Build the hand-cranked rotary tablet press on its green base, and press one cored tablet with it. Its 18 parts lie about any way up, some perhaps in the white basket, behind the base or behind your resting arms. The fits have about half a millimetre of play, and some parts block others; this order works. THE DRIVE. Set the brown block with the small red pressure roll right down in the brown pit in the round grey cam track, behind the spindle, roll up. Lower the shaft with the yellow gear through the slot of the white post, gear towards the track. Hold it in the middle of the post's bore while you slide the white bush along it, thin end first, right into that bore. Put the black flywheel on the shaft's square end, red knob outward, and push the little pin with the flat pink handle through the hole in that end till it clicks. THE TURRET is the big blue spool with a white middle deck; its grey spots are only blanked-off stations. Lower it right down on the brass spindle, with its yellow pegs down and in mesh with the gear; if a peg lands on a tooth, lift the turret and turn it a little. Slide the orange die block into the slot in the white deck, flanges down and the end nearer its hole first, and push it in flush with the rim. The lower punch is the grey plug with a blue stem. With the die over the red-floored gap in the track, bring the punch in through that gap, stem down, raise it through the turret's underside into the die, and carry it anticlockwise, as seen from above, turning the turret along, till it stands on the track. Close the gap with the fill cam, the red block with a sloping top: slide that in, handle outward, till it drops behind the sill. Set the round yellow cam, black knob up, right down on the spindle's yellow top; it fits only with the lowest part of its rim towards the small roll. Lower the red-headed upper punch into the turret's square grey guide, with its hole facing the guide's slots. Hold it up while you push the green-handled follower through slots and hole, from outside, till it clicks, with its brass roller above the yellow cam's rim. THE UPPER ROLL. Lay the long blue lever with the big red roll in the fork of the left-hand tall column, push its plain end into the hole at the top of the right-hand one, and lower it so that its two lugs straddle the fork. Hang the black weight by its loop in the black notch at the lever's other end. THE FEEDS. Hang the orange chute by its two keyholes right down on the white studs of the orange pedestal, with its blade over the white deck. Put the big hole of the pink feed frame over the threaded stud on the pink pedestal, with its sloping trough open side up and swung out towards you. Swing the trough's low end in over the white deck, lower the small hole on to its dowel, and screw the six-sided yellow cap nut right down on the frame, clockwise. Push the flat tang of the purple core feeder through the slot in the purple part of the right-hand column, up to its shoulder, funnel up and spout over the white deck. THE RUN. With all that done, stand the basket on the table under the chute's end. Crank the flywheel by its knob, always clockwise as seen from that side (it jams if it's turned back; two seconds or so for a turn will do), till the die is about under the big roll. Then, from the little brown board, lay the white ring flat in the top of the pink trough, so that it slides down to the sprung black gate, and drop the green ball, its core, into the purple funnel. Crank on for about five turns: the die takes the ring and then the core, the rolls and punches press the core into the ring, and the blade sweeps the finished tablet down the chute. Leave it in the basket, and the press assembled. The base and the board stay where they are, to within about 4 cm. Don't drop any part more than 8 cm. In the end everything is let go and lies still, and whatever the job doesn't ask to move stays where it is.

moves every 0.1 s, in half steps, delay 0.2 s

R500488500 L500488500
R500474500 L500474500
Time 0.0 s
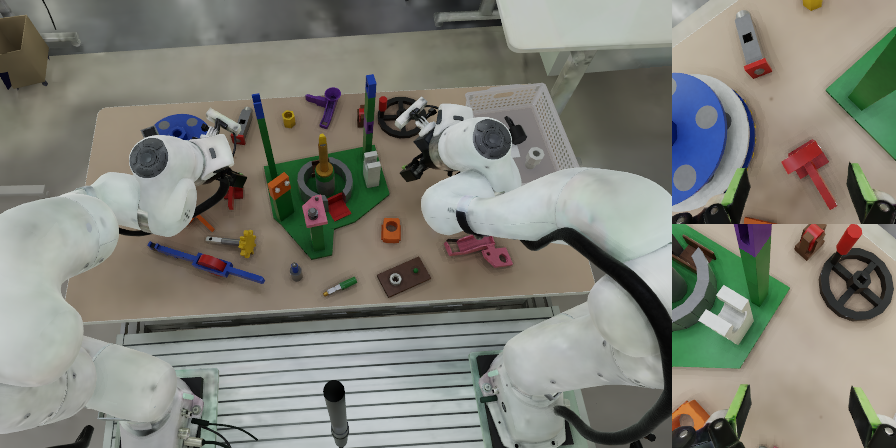C563 R541761427477585548574483565082e598651307 L430765422514587547589509456081e393651297

R502456498 L498456498
R504448496 L498450496
R519436487492502498500 L485434487492498502500
R533426480486504495500 L471422480488494501500
R554422467478508493500 L452414467480490503500
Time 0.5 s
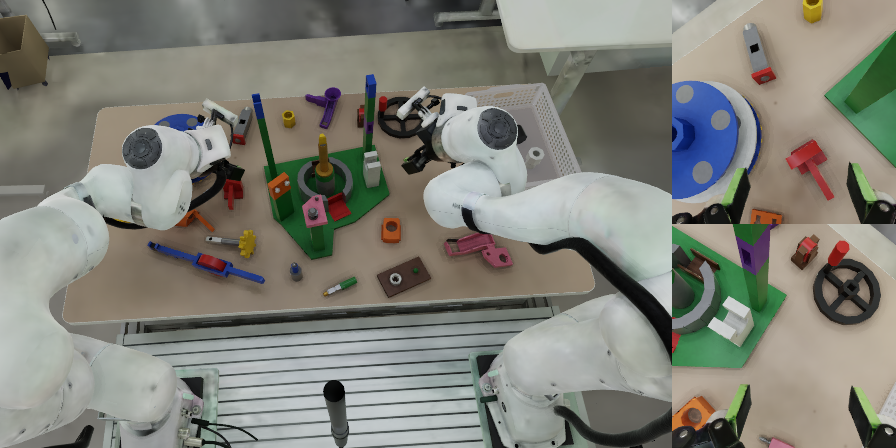C563 R543750426477585547574484565082e601652300 L429755421514588546589509456081e391652289

R567432460474510492500 L443426454476490505500
R573442458471512490500 L439434452474490504500
R572440460473512490500 L438430456474488504500
R571440460475510488500 L441432454474488506500
R569440460475510488500 L442430456476488507500
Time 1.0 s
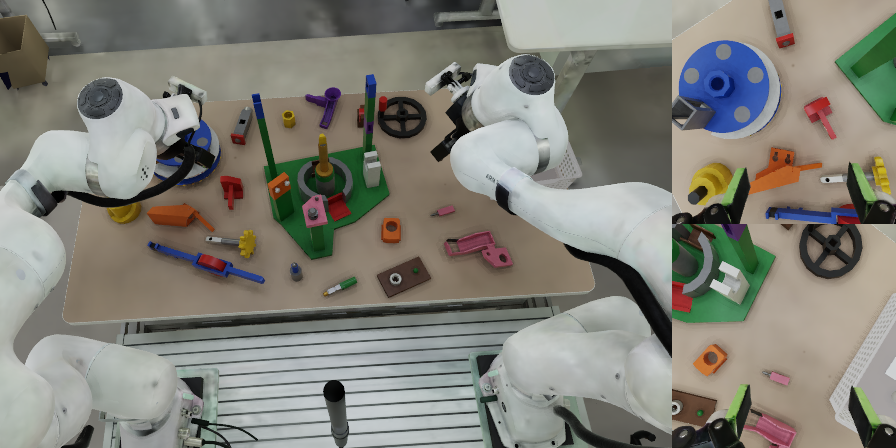C563 R559732416487595527579493560082e606655287 L414735410508596527593502464081e388654276

R560448464477510491500 L450440461480490505500
R554452471481510491500 L452448465482490505500
R541464478487506491500 L463460474486492505500
R533470482488506493500 L471466480488494505500
R523480487490504495500 L481476487490496503500
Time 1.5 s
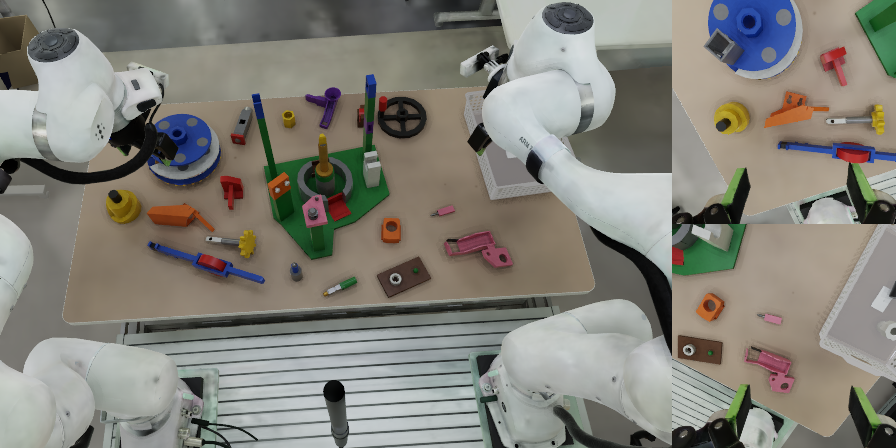C563 R575719407497599510584497555082e606655285 L401720400501599510596501473081e388655274

R521486491492502496500 L485484491494498502500
R508494496 L492492498
R504498500 L496498498
hold
hold
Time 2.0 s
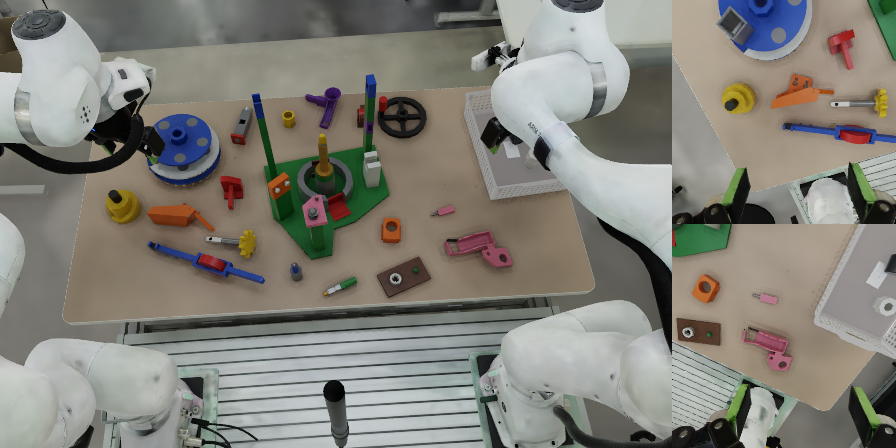C563 R578716405500600505585497553082e605655286 L399716398500600505597501474081e389654277

L509506511498504498500
L519510523498508496500
L539522548501516490494
L550528563501522486494
L562534576501526484492
L567536584501528484500
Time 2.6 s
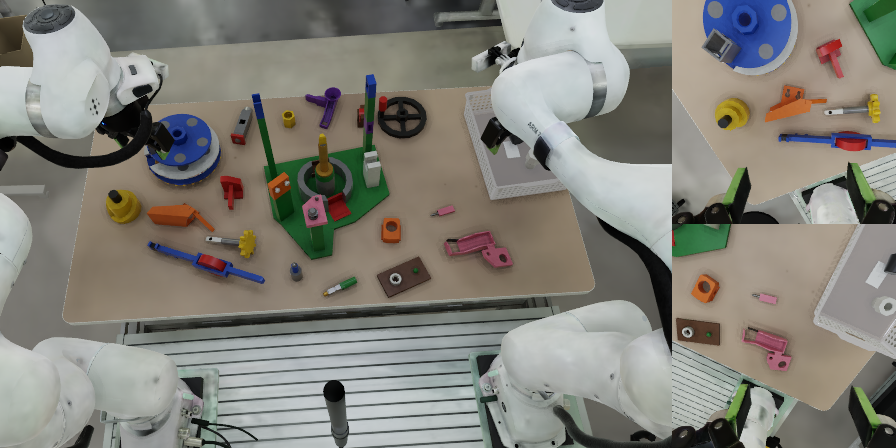C563 R578716405500600505585497553082e605655286 L406720406506600505593496463075e389653284

L571536586503528482494
L567536586505528482500
L565534584507528482494
L569536584505528482500
L571536586505528482500
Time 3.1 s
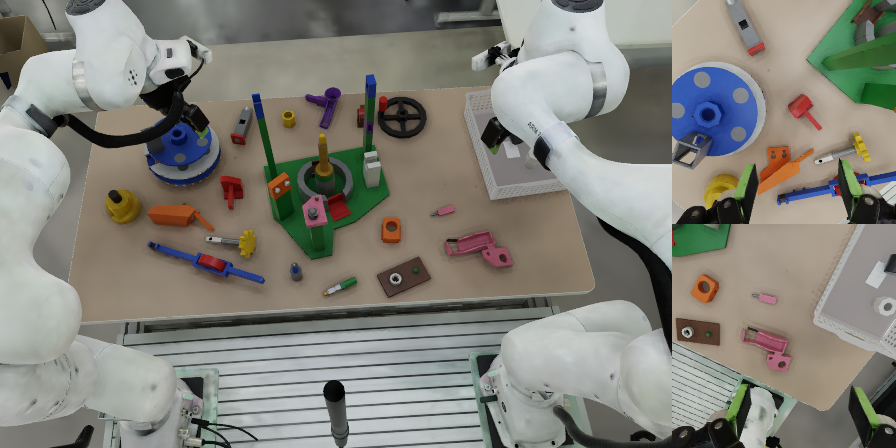C563 R578716405500600505585497553082e605655286 L424731428522597504578485439068e393652307

L569534588507528482500
L569534586509528481500
L567534584511528481500
L569536584511526483500
L573536583511526483500
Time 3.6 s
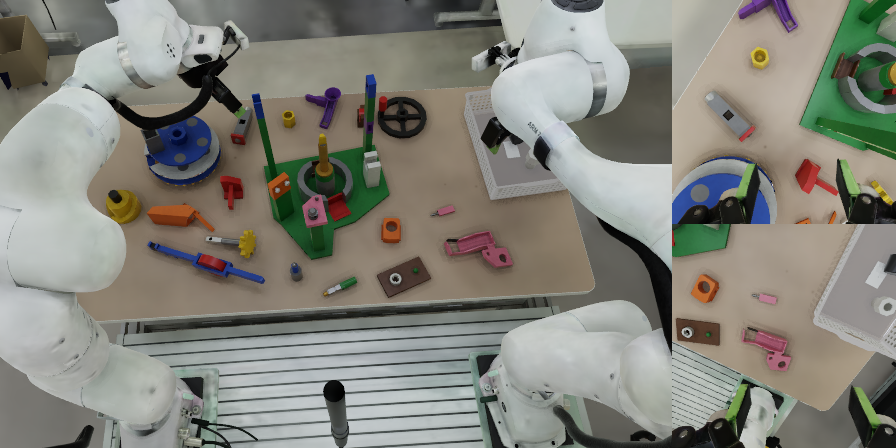C563 R578716405500600505585497553082e605655286 L444742452540591503553479418065e401659332

L575536579513526481500
L574536577513526481500
L580536567515526481500
L588536561515528481500
L594538544517526479500
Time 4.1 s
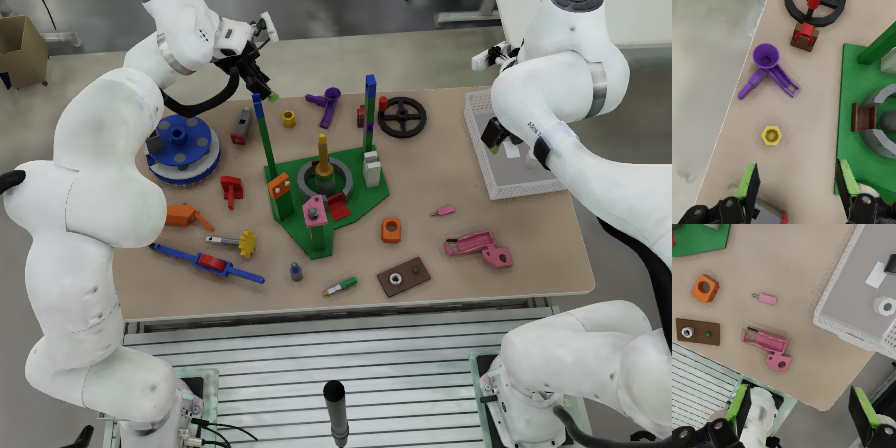C563 R578716405500600505585497553082e605655286 L462751469554584502530483406065e407671350

L596538532519524479500
L600538510519522481500
L600534498517520483500
L584536495513514487500
L570538498509510490500
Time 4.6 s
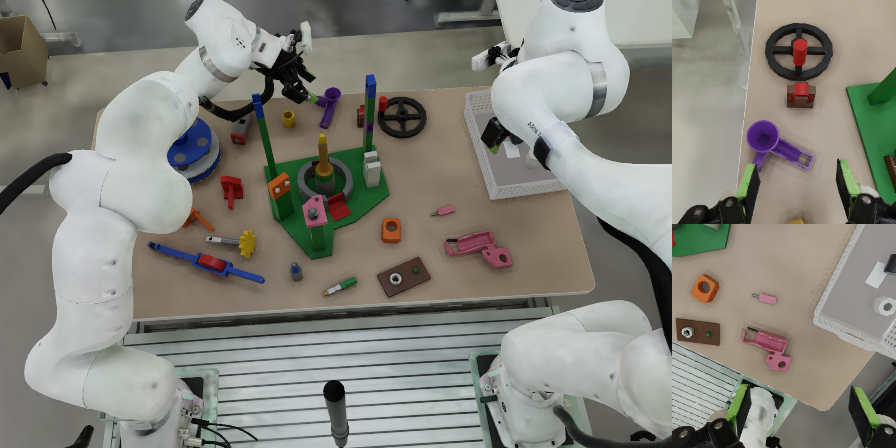C563 R578716405500600505585497553082e605655286 L488762474568573501506496400065e412684362

L550532501506504494500
L540526504
L526520502
L520516501
L510508505
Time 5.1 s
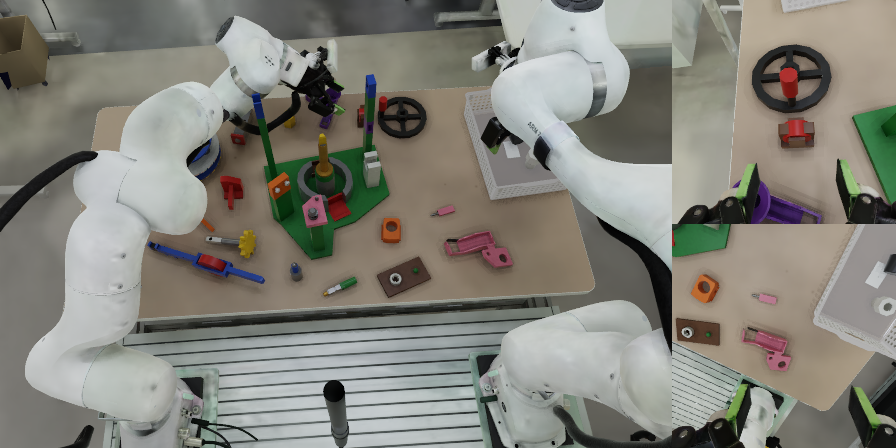C563 R578716405500600505585497553082e605655286 L501770473571570501501500400065e416689364

L504500504
hold
hold
hold
hold
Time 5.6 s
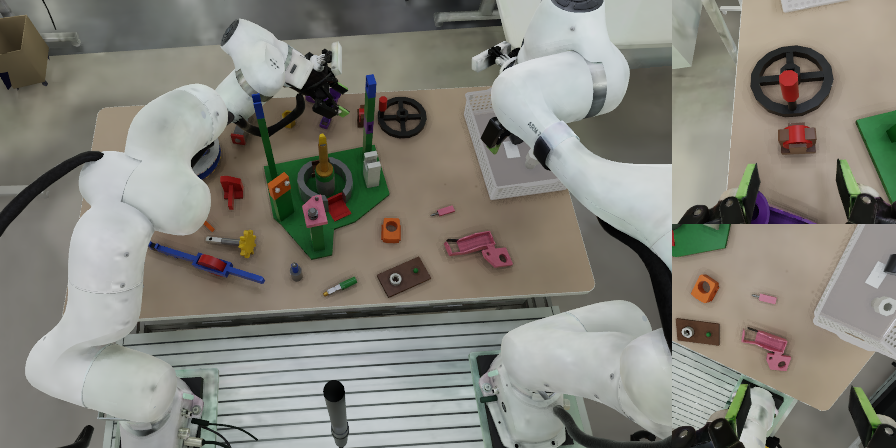C563 R578716405500600505585497553082e605655286 L502771473571570501502500400065e417692365

L516516501
L534530500498500502500
L540534502
L530524504
L518518503
L520522501
L522520501
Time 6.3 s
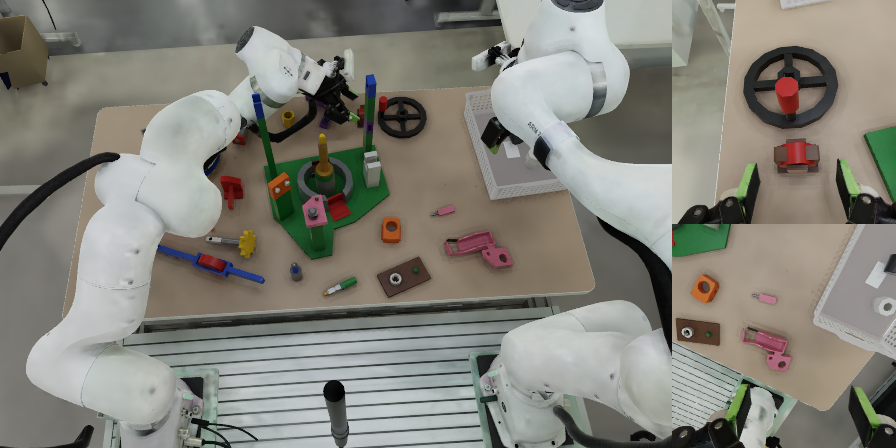C563 R578716405500600505585497553082e605655286 L509778473571571500501499400065e420697367

L522516501
L518510499
L518510497
L516506497502500500460
L514504497502500500460
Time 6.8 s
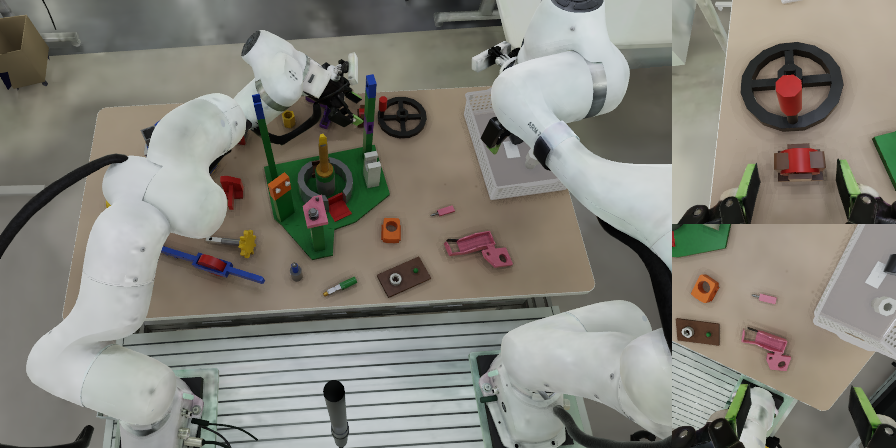C563 R578716405500600505585497553082e605655286 L511781474570571500501499400065e421700368

L514504497502498498460
L514504497502498498460
L514504495500500498460
L510502499500500500460
L510502499500500500460
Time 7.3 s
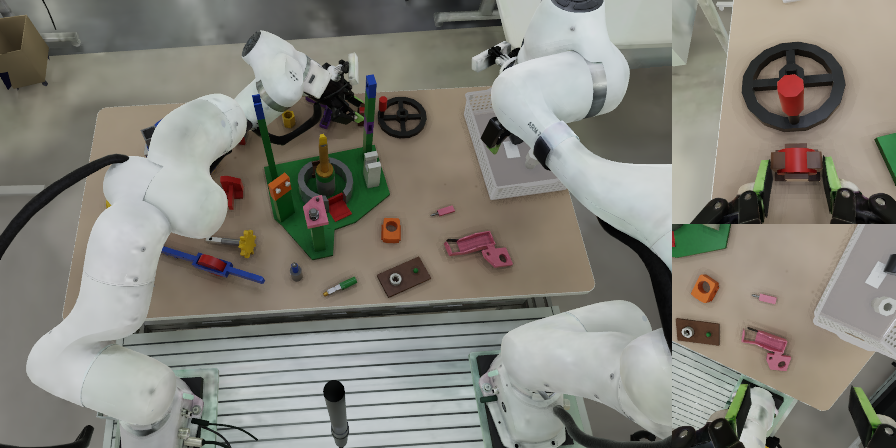C563 R578716405500600505585497553082e605655286 L512781474571571501501499400044e422700368

L508502498500500500460
L506502498
L506502498
L506502498
L506502498
L504502498
L504502498
L504502498
L504502498
L504502498
L504502498
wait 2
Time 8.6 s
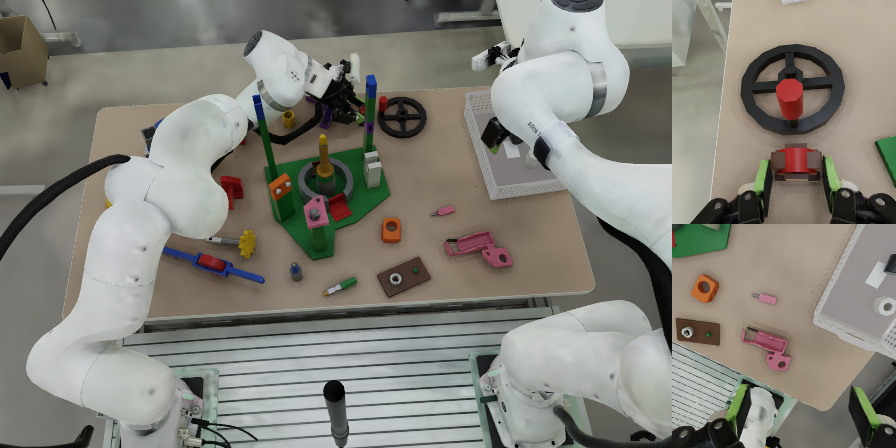C563 R578716405500600505585497553082e605655286 L513781474571571500501499400044e422701369

hold
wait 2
L500488498
L500474498
L496450498
L492428500498498498490
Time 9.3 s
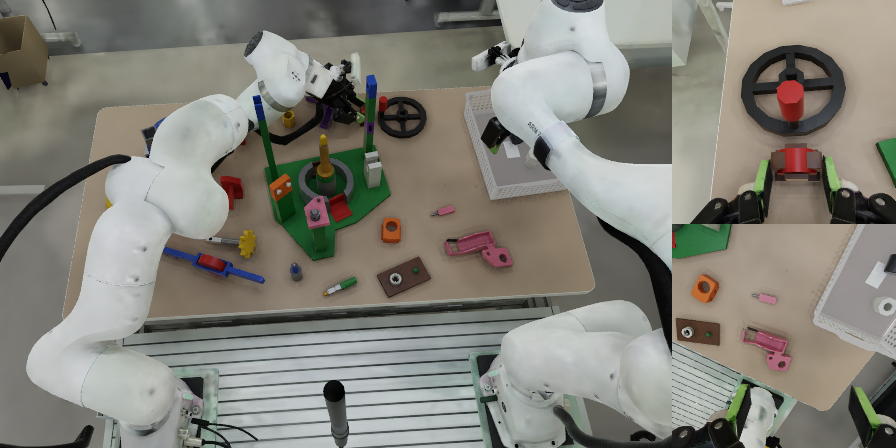C563 R578716405500600505585497553082e605655286 L513781474570571501501499400044e421699368

L470408492488494497490
L449404487478492495490
L421404483470490492490
L411410481464486492490
L413416475462486492490
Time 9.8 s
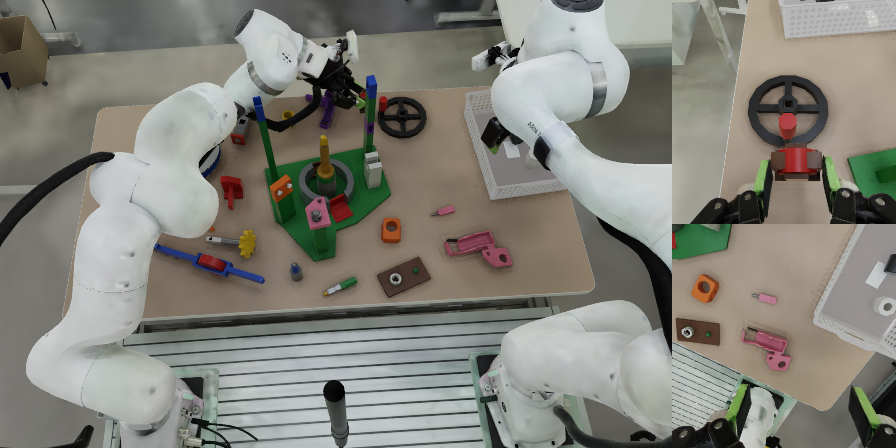C563 R578716405500600505585497553082e605655286 L508760472574567496509486401044e417691365

L419412475462488494490
L415412477462488494490
L413412477462488494490
L415412475462490496490
L415412475460490498490
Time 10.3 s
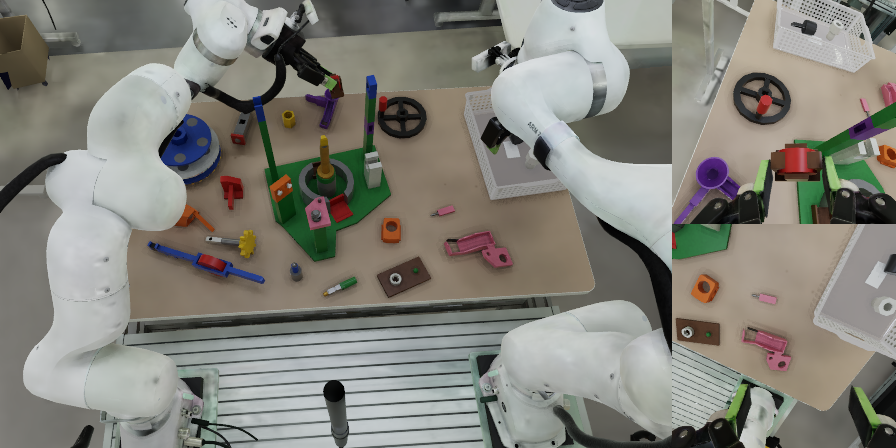C563 R578716405500600505585497553082e605655286 L490738466579559485520451415044e407682362

R486496495502494502493 L417410477460490498490
R474492492502486504493 L415412475460492498490
R449486485504472508487 L415412473460492498490
R437482482503464510493 L413412475460492500490
R423478477505458512488 L413412473462494502490
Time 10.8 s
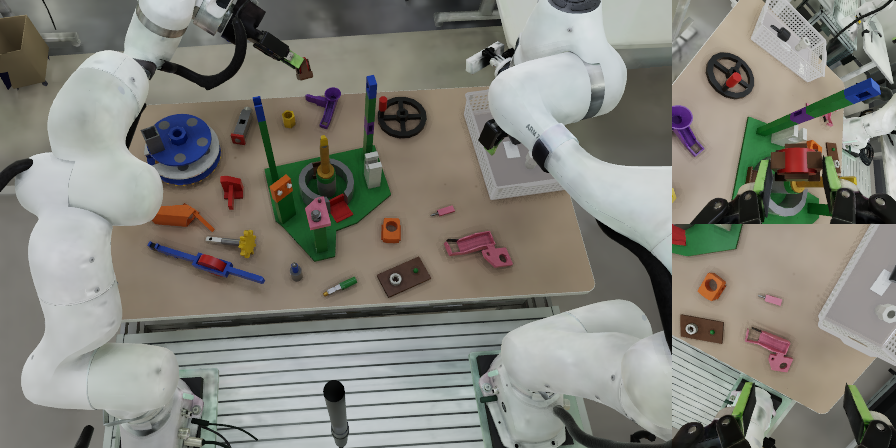C563 R571714403496600506575499566071e607656285 L471715459583548472526421444044e397680361

R417476475507454514494 L415410473462496502490
R413476475507452514487 L418412471460496502490
R415478475509452513493 L416416469458496503490
R415478477511452513487 L420420461456496505490
R415476475513454513494 L425422455454498505490
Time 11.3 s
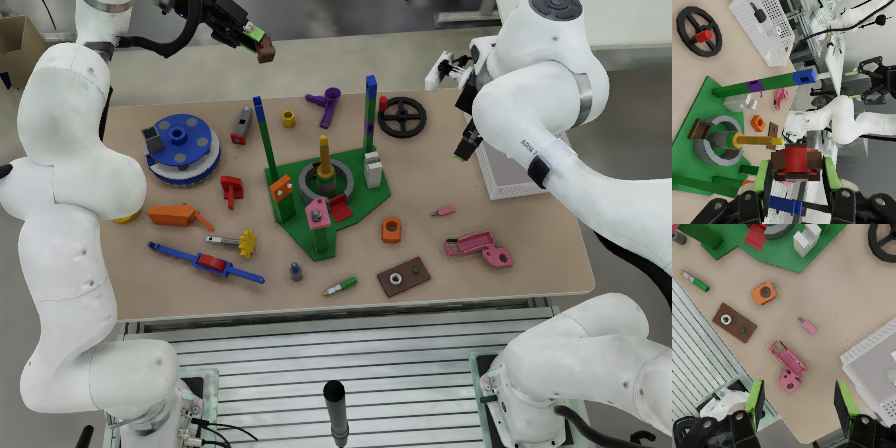C563 R551708398484598508543500590054e612656285 L455696453584538461530408476044e390682363

R417476475513454513494 L437438442451498507490
R415478477513454511500 L444450435449500509490
R413478477515454511500 L461466420447502511490
R413476477517454511500 L471478410447502511490
R415476477519454513500 L490502405451502511490
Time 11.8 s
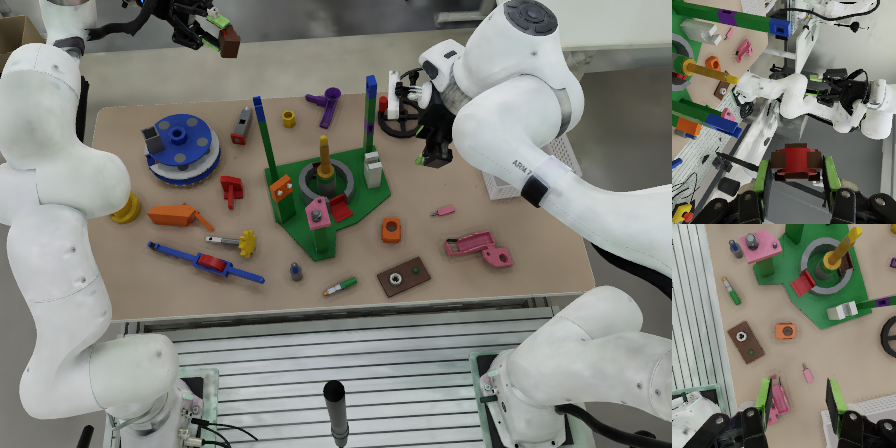C563 R528702391470595510500489599047e616657287 L443683439583523449538410521044e385680360

R415476477519456511500 L498514402453504511490
R413478477519456511500 L508526400457506511490
R411476477521456509500 L512534403459506512490
R413476479523458511500 L518536403463506512490
R413476477523458511500 L520536403463506512490
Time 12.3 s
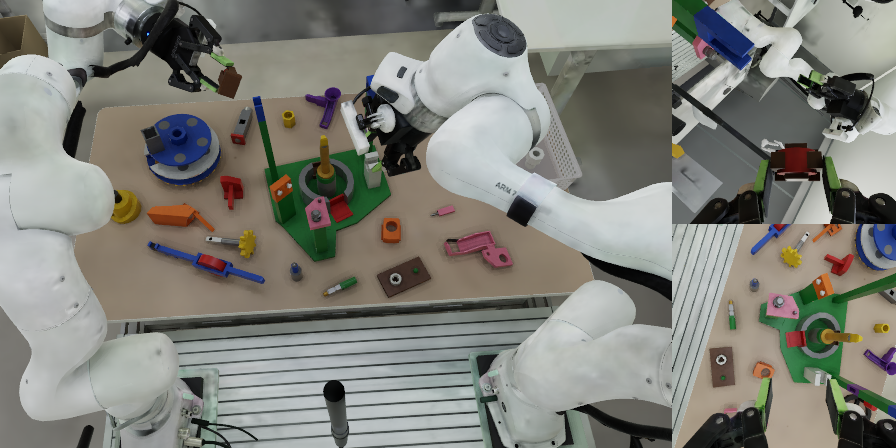C563 R503695384455588513457466584047e618655293 L449690414578506438550435557044e387666345

R415476477525458510500 L522538407465508514490
R415476477525460510500 L522538407465508512490
R421482479523464509500 L517532419469508512490
R427488484522468507500 L512528427471508510490
R438504492518478507500 L505518442479506509490
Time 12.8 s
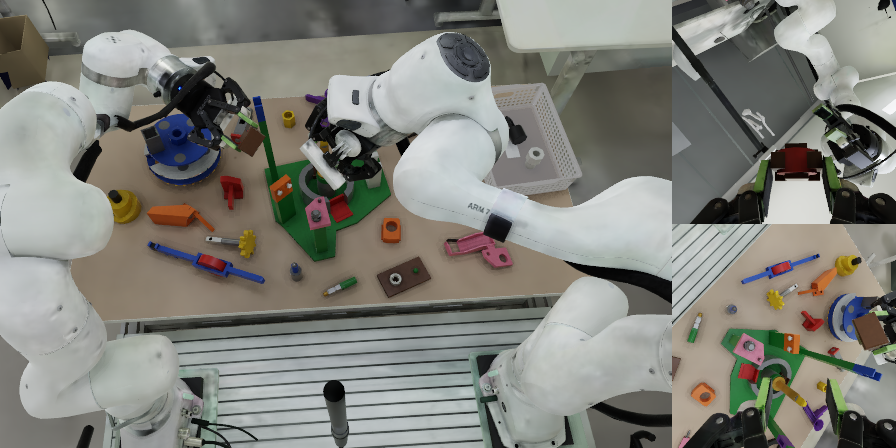C563 R483689378444582514436447556047e615654299 L457701393573495432561461569044e391660336

R444516497512486505500 L505514450484506505490
R460526502506492502500 L498504466488504505490
R470522502 L493500476492504502490
R480516503 L489494489
R484516501 L486490495
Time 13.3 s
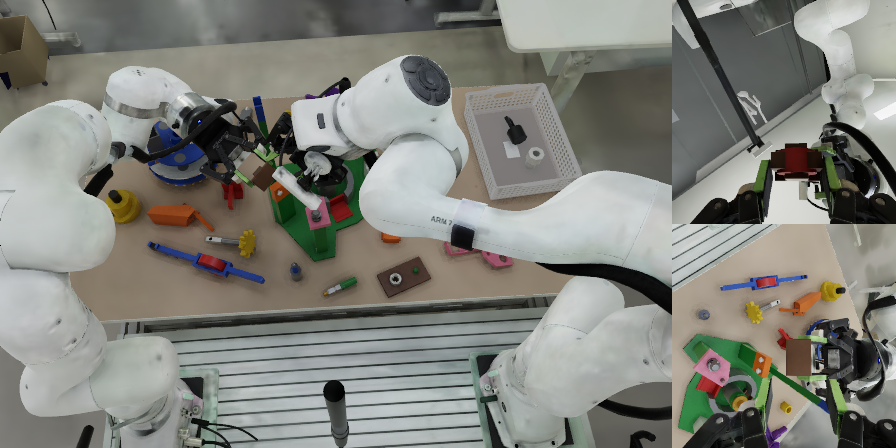C563 R471694378441579514431441542047e610652304 L462707382570489430567476570044e393658332

R490510499 L484488497
R496504500 L484490497
L484490497
L484490497
L488492497
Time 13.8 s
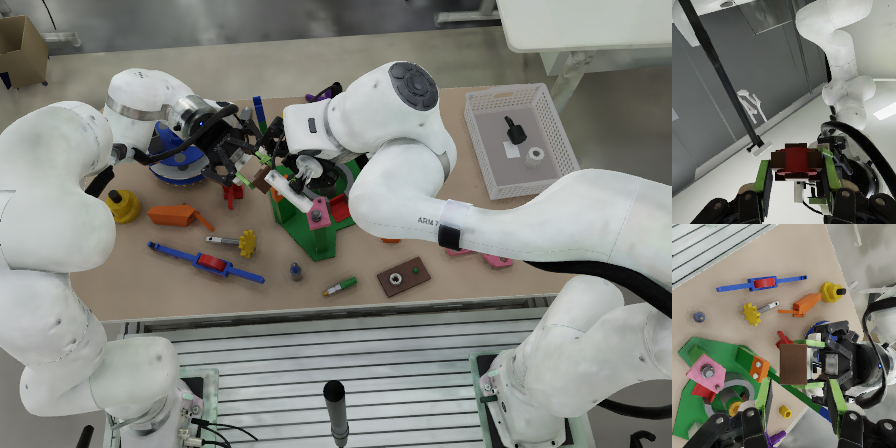C563 R469696378441579514431441542047e608652305 L462707381570489430567476570044e393658332

L494496500
hold
hold
hold
hold
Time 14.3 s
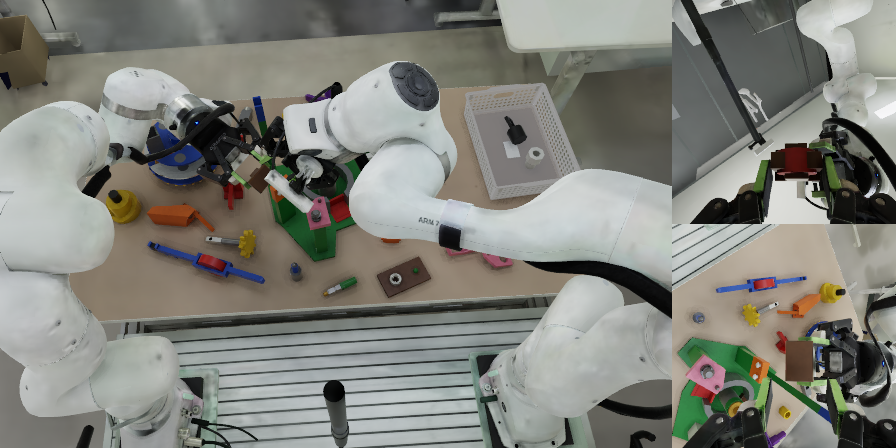C563 R469696378440579514431440542047e607652306 L460706381570489430567475570044e393658332

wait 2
R486516505
R473532512
R467536514
R475526509
R482518501
R482522503
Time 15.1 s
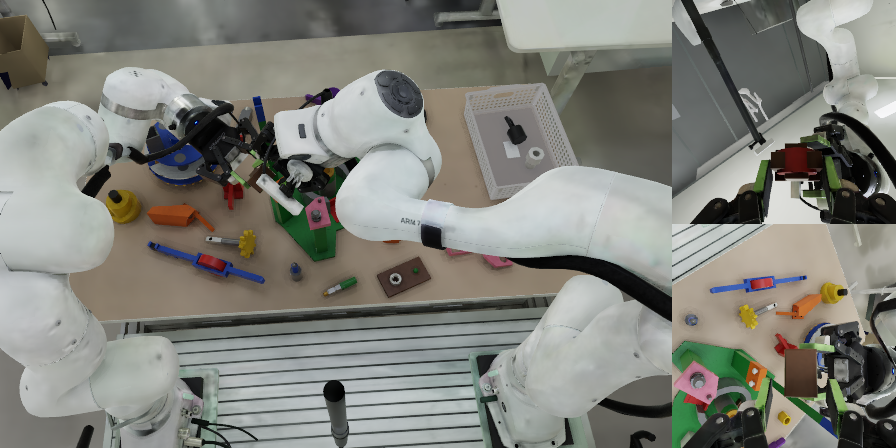C563 R464702380440579514431440542047e603651308 L460706381570489430567475570044e393658332

R482522505
R486516505
R490508501
R492506502
R494504502500498500460
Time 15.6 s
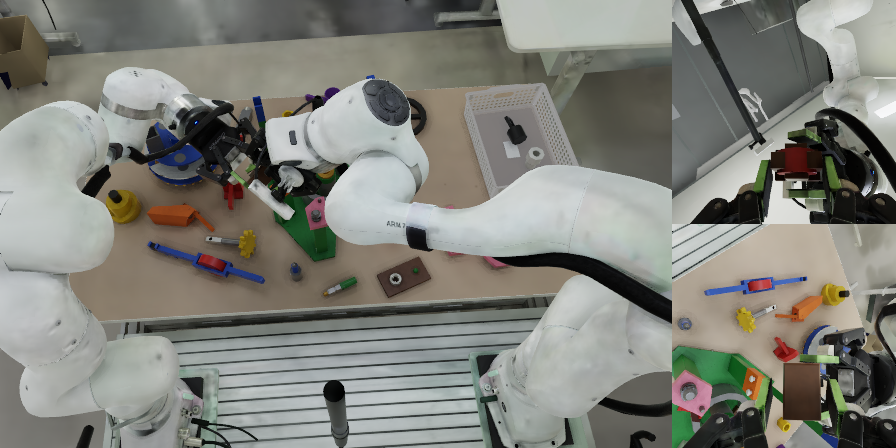C563 R460707381440579514431440542047e600651310 L460706381570489430567475570044e393658332

R496500502500498500460
R498500502500500500460
R498500500500500500464
R498502500500500500469
R498502500500500500470
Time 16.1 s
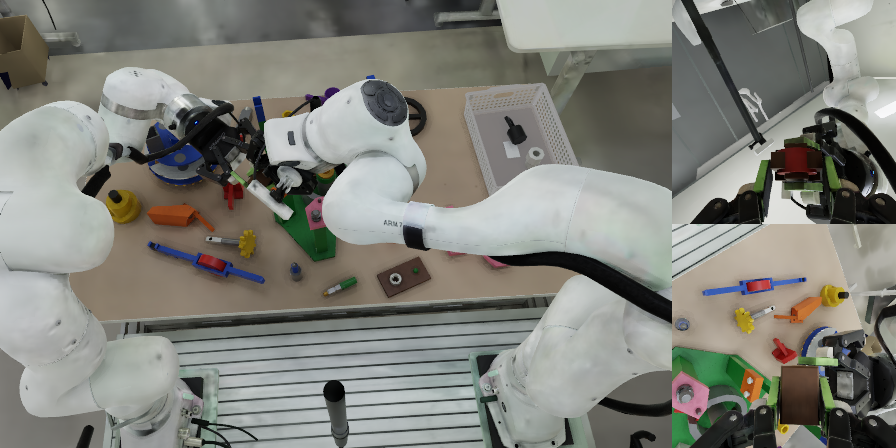C563 R460707381440579514431440541031e600651310 L460706381570489429567475570044e393658332

R498502500500500500470
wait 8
L500498500500500500514
L500498500500500500512
L502498500500500500512
L502502500500500502507
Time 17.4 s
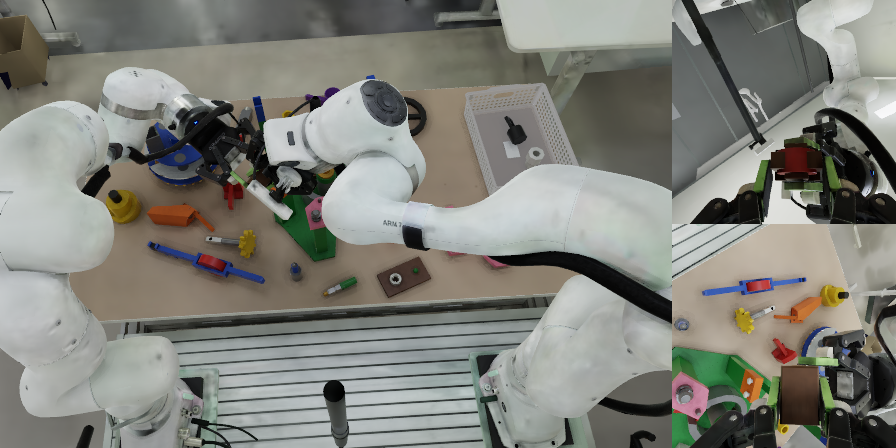C563 R459707381440579514431440541031e599651310 L460705381570488429567475570048e393658332

R504490502 L500506498
R504494500 L498506498
L498504498
hold
hold
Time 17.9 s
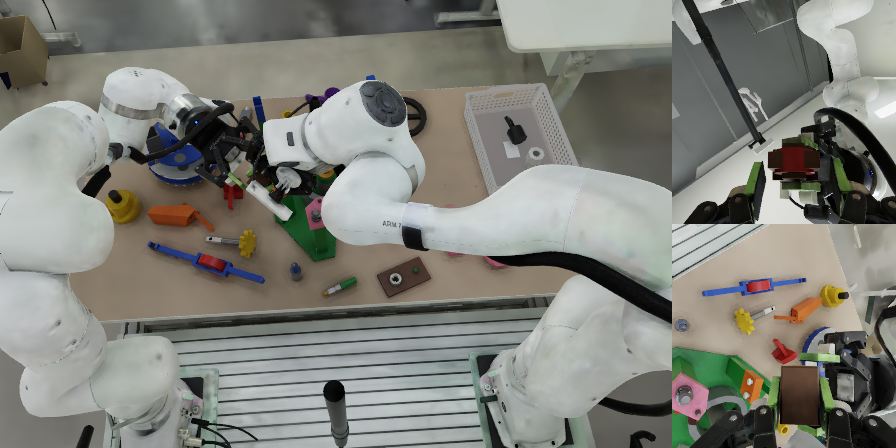C563 R459707381440579514431440541031e599651310 L460706381570489429567475570056e393658332

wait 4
L494502508
L487502513
L476504525
L470504530
L468504532
L470502530
R506504496492506504490 L483500517
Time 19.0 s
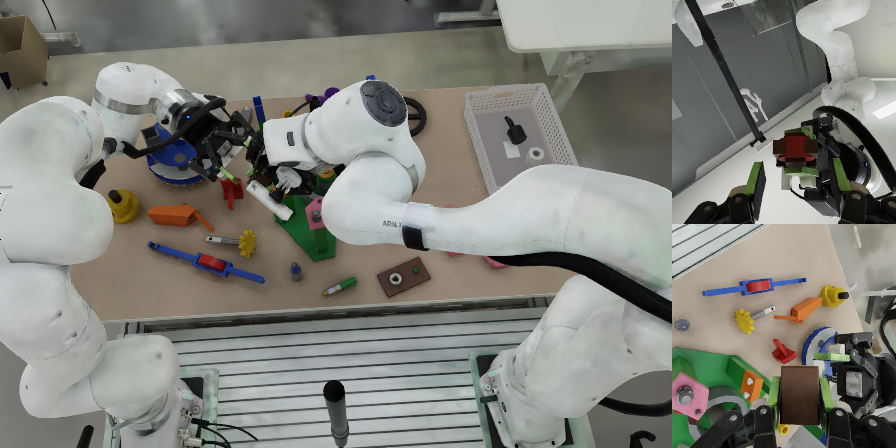C563 R460707381440579514431440541031e600651310 L454707387571489430566475571056e391660335

R510506493486512507490 L496500506
R521510485473518514490 L502498500
R525512479463526520490
R533514478453530521490 L508496498506496500500
R535514478449532523490 L516494495514490501500
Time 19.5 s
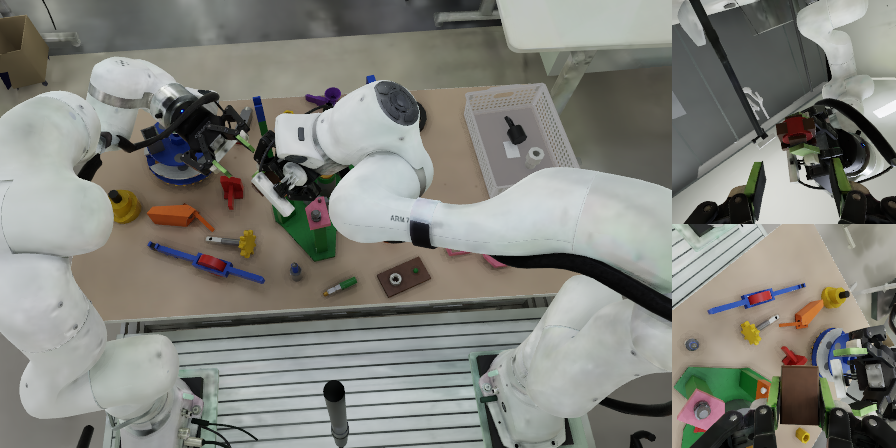C563 R463709378434575508444445562031e604651309 L452707389570489430567475570056e391660336

R537510482445530521490 L535488488526484500500
R541510486445528519490 L545484485534480500500
R541506488443526517490 L557484481542478503500
R541504492441526517490 L559482481546476503500
R542504495439524512490 L561482480548478505500
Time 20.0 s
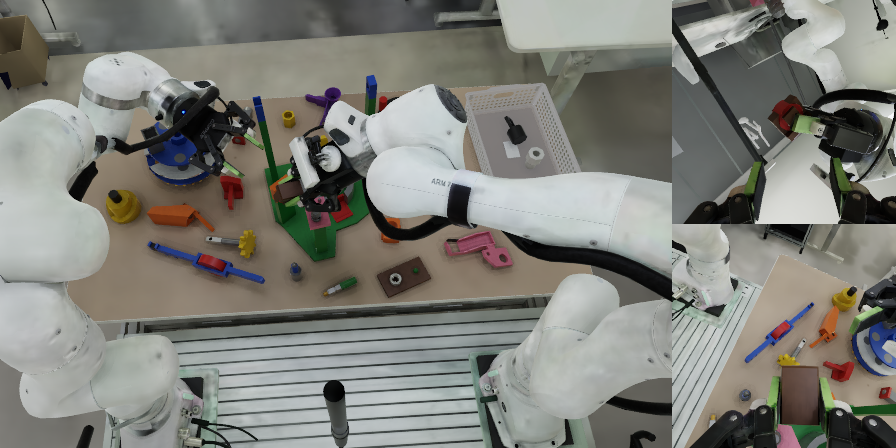C563 R474711374422562492475480595031e614653307 L461704387579508440557456570056e394655321

R542504497437522510490 L559484481550480507500
R544502499437518508490 L559484481552482509500
R546500505437518508490 L559482481550484509500
R548498507436516506490 L559484481549486511500
R546498505436512504490 L559484483551488513500
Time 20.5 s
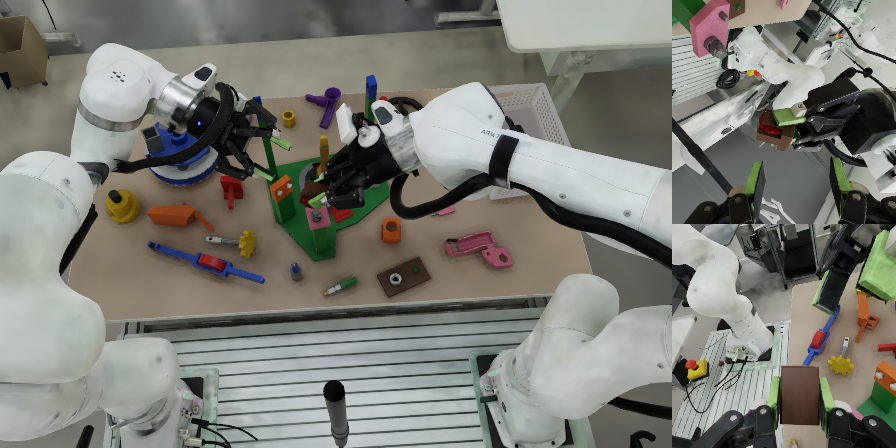C563 R486712374414545477495537593031e622655307 L476699382586537465550430551056e400652291

R546498505436510500490 L559482483551490517500
R545496511436508498490 L559482483549490519500
R545498513434506498490 L557484485549492521500
R547496515434504498490 L555486485549494523500
R547496515436500494490 L555484483546496527505
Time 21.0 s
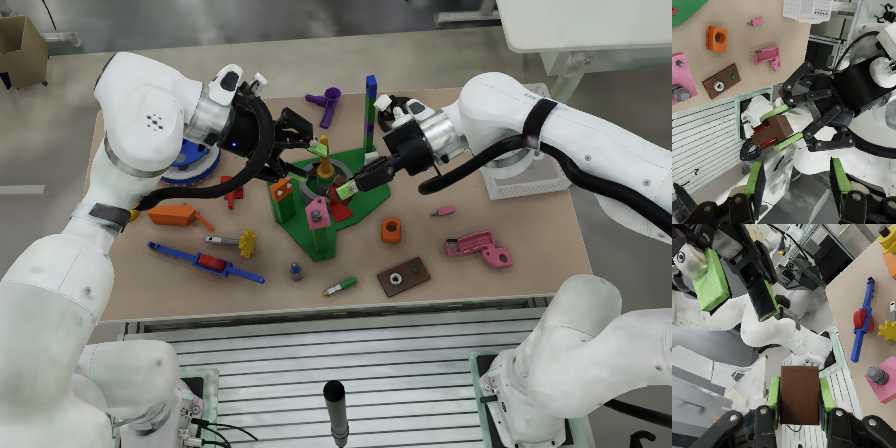C563 R498711376411526463502584554031e624655309 L491694378580560496560422518056e405659266

R545494513436498492490 L557480485544498529505
R545496515434496490490 L553480487540498528500
R547496517434494490490 L549484491537498526500
R549494517436490490490 L545492493533498526500
R547494519439490488490 L546496497529500526500
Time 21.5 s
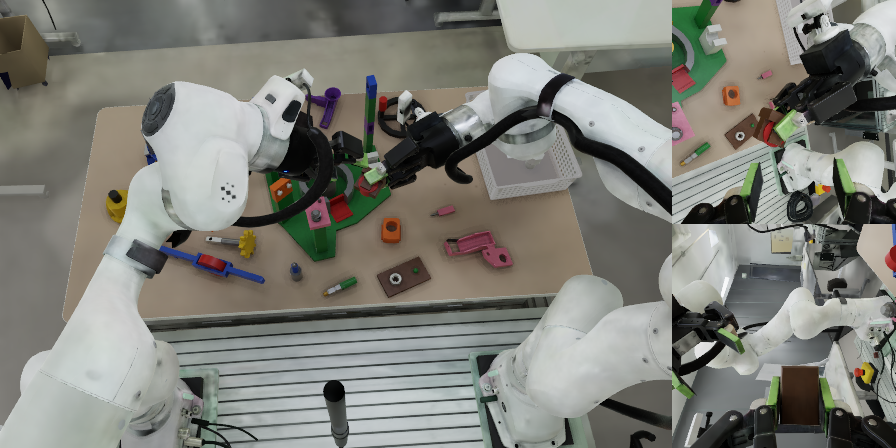C563 R513709380413504451511599490031e617654317 L506689373561575528579440487060e412667253

R539496516445488489490 L542506505521500519500
R535494514451488489490 L539514510513498513500
R527496512460488492490 L527524514508498508500
R523496511468490492490 L525522512
R514498507478494495490 L517518513
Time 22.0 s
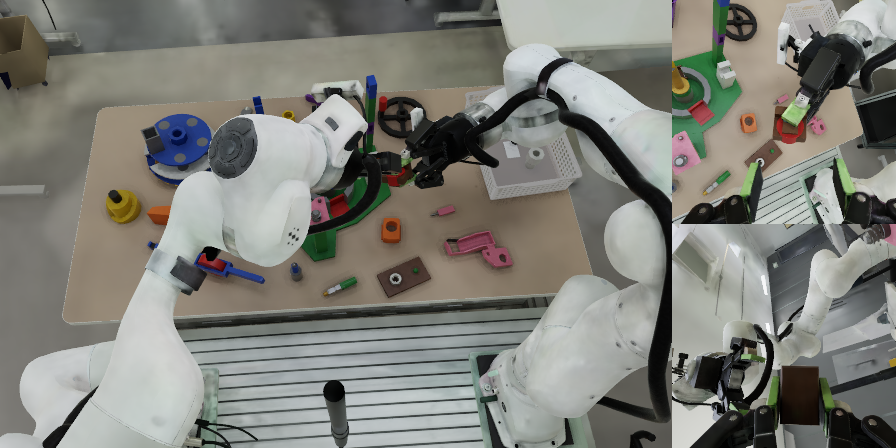C563 R522708383418489444522584451031e606653326 L515692374549577540587455480060e418671251

R510500507486496497490 L515516511
R504500502492498498490 L512508505
L508502500
hold
hold
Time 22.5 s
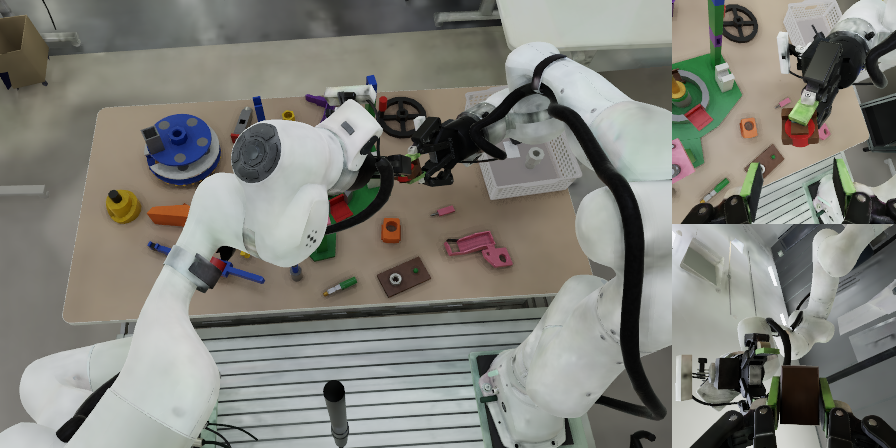C563 R525707383420485442526578443031e601653330 L517695376549577540587455480060e420670253

hold
hold
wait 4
L512518507
L523536511502502500500
L525538518
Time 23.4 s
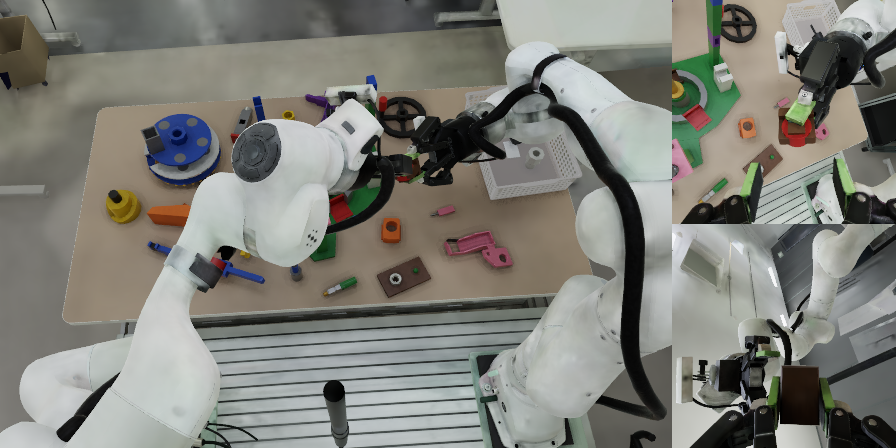C563 R525707384420485442527577442031e601653330 L518696376549578539587455480060e420670253

L517528515
L513522513
L517524513
L515520513
L511514511
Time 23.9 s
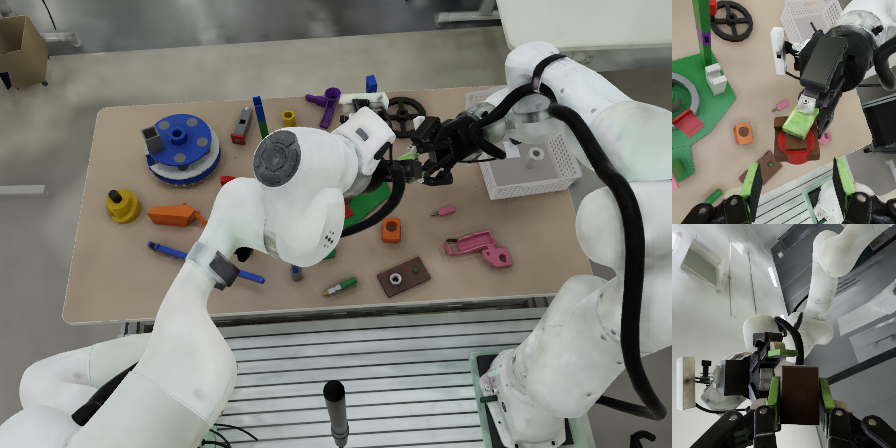C563 R525707384420485442527577442031e601653330 L524704380550577540587455479060e423669257

L506508506
L504506504
L502502502500500500460
L502502500500500500460
L502500500500500500460
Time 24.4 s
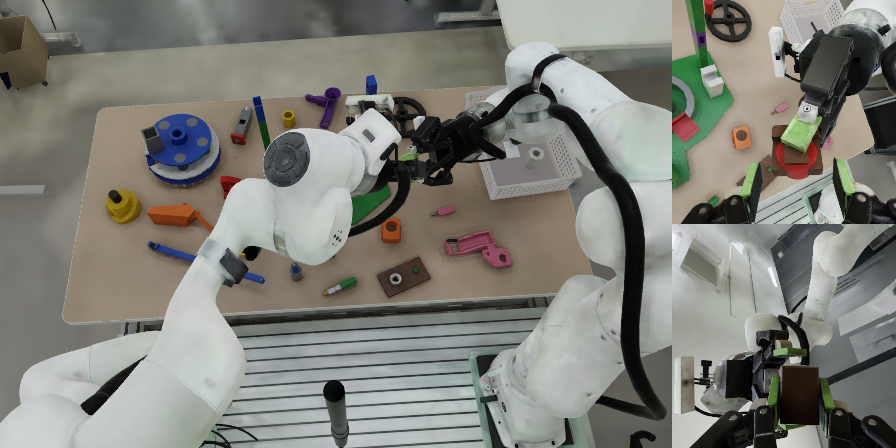C563 R525707384420485442527577442031e601653330 L525707381550577540587455479058e424668259

L500500500500500500460
L500500500500500500460
L500500500500500500460
L500500500500500500460
hold
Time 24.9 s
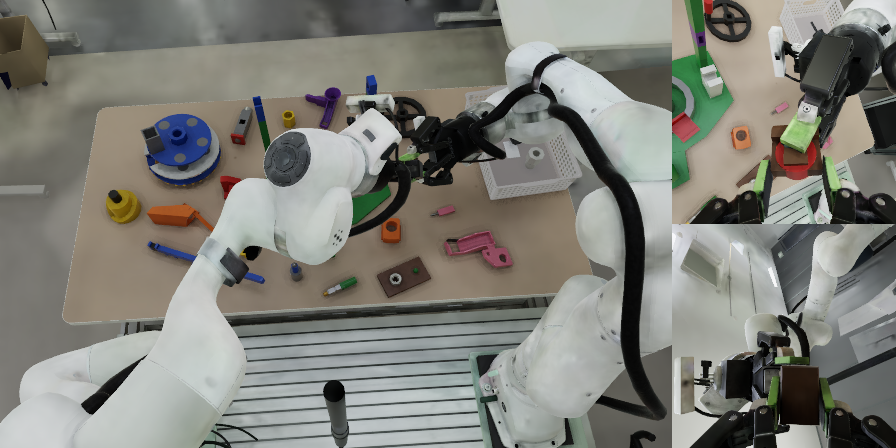C563 R525707384420485443527577442031e601653330 L525707381550577540587455479044e424668259

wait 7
R500500500500500500514
R500500500500500500512
R500500500500500500512
R500502500500500500506
hold
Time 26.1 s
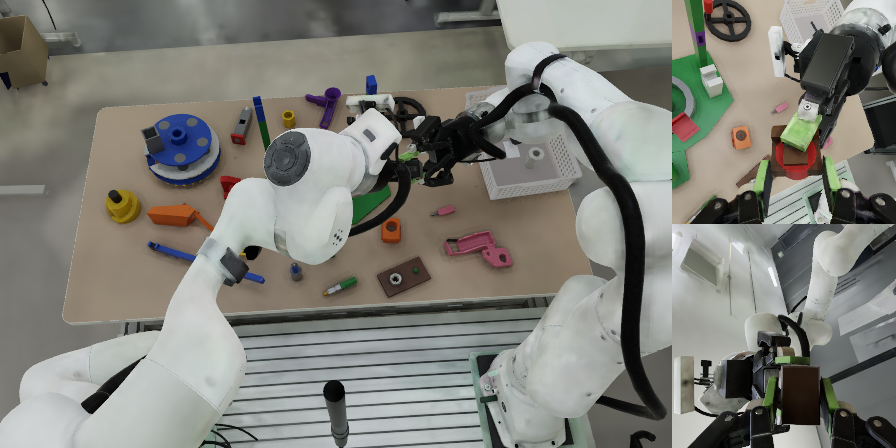C563 R525707383420484442527577442043e600653330 L525707381550577540587455479044e424668259

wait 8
R508500506
R515502511
R527504518
R533506520
R537508524
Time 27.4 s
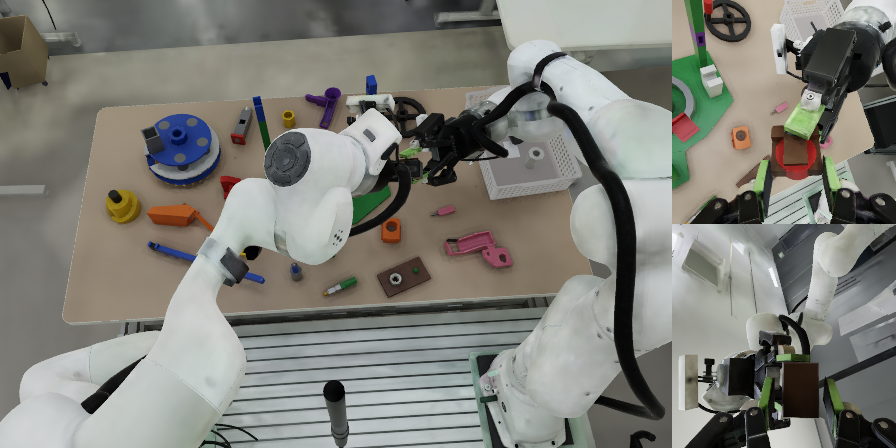C563 R528708386419484443526577442043e598654332 L526707381550577540587455479044e424668259

R535508524
R531508520 L491500513496500500490
R529506516 L480500525492498502490
R535506518506500494500 L463500550484500503490
R539508522511500491500 L456496565478500505490
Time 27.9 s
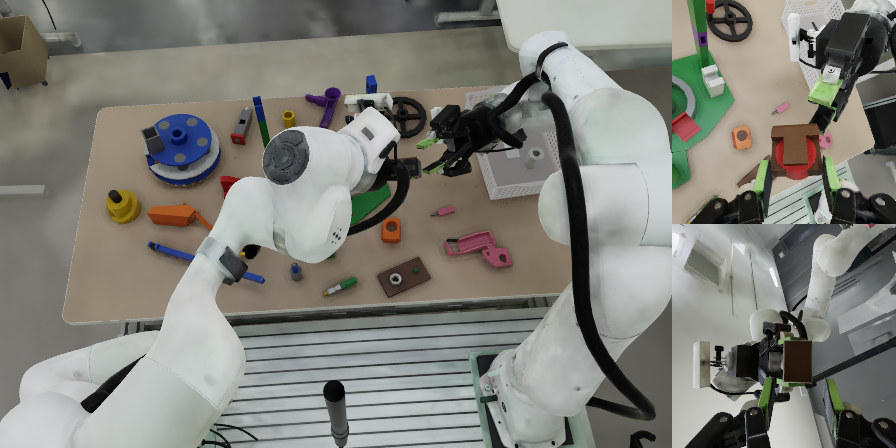C563 R536709392419484443526577442043e592655337 L523707384549578538587455481044e424666263

R545506521519500481500 L445496583472500506490
R545508517526500475500 L443494589471500508490
R545508513536500468500 L441494589469500508490
R544506509538500466500 L443496587469500510490
R538508506540500462500 L445502587469500510490
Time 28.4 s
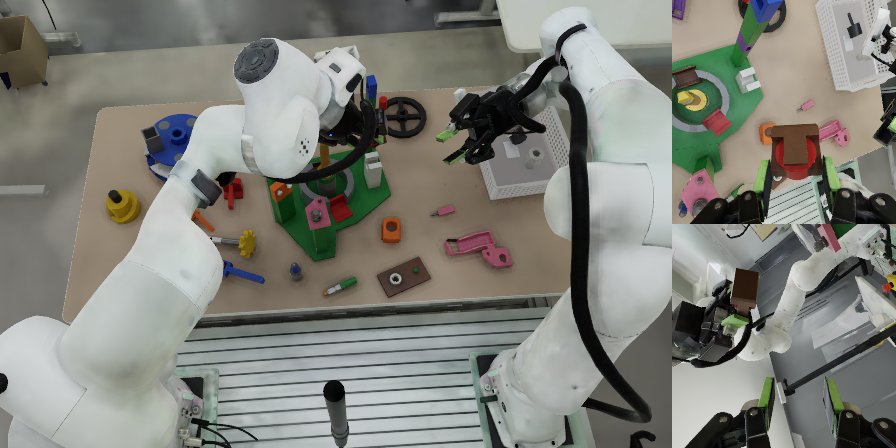C563 R547712398418511443540581458043e598655334 L507707405544588519590457494044e419658288

R536508506542498460500 L458510572471498510490
R520506501526498475500 L471502550482498505490
R522506501523498477500 L475498543486500505490
R516516503515498485500 L478510533488498507490
R522500505528498476500 L469524552475498511490
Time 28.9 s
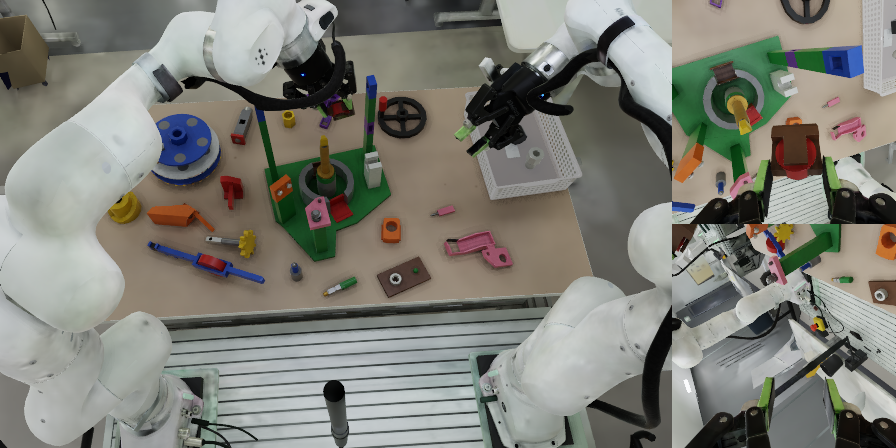C563 R556714400427548451562576483043e616653318 L495709421537593500593464504044e402657326

R536504504534496466500 L454544563469496514490
R540504508543494456500 L456558562465496518490
R538504504539492458500 L473576542467498516490
R542512508539492456500 L482582525469498516490
R540510508539492456500 L495594512473496516490
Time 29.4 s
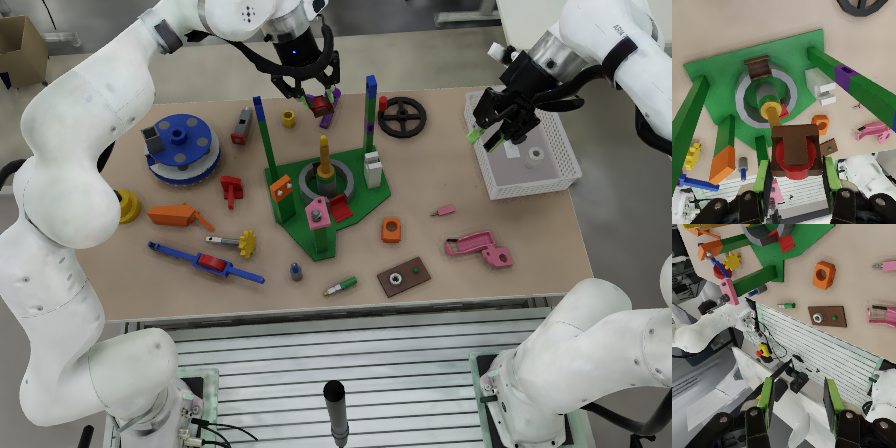C563 R564714402450580468583555508043e622655308 L485724434525594475597479515044e398674354

R540504506539492458500 L498604506475496515490
R538506508534492462500 L500598502477498513490
R534506508530494464500 L500590502479500513490
R526504506524496471500 L500574504487500509490
R522502505519496477500 L502564504494500506490
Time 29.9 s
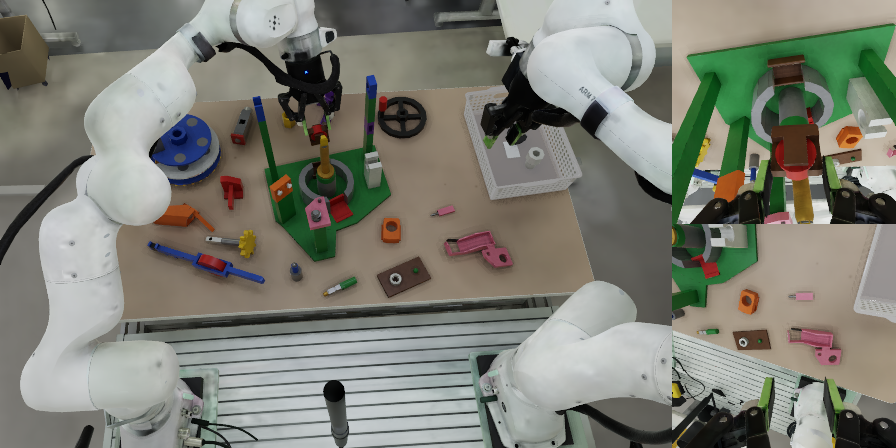C563 R574716404486599494595515527043e624656297 L484751434512588454598497520044e408691368

R518502505513496485500 L496542504
R512500503511498489500 L498536502
R504500502506500494500 L502530500
L500526500
L500512502
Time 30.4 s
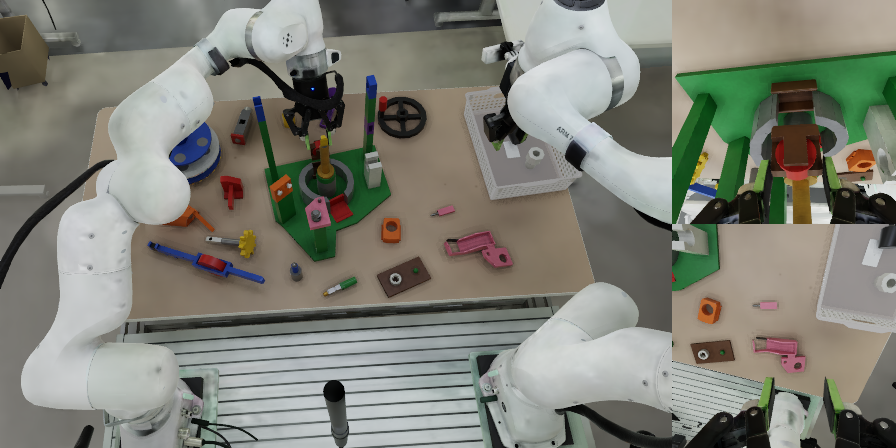C563 R578717405500600505595499530043e624657293 L485764435509587451598501520044e411698371

hold
hold
hold
hold
hold
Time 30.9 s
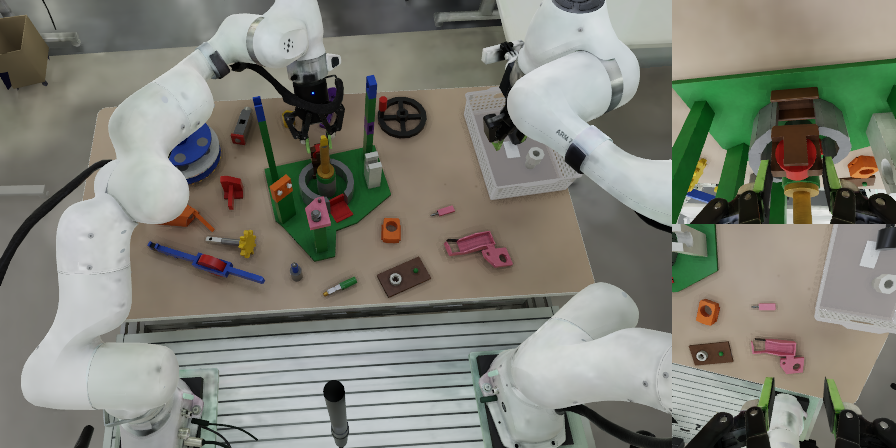C563 R578717405500600505595499530043e624657292 L485766435510587452598500520044e410698371

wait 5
L500498498500498500490
L500496494502496502490
L498502496
L498506496
L500510500
L500512500
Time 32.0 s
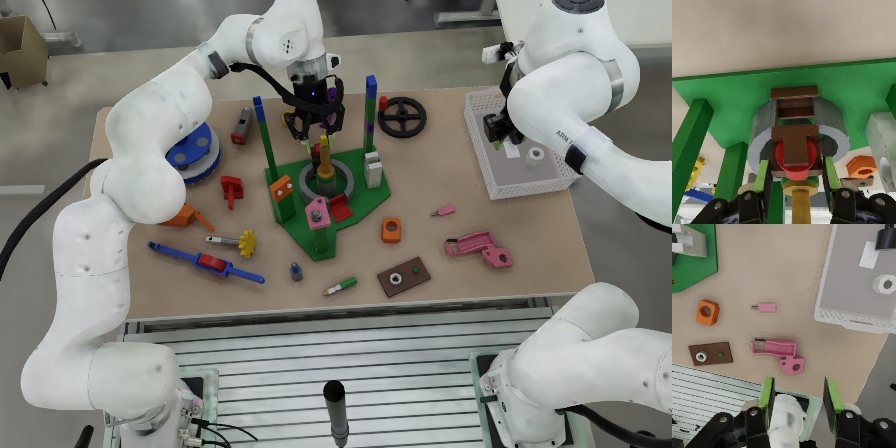C563 R578717405500600505595499530043e624657292 L485766434510587452598501522044e409697371

L500510500
L498510500
L498510500
L500512500
L500512500
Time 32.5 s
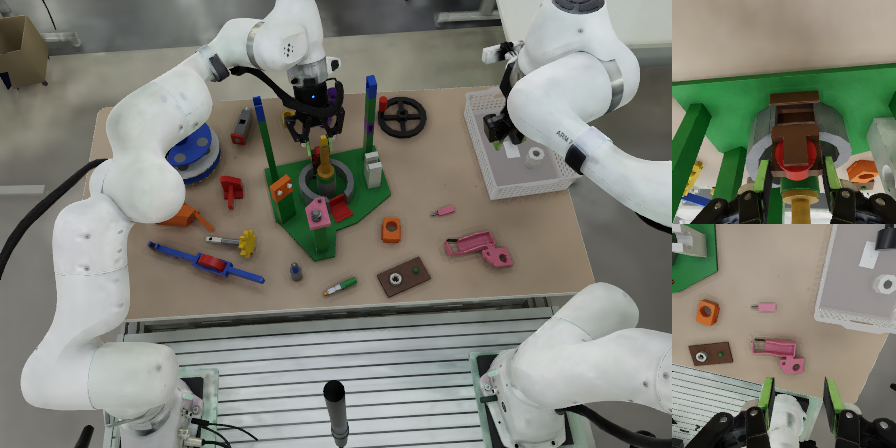C563 R578717405500600505595499530043e624657292 L485768434510587452598501522044e409697371

L498512500
L498510502
L498510502
L498512500
L498512500
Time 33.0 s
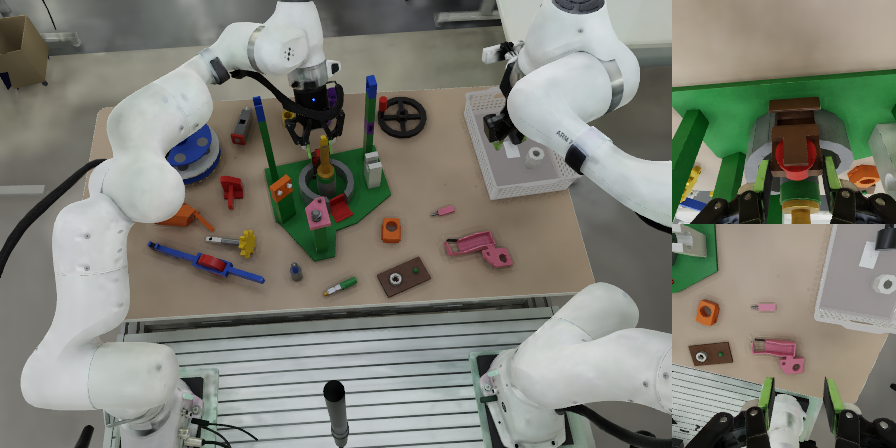C563 R578717405500600505595499530043e624657292 L485771434510587452598500522044e409698371

L498512500
L498510502
L498512502
L498512500
L498512500
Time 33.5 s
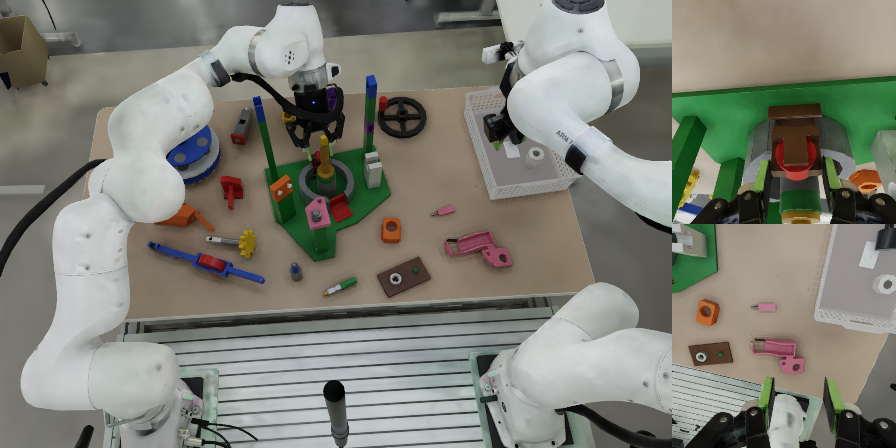C563 R578717405500600505595499530043e624657292 L485773434510587452598500522044e408698371

L498512500
L498508502
L498504502
L498504504
L498504504
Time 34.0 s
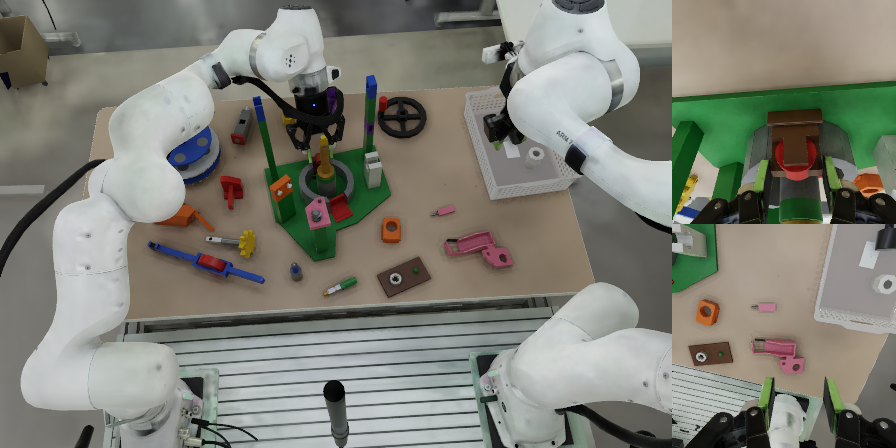C563 R578717405500600505595499530043e624657292 L485775434510587452598501522044e408698371

L498504504
L498504504
L498504504
L498504502
L498504502
L498504502
L498504502
L498504502
L498504502
L498504502500500500514
L498504502500500500505
L498504502500500500505
hold
L502494496
L500494498
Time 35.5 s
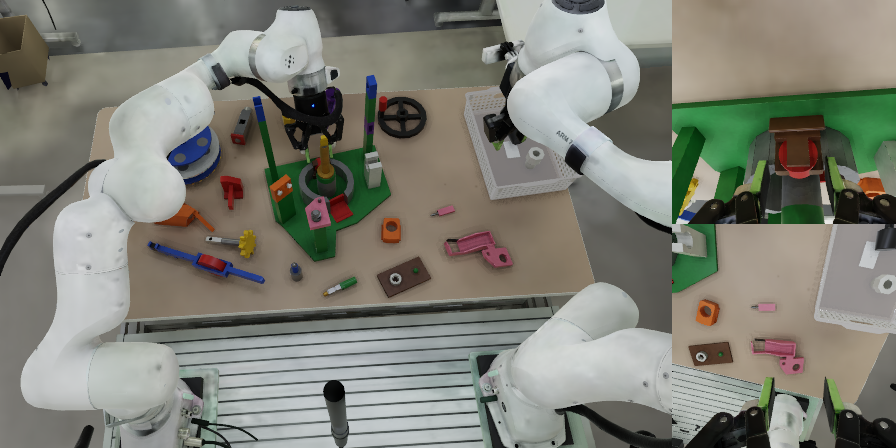C563 R578717405500600505595499530043e624657292 L485776435510587452598500522048e408699372

hold
hold
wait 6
L500500500510500503500
L500502500520500503500
L498500496526500506500
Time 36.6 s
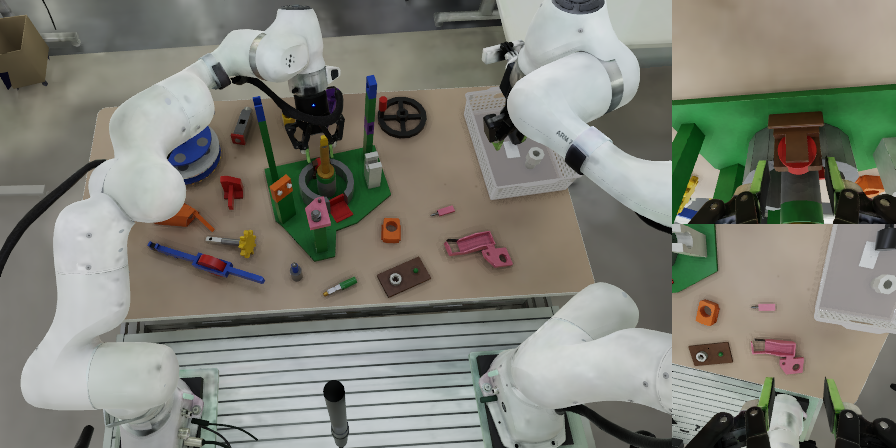C563 R578717405500600505595499530043e624657292 L485775435510588453597500522048e408696370

L496502494524500505500
L496506500522500505500
L498506500522500505500
L496502500524500505500
L496500498524500505500
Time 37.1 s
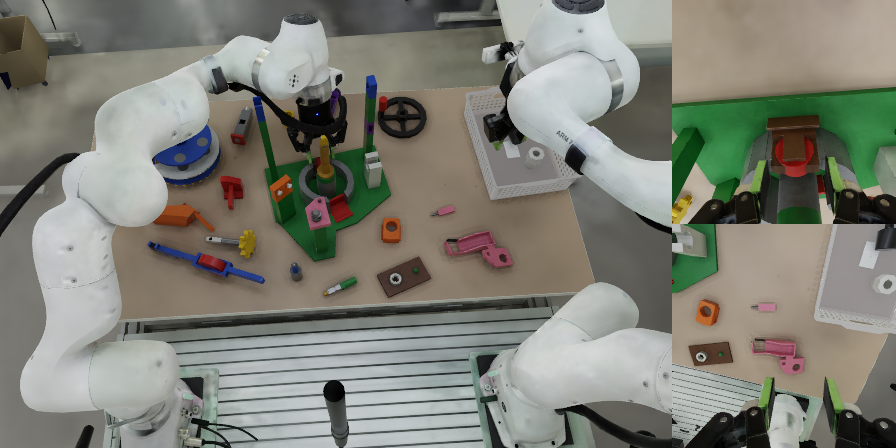C563 R578717405500600505595499530043e624657292 L485775435506596473598500522048e405686365

L500500500500500500500
L500500500500500500500
L497504522
L493506522
hold
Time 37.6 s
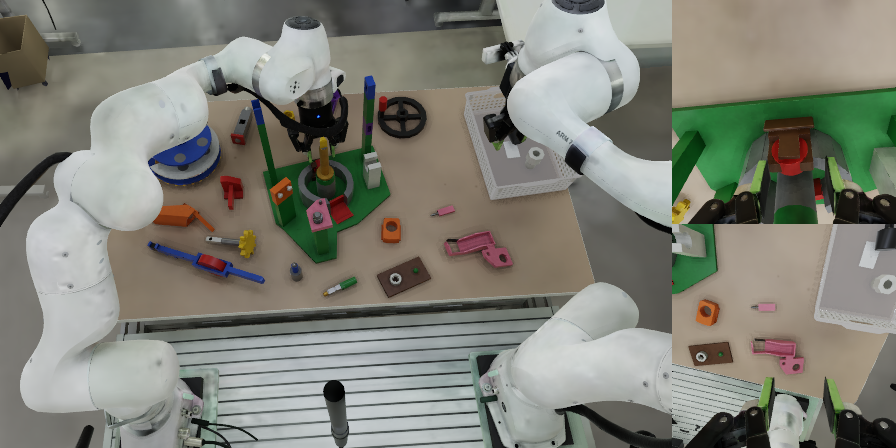C563 R578717405500600505595499530043e624657292 L485775437506597477597499523048e404682362

hold
L496500500506500502460
L494500498512502505460
L496502494514502505460
L498502494514500503463
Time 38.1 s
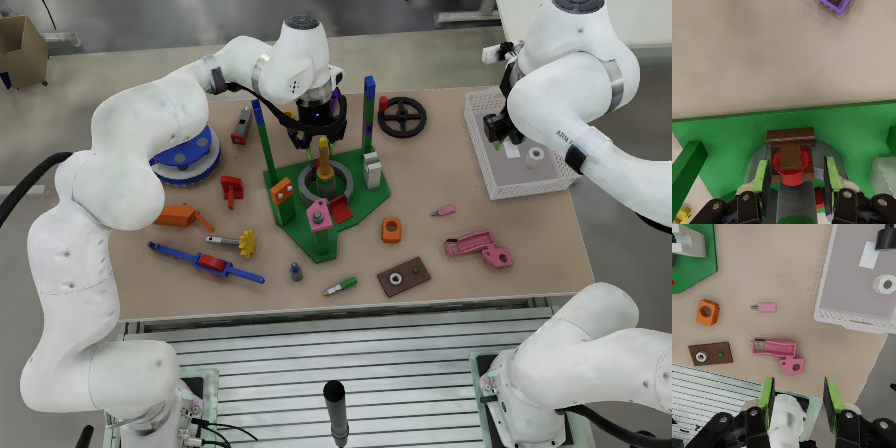C563 R578717405500600505595499530043e624657292 L484774437504598481598500522036e404682362

L498506496512500503472
L499508490514502503481
L500500500500500500490
L500500500500500500500
L507500510
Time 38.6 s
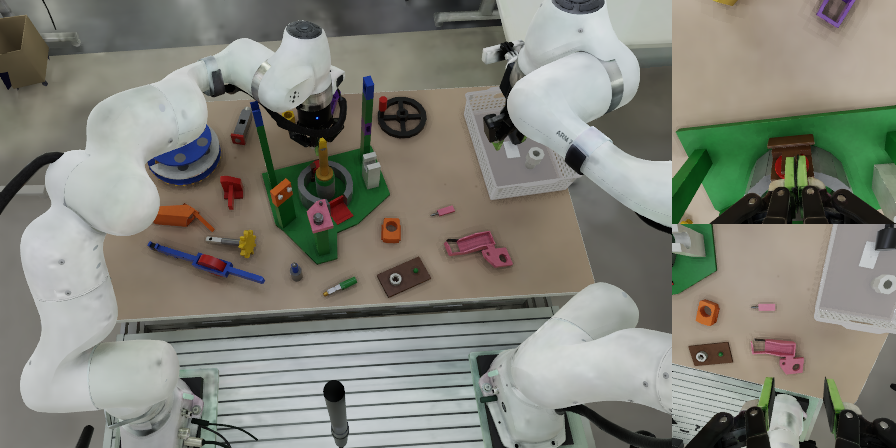C563 R578717405500600505595499530043e624657292 L483773439502599490598501522000e404679359

L508500508
L500496508e504506504
hold
hold
hold
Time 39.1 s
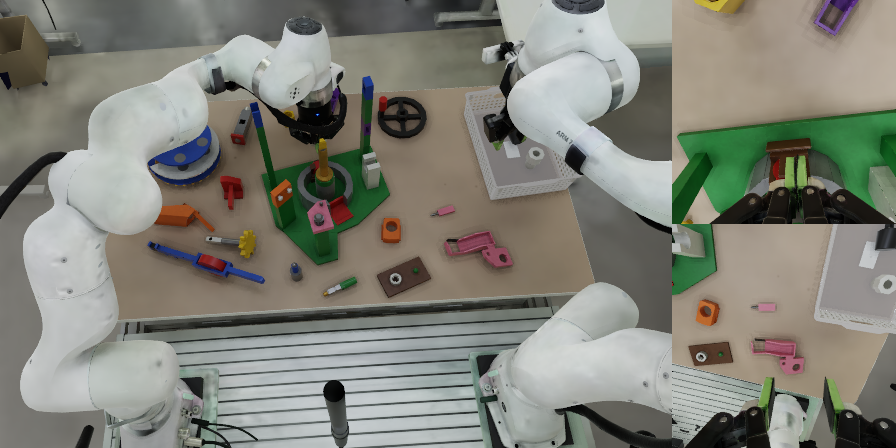C563 R578717405500600505595499530043e623657293 L484773440503599488598500522000e405679360

hold
R484496505 L500488506
R465490512 L497476510
R428484526 L495458514
R408480535 L493448516
R389474539498500500494 L493426524
R383470541498500500494 L492408530
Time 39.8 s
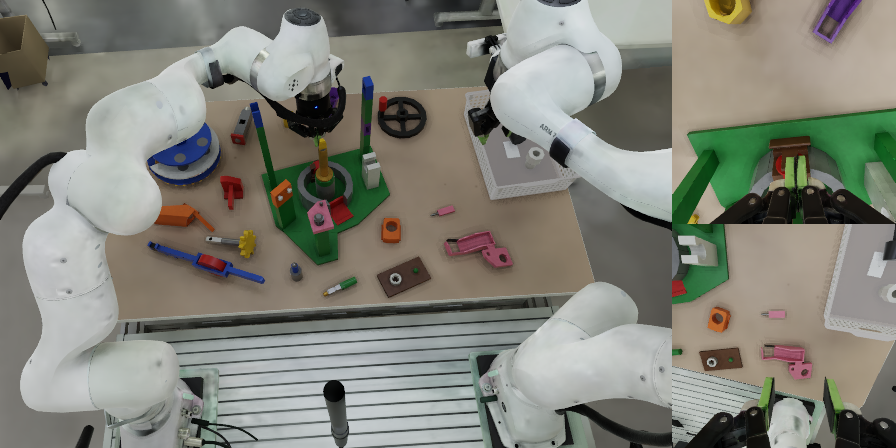C563 R565714409500600506595498530043e617655299 L483766443503599489598500522000e405679360

R379468543498500500493 L486392533
R379470543 L478390533498498500500
R379468543496502502500 L441424511500488502500
R379468543 L409456485502482504500
R381470543 L390486463504478502500e445408413
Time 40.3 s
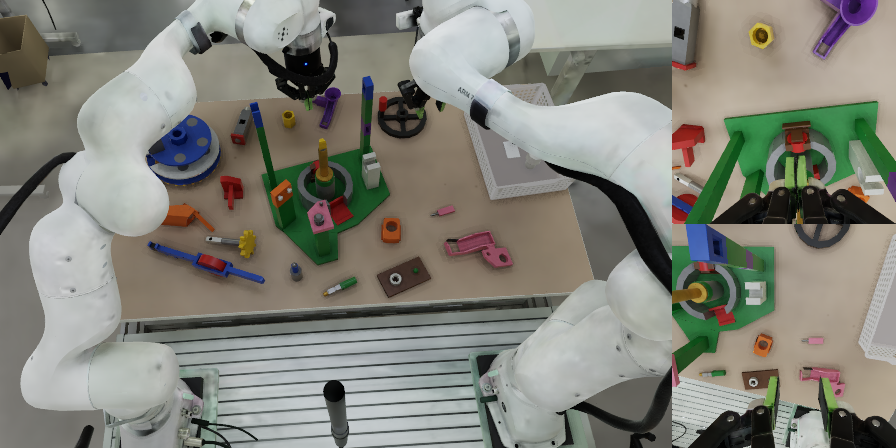C563 R534707421499600506595499530035e598652318 L476740451502599489597500526000e406677356

R379470543 L392488461506478502500e460414399
R379476541 L396488456506478502500
R377484543 L401488454506478502500
R383516541 L401484448506478500500
R387538541 L405478442506478500500
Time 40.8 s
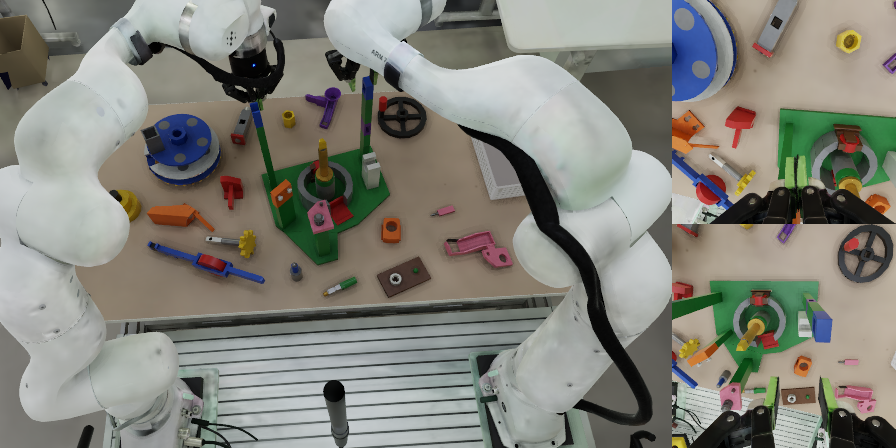C563 R502701432499600505595499530035e575659337 L447735441501600494589502546000e399661335

R414576531 L414472435506478500500
R437598520498502500500 L414470433506478500500
R467618508 L418468429506478500500
R484626503 L420466427506478500500
R496630498 L428464424506480498500
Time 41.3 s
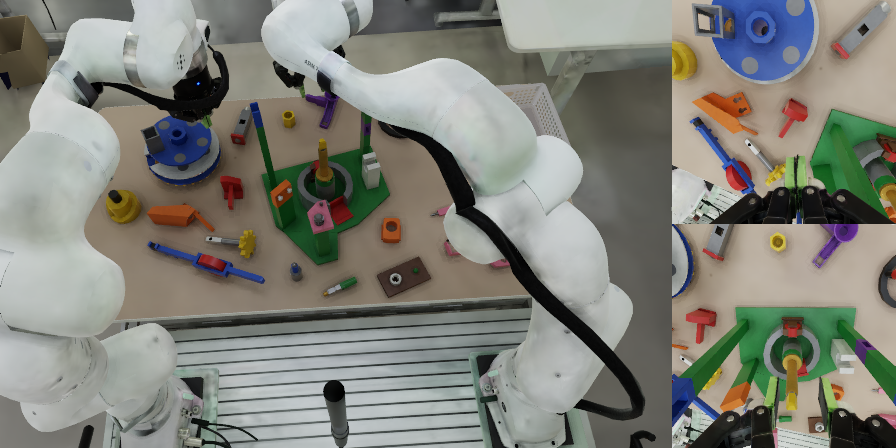C563 R481723439500600504596499529035e560671349 L422728425499600499577501564000e404653307

R500628498 L430464424506480498500
R500620498 L440466430504482498500
R500616500 L450470437504484498500
R498594500 L461476454502488498500
R498576500 L466480460502490500500e503510458
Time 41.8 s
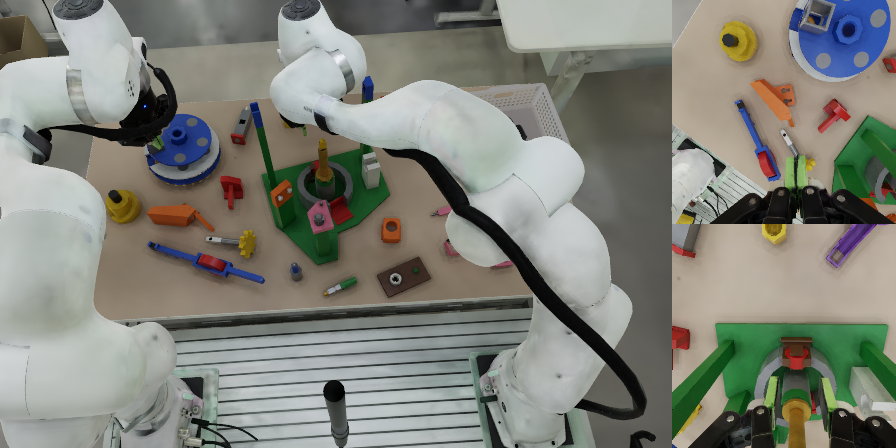C563 R481756439500600503596499529035e560671348 L404718406499600504564498577000e412654284

R498548500 L480486473502494500500
R498536500 L485490481502496500500
R496528500 L495496490
R496526500
R498516500
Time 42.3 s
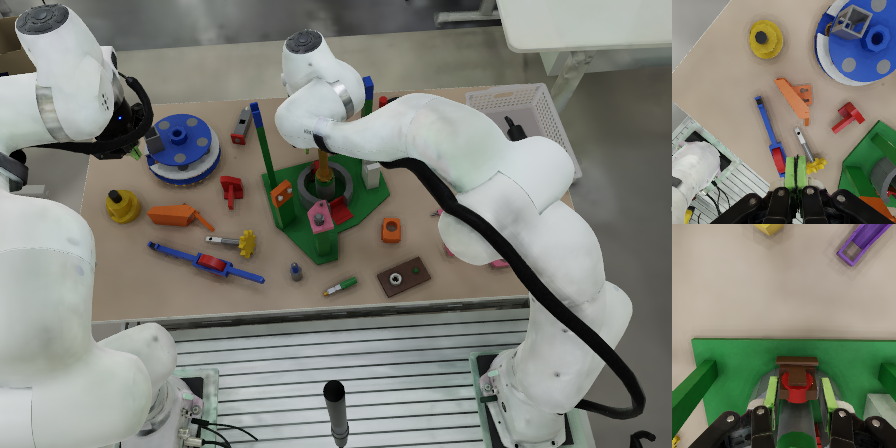C563 R481770439500600504596499529035e558673350 L398715399498600505559497581000e414656277

R498506500
hold
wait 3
R500512496
R502524494
R502532494498502502500
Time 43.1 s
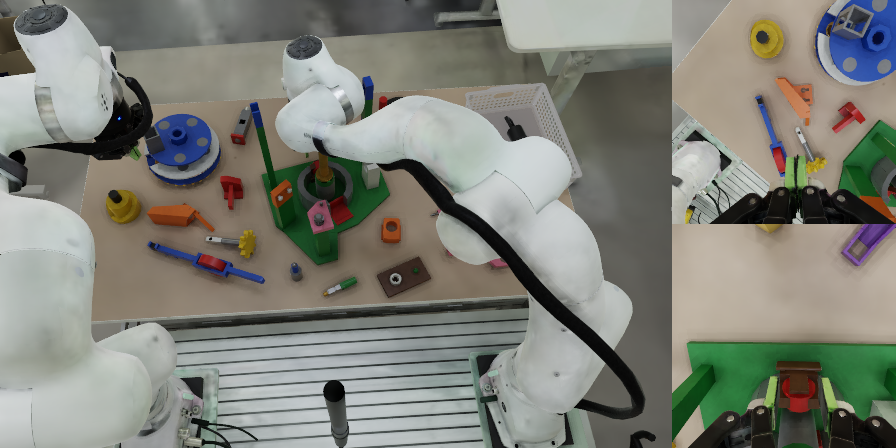C563 R481772439500600504596499529035e557674350 L398715399498600505559497581000e414656277

R500530494
R500518496
R500512496
R500508498
R500510498
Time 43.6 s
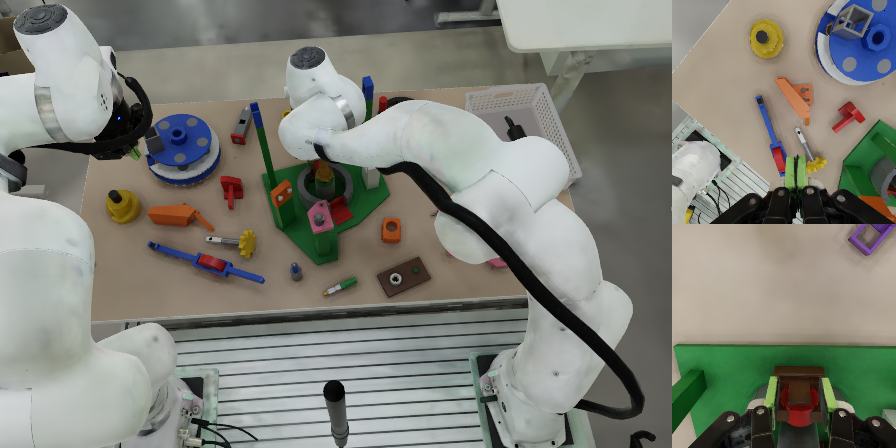C563 R482778437499600503596500528035e557674351 L398715399499600505559497581000e414656277

R500506500502500500466
R500504500502500500466
R500500500500500500468
R500500498500500498477
R498500498500500500481
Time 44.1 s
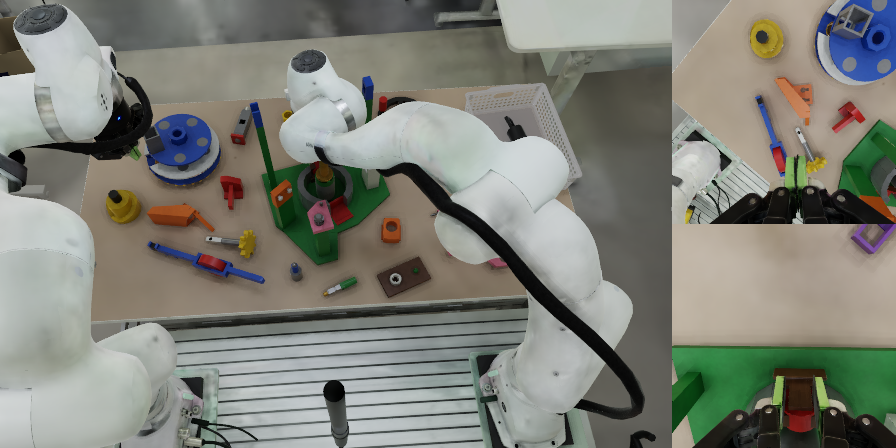C563 R482780437499600503596501528020e557674351 L398715399499600505559497581000e414656277

R498500498500500500481
R498500498500500500481
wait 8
R498500500496500498490
R498500500492500498490
R498500500488500497490
R500500502488498499490
R498500502490498497490
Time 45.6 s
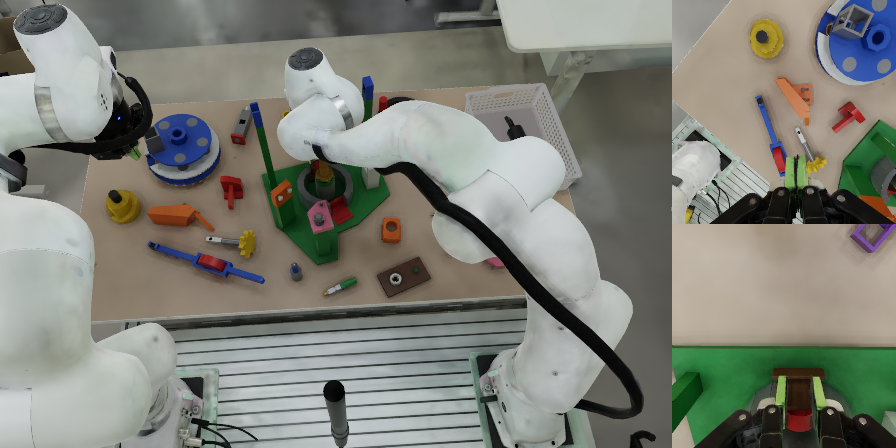C563 R482780437501600498596500528020e555676353 L398715399499600505559497581000e414656277

R498500502490500497490
R498502504494500500490
R498504504
R498506504
R498508504
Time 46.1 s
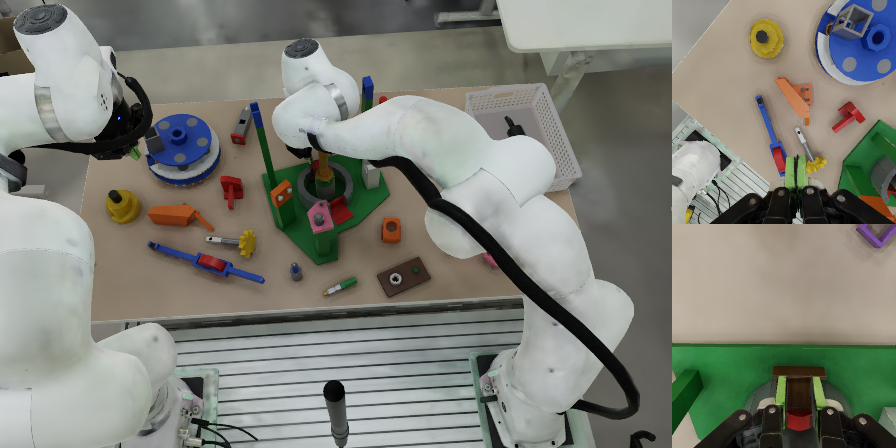C563 R482780437503600493596500529020e554679355 L398715399499600505559497581000e414656277

R498512504
R498512504
R498512504
R498512502
R498510502
R498510502
R498510502
R498510502
R498510502
R498510502
R498510502
R498508502
R498508502
R498508502
R498508502
R498506502494500500490
R500504502490500497490
R500502504488500497490
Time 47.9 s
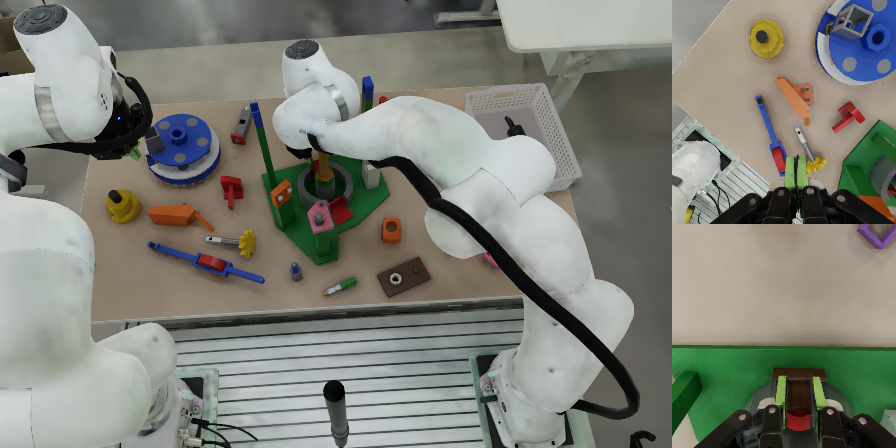C563 R482781437503600493596500529020e554680356 L398715399499600505559497581000e414656277

R500498502490502497490
R500494502494502500490
R500492502
R500490502
R500490502
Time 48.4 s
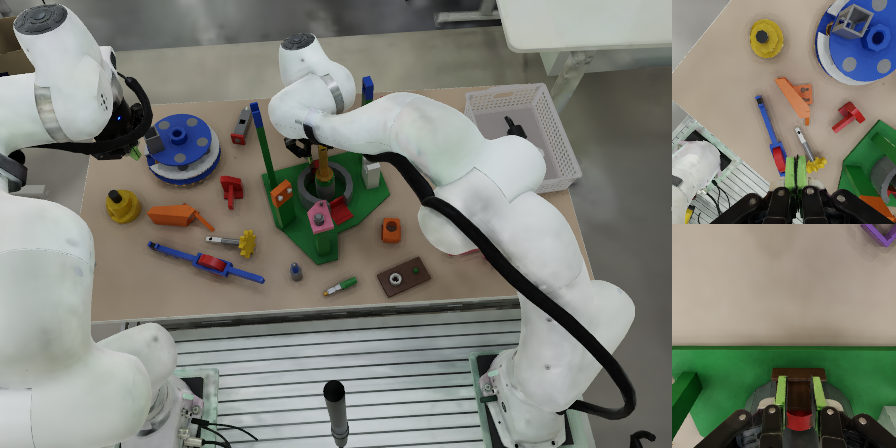C563 R482780437505599486596499528020e553684358 L398715399499600505559497581000e414656277

R500490502
R500490502
R500494502
R500496502
hold
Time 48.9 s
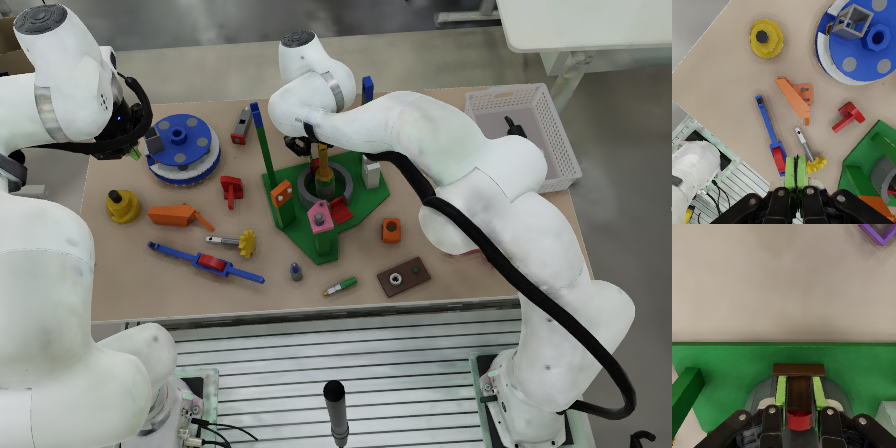C563 R482779437505599486596499528020e553683358 L398715399499600505559497581000e414656277

hold
hold
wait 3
R500500502496500498490
R500502502494500498490
R500504502490500497490
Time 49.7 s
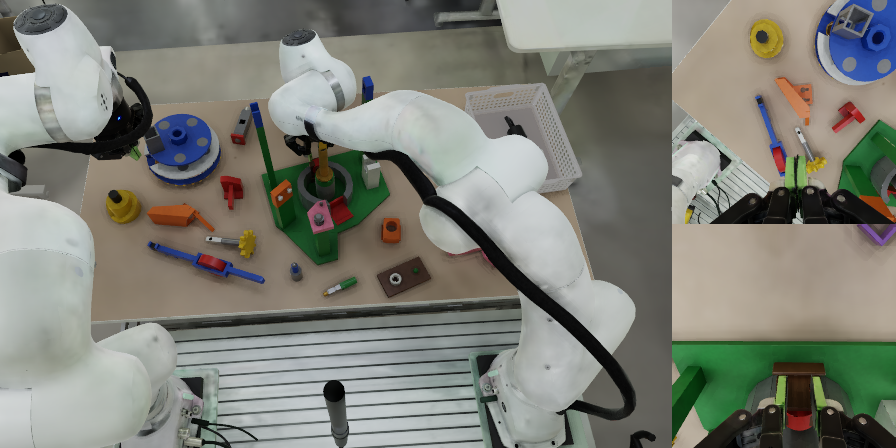C563 R482778437505599485596500528020e553684359 L398715399499600505559497581000e414656277

R500506502492500498490
R500506502
R500508502
R500510500
R500512500
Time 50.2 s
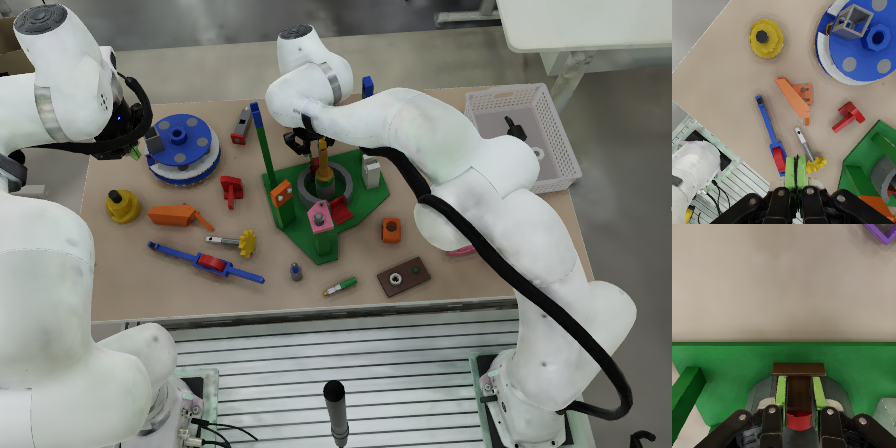C563 R482779438506598480596500528020e552688362 L398715399499600505559497581000e414656277

R500514500
R500512500
R500512500
R500512500
R500510500
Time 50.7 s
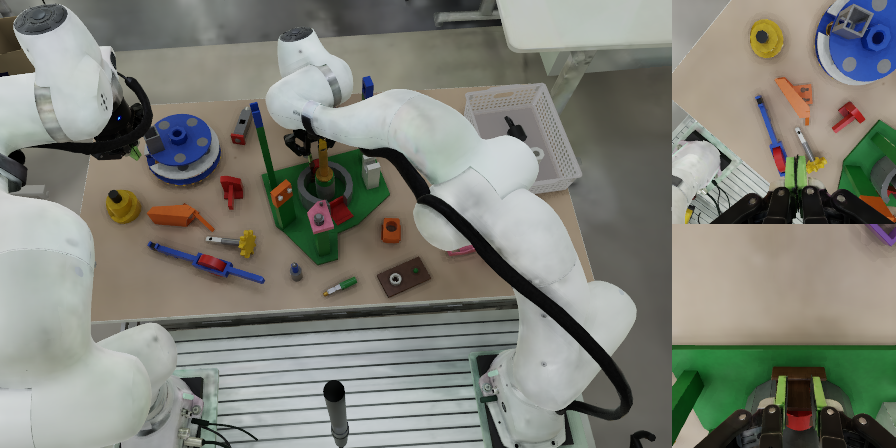C563 R482781438506598480596500528020e552688362 L398715399499600505559497581000e414656277

R500510500
R500508500
R500508500
R500506500
R500506500
R500506500
R500504500
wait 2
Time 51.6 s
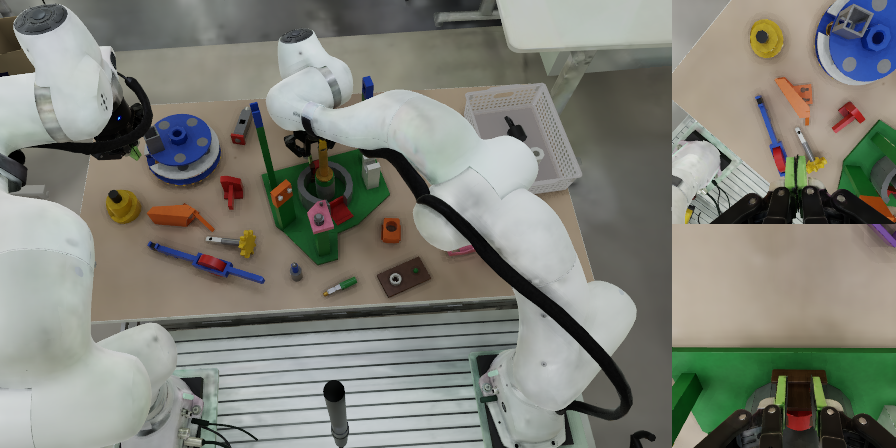C563 R482782438506598480596500528020e551688362 L398715399499600505559497581000e414656277

hold
R500502500500500500514
R500502500500500500513
R500502500500500500513
R504498502500500498507
R508494504
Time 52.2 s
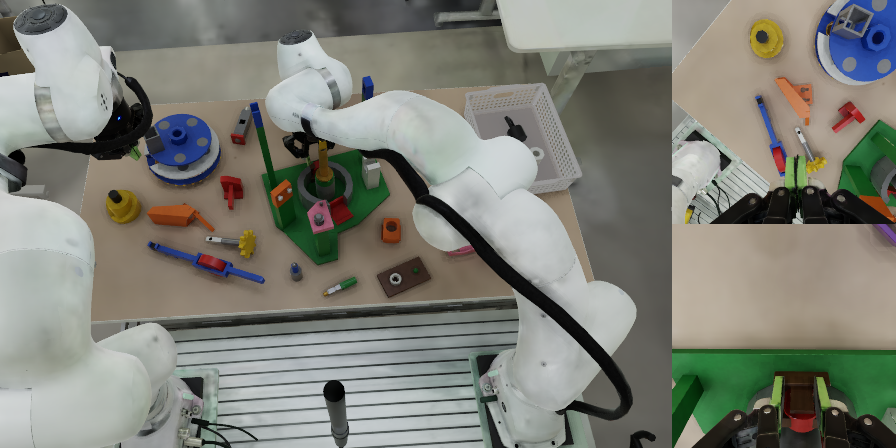C563 R481783437506598480596500528033e551689362 L398715399499600505559497581000e414656277

R506496502
hold
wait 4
L506508496500506498500
L514514495498514496500
R500492502 L529528488498526496514
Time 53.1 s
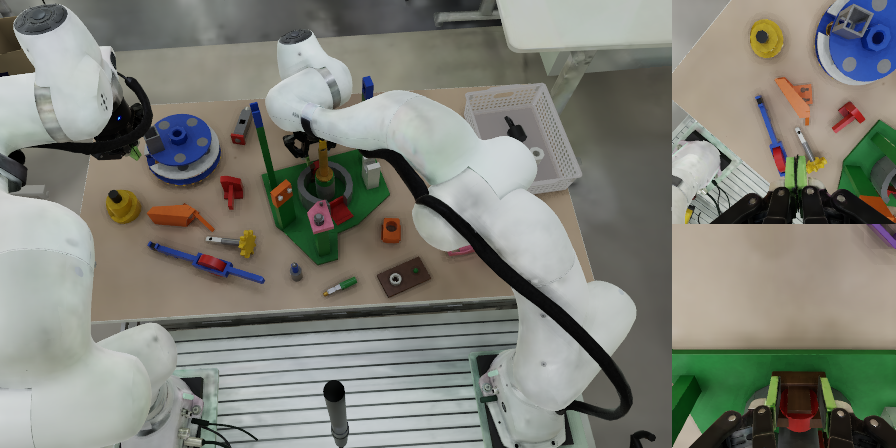C563 R482782438507598480596499528033e551689362 L399715399499600505561497580000e413656276

R498482506 L537536486498534494506
R498474508 L547548483498540492511
R497472510 L549552479500546492500
R497476512 L553554479501548490512
R495474512 L555552477501548490507
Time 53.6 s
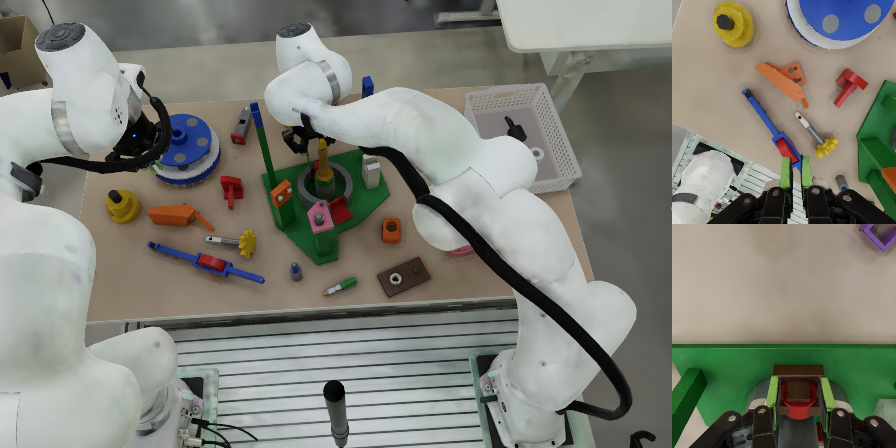C563 R482777439507598480596499528033e551689363 L410725395506600501584494555013e410656274

R495472510 L551552481503548488512
R496470508 L553552481505548488507
R495460512 L553554479505548488511
R495452516 L553554481505548488506
R506428526 L549552485505542488505
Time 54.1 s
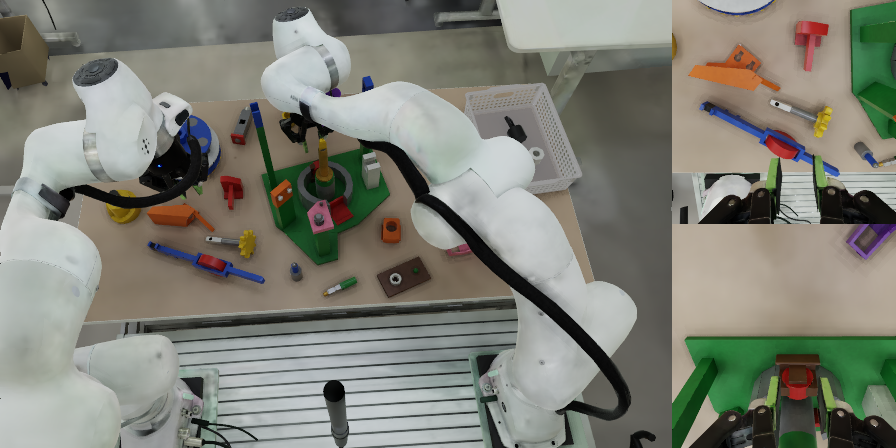C563 R481769442507598480596499528033e551692365 L425739389516599497598484511028e405656272

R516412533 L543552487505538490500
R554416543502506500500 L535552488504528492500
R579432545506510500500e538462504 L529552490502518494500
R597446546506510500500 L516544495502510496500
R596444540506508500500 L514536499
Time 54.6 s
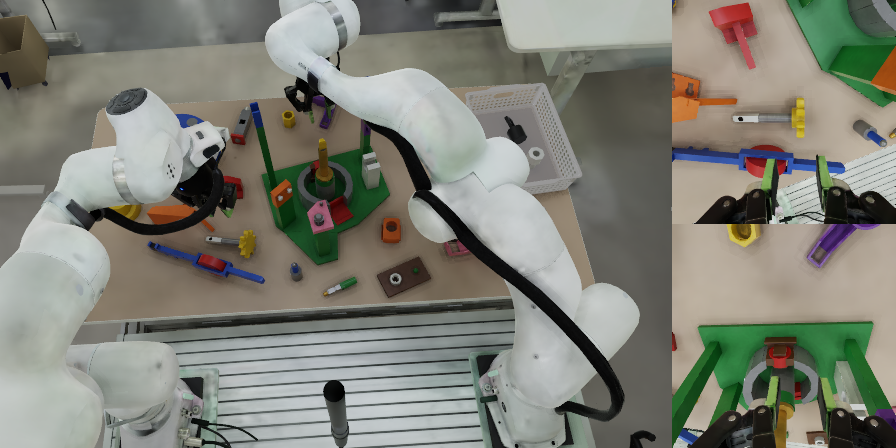C563 R491749452506598482597498523033e554696369 L435753385523597494595477480033e401655275

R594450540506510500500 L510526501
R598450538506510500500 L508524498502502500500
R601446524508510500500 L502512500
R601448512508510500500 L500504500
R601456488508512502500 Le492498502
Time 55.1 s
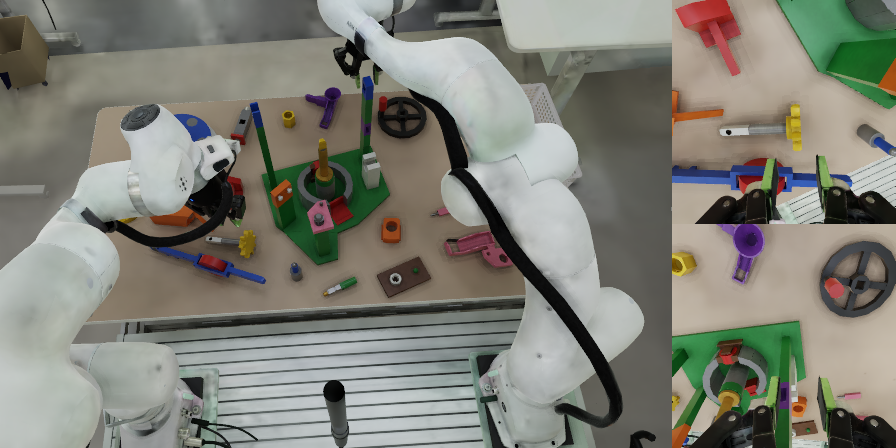C563 R518734462505599488599497514033e567680364 L438759384523597494594476477033e400654277

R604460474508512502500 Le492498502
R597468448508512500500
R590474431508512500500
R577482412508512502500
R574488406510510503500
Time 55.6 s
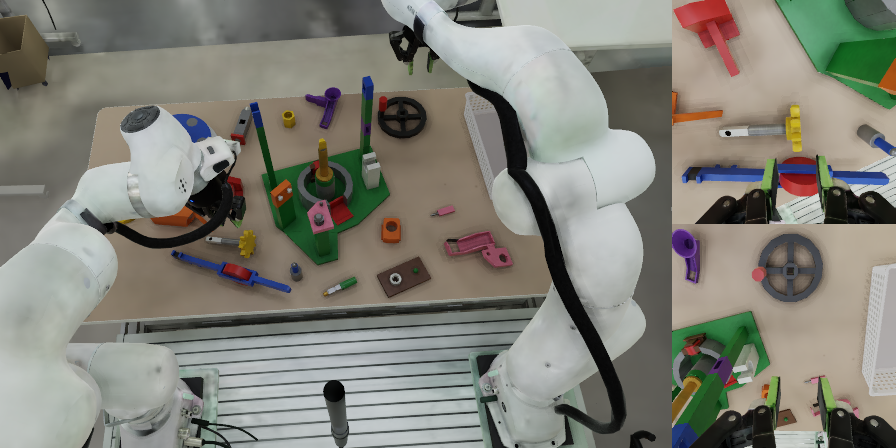C563 R545722453503600494600497502033e582662346 L438759384523597494594476477033e399654277

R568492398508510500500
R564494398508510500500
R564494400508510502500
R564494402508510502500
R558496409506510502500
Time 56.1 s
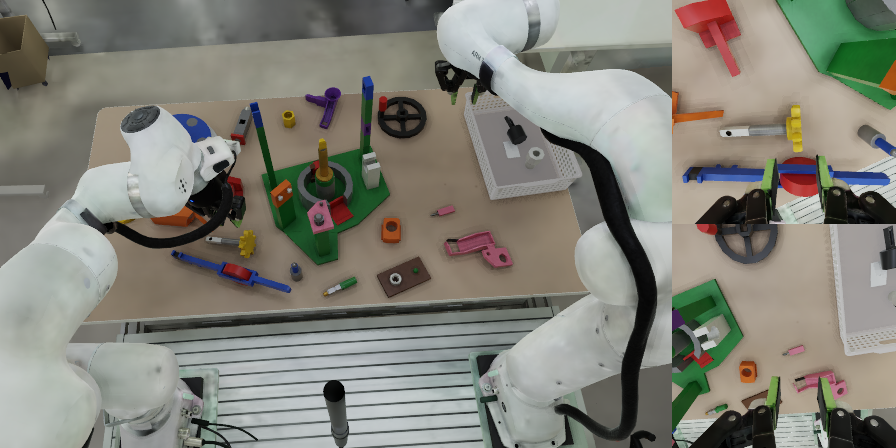C563 R563718428501600500600499492033e600652316 L438759384523597495594476477033e399654277

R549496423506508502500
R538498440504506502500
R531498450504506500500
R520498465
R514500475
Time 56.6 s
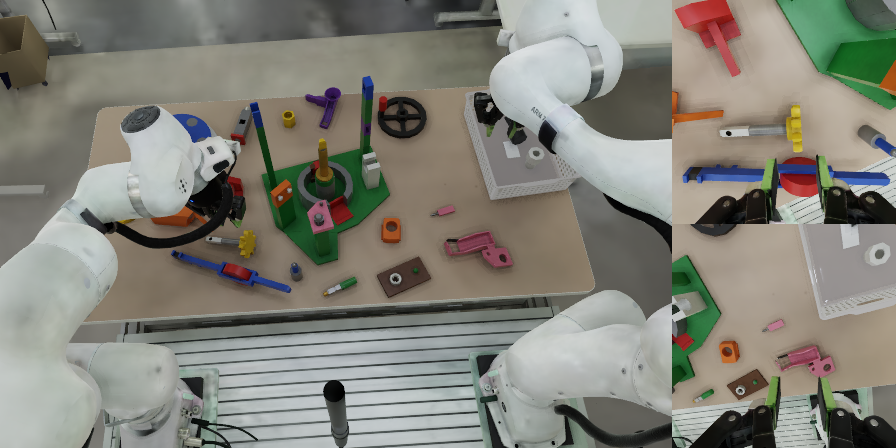C563 R577716408499600504599501485033e612654293 L438759384523597495594476477033e399654277

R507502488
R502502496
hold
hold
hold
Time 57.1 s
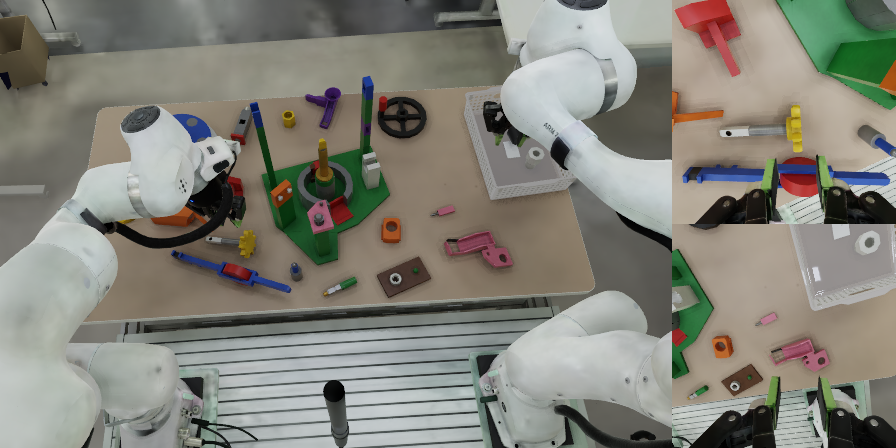C563 R578716405500600505599501485033e614656289 L438759384523597495594476477033e399654278

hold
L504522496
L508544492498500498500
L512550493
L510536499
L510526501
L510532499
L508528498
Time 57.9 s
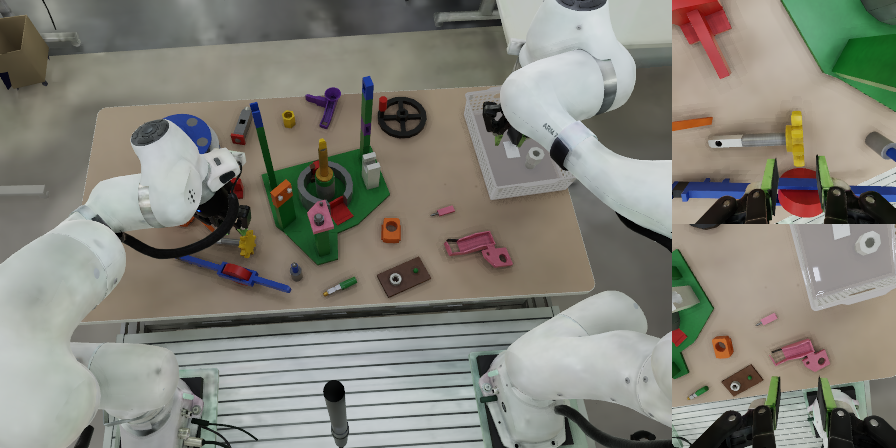C563 R578716405500600505599501485033e614656289 L440769383524597494594476478033e399653282

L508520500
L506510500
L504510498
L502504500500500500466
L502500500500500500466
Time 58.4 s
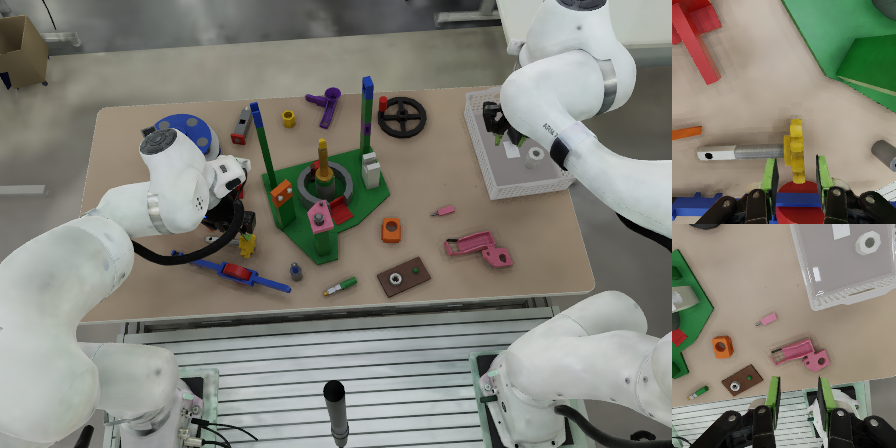C563 R578716405500600505599501485033e614656289 L441774383524597494594476478032e400652286

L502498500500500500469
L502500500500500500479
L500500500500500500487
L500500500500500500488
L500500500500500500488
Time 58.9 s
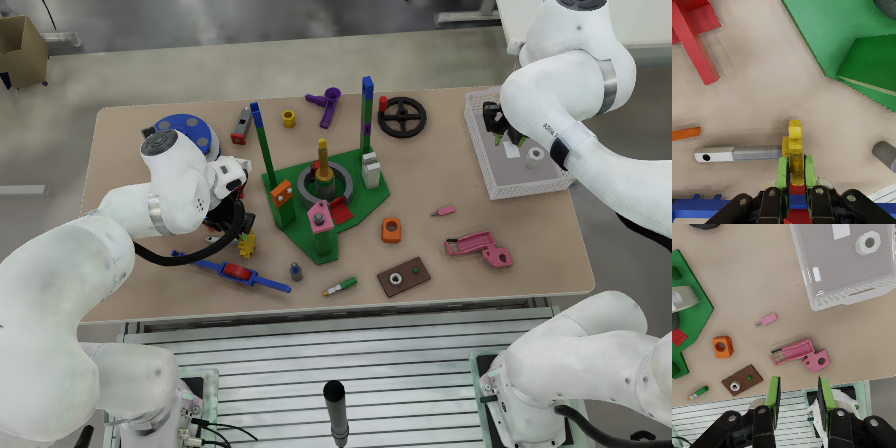C563 R578716405500600505599501485033e614656289 L441774383523597494594476477012e400652286

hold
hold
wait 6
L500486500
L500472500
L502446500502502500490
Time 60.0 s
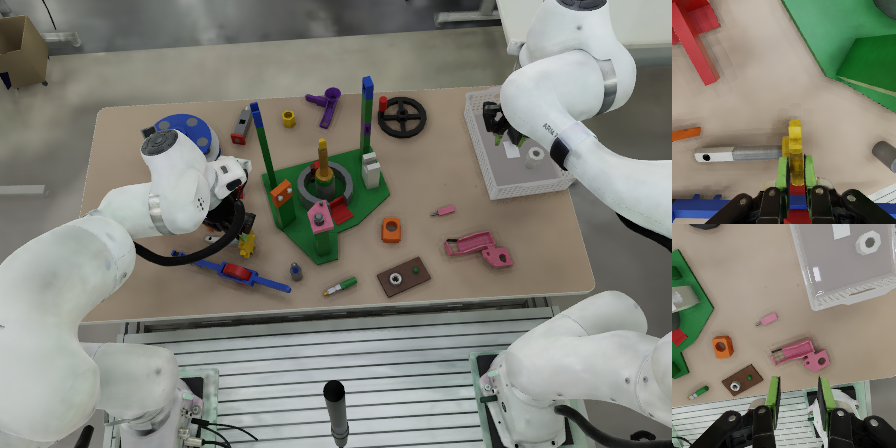C563 R578716405500600505599501485033e614656289 L441774383524597494594476477012e400652284

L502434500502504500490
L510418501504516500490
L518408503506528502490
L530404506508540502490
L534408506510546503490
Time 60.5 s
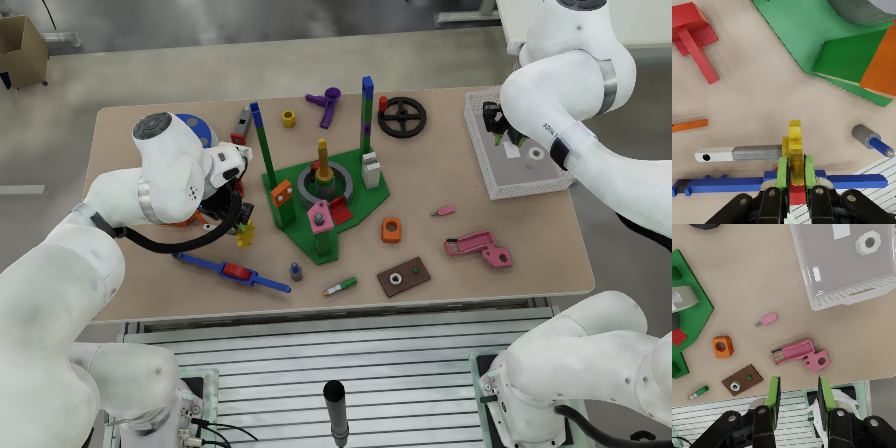C563 R578716405500600505599501485033e614656289 L444756383523597495591477465012e399654277

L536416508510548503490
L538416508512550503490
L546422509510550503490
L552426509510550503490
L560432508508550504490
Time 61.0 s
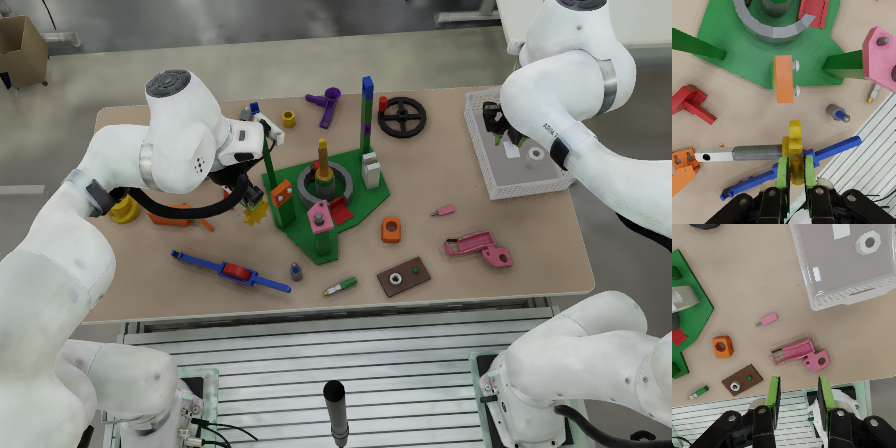C563 R578716405500600505599501485033e614656289 L455734384519598496564485425012e397654278

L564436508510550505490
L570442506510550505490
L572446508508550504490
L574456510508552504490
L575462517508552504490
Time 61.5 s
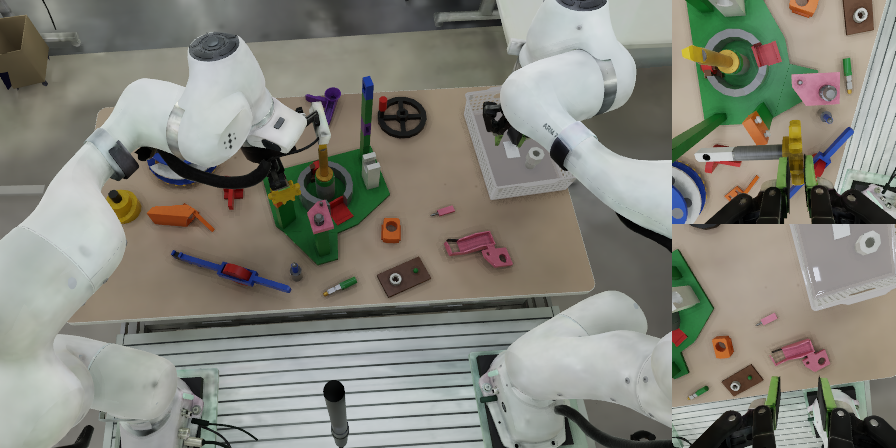C563 R578716405500600505599501485033e614656289 L473718385514599497521494402012e398652288

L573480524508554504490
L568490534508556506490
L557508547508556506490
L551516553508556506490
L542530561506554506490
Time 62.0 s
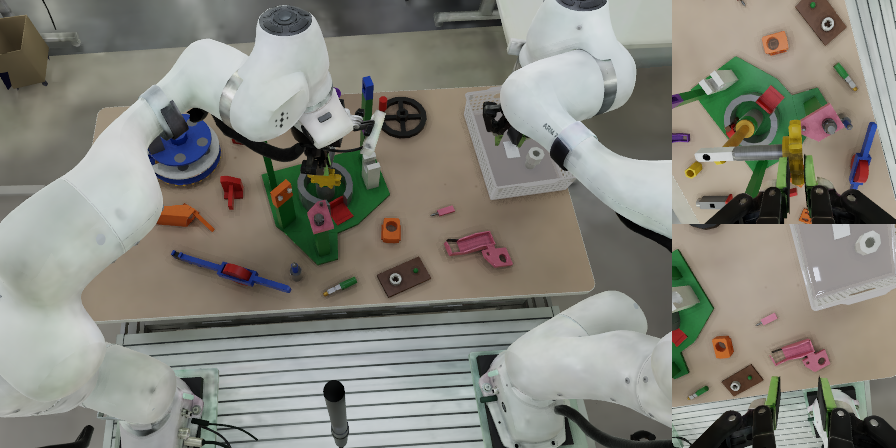C563 R578716405500600505599501485033e614656289 L492715392509600498468501405012e405652305

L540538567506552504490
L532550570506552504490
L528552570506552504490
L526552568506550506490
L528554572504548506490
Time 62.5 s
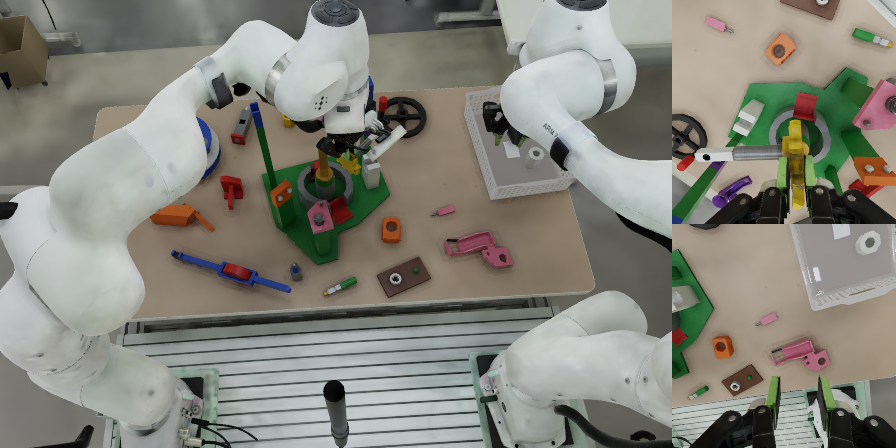C563 R578716405500600505599501485033e614656289 L502727407504600499425503434012e413658325

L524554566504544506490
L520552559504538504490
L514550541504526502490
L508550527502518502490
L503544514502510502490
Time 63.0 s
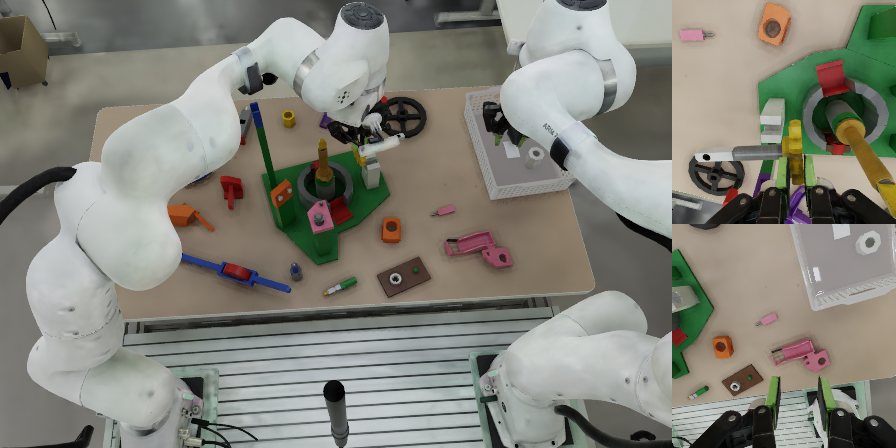C563 R578716405500600505599501485033e614656289 L507743422501600501406501467012e419666339

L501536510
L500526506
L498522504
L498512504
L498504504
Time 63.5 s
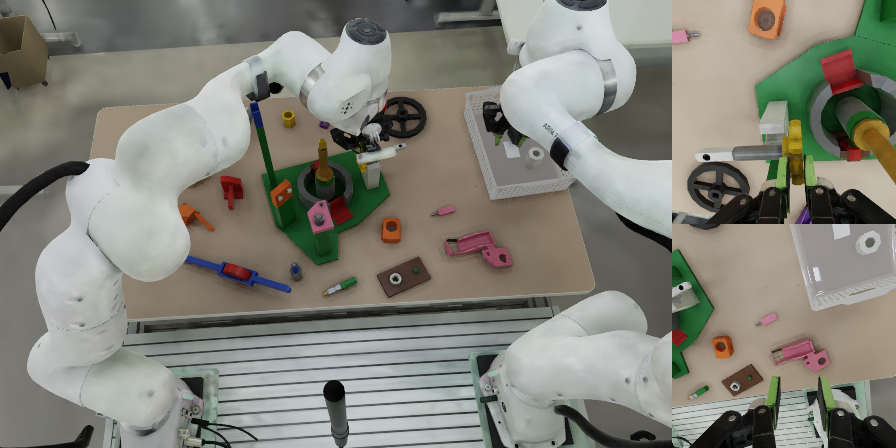C563 R578716405500600505599501485033e614656289 L508752424500600501404500471012e421669342

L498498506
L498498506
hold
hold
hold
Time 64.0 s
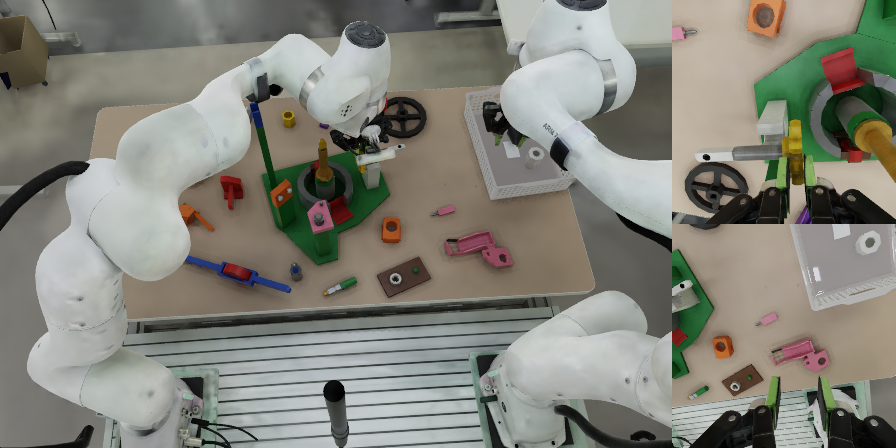C563 R578716405500600505599501485033e614656289 L508752424500600501404500471012e421669342

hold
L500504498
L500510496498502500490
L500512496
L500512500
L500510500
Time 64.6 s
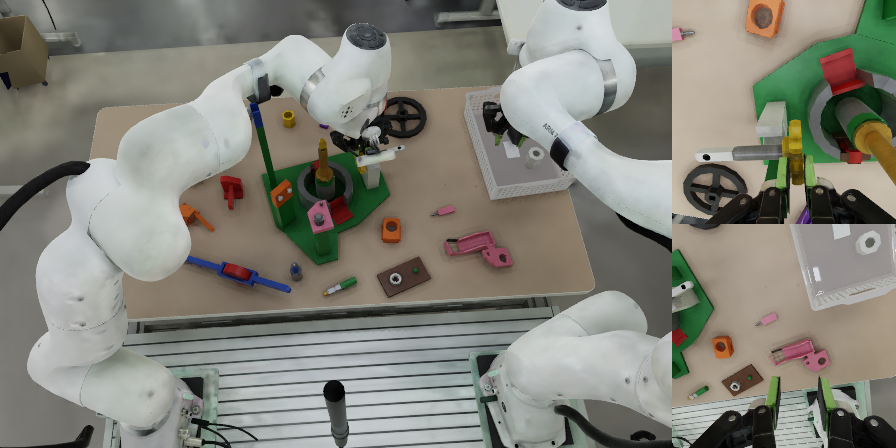C563 R578716405500600505599501485033e614656289 L508754424499600501404500472012e421669343

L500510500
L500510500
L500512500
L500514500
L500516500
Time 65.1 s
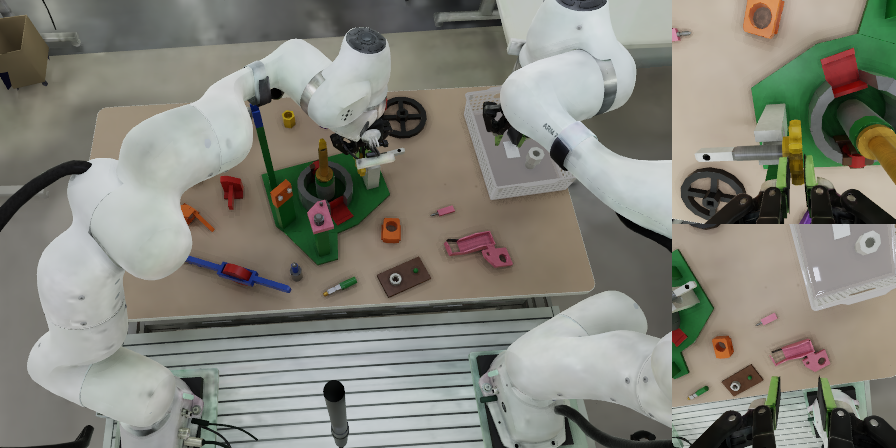C563 R578716405500600505599501485033e614656289 L508756424500600501404500472012e421669343

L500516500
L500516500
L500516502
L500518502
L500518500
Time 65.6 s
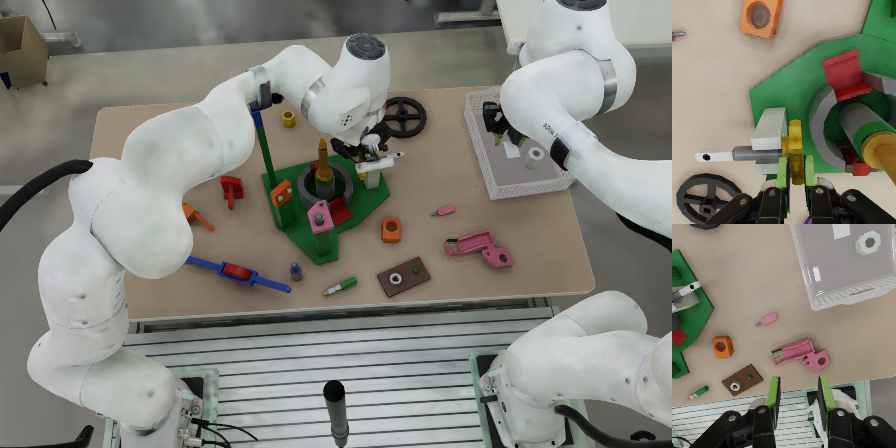C563 R578716405500600505599501485033e614656289 L508760424500600500404500472012e421670344

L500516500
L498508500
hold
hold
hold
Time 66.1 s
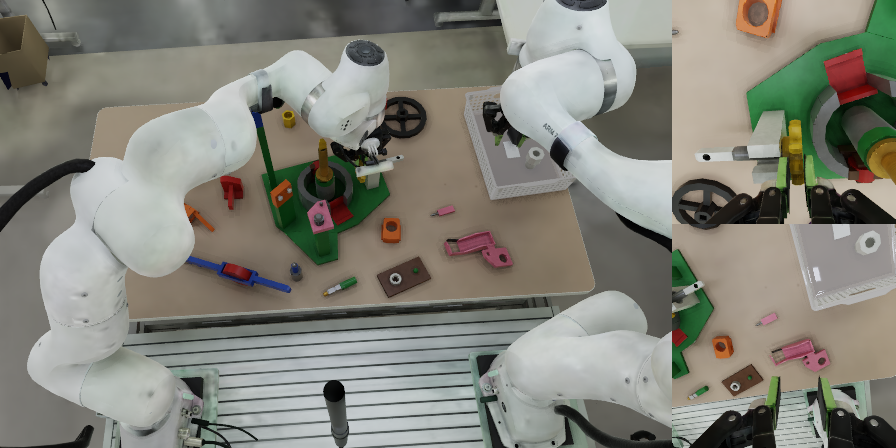C563 R578716405500600505599501485033e614655290 L508763424500600501404500472012e421670344

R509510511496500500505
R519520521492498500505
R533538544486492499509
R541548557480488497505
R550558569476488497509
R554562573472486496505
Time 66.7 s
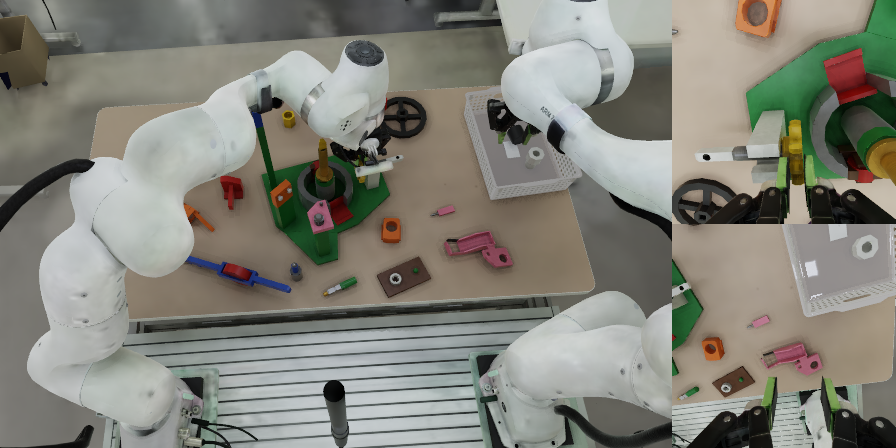C563 R585724412501600496599499490043e610653301 L508763424500600501404500472012e421670344

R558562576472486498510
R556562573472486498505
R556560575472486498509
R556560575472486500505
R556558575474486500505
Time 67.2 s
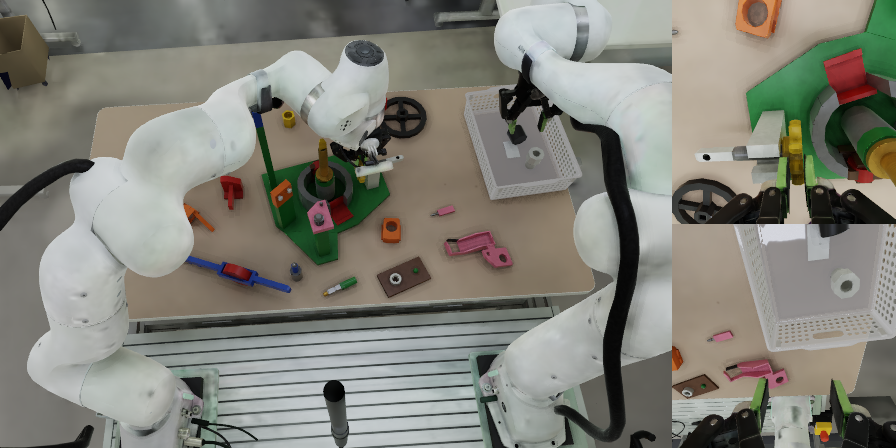C563 R600742431506596471600495504053e597656334 L508763424500600501404500472012e421670344

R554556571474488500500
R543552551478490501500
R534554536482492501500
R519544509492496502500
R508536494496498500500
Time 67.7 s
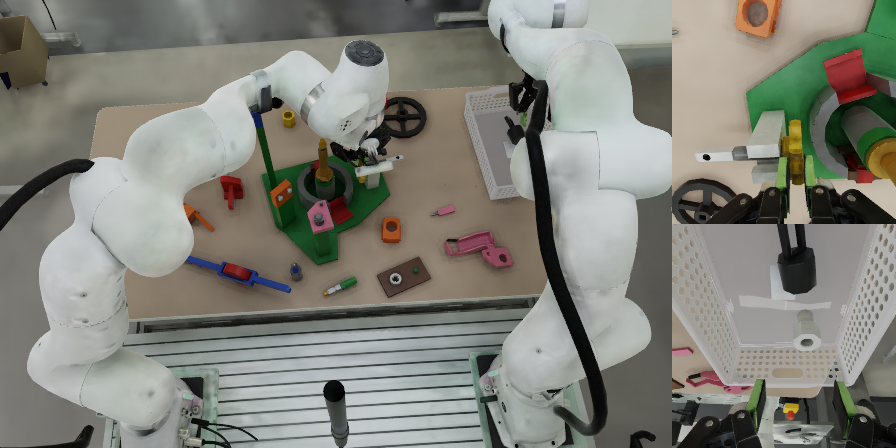C563 R613759446509587452599498516058e590670363 L508763424500600501404500472012e421670344

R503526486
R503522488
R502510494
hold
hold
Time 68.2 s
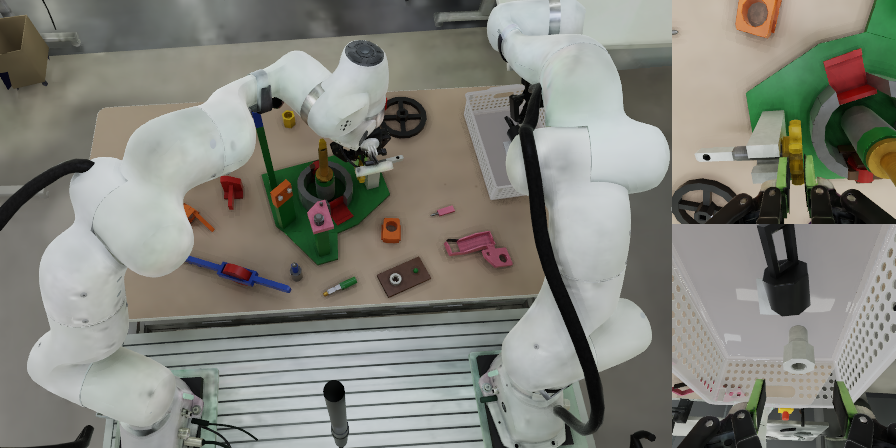C563 R615766444509587451599499516058e590673366 L508763424500600501404500472012e421670344

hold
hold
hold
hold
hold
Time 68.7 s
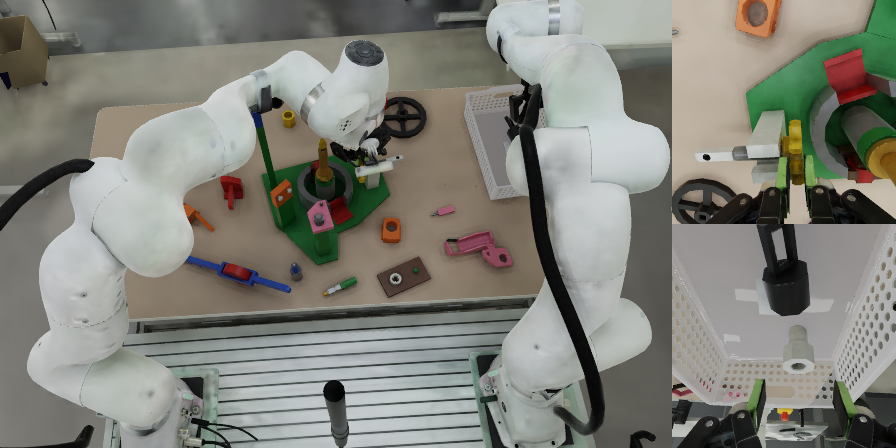C563 R615766444509587451599499516058e590672366 L508763424500600501404500472012e421670344

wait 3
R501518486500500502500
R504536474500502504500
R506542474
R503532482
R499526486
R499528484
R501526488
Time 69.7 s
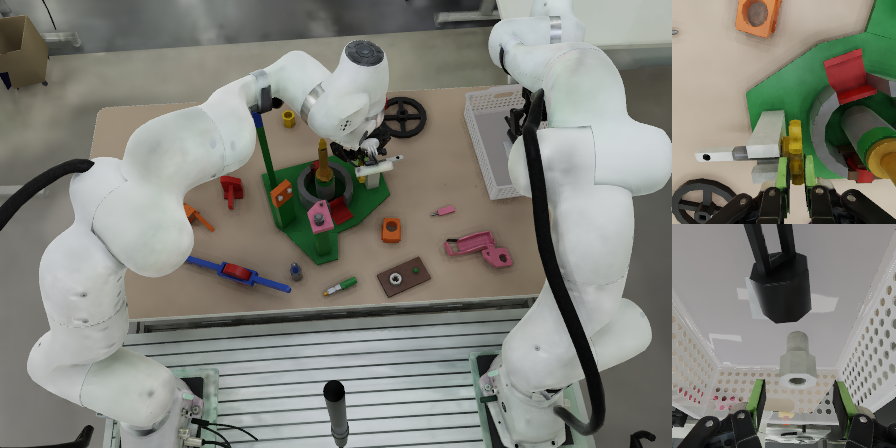C563 R616774438508586450599500516058e590671364 L508763424500600501404500472012e421670344

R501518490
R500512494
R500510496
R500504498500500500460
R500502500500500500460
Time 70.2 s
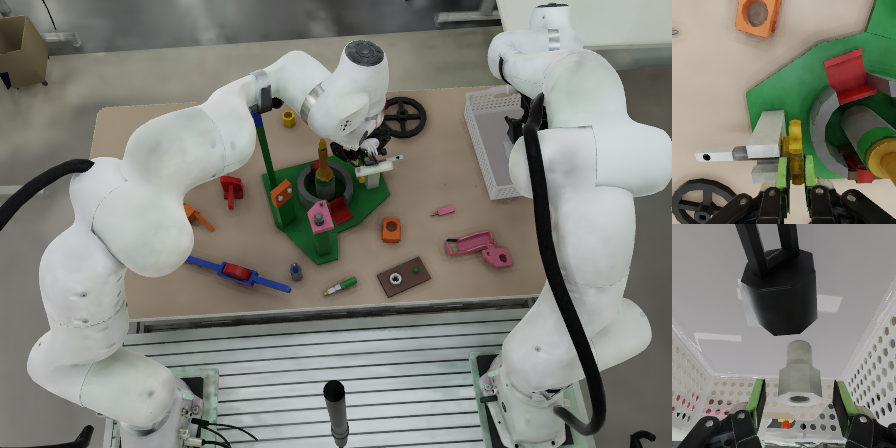C563 R616778436508586450599500516057e590671364 L508763424500600501404500472012e421670344

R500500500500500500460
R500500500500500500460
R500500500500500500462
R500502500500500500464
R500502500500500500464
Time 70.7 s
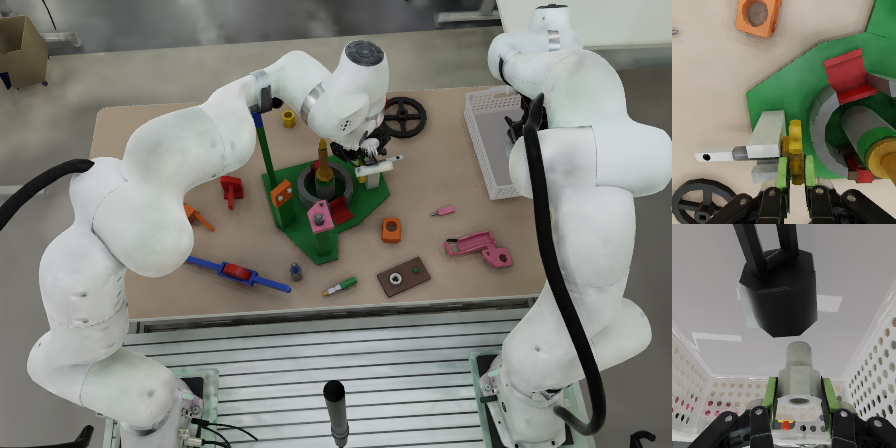C563 R616779436508586450599500516037e590670363 L508763424500600501404500472012e421670344

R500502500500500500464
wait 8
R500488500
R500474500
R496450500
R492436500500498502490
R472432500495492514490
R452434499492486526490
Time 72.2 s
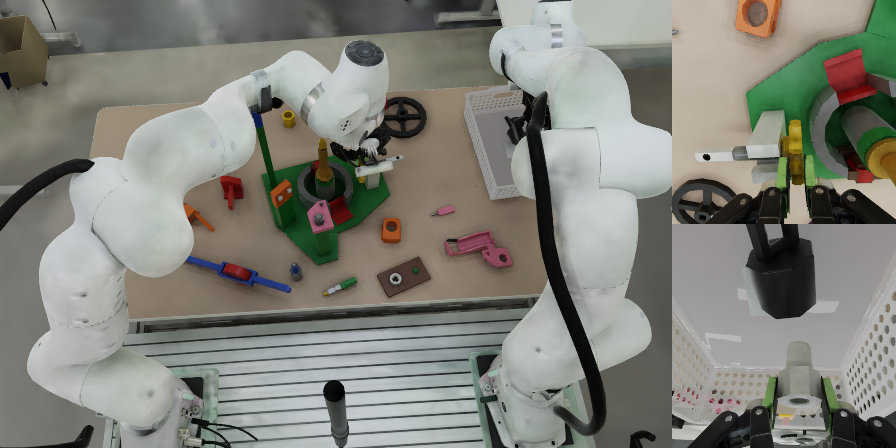C563 R616771436507587451599501516037e590669362 L508763424500600501404500472012e421670344

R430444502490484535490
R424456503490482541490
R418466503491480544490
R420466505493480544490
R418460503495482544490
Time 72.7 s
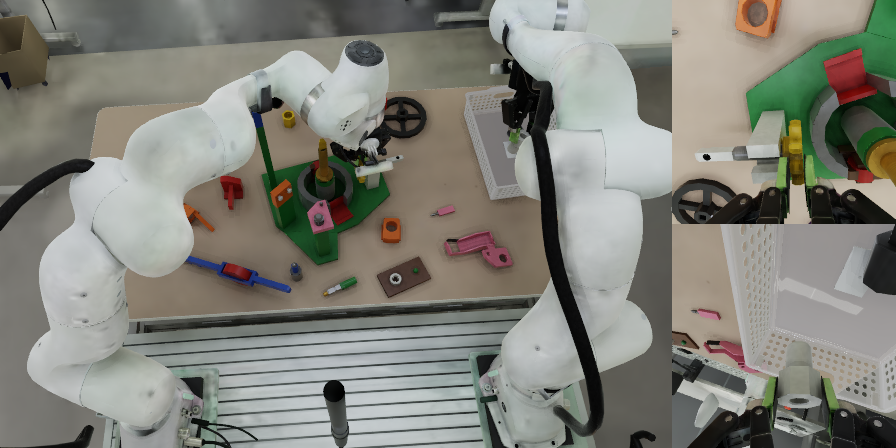C563 R598759436489582444589533531037e591670363 L508763424500600501404500472012e421670344

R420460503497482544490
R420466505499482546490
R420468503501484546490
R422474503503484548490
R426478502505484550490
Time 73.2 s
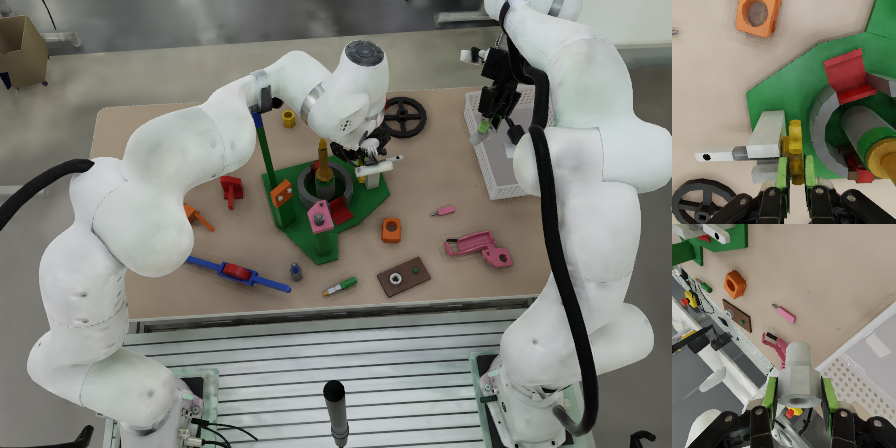C563 R576751437466572439561566543037e593673367 L508763424500600501404500472012e421670344

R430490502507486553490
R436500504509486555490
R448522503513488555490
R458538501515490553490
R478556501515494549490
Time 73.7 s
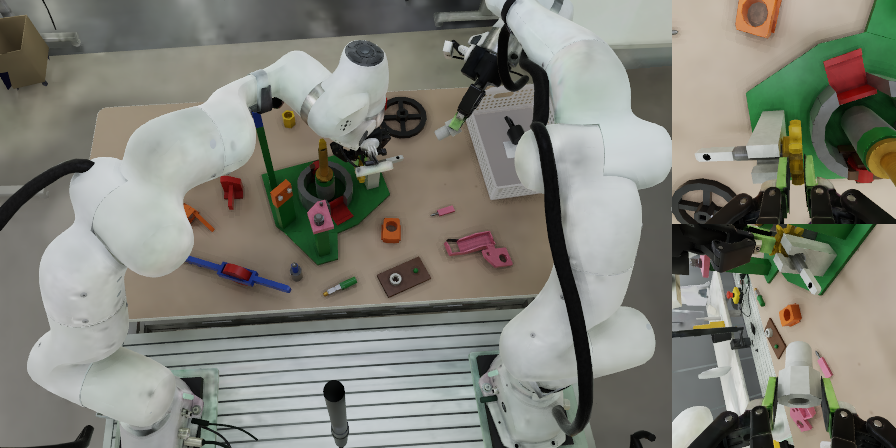C563 R558751438444554437517582555037e595677371 L508763424500600501404500472012e421670344

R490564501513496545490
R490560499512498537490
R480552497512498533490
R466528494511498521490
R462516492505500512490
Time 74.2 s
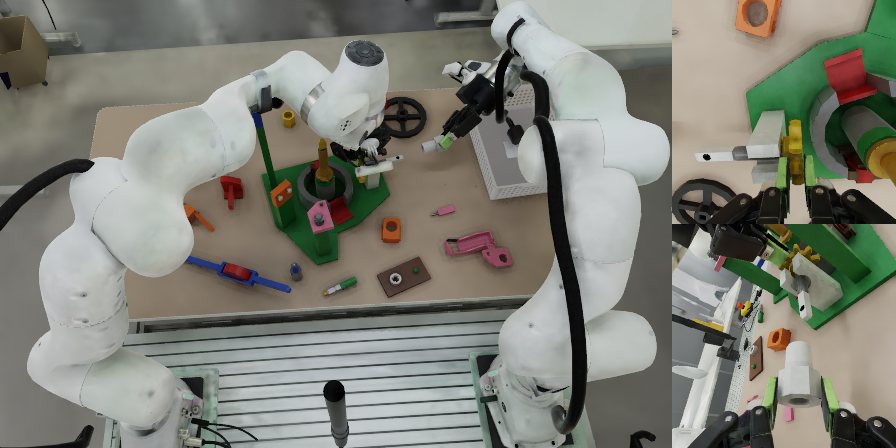C563 R554768437428537440484574565037e598683376 L508763424500600501404500472012e421670344

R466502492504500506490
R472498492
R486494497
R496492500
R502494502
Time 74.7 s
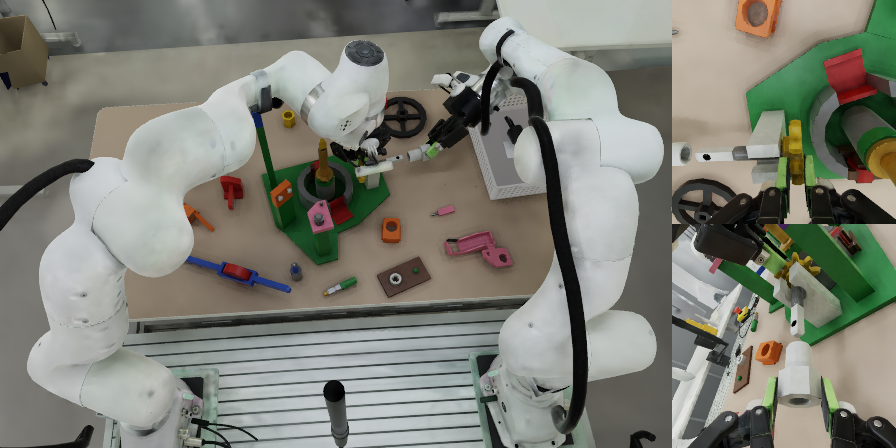C563 R546771435427534441480572567037e597683376 L508763424500600501404500472012e421670344

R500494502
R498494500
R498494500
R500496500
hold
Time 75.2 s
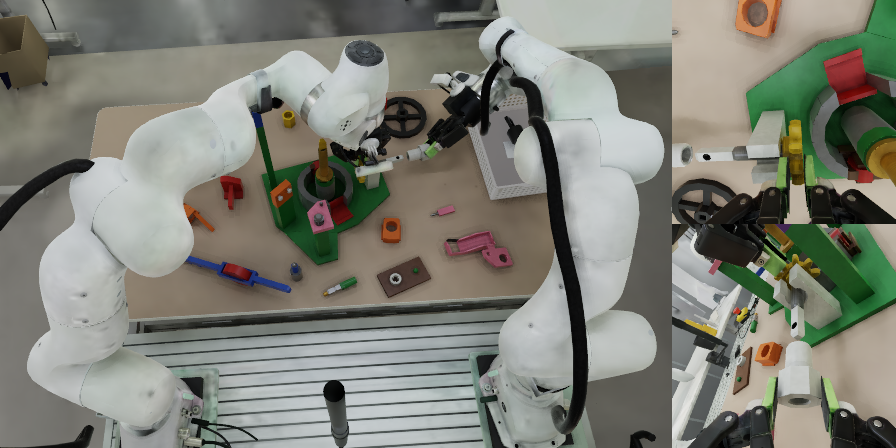C563 R546771435427534441480572567037e597683376 L508763424500600501404500472012e421670344

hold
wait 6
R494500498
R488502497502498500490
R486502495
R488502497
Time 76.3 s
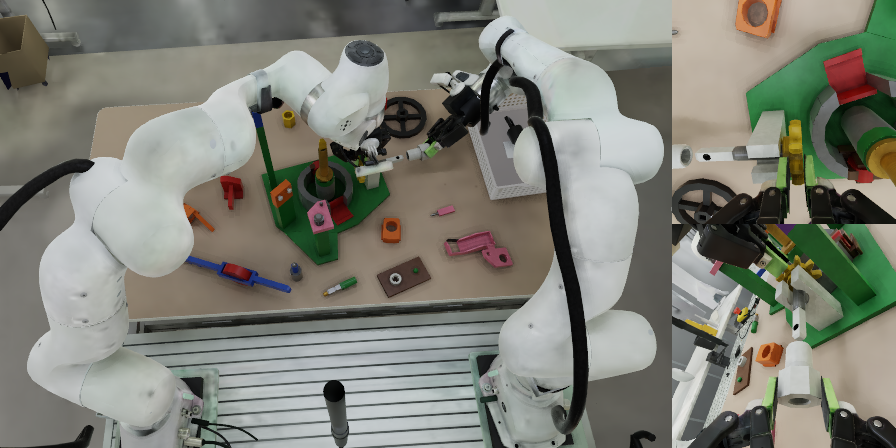C563 R546770435427534441479571567037e596683376 L508763424500600501404500472012e421670344

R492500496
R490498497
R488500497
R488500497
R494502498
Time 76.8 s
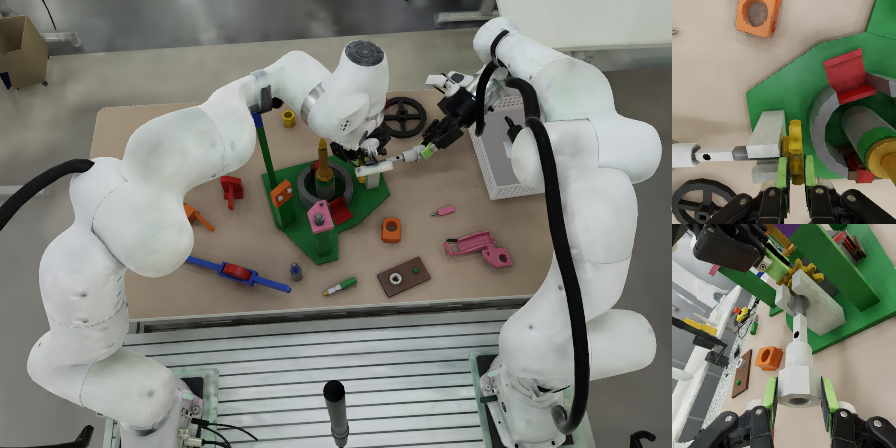C563 R543770434427534441479571567037e595682376 L508763424500600501404500472012e421670344

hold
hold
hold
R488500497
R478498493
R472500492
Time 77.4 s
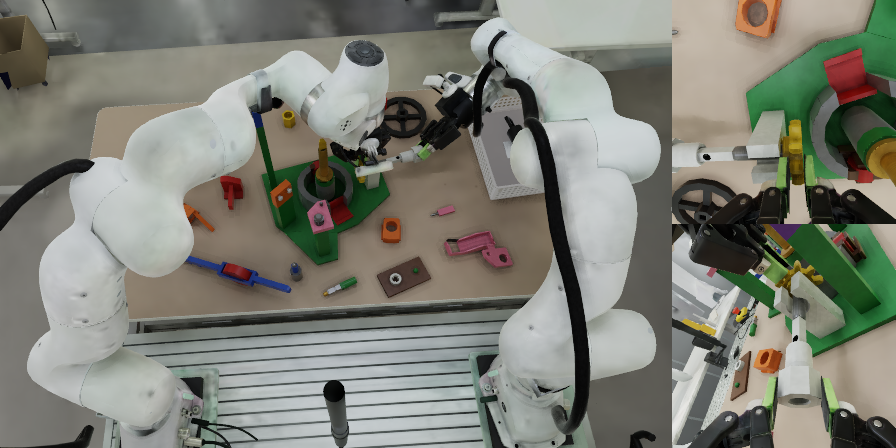C563 R542771434427534441479571567037e594682375 L508763424500600501404500472012e421670344

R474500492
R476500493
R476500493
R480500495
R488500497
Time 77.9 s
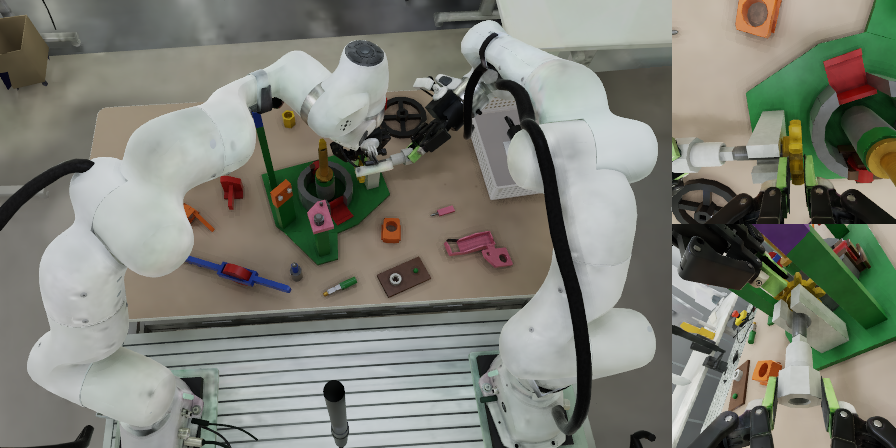C563 R535770432427534441479571567037e593681374 L508763424500600501404500472012e421670344

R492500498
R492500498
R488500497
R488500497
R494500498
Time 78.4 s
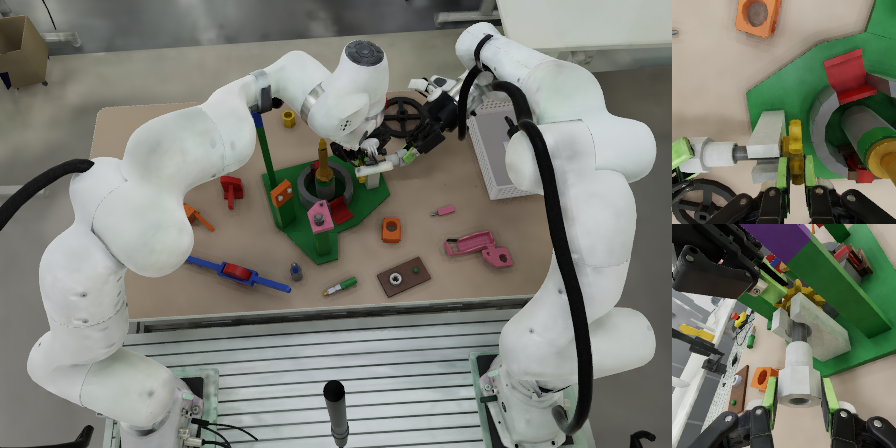C563 R532770431427534441479571567037e592680373 L508763424500600501404500472012e421670344

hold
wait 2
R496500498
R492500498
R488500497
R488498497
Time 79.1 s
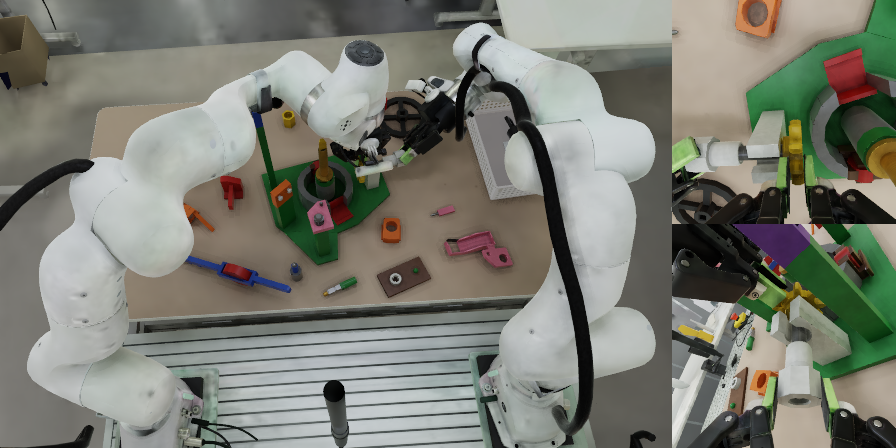C563 R531771430427534441479571567037e591680373 L508763424500600501404500472012e421670344

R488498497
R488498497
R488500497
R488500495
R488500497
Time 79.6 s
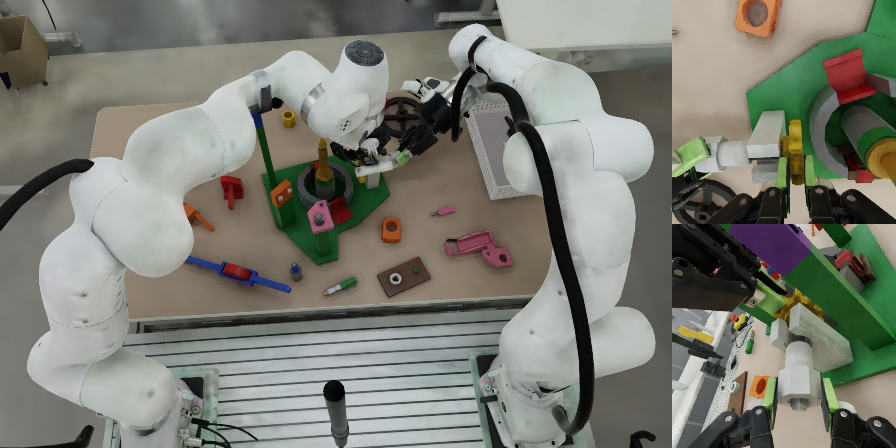C563 R528770430427535441479571567037e590679373 L508763424500600501404500472012e421670344

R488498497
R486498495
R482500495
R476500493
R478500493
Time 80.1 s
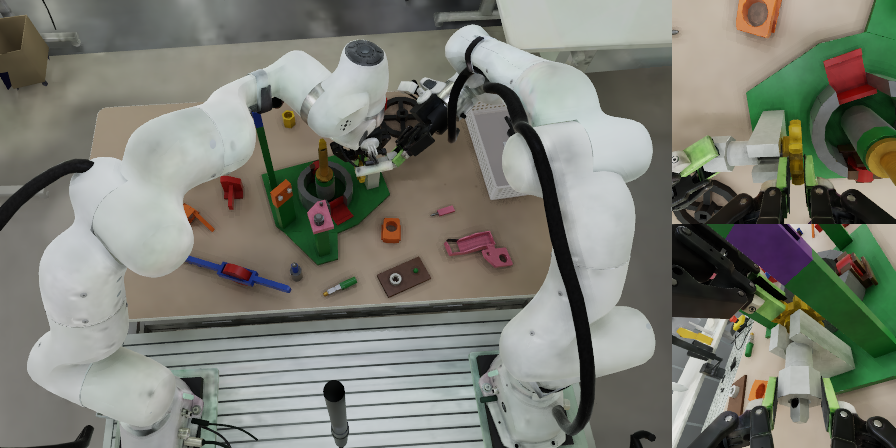C563 R526770429427534441479571567037e590679372 L508763424500600501404500472012e421670344

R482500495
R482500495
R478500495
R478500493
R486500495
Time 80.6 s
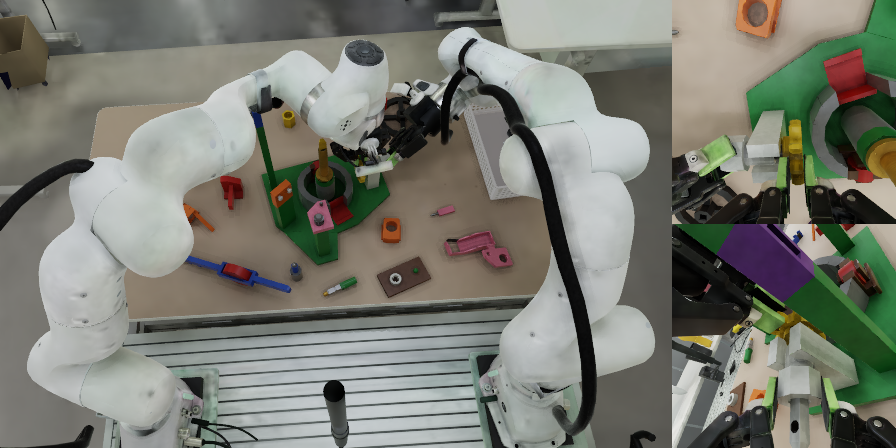C563 R521770428427535441479571567037e588679372 L508763424500600501404500472012e421670344

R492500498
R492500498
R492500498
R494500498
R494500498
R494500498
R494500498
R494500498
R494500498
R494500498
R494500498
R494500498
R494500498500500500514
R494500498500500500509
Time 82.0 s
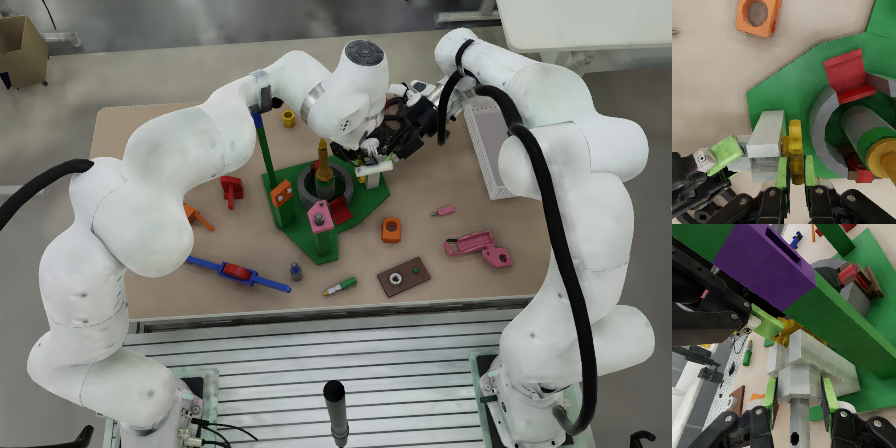C563 R521770427427535441480571567037e588678371 L508763424500600501404500472012e421670344

R494500498500500500509
hold
hold
hold
hold
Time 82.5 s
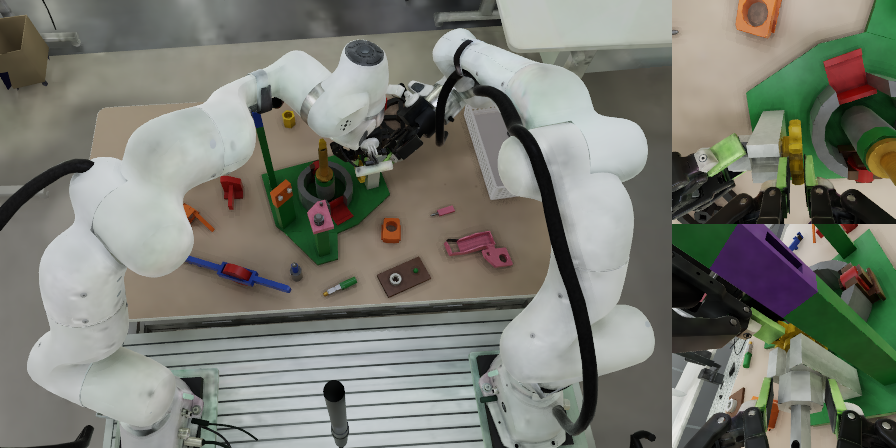C563 R520770427427535441480571567045e588678371 L508763424500600501404500472012e421670344

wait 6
R506496506
R513494511
R523488517
R527488520
R527488524
R525488522
R525488522
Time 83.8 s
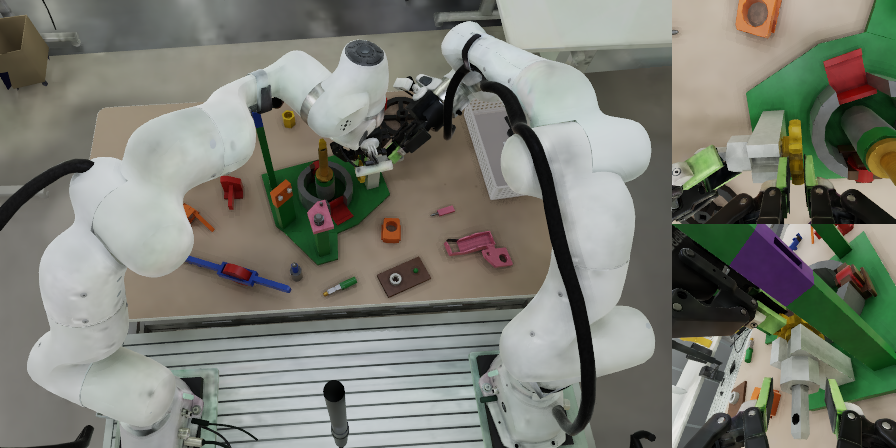C563 R526767432427535442480571568045e590679373 L508763424500600501404500472012e421670344

R525488520
R530486528496500496500
R536484536494502492500
R535484546487510479500
R533488550478516467500
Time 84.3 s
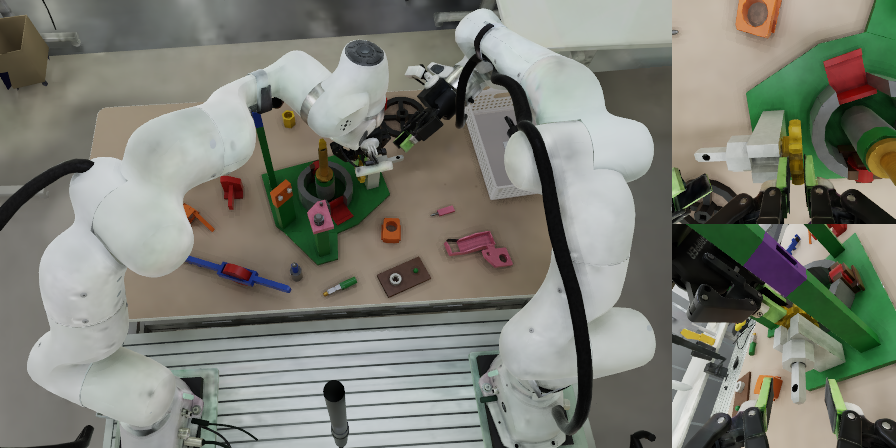C563 R533764438427536442483572567045e592682375 L508763424500600501404500472012e421670344

R523494549472522458500
R517500549469526452500
R511502547469530450500
R507502547471532450500
R507504547471536452500
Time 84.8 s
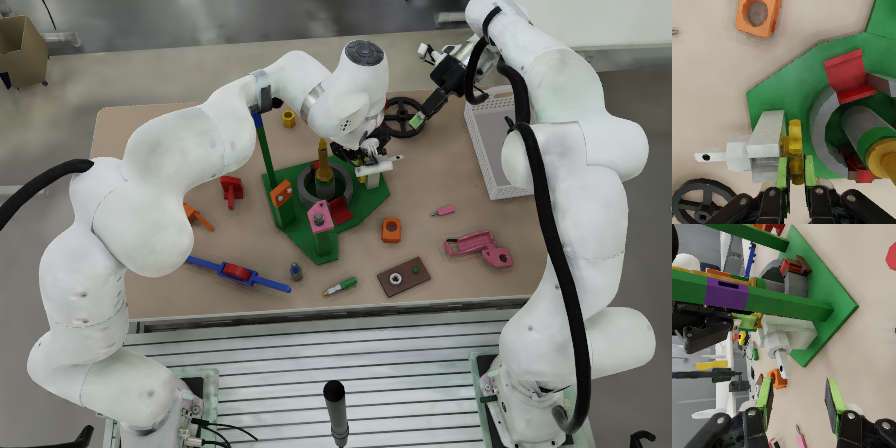C563 R540763451432550447528585544045e592686378 L508763424500600501404500472012e421670344

R509506547473538452500
R509504547473540454500
R507502545475542454500
R507504545475544456505
R509506545476544459505
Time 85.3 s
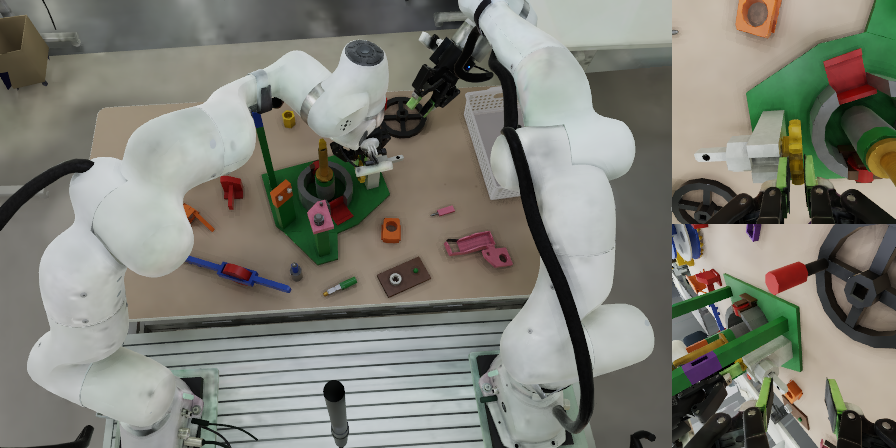C563 R543763463439566455573569503045e588690380 L508763424500600501404500472012e421670344

R507504543478544463506
R508504541482542465500
R506504536484540467500
R504506534486540469500
R502510530487538475500
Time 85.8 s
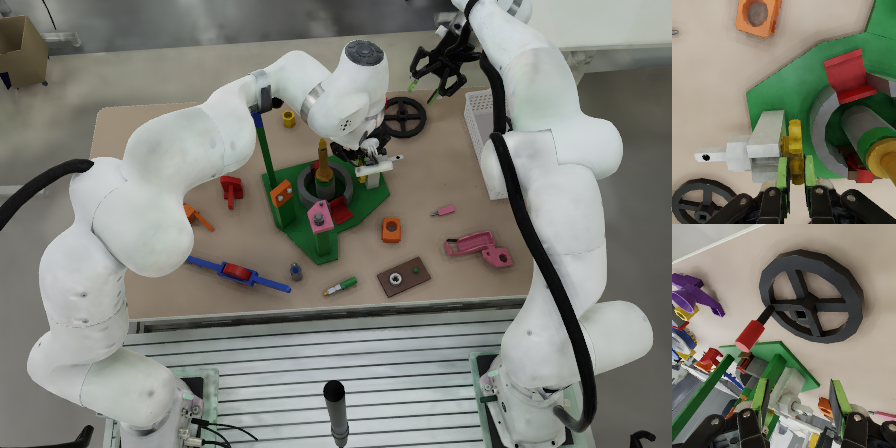C563 R545764474448578465583537459052e585693382 L508763424500600501404500472012e421670344

R502510528489534477500
R499516522491530479500
R493522518491526481500
R488528507495518488500
R488530503496512492500
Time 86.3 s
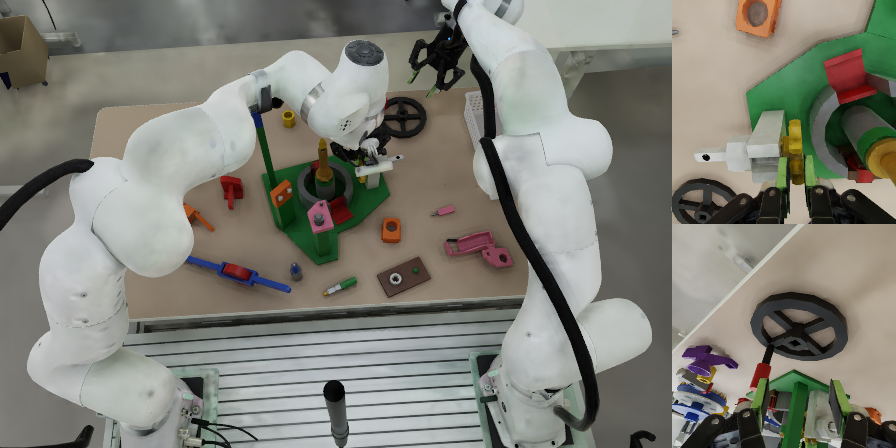C563 R545767480455585471572515432052e583696382 L508763424500600501404500472012e421670344

R490526497498508496500
R488522495
R494512498
R498504500
hold
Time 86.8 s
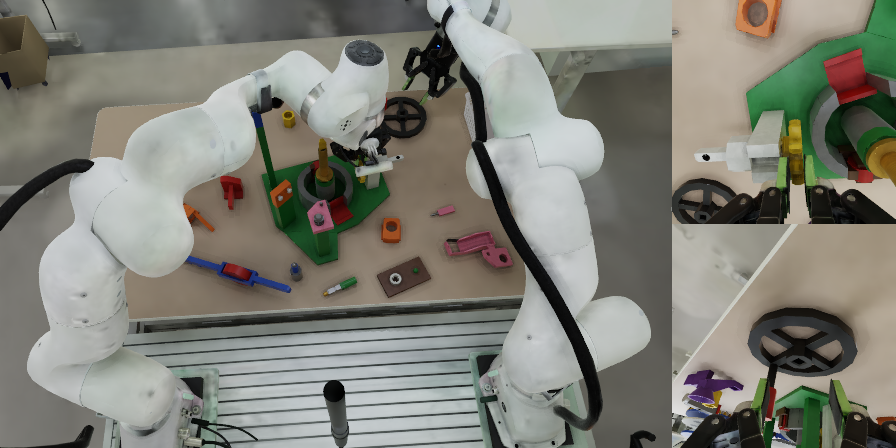C563 R543774480457586472568511428052e580696382 L508763424500600501404500472012e421670344

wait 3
R489518489
R477534481
R475540482
R483530489
R490522493
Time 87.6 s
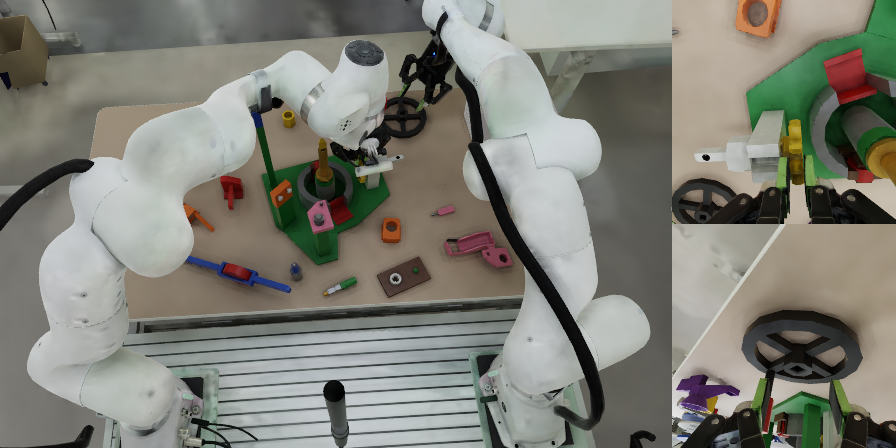C563 R539779477457586472568511428052e578695381 L508763424500600501404500472012e421670344

R488524491
R486522493
R488518495
R494510498
R496508498
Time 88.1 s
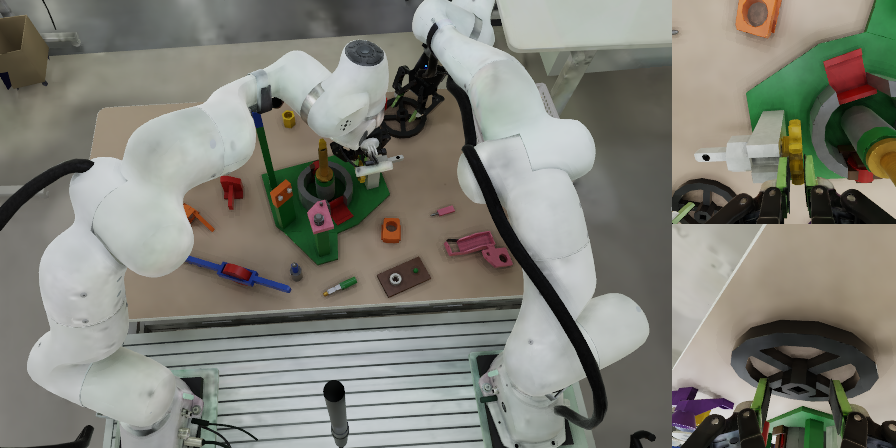C563 R537785475457586472568511428052e575694380 L508763424500600501404500472012e421670344

R496504500500500500460
R498502500500500500460
R498500502500500500460
R500500502500500500460
R500502500500500500468
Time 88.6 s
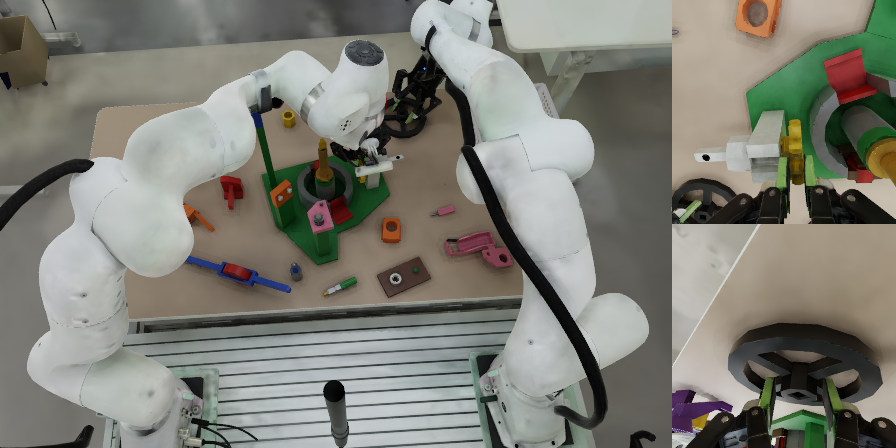C563 R536786475457586472568511428033e575694380 L508763424500600501404500472012e421670344

R500502500500500500469
R500502500500500500469
R500502500500500500469
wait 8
R500490500
R500476500
R500454498500498502490
R502436494502494504490
R507434484503480512490
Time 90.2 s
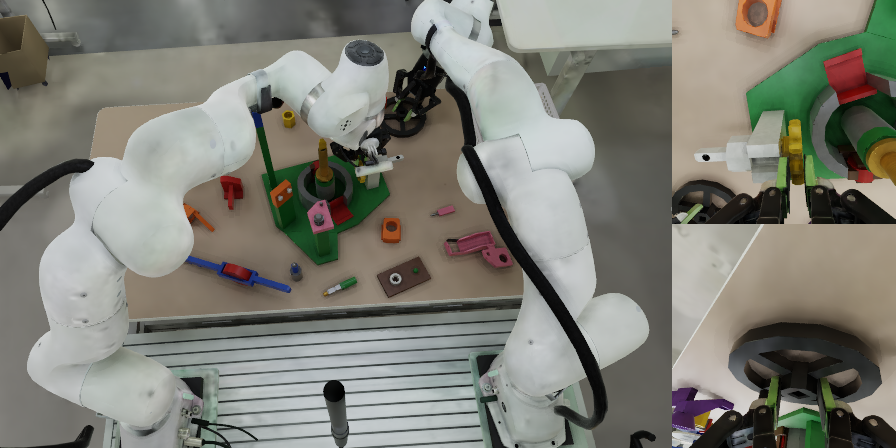C563 R536781475456585472569512429032e577693379 L508763424500600501404500472012e421670344

R512442475507468518490
R516454467510458527490
R516458465514452533490
R514466459514450537490
R514472461516452539490
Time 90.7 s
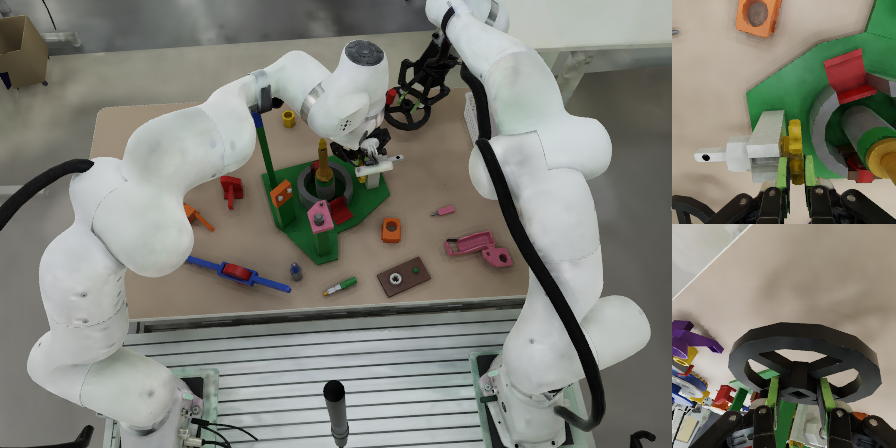C563 R539769468450579464583532455032e581689378 L508763424500600501404500472012e421670344

R514476461518454541490
R516478459518454541490
R516482459519456543490
R514486461519458545490
R514490461521460547490
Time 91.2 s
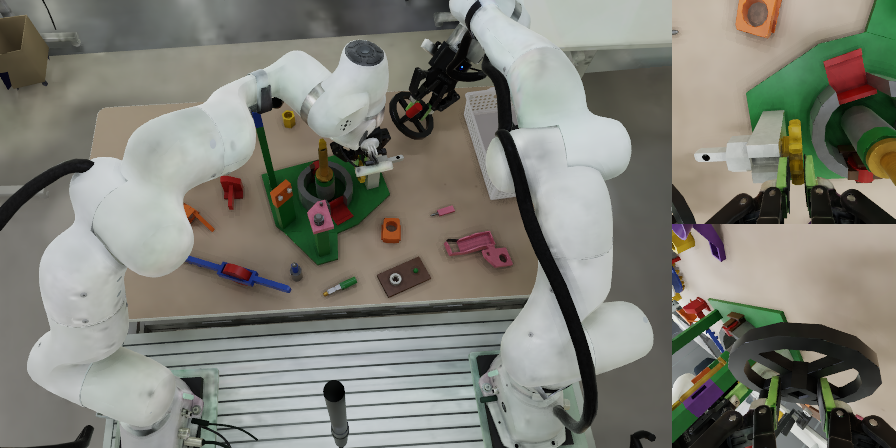C563 R543765457440563451571571505032e588687378 L508763424500600501404500472012e421670344

R516492459523462547490
R516500461523466547490
R514504461523468547490
R514506465521470547490
R514508467521474545490
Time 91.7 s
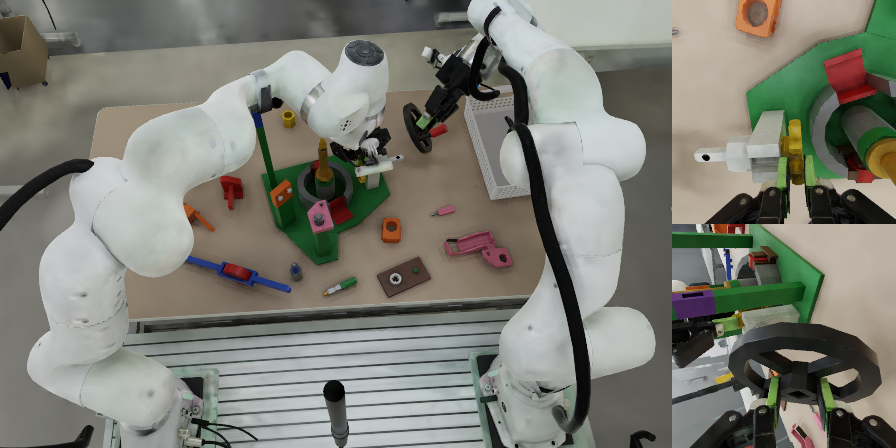C563 R546766447434548442531587538032e593688379 L508763424500600501404500472012e421670344

R512508469520478541490
R508506468518480539490
R500502470518482535490
R496506474516486531490
R487502475513490525490
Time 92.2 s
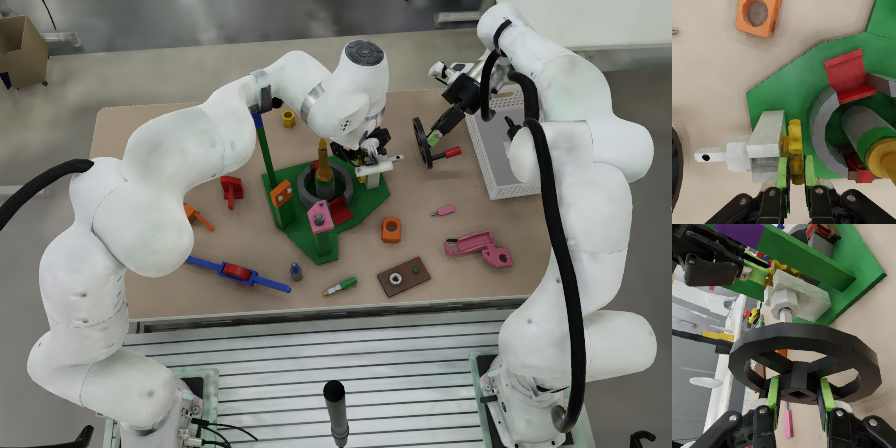C563 R548770439431533436487582556032e598690381 L508763424500600501404500472012e421670344

R481500477511492521490e510494497
R475498482507496514490e506492494
R477496485504498506490
R479494489
R476492493
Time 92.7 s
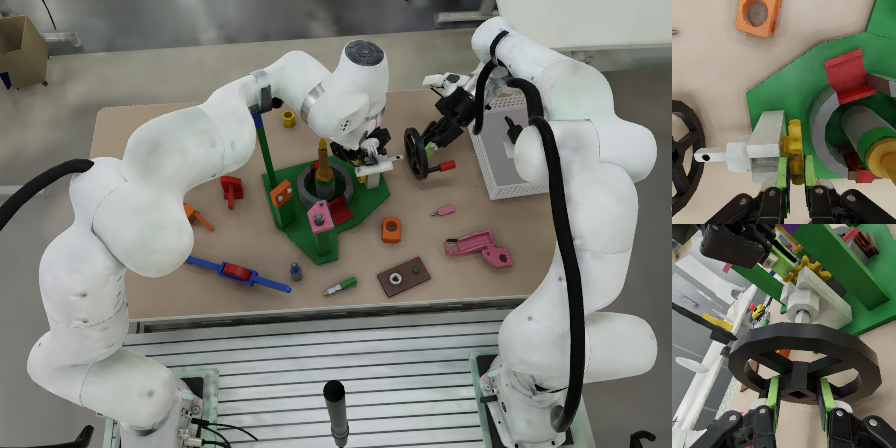C563 R543771434430527434471574561032e599689380 L508763424500600501404500472012e421670344

R486492497
R498494500
R504492502
R502492502
R500492500
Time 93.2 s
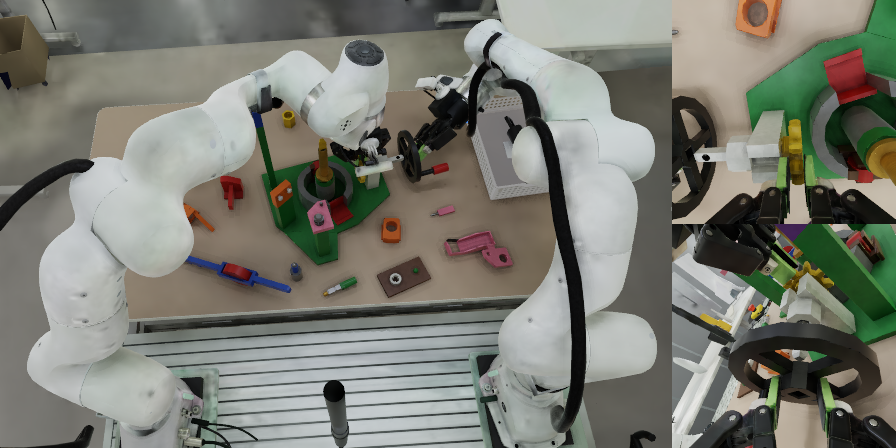C563 R540771433430528434471573561032e598688380 L508763424500600501404500472012e421670344

R500492500
R500494500
hold
hold
hold
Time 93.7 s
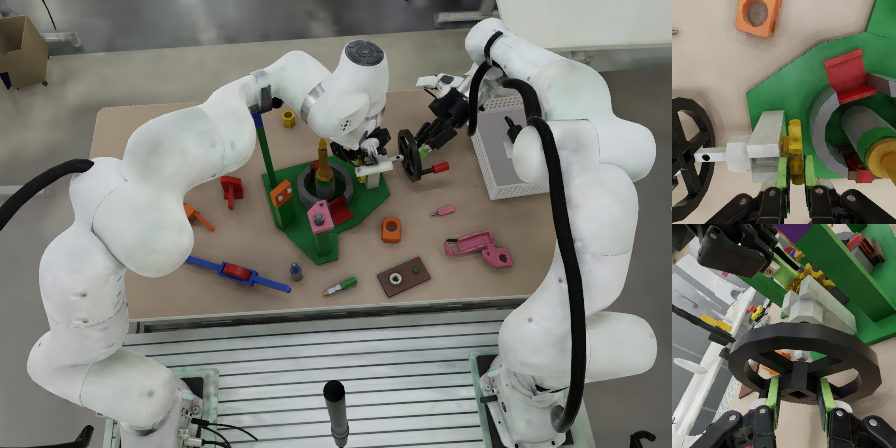C563 R540770433430527434471573561032e598688380 L508763424500600501404500472012e421670344

R496500498498500500490
R492500498496502498490
R490500497
R490502497
R490500497
R488500497
R488500497
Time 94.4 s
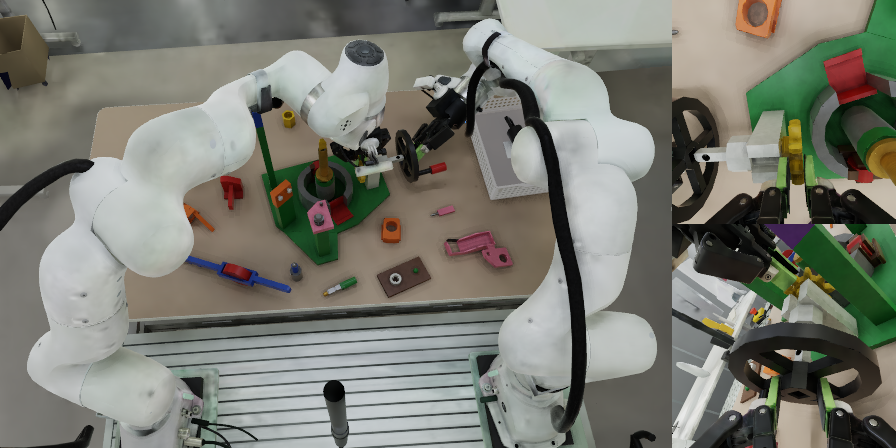C563 R538770432430527434472575560032e597688379 L508763424500600501404500472012e421670344

R488502497
R490502497
R488500497
R492500498
hold
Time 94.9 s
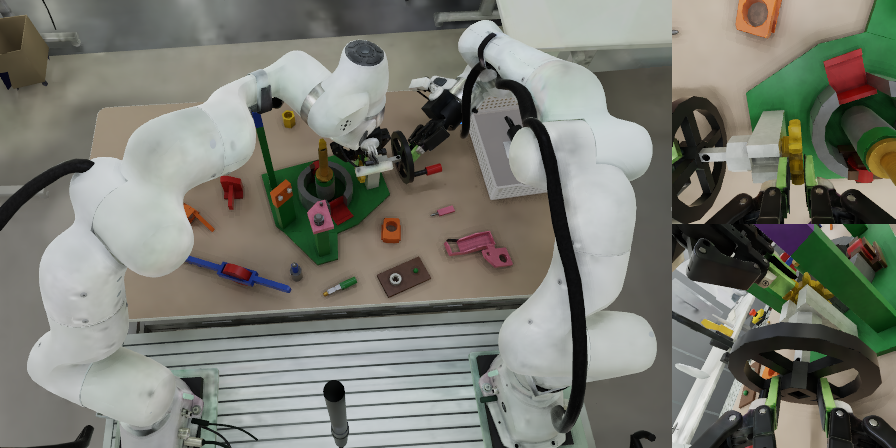C563 R535770431430527434472575560032e596687379 L508763424500600501404500472012e421670344

hold
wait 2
R494500498
R488500495
R482500495
R482500495
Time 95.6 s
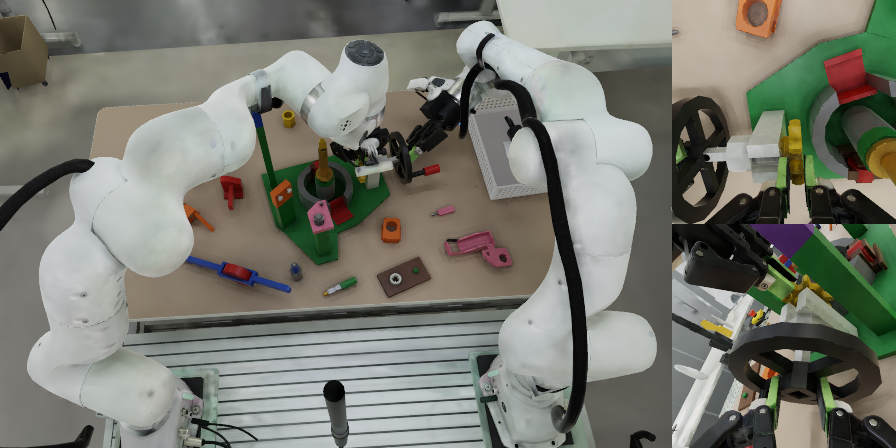C563 R534770431430527434472575560032e595687379 L508763424500600501404500472012e421670344

R484500495
R484500495
R484500495
R482500495
R482500495
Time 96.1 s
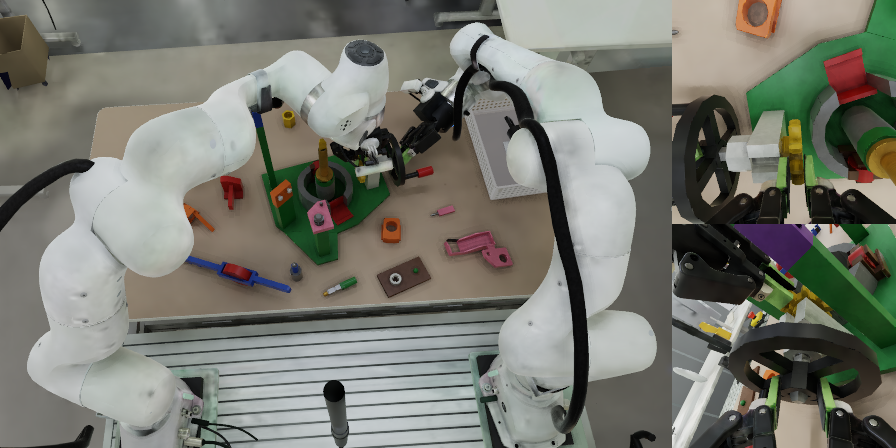C563 R530770430430527434472575560032e594686378 L508763424500600501404500472012e421670344

R484500495
R490500497
R492500498
R492500498
R492500498
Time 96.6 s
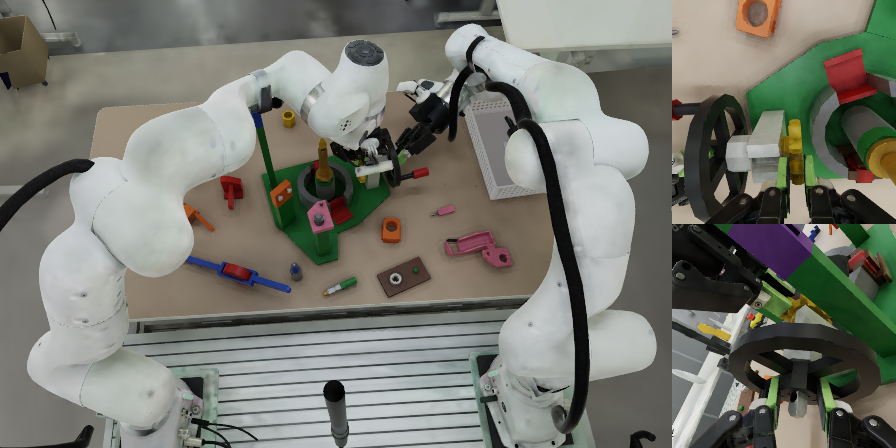C563 R528770429430527434472575560032e593685378 L508763424500600501404500472012e421670344

R492500498
R492500498
R492500498
R492500498
R492500498
R492500498
R492500498
R492500498
R492500498
R492500498500500502514 L500498500500500500514
R492500498500500502508 L500496500500500500509
R492500498500500502508 L500496500500500500509
R496502498 L500492502
R506498504 L500486502
R512496509 L500484502
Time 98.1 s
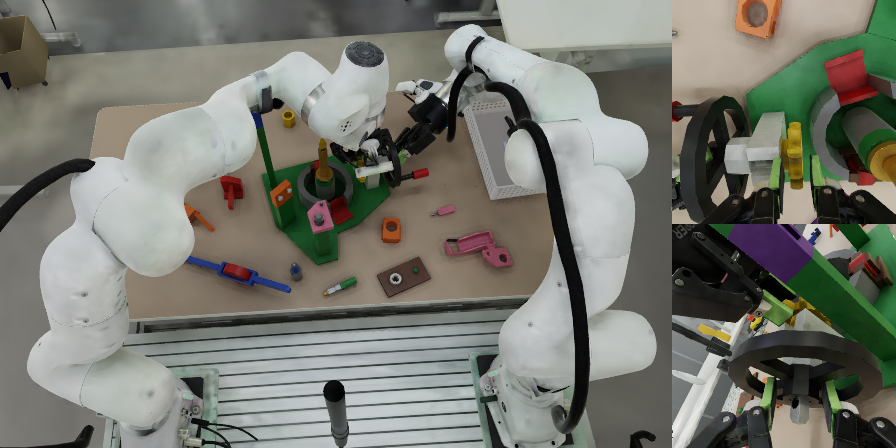C563 R527770429429527434472574561039e593686378 L508764423500600500404500472020e421671344

R523490517 L498482500
R533488524 L498480498
R538486526 L498468498
R535488524 L500458498
R521496515 L500454498
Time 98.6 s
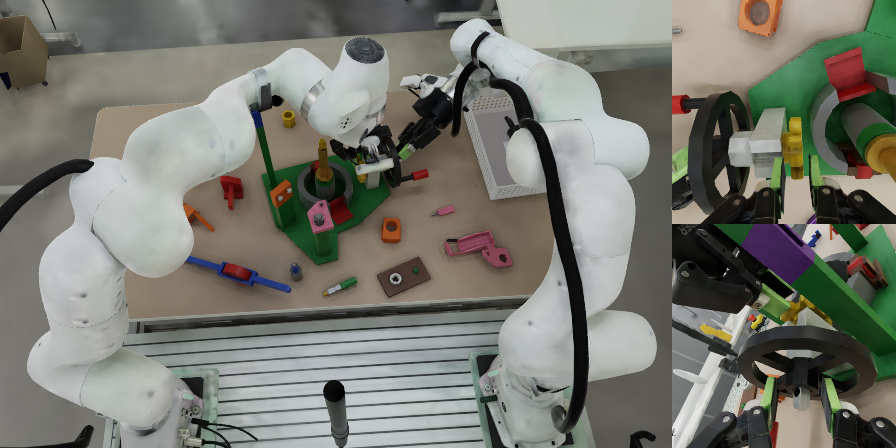C563 R532767433429526434471574561039e595687379 L508759424500600501404500472020e421670344

R512502507 L498458498
R515500509 L498460496
R525494518500498496500 L500460496
R539490524497502490500 L500446496
R541492522493504486500 L498434498
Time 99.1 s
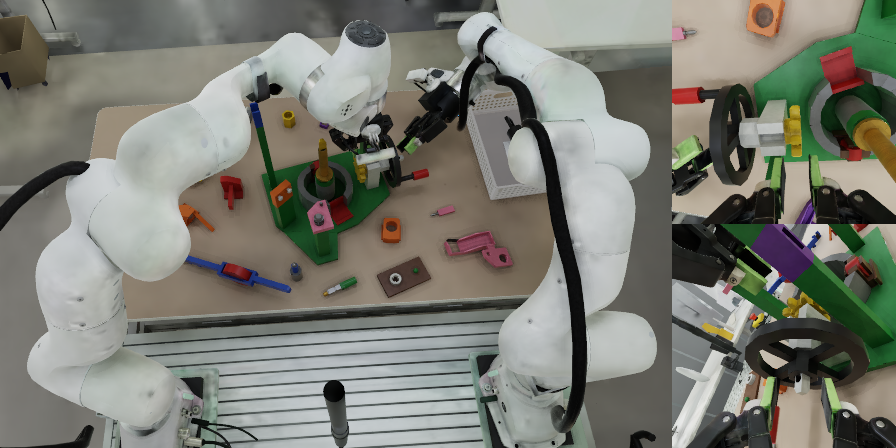C563 R535766436430527434472575560039e596688380 L508750424500600501404500471020e420668342

R539494510489508475496 L492406494500498500500
R538494502486512465500 L487386491500494500500
R533496492484516459494 L461388480498480500500
R529498486481520457500 L440404472498468500500
R527504480479524453495 L424424469500462498500
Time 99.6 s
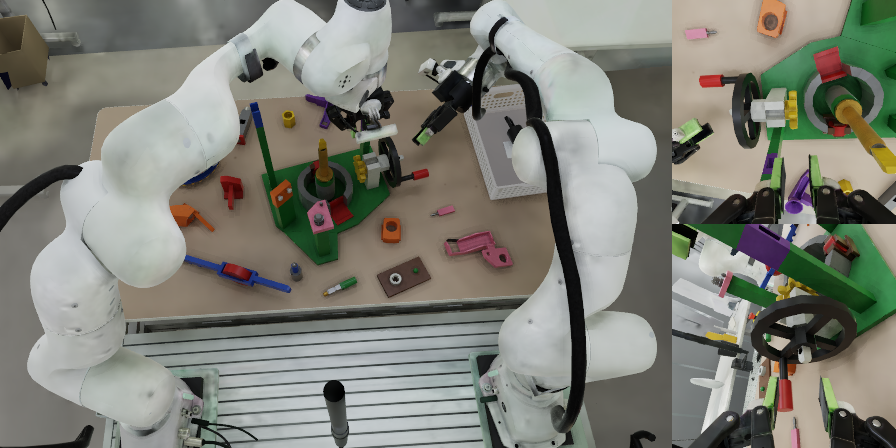C563 R543763438432537437498585552035e597685377 L505726422500600502407500464020e418665337

R527504478481526451500 L420430465500460498500
R526500471481530449500 L414444465500458498500
R526502469479534447500 L410452467500458498500
R528504470481536449500 L404468468500458498500
R528502472481538449500 L402476468500458500500
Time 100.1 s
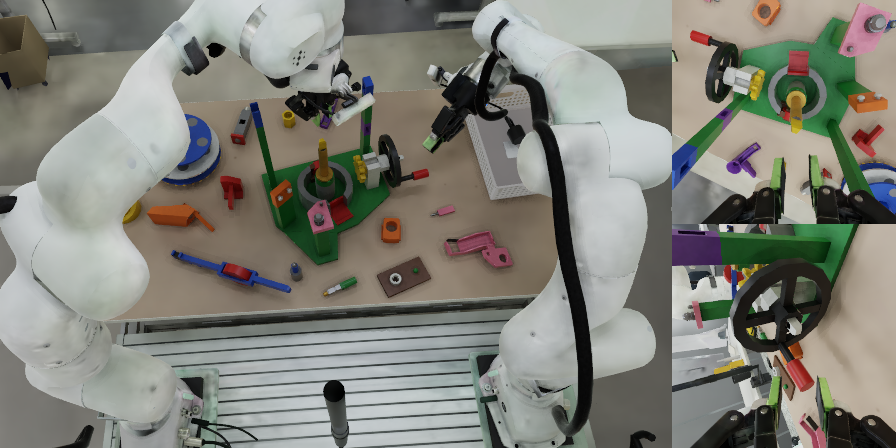C563 R549763432437555445550583526030e594672365 L483710416500600502428502431020e409656321

R528502472483542451500 L400490470500458500500
R526502473485542453500 L402496470500458498500
R528502472485546455500 L397504472502458496500
R528502472485546455500 L397508474502460498500
R528502472489548457500 L399514476502460498500
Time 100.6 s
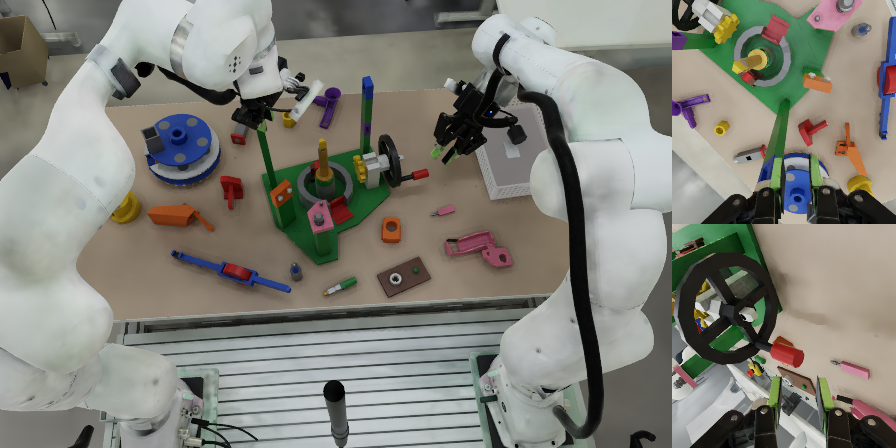C563 R555764424447573457584553486030e593660348 L455707409499600503462502408020e401651303

R526500473491550457500 L401516478500460498500
R528500474492550461500 L397516476502460496500
R528500474492548465500 L397516476502460496500
R525502477494546470500 L399516476502460498500
R523502479496546470500 L401516478500460498500
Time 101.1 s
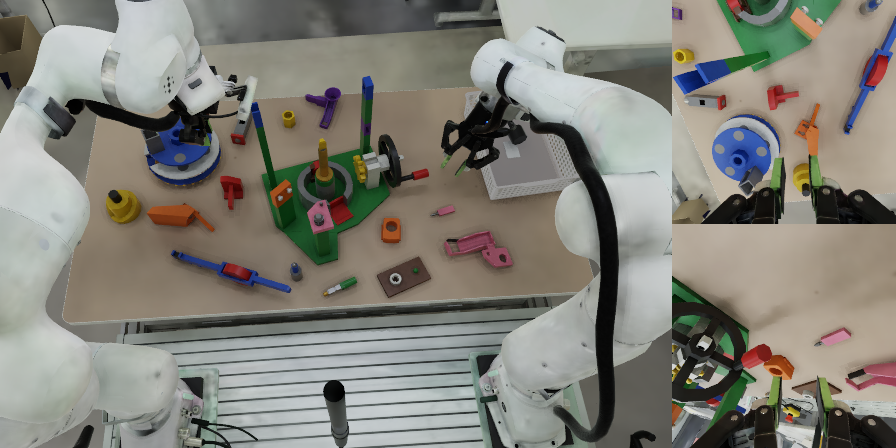C563 R561763417460587471577516439030e596653329 L424711403500600504505504400020e397652286

R519504479498544474500 L411514481502466498500e490508463
R519506479499540476500 L419512481502470498500e490508465
R519510483499538478500 L437510482502474500500
R517510485499536480500 L449506487500480500500
R515516485501530484500 L464502492500486500500
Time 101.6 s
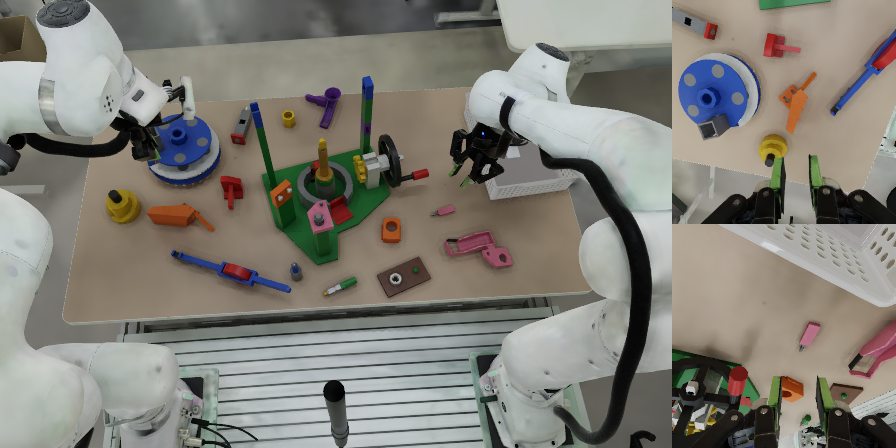C563 R564765412470594482552500415030e599651318 L404715399500600504533504406020e395654277

R513522487503526486500 L474500492502490500500
R509526490503520490500 L490500495
R504526494500514494500 L498498496
R502522498500506496500
R500522500
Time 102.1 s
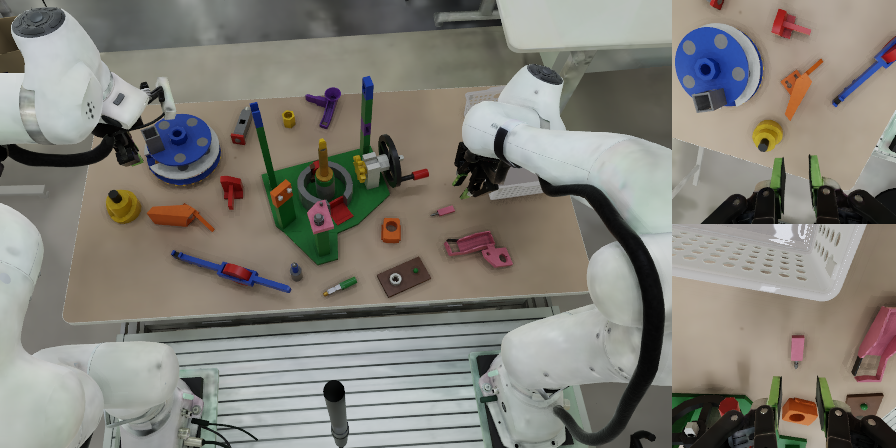C563 R565770408476596488532496405030e599651312 L398716398500600505540505408020e396654275

R500512502
R504504504
R504498506
R504498504
R504500504
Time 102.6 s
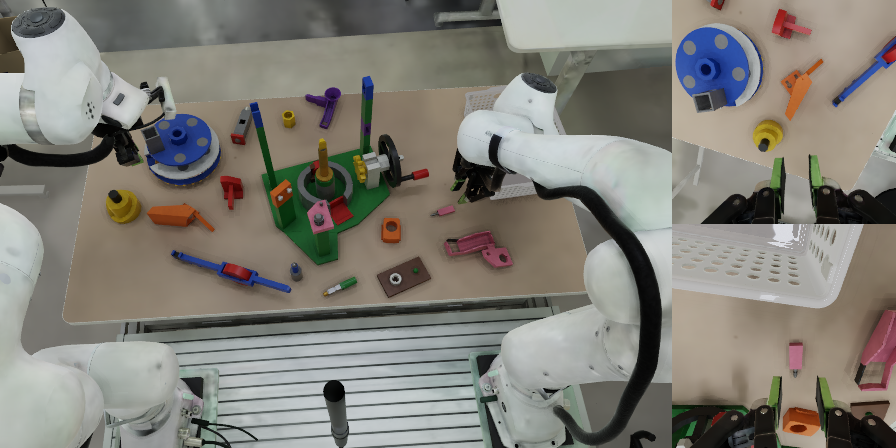C563 R565773407477597488531496405030e599651313 L398715398499600505540505408020e396654275

R504500504
R504500502
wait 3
R494520498502502500500
R488542495
R486548495
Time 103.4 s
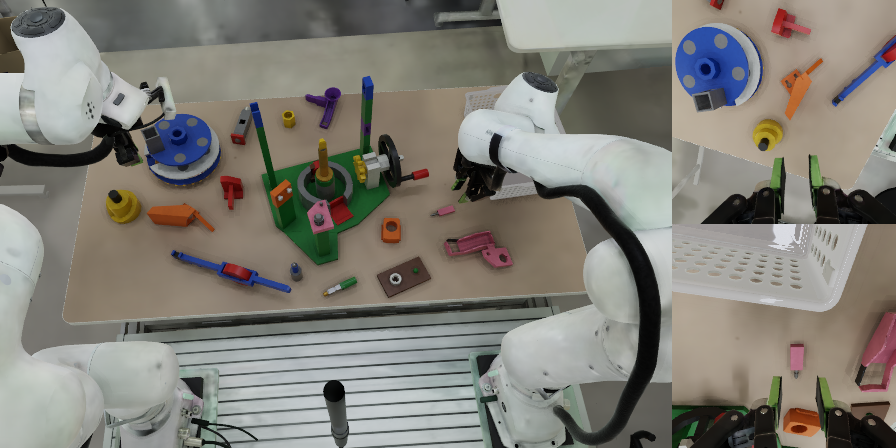C563 R565774408477597488531496405030e598651314 L398715398499600505540505408020e396654275

R488536499
R492524500
R492528498
R492528498
R492522500
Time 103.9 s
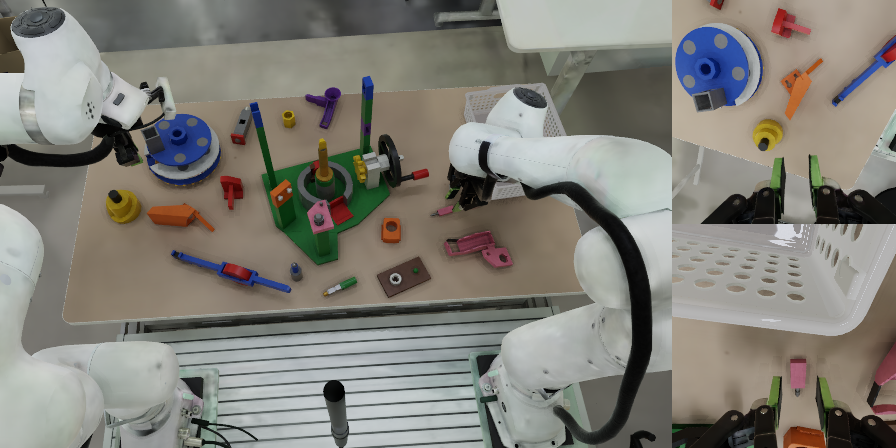C563 R563785406477597489530496405030e597651319 L398715398499600505540505408020e396654275

R494512500
R496510500
R498504500502500500470
R498502500502500500470
R498500498502500500473
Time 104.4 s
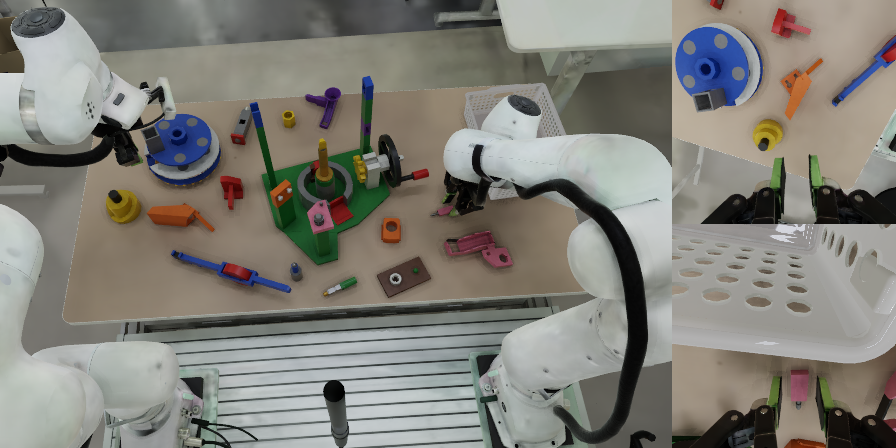C563 R562787406477597489530497405028e596652322 L398715398499600505540505408020e396654275

R498500498502500500481
R498500498502500500486
R498500498500500500486
R498500500500500500486
hold
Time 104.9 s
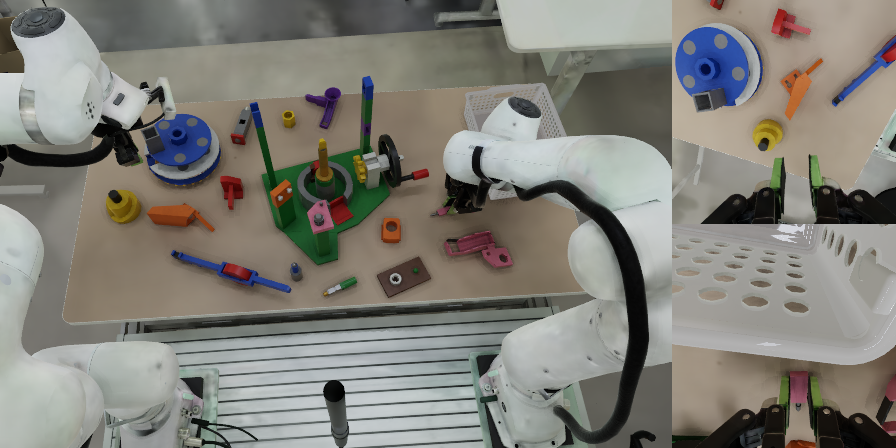C563 R562787406477597490531497405015e596651321 L398715398499600505540505408020e396654275

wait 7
R500486500
R500472500
R500454498500496500490
R502446500500492502490
R496446506503476510490
R491450510507460518490
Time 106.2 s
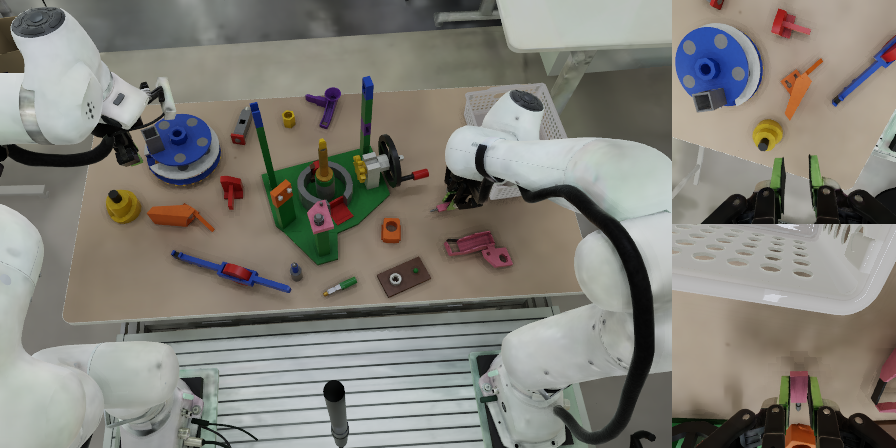C563 R561779407476597490533499406015e597651317 L398715398499600505540505408020e396654275

R485460515509452525490
R481464517512446527490
R479472519516444529490
R479476519518442531490
R481478519520444533490
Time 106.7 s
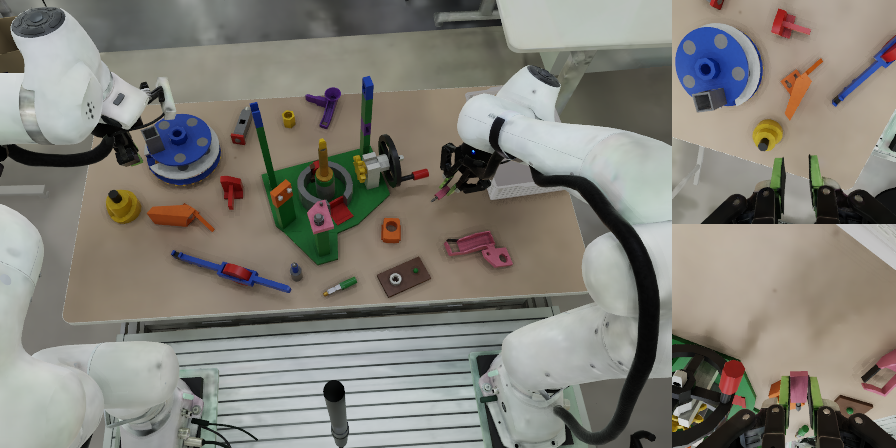C563 R556768411461591486570520431015e599651317 L398715398499600505540505408020e396654275

R479476521522446533490
R479476521526446534490
R479476519526448534490
R479478521528450534490
R481478521532450536490
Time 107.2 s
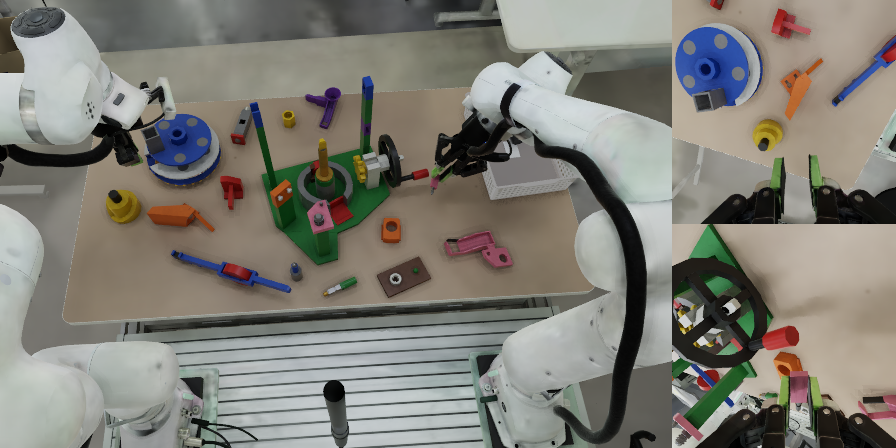C563 R550762415443580481582554482015e598652324 L398715398499600505540505408020e396654275

R479476521534454536490
R479476519536456536490
R481476519538456536490
R481476519538458536490
R483476521540462536490
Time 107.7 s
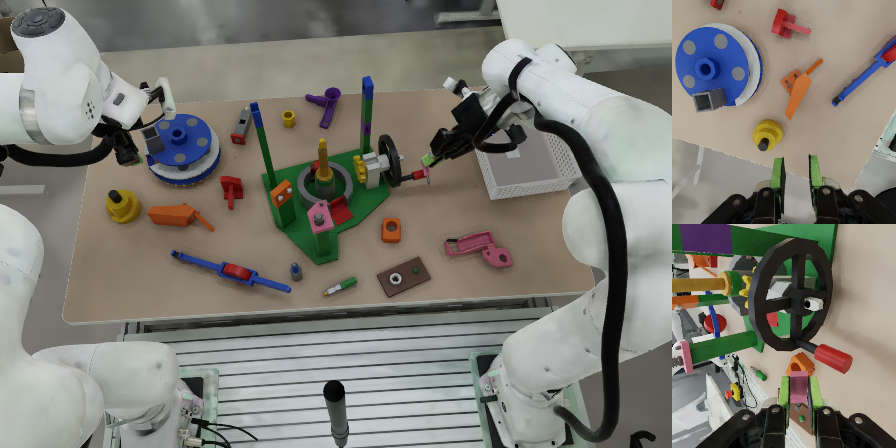C563 R543755421427564477552574542015e596654332 L398715398499600505540505408020e396654275

R483478521542464537490
R483480519540468534490
R485480519538472532490
R485480517538474530490
R487480513538476530490
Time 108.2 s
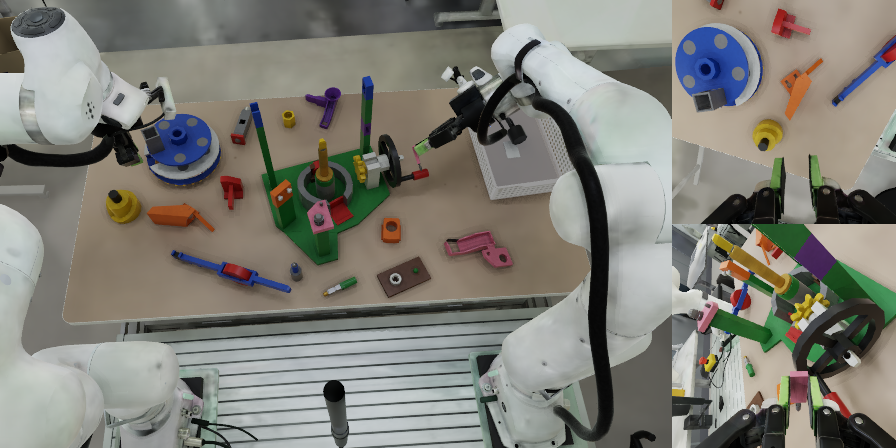C563 R538750426417550474515563576015e595656339 L398715398499600505540505408020e396654275

R487484513534480528490
R487486513532482528490
R489490513533484526490
R489492513531486524490
R491498512529488522490
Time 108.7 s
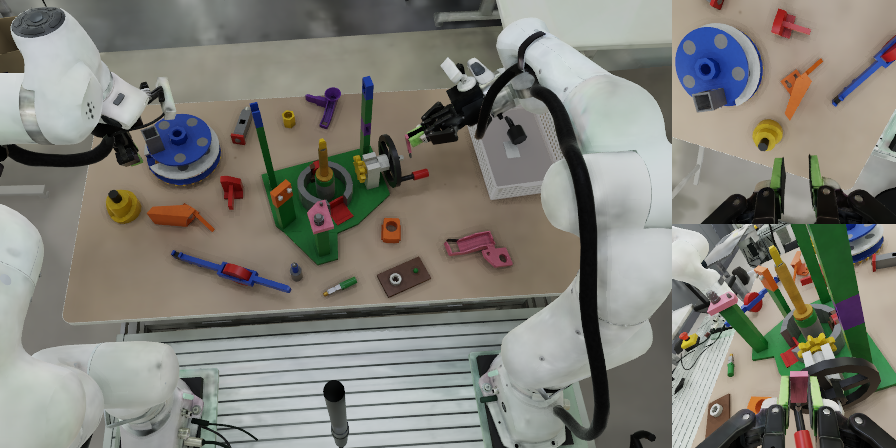C563 R534746429411537473485534593015e594658345 L398715398499600505540505408020e396654275

R491500510527490520490
R493508510523492517490
R494512508519494515490
R496522506513494511490
R500526502508496506490
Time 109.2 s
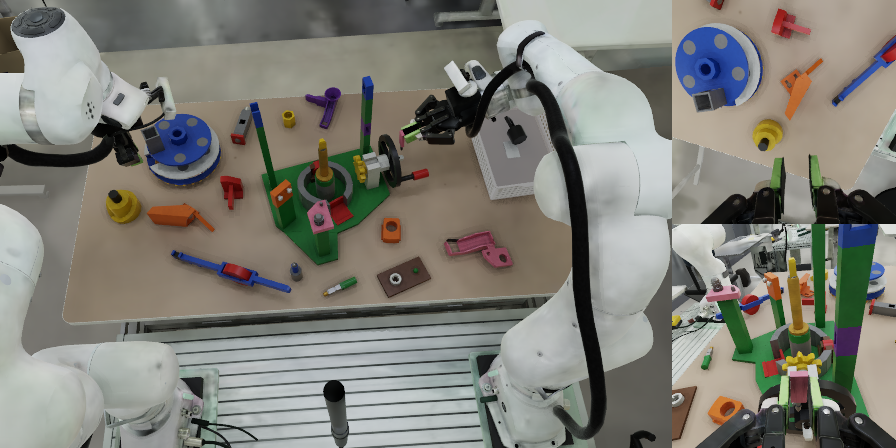C563 R532747432408528473474507596015e593661350 L398715398499600505540505408020e396654275

R502524500
R502522500
R502512500
R502504502
R504496502
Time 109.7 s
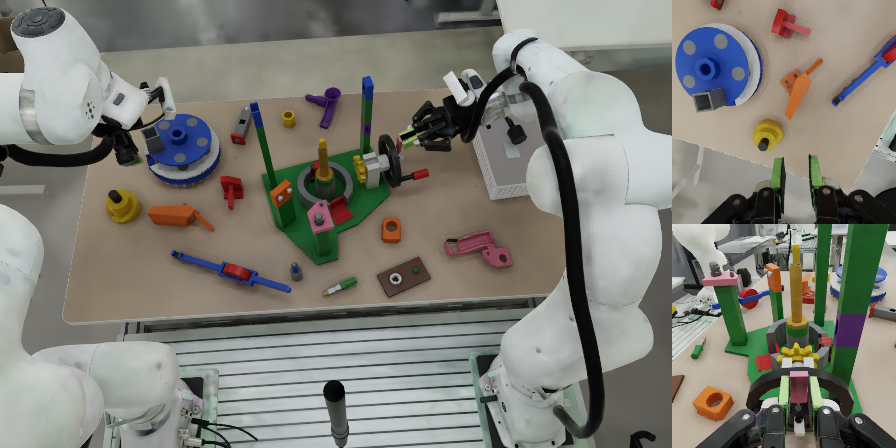C563 R531753432408526472472504596015e592663354 L398715398499600505540505408020e396654275

R502496500
hold
hold
hold
hold
hold
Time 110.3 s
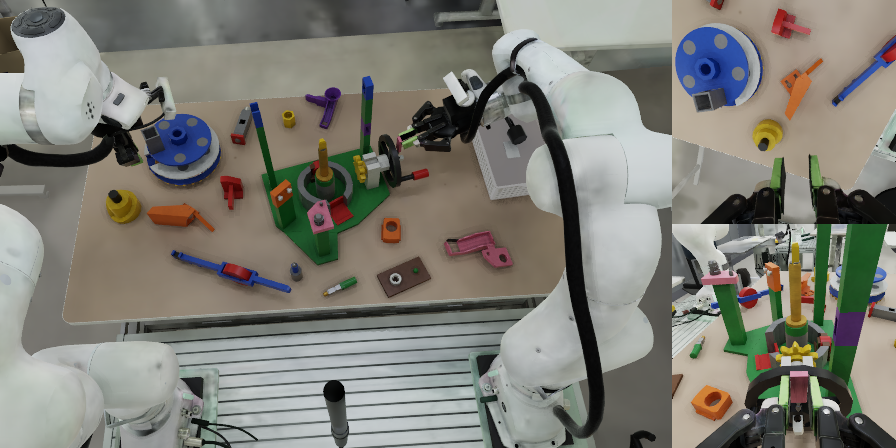C563 R531753432408526472472503596015e592663354 L398715398499600505540505408020e396654275

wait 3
R502502498504502504490
R504502496508502506490
R506502494510504509490
R504502496512504507490
R500506498506504504490
R498510500
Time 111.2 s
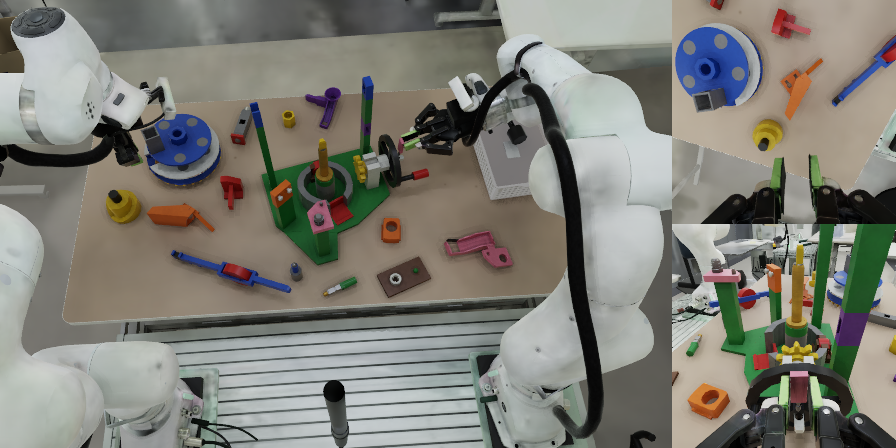C563 R533753431406523475474496596015e593663354 L398715398499600505540505408020e396654275

R498510504
R498512506
R498512506
R498512504
R498510504
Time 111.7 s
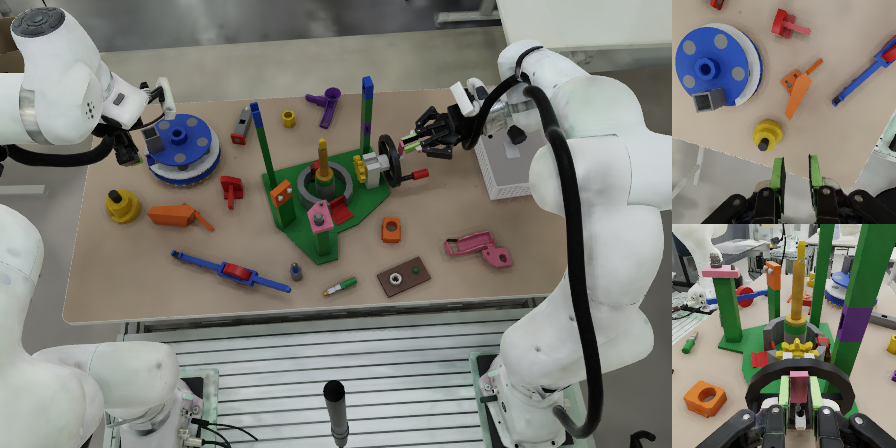C563 R533756431406523476474496597015e593663354 L398715398499600505540505408020e396654275

R498510504
R498512504
R498514504
R498512504
R498512502
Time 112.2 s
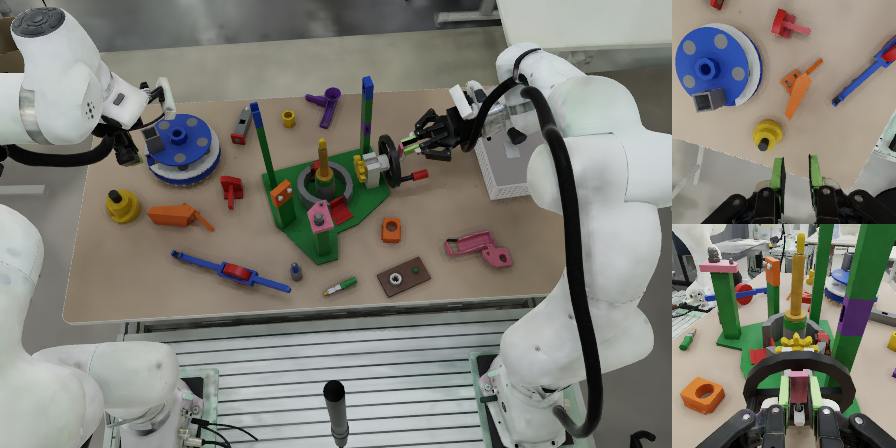C563 R532758431406523476475495597015e593664355 L398715398499600505540505408020e396654275

R498512502
R498514502
R498514502
R498514502
R498514502
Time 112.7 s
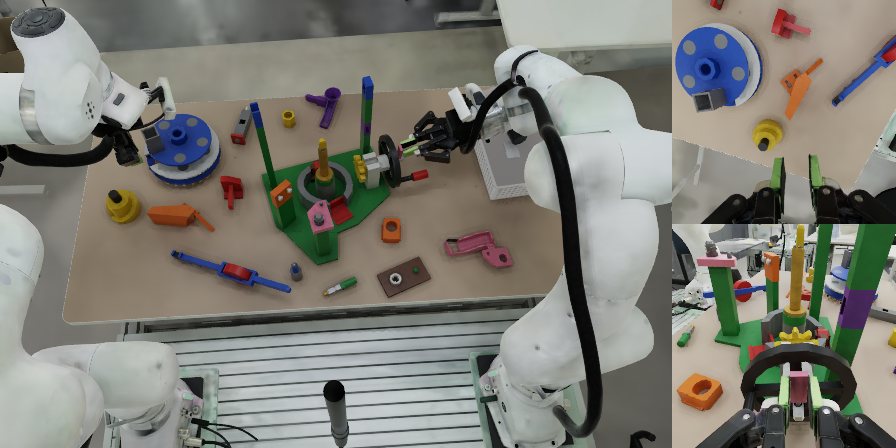C563 R532760431406523476475495597015e593665357 L398715398499600505540505408020e396654275

R498514502
R500510500
R500510500
R498510500
R498510500
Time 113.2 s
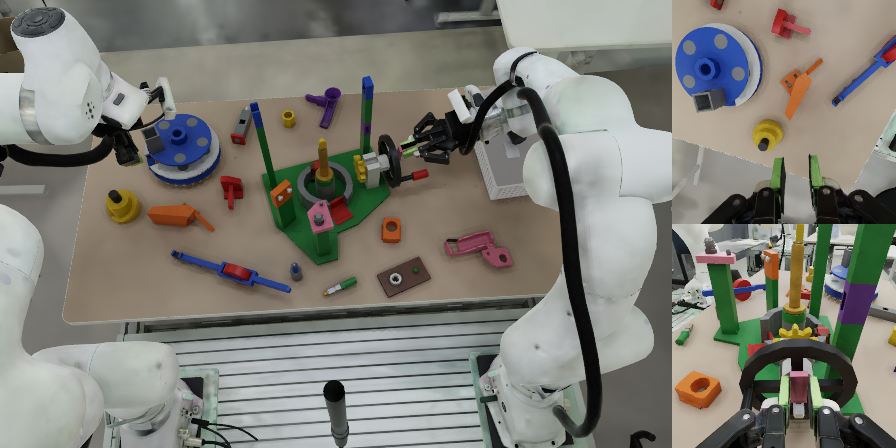C563 R532761431405522476475495597015e592666358 L398715398499600505540505408020e396654275

R500510500
R500510500
R498510500
R498510500
R500510500
R500510500
R498510500
R498510500
R500510500
R500510500500500498514
R498510500500500498511
R498510500500500498511
hold
R502494504
R502496502
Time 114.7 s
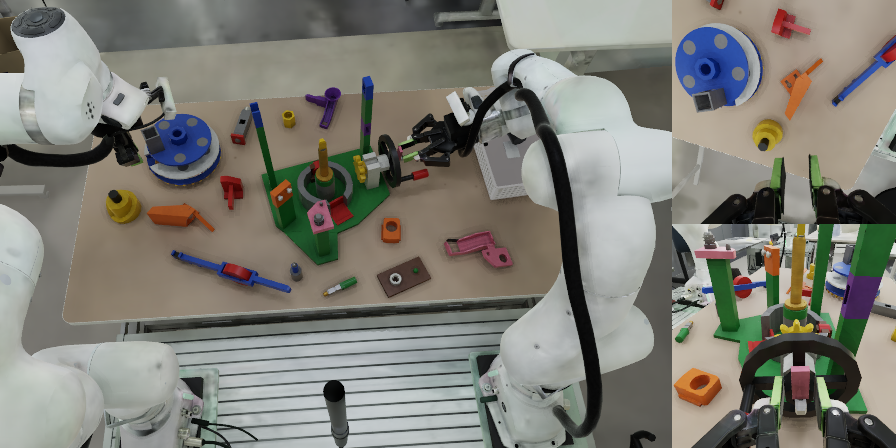C563 R532763431406523476474495597026e592666358 L398715398499600505540505408020e396654275

hold
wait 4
L501508514498500500508
L502516530498500500508
R508498502 L502530562496498502514
R516496505 L503538578496496504508
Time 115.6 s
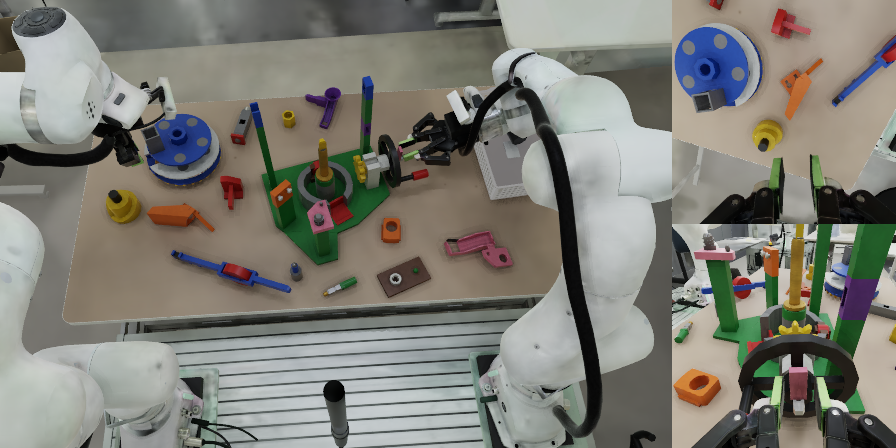C563 R532763431406523476475495597026e592666358 L398717400499600504540504408029e396654280

R528492508 L504546596496494504514
R536490508 L504550606496494504508
R537490510 L501552610496496504514
R535492510 L503552612494496506508
R526492502500498494500 L504548604496494506515
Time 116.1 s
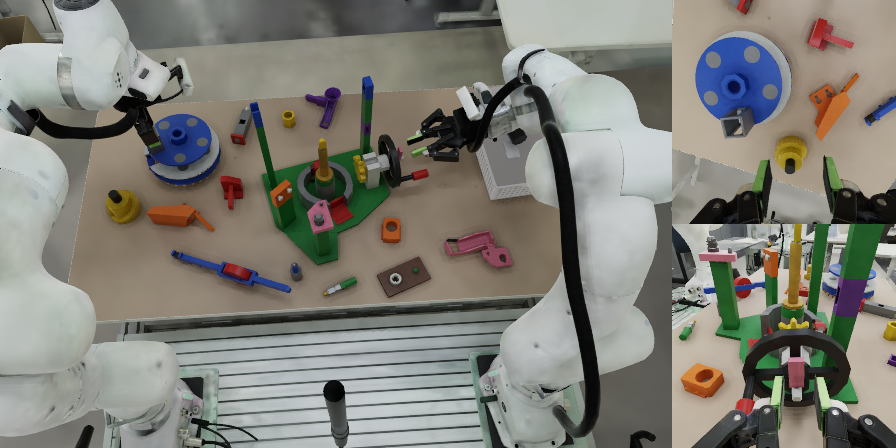C563 R539760434405523477475495597026e594665357 L399730425497600500543502410046e396652304

R517488491499500486500 L504546598496494504508
R519476481498504474500 L502550572496498502507
R526466473496506468500 L499554550498498502500
R536458468494508462500 L499546524
R540458466495510456500 L499536512
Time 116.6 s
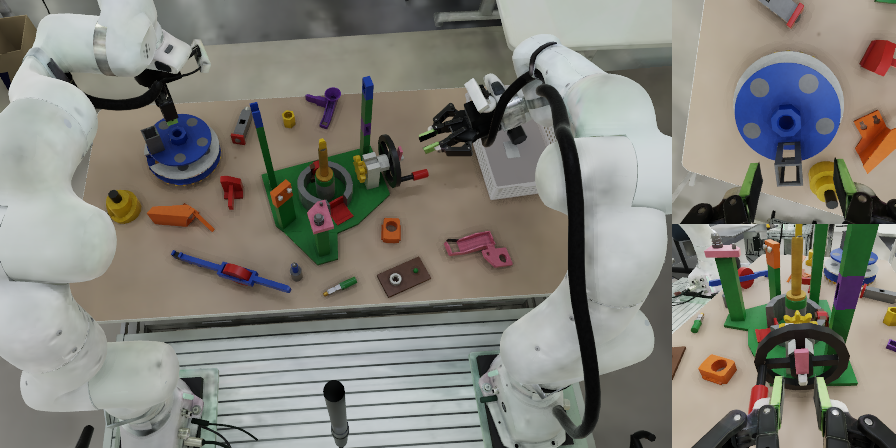C563 R545755431410537479477501597026e596660347 L400745446495600496547499412061e395657329

R540456464497512452500 L500526504
R538454462497512454500 L498524504
R540458464497514456500 L498514502
R542458466499514456500 L498506502
R542456466501516454500
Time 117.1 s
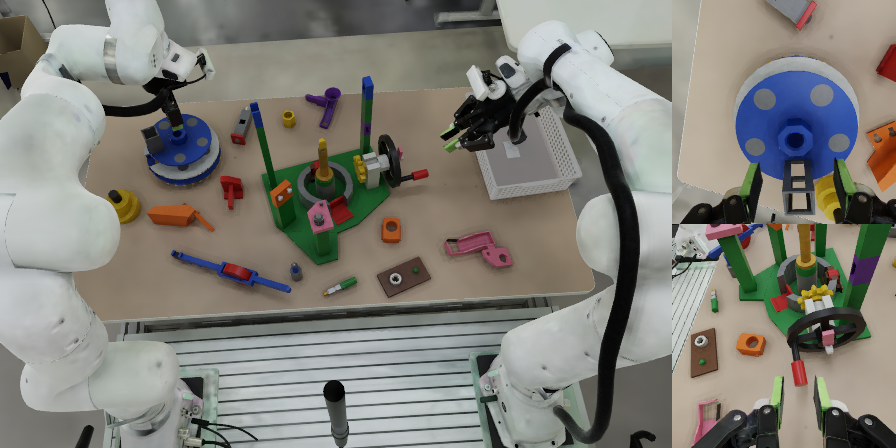C563 R556742423430570485492512599026e601652320 L400752447495600496547499412061e395658333

R544454467501518454500
R544456467501518454500
R544456467503518456500
R544454469503518458500
R544452469505520458500
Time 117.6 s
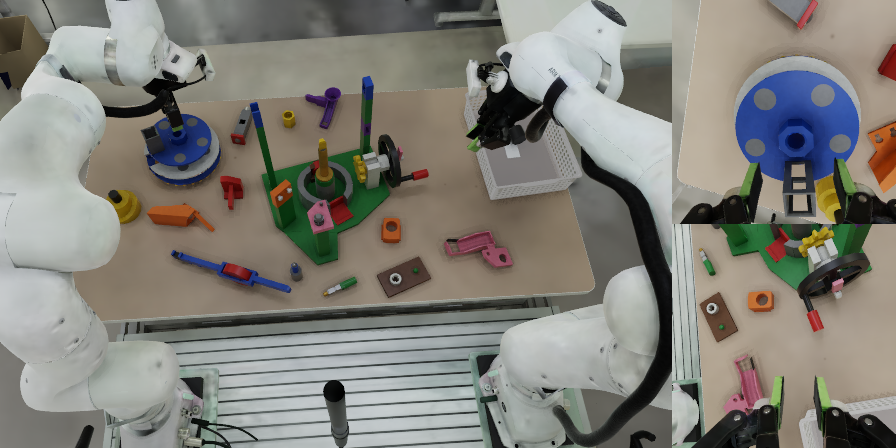C563 R568728413465593496515510598026e602652298 L399751447494600497547500412061e395658333

R540460472504518462500
R533464476506514466500
R529472482506512474500
R525474487505510478500
R517484491503506484500
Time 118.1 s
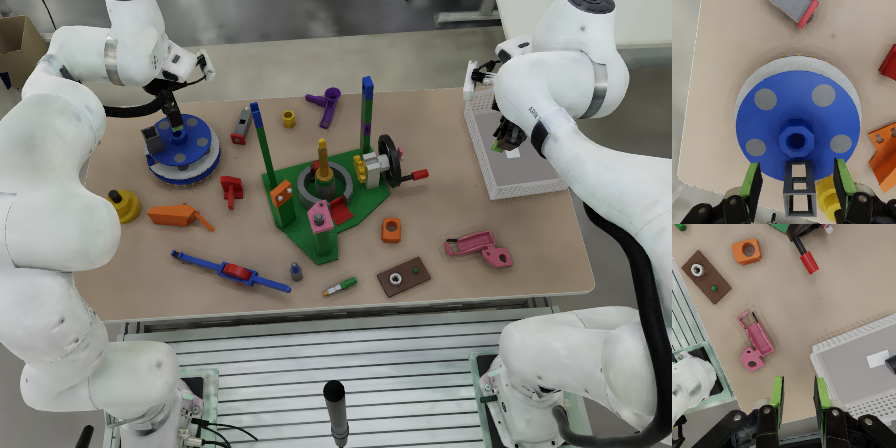C563 R576719407491600503529499596026e600654287 L399752448494600497547500412061e395658333

R512488493503506488500
R508494498500504494500
R504498500
R502500502
hold
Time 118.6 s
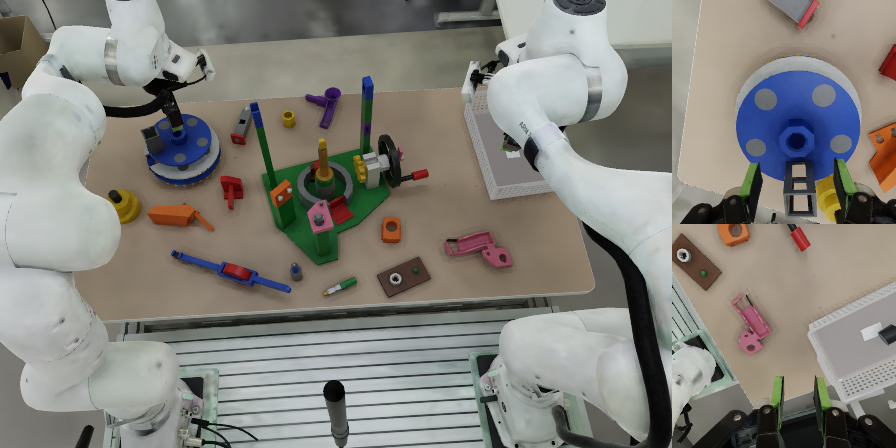C563 R578716405499600505533496594026e598655284 L399752448494600497547500412061e395658333

hold
hold
hold
hold
hold
hold
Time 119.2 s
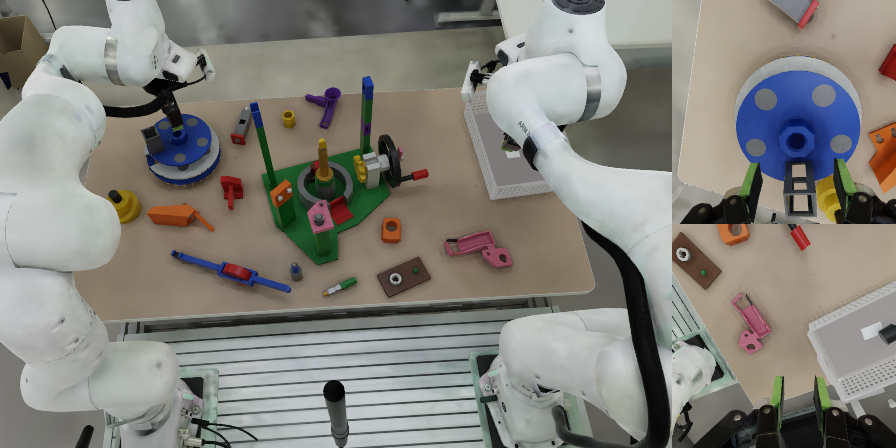C563 R578716405499600505533496594026e598655284 L399752448494600497547500412061e395659333

hold
L500522500498500502500
L498544500
L498548500
L496536500
L496524496
L498528496
L498528498
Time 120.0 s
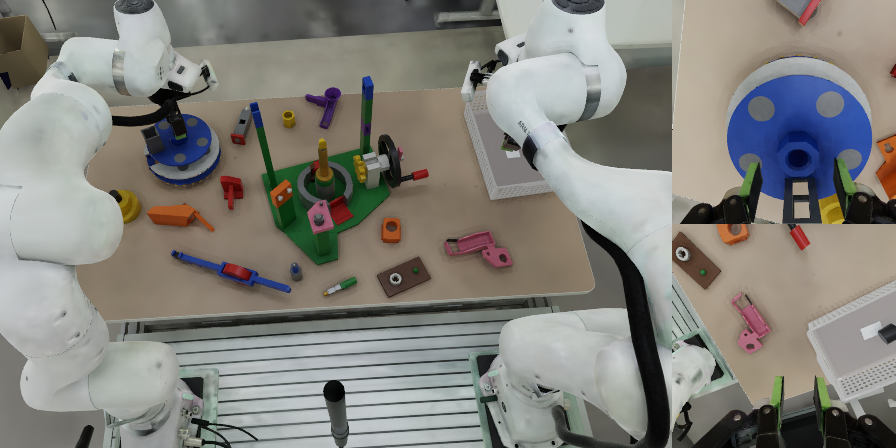C563 R578716405499600505533496594026e598655284 L399761447493600495547499412061e395660336

L498520500
L498512500
L500510500
L500506500500500500460
L500502500500500500460
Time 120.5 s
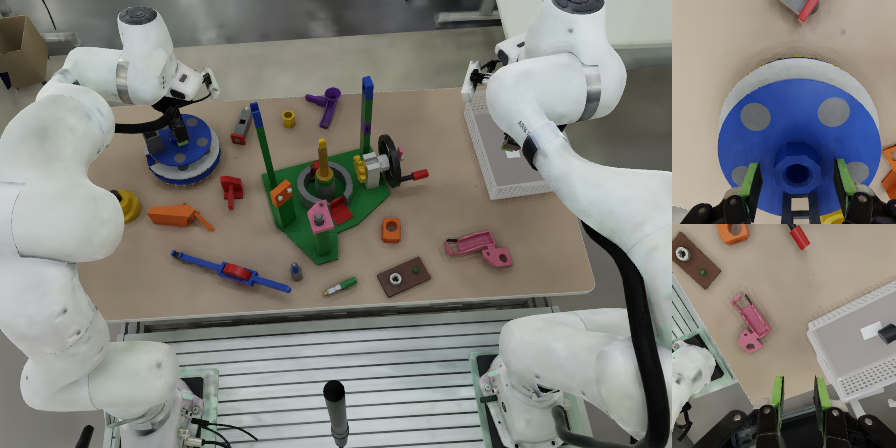C563 R578716405499600505533496594026e598655284 L399766447493600495547499412060e395660337

L500498500502500500460
L500498500500500500460
L500500498500500500460
L500500498500500500460
L500500498500500500460
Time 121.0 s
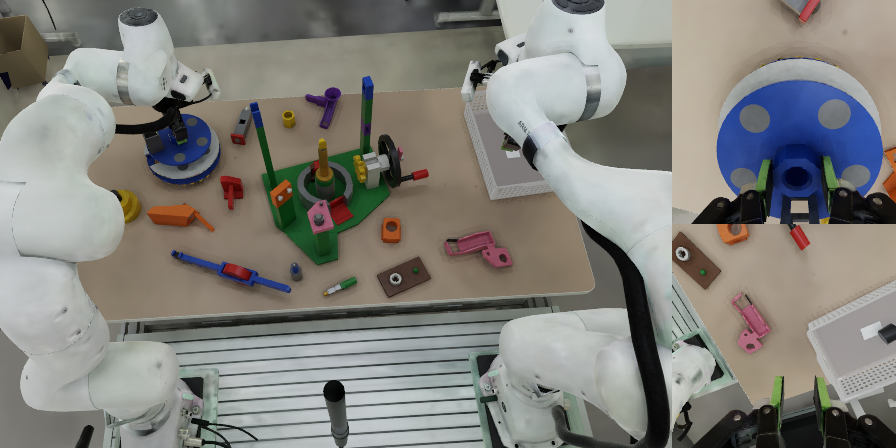C563 R578716405499600505533496594026e598655284 L399766447493600496547499412041e395660337

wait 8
L500484500
L500470500
L500456502
L500452504
L500454506
L501452510
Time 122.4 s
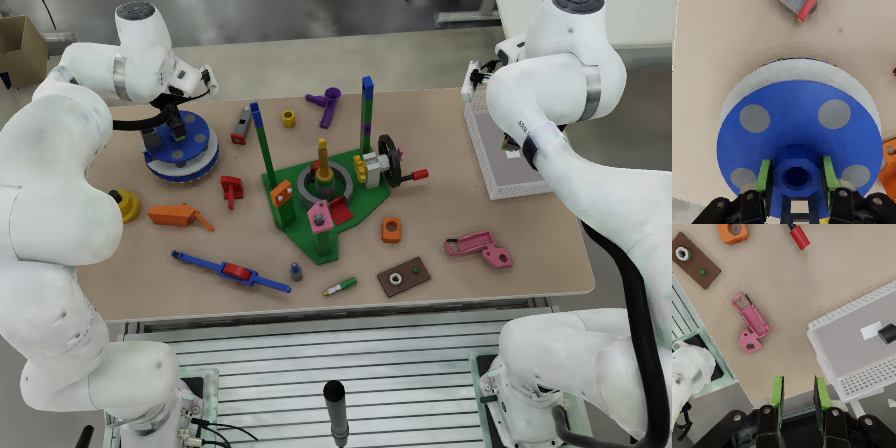C563 R578716405499600505533496594026e598655284 L399760447493600496547500412041e395659335

L501422516
L501398518
L501372512
L504366506
L520372503500492500490
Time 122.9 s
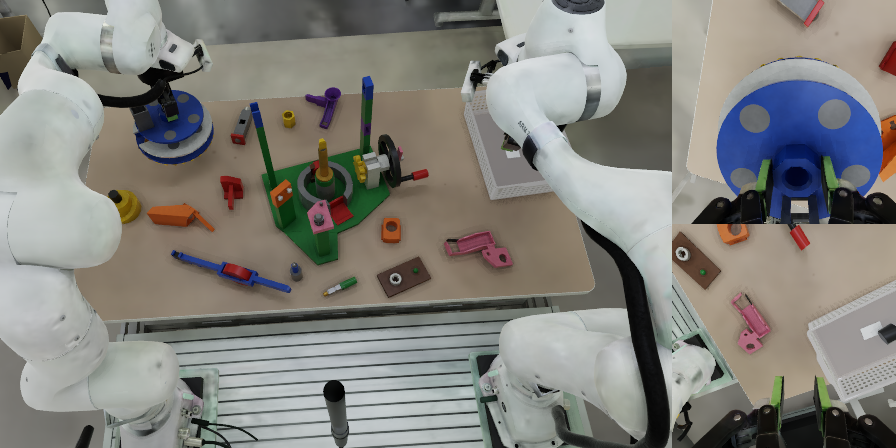C563 R578716405499600505533496594026e598655284 L398736450493600496547500412041e395659334

L536378502502482500490
L556396501504474498490
L564406500504470498490
L568418496504468498490
L572422494504466498490
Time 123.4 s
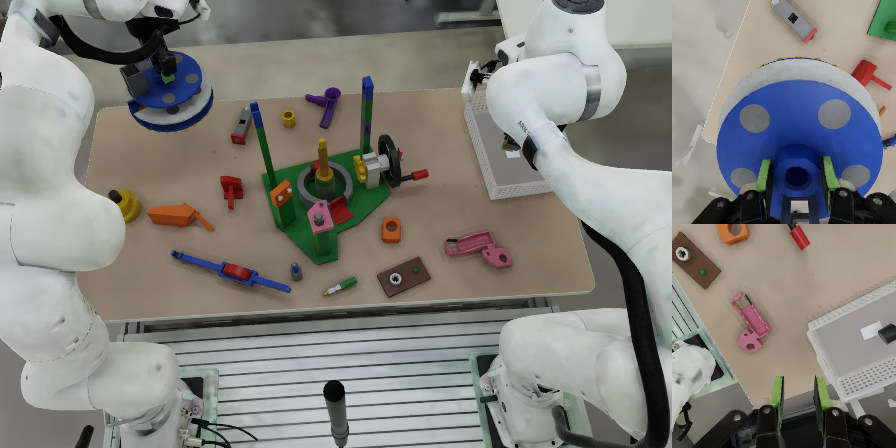C563 R578716405499600505533496594026e598655284 L408711449494600498563502422041e397659334

L575428490504464496490
L575432486504462496490
L577440485504462496490
L579442483504462496490
L580446477502462496490
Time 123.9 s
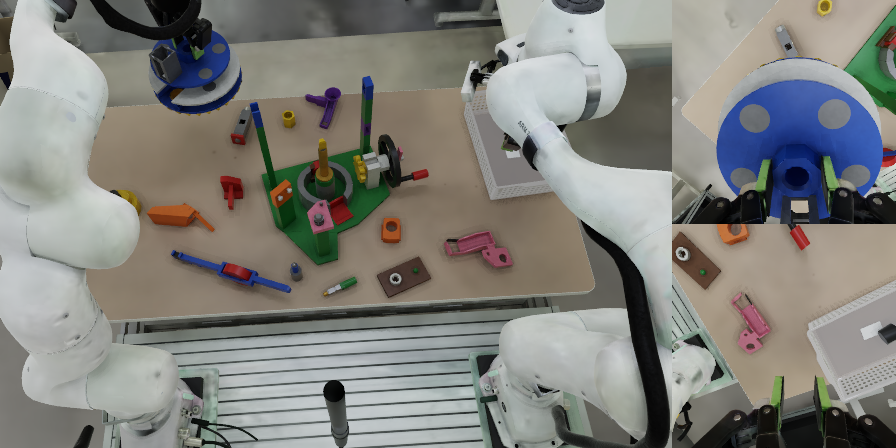C563 R578716405499600505533496594026e598655284 L428694446497600500586503449041e402661337

L578448475502462496490
L578450471504460496490
L578452469504460496490
L576456462502460496490
L576460462502460496490
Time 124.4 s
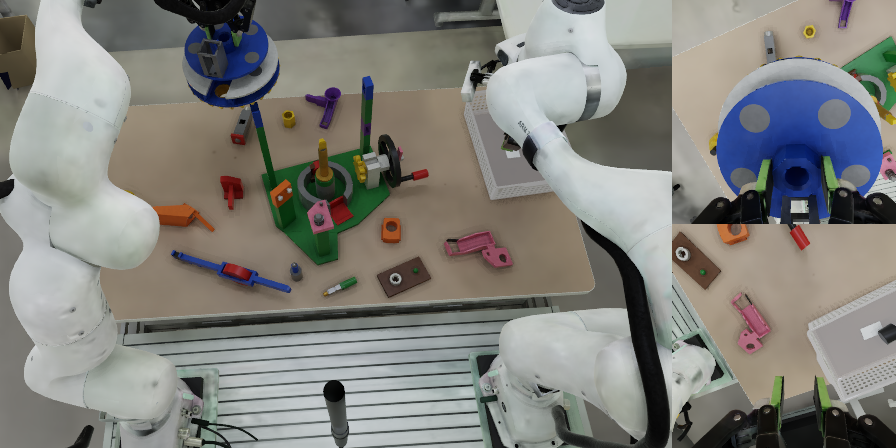C563 R578716405499600505533496594026e598655284 L449681438500600502599501485041e409664340

L574464460502460494490
L575466454502460494490
L575472450500460494490
L577476451500460496490
L579492455498460496490
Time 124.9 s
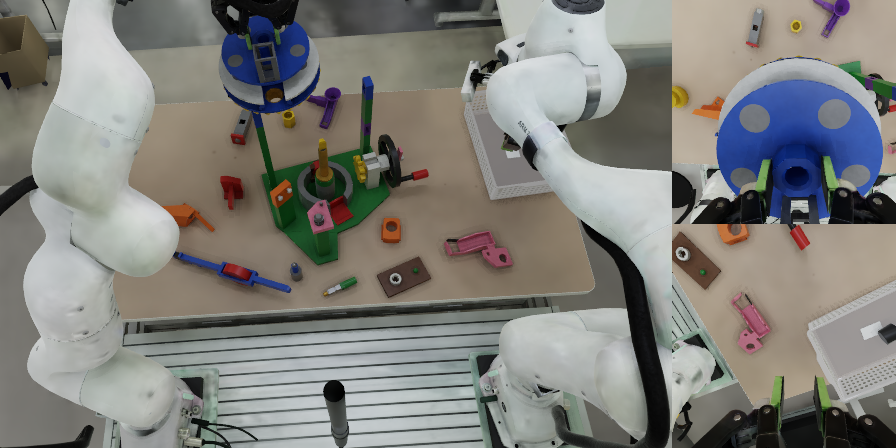C563 R578716405499600505533496594026e598655284 L468673427503600504597497524041e416665340

L579502457498460496490
L566544476498470498490
L553578493496482500490
L526602506496492502490
L512596507496498502490
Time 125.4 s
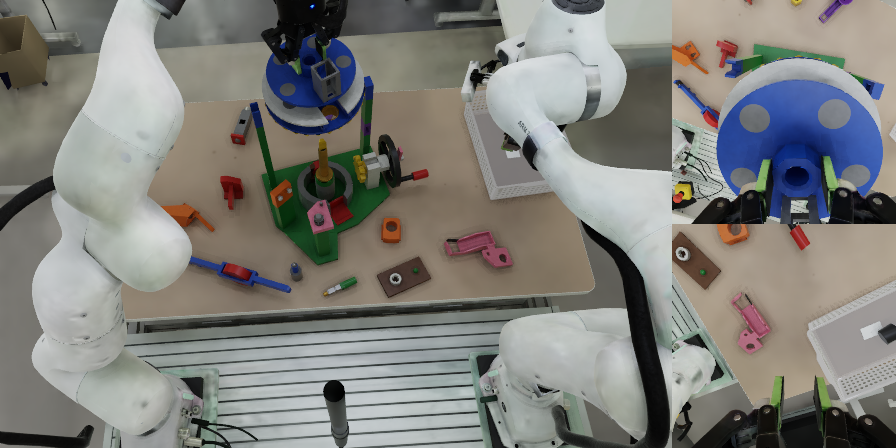C563 R578716405499600505533496594026e598655284 L486681418502600501585497553041e420664336

L500570500
L498556496500500500490
L500536496
L500526496500502500490
L502516500
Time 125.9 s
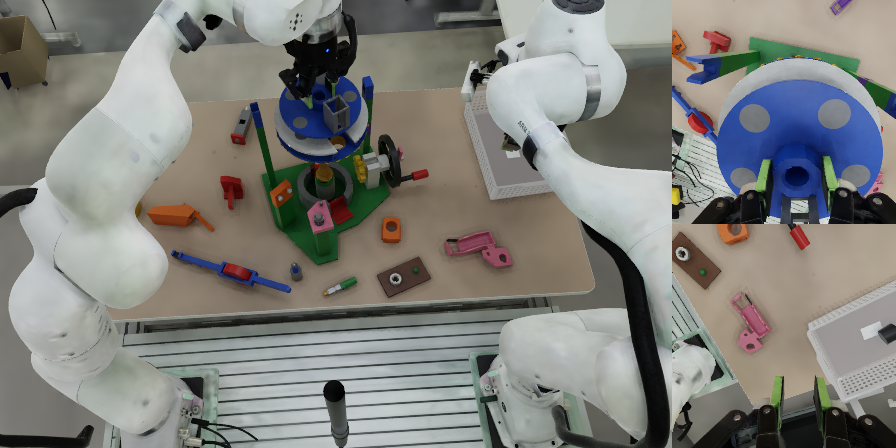C563 R578716405499600505533496594026e598655284 L487702418500600499584501554041e415660329

L502514502
L502516502
L500516500
L500506500
L502496502
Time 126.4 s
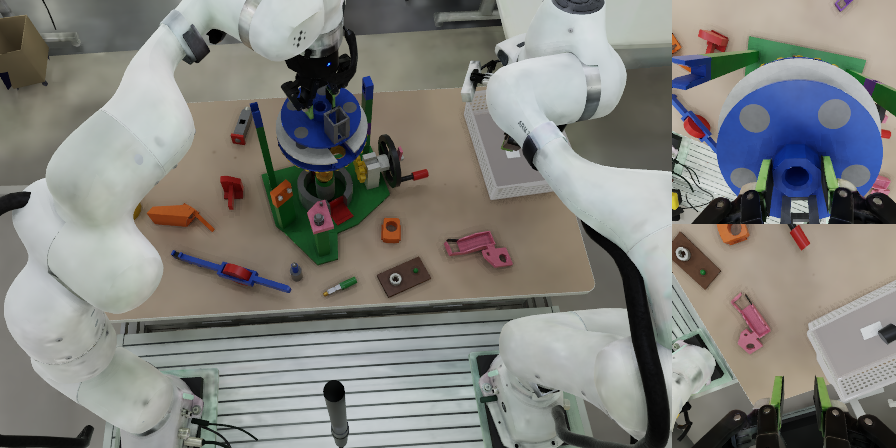C563 R578716405499600505533496594026e598655284 L487708418499600499585501553041e414659328

L502490502
L502490502
L502492500
L502492500
L500494500
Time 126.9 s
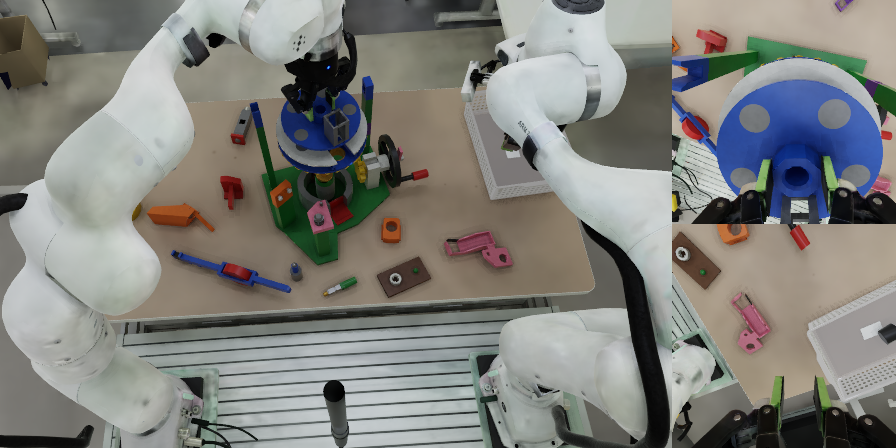C563 R578716405499600505533496594026e598655284 L488708418500600499585501553041e413658327

hold
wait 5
L500506500
L498512502
L498518502
L500518502
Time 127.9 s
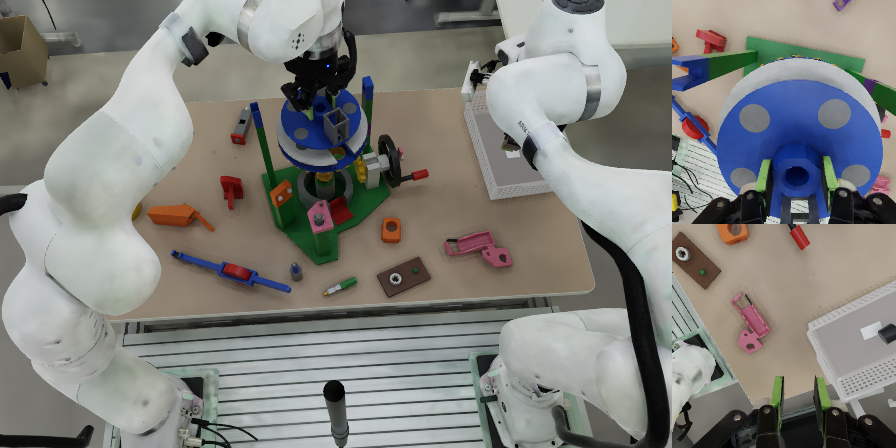C563 R578716405499600505533496594026e598655284 L487708418500600499585501553041e413658327

L500518498
L500518500
L500518500
L500518502
L500518500
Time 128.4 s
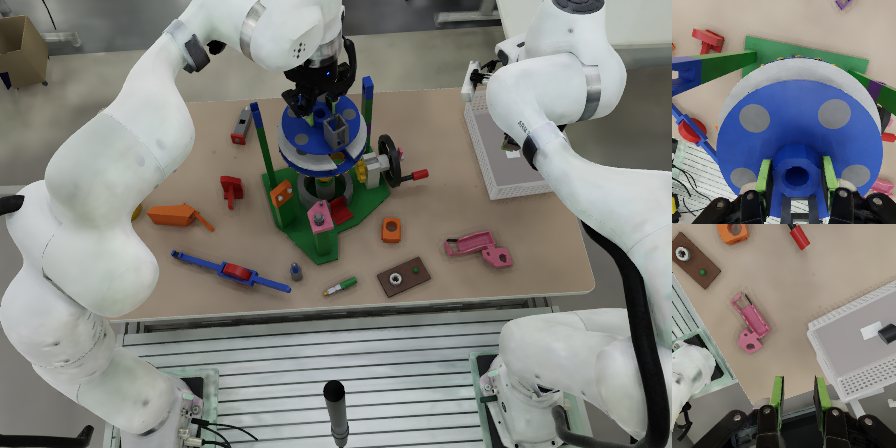C563 R578716405499600505533496594026e598655284 L487713418500600499585501553041e413658326

L500518500
L500518500
L498518500
L498518500
L500518502
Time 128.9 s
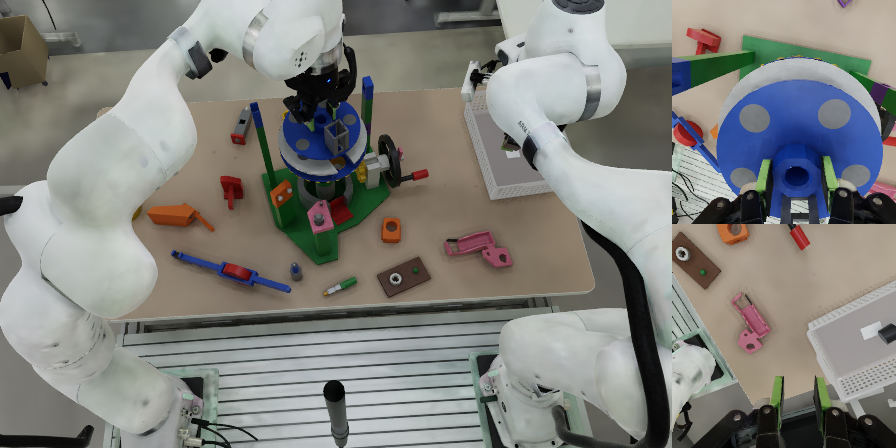C563 R578716405499600505533496594026e598655284 L487718418500600499585501553041e412658326

L500518500
L500520500
L500512500
hold
hold
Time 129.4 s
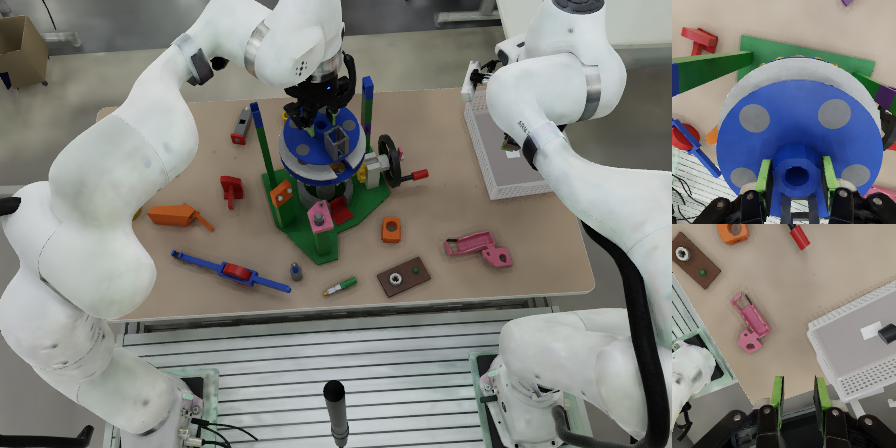C563 R578716405499600505533496594026e598655284 L487722418500600499585501553041e412657325

hold
hold
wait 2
L500516500
L500532500
L500542500
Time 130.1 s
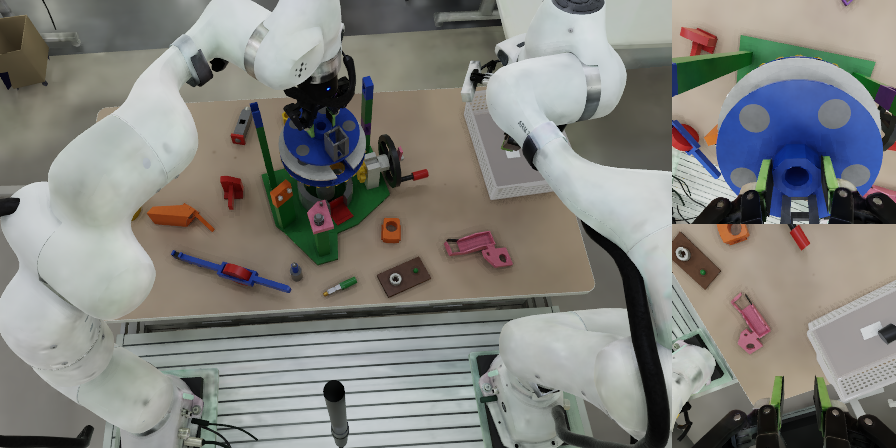C563 R578716405499600505533496594026e598655284 L487722418500600499585500553041e412657325

L500538500
L500536500
L500538500
L502538500
L502538500
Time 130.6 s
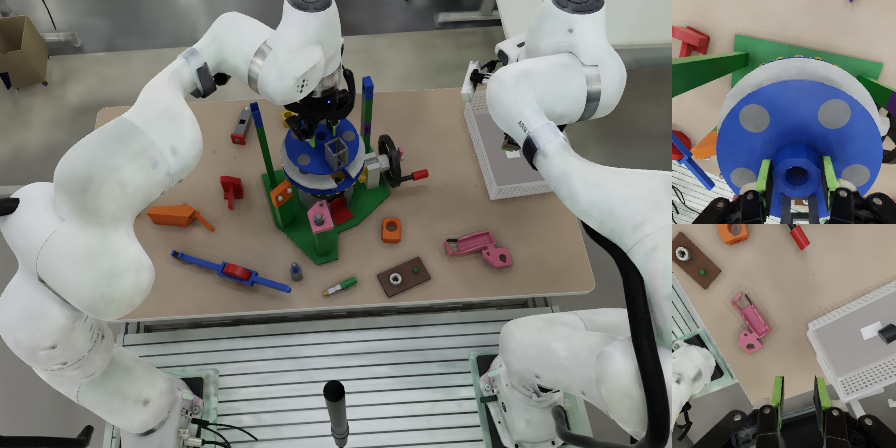C563 R578716405499600505533496594026e598655284 L487733418500600499585500553041e412657325

L502528500
L502518500
L502508500
L500508500
L500512500
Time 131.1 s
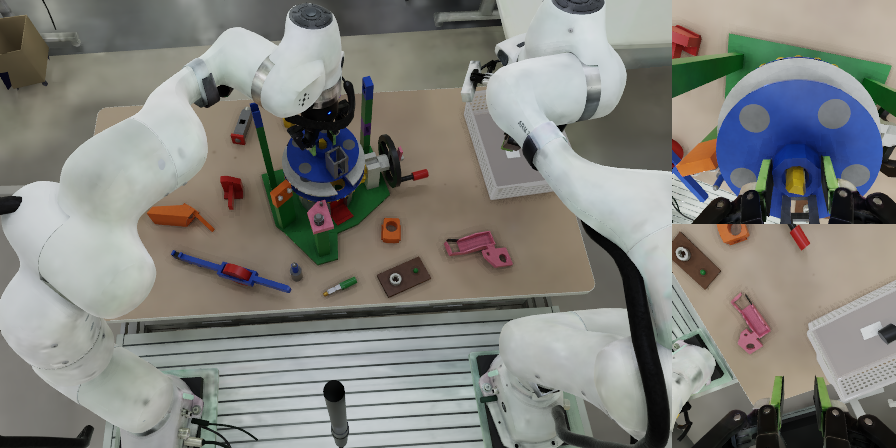C563 R578716405499600505533496594026e598655284 L487739418500600499585500553041e412658326

L502512500
L502512500
L502512500
L500512500
L502512500
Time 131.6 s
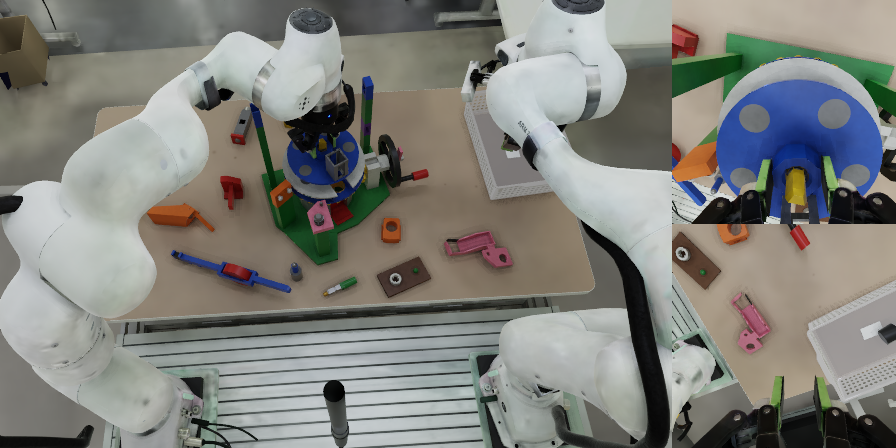C563 R578716405499600505533496594026e598655284 L487742418500600499585500553041e412658326

L502508500
L502508500
L502508500
L502506500
L502506500
L502506500
L502506500
L500506500
L500506500
L500506500
L500506500
L500506500
L500506500
L502506500
L500504500498502500490
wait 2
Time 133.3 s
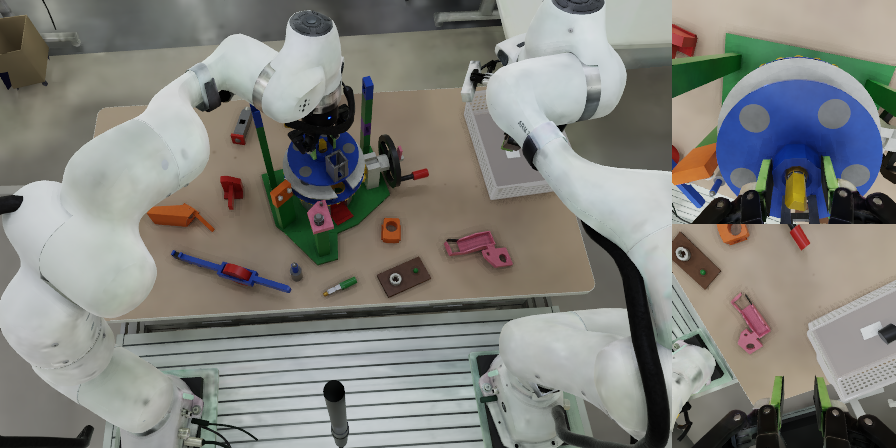C563 R578716405499600505533496594026e598655284 L487742418500600499585500553041e412658326

hold
hold
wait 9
L502504500498500500514
L502504500498500500508
L502504500498500500508
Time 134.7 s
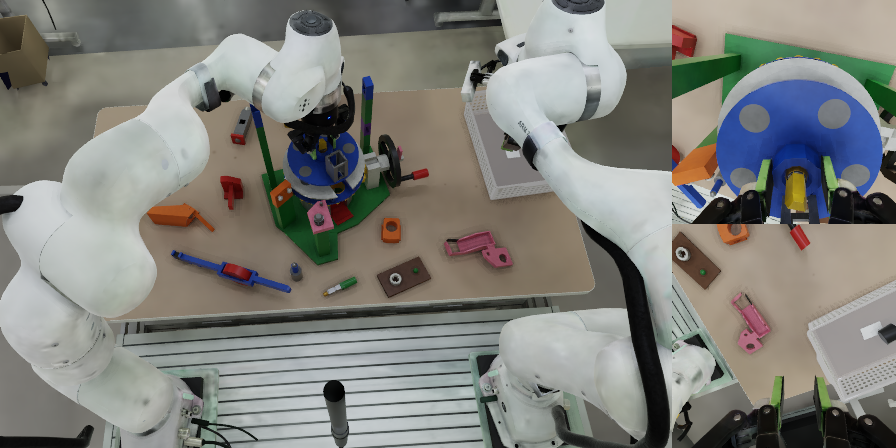C563 R578716405499600505533496594026e598655284 L487742419500600499585500552041e412658326

L498500498
L496492498
L496494498
hold
hold
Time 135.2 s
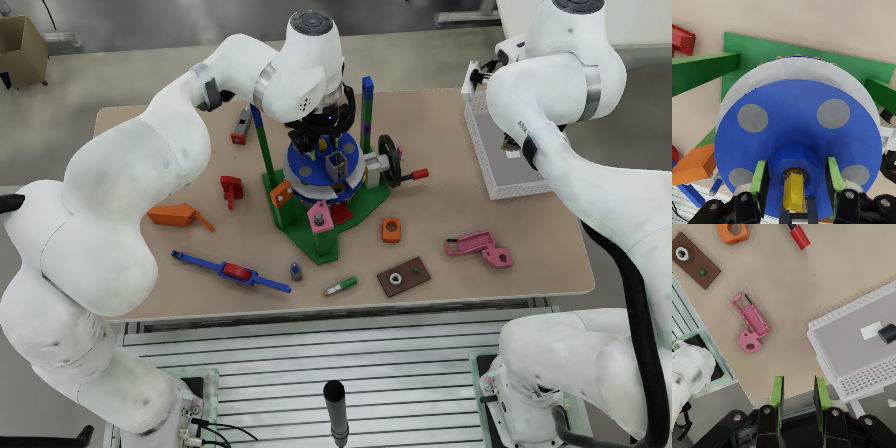C563 R578716405499600505533496594026e598655284 L487742418500600498585501552049e412658326

hold
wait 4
L500492500
L500482500
L500470498
L498464498
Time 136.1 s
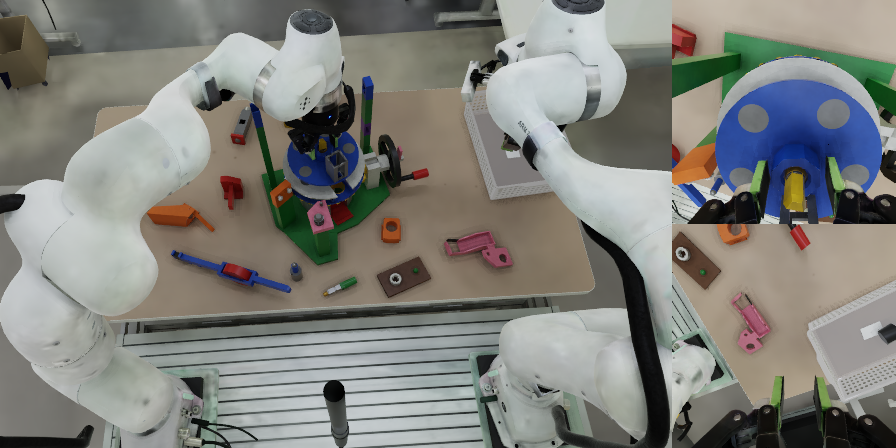C563 R578716405499600505533496594026e598655284 L487741419500600498585501552049e412658326

L498462498
L500464498
L500466500
L500468500
L502458496
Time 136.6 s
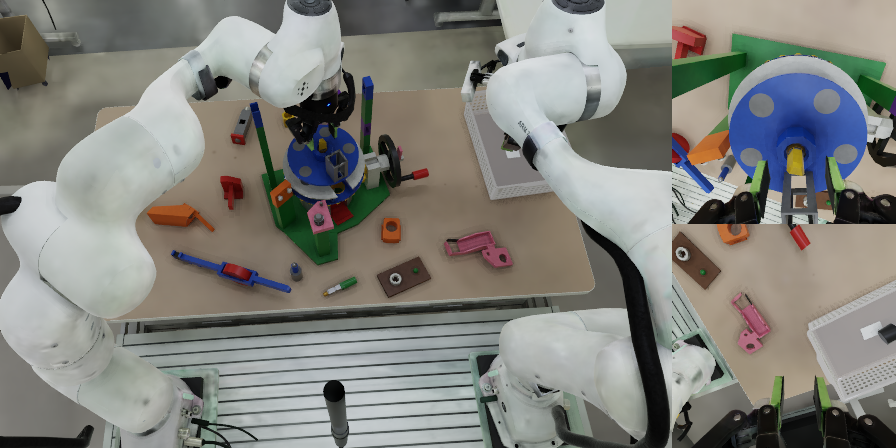C563 R578716405499600505533496594026e598655284 L487731419501600498585501552049e412657325

L504448494502502500500
L530452470506510500500
L549468447508516500500
L569504426512522501500
L568526428514524501500
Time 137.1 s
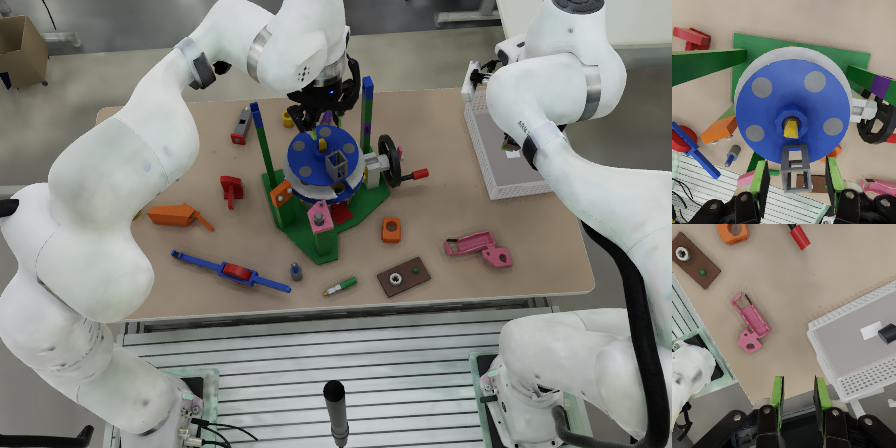C563 R578716405499600505533496594026e598655284 L493720412501600501589499546049e412657323

L564552432514524501506
L562562438514524501506
L553574447514524501507
L549582449516526503500
L545588455516526503500
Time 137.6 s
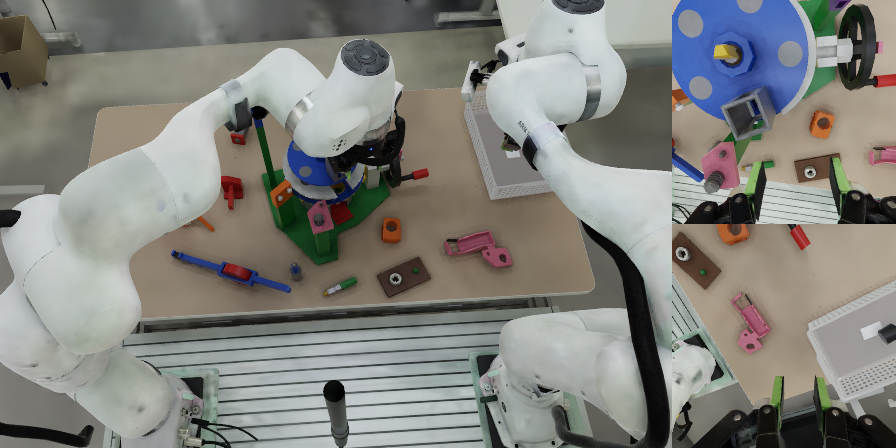C563 R578716405499600505533496594026e598655284 L511733394502599512597496523055e413655316

L547590455514524503500
L542590460512522503500
L540586464514520503500
L529576478510514503500
L523570489508510502500
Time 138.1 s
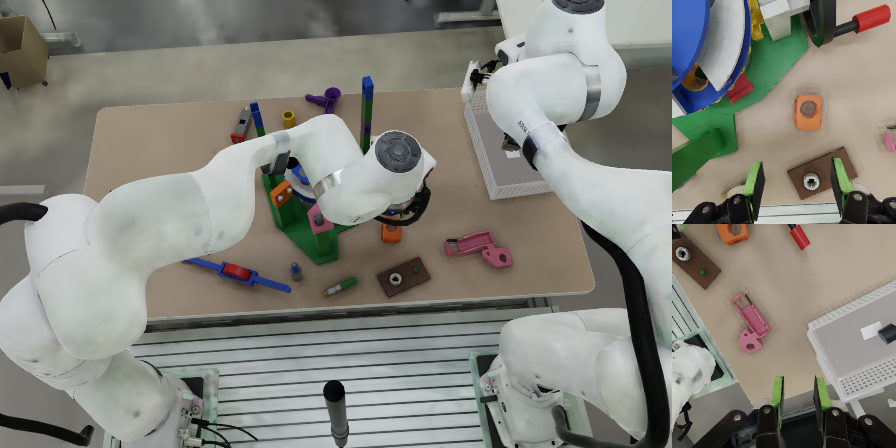C563 R578716405499600505533496594026e598655284 L523756382502597523600498500057e418657317

L512552505504506500500
L508542504
L502528506
L504522506
L504514502
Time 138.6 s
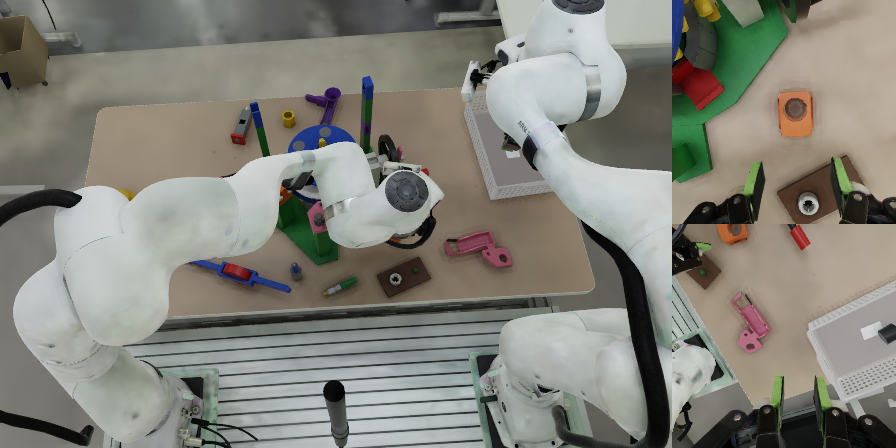C563 R578716405499600505533496594026e598655284 L525770382502597525600499495057e423659321

L502504500
hold
hold
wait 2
L500520506500502502500
L499542514
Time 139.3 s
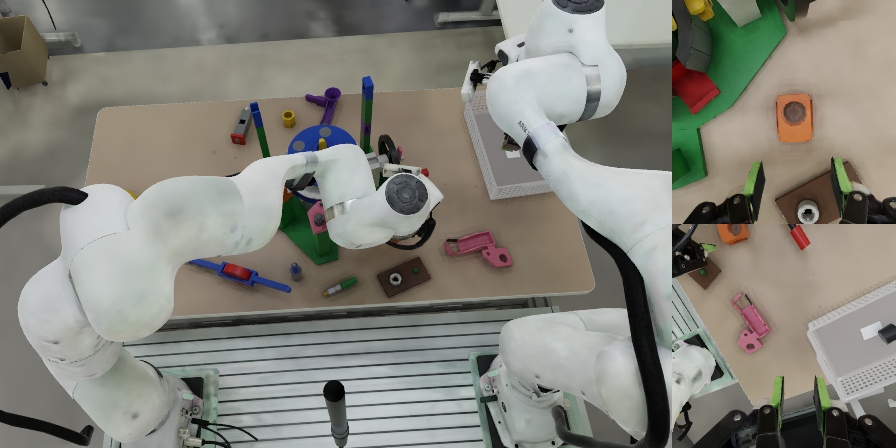C563 R578716405499600505533496594026e598655284 L526772382502597525600499495057e424661323

L503548516
L505536512
L504524508
L502528506
L502528506
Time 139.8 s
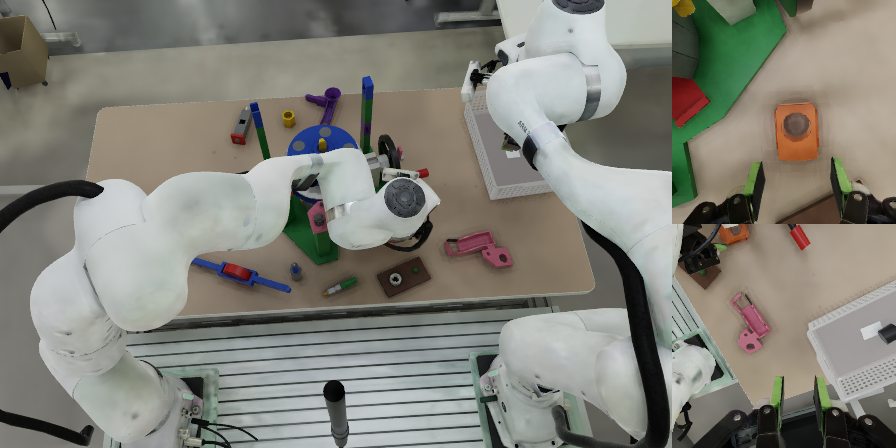C563 R578716405499600505533496594026e598655284 L526780385502597525600500494057e427663327

L504522506
L504510504
L504510502
L502506502500500502460
L502502502500500502460
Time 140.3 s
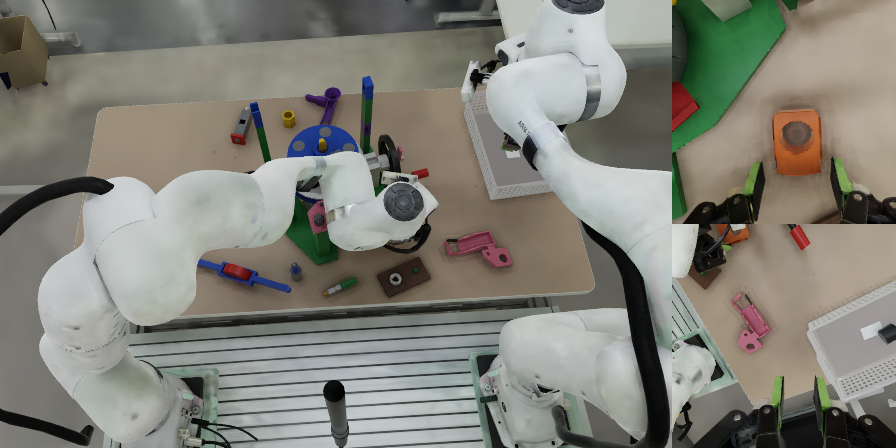C563 R578716405499600505533496594026e598655284 L526786386501597525600500494056e429665328

L502498502500500500460
L502500500500502500460
L500502500500502500462
L500502500500500500462
L500502500500500500462
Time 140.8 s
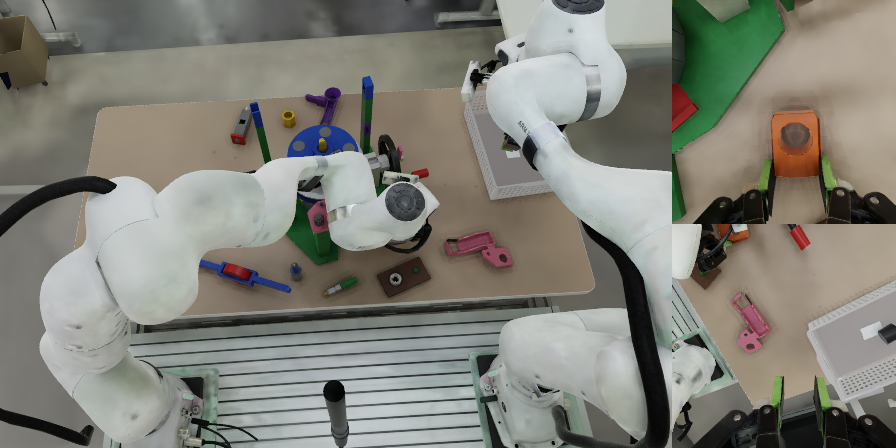C563 R578716405499600505533496594026e598655284 L526786386501597525600501493038e429665328

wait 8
L500488500
L500474500
L498448498498496500490
L496432496
L485420485500480500490
L475420476498464500490
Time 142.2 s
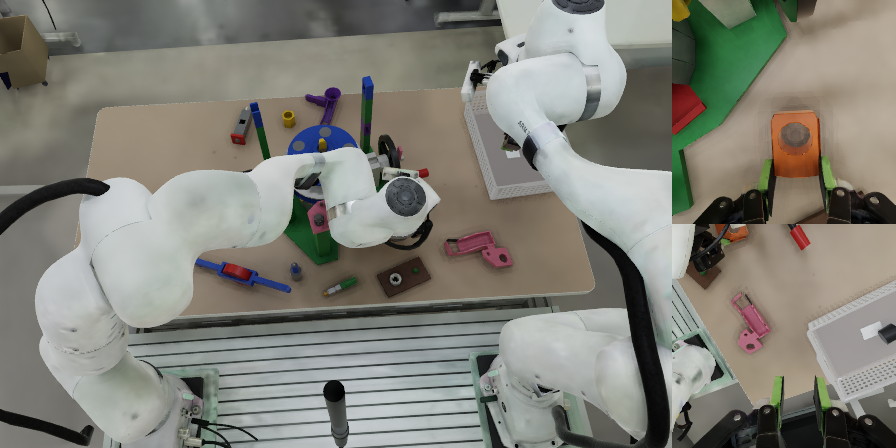C563 R578716405499600505533496594026e598655284 L526778386501597525600500495038e426663326

L466424468500456502490
L464434466500450502490
L464450472500452502490
L465454480500458502490
L466460498502468502490
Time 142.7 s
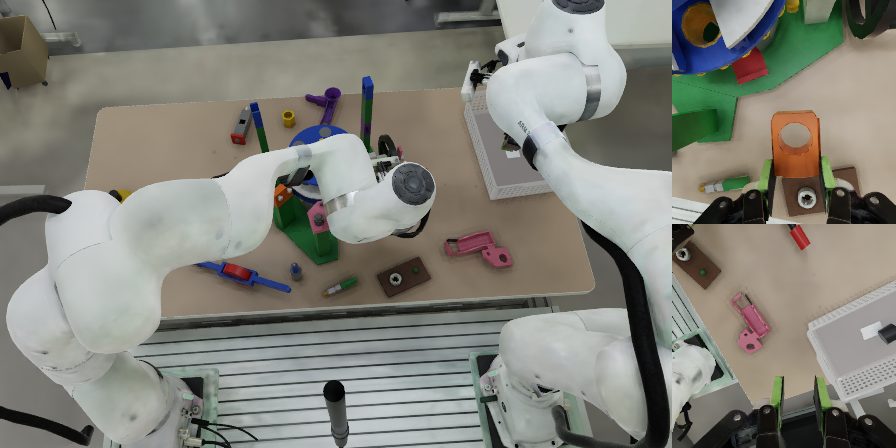C563 R578716405499600505533496594026e598655284 L517761380490597523593501536038e420657318

L465468510502476502490
L473480518500486500490
L477488523500494500490
L483492519
L487494517
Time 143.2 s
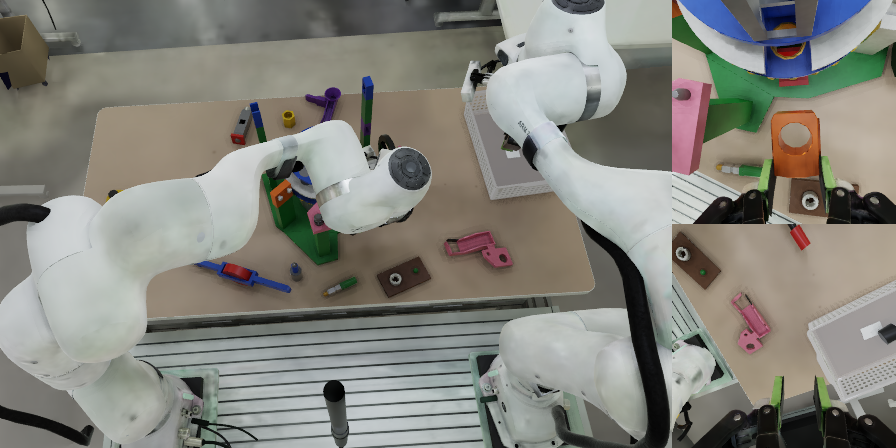C563 R578716405499600505533496594026e598655284 L509756384485596522585501553038e417656315

L493492510
L498492502
L500494496
L500494498
L500494498
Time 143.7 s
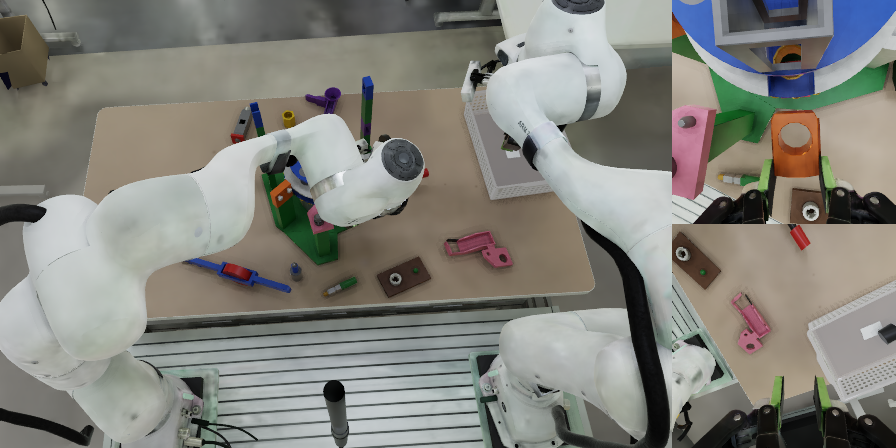C563 R578716405499600505533496594026e598655284 L508756386485596522585501553038e416656316

L500494498
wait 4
L496500504498498498490
L493500510496498498490
L491500513
L495500512
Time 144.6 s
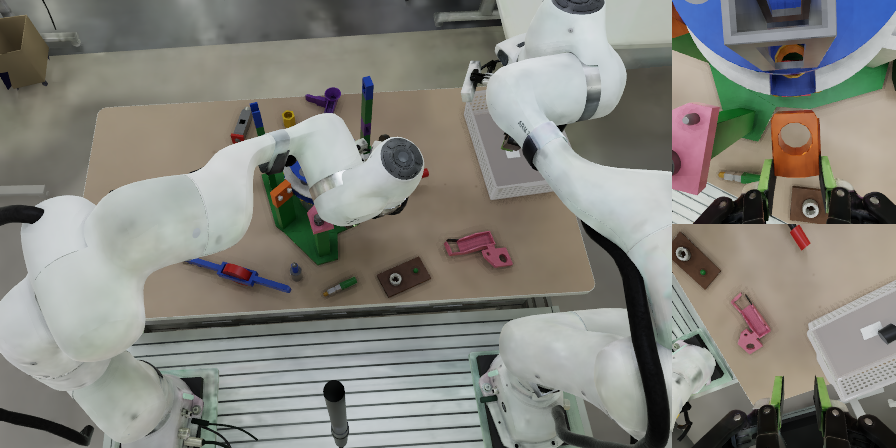C563 R578716405499600505533496594026e598655284 L507755386485597521584501554038e416656315

L498500508
L497500510
L495500512
L495500512
L495502510
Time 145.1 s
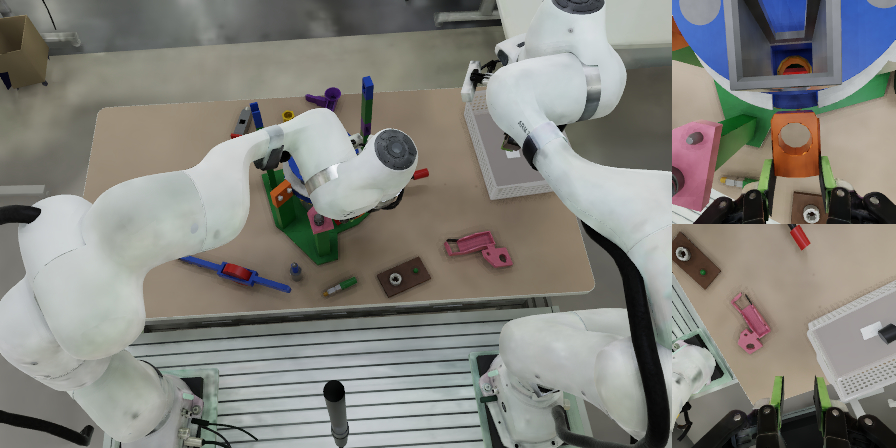C563 R578716405499600505533496594026e598655284 L505755388486597520584501554038e416656316

L497502510
L497504510
L497504510
L495504514
L493502516
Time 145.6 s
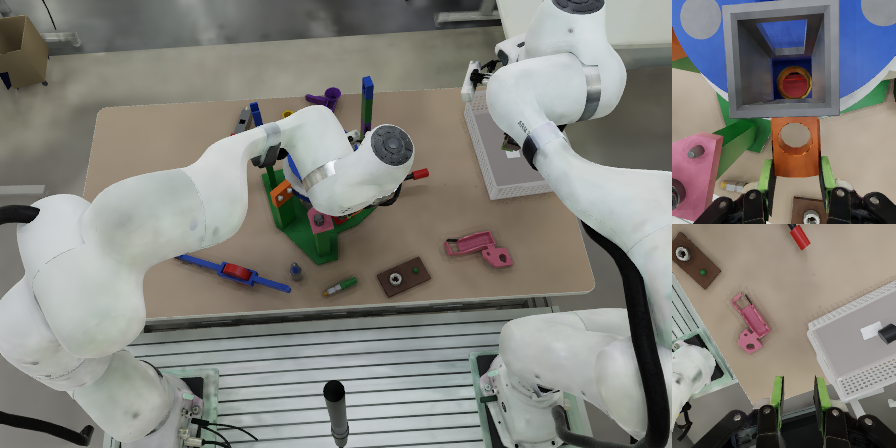C563 R578716405499600505533496594026e598655284 L504755391486597520584501554038e415656316

L491502517
L493502516
L493500518
L491498519
L491498519
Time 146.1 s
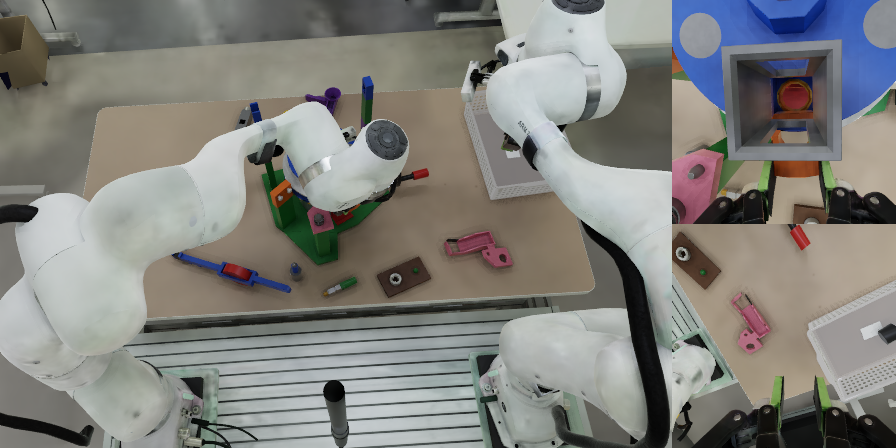C563 R578716405499600505533496594026e598655284 L502755393486597520584501554038e415656317

L489500521
L491500519
L491500517
L491500517
L491500517
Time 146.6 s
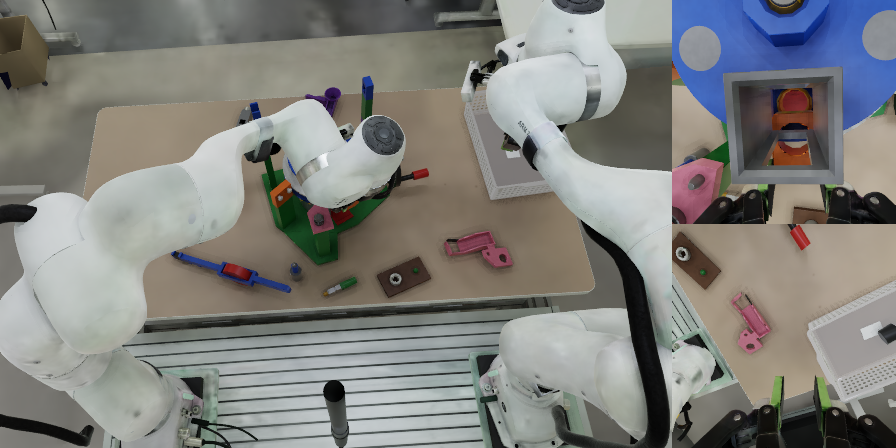C563 R578716405499600505533496594026e598655284 L502755394486597520584501554038e415656317

L491500517
L491500517
L491500517
L491500517
L491500517
L491500517
L491500517
L491500515
L491500515
L493500516
L493500516
L493500516
L493500516
L493500514
L493498514
L493500514
L493498514
L495498512
L495498510
L498498508
hold
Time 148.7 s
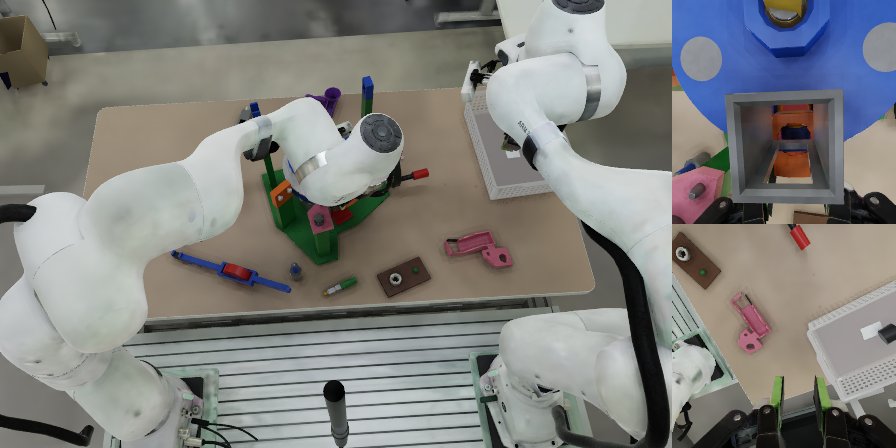C563 R578716405499600505533496594026e598655284 L501755396486597520584501554038e415656317

hold
hold
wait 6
L500500498500500500514
L500500498500500500509
L500500498500500500509
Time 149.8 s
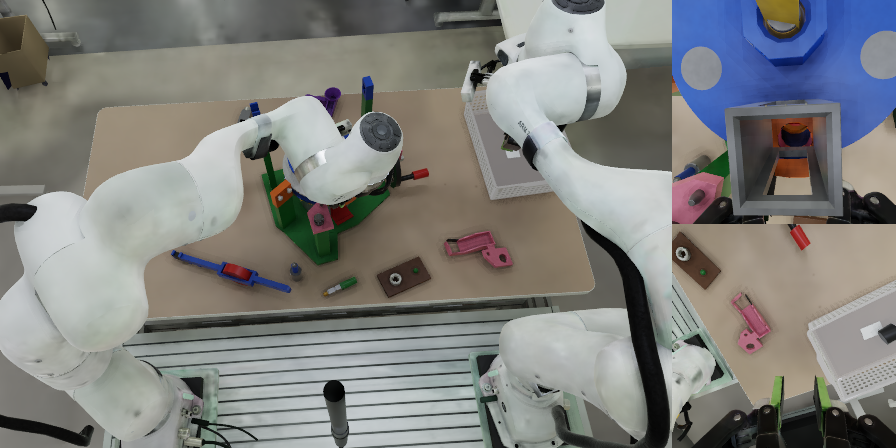C563 R578716405499600505533496594026e598655284 L501755397486597520584501554038e415656318

hold
L498508500
L500506502
hold
hold
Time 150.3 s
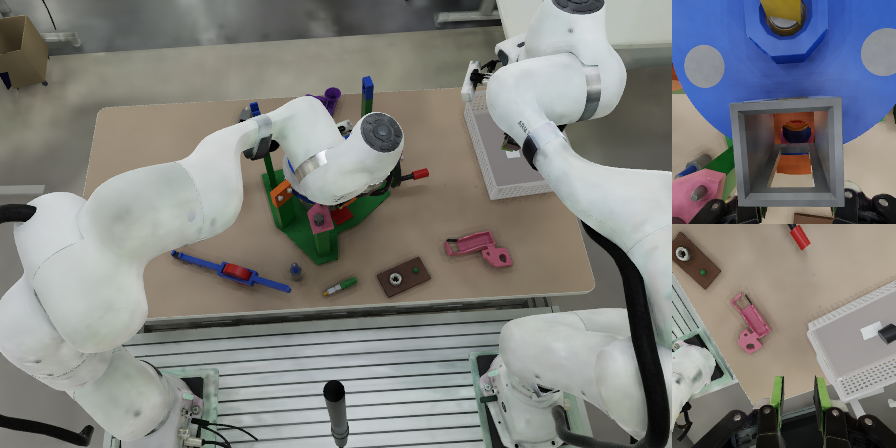C563 R578716405499600505533496594026e598655284 L501755396486597521584501554047e415656317

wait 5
L500492498
L502482496
L502468492
L505462488
L505462488
L505464488
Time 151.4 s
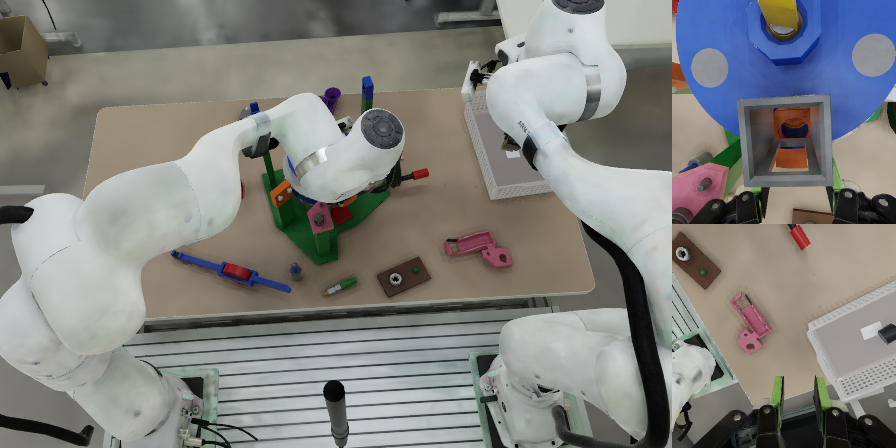C563 R578716405499600505533496594026e598655284 L502750396486597521584501554047e414655316

L507488482498498500484
L509510477500500500484
L516536467500500500471
L520544465500500500480
L507538486500498500469
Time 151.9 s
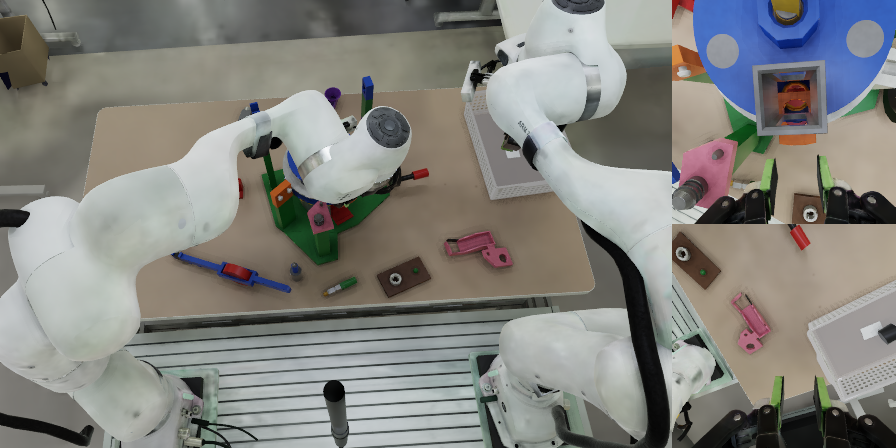C563 R578716405499600505533496594026e598655284 L504749391486597520584501554030e414655315

L493526512502498500475
L487510523502500500484
L491504515500502500493
L493500512
L491500513
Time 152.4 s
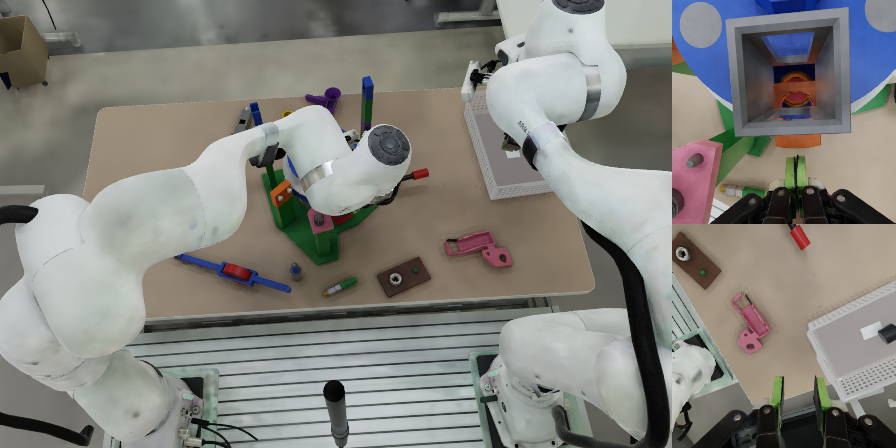C563 R578716405499600505533496594026e598655284 L504756391486597521584501554000e415656316

L493500512
L493500512
L493500512
L493498512
L496498508
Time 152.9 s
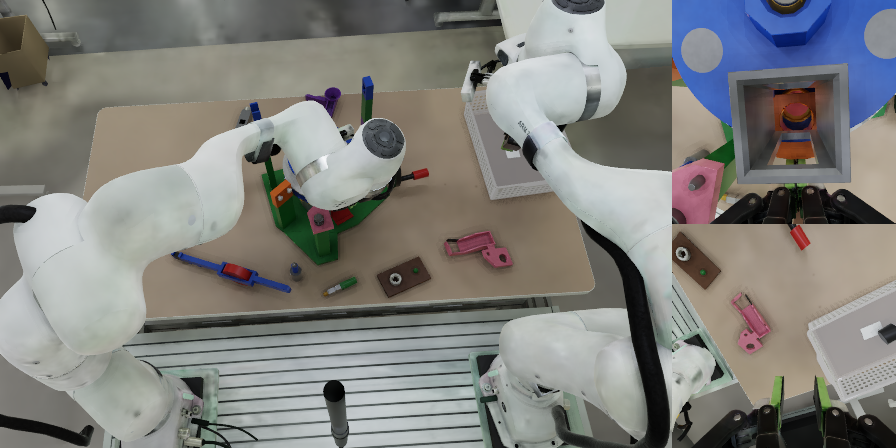C563 R578716405499600505533496594026e598655284 L501756395486597521584501554000e415656317

L498500506
L498500506
L496500508
L496498508
L496498508
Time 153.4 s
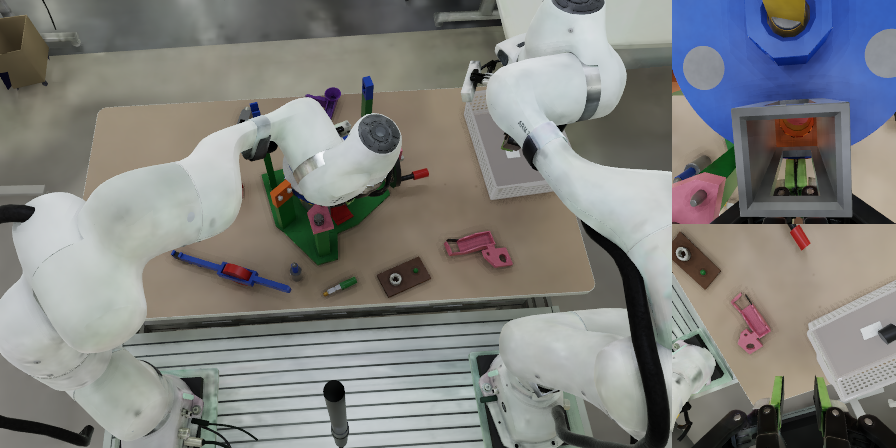C563 R578716405499600505533496594026e598655284 L500756397486597521584501554000e415656317

L496498508
L496498508
L496498508
L496498508
L496498508
L496498508
L496498508
L496498508
L496498508
L496498508
L496498508
L496498508
L496498508
L502498496
L509498485
L518498465500498500500
L525496447500496500500
L516488427498488496500
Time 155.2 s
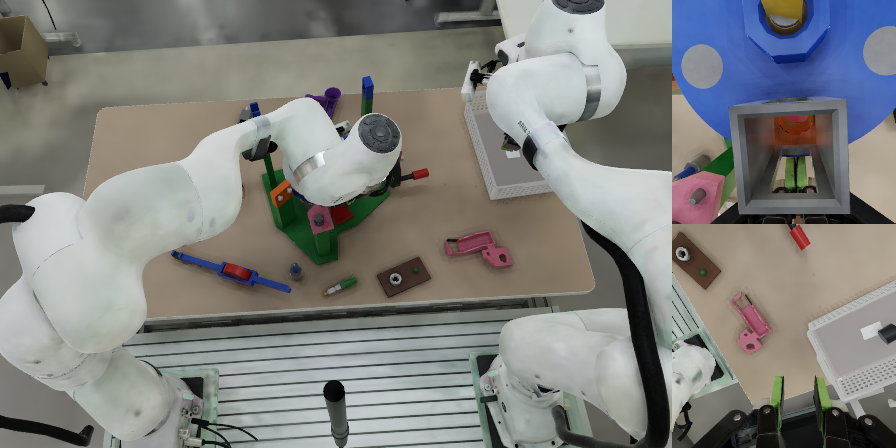C563 R578716405499600505533496594026e598655284 L502756394486597521584500554000e414655316

L507478412498480494500
L488468401498474492514
L478464399497468490507
L470466400495464488512
L470468404495464490500
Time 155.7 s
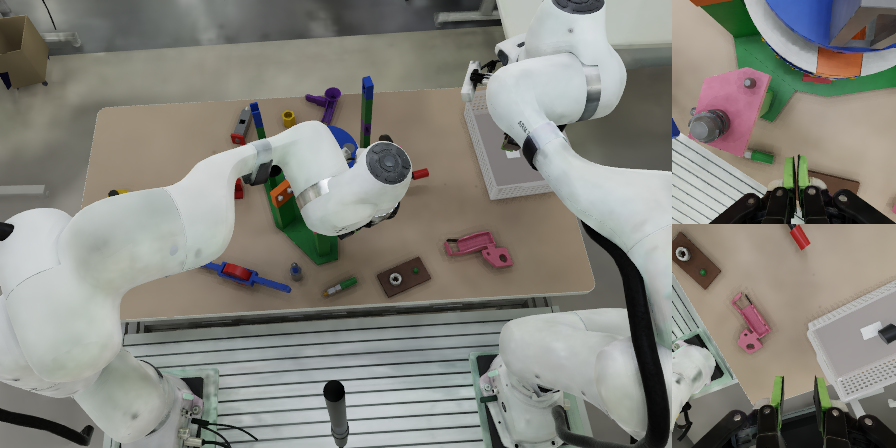C563 R578716405499600505533496594026e598655284 L503749372489598517572496570011e408653306

L468472406495462490515
L463474414495460490510
L445488443493454490515
L434502466491450489509
L429524512491456489515
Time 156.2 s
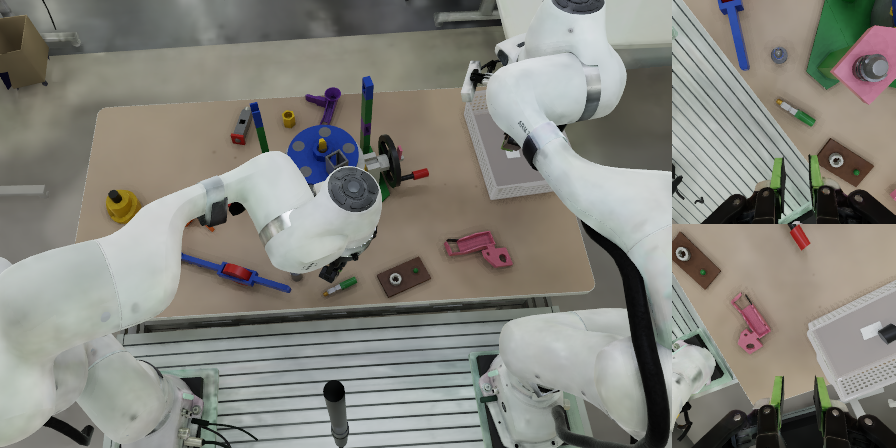C563 R578716405499600505533496594026e598655284 L493742351494599509539494592022e394651290

L430534538493460490508
L437542552494464494507
L443540549494470494500
L460544536494478496500
L469552524496484498500
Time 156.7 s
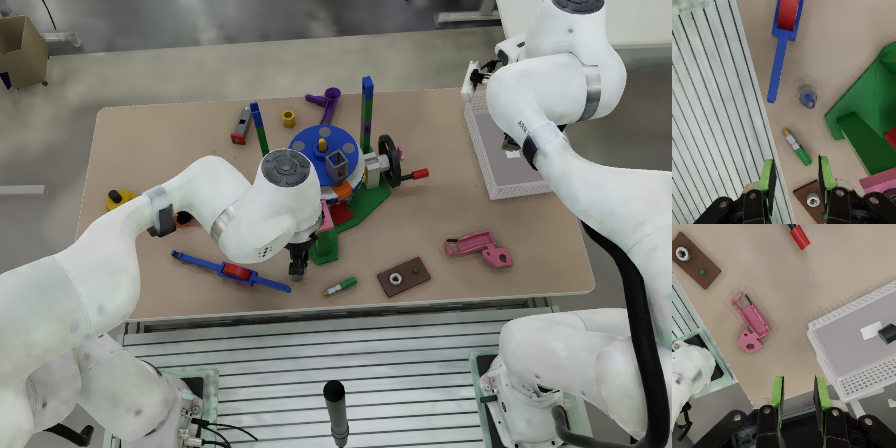C563 R578716405499600505533496594026e598655284 L475750361500600501503499600037e388652283

L487548511498492498500
L498538504
L500528498
L502524498
L502514498
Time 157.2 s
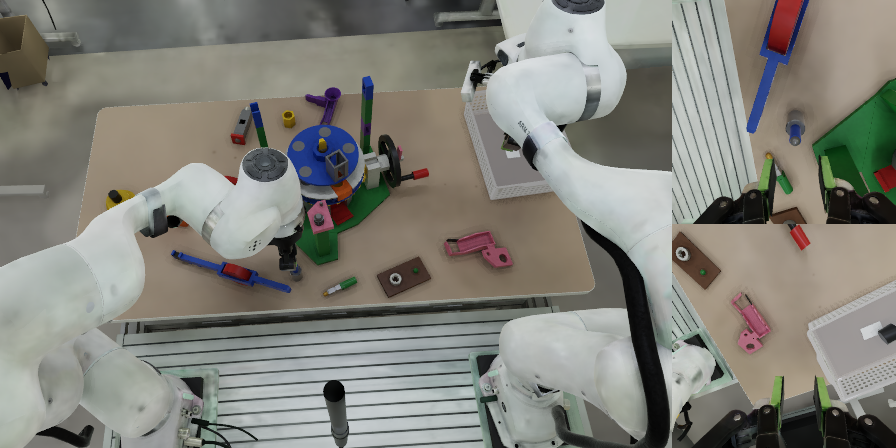C563 R578716405499600505533496594026e598655284 L470762365502600499495501600037e390652286

L502504496
L502498496
L502498496
hold
hold
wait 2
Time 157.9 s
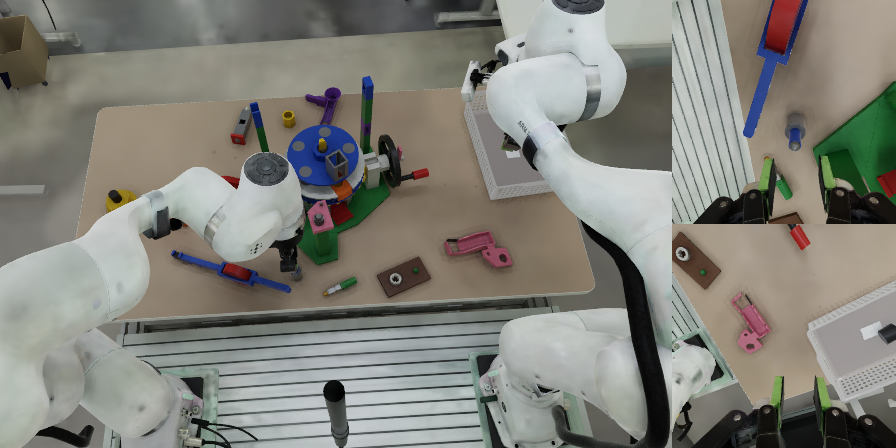C563 R578716405499600505533496594026e598655284 L471763365502600499495501600037e391652287

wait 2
L500522498502496502500
L502544496502492504500
L504552498502496504500
L504540504
L500530506
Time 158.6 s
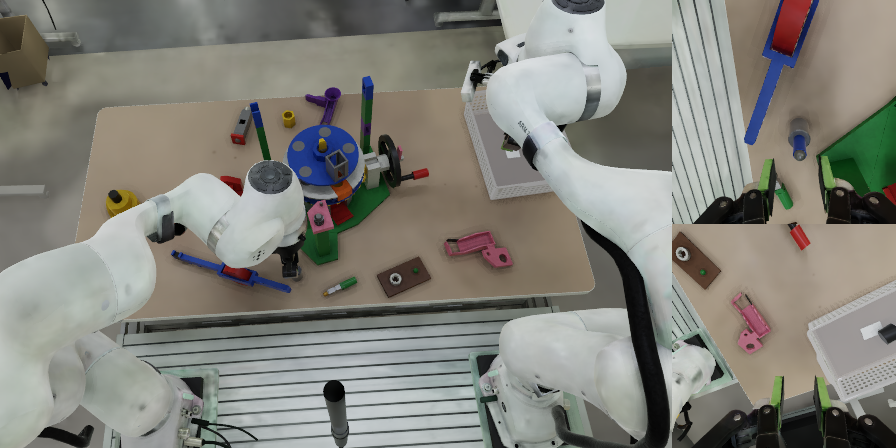C563 R578716405499600505533496594026e598655284 L471770363500600499493501600037e393652288

L498532502
L500530500
L502522502
L502514502
L502512502
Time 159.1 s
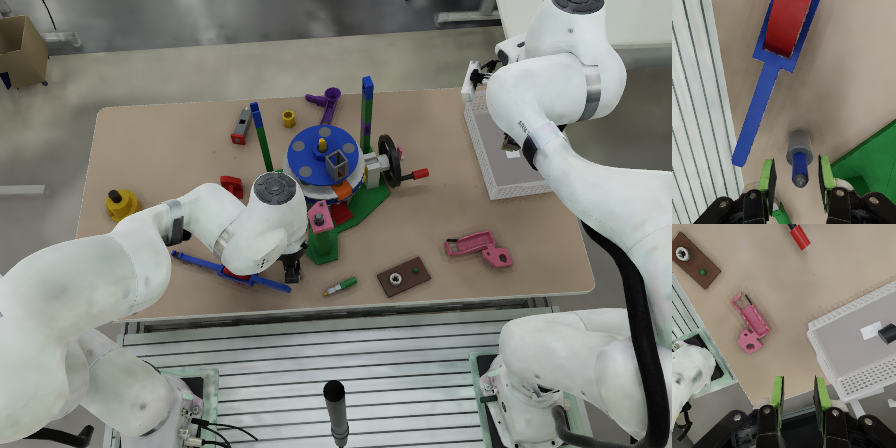C563 R578716405499600505533496594026e598655284 L471776364500600499493501600037e396651292

L500508504502500500462
L500504502502500500462
L500502502502498500465
L502502502502498500474
L500502502500500500483
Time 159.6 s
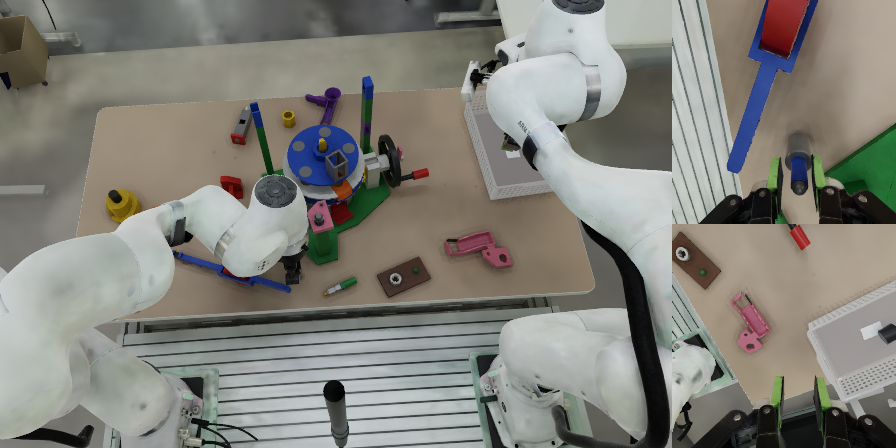C563 R578716405499600505533496594026e598655284 L471778364500600500492500600015e397651293

L500502502500500500485
L500502500500500500485
L500502500500500500485
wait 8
R494496498498508504500 L500488500
R488494497496518506500 L500474500
R478486495489534511500 L500450500500502500490
R470480492485546515500 L500434498500504500490
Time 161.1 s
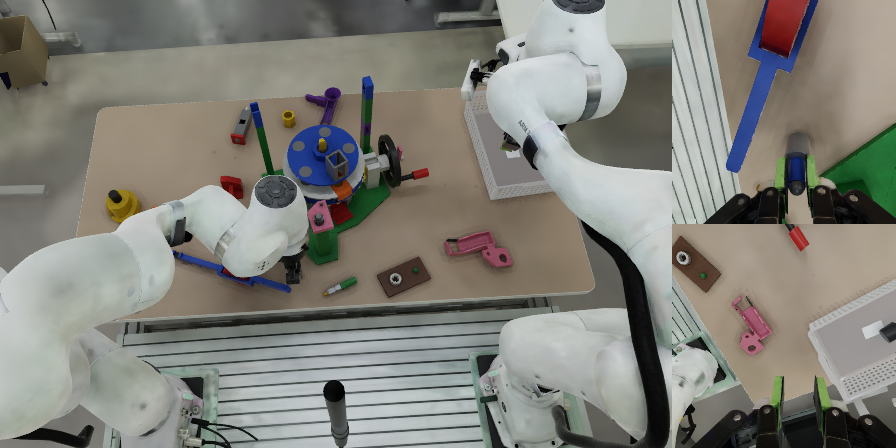C563 R577716405498600504539497592026e597655285 L471777364500600500492500600015e395651291

R462474492481554517500 L500418496502518496490
R459472490477560515500 L500410496504530492490
R457472489473562514500 L500408494509542490490
R459472490473562512500 L498414494511550491490
R461472490471560510507 L500420496513552489490
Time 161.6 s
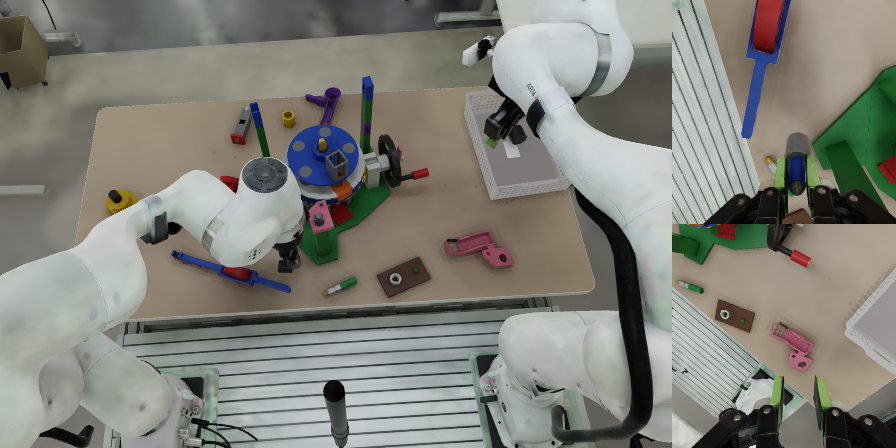C563 R568710402482598491579520558026e595653291 L471757365504600505514494599015e387653282

R459472488469558510507 L498420498515554491490
R459472490465558508509 L504424496516554493490
R461472490464556506500 L510426497518554493490
R457470489462554504506 L520432503520554493490
R456470491462554504500 L526436508522554495490
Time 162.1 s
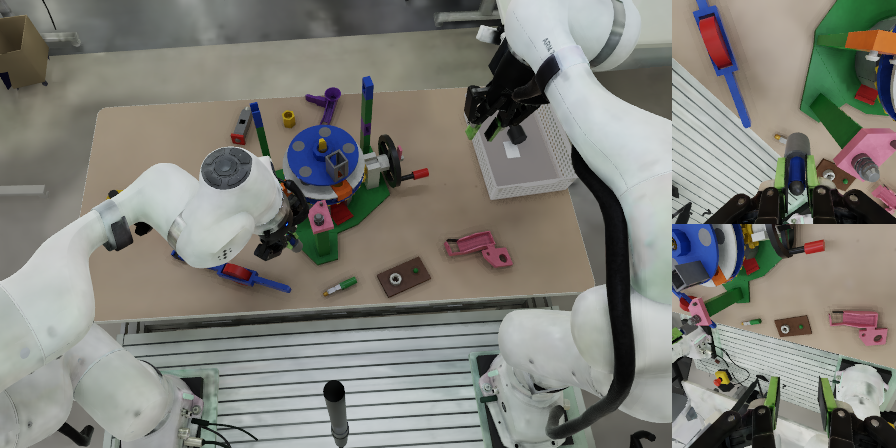C563 R557702399465590475594534492036e593652299 L473736365518597516563476573015e375657274

R460472492462552502507 L536444508524556497490
R463474490460548500500 L541446510524554497490e479500523
R465476490462542498500 L545452513526552498490
R464476492464538498500 L551456515528552500490
R465484488466534498500 L555458517530550502490
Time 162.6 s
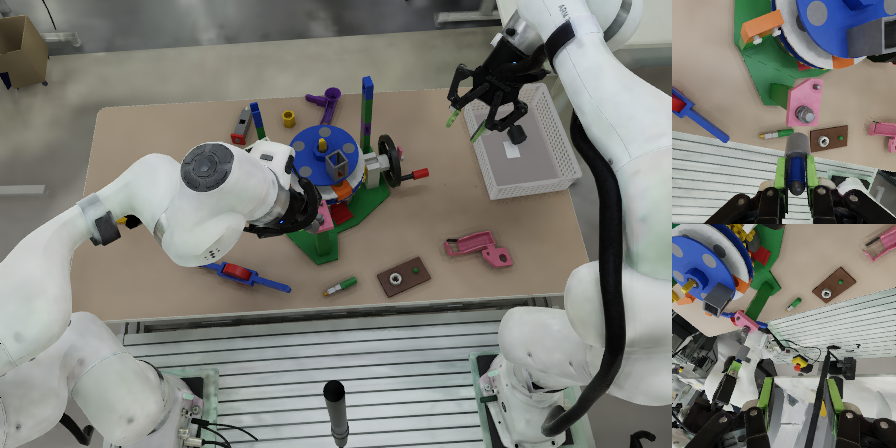C563 R548697397452581465580523444043e592651305 L482723368530592525588463530015e370658276

R465490486468530498500 L557458517530550502490
R465502486476524497500 L561462520530548502490
R465506484480518497500 L563466522532548504490
R469512482488512499500e505500488 L565468522534546506490
R475516484494508502500e505500486 L567468520534544504490
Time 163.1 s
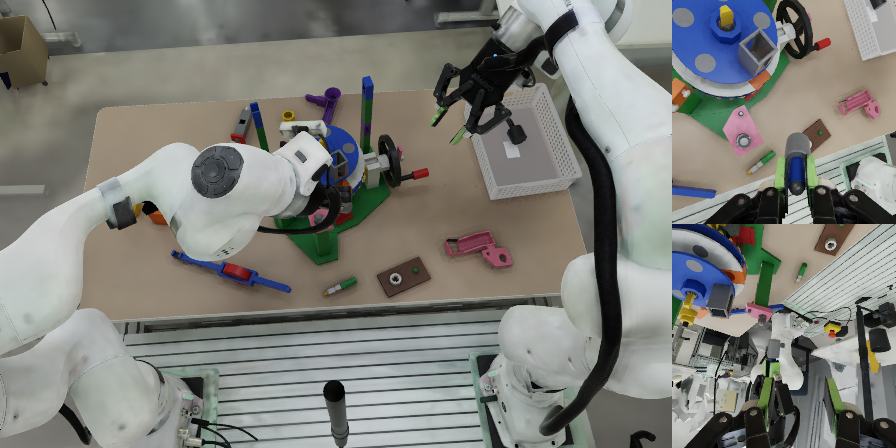C563 R540696393445572458563502422043e592651306 L498715374542584535590465475015e372655285

R481518487 L565468522534542506490
R483516487 L565470522536540506490
R488508493 L561470520534536508490
R494502498 L553474517530530506490
L539478516524524505490
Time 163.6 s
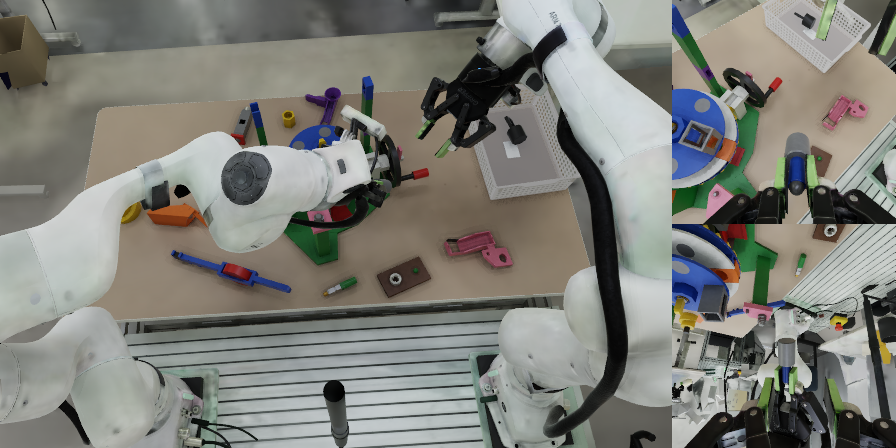C563 R535700390444571458560500420043e592651303 L516708379552574542574486434015e380652293

L533478514520520503490
L522482507514512503490
L516484505510508503490
L506490502504504502490
L502490500
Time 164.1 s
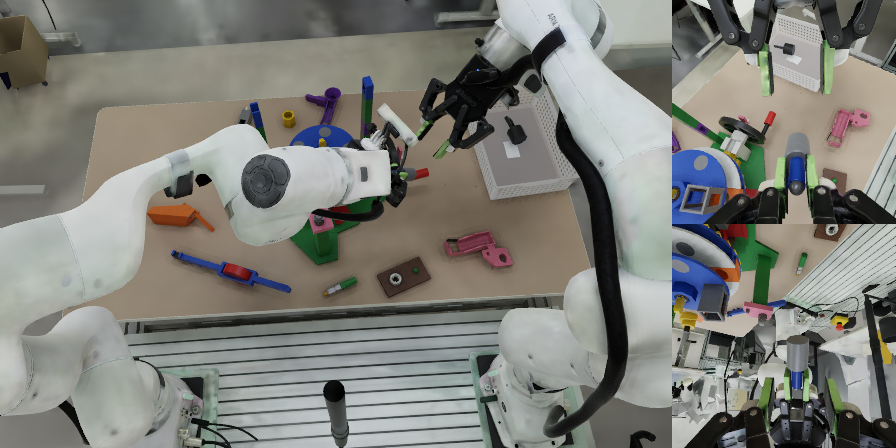C563 R535699390443571458560500420043e592651303 L524706382556569545562501422015e386651297

L500492500
L500490498
L498490500
L498490500
L498494498
L498496498
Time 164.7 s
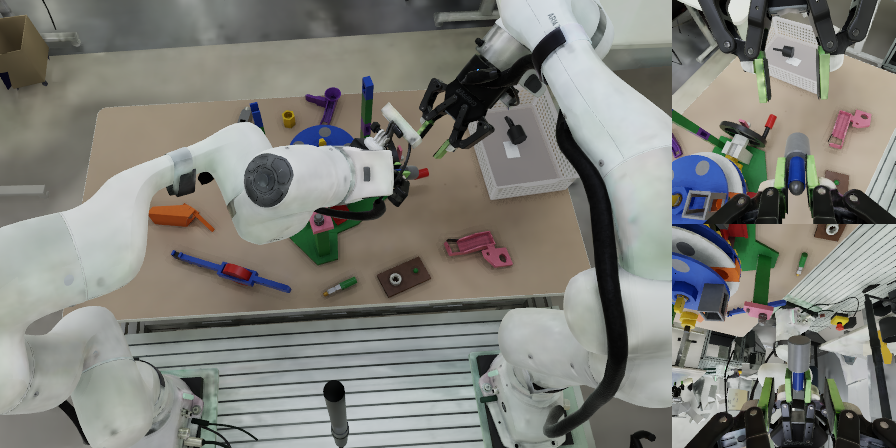C563 R535699390443571458560501420043e592651303 L524705382556569545562501422015e386651297

hold
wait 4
R487514489500498498500
R473528478500498494500
R469534478
R479526487
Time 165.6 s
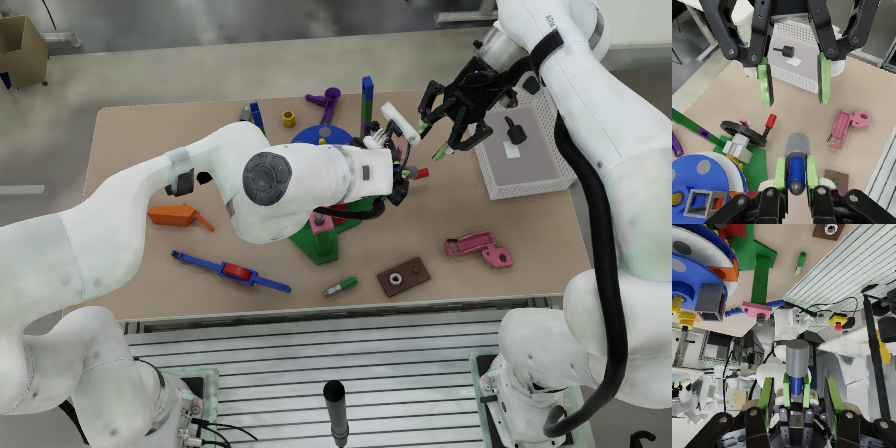C563 R533702388445572457561499421043e591652302 L524704382556569545562501422015e386651297

R487520491
R483522489
R481520489
R487516491
R492510498
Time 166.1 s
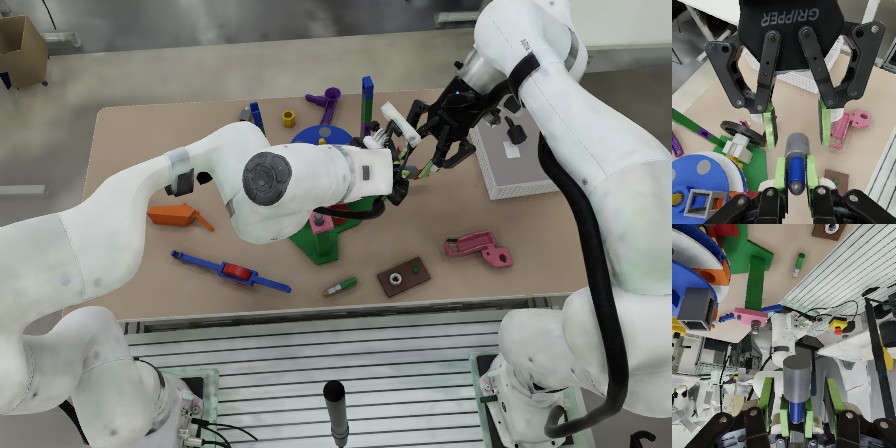C563 R528708384446572457561499421043e590652299 L524704382556569545562501421015e386651297

R494508498
R494504500500500500460
R498500500500500500460
R498500502500500500460
R498500502500500500468
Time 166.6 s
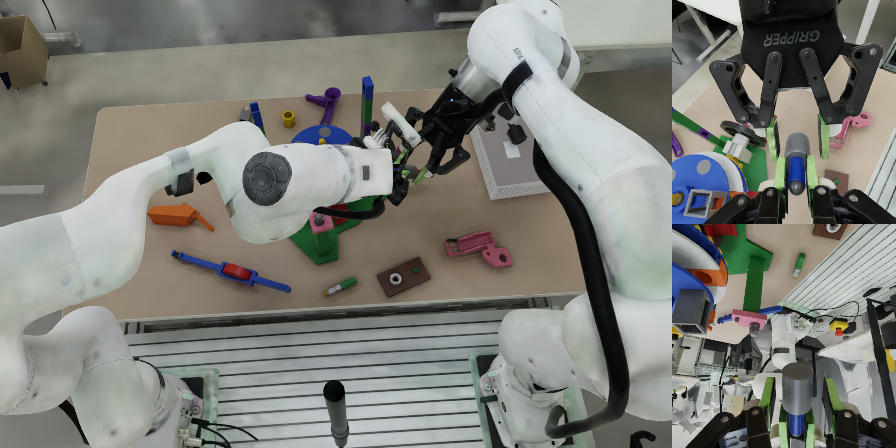C563 R527710384445572457561499421029e590652298 L524704382556569545562501421015e386651297

R500500500500500500474
R500500500500500500474
R500500500500500500474
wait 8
L500502500500500500515
L500502500500500500515
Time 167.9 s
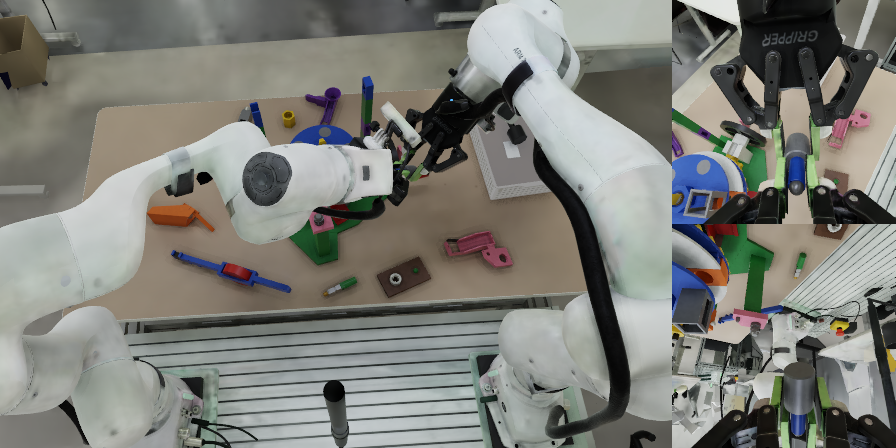C563 R527710384445572458561499420027e590652298 L524704382556569545562501421015e386651297

L500502500500500500515
L500500500500500500514
L504500496500500500506
L502502496
hold
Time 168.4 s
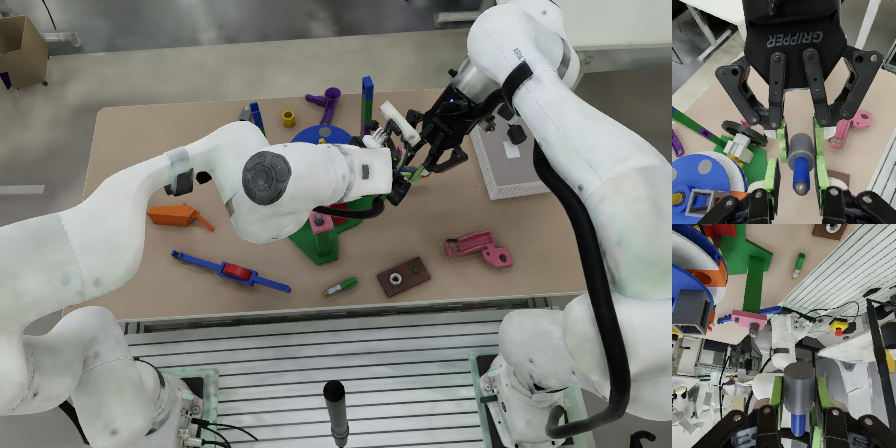C563 R527710384446572457561499421027e590652298 L524704382556569545562501422030e386651297

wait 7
L496494496
L490486491
L481476485
L473472478
L473472476
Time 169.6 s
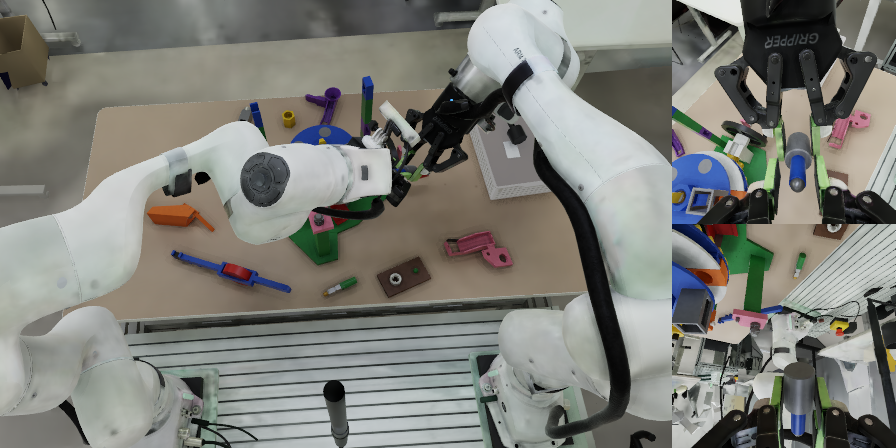C563 R527710384445572457561499421027e590652298 L523702381556569546562501422030e384652296

L473474476
R502496502502494506490 L481484481496498494500
R502494504505488514490 L485494483493492490500
R506488508508478527490 L483502483485486481500
R509484513512470535490 L477498481481482475500
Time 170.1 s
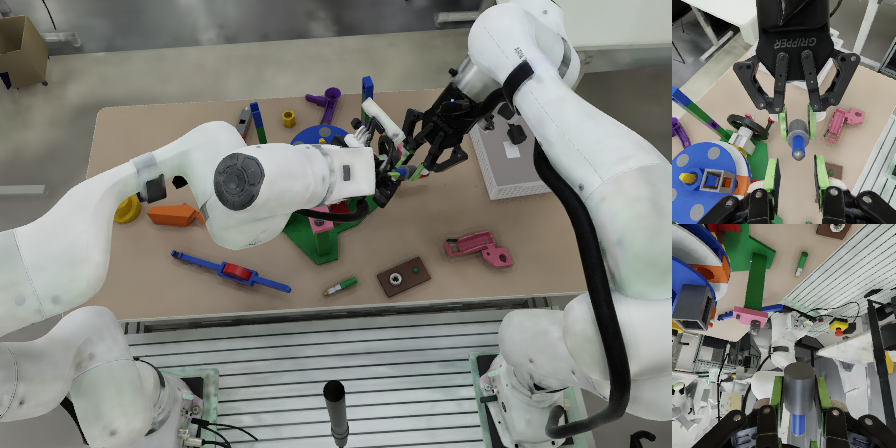C563 R527709384444571457564504423027e591652300 L517696376557568546565497424030e376653291

R509480515513464543490 L475496480481484475500
R509478515517462549490 L477500481483484477500
R509480515519466551490 L489504485483486479500
R509482513521468553490 L491508487485486481500
R506482508523470555490 L498512494487490483500
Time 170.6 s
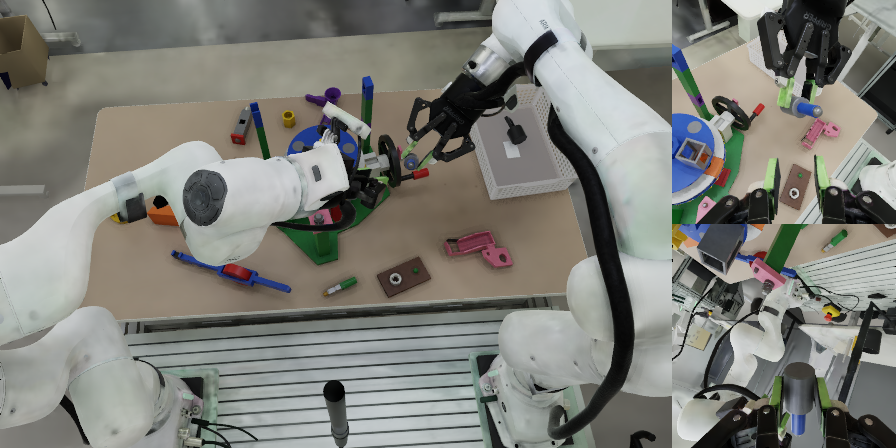C563 R529704388432550447573550453027e594651311 L512696372565562544572467439030e370655287

R504486508525472556490 L504514498489492485500
R504488508527476556490 L512518505492494492500
R504486506525478556490 L517518511496498496500
R502490506525482558490 L519514511
R502494504526484560490 L517512511
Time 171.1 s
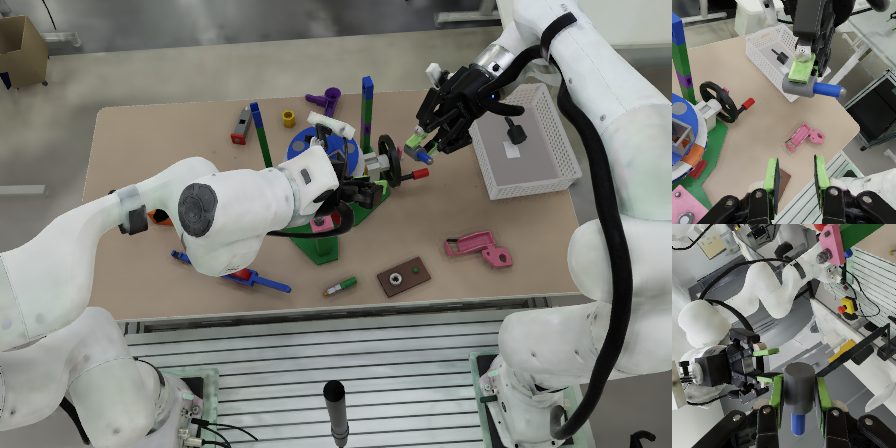C563 R530700390425528440546587483027e596651320 L514699372568559544572457446030e371655287

R500496500528488560490 L510506505
R498494498528490560490
R496498496528494560490
R492504494526498560490
R492506494526502560490
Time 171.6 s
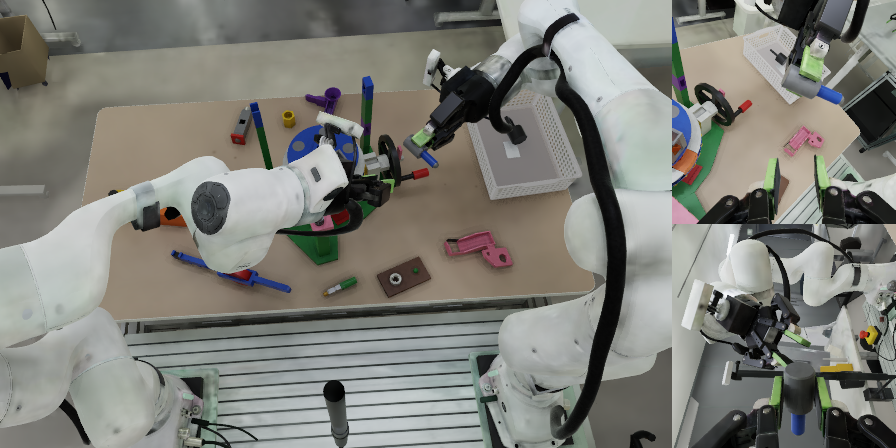C563 R529698390423502436491599513027e597653329 L516701374568559544572457446030e374654289

R492504492526504560490
R491508489527506558490
R489512487525510558490
R487512485521512551490
R489510487519512545490
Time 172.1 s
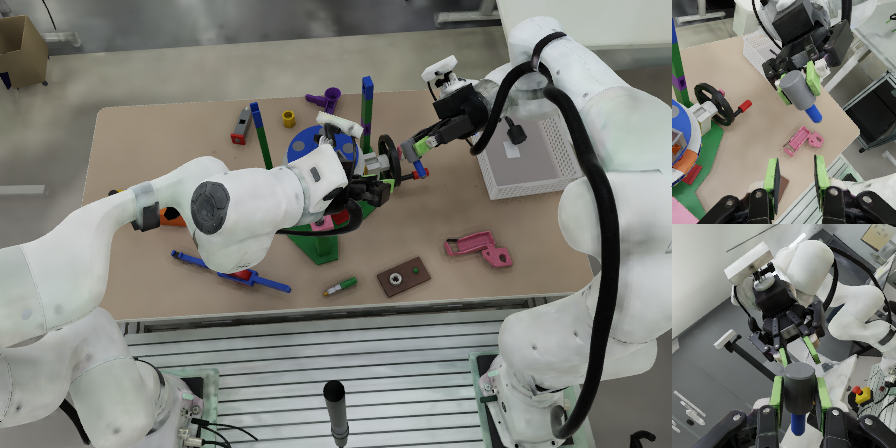C563 R527700388426475438443572539027e596655335 L516701374568559544572457446030e374654289

R491508489516510535490
R492508492510508529490
R494506494507506520490
R496504494505504512490
R498500496504500506490
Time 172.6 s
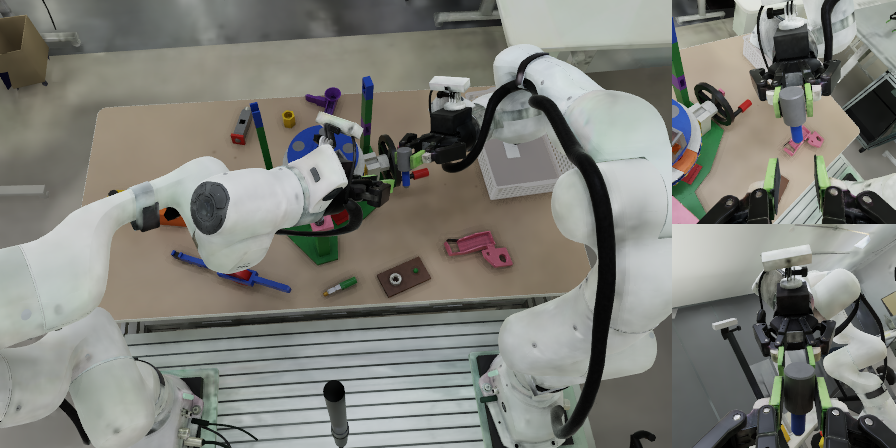C563 R525702385430461441429545554027e596656340 L516701374568559544572457446030e374654289

hold
hold
hold
hold
hold
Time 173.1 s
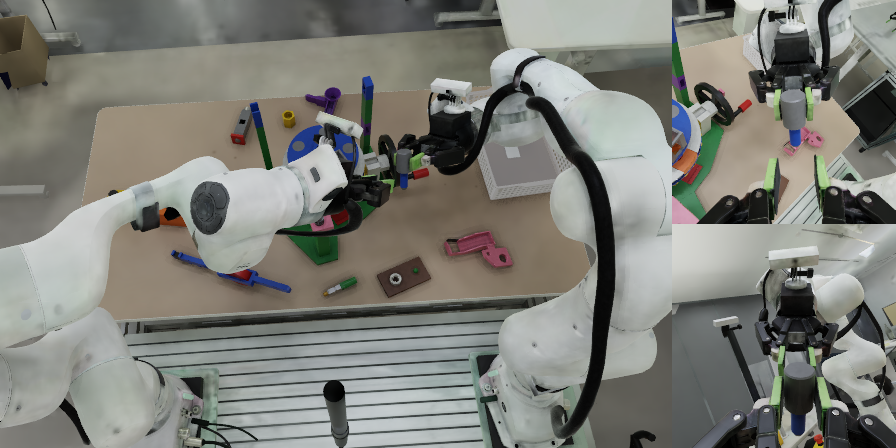C563 R524702385431460440428542555027e596656341 L516701374568559544572457446030e375654289

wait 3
L513514511
L527528522504502500500
L533530524
L529522522
L521512515
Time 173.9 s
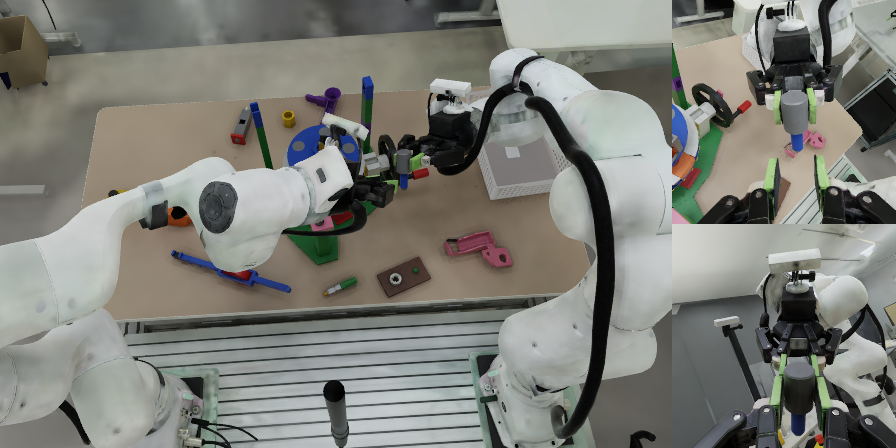C563 R524702385431460440428542555027e596656341 L520706377568558543572457445030e379653291

L523514515
L523514513
L519510511
L512504509
L508504506
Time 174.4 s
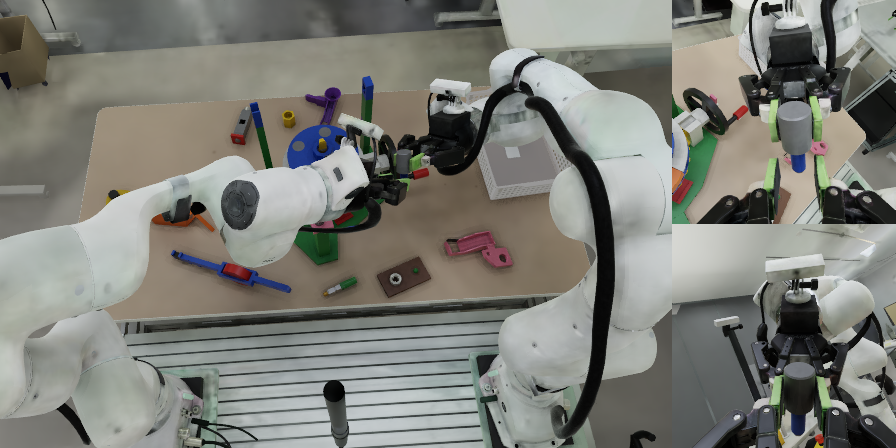C563 R525702385431460440428542555027e596656341 L525709380568558544572458445030e386651295

L506502504500500500470
L504500502500500500470
L504500502500500500472
L504502502500500500482
L502502504500500500486
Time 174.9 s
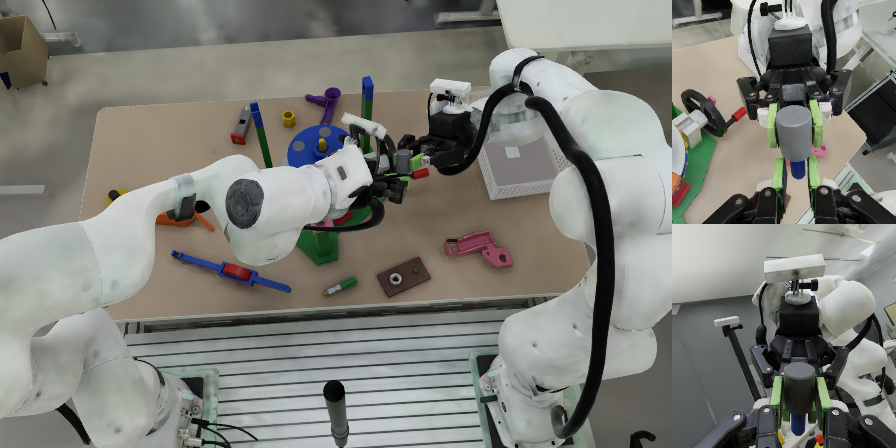C563 R524702385431460440428542555027e596657341 L526710380568558544572458445013e387651296

L502502502500500500486
L502502502500500500486
hold
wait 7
R498500498500500500514
R498500498500500500512
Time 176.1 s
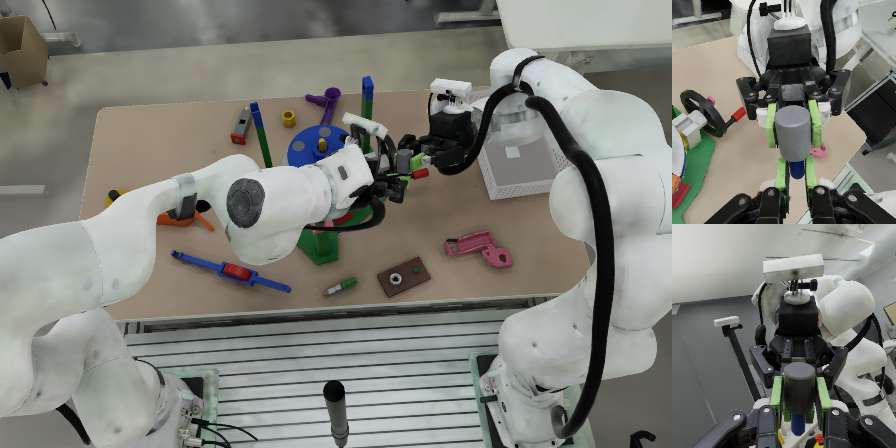C563 R525702385431460440428543555027e596657341 L526710380569558543571458444013e388651297

R498500498500500500512
R500502504500502498506
R502504506 L498492498
L496496496
L498500496
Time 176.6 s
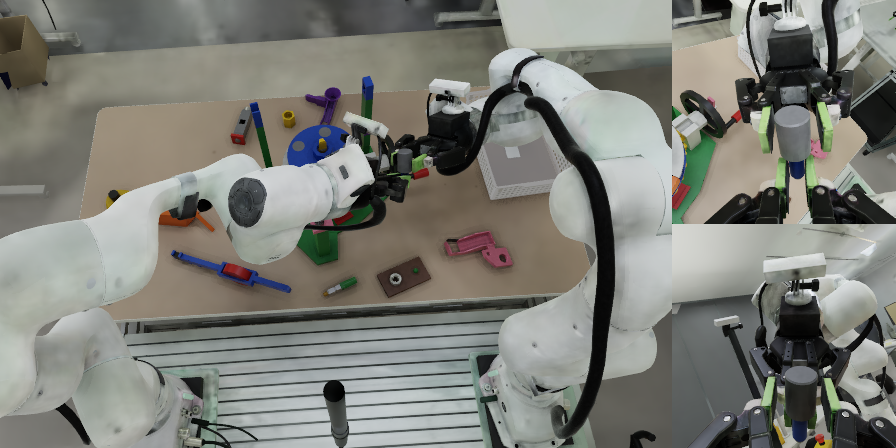C563 R525702385431460440428543555039e596656341 L526710381568558544572458444013e388651297

hold
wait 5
R508502506
R513506513
R525514522
R533518524
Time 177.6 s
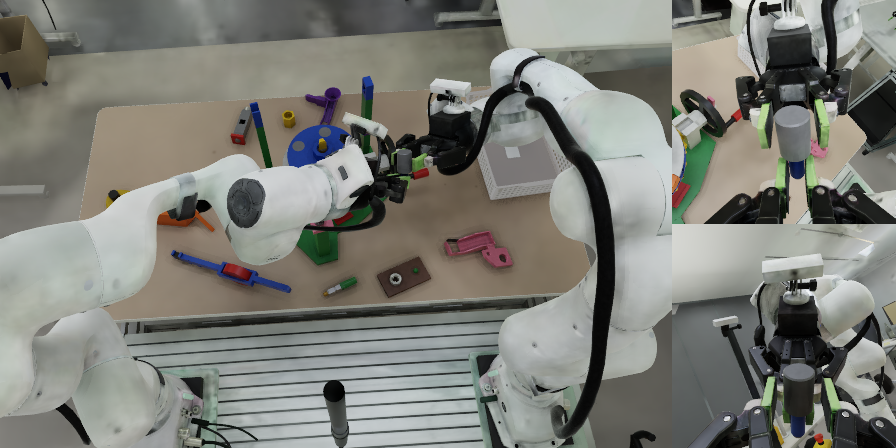C563 R526703387430460441429543555039e596657343 L526710380569558543572457445013e387651297

R535520526
R535518524
R531516520 L496510502500494504490
R529514518502498498500 L494522502498488508490
R533516518507500488500 L492540502497480514490
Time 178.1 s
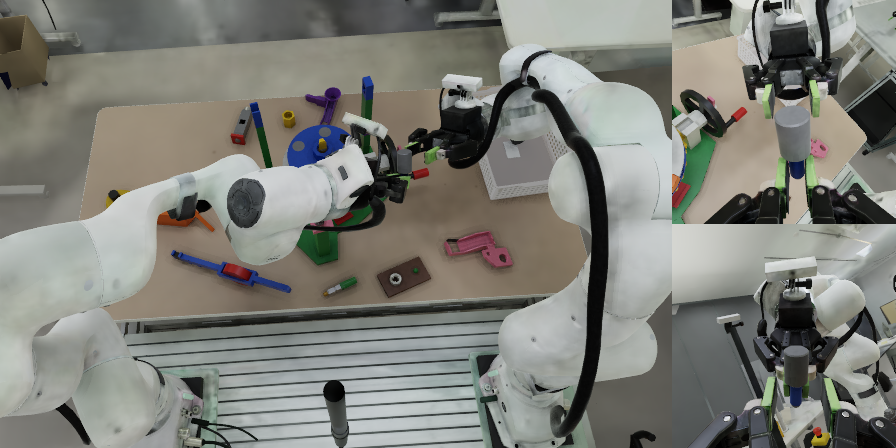C563 R533707393430460441429543555039e598659347 L526711380567559544573458446013e389651295

R537516520511500481500 L490550503497474518490
R541512518516502471500 L488562507499468524490
R539512512518502465500 L488566505498464526490
R540510508520506459500 L488568505498462526490
R542510506523506455500 L488568505501462524490
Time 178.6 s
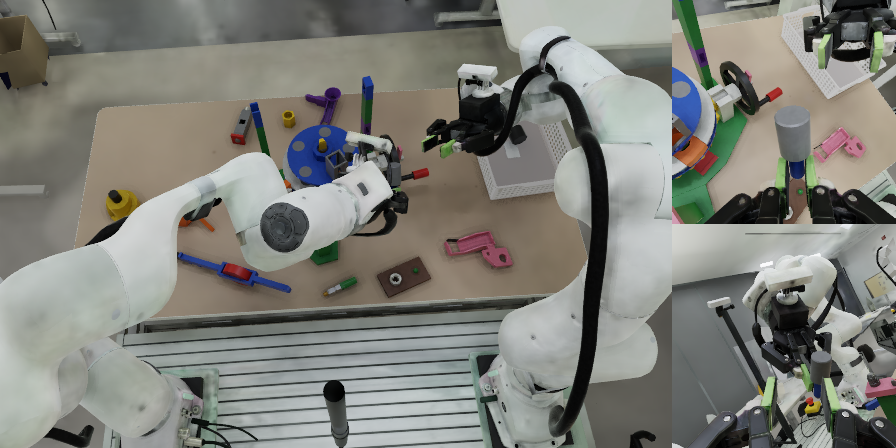C563 R541710398423482439439551561039e600658344 L521726381542571556591472468013e398652290

R540510504525508451500 L488570507501462524490
R538508504525508449500 L490572505501462524490
R538510504525510449500 L492570506513464521490
R542510505525510451500 L492568508523466515490
R542512506525510451500 L490570503529468514490
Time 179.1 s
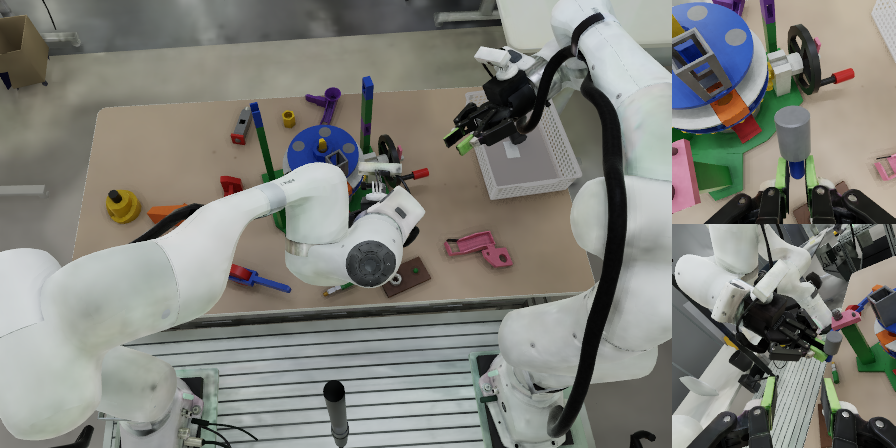C563 R552712400421532447470555578039e599653326 L516745382503575566600494502013e411654300

R540512504525512451500 L488572505529468514490
R538512504525514451500 L492572508531468514490
R540510504527514452500 L490572505531470514490e596582606
R542512506527514452500 L490566505531472514490
R542512506527516452500 L490564505529472514490
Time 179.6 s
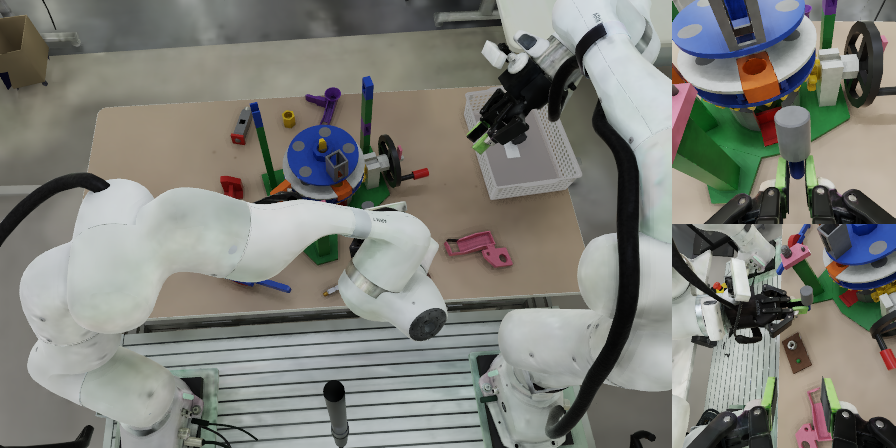C563 R562714402440574469503540592039e596651306 L511764383472552581595501532013e428665328

R544512505525514451500 L490558507525476514490
R544510505523514449500 L487552511523480511490
R538508506519512453500 L480536525518486507490
R536510506516510459500 L478526531512492507490
R532508506514508467500 L482512529506496504490
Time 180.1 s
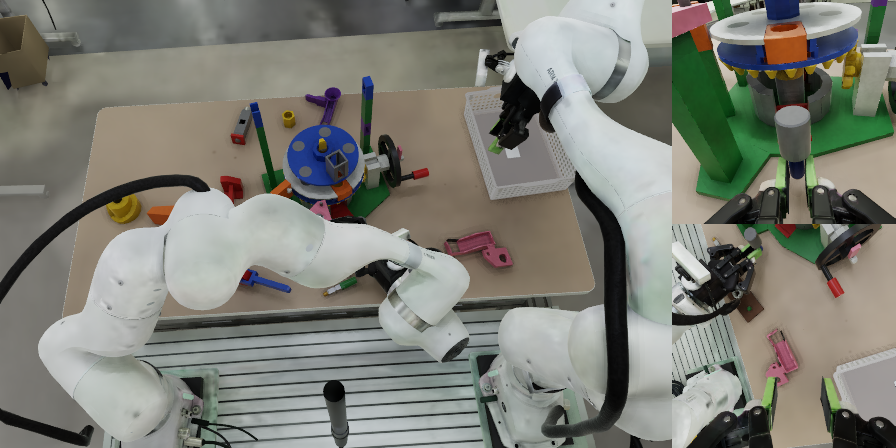C563 R572715404477597495527511596039e590654289 L507778387451529582586500551013e446683338

R528506504512506473500 L485506523
R518504501507504480500e497506486 L487504519e498492496
R514504501505502486500e500502492 L487504519e496490494
R510502503502502494500 L493502510
R506502500
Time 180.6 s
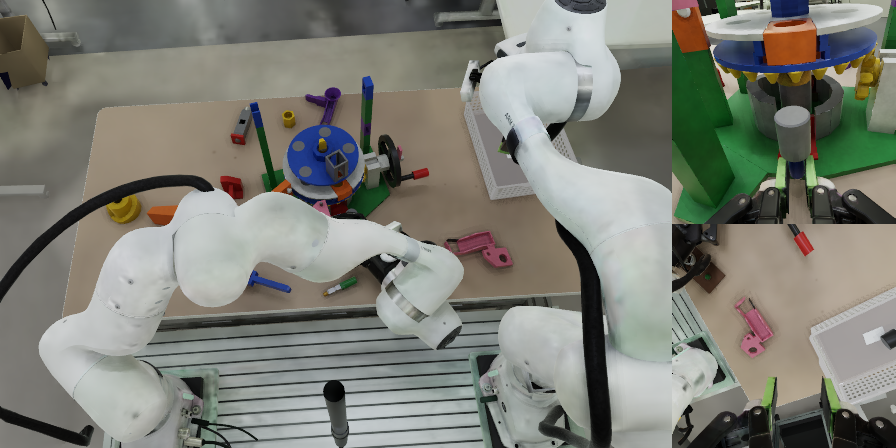C563 R577716405499600505533496594039e587657283 L502780394449526582585500553013e447686340

R504500500 L500504496
R504500500 L498504496
R504500500 L498504498
R504500500 L500504498
hold
hold
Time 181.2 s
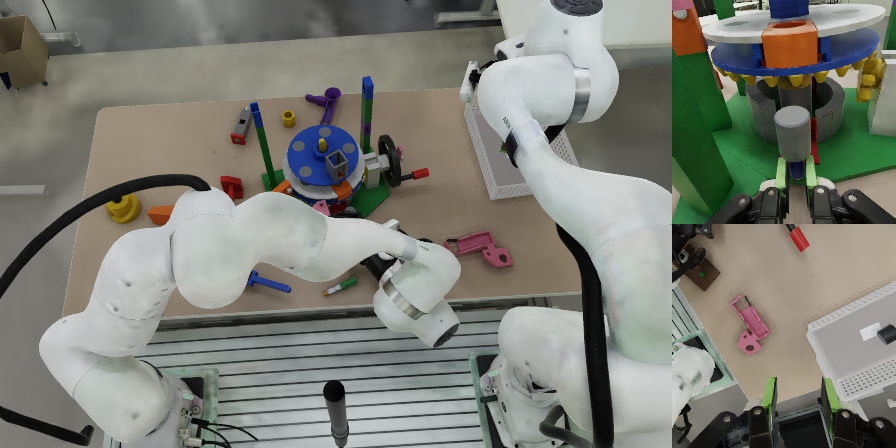C563 R578716405499600506534495594039e587657282 L502780394449526582585500553013e447685339

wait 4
L498502504
L496502508
L491502517
L487502523
L484500527
L484498525
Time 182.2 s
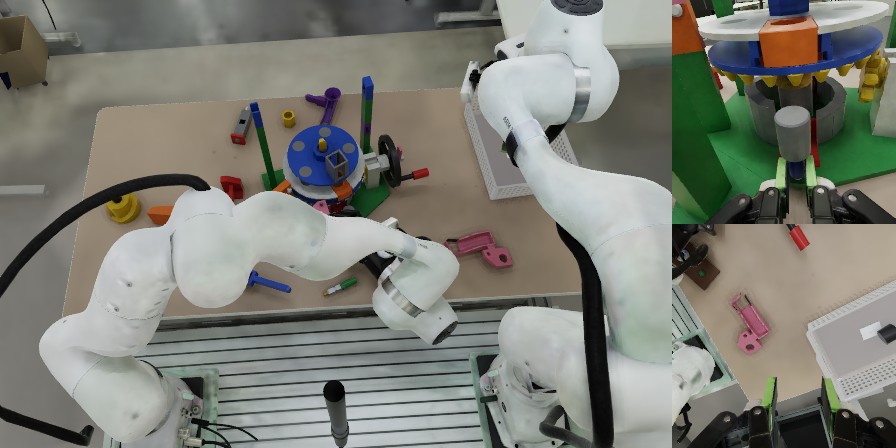C563 R578716405499600505533495594039e587657283 L501781397448526582585501553013e446685340

L487498523
L487498523
L489500519
L491498515
L493498512
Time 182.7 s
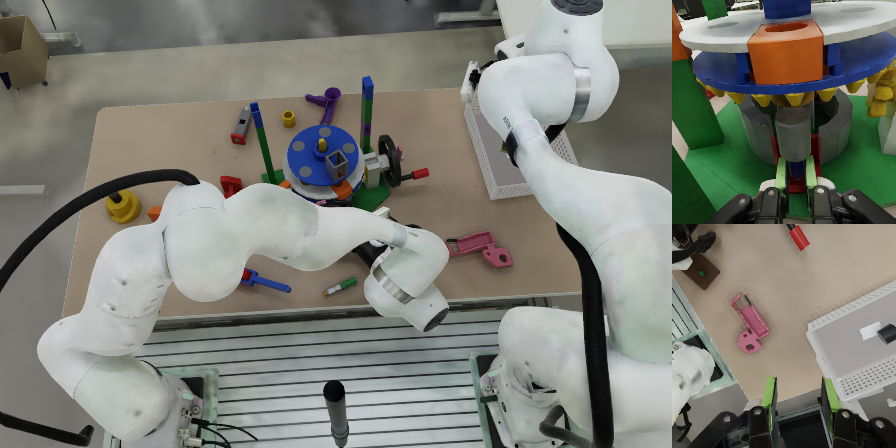C563 R578716405499600505533495594039e587657283 L497781403448526581585501553013e444684341

L493498512
L491498513
L491498513
L496494508
L500490504
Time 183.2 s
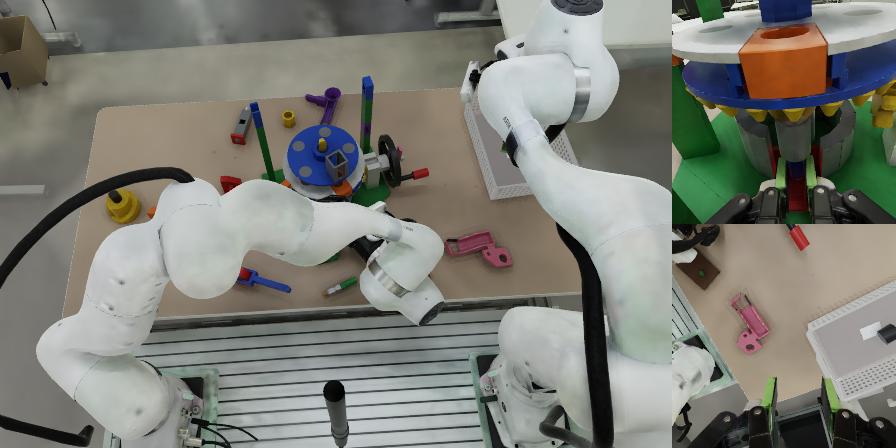C563 R578716405499600505533495594039e587657283 L495781406448526582585501553013e442683342

L500488500
L498488500
L498490498
L498488500
L498486502
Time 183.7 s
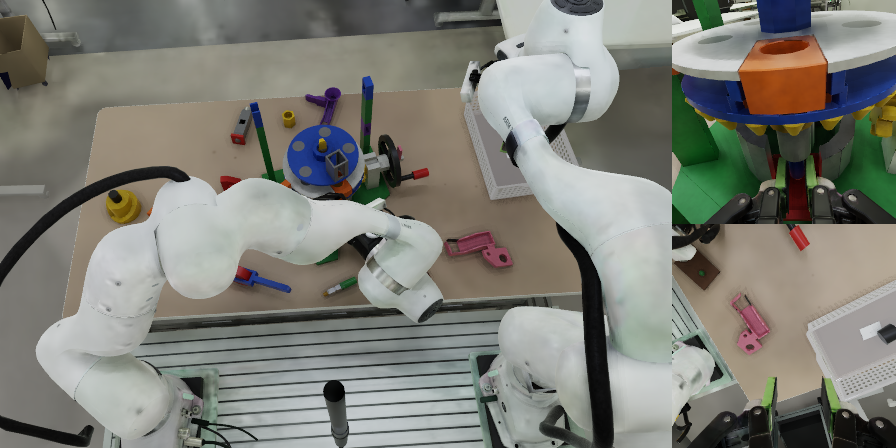C563 R578716405499600505533495594039e587657283 L495779406449526582585501553013e441682342

L498486500
L496492500
L496496500
hold
hold
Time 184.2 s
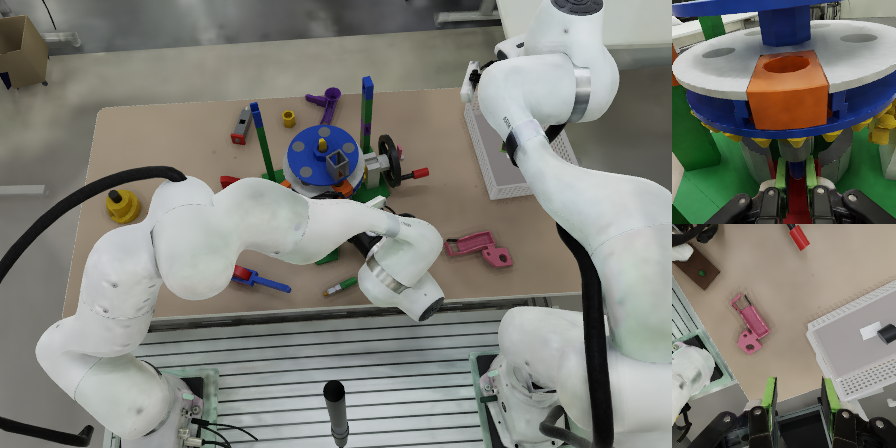C563 R578716405499600505533495594039e587657283 L495776406449526582585501553013e441680341

hold
L498494500
L500488502
L500484502
L498486500
L498488500
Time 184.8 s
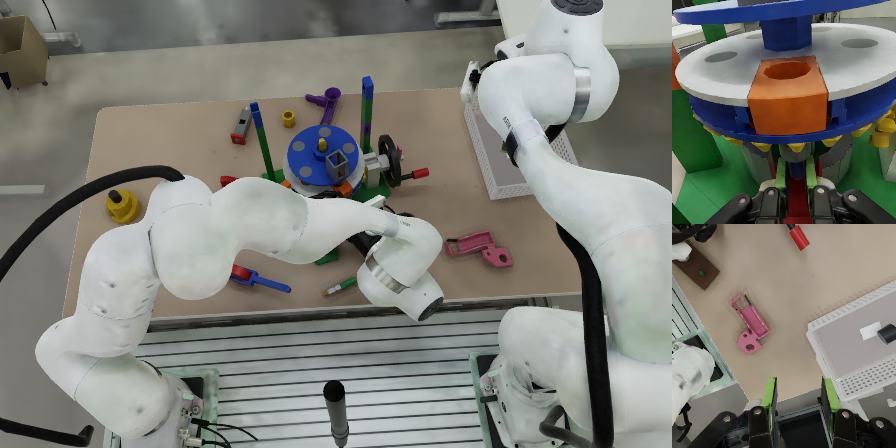C563 R578716405499600505533495594039e587657283 L495775406449526582585500553013e440680341

L498488500
L500486500
L498484500
L498490500
hold
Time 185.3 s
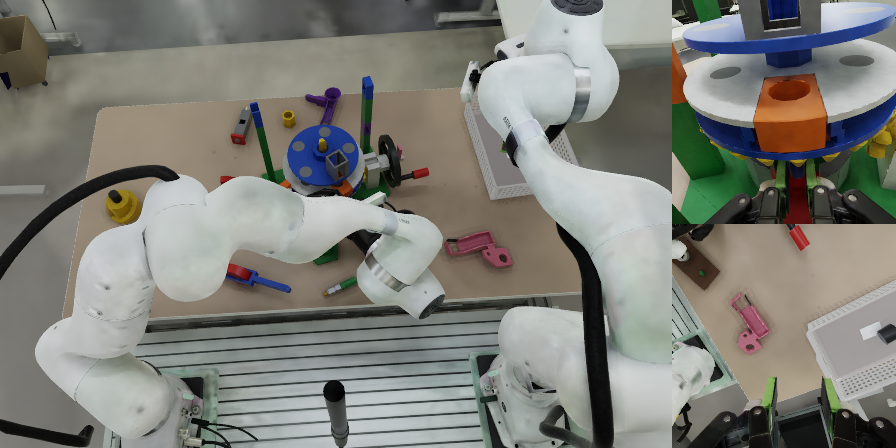C563 R578716405499600505533495594039e587657283 L495771406449526582585500553013e439678340

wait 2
L504502504
L508502506
L512502509
L511500511
L511500511
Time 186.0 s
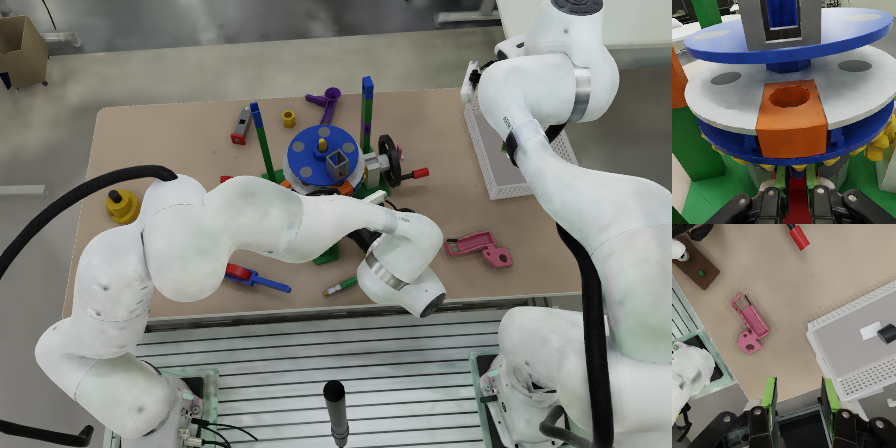C563 R578716405499600505533495594039e587657283 L496771406449527582585501553013e439678340

L509498511
L509498511
L509498513
L509498513
L509498513
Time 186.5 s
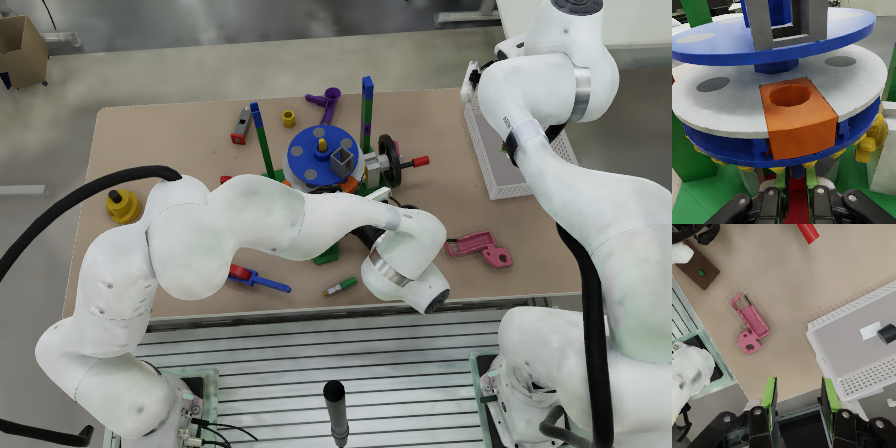C563 R578716405499600505533495594039e587657283 L498771408449527582585501553013e440679341

L507498512
L507498512
L507500512
L507500514
L505500514
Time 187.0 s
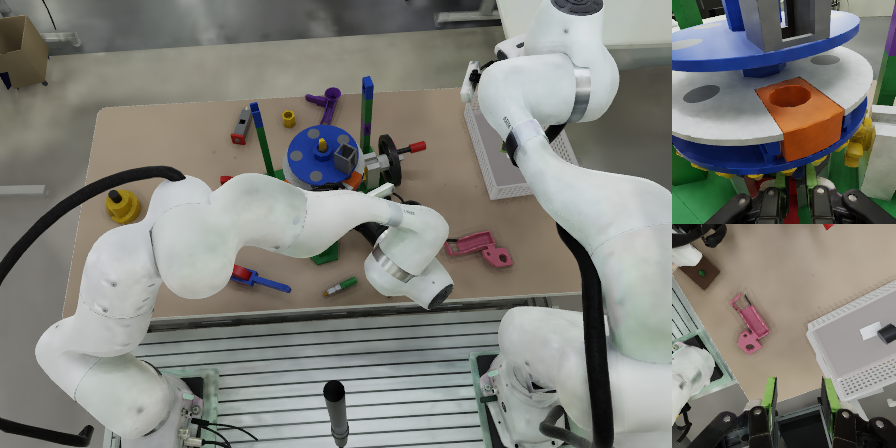C563 R578716405499600505533495594039e587657283 L500771411449527582585501553013e440681341

L505500512
L504500508
L502502504
L500504502
L500504502
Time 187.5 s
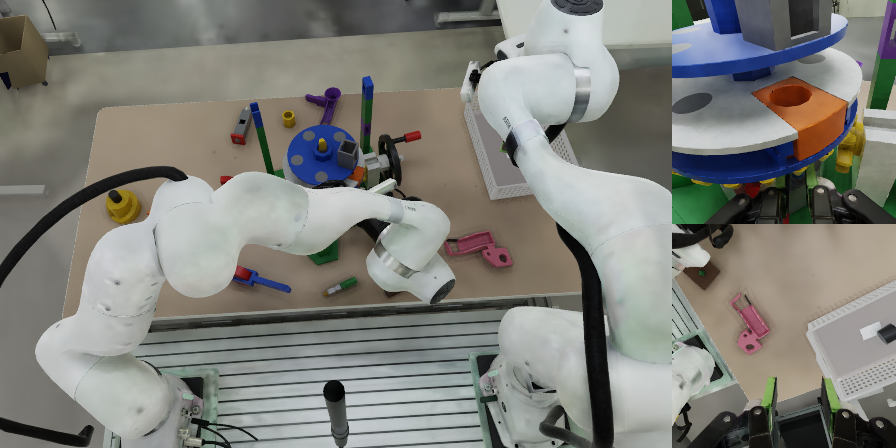C563 R578716405499600505533495594039e587657283 L501771413449527582585501553013e441682342

hold
hold
hold
hold
hold
hold
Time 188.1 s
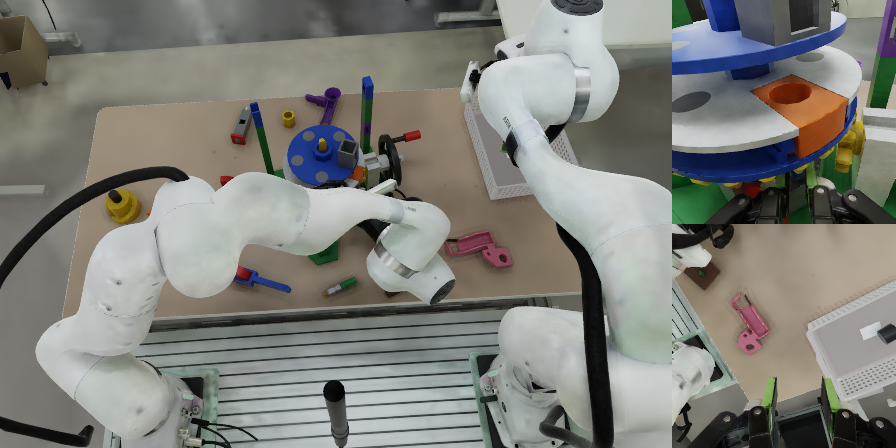C563 R578716405499600505533495594039e587657283 L501772413449526582585501553013e441682342

hold
L500500500500498500514
L500500500500498500509
L500500498500498500509
L504502496
L504500496
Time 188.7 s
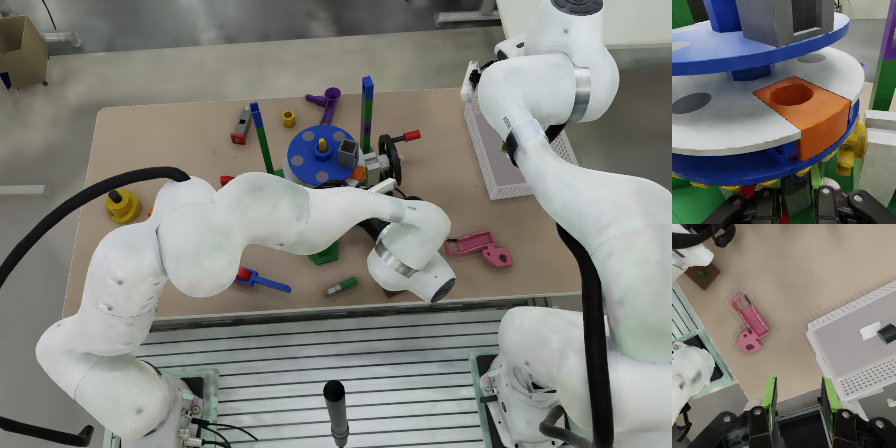C563 R578716405499600505533495594039e587657283 L500772414448526581584501554022e442683342

hold
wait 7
L504498492
L509496485
L514492475
L518490471
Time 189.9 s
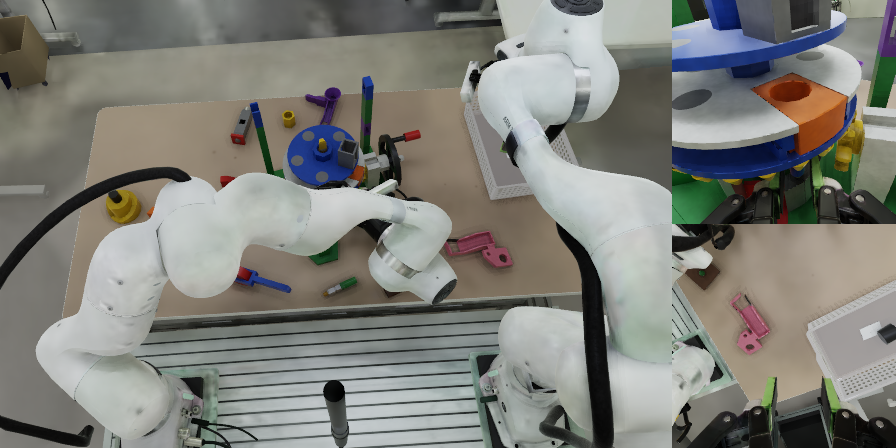C563 R578716405499600505533495594039e587657283 L502771411448527581585501553022e443683342

L520488469
L518488469
L520494473
L523498479
L534496474
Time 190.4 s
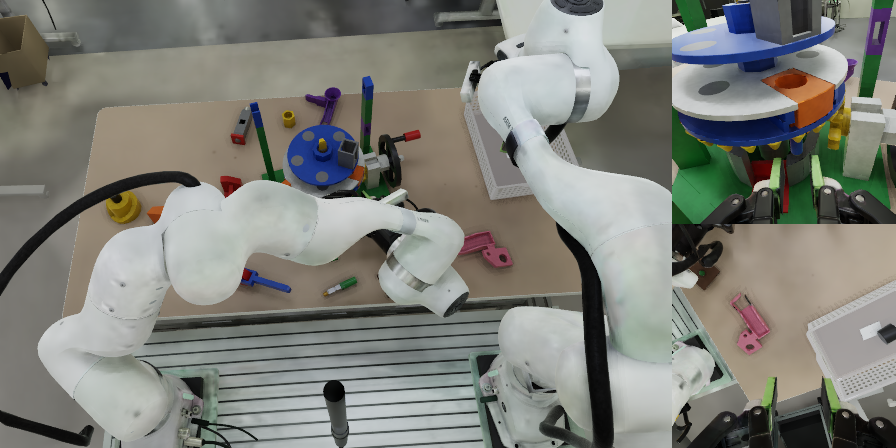C563 R578716405499600505533495594039e587657283 L507769404449527582585500553022e445683339

L544490467500500498500
L542452466499498490500
L532420474495496484500
L503394490491494479500
L480394495489496477500e434418464
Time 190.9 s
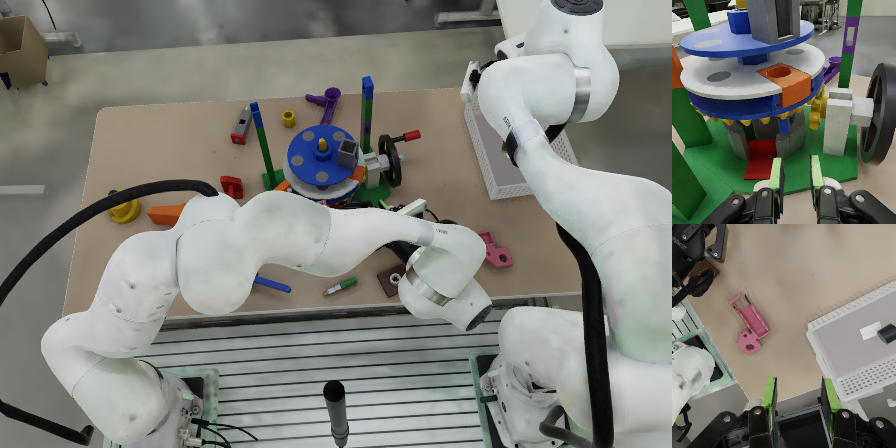C563 R578716405499600505533495594039e587657283 L517761397449531580584495555022e445681335

R482496499 L442416497488494473500e409404452
R464490498 L418430493488494471500
R426478494 L396450494490492473500
R406472492 L392464492489494475500
R386466491 L386474489489492477500
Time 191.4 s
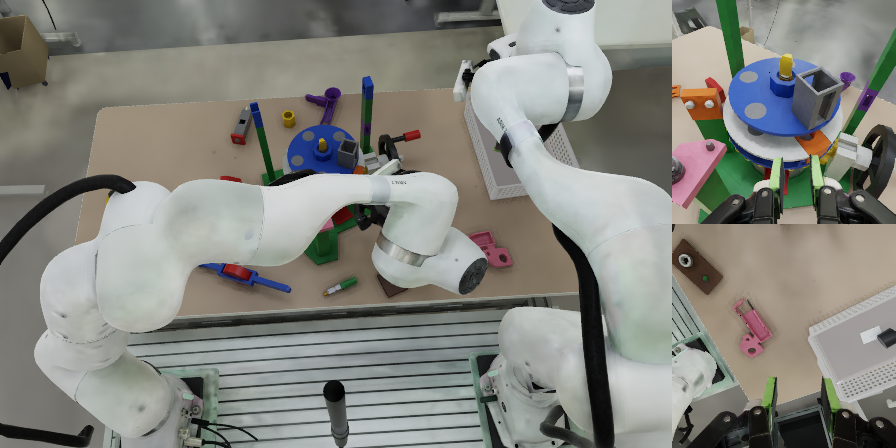C563 R571714405499600506533495594039e587656284 L502738396454551573577482561022e425662320

R380464493 L382474489489492477500
R374462492498500500495 L382478489489492477500
R374462492498500500495 L384482489489492477500
R374468492500504500495 L384484489489492479500
R374474492502506500500 L386484489489492479500
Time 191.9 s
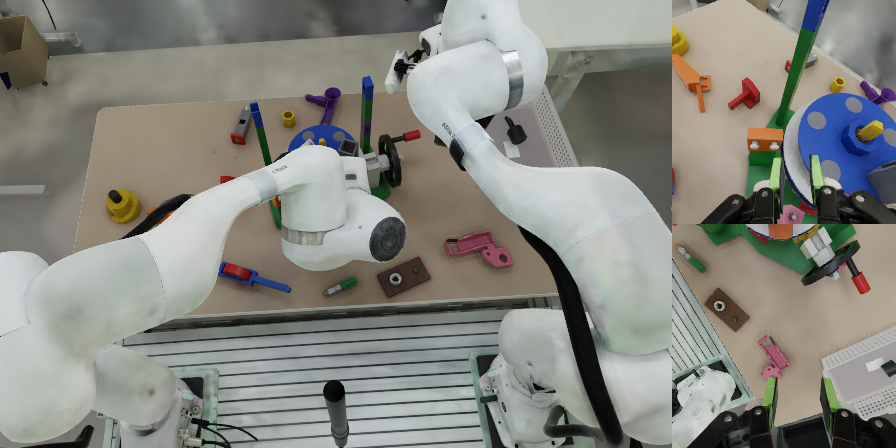C563 R539704403500600505533495594033e585655291 L472731394461566564567473570022e403653288

R374490490504512500500e497490556 L384484489487490479500
R378502493506516500500e496492560 L385484487487490479500
R380520497508520502500 L387482487487490479500
R384528497510524503500 L387482487487490479500
R392542496512528503500 L389482487487490479500
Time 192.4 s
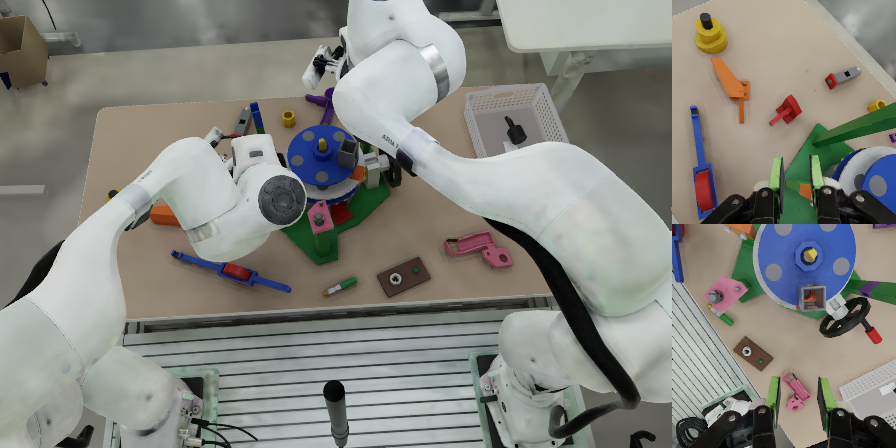C563 R506703400499600510544492589033e583653304 L441726391468579552553470579022e386658266

R398550496514532503500 L389482487487490481500e465538446
R406562498514534505500 L389482487487488481500e479536451
R410566499514534507500 L384480489487488483500
R416570501515534509500 L388482491485488483500
R416574499515534509500 L390482489485488481500
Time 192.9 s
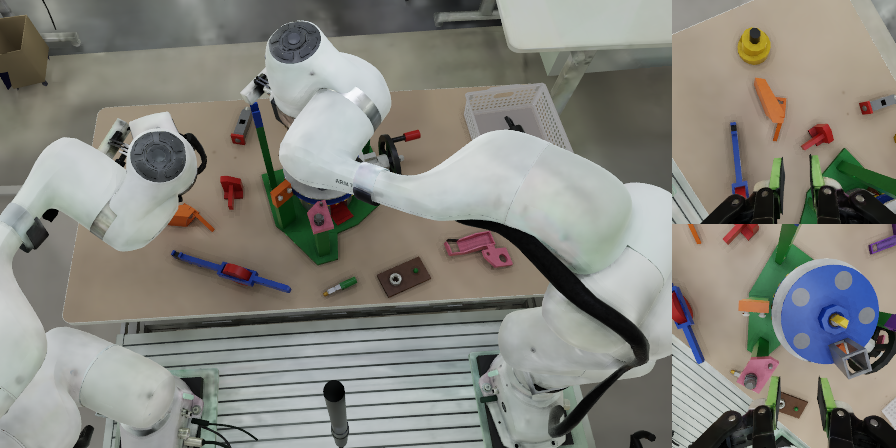C563 R480717399499598521569485571033e579654320 L411720389477589539539471588022e376667254

R416576495515534511500 L388478491485488483500
R418572497515534511500 L386478489487486483500
R418570499515534513500 L388478489485486485500e516492505
R416570497515534513500 L390480491485488485500e519482517
R416570499515534515500 L390480493483486485500
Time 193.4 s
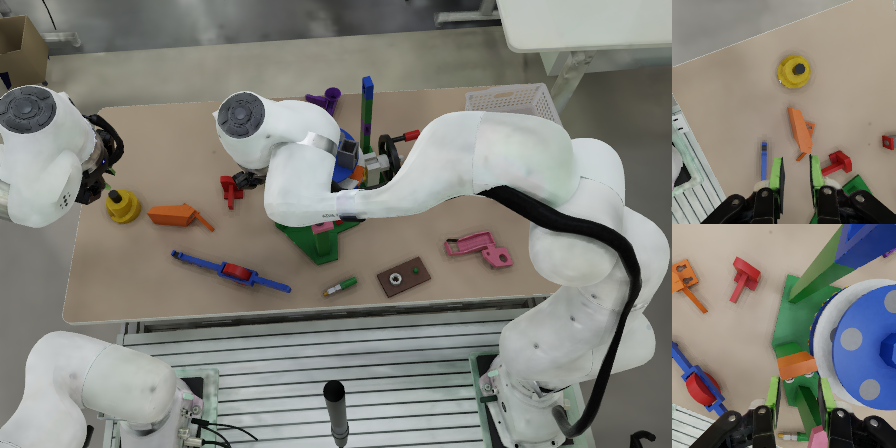C563 R456739397498594535591487540033e571662341 L377714386488596523521480596022e375668253

R418570499517534515500 L390480493483486485500
R418568497515532515500 L402480494485488487500
R420566499515530515500 L414482495487490489500
R437562508511522513500 L432488494488492491500
R455560513509516511500 L442490495490492491500
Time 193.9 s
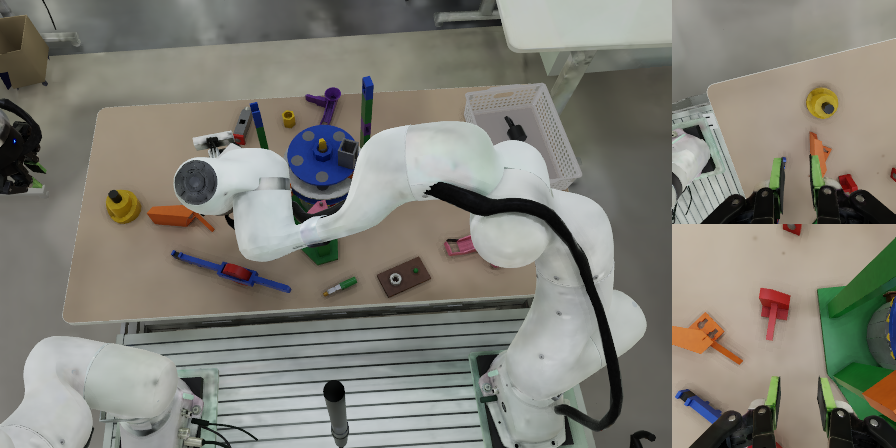C563 R437756397498589546599496512033e557674349 L353710384496599510508490599022e377663260

R475546519506510506500 L462492498494496494500
R485536519504504502500 L474494498496498496500e509490519
R491524513 L490498499e509494511
R493520512
R496510504
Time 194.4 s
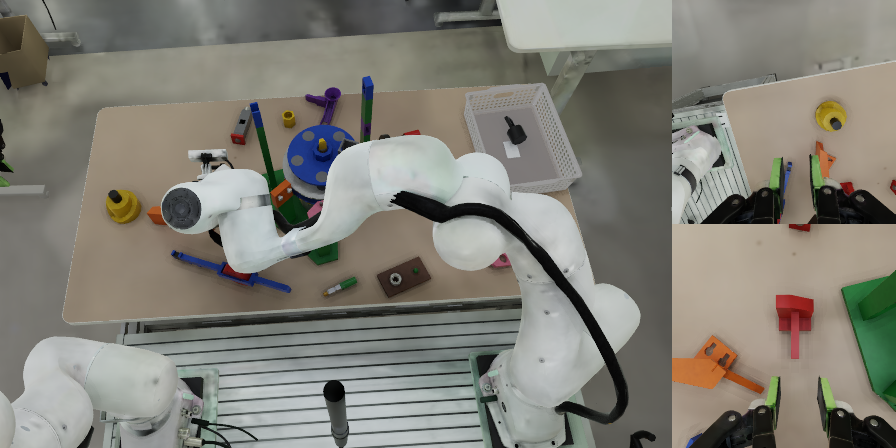C563 R431768401499586550600499503033e548682352 L343708383499600505504495600022e377659266

R496502500
R496496496
R498498496
R498498498
hold
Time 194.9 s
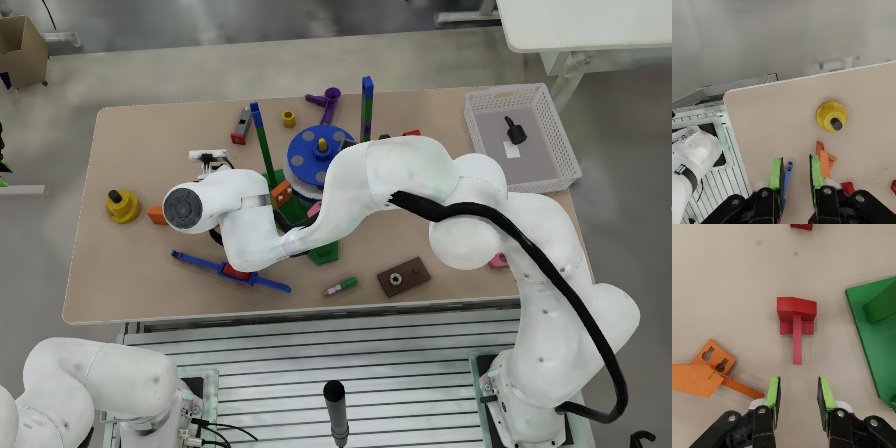C563 R431770402499586551600500503033e547684353 L343708383500600505504495600022e378659267

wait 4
R499518512
R499538524
R496544526
R495532518
R495520512
R495524514
R495526516
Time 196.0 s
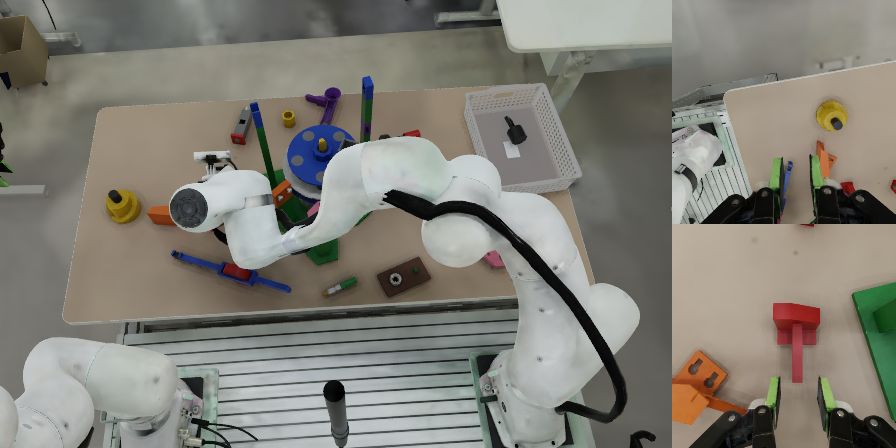C563 R431777406499586551600500503033e545688355 L343708383500600505504495600022e378659266

R497520512
R498510506
R498508504
R498506504498500502468
R498502502498500502468
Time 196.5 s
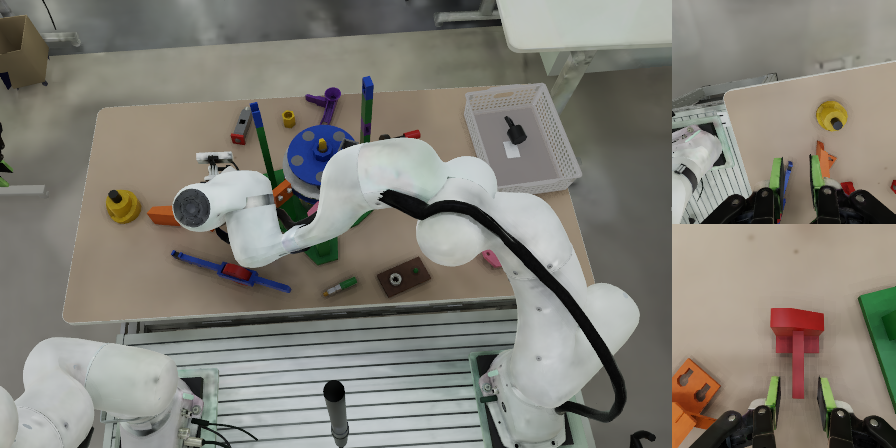C563 R431782409499586551600500503032e544690356 L343708383500600505504495600022e378659266

R498500500498500500470
R498500498498500500479
R498500498498500500488
R500502498500498500490
R500502500500498500490
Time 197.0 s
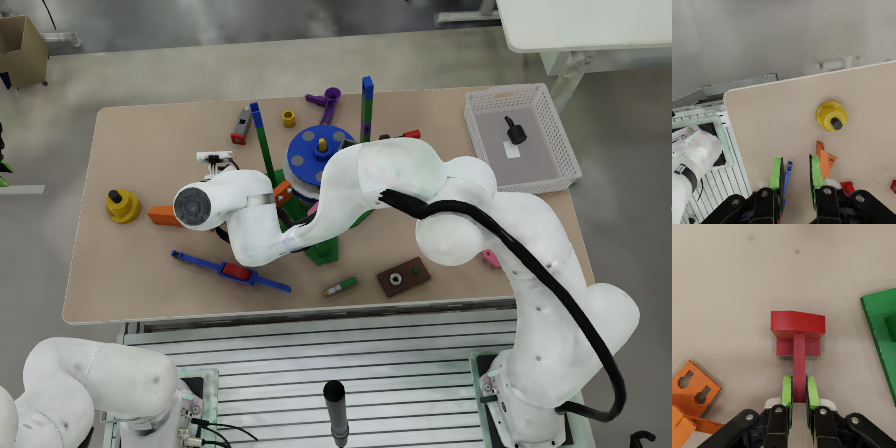C563 R430782409498586550600500503011e544690356 L343708383500600505504495600022e378659266

R500502500500500500490
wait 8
R500486500
R500470500
R502456500
R504454498
R497468482
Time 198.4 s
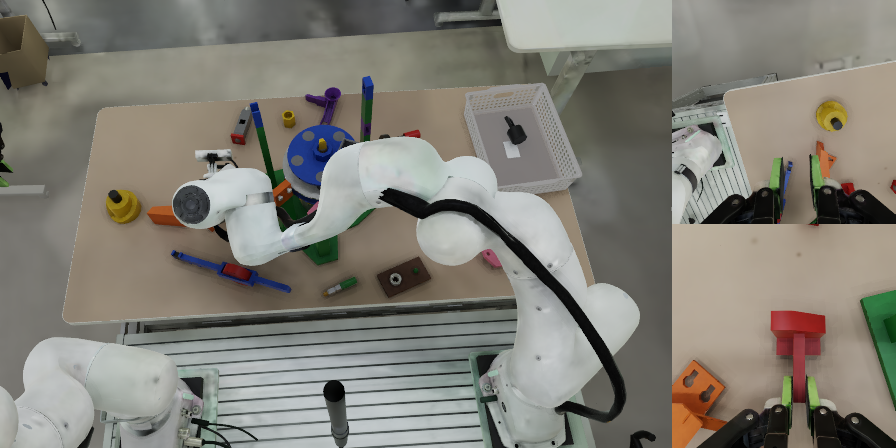C563 R430778409498586550600500503011e545689356 L343708383500600505504495600022e378659266

R492476467
R486468439
R483456421
R490442405506498496490
R498438404510494495490
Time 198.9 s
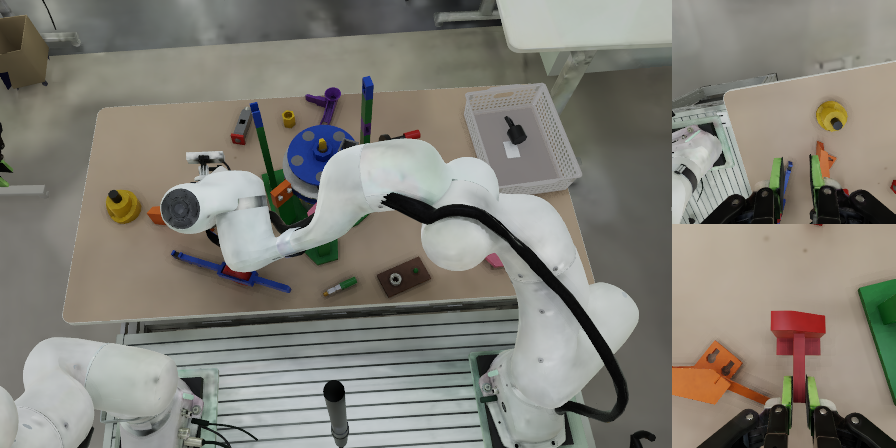C563 R427770398498587550600501504011e545685351 L343708383500600505504495600022e378659266

R523430423521488491490
R539426446529484490490
R558420473533486490490
R563418486531488490490
R574414500527490490490
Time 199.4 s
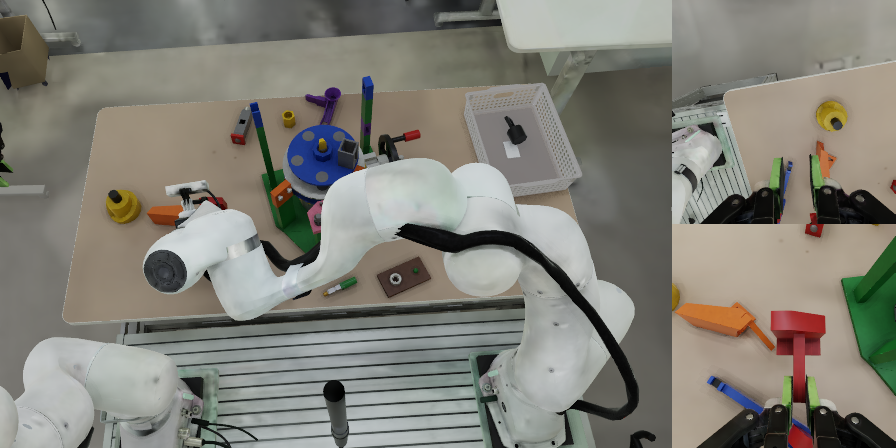C563 R432753380498575566599491514011e551672338 L343708383500600505504495600022e378659266

R580416509524490493490
R591418517520492495490
R595422518516494495490
R603430520510496497490
R607436520508496498490
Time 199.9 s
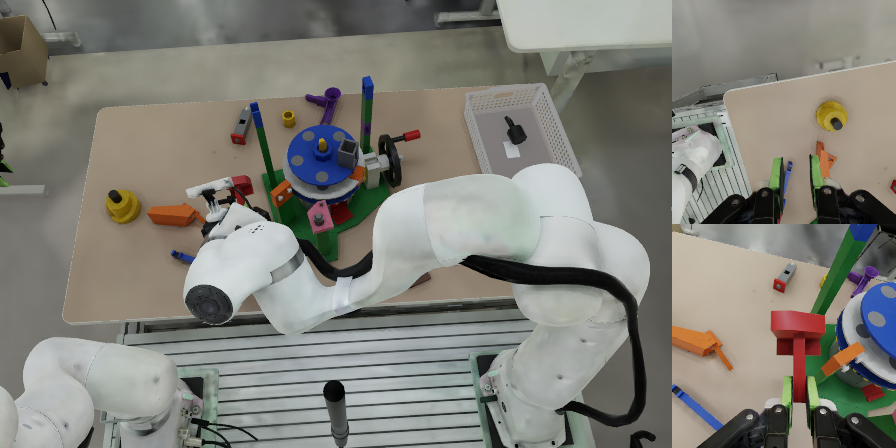C563 R453731382497560580596480519011e570658322 L343708383500600505504495600022e378659266

R619456519502496500490
R623468517496496502490
R620498509488494503490e603502414
R616520501484492503490e602510434
R601552484478486503490
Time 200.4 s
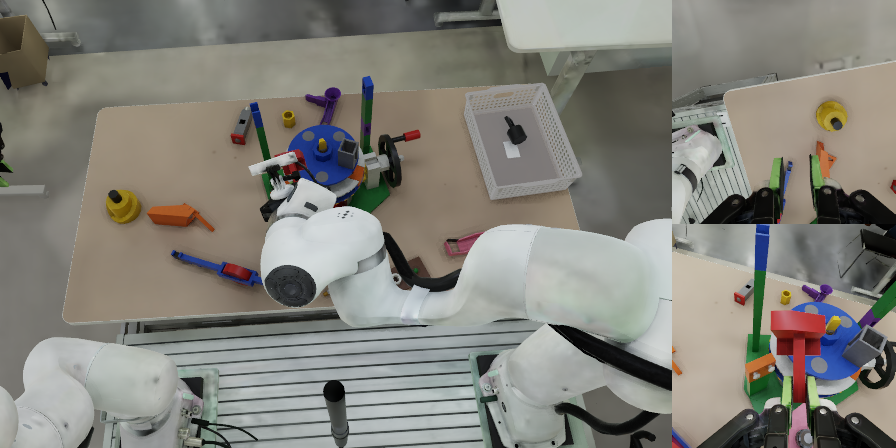C563 R483721387494560580595480522011e594652298 L343708383500600505504495600022e378659266

R588560473476484505490
R571572460474482504490
R559574453474482502490
R545576445476480505490
R542576442476480507490
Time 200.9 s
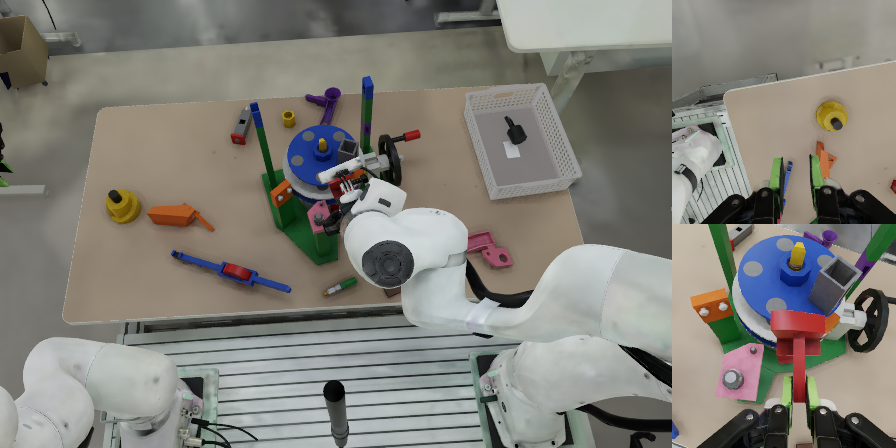C563 R504739380483575564591487539011e614655289 L343708383500600505504495600022e378659266

R528576462484484505490
R519572487490488503490
R503570516494492500490
R500572532494496500490
R498566534494500500490
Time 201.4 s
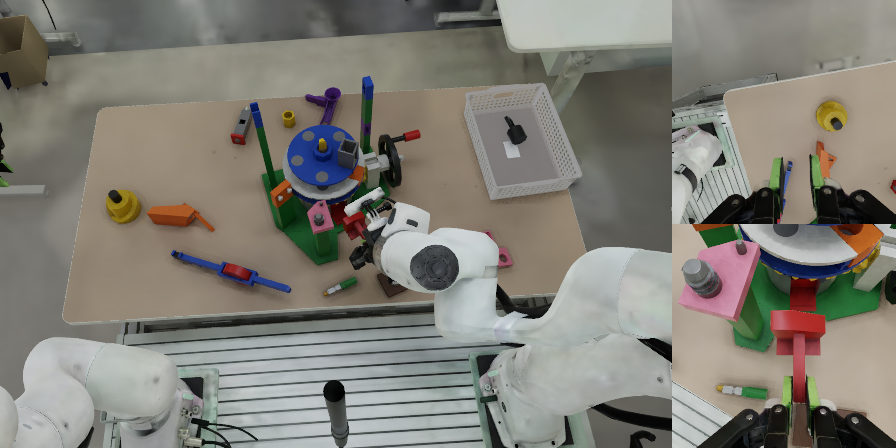C563 R511760372475583550585495552011e617656293 L343708383500600505504495600022e378659266

R498562526494500502490
R501548516494502504490
R501540516494502506490
R499524510496500506490
R498516508496500504490
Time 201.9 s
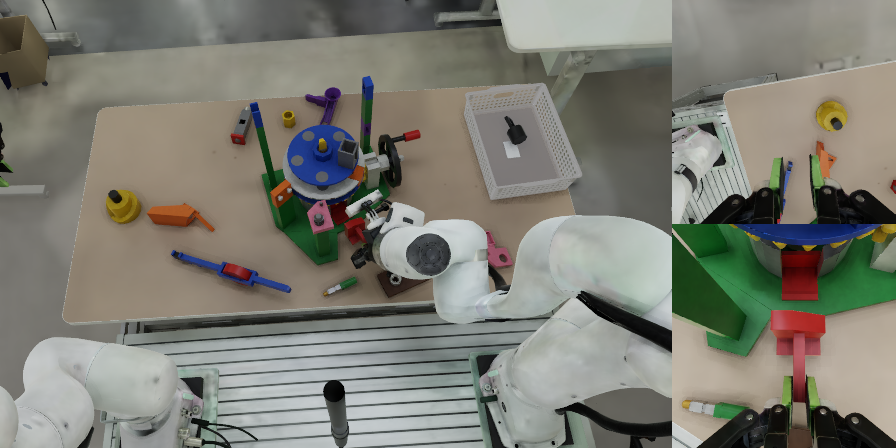C563 R512777378475586543585499552011e600651303 L343708383500600505504495600022e378659266

R493502514
R489496521
R486494527
R489498523
R491496513
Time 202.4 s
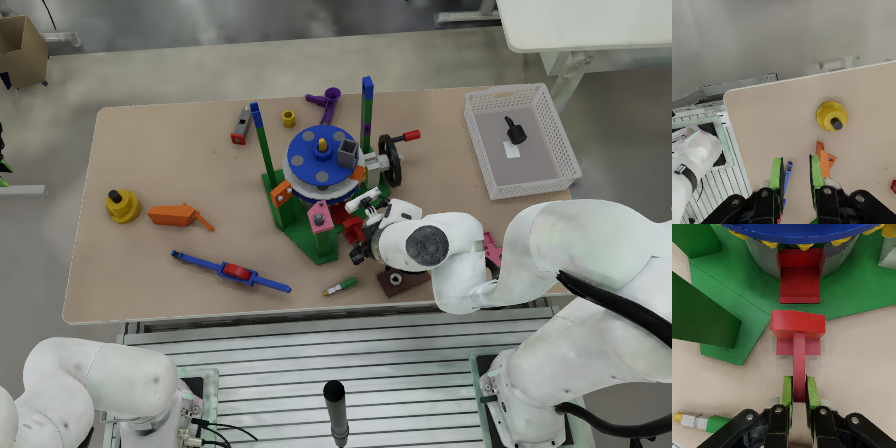C563 R510779382474587542585501552011e596651308 L343708383500600505504495600022e378659266

R496494506
R500494502
R500494502
R500494502
R500494502
R502496502
hold
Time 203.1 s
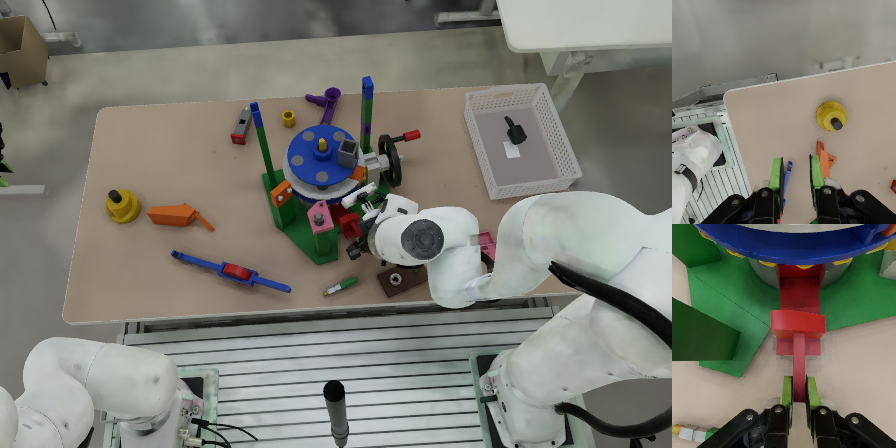C563 R509779383474587542585501552011e594651309 L343708383500600505504495600022e378659266

hold
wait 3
R498500504502500502490
R496502508
R489504515
R485504519
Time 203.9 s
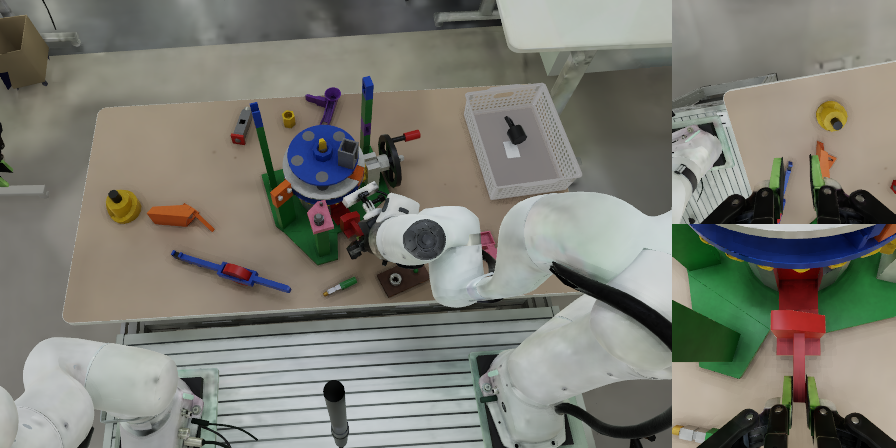C563 R509778384473586543586501552011e594651310 L343708383500600505504495600022e378659266

R483502521
R487502519
R485502519
R485502521
R489502515
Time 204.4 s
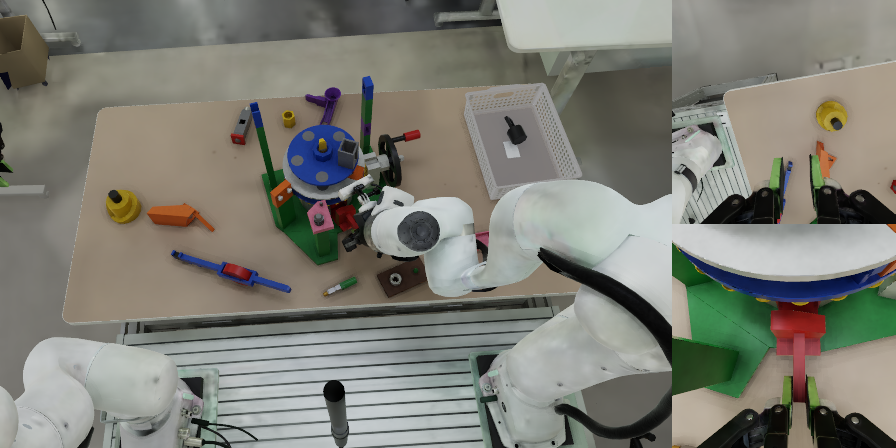C563 R506779389472586543586501552011e591651314 L343708383500600505504495600022e378659266

R493502512
R494502508
R493502510
R491502510
R493502510
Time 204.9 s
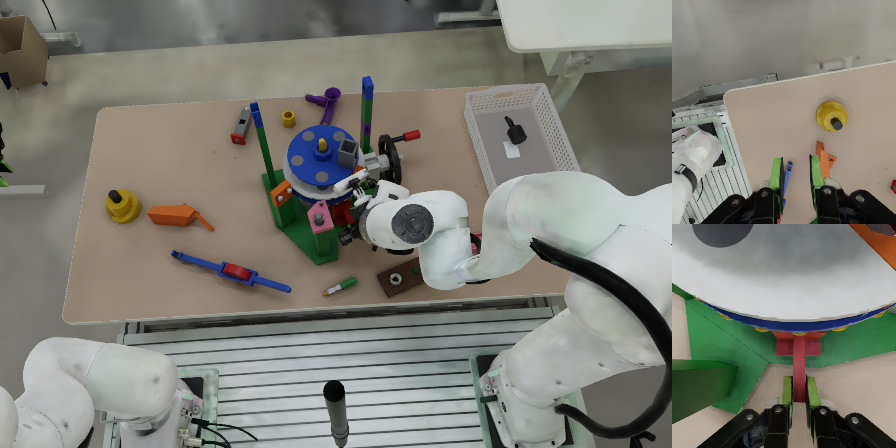C563 R504779392473586543586502552011e589651317 L343708383500600505504495600022e378659266

R493502510
R493502512
R493502512
R493502510
R496502506
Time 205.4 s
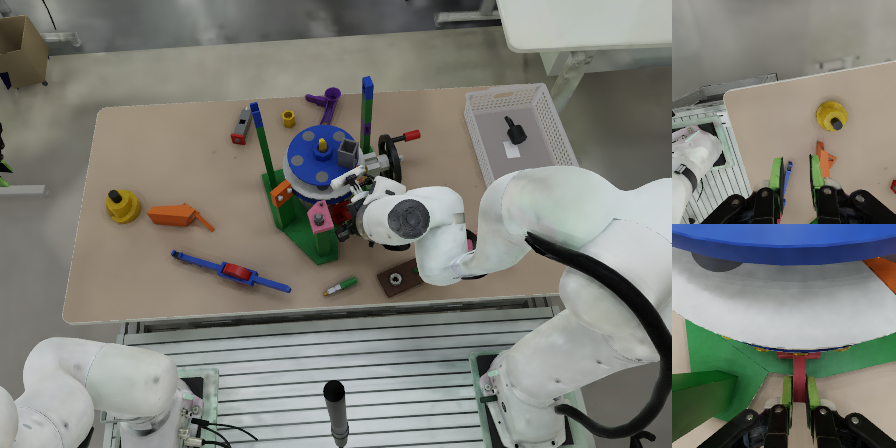C563 R502779394473586543586501552011e588652319 L343708383500600505504495600022e378659266

R498502504
hold
hold
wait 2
R498504500
R498506500
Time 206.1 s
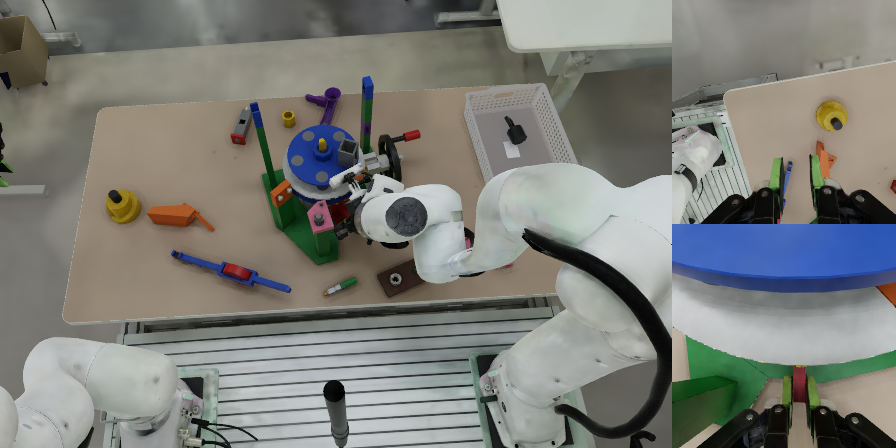C563 R502779395473586543586501552011e587652320 L343708383500600505504495600022e378659266

R498506500
R500506500
R500506500
R500506498
R500506500
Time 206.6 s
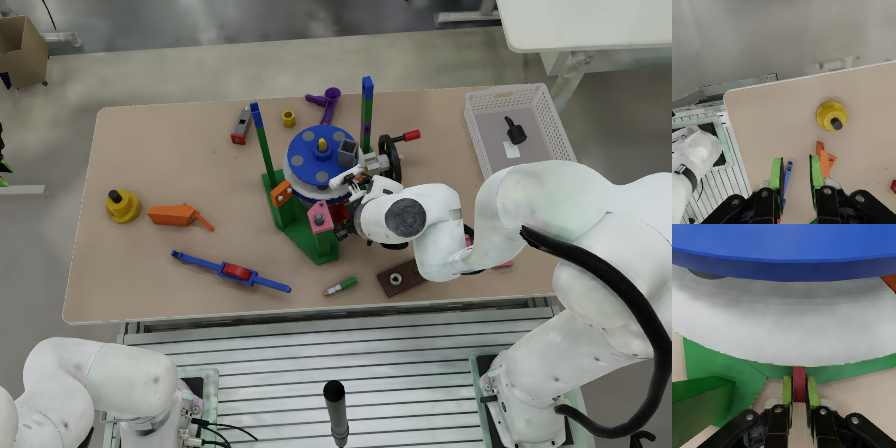C563 R502780395473586543585501552011e587652321 L343708383500600505504495600022e378659266

R500506500
R500506500
R500506500
R500506500
R500506500
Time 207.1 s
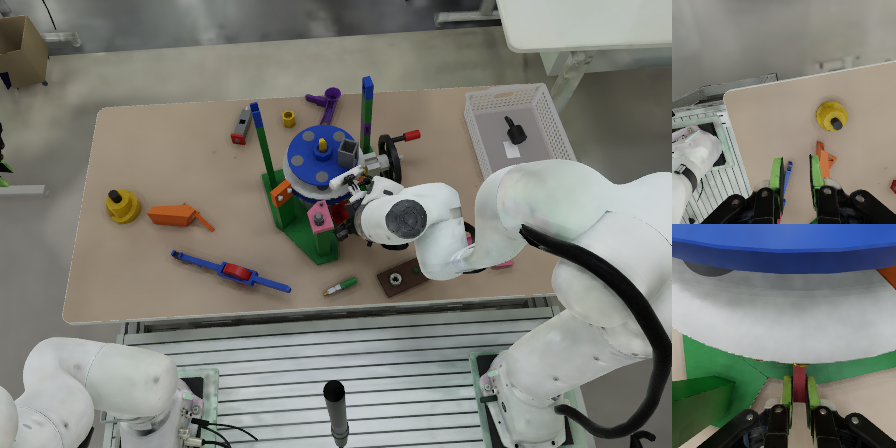C563 R502780395473586543585501552011e586652321 L343708383500600505504495600022e378659266

R500506500
R500506500
R500506500
R500506500
R500506500
R500506500
R500506500
R500506500500502500514
R500506500500502500509
R500504500498500500509
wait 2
R500500496
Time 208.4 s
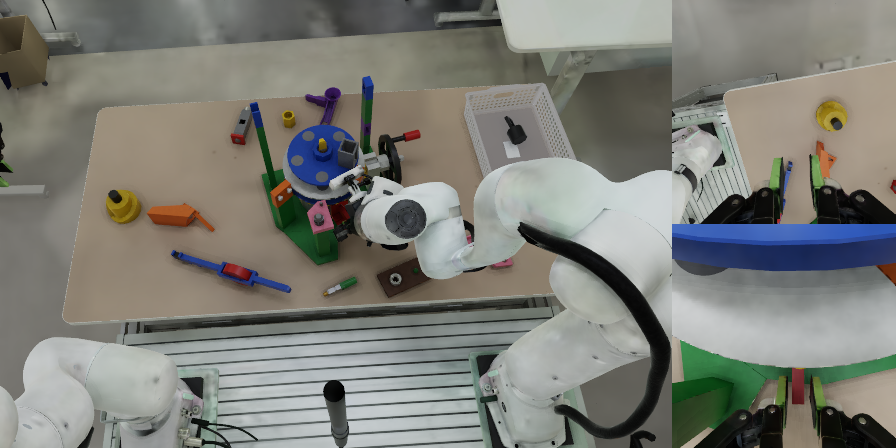C563 R502781395473586543586501552019e586652322 L343708383500600505504495600022e378659266

hold
hold
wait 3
L506514506500496500500
L513526515498494500500
R502492496 L524550531498490500508
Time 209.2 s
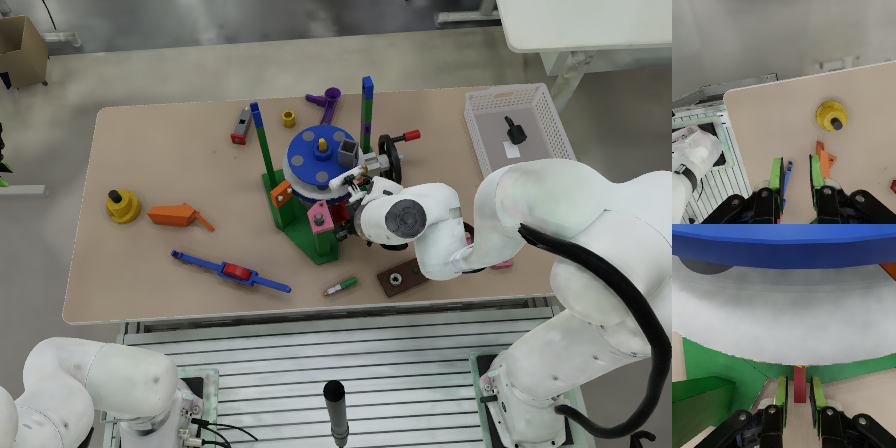C563 R502781395473586543586501552019e587652321 L344709384500600505503495600022e378659268

R506486492 L532560542498484500508
R511476487 L539578552498482500511
R511472483 L543586557498480500500
R511468483 L545590559498478498508
R511468483 L545588559496478498500
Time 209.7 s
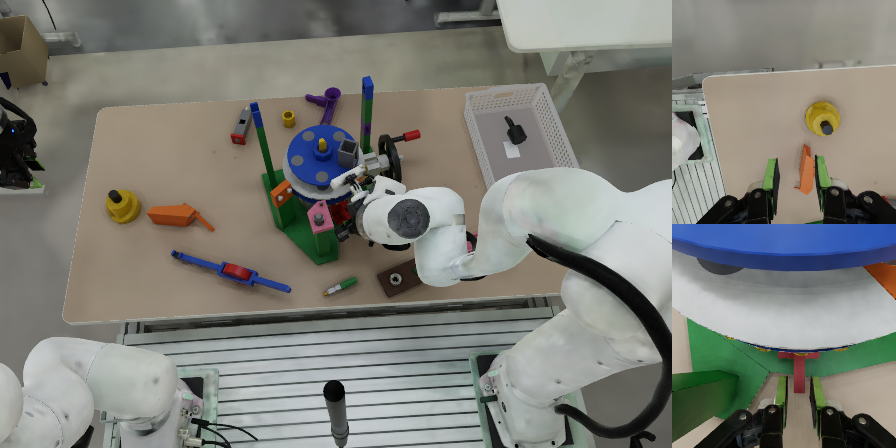C563 R503776393472586543586501552019e590651316 L352726394500600503489497599035e379656275

R515482479 L539582554498480500507
R518496473 L537582552498482500500
R528500468498504500500 L528574536498488500500
R534492466498508502500 L517566523498492500500
R552474475492518506500 L507550512
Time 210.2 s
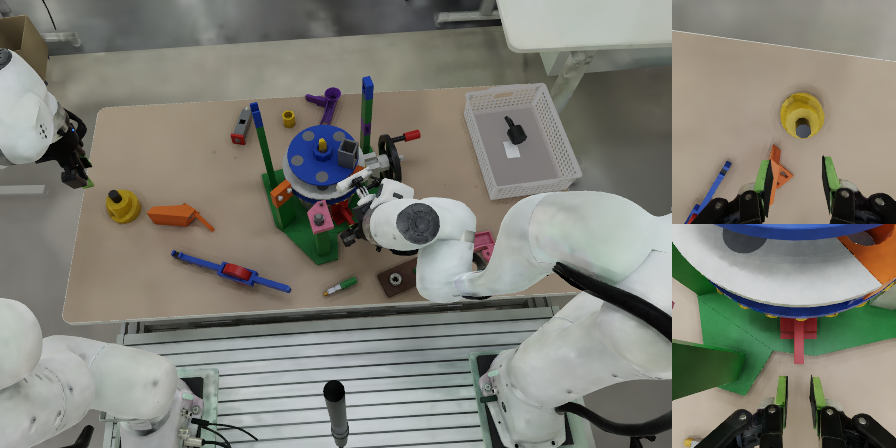C563 R507772387473586543586502551019e600651306 L362749407500600500472500596043e382652290

R565462488484526507500 L504542506
R570450508479532509500 L500530502
R567444518477536509500 L500524502
R567444524480538507500 L500512502
R567442524480540507500 L500506502
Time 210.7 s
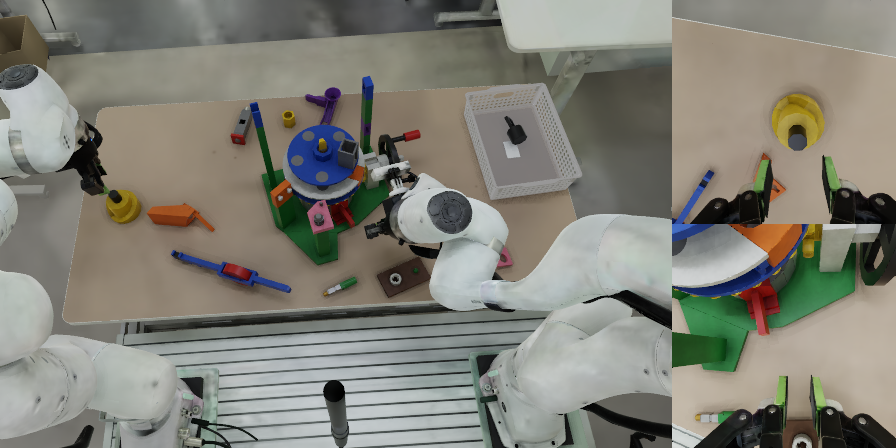C563 R523762386478590537596514525019e618655296 L364758409500600500470500595043e383651297

R567442522480542505500
R571444526480542505500
R569442526482542503500
R569444526484542503500
R569444526484542501500
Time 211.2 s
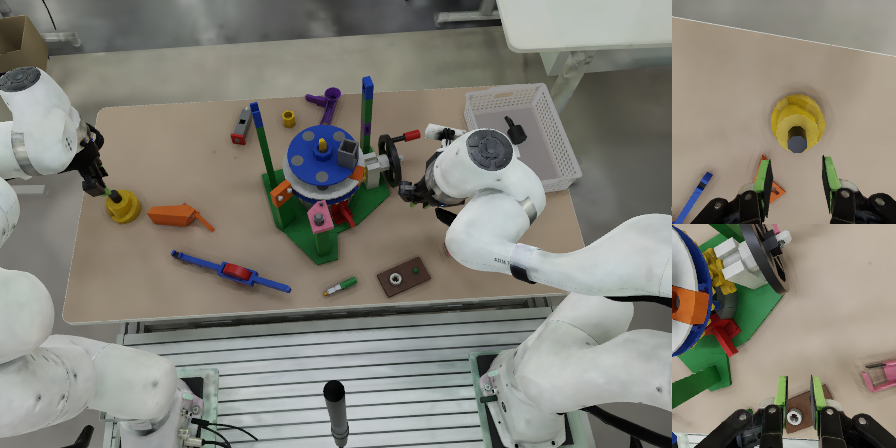C563 R541747392485595526596520483019e627660288 L364759409500600500470500595043e383651297

R569442526484542501500
R569440526484544499500
R569442526484544499500
R568444528486544497500
R566446528486542497500
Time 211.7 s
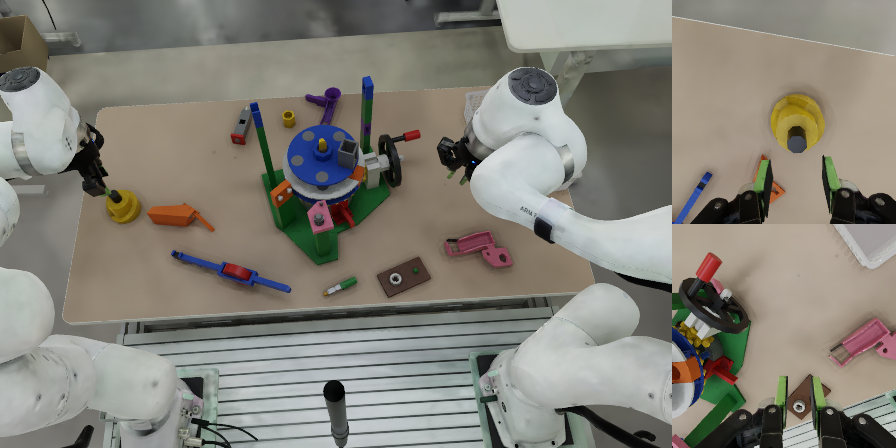C563 R559731398492598516581516443019e625660284 L364759409500600500470500596043e384651297

R559450526488538497500
R553456523490534497500e461484512
R543464519492528496500e465486510
R535470514494524496500
R523480511496516496500
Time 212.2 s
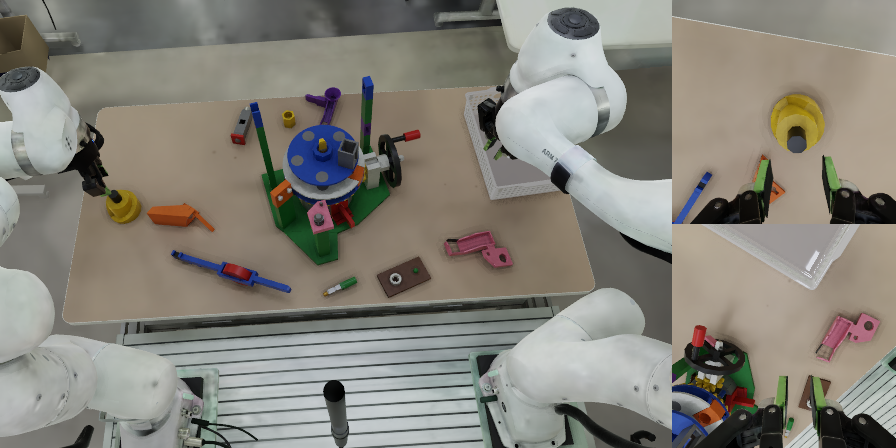C563 R575719404498600508558508419019e618657286 L364759409500600500470500596043e384651298

R519488509498512498500
R512496507498506498500
R506498504
hold
hold
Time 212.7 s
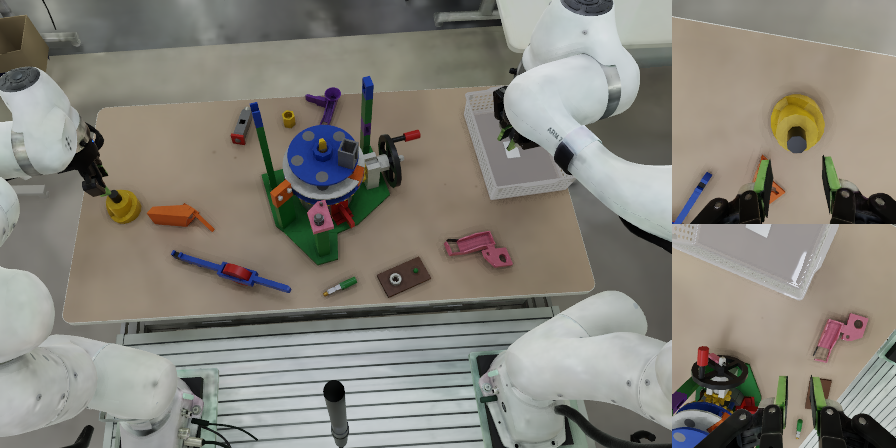C563 R578716405499600505551505414019e615656288 L364759409500600500470500596043e384651298

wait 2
L500522500
L502544502
L502550502
L502536502
L502526500
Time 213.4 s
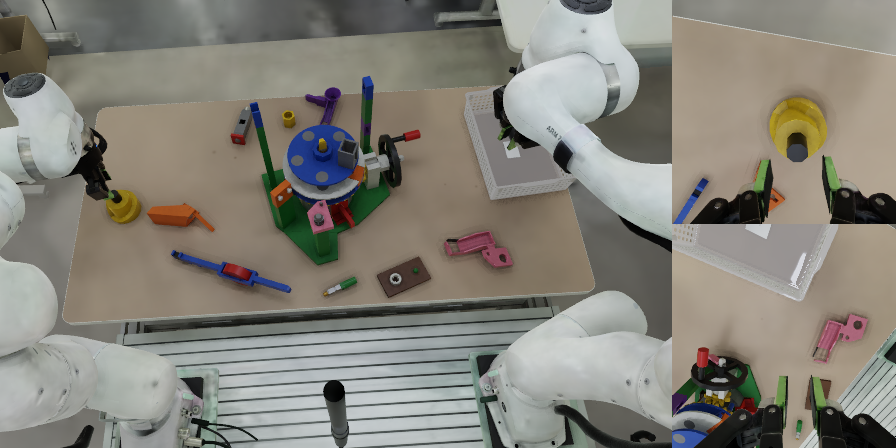C563 R578716405500600505550505414019e615656288 L364767409500600500470500595043e384651301

L502530498
L502530500
L502520502
L500512500
L502510500
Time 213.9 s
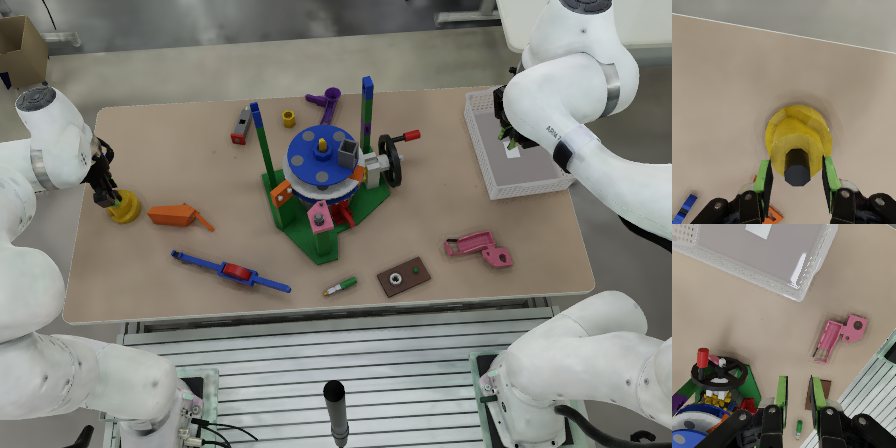C563 R578716405500600505550505414019e615656288 L364773409500600500470500595043e385652305

L502506500502502498460
L502502500500502498460
L500500498500500500460
L502500500500500500468
L502500500500500500476
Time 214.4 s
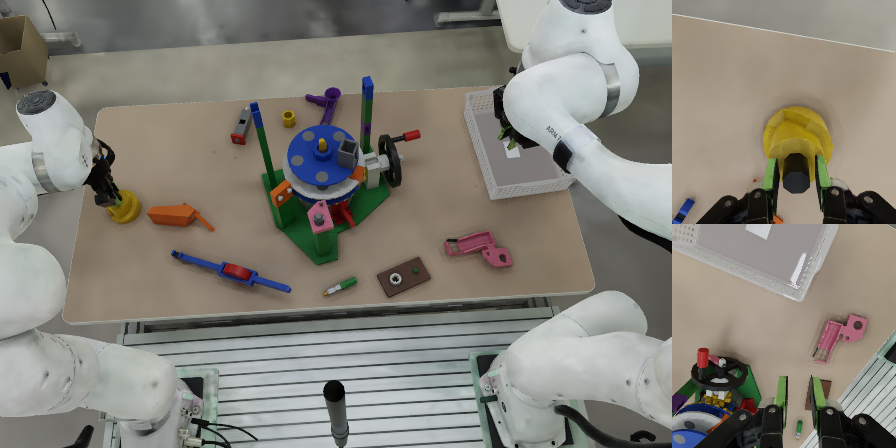C563 R578716405500600505550505414019e615656288 L364774409501600500471500596023e385652306

L502500500500500500477
L500500500500500500477
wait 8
L500486500
L500472500
L504450498
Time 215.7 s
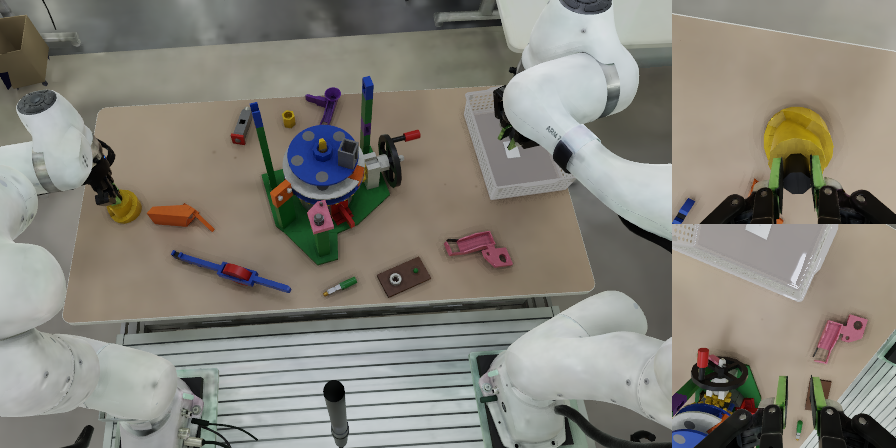C563 R578716405500600505550505414019e615656288 L364774409500600500471500596023e385652304

L506440498500502500490
L528430498500516500490
L546424495500526502490
L570430494500536500490
L577440493498542500490
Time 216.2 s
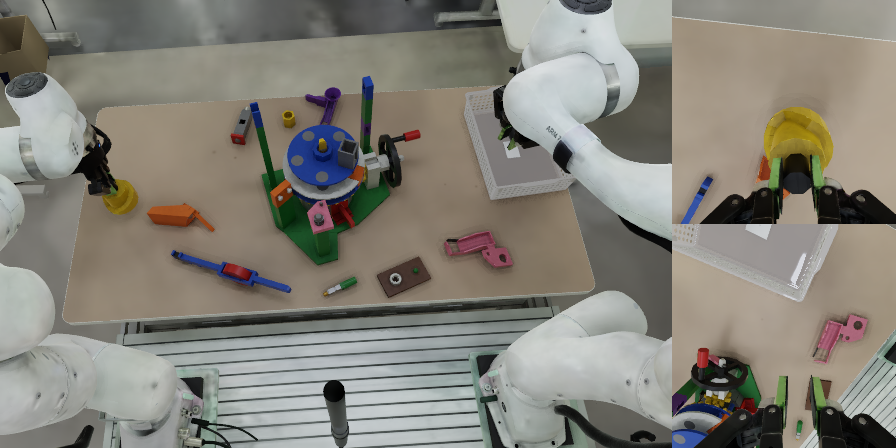C563 R578716405500600505550505414019e615656288 L370758409500600501482499598023e383652297

L581450493498542500490
L582446495500544500490
L581444493500544500490
L579444491500544500490
L583444493498544500490
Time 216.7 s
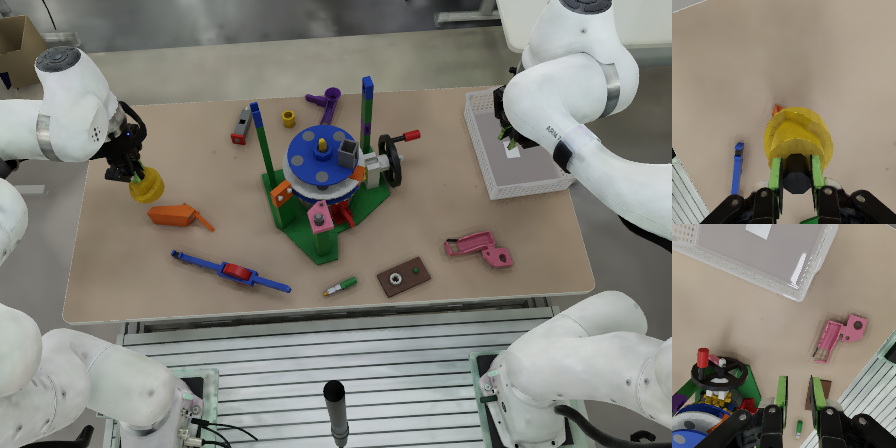C563 R578716405500600505550505414019e615656288 L391744407500600501523500597023e381652290

L585444493498544498490
L582444495498544498490
L580446495500542498490
L583446493500544500490
L583446493498544500490e519496515
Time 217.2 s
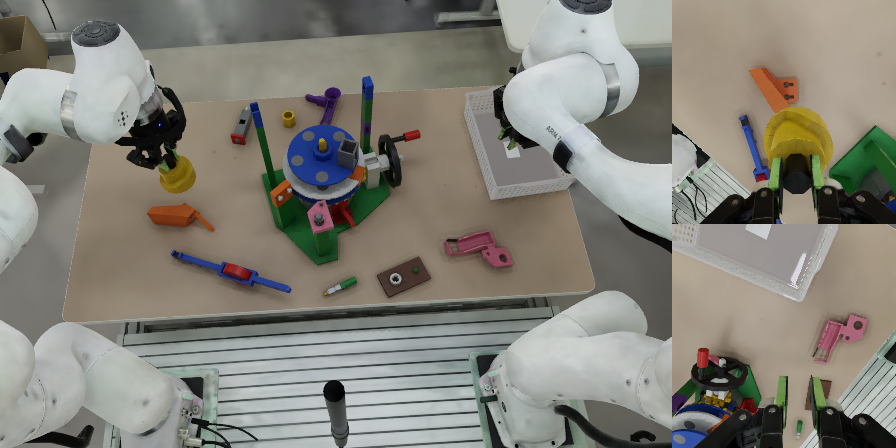C563 R578716405500600505550505414019e615656288 L413729406500600501561499580023e381652290

L582446495498544500490e525494522
L582444497498544500490
L582446497498544500490
L584446497498544500490
L584450501498544500490
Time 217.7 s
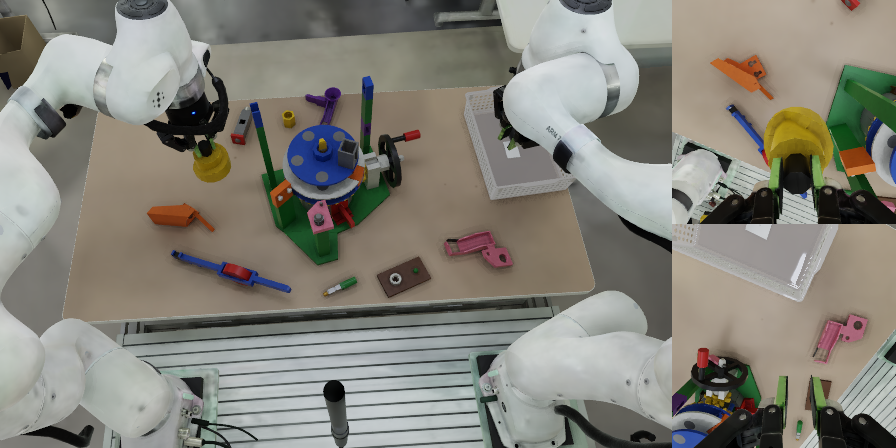C563 R578716405500600505550505414019e615656288 L435716404500600500588500547023e385651295

L586452501498546500490
L586456505498546500490
L588458509500546500490
L587466515498546500490
L587472521498546500490
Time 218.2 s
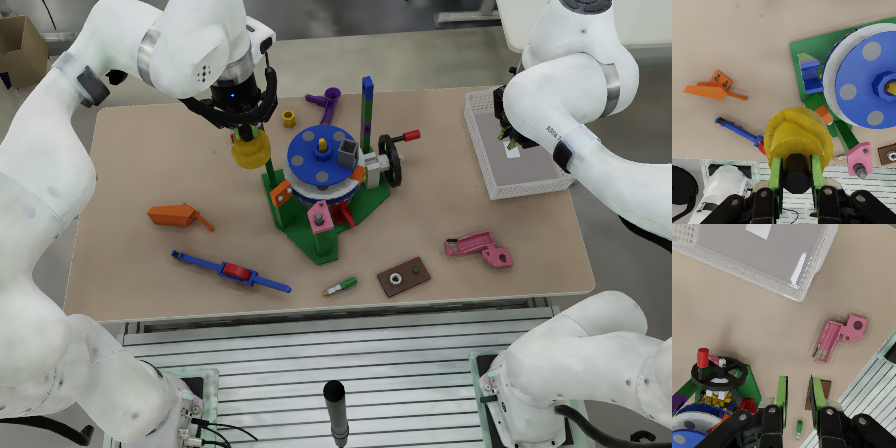C563 R578716405500600505550505414019e615656288 L458704405499600501600500506023e394651305

L586486535498546500490
L586494541498546500490
L576506543498540500490
L568510540498534500490
L546524527498526498490
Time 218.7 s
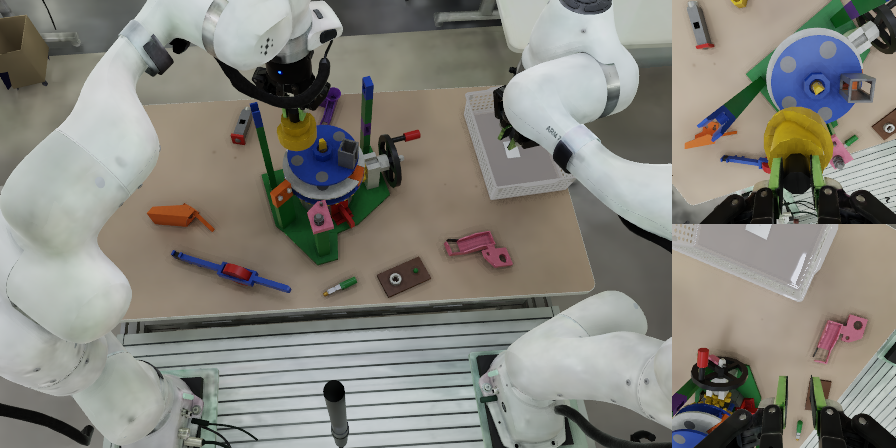C563 R578716405500600505550505414019e615656288 L480702414499600501593501465023e408655318

L533534518498518498490
L513538509498510498490
L508532504
L504526500
L502522498
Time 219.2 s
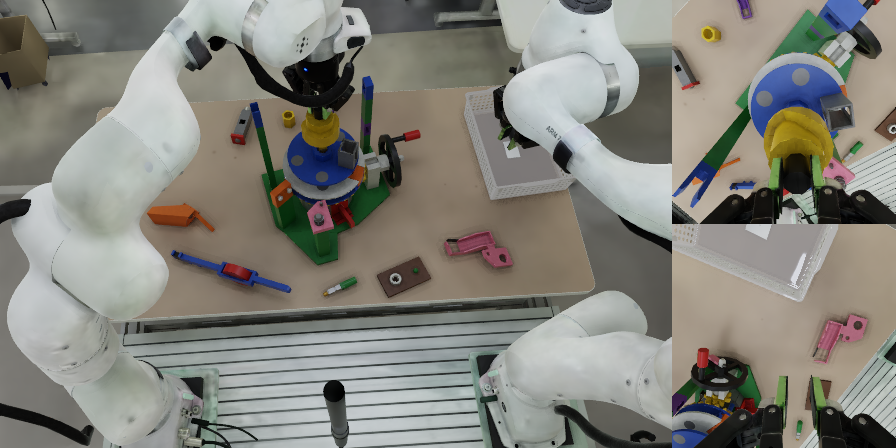C563 R578716405500600505550505414019e615656288 L487711418499600500588501452023e415658325

L500512498
L500502498
L502496498
hold
hold
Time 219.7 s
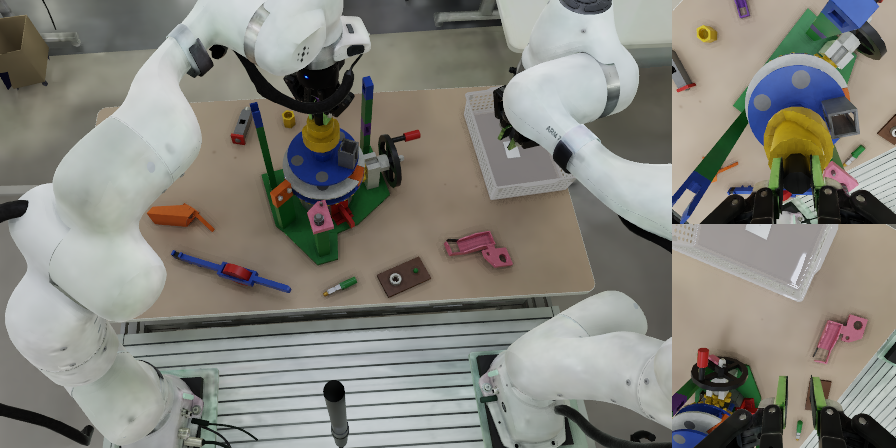C563 R578716405500600505550505414019e615656288 L487713418499600500588500452023e415658325

hold
L502504500
L500510500500498500490
L502512500
L502512500
L500508500
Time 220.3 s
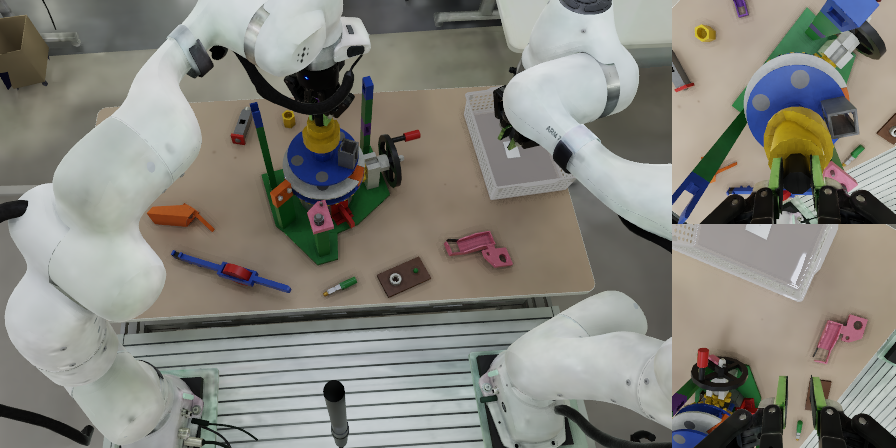C563 R578716405500600505550505414019e615656288 L488715418500600499588500452023e415658325

L500510500
L500514500
L500520500
L500522500
L500520500
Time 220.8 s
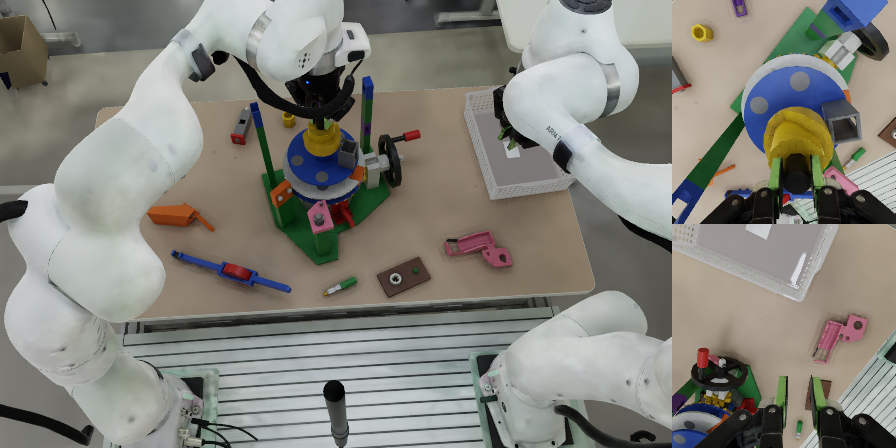C563 R578716405500600505550505414019e615656288 L488718418500600499588500452023e415658324

L500514500
L500510500
L500508500
L500508500
L500508500
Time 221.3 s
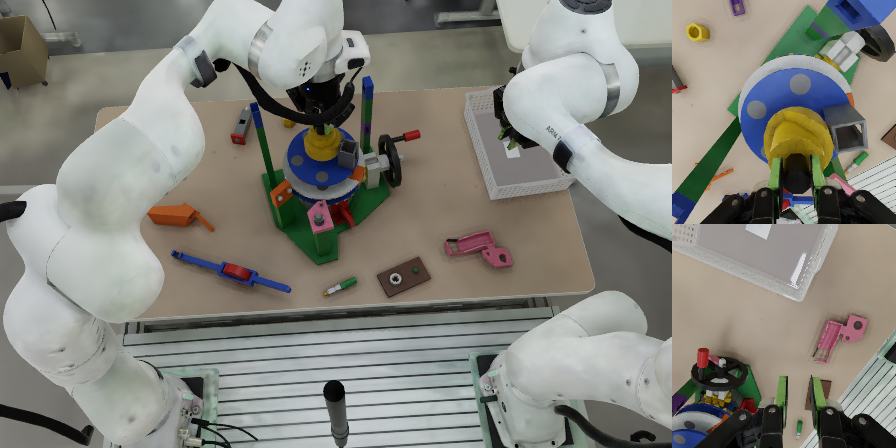C563 R578716405500600505550505414019e615656288 L488722418500600499588500452023e414658324

L500510500
L500510500
L500510500
L500504500
hold
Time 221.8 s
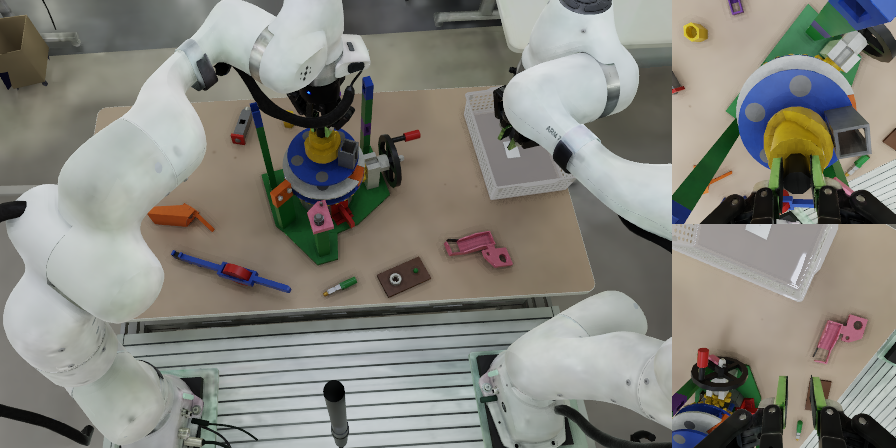C563 R578716405500600505550505414019e615656288 L488724418500600499588500452023e414658324

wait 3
L500506500
L500510500
L500514500
L500514500
L500512498
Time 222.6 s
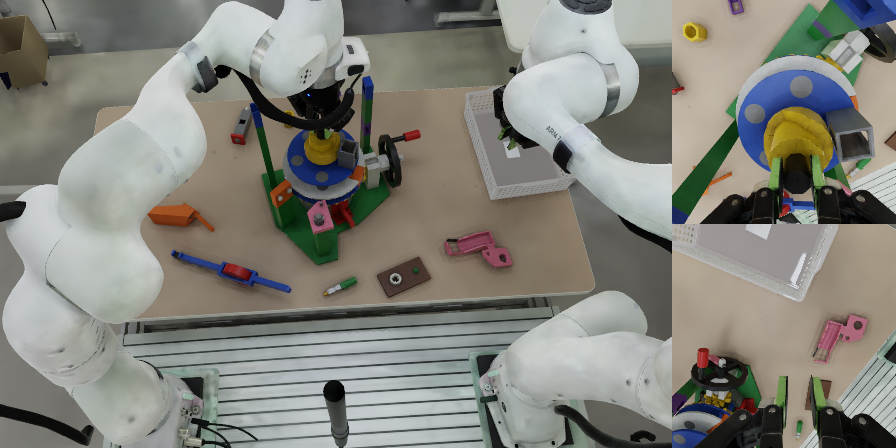C563 R578716405500600505550505414019e615656288 L488726418499600500588500452023e414657324

L500512498
L500512500
L500512500
L500508500
L500508500
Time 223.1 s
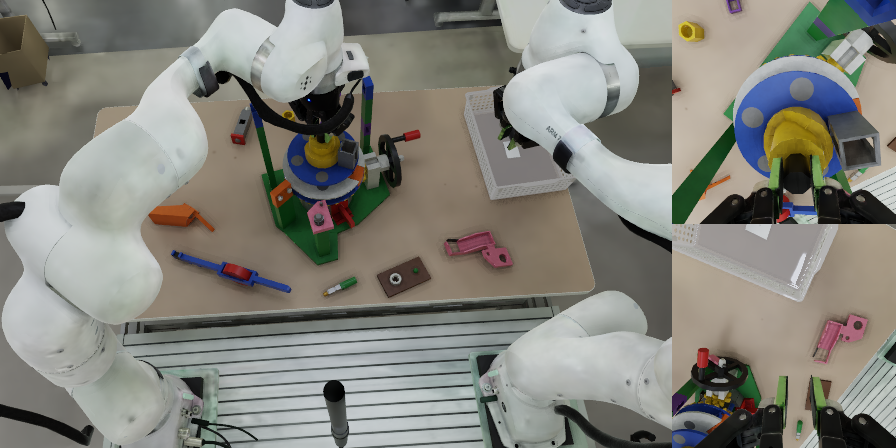C563 R578716405500600505550505414019e615656288 L488728418500600500588500452023e414657324

L500508500
L500508500
L500508500
L500508500
L500508500
L500508500
L500508500
L500508500
L500508500
L500508500
L500508500
L500508500500500500514
L500508500500500500510
L500508500500500500510
hold
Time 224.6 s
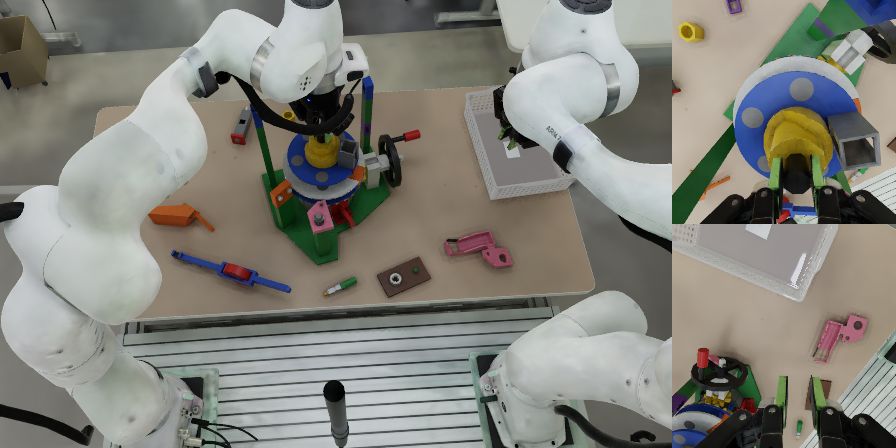C563 R578716405500600505550505414019e615656288 L488729418500600500588500452028e414657324

hold
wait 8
L500490500
L500482500
L500470500
L500466498
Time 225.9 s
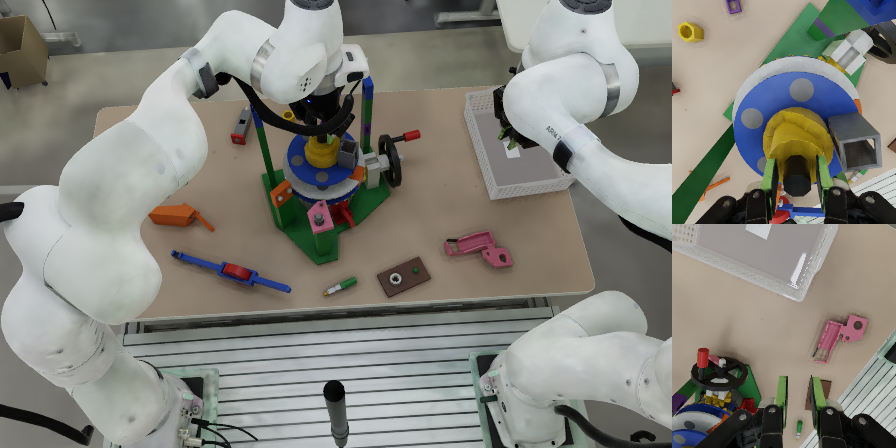C563 R578716405500600505550505414019e615656288 L488728418500600500588500452033e414657324

L500462500
L500464500
L500466500
L500468500
L489464509498498500500
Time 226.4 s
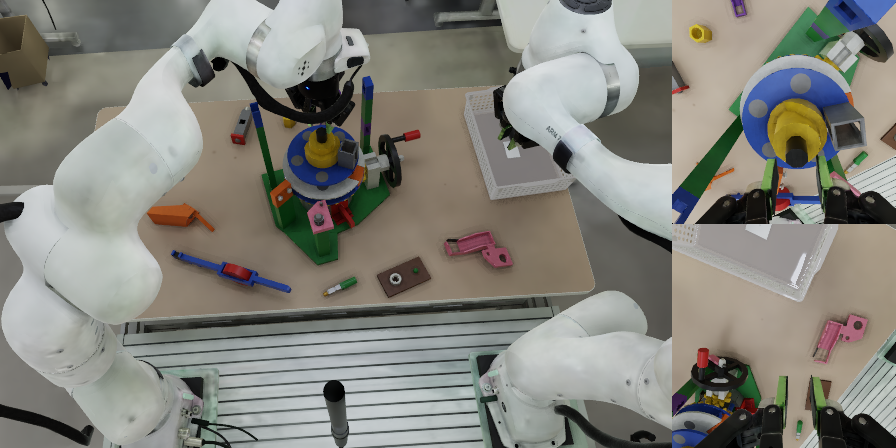C563 R578716405500600505550505414019e615656288 L488718418500600500588500452033e414658324

L481460519
L455502541498494500500
L437544554498490500500
L424578568498490500505
L428576566500490498505
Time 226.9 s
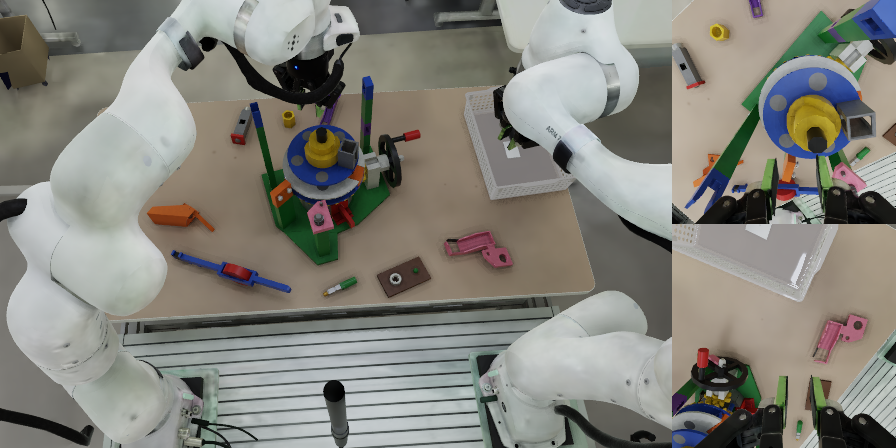C563 R578716405500600505550505414019e615656288 L478716426499600499590500457033e414659327

L428572564500490498507
L426574564498490498500
L426574568498488500506
L428572568498490500500
L428570566500490500505
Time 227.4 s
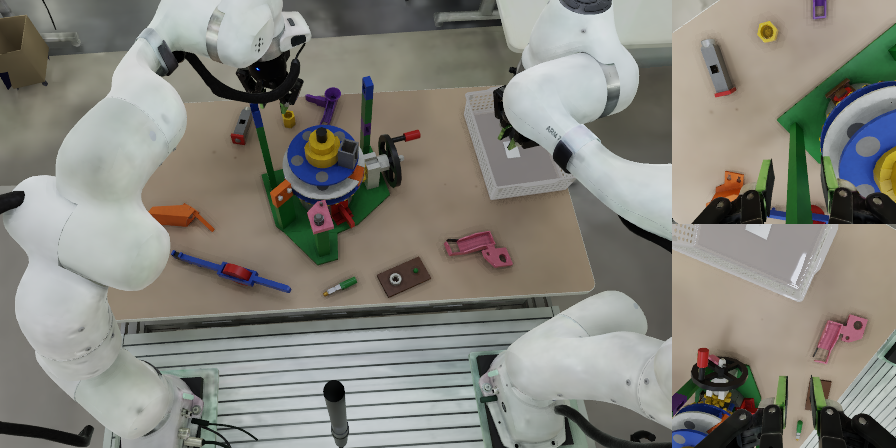C563 R578716405500600505550505414019e615656288 L455739445499600497595500469043e413663336

L426570568500490498500
L430570564500490498500
L432570564498490500500
L449566549498492500500
L466562536
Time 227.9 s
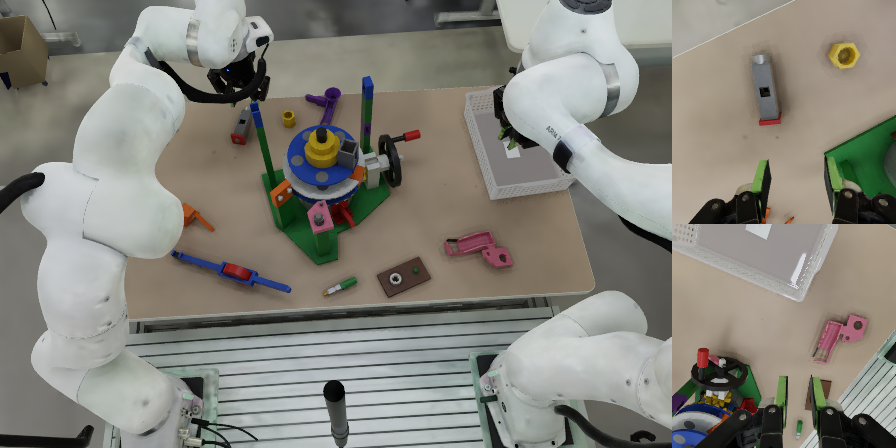C563 R578716405500600505550505414019e615656288 L437756461499600495598500478047e413669346

L485550517502498500500
L492540508
L500530500
L500524500
L500514500
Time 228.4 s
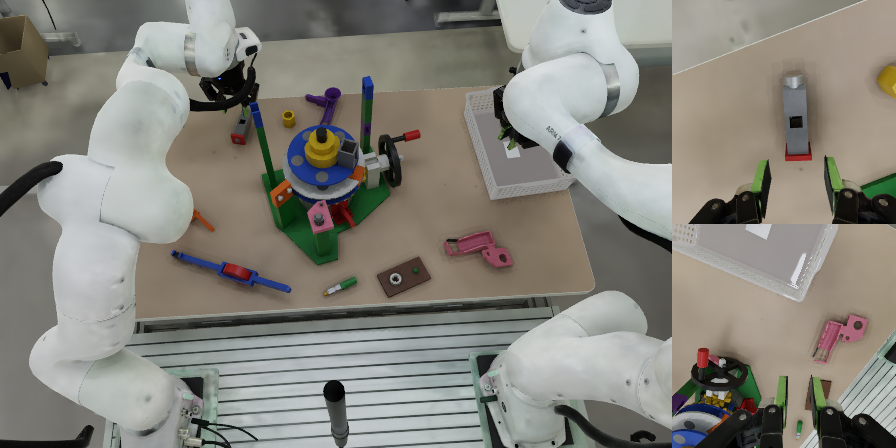C563 R578716405500600505550505414019e615656288 L432769465499600495598500480047e413675353

L500502500
L502498500
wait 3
L500520500
L502544496
L502550498
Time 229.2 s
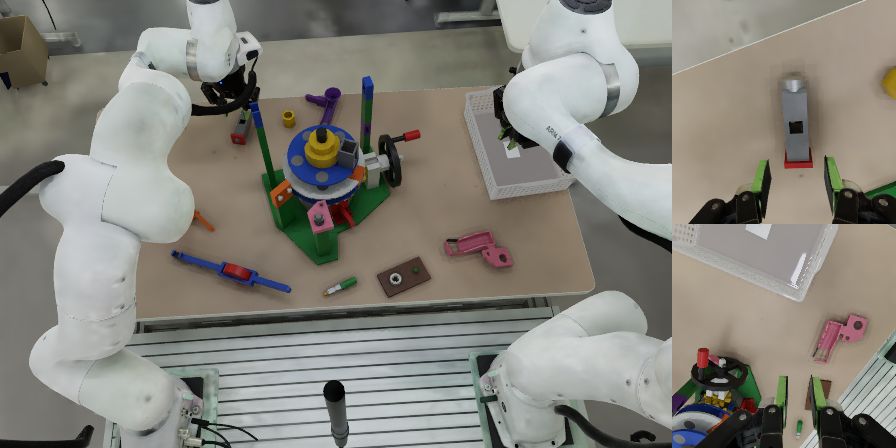C563 R578716405500600505550505414019e615656288 L432772465499600495598500480047e414676354

L502538500
L500526500
L500530498
L500530500
L502522502
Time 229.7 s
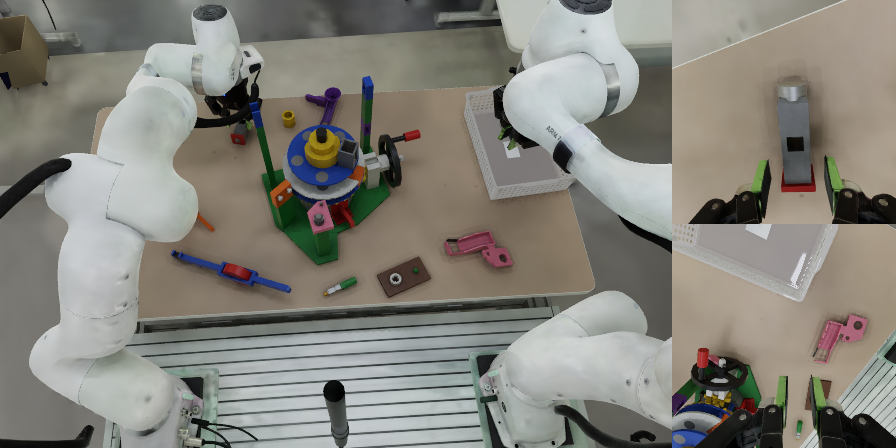C563 R578716405500600505550505414019e615656288 L432783464499600495598500480047e415677355

L500510502
L500508500
L500506500500500500460
L500502500500500498460
L500500502500500498460
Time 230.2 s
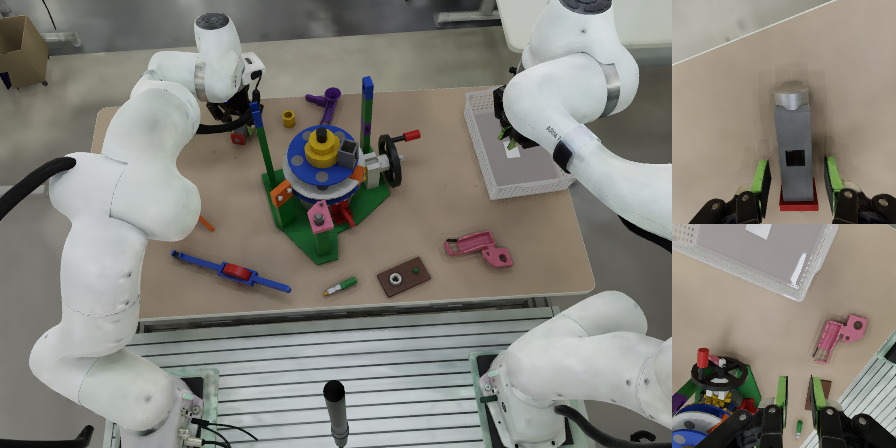C563 R578716405500600505550505414019e615656288 L432786464499600495598500480044e415678356

L500500502500500500464
L502500500500500500473
L502500500500500500473
L500500502500500500473
hold
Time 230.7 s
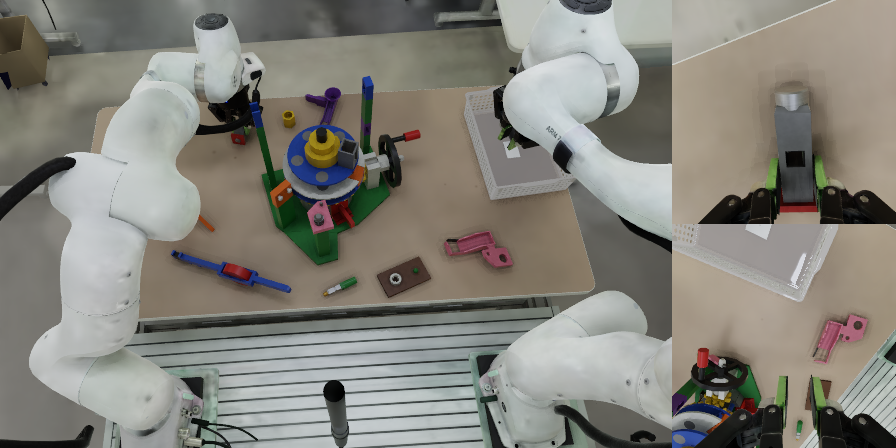C563 R578716405500600505550505414019e615656288 L432786464500600495598499480027e415678356

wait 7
R482494497500500502500 L500486498
R464488492498500504500 L500472498
R433476486498498508500 L498448496
R415470483495496510500 L494436494498498500490
R395464480493496514506 L482424473490488495490
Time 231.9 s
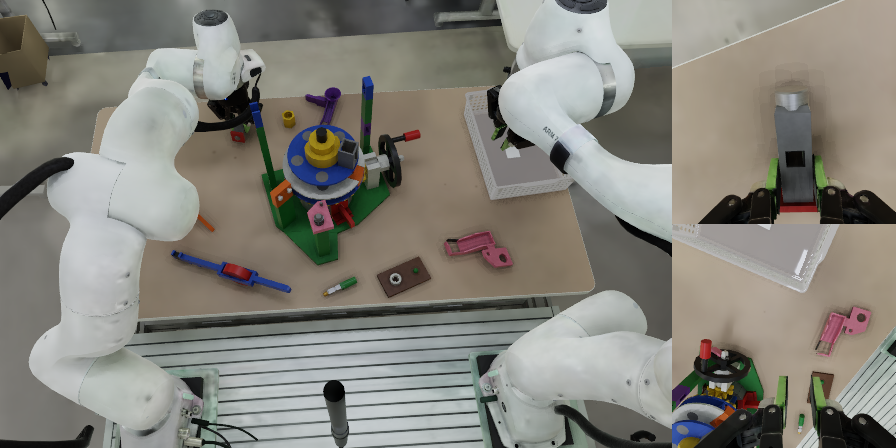C563 R568713403495600504551506414019e614655290 L432779464500600495598499480027e413676354

R387462477493496514506 L471420454483480491490
R383460477493496514512 L460424437477476487490
R383460477493496514506 L460434433475472484490
R385460479493496516512 L464442430473472486490
R385460479495496516506 L466440428471472488490
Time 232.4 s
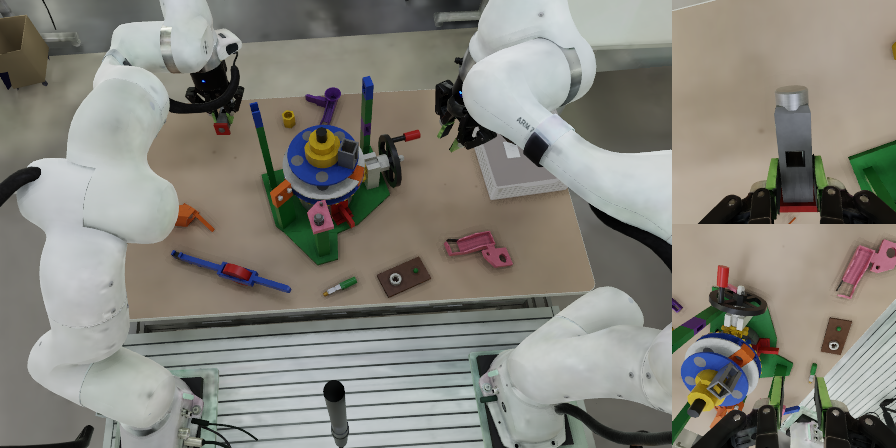C563 R541704397483599499554508416033e611654295 L424761453510597480599490500027e407670349

R383460477495496514513 L478436427469472488490
R381460477495496514509 L488436427469470488490
R383462479495494514513 L504440426466470492490
R385460481495496516506 L517442423464472492490
R383460479495496516506 L532444426464474494490
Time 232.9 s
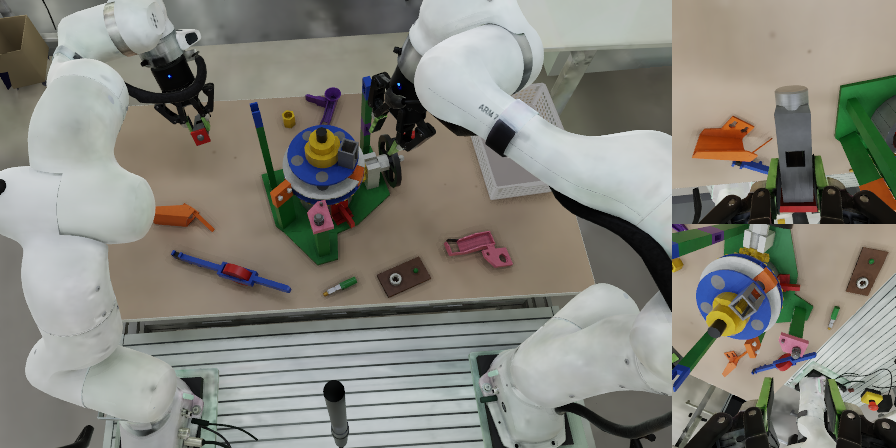C563 R510694391470595494556513418046e605652304 L418745433527586458594486531027e401666345

R381460479495496514500 L536448428464474494490
R387466479495496512500 L546448427464476496490
R395468482495496514500 L553452425462478496490
R419492485497498510500 L558454427462480498490
R437516488498498506500 L564456428462480500490
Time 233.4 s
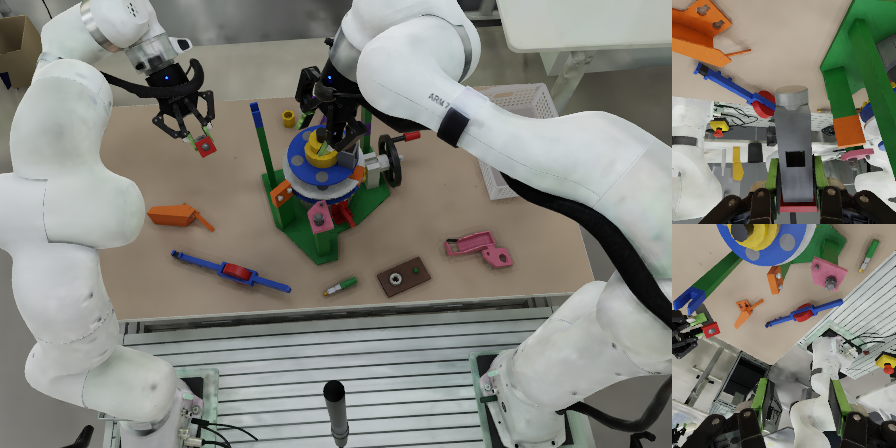C563 R480684385458590488558517420051e595651312 L428732413542567438584498555027e399663341

R458530492 L566456430464482500490
R472528494 L566454428462482500490
R486522495 L566456430462484502490
R486520495 L566456430462486502490
R492512500 L560460437466488502490
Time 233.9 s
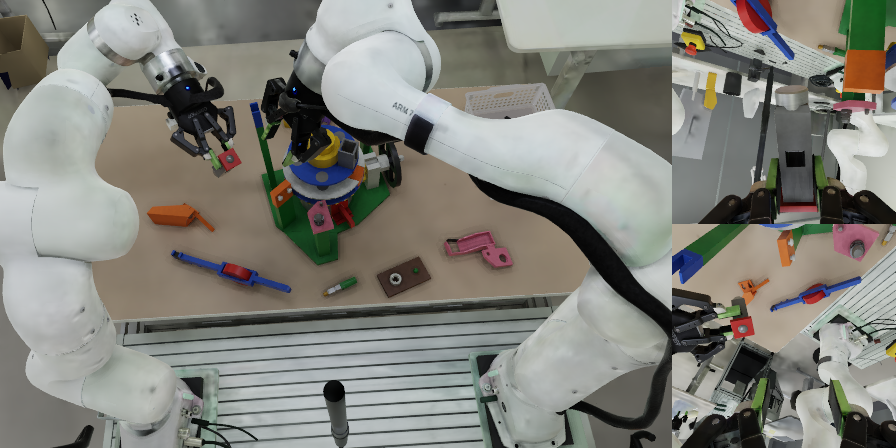C563 R469690382456589487558517421051e591651316 L445720394552542426574522564027e399660336

R496504500 L553464443468488500490
L543470454474492500490
L536474460478494501490
L526482475486496501490
L517486481490496499490
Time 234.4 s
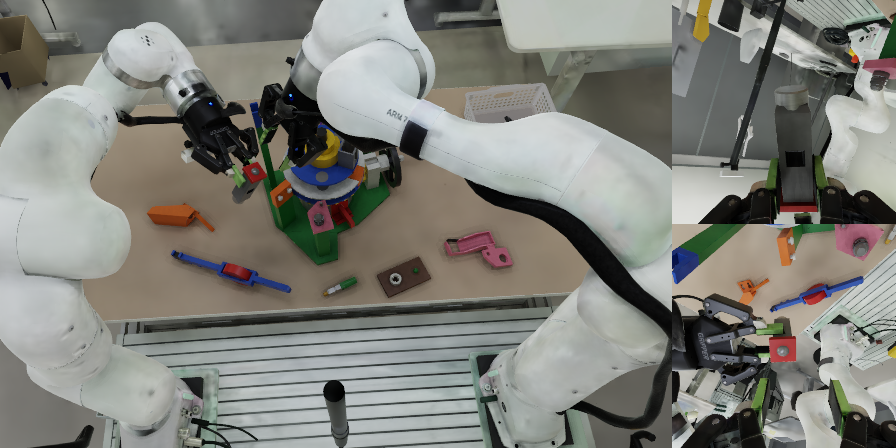C563 R468691382455589487558518420051e591651316 L458711380557522421568542560027e399657329

L508494492
L506496496
hold
hold
hold
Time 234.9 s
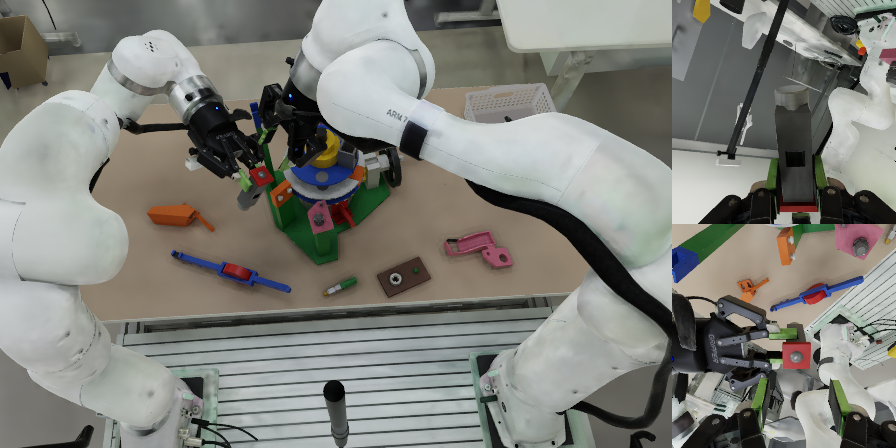C563 R468691382455589487558518420051e591651316 L459710378557520420567544559027e399656328

hold
hold
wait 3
R490520497502500504500
R480540497502500506500
R478546497
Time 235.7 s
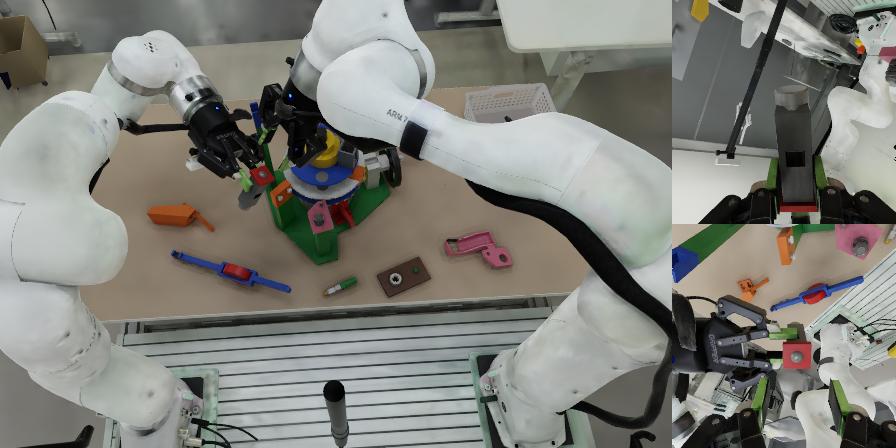C563 R468692382455588487558518420051e590651316 L460710378558519421567544560027e399656328

R482534497
R484522497
R484528497
R486526497
R488520497
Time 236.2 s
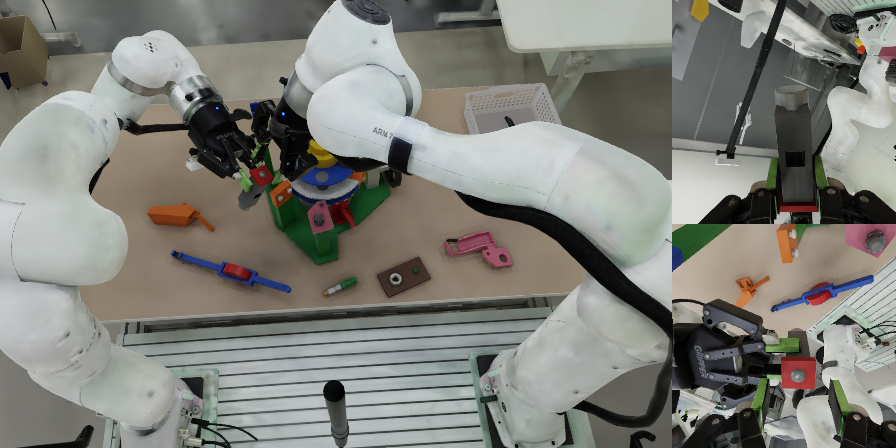C563 R463702381453588487557519420051e590651316 L460710378558519421567544560027e399656328

R492512500
R494510500
R496504502502500500460
R498502500502500500460
R498500500502500500460
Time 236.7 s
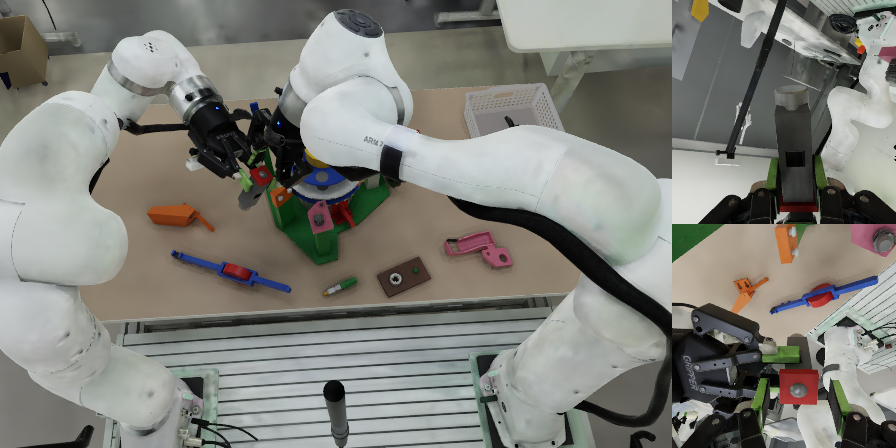C563 R462705380453587488557519420050e589651317 L460710378558519421567544560027e399656328

R500502502500500500460
R500502502500500500466
R500502502500500500466
R500502502500500500466
hold
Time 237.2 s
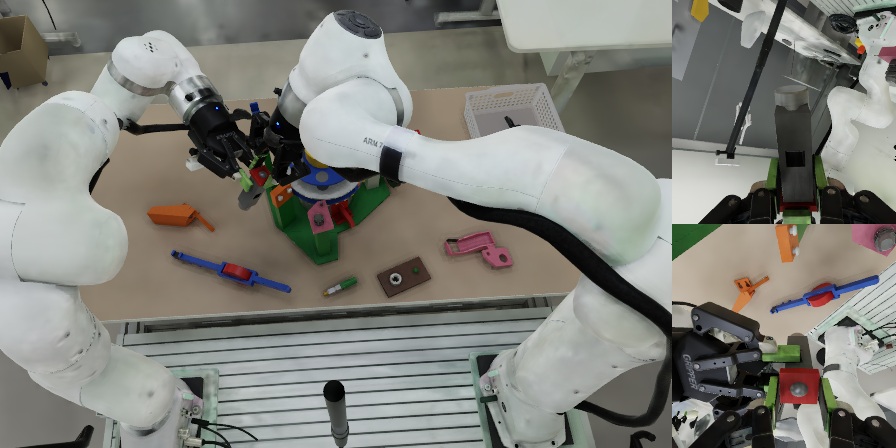C563 R461705380453587488557520421034e589651317 L460710378558520421567544560027e399656328

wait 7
L500498498500500500514
L500498498500500500512
L500498498500500500512
L500502502500500500506
R500492494 L498504504
R502494496 L500504504
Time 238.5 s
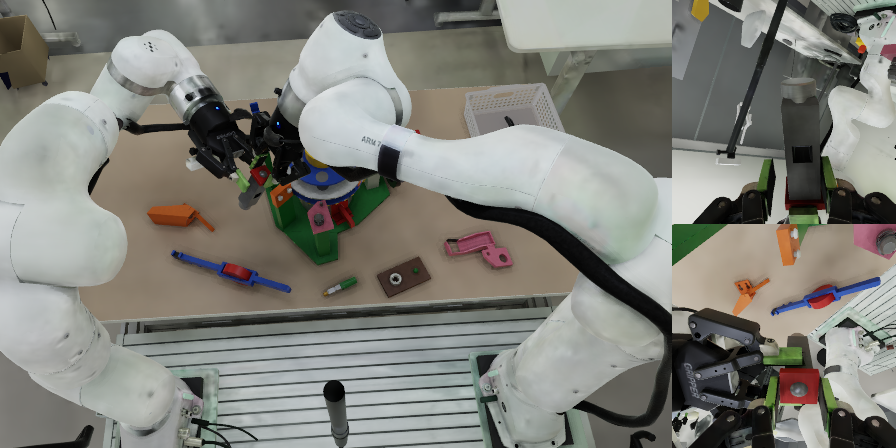C563 R461705381453587488557520420034e588652317 L460710378558519421567544560039e399656327

hold
hold
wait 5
L494498506
L489496513
L478494525
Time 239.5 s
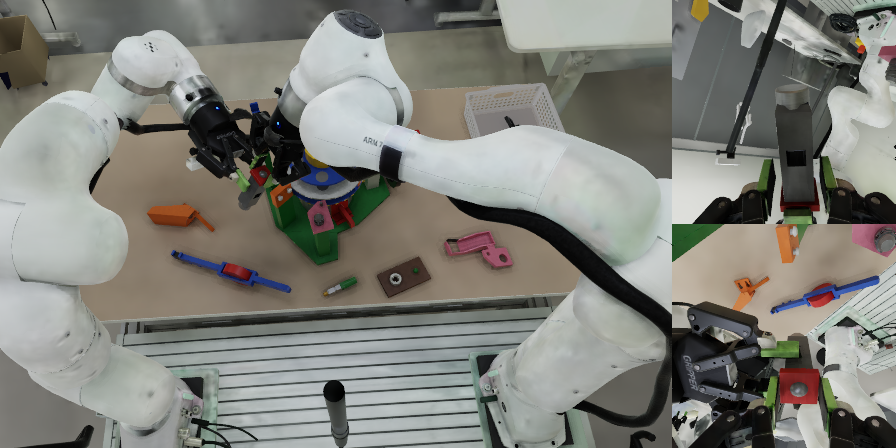C563 R461705381453587488557520420034e589651317 L460710379558519421567543560039e399657329

L474492531
L472490534
L472490532
R510498509504496496490 L471492520
R519494517506494494490 L467496508
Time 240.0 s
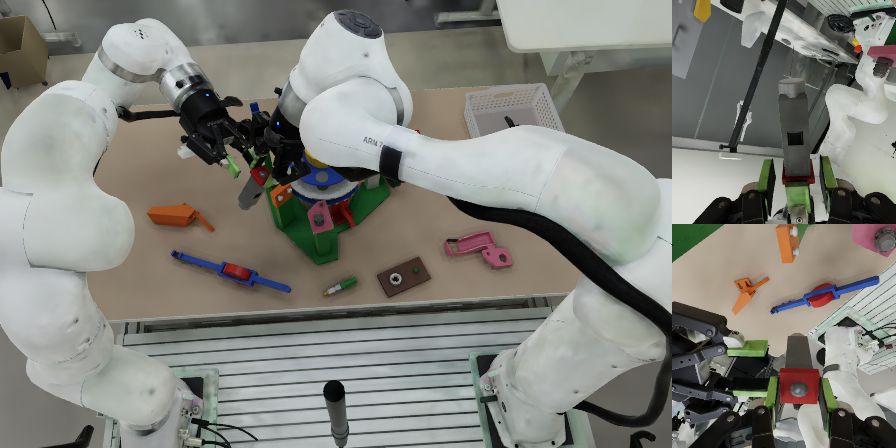C563 R461705381453587488557520420034e589651317 L454708387558519421567543560039e399659333

R536486532509488488490 L456496501504500504500
R550484541511482485490 L448496505508500506500
R563480554513478481490 L438496506517500513500
R567478560515474479490 L436502506523500519500
R568478562513472477490 L438508506532498528500
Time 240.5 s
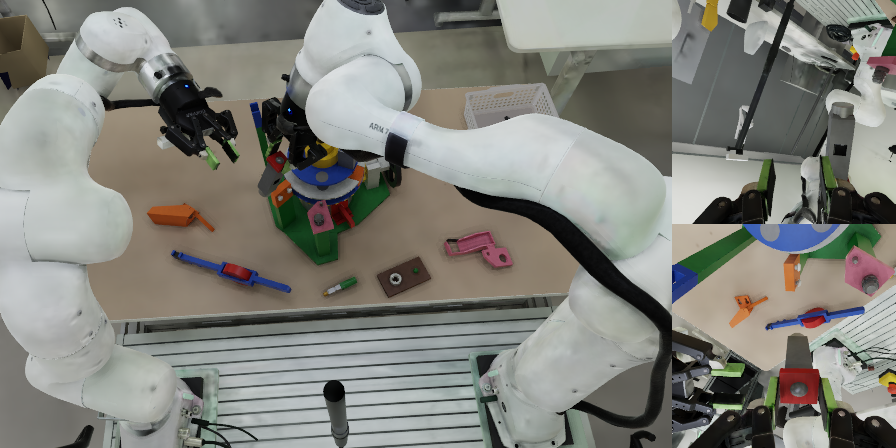C563 R472701389465593491569520431034e588652319 L442707389557527423565543563039e397658333

R567476560511472477490 L440512506538498532500
R567478560511474477490 L442514507540498532500
R567476558511474477490 L444516505540498532500
R559484552507476478490 L444518507540496532500
R551490547505478482490 L444516505540496532500
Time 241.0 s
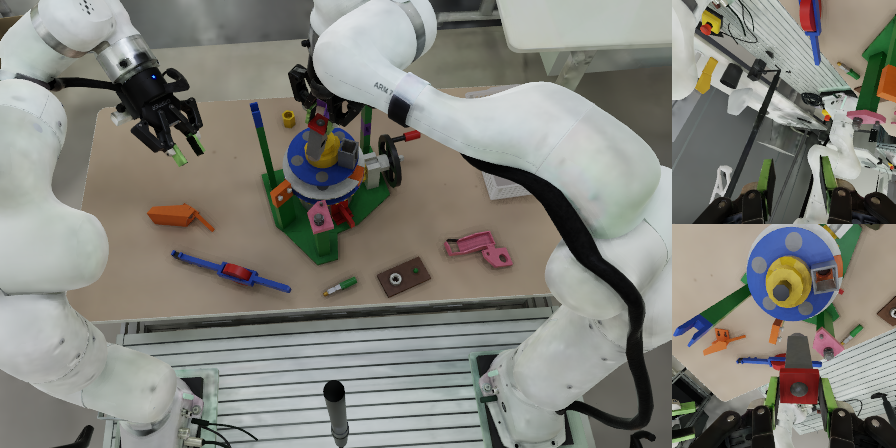C563 R492695405488599497588510453034e584653325 L426710393546566440552535578039e392654319

R536514536503484486490 L444516505540494532500
R527528524503488490490 L444518507540494532500
R511536511502494496490 L446518505540496532500
R504532506 L445516507540496530500
R502528500 L449516507537494526500
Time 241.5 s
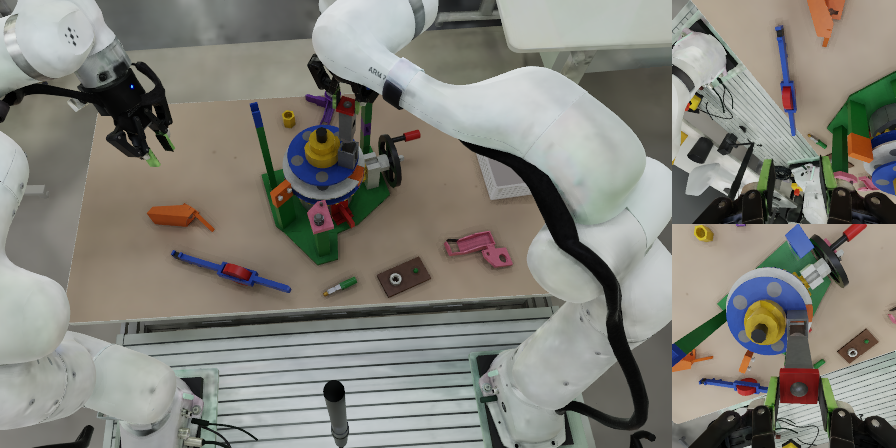C563 R501699413500600500593500464034e581655329 L411713396523593473540516590039e387652297

R500526500 L454514505533494524500
R498514502 L464512504527496520500
R498504500 L472510502523498517500
L478508501515498511500
L484506501510498509500
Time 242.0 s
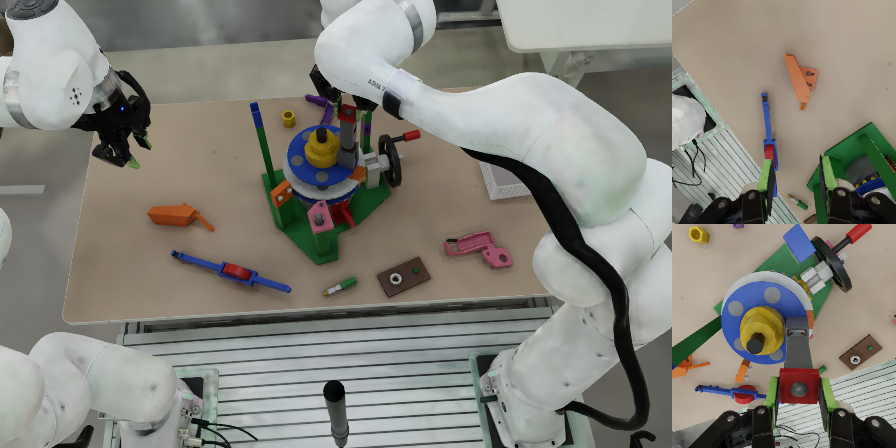C563 R501703413499600500593501464034e582654328 L400715398503600502535497593039e384654279

L492504502
hold
hold
hold
hold
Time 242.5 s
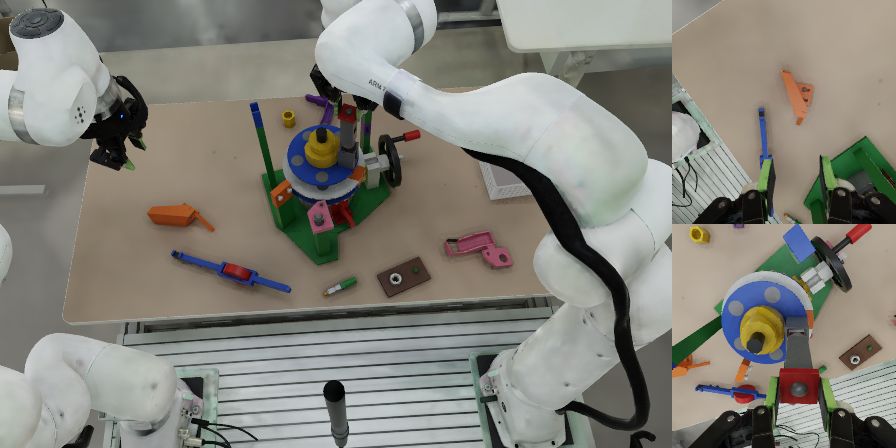C563 R501703413499600500593501464034e582654328 L398716398500600505535495594039e384655275

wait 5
R500504502500498498490
R500508502500496498490
R502514502
R502516502
R502514502
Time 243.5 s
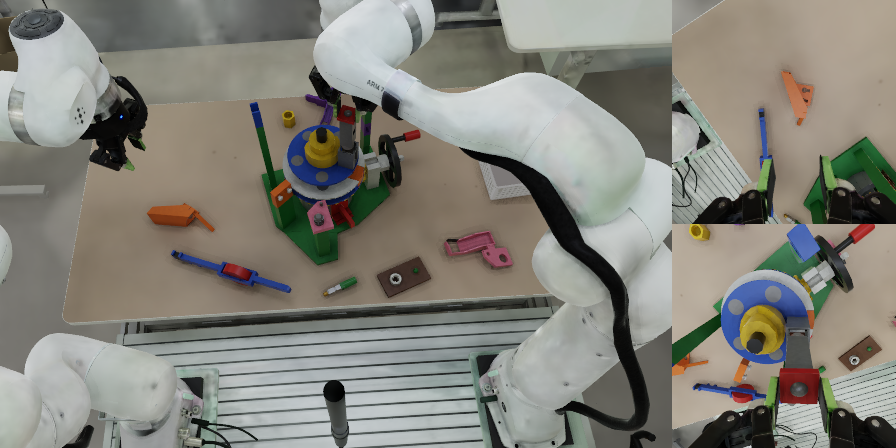C563 R501705413499600500594500466034e582654328 L398716398500600505535495594039e384655275

R502510500
R502506500
R502508500
R502508500
R502510500
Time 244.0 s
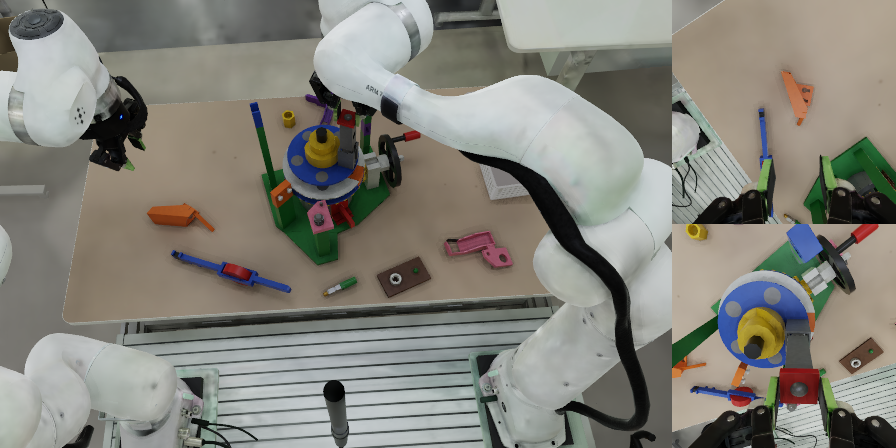C563 R501708413500600500594500466034e583654328 L398716398500600505535495594039e384655275

R502508500
R502508500
R502504500
hold
hold
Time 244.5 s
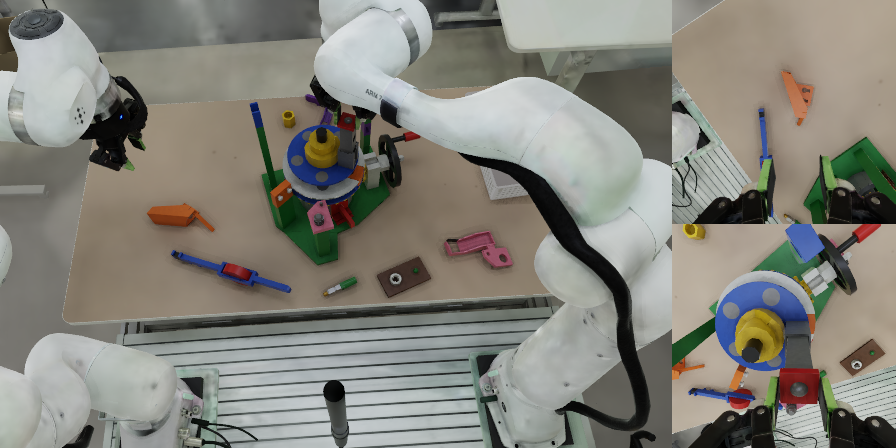C563 R501710413500600500594500466034e583654328 L398716398500600505535495594039e384655275

hold
R502510500
R502520500
R500526500
R500522500
R500520500
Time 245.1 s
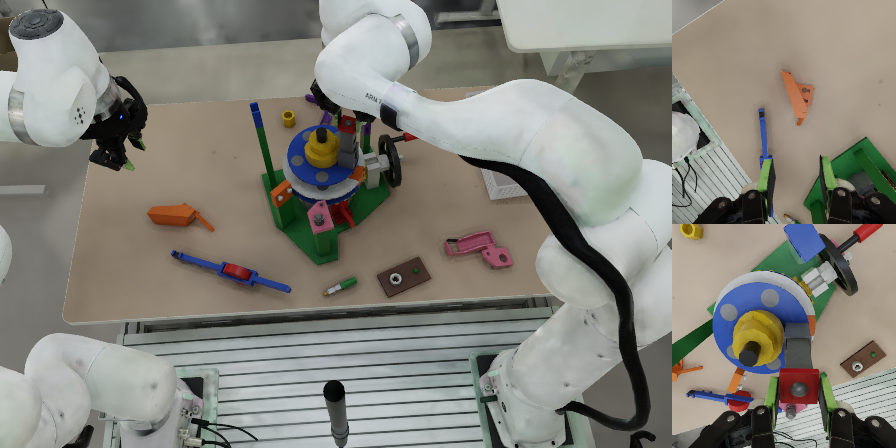C563 R501714413500600500594500466034e583654327 L398716398500600505535495594039e384655275

R500522500
R500524500
R502522500
R502522500
R500522500
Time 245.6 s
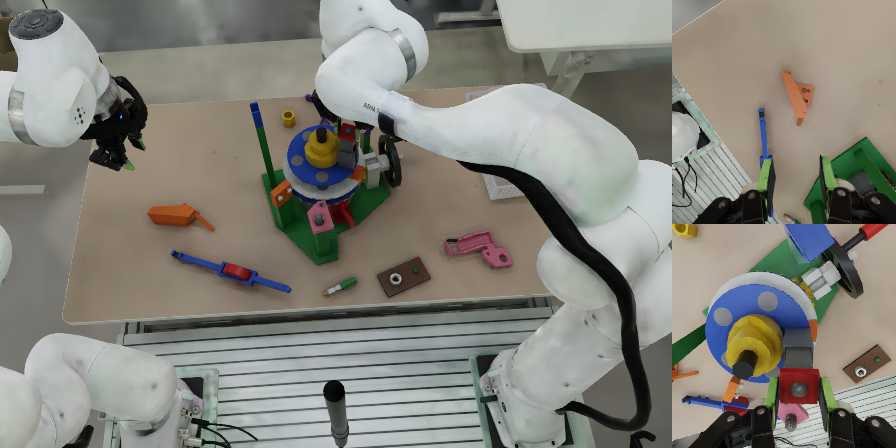C563 R501720413500600500594500466034e583654327 L398716398500600505535495594039e384655275

R500512500
hold
hold
hold
hold
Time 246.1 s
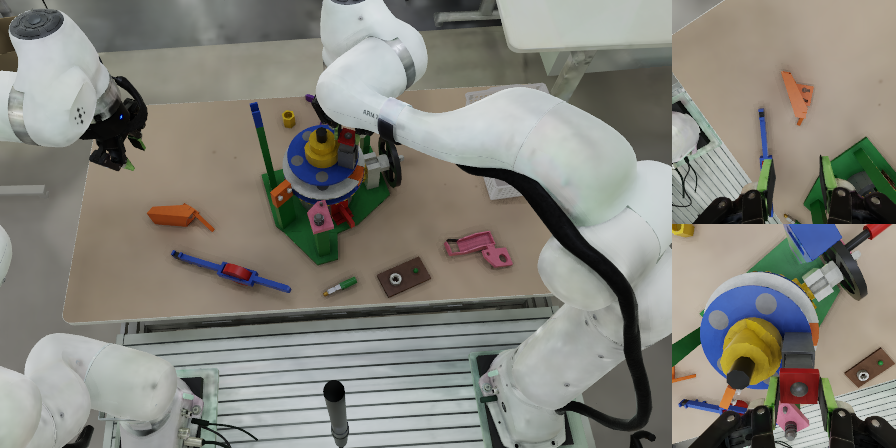C563 R501722413500600500594500466034e584654327 L398716398500600505535495594039e383655275

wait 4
L513504491500506500500
L525508483500514500500
L548518469498524502500
L562522462498530504500
L581528453498536504500
L585528451498540504500
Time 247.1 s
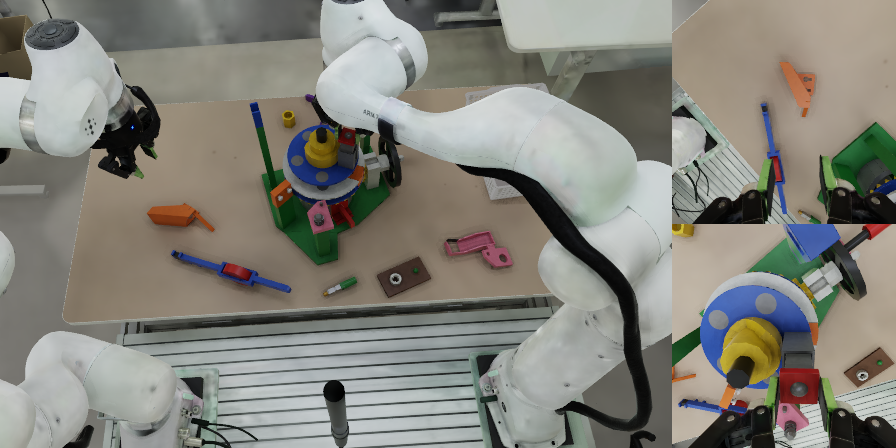C563 R501722413500600500594500466034e584654327 L407719392499600504550497586039e381656273

L585532449496542504500
L585532449496542504500
L587532449496542502500
L587530449496542502500
L585530449496540502500
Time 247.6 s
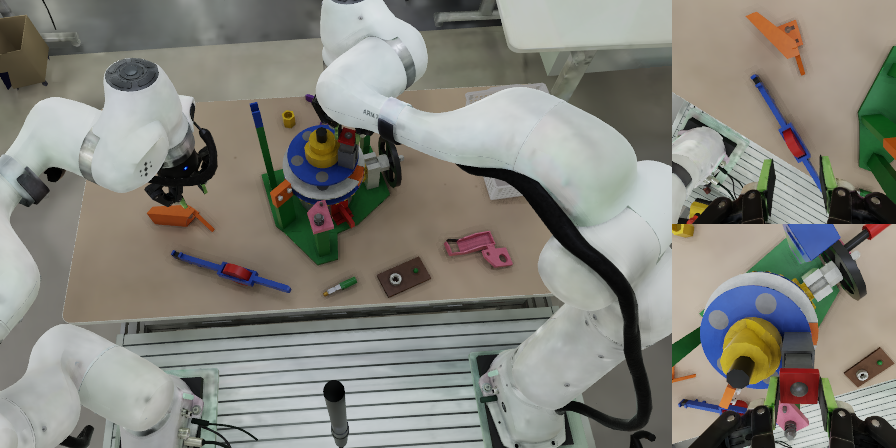C563 R501722413500600500594500466034e584654327 L430727379496600502580502559039e378657271

L587530449496540504500e509492515
L587532451494542504500e515490519
L589532451494542504500
L589530453494540502500
L589528449494540502500
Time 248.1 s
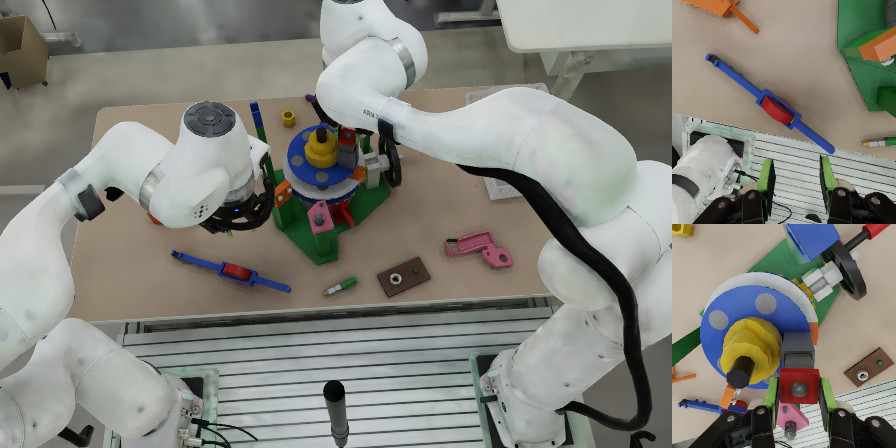C563 R501722413500600500594500466034e584654327 L456736363493600499598507519039e379655277

L587530449492542502500
L587532451492542502500
L589530453492542502500
L589530453492542502500
L589530457492542502500
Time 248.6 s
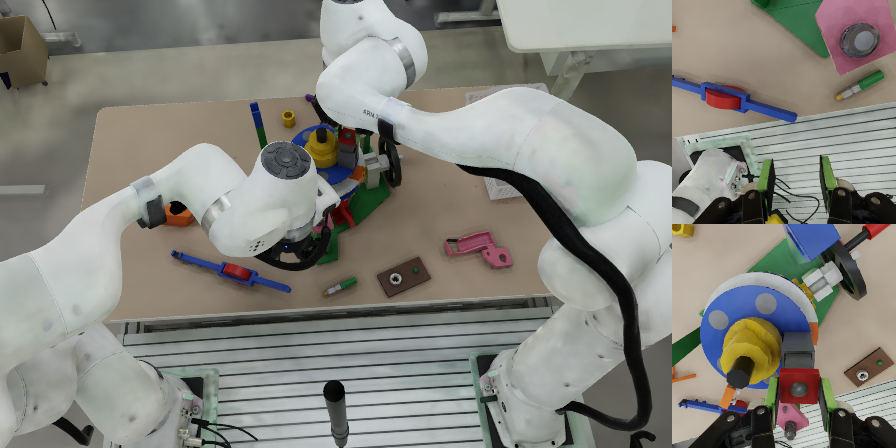C563 R501722413500600500594500466034e584654327 L476744351491600497598509482039e386653286

L588532461492544502500
L588534471490548501500
L585536481490550501500
L569536514490552499500
L558536536488554499500
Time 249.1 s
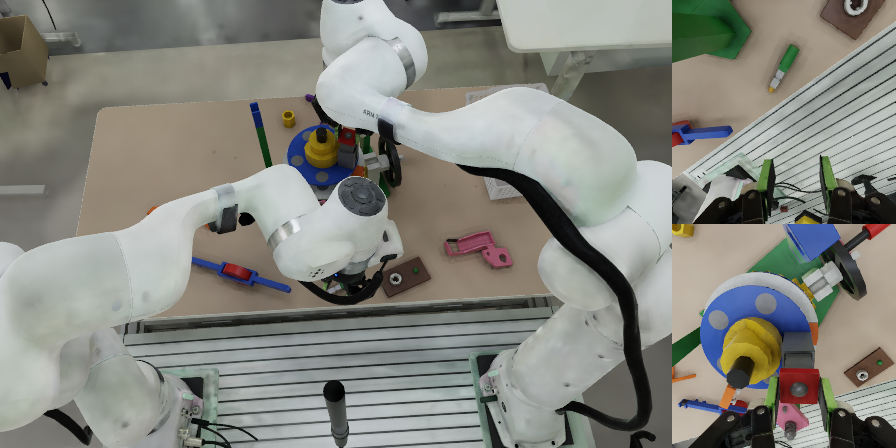C563 R501722413500600500594500466034e584654327 L499753341488599494580507441039e401652299

L530530568488546501500
L515528587490540501500
L499532578492532500500
L497540558494524500500
L498546528498514500500
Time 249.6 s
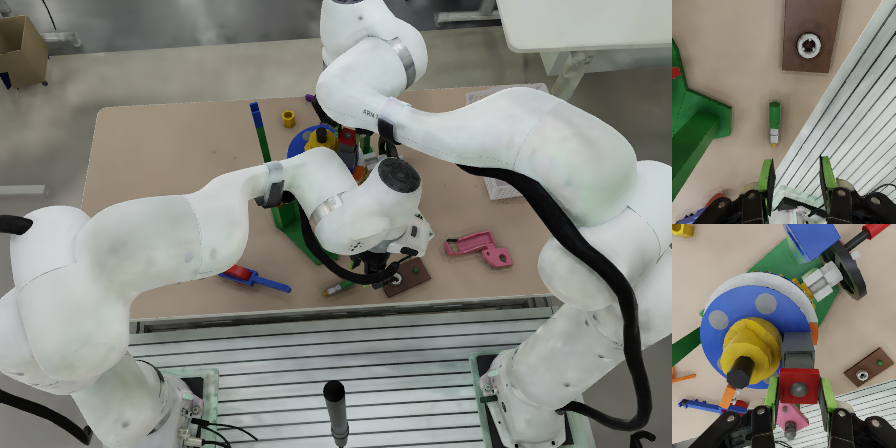C563 R501722413500600500594500466034e584654327 L506763358485598491548500412039e415655312

L497542514498506500500
L496532502
L496526502
L500514502
L500506502
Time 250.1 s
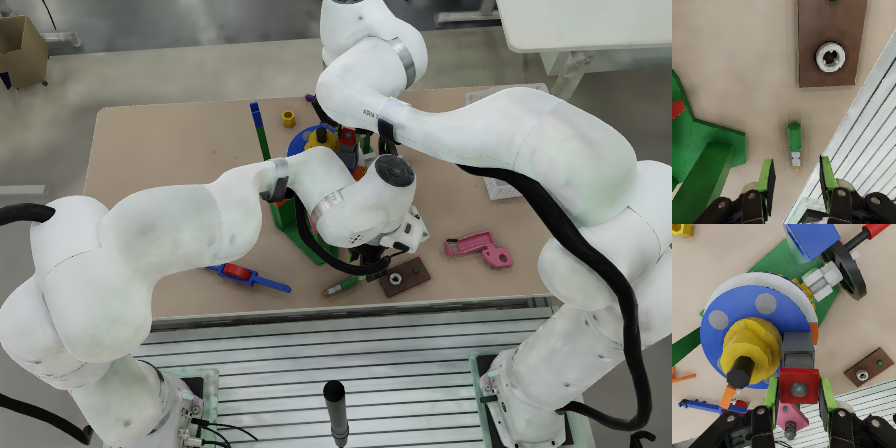C563 R501722413500600500594500466034e584654327 L505771361484598491543499410039e418656315

hold
hold
L496522502498502502500
L494544500498504502500
L494550500
L496538498
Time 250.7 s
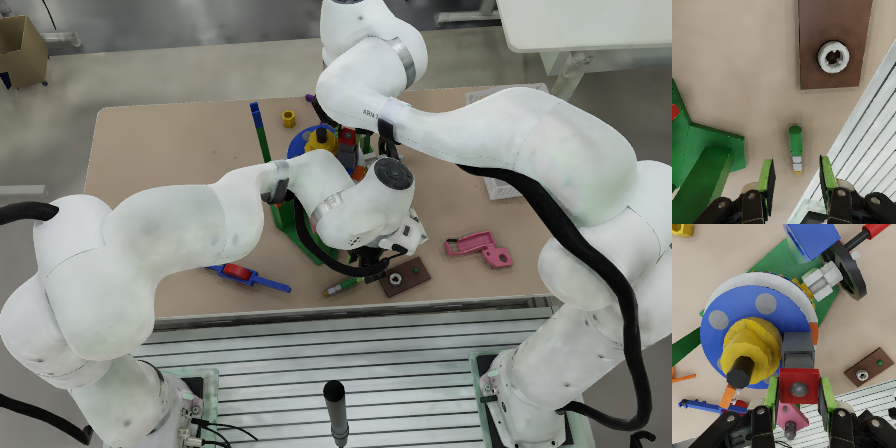C563 R501722413500600500594500466034e584654327 L504776361483598491542499409039e419657316

L494526498
L494532498
L496532500
L498524502
L500512502
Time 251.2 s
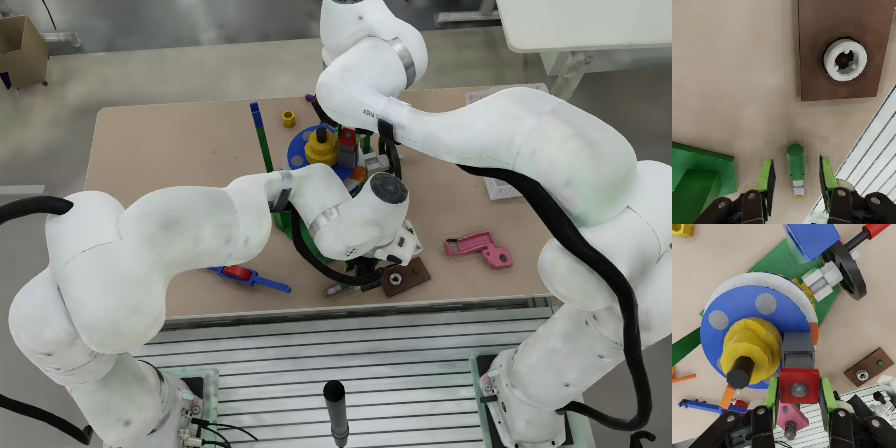C563 R501722413500600500594500466034e584654327 L503785360483598491542498409039e422658318

L500510500
L500506500500500500461
L500504500500500500461
L500500500500500500463
L500500500500500500473
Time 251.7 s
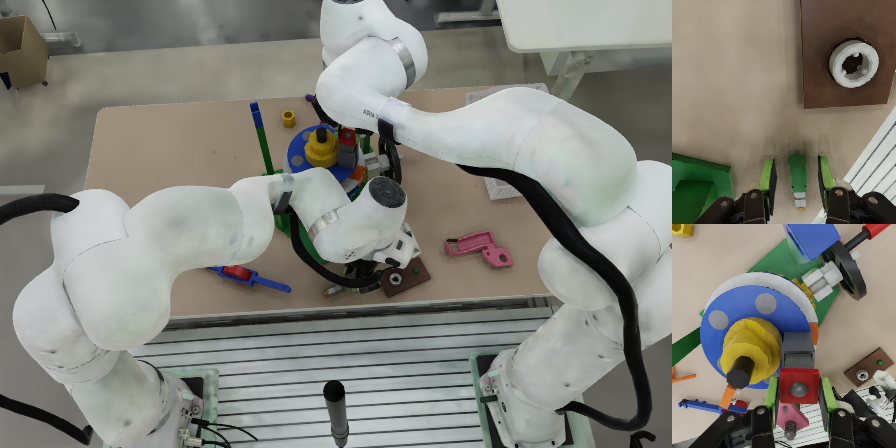C563 R501722413500600500594500466034e584654327 L503787360483598491541498409022e423659319

L500500500500500500482
L500500500500500500484
L500500500500500500484
L500500500500500500484
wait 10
L500488500
L500474500
L502450500502500500490
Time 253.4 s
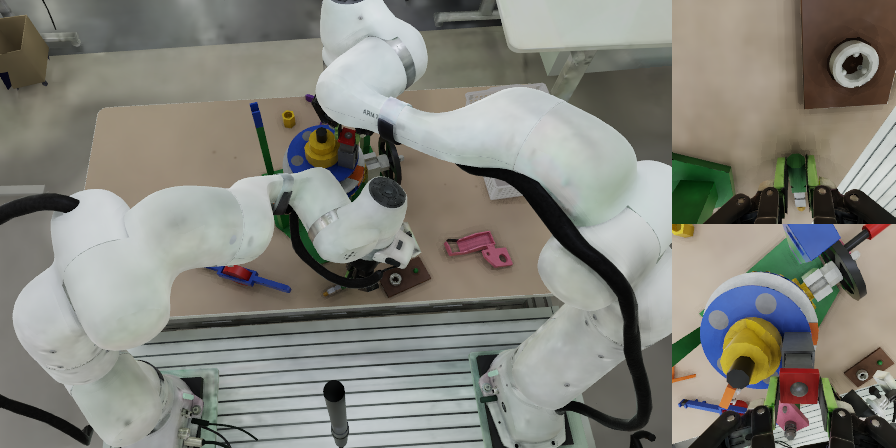C563 R501722413500600500594500466034e584654327 L503787360483598491541499409015e422658319

L504438502504502500490
L511434515516506499490
L518434527528512500490
L530444534540516498490
L534454540546518497490
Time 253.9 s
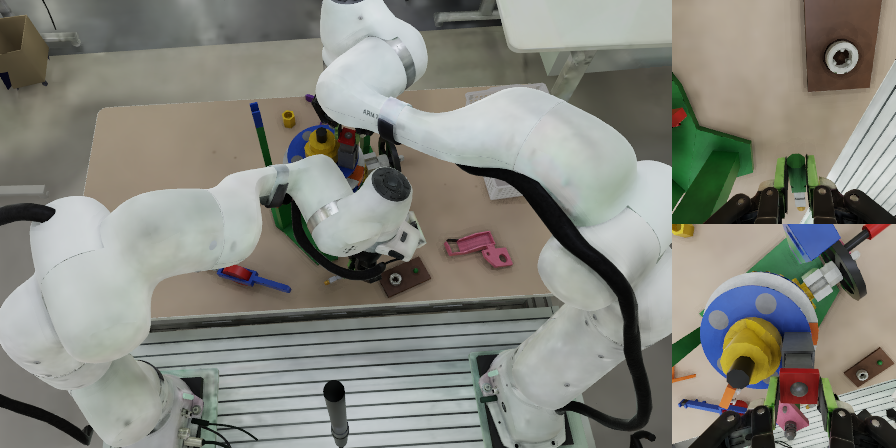C563 R501722413500600500594500466034e584654327 L505771364484599504537509407015e418656314

L533464546548518499490
L529464546548516499490
L533458544550516501490
L535458544550518501490
L533458544548516503490
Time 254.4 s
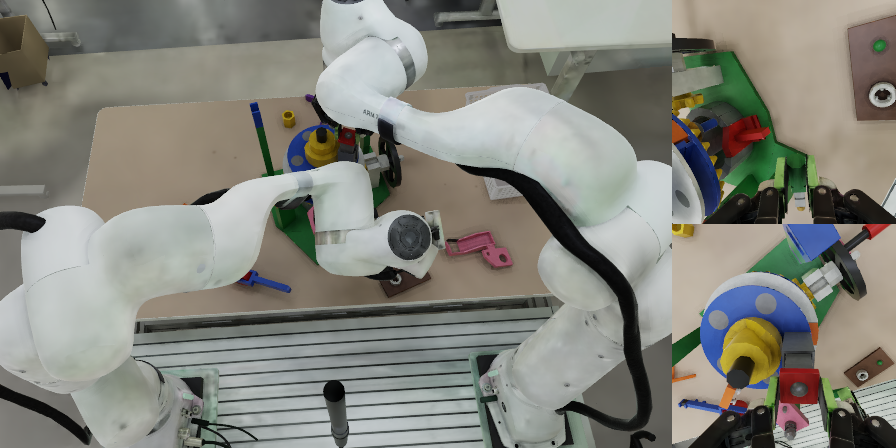C563 R501722413500600500594500466034e584654327 L514759376490587548521549416015e416655310

L533460548548514503490
L535458546550514503490
L537458544550514503490
L535458544550512505490
L535458546550512505490
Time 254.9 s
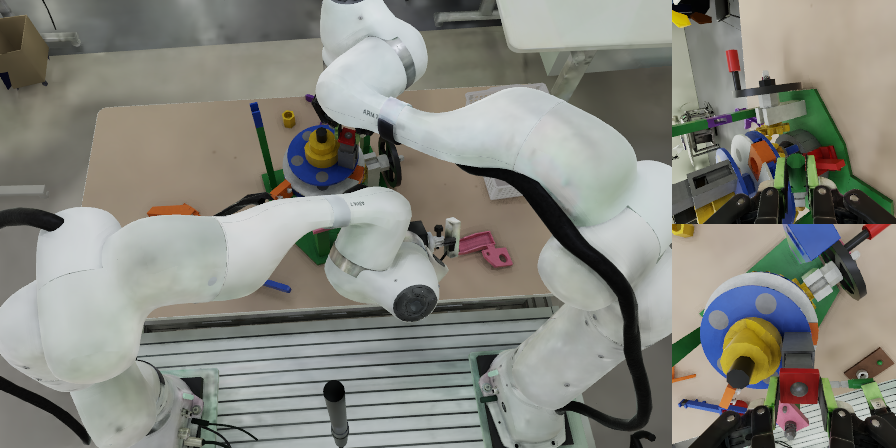C563 R501722413500600500594500466034e584654327 L523748387498556583509582444015e421656310

L536462540548512505490
L532462538544510505490
L522464537540506504490
L516468537536506504490
L498478532528504504490
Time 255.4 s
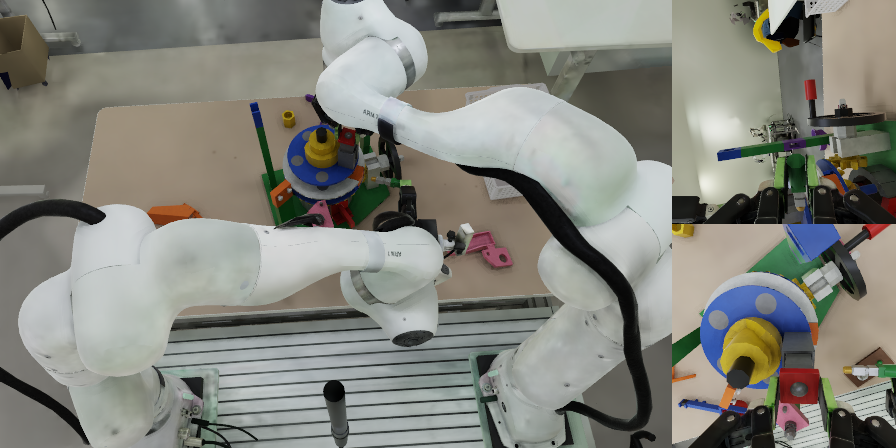C563 R501722413500600500594500466034e584654327 L531737398505518598500598482015e428660313

L486482531522504503490
L475486523514502503490
L469492516508502500490
L469494510
L473496510
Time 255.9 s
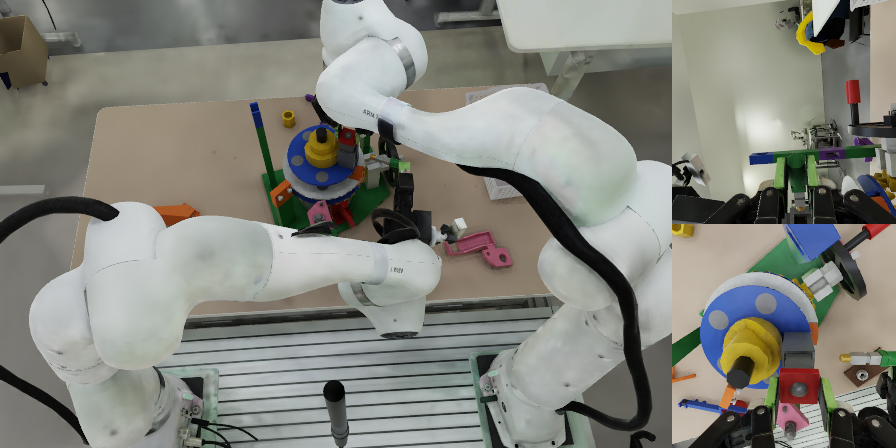C563 R501722413500600500594500466034e584654327 L528734405508501600498600500015e430661315

L488500505
L496500502
hold
hold
hold
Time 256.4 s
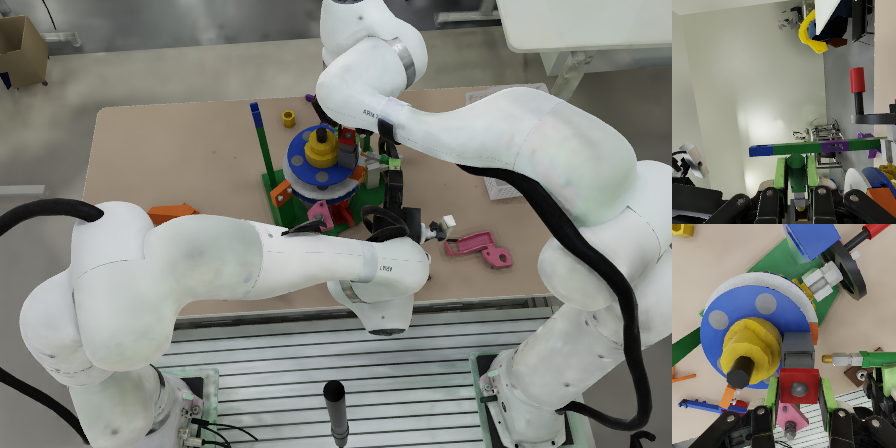C563 R501722413500600500594500466034e584654327 L524733406508501600498600500015e427659314

L494498504498498500490
L490498505
L488498505
L488500503
L490500503
L490500503
L490500503
L490500503
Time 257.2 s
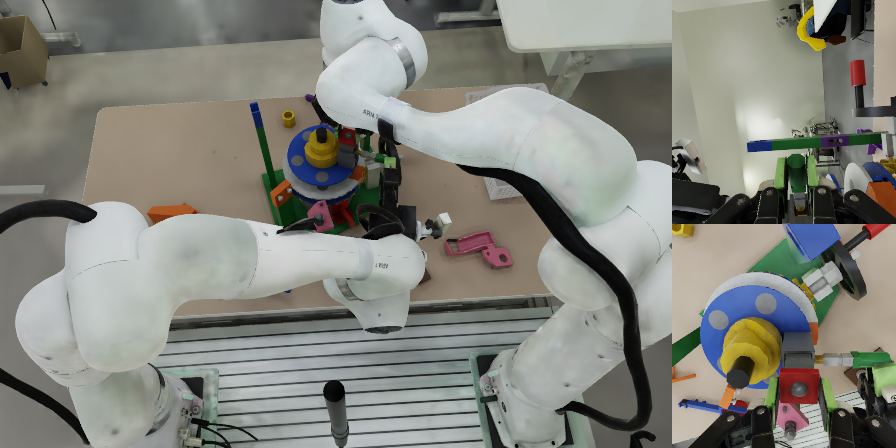C563 R501722413500600500594500466034e584654327 L522733407508501600498600499015e425659314

L492498504
L492498506
L490500505
L490500505
L490500503
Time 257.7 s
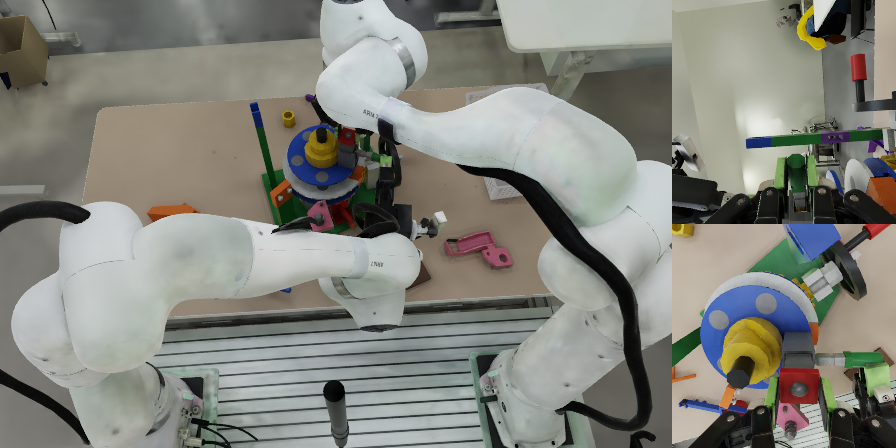C563 R501722413500600500594500466034e584654327 L520733407508501600498600499015e424658313

L490498503
L490498503
L490498503
L494498504
L494498504
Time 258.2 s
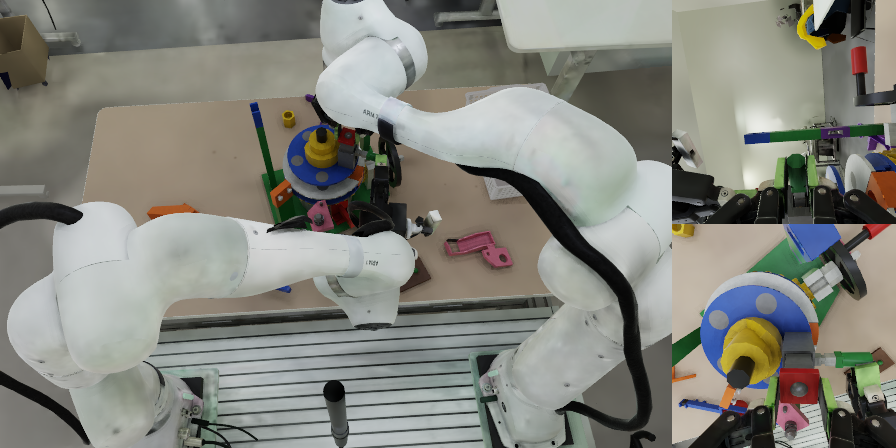C563 R501722413500600500594500466034e584654327 L518733408508501600498600499015e423657313

L496498504
L496500504
L496498504
L496498504
L496498504
L496498504
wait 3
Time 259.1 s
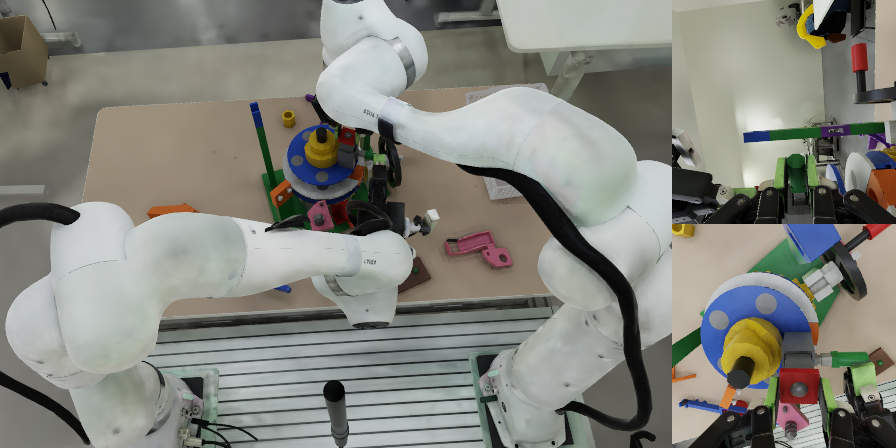C563 R501722413500600500594500466034e584654327 L517733408508501600498600499015e422657313

L498498500
L494498502
L488500503
L486500505
L490500503
L490500503
L490500503
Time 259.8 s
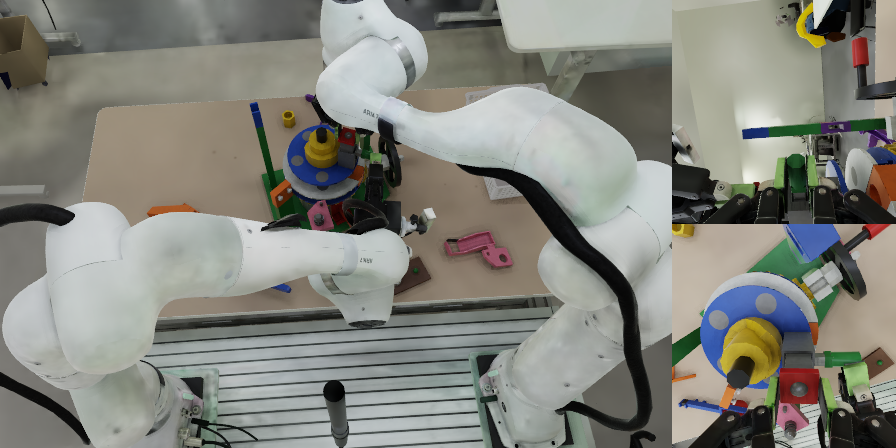C563 R501722413500600500594500466034e584654327 L515733409508501600498600499015e421657312

L488498503
L490498503
L488500505
L486500507
L488498505
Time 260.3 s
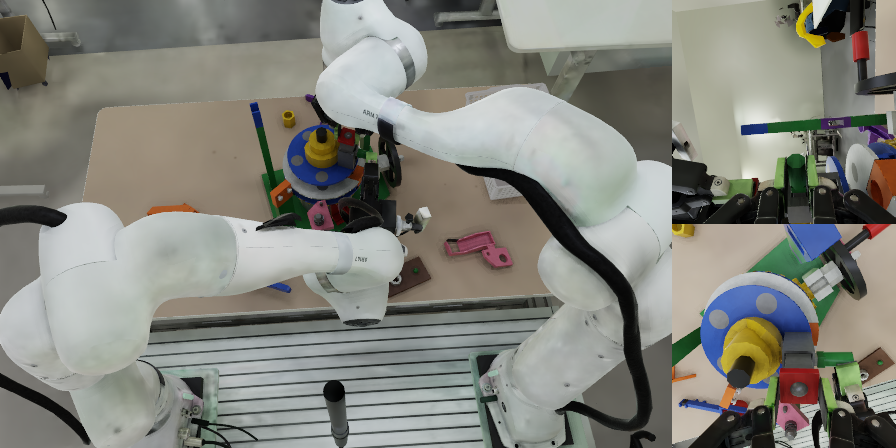C563 R501722413500600500594500466034e584654327 L512733410508502600498600499015e420656312

L486498505
L486498505
L490498505
L490500505
L490500505
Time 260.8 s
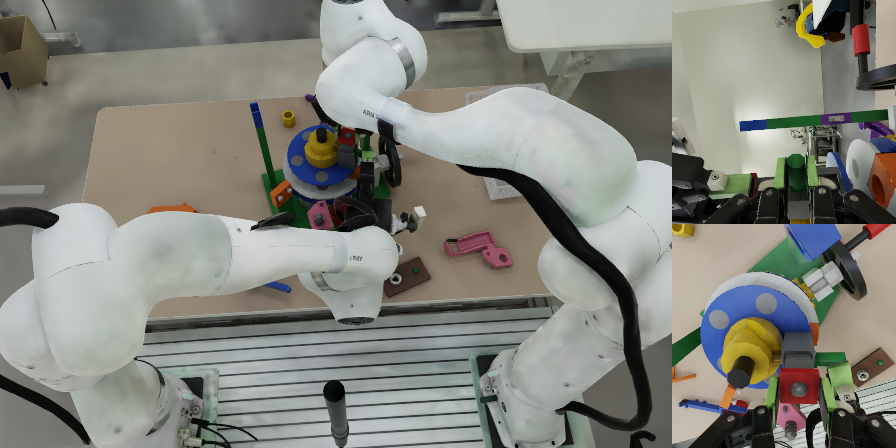C563 R501722413500600500594500466034e584654327 L511733410509502600498600499015e418656312

L490498505
L490498505
L490498505
L490498505
L490498505
L490498505
L490498505
L490498505
L490498505
L490498505
L490498505502498498514
L490498505502498498509
L490500505502498500509
hold
L504504494
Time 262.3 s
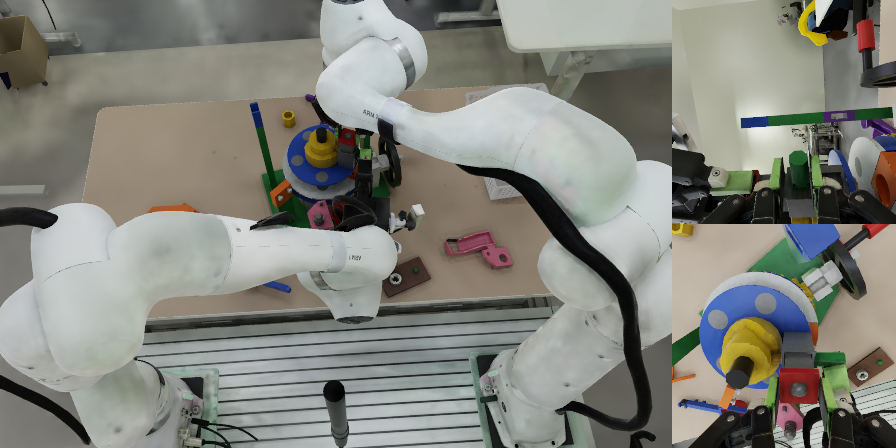C563 R501722413500600500594500466034e584654327 L509732412507500600498600500024e418656312

hold
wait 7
L500500492
L499500482
L498500470
L494498464
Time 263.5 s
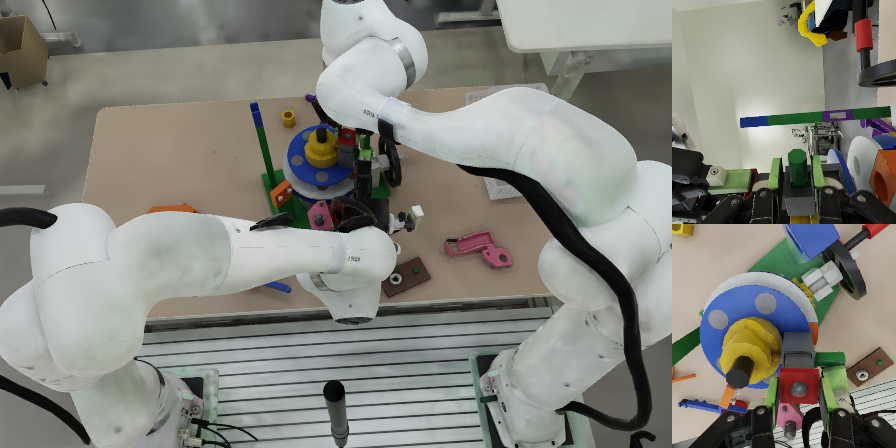C563 R501722413500600500594500466034e584654327 L510733409508501600498600500024e418655311

L494498462
L494500464
R498504502 L495500480
R498508502 L496498494
R498506502 L498498504
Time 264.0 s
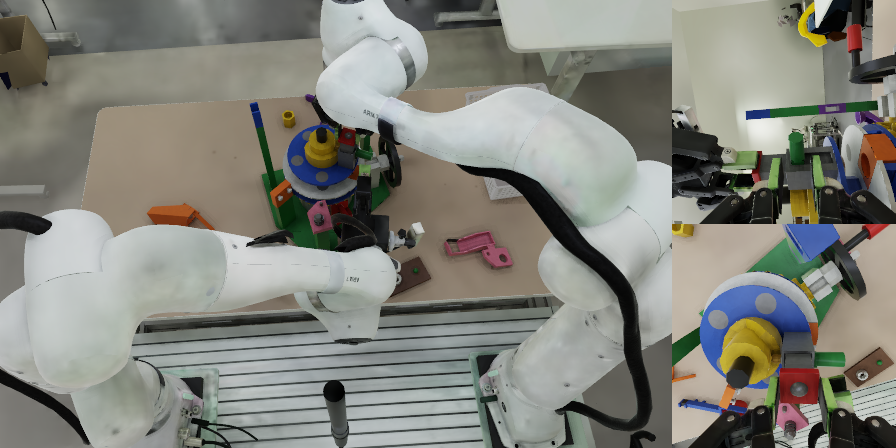C563 R501722413500600500594500466034e584654327 L509733401508500600498600500024e416655308

R498504502
hold
hold
hold
hold
hold
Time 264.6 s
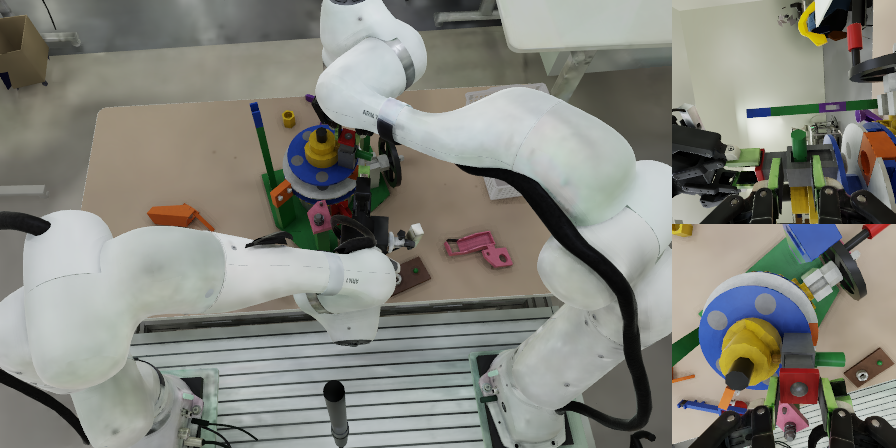C563 R501723413500600500594500466034e583654327 L509733401508501600498600500024e416654308

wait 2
R498502500500500500514
R498502500500500500511
R498500500500500500511
R500500498500500500506
hold
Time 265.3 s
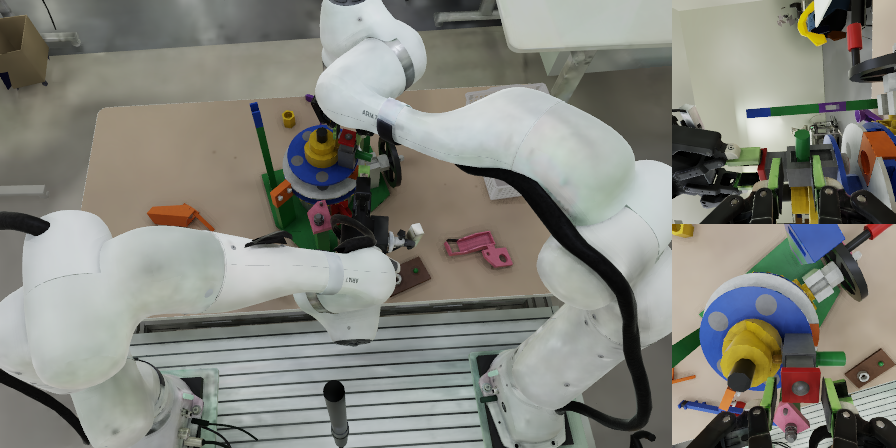C563 R501723414500600500594500466045e583654327 L509733401508501600498600499024e416654308

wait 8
R500490500
R500482500
R500470500
R500464500
R498462500
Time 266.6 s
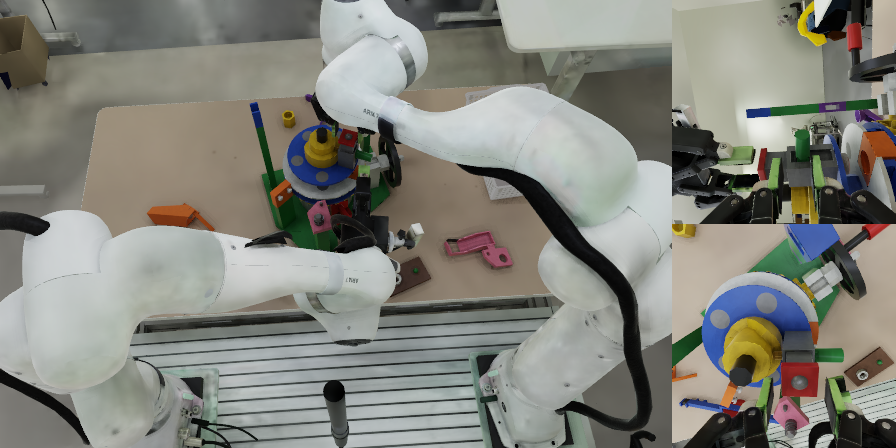C563 R501720413500600500594500466045e583654327 L509733401508501600498600499024e416654308

R498462502
R498480502 L490496501494500494500
R500496502 L480492503491500487500
R500506502 L461482508483498477500
R498502504 L449480509478496469500
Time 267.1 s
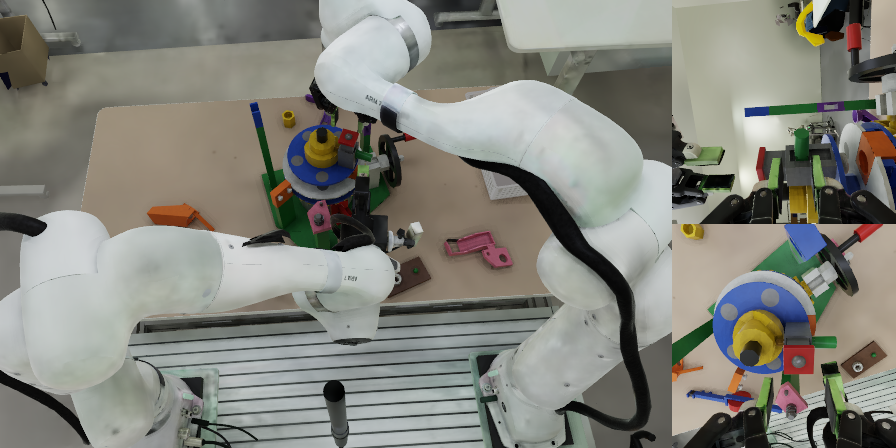C563 R501713413500600500594500466045e583654327 L507732402508504600503600496024e412654306

L439474514472496464500
L433470514470494460500
L429474514468490458500
L433476512470488460500
L433478510470486462500
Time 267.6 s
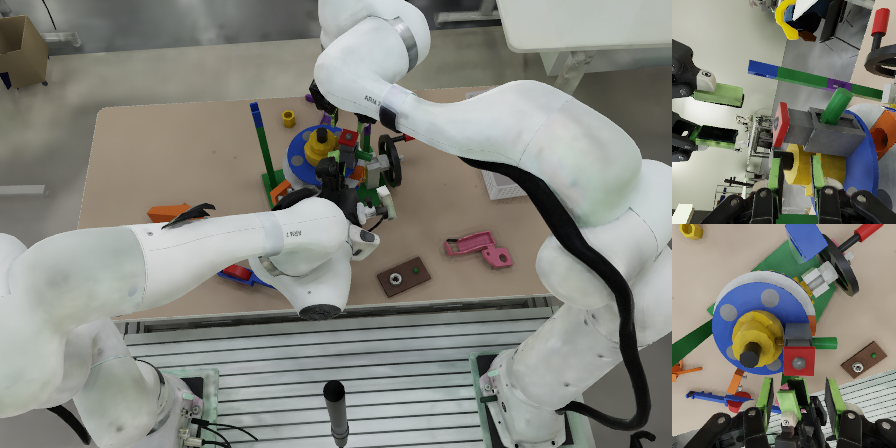C563 R501713413500600500594500466045e583654327 L491724405507526596538588473024e393651298

L431478510468484462500
L430480506468482462500
L428484506468480462500
L428488502470476466500
L430486502470474466500
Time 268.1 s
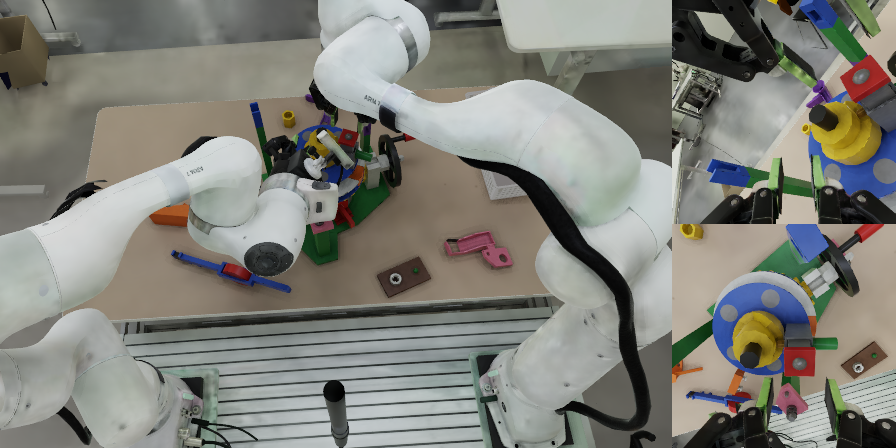C563 R501713413500600500594500466045e583654327 L473718408507550586573557462024e375654289

L430488498468474468500
L428492496468472470500
R488504491500492500500 L426496492468470470500
R477510485500486500500 L430496492470468472500
R456520469500474502500 L428496492469466474500
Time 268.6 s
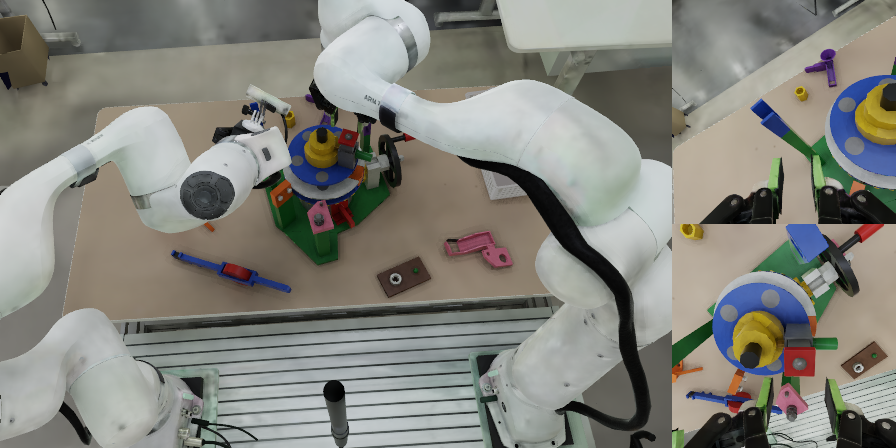C563 R500713413500600500595500468045e582654327 L454714408505571571594520474024e362659284

R444526463502466502500 L428496492469466476500
R433534452502460504500 L427500488469464478500e491510479
R431540448502454502500 L427504486469462480500e499506478
R431546446502454502500 L427504484471460482500
R433546448502454502500 L429502482471460482500
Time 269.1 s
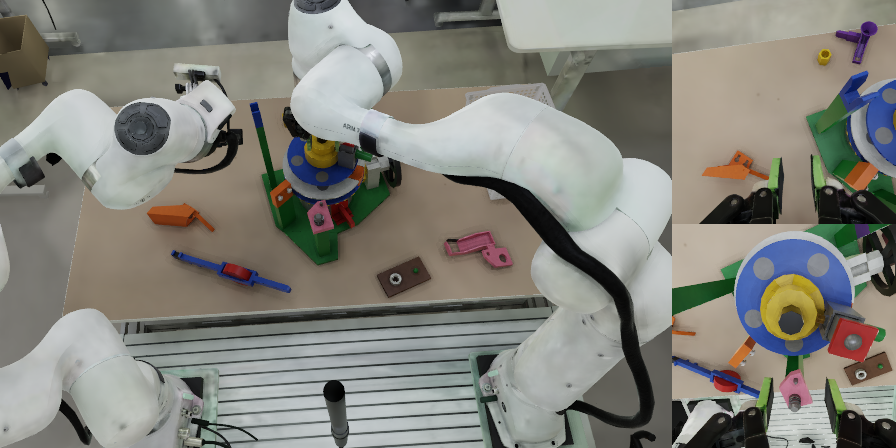C563 R485721402498600501600502502045e579655327 L434714406503587550600493506024e356662280

R437548446502454504506 L425504481471460484500
R439550446502454502506 L425506481471458486500
R437552444504454502506 L429506482471458490500
R437552446504454502500 L431506484470458492500
R439552446504454502500 L439504486474462494500e534482504
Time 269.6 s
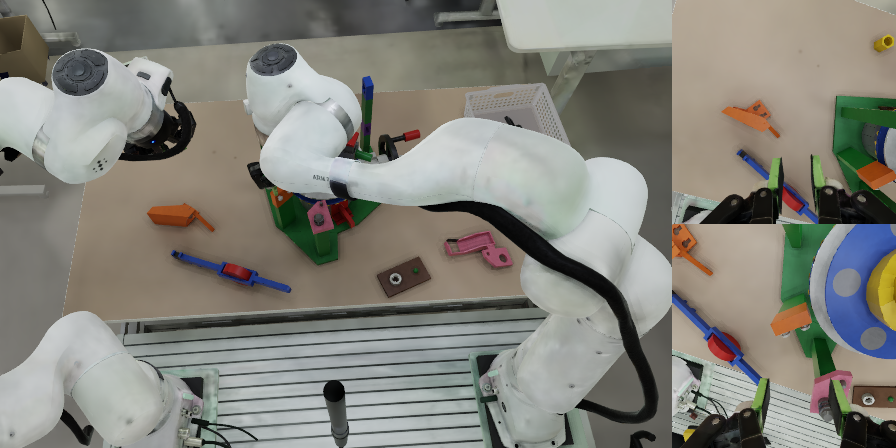C563 R467734387496600501589503546051e573656327 L414715402502596526587485547024e358662277

R441552446504454502500 L445504487478468497500e534484504
R439552444504456502500 L457506487482474499500
R441554444504456502500 L465504490484478501500
R443554449504456502500 L476502493488484501500
R445552451504458502500 L482502495492488502500
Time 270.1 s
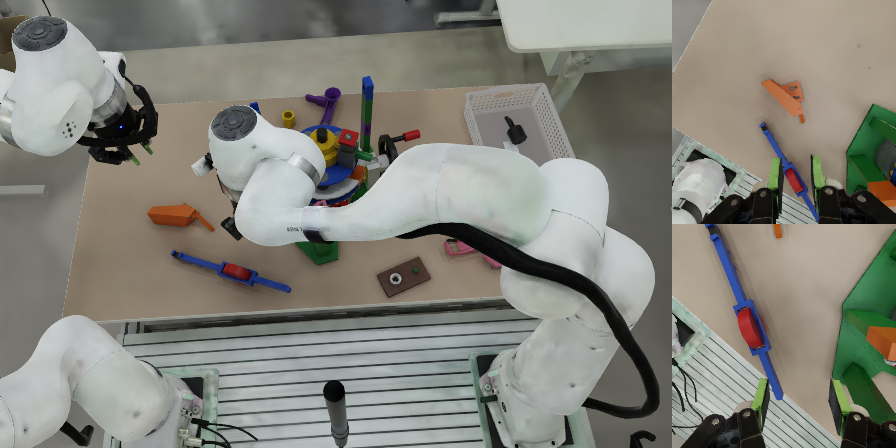C563 R451748372493600502561503580052e565660329 L400715399501600509570493572024e364660278

R456552463504468502500 L492502498496494500500
R466554472504478502500 L498502498
R479548487502486500500
R486542493500494500500
R494528500
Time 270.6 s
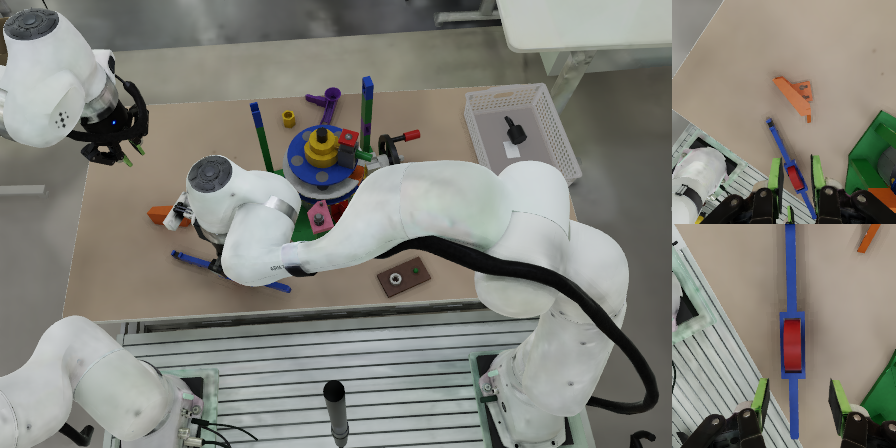C563 R440763363491600502536501593052e557664331 L398715398501600506566495575024e365659279

R496524500
R500512498
R500504500
hold
hold
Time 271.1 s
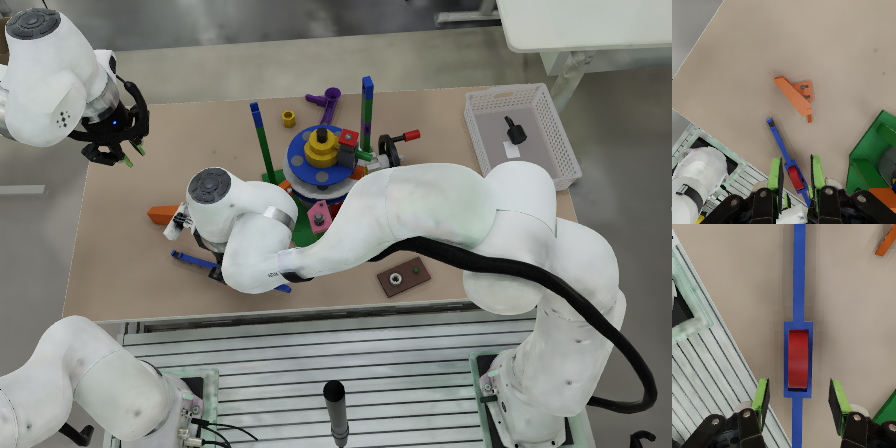C563 R440768363491600502536502593052e555666333 L398716398501600505566495575024e365659279

hold
R500522498502500500500
R500544498504498500500
R496550500
R494538502
R496526504
R494530502
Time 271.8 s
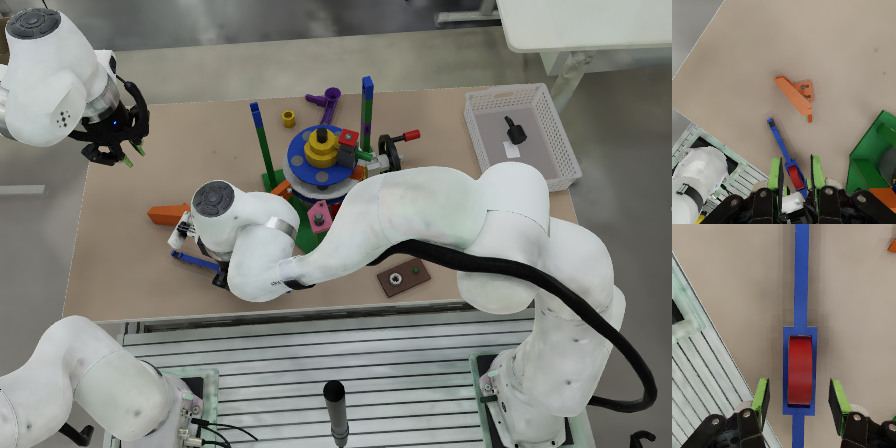C563 R440776363491600504535500594052e553668333 L398716398501600505566496575024e365659279

R494528502
R496522502
R498512500
R498510500
R498506500500500500460
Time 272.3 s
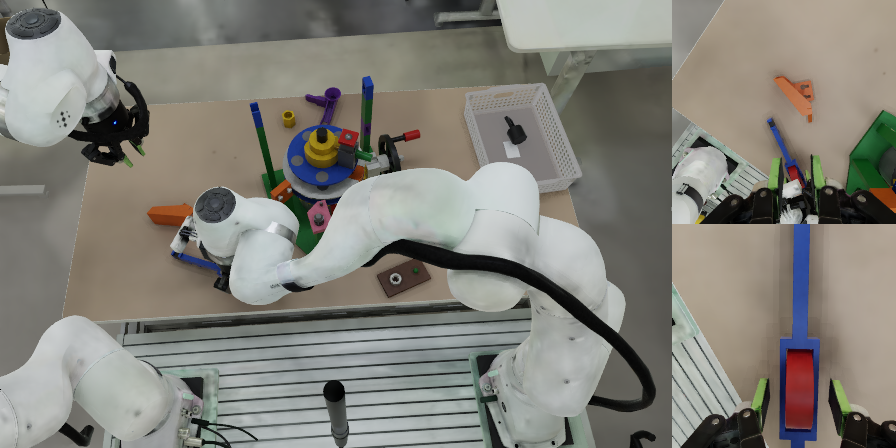C563 R439782363491600503535500594052e551670335 L398716398501600505566496575024e365659279

R498502502500500500460
R498500500500500500460
R498502500500500500460
R500502500500500500468
R500502500500500500468
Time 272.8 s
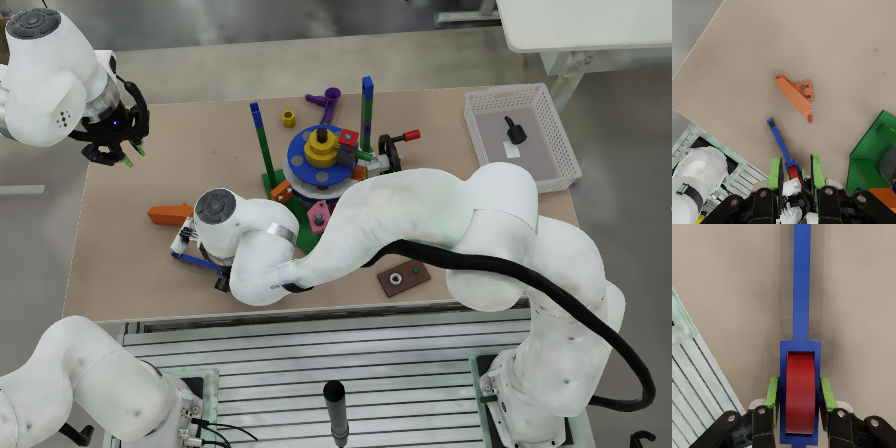C563 R439782363491600504535500594033e551670335 L398716398501600505566496575024e365659279

R500502500500500500468
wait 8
R500488500
R500476500
R500452500
R502434500
R512412507498496500490
R519400517498490502490
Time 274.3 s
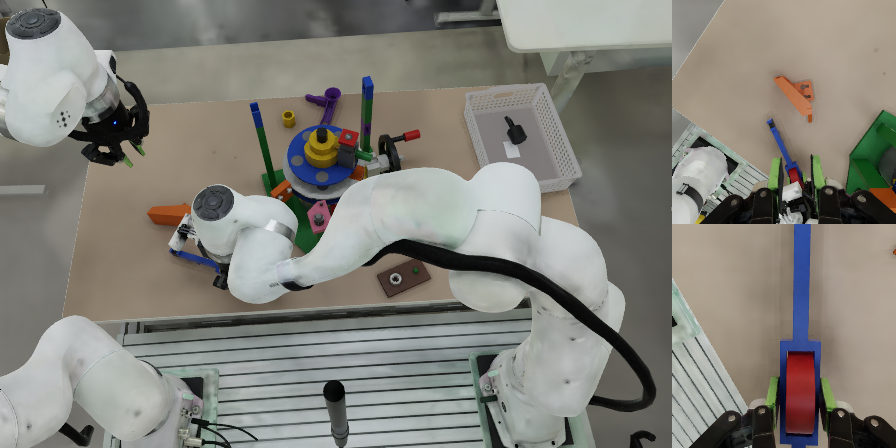C563 R439775364491599504535499594033e553668334 L398716398501600505566496575024e365659279

R532390532498486504490
R542390537498482506490
R546396539498480506490
R546396541498480506490
R543398545498480506490
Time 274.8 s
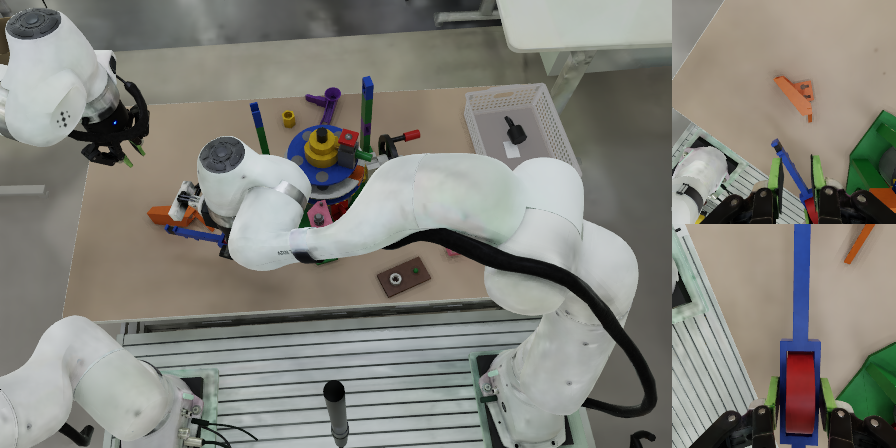C563 R447750372487599502522501597033e564661330 L398716398501600505566496575024e365659279

R543398549498480506490
R543404559498478506490
R542408563498478506490
R540416571498480506490
R540420574500480506490
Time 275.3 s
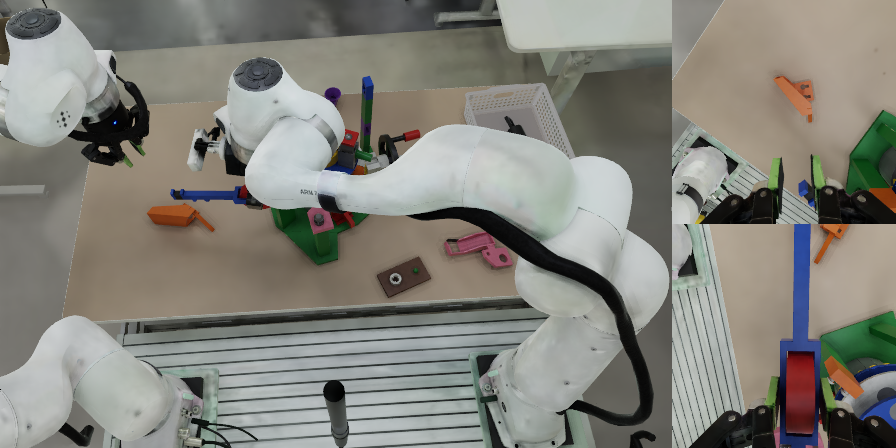C563 R458725388482598498503502600033e573657329 L398716398501600505566496575024e365659279

R535424580500480508490
R533430584500480508490
R533434588500478506490
R533436590500478506490
R529440584500482508490
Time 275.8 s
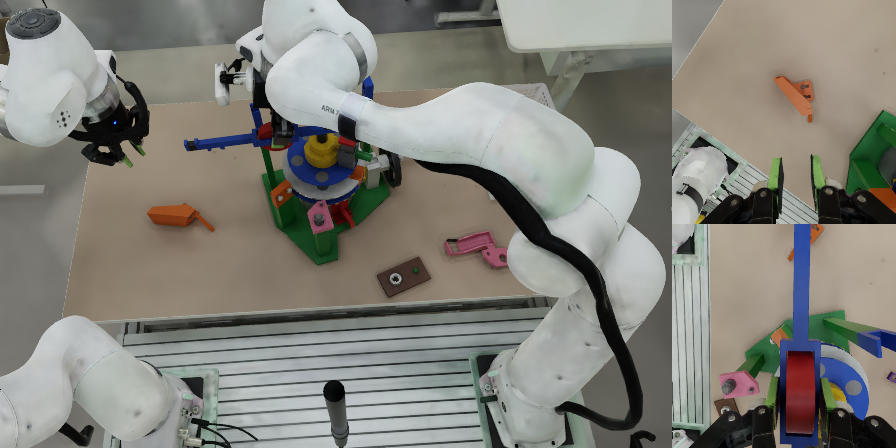C563 R468708411477597495485501599033e573659336 L398716398501600505566496575024e365659279

R528446576500484508490
R521476553500486504490
R516502539500490504490
R507520518500494504490
R502520504
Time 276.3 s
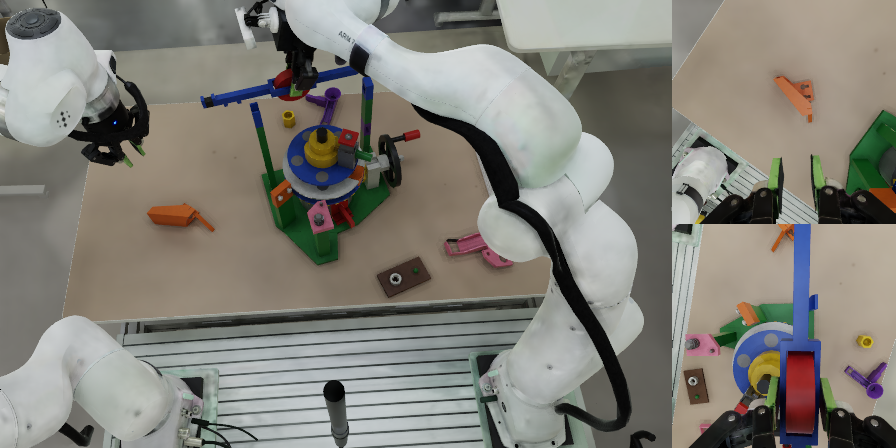C563 R475702429474596492472500596033e570665347 L398716398501600505566496575024e365659279

R500516494
R500512496
R502502496
R502492496
R502488496
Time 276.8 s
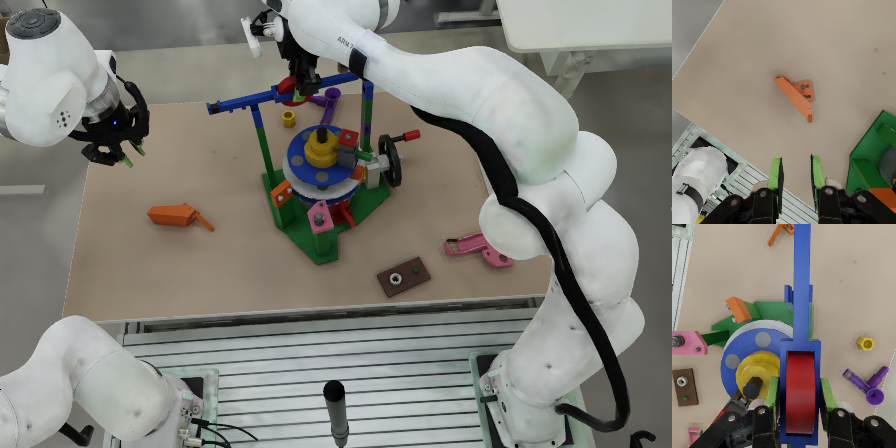C563 R475708431473596492471500596033e570665348 L398716398501600505566496575024e365659279

R500488496
R500490496
R500490496
R502492498
R502496498
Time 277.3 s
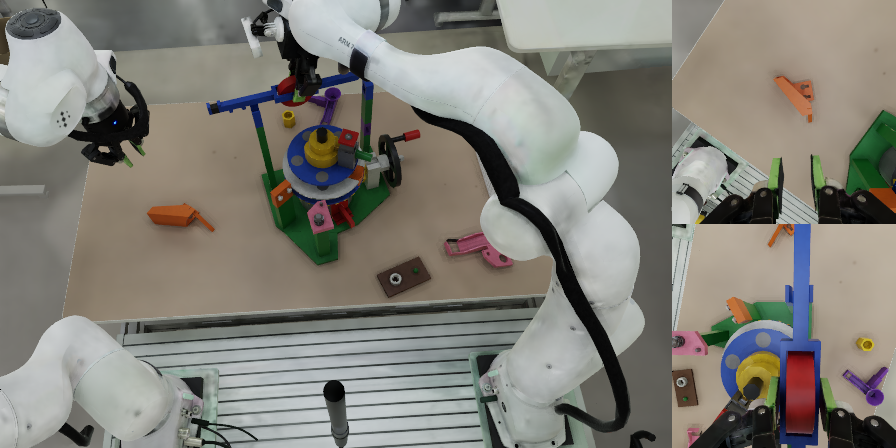C563 R475707430473596492471500596033e571664347 L398716398501600505566496575024e365659279

hold
hold
hold
hold
hold
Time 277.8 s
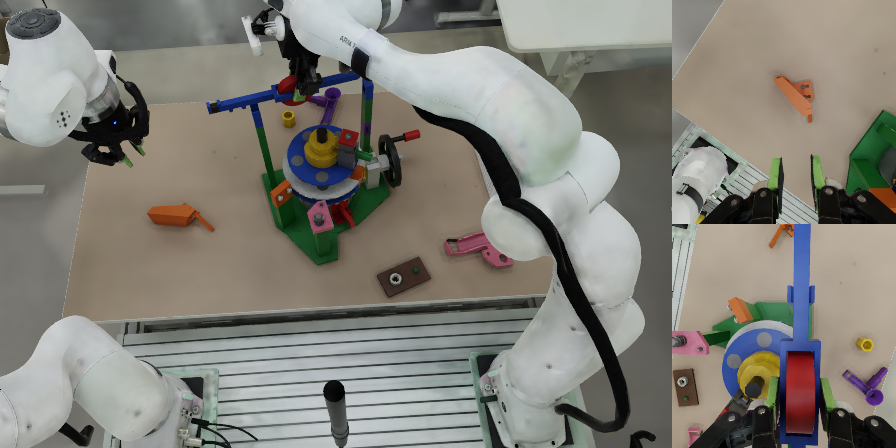C563 R475707430473596492471500596033e571664347 L398716398501600505566496575024e365659279

hold
R500506500
R500512502
R500518502
R498518502
R498514500
R498512500
R500512500
R500514500
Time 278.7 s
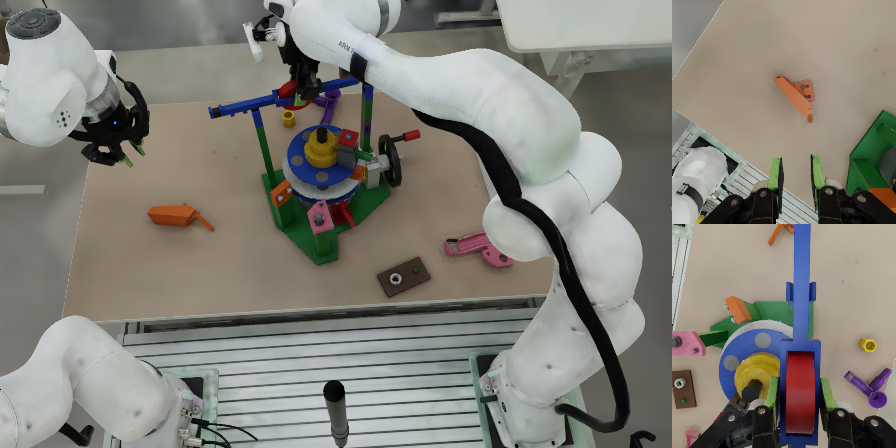C563 R475711430473596492471500596033e571664347 L398716398501600505566496575024e365659279

R500514502502500502490
R500512502
R500516500500500502490
R502518500
R502522500
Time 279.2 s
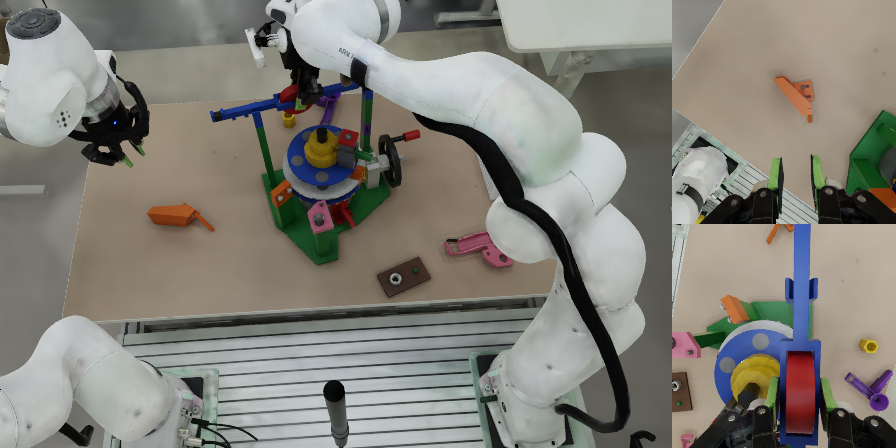C563 R475714430472596492471500596033e572663346 L398716398501600505566496575024e365659279

R502522500500500502490
R504512502
R508504502
R508498502
R508500502
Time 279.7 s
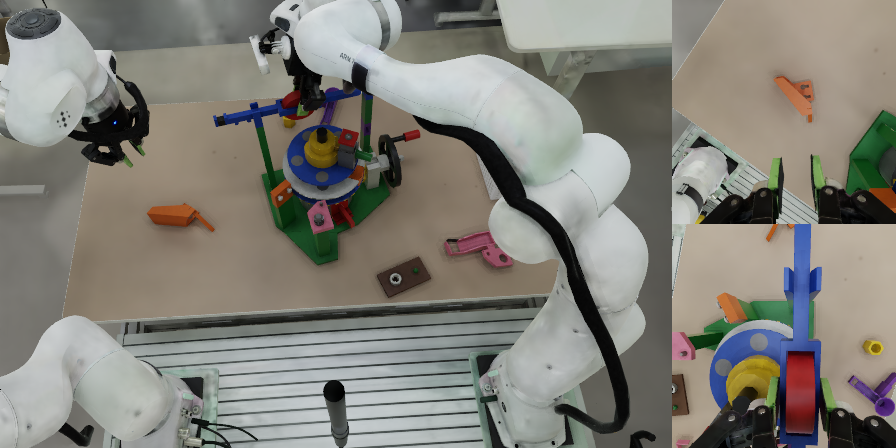C563 R476718431471595491471500596033e573662345 L398716398501600505566496575024e365659279

R510502503
R510500503
R510500503
R510500503
R510502503
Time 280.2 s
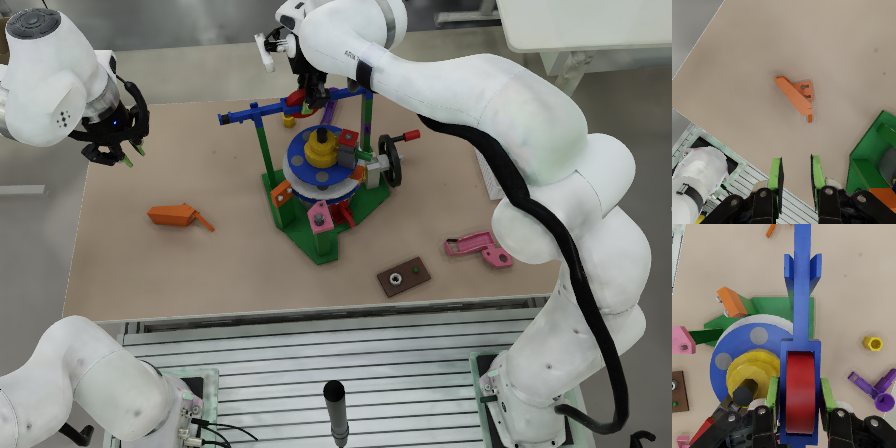C563 R479718431471595492471500596033e574662345 L398716398501600505566496575024e365659279

R508500502
R506500502
hold
hold
hold
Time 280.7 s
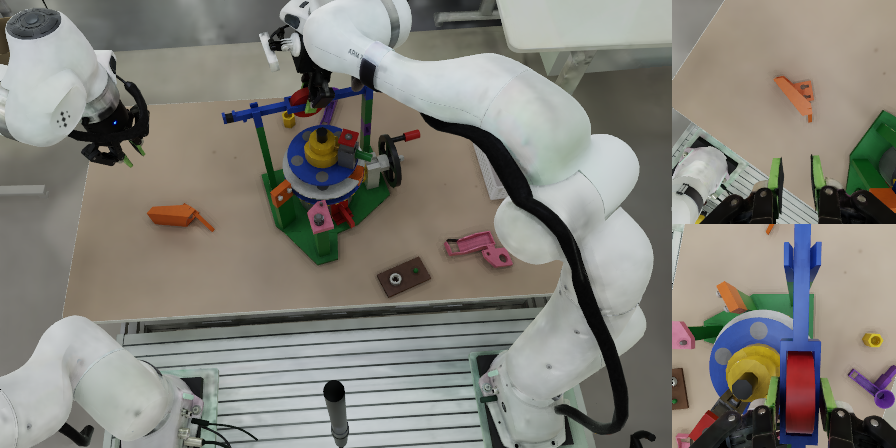C563 R480718432471595491471500596033e575661344 L398716398501600505566496575024e365659279

R506500502
R512502503
R516502503
R516500505
R508502502
R502504500502500498490
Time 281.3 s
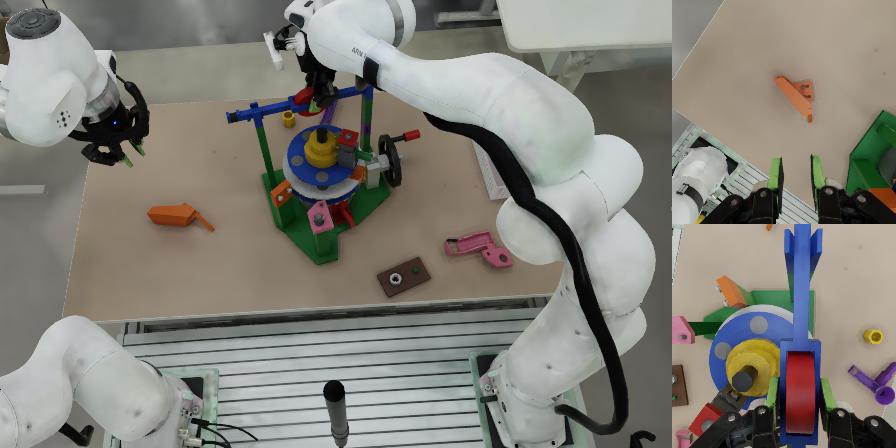C563 R483718432471595492471500596033e576661344 L398716398501600505566496575024e365659279

R498506500
R500506500
R500506500500500496490
R500508500
R500508500
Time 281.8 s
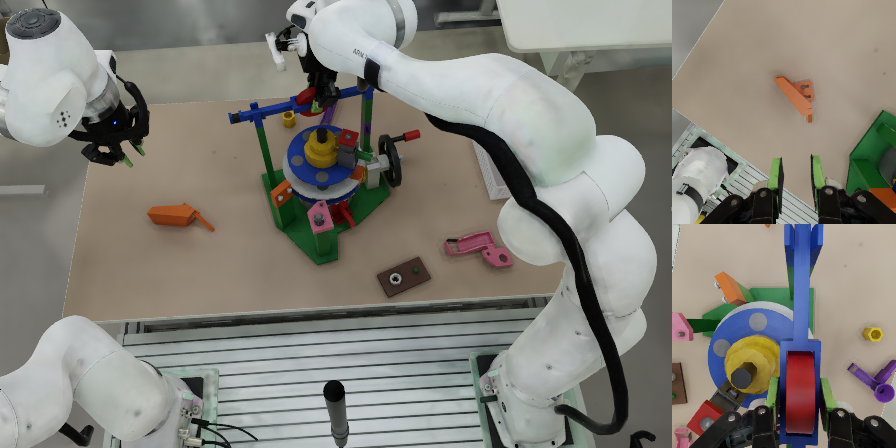C563 R483719432472596492471499596033e576661343 L398716398501600505566496575024e365659279

R500506500500500496490
R500506500
R500508500
R500506500
R500506500
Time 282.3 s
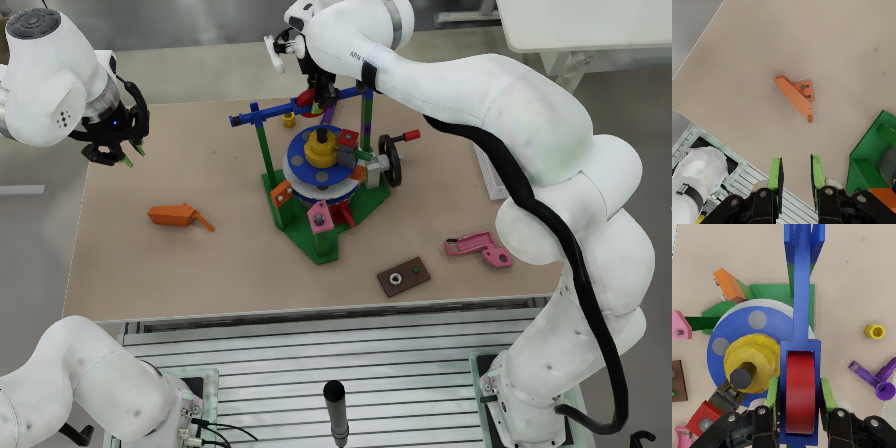C563 R483720432474596492471500596033e575661344 L398716398501600505566496575024e365659279

R500506500
R500506500
R500506500
R500506500
R500506500
R500506500
R500506500
R500506500
R500506500
R500506500
R500506500
R500506500500500498514
R500506500500500498510
R500506500500500498510
R500502502502502500505
R500494502
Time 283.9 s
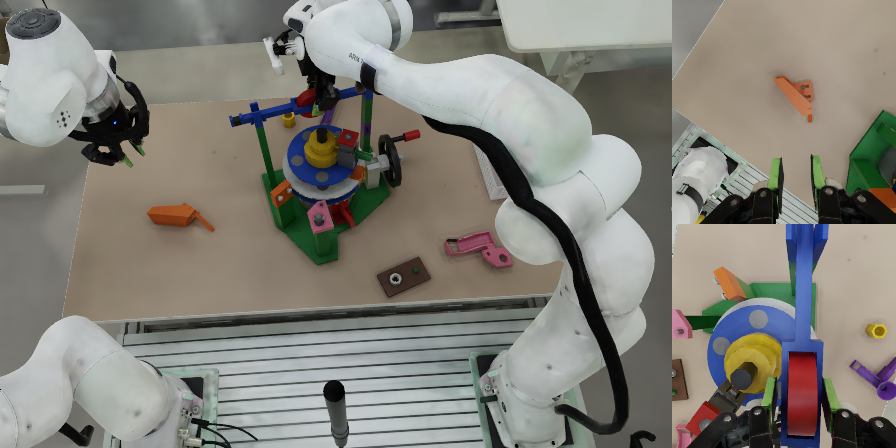C563 R483721432475597492471500596043e575661344 L398716398501600505566496575024e365659279

hold
hold
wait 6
R502490502
R506482502
R510470501
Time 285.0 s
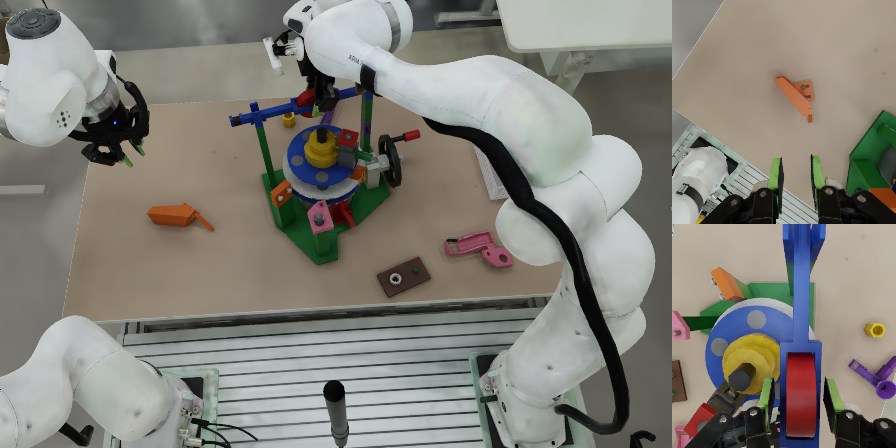C563 R483720433475597494471499596043e575661343 L398716398501600505566496575024e365659279

R512466501
R510462501
R510464503
R510466503
R510468503
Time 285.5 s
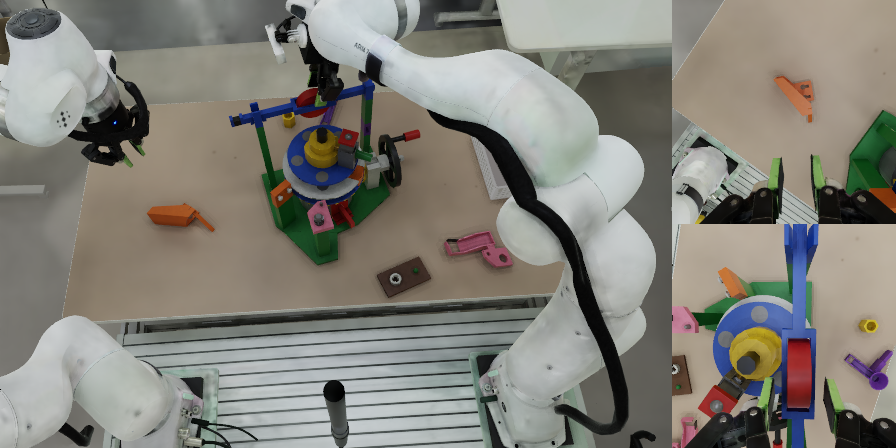C563 R485712433475597494472499596043e576661344 L398716398501600505566496575024e365659279

R518456503
R524446505498502500500
R560466510498514496500
R585498513498526496500
R605530512498532496500
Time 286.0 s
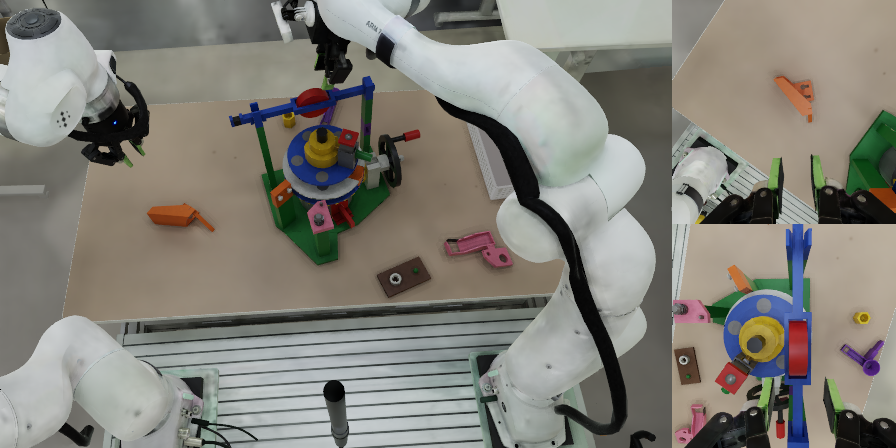C563 R492701435475597494476500597043e578660342 L398716398501600505566496575024e365659279

R604540508500534496500
R600548508500534496500
R600548510500534496500
R604546510500534496500
R604546510502534496500
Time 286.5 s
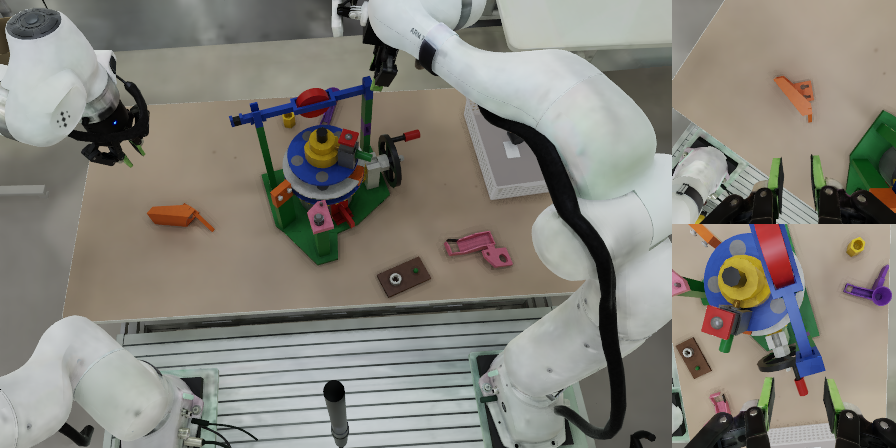C563 R520711439479598501509501600043e587654332 L398716398501600505566496575024e365659279

R600550510502534498507
R600550510502536498507
R601550512502536498509
R600552510502534498500
R598556510502534500506
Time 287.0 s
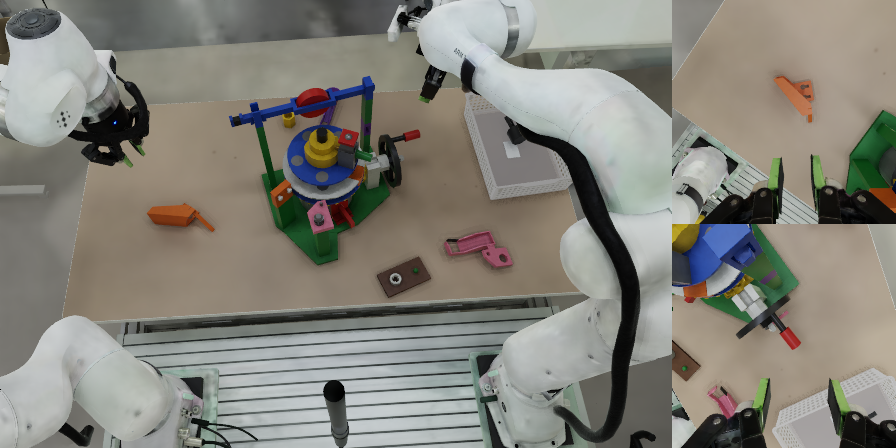C563 R548723442484598508542499591050e594652323 L398716398501600505566496575024e365659279

R597556512504534500500
R595556512504534500506
R596556510504536500500
R595558512504536500500
R595558512504534500500
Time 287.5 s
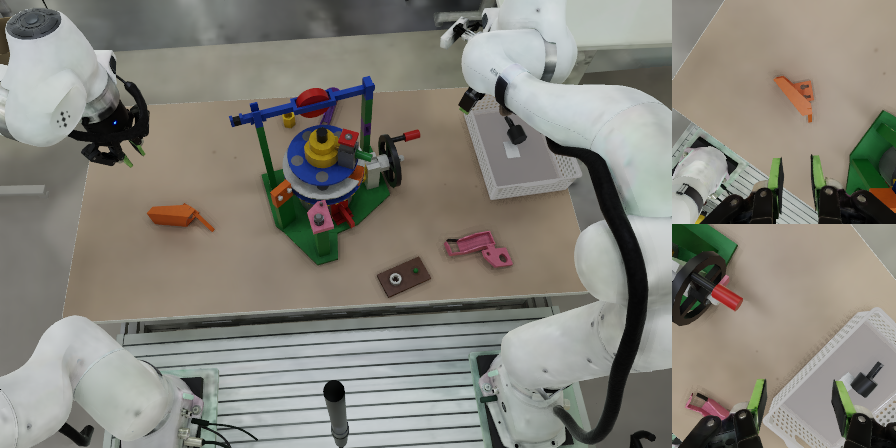C563 R574738445488598515570498572060e598651320 L398716398501600505566496575024e365659279

R593560512504534502500
R595560514504534502500
R591560513506534502500
R587558513506532504500
R565560514504524504500
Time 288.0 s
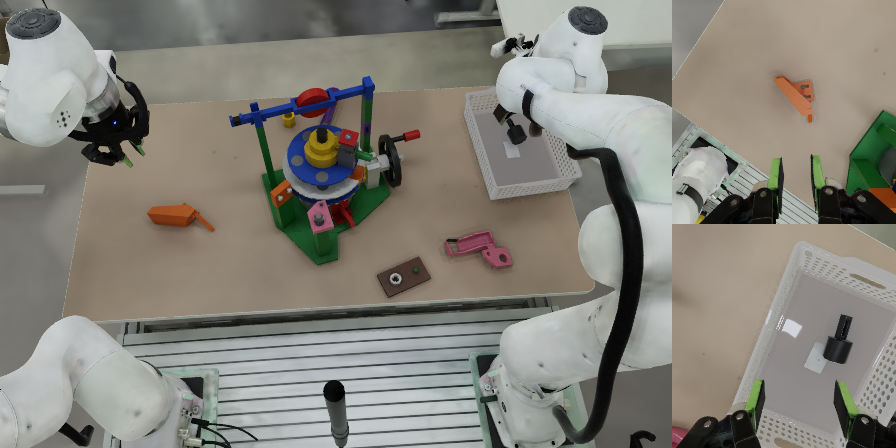C563 R600754449493597522589497545060e600652323 L398716398501600505566496575024e365659279

R549560515504518502500
R521552517502510502500
R511544513502506502500
R503530510
R500524508
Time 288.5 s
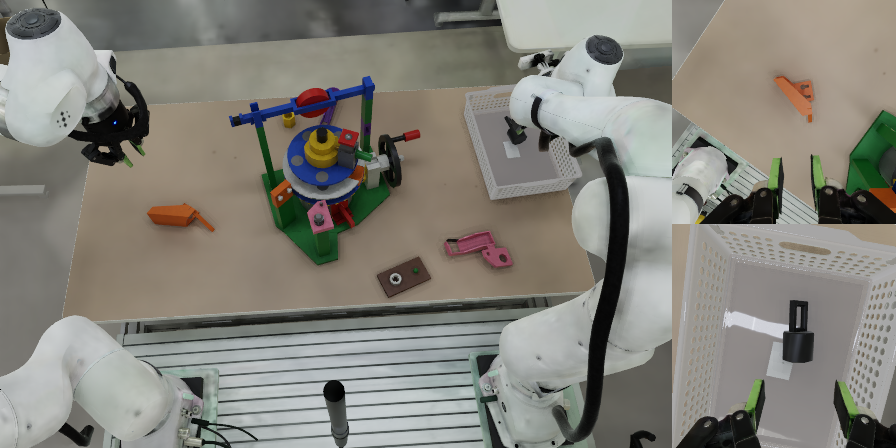C563 R612769452494596526595497530060e600653331 L398716398501600505566496575024e365659279

R498512504
R498502502
hold
hold
hold
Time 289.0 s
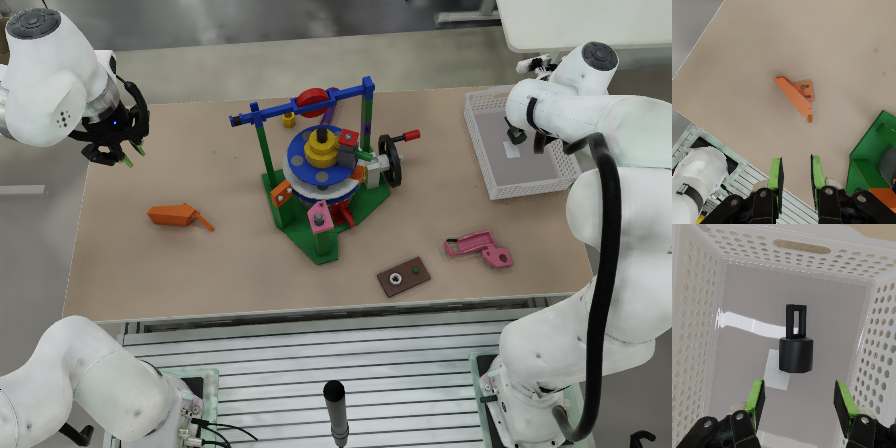C563 R612772453494596526595497530060e600654335 L398716398501600505566496575024e365659279

hold
R498522504496500504500
R496544508494502506500
R497548514496502504500
R497536514
R498524508
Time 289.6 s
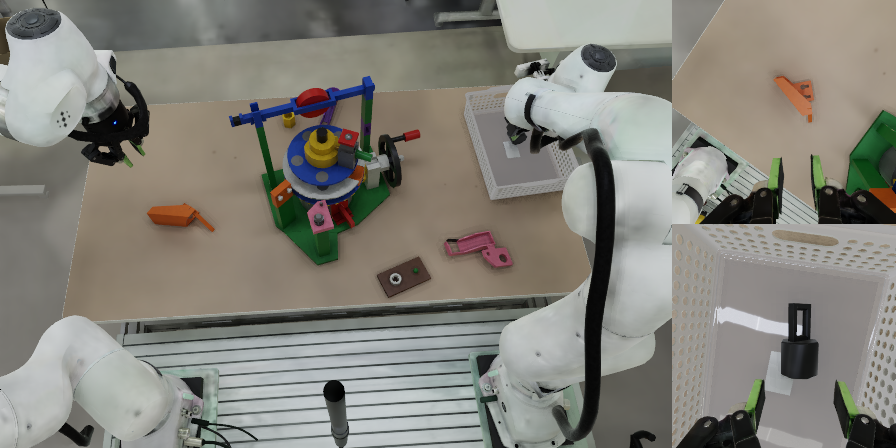C563 R611779454492597523596501529060e599656339 L398716398501600505566496575024e365659279

R498530508
R499528510
R497522510
R500510506
R500508504
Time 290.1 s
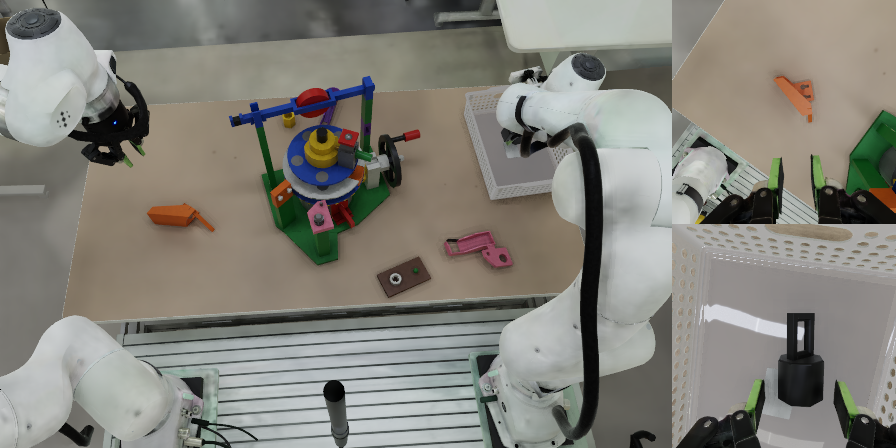C563 R610785455492597523596501529060e598658345 L398716398501600505566496575024e365659279

R500506504500500500460
R502504504500500500460
R502502504500500500460
R500500502500500500460
R500502500500500500460
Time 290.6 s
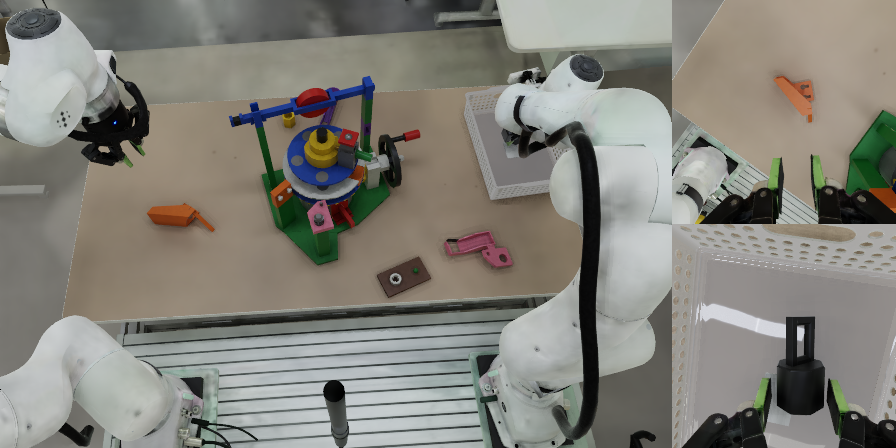C563 R610786456492597523596501529040e598659346 L398716398501600505566496575024e365659279

R500502500500500500461
R500502500500500500461
R500502500500500500461
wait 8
R500488500 L508496498496508496500
R500474500 L516492497494514492500
R498450498 L532480496491526485500
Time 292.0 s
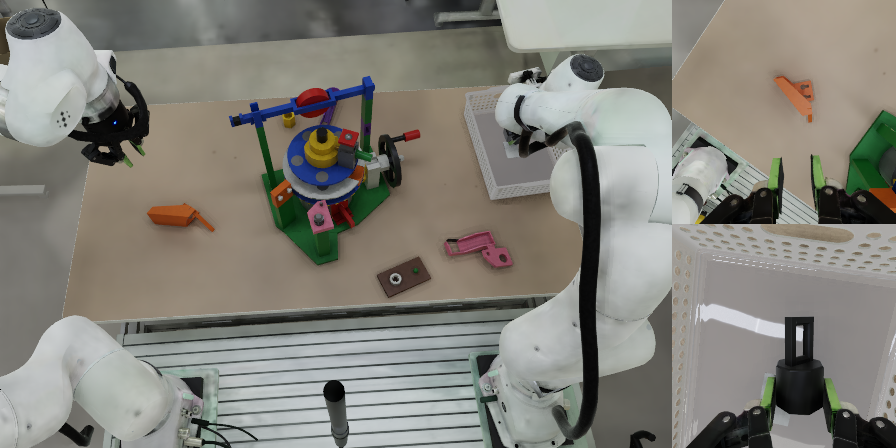C563 R610786456492597523596501529039e598658345 L399715398502600505568495573024e365658281

R496430498 L542474495487536479500
R473418480502500504490 L553468493486542473506
R450416465504498506490 L554466495488546469506
R421424445506496508490 L558462493492546467510
R414434437505496510490 L557464491492546465506
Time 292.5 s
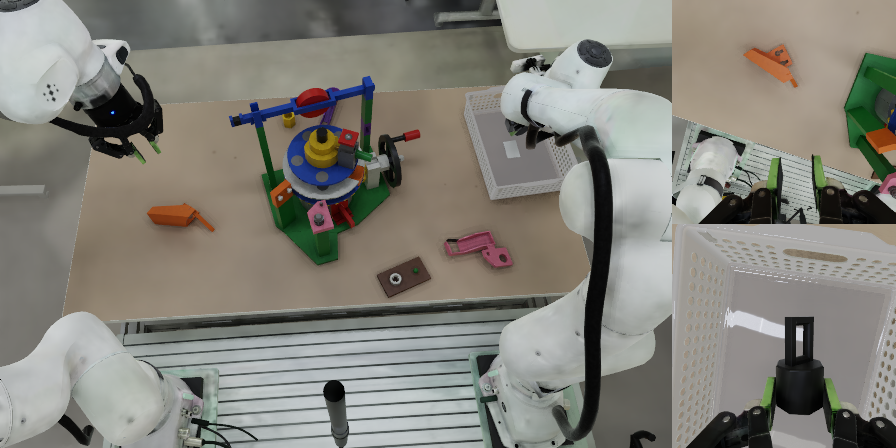C563 R602769452488596525595504531039e599654332 L412708396525596490588482544031e362658289

R410442435505496510490 L559464491496546464511
R410438438507498510490 L556464493498544464506e504496540
R410436438507498512490 L556464493500542462511e502498536
R410440436507496512490 L556464495500542460506
R412440437505496512490 L556466495505538458512
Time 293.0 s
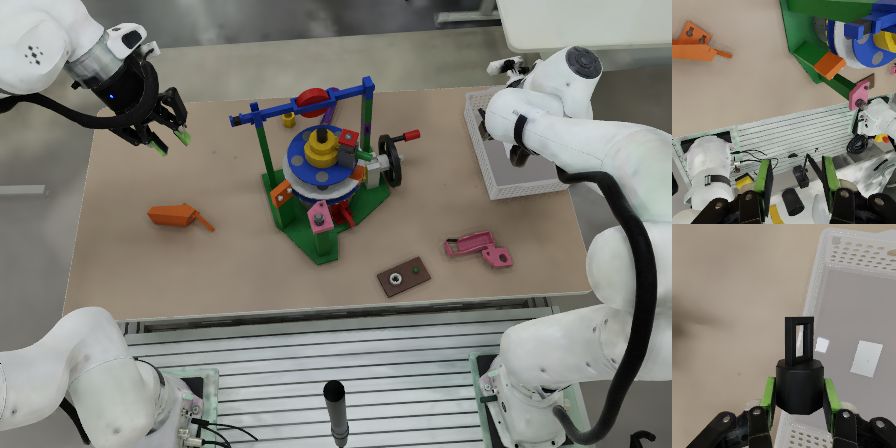C563 R580755437479593529593511534039e601651310 L427700393546585475589455509043e359659298

R408438436507496512490 L553468493506536460508
R408438436507496512490 L551474491506530464506
R410440436507498512490 L549480491506526466500
R410440438505496510490 L547494489506518474500
R410438438505496510490 L543506485505512480500
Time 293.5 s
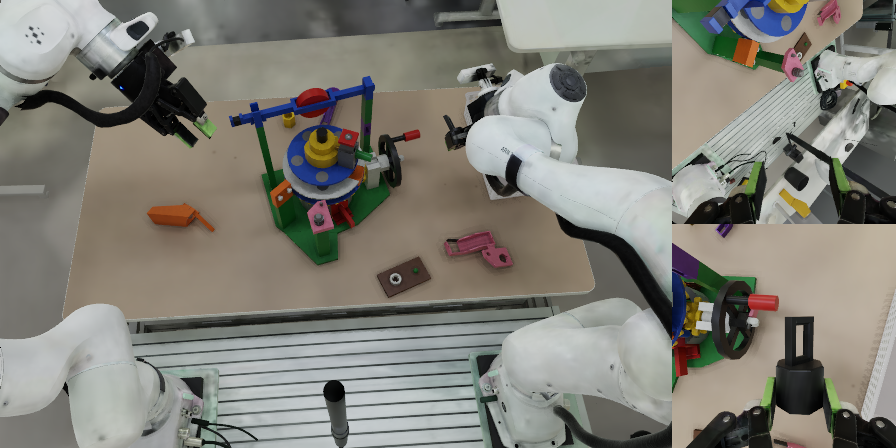C563 R553740419467588534590519540039e607655289 L442692391564566461564426479055e357660306

R410440438505498512490 L537514484503506488500
R412440437507498512490 L531516486
R410440438507496512490e515522455 L521514487
R409440440507496512490e510520463 L517512487
R407442442507496512490 L508506492
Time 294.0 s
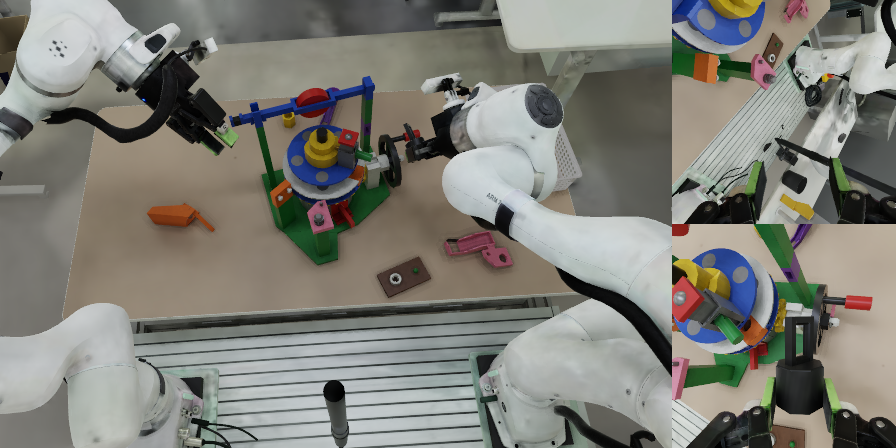C563 R531726405458583537586525544039e611659278 L450696388567562459558422475055e355661307

R405444442507498512490
R399448448507498512490
R397454452507496512490
R390460459507496512490
R388466463507496514490
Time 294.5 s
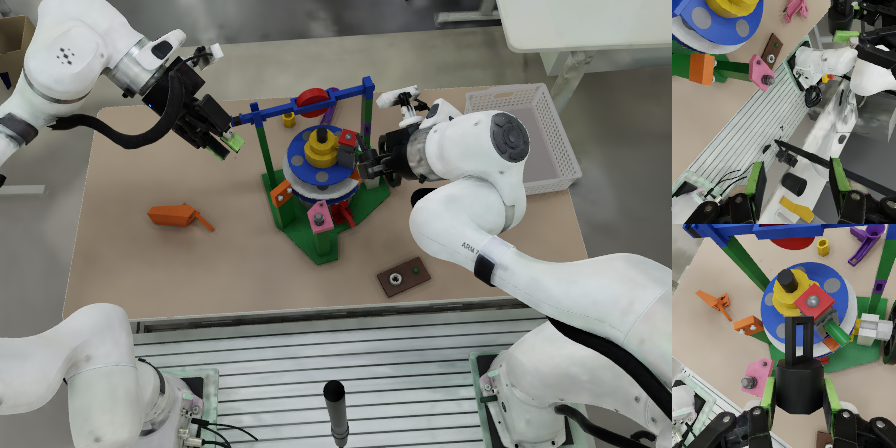C563 R505714390448576540582530549039e611661275 L451697387567562460557422476055e354661306

R386474469507498512490
R385478473509498513490
R395484482507498510490
R407488488507498510490
R426490496506498508490
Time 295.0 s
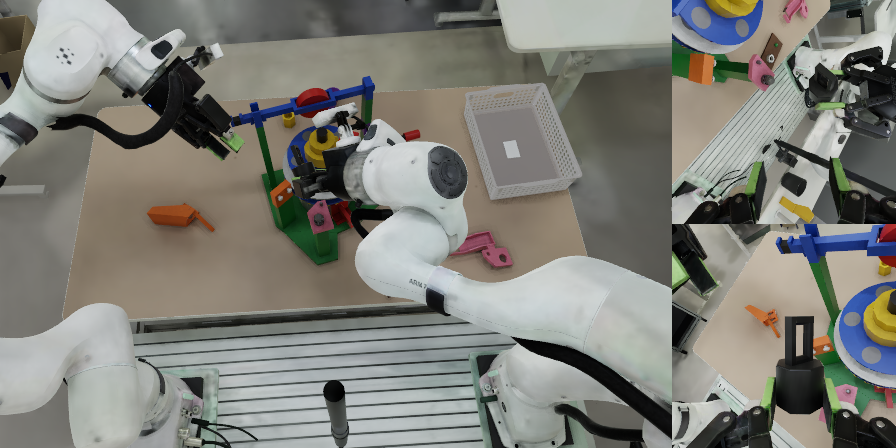C563 R475710381439567542576535554039e603656282 L451697387567562460557422476055e354661306

R438488494506500508490
R460490498
R472490498
R488490499
R496488502
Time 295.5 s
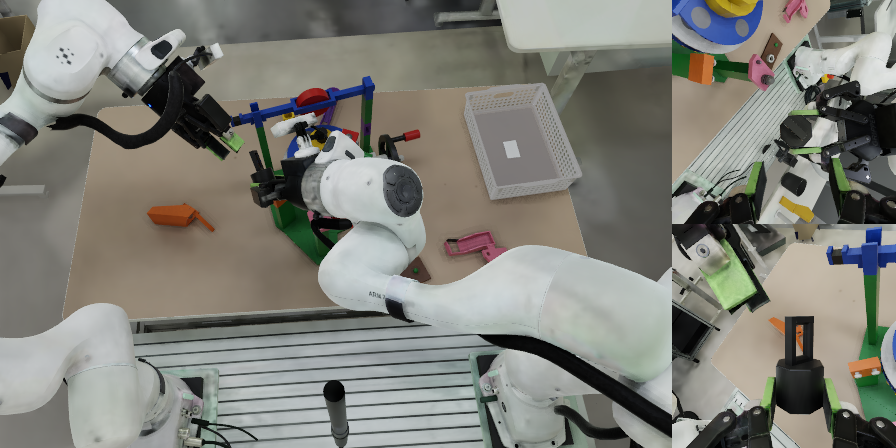C563 R460711380436563543574537556039e594654289 L451697387567562460557422476055e354661306

R500488502
R500488502
R500488500
R500490500
R502494500
R502496500
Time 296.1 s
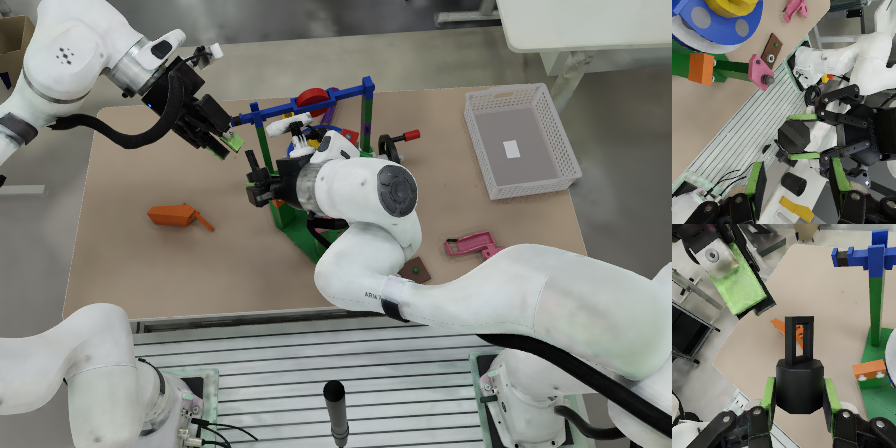C563 R460709380435563543574538556039e593654289 L451697387567562460557422476055e354661306

hold
hold
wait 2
L515512491502502500500
L531526484
L535532482
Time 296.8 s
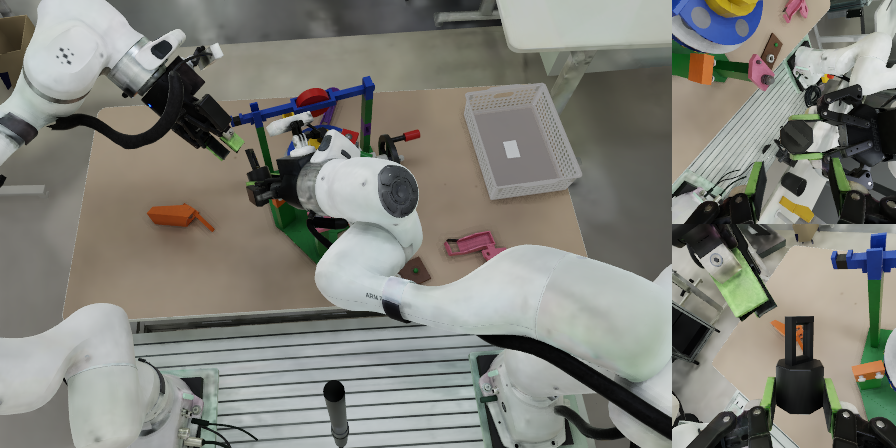C563 R460709380435563544574537556039e594654288 L452697386567562459557422475055e354661306

L525526487
L517518489
L521520487
L521520489
L514516493
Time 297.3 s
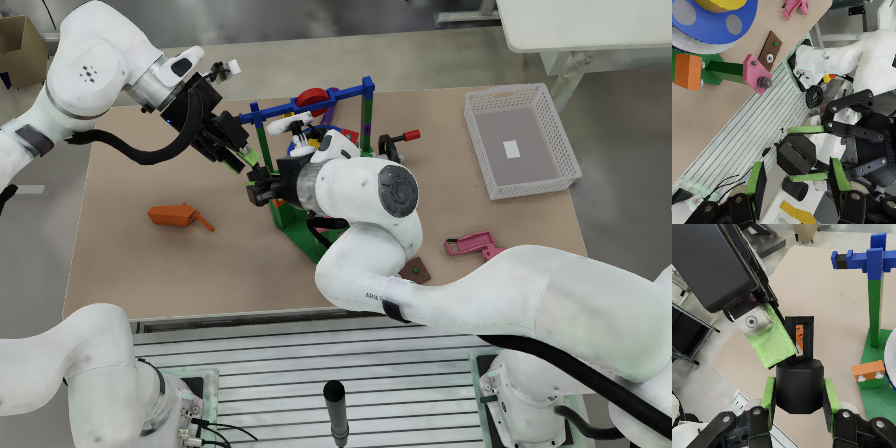C563 R460709380435563544574537556039e594654288 L459703382567562459557422475055e354661305

L508508496
L506506496
L504504500500502500460
L502504500500502500460
L502502502500502500460
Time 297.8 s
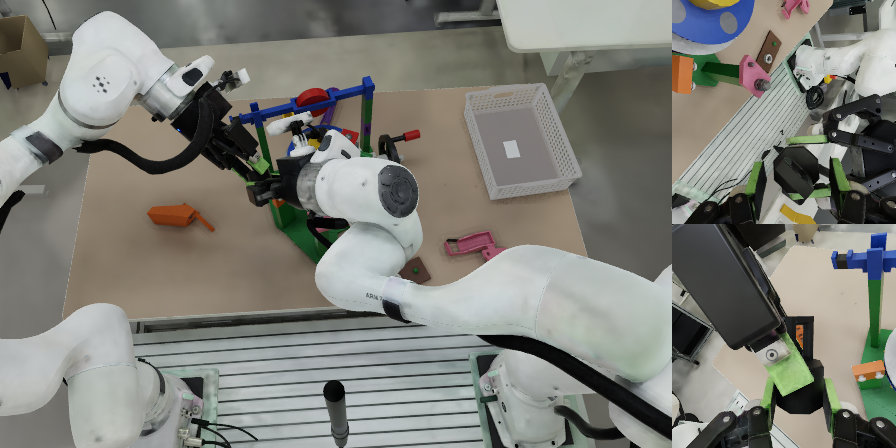C563 R460709380435563544574537556039e594654288 L461705381567562459557422475052e355661305

L502502502500500500460
L500500502500500498460
L500500502500500498461
L500502502500500500461
hold
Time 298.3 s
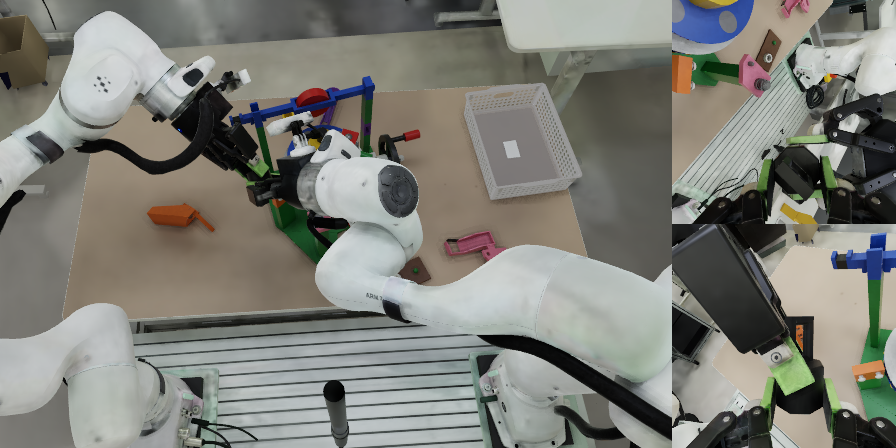C563 R460709380435563544574537556039e594654288 L461706381567562459557422475039e355661305

hold
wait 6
R500500500500498500514
R500500500500498500512
R500500500500498502512
R500504500500500500507 L502494496
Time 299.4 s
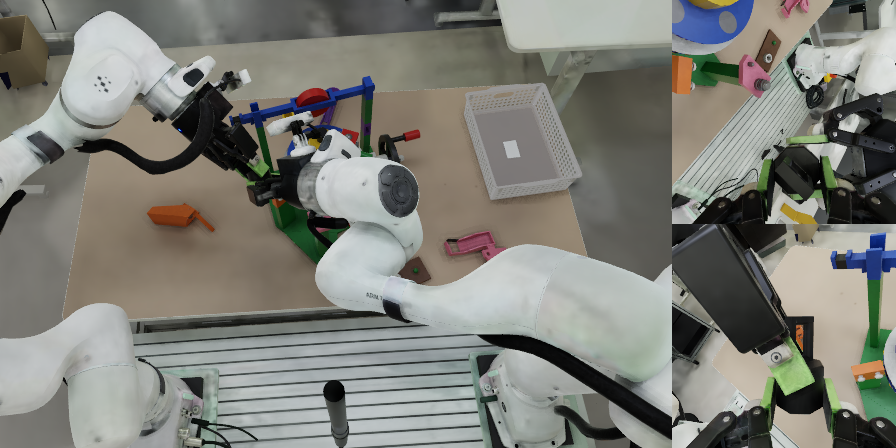C563 R460708380435562543574537556045e594654289 L461706381566563459558423474039e355661305

R504506504 L504492494
R502502504 L502494496
R500502502 L500496498
hold
hold
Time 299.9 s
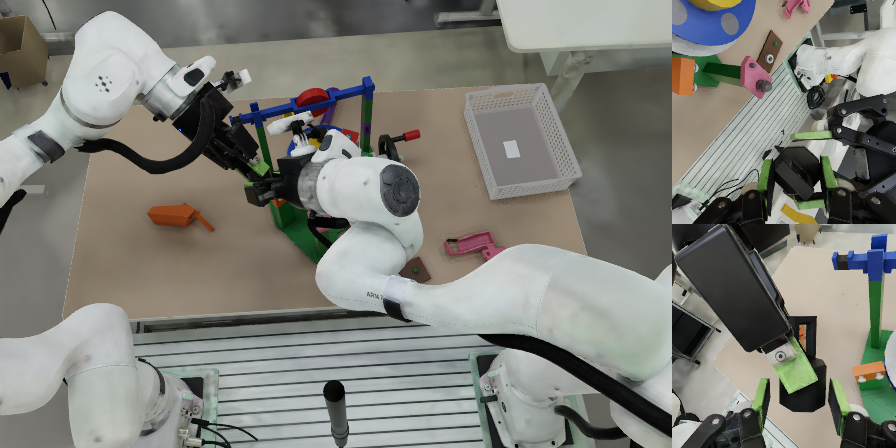C563 R460709380435562543574538556051e594654289 L461706381566563459557422474039e355661306

hold
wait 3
R506494494
R511488491
R523480483
R529476480
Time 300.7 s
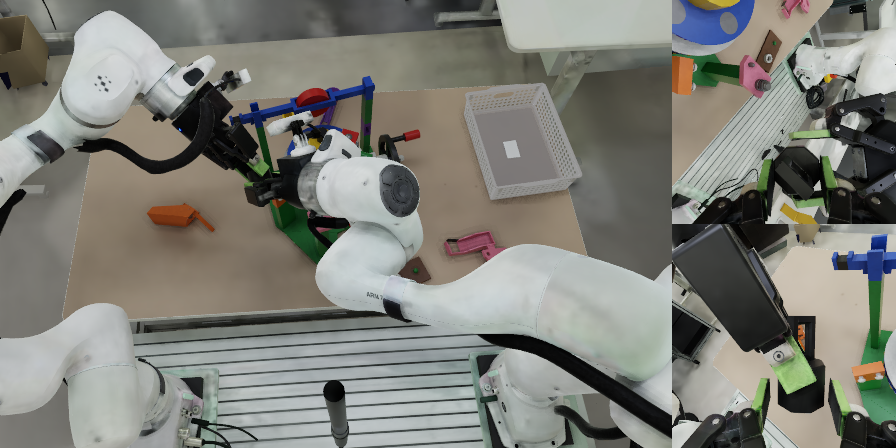C563 R461708379435562544574537557051e595654287 L461706381566562459557422474039e355661306

R531474478
R531474478
R527478482 L494504508506498502490
R525480483 L485508515514496505490
R535480484 L470518528523494509490
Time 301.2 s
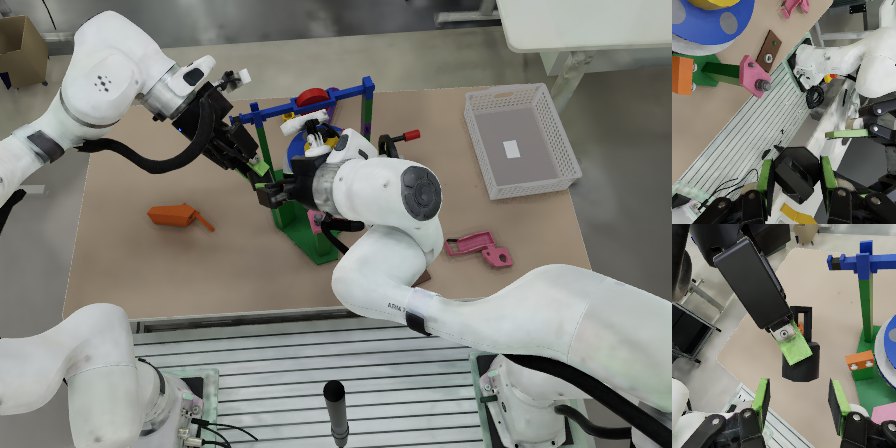C563 R468701375435562544574537556051e602657280 L461706381566563460558423474039e355661304

R547476483496500500500 L462526536529492514490
R575484492488504495500 L453532547537490518490
R590496505483506489500 L451532549541490520490
R605512524479510487500 L447532551543490521490
R604518532479510485500 L447534551543490523490
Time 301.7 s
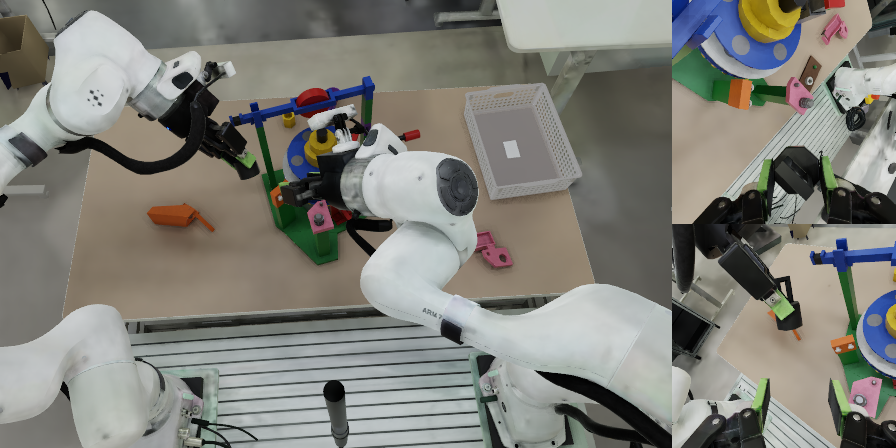C563 R483697373439568541577538551051e610662272 L451711392559580485570441459039e354661297

R606522534479512485500 L449534553541490524490
R604520532479512485500 L449534551539492524490
R604518530479512485500 L451530551537492524490
R602520532479512485500 L451528547537492524490
R602518534481514485500 L461526542533492522490
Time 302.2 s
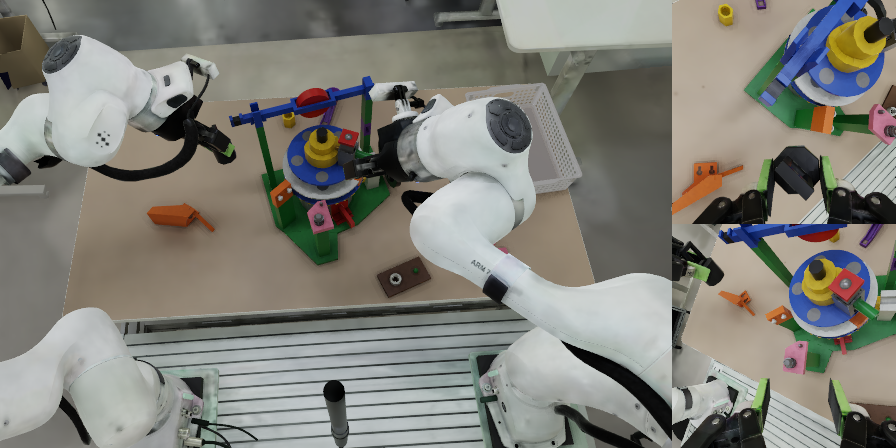C563 R511703383455583533588535534051e612664268 L438719406540589520582474449039e356661287

R602520532481514483500 L472524538529494520490
R602520532481514483500 L492520538521496517490
R600518534481512485500 L510514537517496515490
R600518536483512483500 L524508528510498509490
R600518534483514483500 L525504520506498504490
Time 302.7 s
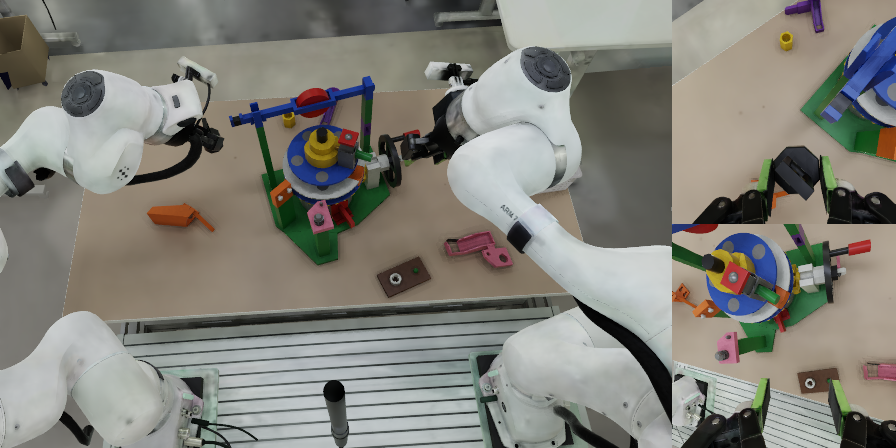C563 R539708392472593523596525515051e608662271 L433724416524587542587500451039e361659283

R600518532483514483500 L519500513e525488512
R600518532483514483500 L521500511
R588516531487512483500 L512502507
R576514529489510485500 L500500506
R559512520491508489500 L496500502
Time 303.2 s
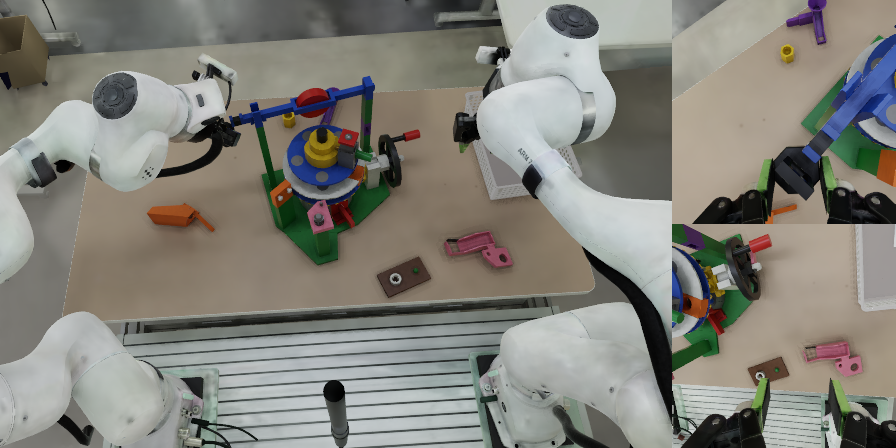C563 R566714401491599511600509498051e603658278 L439725419522587544588502452039e367656286

R551510515492508492500
R533506510494504494500
R522504507496502496500
R508500504
hold
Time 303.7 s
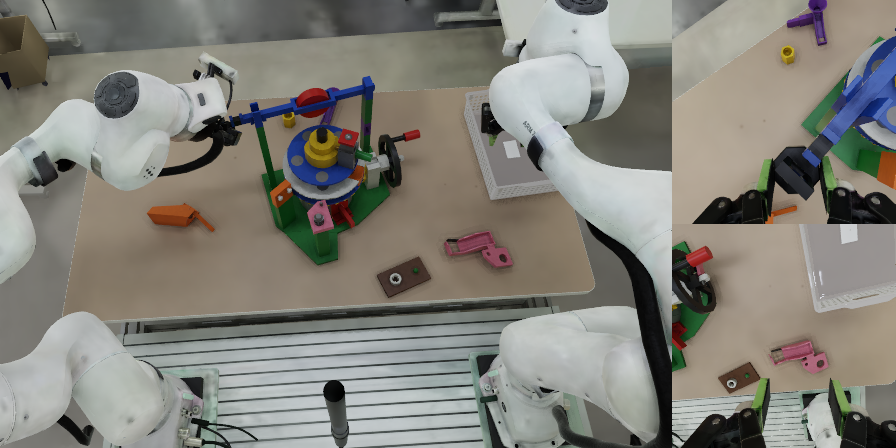C563 R578716405499600506600501492051e600655284 L439725419522587544588502452039e367656287

hold
hold
hold
hold
hold
L504500502
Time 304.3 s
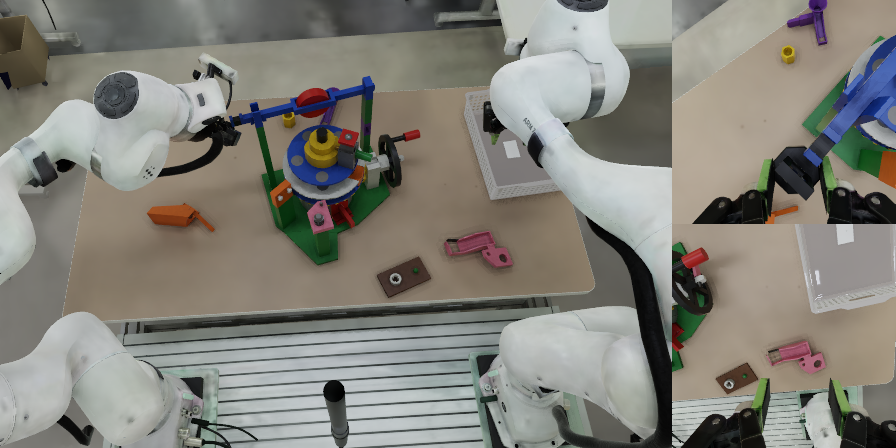C563 R578716405500600506600501492051e600655285 L439725419522587544587503452039e367656287

L510500503
L514502503
L518502505
L516500507
L516498507
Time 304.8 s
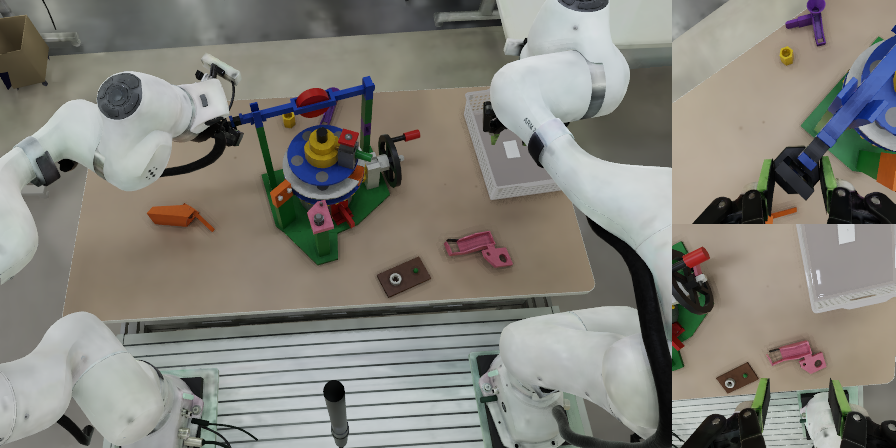C563 R578716405499600505600501492051e600655285 L441725420522587545587503451039e368656287

L516498505
L518500505
L518500505
L518500505
L510502505
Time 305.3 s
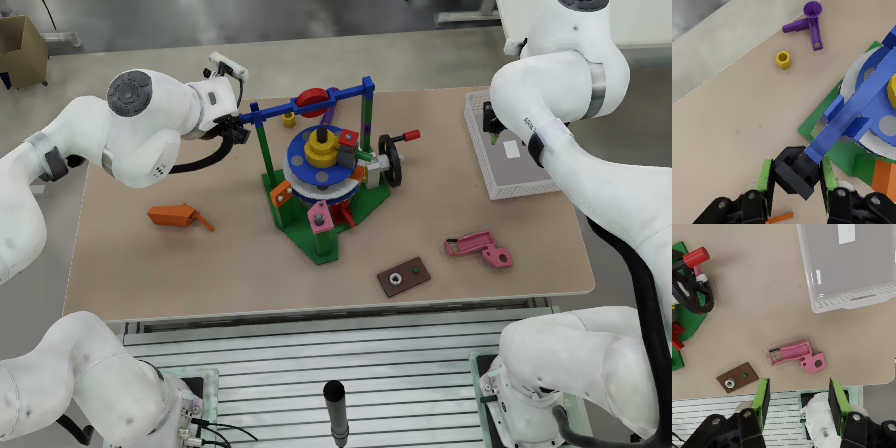C563 R578716405499600505600501492051e600655285 L444725421522587545587503451039e370655289

L506504502
L502508502
L502508502
L502510502
L502508502
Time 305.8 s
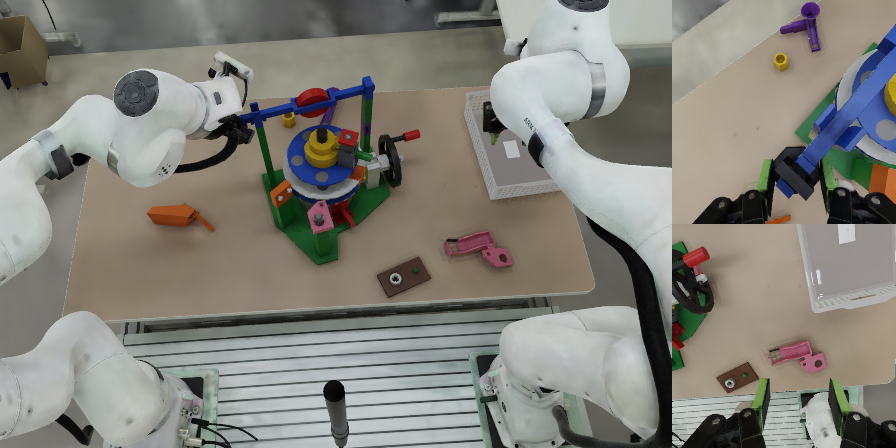C563 R578716405499600505600501492051e600655285 L445726421522587545587503451039e371654290

L502506502
hold
hold
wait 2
L500502500500500498514
L500502500500500500510
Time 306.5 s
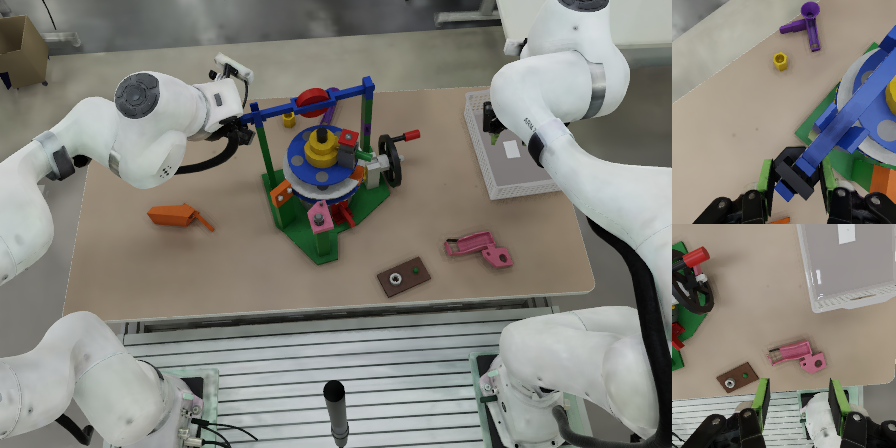C563 R578716405499600505600501492051e600655285 L445727421522587545587503451039e371654291

L500502500500500500510
hold
hold
hold
hold
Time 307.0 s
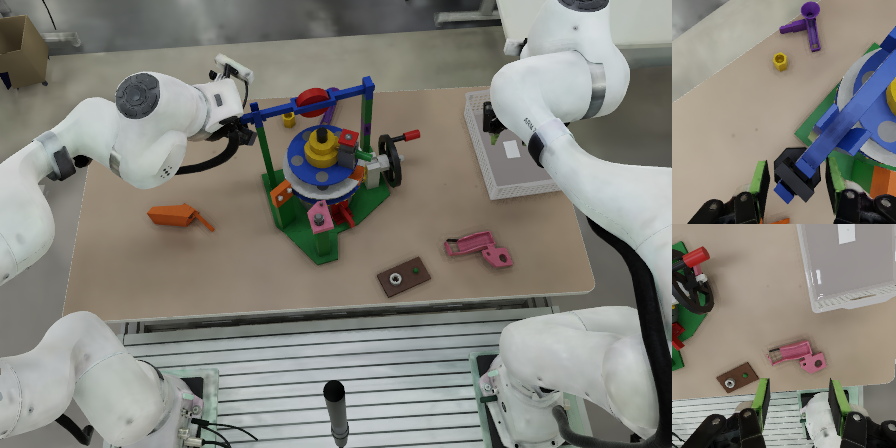C563 R578716405499600505600501492051e600655285 L445727421522586545587502452049e371655290

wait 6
L498494496
L496486492
L493474486
L491468483
L489466483
L491468485
L491466483
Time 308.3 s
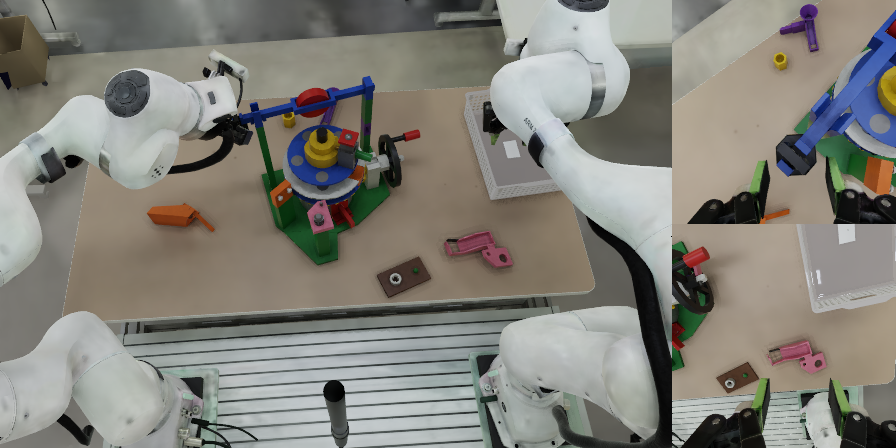C563 R578716405499600505600501492051e600655285 L443720417523586545587502451049e367656286

L489460481
L487458479
L487458479
L487486491496496500495
L482512503492490500495
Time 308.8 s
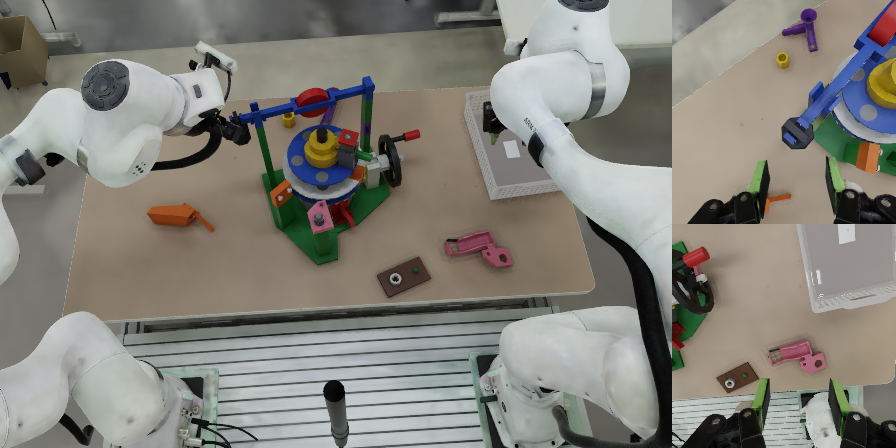C563 R578716405499600505600501492051e600655285 L441710413523586545587503452049e365658282

L467536512484482499492
L457542513480476499495
L443548515476470499492
L441552513476466497495
L439556508474466496492
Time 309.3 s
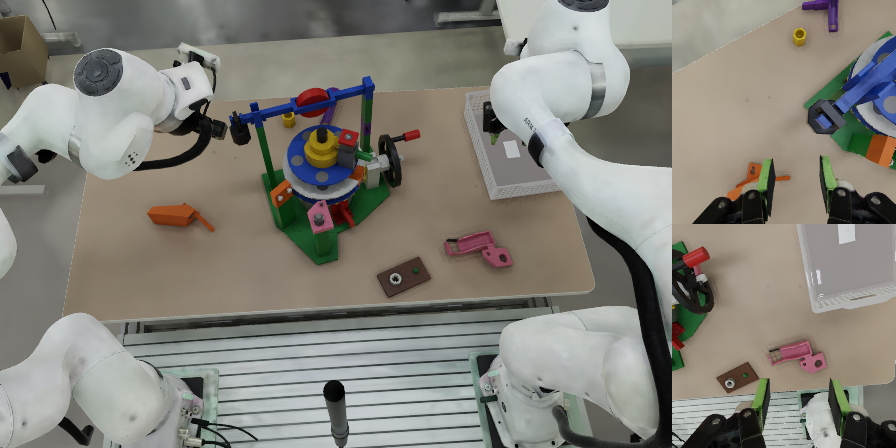C563 R578716405499600505600501492051e600655285 L430719414515592535595496470038e367657283

L440554506474466494495
L442554503472466494492
L444554501474466492495
L446552497474466492495
L444550495475464490500e528490530
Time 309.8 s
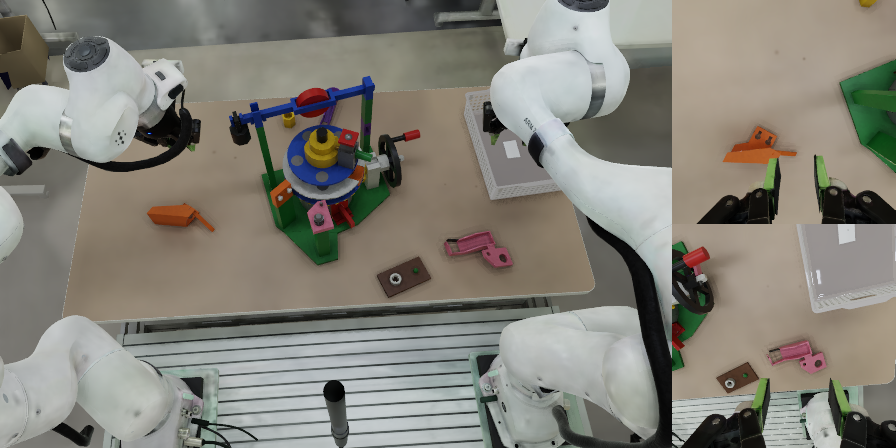C563 R578716405499600505600501492051e600655285 L412736414511598514599487508025e373654290

L446550493473464490500e530490534
L448550493473464488500
L453548489473464488500
L453546487475462486500
L457546485475462484500
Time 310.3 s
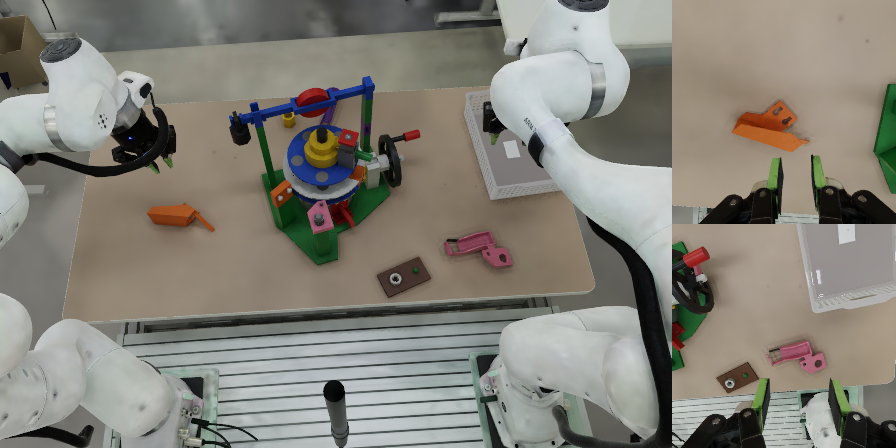C563 R578716405499600505600501492051e600655285 L398748411518598496590485542025e378652298

L457546485475462484500
L459544488475462482500
L461540488475462480500
L461538488475460478500
L463536488475460478500
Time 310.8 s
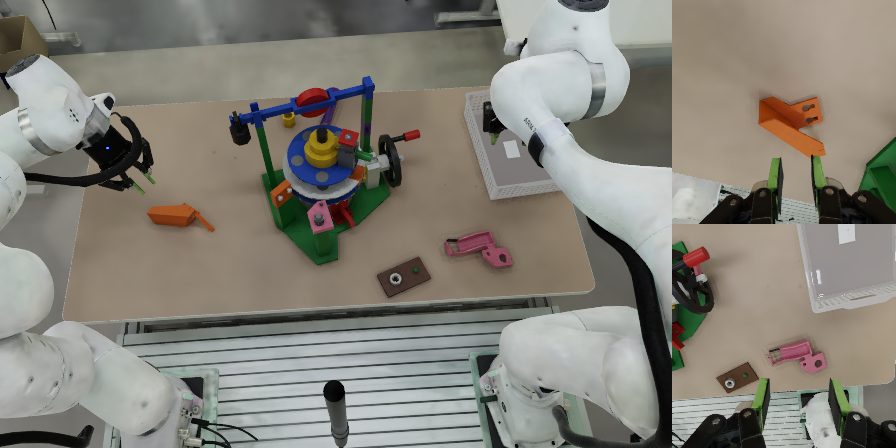C563 R578716405499600505600501492051e600655285 L387760406537591483565488575025e382652308

L467534490477460477500
L466532492479460477500
L468526496481464477500
L472522498483468479500
L478516503489476483500
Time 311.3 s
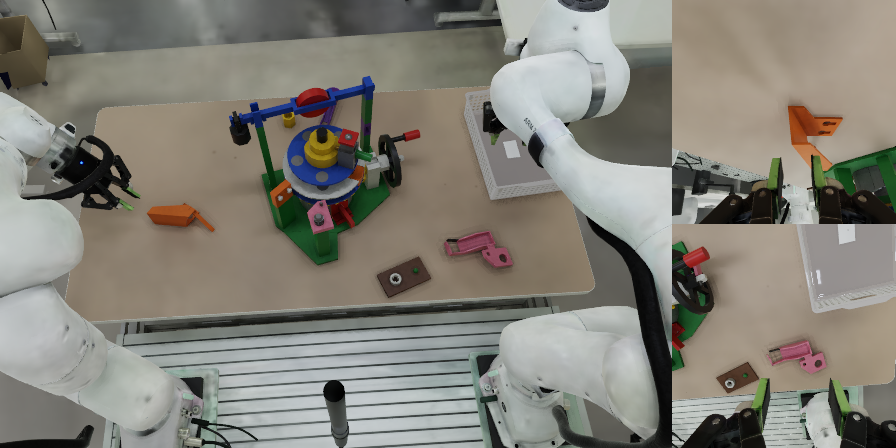C563 R578716405499600505600501492051e600655285 L377769401562577483531496595025e386655323

L482512503493480486500
L488506503495486490500
L488506503496490492500
L506512504
L518520501
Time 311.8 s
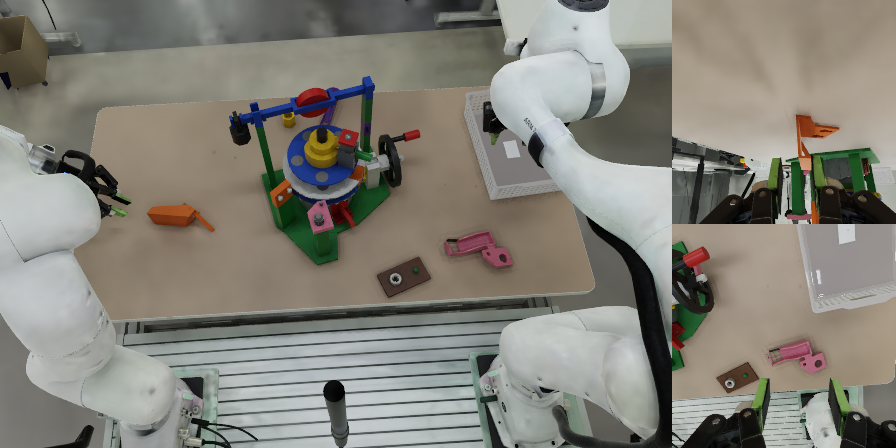C563 R578716405499600505600501492051e600655285 L373772401573568488514502599025e388658333

L516518501
L506508504
L496498504
hold
hold
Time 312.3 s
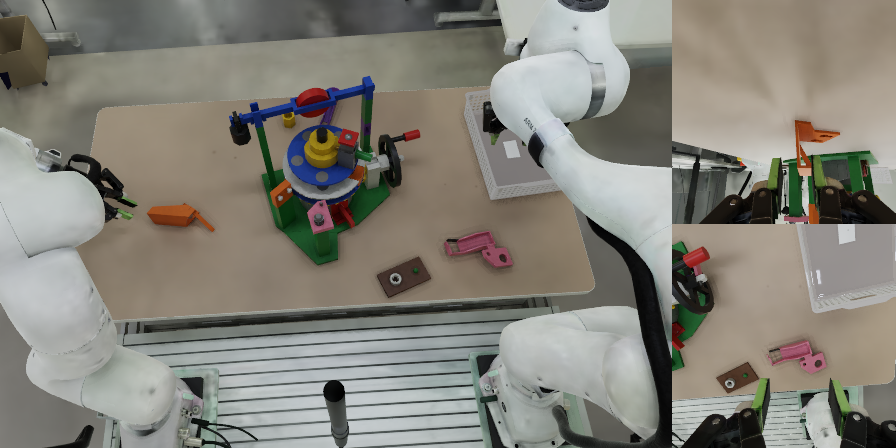C563 R578716405499600505600501492051e600655285 L376775401573567489514502599025e389659334

hold
L516514499
L532530496498498502500
L538536494
L530526498
L522518499
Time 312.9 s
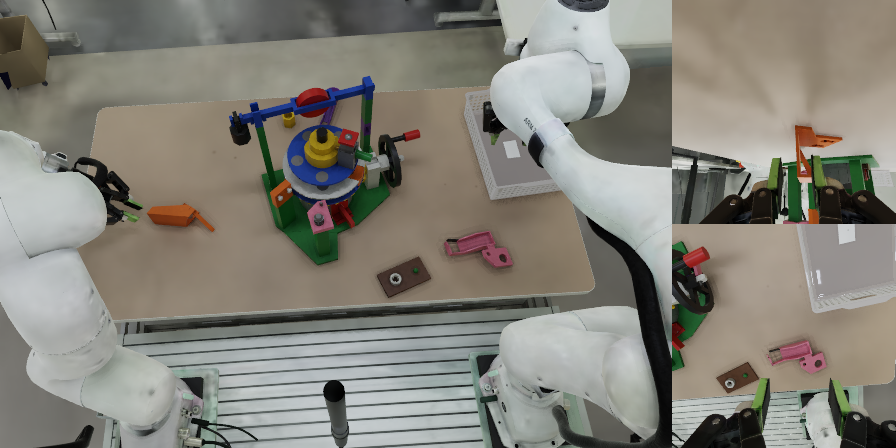C563 R578716405499600505600501492051e600655285 L381780400573568488513503599025e389659334

L522520497
L522520497
L516516499
L510510499
L508508498
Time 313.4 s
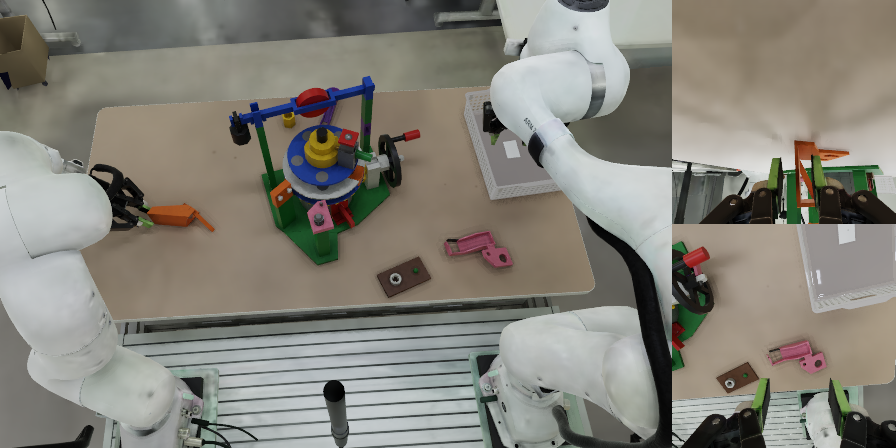C563 R578716405499600505600501492051e600655285 L386784399573567489513503599025e391659334

L504506500502500500475
L502504502502500500475
L500502500500500500477
L500502500500500500487
L500502500500500500495
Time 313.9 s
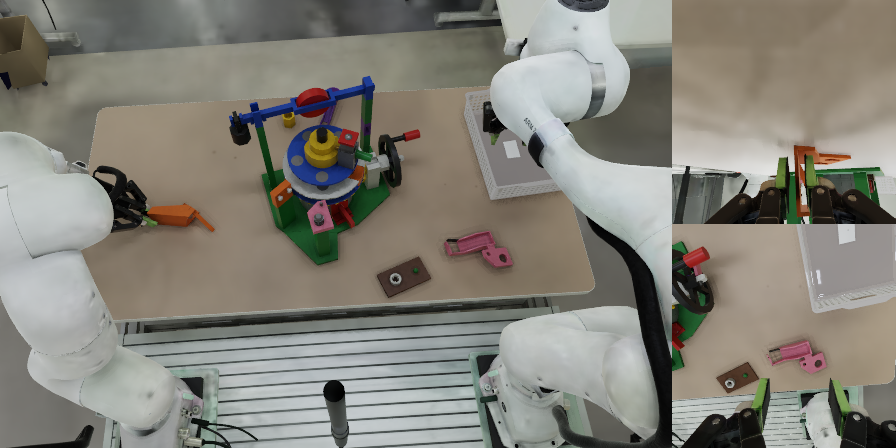C563 R578716405499600505600501492051e600655285 L387785399573568489513502599004e391659334

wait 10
R484496497502500502493 L500488500
R468492494504498504493 L500474500
R441486488505494510488 L504448500
R425482485507494512494 L506430498502502500496
R407478484511492515489 L525420491510514499496
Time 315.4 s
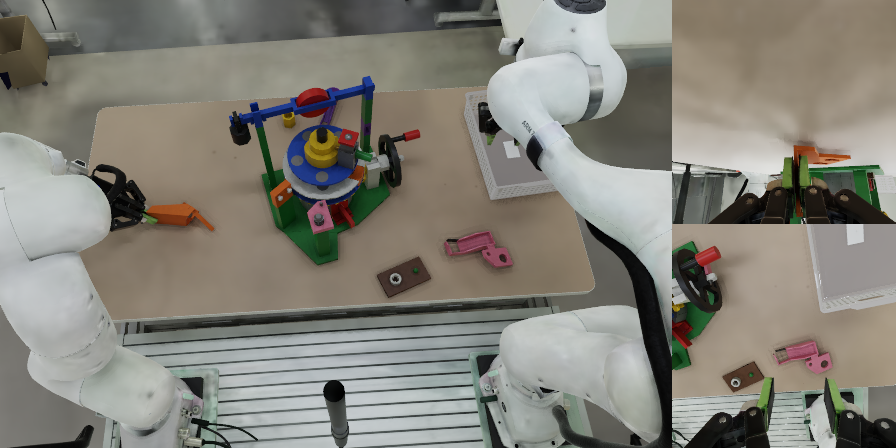C563 R569714404494599508600507495040e601656282 L387779400573568489513501599004e388657328

R395476482513492517494 L541418486518524497496
R391476481513492519488 L561424486526532498496
R395476482513492517492 L567436484530536498496
R393474484513492517488 L571442482530540496496
R391474481513492517494 L569442484530540496496
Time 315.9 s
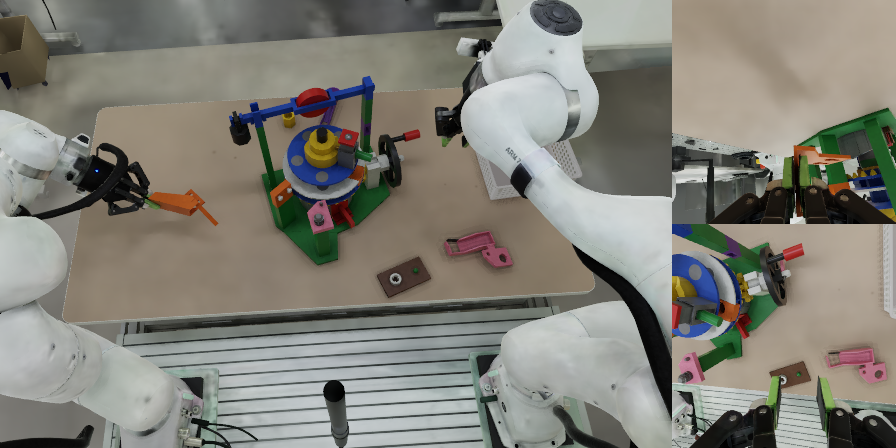C563 R545707400479596518598521504026e603658279 L399761398571569485536482592004e382653311

R393474482513492517494 L567438486530538494496
R393476484515492515500 L569438484530538494496
R393476484515492515500 L567442484531540492496
R391476481515492517500 L569440486531540492496
R393476482515492517500 L567440484529540492496
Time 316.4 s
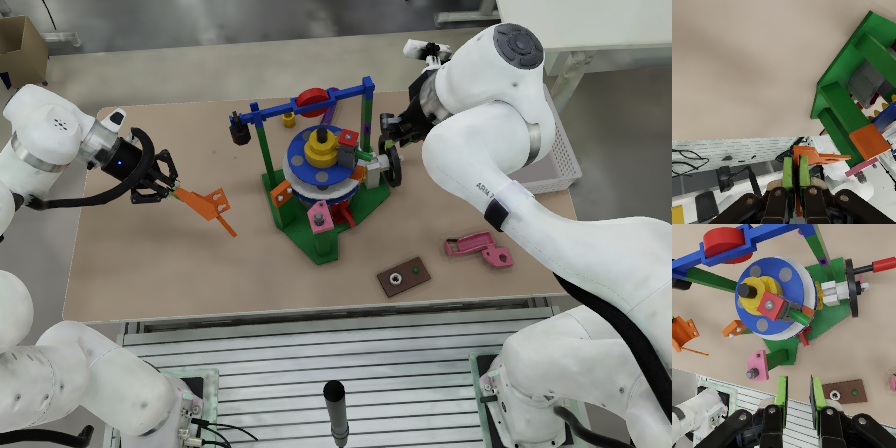C563 R516700395463588528593534516019e605658278 L418746394568570479565455562004e376653298

R393474480515492515500 L565438484529540492496
R391474473513492515500 L567438484527540492496
R392474469513492515500 L567438486527538492496
R401476454513494513500 L565438486527540490496
R405478440513496511500 L565438486527540488496
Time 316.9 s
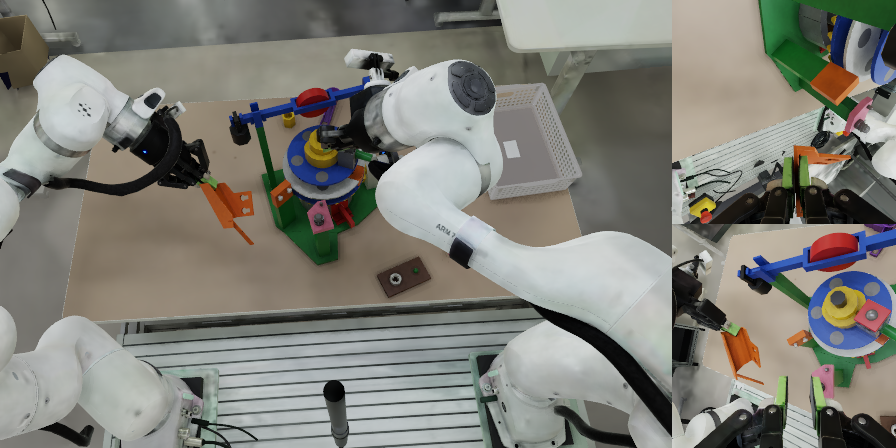C563 R487692388448577536585544529019e603658278 L437731391565571473576438519004e373654295

R435486422508498506500 L565438486527540488496
R463494414 L567438486527540488496e510496509
R476512434 L559442487523536487496e513496511
R468526460 L551450491519532489496
R470534498 L539460492515524491496
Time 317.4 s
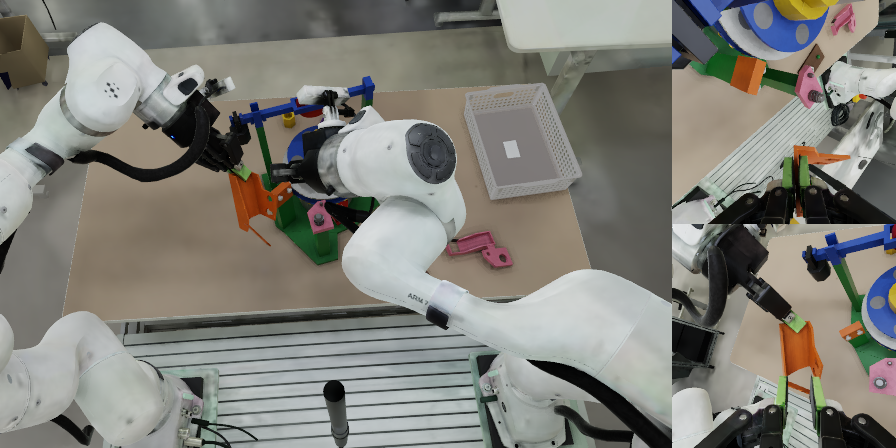C563 R472689368443572540582546534019e602659276 L456716387562572467567431474004e374653297

R475526513 L533464492512520493496
R481520511 L518474495508514494496
R483518509 L512482497504510496496
R490510507 L504490498
R496502504 L498492498
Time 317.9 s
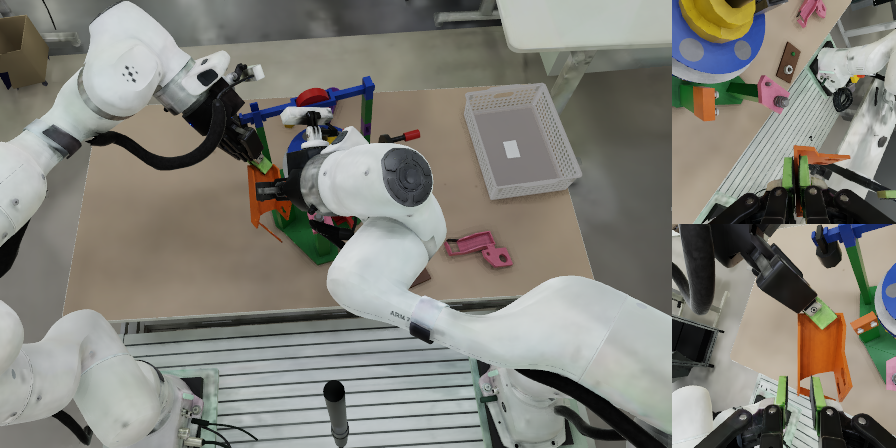C563 R466696369443572540582546533019e600658277 L464709386560572465557431456004e376653300

L494494498
L494494498
L496496498
hold
hold
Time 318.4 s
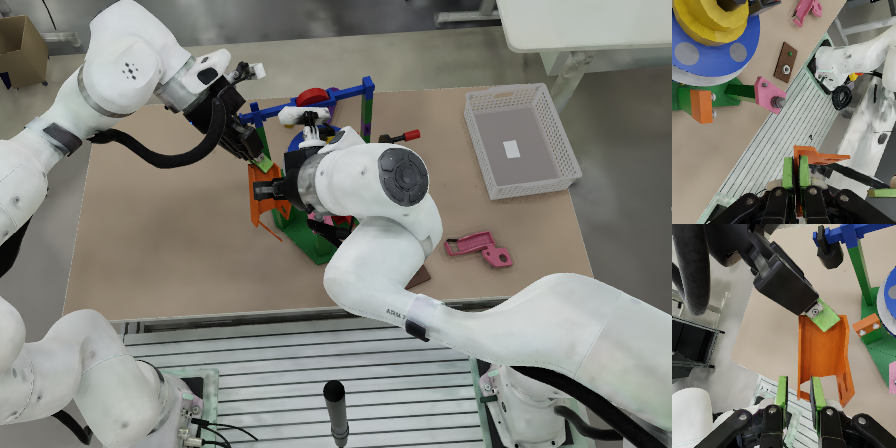C563 R466696369443572540582546533019e599658277 L464708386560572464556430456004e376653300

hold
hold
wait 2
R487518509
R475534517
R471536522
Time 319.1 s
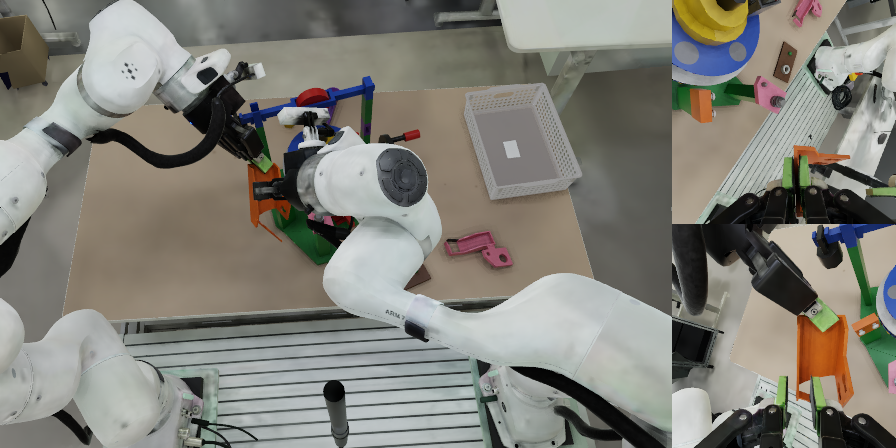C563 R465697369444572540582546533019e598658278 L464708386560572464557430456004e376653300

R477526519
R481518511
R479522511
R483520513
R487514511
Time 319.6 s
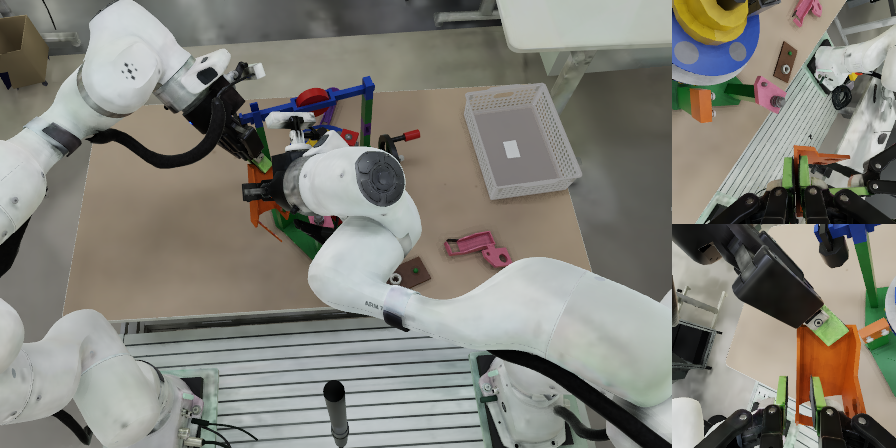C563 R459705373444572540582546533019e593656284 L464708386560572464557430456004e376653300

R492508506
R492506502
R496502502502500500481
R498500502502500500481
R500500502500500500483
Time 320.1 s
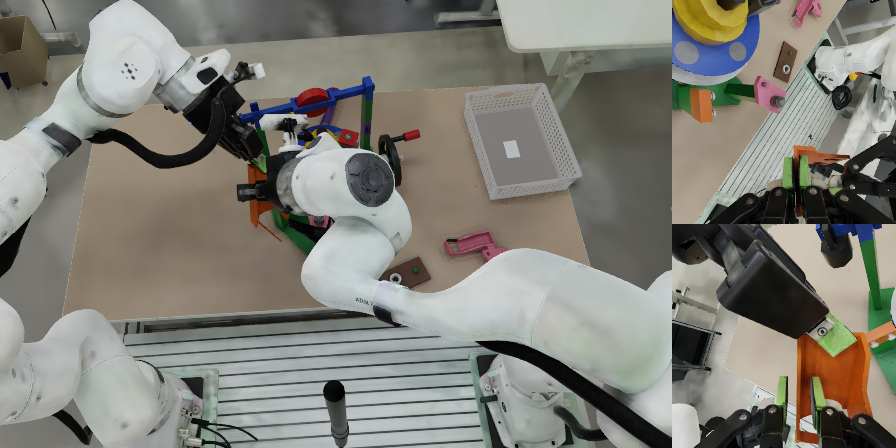C563 R457708375444572540582546533017e591655286 L464708386560572464557430456004e376653300

R500500500500500500492
hold
hold
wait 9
L500500500500500500514
L500500500500500500512
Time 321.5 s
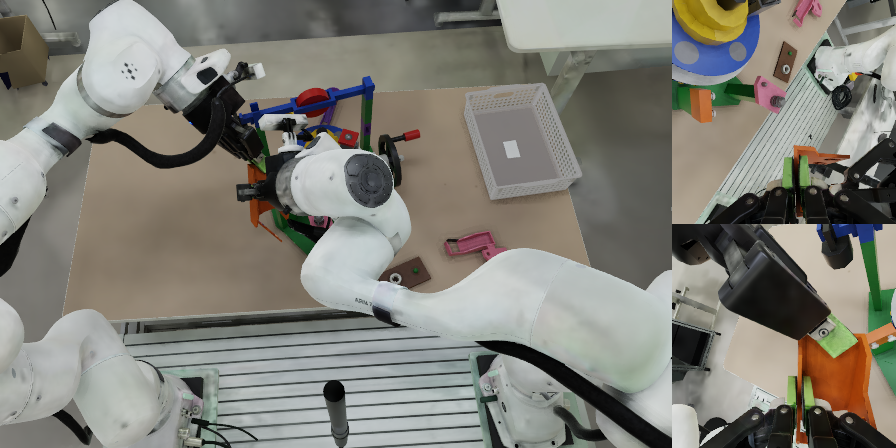C563 R457708375444572540582546533004e590655286 L464708386560572464557430456004e376653300

L500500500500500500511
hold
hold
hold
hold
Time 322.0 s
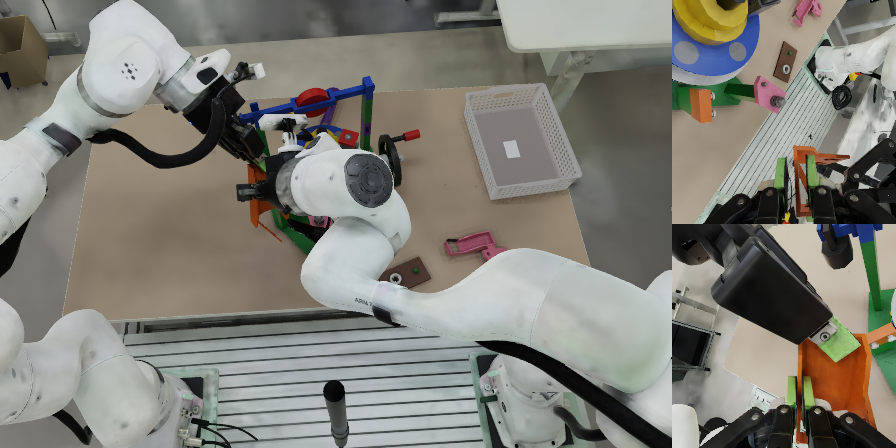C563 R457708375444572540582546533004e590655286 L464708386560572464557430456015e376653300

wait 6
L496494504
L490486507
L479476511
L475470515
L475470517
L475470519
R500506504504494492497 L477474517
R497510510509490487497 L477476515
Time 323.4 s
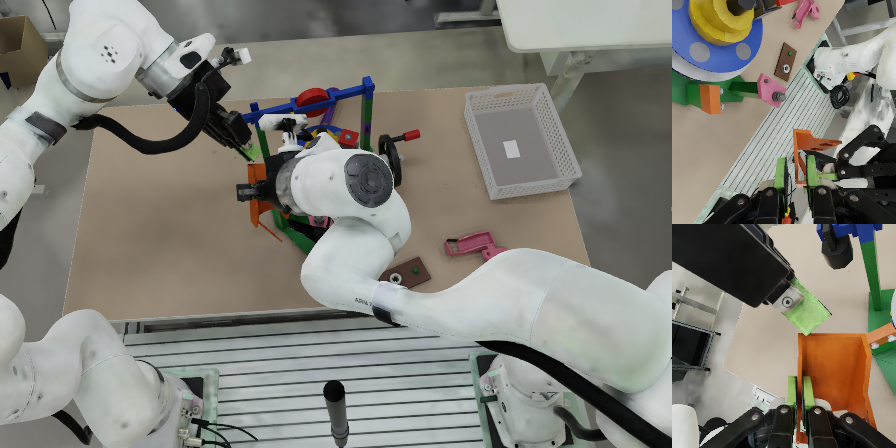C563 R457708375444572540582546533004e590655287 L458700389560571465557430456015e376653301

R495518518516482475497 L469476516502500504500
R493524520520474465497 L457474519504500508500
R493532520521468457497 L435488518507496518500
R493532520523462451497 L421510515510492527500
R493534518521460449497 L415530509514490531500
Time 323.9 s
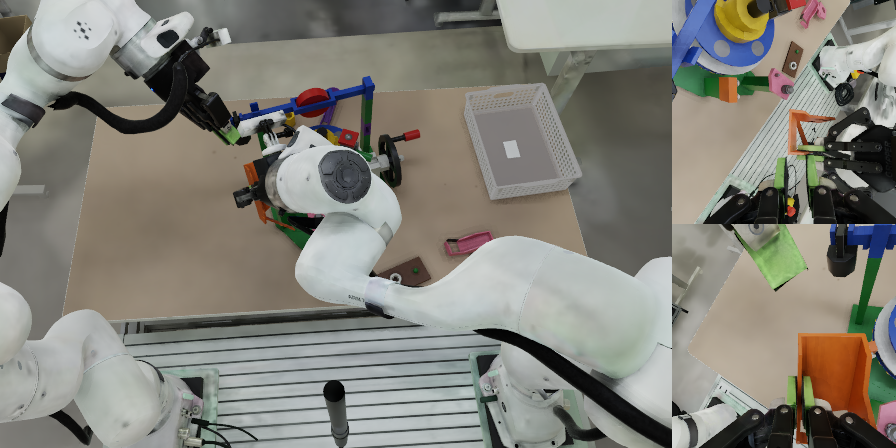C563 R457713379455579542581516556004e586654293 L447695394556577468562436455015e376653301

R495534512519460451497 L414538505516488533500
R498534506515460451497 L414544503516488535500
R500536504513458451497 L416544505518488535500
R500536500509458450497 L415542507518488535500
R502536498505458450497 L416544505518486533500
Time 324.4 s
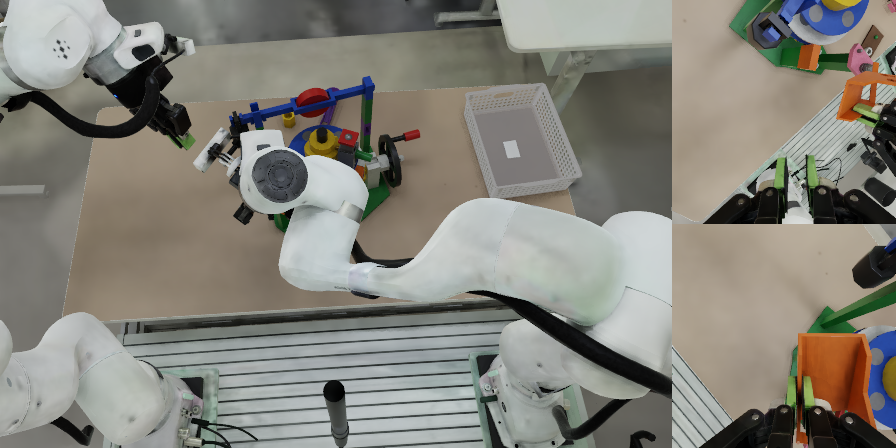C563 R457724381481588543544469584004e579654311 L420705396528595486584469456015e372654291

R505536490503456450497 L422540505518488529500
R505534486501456452497 L430536504518490527500
R509534481499456452497 L446528503513492521500
R509534479495456452497 L456522503511492517500
R509534481491458453497 L470514504507494512500
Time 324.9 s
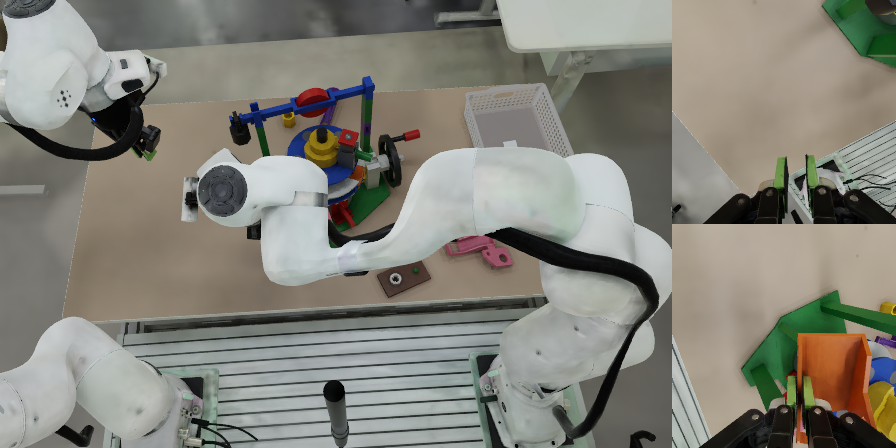C563 R459734379503591542494458591004e573657331 L403714397506600501592494462015e370656282

R509534483489458455497 L480510501506498508500
R509532483488462459497 L492506502
R509532483488464461497 L498502502
R509534488488468465497
R510536493488474471497
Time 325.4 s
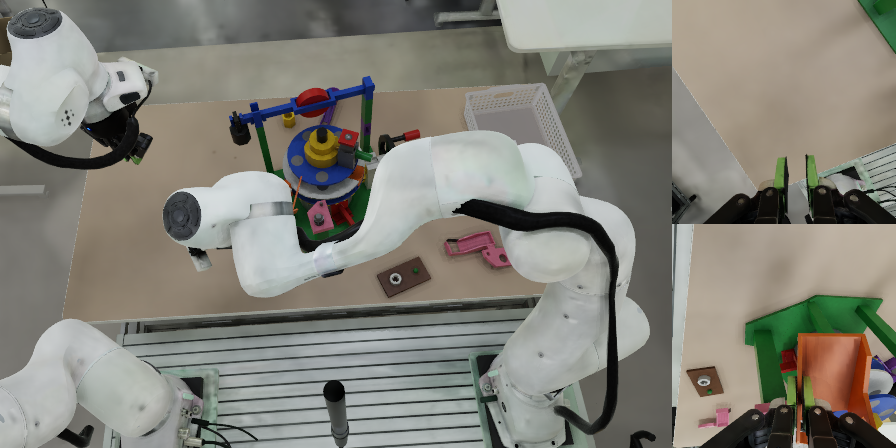C563 R463743374525589538446480582004e564665342 L398716398500600505594502465015e369657278

R512536499489480477497
R514536503491484481497
R510534505495490490497
R510530507496494496497
R510524509
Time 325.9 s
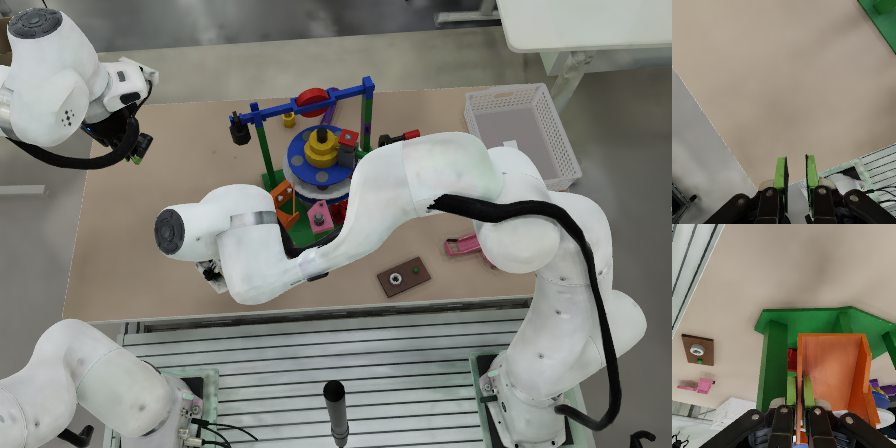C563 R466753374536586536431499572004e558671347 L398716398500600505593502464015e370657278

R510522509
R504510504
hold
hold
hold
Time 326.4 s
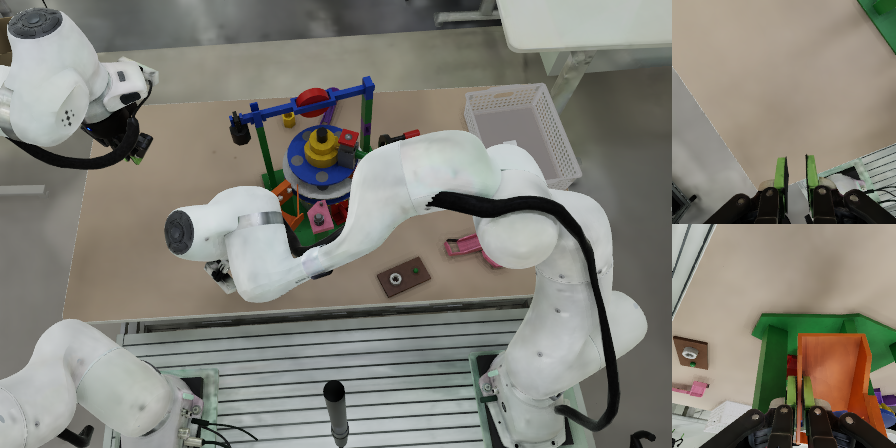C563 R468757375536586536429500571004e559671348 L398716398500600505593502464015e370657278

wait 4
R504502502
R506502504
R515500515
R521498521
R527500524
R525502522
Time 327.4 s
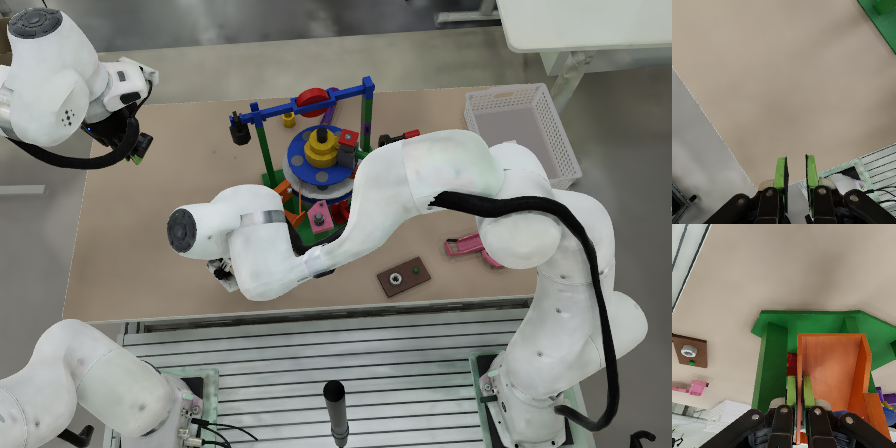C563 R470757378536586536430500571004e560670348 L398716398500600505593502464015e370657278

R523500519
R523498521
R515500515
R508502506
R502500502
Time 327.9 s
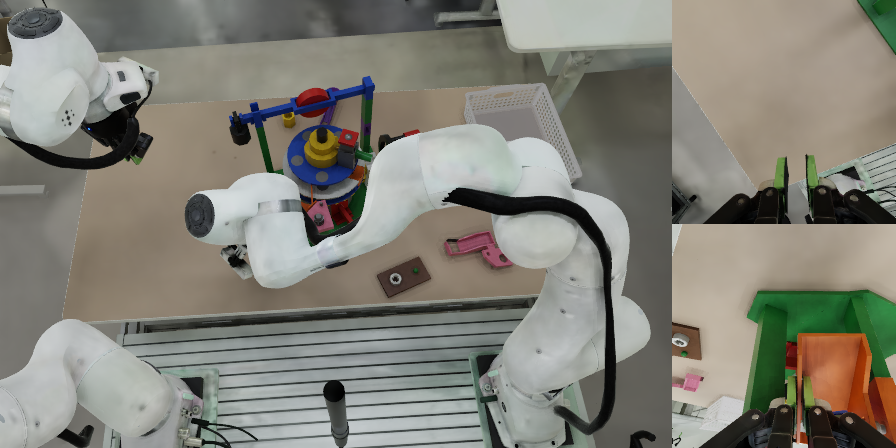C563 R476757383536586536430500571004e565667347 L398716398500600505593502464015e370657278

R504498504
R500500508
R498500508
R494500508
R492500508
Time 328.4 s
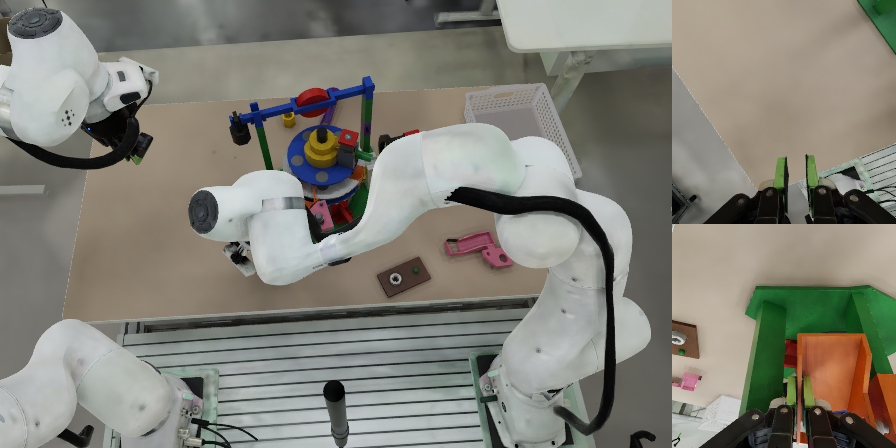C563 R476757384536586535430500571004e565667347 L398716398500600505593502464015e370657278

R492502508
R494500508
R491500510
R489500509
R494502508
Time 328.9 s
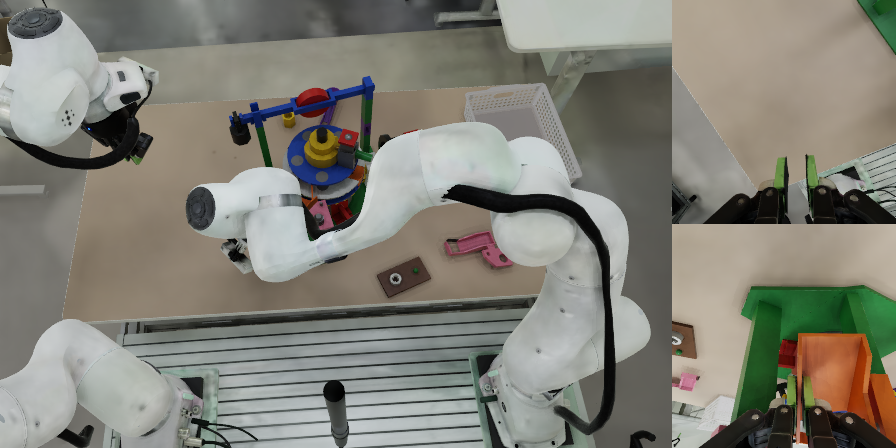C563 R474757386536587535430500571004e564668348 L398716398500600505593502464015e370657278

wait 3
R500502502
R500504502
R502506500
R502508500
R498508498
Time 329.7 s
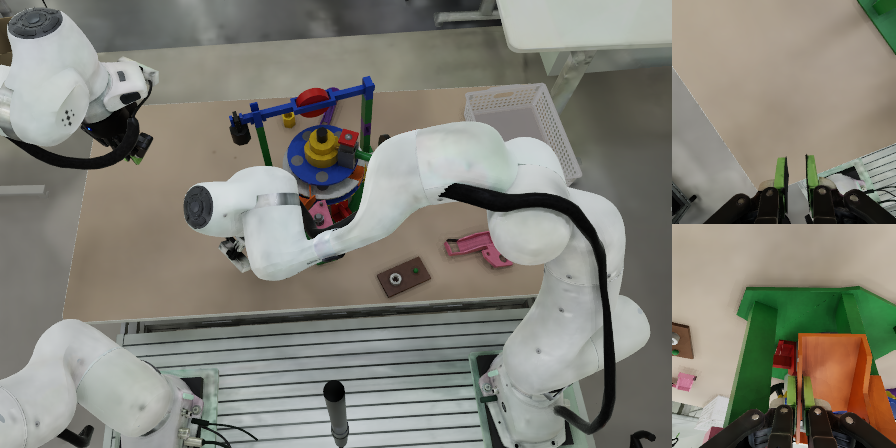C563 R474758386536586536429500571004e564668349 L398716398500600505593502464015e370657278

R496508496
R498506498
R502504500
R504502502
R506504504
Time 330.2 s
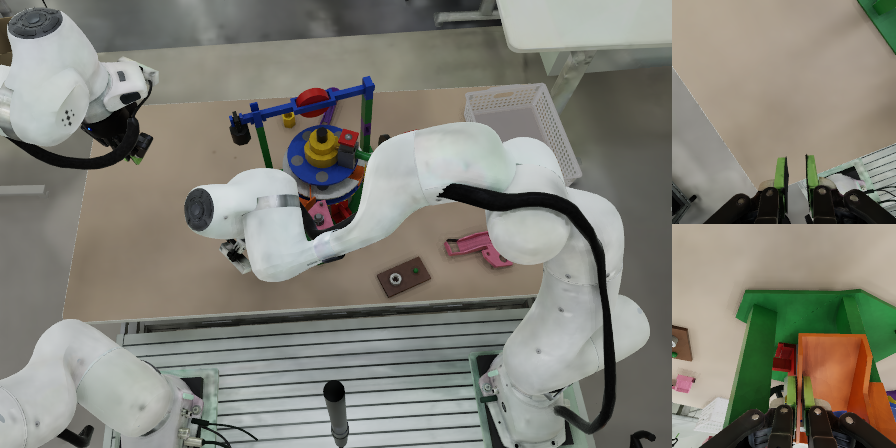C563 R474759386536586536429500571004e563669349 L398716398500600505593502464015e370657278

R502504500
R500506498
R500508498
R500510498
R500508498
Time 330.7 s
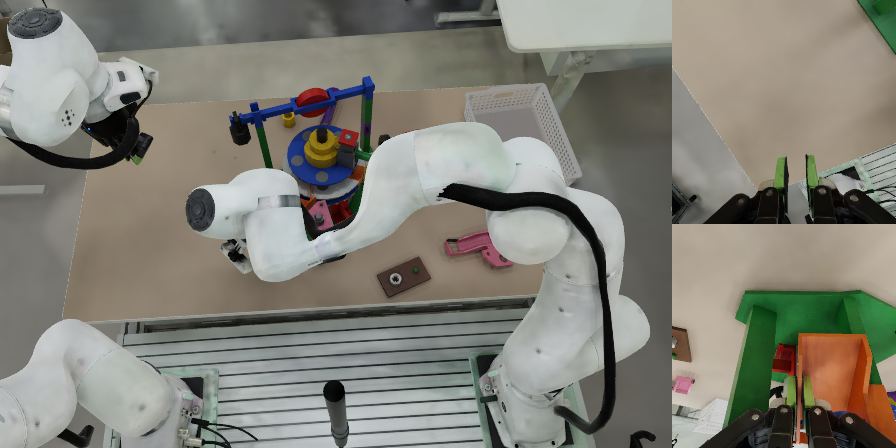C563 R474760386536586536429500571004e563669349 L398716398500600505593502464015e370657278

R500508498
R500506498
R500506498
R500506498
R500506498
R500506498
R500506498
R500506498
R500506498
R500506498
R500506498
R500506498
R500506498500502500514
R500506498500502500510
R500506498500500500509
hold
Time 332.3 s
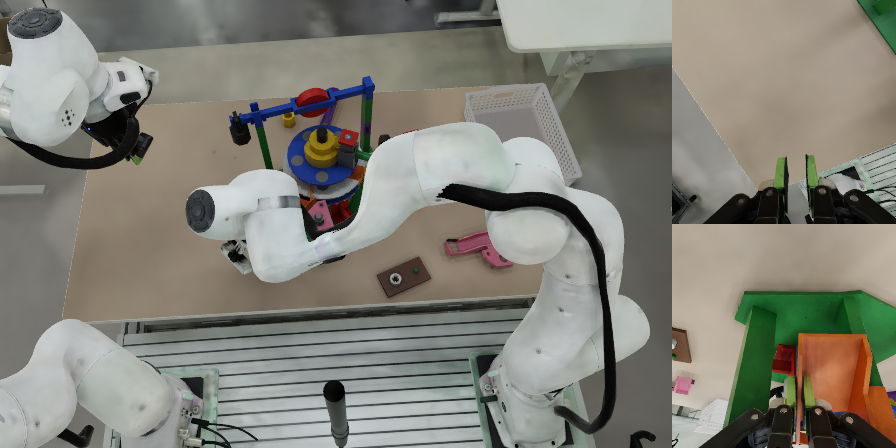C563 R474761386536586536430500571013e563669349 L398716398500600505593502464015e370657278

hold
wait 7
R496492498
R494484494
R491474489
R489468485
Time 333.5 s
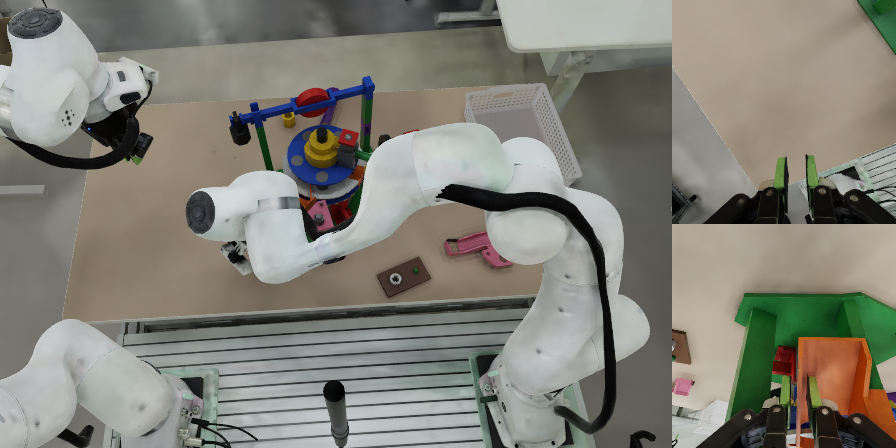C563 R473760386535586536429499571013e563669348 L398716398500600505593502464015e370657278

R485466483
R487466485
R495480486502510502500
R503492484506520504500
R507498476514534507500
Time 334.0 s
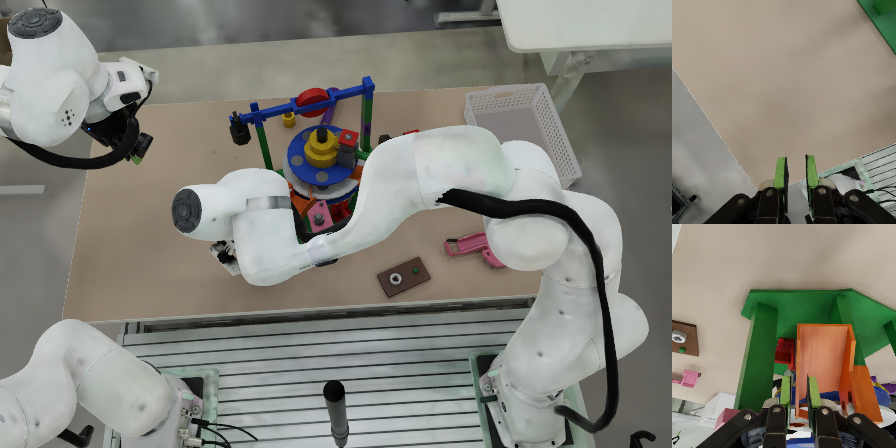C563 R470752382535586536431498573013e561668346 L398716398500600505593502464015e370657278

R508496466517544509500
R509490456521554509500
R511490457525560512500
R511492457527560512500
R513492455529560512500
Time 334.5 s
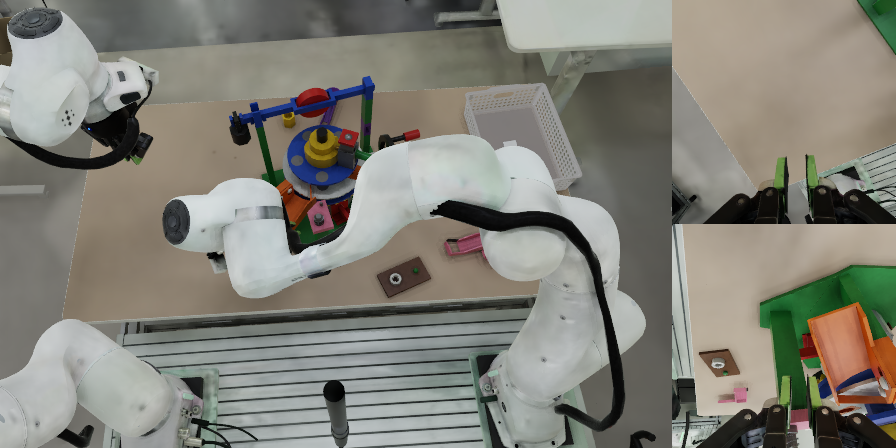C563 R473750374543584534470478593013e559668342 L398716398500600505593502464015e370657278

R518492459529560512500
R520494461529558512500
R530498468531556510500
R540500472533556510500
R553504481533554510500
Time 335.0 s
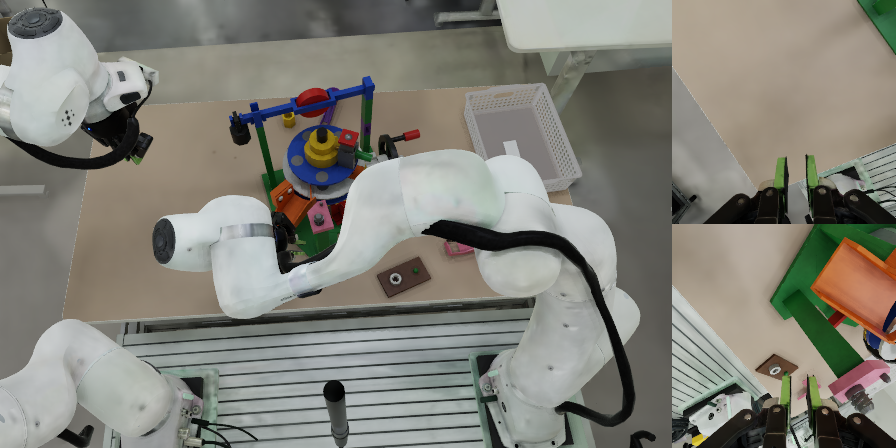C563 R478749364552580532525451583013e558666337 L398716398500600505593502464015e370657278

R563506490531552510500
R570512500531548510510
R576516505532546508510
R580516507534544508517
R576516505534544508509
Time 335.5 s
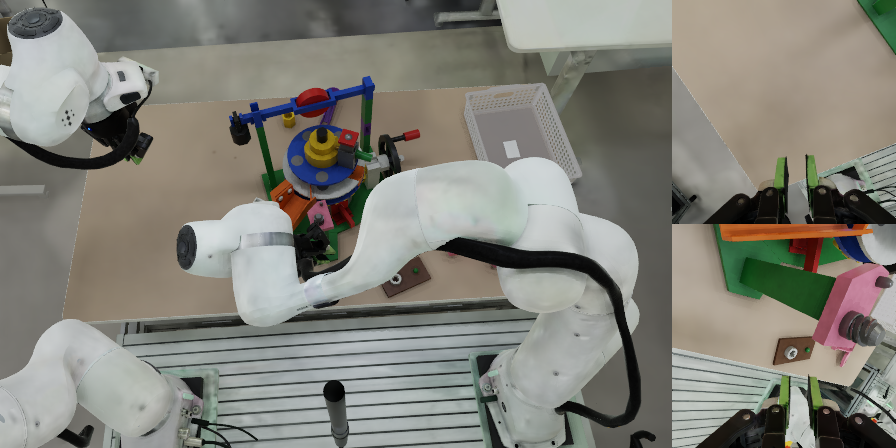C563 R495750362560575529562434543023e564661330 L398716398500600505593502464015e370657278

R576516505533544510518
R576516505534544508510
R578514507534542508518
R576516505536542508510
R574518508538542508518
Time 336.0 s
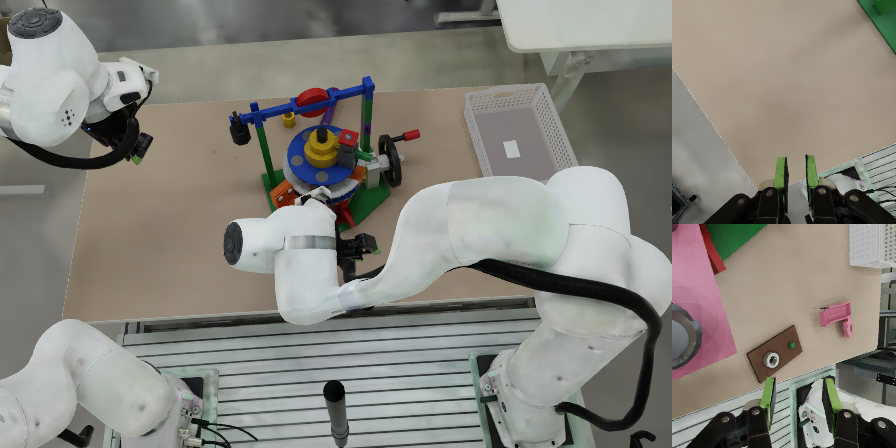C563 R516754364566570527574433491042e574655321 L398716398500600505593502464015e370657278

R572522510538540506511
R567528516538540506509
R565532522538540506500
R562536528540538504500
R558540528542538505500
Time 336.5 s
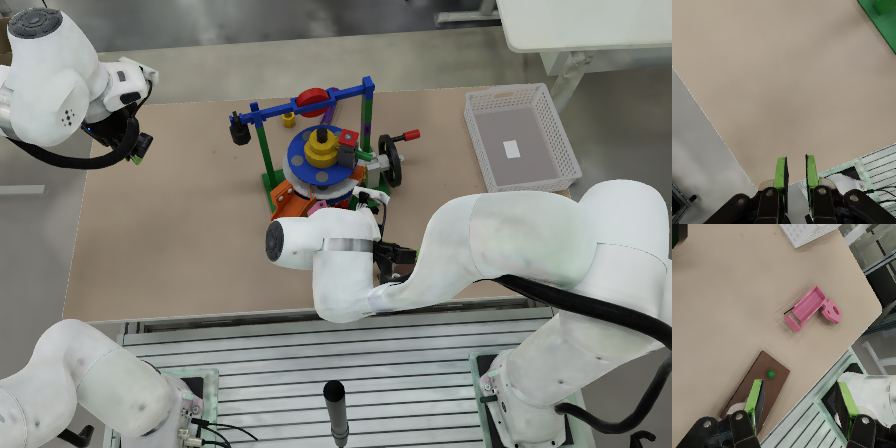C563 R535760368572565523564450441061e580653316 L398716398500600505593502464015e370657278

R554542527540536504500
R552540527538534504500
R546536527536530504500
R541532522534526502500
R535528520528522502500
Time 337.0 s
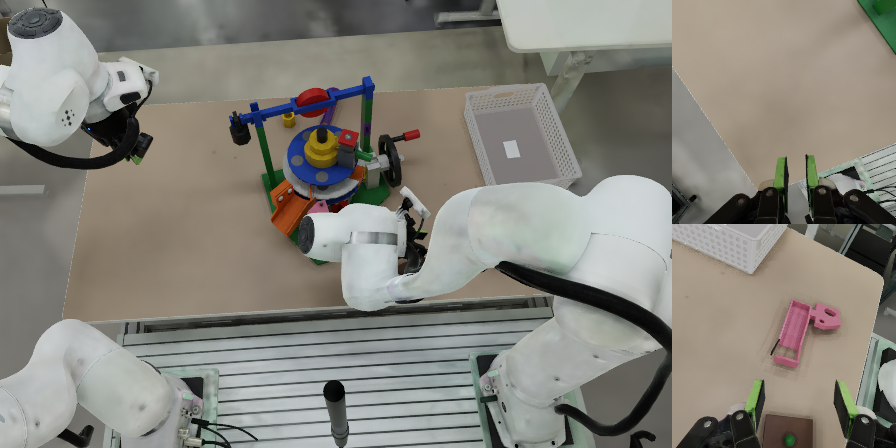C563 R552771376578559521537483409060e581653319 L398716398500600505593502464015e370657278

R531526518522518501500
R525520516516512501500
R521516511512508501500
R517514509508504500500
R517514509
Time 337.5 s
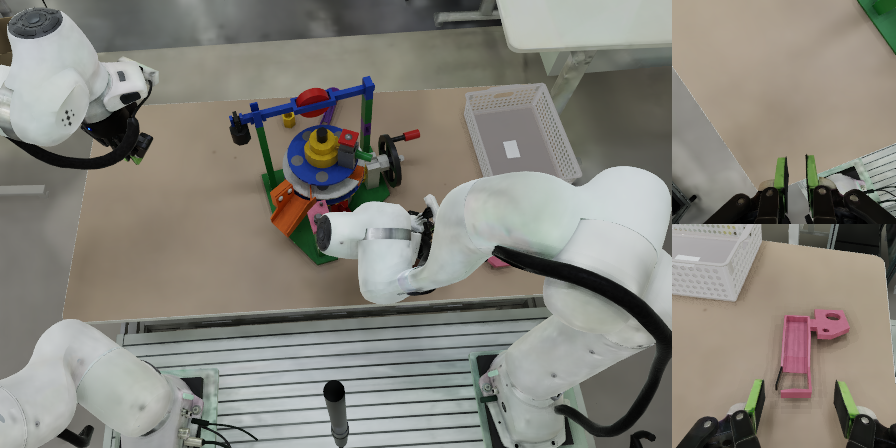C563 R559776379580557520525499403060e580653322 L398716398500600505593502464015e370657278

R508510504
R500504502
hold
hold
hold
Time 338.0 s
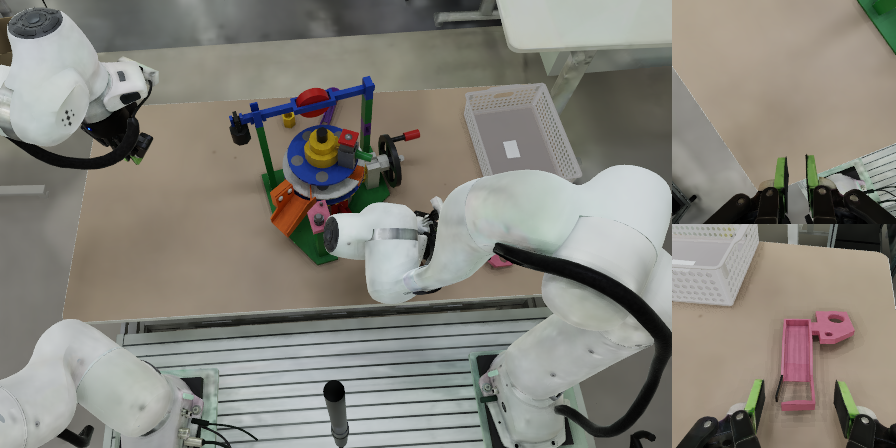C563 R561778380580556520525500403060e580654323 L398716398500600505593502464015e370657278

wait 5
R518512505498502500500
R533526510
R537530512
R527524510
R522514505
R524516505
R522516505
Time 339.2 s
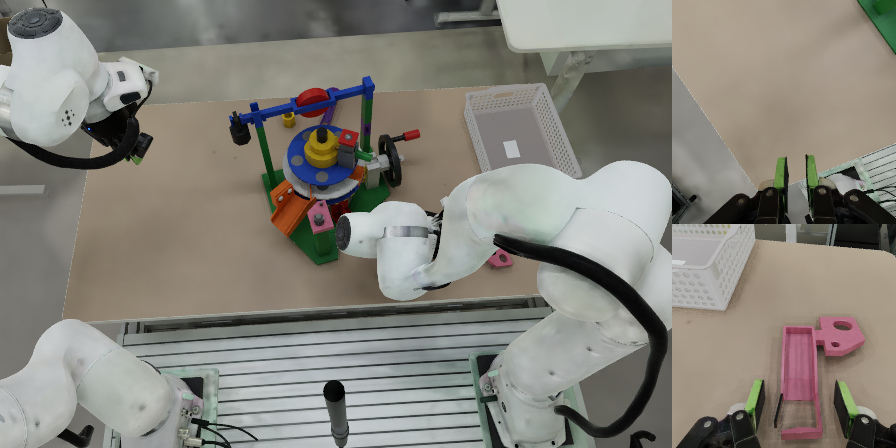C563 R569783382581556519524499403060e580654325 L398716398500600505593502464015e370657278

R516514505
R510510503
R508508502
R506504502498500500460
R502502500498500500460
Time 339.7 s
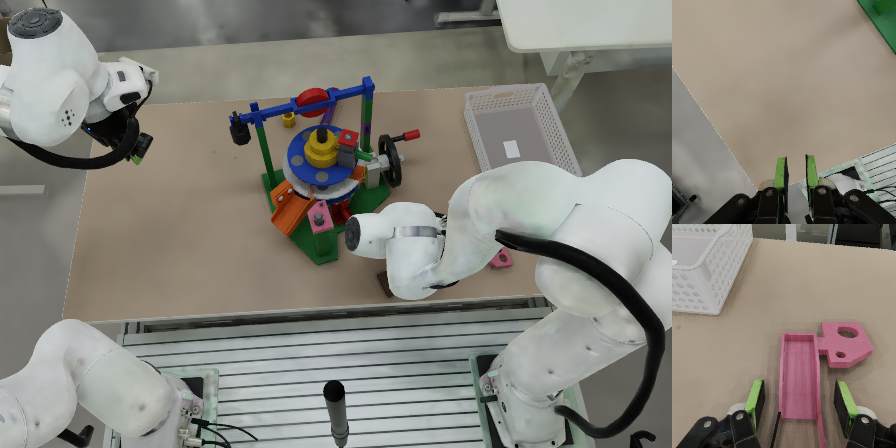C563 R572786383581556519524499403060e581654326 L398716398500600505593502464015e370657278

R500500500500500500460
R500500500500500500460
R500500500500500500460
R500500500500500500464
R500500500500500500464
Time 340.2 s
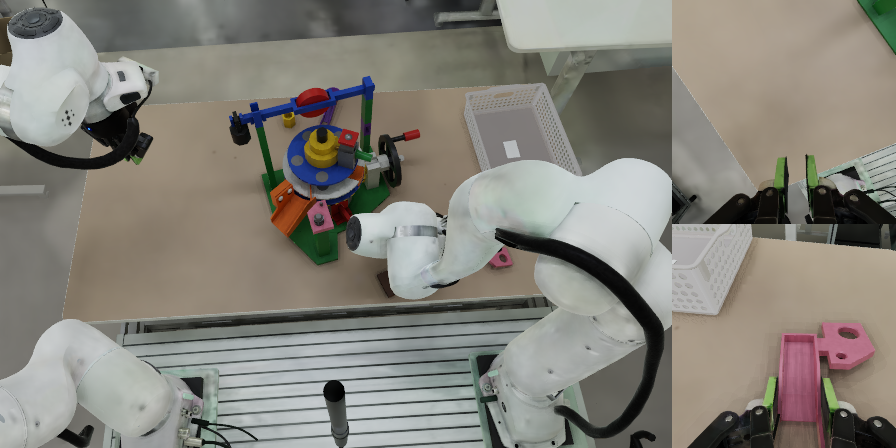C563 R573786383581556519524499403036e581654326 L398716398500600505593502464015e370657278

R500500500500500500464
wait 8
R500486500 L514496495500502500500
R500472500 L529490488500506500500
R498452498496498502490 L559478478502510498500
R496442496494498504490 L574472470502514498500
R488440493481490509490 L592466461502516498509
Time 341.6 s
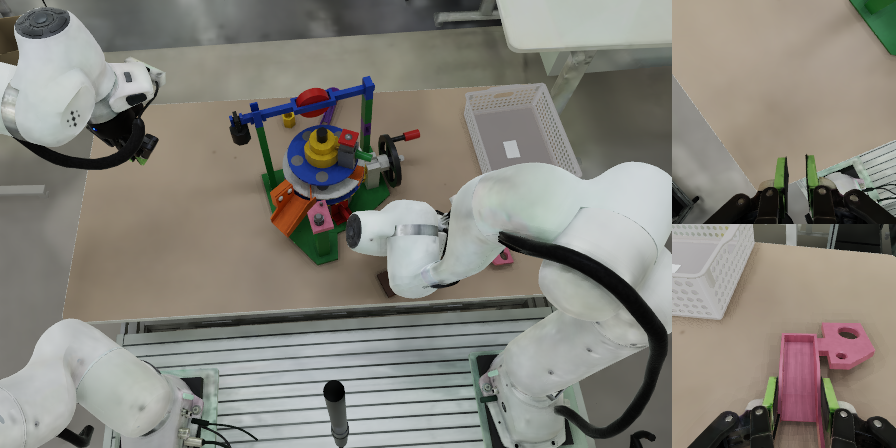C563 R572782383580557519524498403036e583653321 L404714396501600506592502460015e370657278

R479440491467480512490 L601464460500518498509
R469450490459472520490 L605460458500520496516
R467458490455468523490 L603460458500518496509
R465468490454464525490 L603462460502518496516
R465468490456460525490 L605462460502520498509
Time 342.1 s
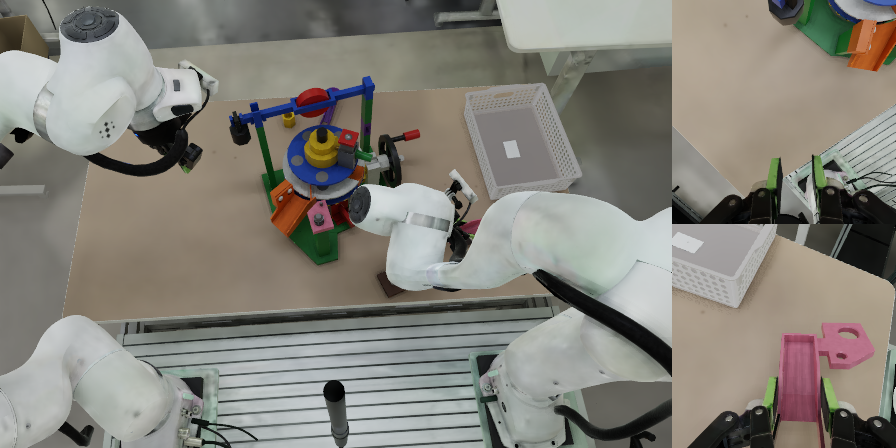C563 R566768382568571515545475415036e592651305 L431704385504600507583500444034e370657279

R461468490460458526490 L605462460502520498516
R461468490462456526490 L604460462500518498509
R461468490464454528490 L605462460500518498516
R461470490466454530490 L603460460502518498509
R461468490470452530490 L594464464502518498508
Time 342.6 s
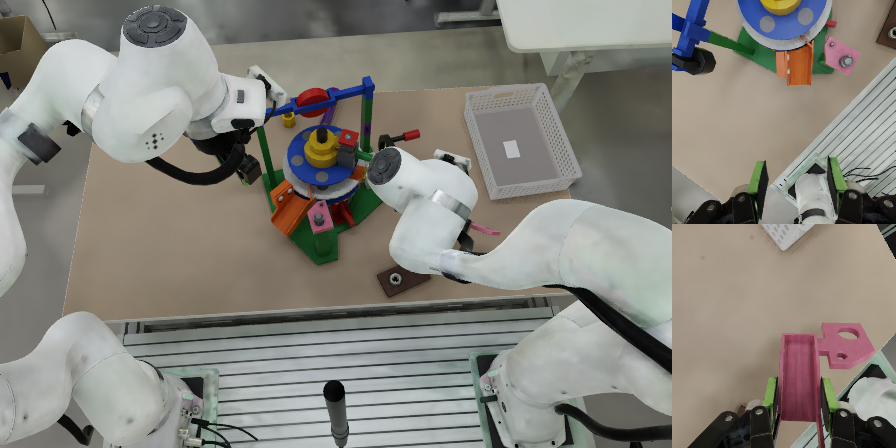C563 R556760380545589508581464454036e603652296 L459694375508599507571500429052e374655284

R461468490472450530490 L586470467502516498500
R459468490476448533490 L565498480500512498500e529494510
R460468492480450533490 L549522487500508498500
R460468492484448533490 L526534498
R459468490484446533490 L512532501
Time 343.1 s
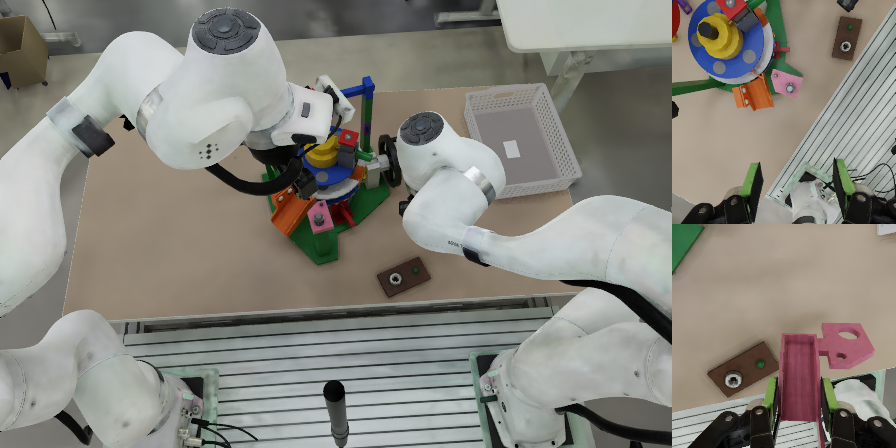C563 R545750378514599500599487510036e614654294 L480692367510599508561500420060e381652289

R459466490482448535490 L504526500
R459466490480448533490 L504522500
R461464490484448533490 L502512500
R458464492486448535490
R458466492488448537490
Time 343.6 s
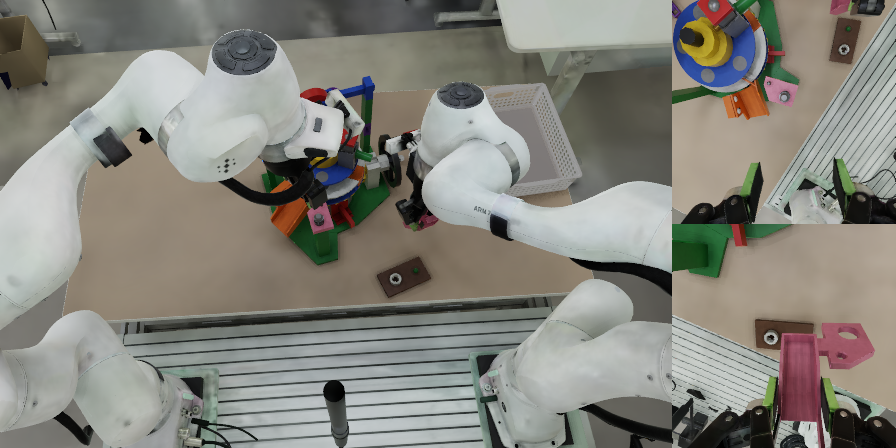C563 R536743376490599487584516553036e621655297 L481697368510599508560500420060e382652289

R460466492490450539490
R458464492494452542490
R459464490495452544490
R461464490499454546490
R461464490501456546490
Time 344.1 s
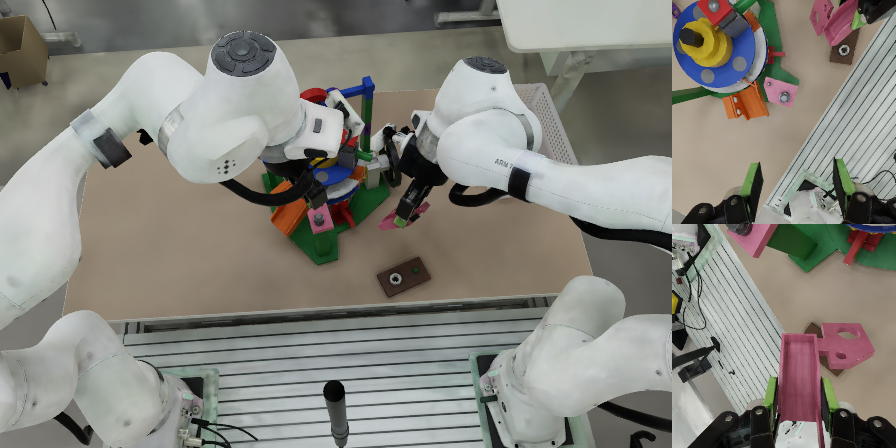C563 R524733373463587468534544583036e626656305 L481697367510599508561500420060e382652289

R460464492505456548490
R456464491505458550490
R456464493507462553490
R460464494509464553490
R460462494513468553490
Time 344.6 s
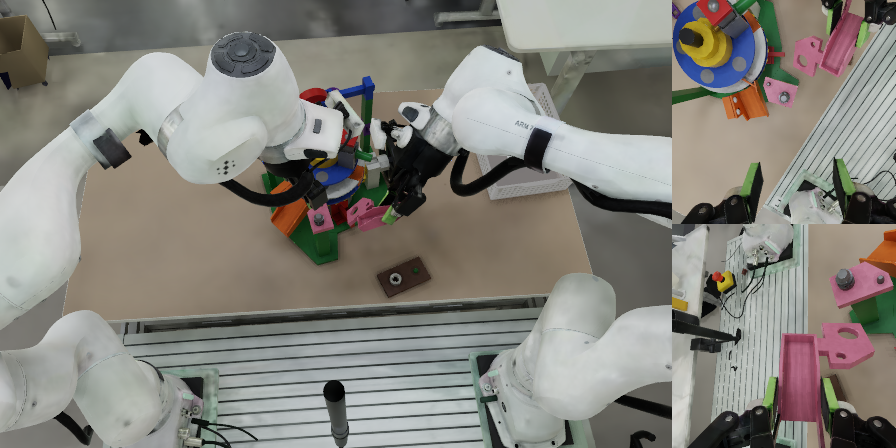C563 R515725371445571456483543589036e631658313 L481697367510599508561500420060e382652289

R460462492513470555490
R462466492513474551490
R468472494511478545490
R472476496510486537490
R476480497508490531490
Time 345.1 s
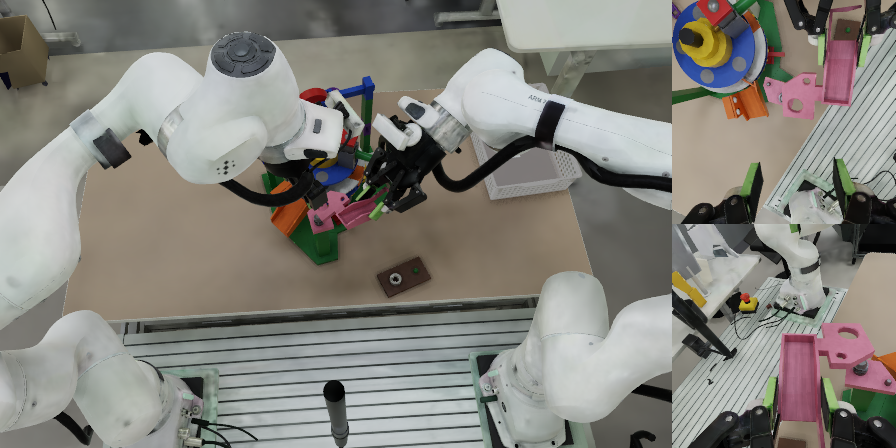C563 R506717369431549447446514583036e636661321 L481697367510599508561500420060e382652289

R484486497507492522490
R488488497503494516490
R494492500500498508490
R496494502
R498496500
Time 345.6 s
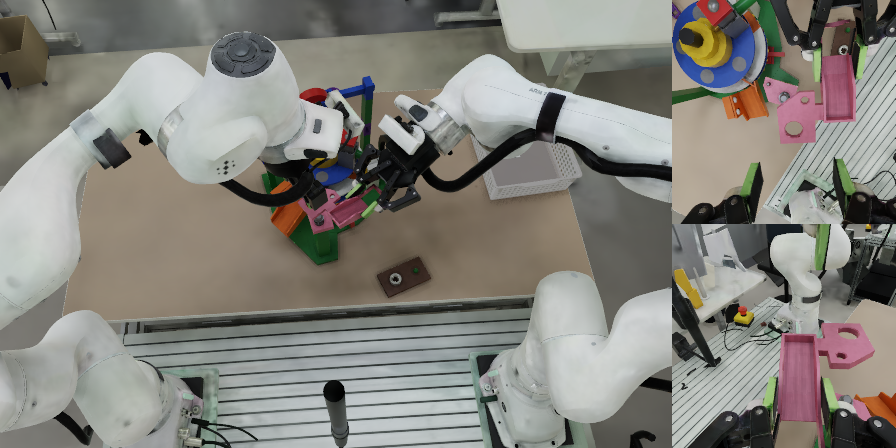C563 R503714369427540444439499579036e638663326 L481697367511599508561500420060e382652289

R498496500
R498496500
R498496500
hold
hold
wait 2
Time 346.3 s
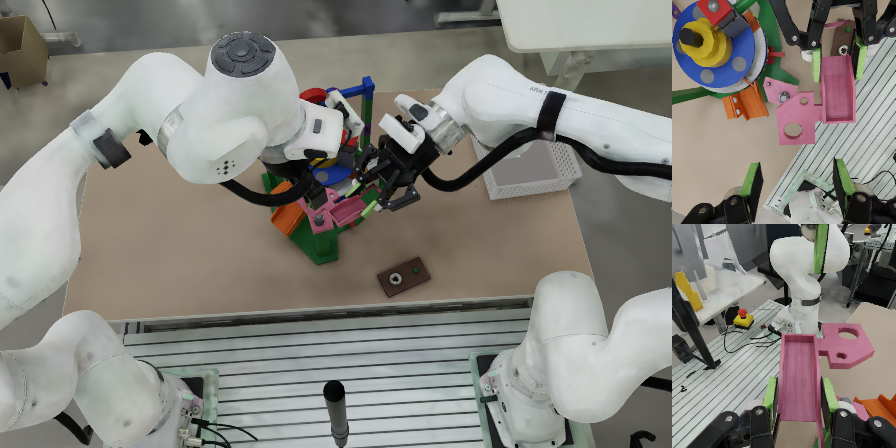C563 R503714369427539444439500579036e638663326 L481697367511599508561500420060e381652289

L502522502500500498500
L502544504500500494500
L504550504
L504536502
L506526502
L506530504
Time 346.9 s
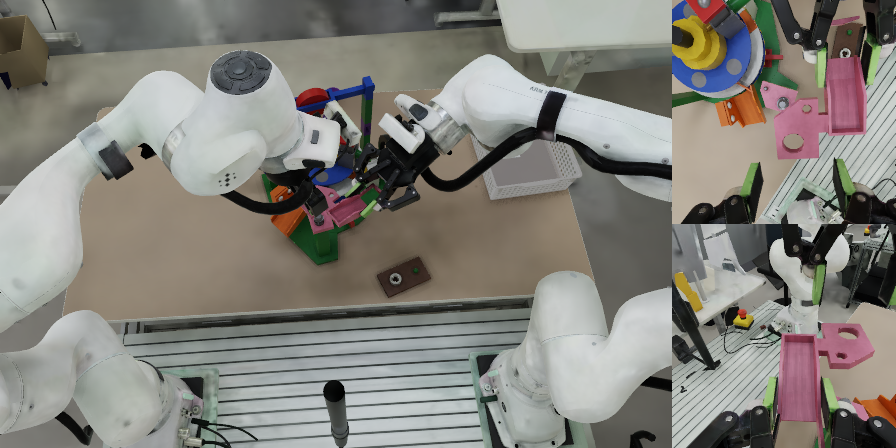C563 R503714369427539444439500579036e639663327 L482706368513599508561498420060e380653288

L504528504
L504520504
L502512502
L502510502
L502504502500500502460
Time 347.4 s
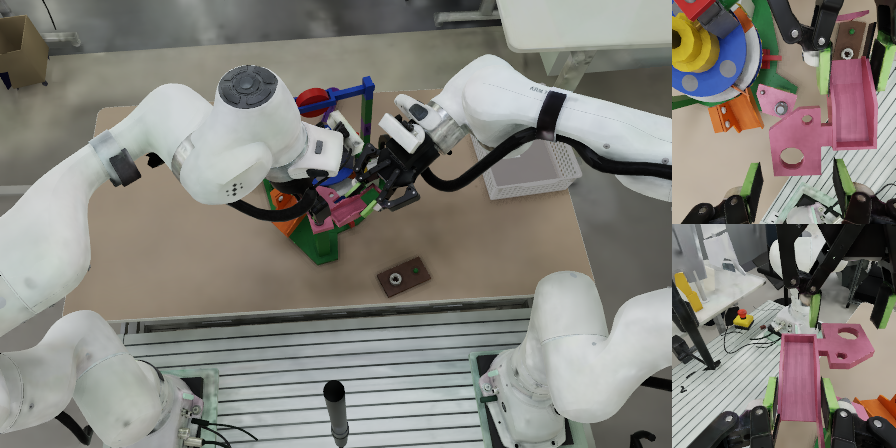C563 R503714369427539444439500579036e639663327 L482711369513599508561498420060e380653288

L502500502500500502460
L500498502500500500460
L500500500500500500460
L500500500500500500460
L500500500500500500460
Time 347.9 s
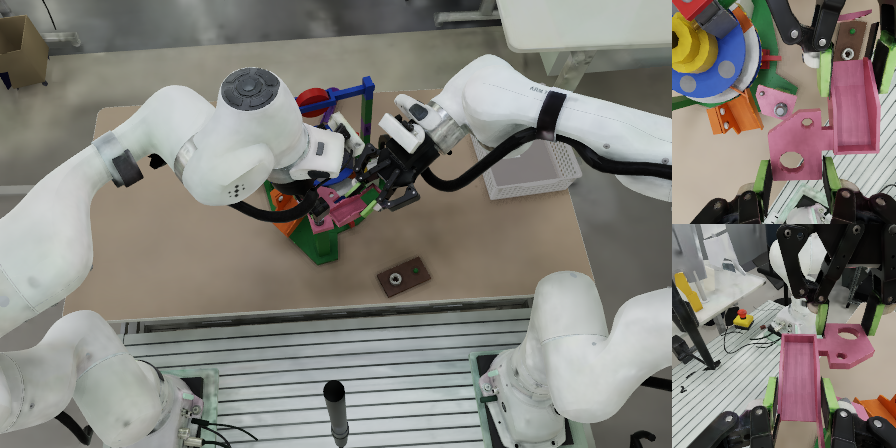C563 R503714369427539444439500579036e639663327 L483712369513599508561498420044e380653288

L500500500500500500460
hold
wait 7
R500500500500500500516
R500500500500500500516
R500500500500500500516
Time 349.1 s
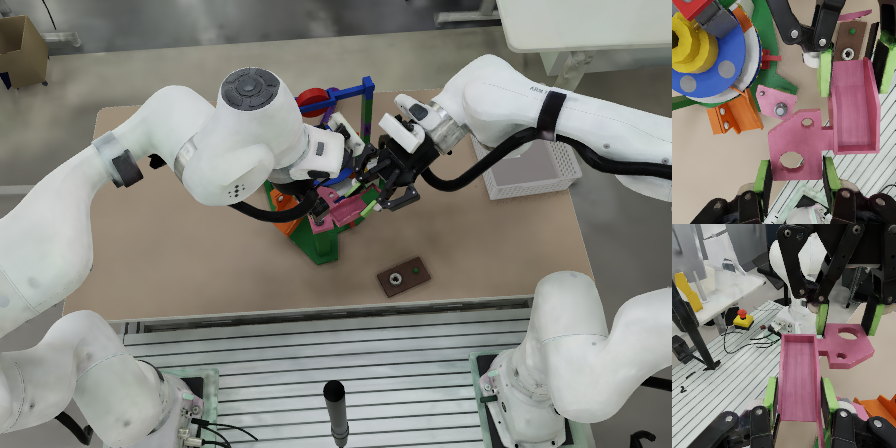C563 R503714369427539444439500579036e639663327 L483712369513599508561498420044e380653288

R500502500500500500511
hold
hold
hold
hold
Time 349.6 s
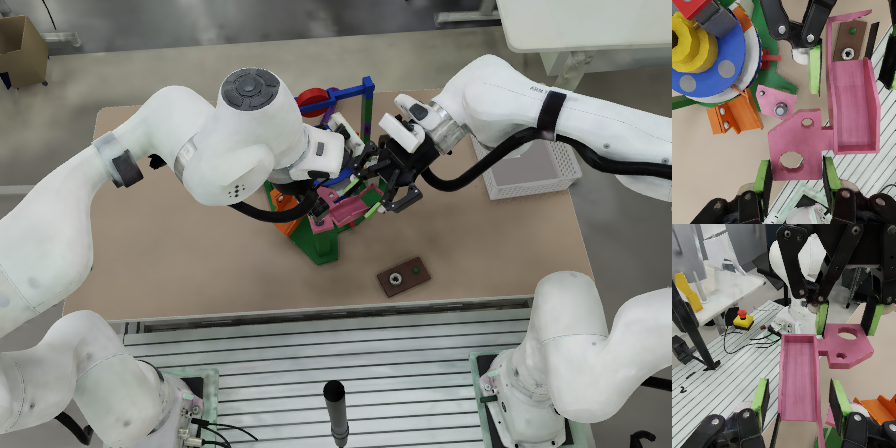C563 R503714369426539444439499580052e639664326 L483712369513599508561498420044e380653288

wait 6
R506496504
R513492511
R525486518
R535484522
R537482522
R535482522
R521476511 L500510504500494502490
R510470503 L502518506498488502490
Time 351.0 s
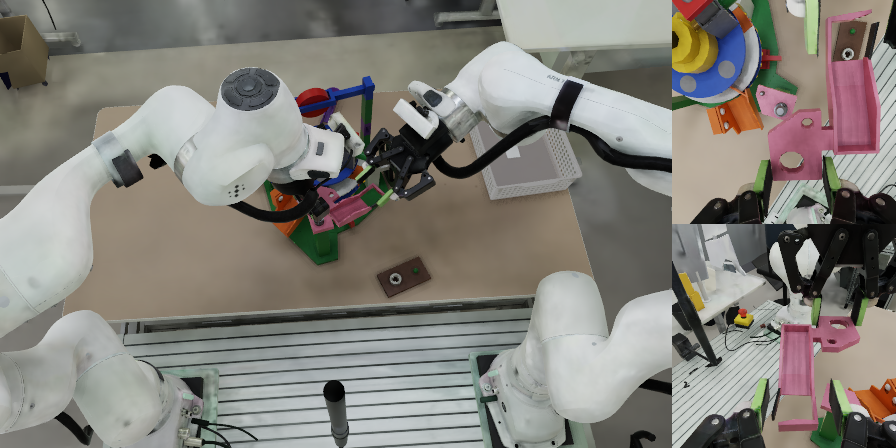C563 R510709375426538444440499580052e641664325 L483712369513599508561498421044e381652289

R510460501500502494500 L505538510494478504490
R518456505501502490500 L509548515494470506490
R541468514501506476500 L511558517492466508490
R557488521502510466500 L511560519494462508490
R571506526505516458500 L509556517494464508490
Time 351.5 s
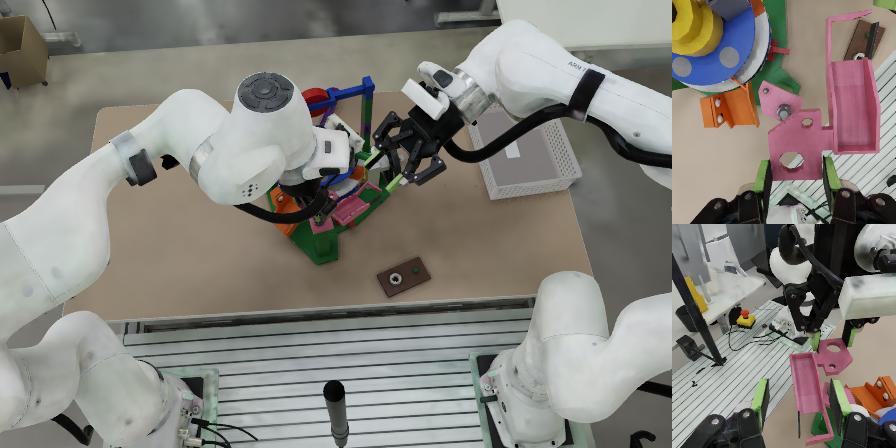C563 R514701377428544446442504581052e641664322 L484722371508600504577497436044e386652291

R574516528505518454500 L507550514496468506490
R576522531505520454500 L505538510496474506490
R574520530505520456500 L503530510498480504490
R576520531507524456500 L504520508500486504490
R578518531509526456500 L504514506500490502490
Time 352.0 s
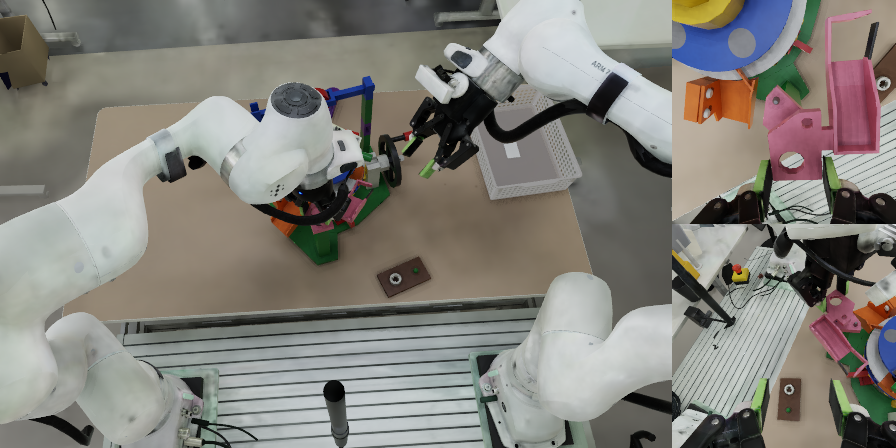C563 R533705385443571460462520590052e637661313 L485734374502600500592498460044e393651296

R576518531510526459500 L502508504
R578520533510526461500 L500504504
R578520533512528461500 L500500500
R578520531512530463500
R574520530514530465500
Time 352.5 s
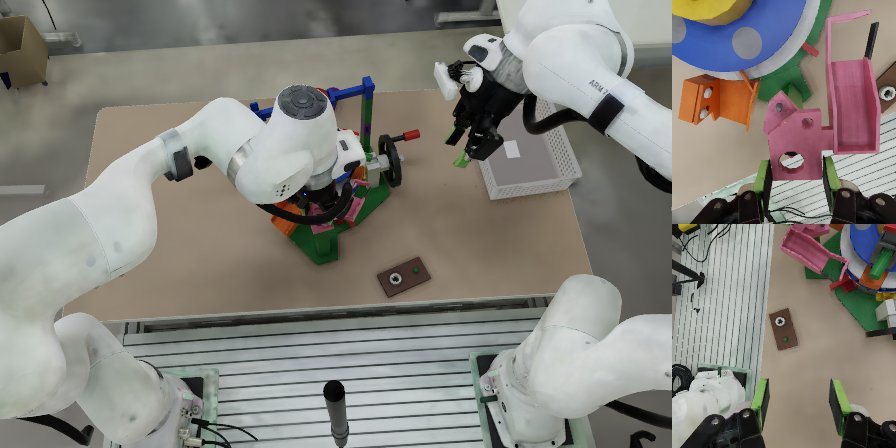C563 R553710395466592479494520598052e633659304 L486736375501600500593499464044e394651298

R574520530516530465500
R566518528518528469500
R561516524516524475500
R551512519513520481500
R543510517513518483500
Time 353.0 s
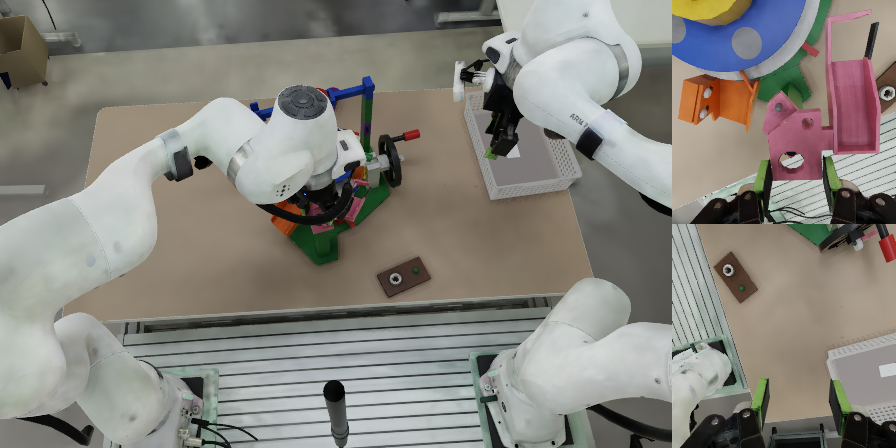C563 R571715402490599498523504597052e629658297 L486736375501600500593499464044e394651298

R525506510509512488500
R520506505506508492500
R514500505504506496500
R506500500
hold
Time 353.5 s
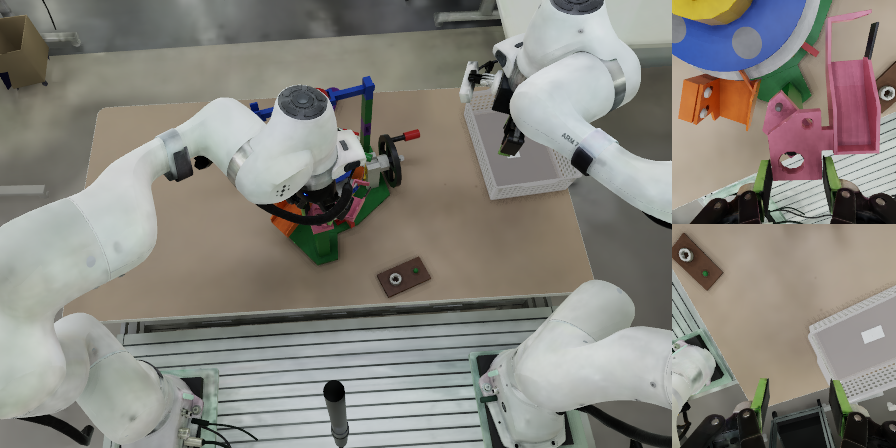C563 R578716405499600505532495595052e628658294 L486736375501600500593499464044e394651298

hold
R504498500
R504498500
hold
hold
hold
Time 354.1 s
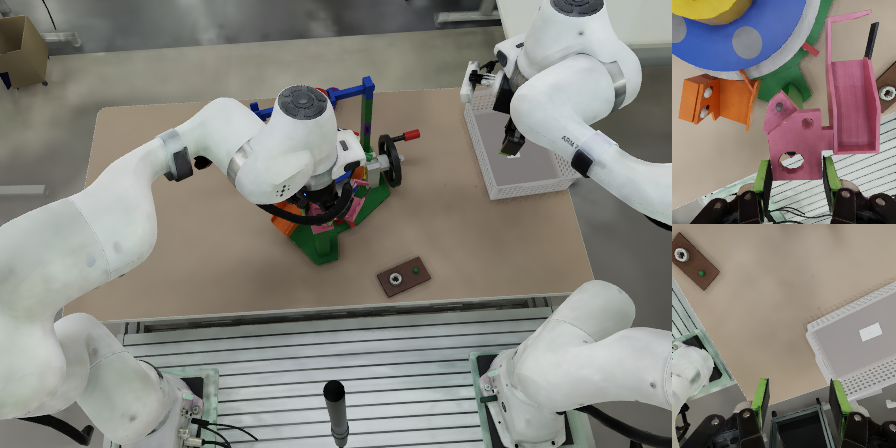C563 R578716405499600506533495594052e628659293 L486736375501600500593499464044e394651298

L500506502
L502512502
L502516502
L504516502
L502512502
L502510502
L502508502
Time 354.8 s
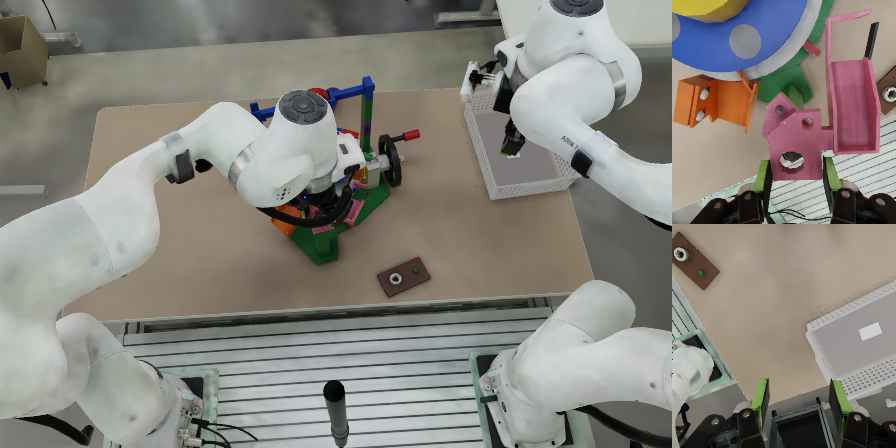C563 R578716405500600506533495594052e628659293 L486739375501600500593499464044e395651298

L504510502
L504512502
L502514502
L500508500
hold
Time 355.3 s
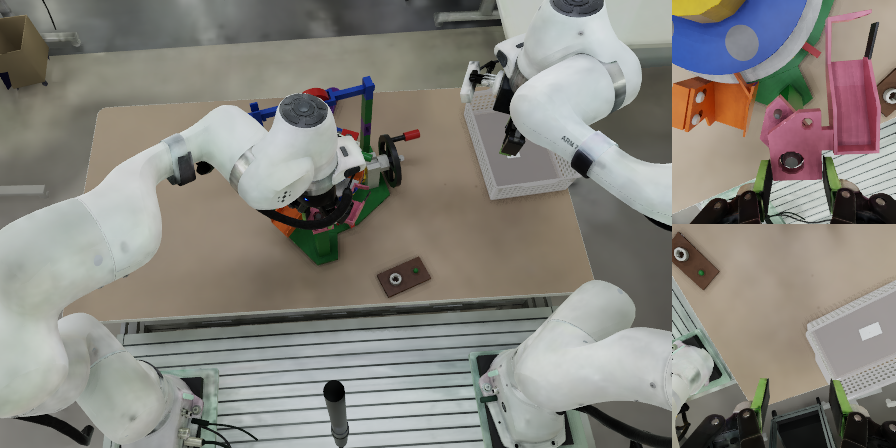C563 R578716405500600506533495594052e628659293 L486741375501600500593499464044e395651298

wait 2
L502500500500492500490
L502500500500484500490
L502500500500484500490
L502500502500484500490
L502500502500482500490
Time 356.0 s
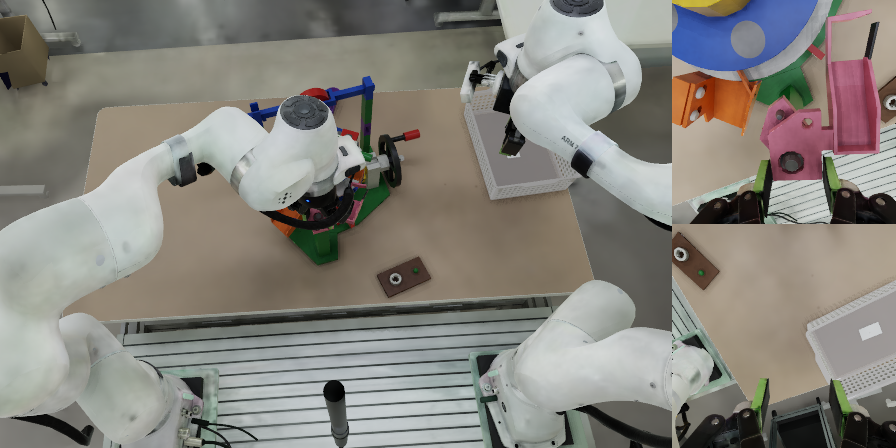C563 R578716405500600506533495594052e628659293 L486741375501600501596499472044e395651298

L502500500498482500490
L502500500498484500490
L502502500498484500490
L502502500500482502490
L502502500500482502490
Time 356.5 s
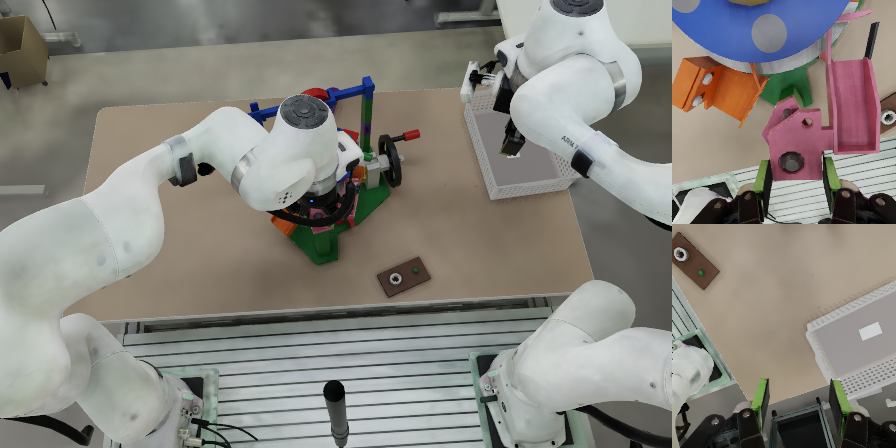C563 R578716405500600506533495594052e628659293 L486741375501600500599499488044e396651298

L502500502500484500490
L502500502500484500490
L502500502498482500490
L502500500498482500490
L502500502500484500490
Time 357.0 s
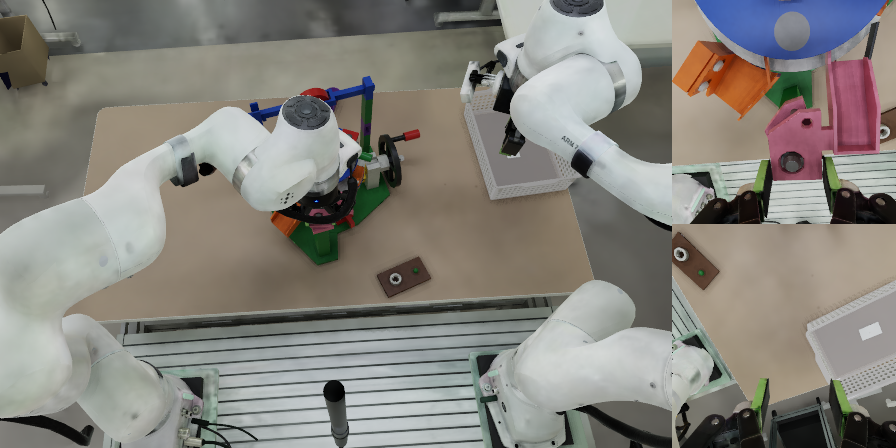C563 R578716405500600506533495594052e628659293 L487741376501600501600499505044e396651298

L502500502500484500490
L502500502500482500490
L502500502500482500490
L502500502500482500490
L502500500500484500490
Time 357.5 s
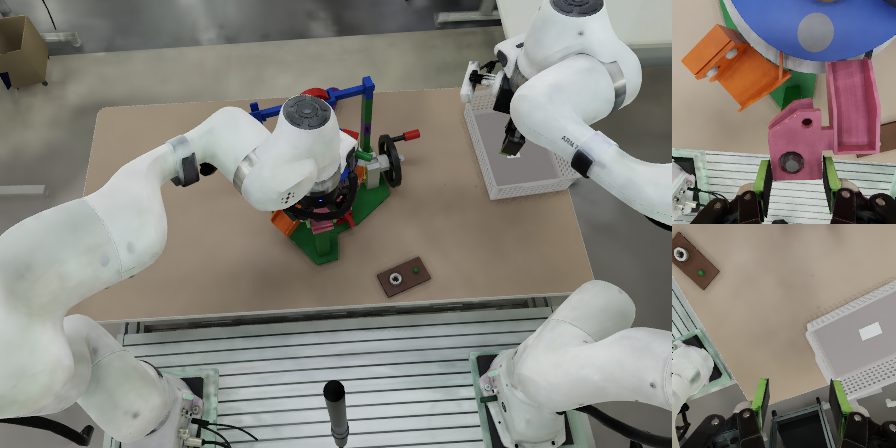C563 R578716405500600506533495594052e628659293 L487741376501600501597499523044e397651298

L502504500498492500490
L502506500
L502510500
L502508500
L502508500
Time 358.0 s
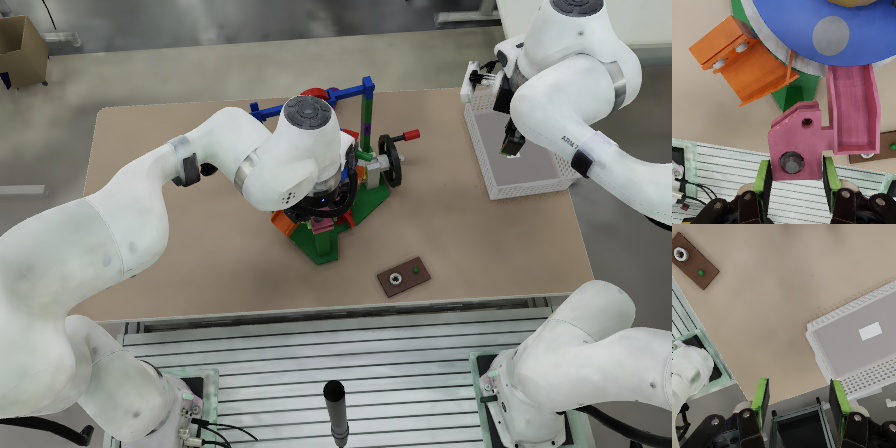C563 R578716405500600506533495594052e628659293 L487742376500600500596499529044e397651298

L502508500
L502510500
L500510500
L500510500
L500510500
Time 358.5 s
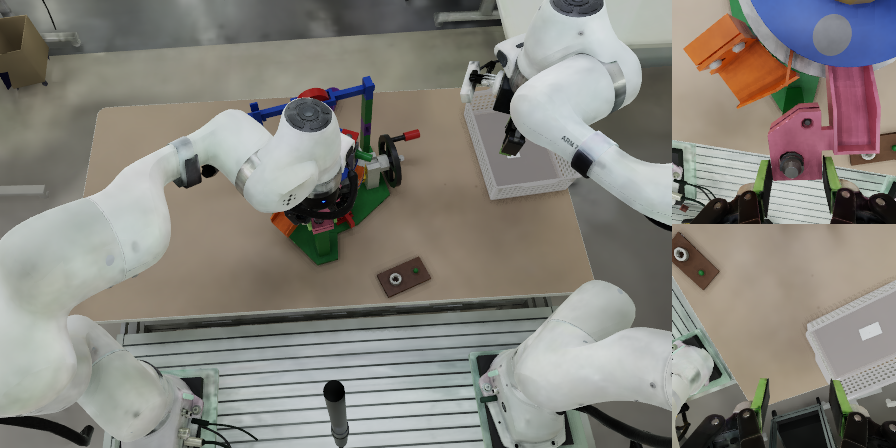C563 R578716405500600506533495594052e628659293 L487744376501600500596499529044e397651299

L500506500
L500506500
L500506500
L500506500
L500506500
L500506500
L500506500
L500506500
L500506500
L500506500
L500506500
L500506500
L500506500
L500506500500500500514
L500506500500500500511
L500506500500500500511
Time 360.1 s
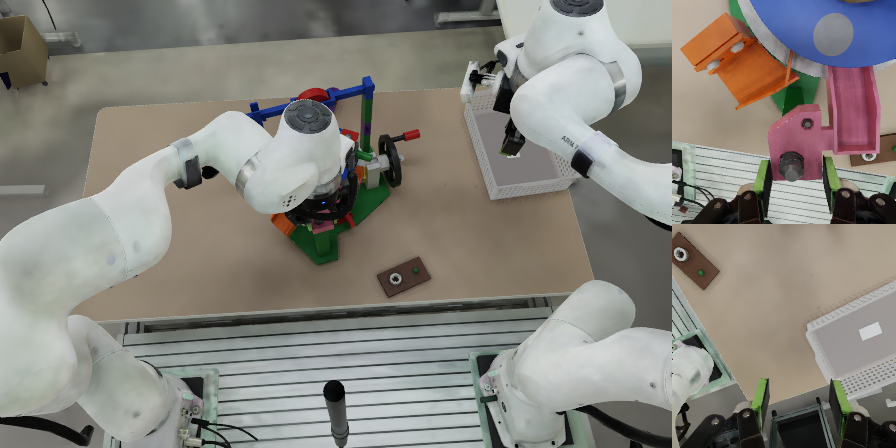C563 R578716405500600506533495594052e628659293 L487744376501600501596499529044e397651299

L502502500500500500506
L502496500
L502496500
hold
hold
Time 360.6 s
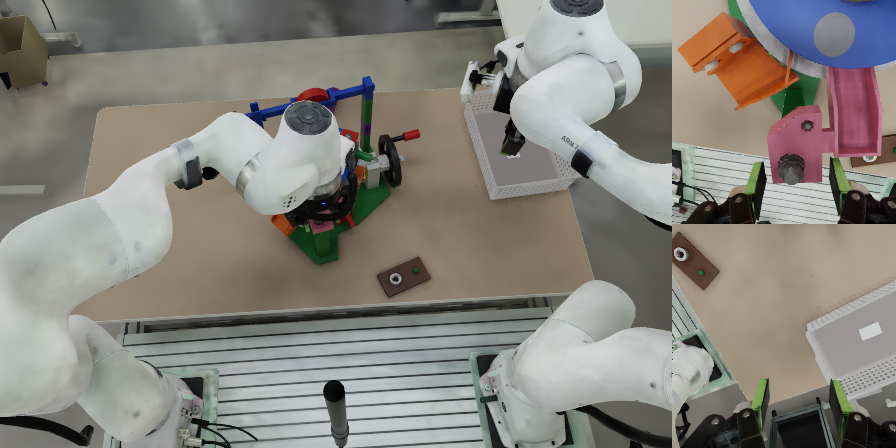C563 R578716405500600506533495594052e628659293 L487745376501600500596499529055e397651299

hold
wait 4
L500492500
L500482500
L498470500
L498464498
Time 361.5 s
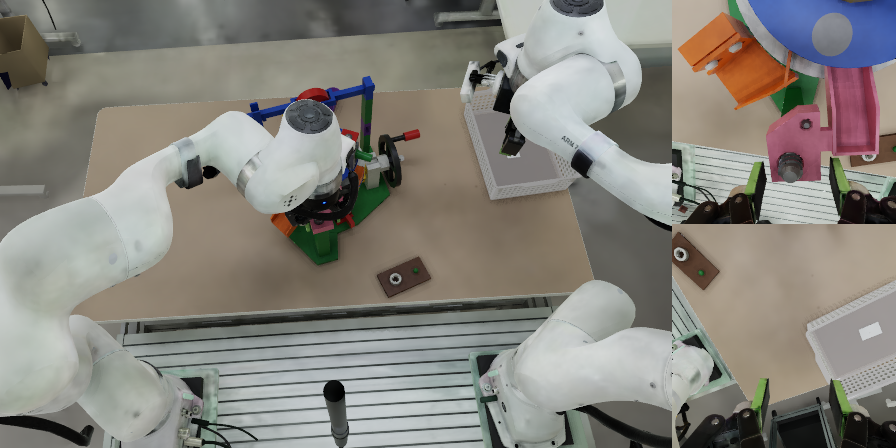C563 R578716405500600506533495594052e628659293 L488743376501600500596499529055e397651299

L496462498
L498462500
L491466513
L486470527
L475460551
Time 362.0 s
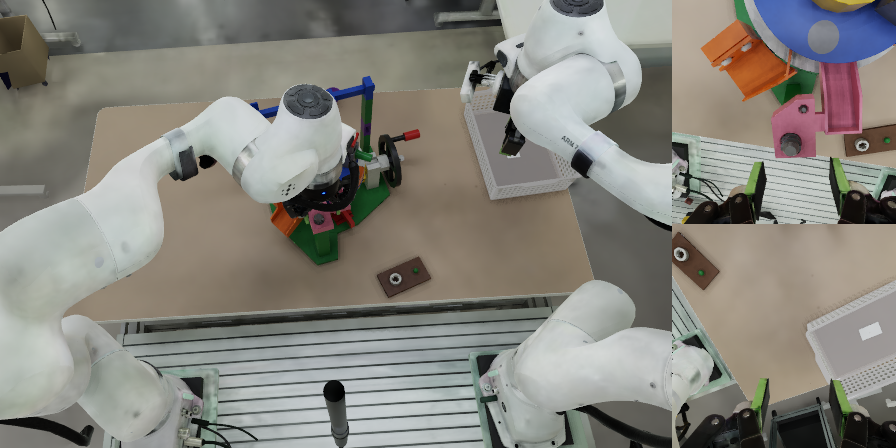C563 R578716405500600506533495594052e628659293 L487734377501600501596499529055e397651298

L470448564
L463430580
L461424586
L458422592
L458426592498504500500
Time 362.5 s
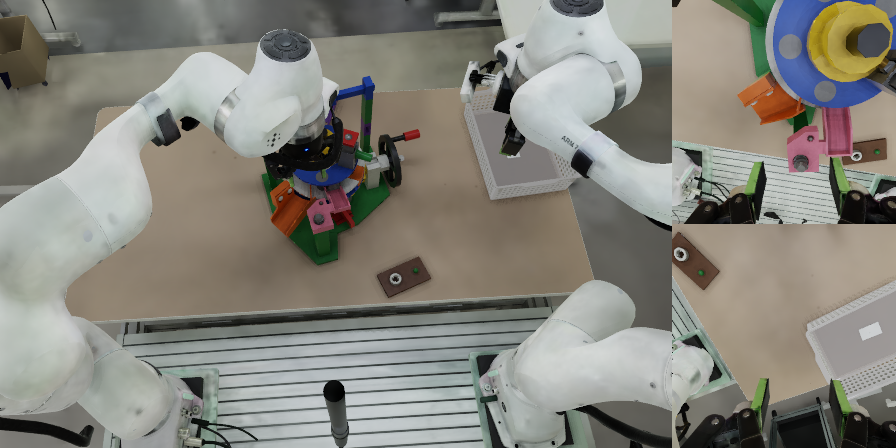C563 R578716405500600506533495594052e628659293 L479719394501600501596499529055e399651304

L458438594498512496500
L458448596498516492500
L458472594497524486500
L461488590497534484500
L467514580499540480500
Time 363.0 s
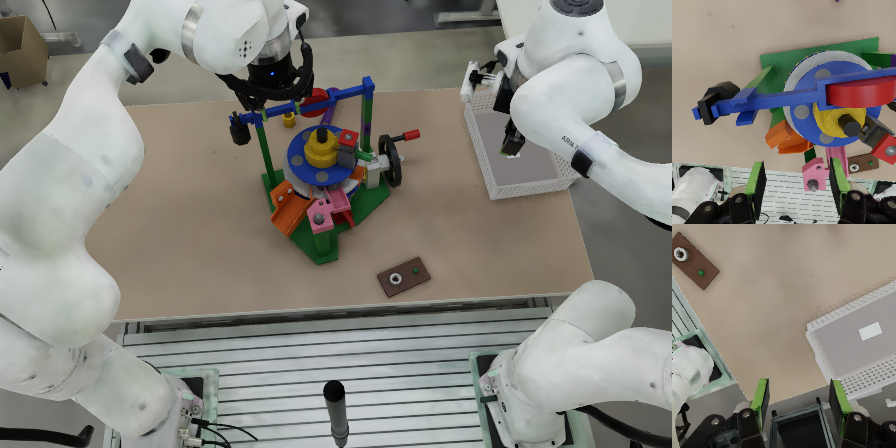C563 R578716405500600506533495594052e628659293 L467704420506600500598494517055e403653317

L472526572501542476500
L474540565504544474500
L474548561506544474500
L481554553510544473500
L483556549512544471500
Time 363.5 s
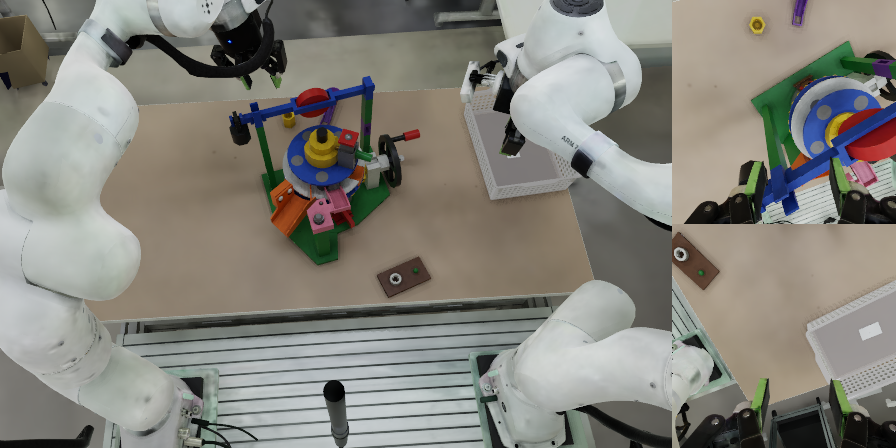C563 R578716405500600506533495594052e628659293 L459712438526597495594474477055e404657328

L481560543512542471500
L483562543514542473500
L485564543518542473500
L484562541518542471500
L482562541520540469500
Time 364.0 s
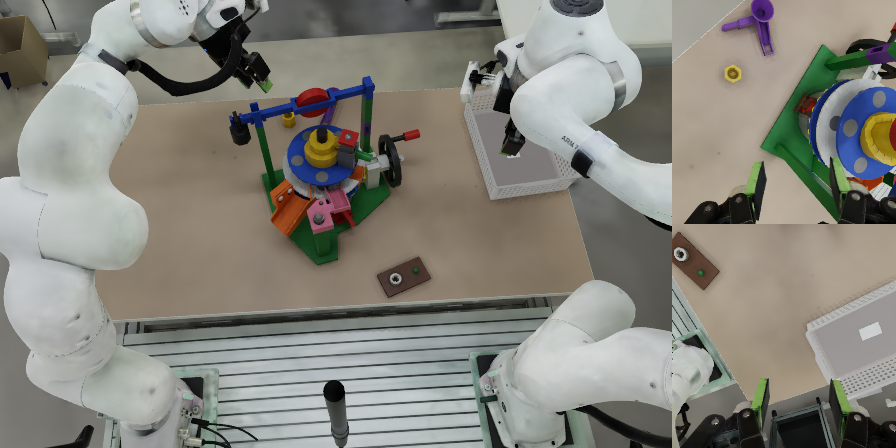C563 R578716405500600506533495594052e628659293 L454729450546588491567458439055e403662339

L483562543520538469500
L485560543524536469500
L485560545524536469500
L483560543526534469500
L483560545528534470500
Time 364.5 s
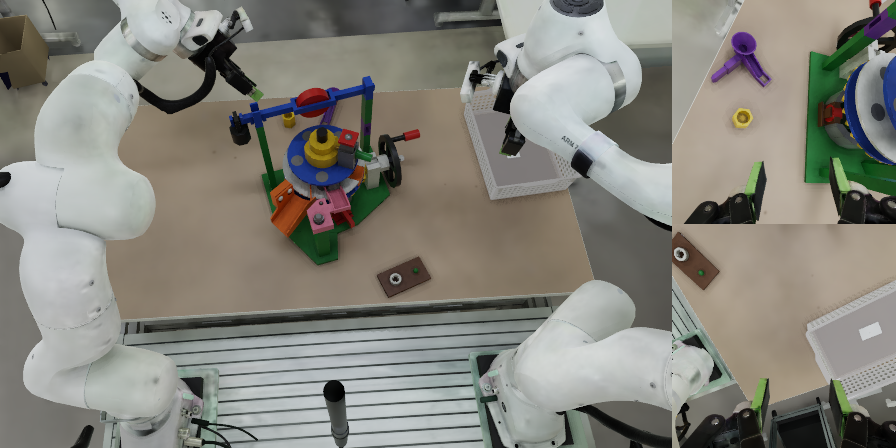C563 R578716405500600506533495594052e628659293 L449746461565575487528460413055e399672353

L483558543530530468500
L483558543530530468500
L486554539528526472500
L490550537528522474500
L504544528523518479500
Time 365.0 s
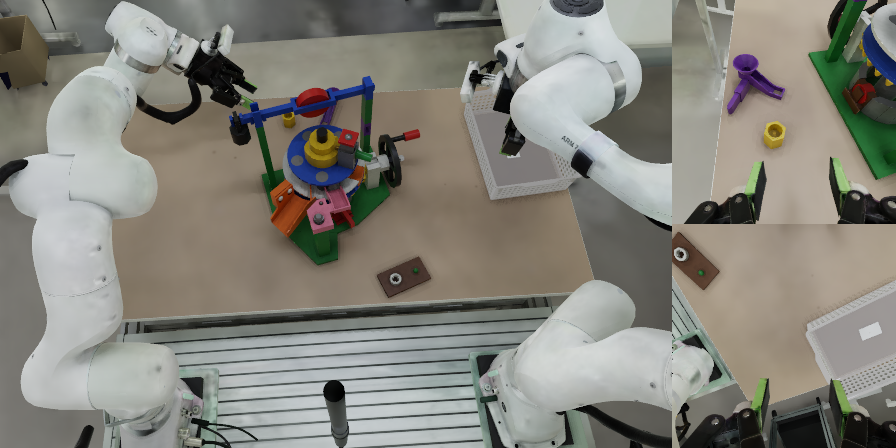C563 R578716405500600506533495594052e628659293 L444763471580558484492483402055e393688367

L515544519517514483500
L527532512511508491500
L528524506506502494500
L522514499
L520512497
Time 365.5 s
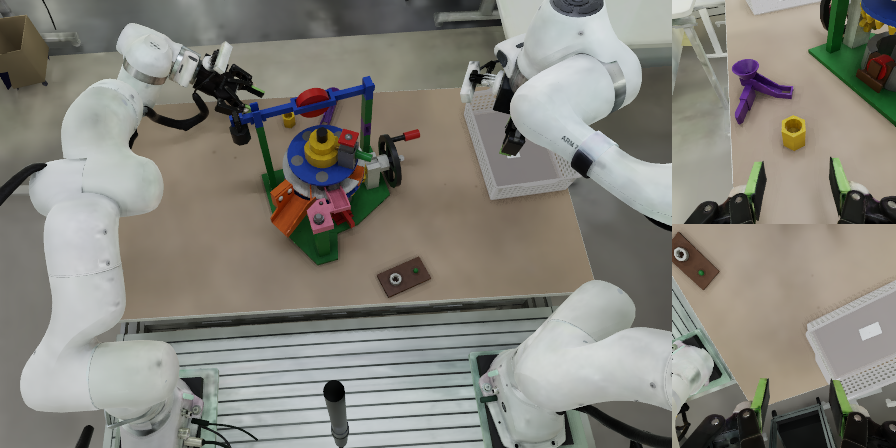C563 R578716405500600506533495594052e628659293 L448774475585549482480498402055e391702374

L510506499
hold
hold
hold
hold
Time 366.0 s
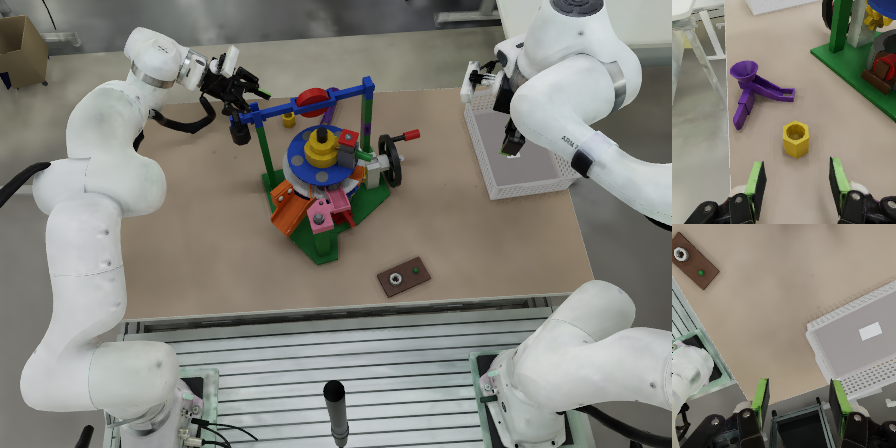C563 R578716405500600506533495594052e628659293 L451775475585549483481499402055e392702374

hold
hold
L520512497502502500500
L540522494504504500500
L544524495
L532518496
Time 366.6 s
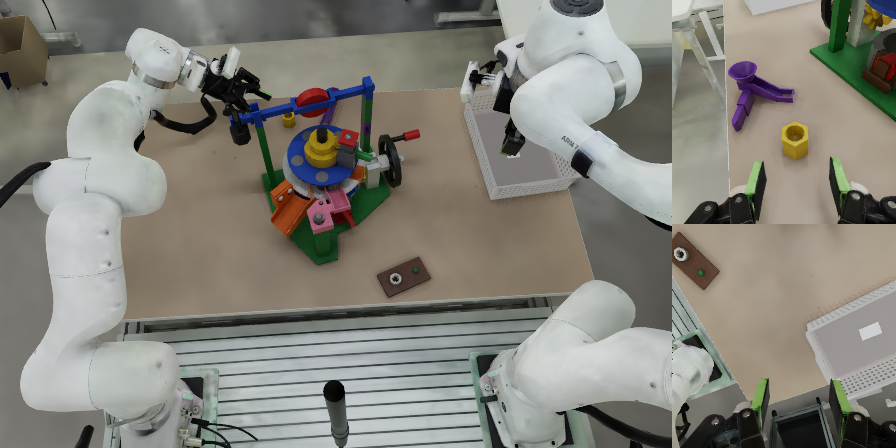C563 R578716405500600506533495594052e628659293 L456778474585550482479500402055e393702374

L520514495
L526516496
L526514498
L520510499
L508506498
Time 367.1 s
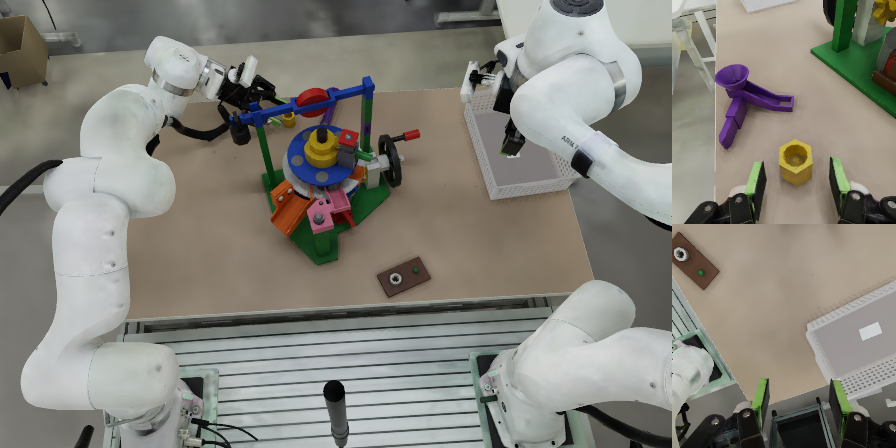C563 R578716405500600506533495594052e628659293 L463782473585550482479501402055e396702374

L508504498
L506504500500500500460
L502502500500500500460
L500500502500500500460
L500500502500500500460
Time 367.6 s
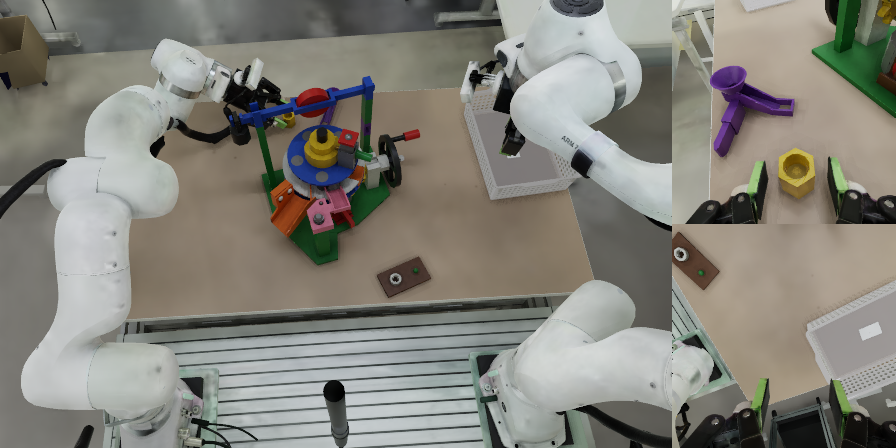C563 R578716405500600506533495594052e628659293 L464783472585550482479501402043e397702374

L500500502500500500466
L500500500500500500470
L500500500500500500470
L500500500500500500470
hold
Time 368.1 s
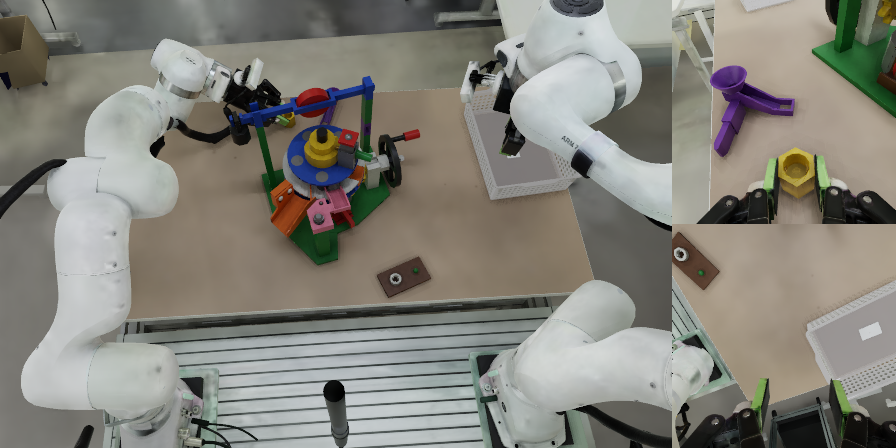C563 R578716405500600506533495594052e628659294 L464783472585550482479501402030e397702374

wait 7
R486496495500492502500 L500486500
R475492490500486502500 L500472500
R451484483504478504500 L496452496498500500490
R439480478506470504500 L494444492494500500490
R423476475508462506500 L482442471482494501490
R417476473508458506500 L471442454470488502490
R411474473510458507500 L456456435460484502490
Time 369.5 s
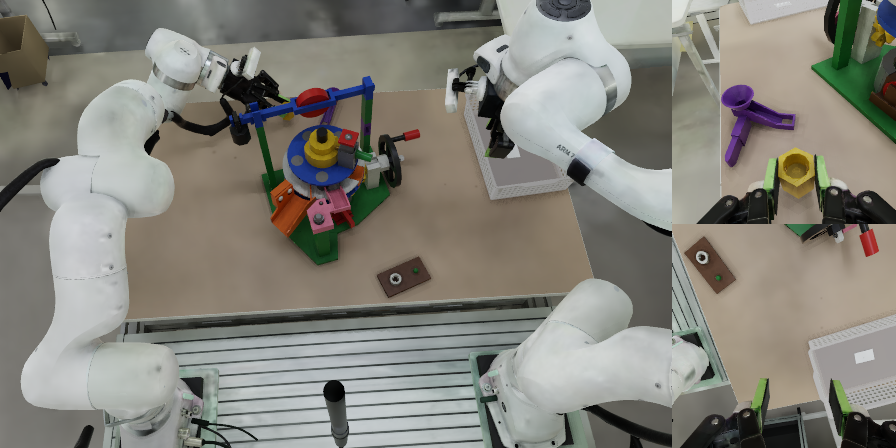C563 R562711401493599509505491600052e630659295 L462770470585549480483491402030e395694370

R413472473510458507500 L452468429454482501490
R413474473510458507495 L452480427452482503490
R413474475512458507495 L454474427452484505490
R413474475512458505500 L454468427452484505490
R413474475512458505500 L452472427452484505490
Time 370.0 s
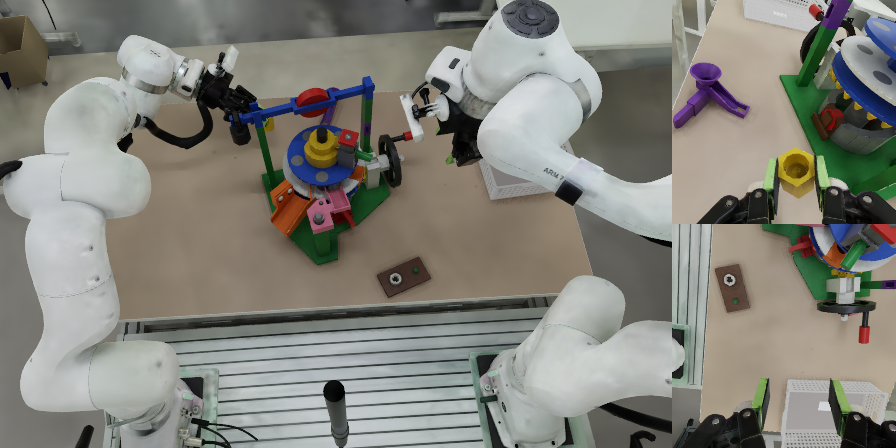C563 R541704394484598514469482593047e632659299 L451762453587543475497453412030e391683363

R413472475514460503500 L452476429452486505490
R411472475516460503500 L454474429452486505490
R413474475516460503500 L456472429451488507490
R413474477516460503500 L456472427451488509490
R413474477518460503500 L458470429451488509490
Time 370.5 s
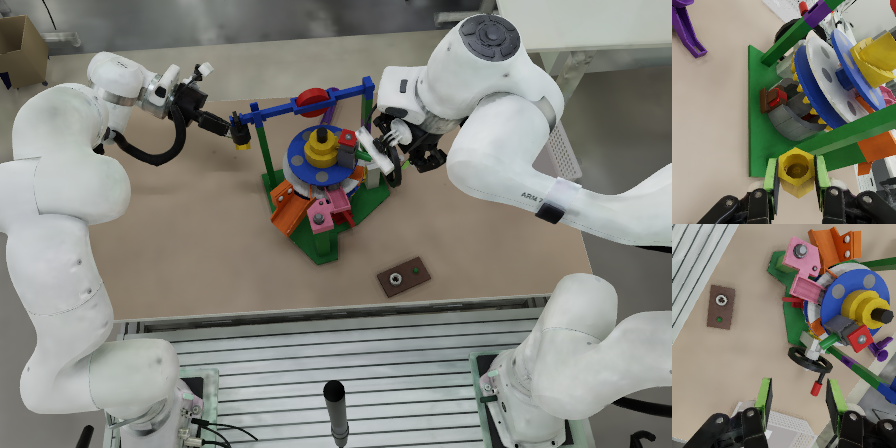C563 R515696386474595519434468568047e628657305 L437755433588534467513416447030e387672353

R411472475518460501500 L460470429451488509490
R413474477520460501500 L470466430447490511490
R413472477520460499500 L482462433445490511490
R415472477520462499500 L494458438447492513490
R415472477520464499500 L496458436447492513490
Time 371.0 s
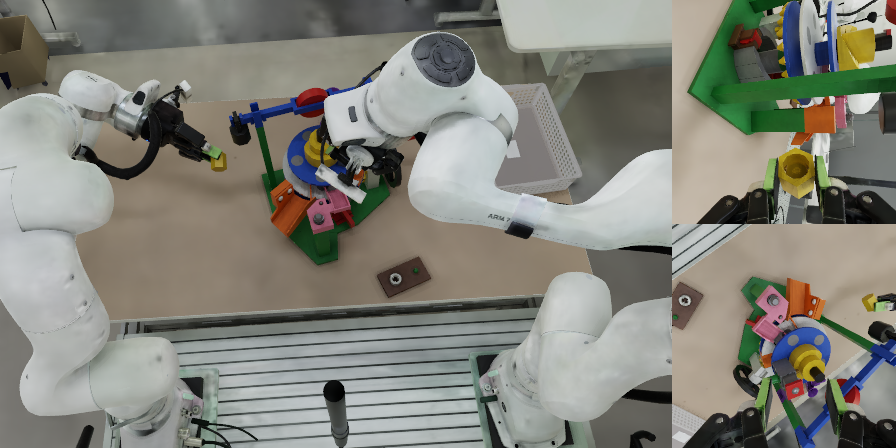C563 R493690379465591523416459535047e621654310 L430748417588527462525404491030e386666345

R421478483520466501500 L506452438447492515490
R429486486518470499500 L514452441445492515490
R442506497514480499500 L523452445445494515490
R450518501510486501500 L529450450447496515490
R467528508506492500500 L541446456449496515490
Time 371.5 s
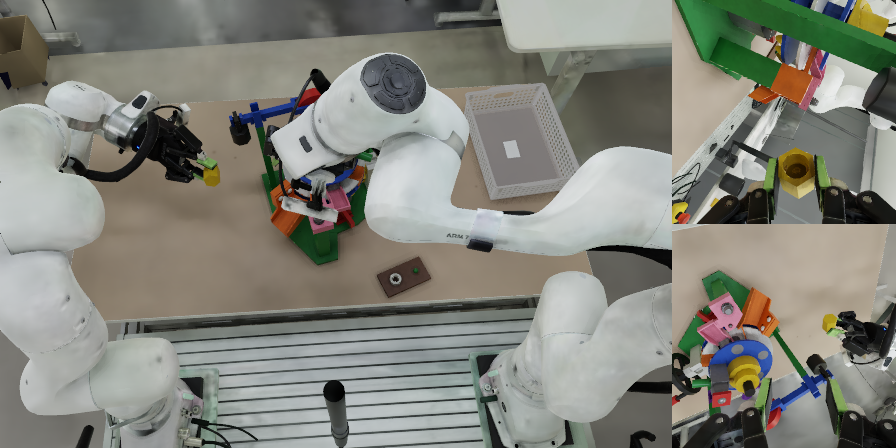C563 R473686374459587526410457503047e612652314 L432737401588518455538417541030e388660335

R481526509 L551444459449496515490
R489522509 L556444461451498515490
R490520507 L556446461451498515490
R494512506 L558444465453500515490
L558444465455500515490
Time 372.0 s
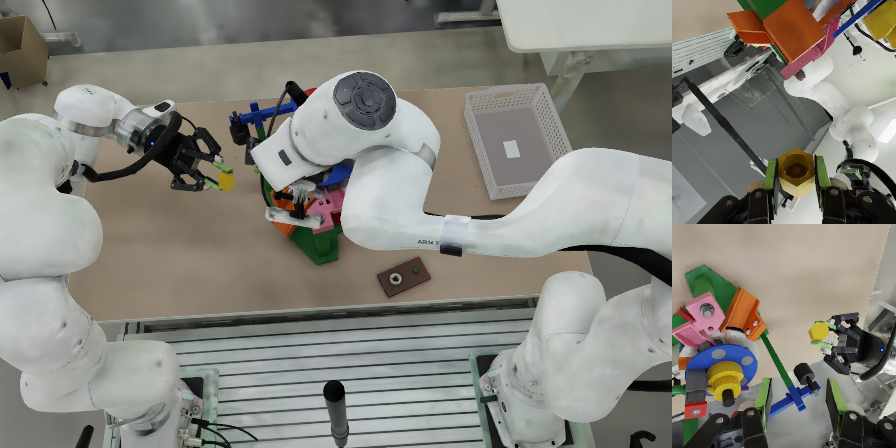C563 R468693376458587527410457499047e607651315 L445723390586509450548453574030e391656326

L554450471459500516490
L550454473463500514490
L537464478469500510490
L531470484476500507490
L521478489484500505490
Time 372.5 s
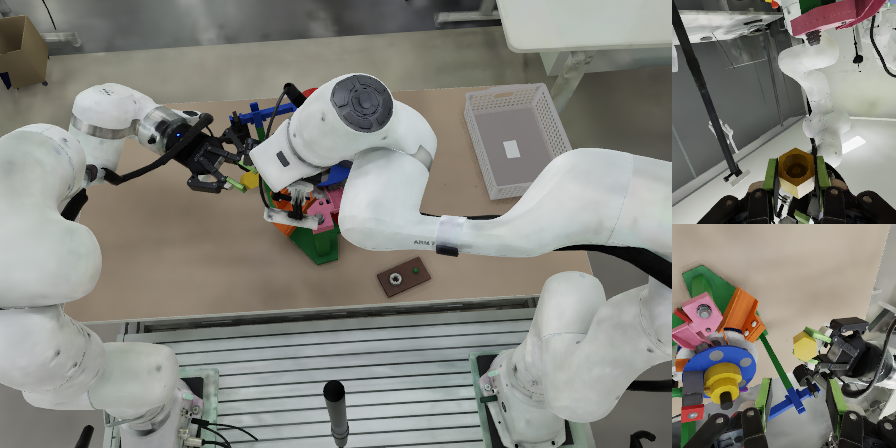C563 R467693376458587527410457498047e606651315 L458712382584502446554490584030e393653318

L515482491490500503490
L508488496
L502494500
hold
hold
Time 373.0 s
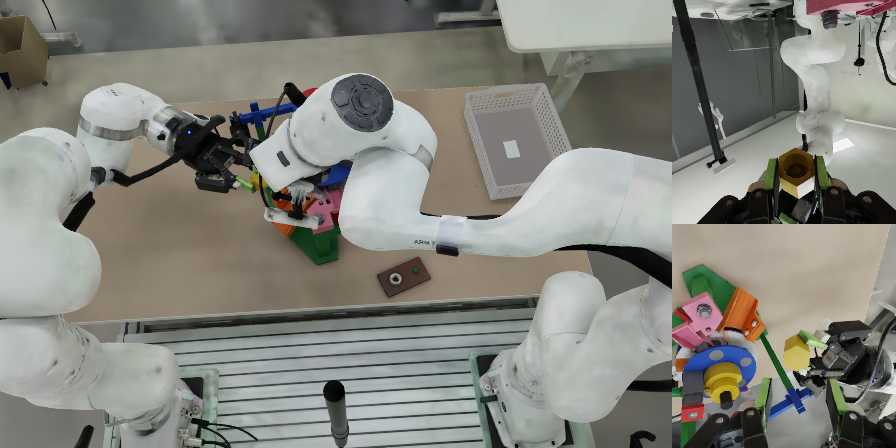C563 R467693376458587527410457498047e606651315 L461709380584501445555500584030e394652315

hold
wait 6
R492518506
R483538513
R479542515
R481532513
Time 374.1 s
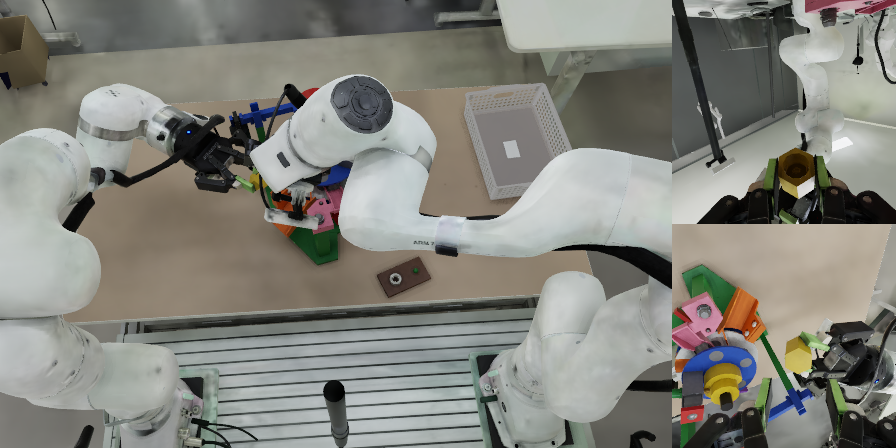C563 R466697377458587527410457498047e605651315 L461709380584500446554499584030e394652315

R486522507
R485526509
R485524509
R490518505
R494510502
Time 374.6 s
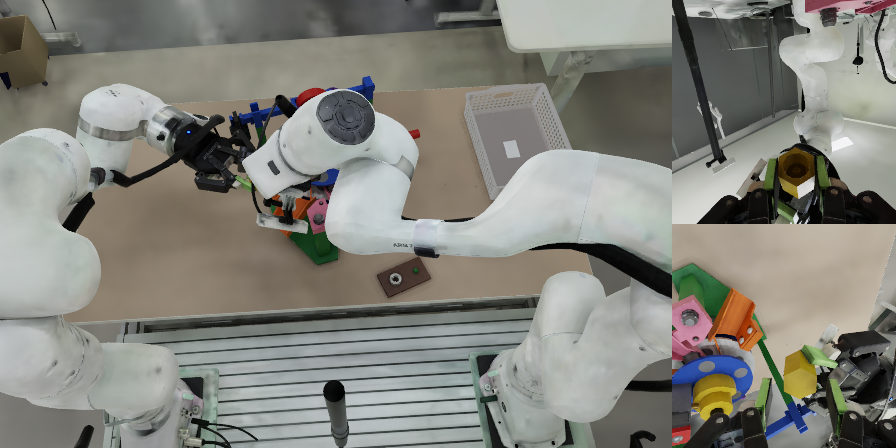C563 R462704380458586528410457498047e601651316 L461709380584500446554499584030e394652315

R494508502
R496504502500500500460
R496502502500500500460
R498500500500500500460
R498500500498500500464
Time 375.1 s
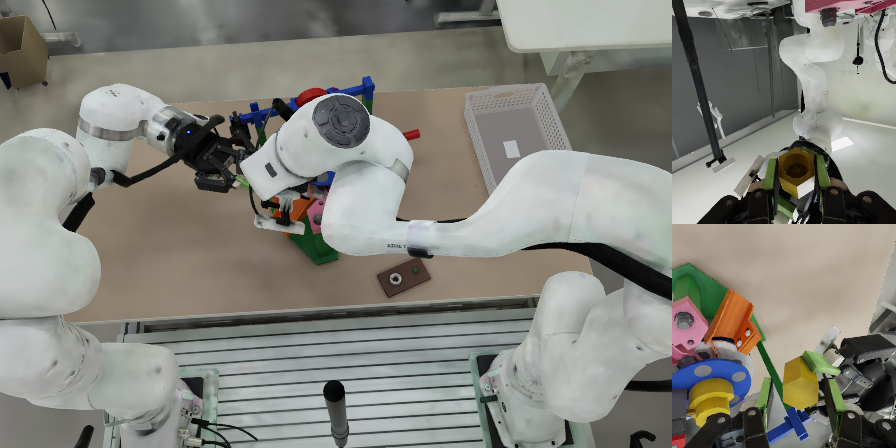C563 R461706380458586528410457498036e599651316 L461709380584500446554499584030e394652315

R500502500498500500470
R500502500498500500470
R500500500500500498470
R500500500
R500500500
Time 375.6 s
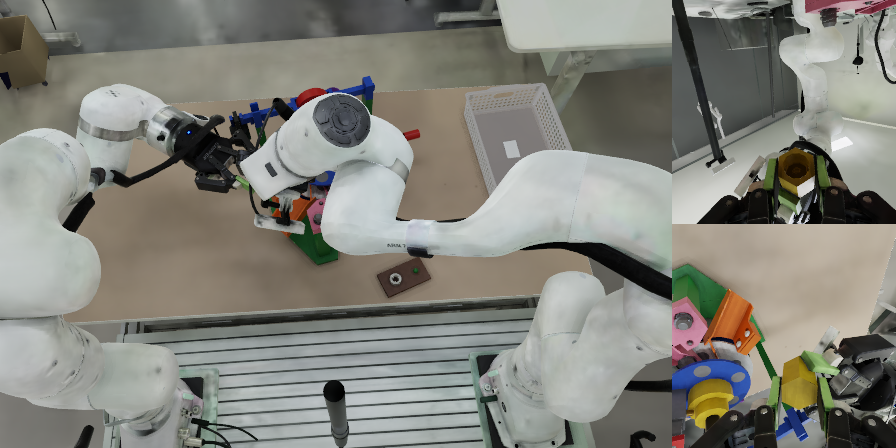C563 R461706380458586527410457498030e599651316 L461709380584500446554499584030e394652315

hold
hold
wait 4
L500500500500500500514
L500500500500500500512
L500500500500500500512
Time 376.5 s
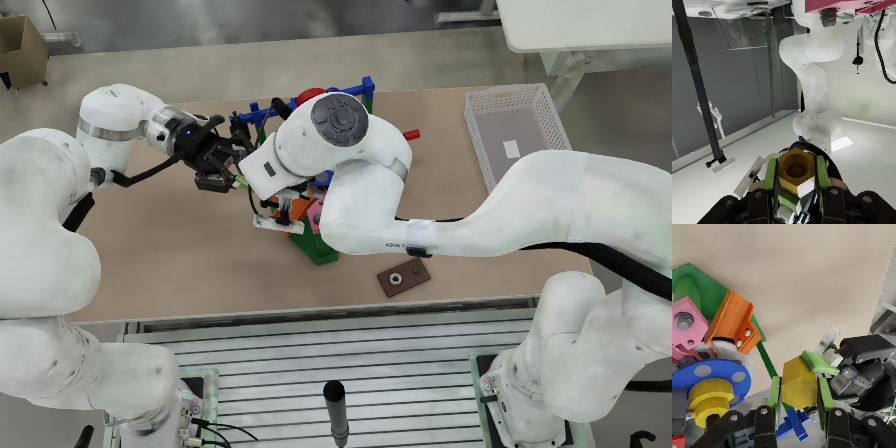C563 R461706380458587527410457498030e599651316 L461709380584500446554499584030e394652315

L500500500500500500506
hold
hold
hold
hold
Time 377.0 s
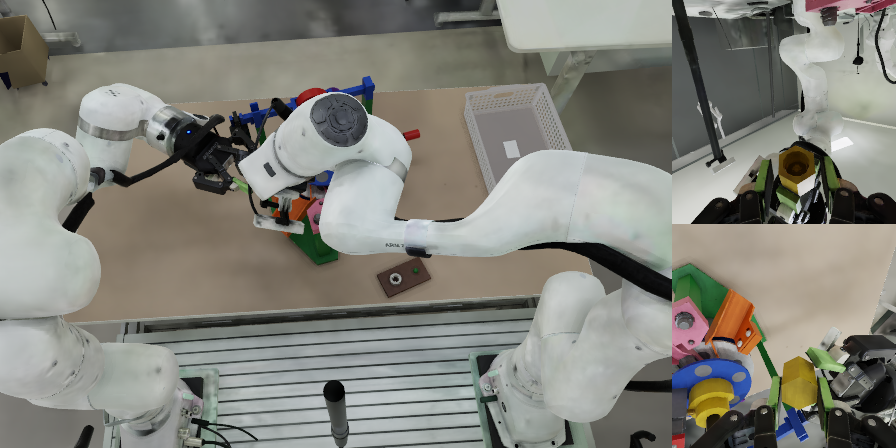C563 R461706381458587527410457498030e599651316 L461708380584500446554499584042e393653316

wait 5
L492502506
L485502511
L473500518
L465498522
L461498524
L461500522
R510506499498496494490 L471502512506502504500
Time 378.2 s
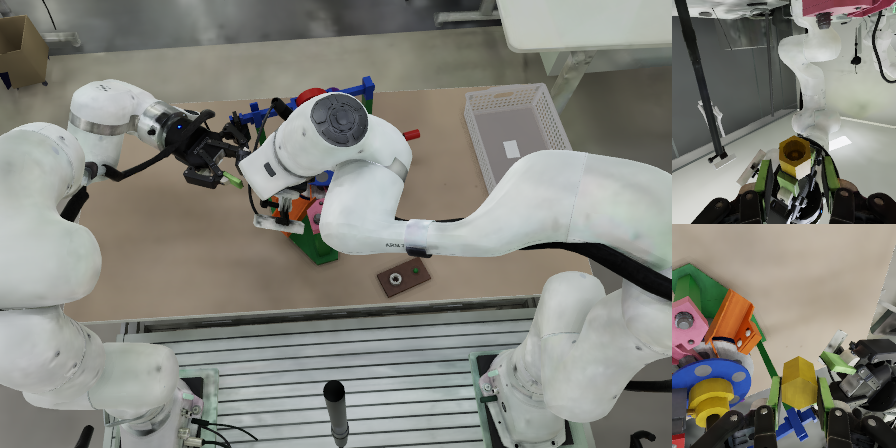C563 R461706380458587527410457498030e599651317 L453709385584500446554499584042e392653318

R520512499497492488490 L478502505509502511500
R540522496491486477490 L472502504519500521500
R550526495488482471490 L459504508524498528500
R561532492482478465490 L445504509530500534500
R563532492482474463490 L443508509532500538500
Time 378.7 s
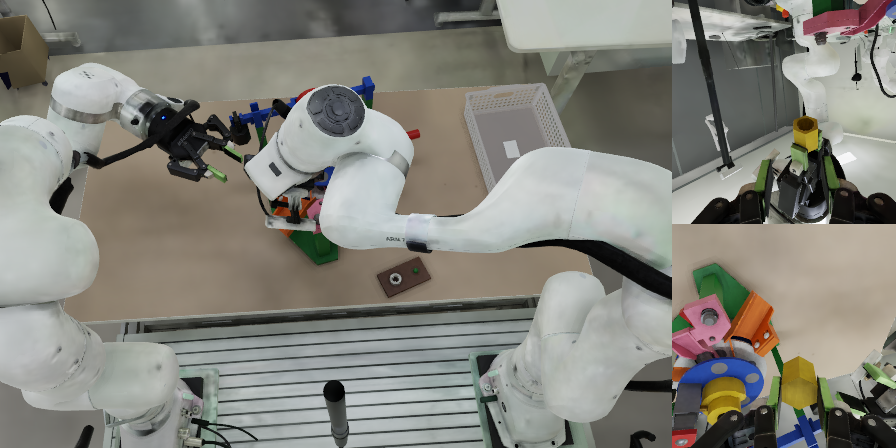C563 R469711380470593520405471491030e598651317 L446710388583518448554496584042e392653316

R556536493482476465490 L443510511534502540500
R548536495484480471490 L441510509532502540500
R534544496485484479490 L441510511532502540500
R524546497489488487490 L443510513532502538500
R512542497494494494490 L441508511532504540500
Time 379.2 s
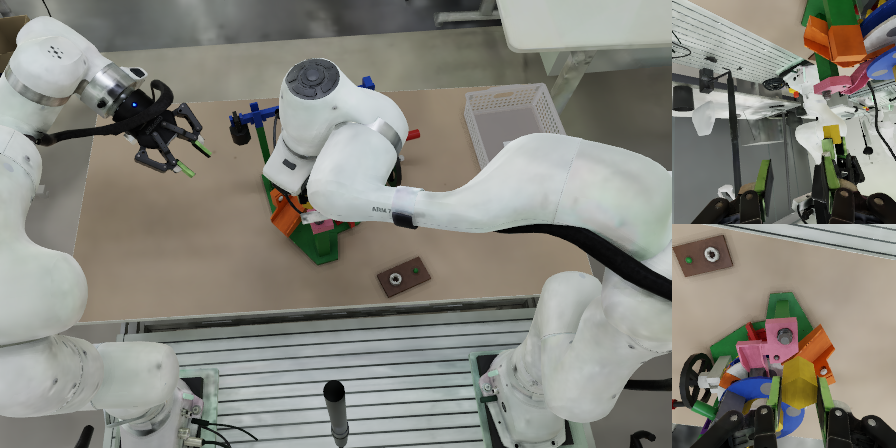C563 R484721378496600503403497475030e594651319 L430712391568560459557491581042e392651303

R504536496 L439510512532504540500
R498528500 L441510513532504540500
R498526500 L441510511530504540500
R498514502 L441510511530504540500
R498504500 L443508513530504540500
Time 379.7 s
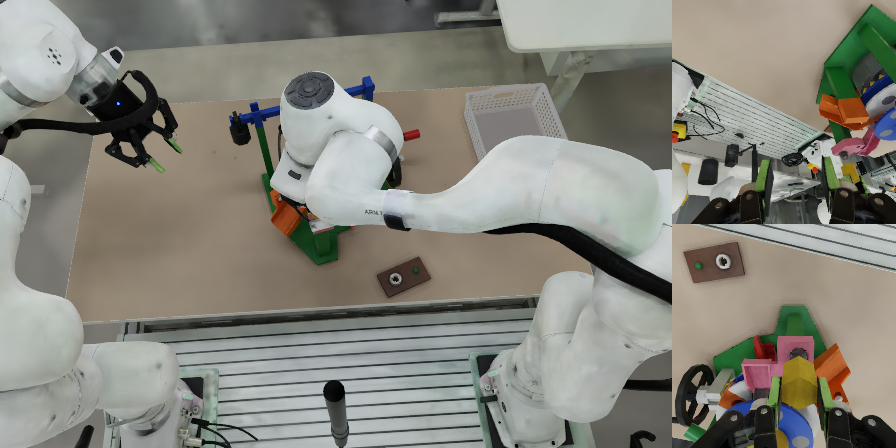C563 R486730378499600501404500472030e592651320 L414714394539590479564490576042e394651290

L447508509526504536500
L453508507522504533500
L461506508518504527500
L470504506515502521500
L478504503509500515500
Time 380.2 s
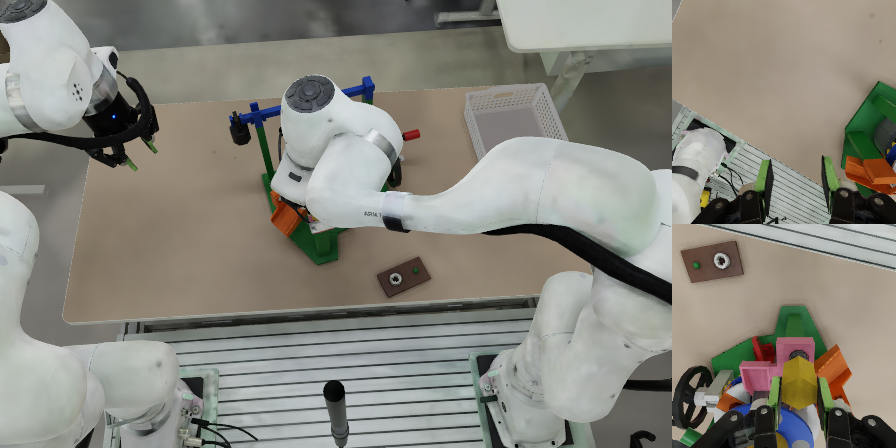C563 R486731378499600501404499472030e592651320 L401715397508600500570495571042e396653278

L484502503507500510500
L494500504504500504500
hold
hold
hold
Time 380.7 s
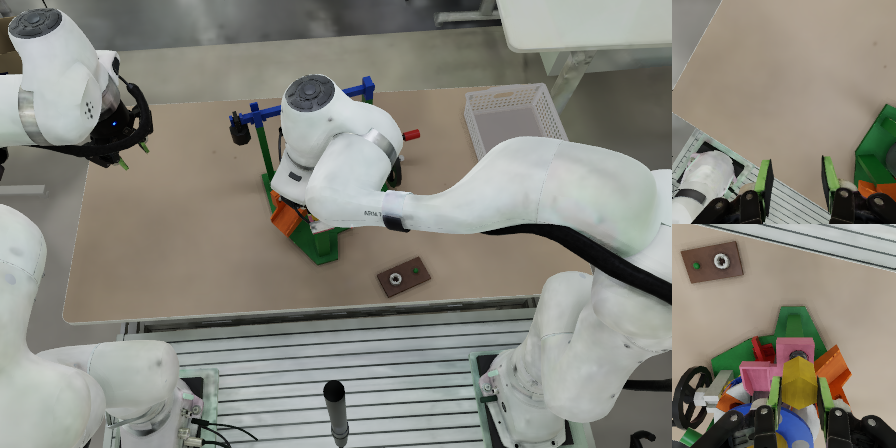C563 R486731378499600500404499472030e592651320 L398716398501600505571496571042e397654275

hold
R500500500500498498490
hold
R500506502
R500514502
R500520502
R498520500
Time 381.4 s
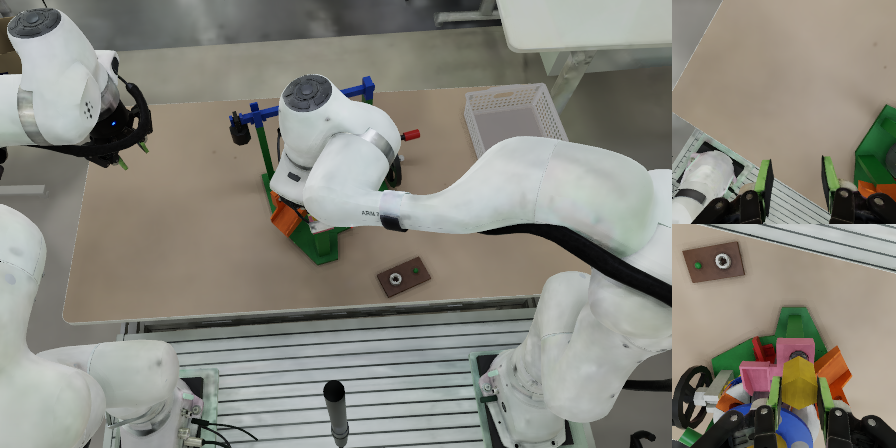C563 R486732378500600500404500472030e591651320 L398716398501600505571496571042e397654275

R500514500
R500510500
R500508500
R500510500
R500512500
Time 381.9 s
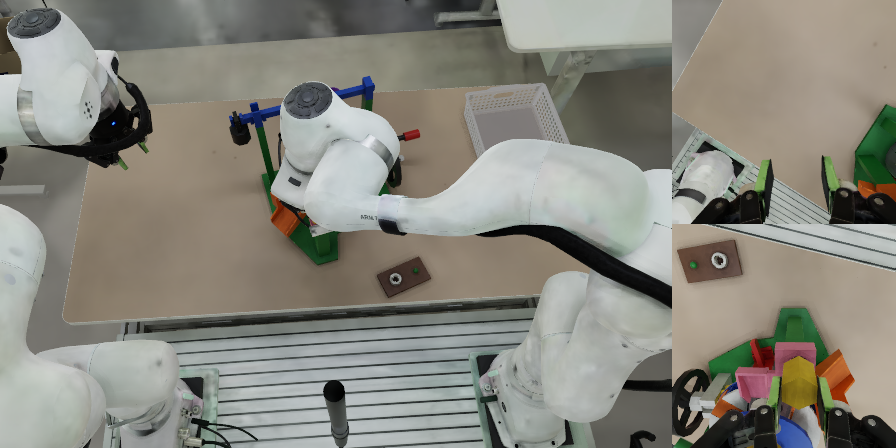C563 R486735378500600500404500472030e591652320 L398716398501600505571496571042e397654275

R500512500
R500506500
R502504500
R502504500
R502504498
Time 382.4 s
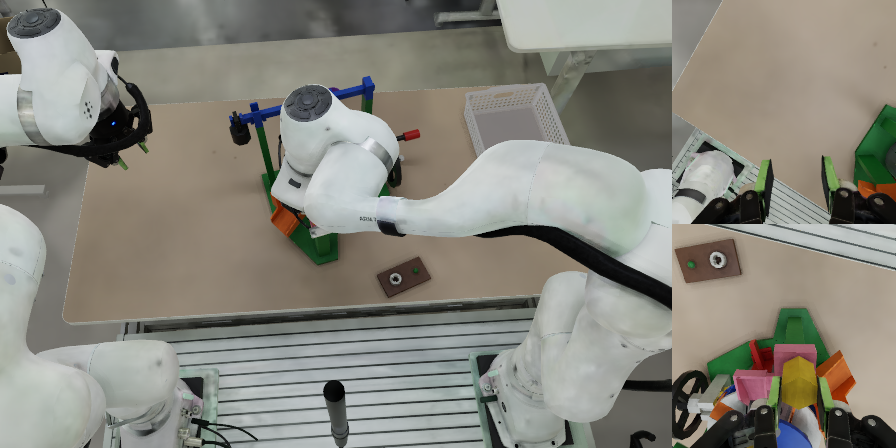C563 R486736378500600500404500471030e591652320 L398716398501600505571496571042e397654275

R502504498
R502504498
R502504500
R502504500
R502504498
R502504498
R502504498
R502504500
R502504498
R502506498500536498490
R502508500500570498490
R500508500500580498490
R500508500500580498490
R500508500500580498490
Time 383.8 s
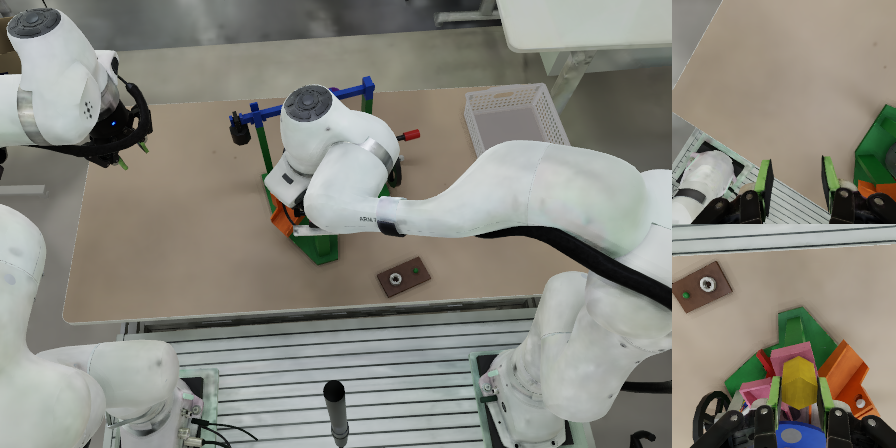C563 R486736378500600500401500513030e590652320 L398716398501600505571496571042e397654275

R502508498498580498490
R502508498498580498490
R500508498500578498490
R500508498500578498490
R500508498500580498490
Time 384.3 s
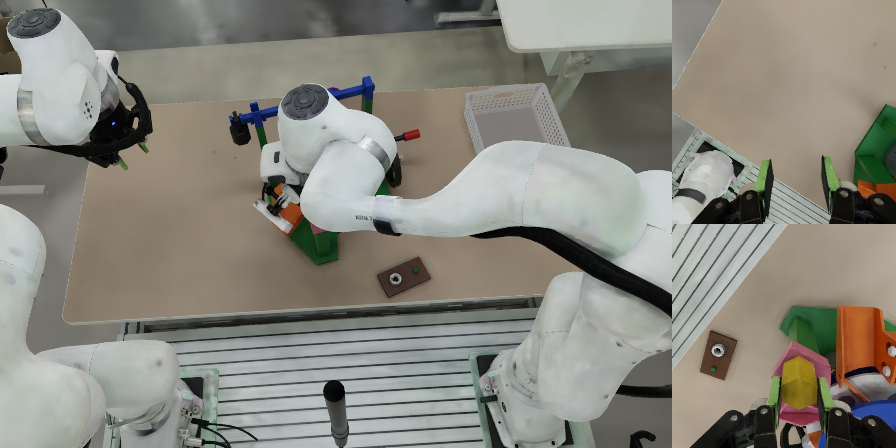C563 R486737378500600500438500579030e589652319 L398716398501600505571496571042e397654275

R500508498498580500490
R500508498498580500490
R500508498498580498490
R500508498500580498490
R500508500500580498490
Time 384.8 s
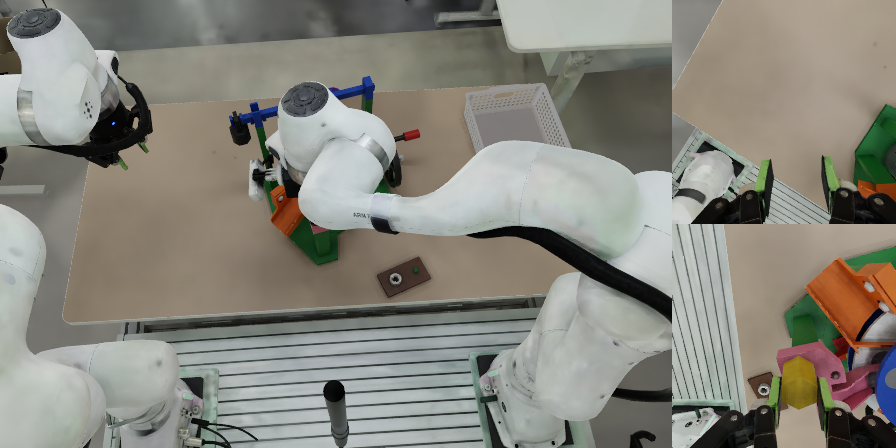C563 R486737378499600499511501599030e588652319 L398716398501600505571496571042e397654275

R500508498500578498490
R500508500500578498490
R500508498500580500490
R500508498498580500490
R500508498500580500490
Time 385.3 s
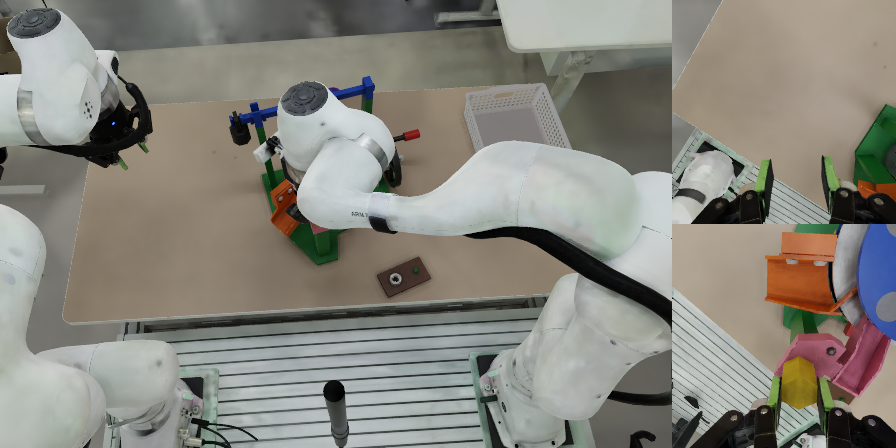C563 R486737378500600500577500564030e588652319 L398716398501600505571496571042e397654275

R502508498500546500490
R500506500500512498468
R502506500500500498468
R502506500498500498468
R502506500
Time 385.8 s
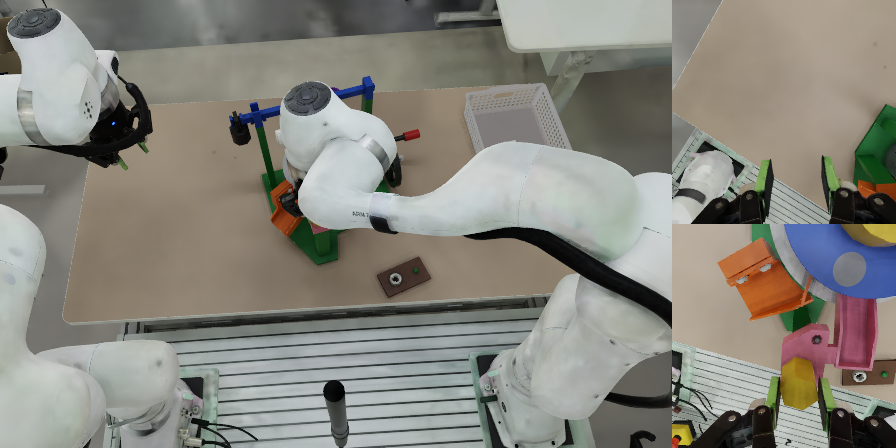C563 R486738378499600500594501534033e588652319 L398716398501600505571496571042e397654275

R502506500
R502506500
R502506500
R502506500
R502506500
R502506500
R502506500
R502506500
R502506500500502500514
R502506500500502500514
R502506500500502500514
R500502500500500500510
R494490502
R498494498
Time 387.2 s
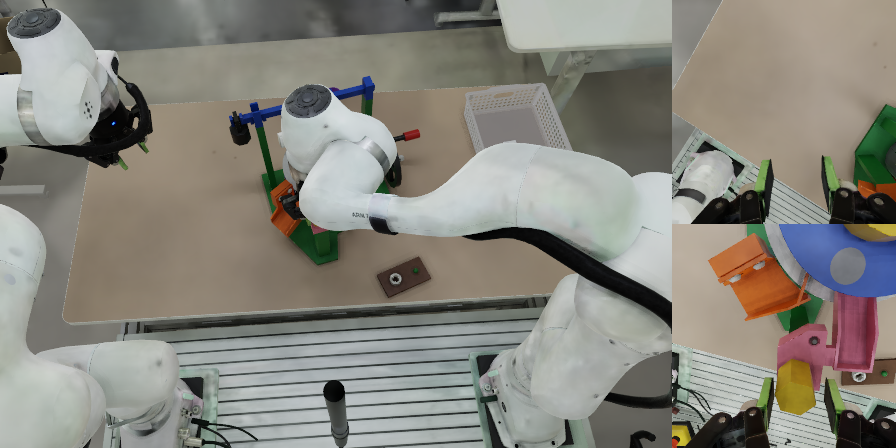C563 R486739378499600500594501533047e588652319 L398716398501600505571496571042e397654275

hold
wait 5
L511508513
L521514525502496498500
R500490500 L539526552502492494495
R500482500 L550534567502492492495
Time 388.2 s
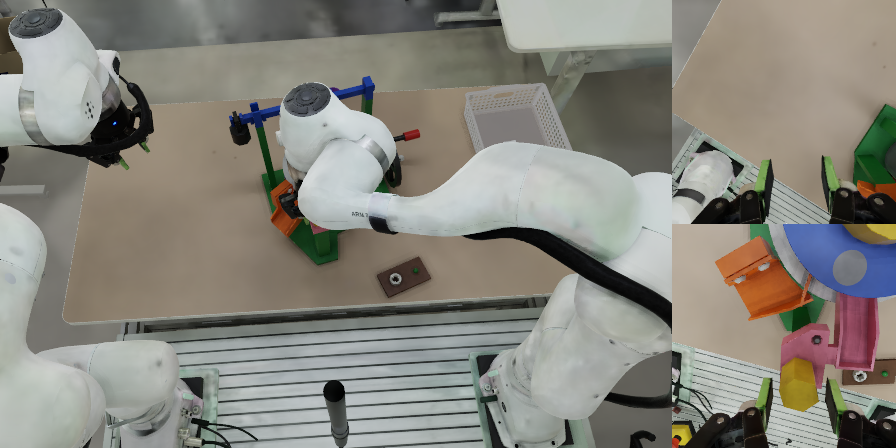C563 R486738378499600500594501533046e588652319 L400717400501600505570496572042e397654278

R502470500 L565540584501490490494
R502464500 L571542590501488490500
R502462500 L571542592503488490495
R502462498 L571544592503488490500
R520478503500504498500 L573544590503488488495
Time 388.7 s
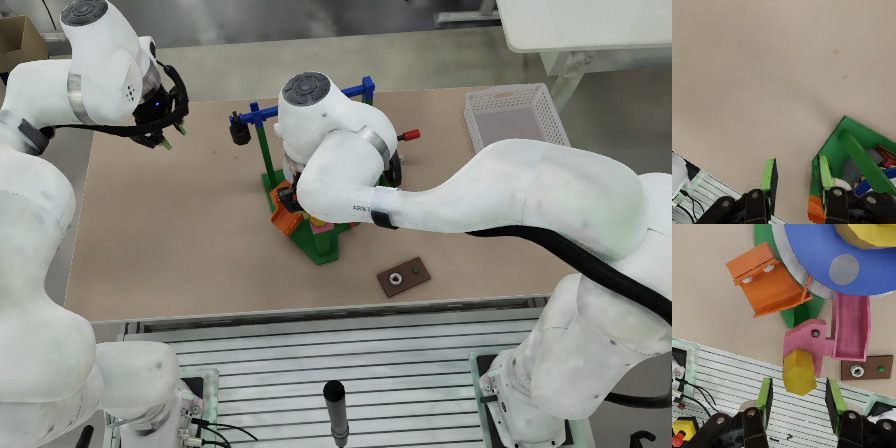C563 R486731378499600500594501533046e590652318 L416728421508599507562489578034e397651296

R536490508500508498500 L570544594501488488500
R569496520502514500500 L569542594501488488500
R587490525502520500500 L571542592501488488500
R608486531502524500500 L573542592501488488500
R612486533502526500500 L573544592501488488500
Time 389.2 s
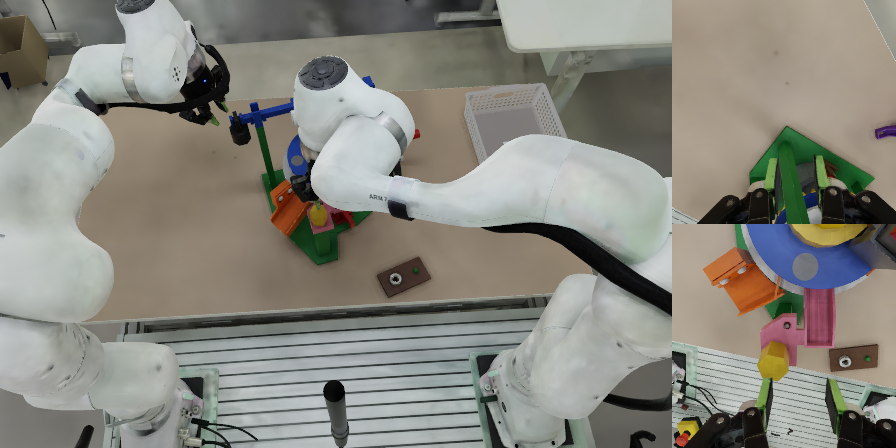C563 R498727381499600500597501523046e597651315 L435740444517598510551482584029e399655321

R616488533504528500500 L570542594501488488500
R618486531504528500500 L571542592499486488500
R616488531502526498500 L571542592499488488500
R616488533502526498500 L570542594499488488500
R614488533502528500500 L567542592501488490500
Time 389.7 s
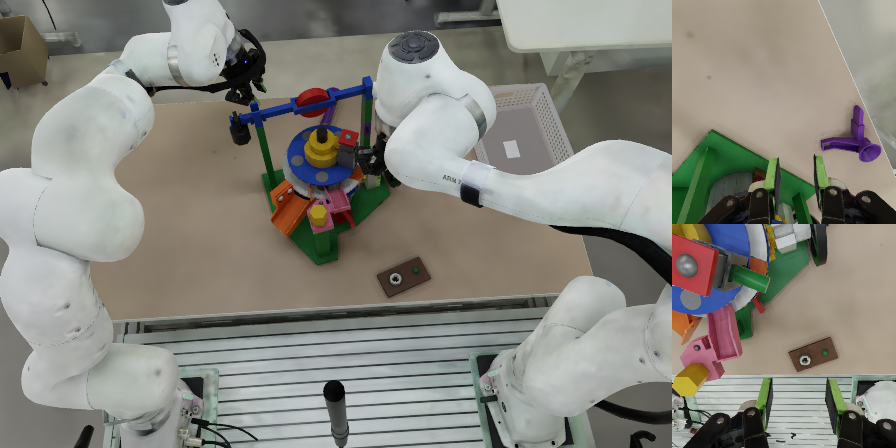C563 R528722390499600502600501497046e613653305 L454752467526596512539478590029e403667345

R614486531504528500500 L563540588501490490500
R616486531502526500500 L552544569498492492500
R614486533502526500500 L539548554498494494500
R602488530502524500500 L524542531
R593490526502522498500 L517532519
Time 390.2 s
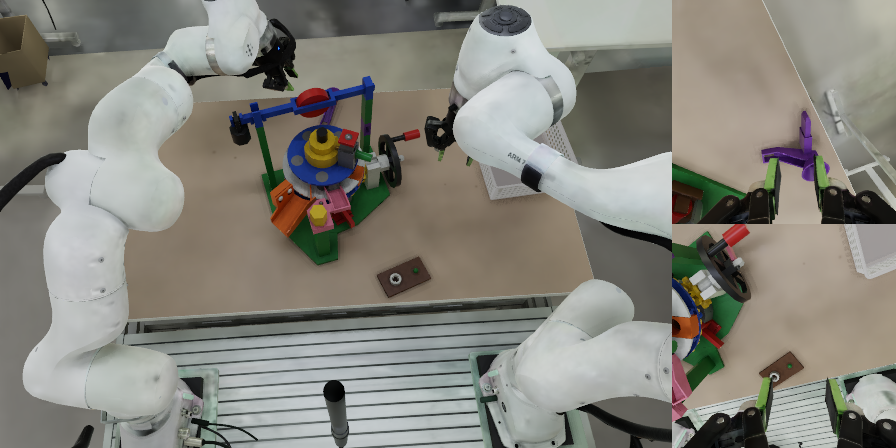C563 R561718400499600504595502468046e621656296 L470766487533593514529476593029e409685363

R571492518502516498500 L509524511
R561492516502514500500 L505522512
R541494510500508500500 L502512508
R532496506500506500500 L500502506
R514498503 L496496504
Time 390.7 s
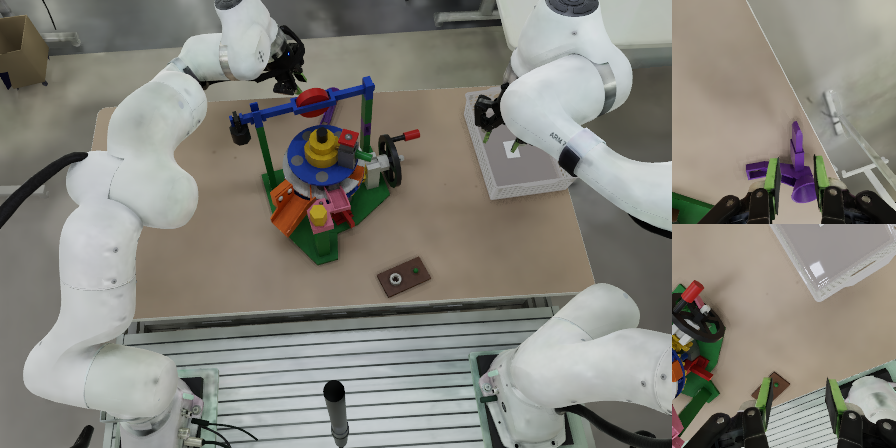C563 R576716405499600505590503456046e622657292 L472772488533593514529476593029e411691367

R506500500 L496498502
hold
hold
hold
hold
hold
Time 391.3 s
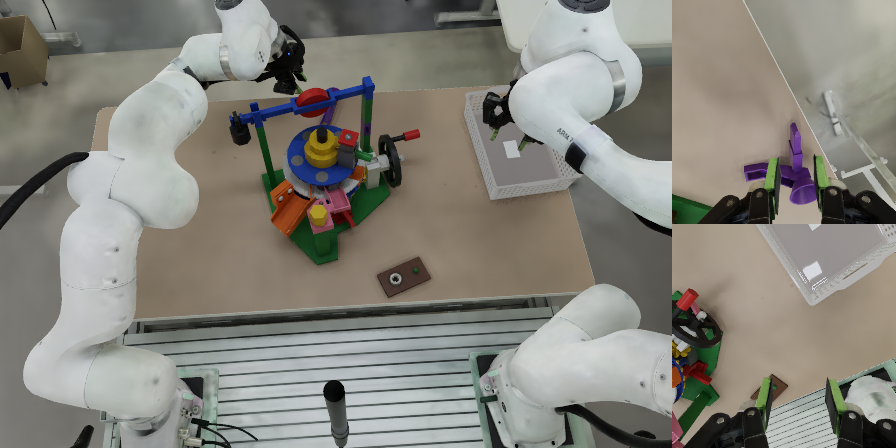C563 R578716405499600505589503455046e622657291 L472771489533593515529476593029e411691367

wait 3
L508522504
L516542507500498498500
L519546511
L515534511
L512522509
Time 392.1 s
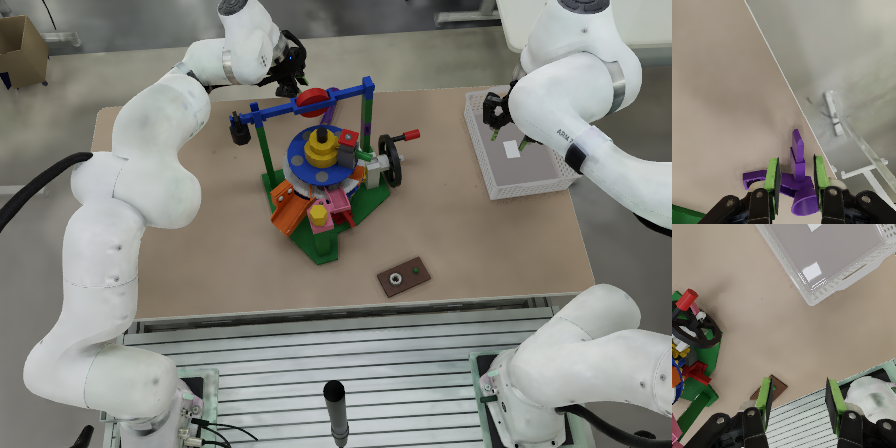C563 R578716405499600506589503455046e623657291 L474779489533593515528476593029e412694368

L510526509
L510528509
L508520508
L504510506
L504508506
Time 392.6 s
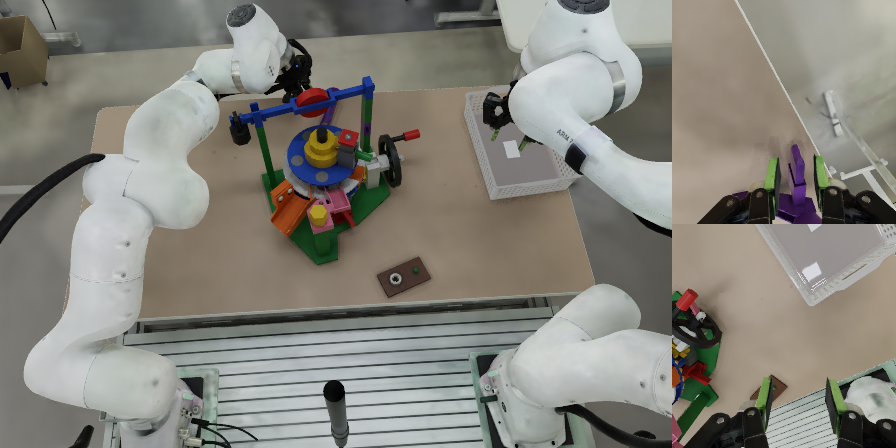C563 R578716405499600506589503455046e622657291 L477784490534593514528476593029e414699370

L502506504502500502471
L502504504502500502471
L500500504500500500473
L498500504500500500483
L500502504500500500489
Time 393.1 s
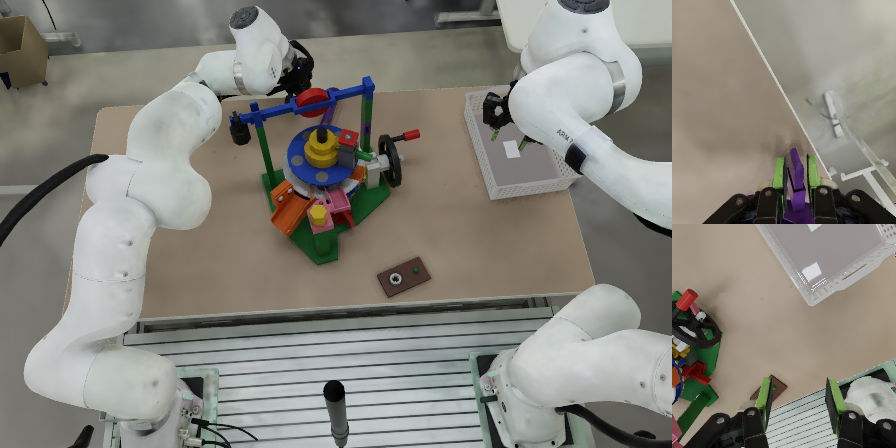C563 R578716405499600506589503455046e622657291 L477785491533593515528475593011e414700371

L502504502502500500489
L502506502502500500489
L500506500
L498504500
hold
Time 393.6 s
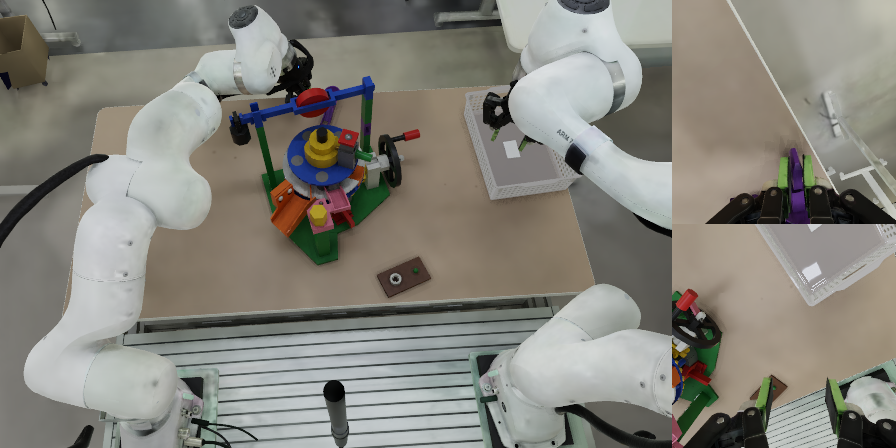C563 R578716405499600506589503455046e622657291 L477785491534593515528475593010e414700371

hold
hold
hold
hold
hold
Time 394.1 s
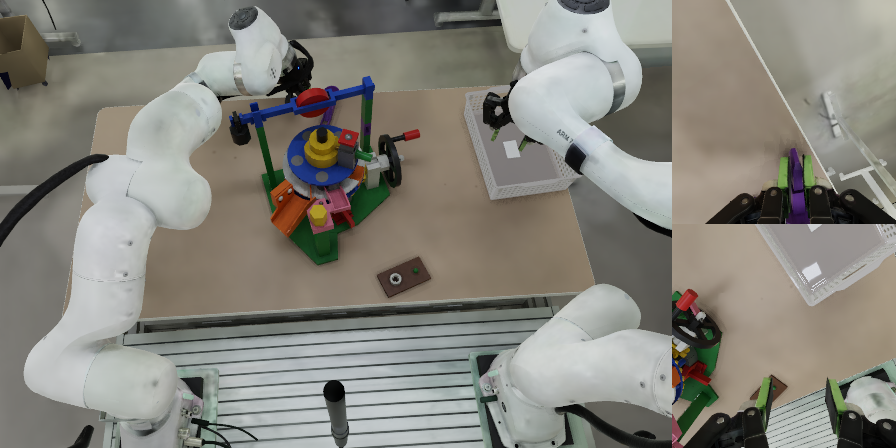C563 R578716405499600506589503455046e622657291 L477785491534593515528475593010e414699370

L500486500
L500472500
L502446498
L506432496498500500491
L527414484498500500492
L546402475500498500492
L567398460
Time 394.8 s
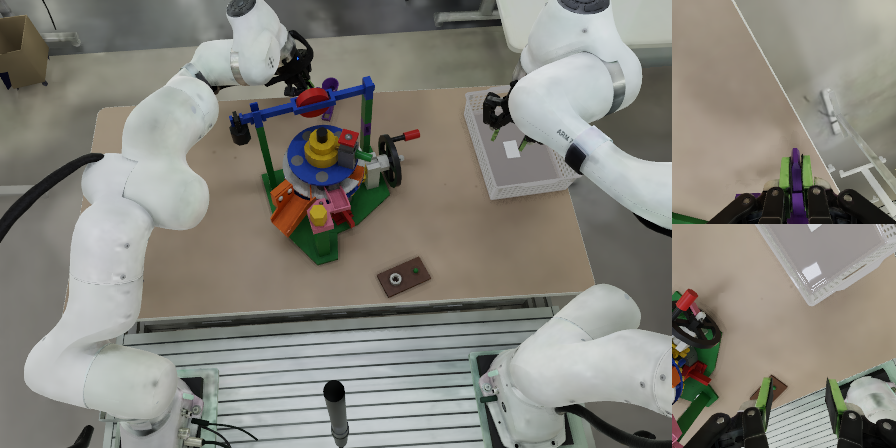C563 R578716405499600506589503455046e622657291 L479773490534593515528475593008e415695368

L573404452
L577410451
L577408455
L577404455
L575404454
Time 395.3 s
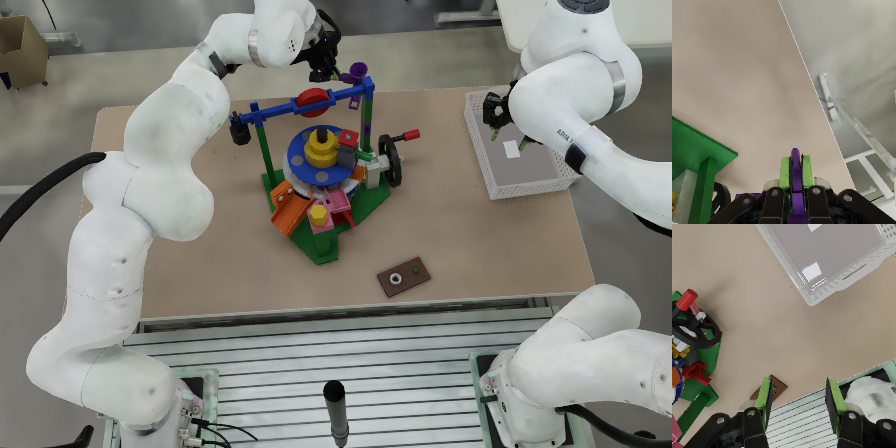C563 R578716405499600506589503455046e622657291 L499748478534593515528475593008e421687361

L575406452
L575408450
L573408446502502500492
L572410442504504498492
R492492496496500504500 L558416429508504496492
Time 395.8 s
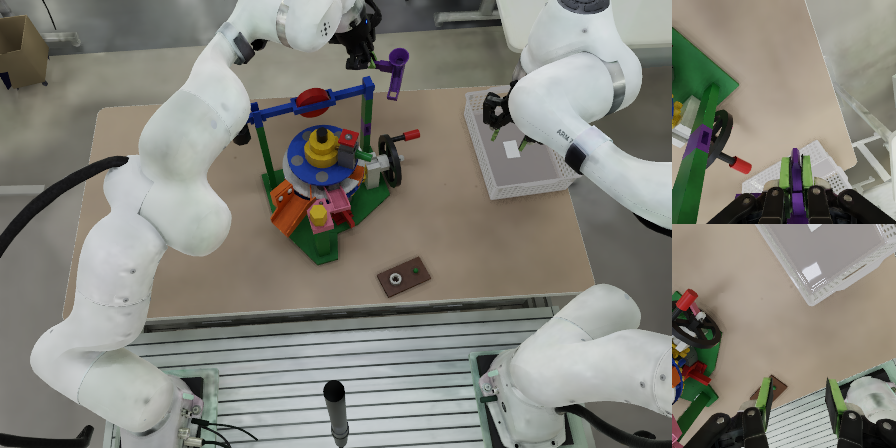C563 R578716405499600506589503455046e622657291 L519724464534593516529474592008e428684354

R483484491494502508500 L547422419512506497492
R469470484487504513500 L521446413518510495492
R477478489489504509500 L502474440514508495492
R471474486487504511500 L492488431518510493492
R455462475483506521500 L491486411524516493492
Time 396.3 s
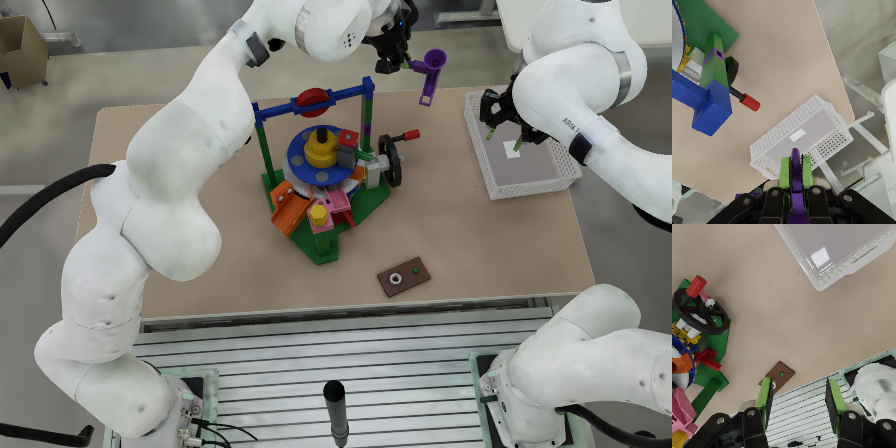C563 R572712402491600499588507453046e622657293 L529708444539589525536461585008e425670339

R465468482487504515500 L493488423516510495492
R465464482485504515500 L478498427518508495492
R448460473477508523500 L484500425524514493492
R436440466472508528500 L479500383530516494492
R442440468474506525500 L471496378530514496492
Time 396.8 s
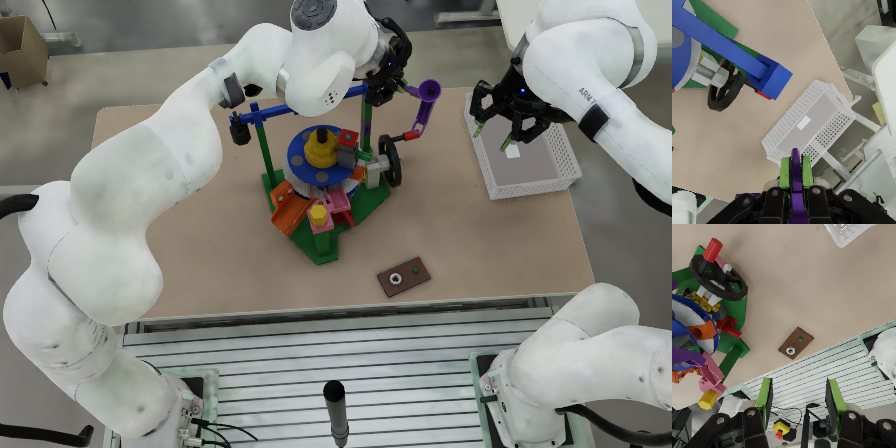C563 R562703396474595486583515447046e621656296 L527707426545582535543445572008e412657319

R440448468474506525500 L474500394530512496492
R444460471477506521500 L480506405526510498492
R450470473479504519500 L481504411522508497492
R456492473485502513500 L484498429518506497492
R461508476490502507500 L487500443516504497492
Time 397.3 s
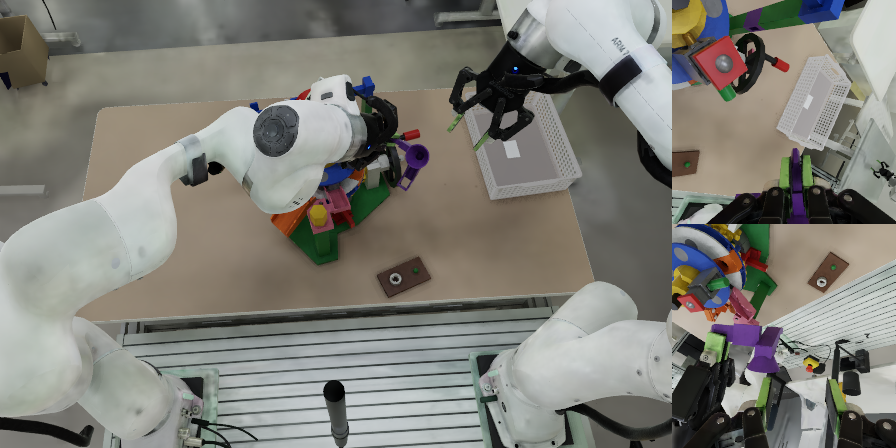C563 R547691388453583469576520439046e620655300 L521707398552570549549429550008e397651296

R471520482494502504500 L492498463512502499492
R477522485 L496496474508502500492
R487520489 L499494490
R487518489 L500494498
R492508496 L502494500
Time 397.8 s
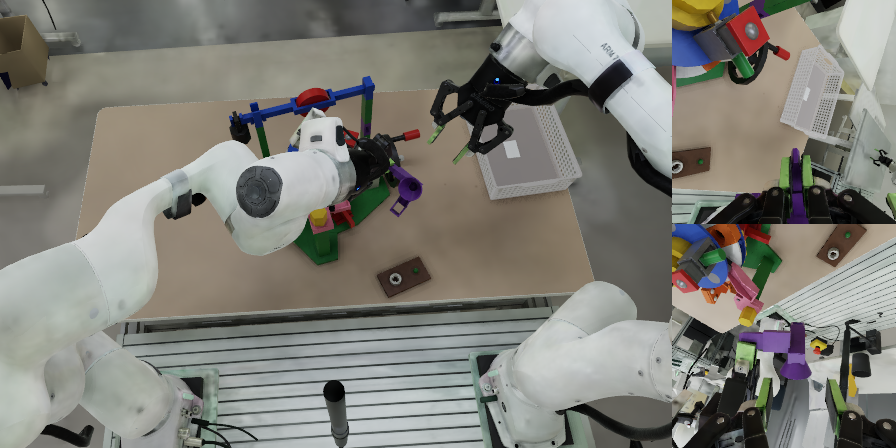C563 R540695383450579465575520437046e620655300 L519708388554565553551425542008e392652287

L502494500
L502494500
L502496500
hold
hold
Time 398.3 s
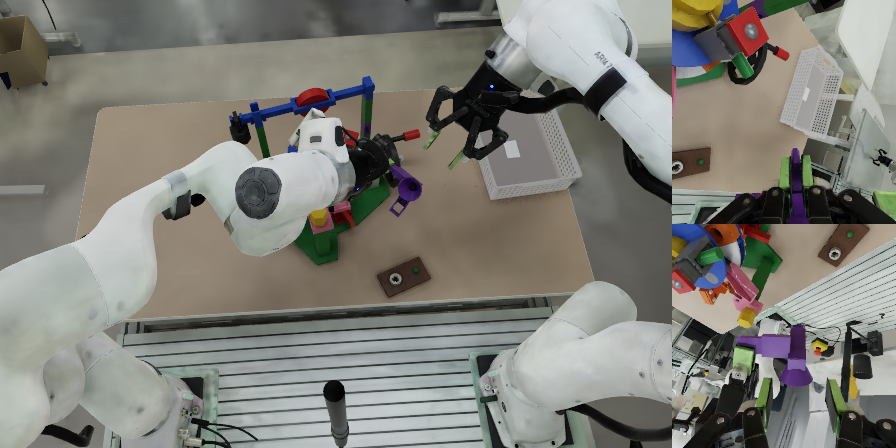C563 R539696383450579465575520437046e620655298 L519707388554565553550424541008e392652286

hold
R490506493504502494500
R483512487507502488500
R477518483511502485500
R481518487511502485500
R487524491506502492500
R488526491
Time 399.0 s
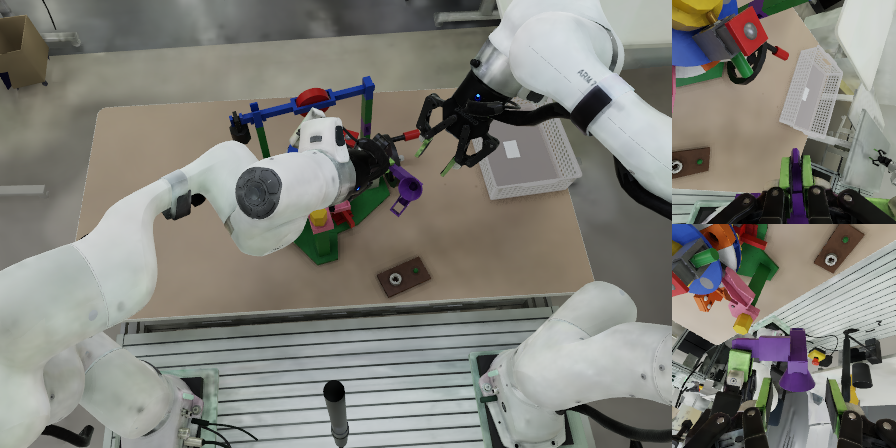C563 R535698380457585470576516437046e620655297 L519707388554565553550424541008e392652286

R490530493
R486526493
R488522493
R492518496
R494512496
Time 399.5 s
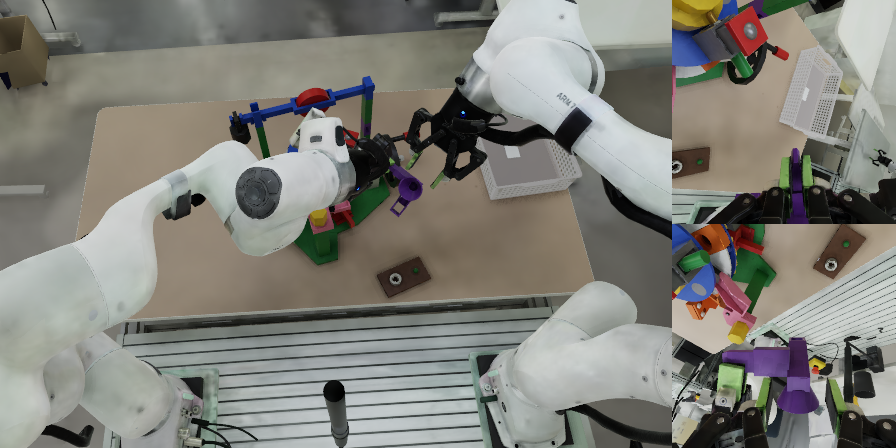C563 R531705378458586471576516437046e621656295 L519707388554565553550424542008e392652286

R494510498
R496506500502500500460
R500502500500500500460
R500500500500500500460
R500500500500500500465
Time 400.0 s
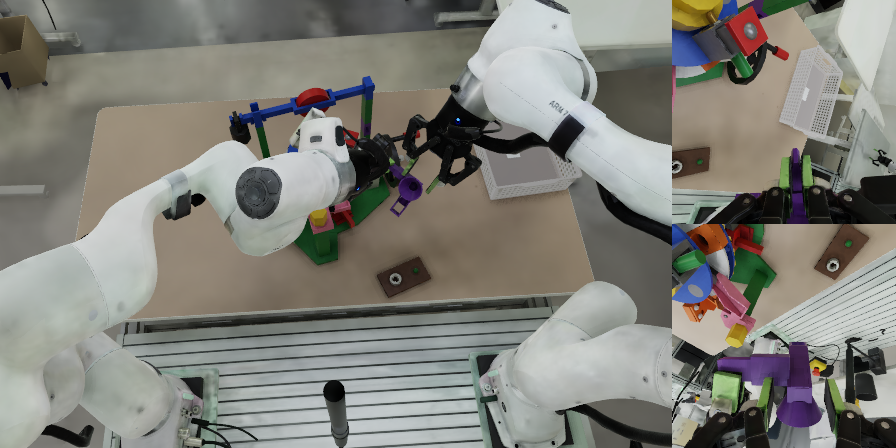C563 R531707377458586471576516437031e621656295 L519707388554565553550424542008e392652286

R500500500500500500474
R500502500500500500479
R500502500500500500479
R500502500500500500479
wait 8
L500498500500500498514
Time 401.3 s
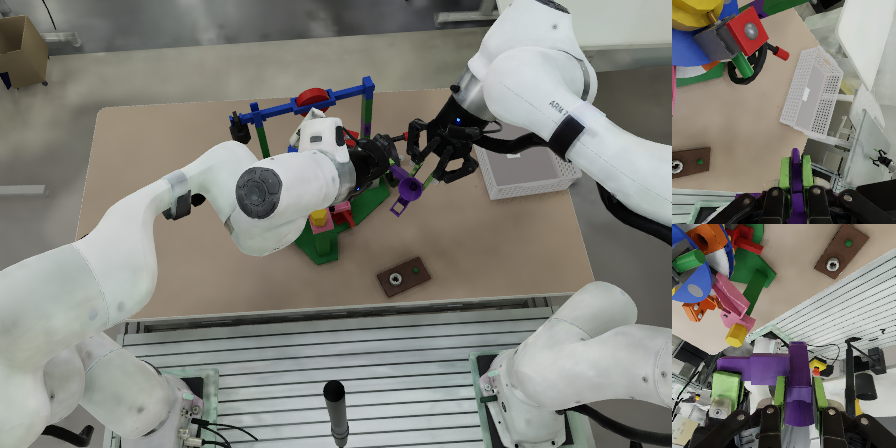C563 R531707377457586471576516437022e620656295 L519707388554565553550424542008e392652286

L500498500500500498514
L500498500500500498514
L498504500500500502506
R500496500 L498504500
hold
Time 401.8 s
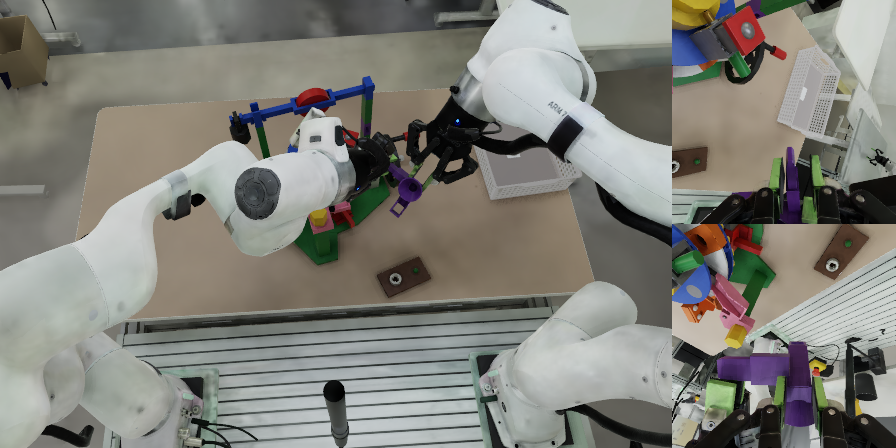C563 R531707377458586471576516437022e620656295 L519707388554565553550424541022e392652286

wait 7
L494494494
L491488489
L481480481
L477476477
L475474474
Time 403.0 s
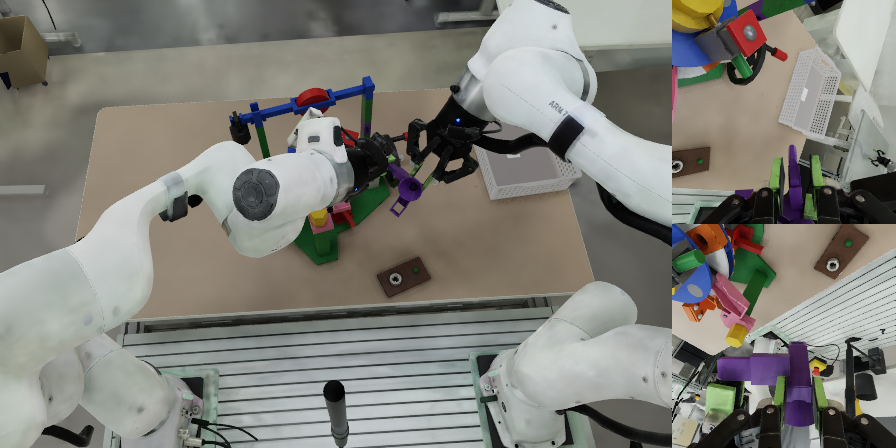C563 R531707377457586471576516437022e620656295 L517704386554565554550424541022e389653283

L475474474
R497500512498504504490 L469490488494498500500
R495500524496508508490 L462504500492498502500
R489506545489514517490 L441514509488496505500
R485514555485518521490 L423512507482494507500
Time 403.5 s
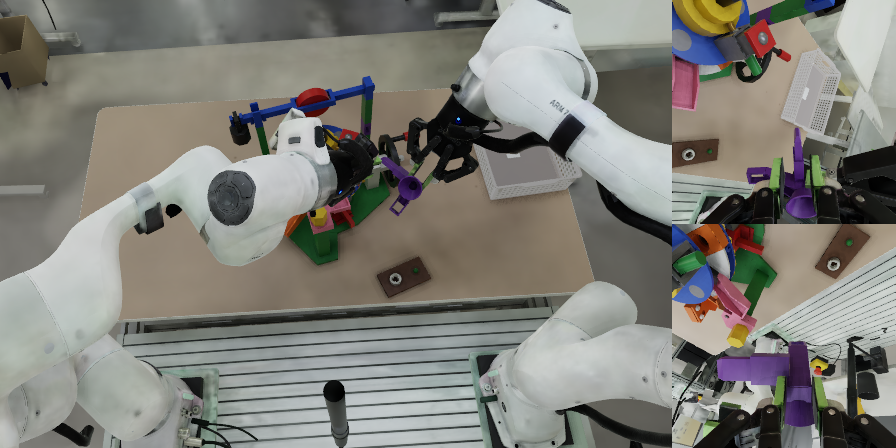C563 R530707379454584471573517434022e620655296 L509700383552567553550426544022e382655278

R484530563480522527490 L397512510479492509500
R482542559478524531490 L391514510477492509500
R485558553476522531490 L389518511477490509500
R487568545476522531490 L391516512477490509500
R486572539476520529490 L389516513479490511500
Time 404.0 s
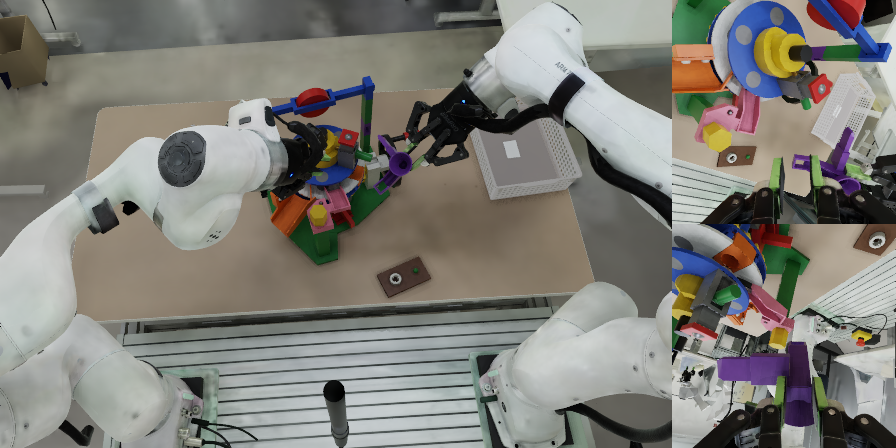C563 R527715394430565468554517417022e615653305 L483704387542580544551440561022e373658273

R488576535476520529490 L389516513479490511500
R490576533476516529490 L391514516479488511500
R490576533474514529490 L391514516479488513500
R490568535476512525490 L391514516479488513500
R488558539481510521490 L391514516481488513500
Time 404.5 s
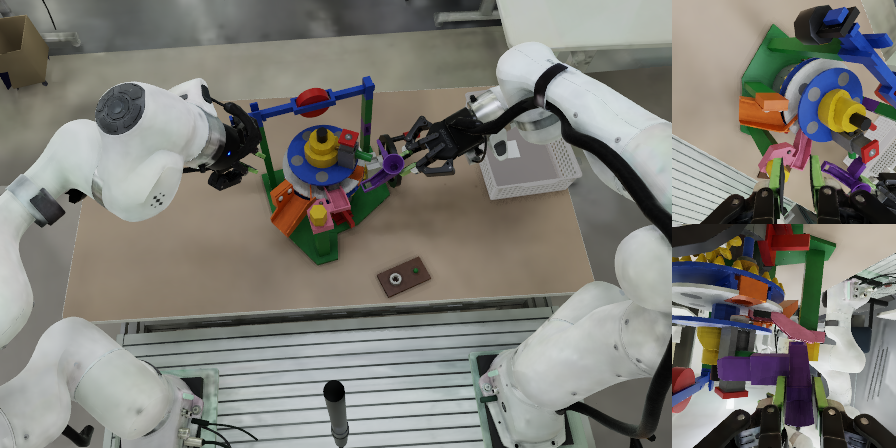C563 R525735402412536470535507407022e605652320 L453708391528591531548458577022e370660269

R485536545487508515490 L389516517481488513500
R487526549493504512490 L391516518481488513500
R489510543498502506490 L393514518481488513500e529486514
R492504536 L395514518483486515500e531484518
R492500528 L405514516485488513500
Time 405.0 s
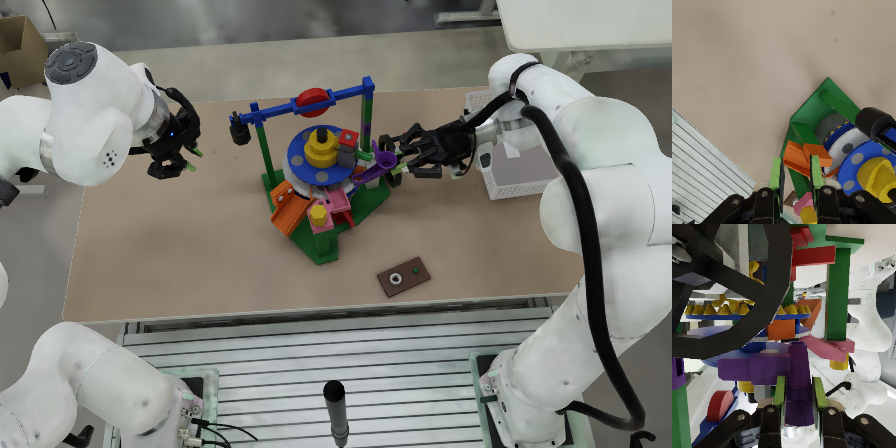C563 R522745413407522471529500404022e591656338 L422712394513598518541478589022e373659270

R492500526 L415512515487490511500
R495504516 L431508512489492509500
R498502508 L445506509492494508500
R500500502 L466506506494496504500
L474506506496498504500
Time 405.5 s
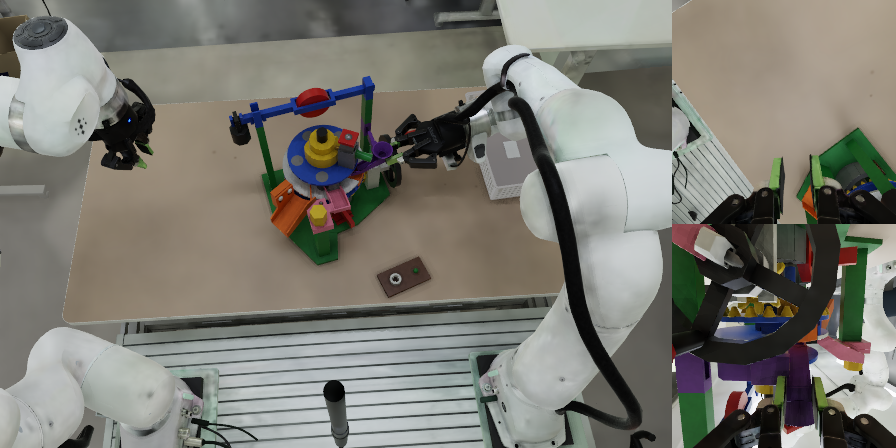C563 R520745417407522471529500404022e587658343 L401715397501600508533492594022e378656274

L490504505
L500500502
hold
hold
hold
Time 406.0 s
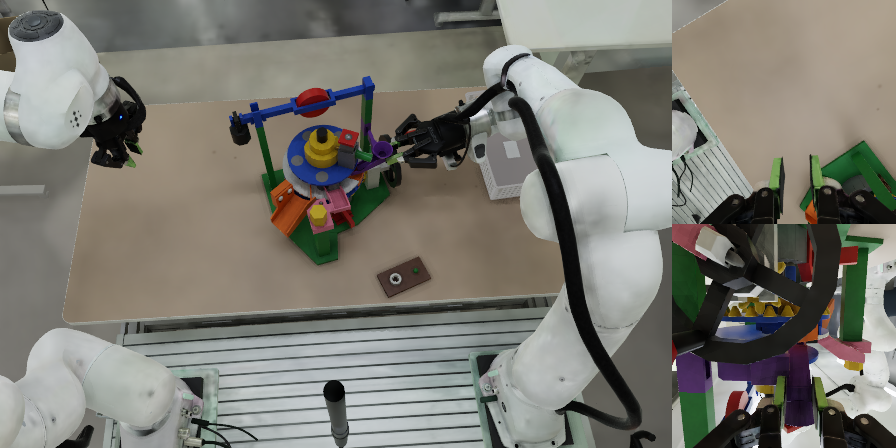C563 R520745418406522472529500404022e586658343 L398716398499600506532495595022e379656275

hold
R500500506
R499502510
R497502512
R497500510
R497498510
R499500510
R498500508
R496500508
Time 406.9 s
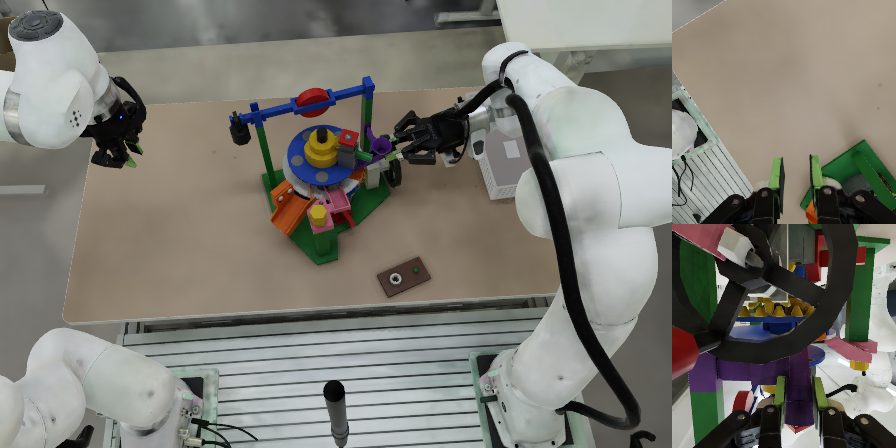C563 R520745420406522472529500404022e585659344 L398716398500600506532495595022e379656275

R497498510
R497500512
R498500508
hold
hold
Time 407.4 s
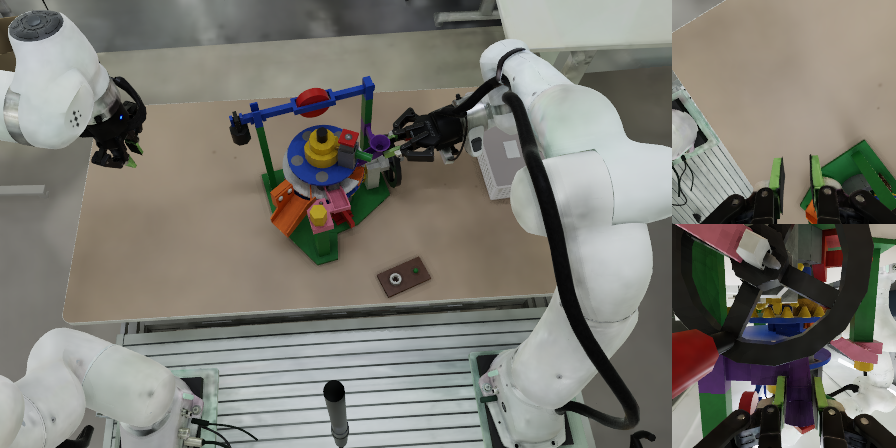C563 R519745422406522472529500404022e584660346 L398716398500600506532495595022e379656275

hold
R500498504
R497498510
R495500516
R495500516
R497500514
R497498514
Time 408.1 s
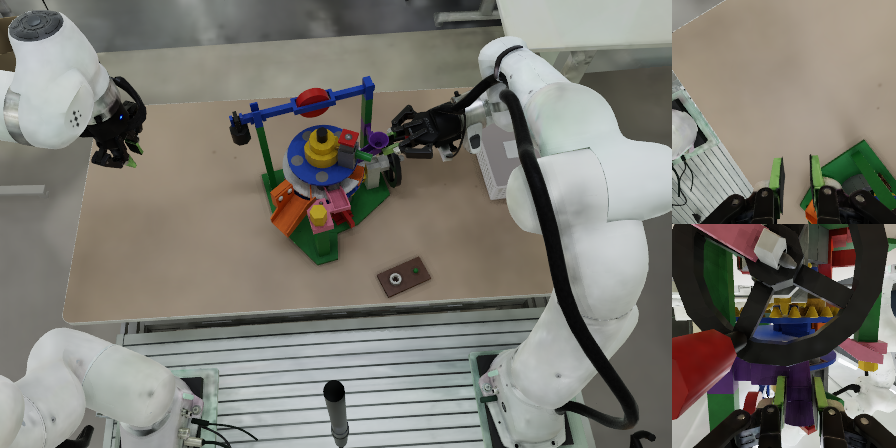C563 R518745424406522472529500404022e583661347 L398716398500600506532495595022e379656275

R495500514
R495500516
R495500514
R497498514
R497500510
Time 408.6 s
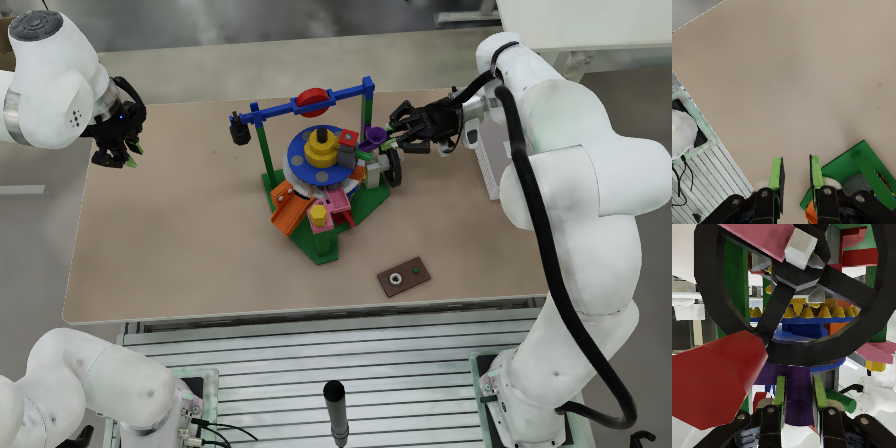C563 R517745428407522472529500404022e582662350 L398716398500600506532495595022e379656275

R497500510
R497500510
R497500510
R497500510
R497500510
R497500510
R497500510
R497500510
R497500510
R497500510
R497500510
R497500510
R497500510500502498516
R497500510500502498516
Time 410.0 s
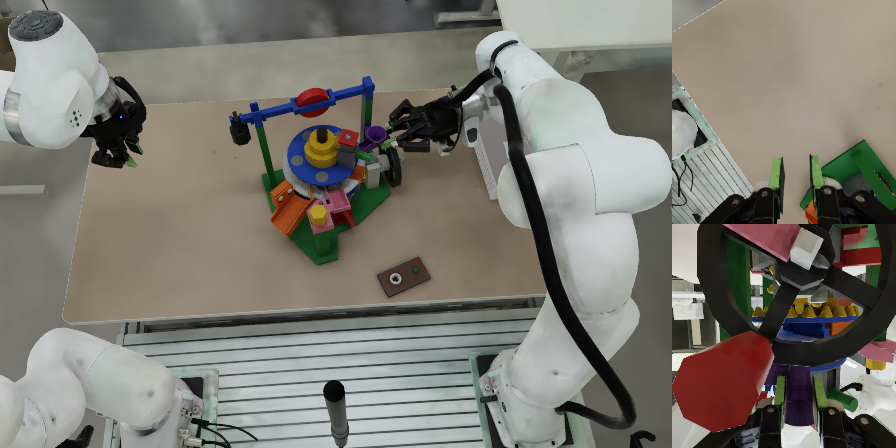C563 R518745428407521471529500404022e581663350 L398716398500600506532495595022e379656275

R497500510500502498516
R498500504500500500509
hold
hold
hold
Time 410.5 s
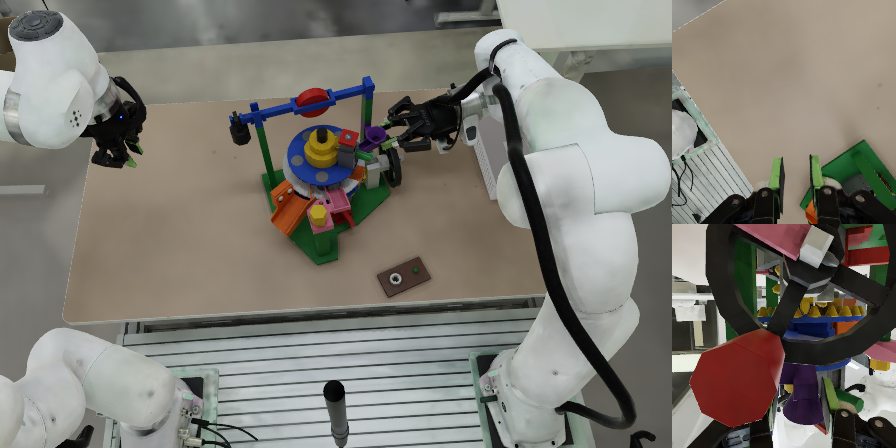C563 R517745429407522472529500404037e581663351 L398716398500600506532495595022e379656275

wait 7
R508498502
R516496505
R530492508
R536490508
R535490510
R533492510
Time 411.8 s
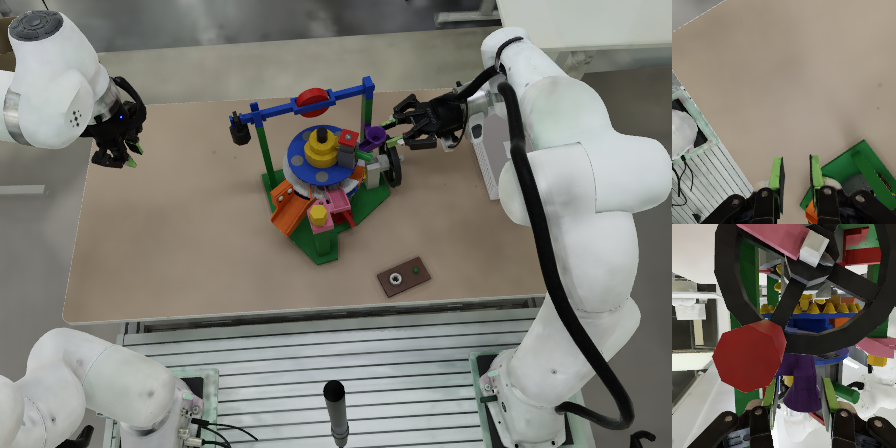C563 R522744430406521472529500404037e582663351 L398716398500600506532495595022e379656275

R532498508506498496500
R532502506512498495500
R550504509523496489500
R567504512529494486500
R585504515535490482500
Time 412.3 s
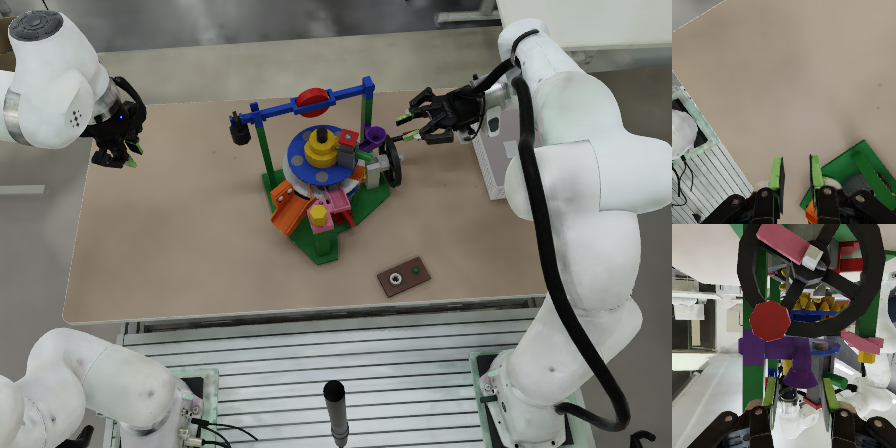C563 R532743433408528473530508405037e585662351 L398716398500600506532495595022e379656275

R589506513539488480500
R591508515539486478495
R591506513537484478495
R593508516535482478495
R593508516535480478500
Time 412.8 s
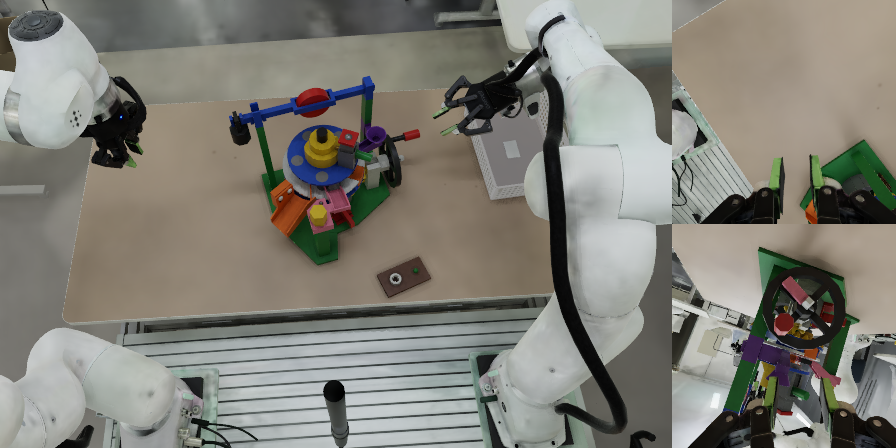C563 R556744437418552477545534417032e591660348 L398716398500600506532495595022e379656275

R593506516533478480500
R593504518533478478500
R593506518531476478500
R591506515531476478500
R593506516529474478500
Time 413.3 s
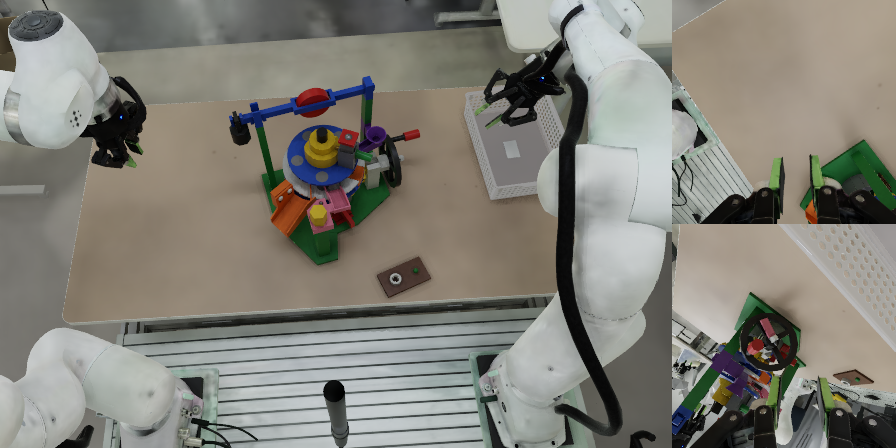C563 R581746442435574482568546443031e594659346 L398716398500600506532495595022e379656275

R593506516530472476500
R591506517526470475500
R591506517524470475500
R595506518524470475500
R595506518524470473500
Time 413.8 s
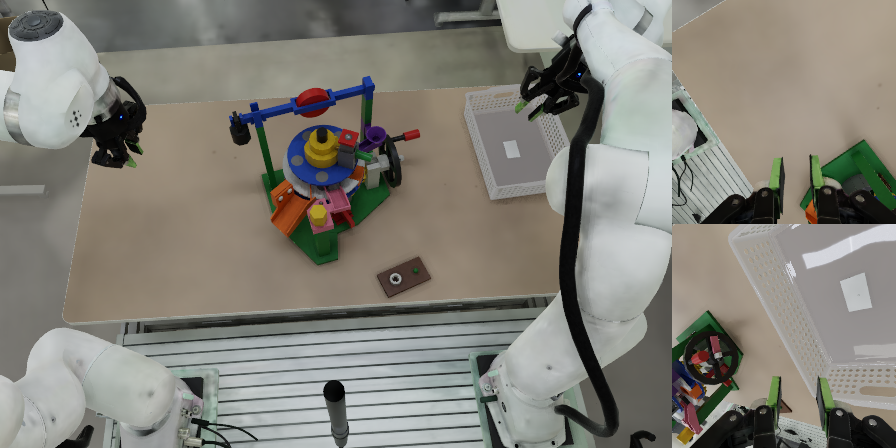C563 R606748446457589489588540476031e597658345 L398716398500600506532495595022e379656275

R587506515520470475500
R581506513515472477500
R565518512511478481500
R553530511509480483500
R528540508507486488500
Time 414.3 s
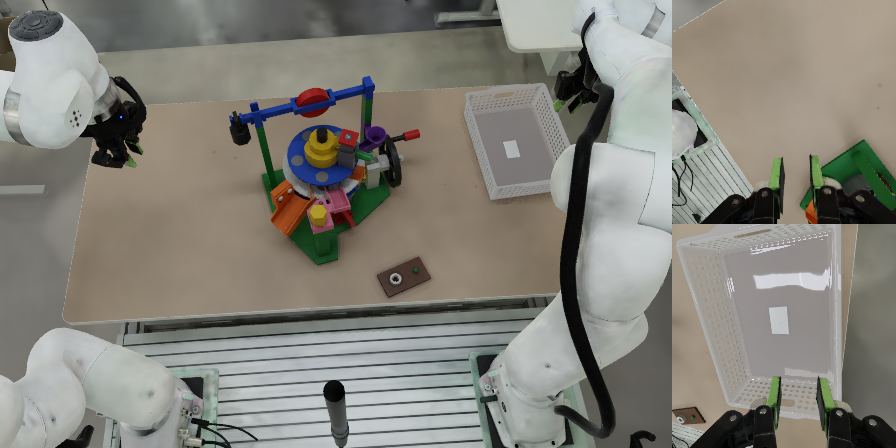C563 R630751450480598497598520508031e598658345 L398716398500600506532495595022e379656275

R512540505504494494500
R500532502
R500526504
R498514504
R500504502
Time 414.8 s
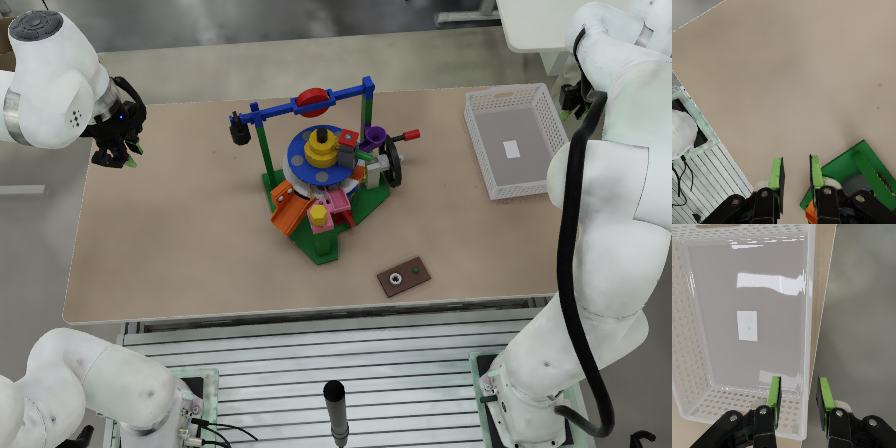C563 R632759451485599498598516513031e597659347 L398716398500600506532495595022e379656275

hold
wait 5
R502512504
R504524506
R507532510
R507530510
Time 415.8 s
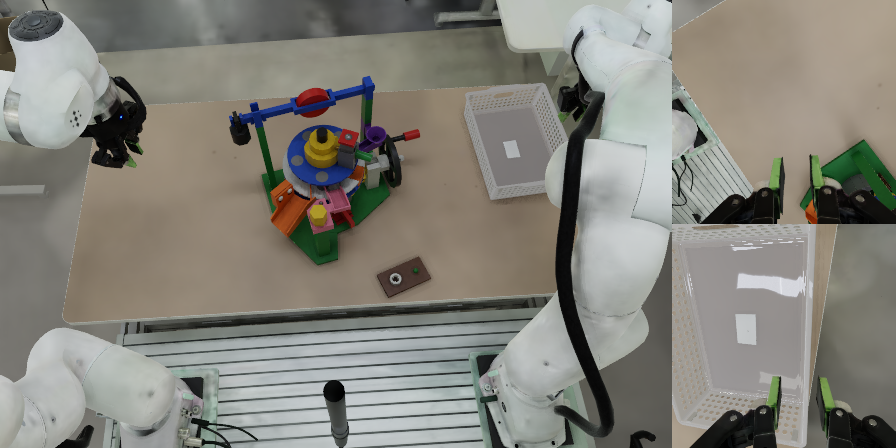C563 R632761452484599498598516513031e597660348 L398716398500600506532495595022e379656275

R502526506
R498528502
R496530502
R498530502
R498524502
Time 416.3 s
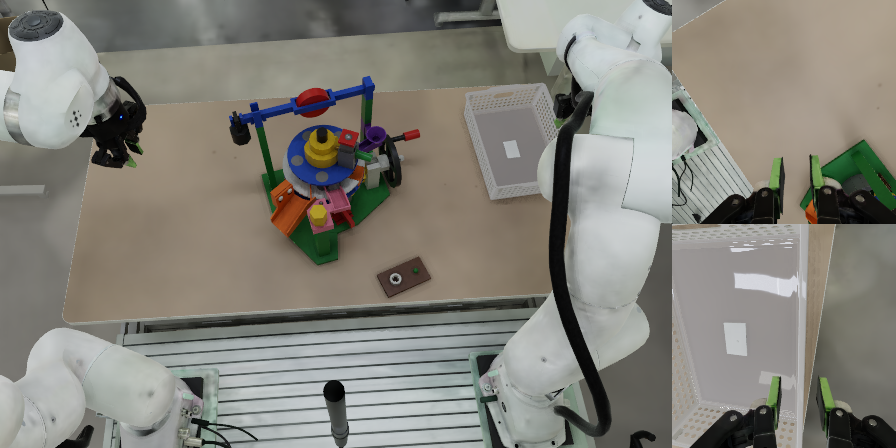C563 R632769453484599498598516513031e596662352 L398716398500600506532495595022e379656275

R498520500
R498514500
R500512500
R500506502500498500469
R502502502500498500469
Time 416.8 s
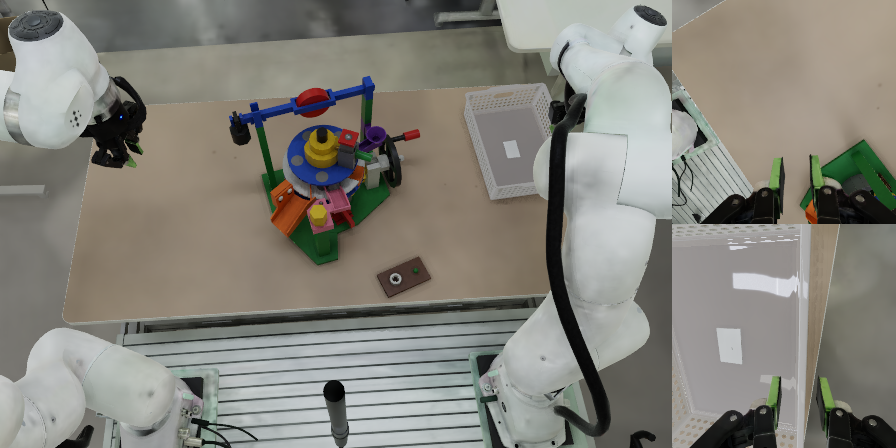C563 R632773452484599498598516513031e595663354 L398716398500600506532495595022e379656275

R502500502500500500471
R502500502500500500480
R500502500498500500489
R500502500498500500492
R500502500500500500492
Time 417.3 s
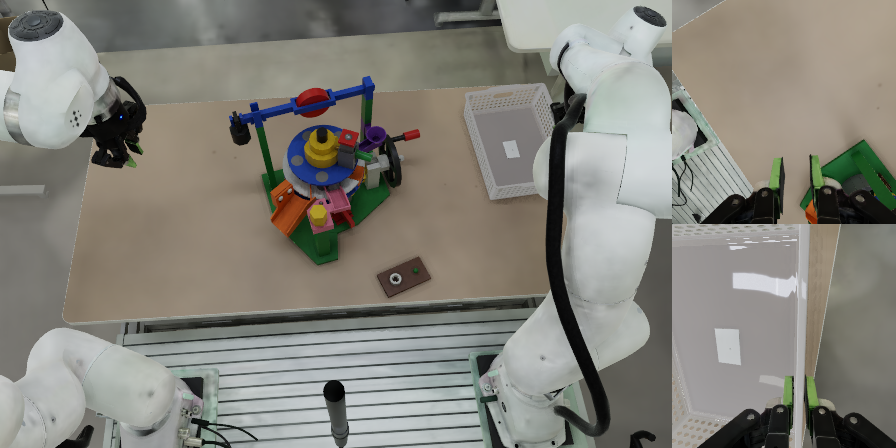C563 R632774453484599498598516514009e595663354 L398716398500600506532495595022e379656275

R500502500500500500492
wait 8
R500488500 L484498497500498498500
R500474500 L466496492500496498500
R498450498 L435492480500492500500
R496434496 L417488473500488500500
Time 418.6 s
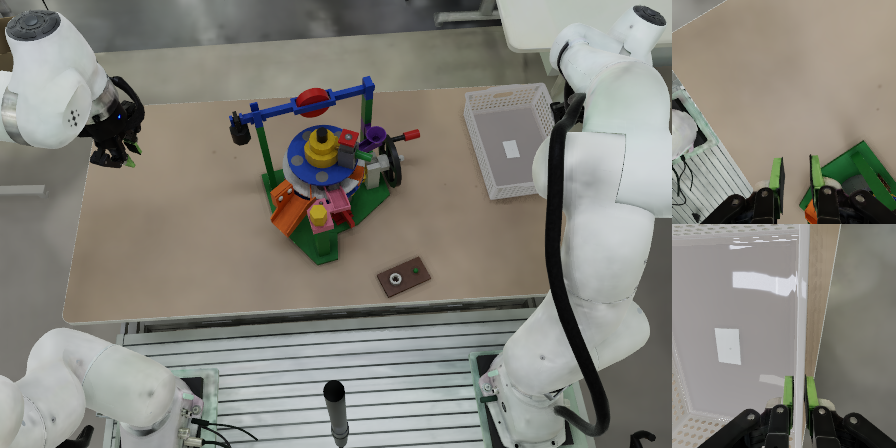C563 R632773453484599498598516514009e595662352 L395715398501600506530495595022e378656274

R479416487500494498492 L400486468500486500500
R463406478502488498492 L390486469500484500500
R440400464504484498492 L388486467500484500500
R435408456504482496492 L390484467500484500500
R429416454502480496492 L401486472500486500500e515500491
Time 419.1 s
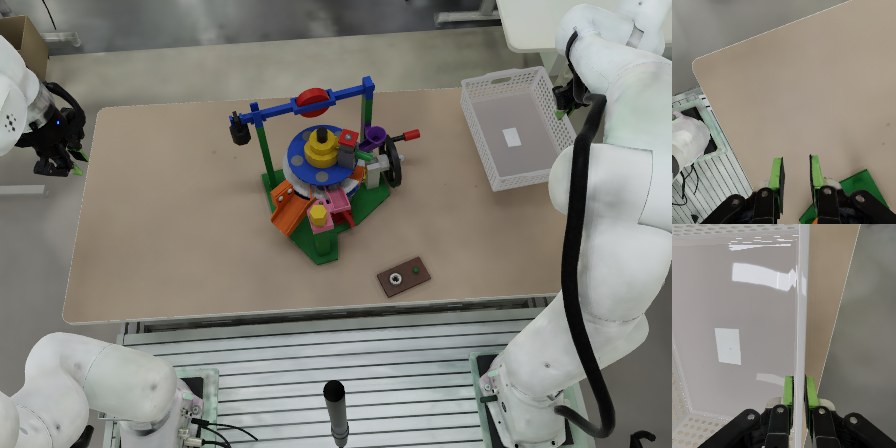C563 R624752450485599499596515523009e599657341 L368712390500600506516494599022e378658268

R424416457502478496492 L413486477500488500500e516498499
R430412458502478496492 L433492482498492500500
R433412456504480496492 L445494485498494500500
R431414456504480496492 L463494490500494500500
R431414456504480496492 L473494490
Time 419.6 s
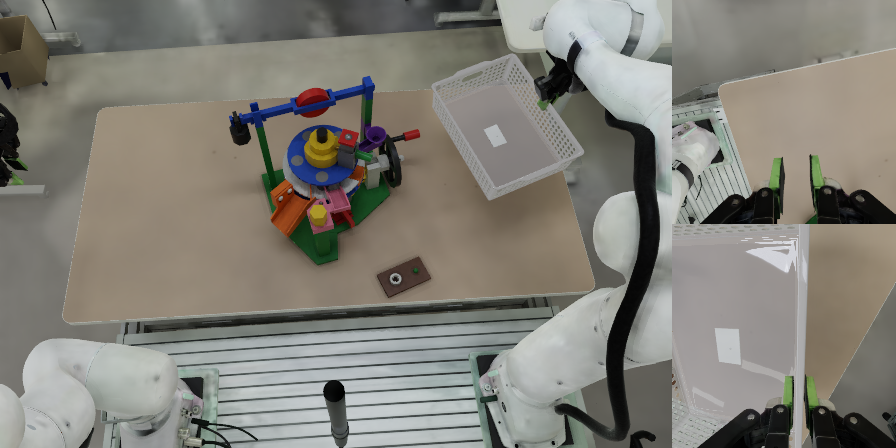C563 R604730439488599500590511543009e606652321 L347709384500600505505495600022e380659267

R430414458502480496492 L488498495
R432412458502480496492 L496500498
R434412460502480494492
R434414458502480494492
R432414458502480496492
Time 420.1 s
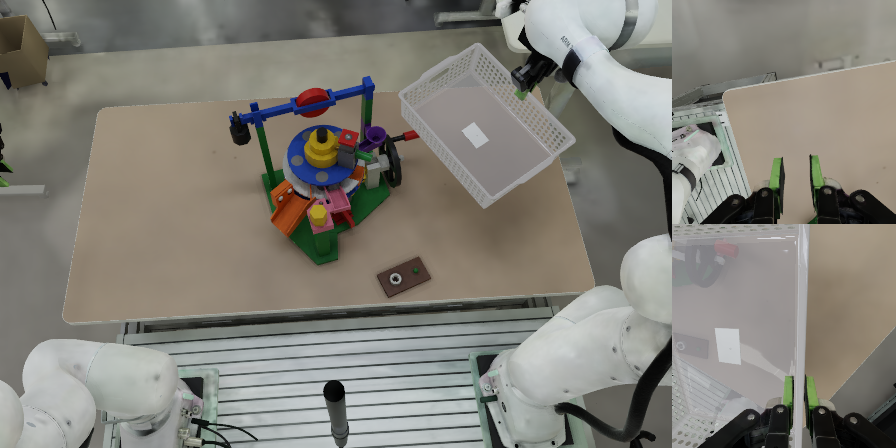C563 R584708429490600502579507561009e609652311 L343708383500600506504494600022e379659267

R432412458502480496492
R434412460502480496492
R436414460502480496492
R444424467502482496492
R450432469500484496492
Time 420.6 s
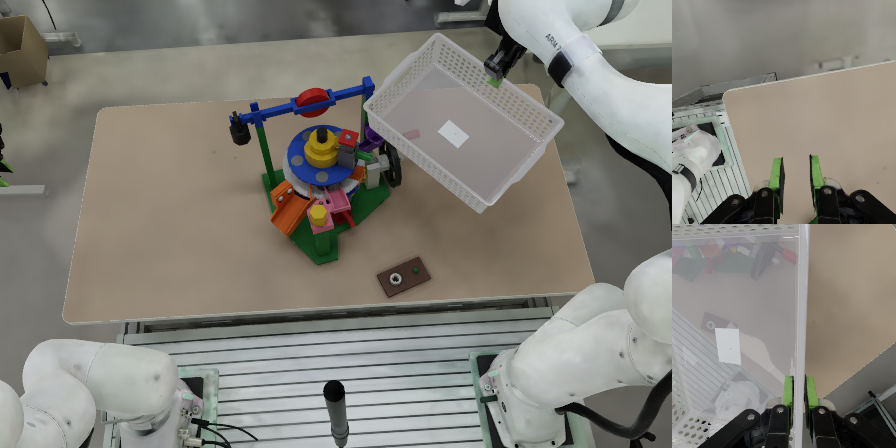C563 R563684417493600504564502577009e607651311 L343708384500600506504494600022e379659267

R461444476500488496492
R469452480500490498492
R465474480500492498492
R457490477498492498492
R436514472498492498492
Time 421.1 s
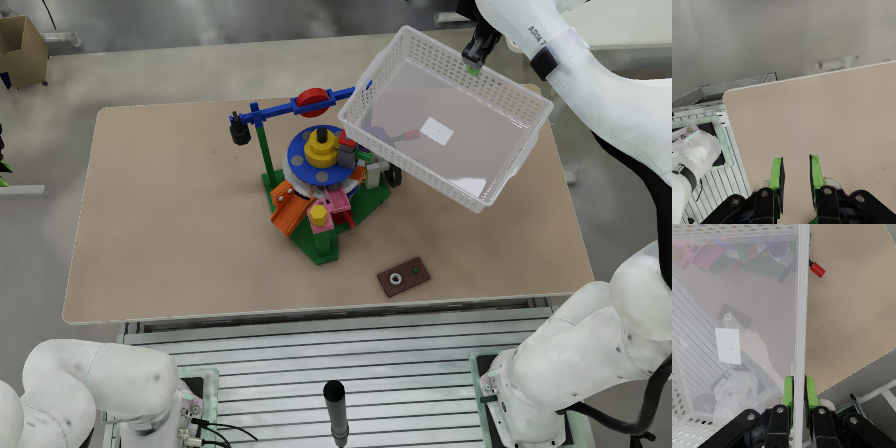C563 R552673412495600504555500583009e604651313 L343708383500600506504495600022e380659267

R424528469498492500492
R408540462498492500492
R400544460496492500492
R394544460496490500492
R396544462496490500491
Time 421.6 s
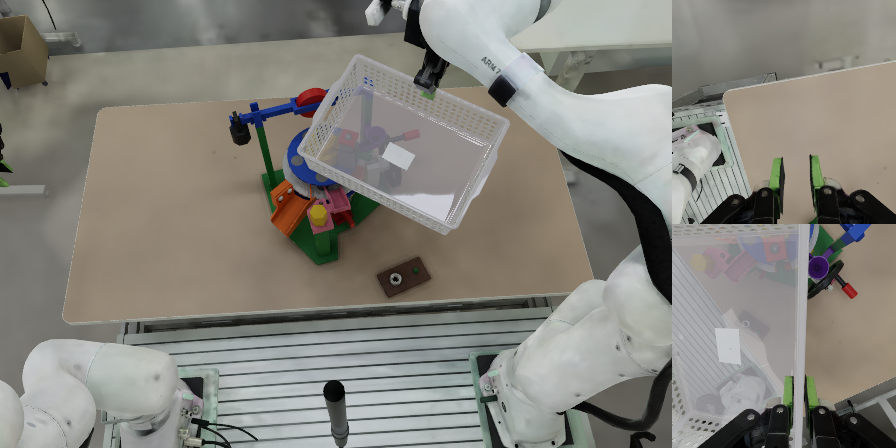C563 R529682403496600501547501588009e599651314 L343708383500600506504495600022e380659267

R396542462498490500491
R396542460498490500491
R396542460496490500491
R396542462496490500491
R394540466498490500491
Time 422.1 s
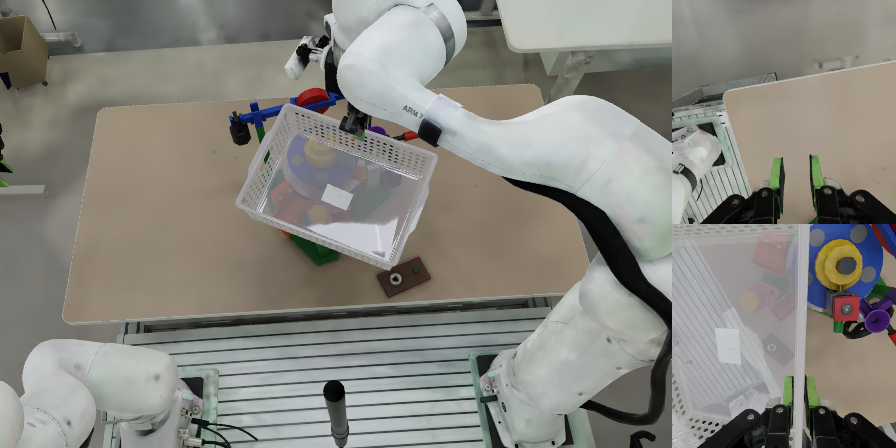C563 R500696392497600497537504593009e589652319 L343708383500600506504495600022e380659267

R394538462498490500491
R394540462496490500491
R394540466496490500491
R396546468496490500491
R396548468496490500491
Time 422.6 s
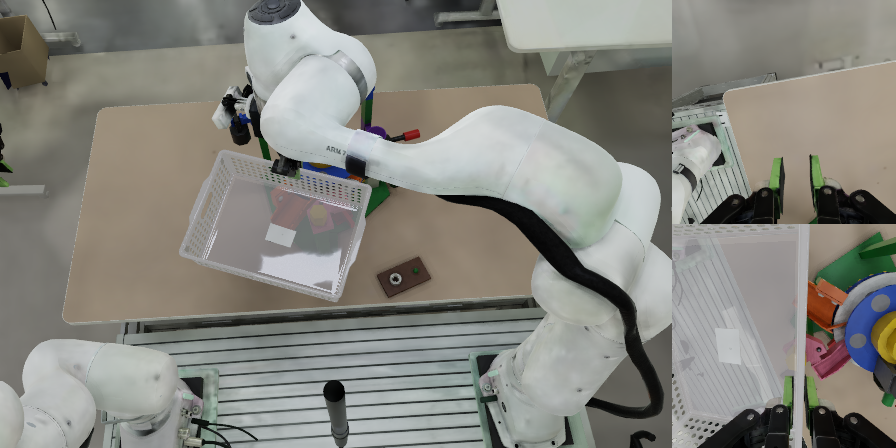C563 R471709381497600493526507596009e574656326 L343708383500600505504495600022e380659267

R399556474498488500491
R401560480498488500491
R408570491498488500491
R412576497496488500491
R421586507498488500491
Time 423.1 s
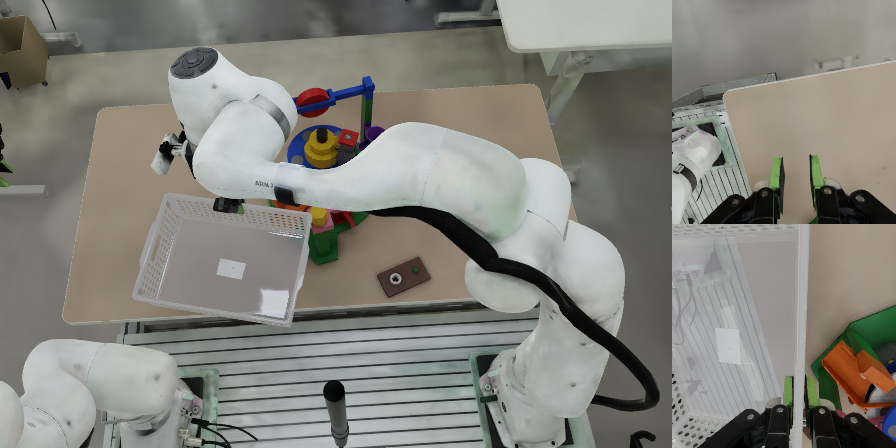C563 R444728374498599489515511598009e554669334 L343708383500600506504494600022e380659267

R427592512498488500491
R437590514498490500491
R441588517498490500491
R461578522500492500491
R477568523500494500491
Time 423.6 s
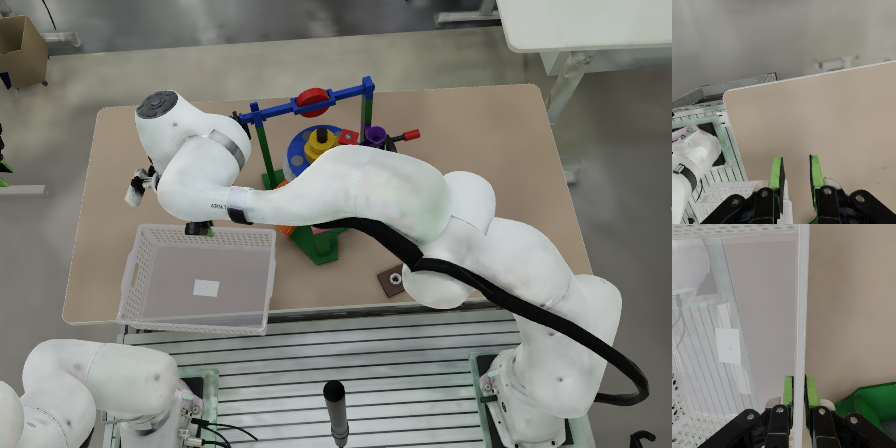C563 R425755376499599484504516599009e537687341 L343708383500600506504494600022e380659267

R499544522
R509528521
R513516515
R513512511
R512510509
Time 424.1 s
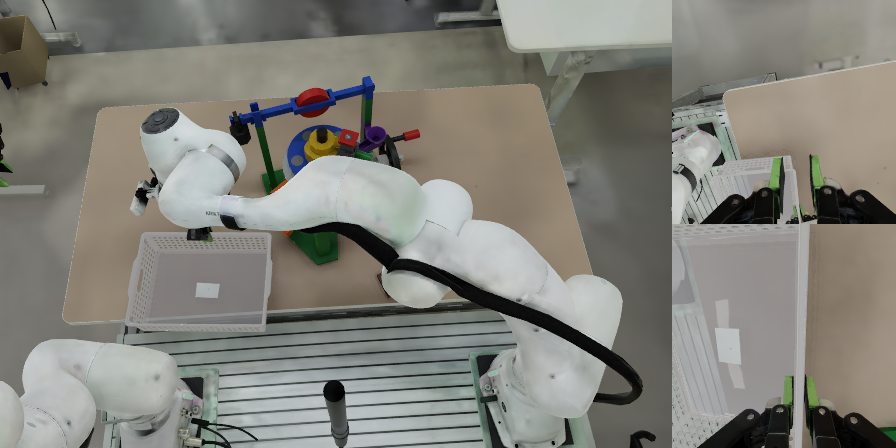C563 R424769381500599484502516599009e533696344 L343708383500600506504494600022e380659267

R513510511
R513510513
R513510513
R513504513
R517496515
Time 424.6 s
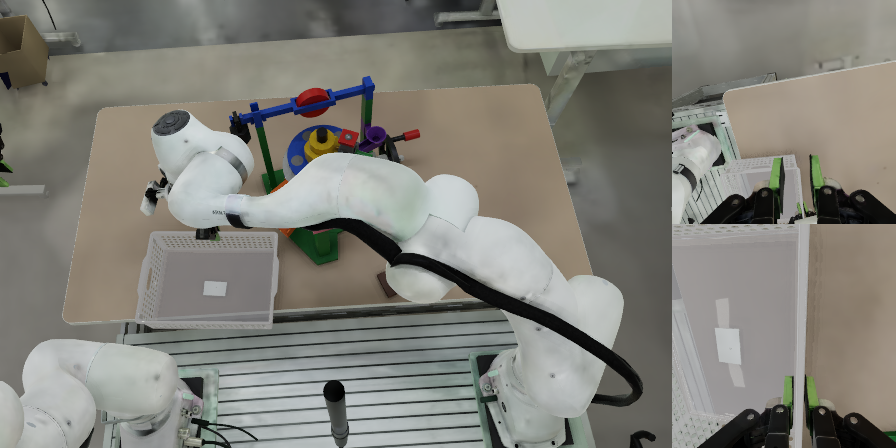C563 R427773384500599484502516599009e535694345 L343708383500600506504494600022e380659267

R521494517
R521494519
R519494517
R519494517
R511498511
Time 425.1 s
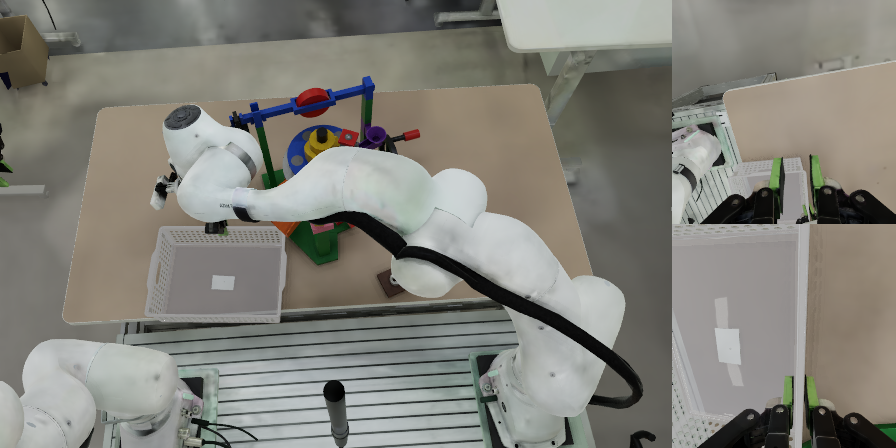C563 R431774388500599484502516599009e537691347 L343708383500600506504494600022e380659267

R504500502
R500502498
R500504500
R502504500
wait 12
R502504500502498498514
R502504500502498498510
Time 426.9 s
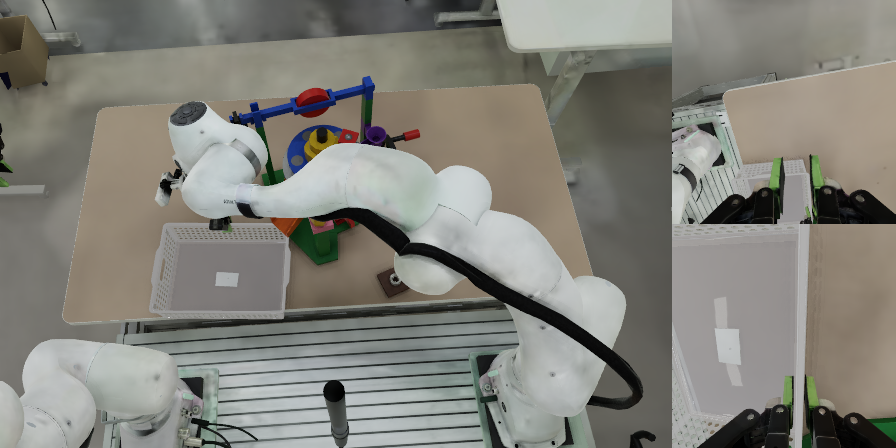C563 R432774389499599484502516599009e538690347 L343708383500600506504494600022e380659267

R502504500502498498510
R502496504
R502494502
hold
hold
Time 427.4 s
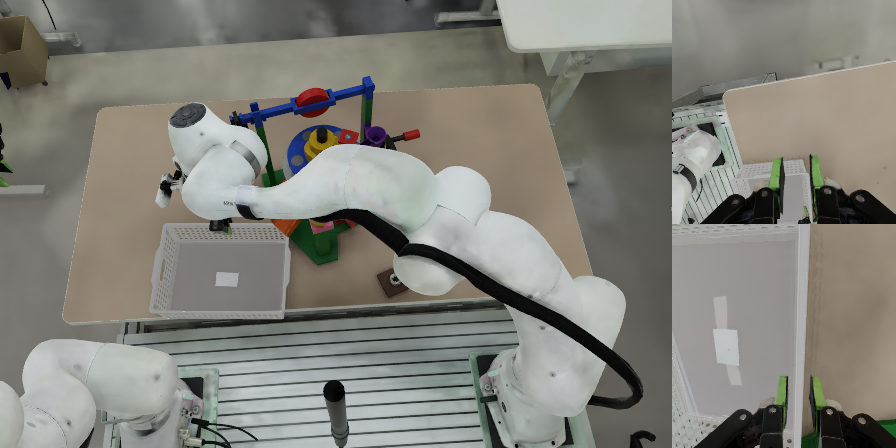C563 R432774389500599485501515599019e538690347 L343708383500600506504494600022e380659267

hold
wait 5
R500490502
R500482504
R500470506
R502466506
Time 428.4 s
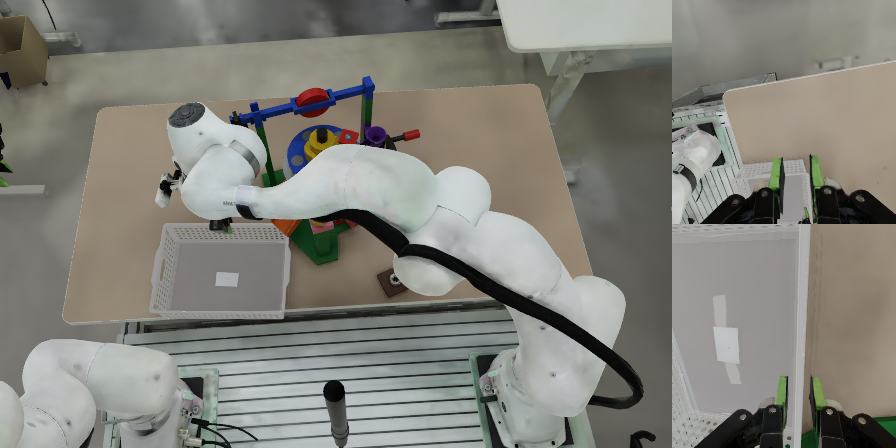C563 R432773389500599485501515599019e538690347 L343708383500600506504494600022e380659267

R502462506
R502464504
R512466501498500504500
R524470497498500506500
R549456493497498512500
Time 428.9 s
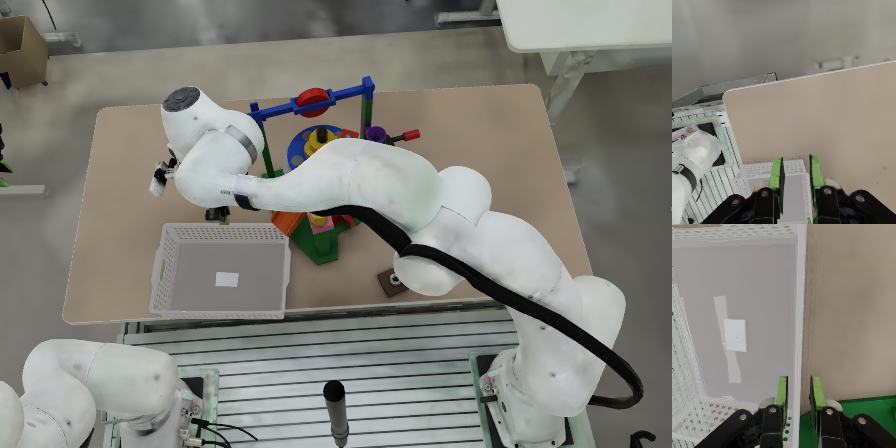C563 R432763391500599485501515599019e541686346 L343708383500600506504494600022e380659267

R561442490497496514500
R579428485497494518500
R587426485497494520500
R595430488499496522500
R595434488499496522500
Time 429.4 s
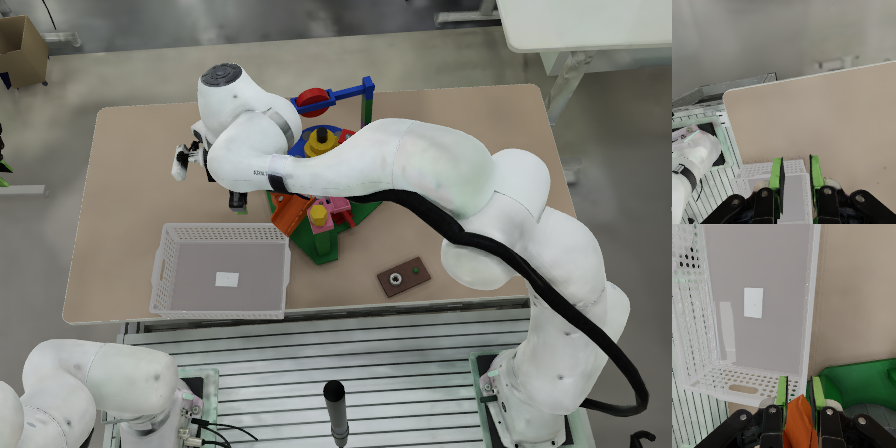C563 R452745389486598483494516598019e561666337 L343708383500600506504494600022e380659267

R595438490497494522500
R597440492497494522500
R602448500499496524505
R606456500501496524505
R612474505501494522508
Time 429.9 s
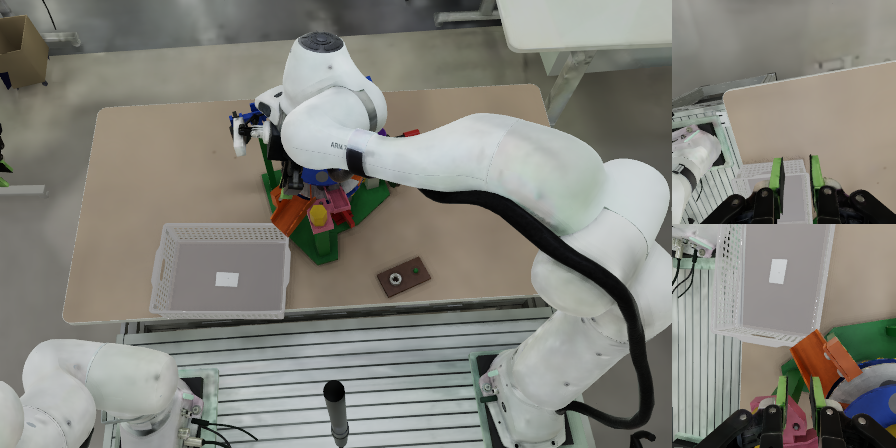C563 R475729388470593481488516598020e583654323 L343708383500600506504494600022e380659267

R613484513499494522500
R613500521499496520508
R613510525501496520505
R610524529501496518509
R608532535501496516505
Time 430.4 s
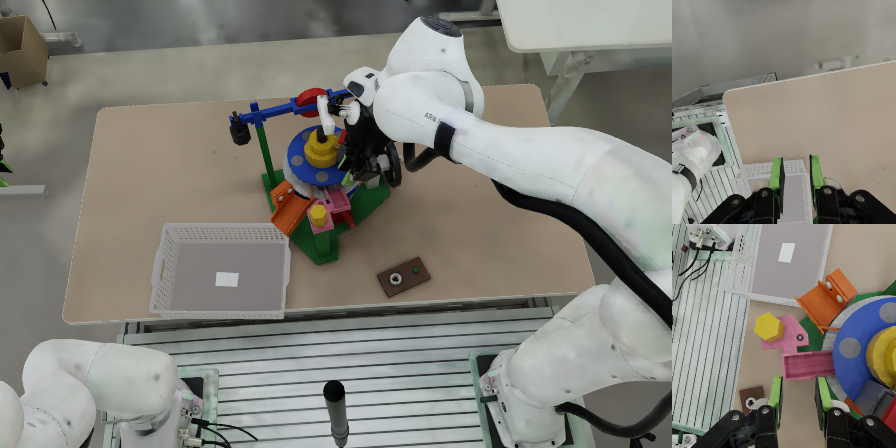C563 R505725393454586480481513597032e600651309 L343708383500600506504494600022e380659267

R604540544501496516508
R597540548501496516500
R593540558501496518500
R584538569501496518500
R569538584501498518500
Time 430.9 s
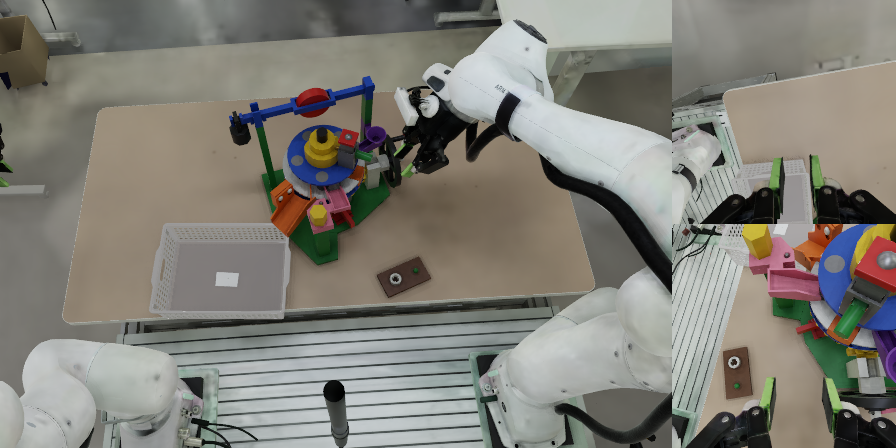C563 R533735405443579479476508597041e604651311 L343708383500600506504494600022e380659267

R556534596501496518500
R540530601501496518500
R534526602501496518500
R523520588501498514500
R518516573501498512500
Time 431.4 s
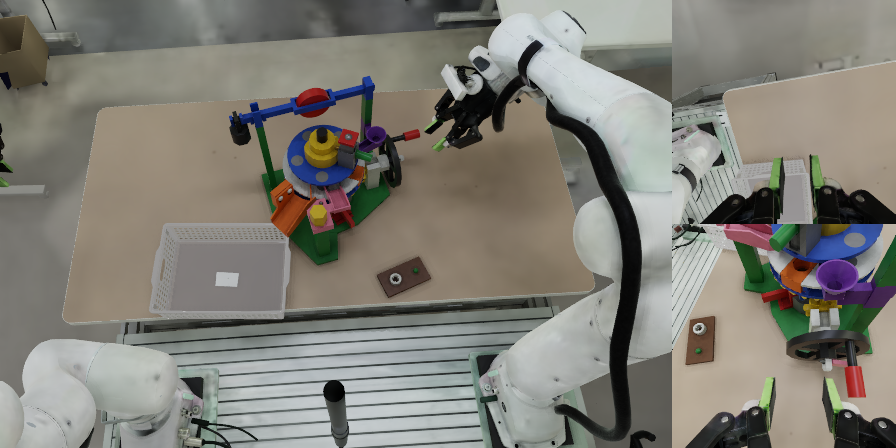C563 R547744430431570478473503596041e598653330 L343708383500600506504494600022e380659267

R507512551501498510500
R504514538502500508500
R495516522
R489514511
R490508503
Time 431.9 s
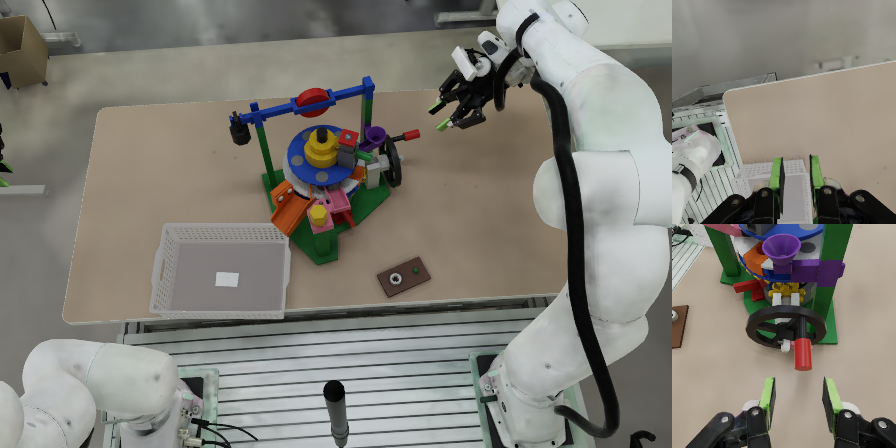C563 R550749443427565478472500596041e592659346 L343708383500600506504494600022e380659267

R496502504
R500500502
hold
hold
hold
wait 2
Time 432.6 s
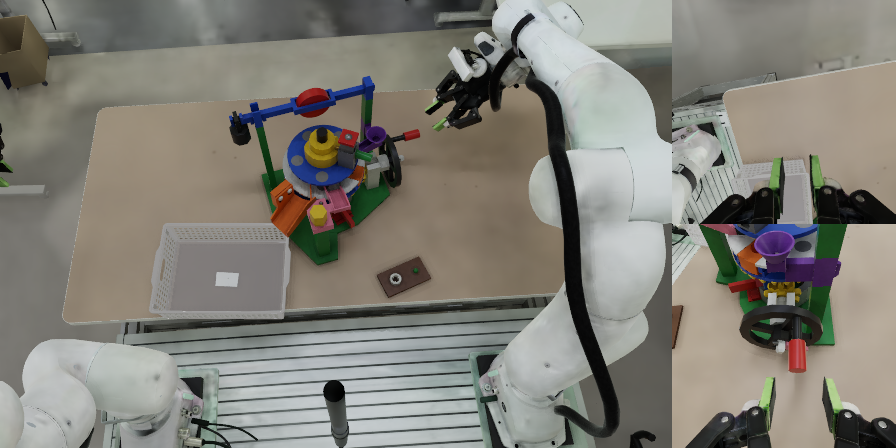C563 R548750443427565478472500596041e591659347 L343708383500600506504494600022e380659267

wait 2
R484514495
R469530490500500502500
R465534490
R474526494
R480514495
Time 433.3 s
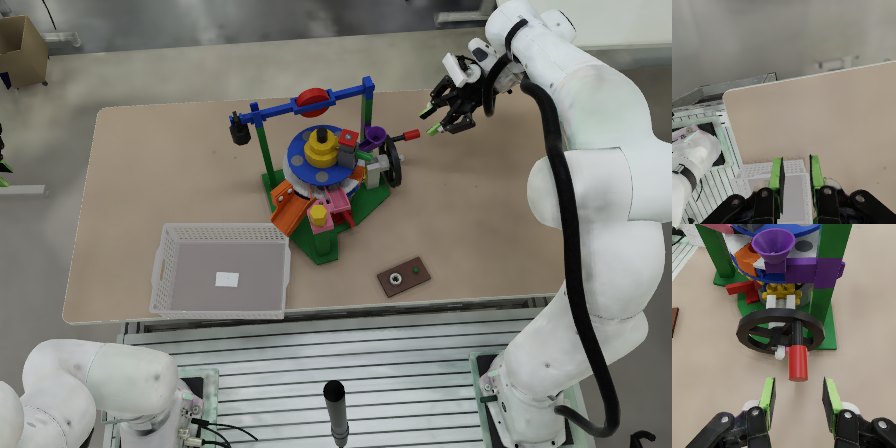C563 R543755442426564478472500596041e590660347 L343708383500600506504494600022e380659267

R478518493
R478518495
R484514497
R490508497
R494506498
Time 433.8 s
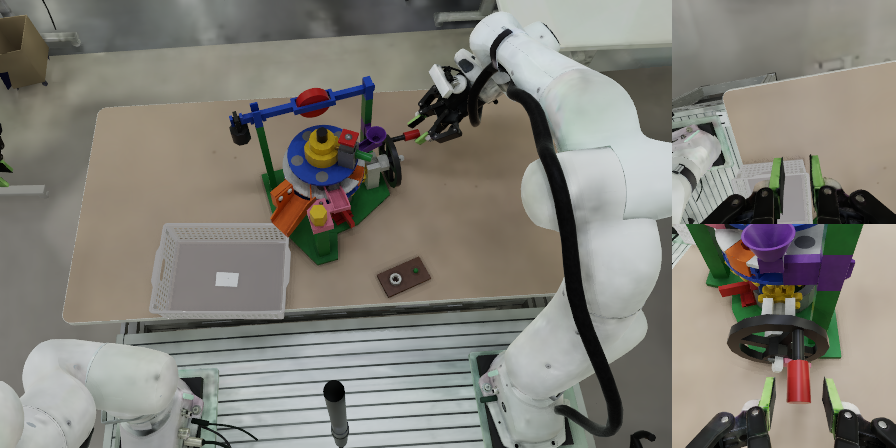C563 R538759441426564479472500596041e588660348 L343708383500600506504494600022e380659267

R496502500500500500460
R498500500500500500460
R498500500500500500461
R498500500500500500470
R500500500500500500478
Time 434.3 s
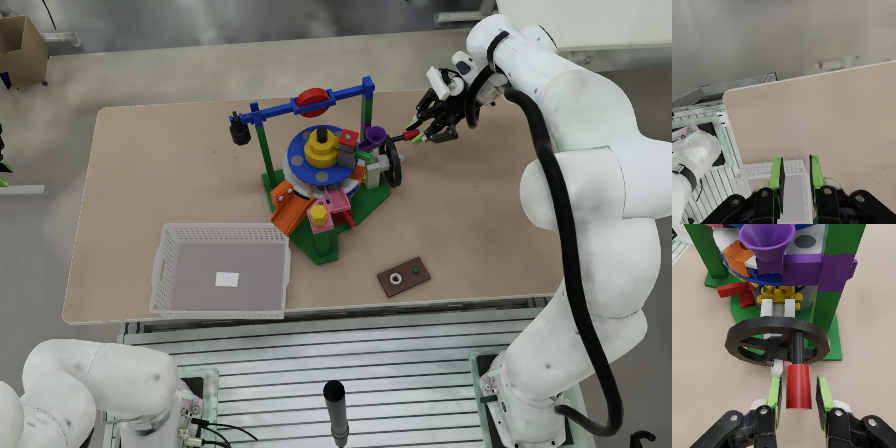C563 R538759440426564479472500596022e588660348 L343708383500600506504494600022e380659267

R500500500500500500479
R500500500500500500479
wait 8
R498506508
R495510516
R490526529
R490538535
R492554530
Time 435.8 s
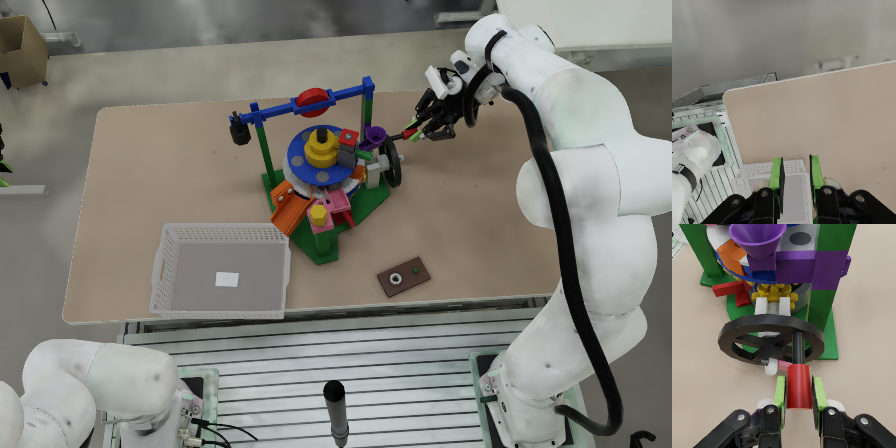C563 R537762443426564479472500596022e586662351 L343708383500600506504494600022e380659267

R495562520
R500564500
R505564488
R512554471
R514546461
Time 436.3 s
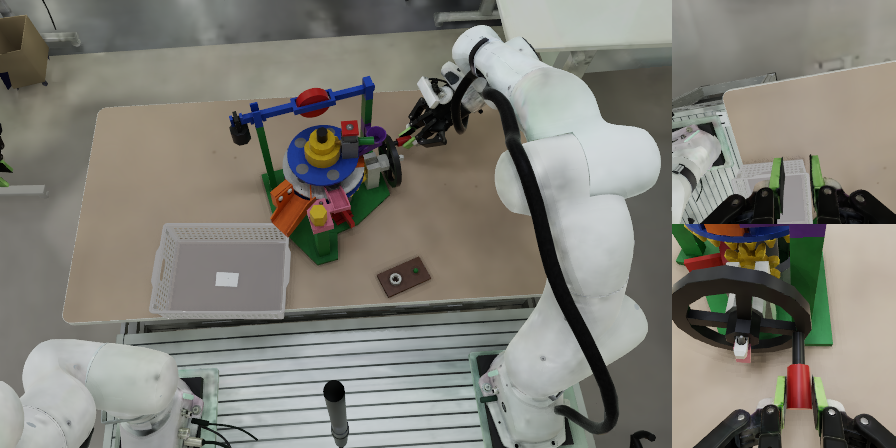C563 R536779445426564478472500596022e583667358 L343708383500600506504494600022e380659267

R519532449
R522522441
R524502437
R524490435
R522470441
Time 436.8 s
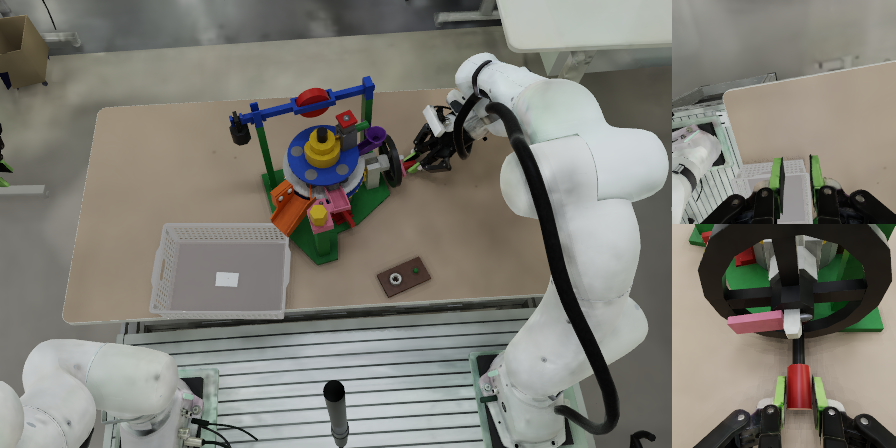C563 R540785432426563479472500596022e585664354 L343708383500600506504494600022e380659267

R519458447
R514446463
R510438475
R502434492
R500432506
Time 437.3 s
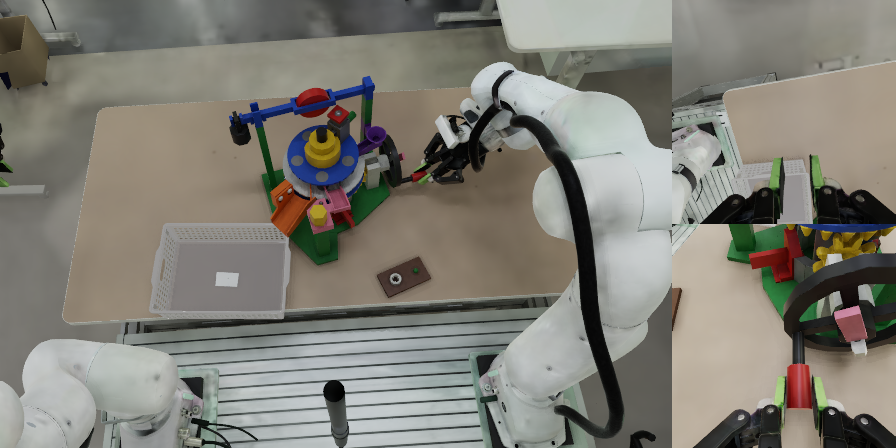C563 R543773421426564479472499596022e591657341 L343708383500600506504494600022e380659267

R495442524
R490450535
R485464549
R483474557
R482492561
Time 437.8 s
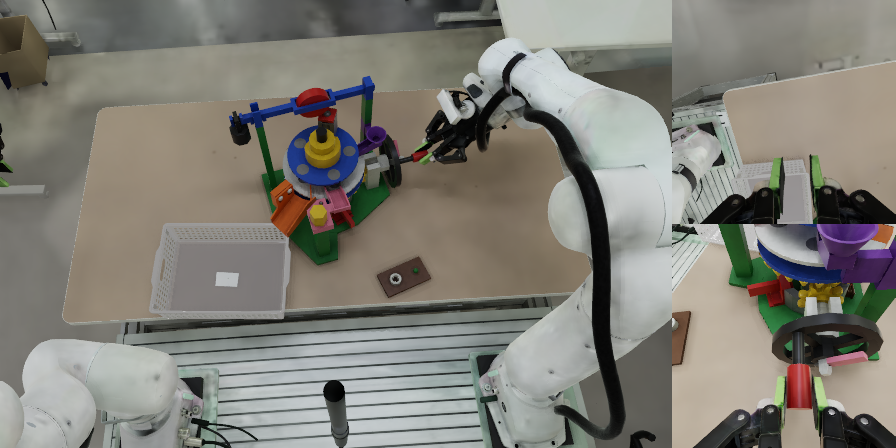C563 R541759429426564480473499596022e593656339 L343708383500600506504494600022e380659267

R480504565
R485520555
R487528543
R495522524
R497516512
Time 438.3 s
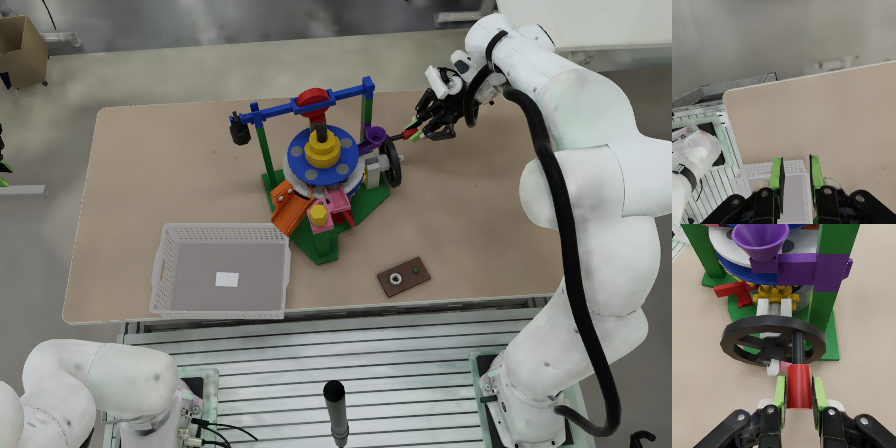C563 R537761443426564479472500596022e588661349 L343708383500600506504494600022e380659267

R500506502
hold
hold
hold
hold
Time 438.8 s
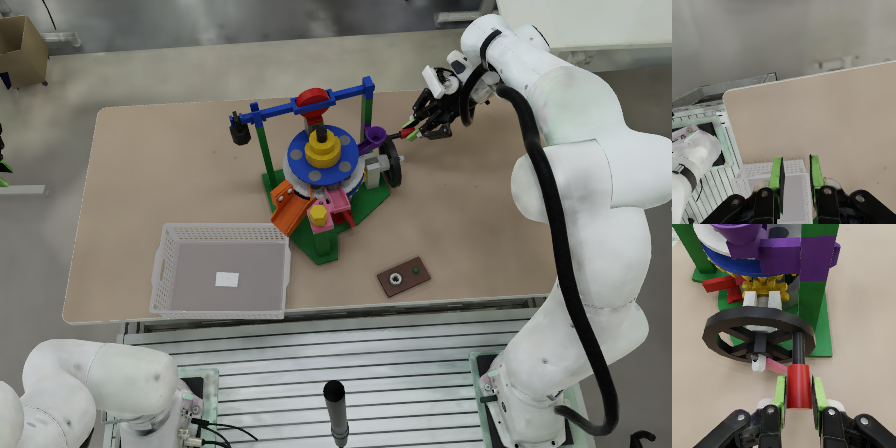C563 R536763445426564479472500596022e586663353 L343708383500600506504494600022e379659266

L514502497500506500500
L528504494500512500500
L555510487500522502500
L569512484500530502500
L585514479498538502500
L592514477498542502500
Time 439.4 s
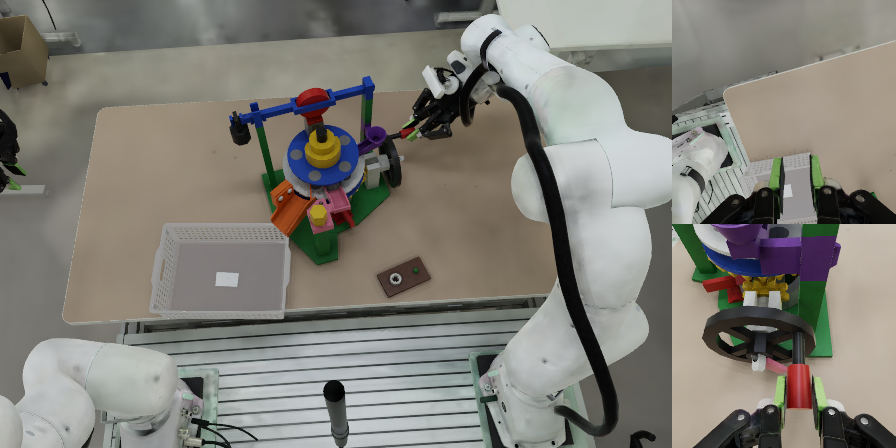C563 R536763445426564479472500596022e587663353 L354710381500600505520495598022e378661262

L597516478500542502500
L597518480500542502500
L596516478500542502500e491516479
L595514480500542502500e491512487
L596514478500542502500
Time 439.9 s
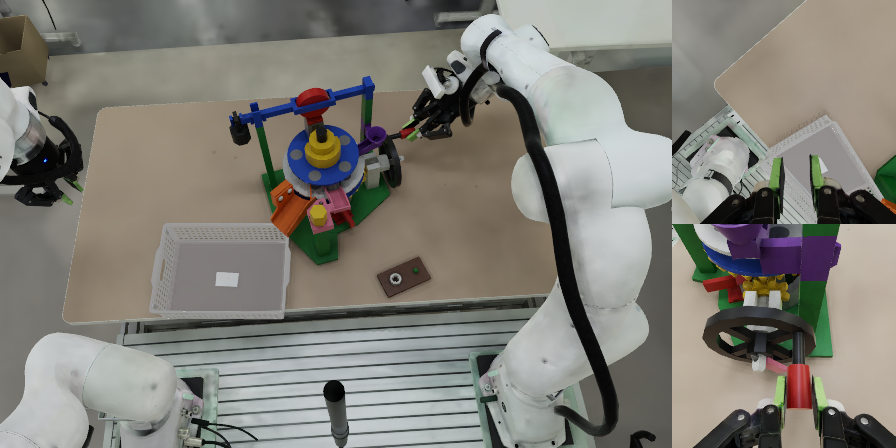C563 R536763445426564479472500596022e587663353 L382714375500600504561497579022e373667255

L595516480500542500500
L597516480498542500500
L597516480498542500500
L597516480500542500500
L595516482500542500500
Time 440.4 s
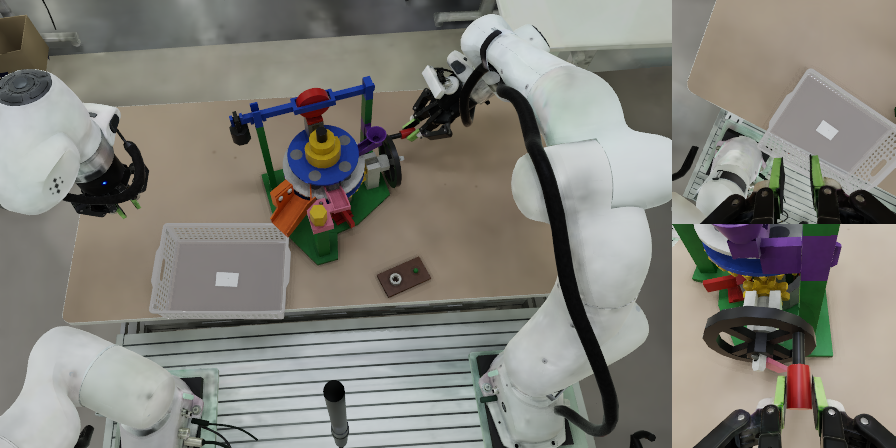C563 R536763444426564479472500596022e587663353 L405718370500600503585498552022e369668255

L595516482500542502500e493488524
L597514482500542502500e500482530
L597514482500542502505
L597514480498542500505
L599514482498542500509
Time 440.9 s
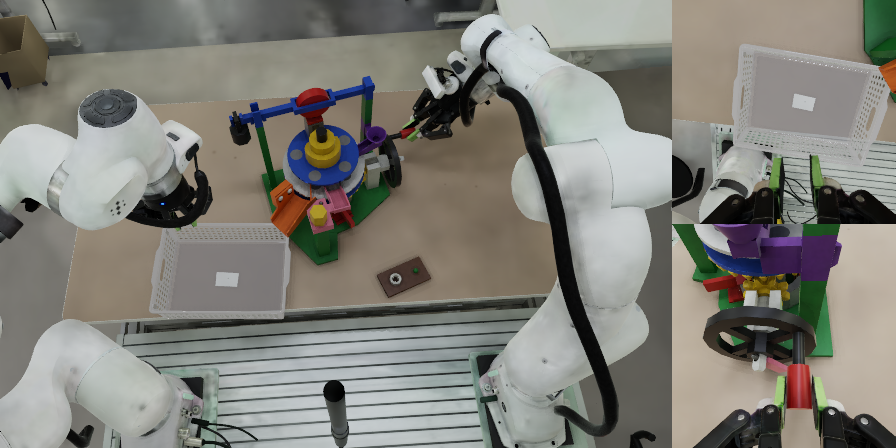C563 R536763444426564479472500596022e587663353 L433722363500600503599500510025e366664264

L599514484498542500505
L597514482498544500509
L597514482498544500505
L597516484500542502510
L599518486500542502505
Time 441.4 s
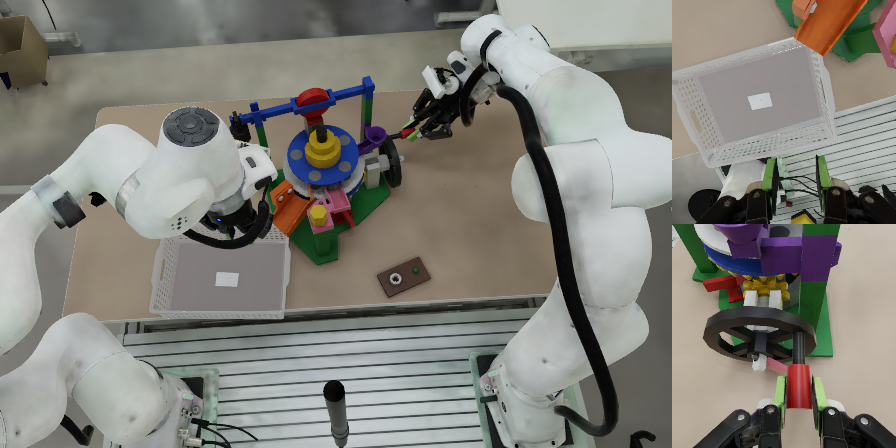C563 R536763444426564479472500596022e587663353 L456726359501600502596500473037e369659275

L597522488498542500509
L595524492498544500505
L595530494498544500500
L596532496498544500500
L592536501498544500500
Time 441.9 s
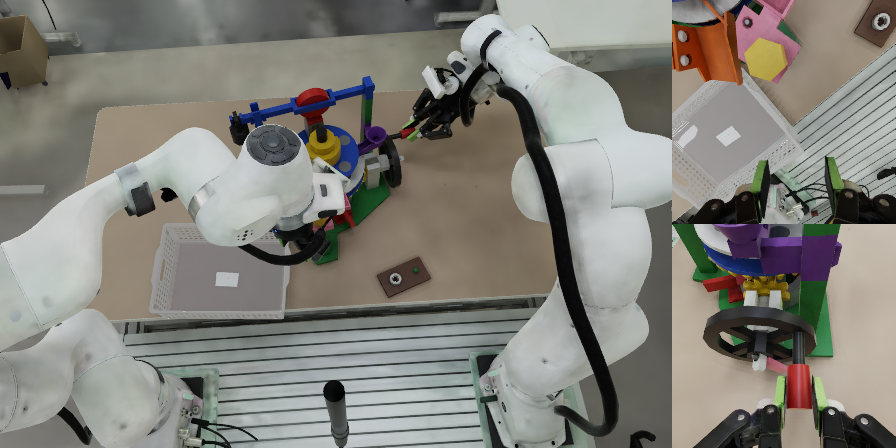C563 R536764444426564479472500596022e587663353 L481733355500600501577501436047e381653289

L590538503500544500500
L590544507500542500500
L587550511500542502500
L583554519500544502500
L583556521500544500500
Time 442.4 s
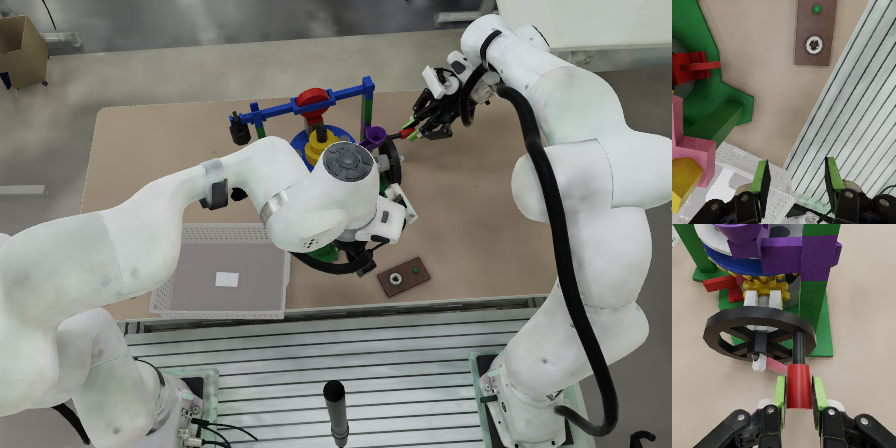C563 R536764444426564479472500596022e587663353 L505745356500600500544500410047e400652302

L579554519498540500500
L575552517498538500500
L559554514500528500500
L542556508500520500500
L520548505500512500500
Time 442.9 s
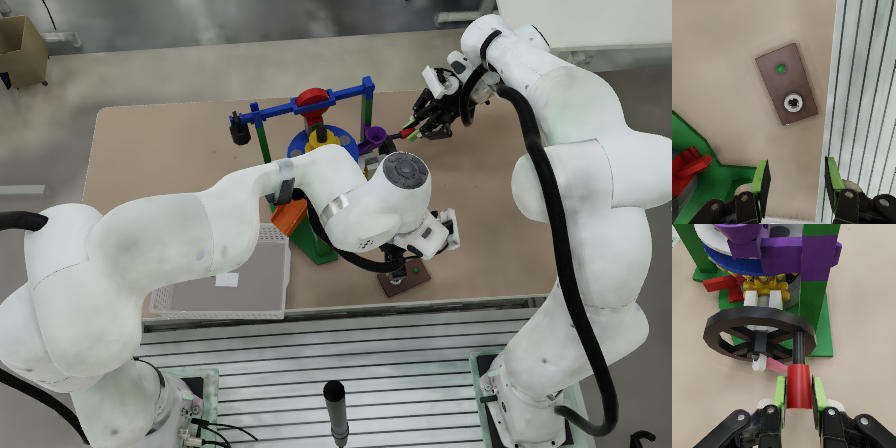C563 R536763444426564479472500596022e587663353 L524760360500600499510499401047e419656312

L514538505500506500500
L506528502
L504524500
L502514500
hold
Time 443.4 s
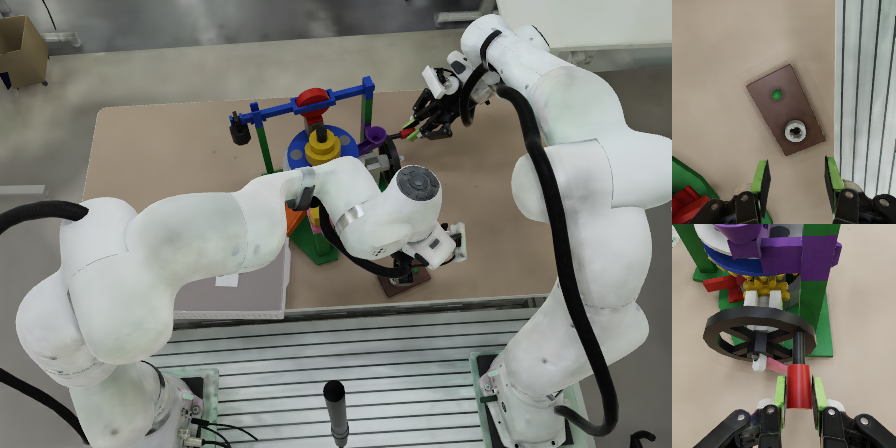C563 R536763444426564479472500596022e587663353 L527770360499600499504499400047e425659316

hold
hold
L502522502
L502544502502500498500
L504550502
L502538502
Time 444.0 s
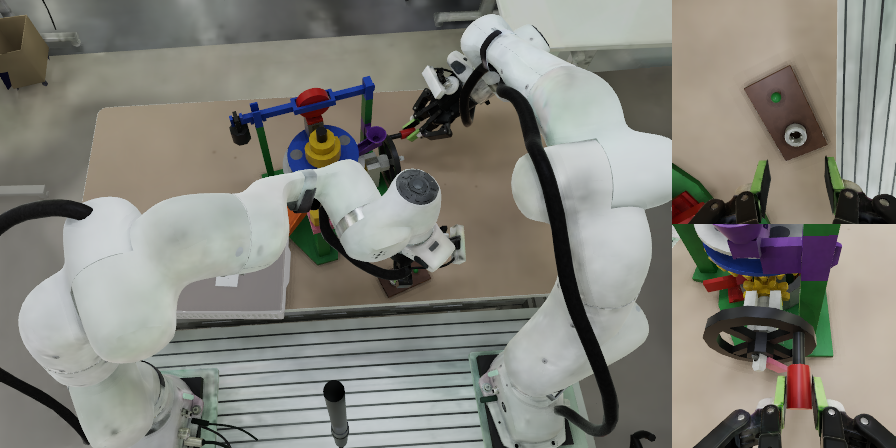C563 R536763444426564479472500596022e587663353 L527776361500600500504500400047e427660317

L500526502
L500530500
L502530500
L502522500
L500512500
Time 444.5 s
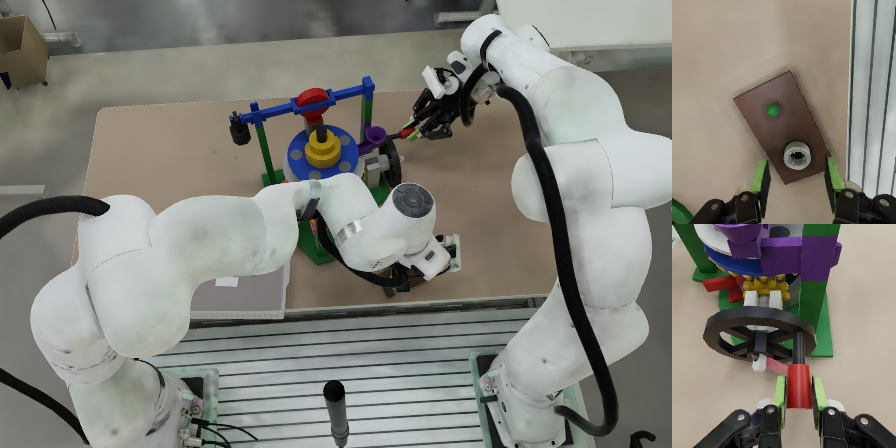C563 R536763444426564479472500596022e587663353 L527784361500600500504500400047e430662318

L500510500
L502506500500500500460
L502504502500500500460
L502502502500500500460
L500502500500500500464
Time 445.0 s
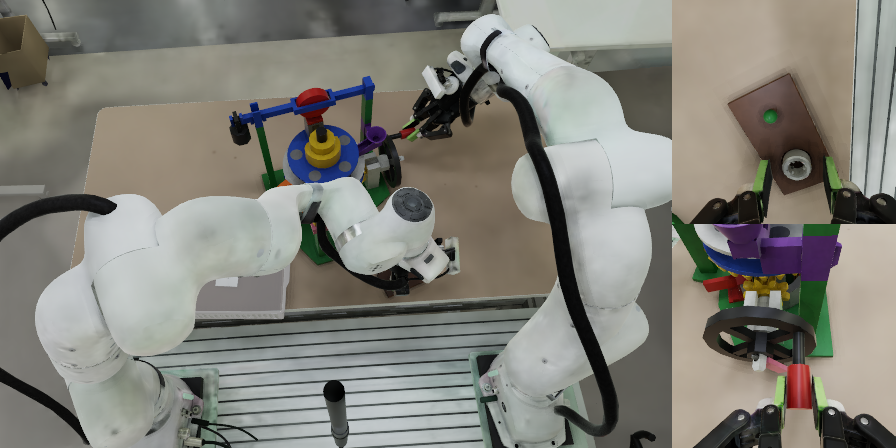C563 R536763444426564479472500596022e587663353 L527786361500600500504500400031e431662319

L500502500500502500473
L500502500500502500475
L500502500500500500475
L500502500500500500475
hold
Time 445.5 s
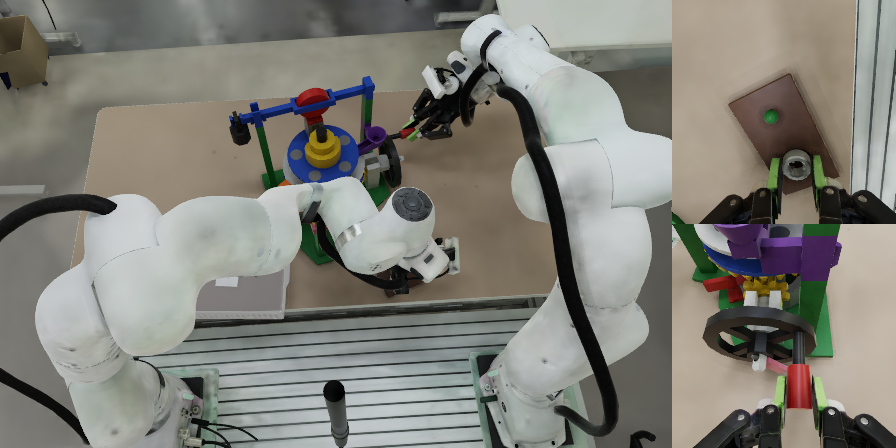C563 R536763444426564479472500596022e587663353 L527785361500600500504500400025e430662319

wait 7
L500488500
L500476500
L500454500
L498438502
L493418516498496500490
L488408529496494500490
L481400553492492500490
L480402563490490499490
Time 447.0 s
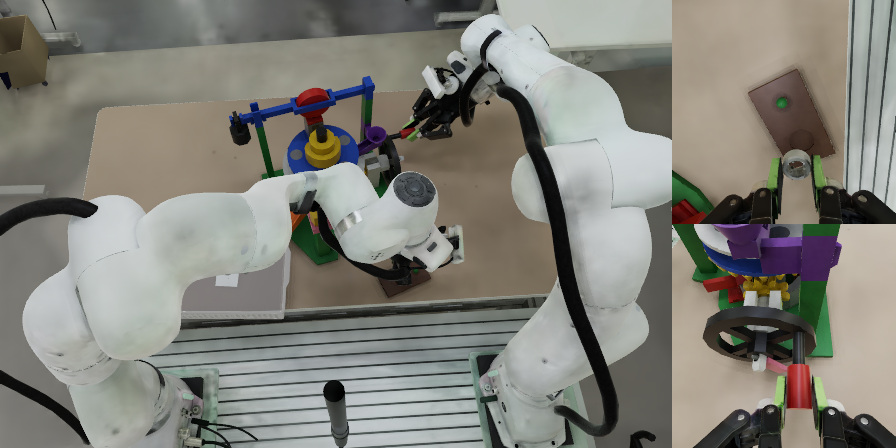C563 R536763444426564479472500596022e587663353 L527770365501600500506500400025e426660318

L478406571488490497490
L478406567488490497490
L466408562488490497490
L456410562488490499490
L437420550488488499490
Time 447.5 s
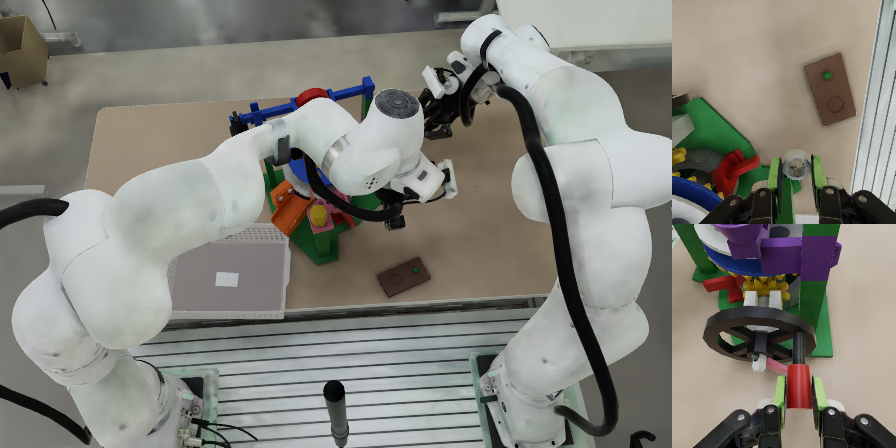C563 R536763444426564479472500596022e587663353 L520746383504600491516491402025e421658320

L423426542488488497490
L414446523490490497490
L413462513492492498490
L438496498494496500490
L456518493494496498490
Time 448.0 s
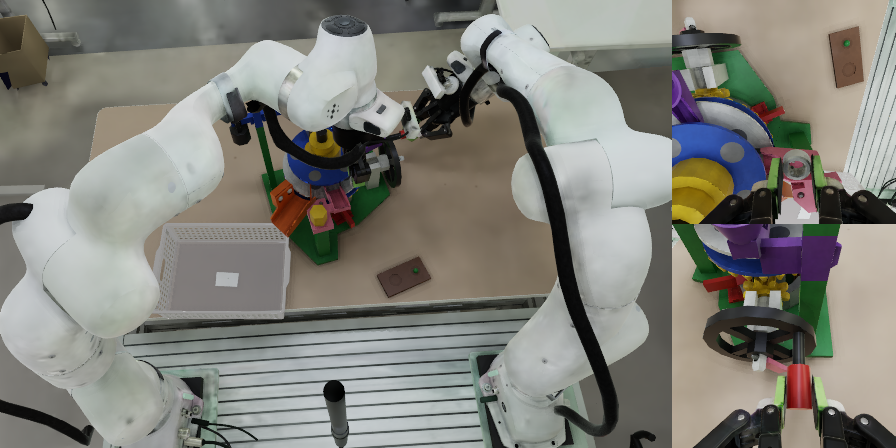C563 R536763444426564479472500596022e587663353 L500731394506598483526482405025e414656320

L483530489
L493526490
L499514488
L501512490
L500504494
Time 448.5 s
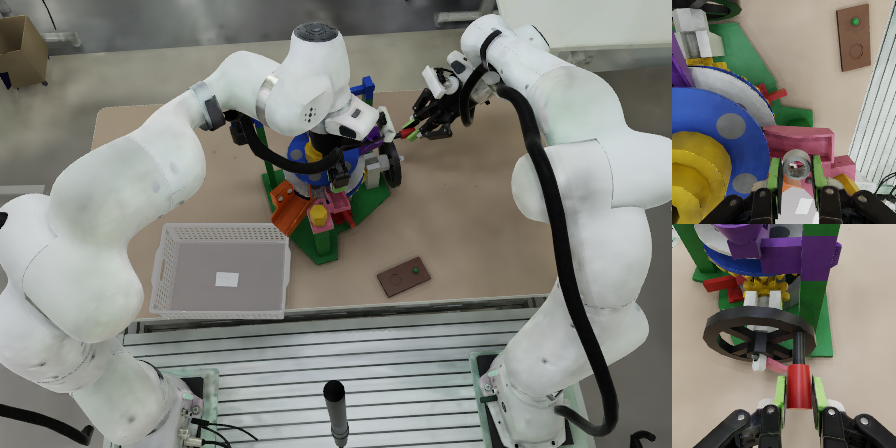C563 R536763444426564479472500596022e587663353 L495738393507598481528480406025e411655318

L500496494
L500492496
L500492496
L500492496
L500492496
L500494496
L500496496
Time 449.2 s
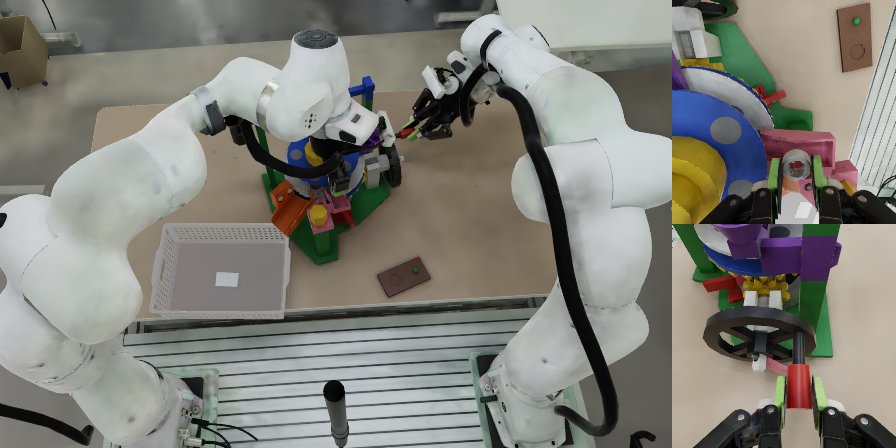C563 R536763444426564479472500596022e587663353 L495739393507598481528480406025e410655318

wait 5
L498506500
L498514498
L500520496
L504520498
L502518498
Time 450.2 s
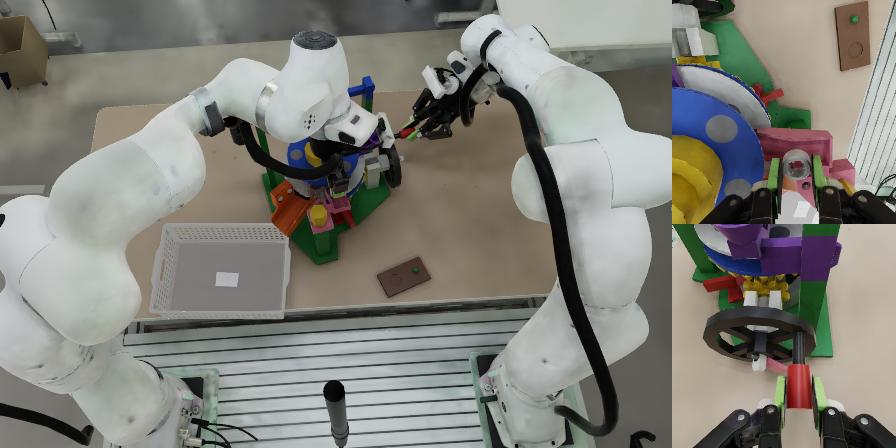C563 R536763444426564479472500596022e587663353 L495741392507598481528479406025e410655318

L502518498
L502514498
L502510498
L502508500
L502510500
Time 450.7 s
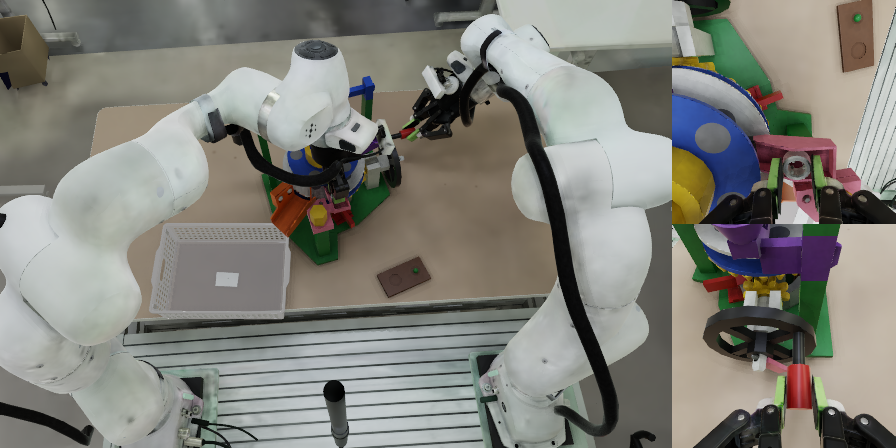C563 R536763444426564479472500596022e587663353 L495744391507598481528479406025e410655318

L502508500
L502504500
hold
hold
hold
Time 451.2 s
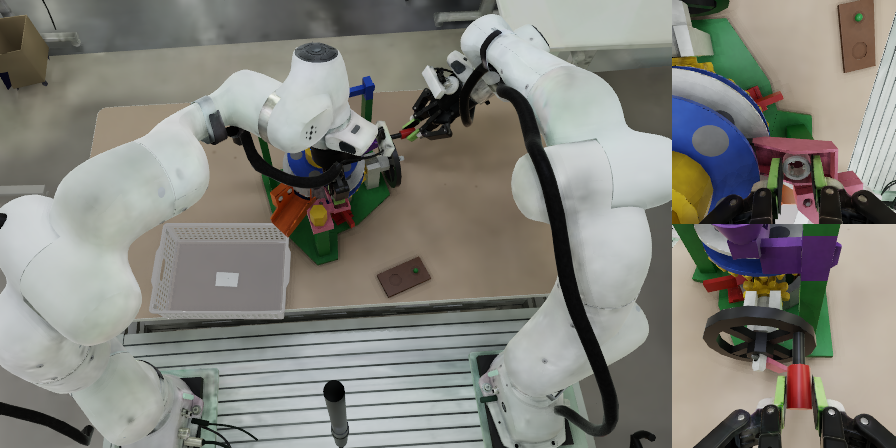C563 R536763444426564479472500596022e587663353 L495745391507598481528480406025e410655318

hold
hold
L500502500500500502514
L500502500500500502506
L500502500500500502506
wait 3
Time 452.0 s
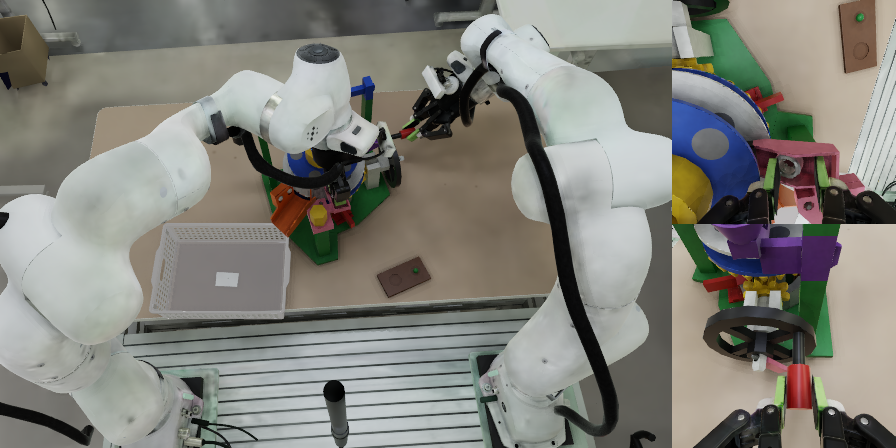C563 R536763444426564479472500596022e587663353 L495746391507598481528480406030e411655318

hold
hold
hold
hold
hold
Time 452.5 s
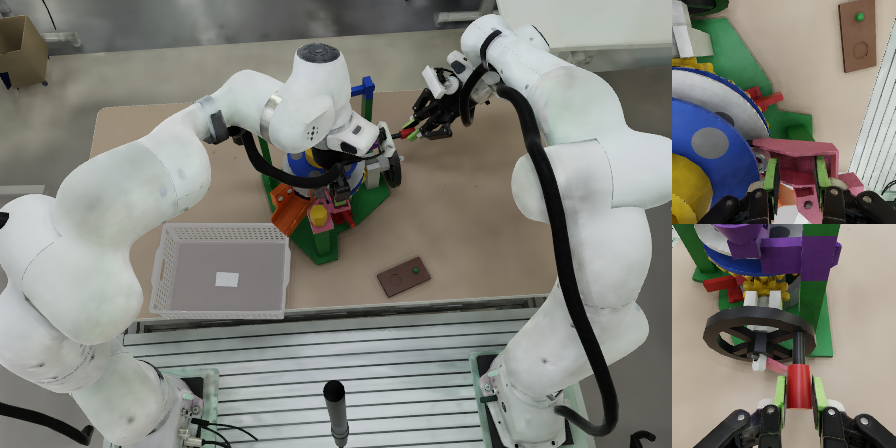C563 R536763444426564479472500596022e587663353 L495745391506598481528480406030e411655318

hold
L500490502
L500482504
L498470506
L496466508
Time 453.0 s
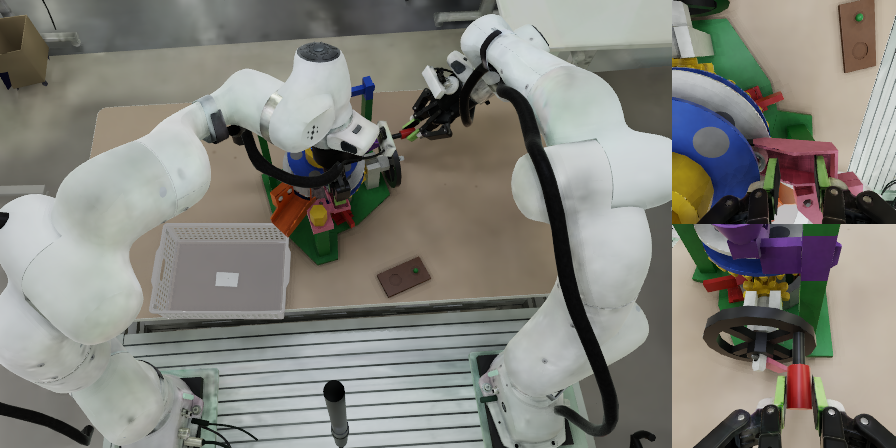C563 R536763444426564479472500596022e587663353 L495744391506598481528480406030e411655318

L496464508
L496464508
L514480503502506500500
L530496500502512498500
L562510494506520498500
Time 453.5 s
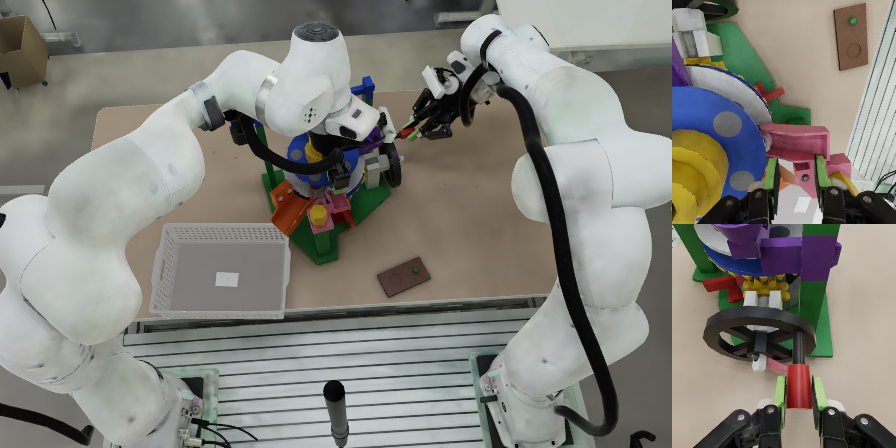C563 R536763444426564479472500596022e587663353 L496735393506598482525481405030e413656319

L582510495508526496500
L597512486510532497500
L599518482510536499500
L594534472512538499500
L588540463512540499500
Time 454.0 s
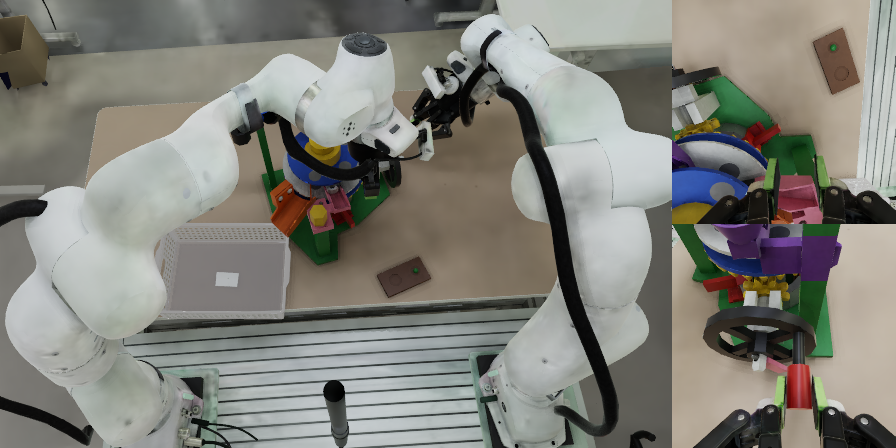C563 R536763444426564479472500596022e587663353 L516738389504599487500487401030e420659321

L569554450510538499500
L557562443510536501500
L544570438510534501500
L538572436510532501500
L523570453506526500500
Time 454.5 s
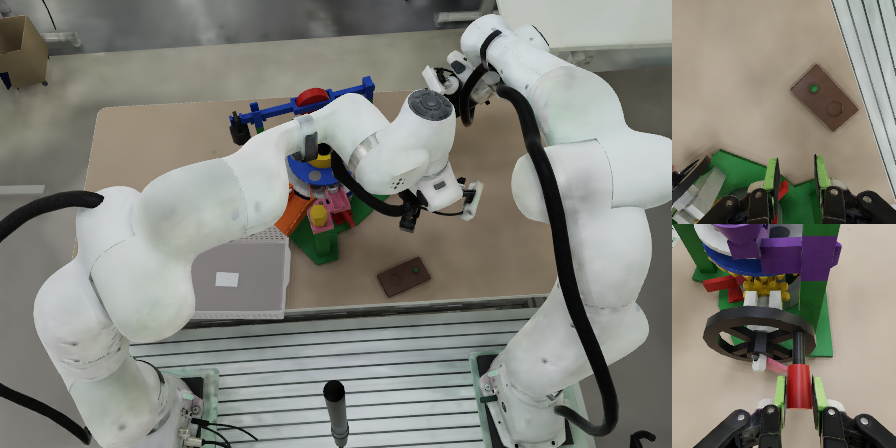C563 R536763444426564479472500596022e587663353 L535753374501600496465497406030e430663322

L518568467504518500500
L511556487502510498500
L506546492
L500532498
L500526500502502500500
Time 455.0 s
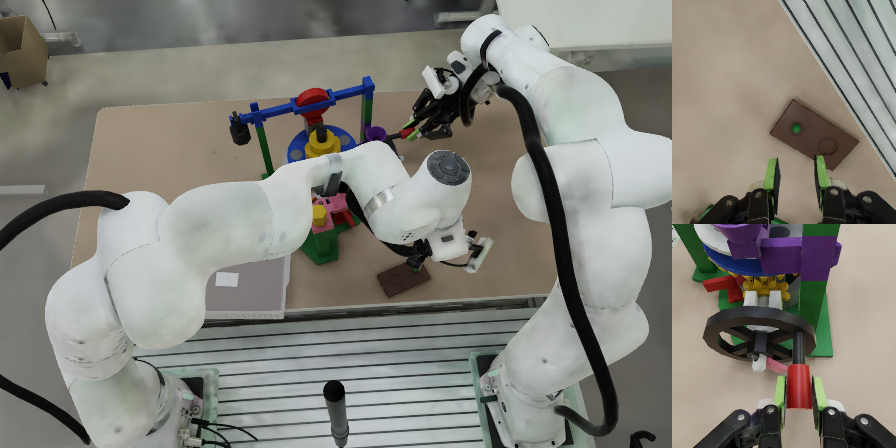C563 R536763444426564479472500596022e587663353 L539769366500600499452500412030e434665322

L502514502
L502506500
hold
hold
L500522502
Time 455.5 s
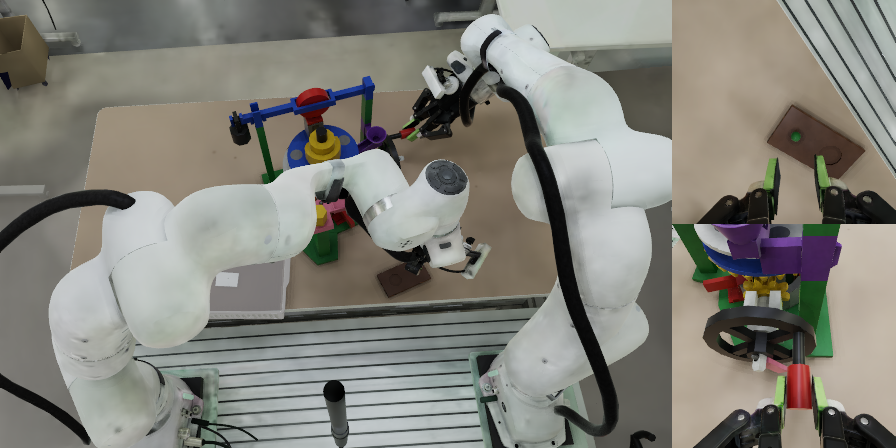C563 R536763444426564479472500596022e587663353 L539772366500600500451500413030e435666322

L498544504
L500552504
L502540504
L500526500
L500530500
L500530500
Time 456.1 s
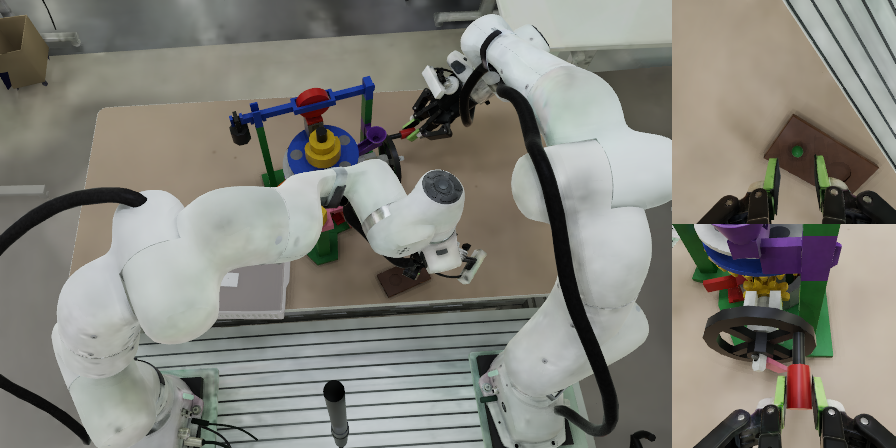C563 R536763444426564479472500596022e587663353 L539781366500600500451500413030e437668324

L502524502
L500512502
L500508502
L500506502500500500469
L500504502500500500469
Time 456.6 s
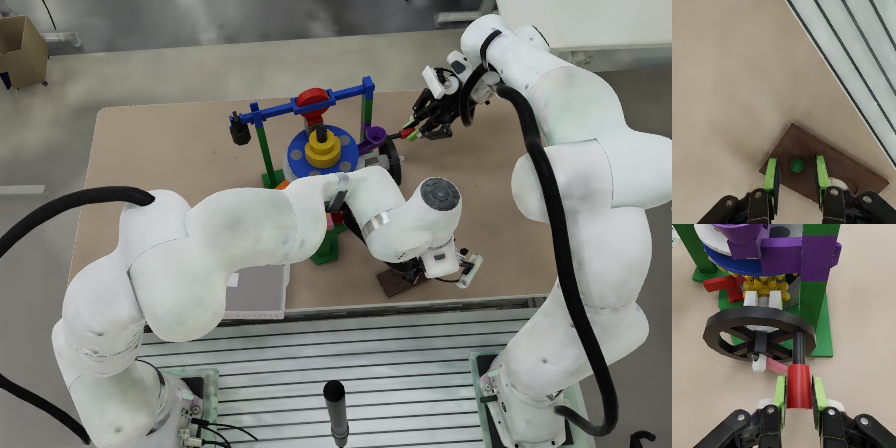C563 R536763444426564479472500596022e587663353 L539786366500600500451500413030e439669325

L500502502500500500472
L500502500500500500481
L498502500500500500489
L498502500500500500489
L498502500500500500489
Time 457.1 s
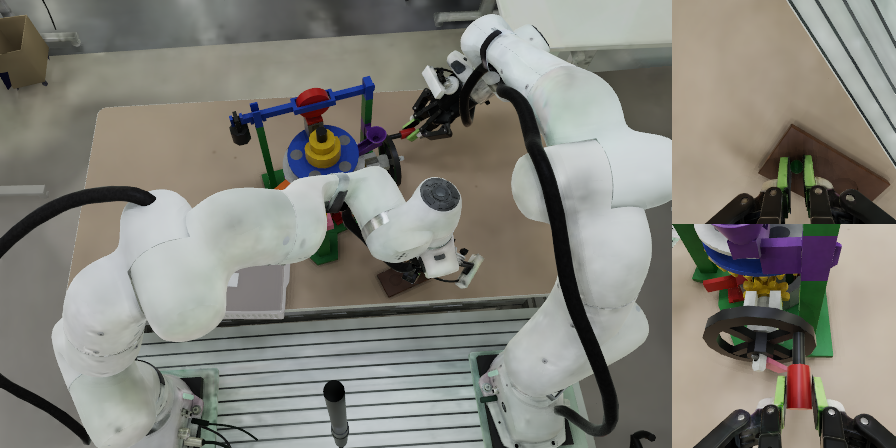C563 R536763444426564479472500596022e587663353 L539787366500600500451500413011e438669324

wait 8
L500488500
L500474500
L500450502
L500432504
L492416526
L485406549
L475404577
L471412586
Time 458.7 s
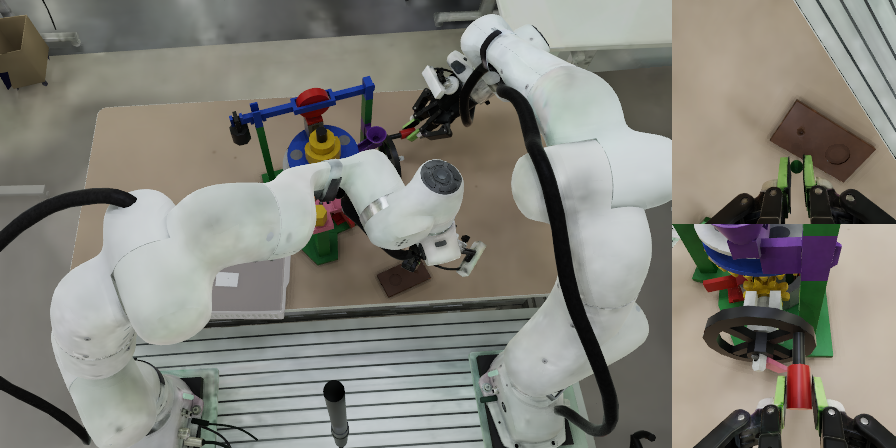C563 R536763444426564479472500596022e587663353 L536770372500600501452501413011e434666324

L471418588
L471416588
L471412586498498500490
L473414589
L473416591
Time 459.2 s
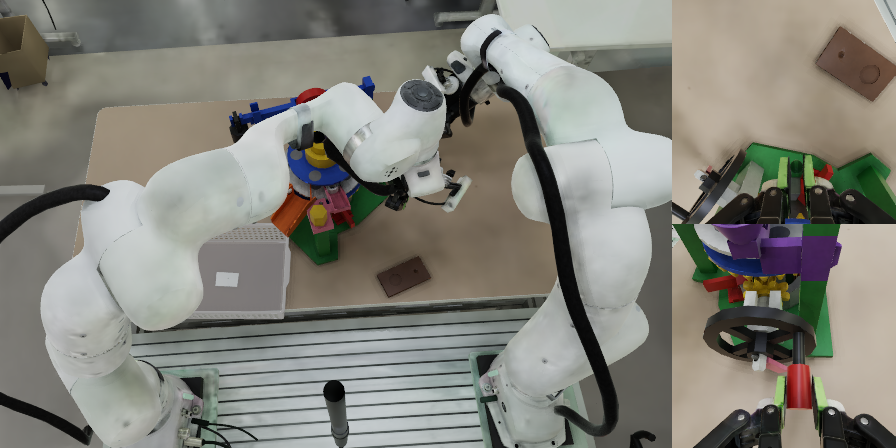C563 R536763444426564479472500596022e587663353 L527748396500600501452501412011e430666328

L473414591
L475418585
L477424577
L484458561
L485484551
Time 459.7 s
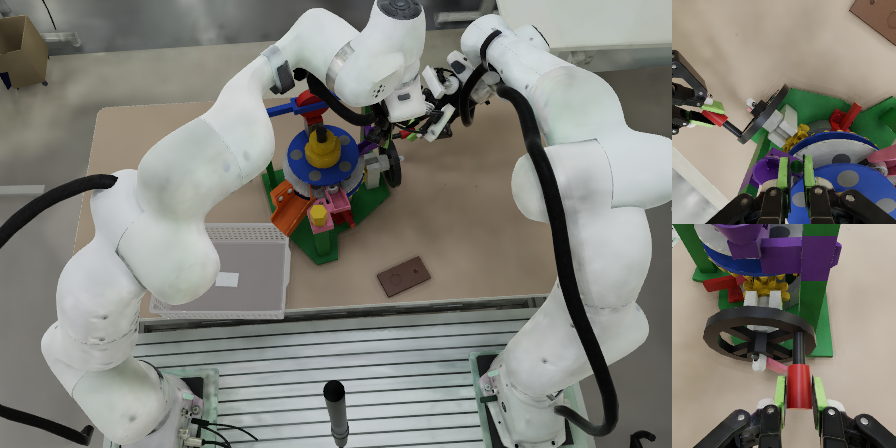C563 R536763444426564479472500596022e587663353 L518728420500600501453500412011e432671337

L494512526
L500520508
L504520496
L502518498
L502504498
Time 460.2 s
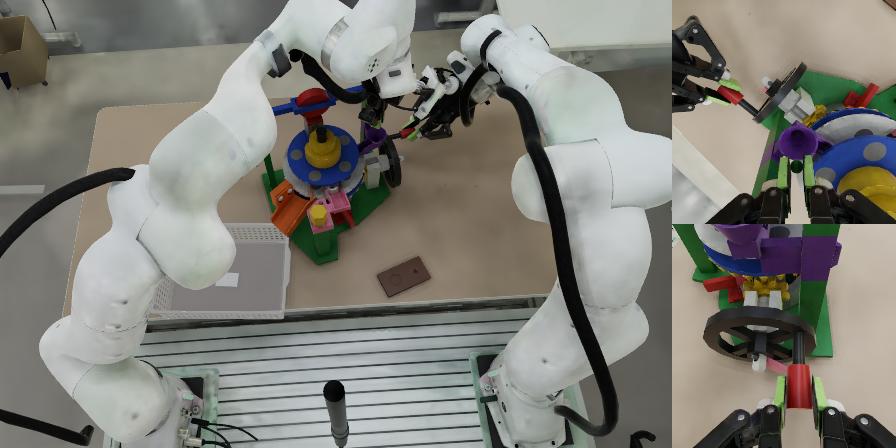C563 R536763444426564479472500596022e587663353 L516732427499600500452500412011e434676343

L502494498
L502490496
L502492496
L502494498
L502494498
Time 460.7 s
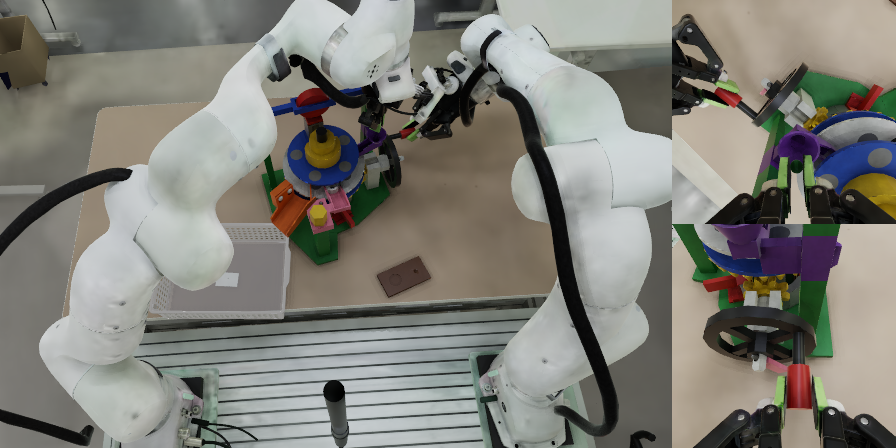C563 R536763444426564479472500596022e587663353 L516733427500600500452500412011e433676342

L500496498
hold
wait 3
L500506500
L502512500
L502516500
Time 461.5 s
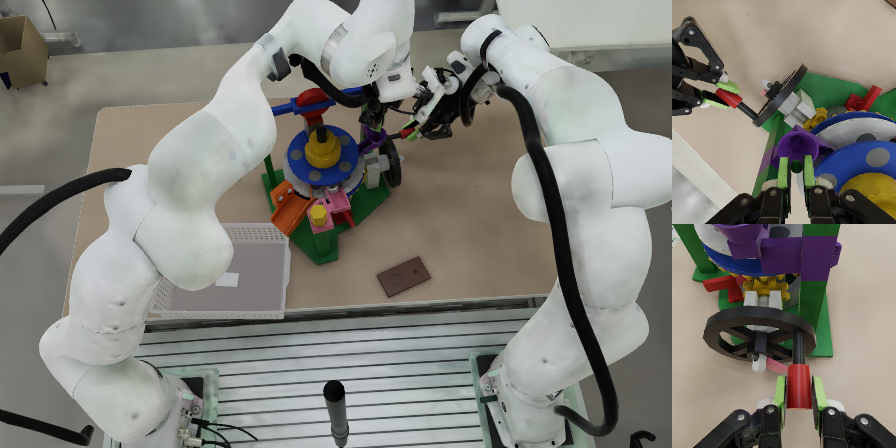C563 R536763444426564479472500596022e587663353 L516733427500600500452500412011e433676342

L502516500
L500508500
hold
hold
hold
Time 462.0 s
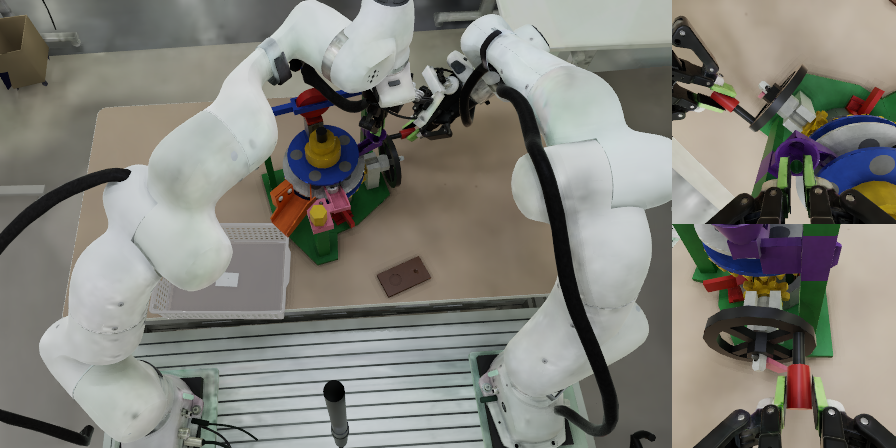C563 R536763444426564479472500596022e587663353 L517735427500600500452500412011e433675342

hold
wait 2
L502500500500500500514
L502500500500500500510
L500500500500500500510
hold
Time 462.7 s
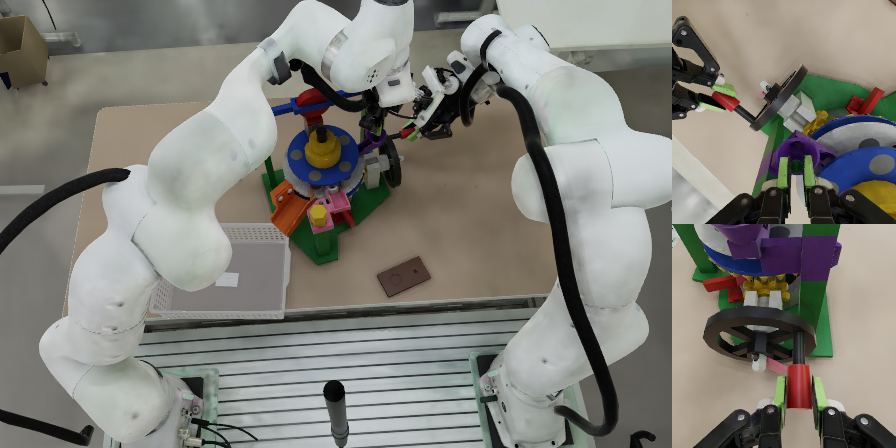C563 R536763444426564479472500596022e587663353 L517735427500600500452500412018e433675342

hold
hold
hold
hold
hold
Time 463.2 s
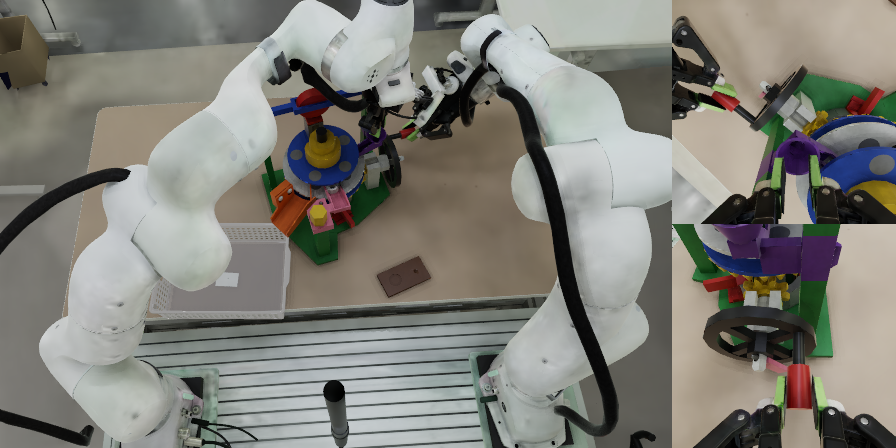C563 R536763444426564479472500596022e587663353 L517735427500600500452500412020e433675342

hold
hold
hold
hold
L500492500
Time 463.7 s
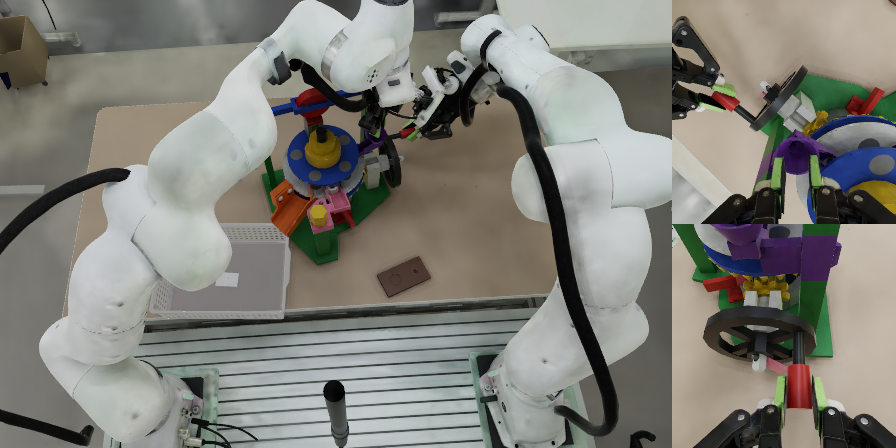C563 R536763444426564479472500596022e587663353 L517735427500600500452500412020e433675342

L500482500
L500470500
L500464500
L500464500
L500464500
L506468500
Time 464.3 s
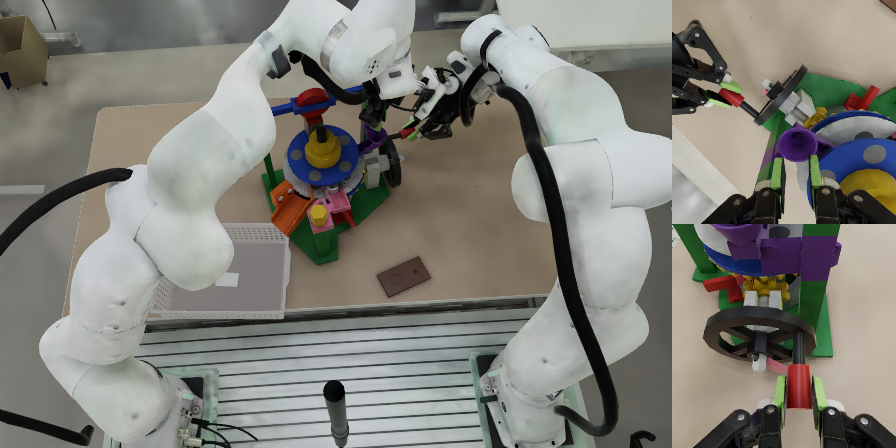C563 R536763444426564479472500596022e587663353 L517728427500600500452500412020e434677343

L514470503
L500470492500494500500
L479464479500490500500
L440466458500486500500
L452484469500490500500
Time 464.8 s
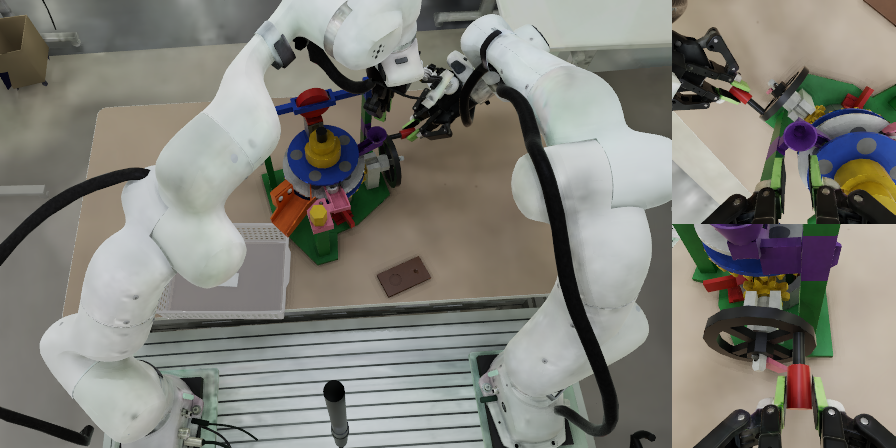C563 R536763444426564479472500596022e587663353 L517720425500600500455500411020e434677342

L438496464500488500500
L418498461502482500500
L383488449502478500500
L372488454502476498500
L384502467500474498500
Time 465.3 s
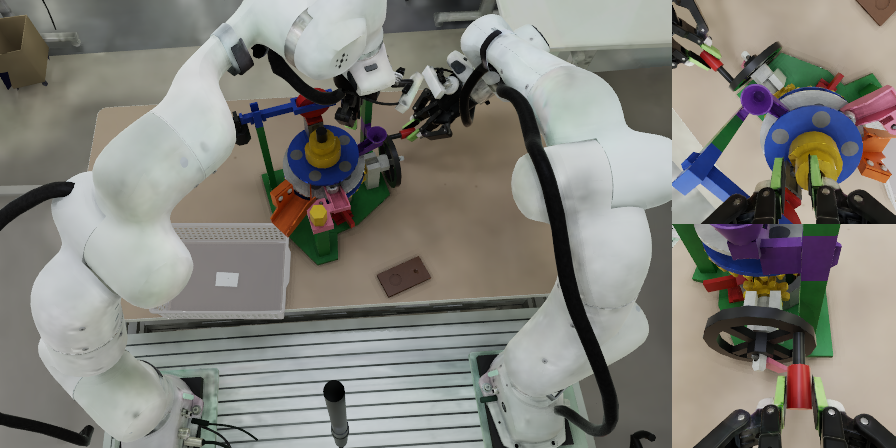C563 R536763444426564479472500596022e587663353 L496715415499600501469501405020e418661327

L385510475502474498500
L381504473502476498500
L377500473502476498500
L379504479502476500500
L381506481502476500500
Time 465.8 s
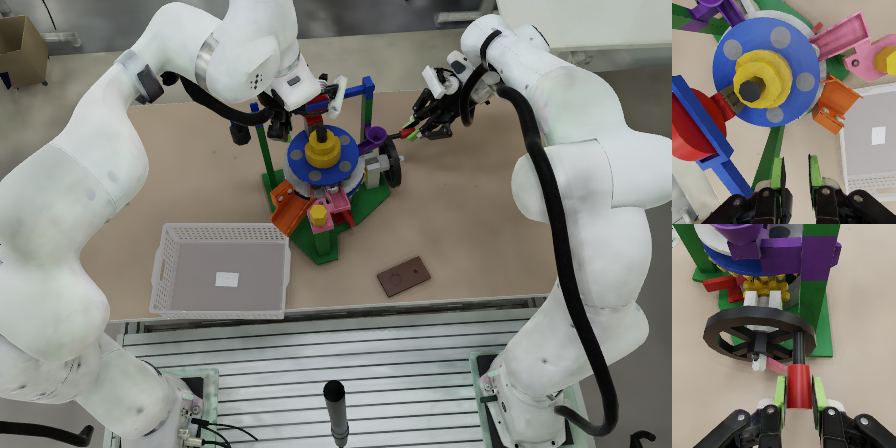C563 R536763444426564479472500596022e587663353 L464714408500600502493502400020e398652307

L381506479502476498500
L379504479502474498500
L379504479502474498500
L383504481502476500500
L383504481502476500500
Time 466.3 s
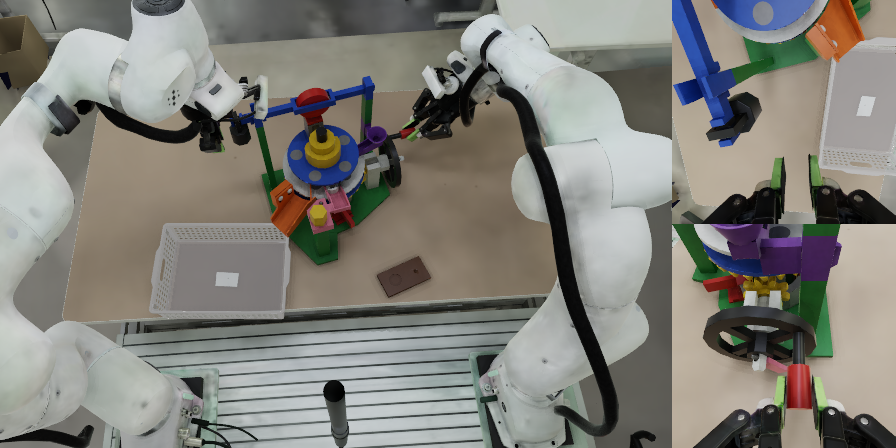C563 R536763444426564479472500596022e587663353 L432715403500600504517503401020e386652291

L393504482502478500500
L405504480500480498500
L425504485500484498500
L437504488500488500500e502506474
L458502492500492500500e505504480
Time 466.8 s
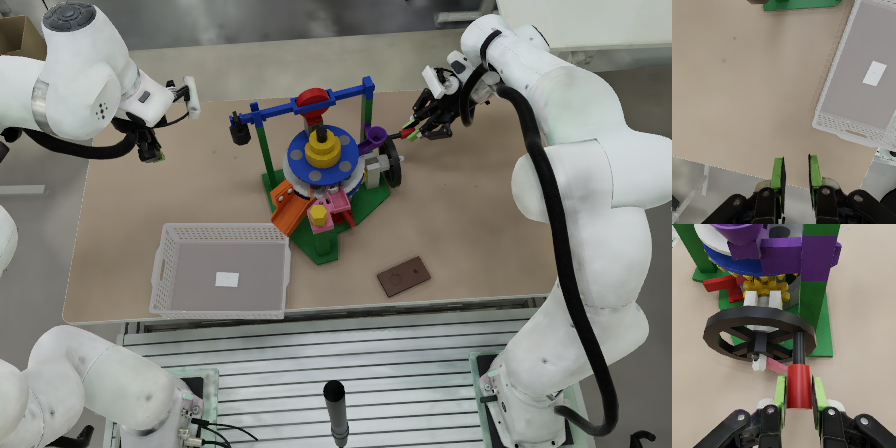C563 R536763444426564479472500596022e587663353 L405715399501600505536504407020e380654280

L470502492500494500500
L488500495
L496502496
hold
hold
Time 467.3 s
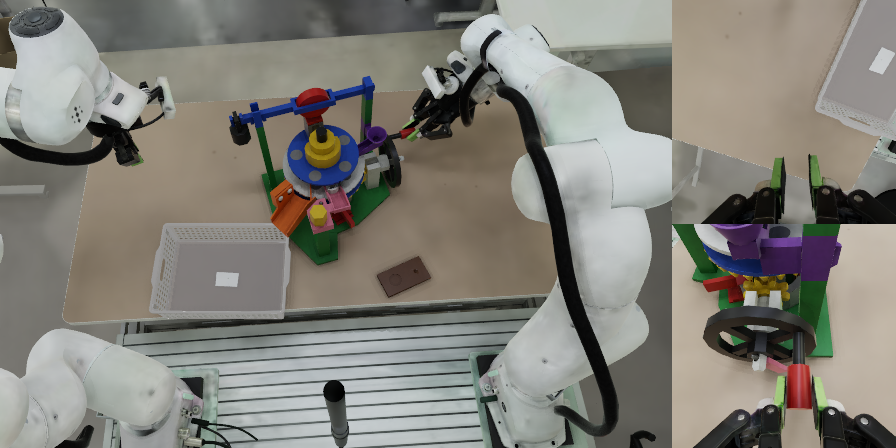C563 R536763444426564479472500596022e586663353 L398716398500600505540505409020e380655276

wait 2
R498508506
R497516512
R495538516
R495552518
R500564504
R502564492
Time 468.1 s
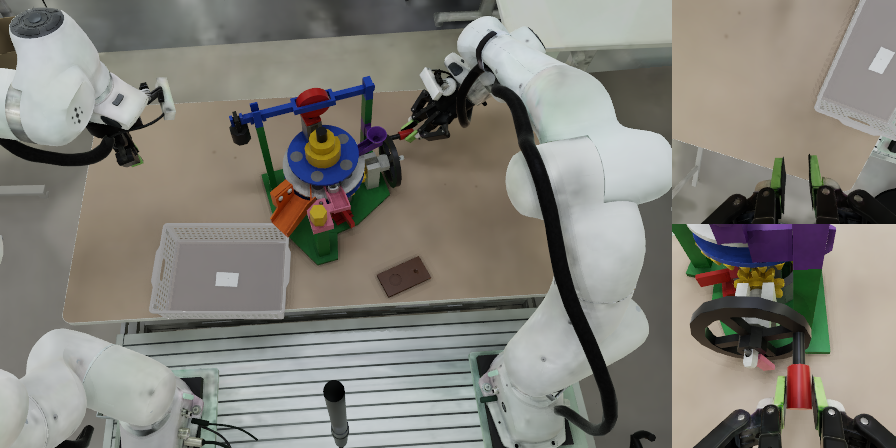C563 R536770447426564478472500596022e585666356 L398716398500600505540504408020e380655276

R510556473
R514550461
R519536449
R522524441
R522506437
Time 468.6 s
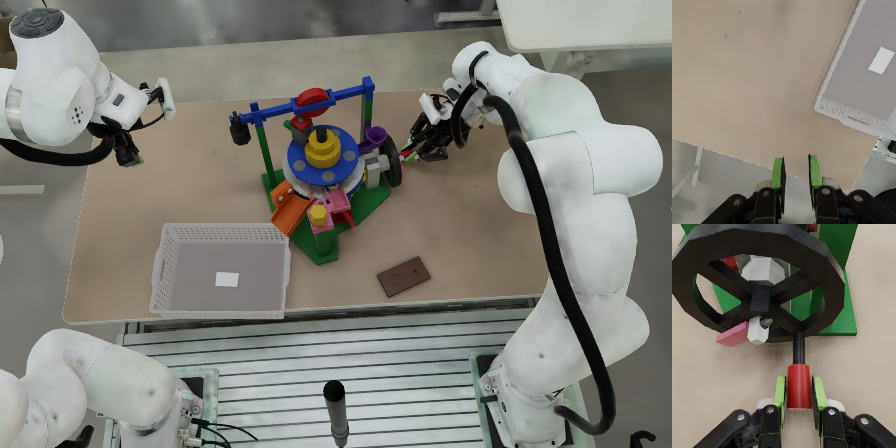C563 R538784439426563477471501596022e585667357 L398716398500600505540504409020e380655276

R522492435
R522472441
R519458445
R514444461
R510438473
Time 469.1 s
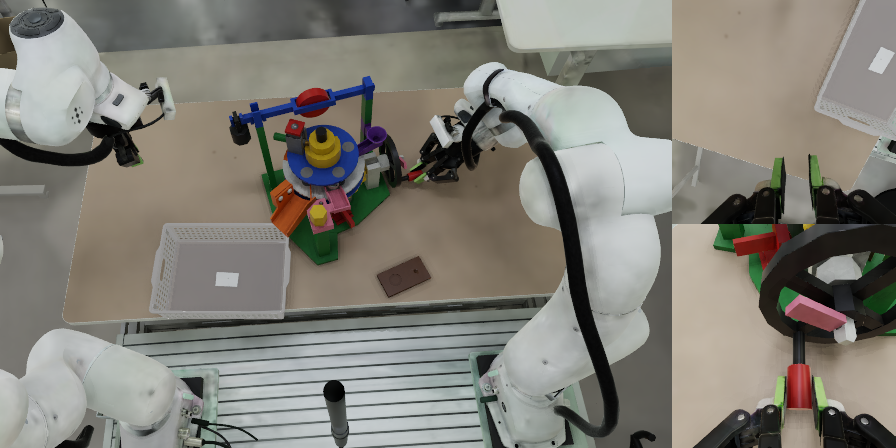C563 R542779424426563478472500596022e589660347 L398716398500600505540504409020e380655276

R502436494
R498434506
R492440526
R490446537
R485462551
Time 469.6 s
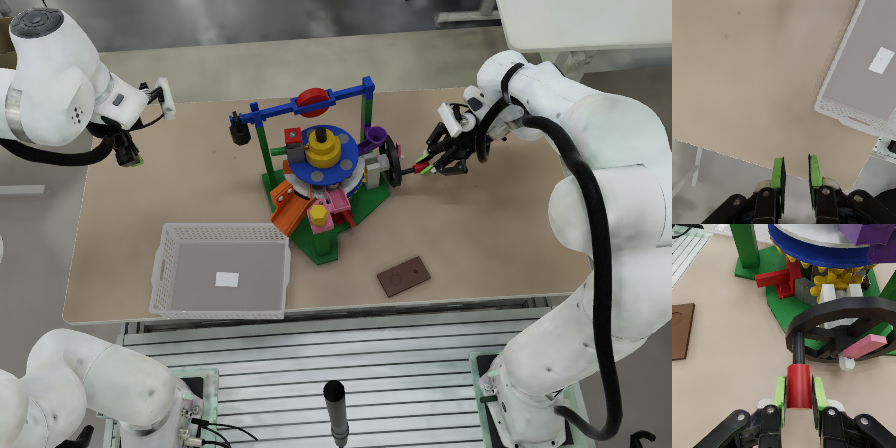C563 R543763423426564479472499596022e594655338 L398716398500600505540504409020e380655276

R482476559
R482494565
R480508569
R482528561
R485540555
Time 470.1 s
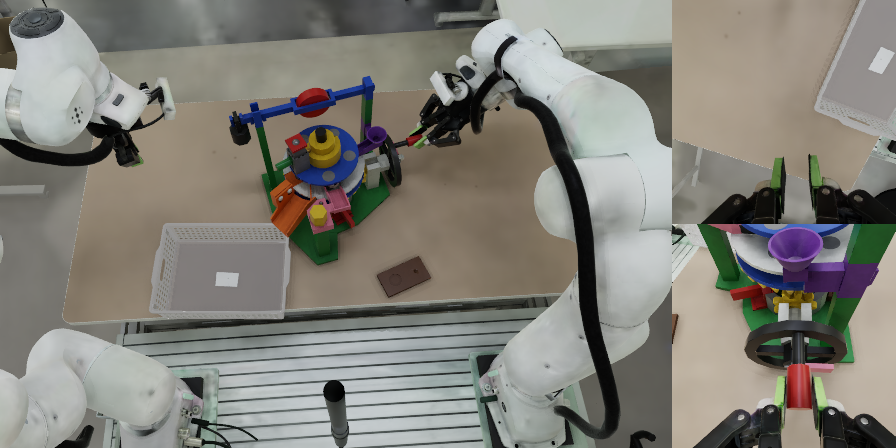C563 R538758438426564478472500596022e590659346 L398716398500600505540504409020e380655276

R488554539
R492562530
R497566510
R502566496
R507558478
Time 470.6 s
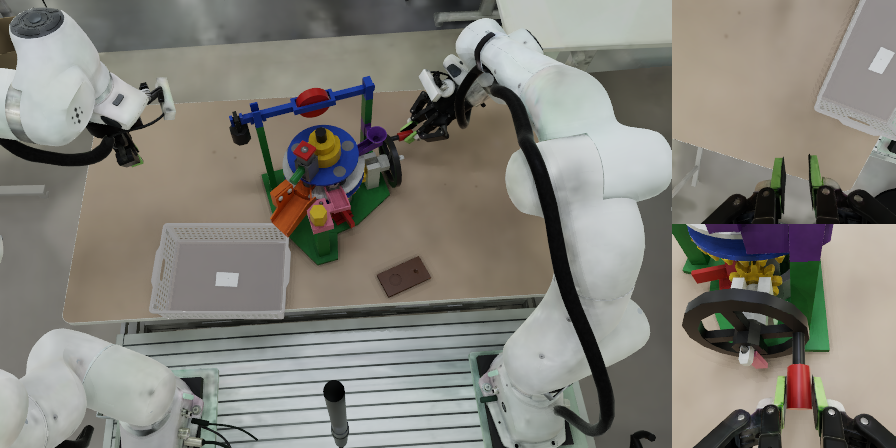C563 R535773447426564478472501596022e586666357 L398716398500600505540504409020e380655276

R512554467
R517540453
R519530445
R522510439
R524498435
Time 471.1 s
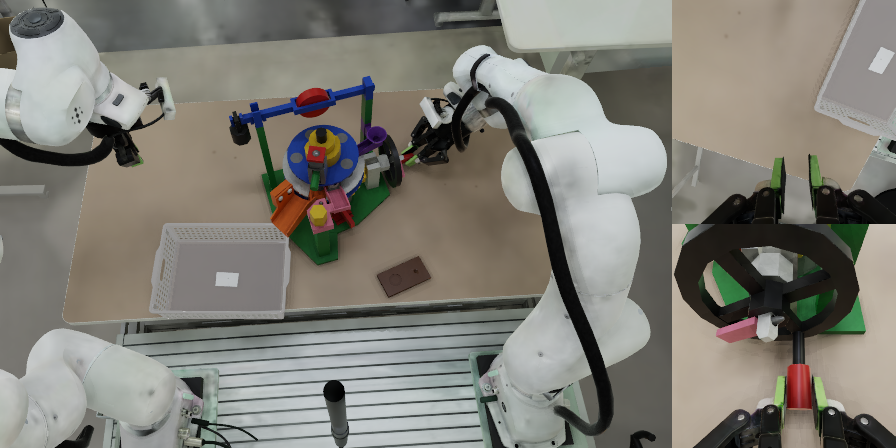C563 R538785437426563478471501596022e586666357 L398716398500600505540504409020e380655276

R522476439
R521464443
R517448457
R512440469
R505434488
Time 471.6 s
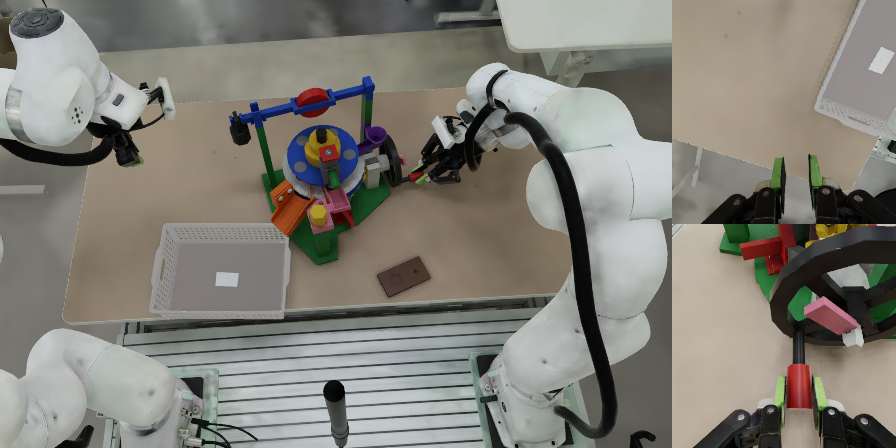C563 R543778423426564479472500596022e591659345 L398716398500600505540504409020e380655276

R500434500
R495440520
R492444532
R487458547
R485470555
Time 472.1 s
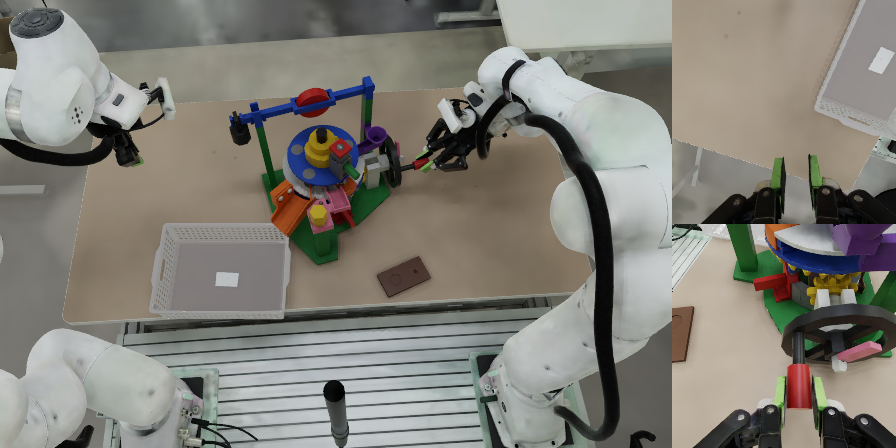C563 R542761425426564479472499596022e594655338 L398716398500600505540504409020e380655276

R482490563
R480500567
R482522563
R483536557
R487550543
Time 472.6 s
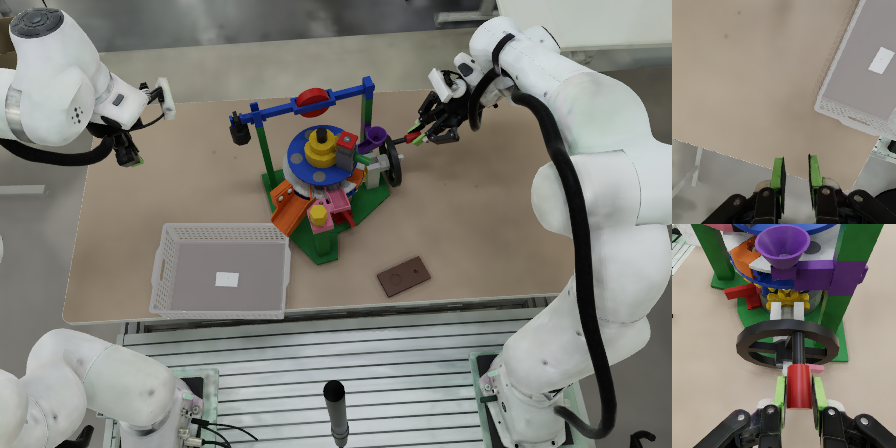C563 R538759441426564478472500596022e590660348 L398716398500600505540504409020e380655276

R490558533
R495564516
R500566502
R505562482
R510558471
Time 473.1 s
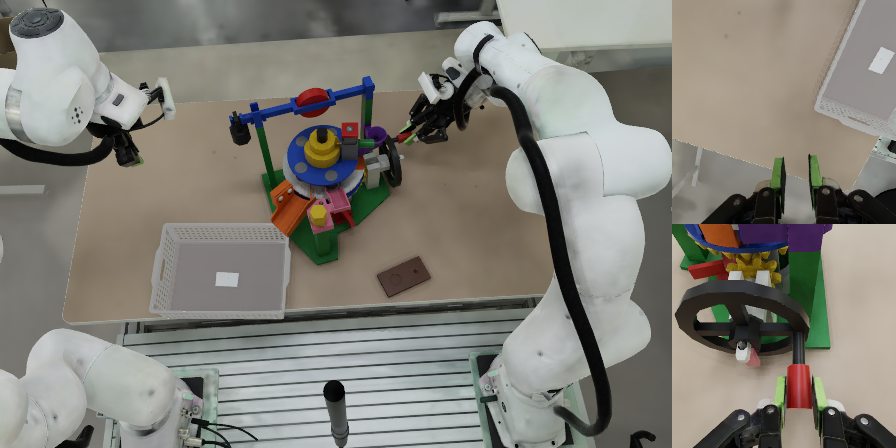C563 R536775447426564478471501596022e586667358 L398716398500600505540504409020e380655276

R515544457
R519534449
R522514441
R524504435
R522482437
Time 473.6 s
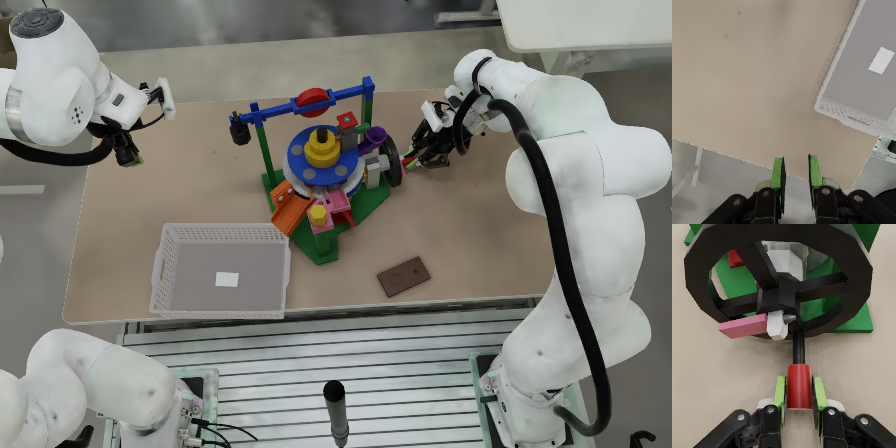C563 R539785433426563478472500596022e588664354 L398716398500600505540504409020e380655276

R522468441
R517458457
R512456471
R507470486
R502480492
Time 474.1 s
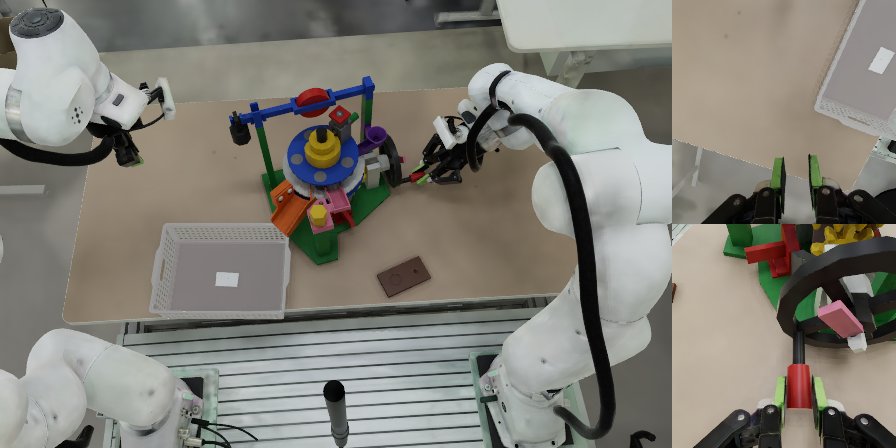C563 R543777422426564479472500596022e591658344 L398716398500600505540504409020e380655276

R502494498
hold
hold
hold
R502490498
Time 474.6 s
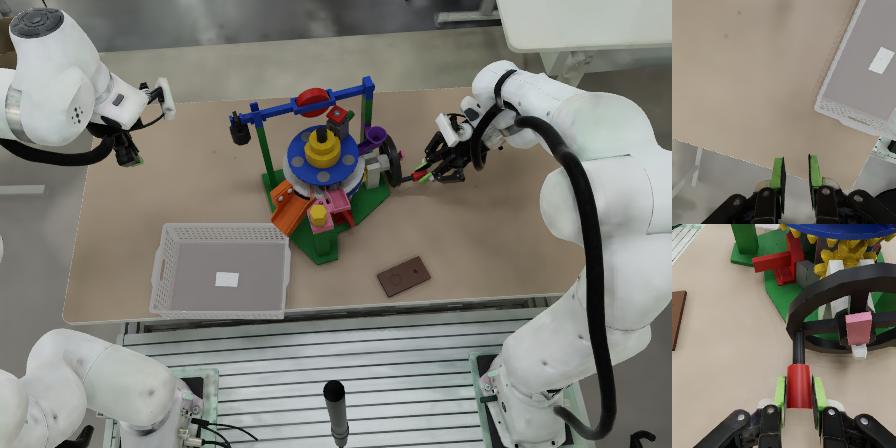C563 R543774421426564479472500596022e593656340 L398716398500600505540504409020e380655276

R502482496
R500462498
R500450502
R495442518
R492444530
R487458543
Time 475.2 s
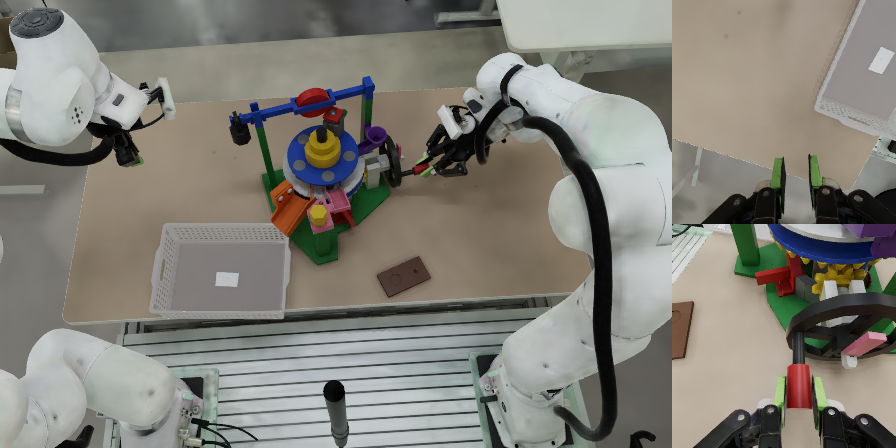C563 R543764423426564479473499596022e594655338 L398716398500600505540504409020e380655276

R485468553
R482486563
R482498567
R482520565
R480532565
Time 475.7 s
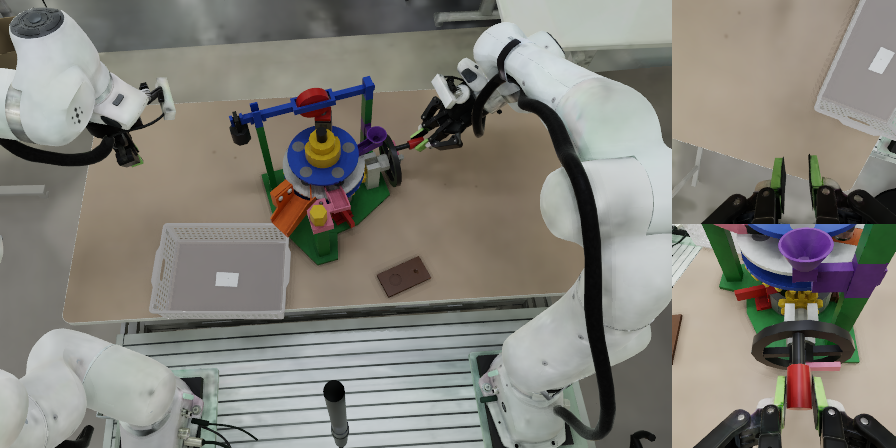C563 R539757436426564478471500596022e592658344 L398716398500600505540504409020e380655276

R485550551
R488558539
R495564520
R498566508
R505562488
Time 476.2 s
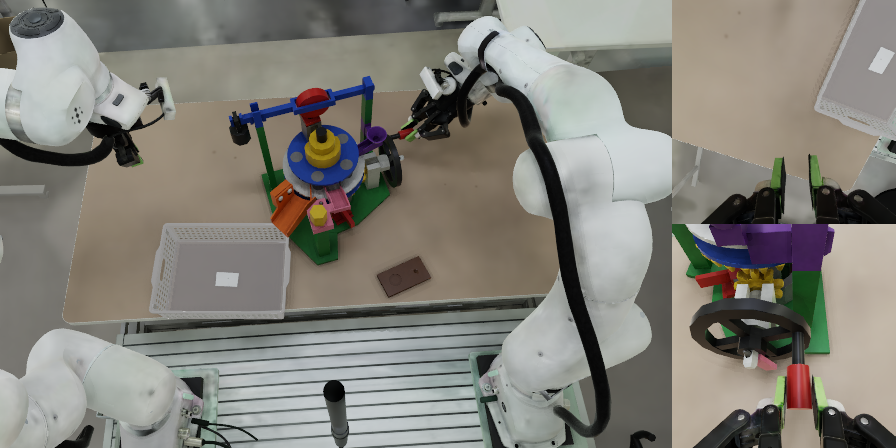C563 R535770447426564478472501596022e588665356 L398716398500600505540504409020e380655276

R509562477
R514552459
R517542451
R519524443
R522512439
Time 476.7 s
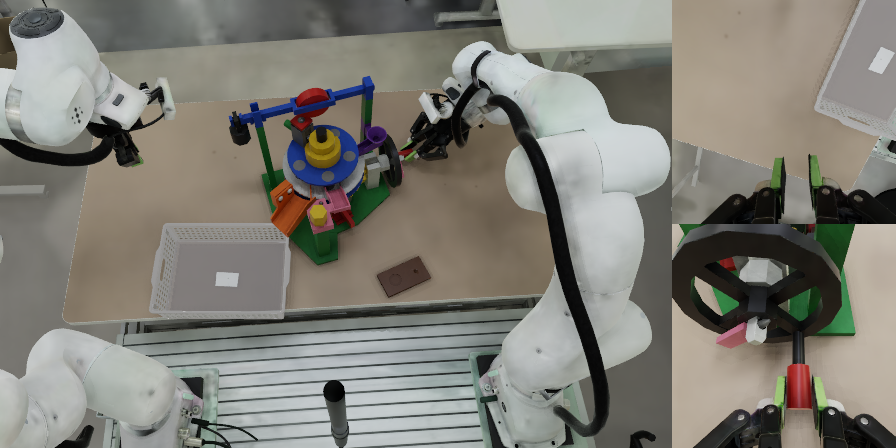C563 R538784439426563478472501596022e587666358 L398716398500600505540504409020e380655276

R522492437
R522478439
R519462449
R515452457
R510442473
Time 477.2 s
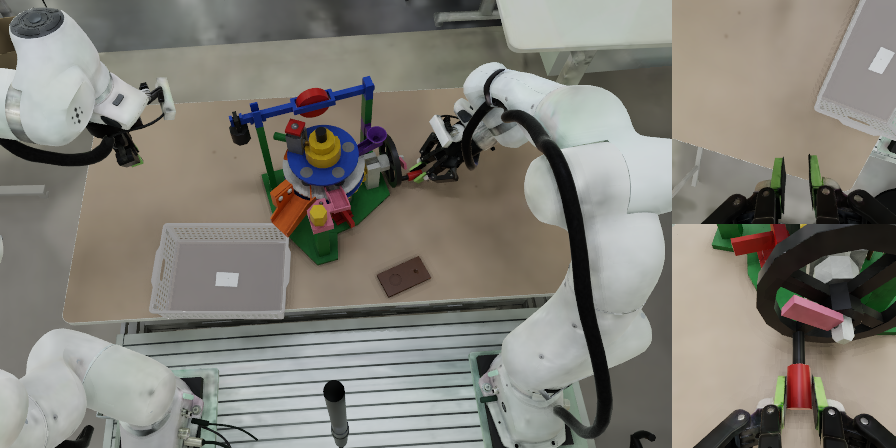C563 R542780424426564479472500596022e591660347 L398716398500600505540504409020e380655276

R505436484
R500436504
R495438516
R490448533
R487454545
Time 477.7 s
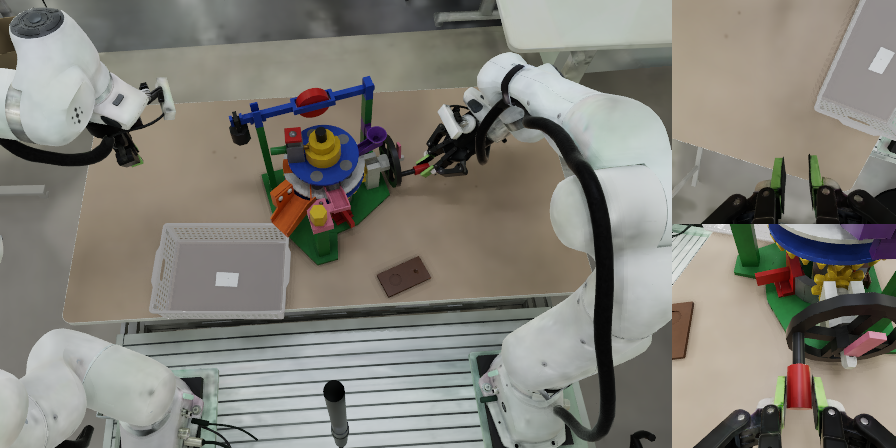C563 R543764423426564479472499596022e594655338 L398716398500600505540504409020e380655276

R485474557
R482484563
R482504567
R480516567
R482536559
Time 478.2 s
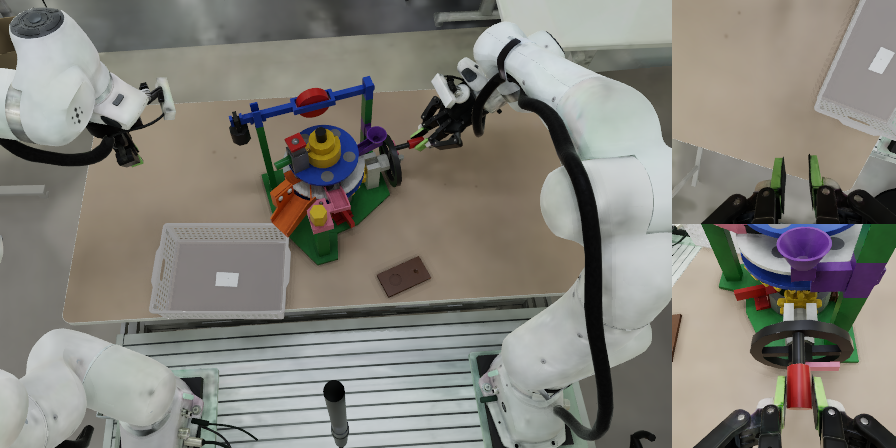C563 R539757437426564478472500596022e592658344 L398716398500600505540504409020e380655276

R485548549
R490558533
R493564522
R498566504
R503566490
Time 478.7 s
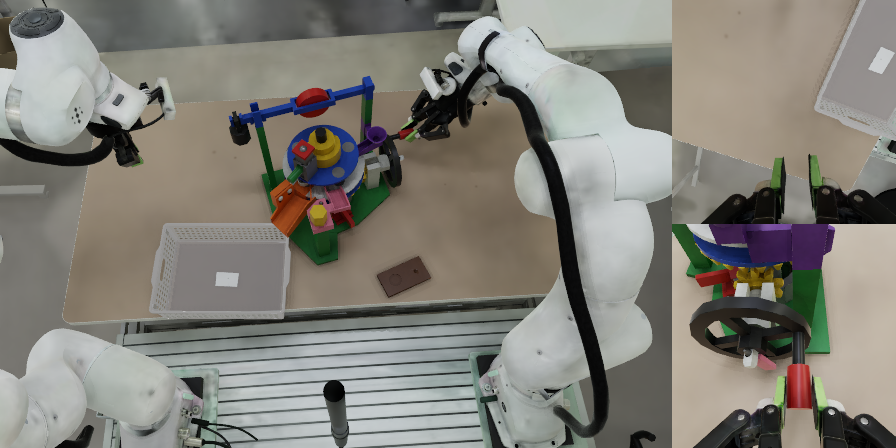C563 R536770447426564478472500596022e588665357 L398716398500600505540504409020e380655276

R510556473
R514550461
R517536451
R519524443
R522506441
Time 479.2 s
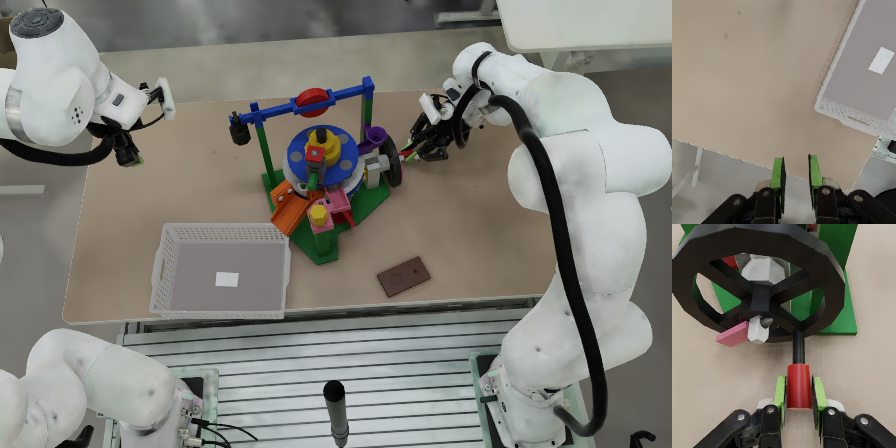C563 R538784439426563477471501596022e588666358 L398716398500600505540504409020e380655276

R522494437
R519476443
R517462447
R514448463
R510442473
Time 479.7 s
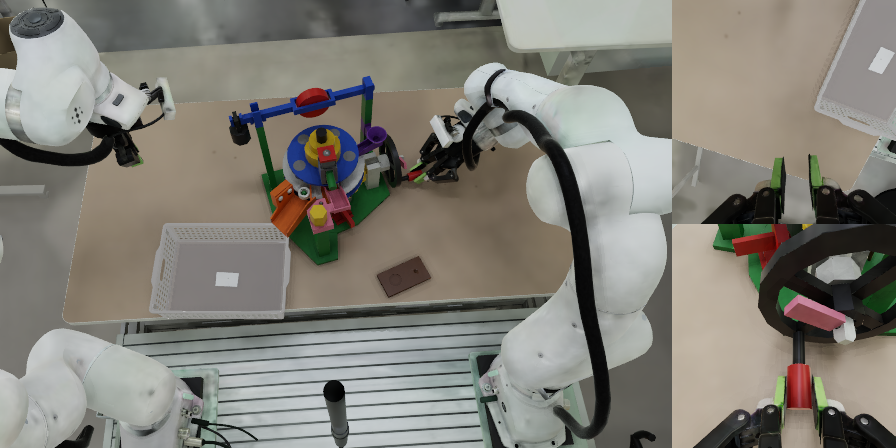C563 R542780424426564479472500596022e591660347 L398716398500600505540504409020e380655276

R505438490
R500436502
R495442522
R490446533
R487462547
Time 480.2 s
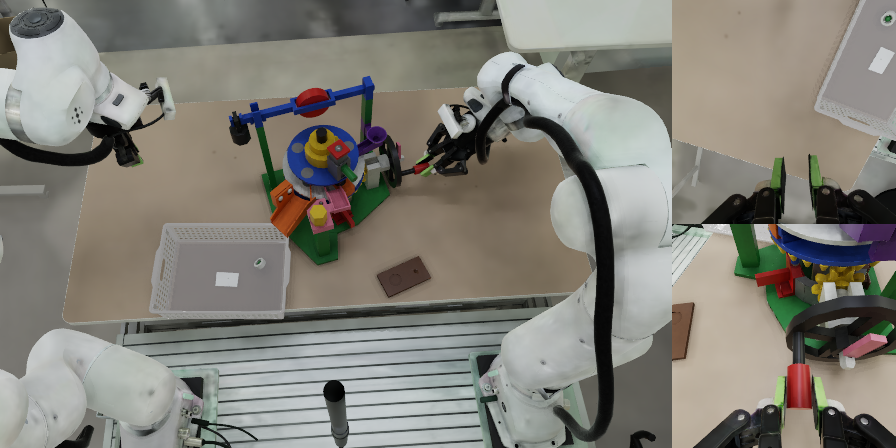C563 R542762424426564479473499596022e594656338 L398716398500600505540504409020e380655276

R483472555
R482490563
R480502565
R483516555
R485526547
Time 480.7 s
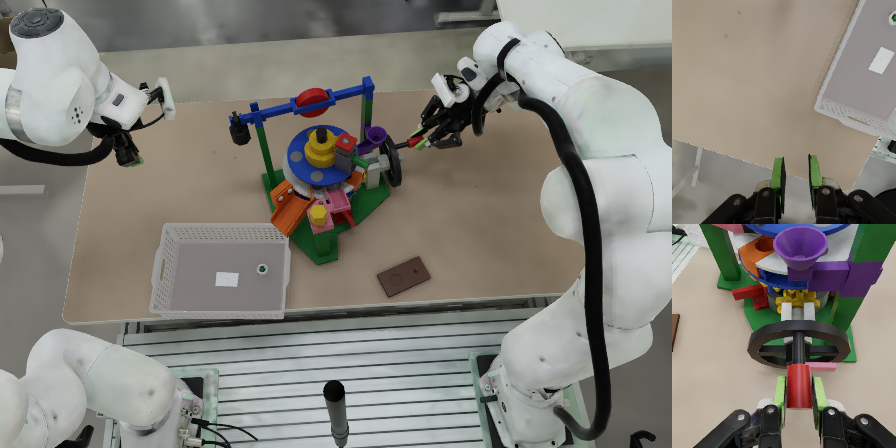C563 R539758437426564478472500596022e593658344 L398716398500600505540504409020e380655276

R490522527
R495518516
R498508506
R498504504
R498502502
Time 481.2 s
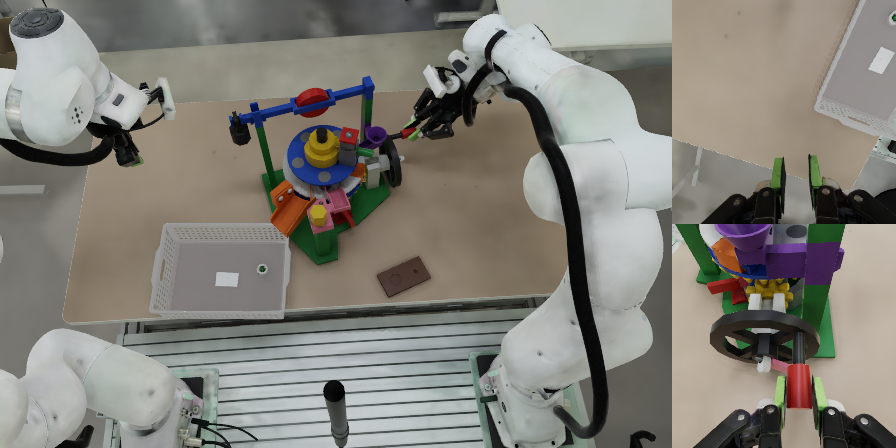C563 R537762444426564478472500596022e590662352 L398716398500600505540504409020e380655276

hold
hold
hold
hold
hold
hold
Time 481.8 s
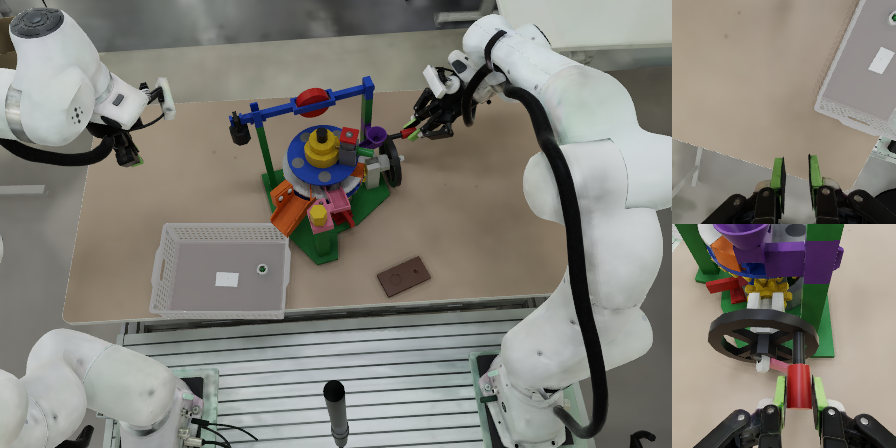C563 R537762444426564479472500596022e590662352 L398716398500600505540504409020e380655276

hold
R498500500500500500519
R498500500500500500519
R498500500500500500519
R502500500500500500512
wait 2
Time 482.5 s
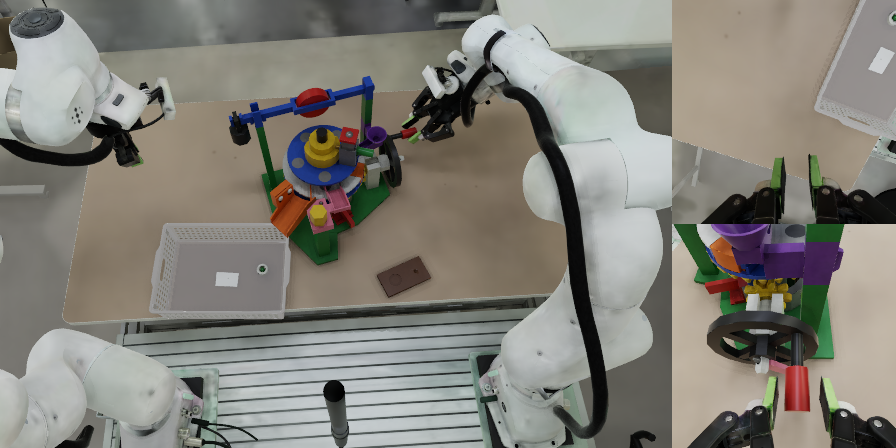C563 R536762444426564479472500596041e590662352 L398716398500600505540504409020e380655276

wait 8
R506494502
R514488505
R526480508
R532474508
R534472508
R532472508
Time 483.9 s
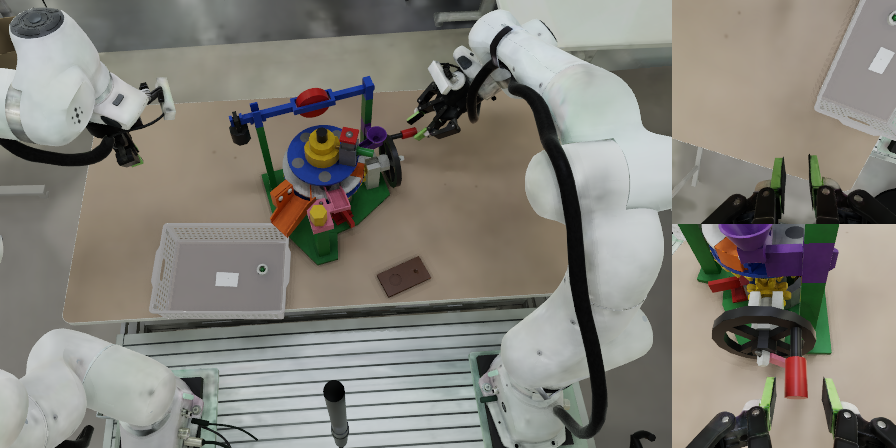C563 R541759445426564479472499596041e591662351 L398716398500600505540504409020e380655276

R524472503500500498508
R516468501500500500508
R518450499500500500515
R528436500498500500508
R532428500498500498516
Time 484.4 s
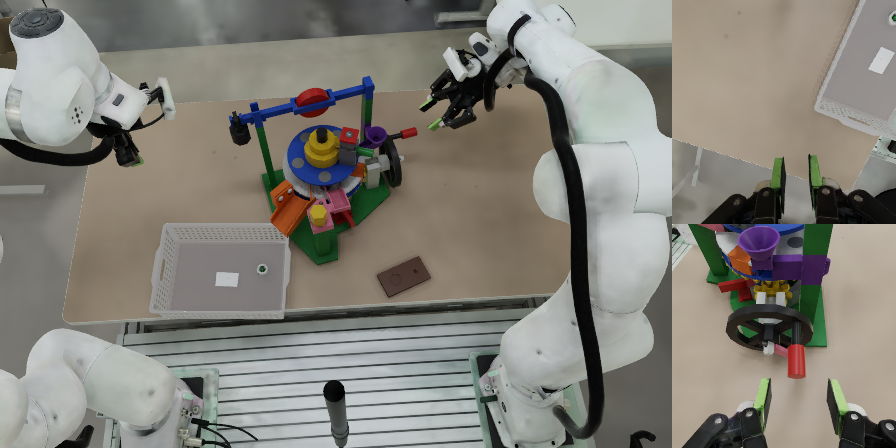C563 R547750447426564479472499596050e594660349 L398716398500600505540504409020e380655276

R528430500500500498508
R522446499500500500515
R520454499498500500508
R516472499498500500516
R508478500500500498508
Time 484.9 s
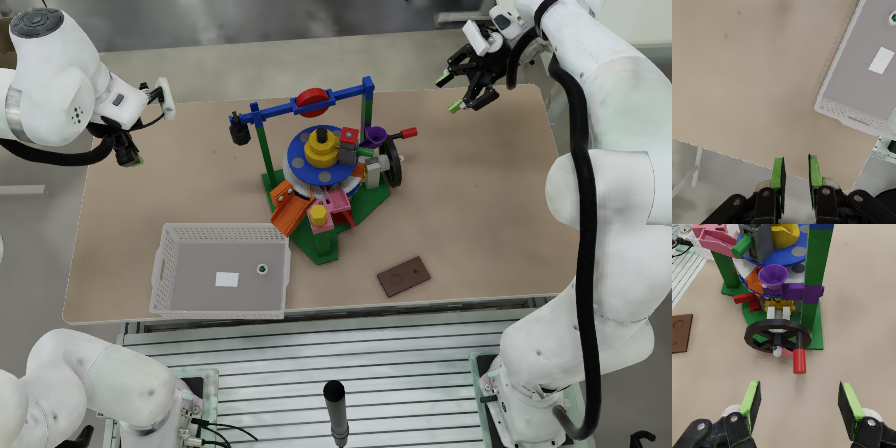C563 R554733447426564479472499596074e596658345 L398716398500600505540504409020e380655276

R504492498500500500507
hold
hold
hold
hold
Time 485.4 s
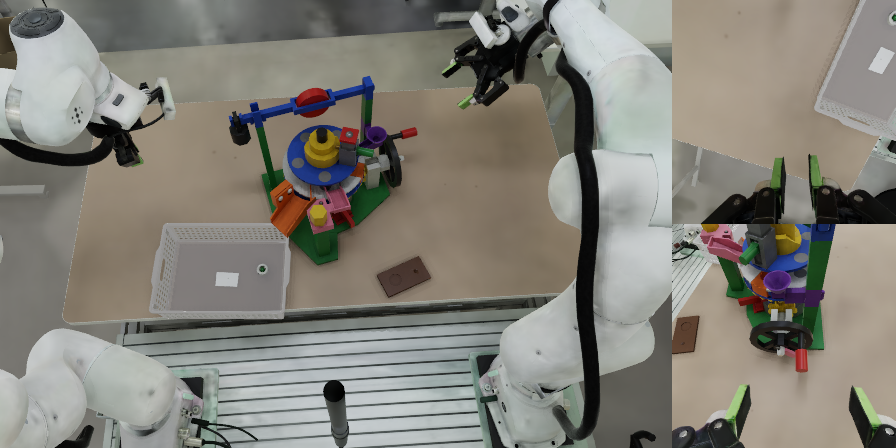C563 R555730446426564479472500596082e597658345 L398716398500600505540504409020e380655276

hold
hold
hold
hold
hold
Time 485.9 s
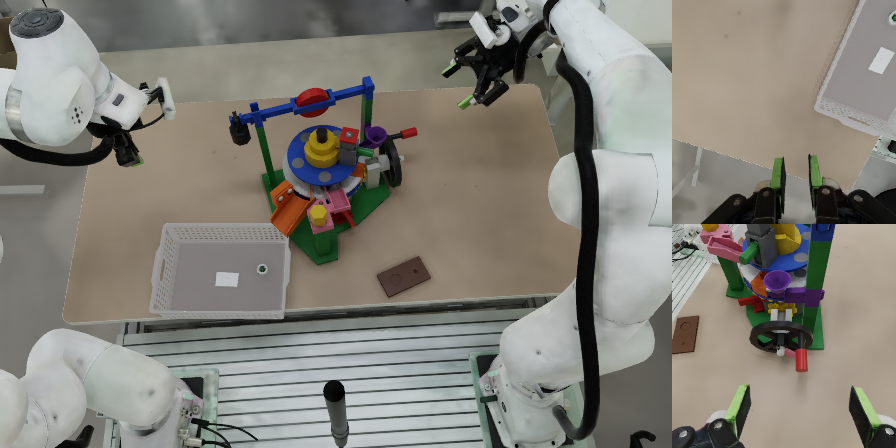C563 R555730447426564479472499596082e597658345 L398716398500600505540504409020e380655276

hold
hold
hold
hold
hold
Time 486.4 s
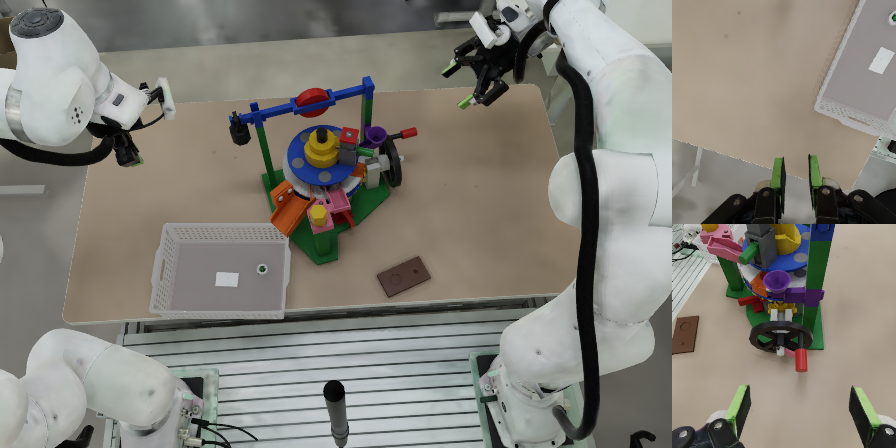C563 R555730447426564479472499596082e597658345 L398716398500600505540504409020e380655276

hold
hold
hold
hold
hold
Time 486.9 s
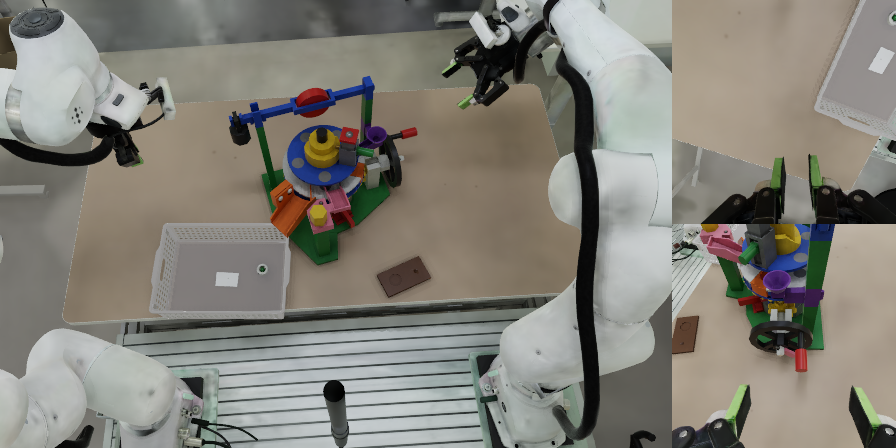C563 R555730447426564479472499596082e597658345 L398716398500600505540504409020e380655276

done
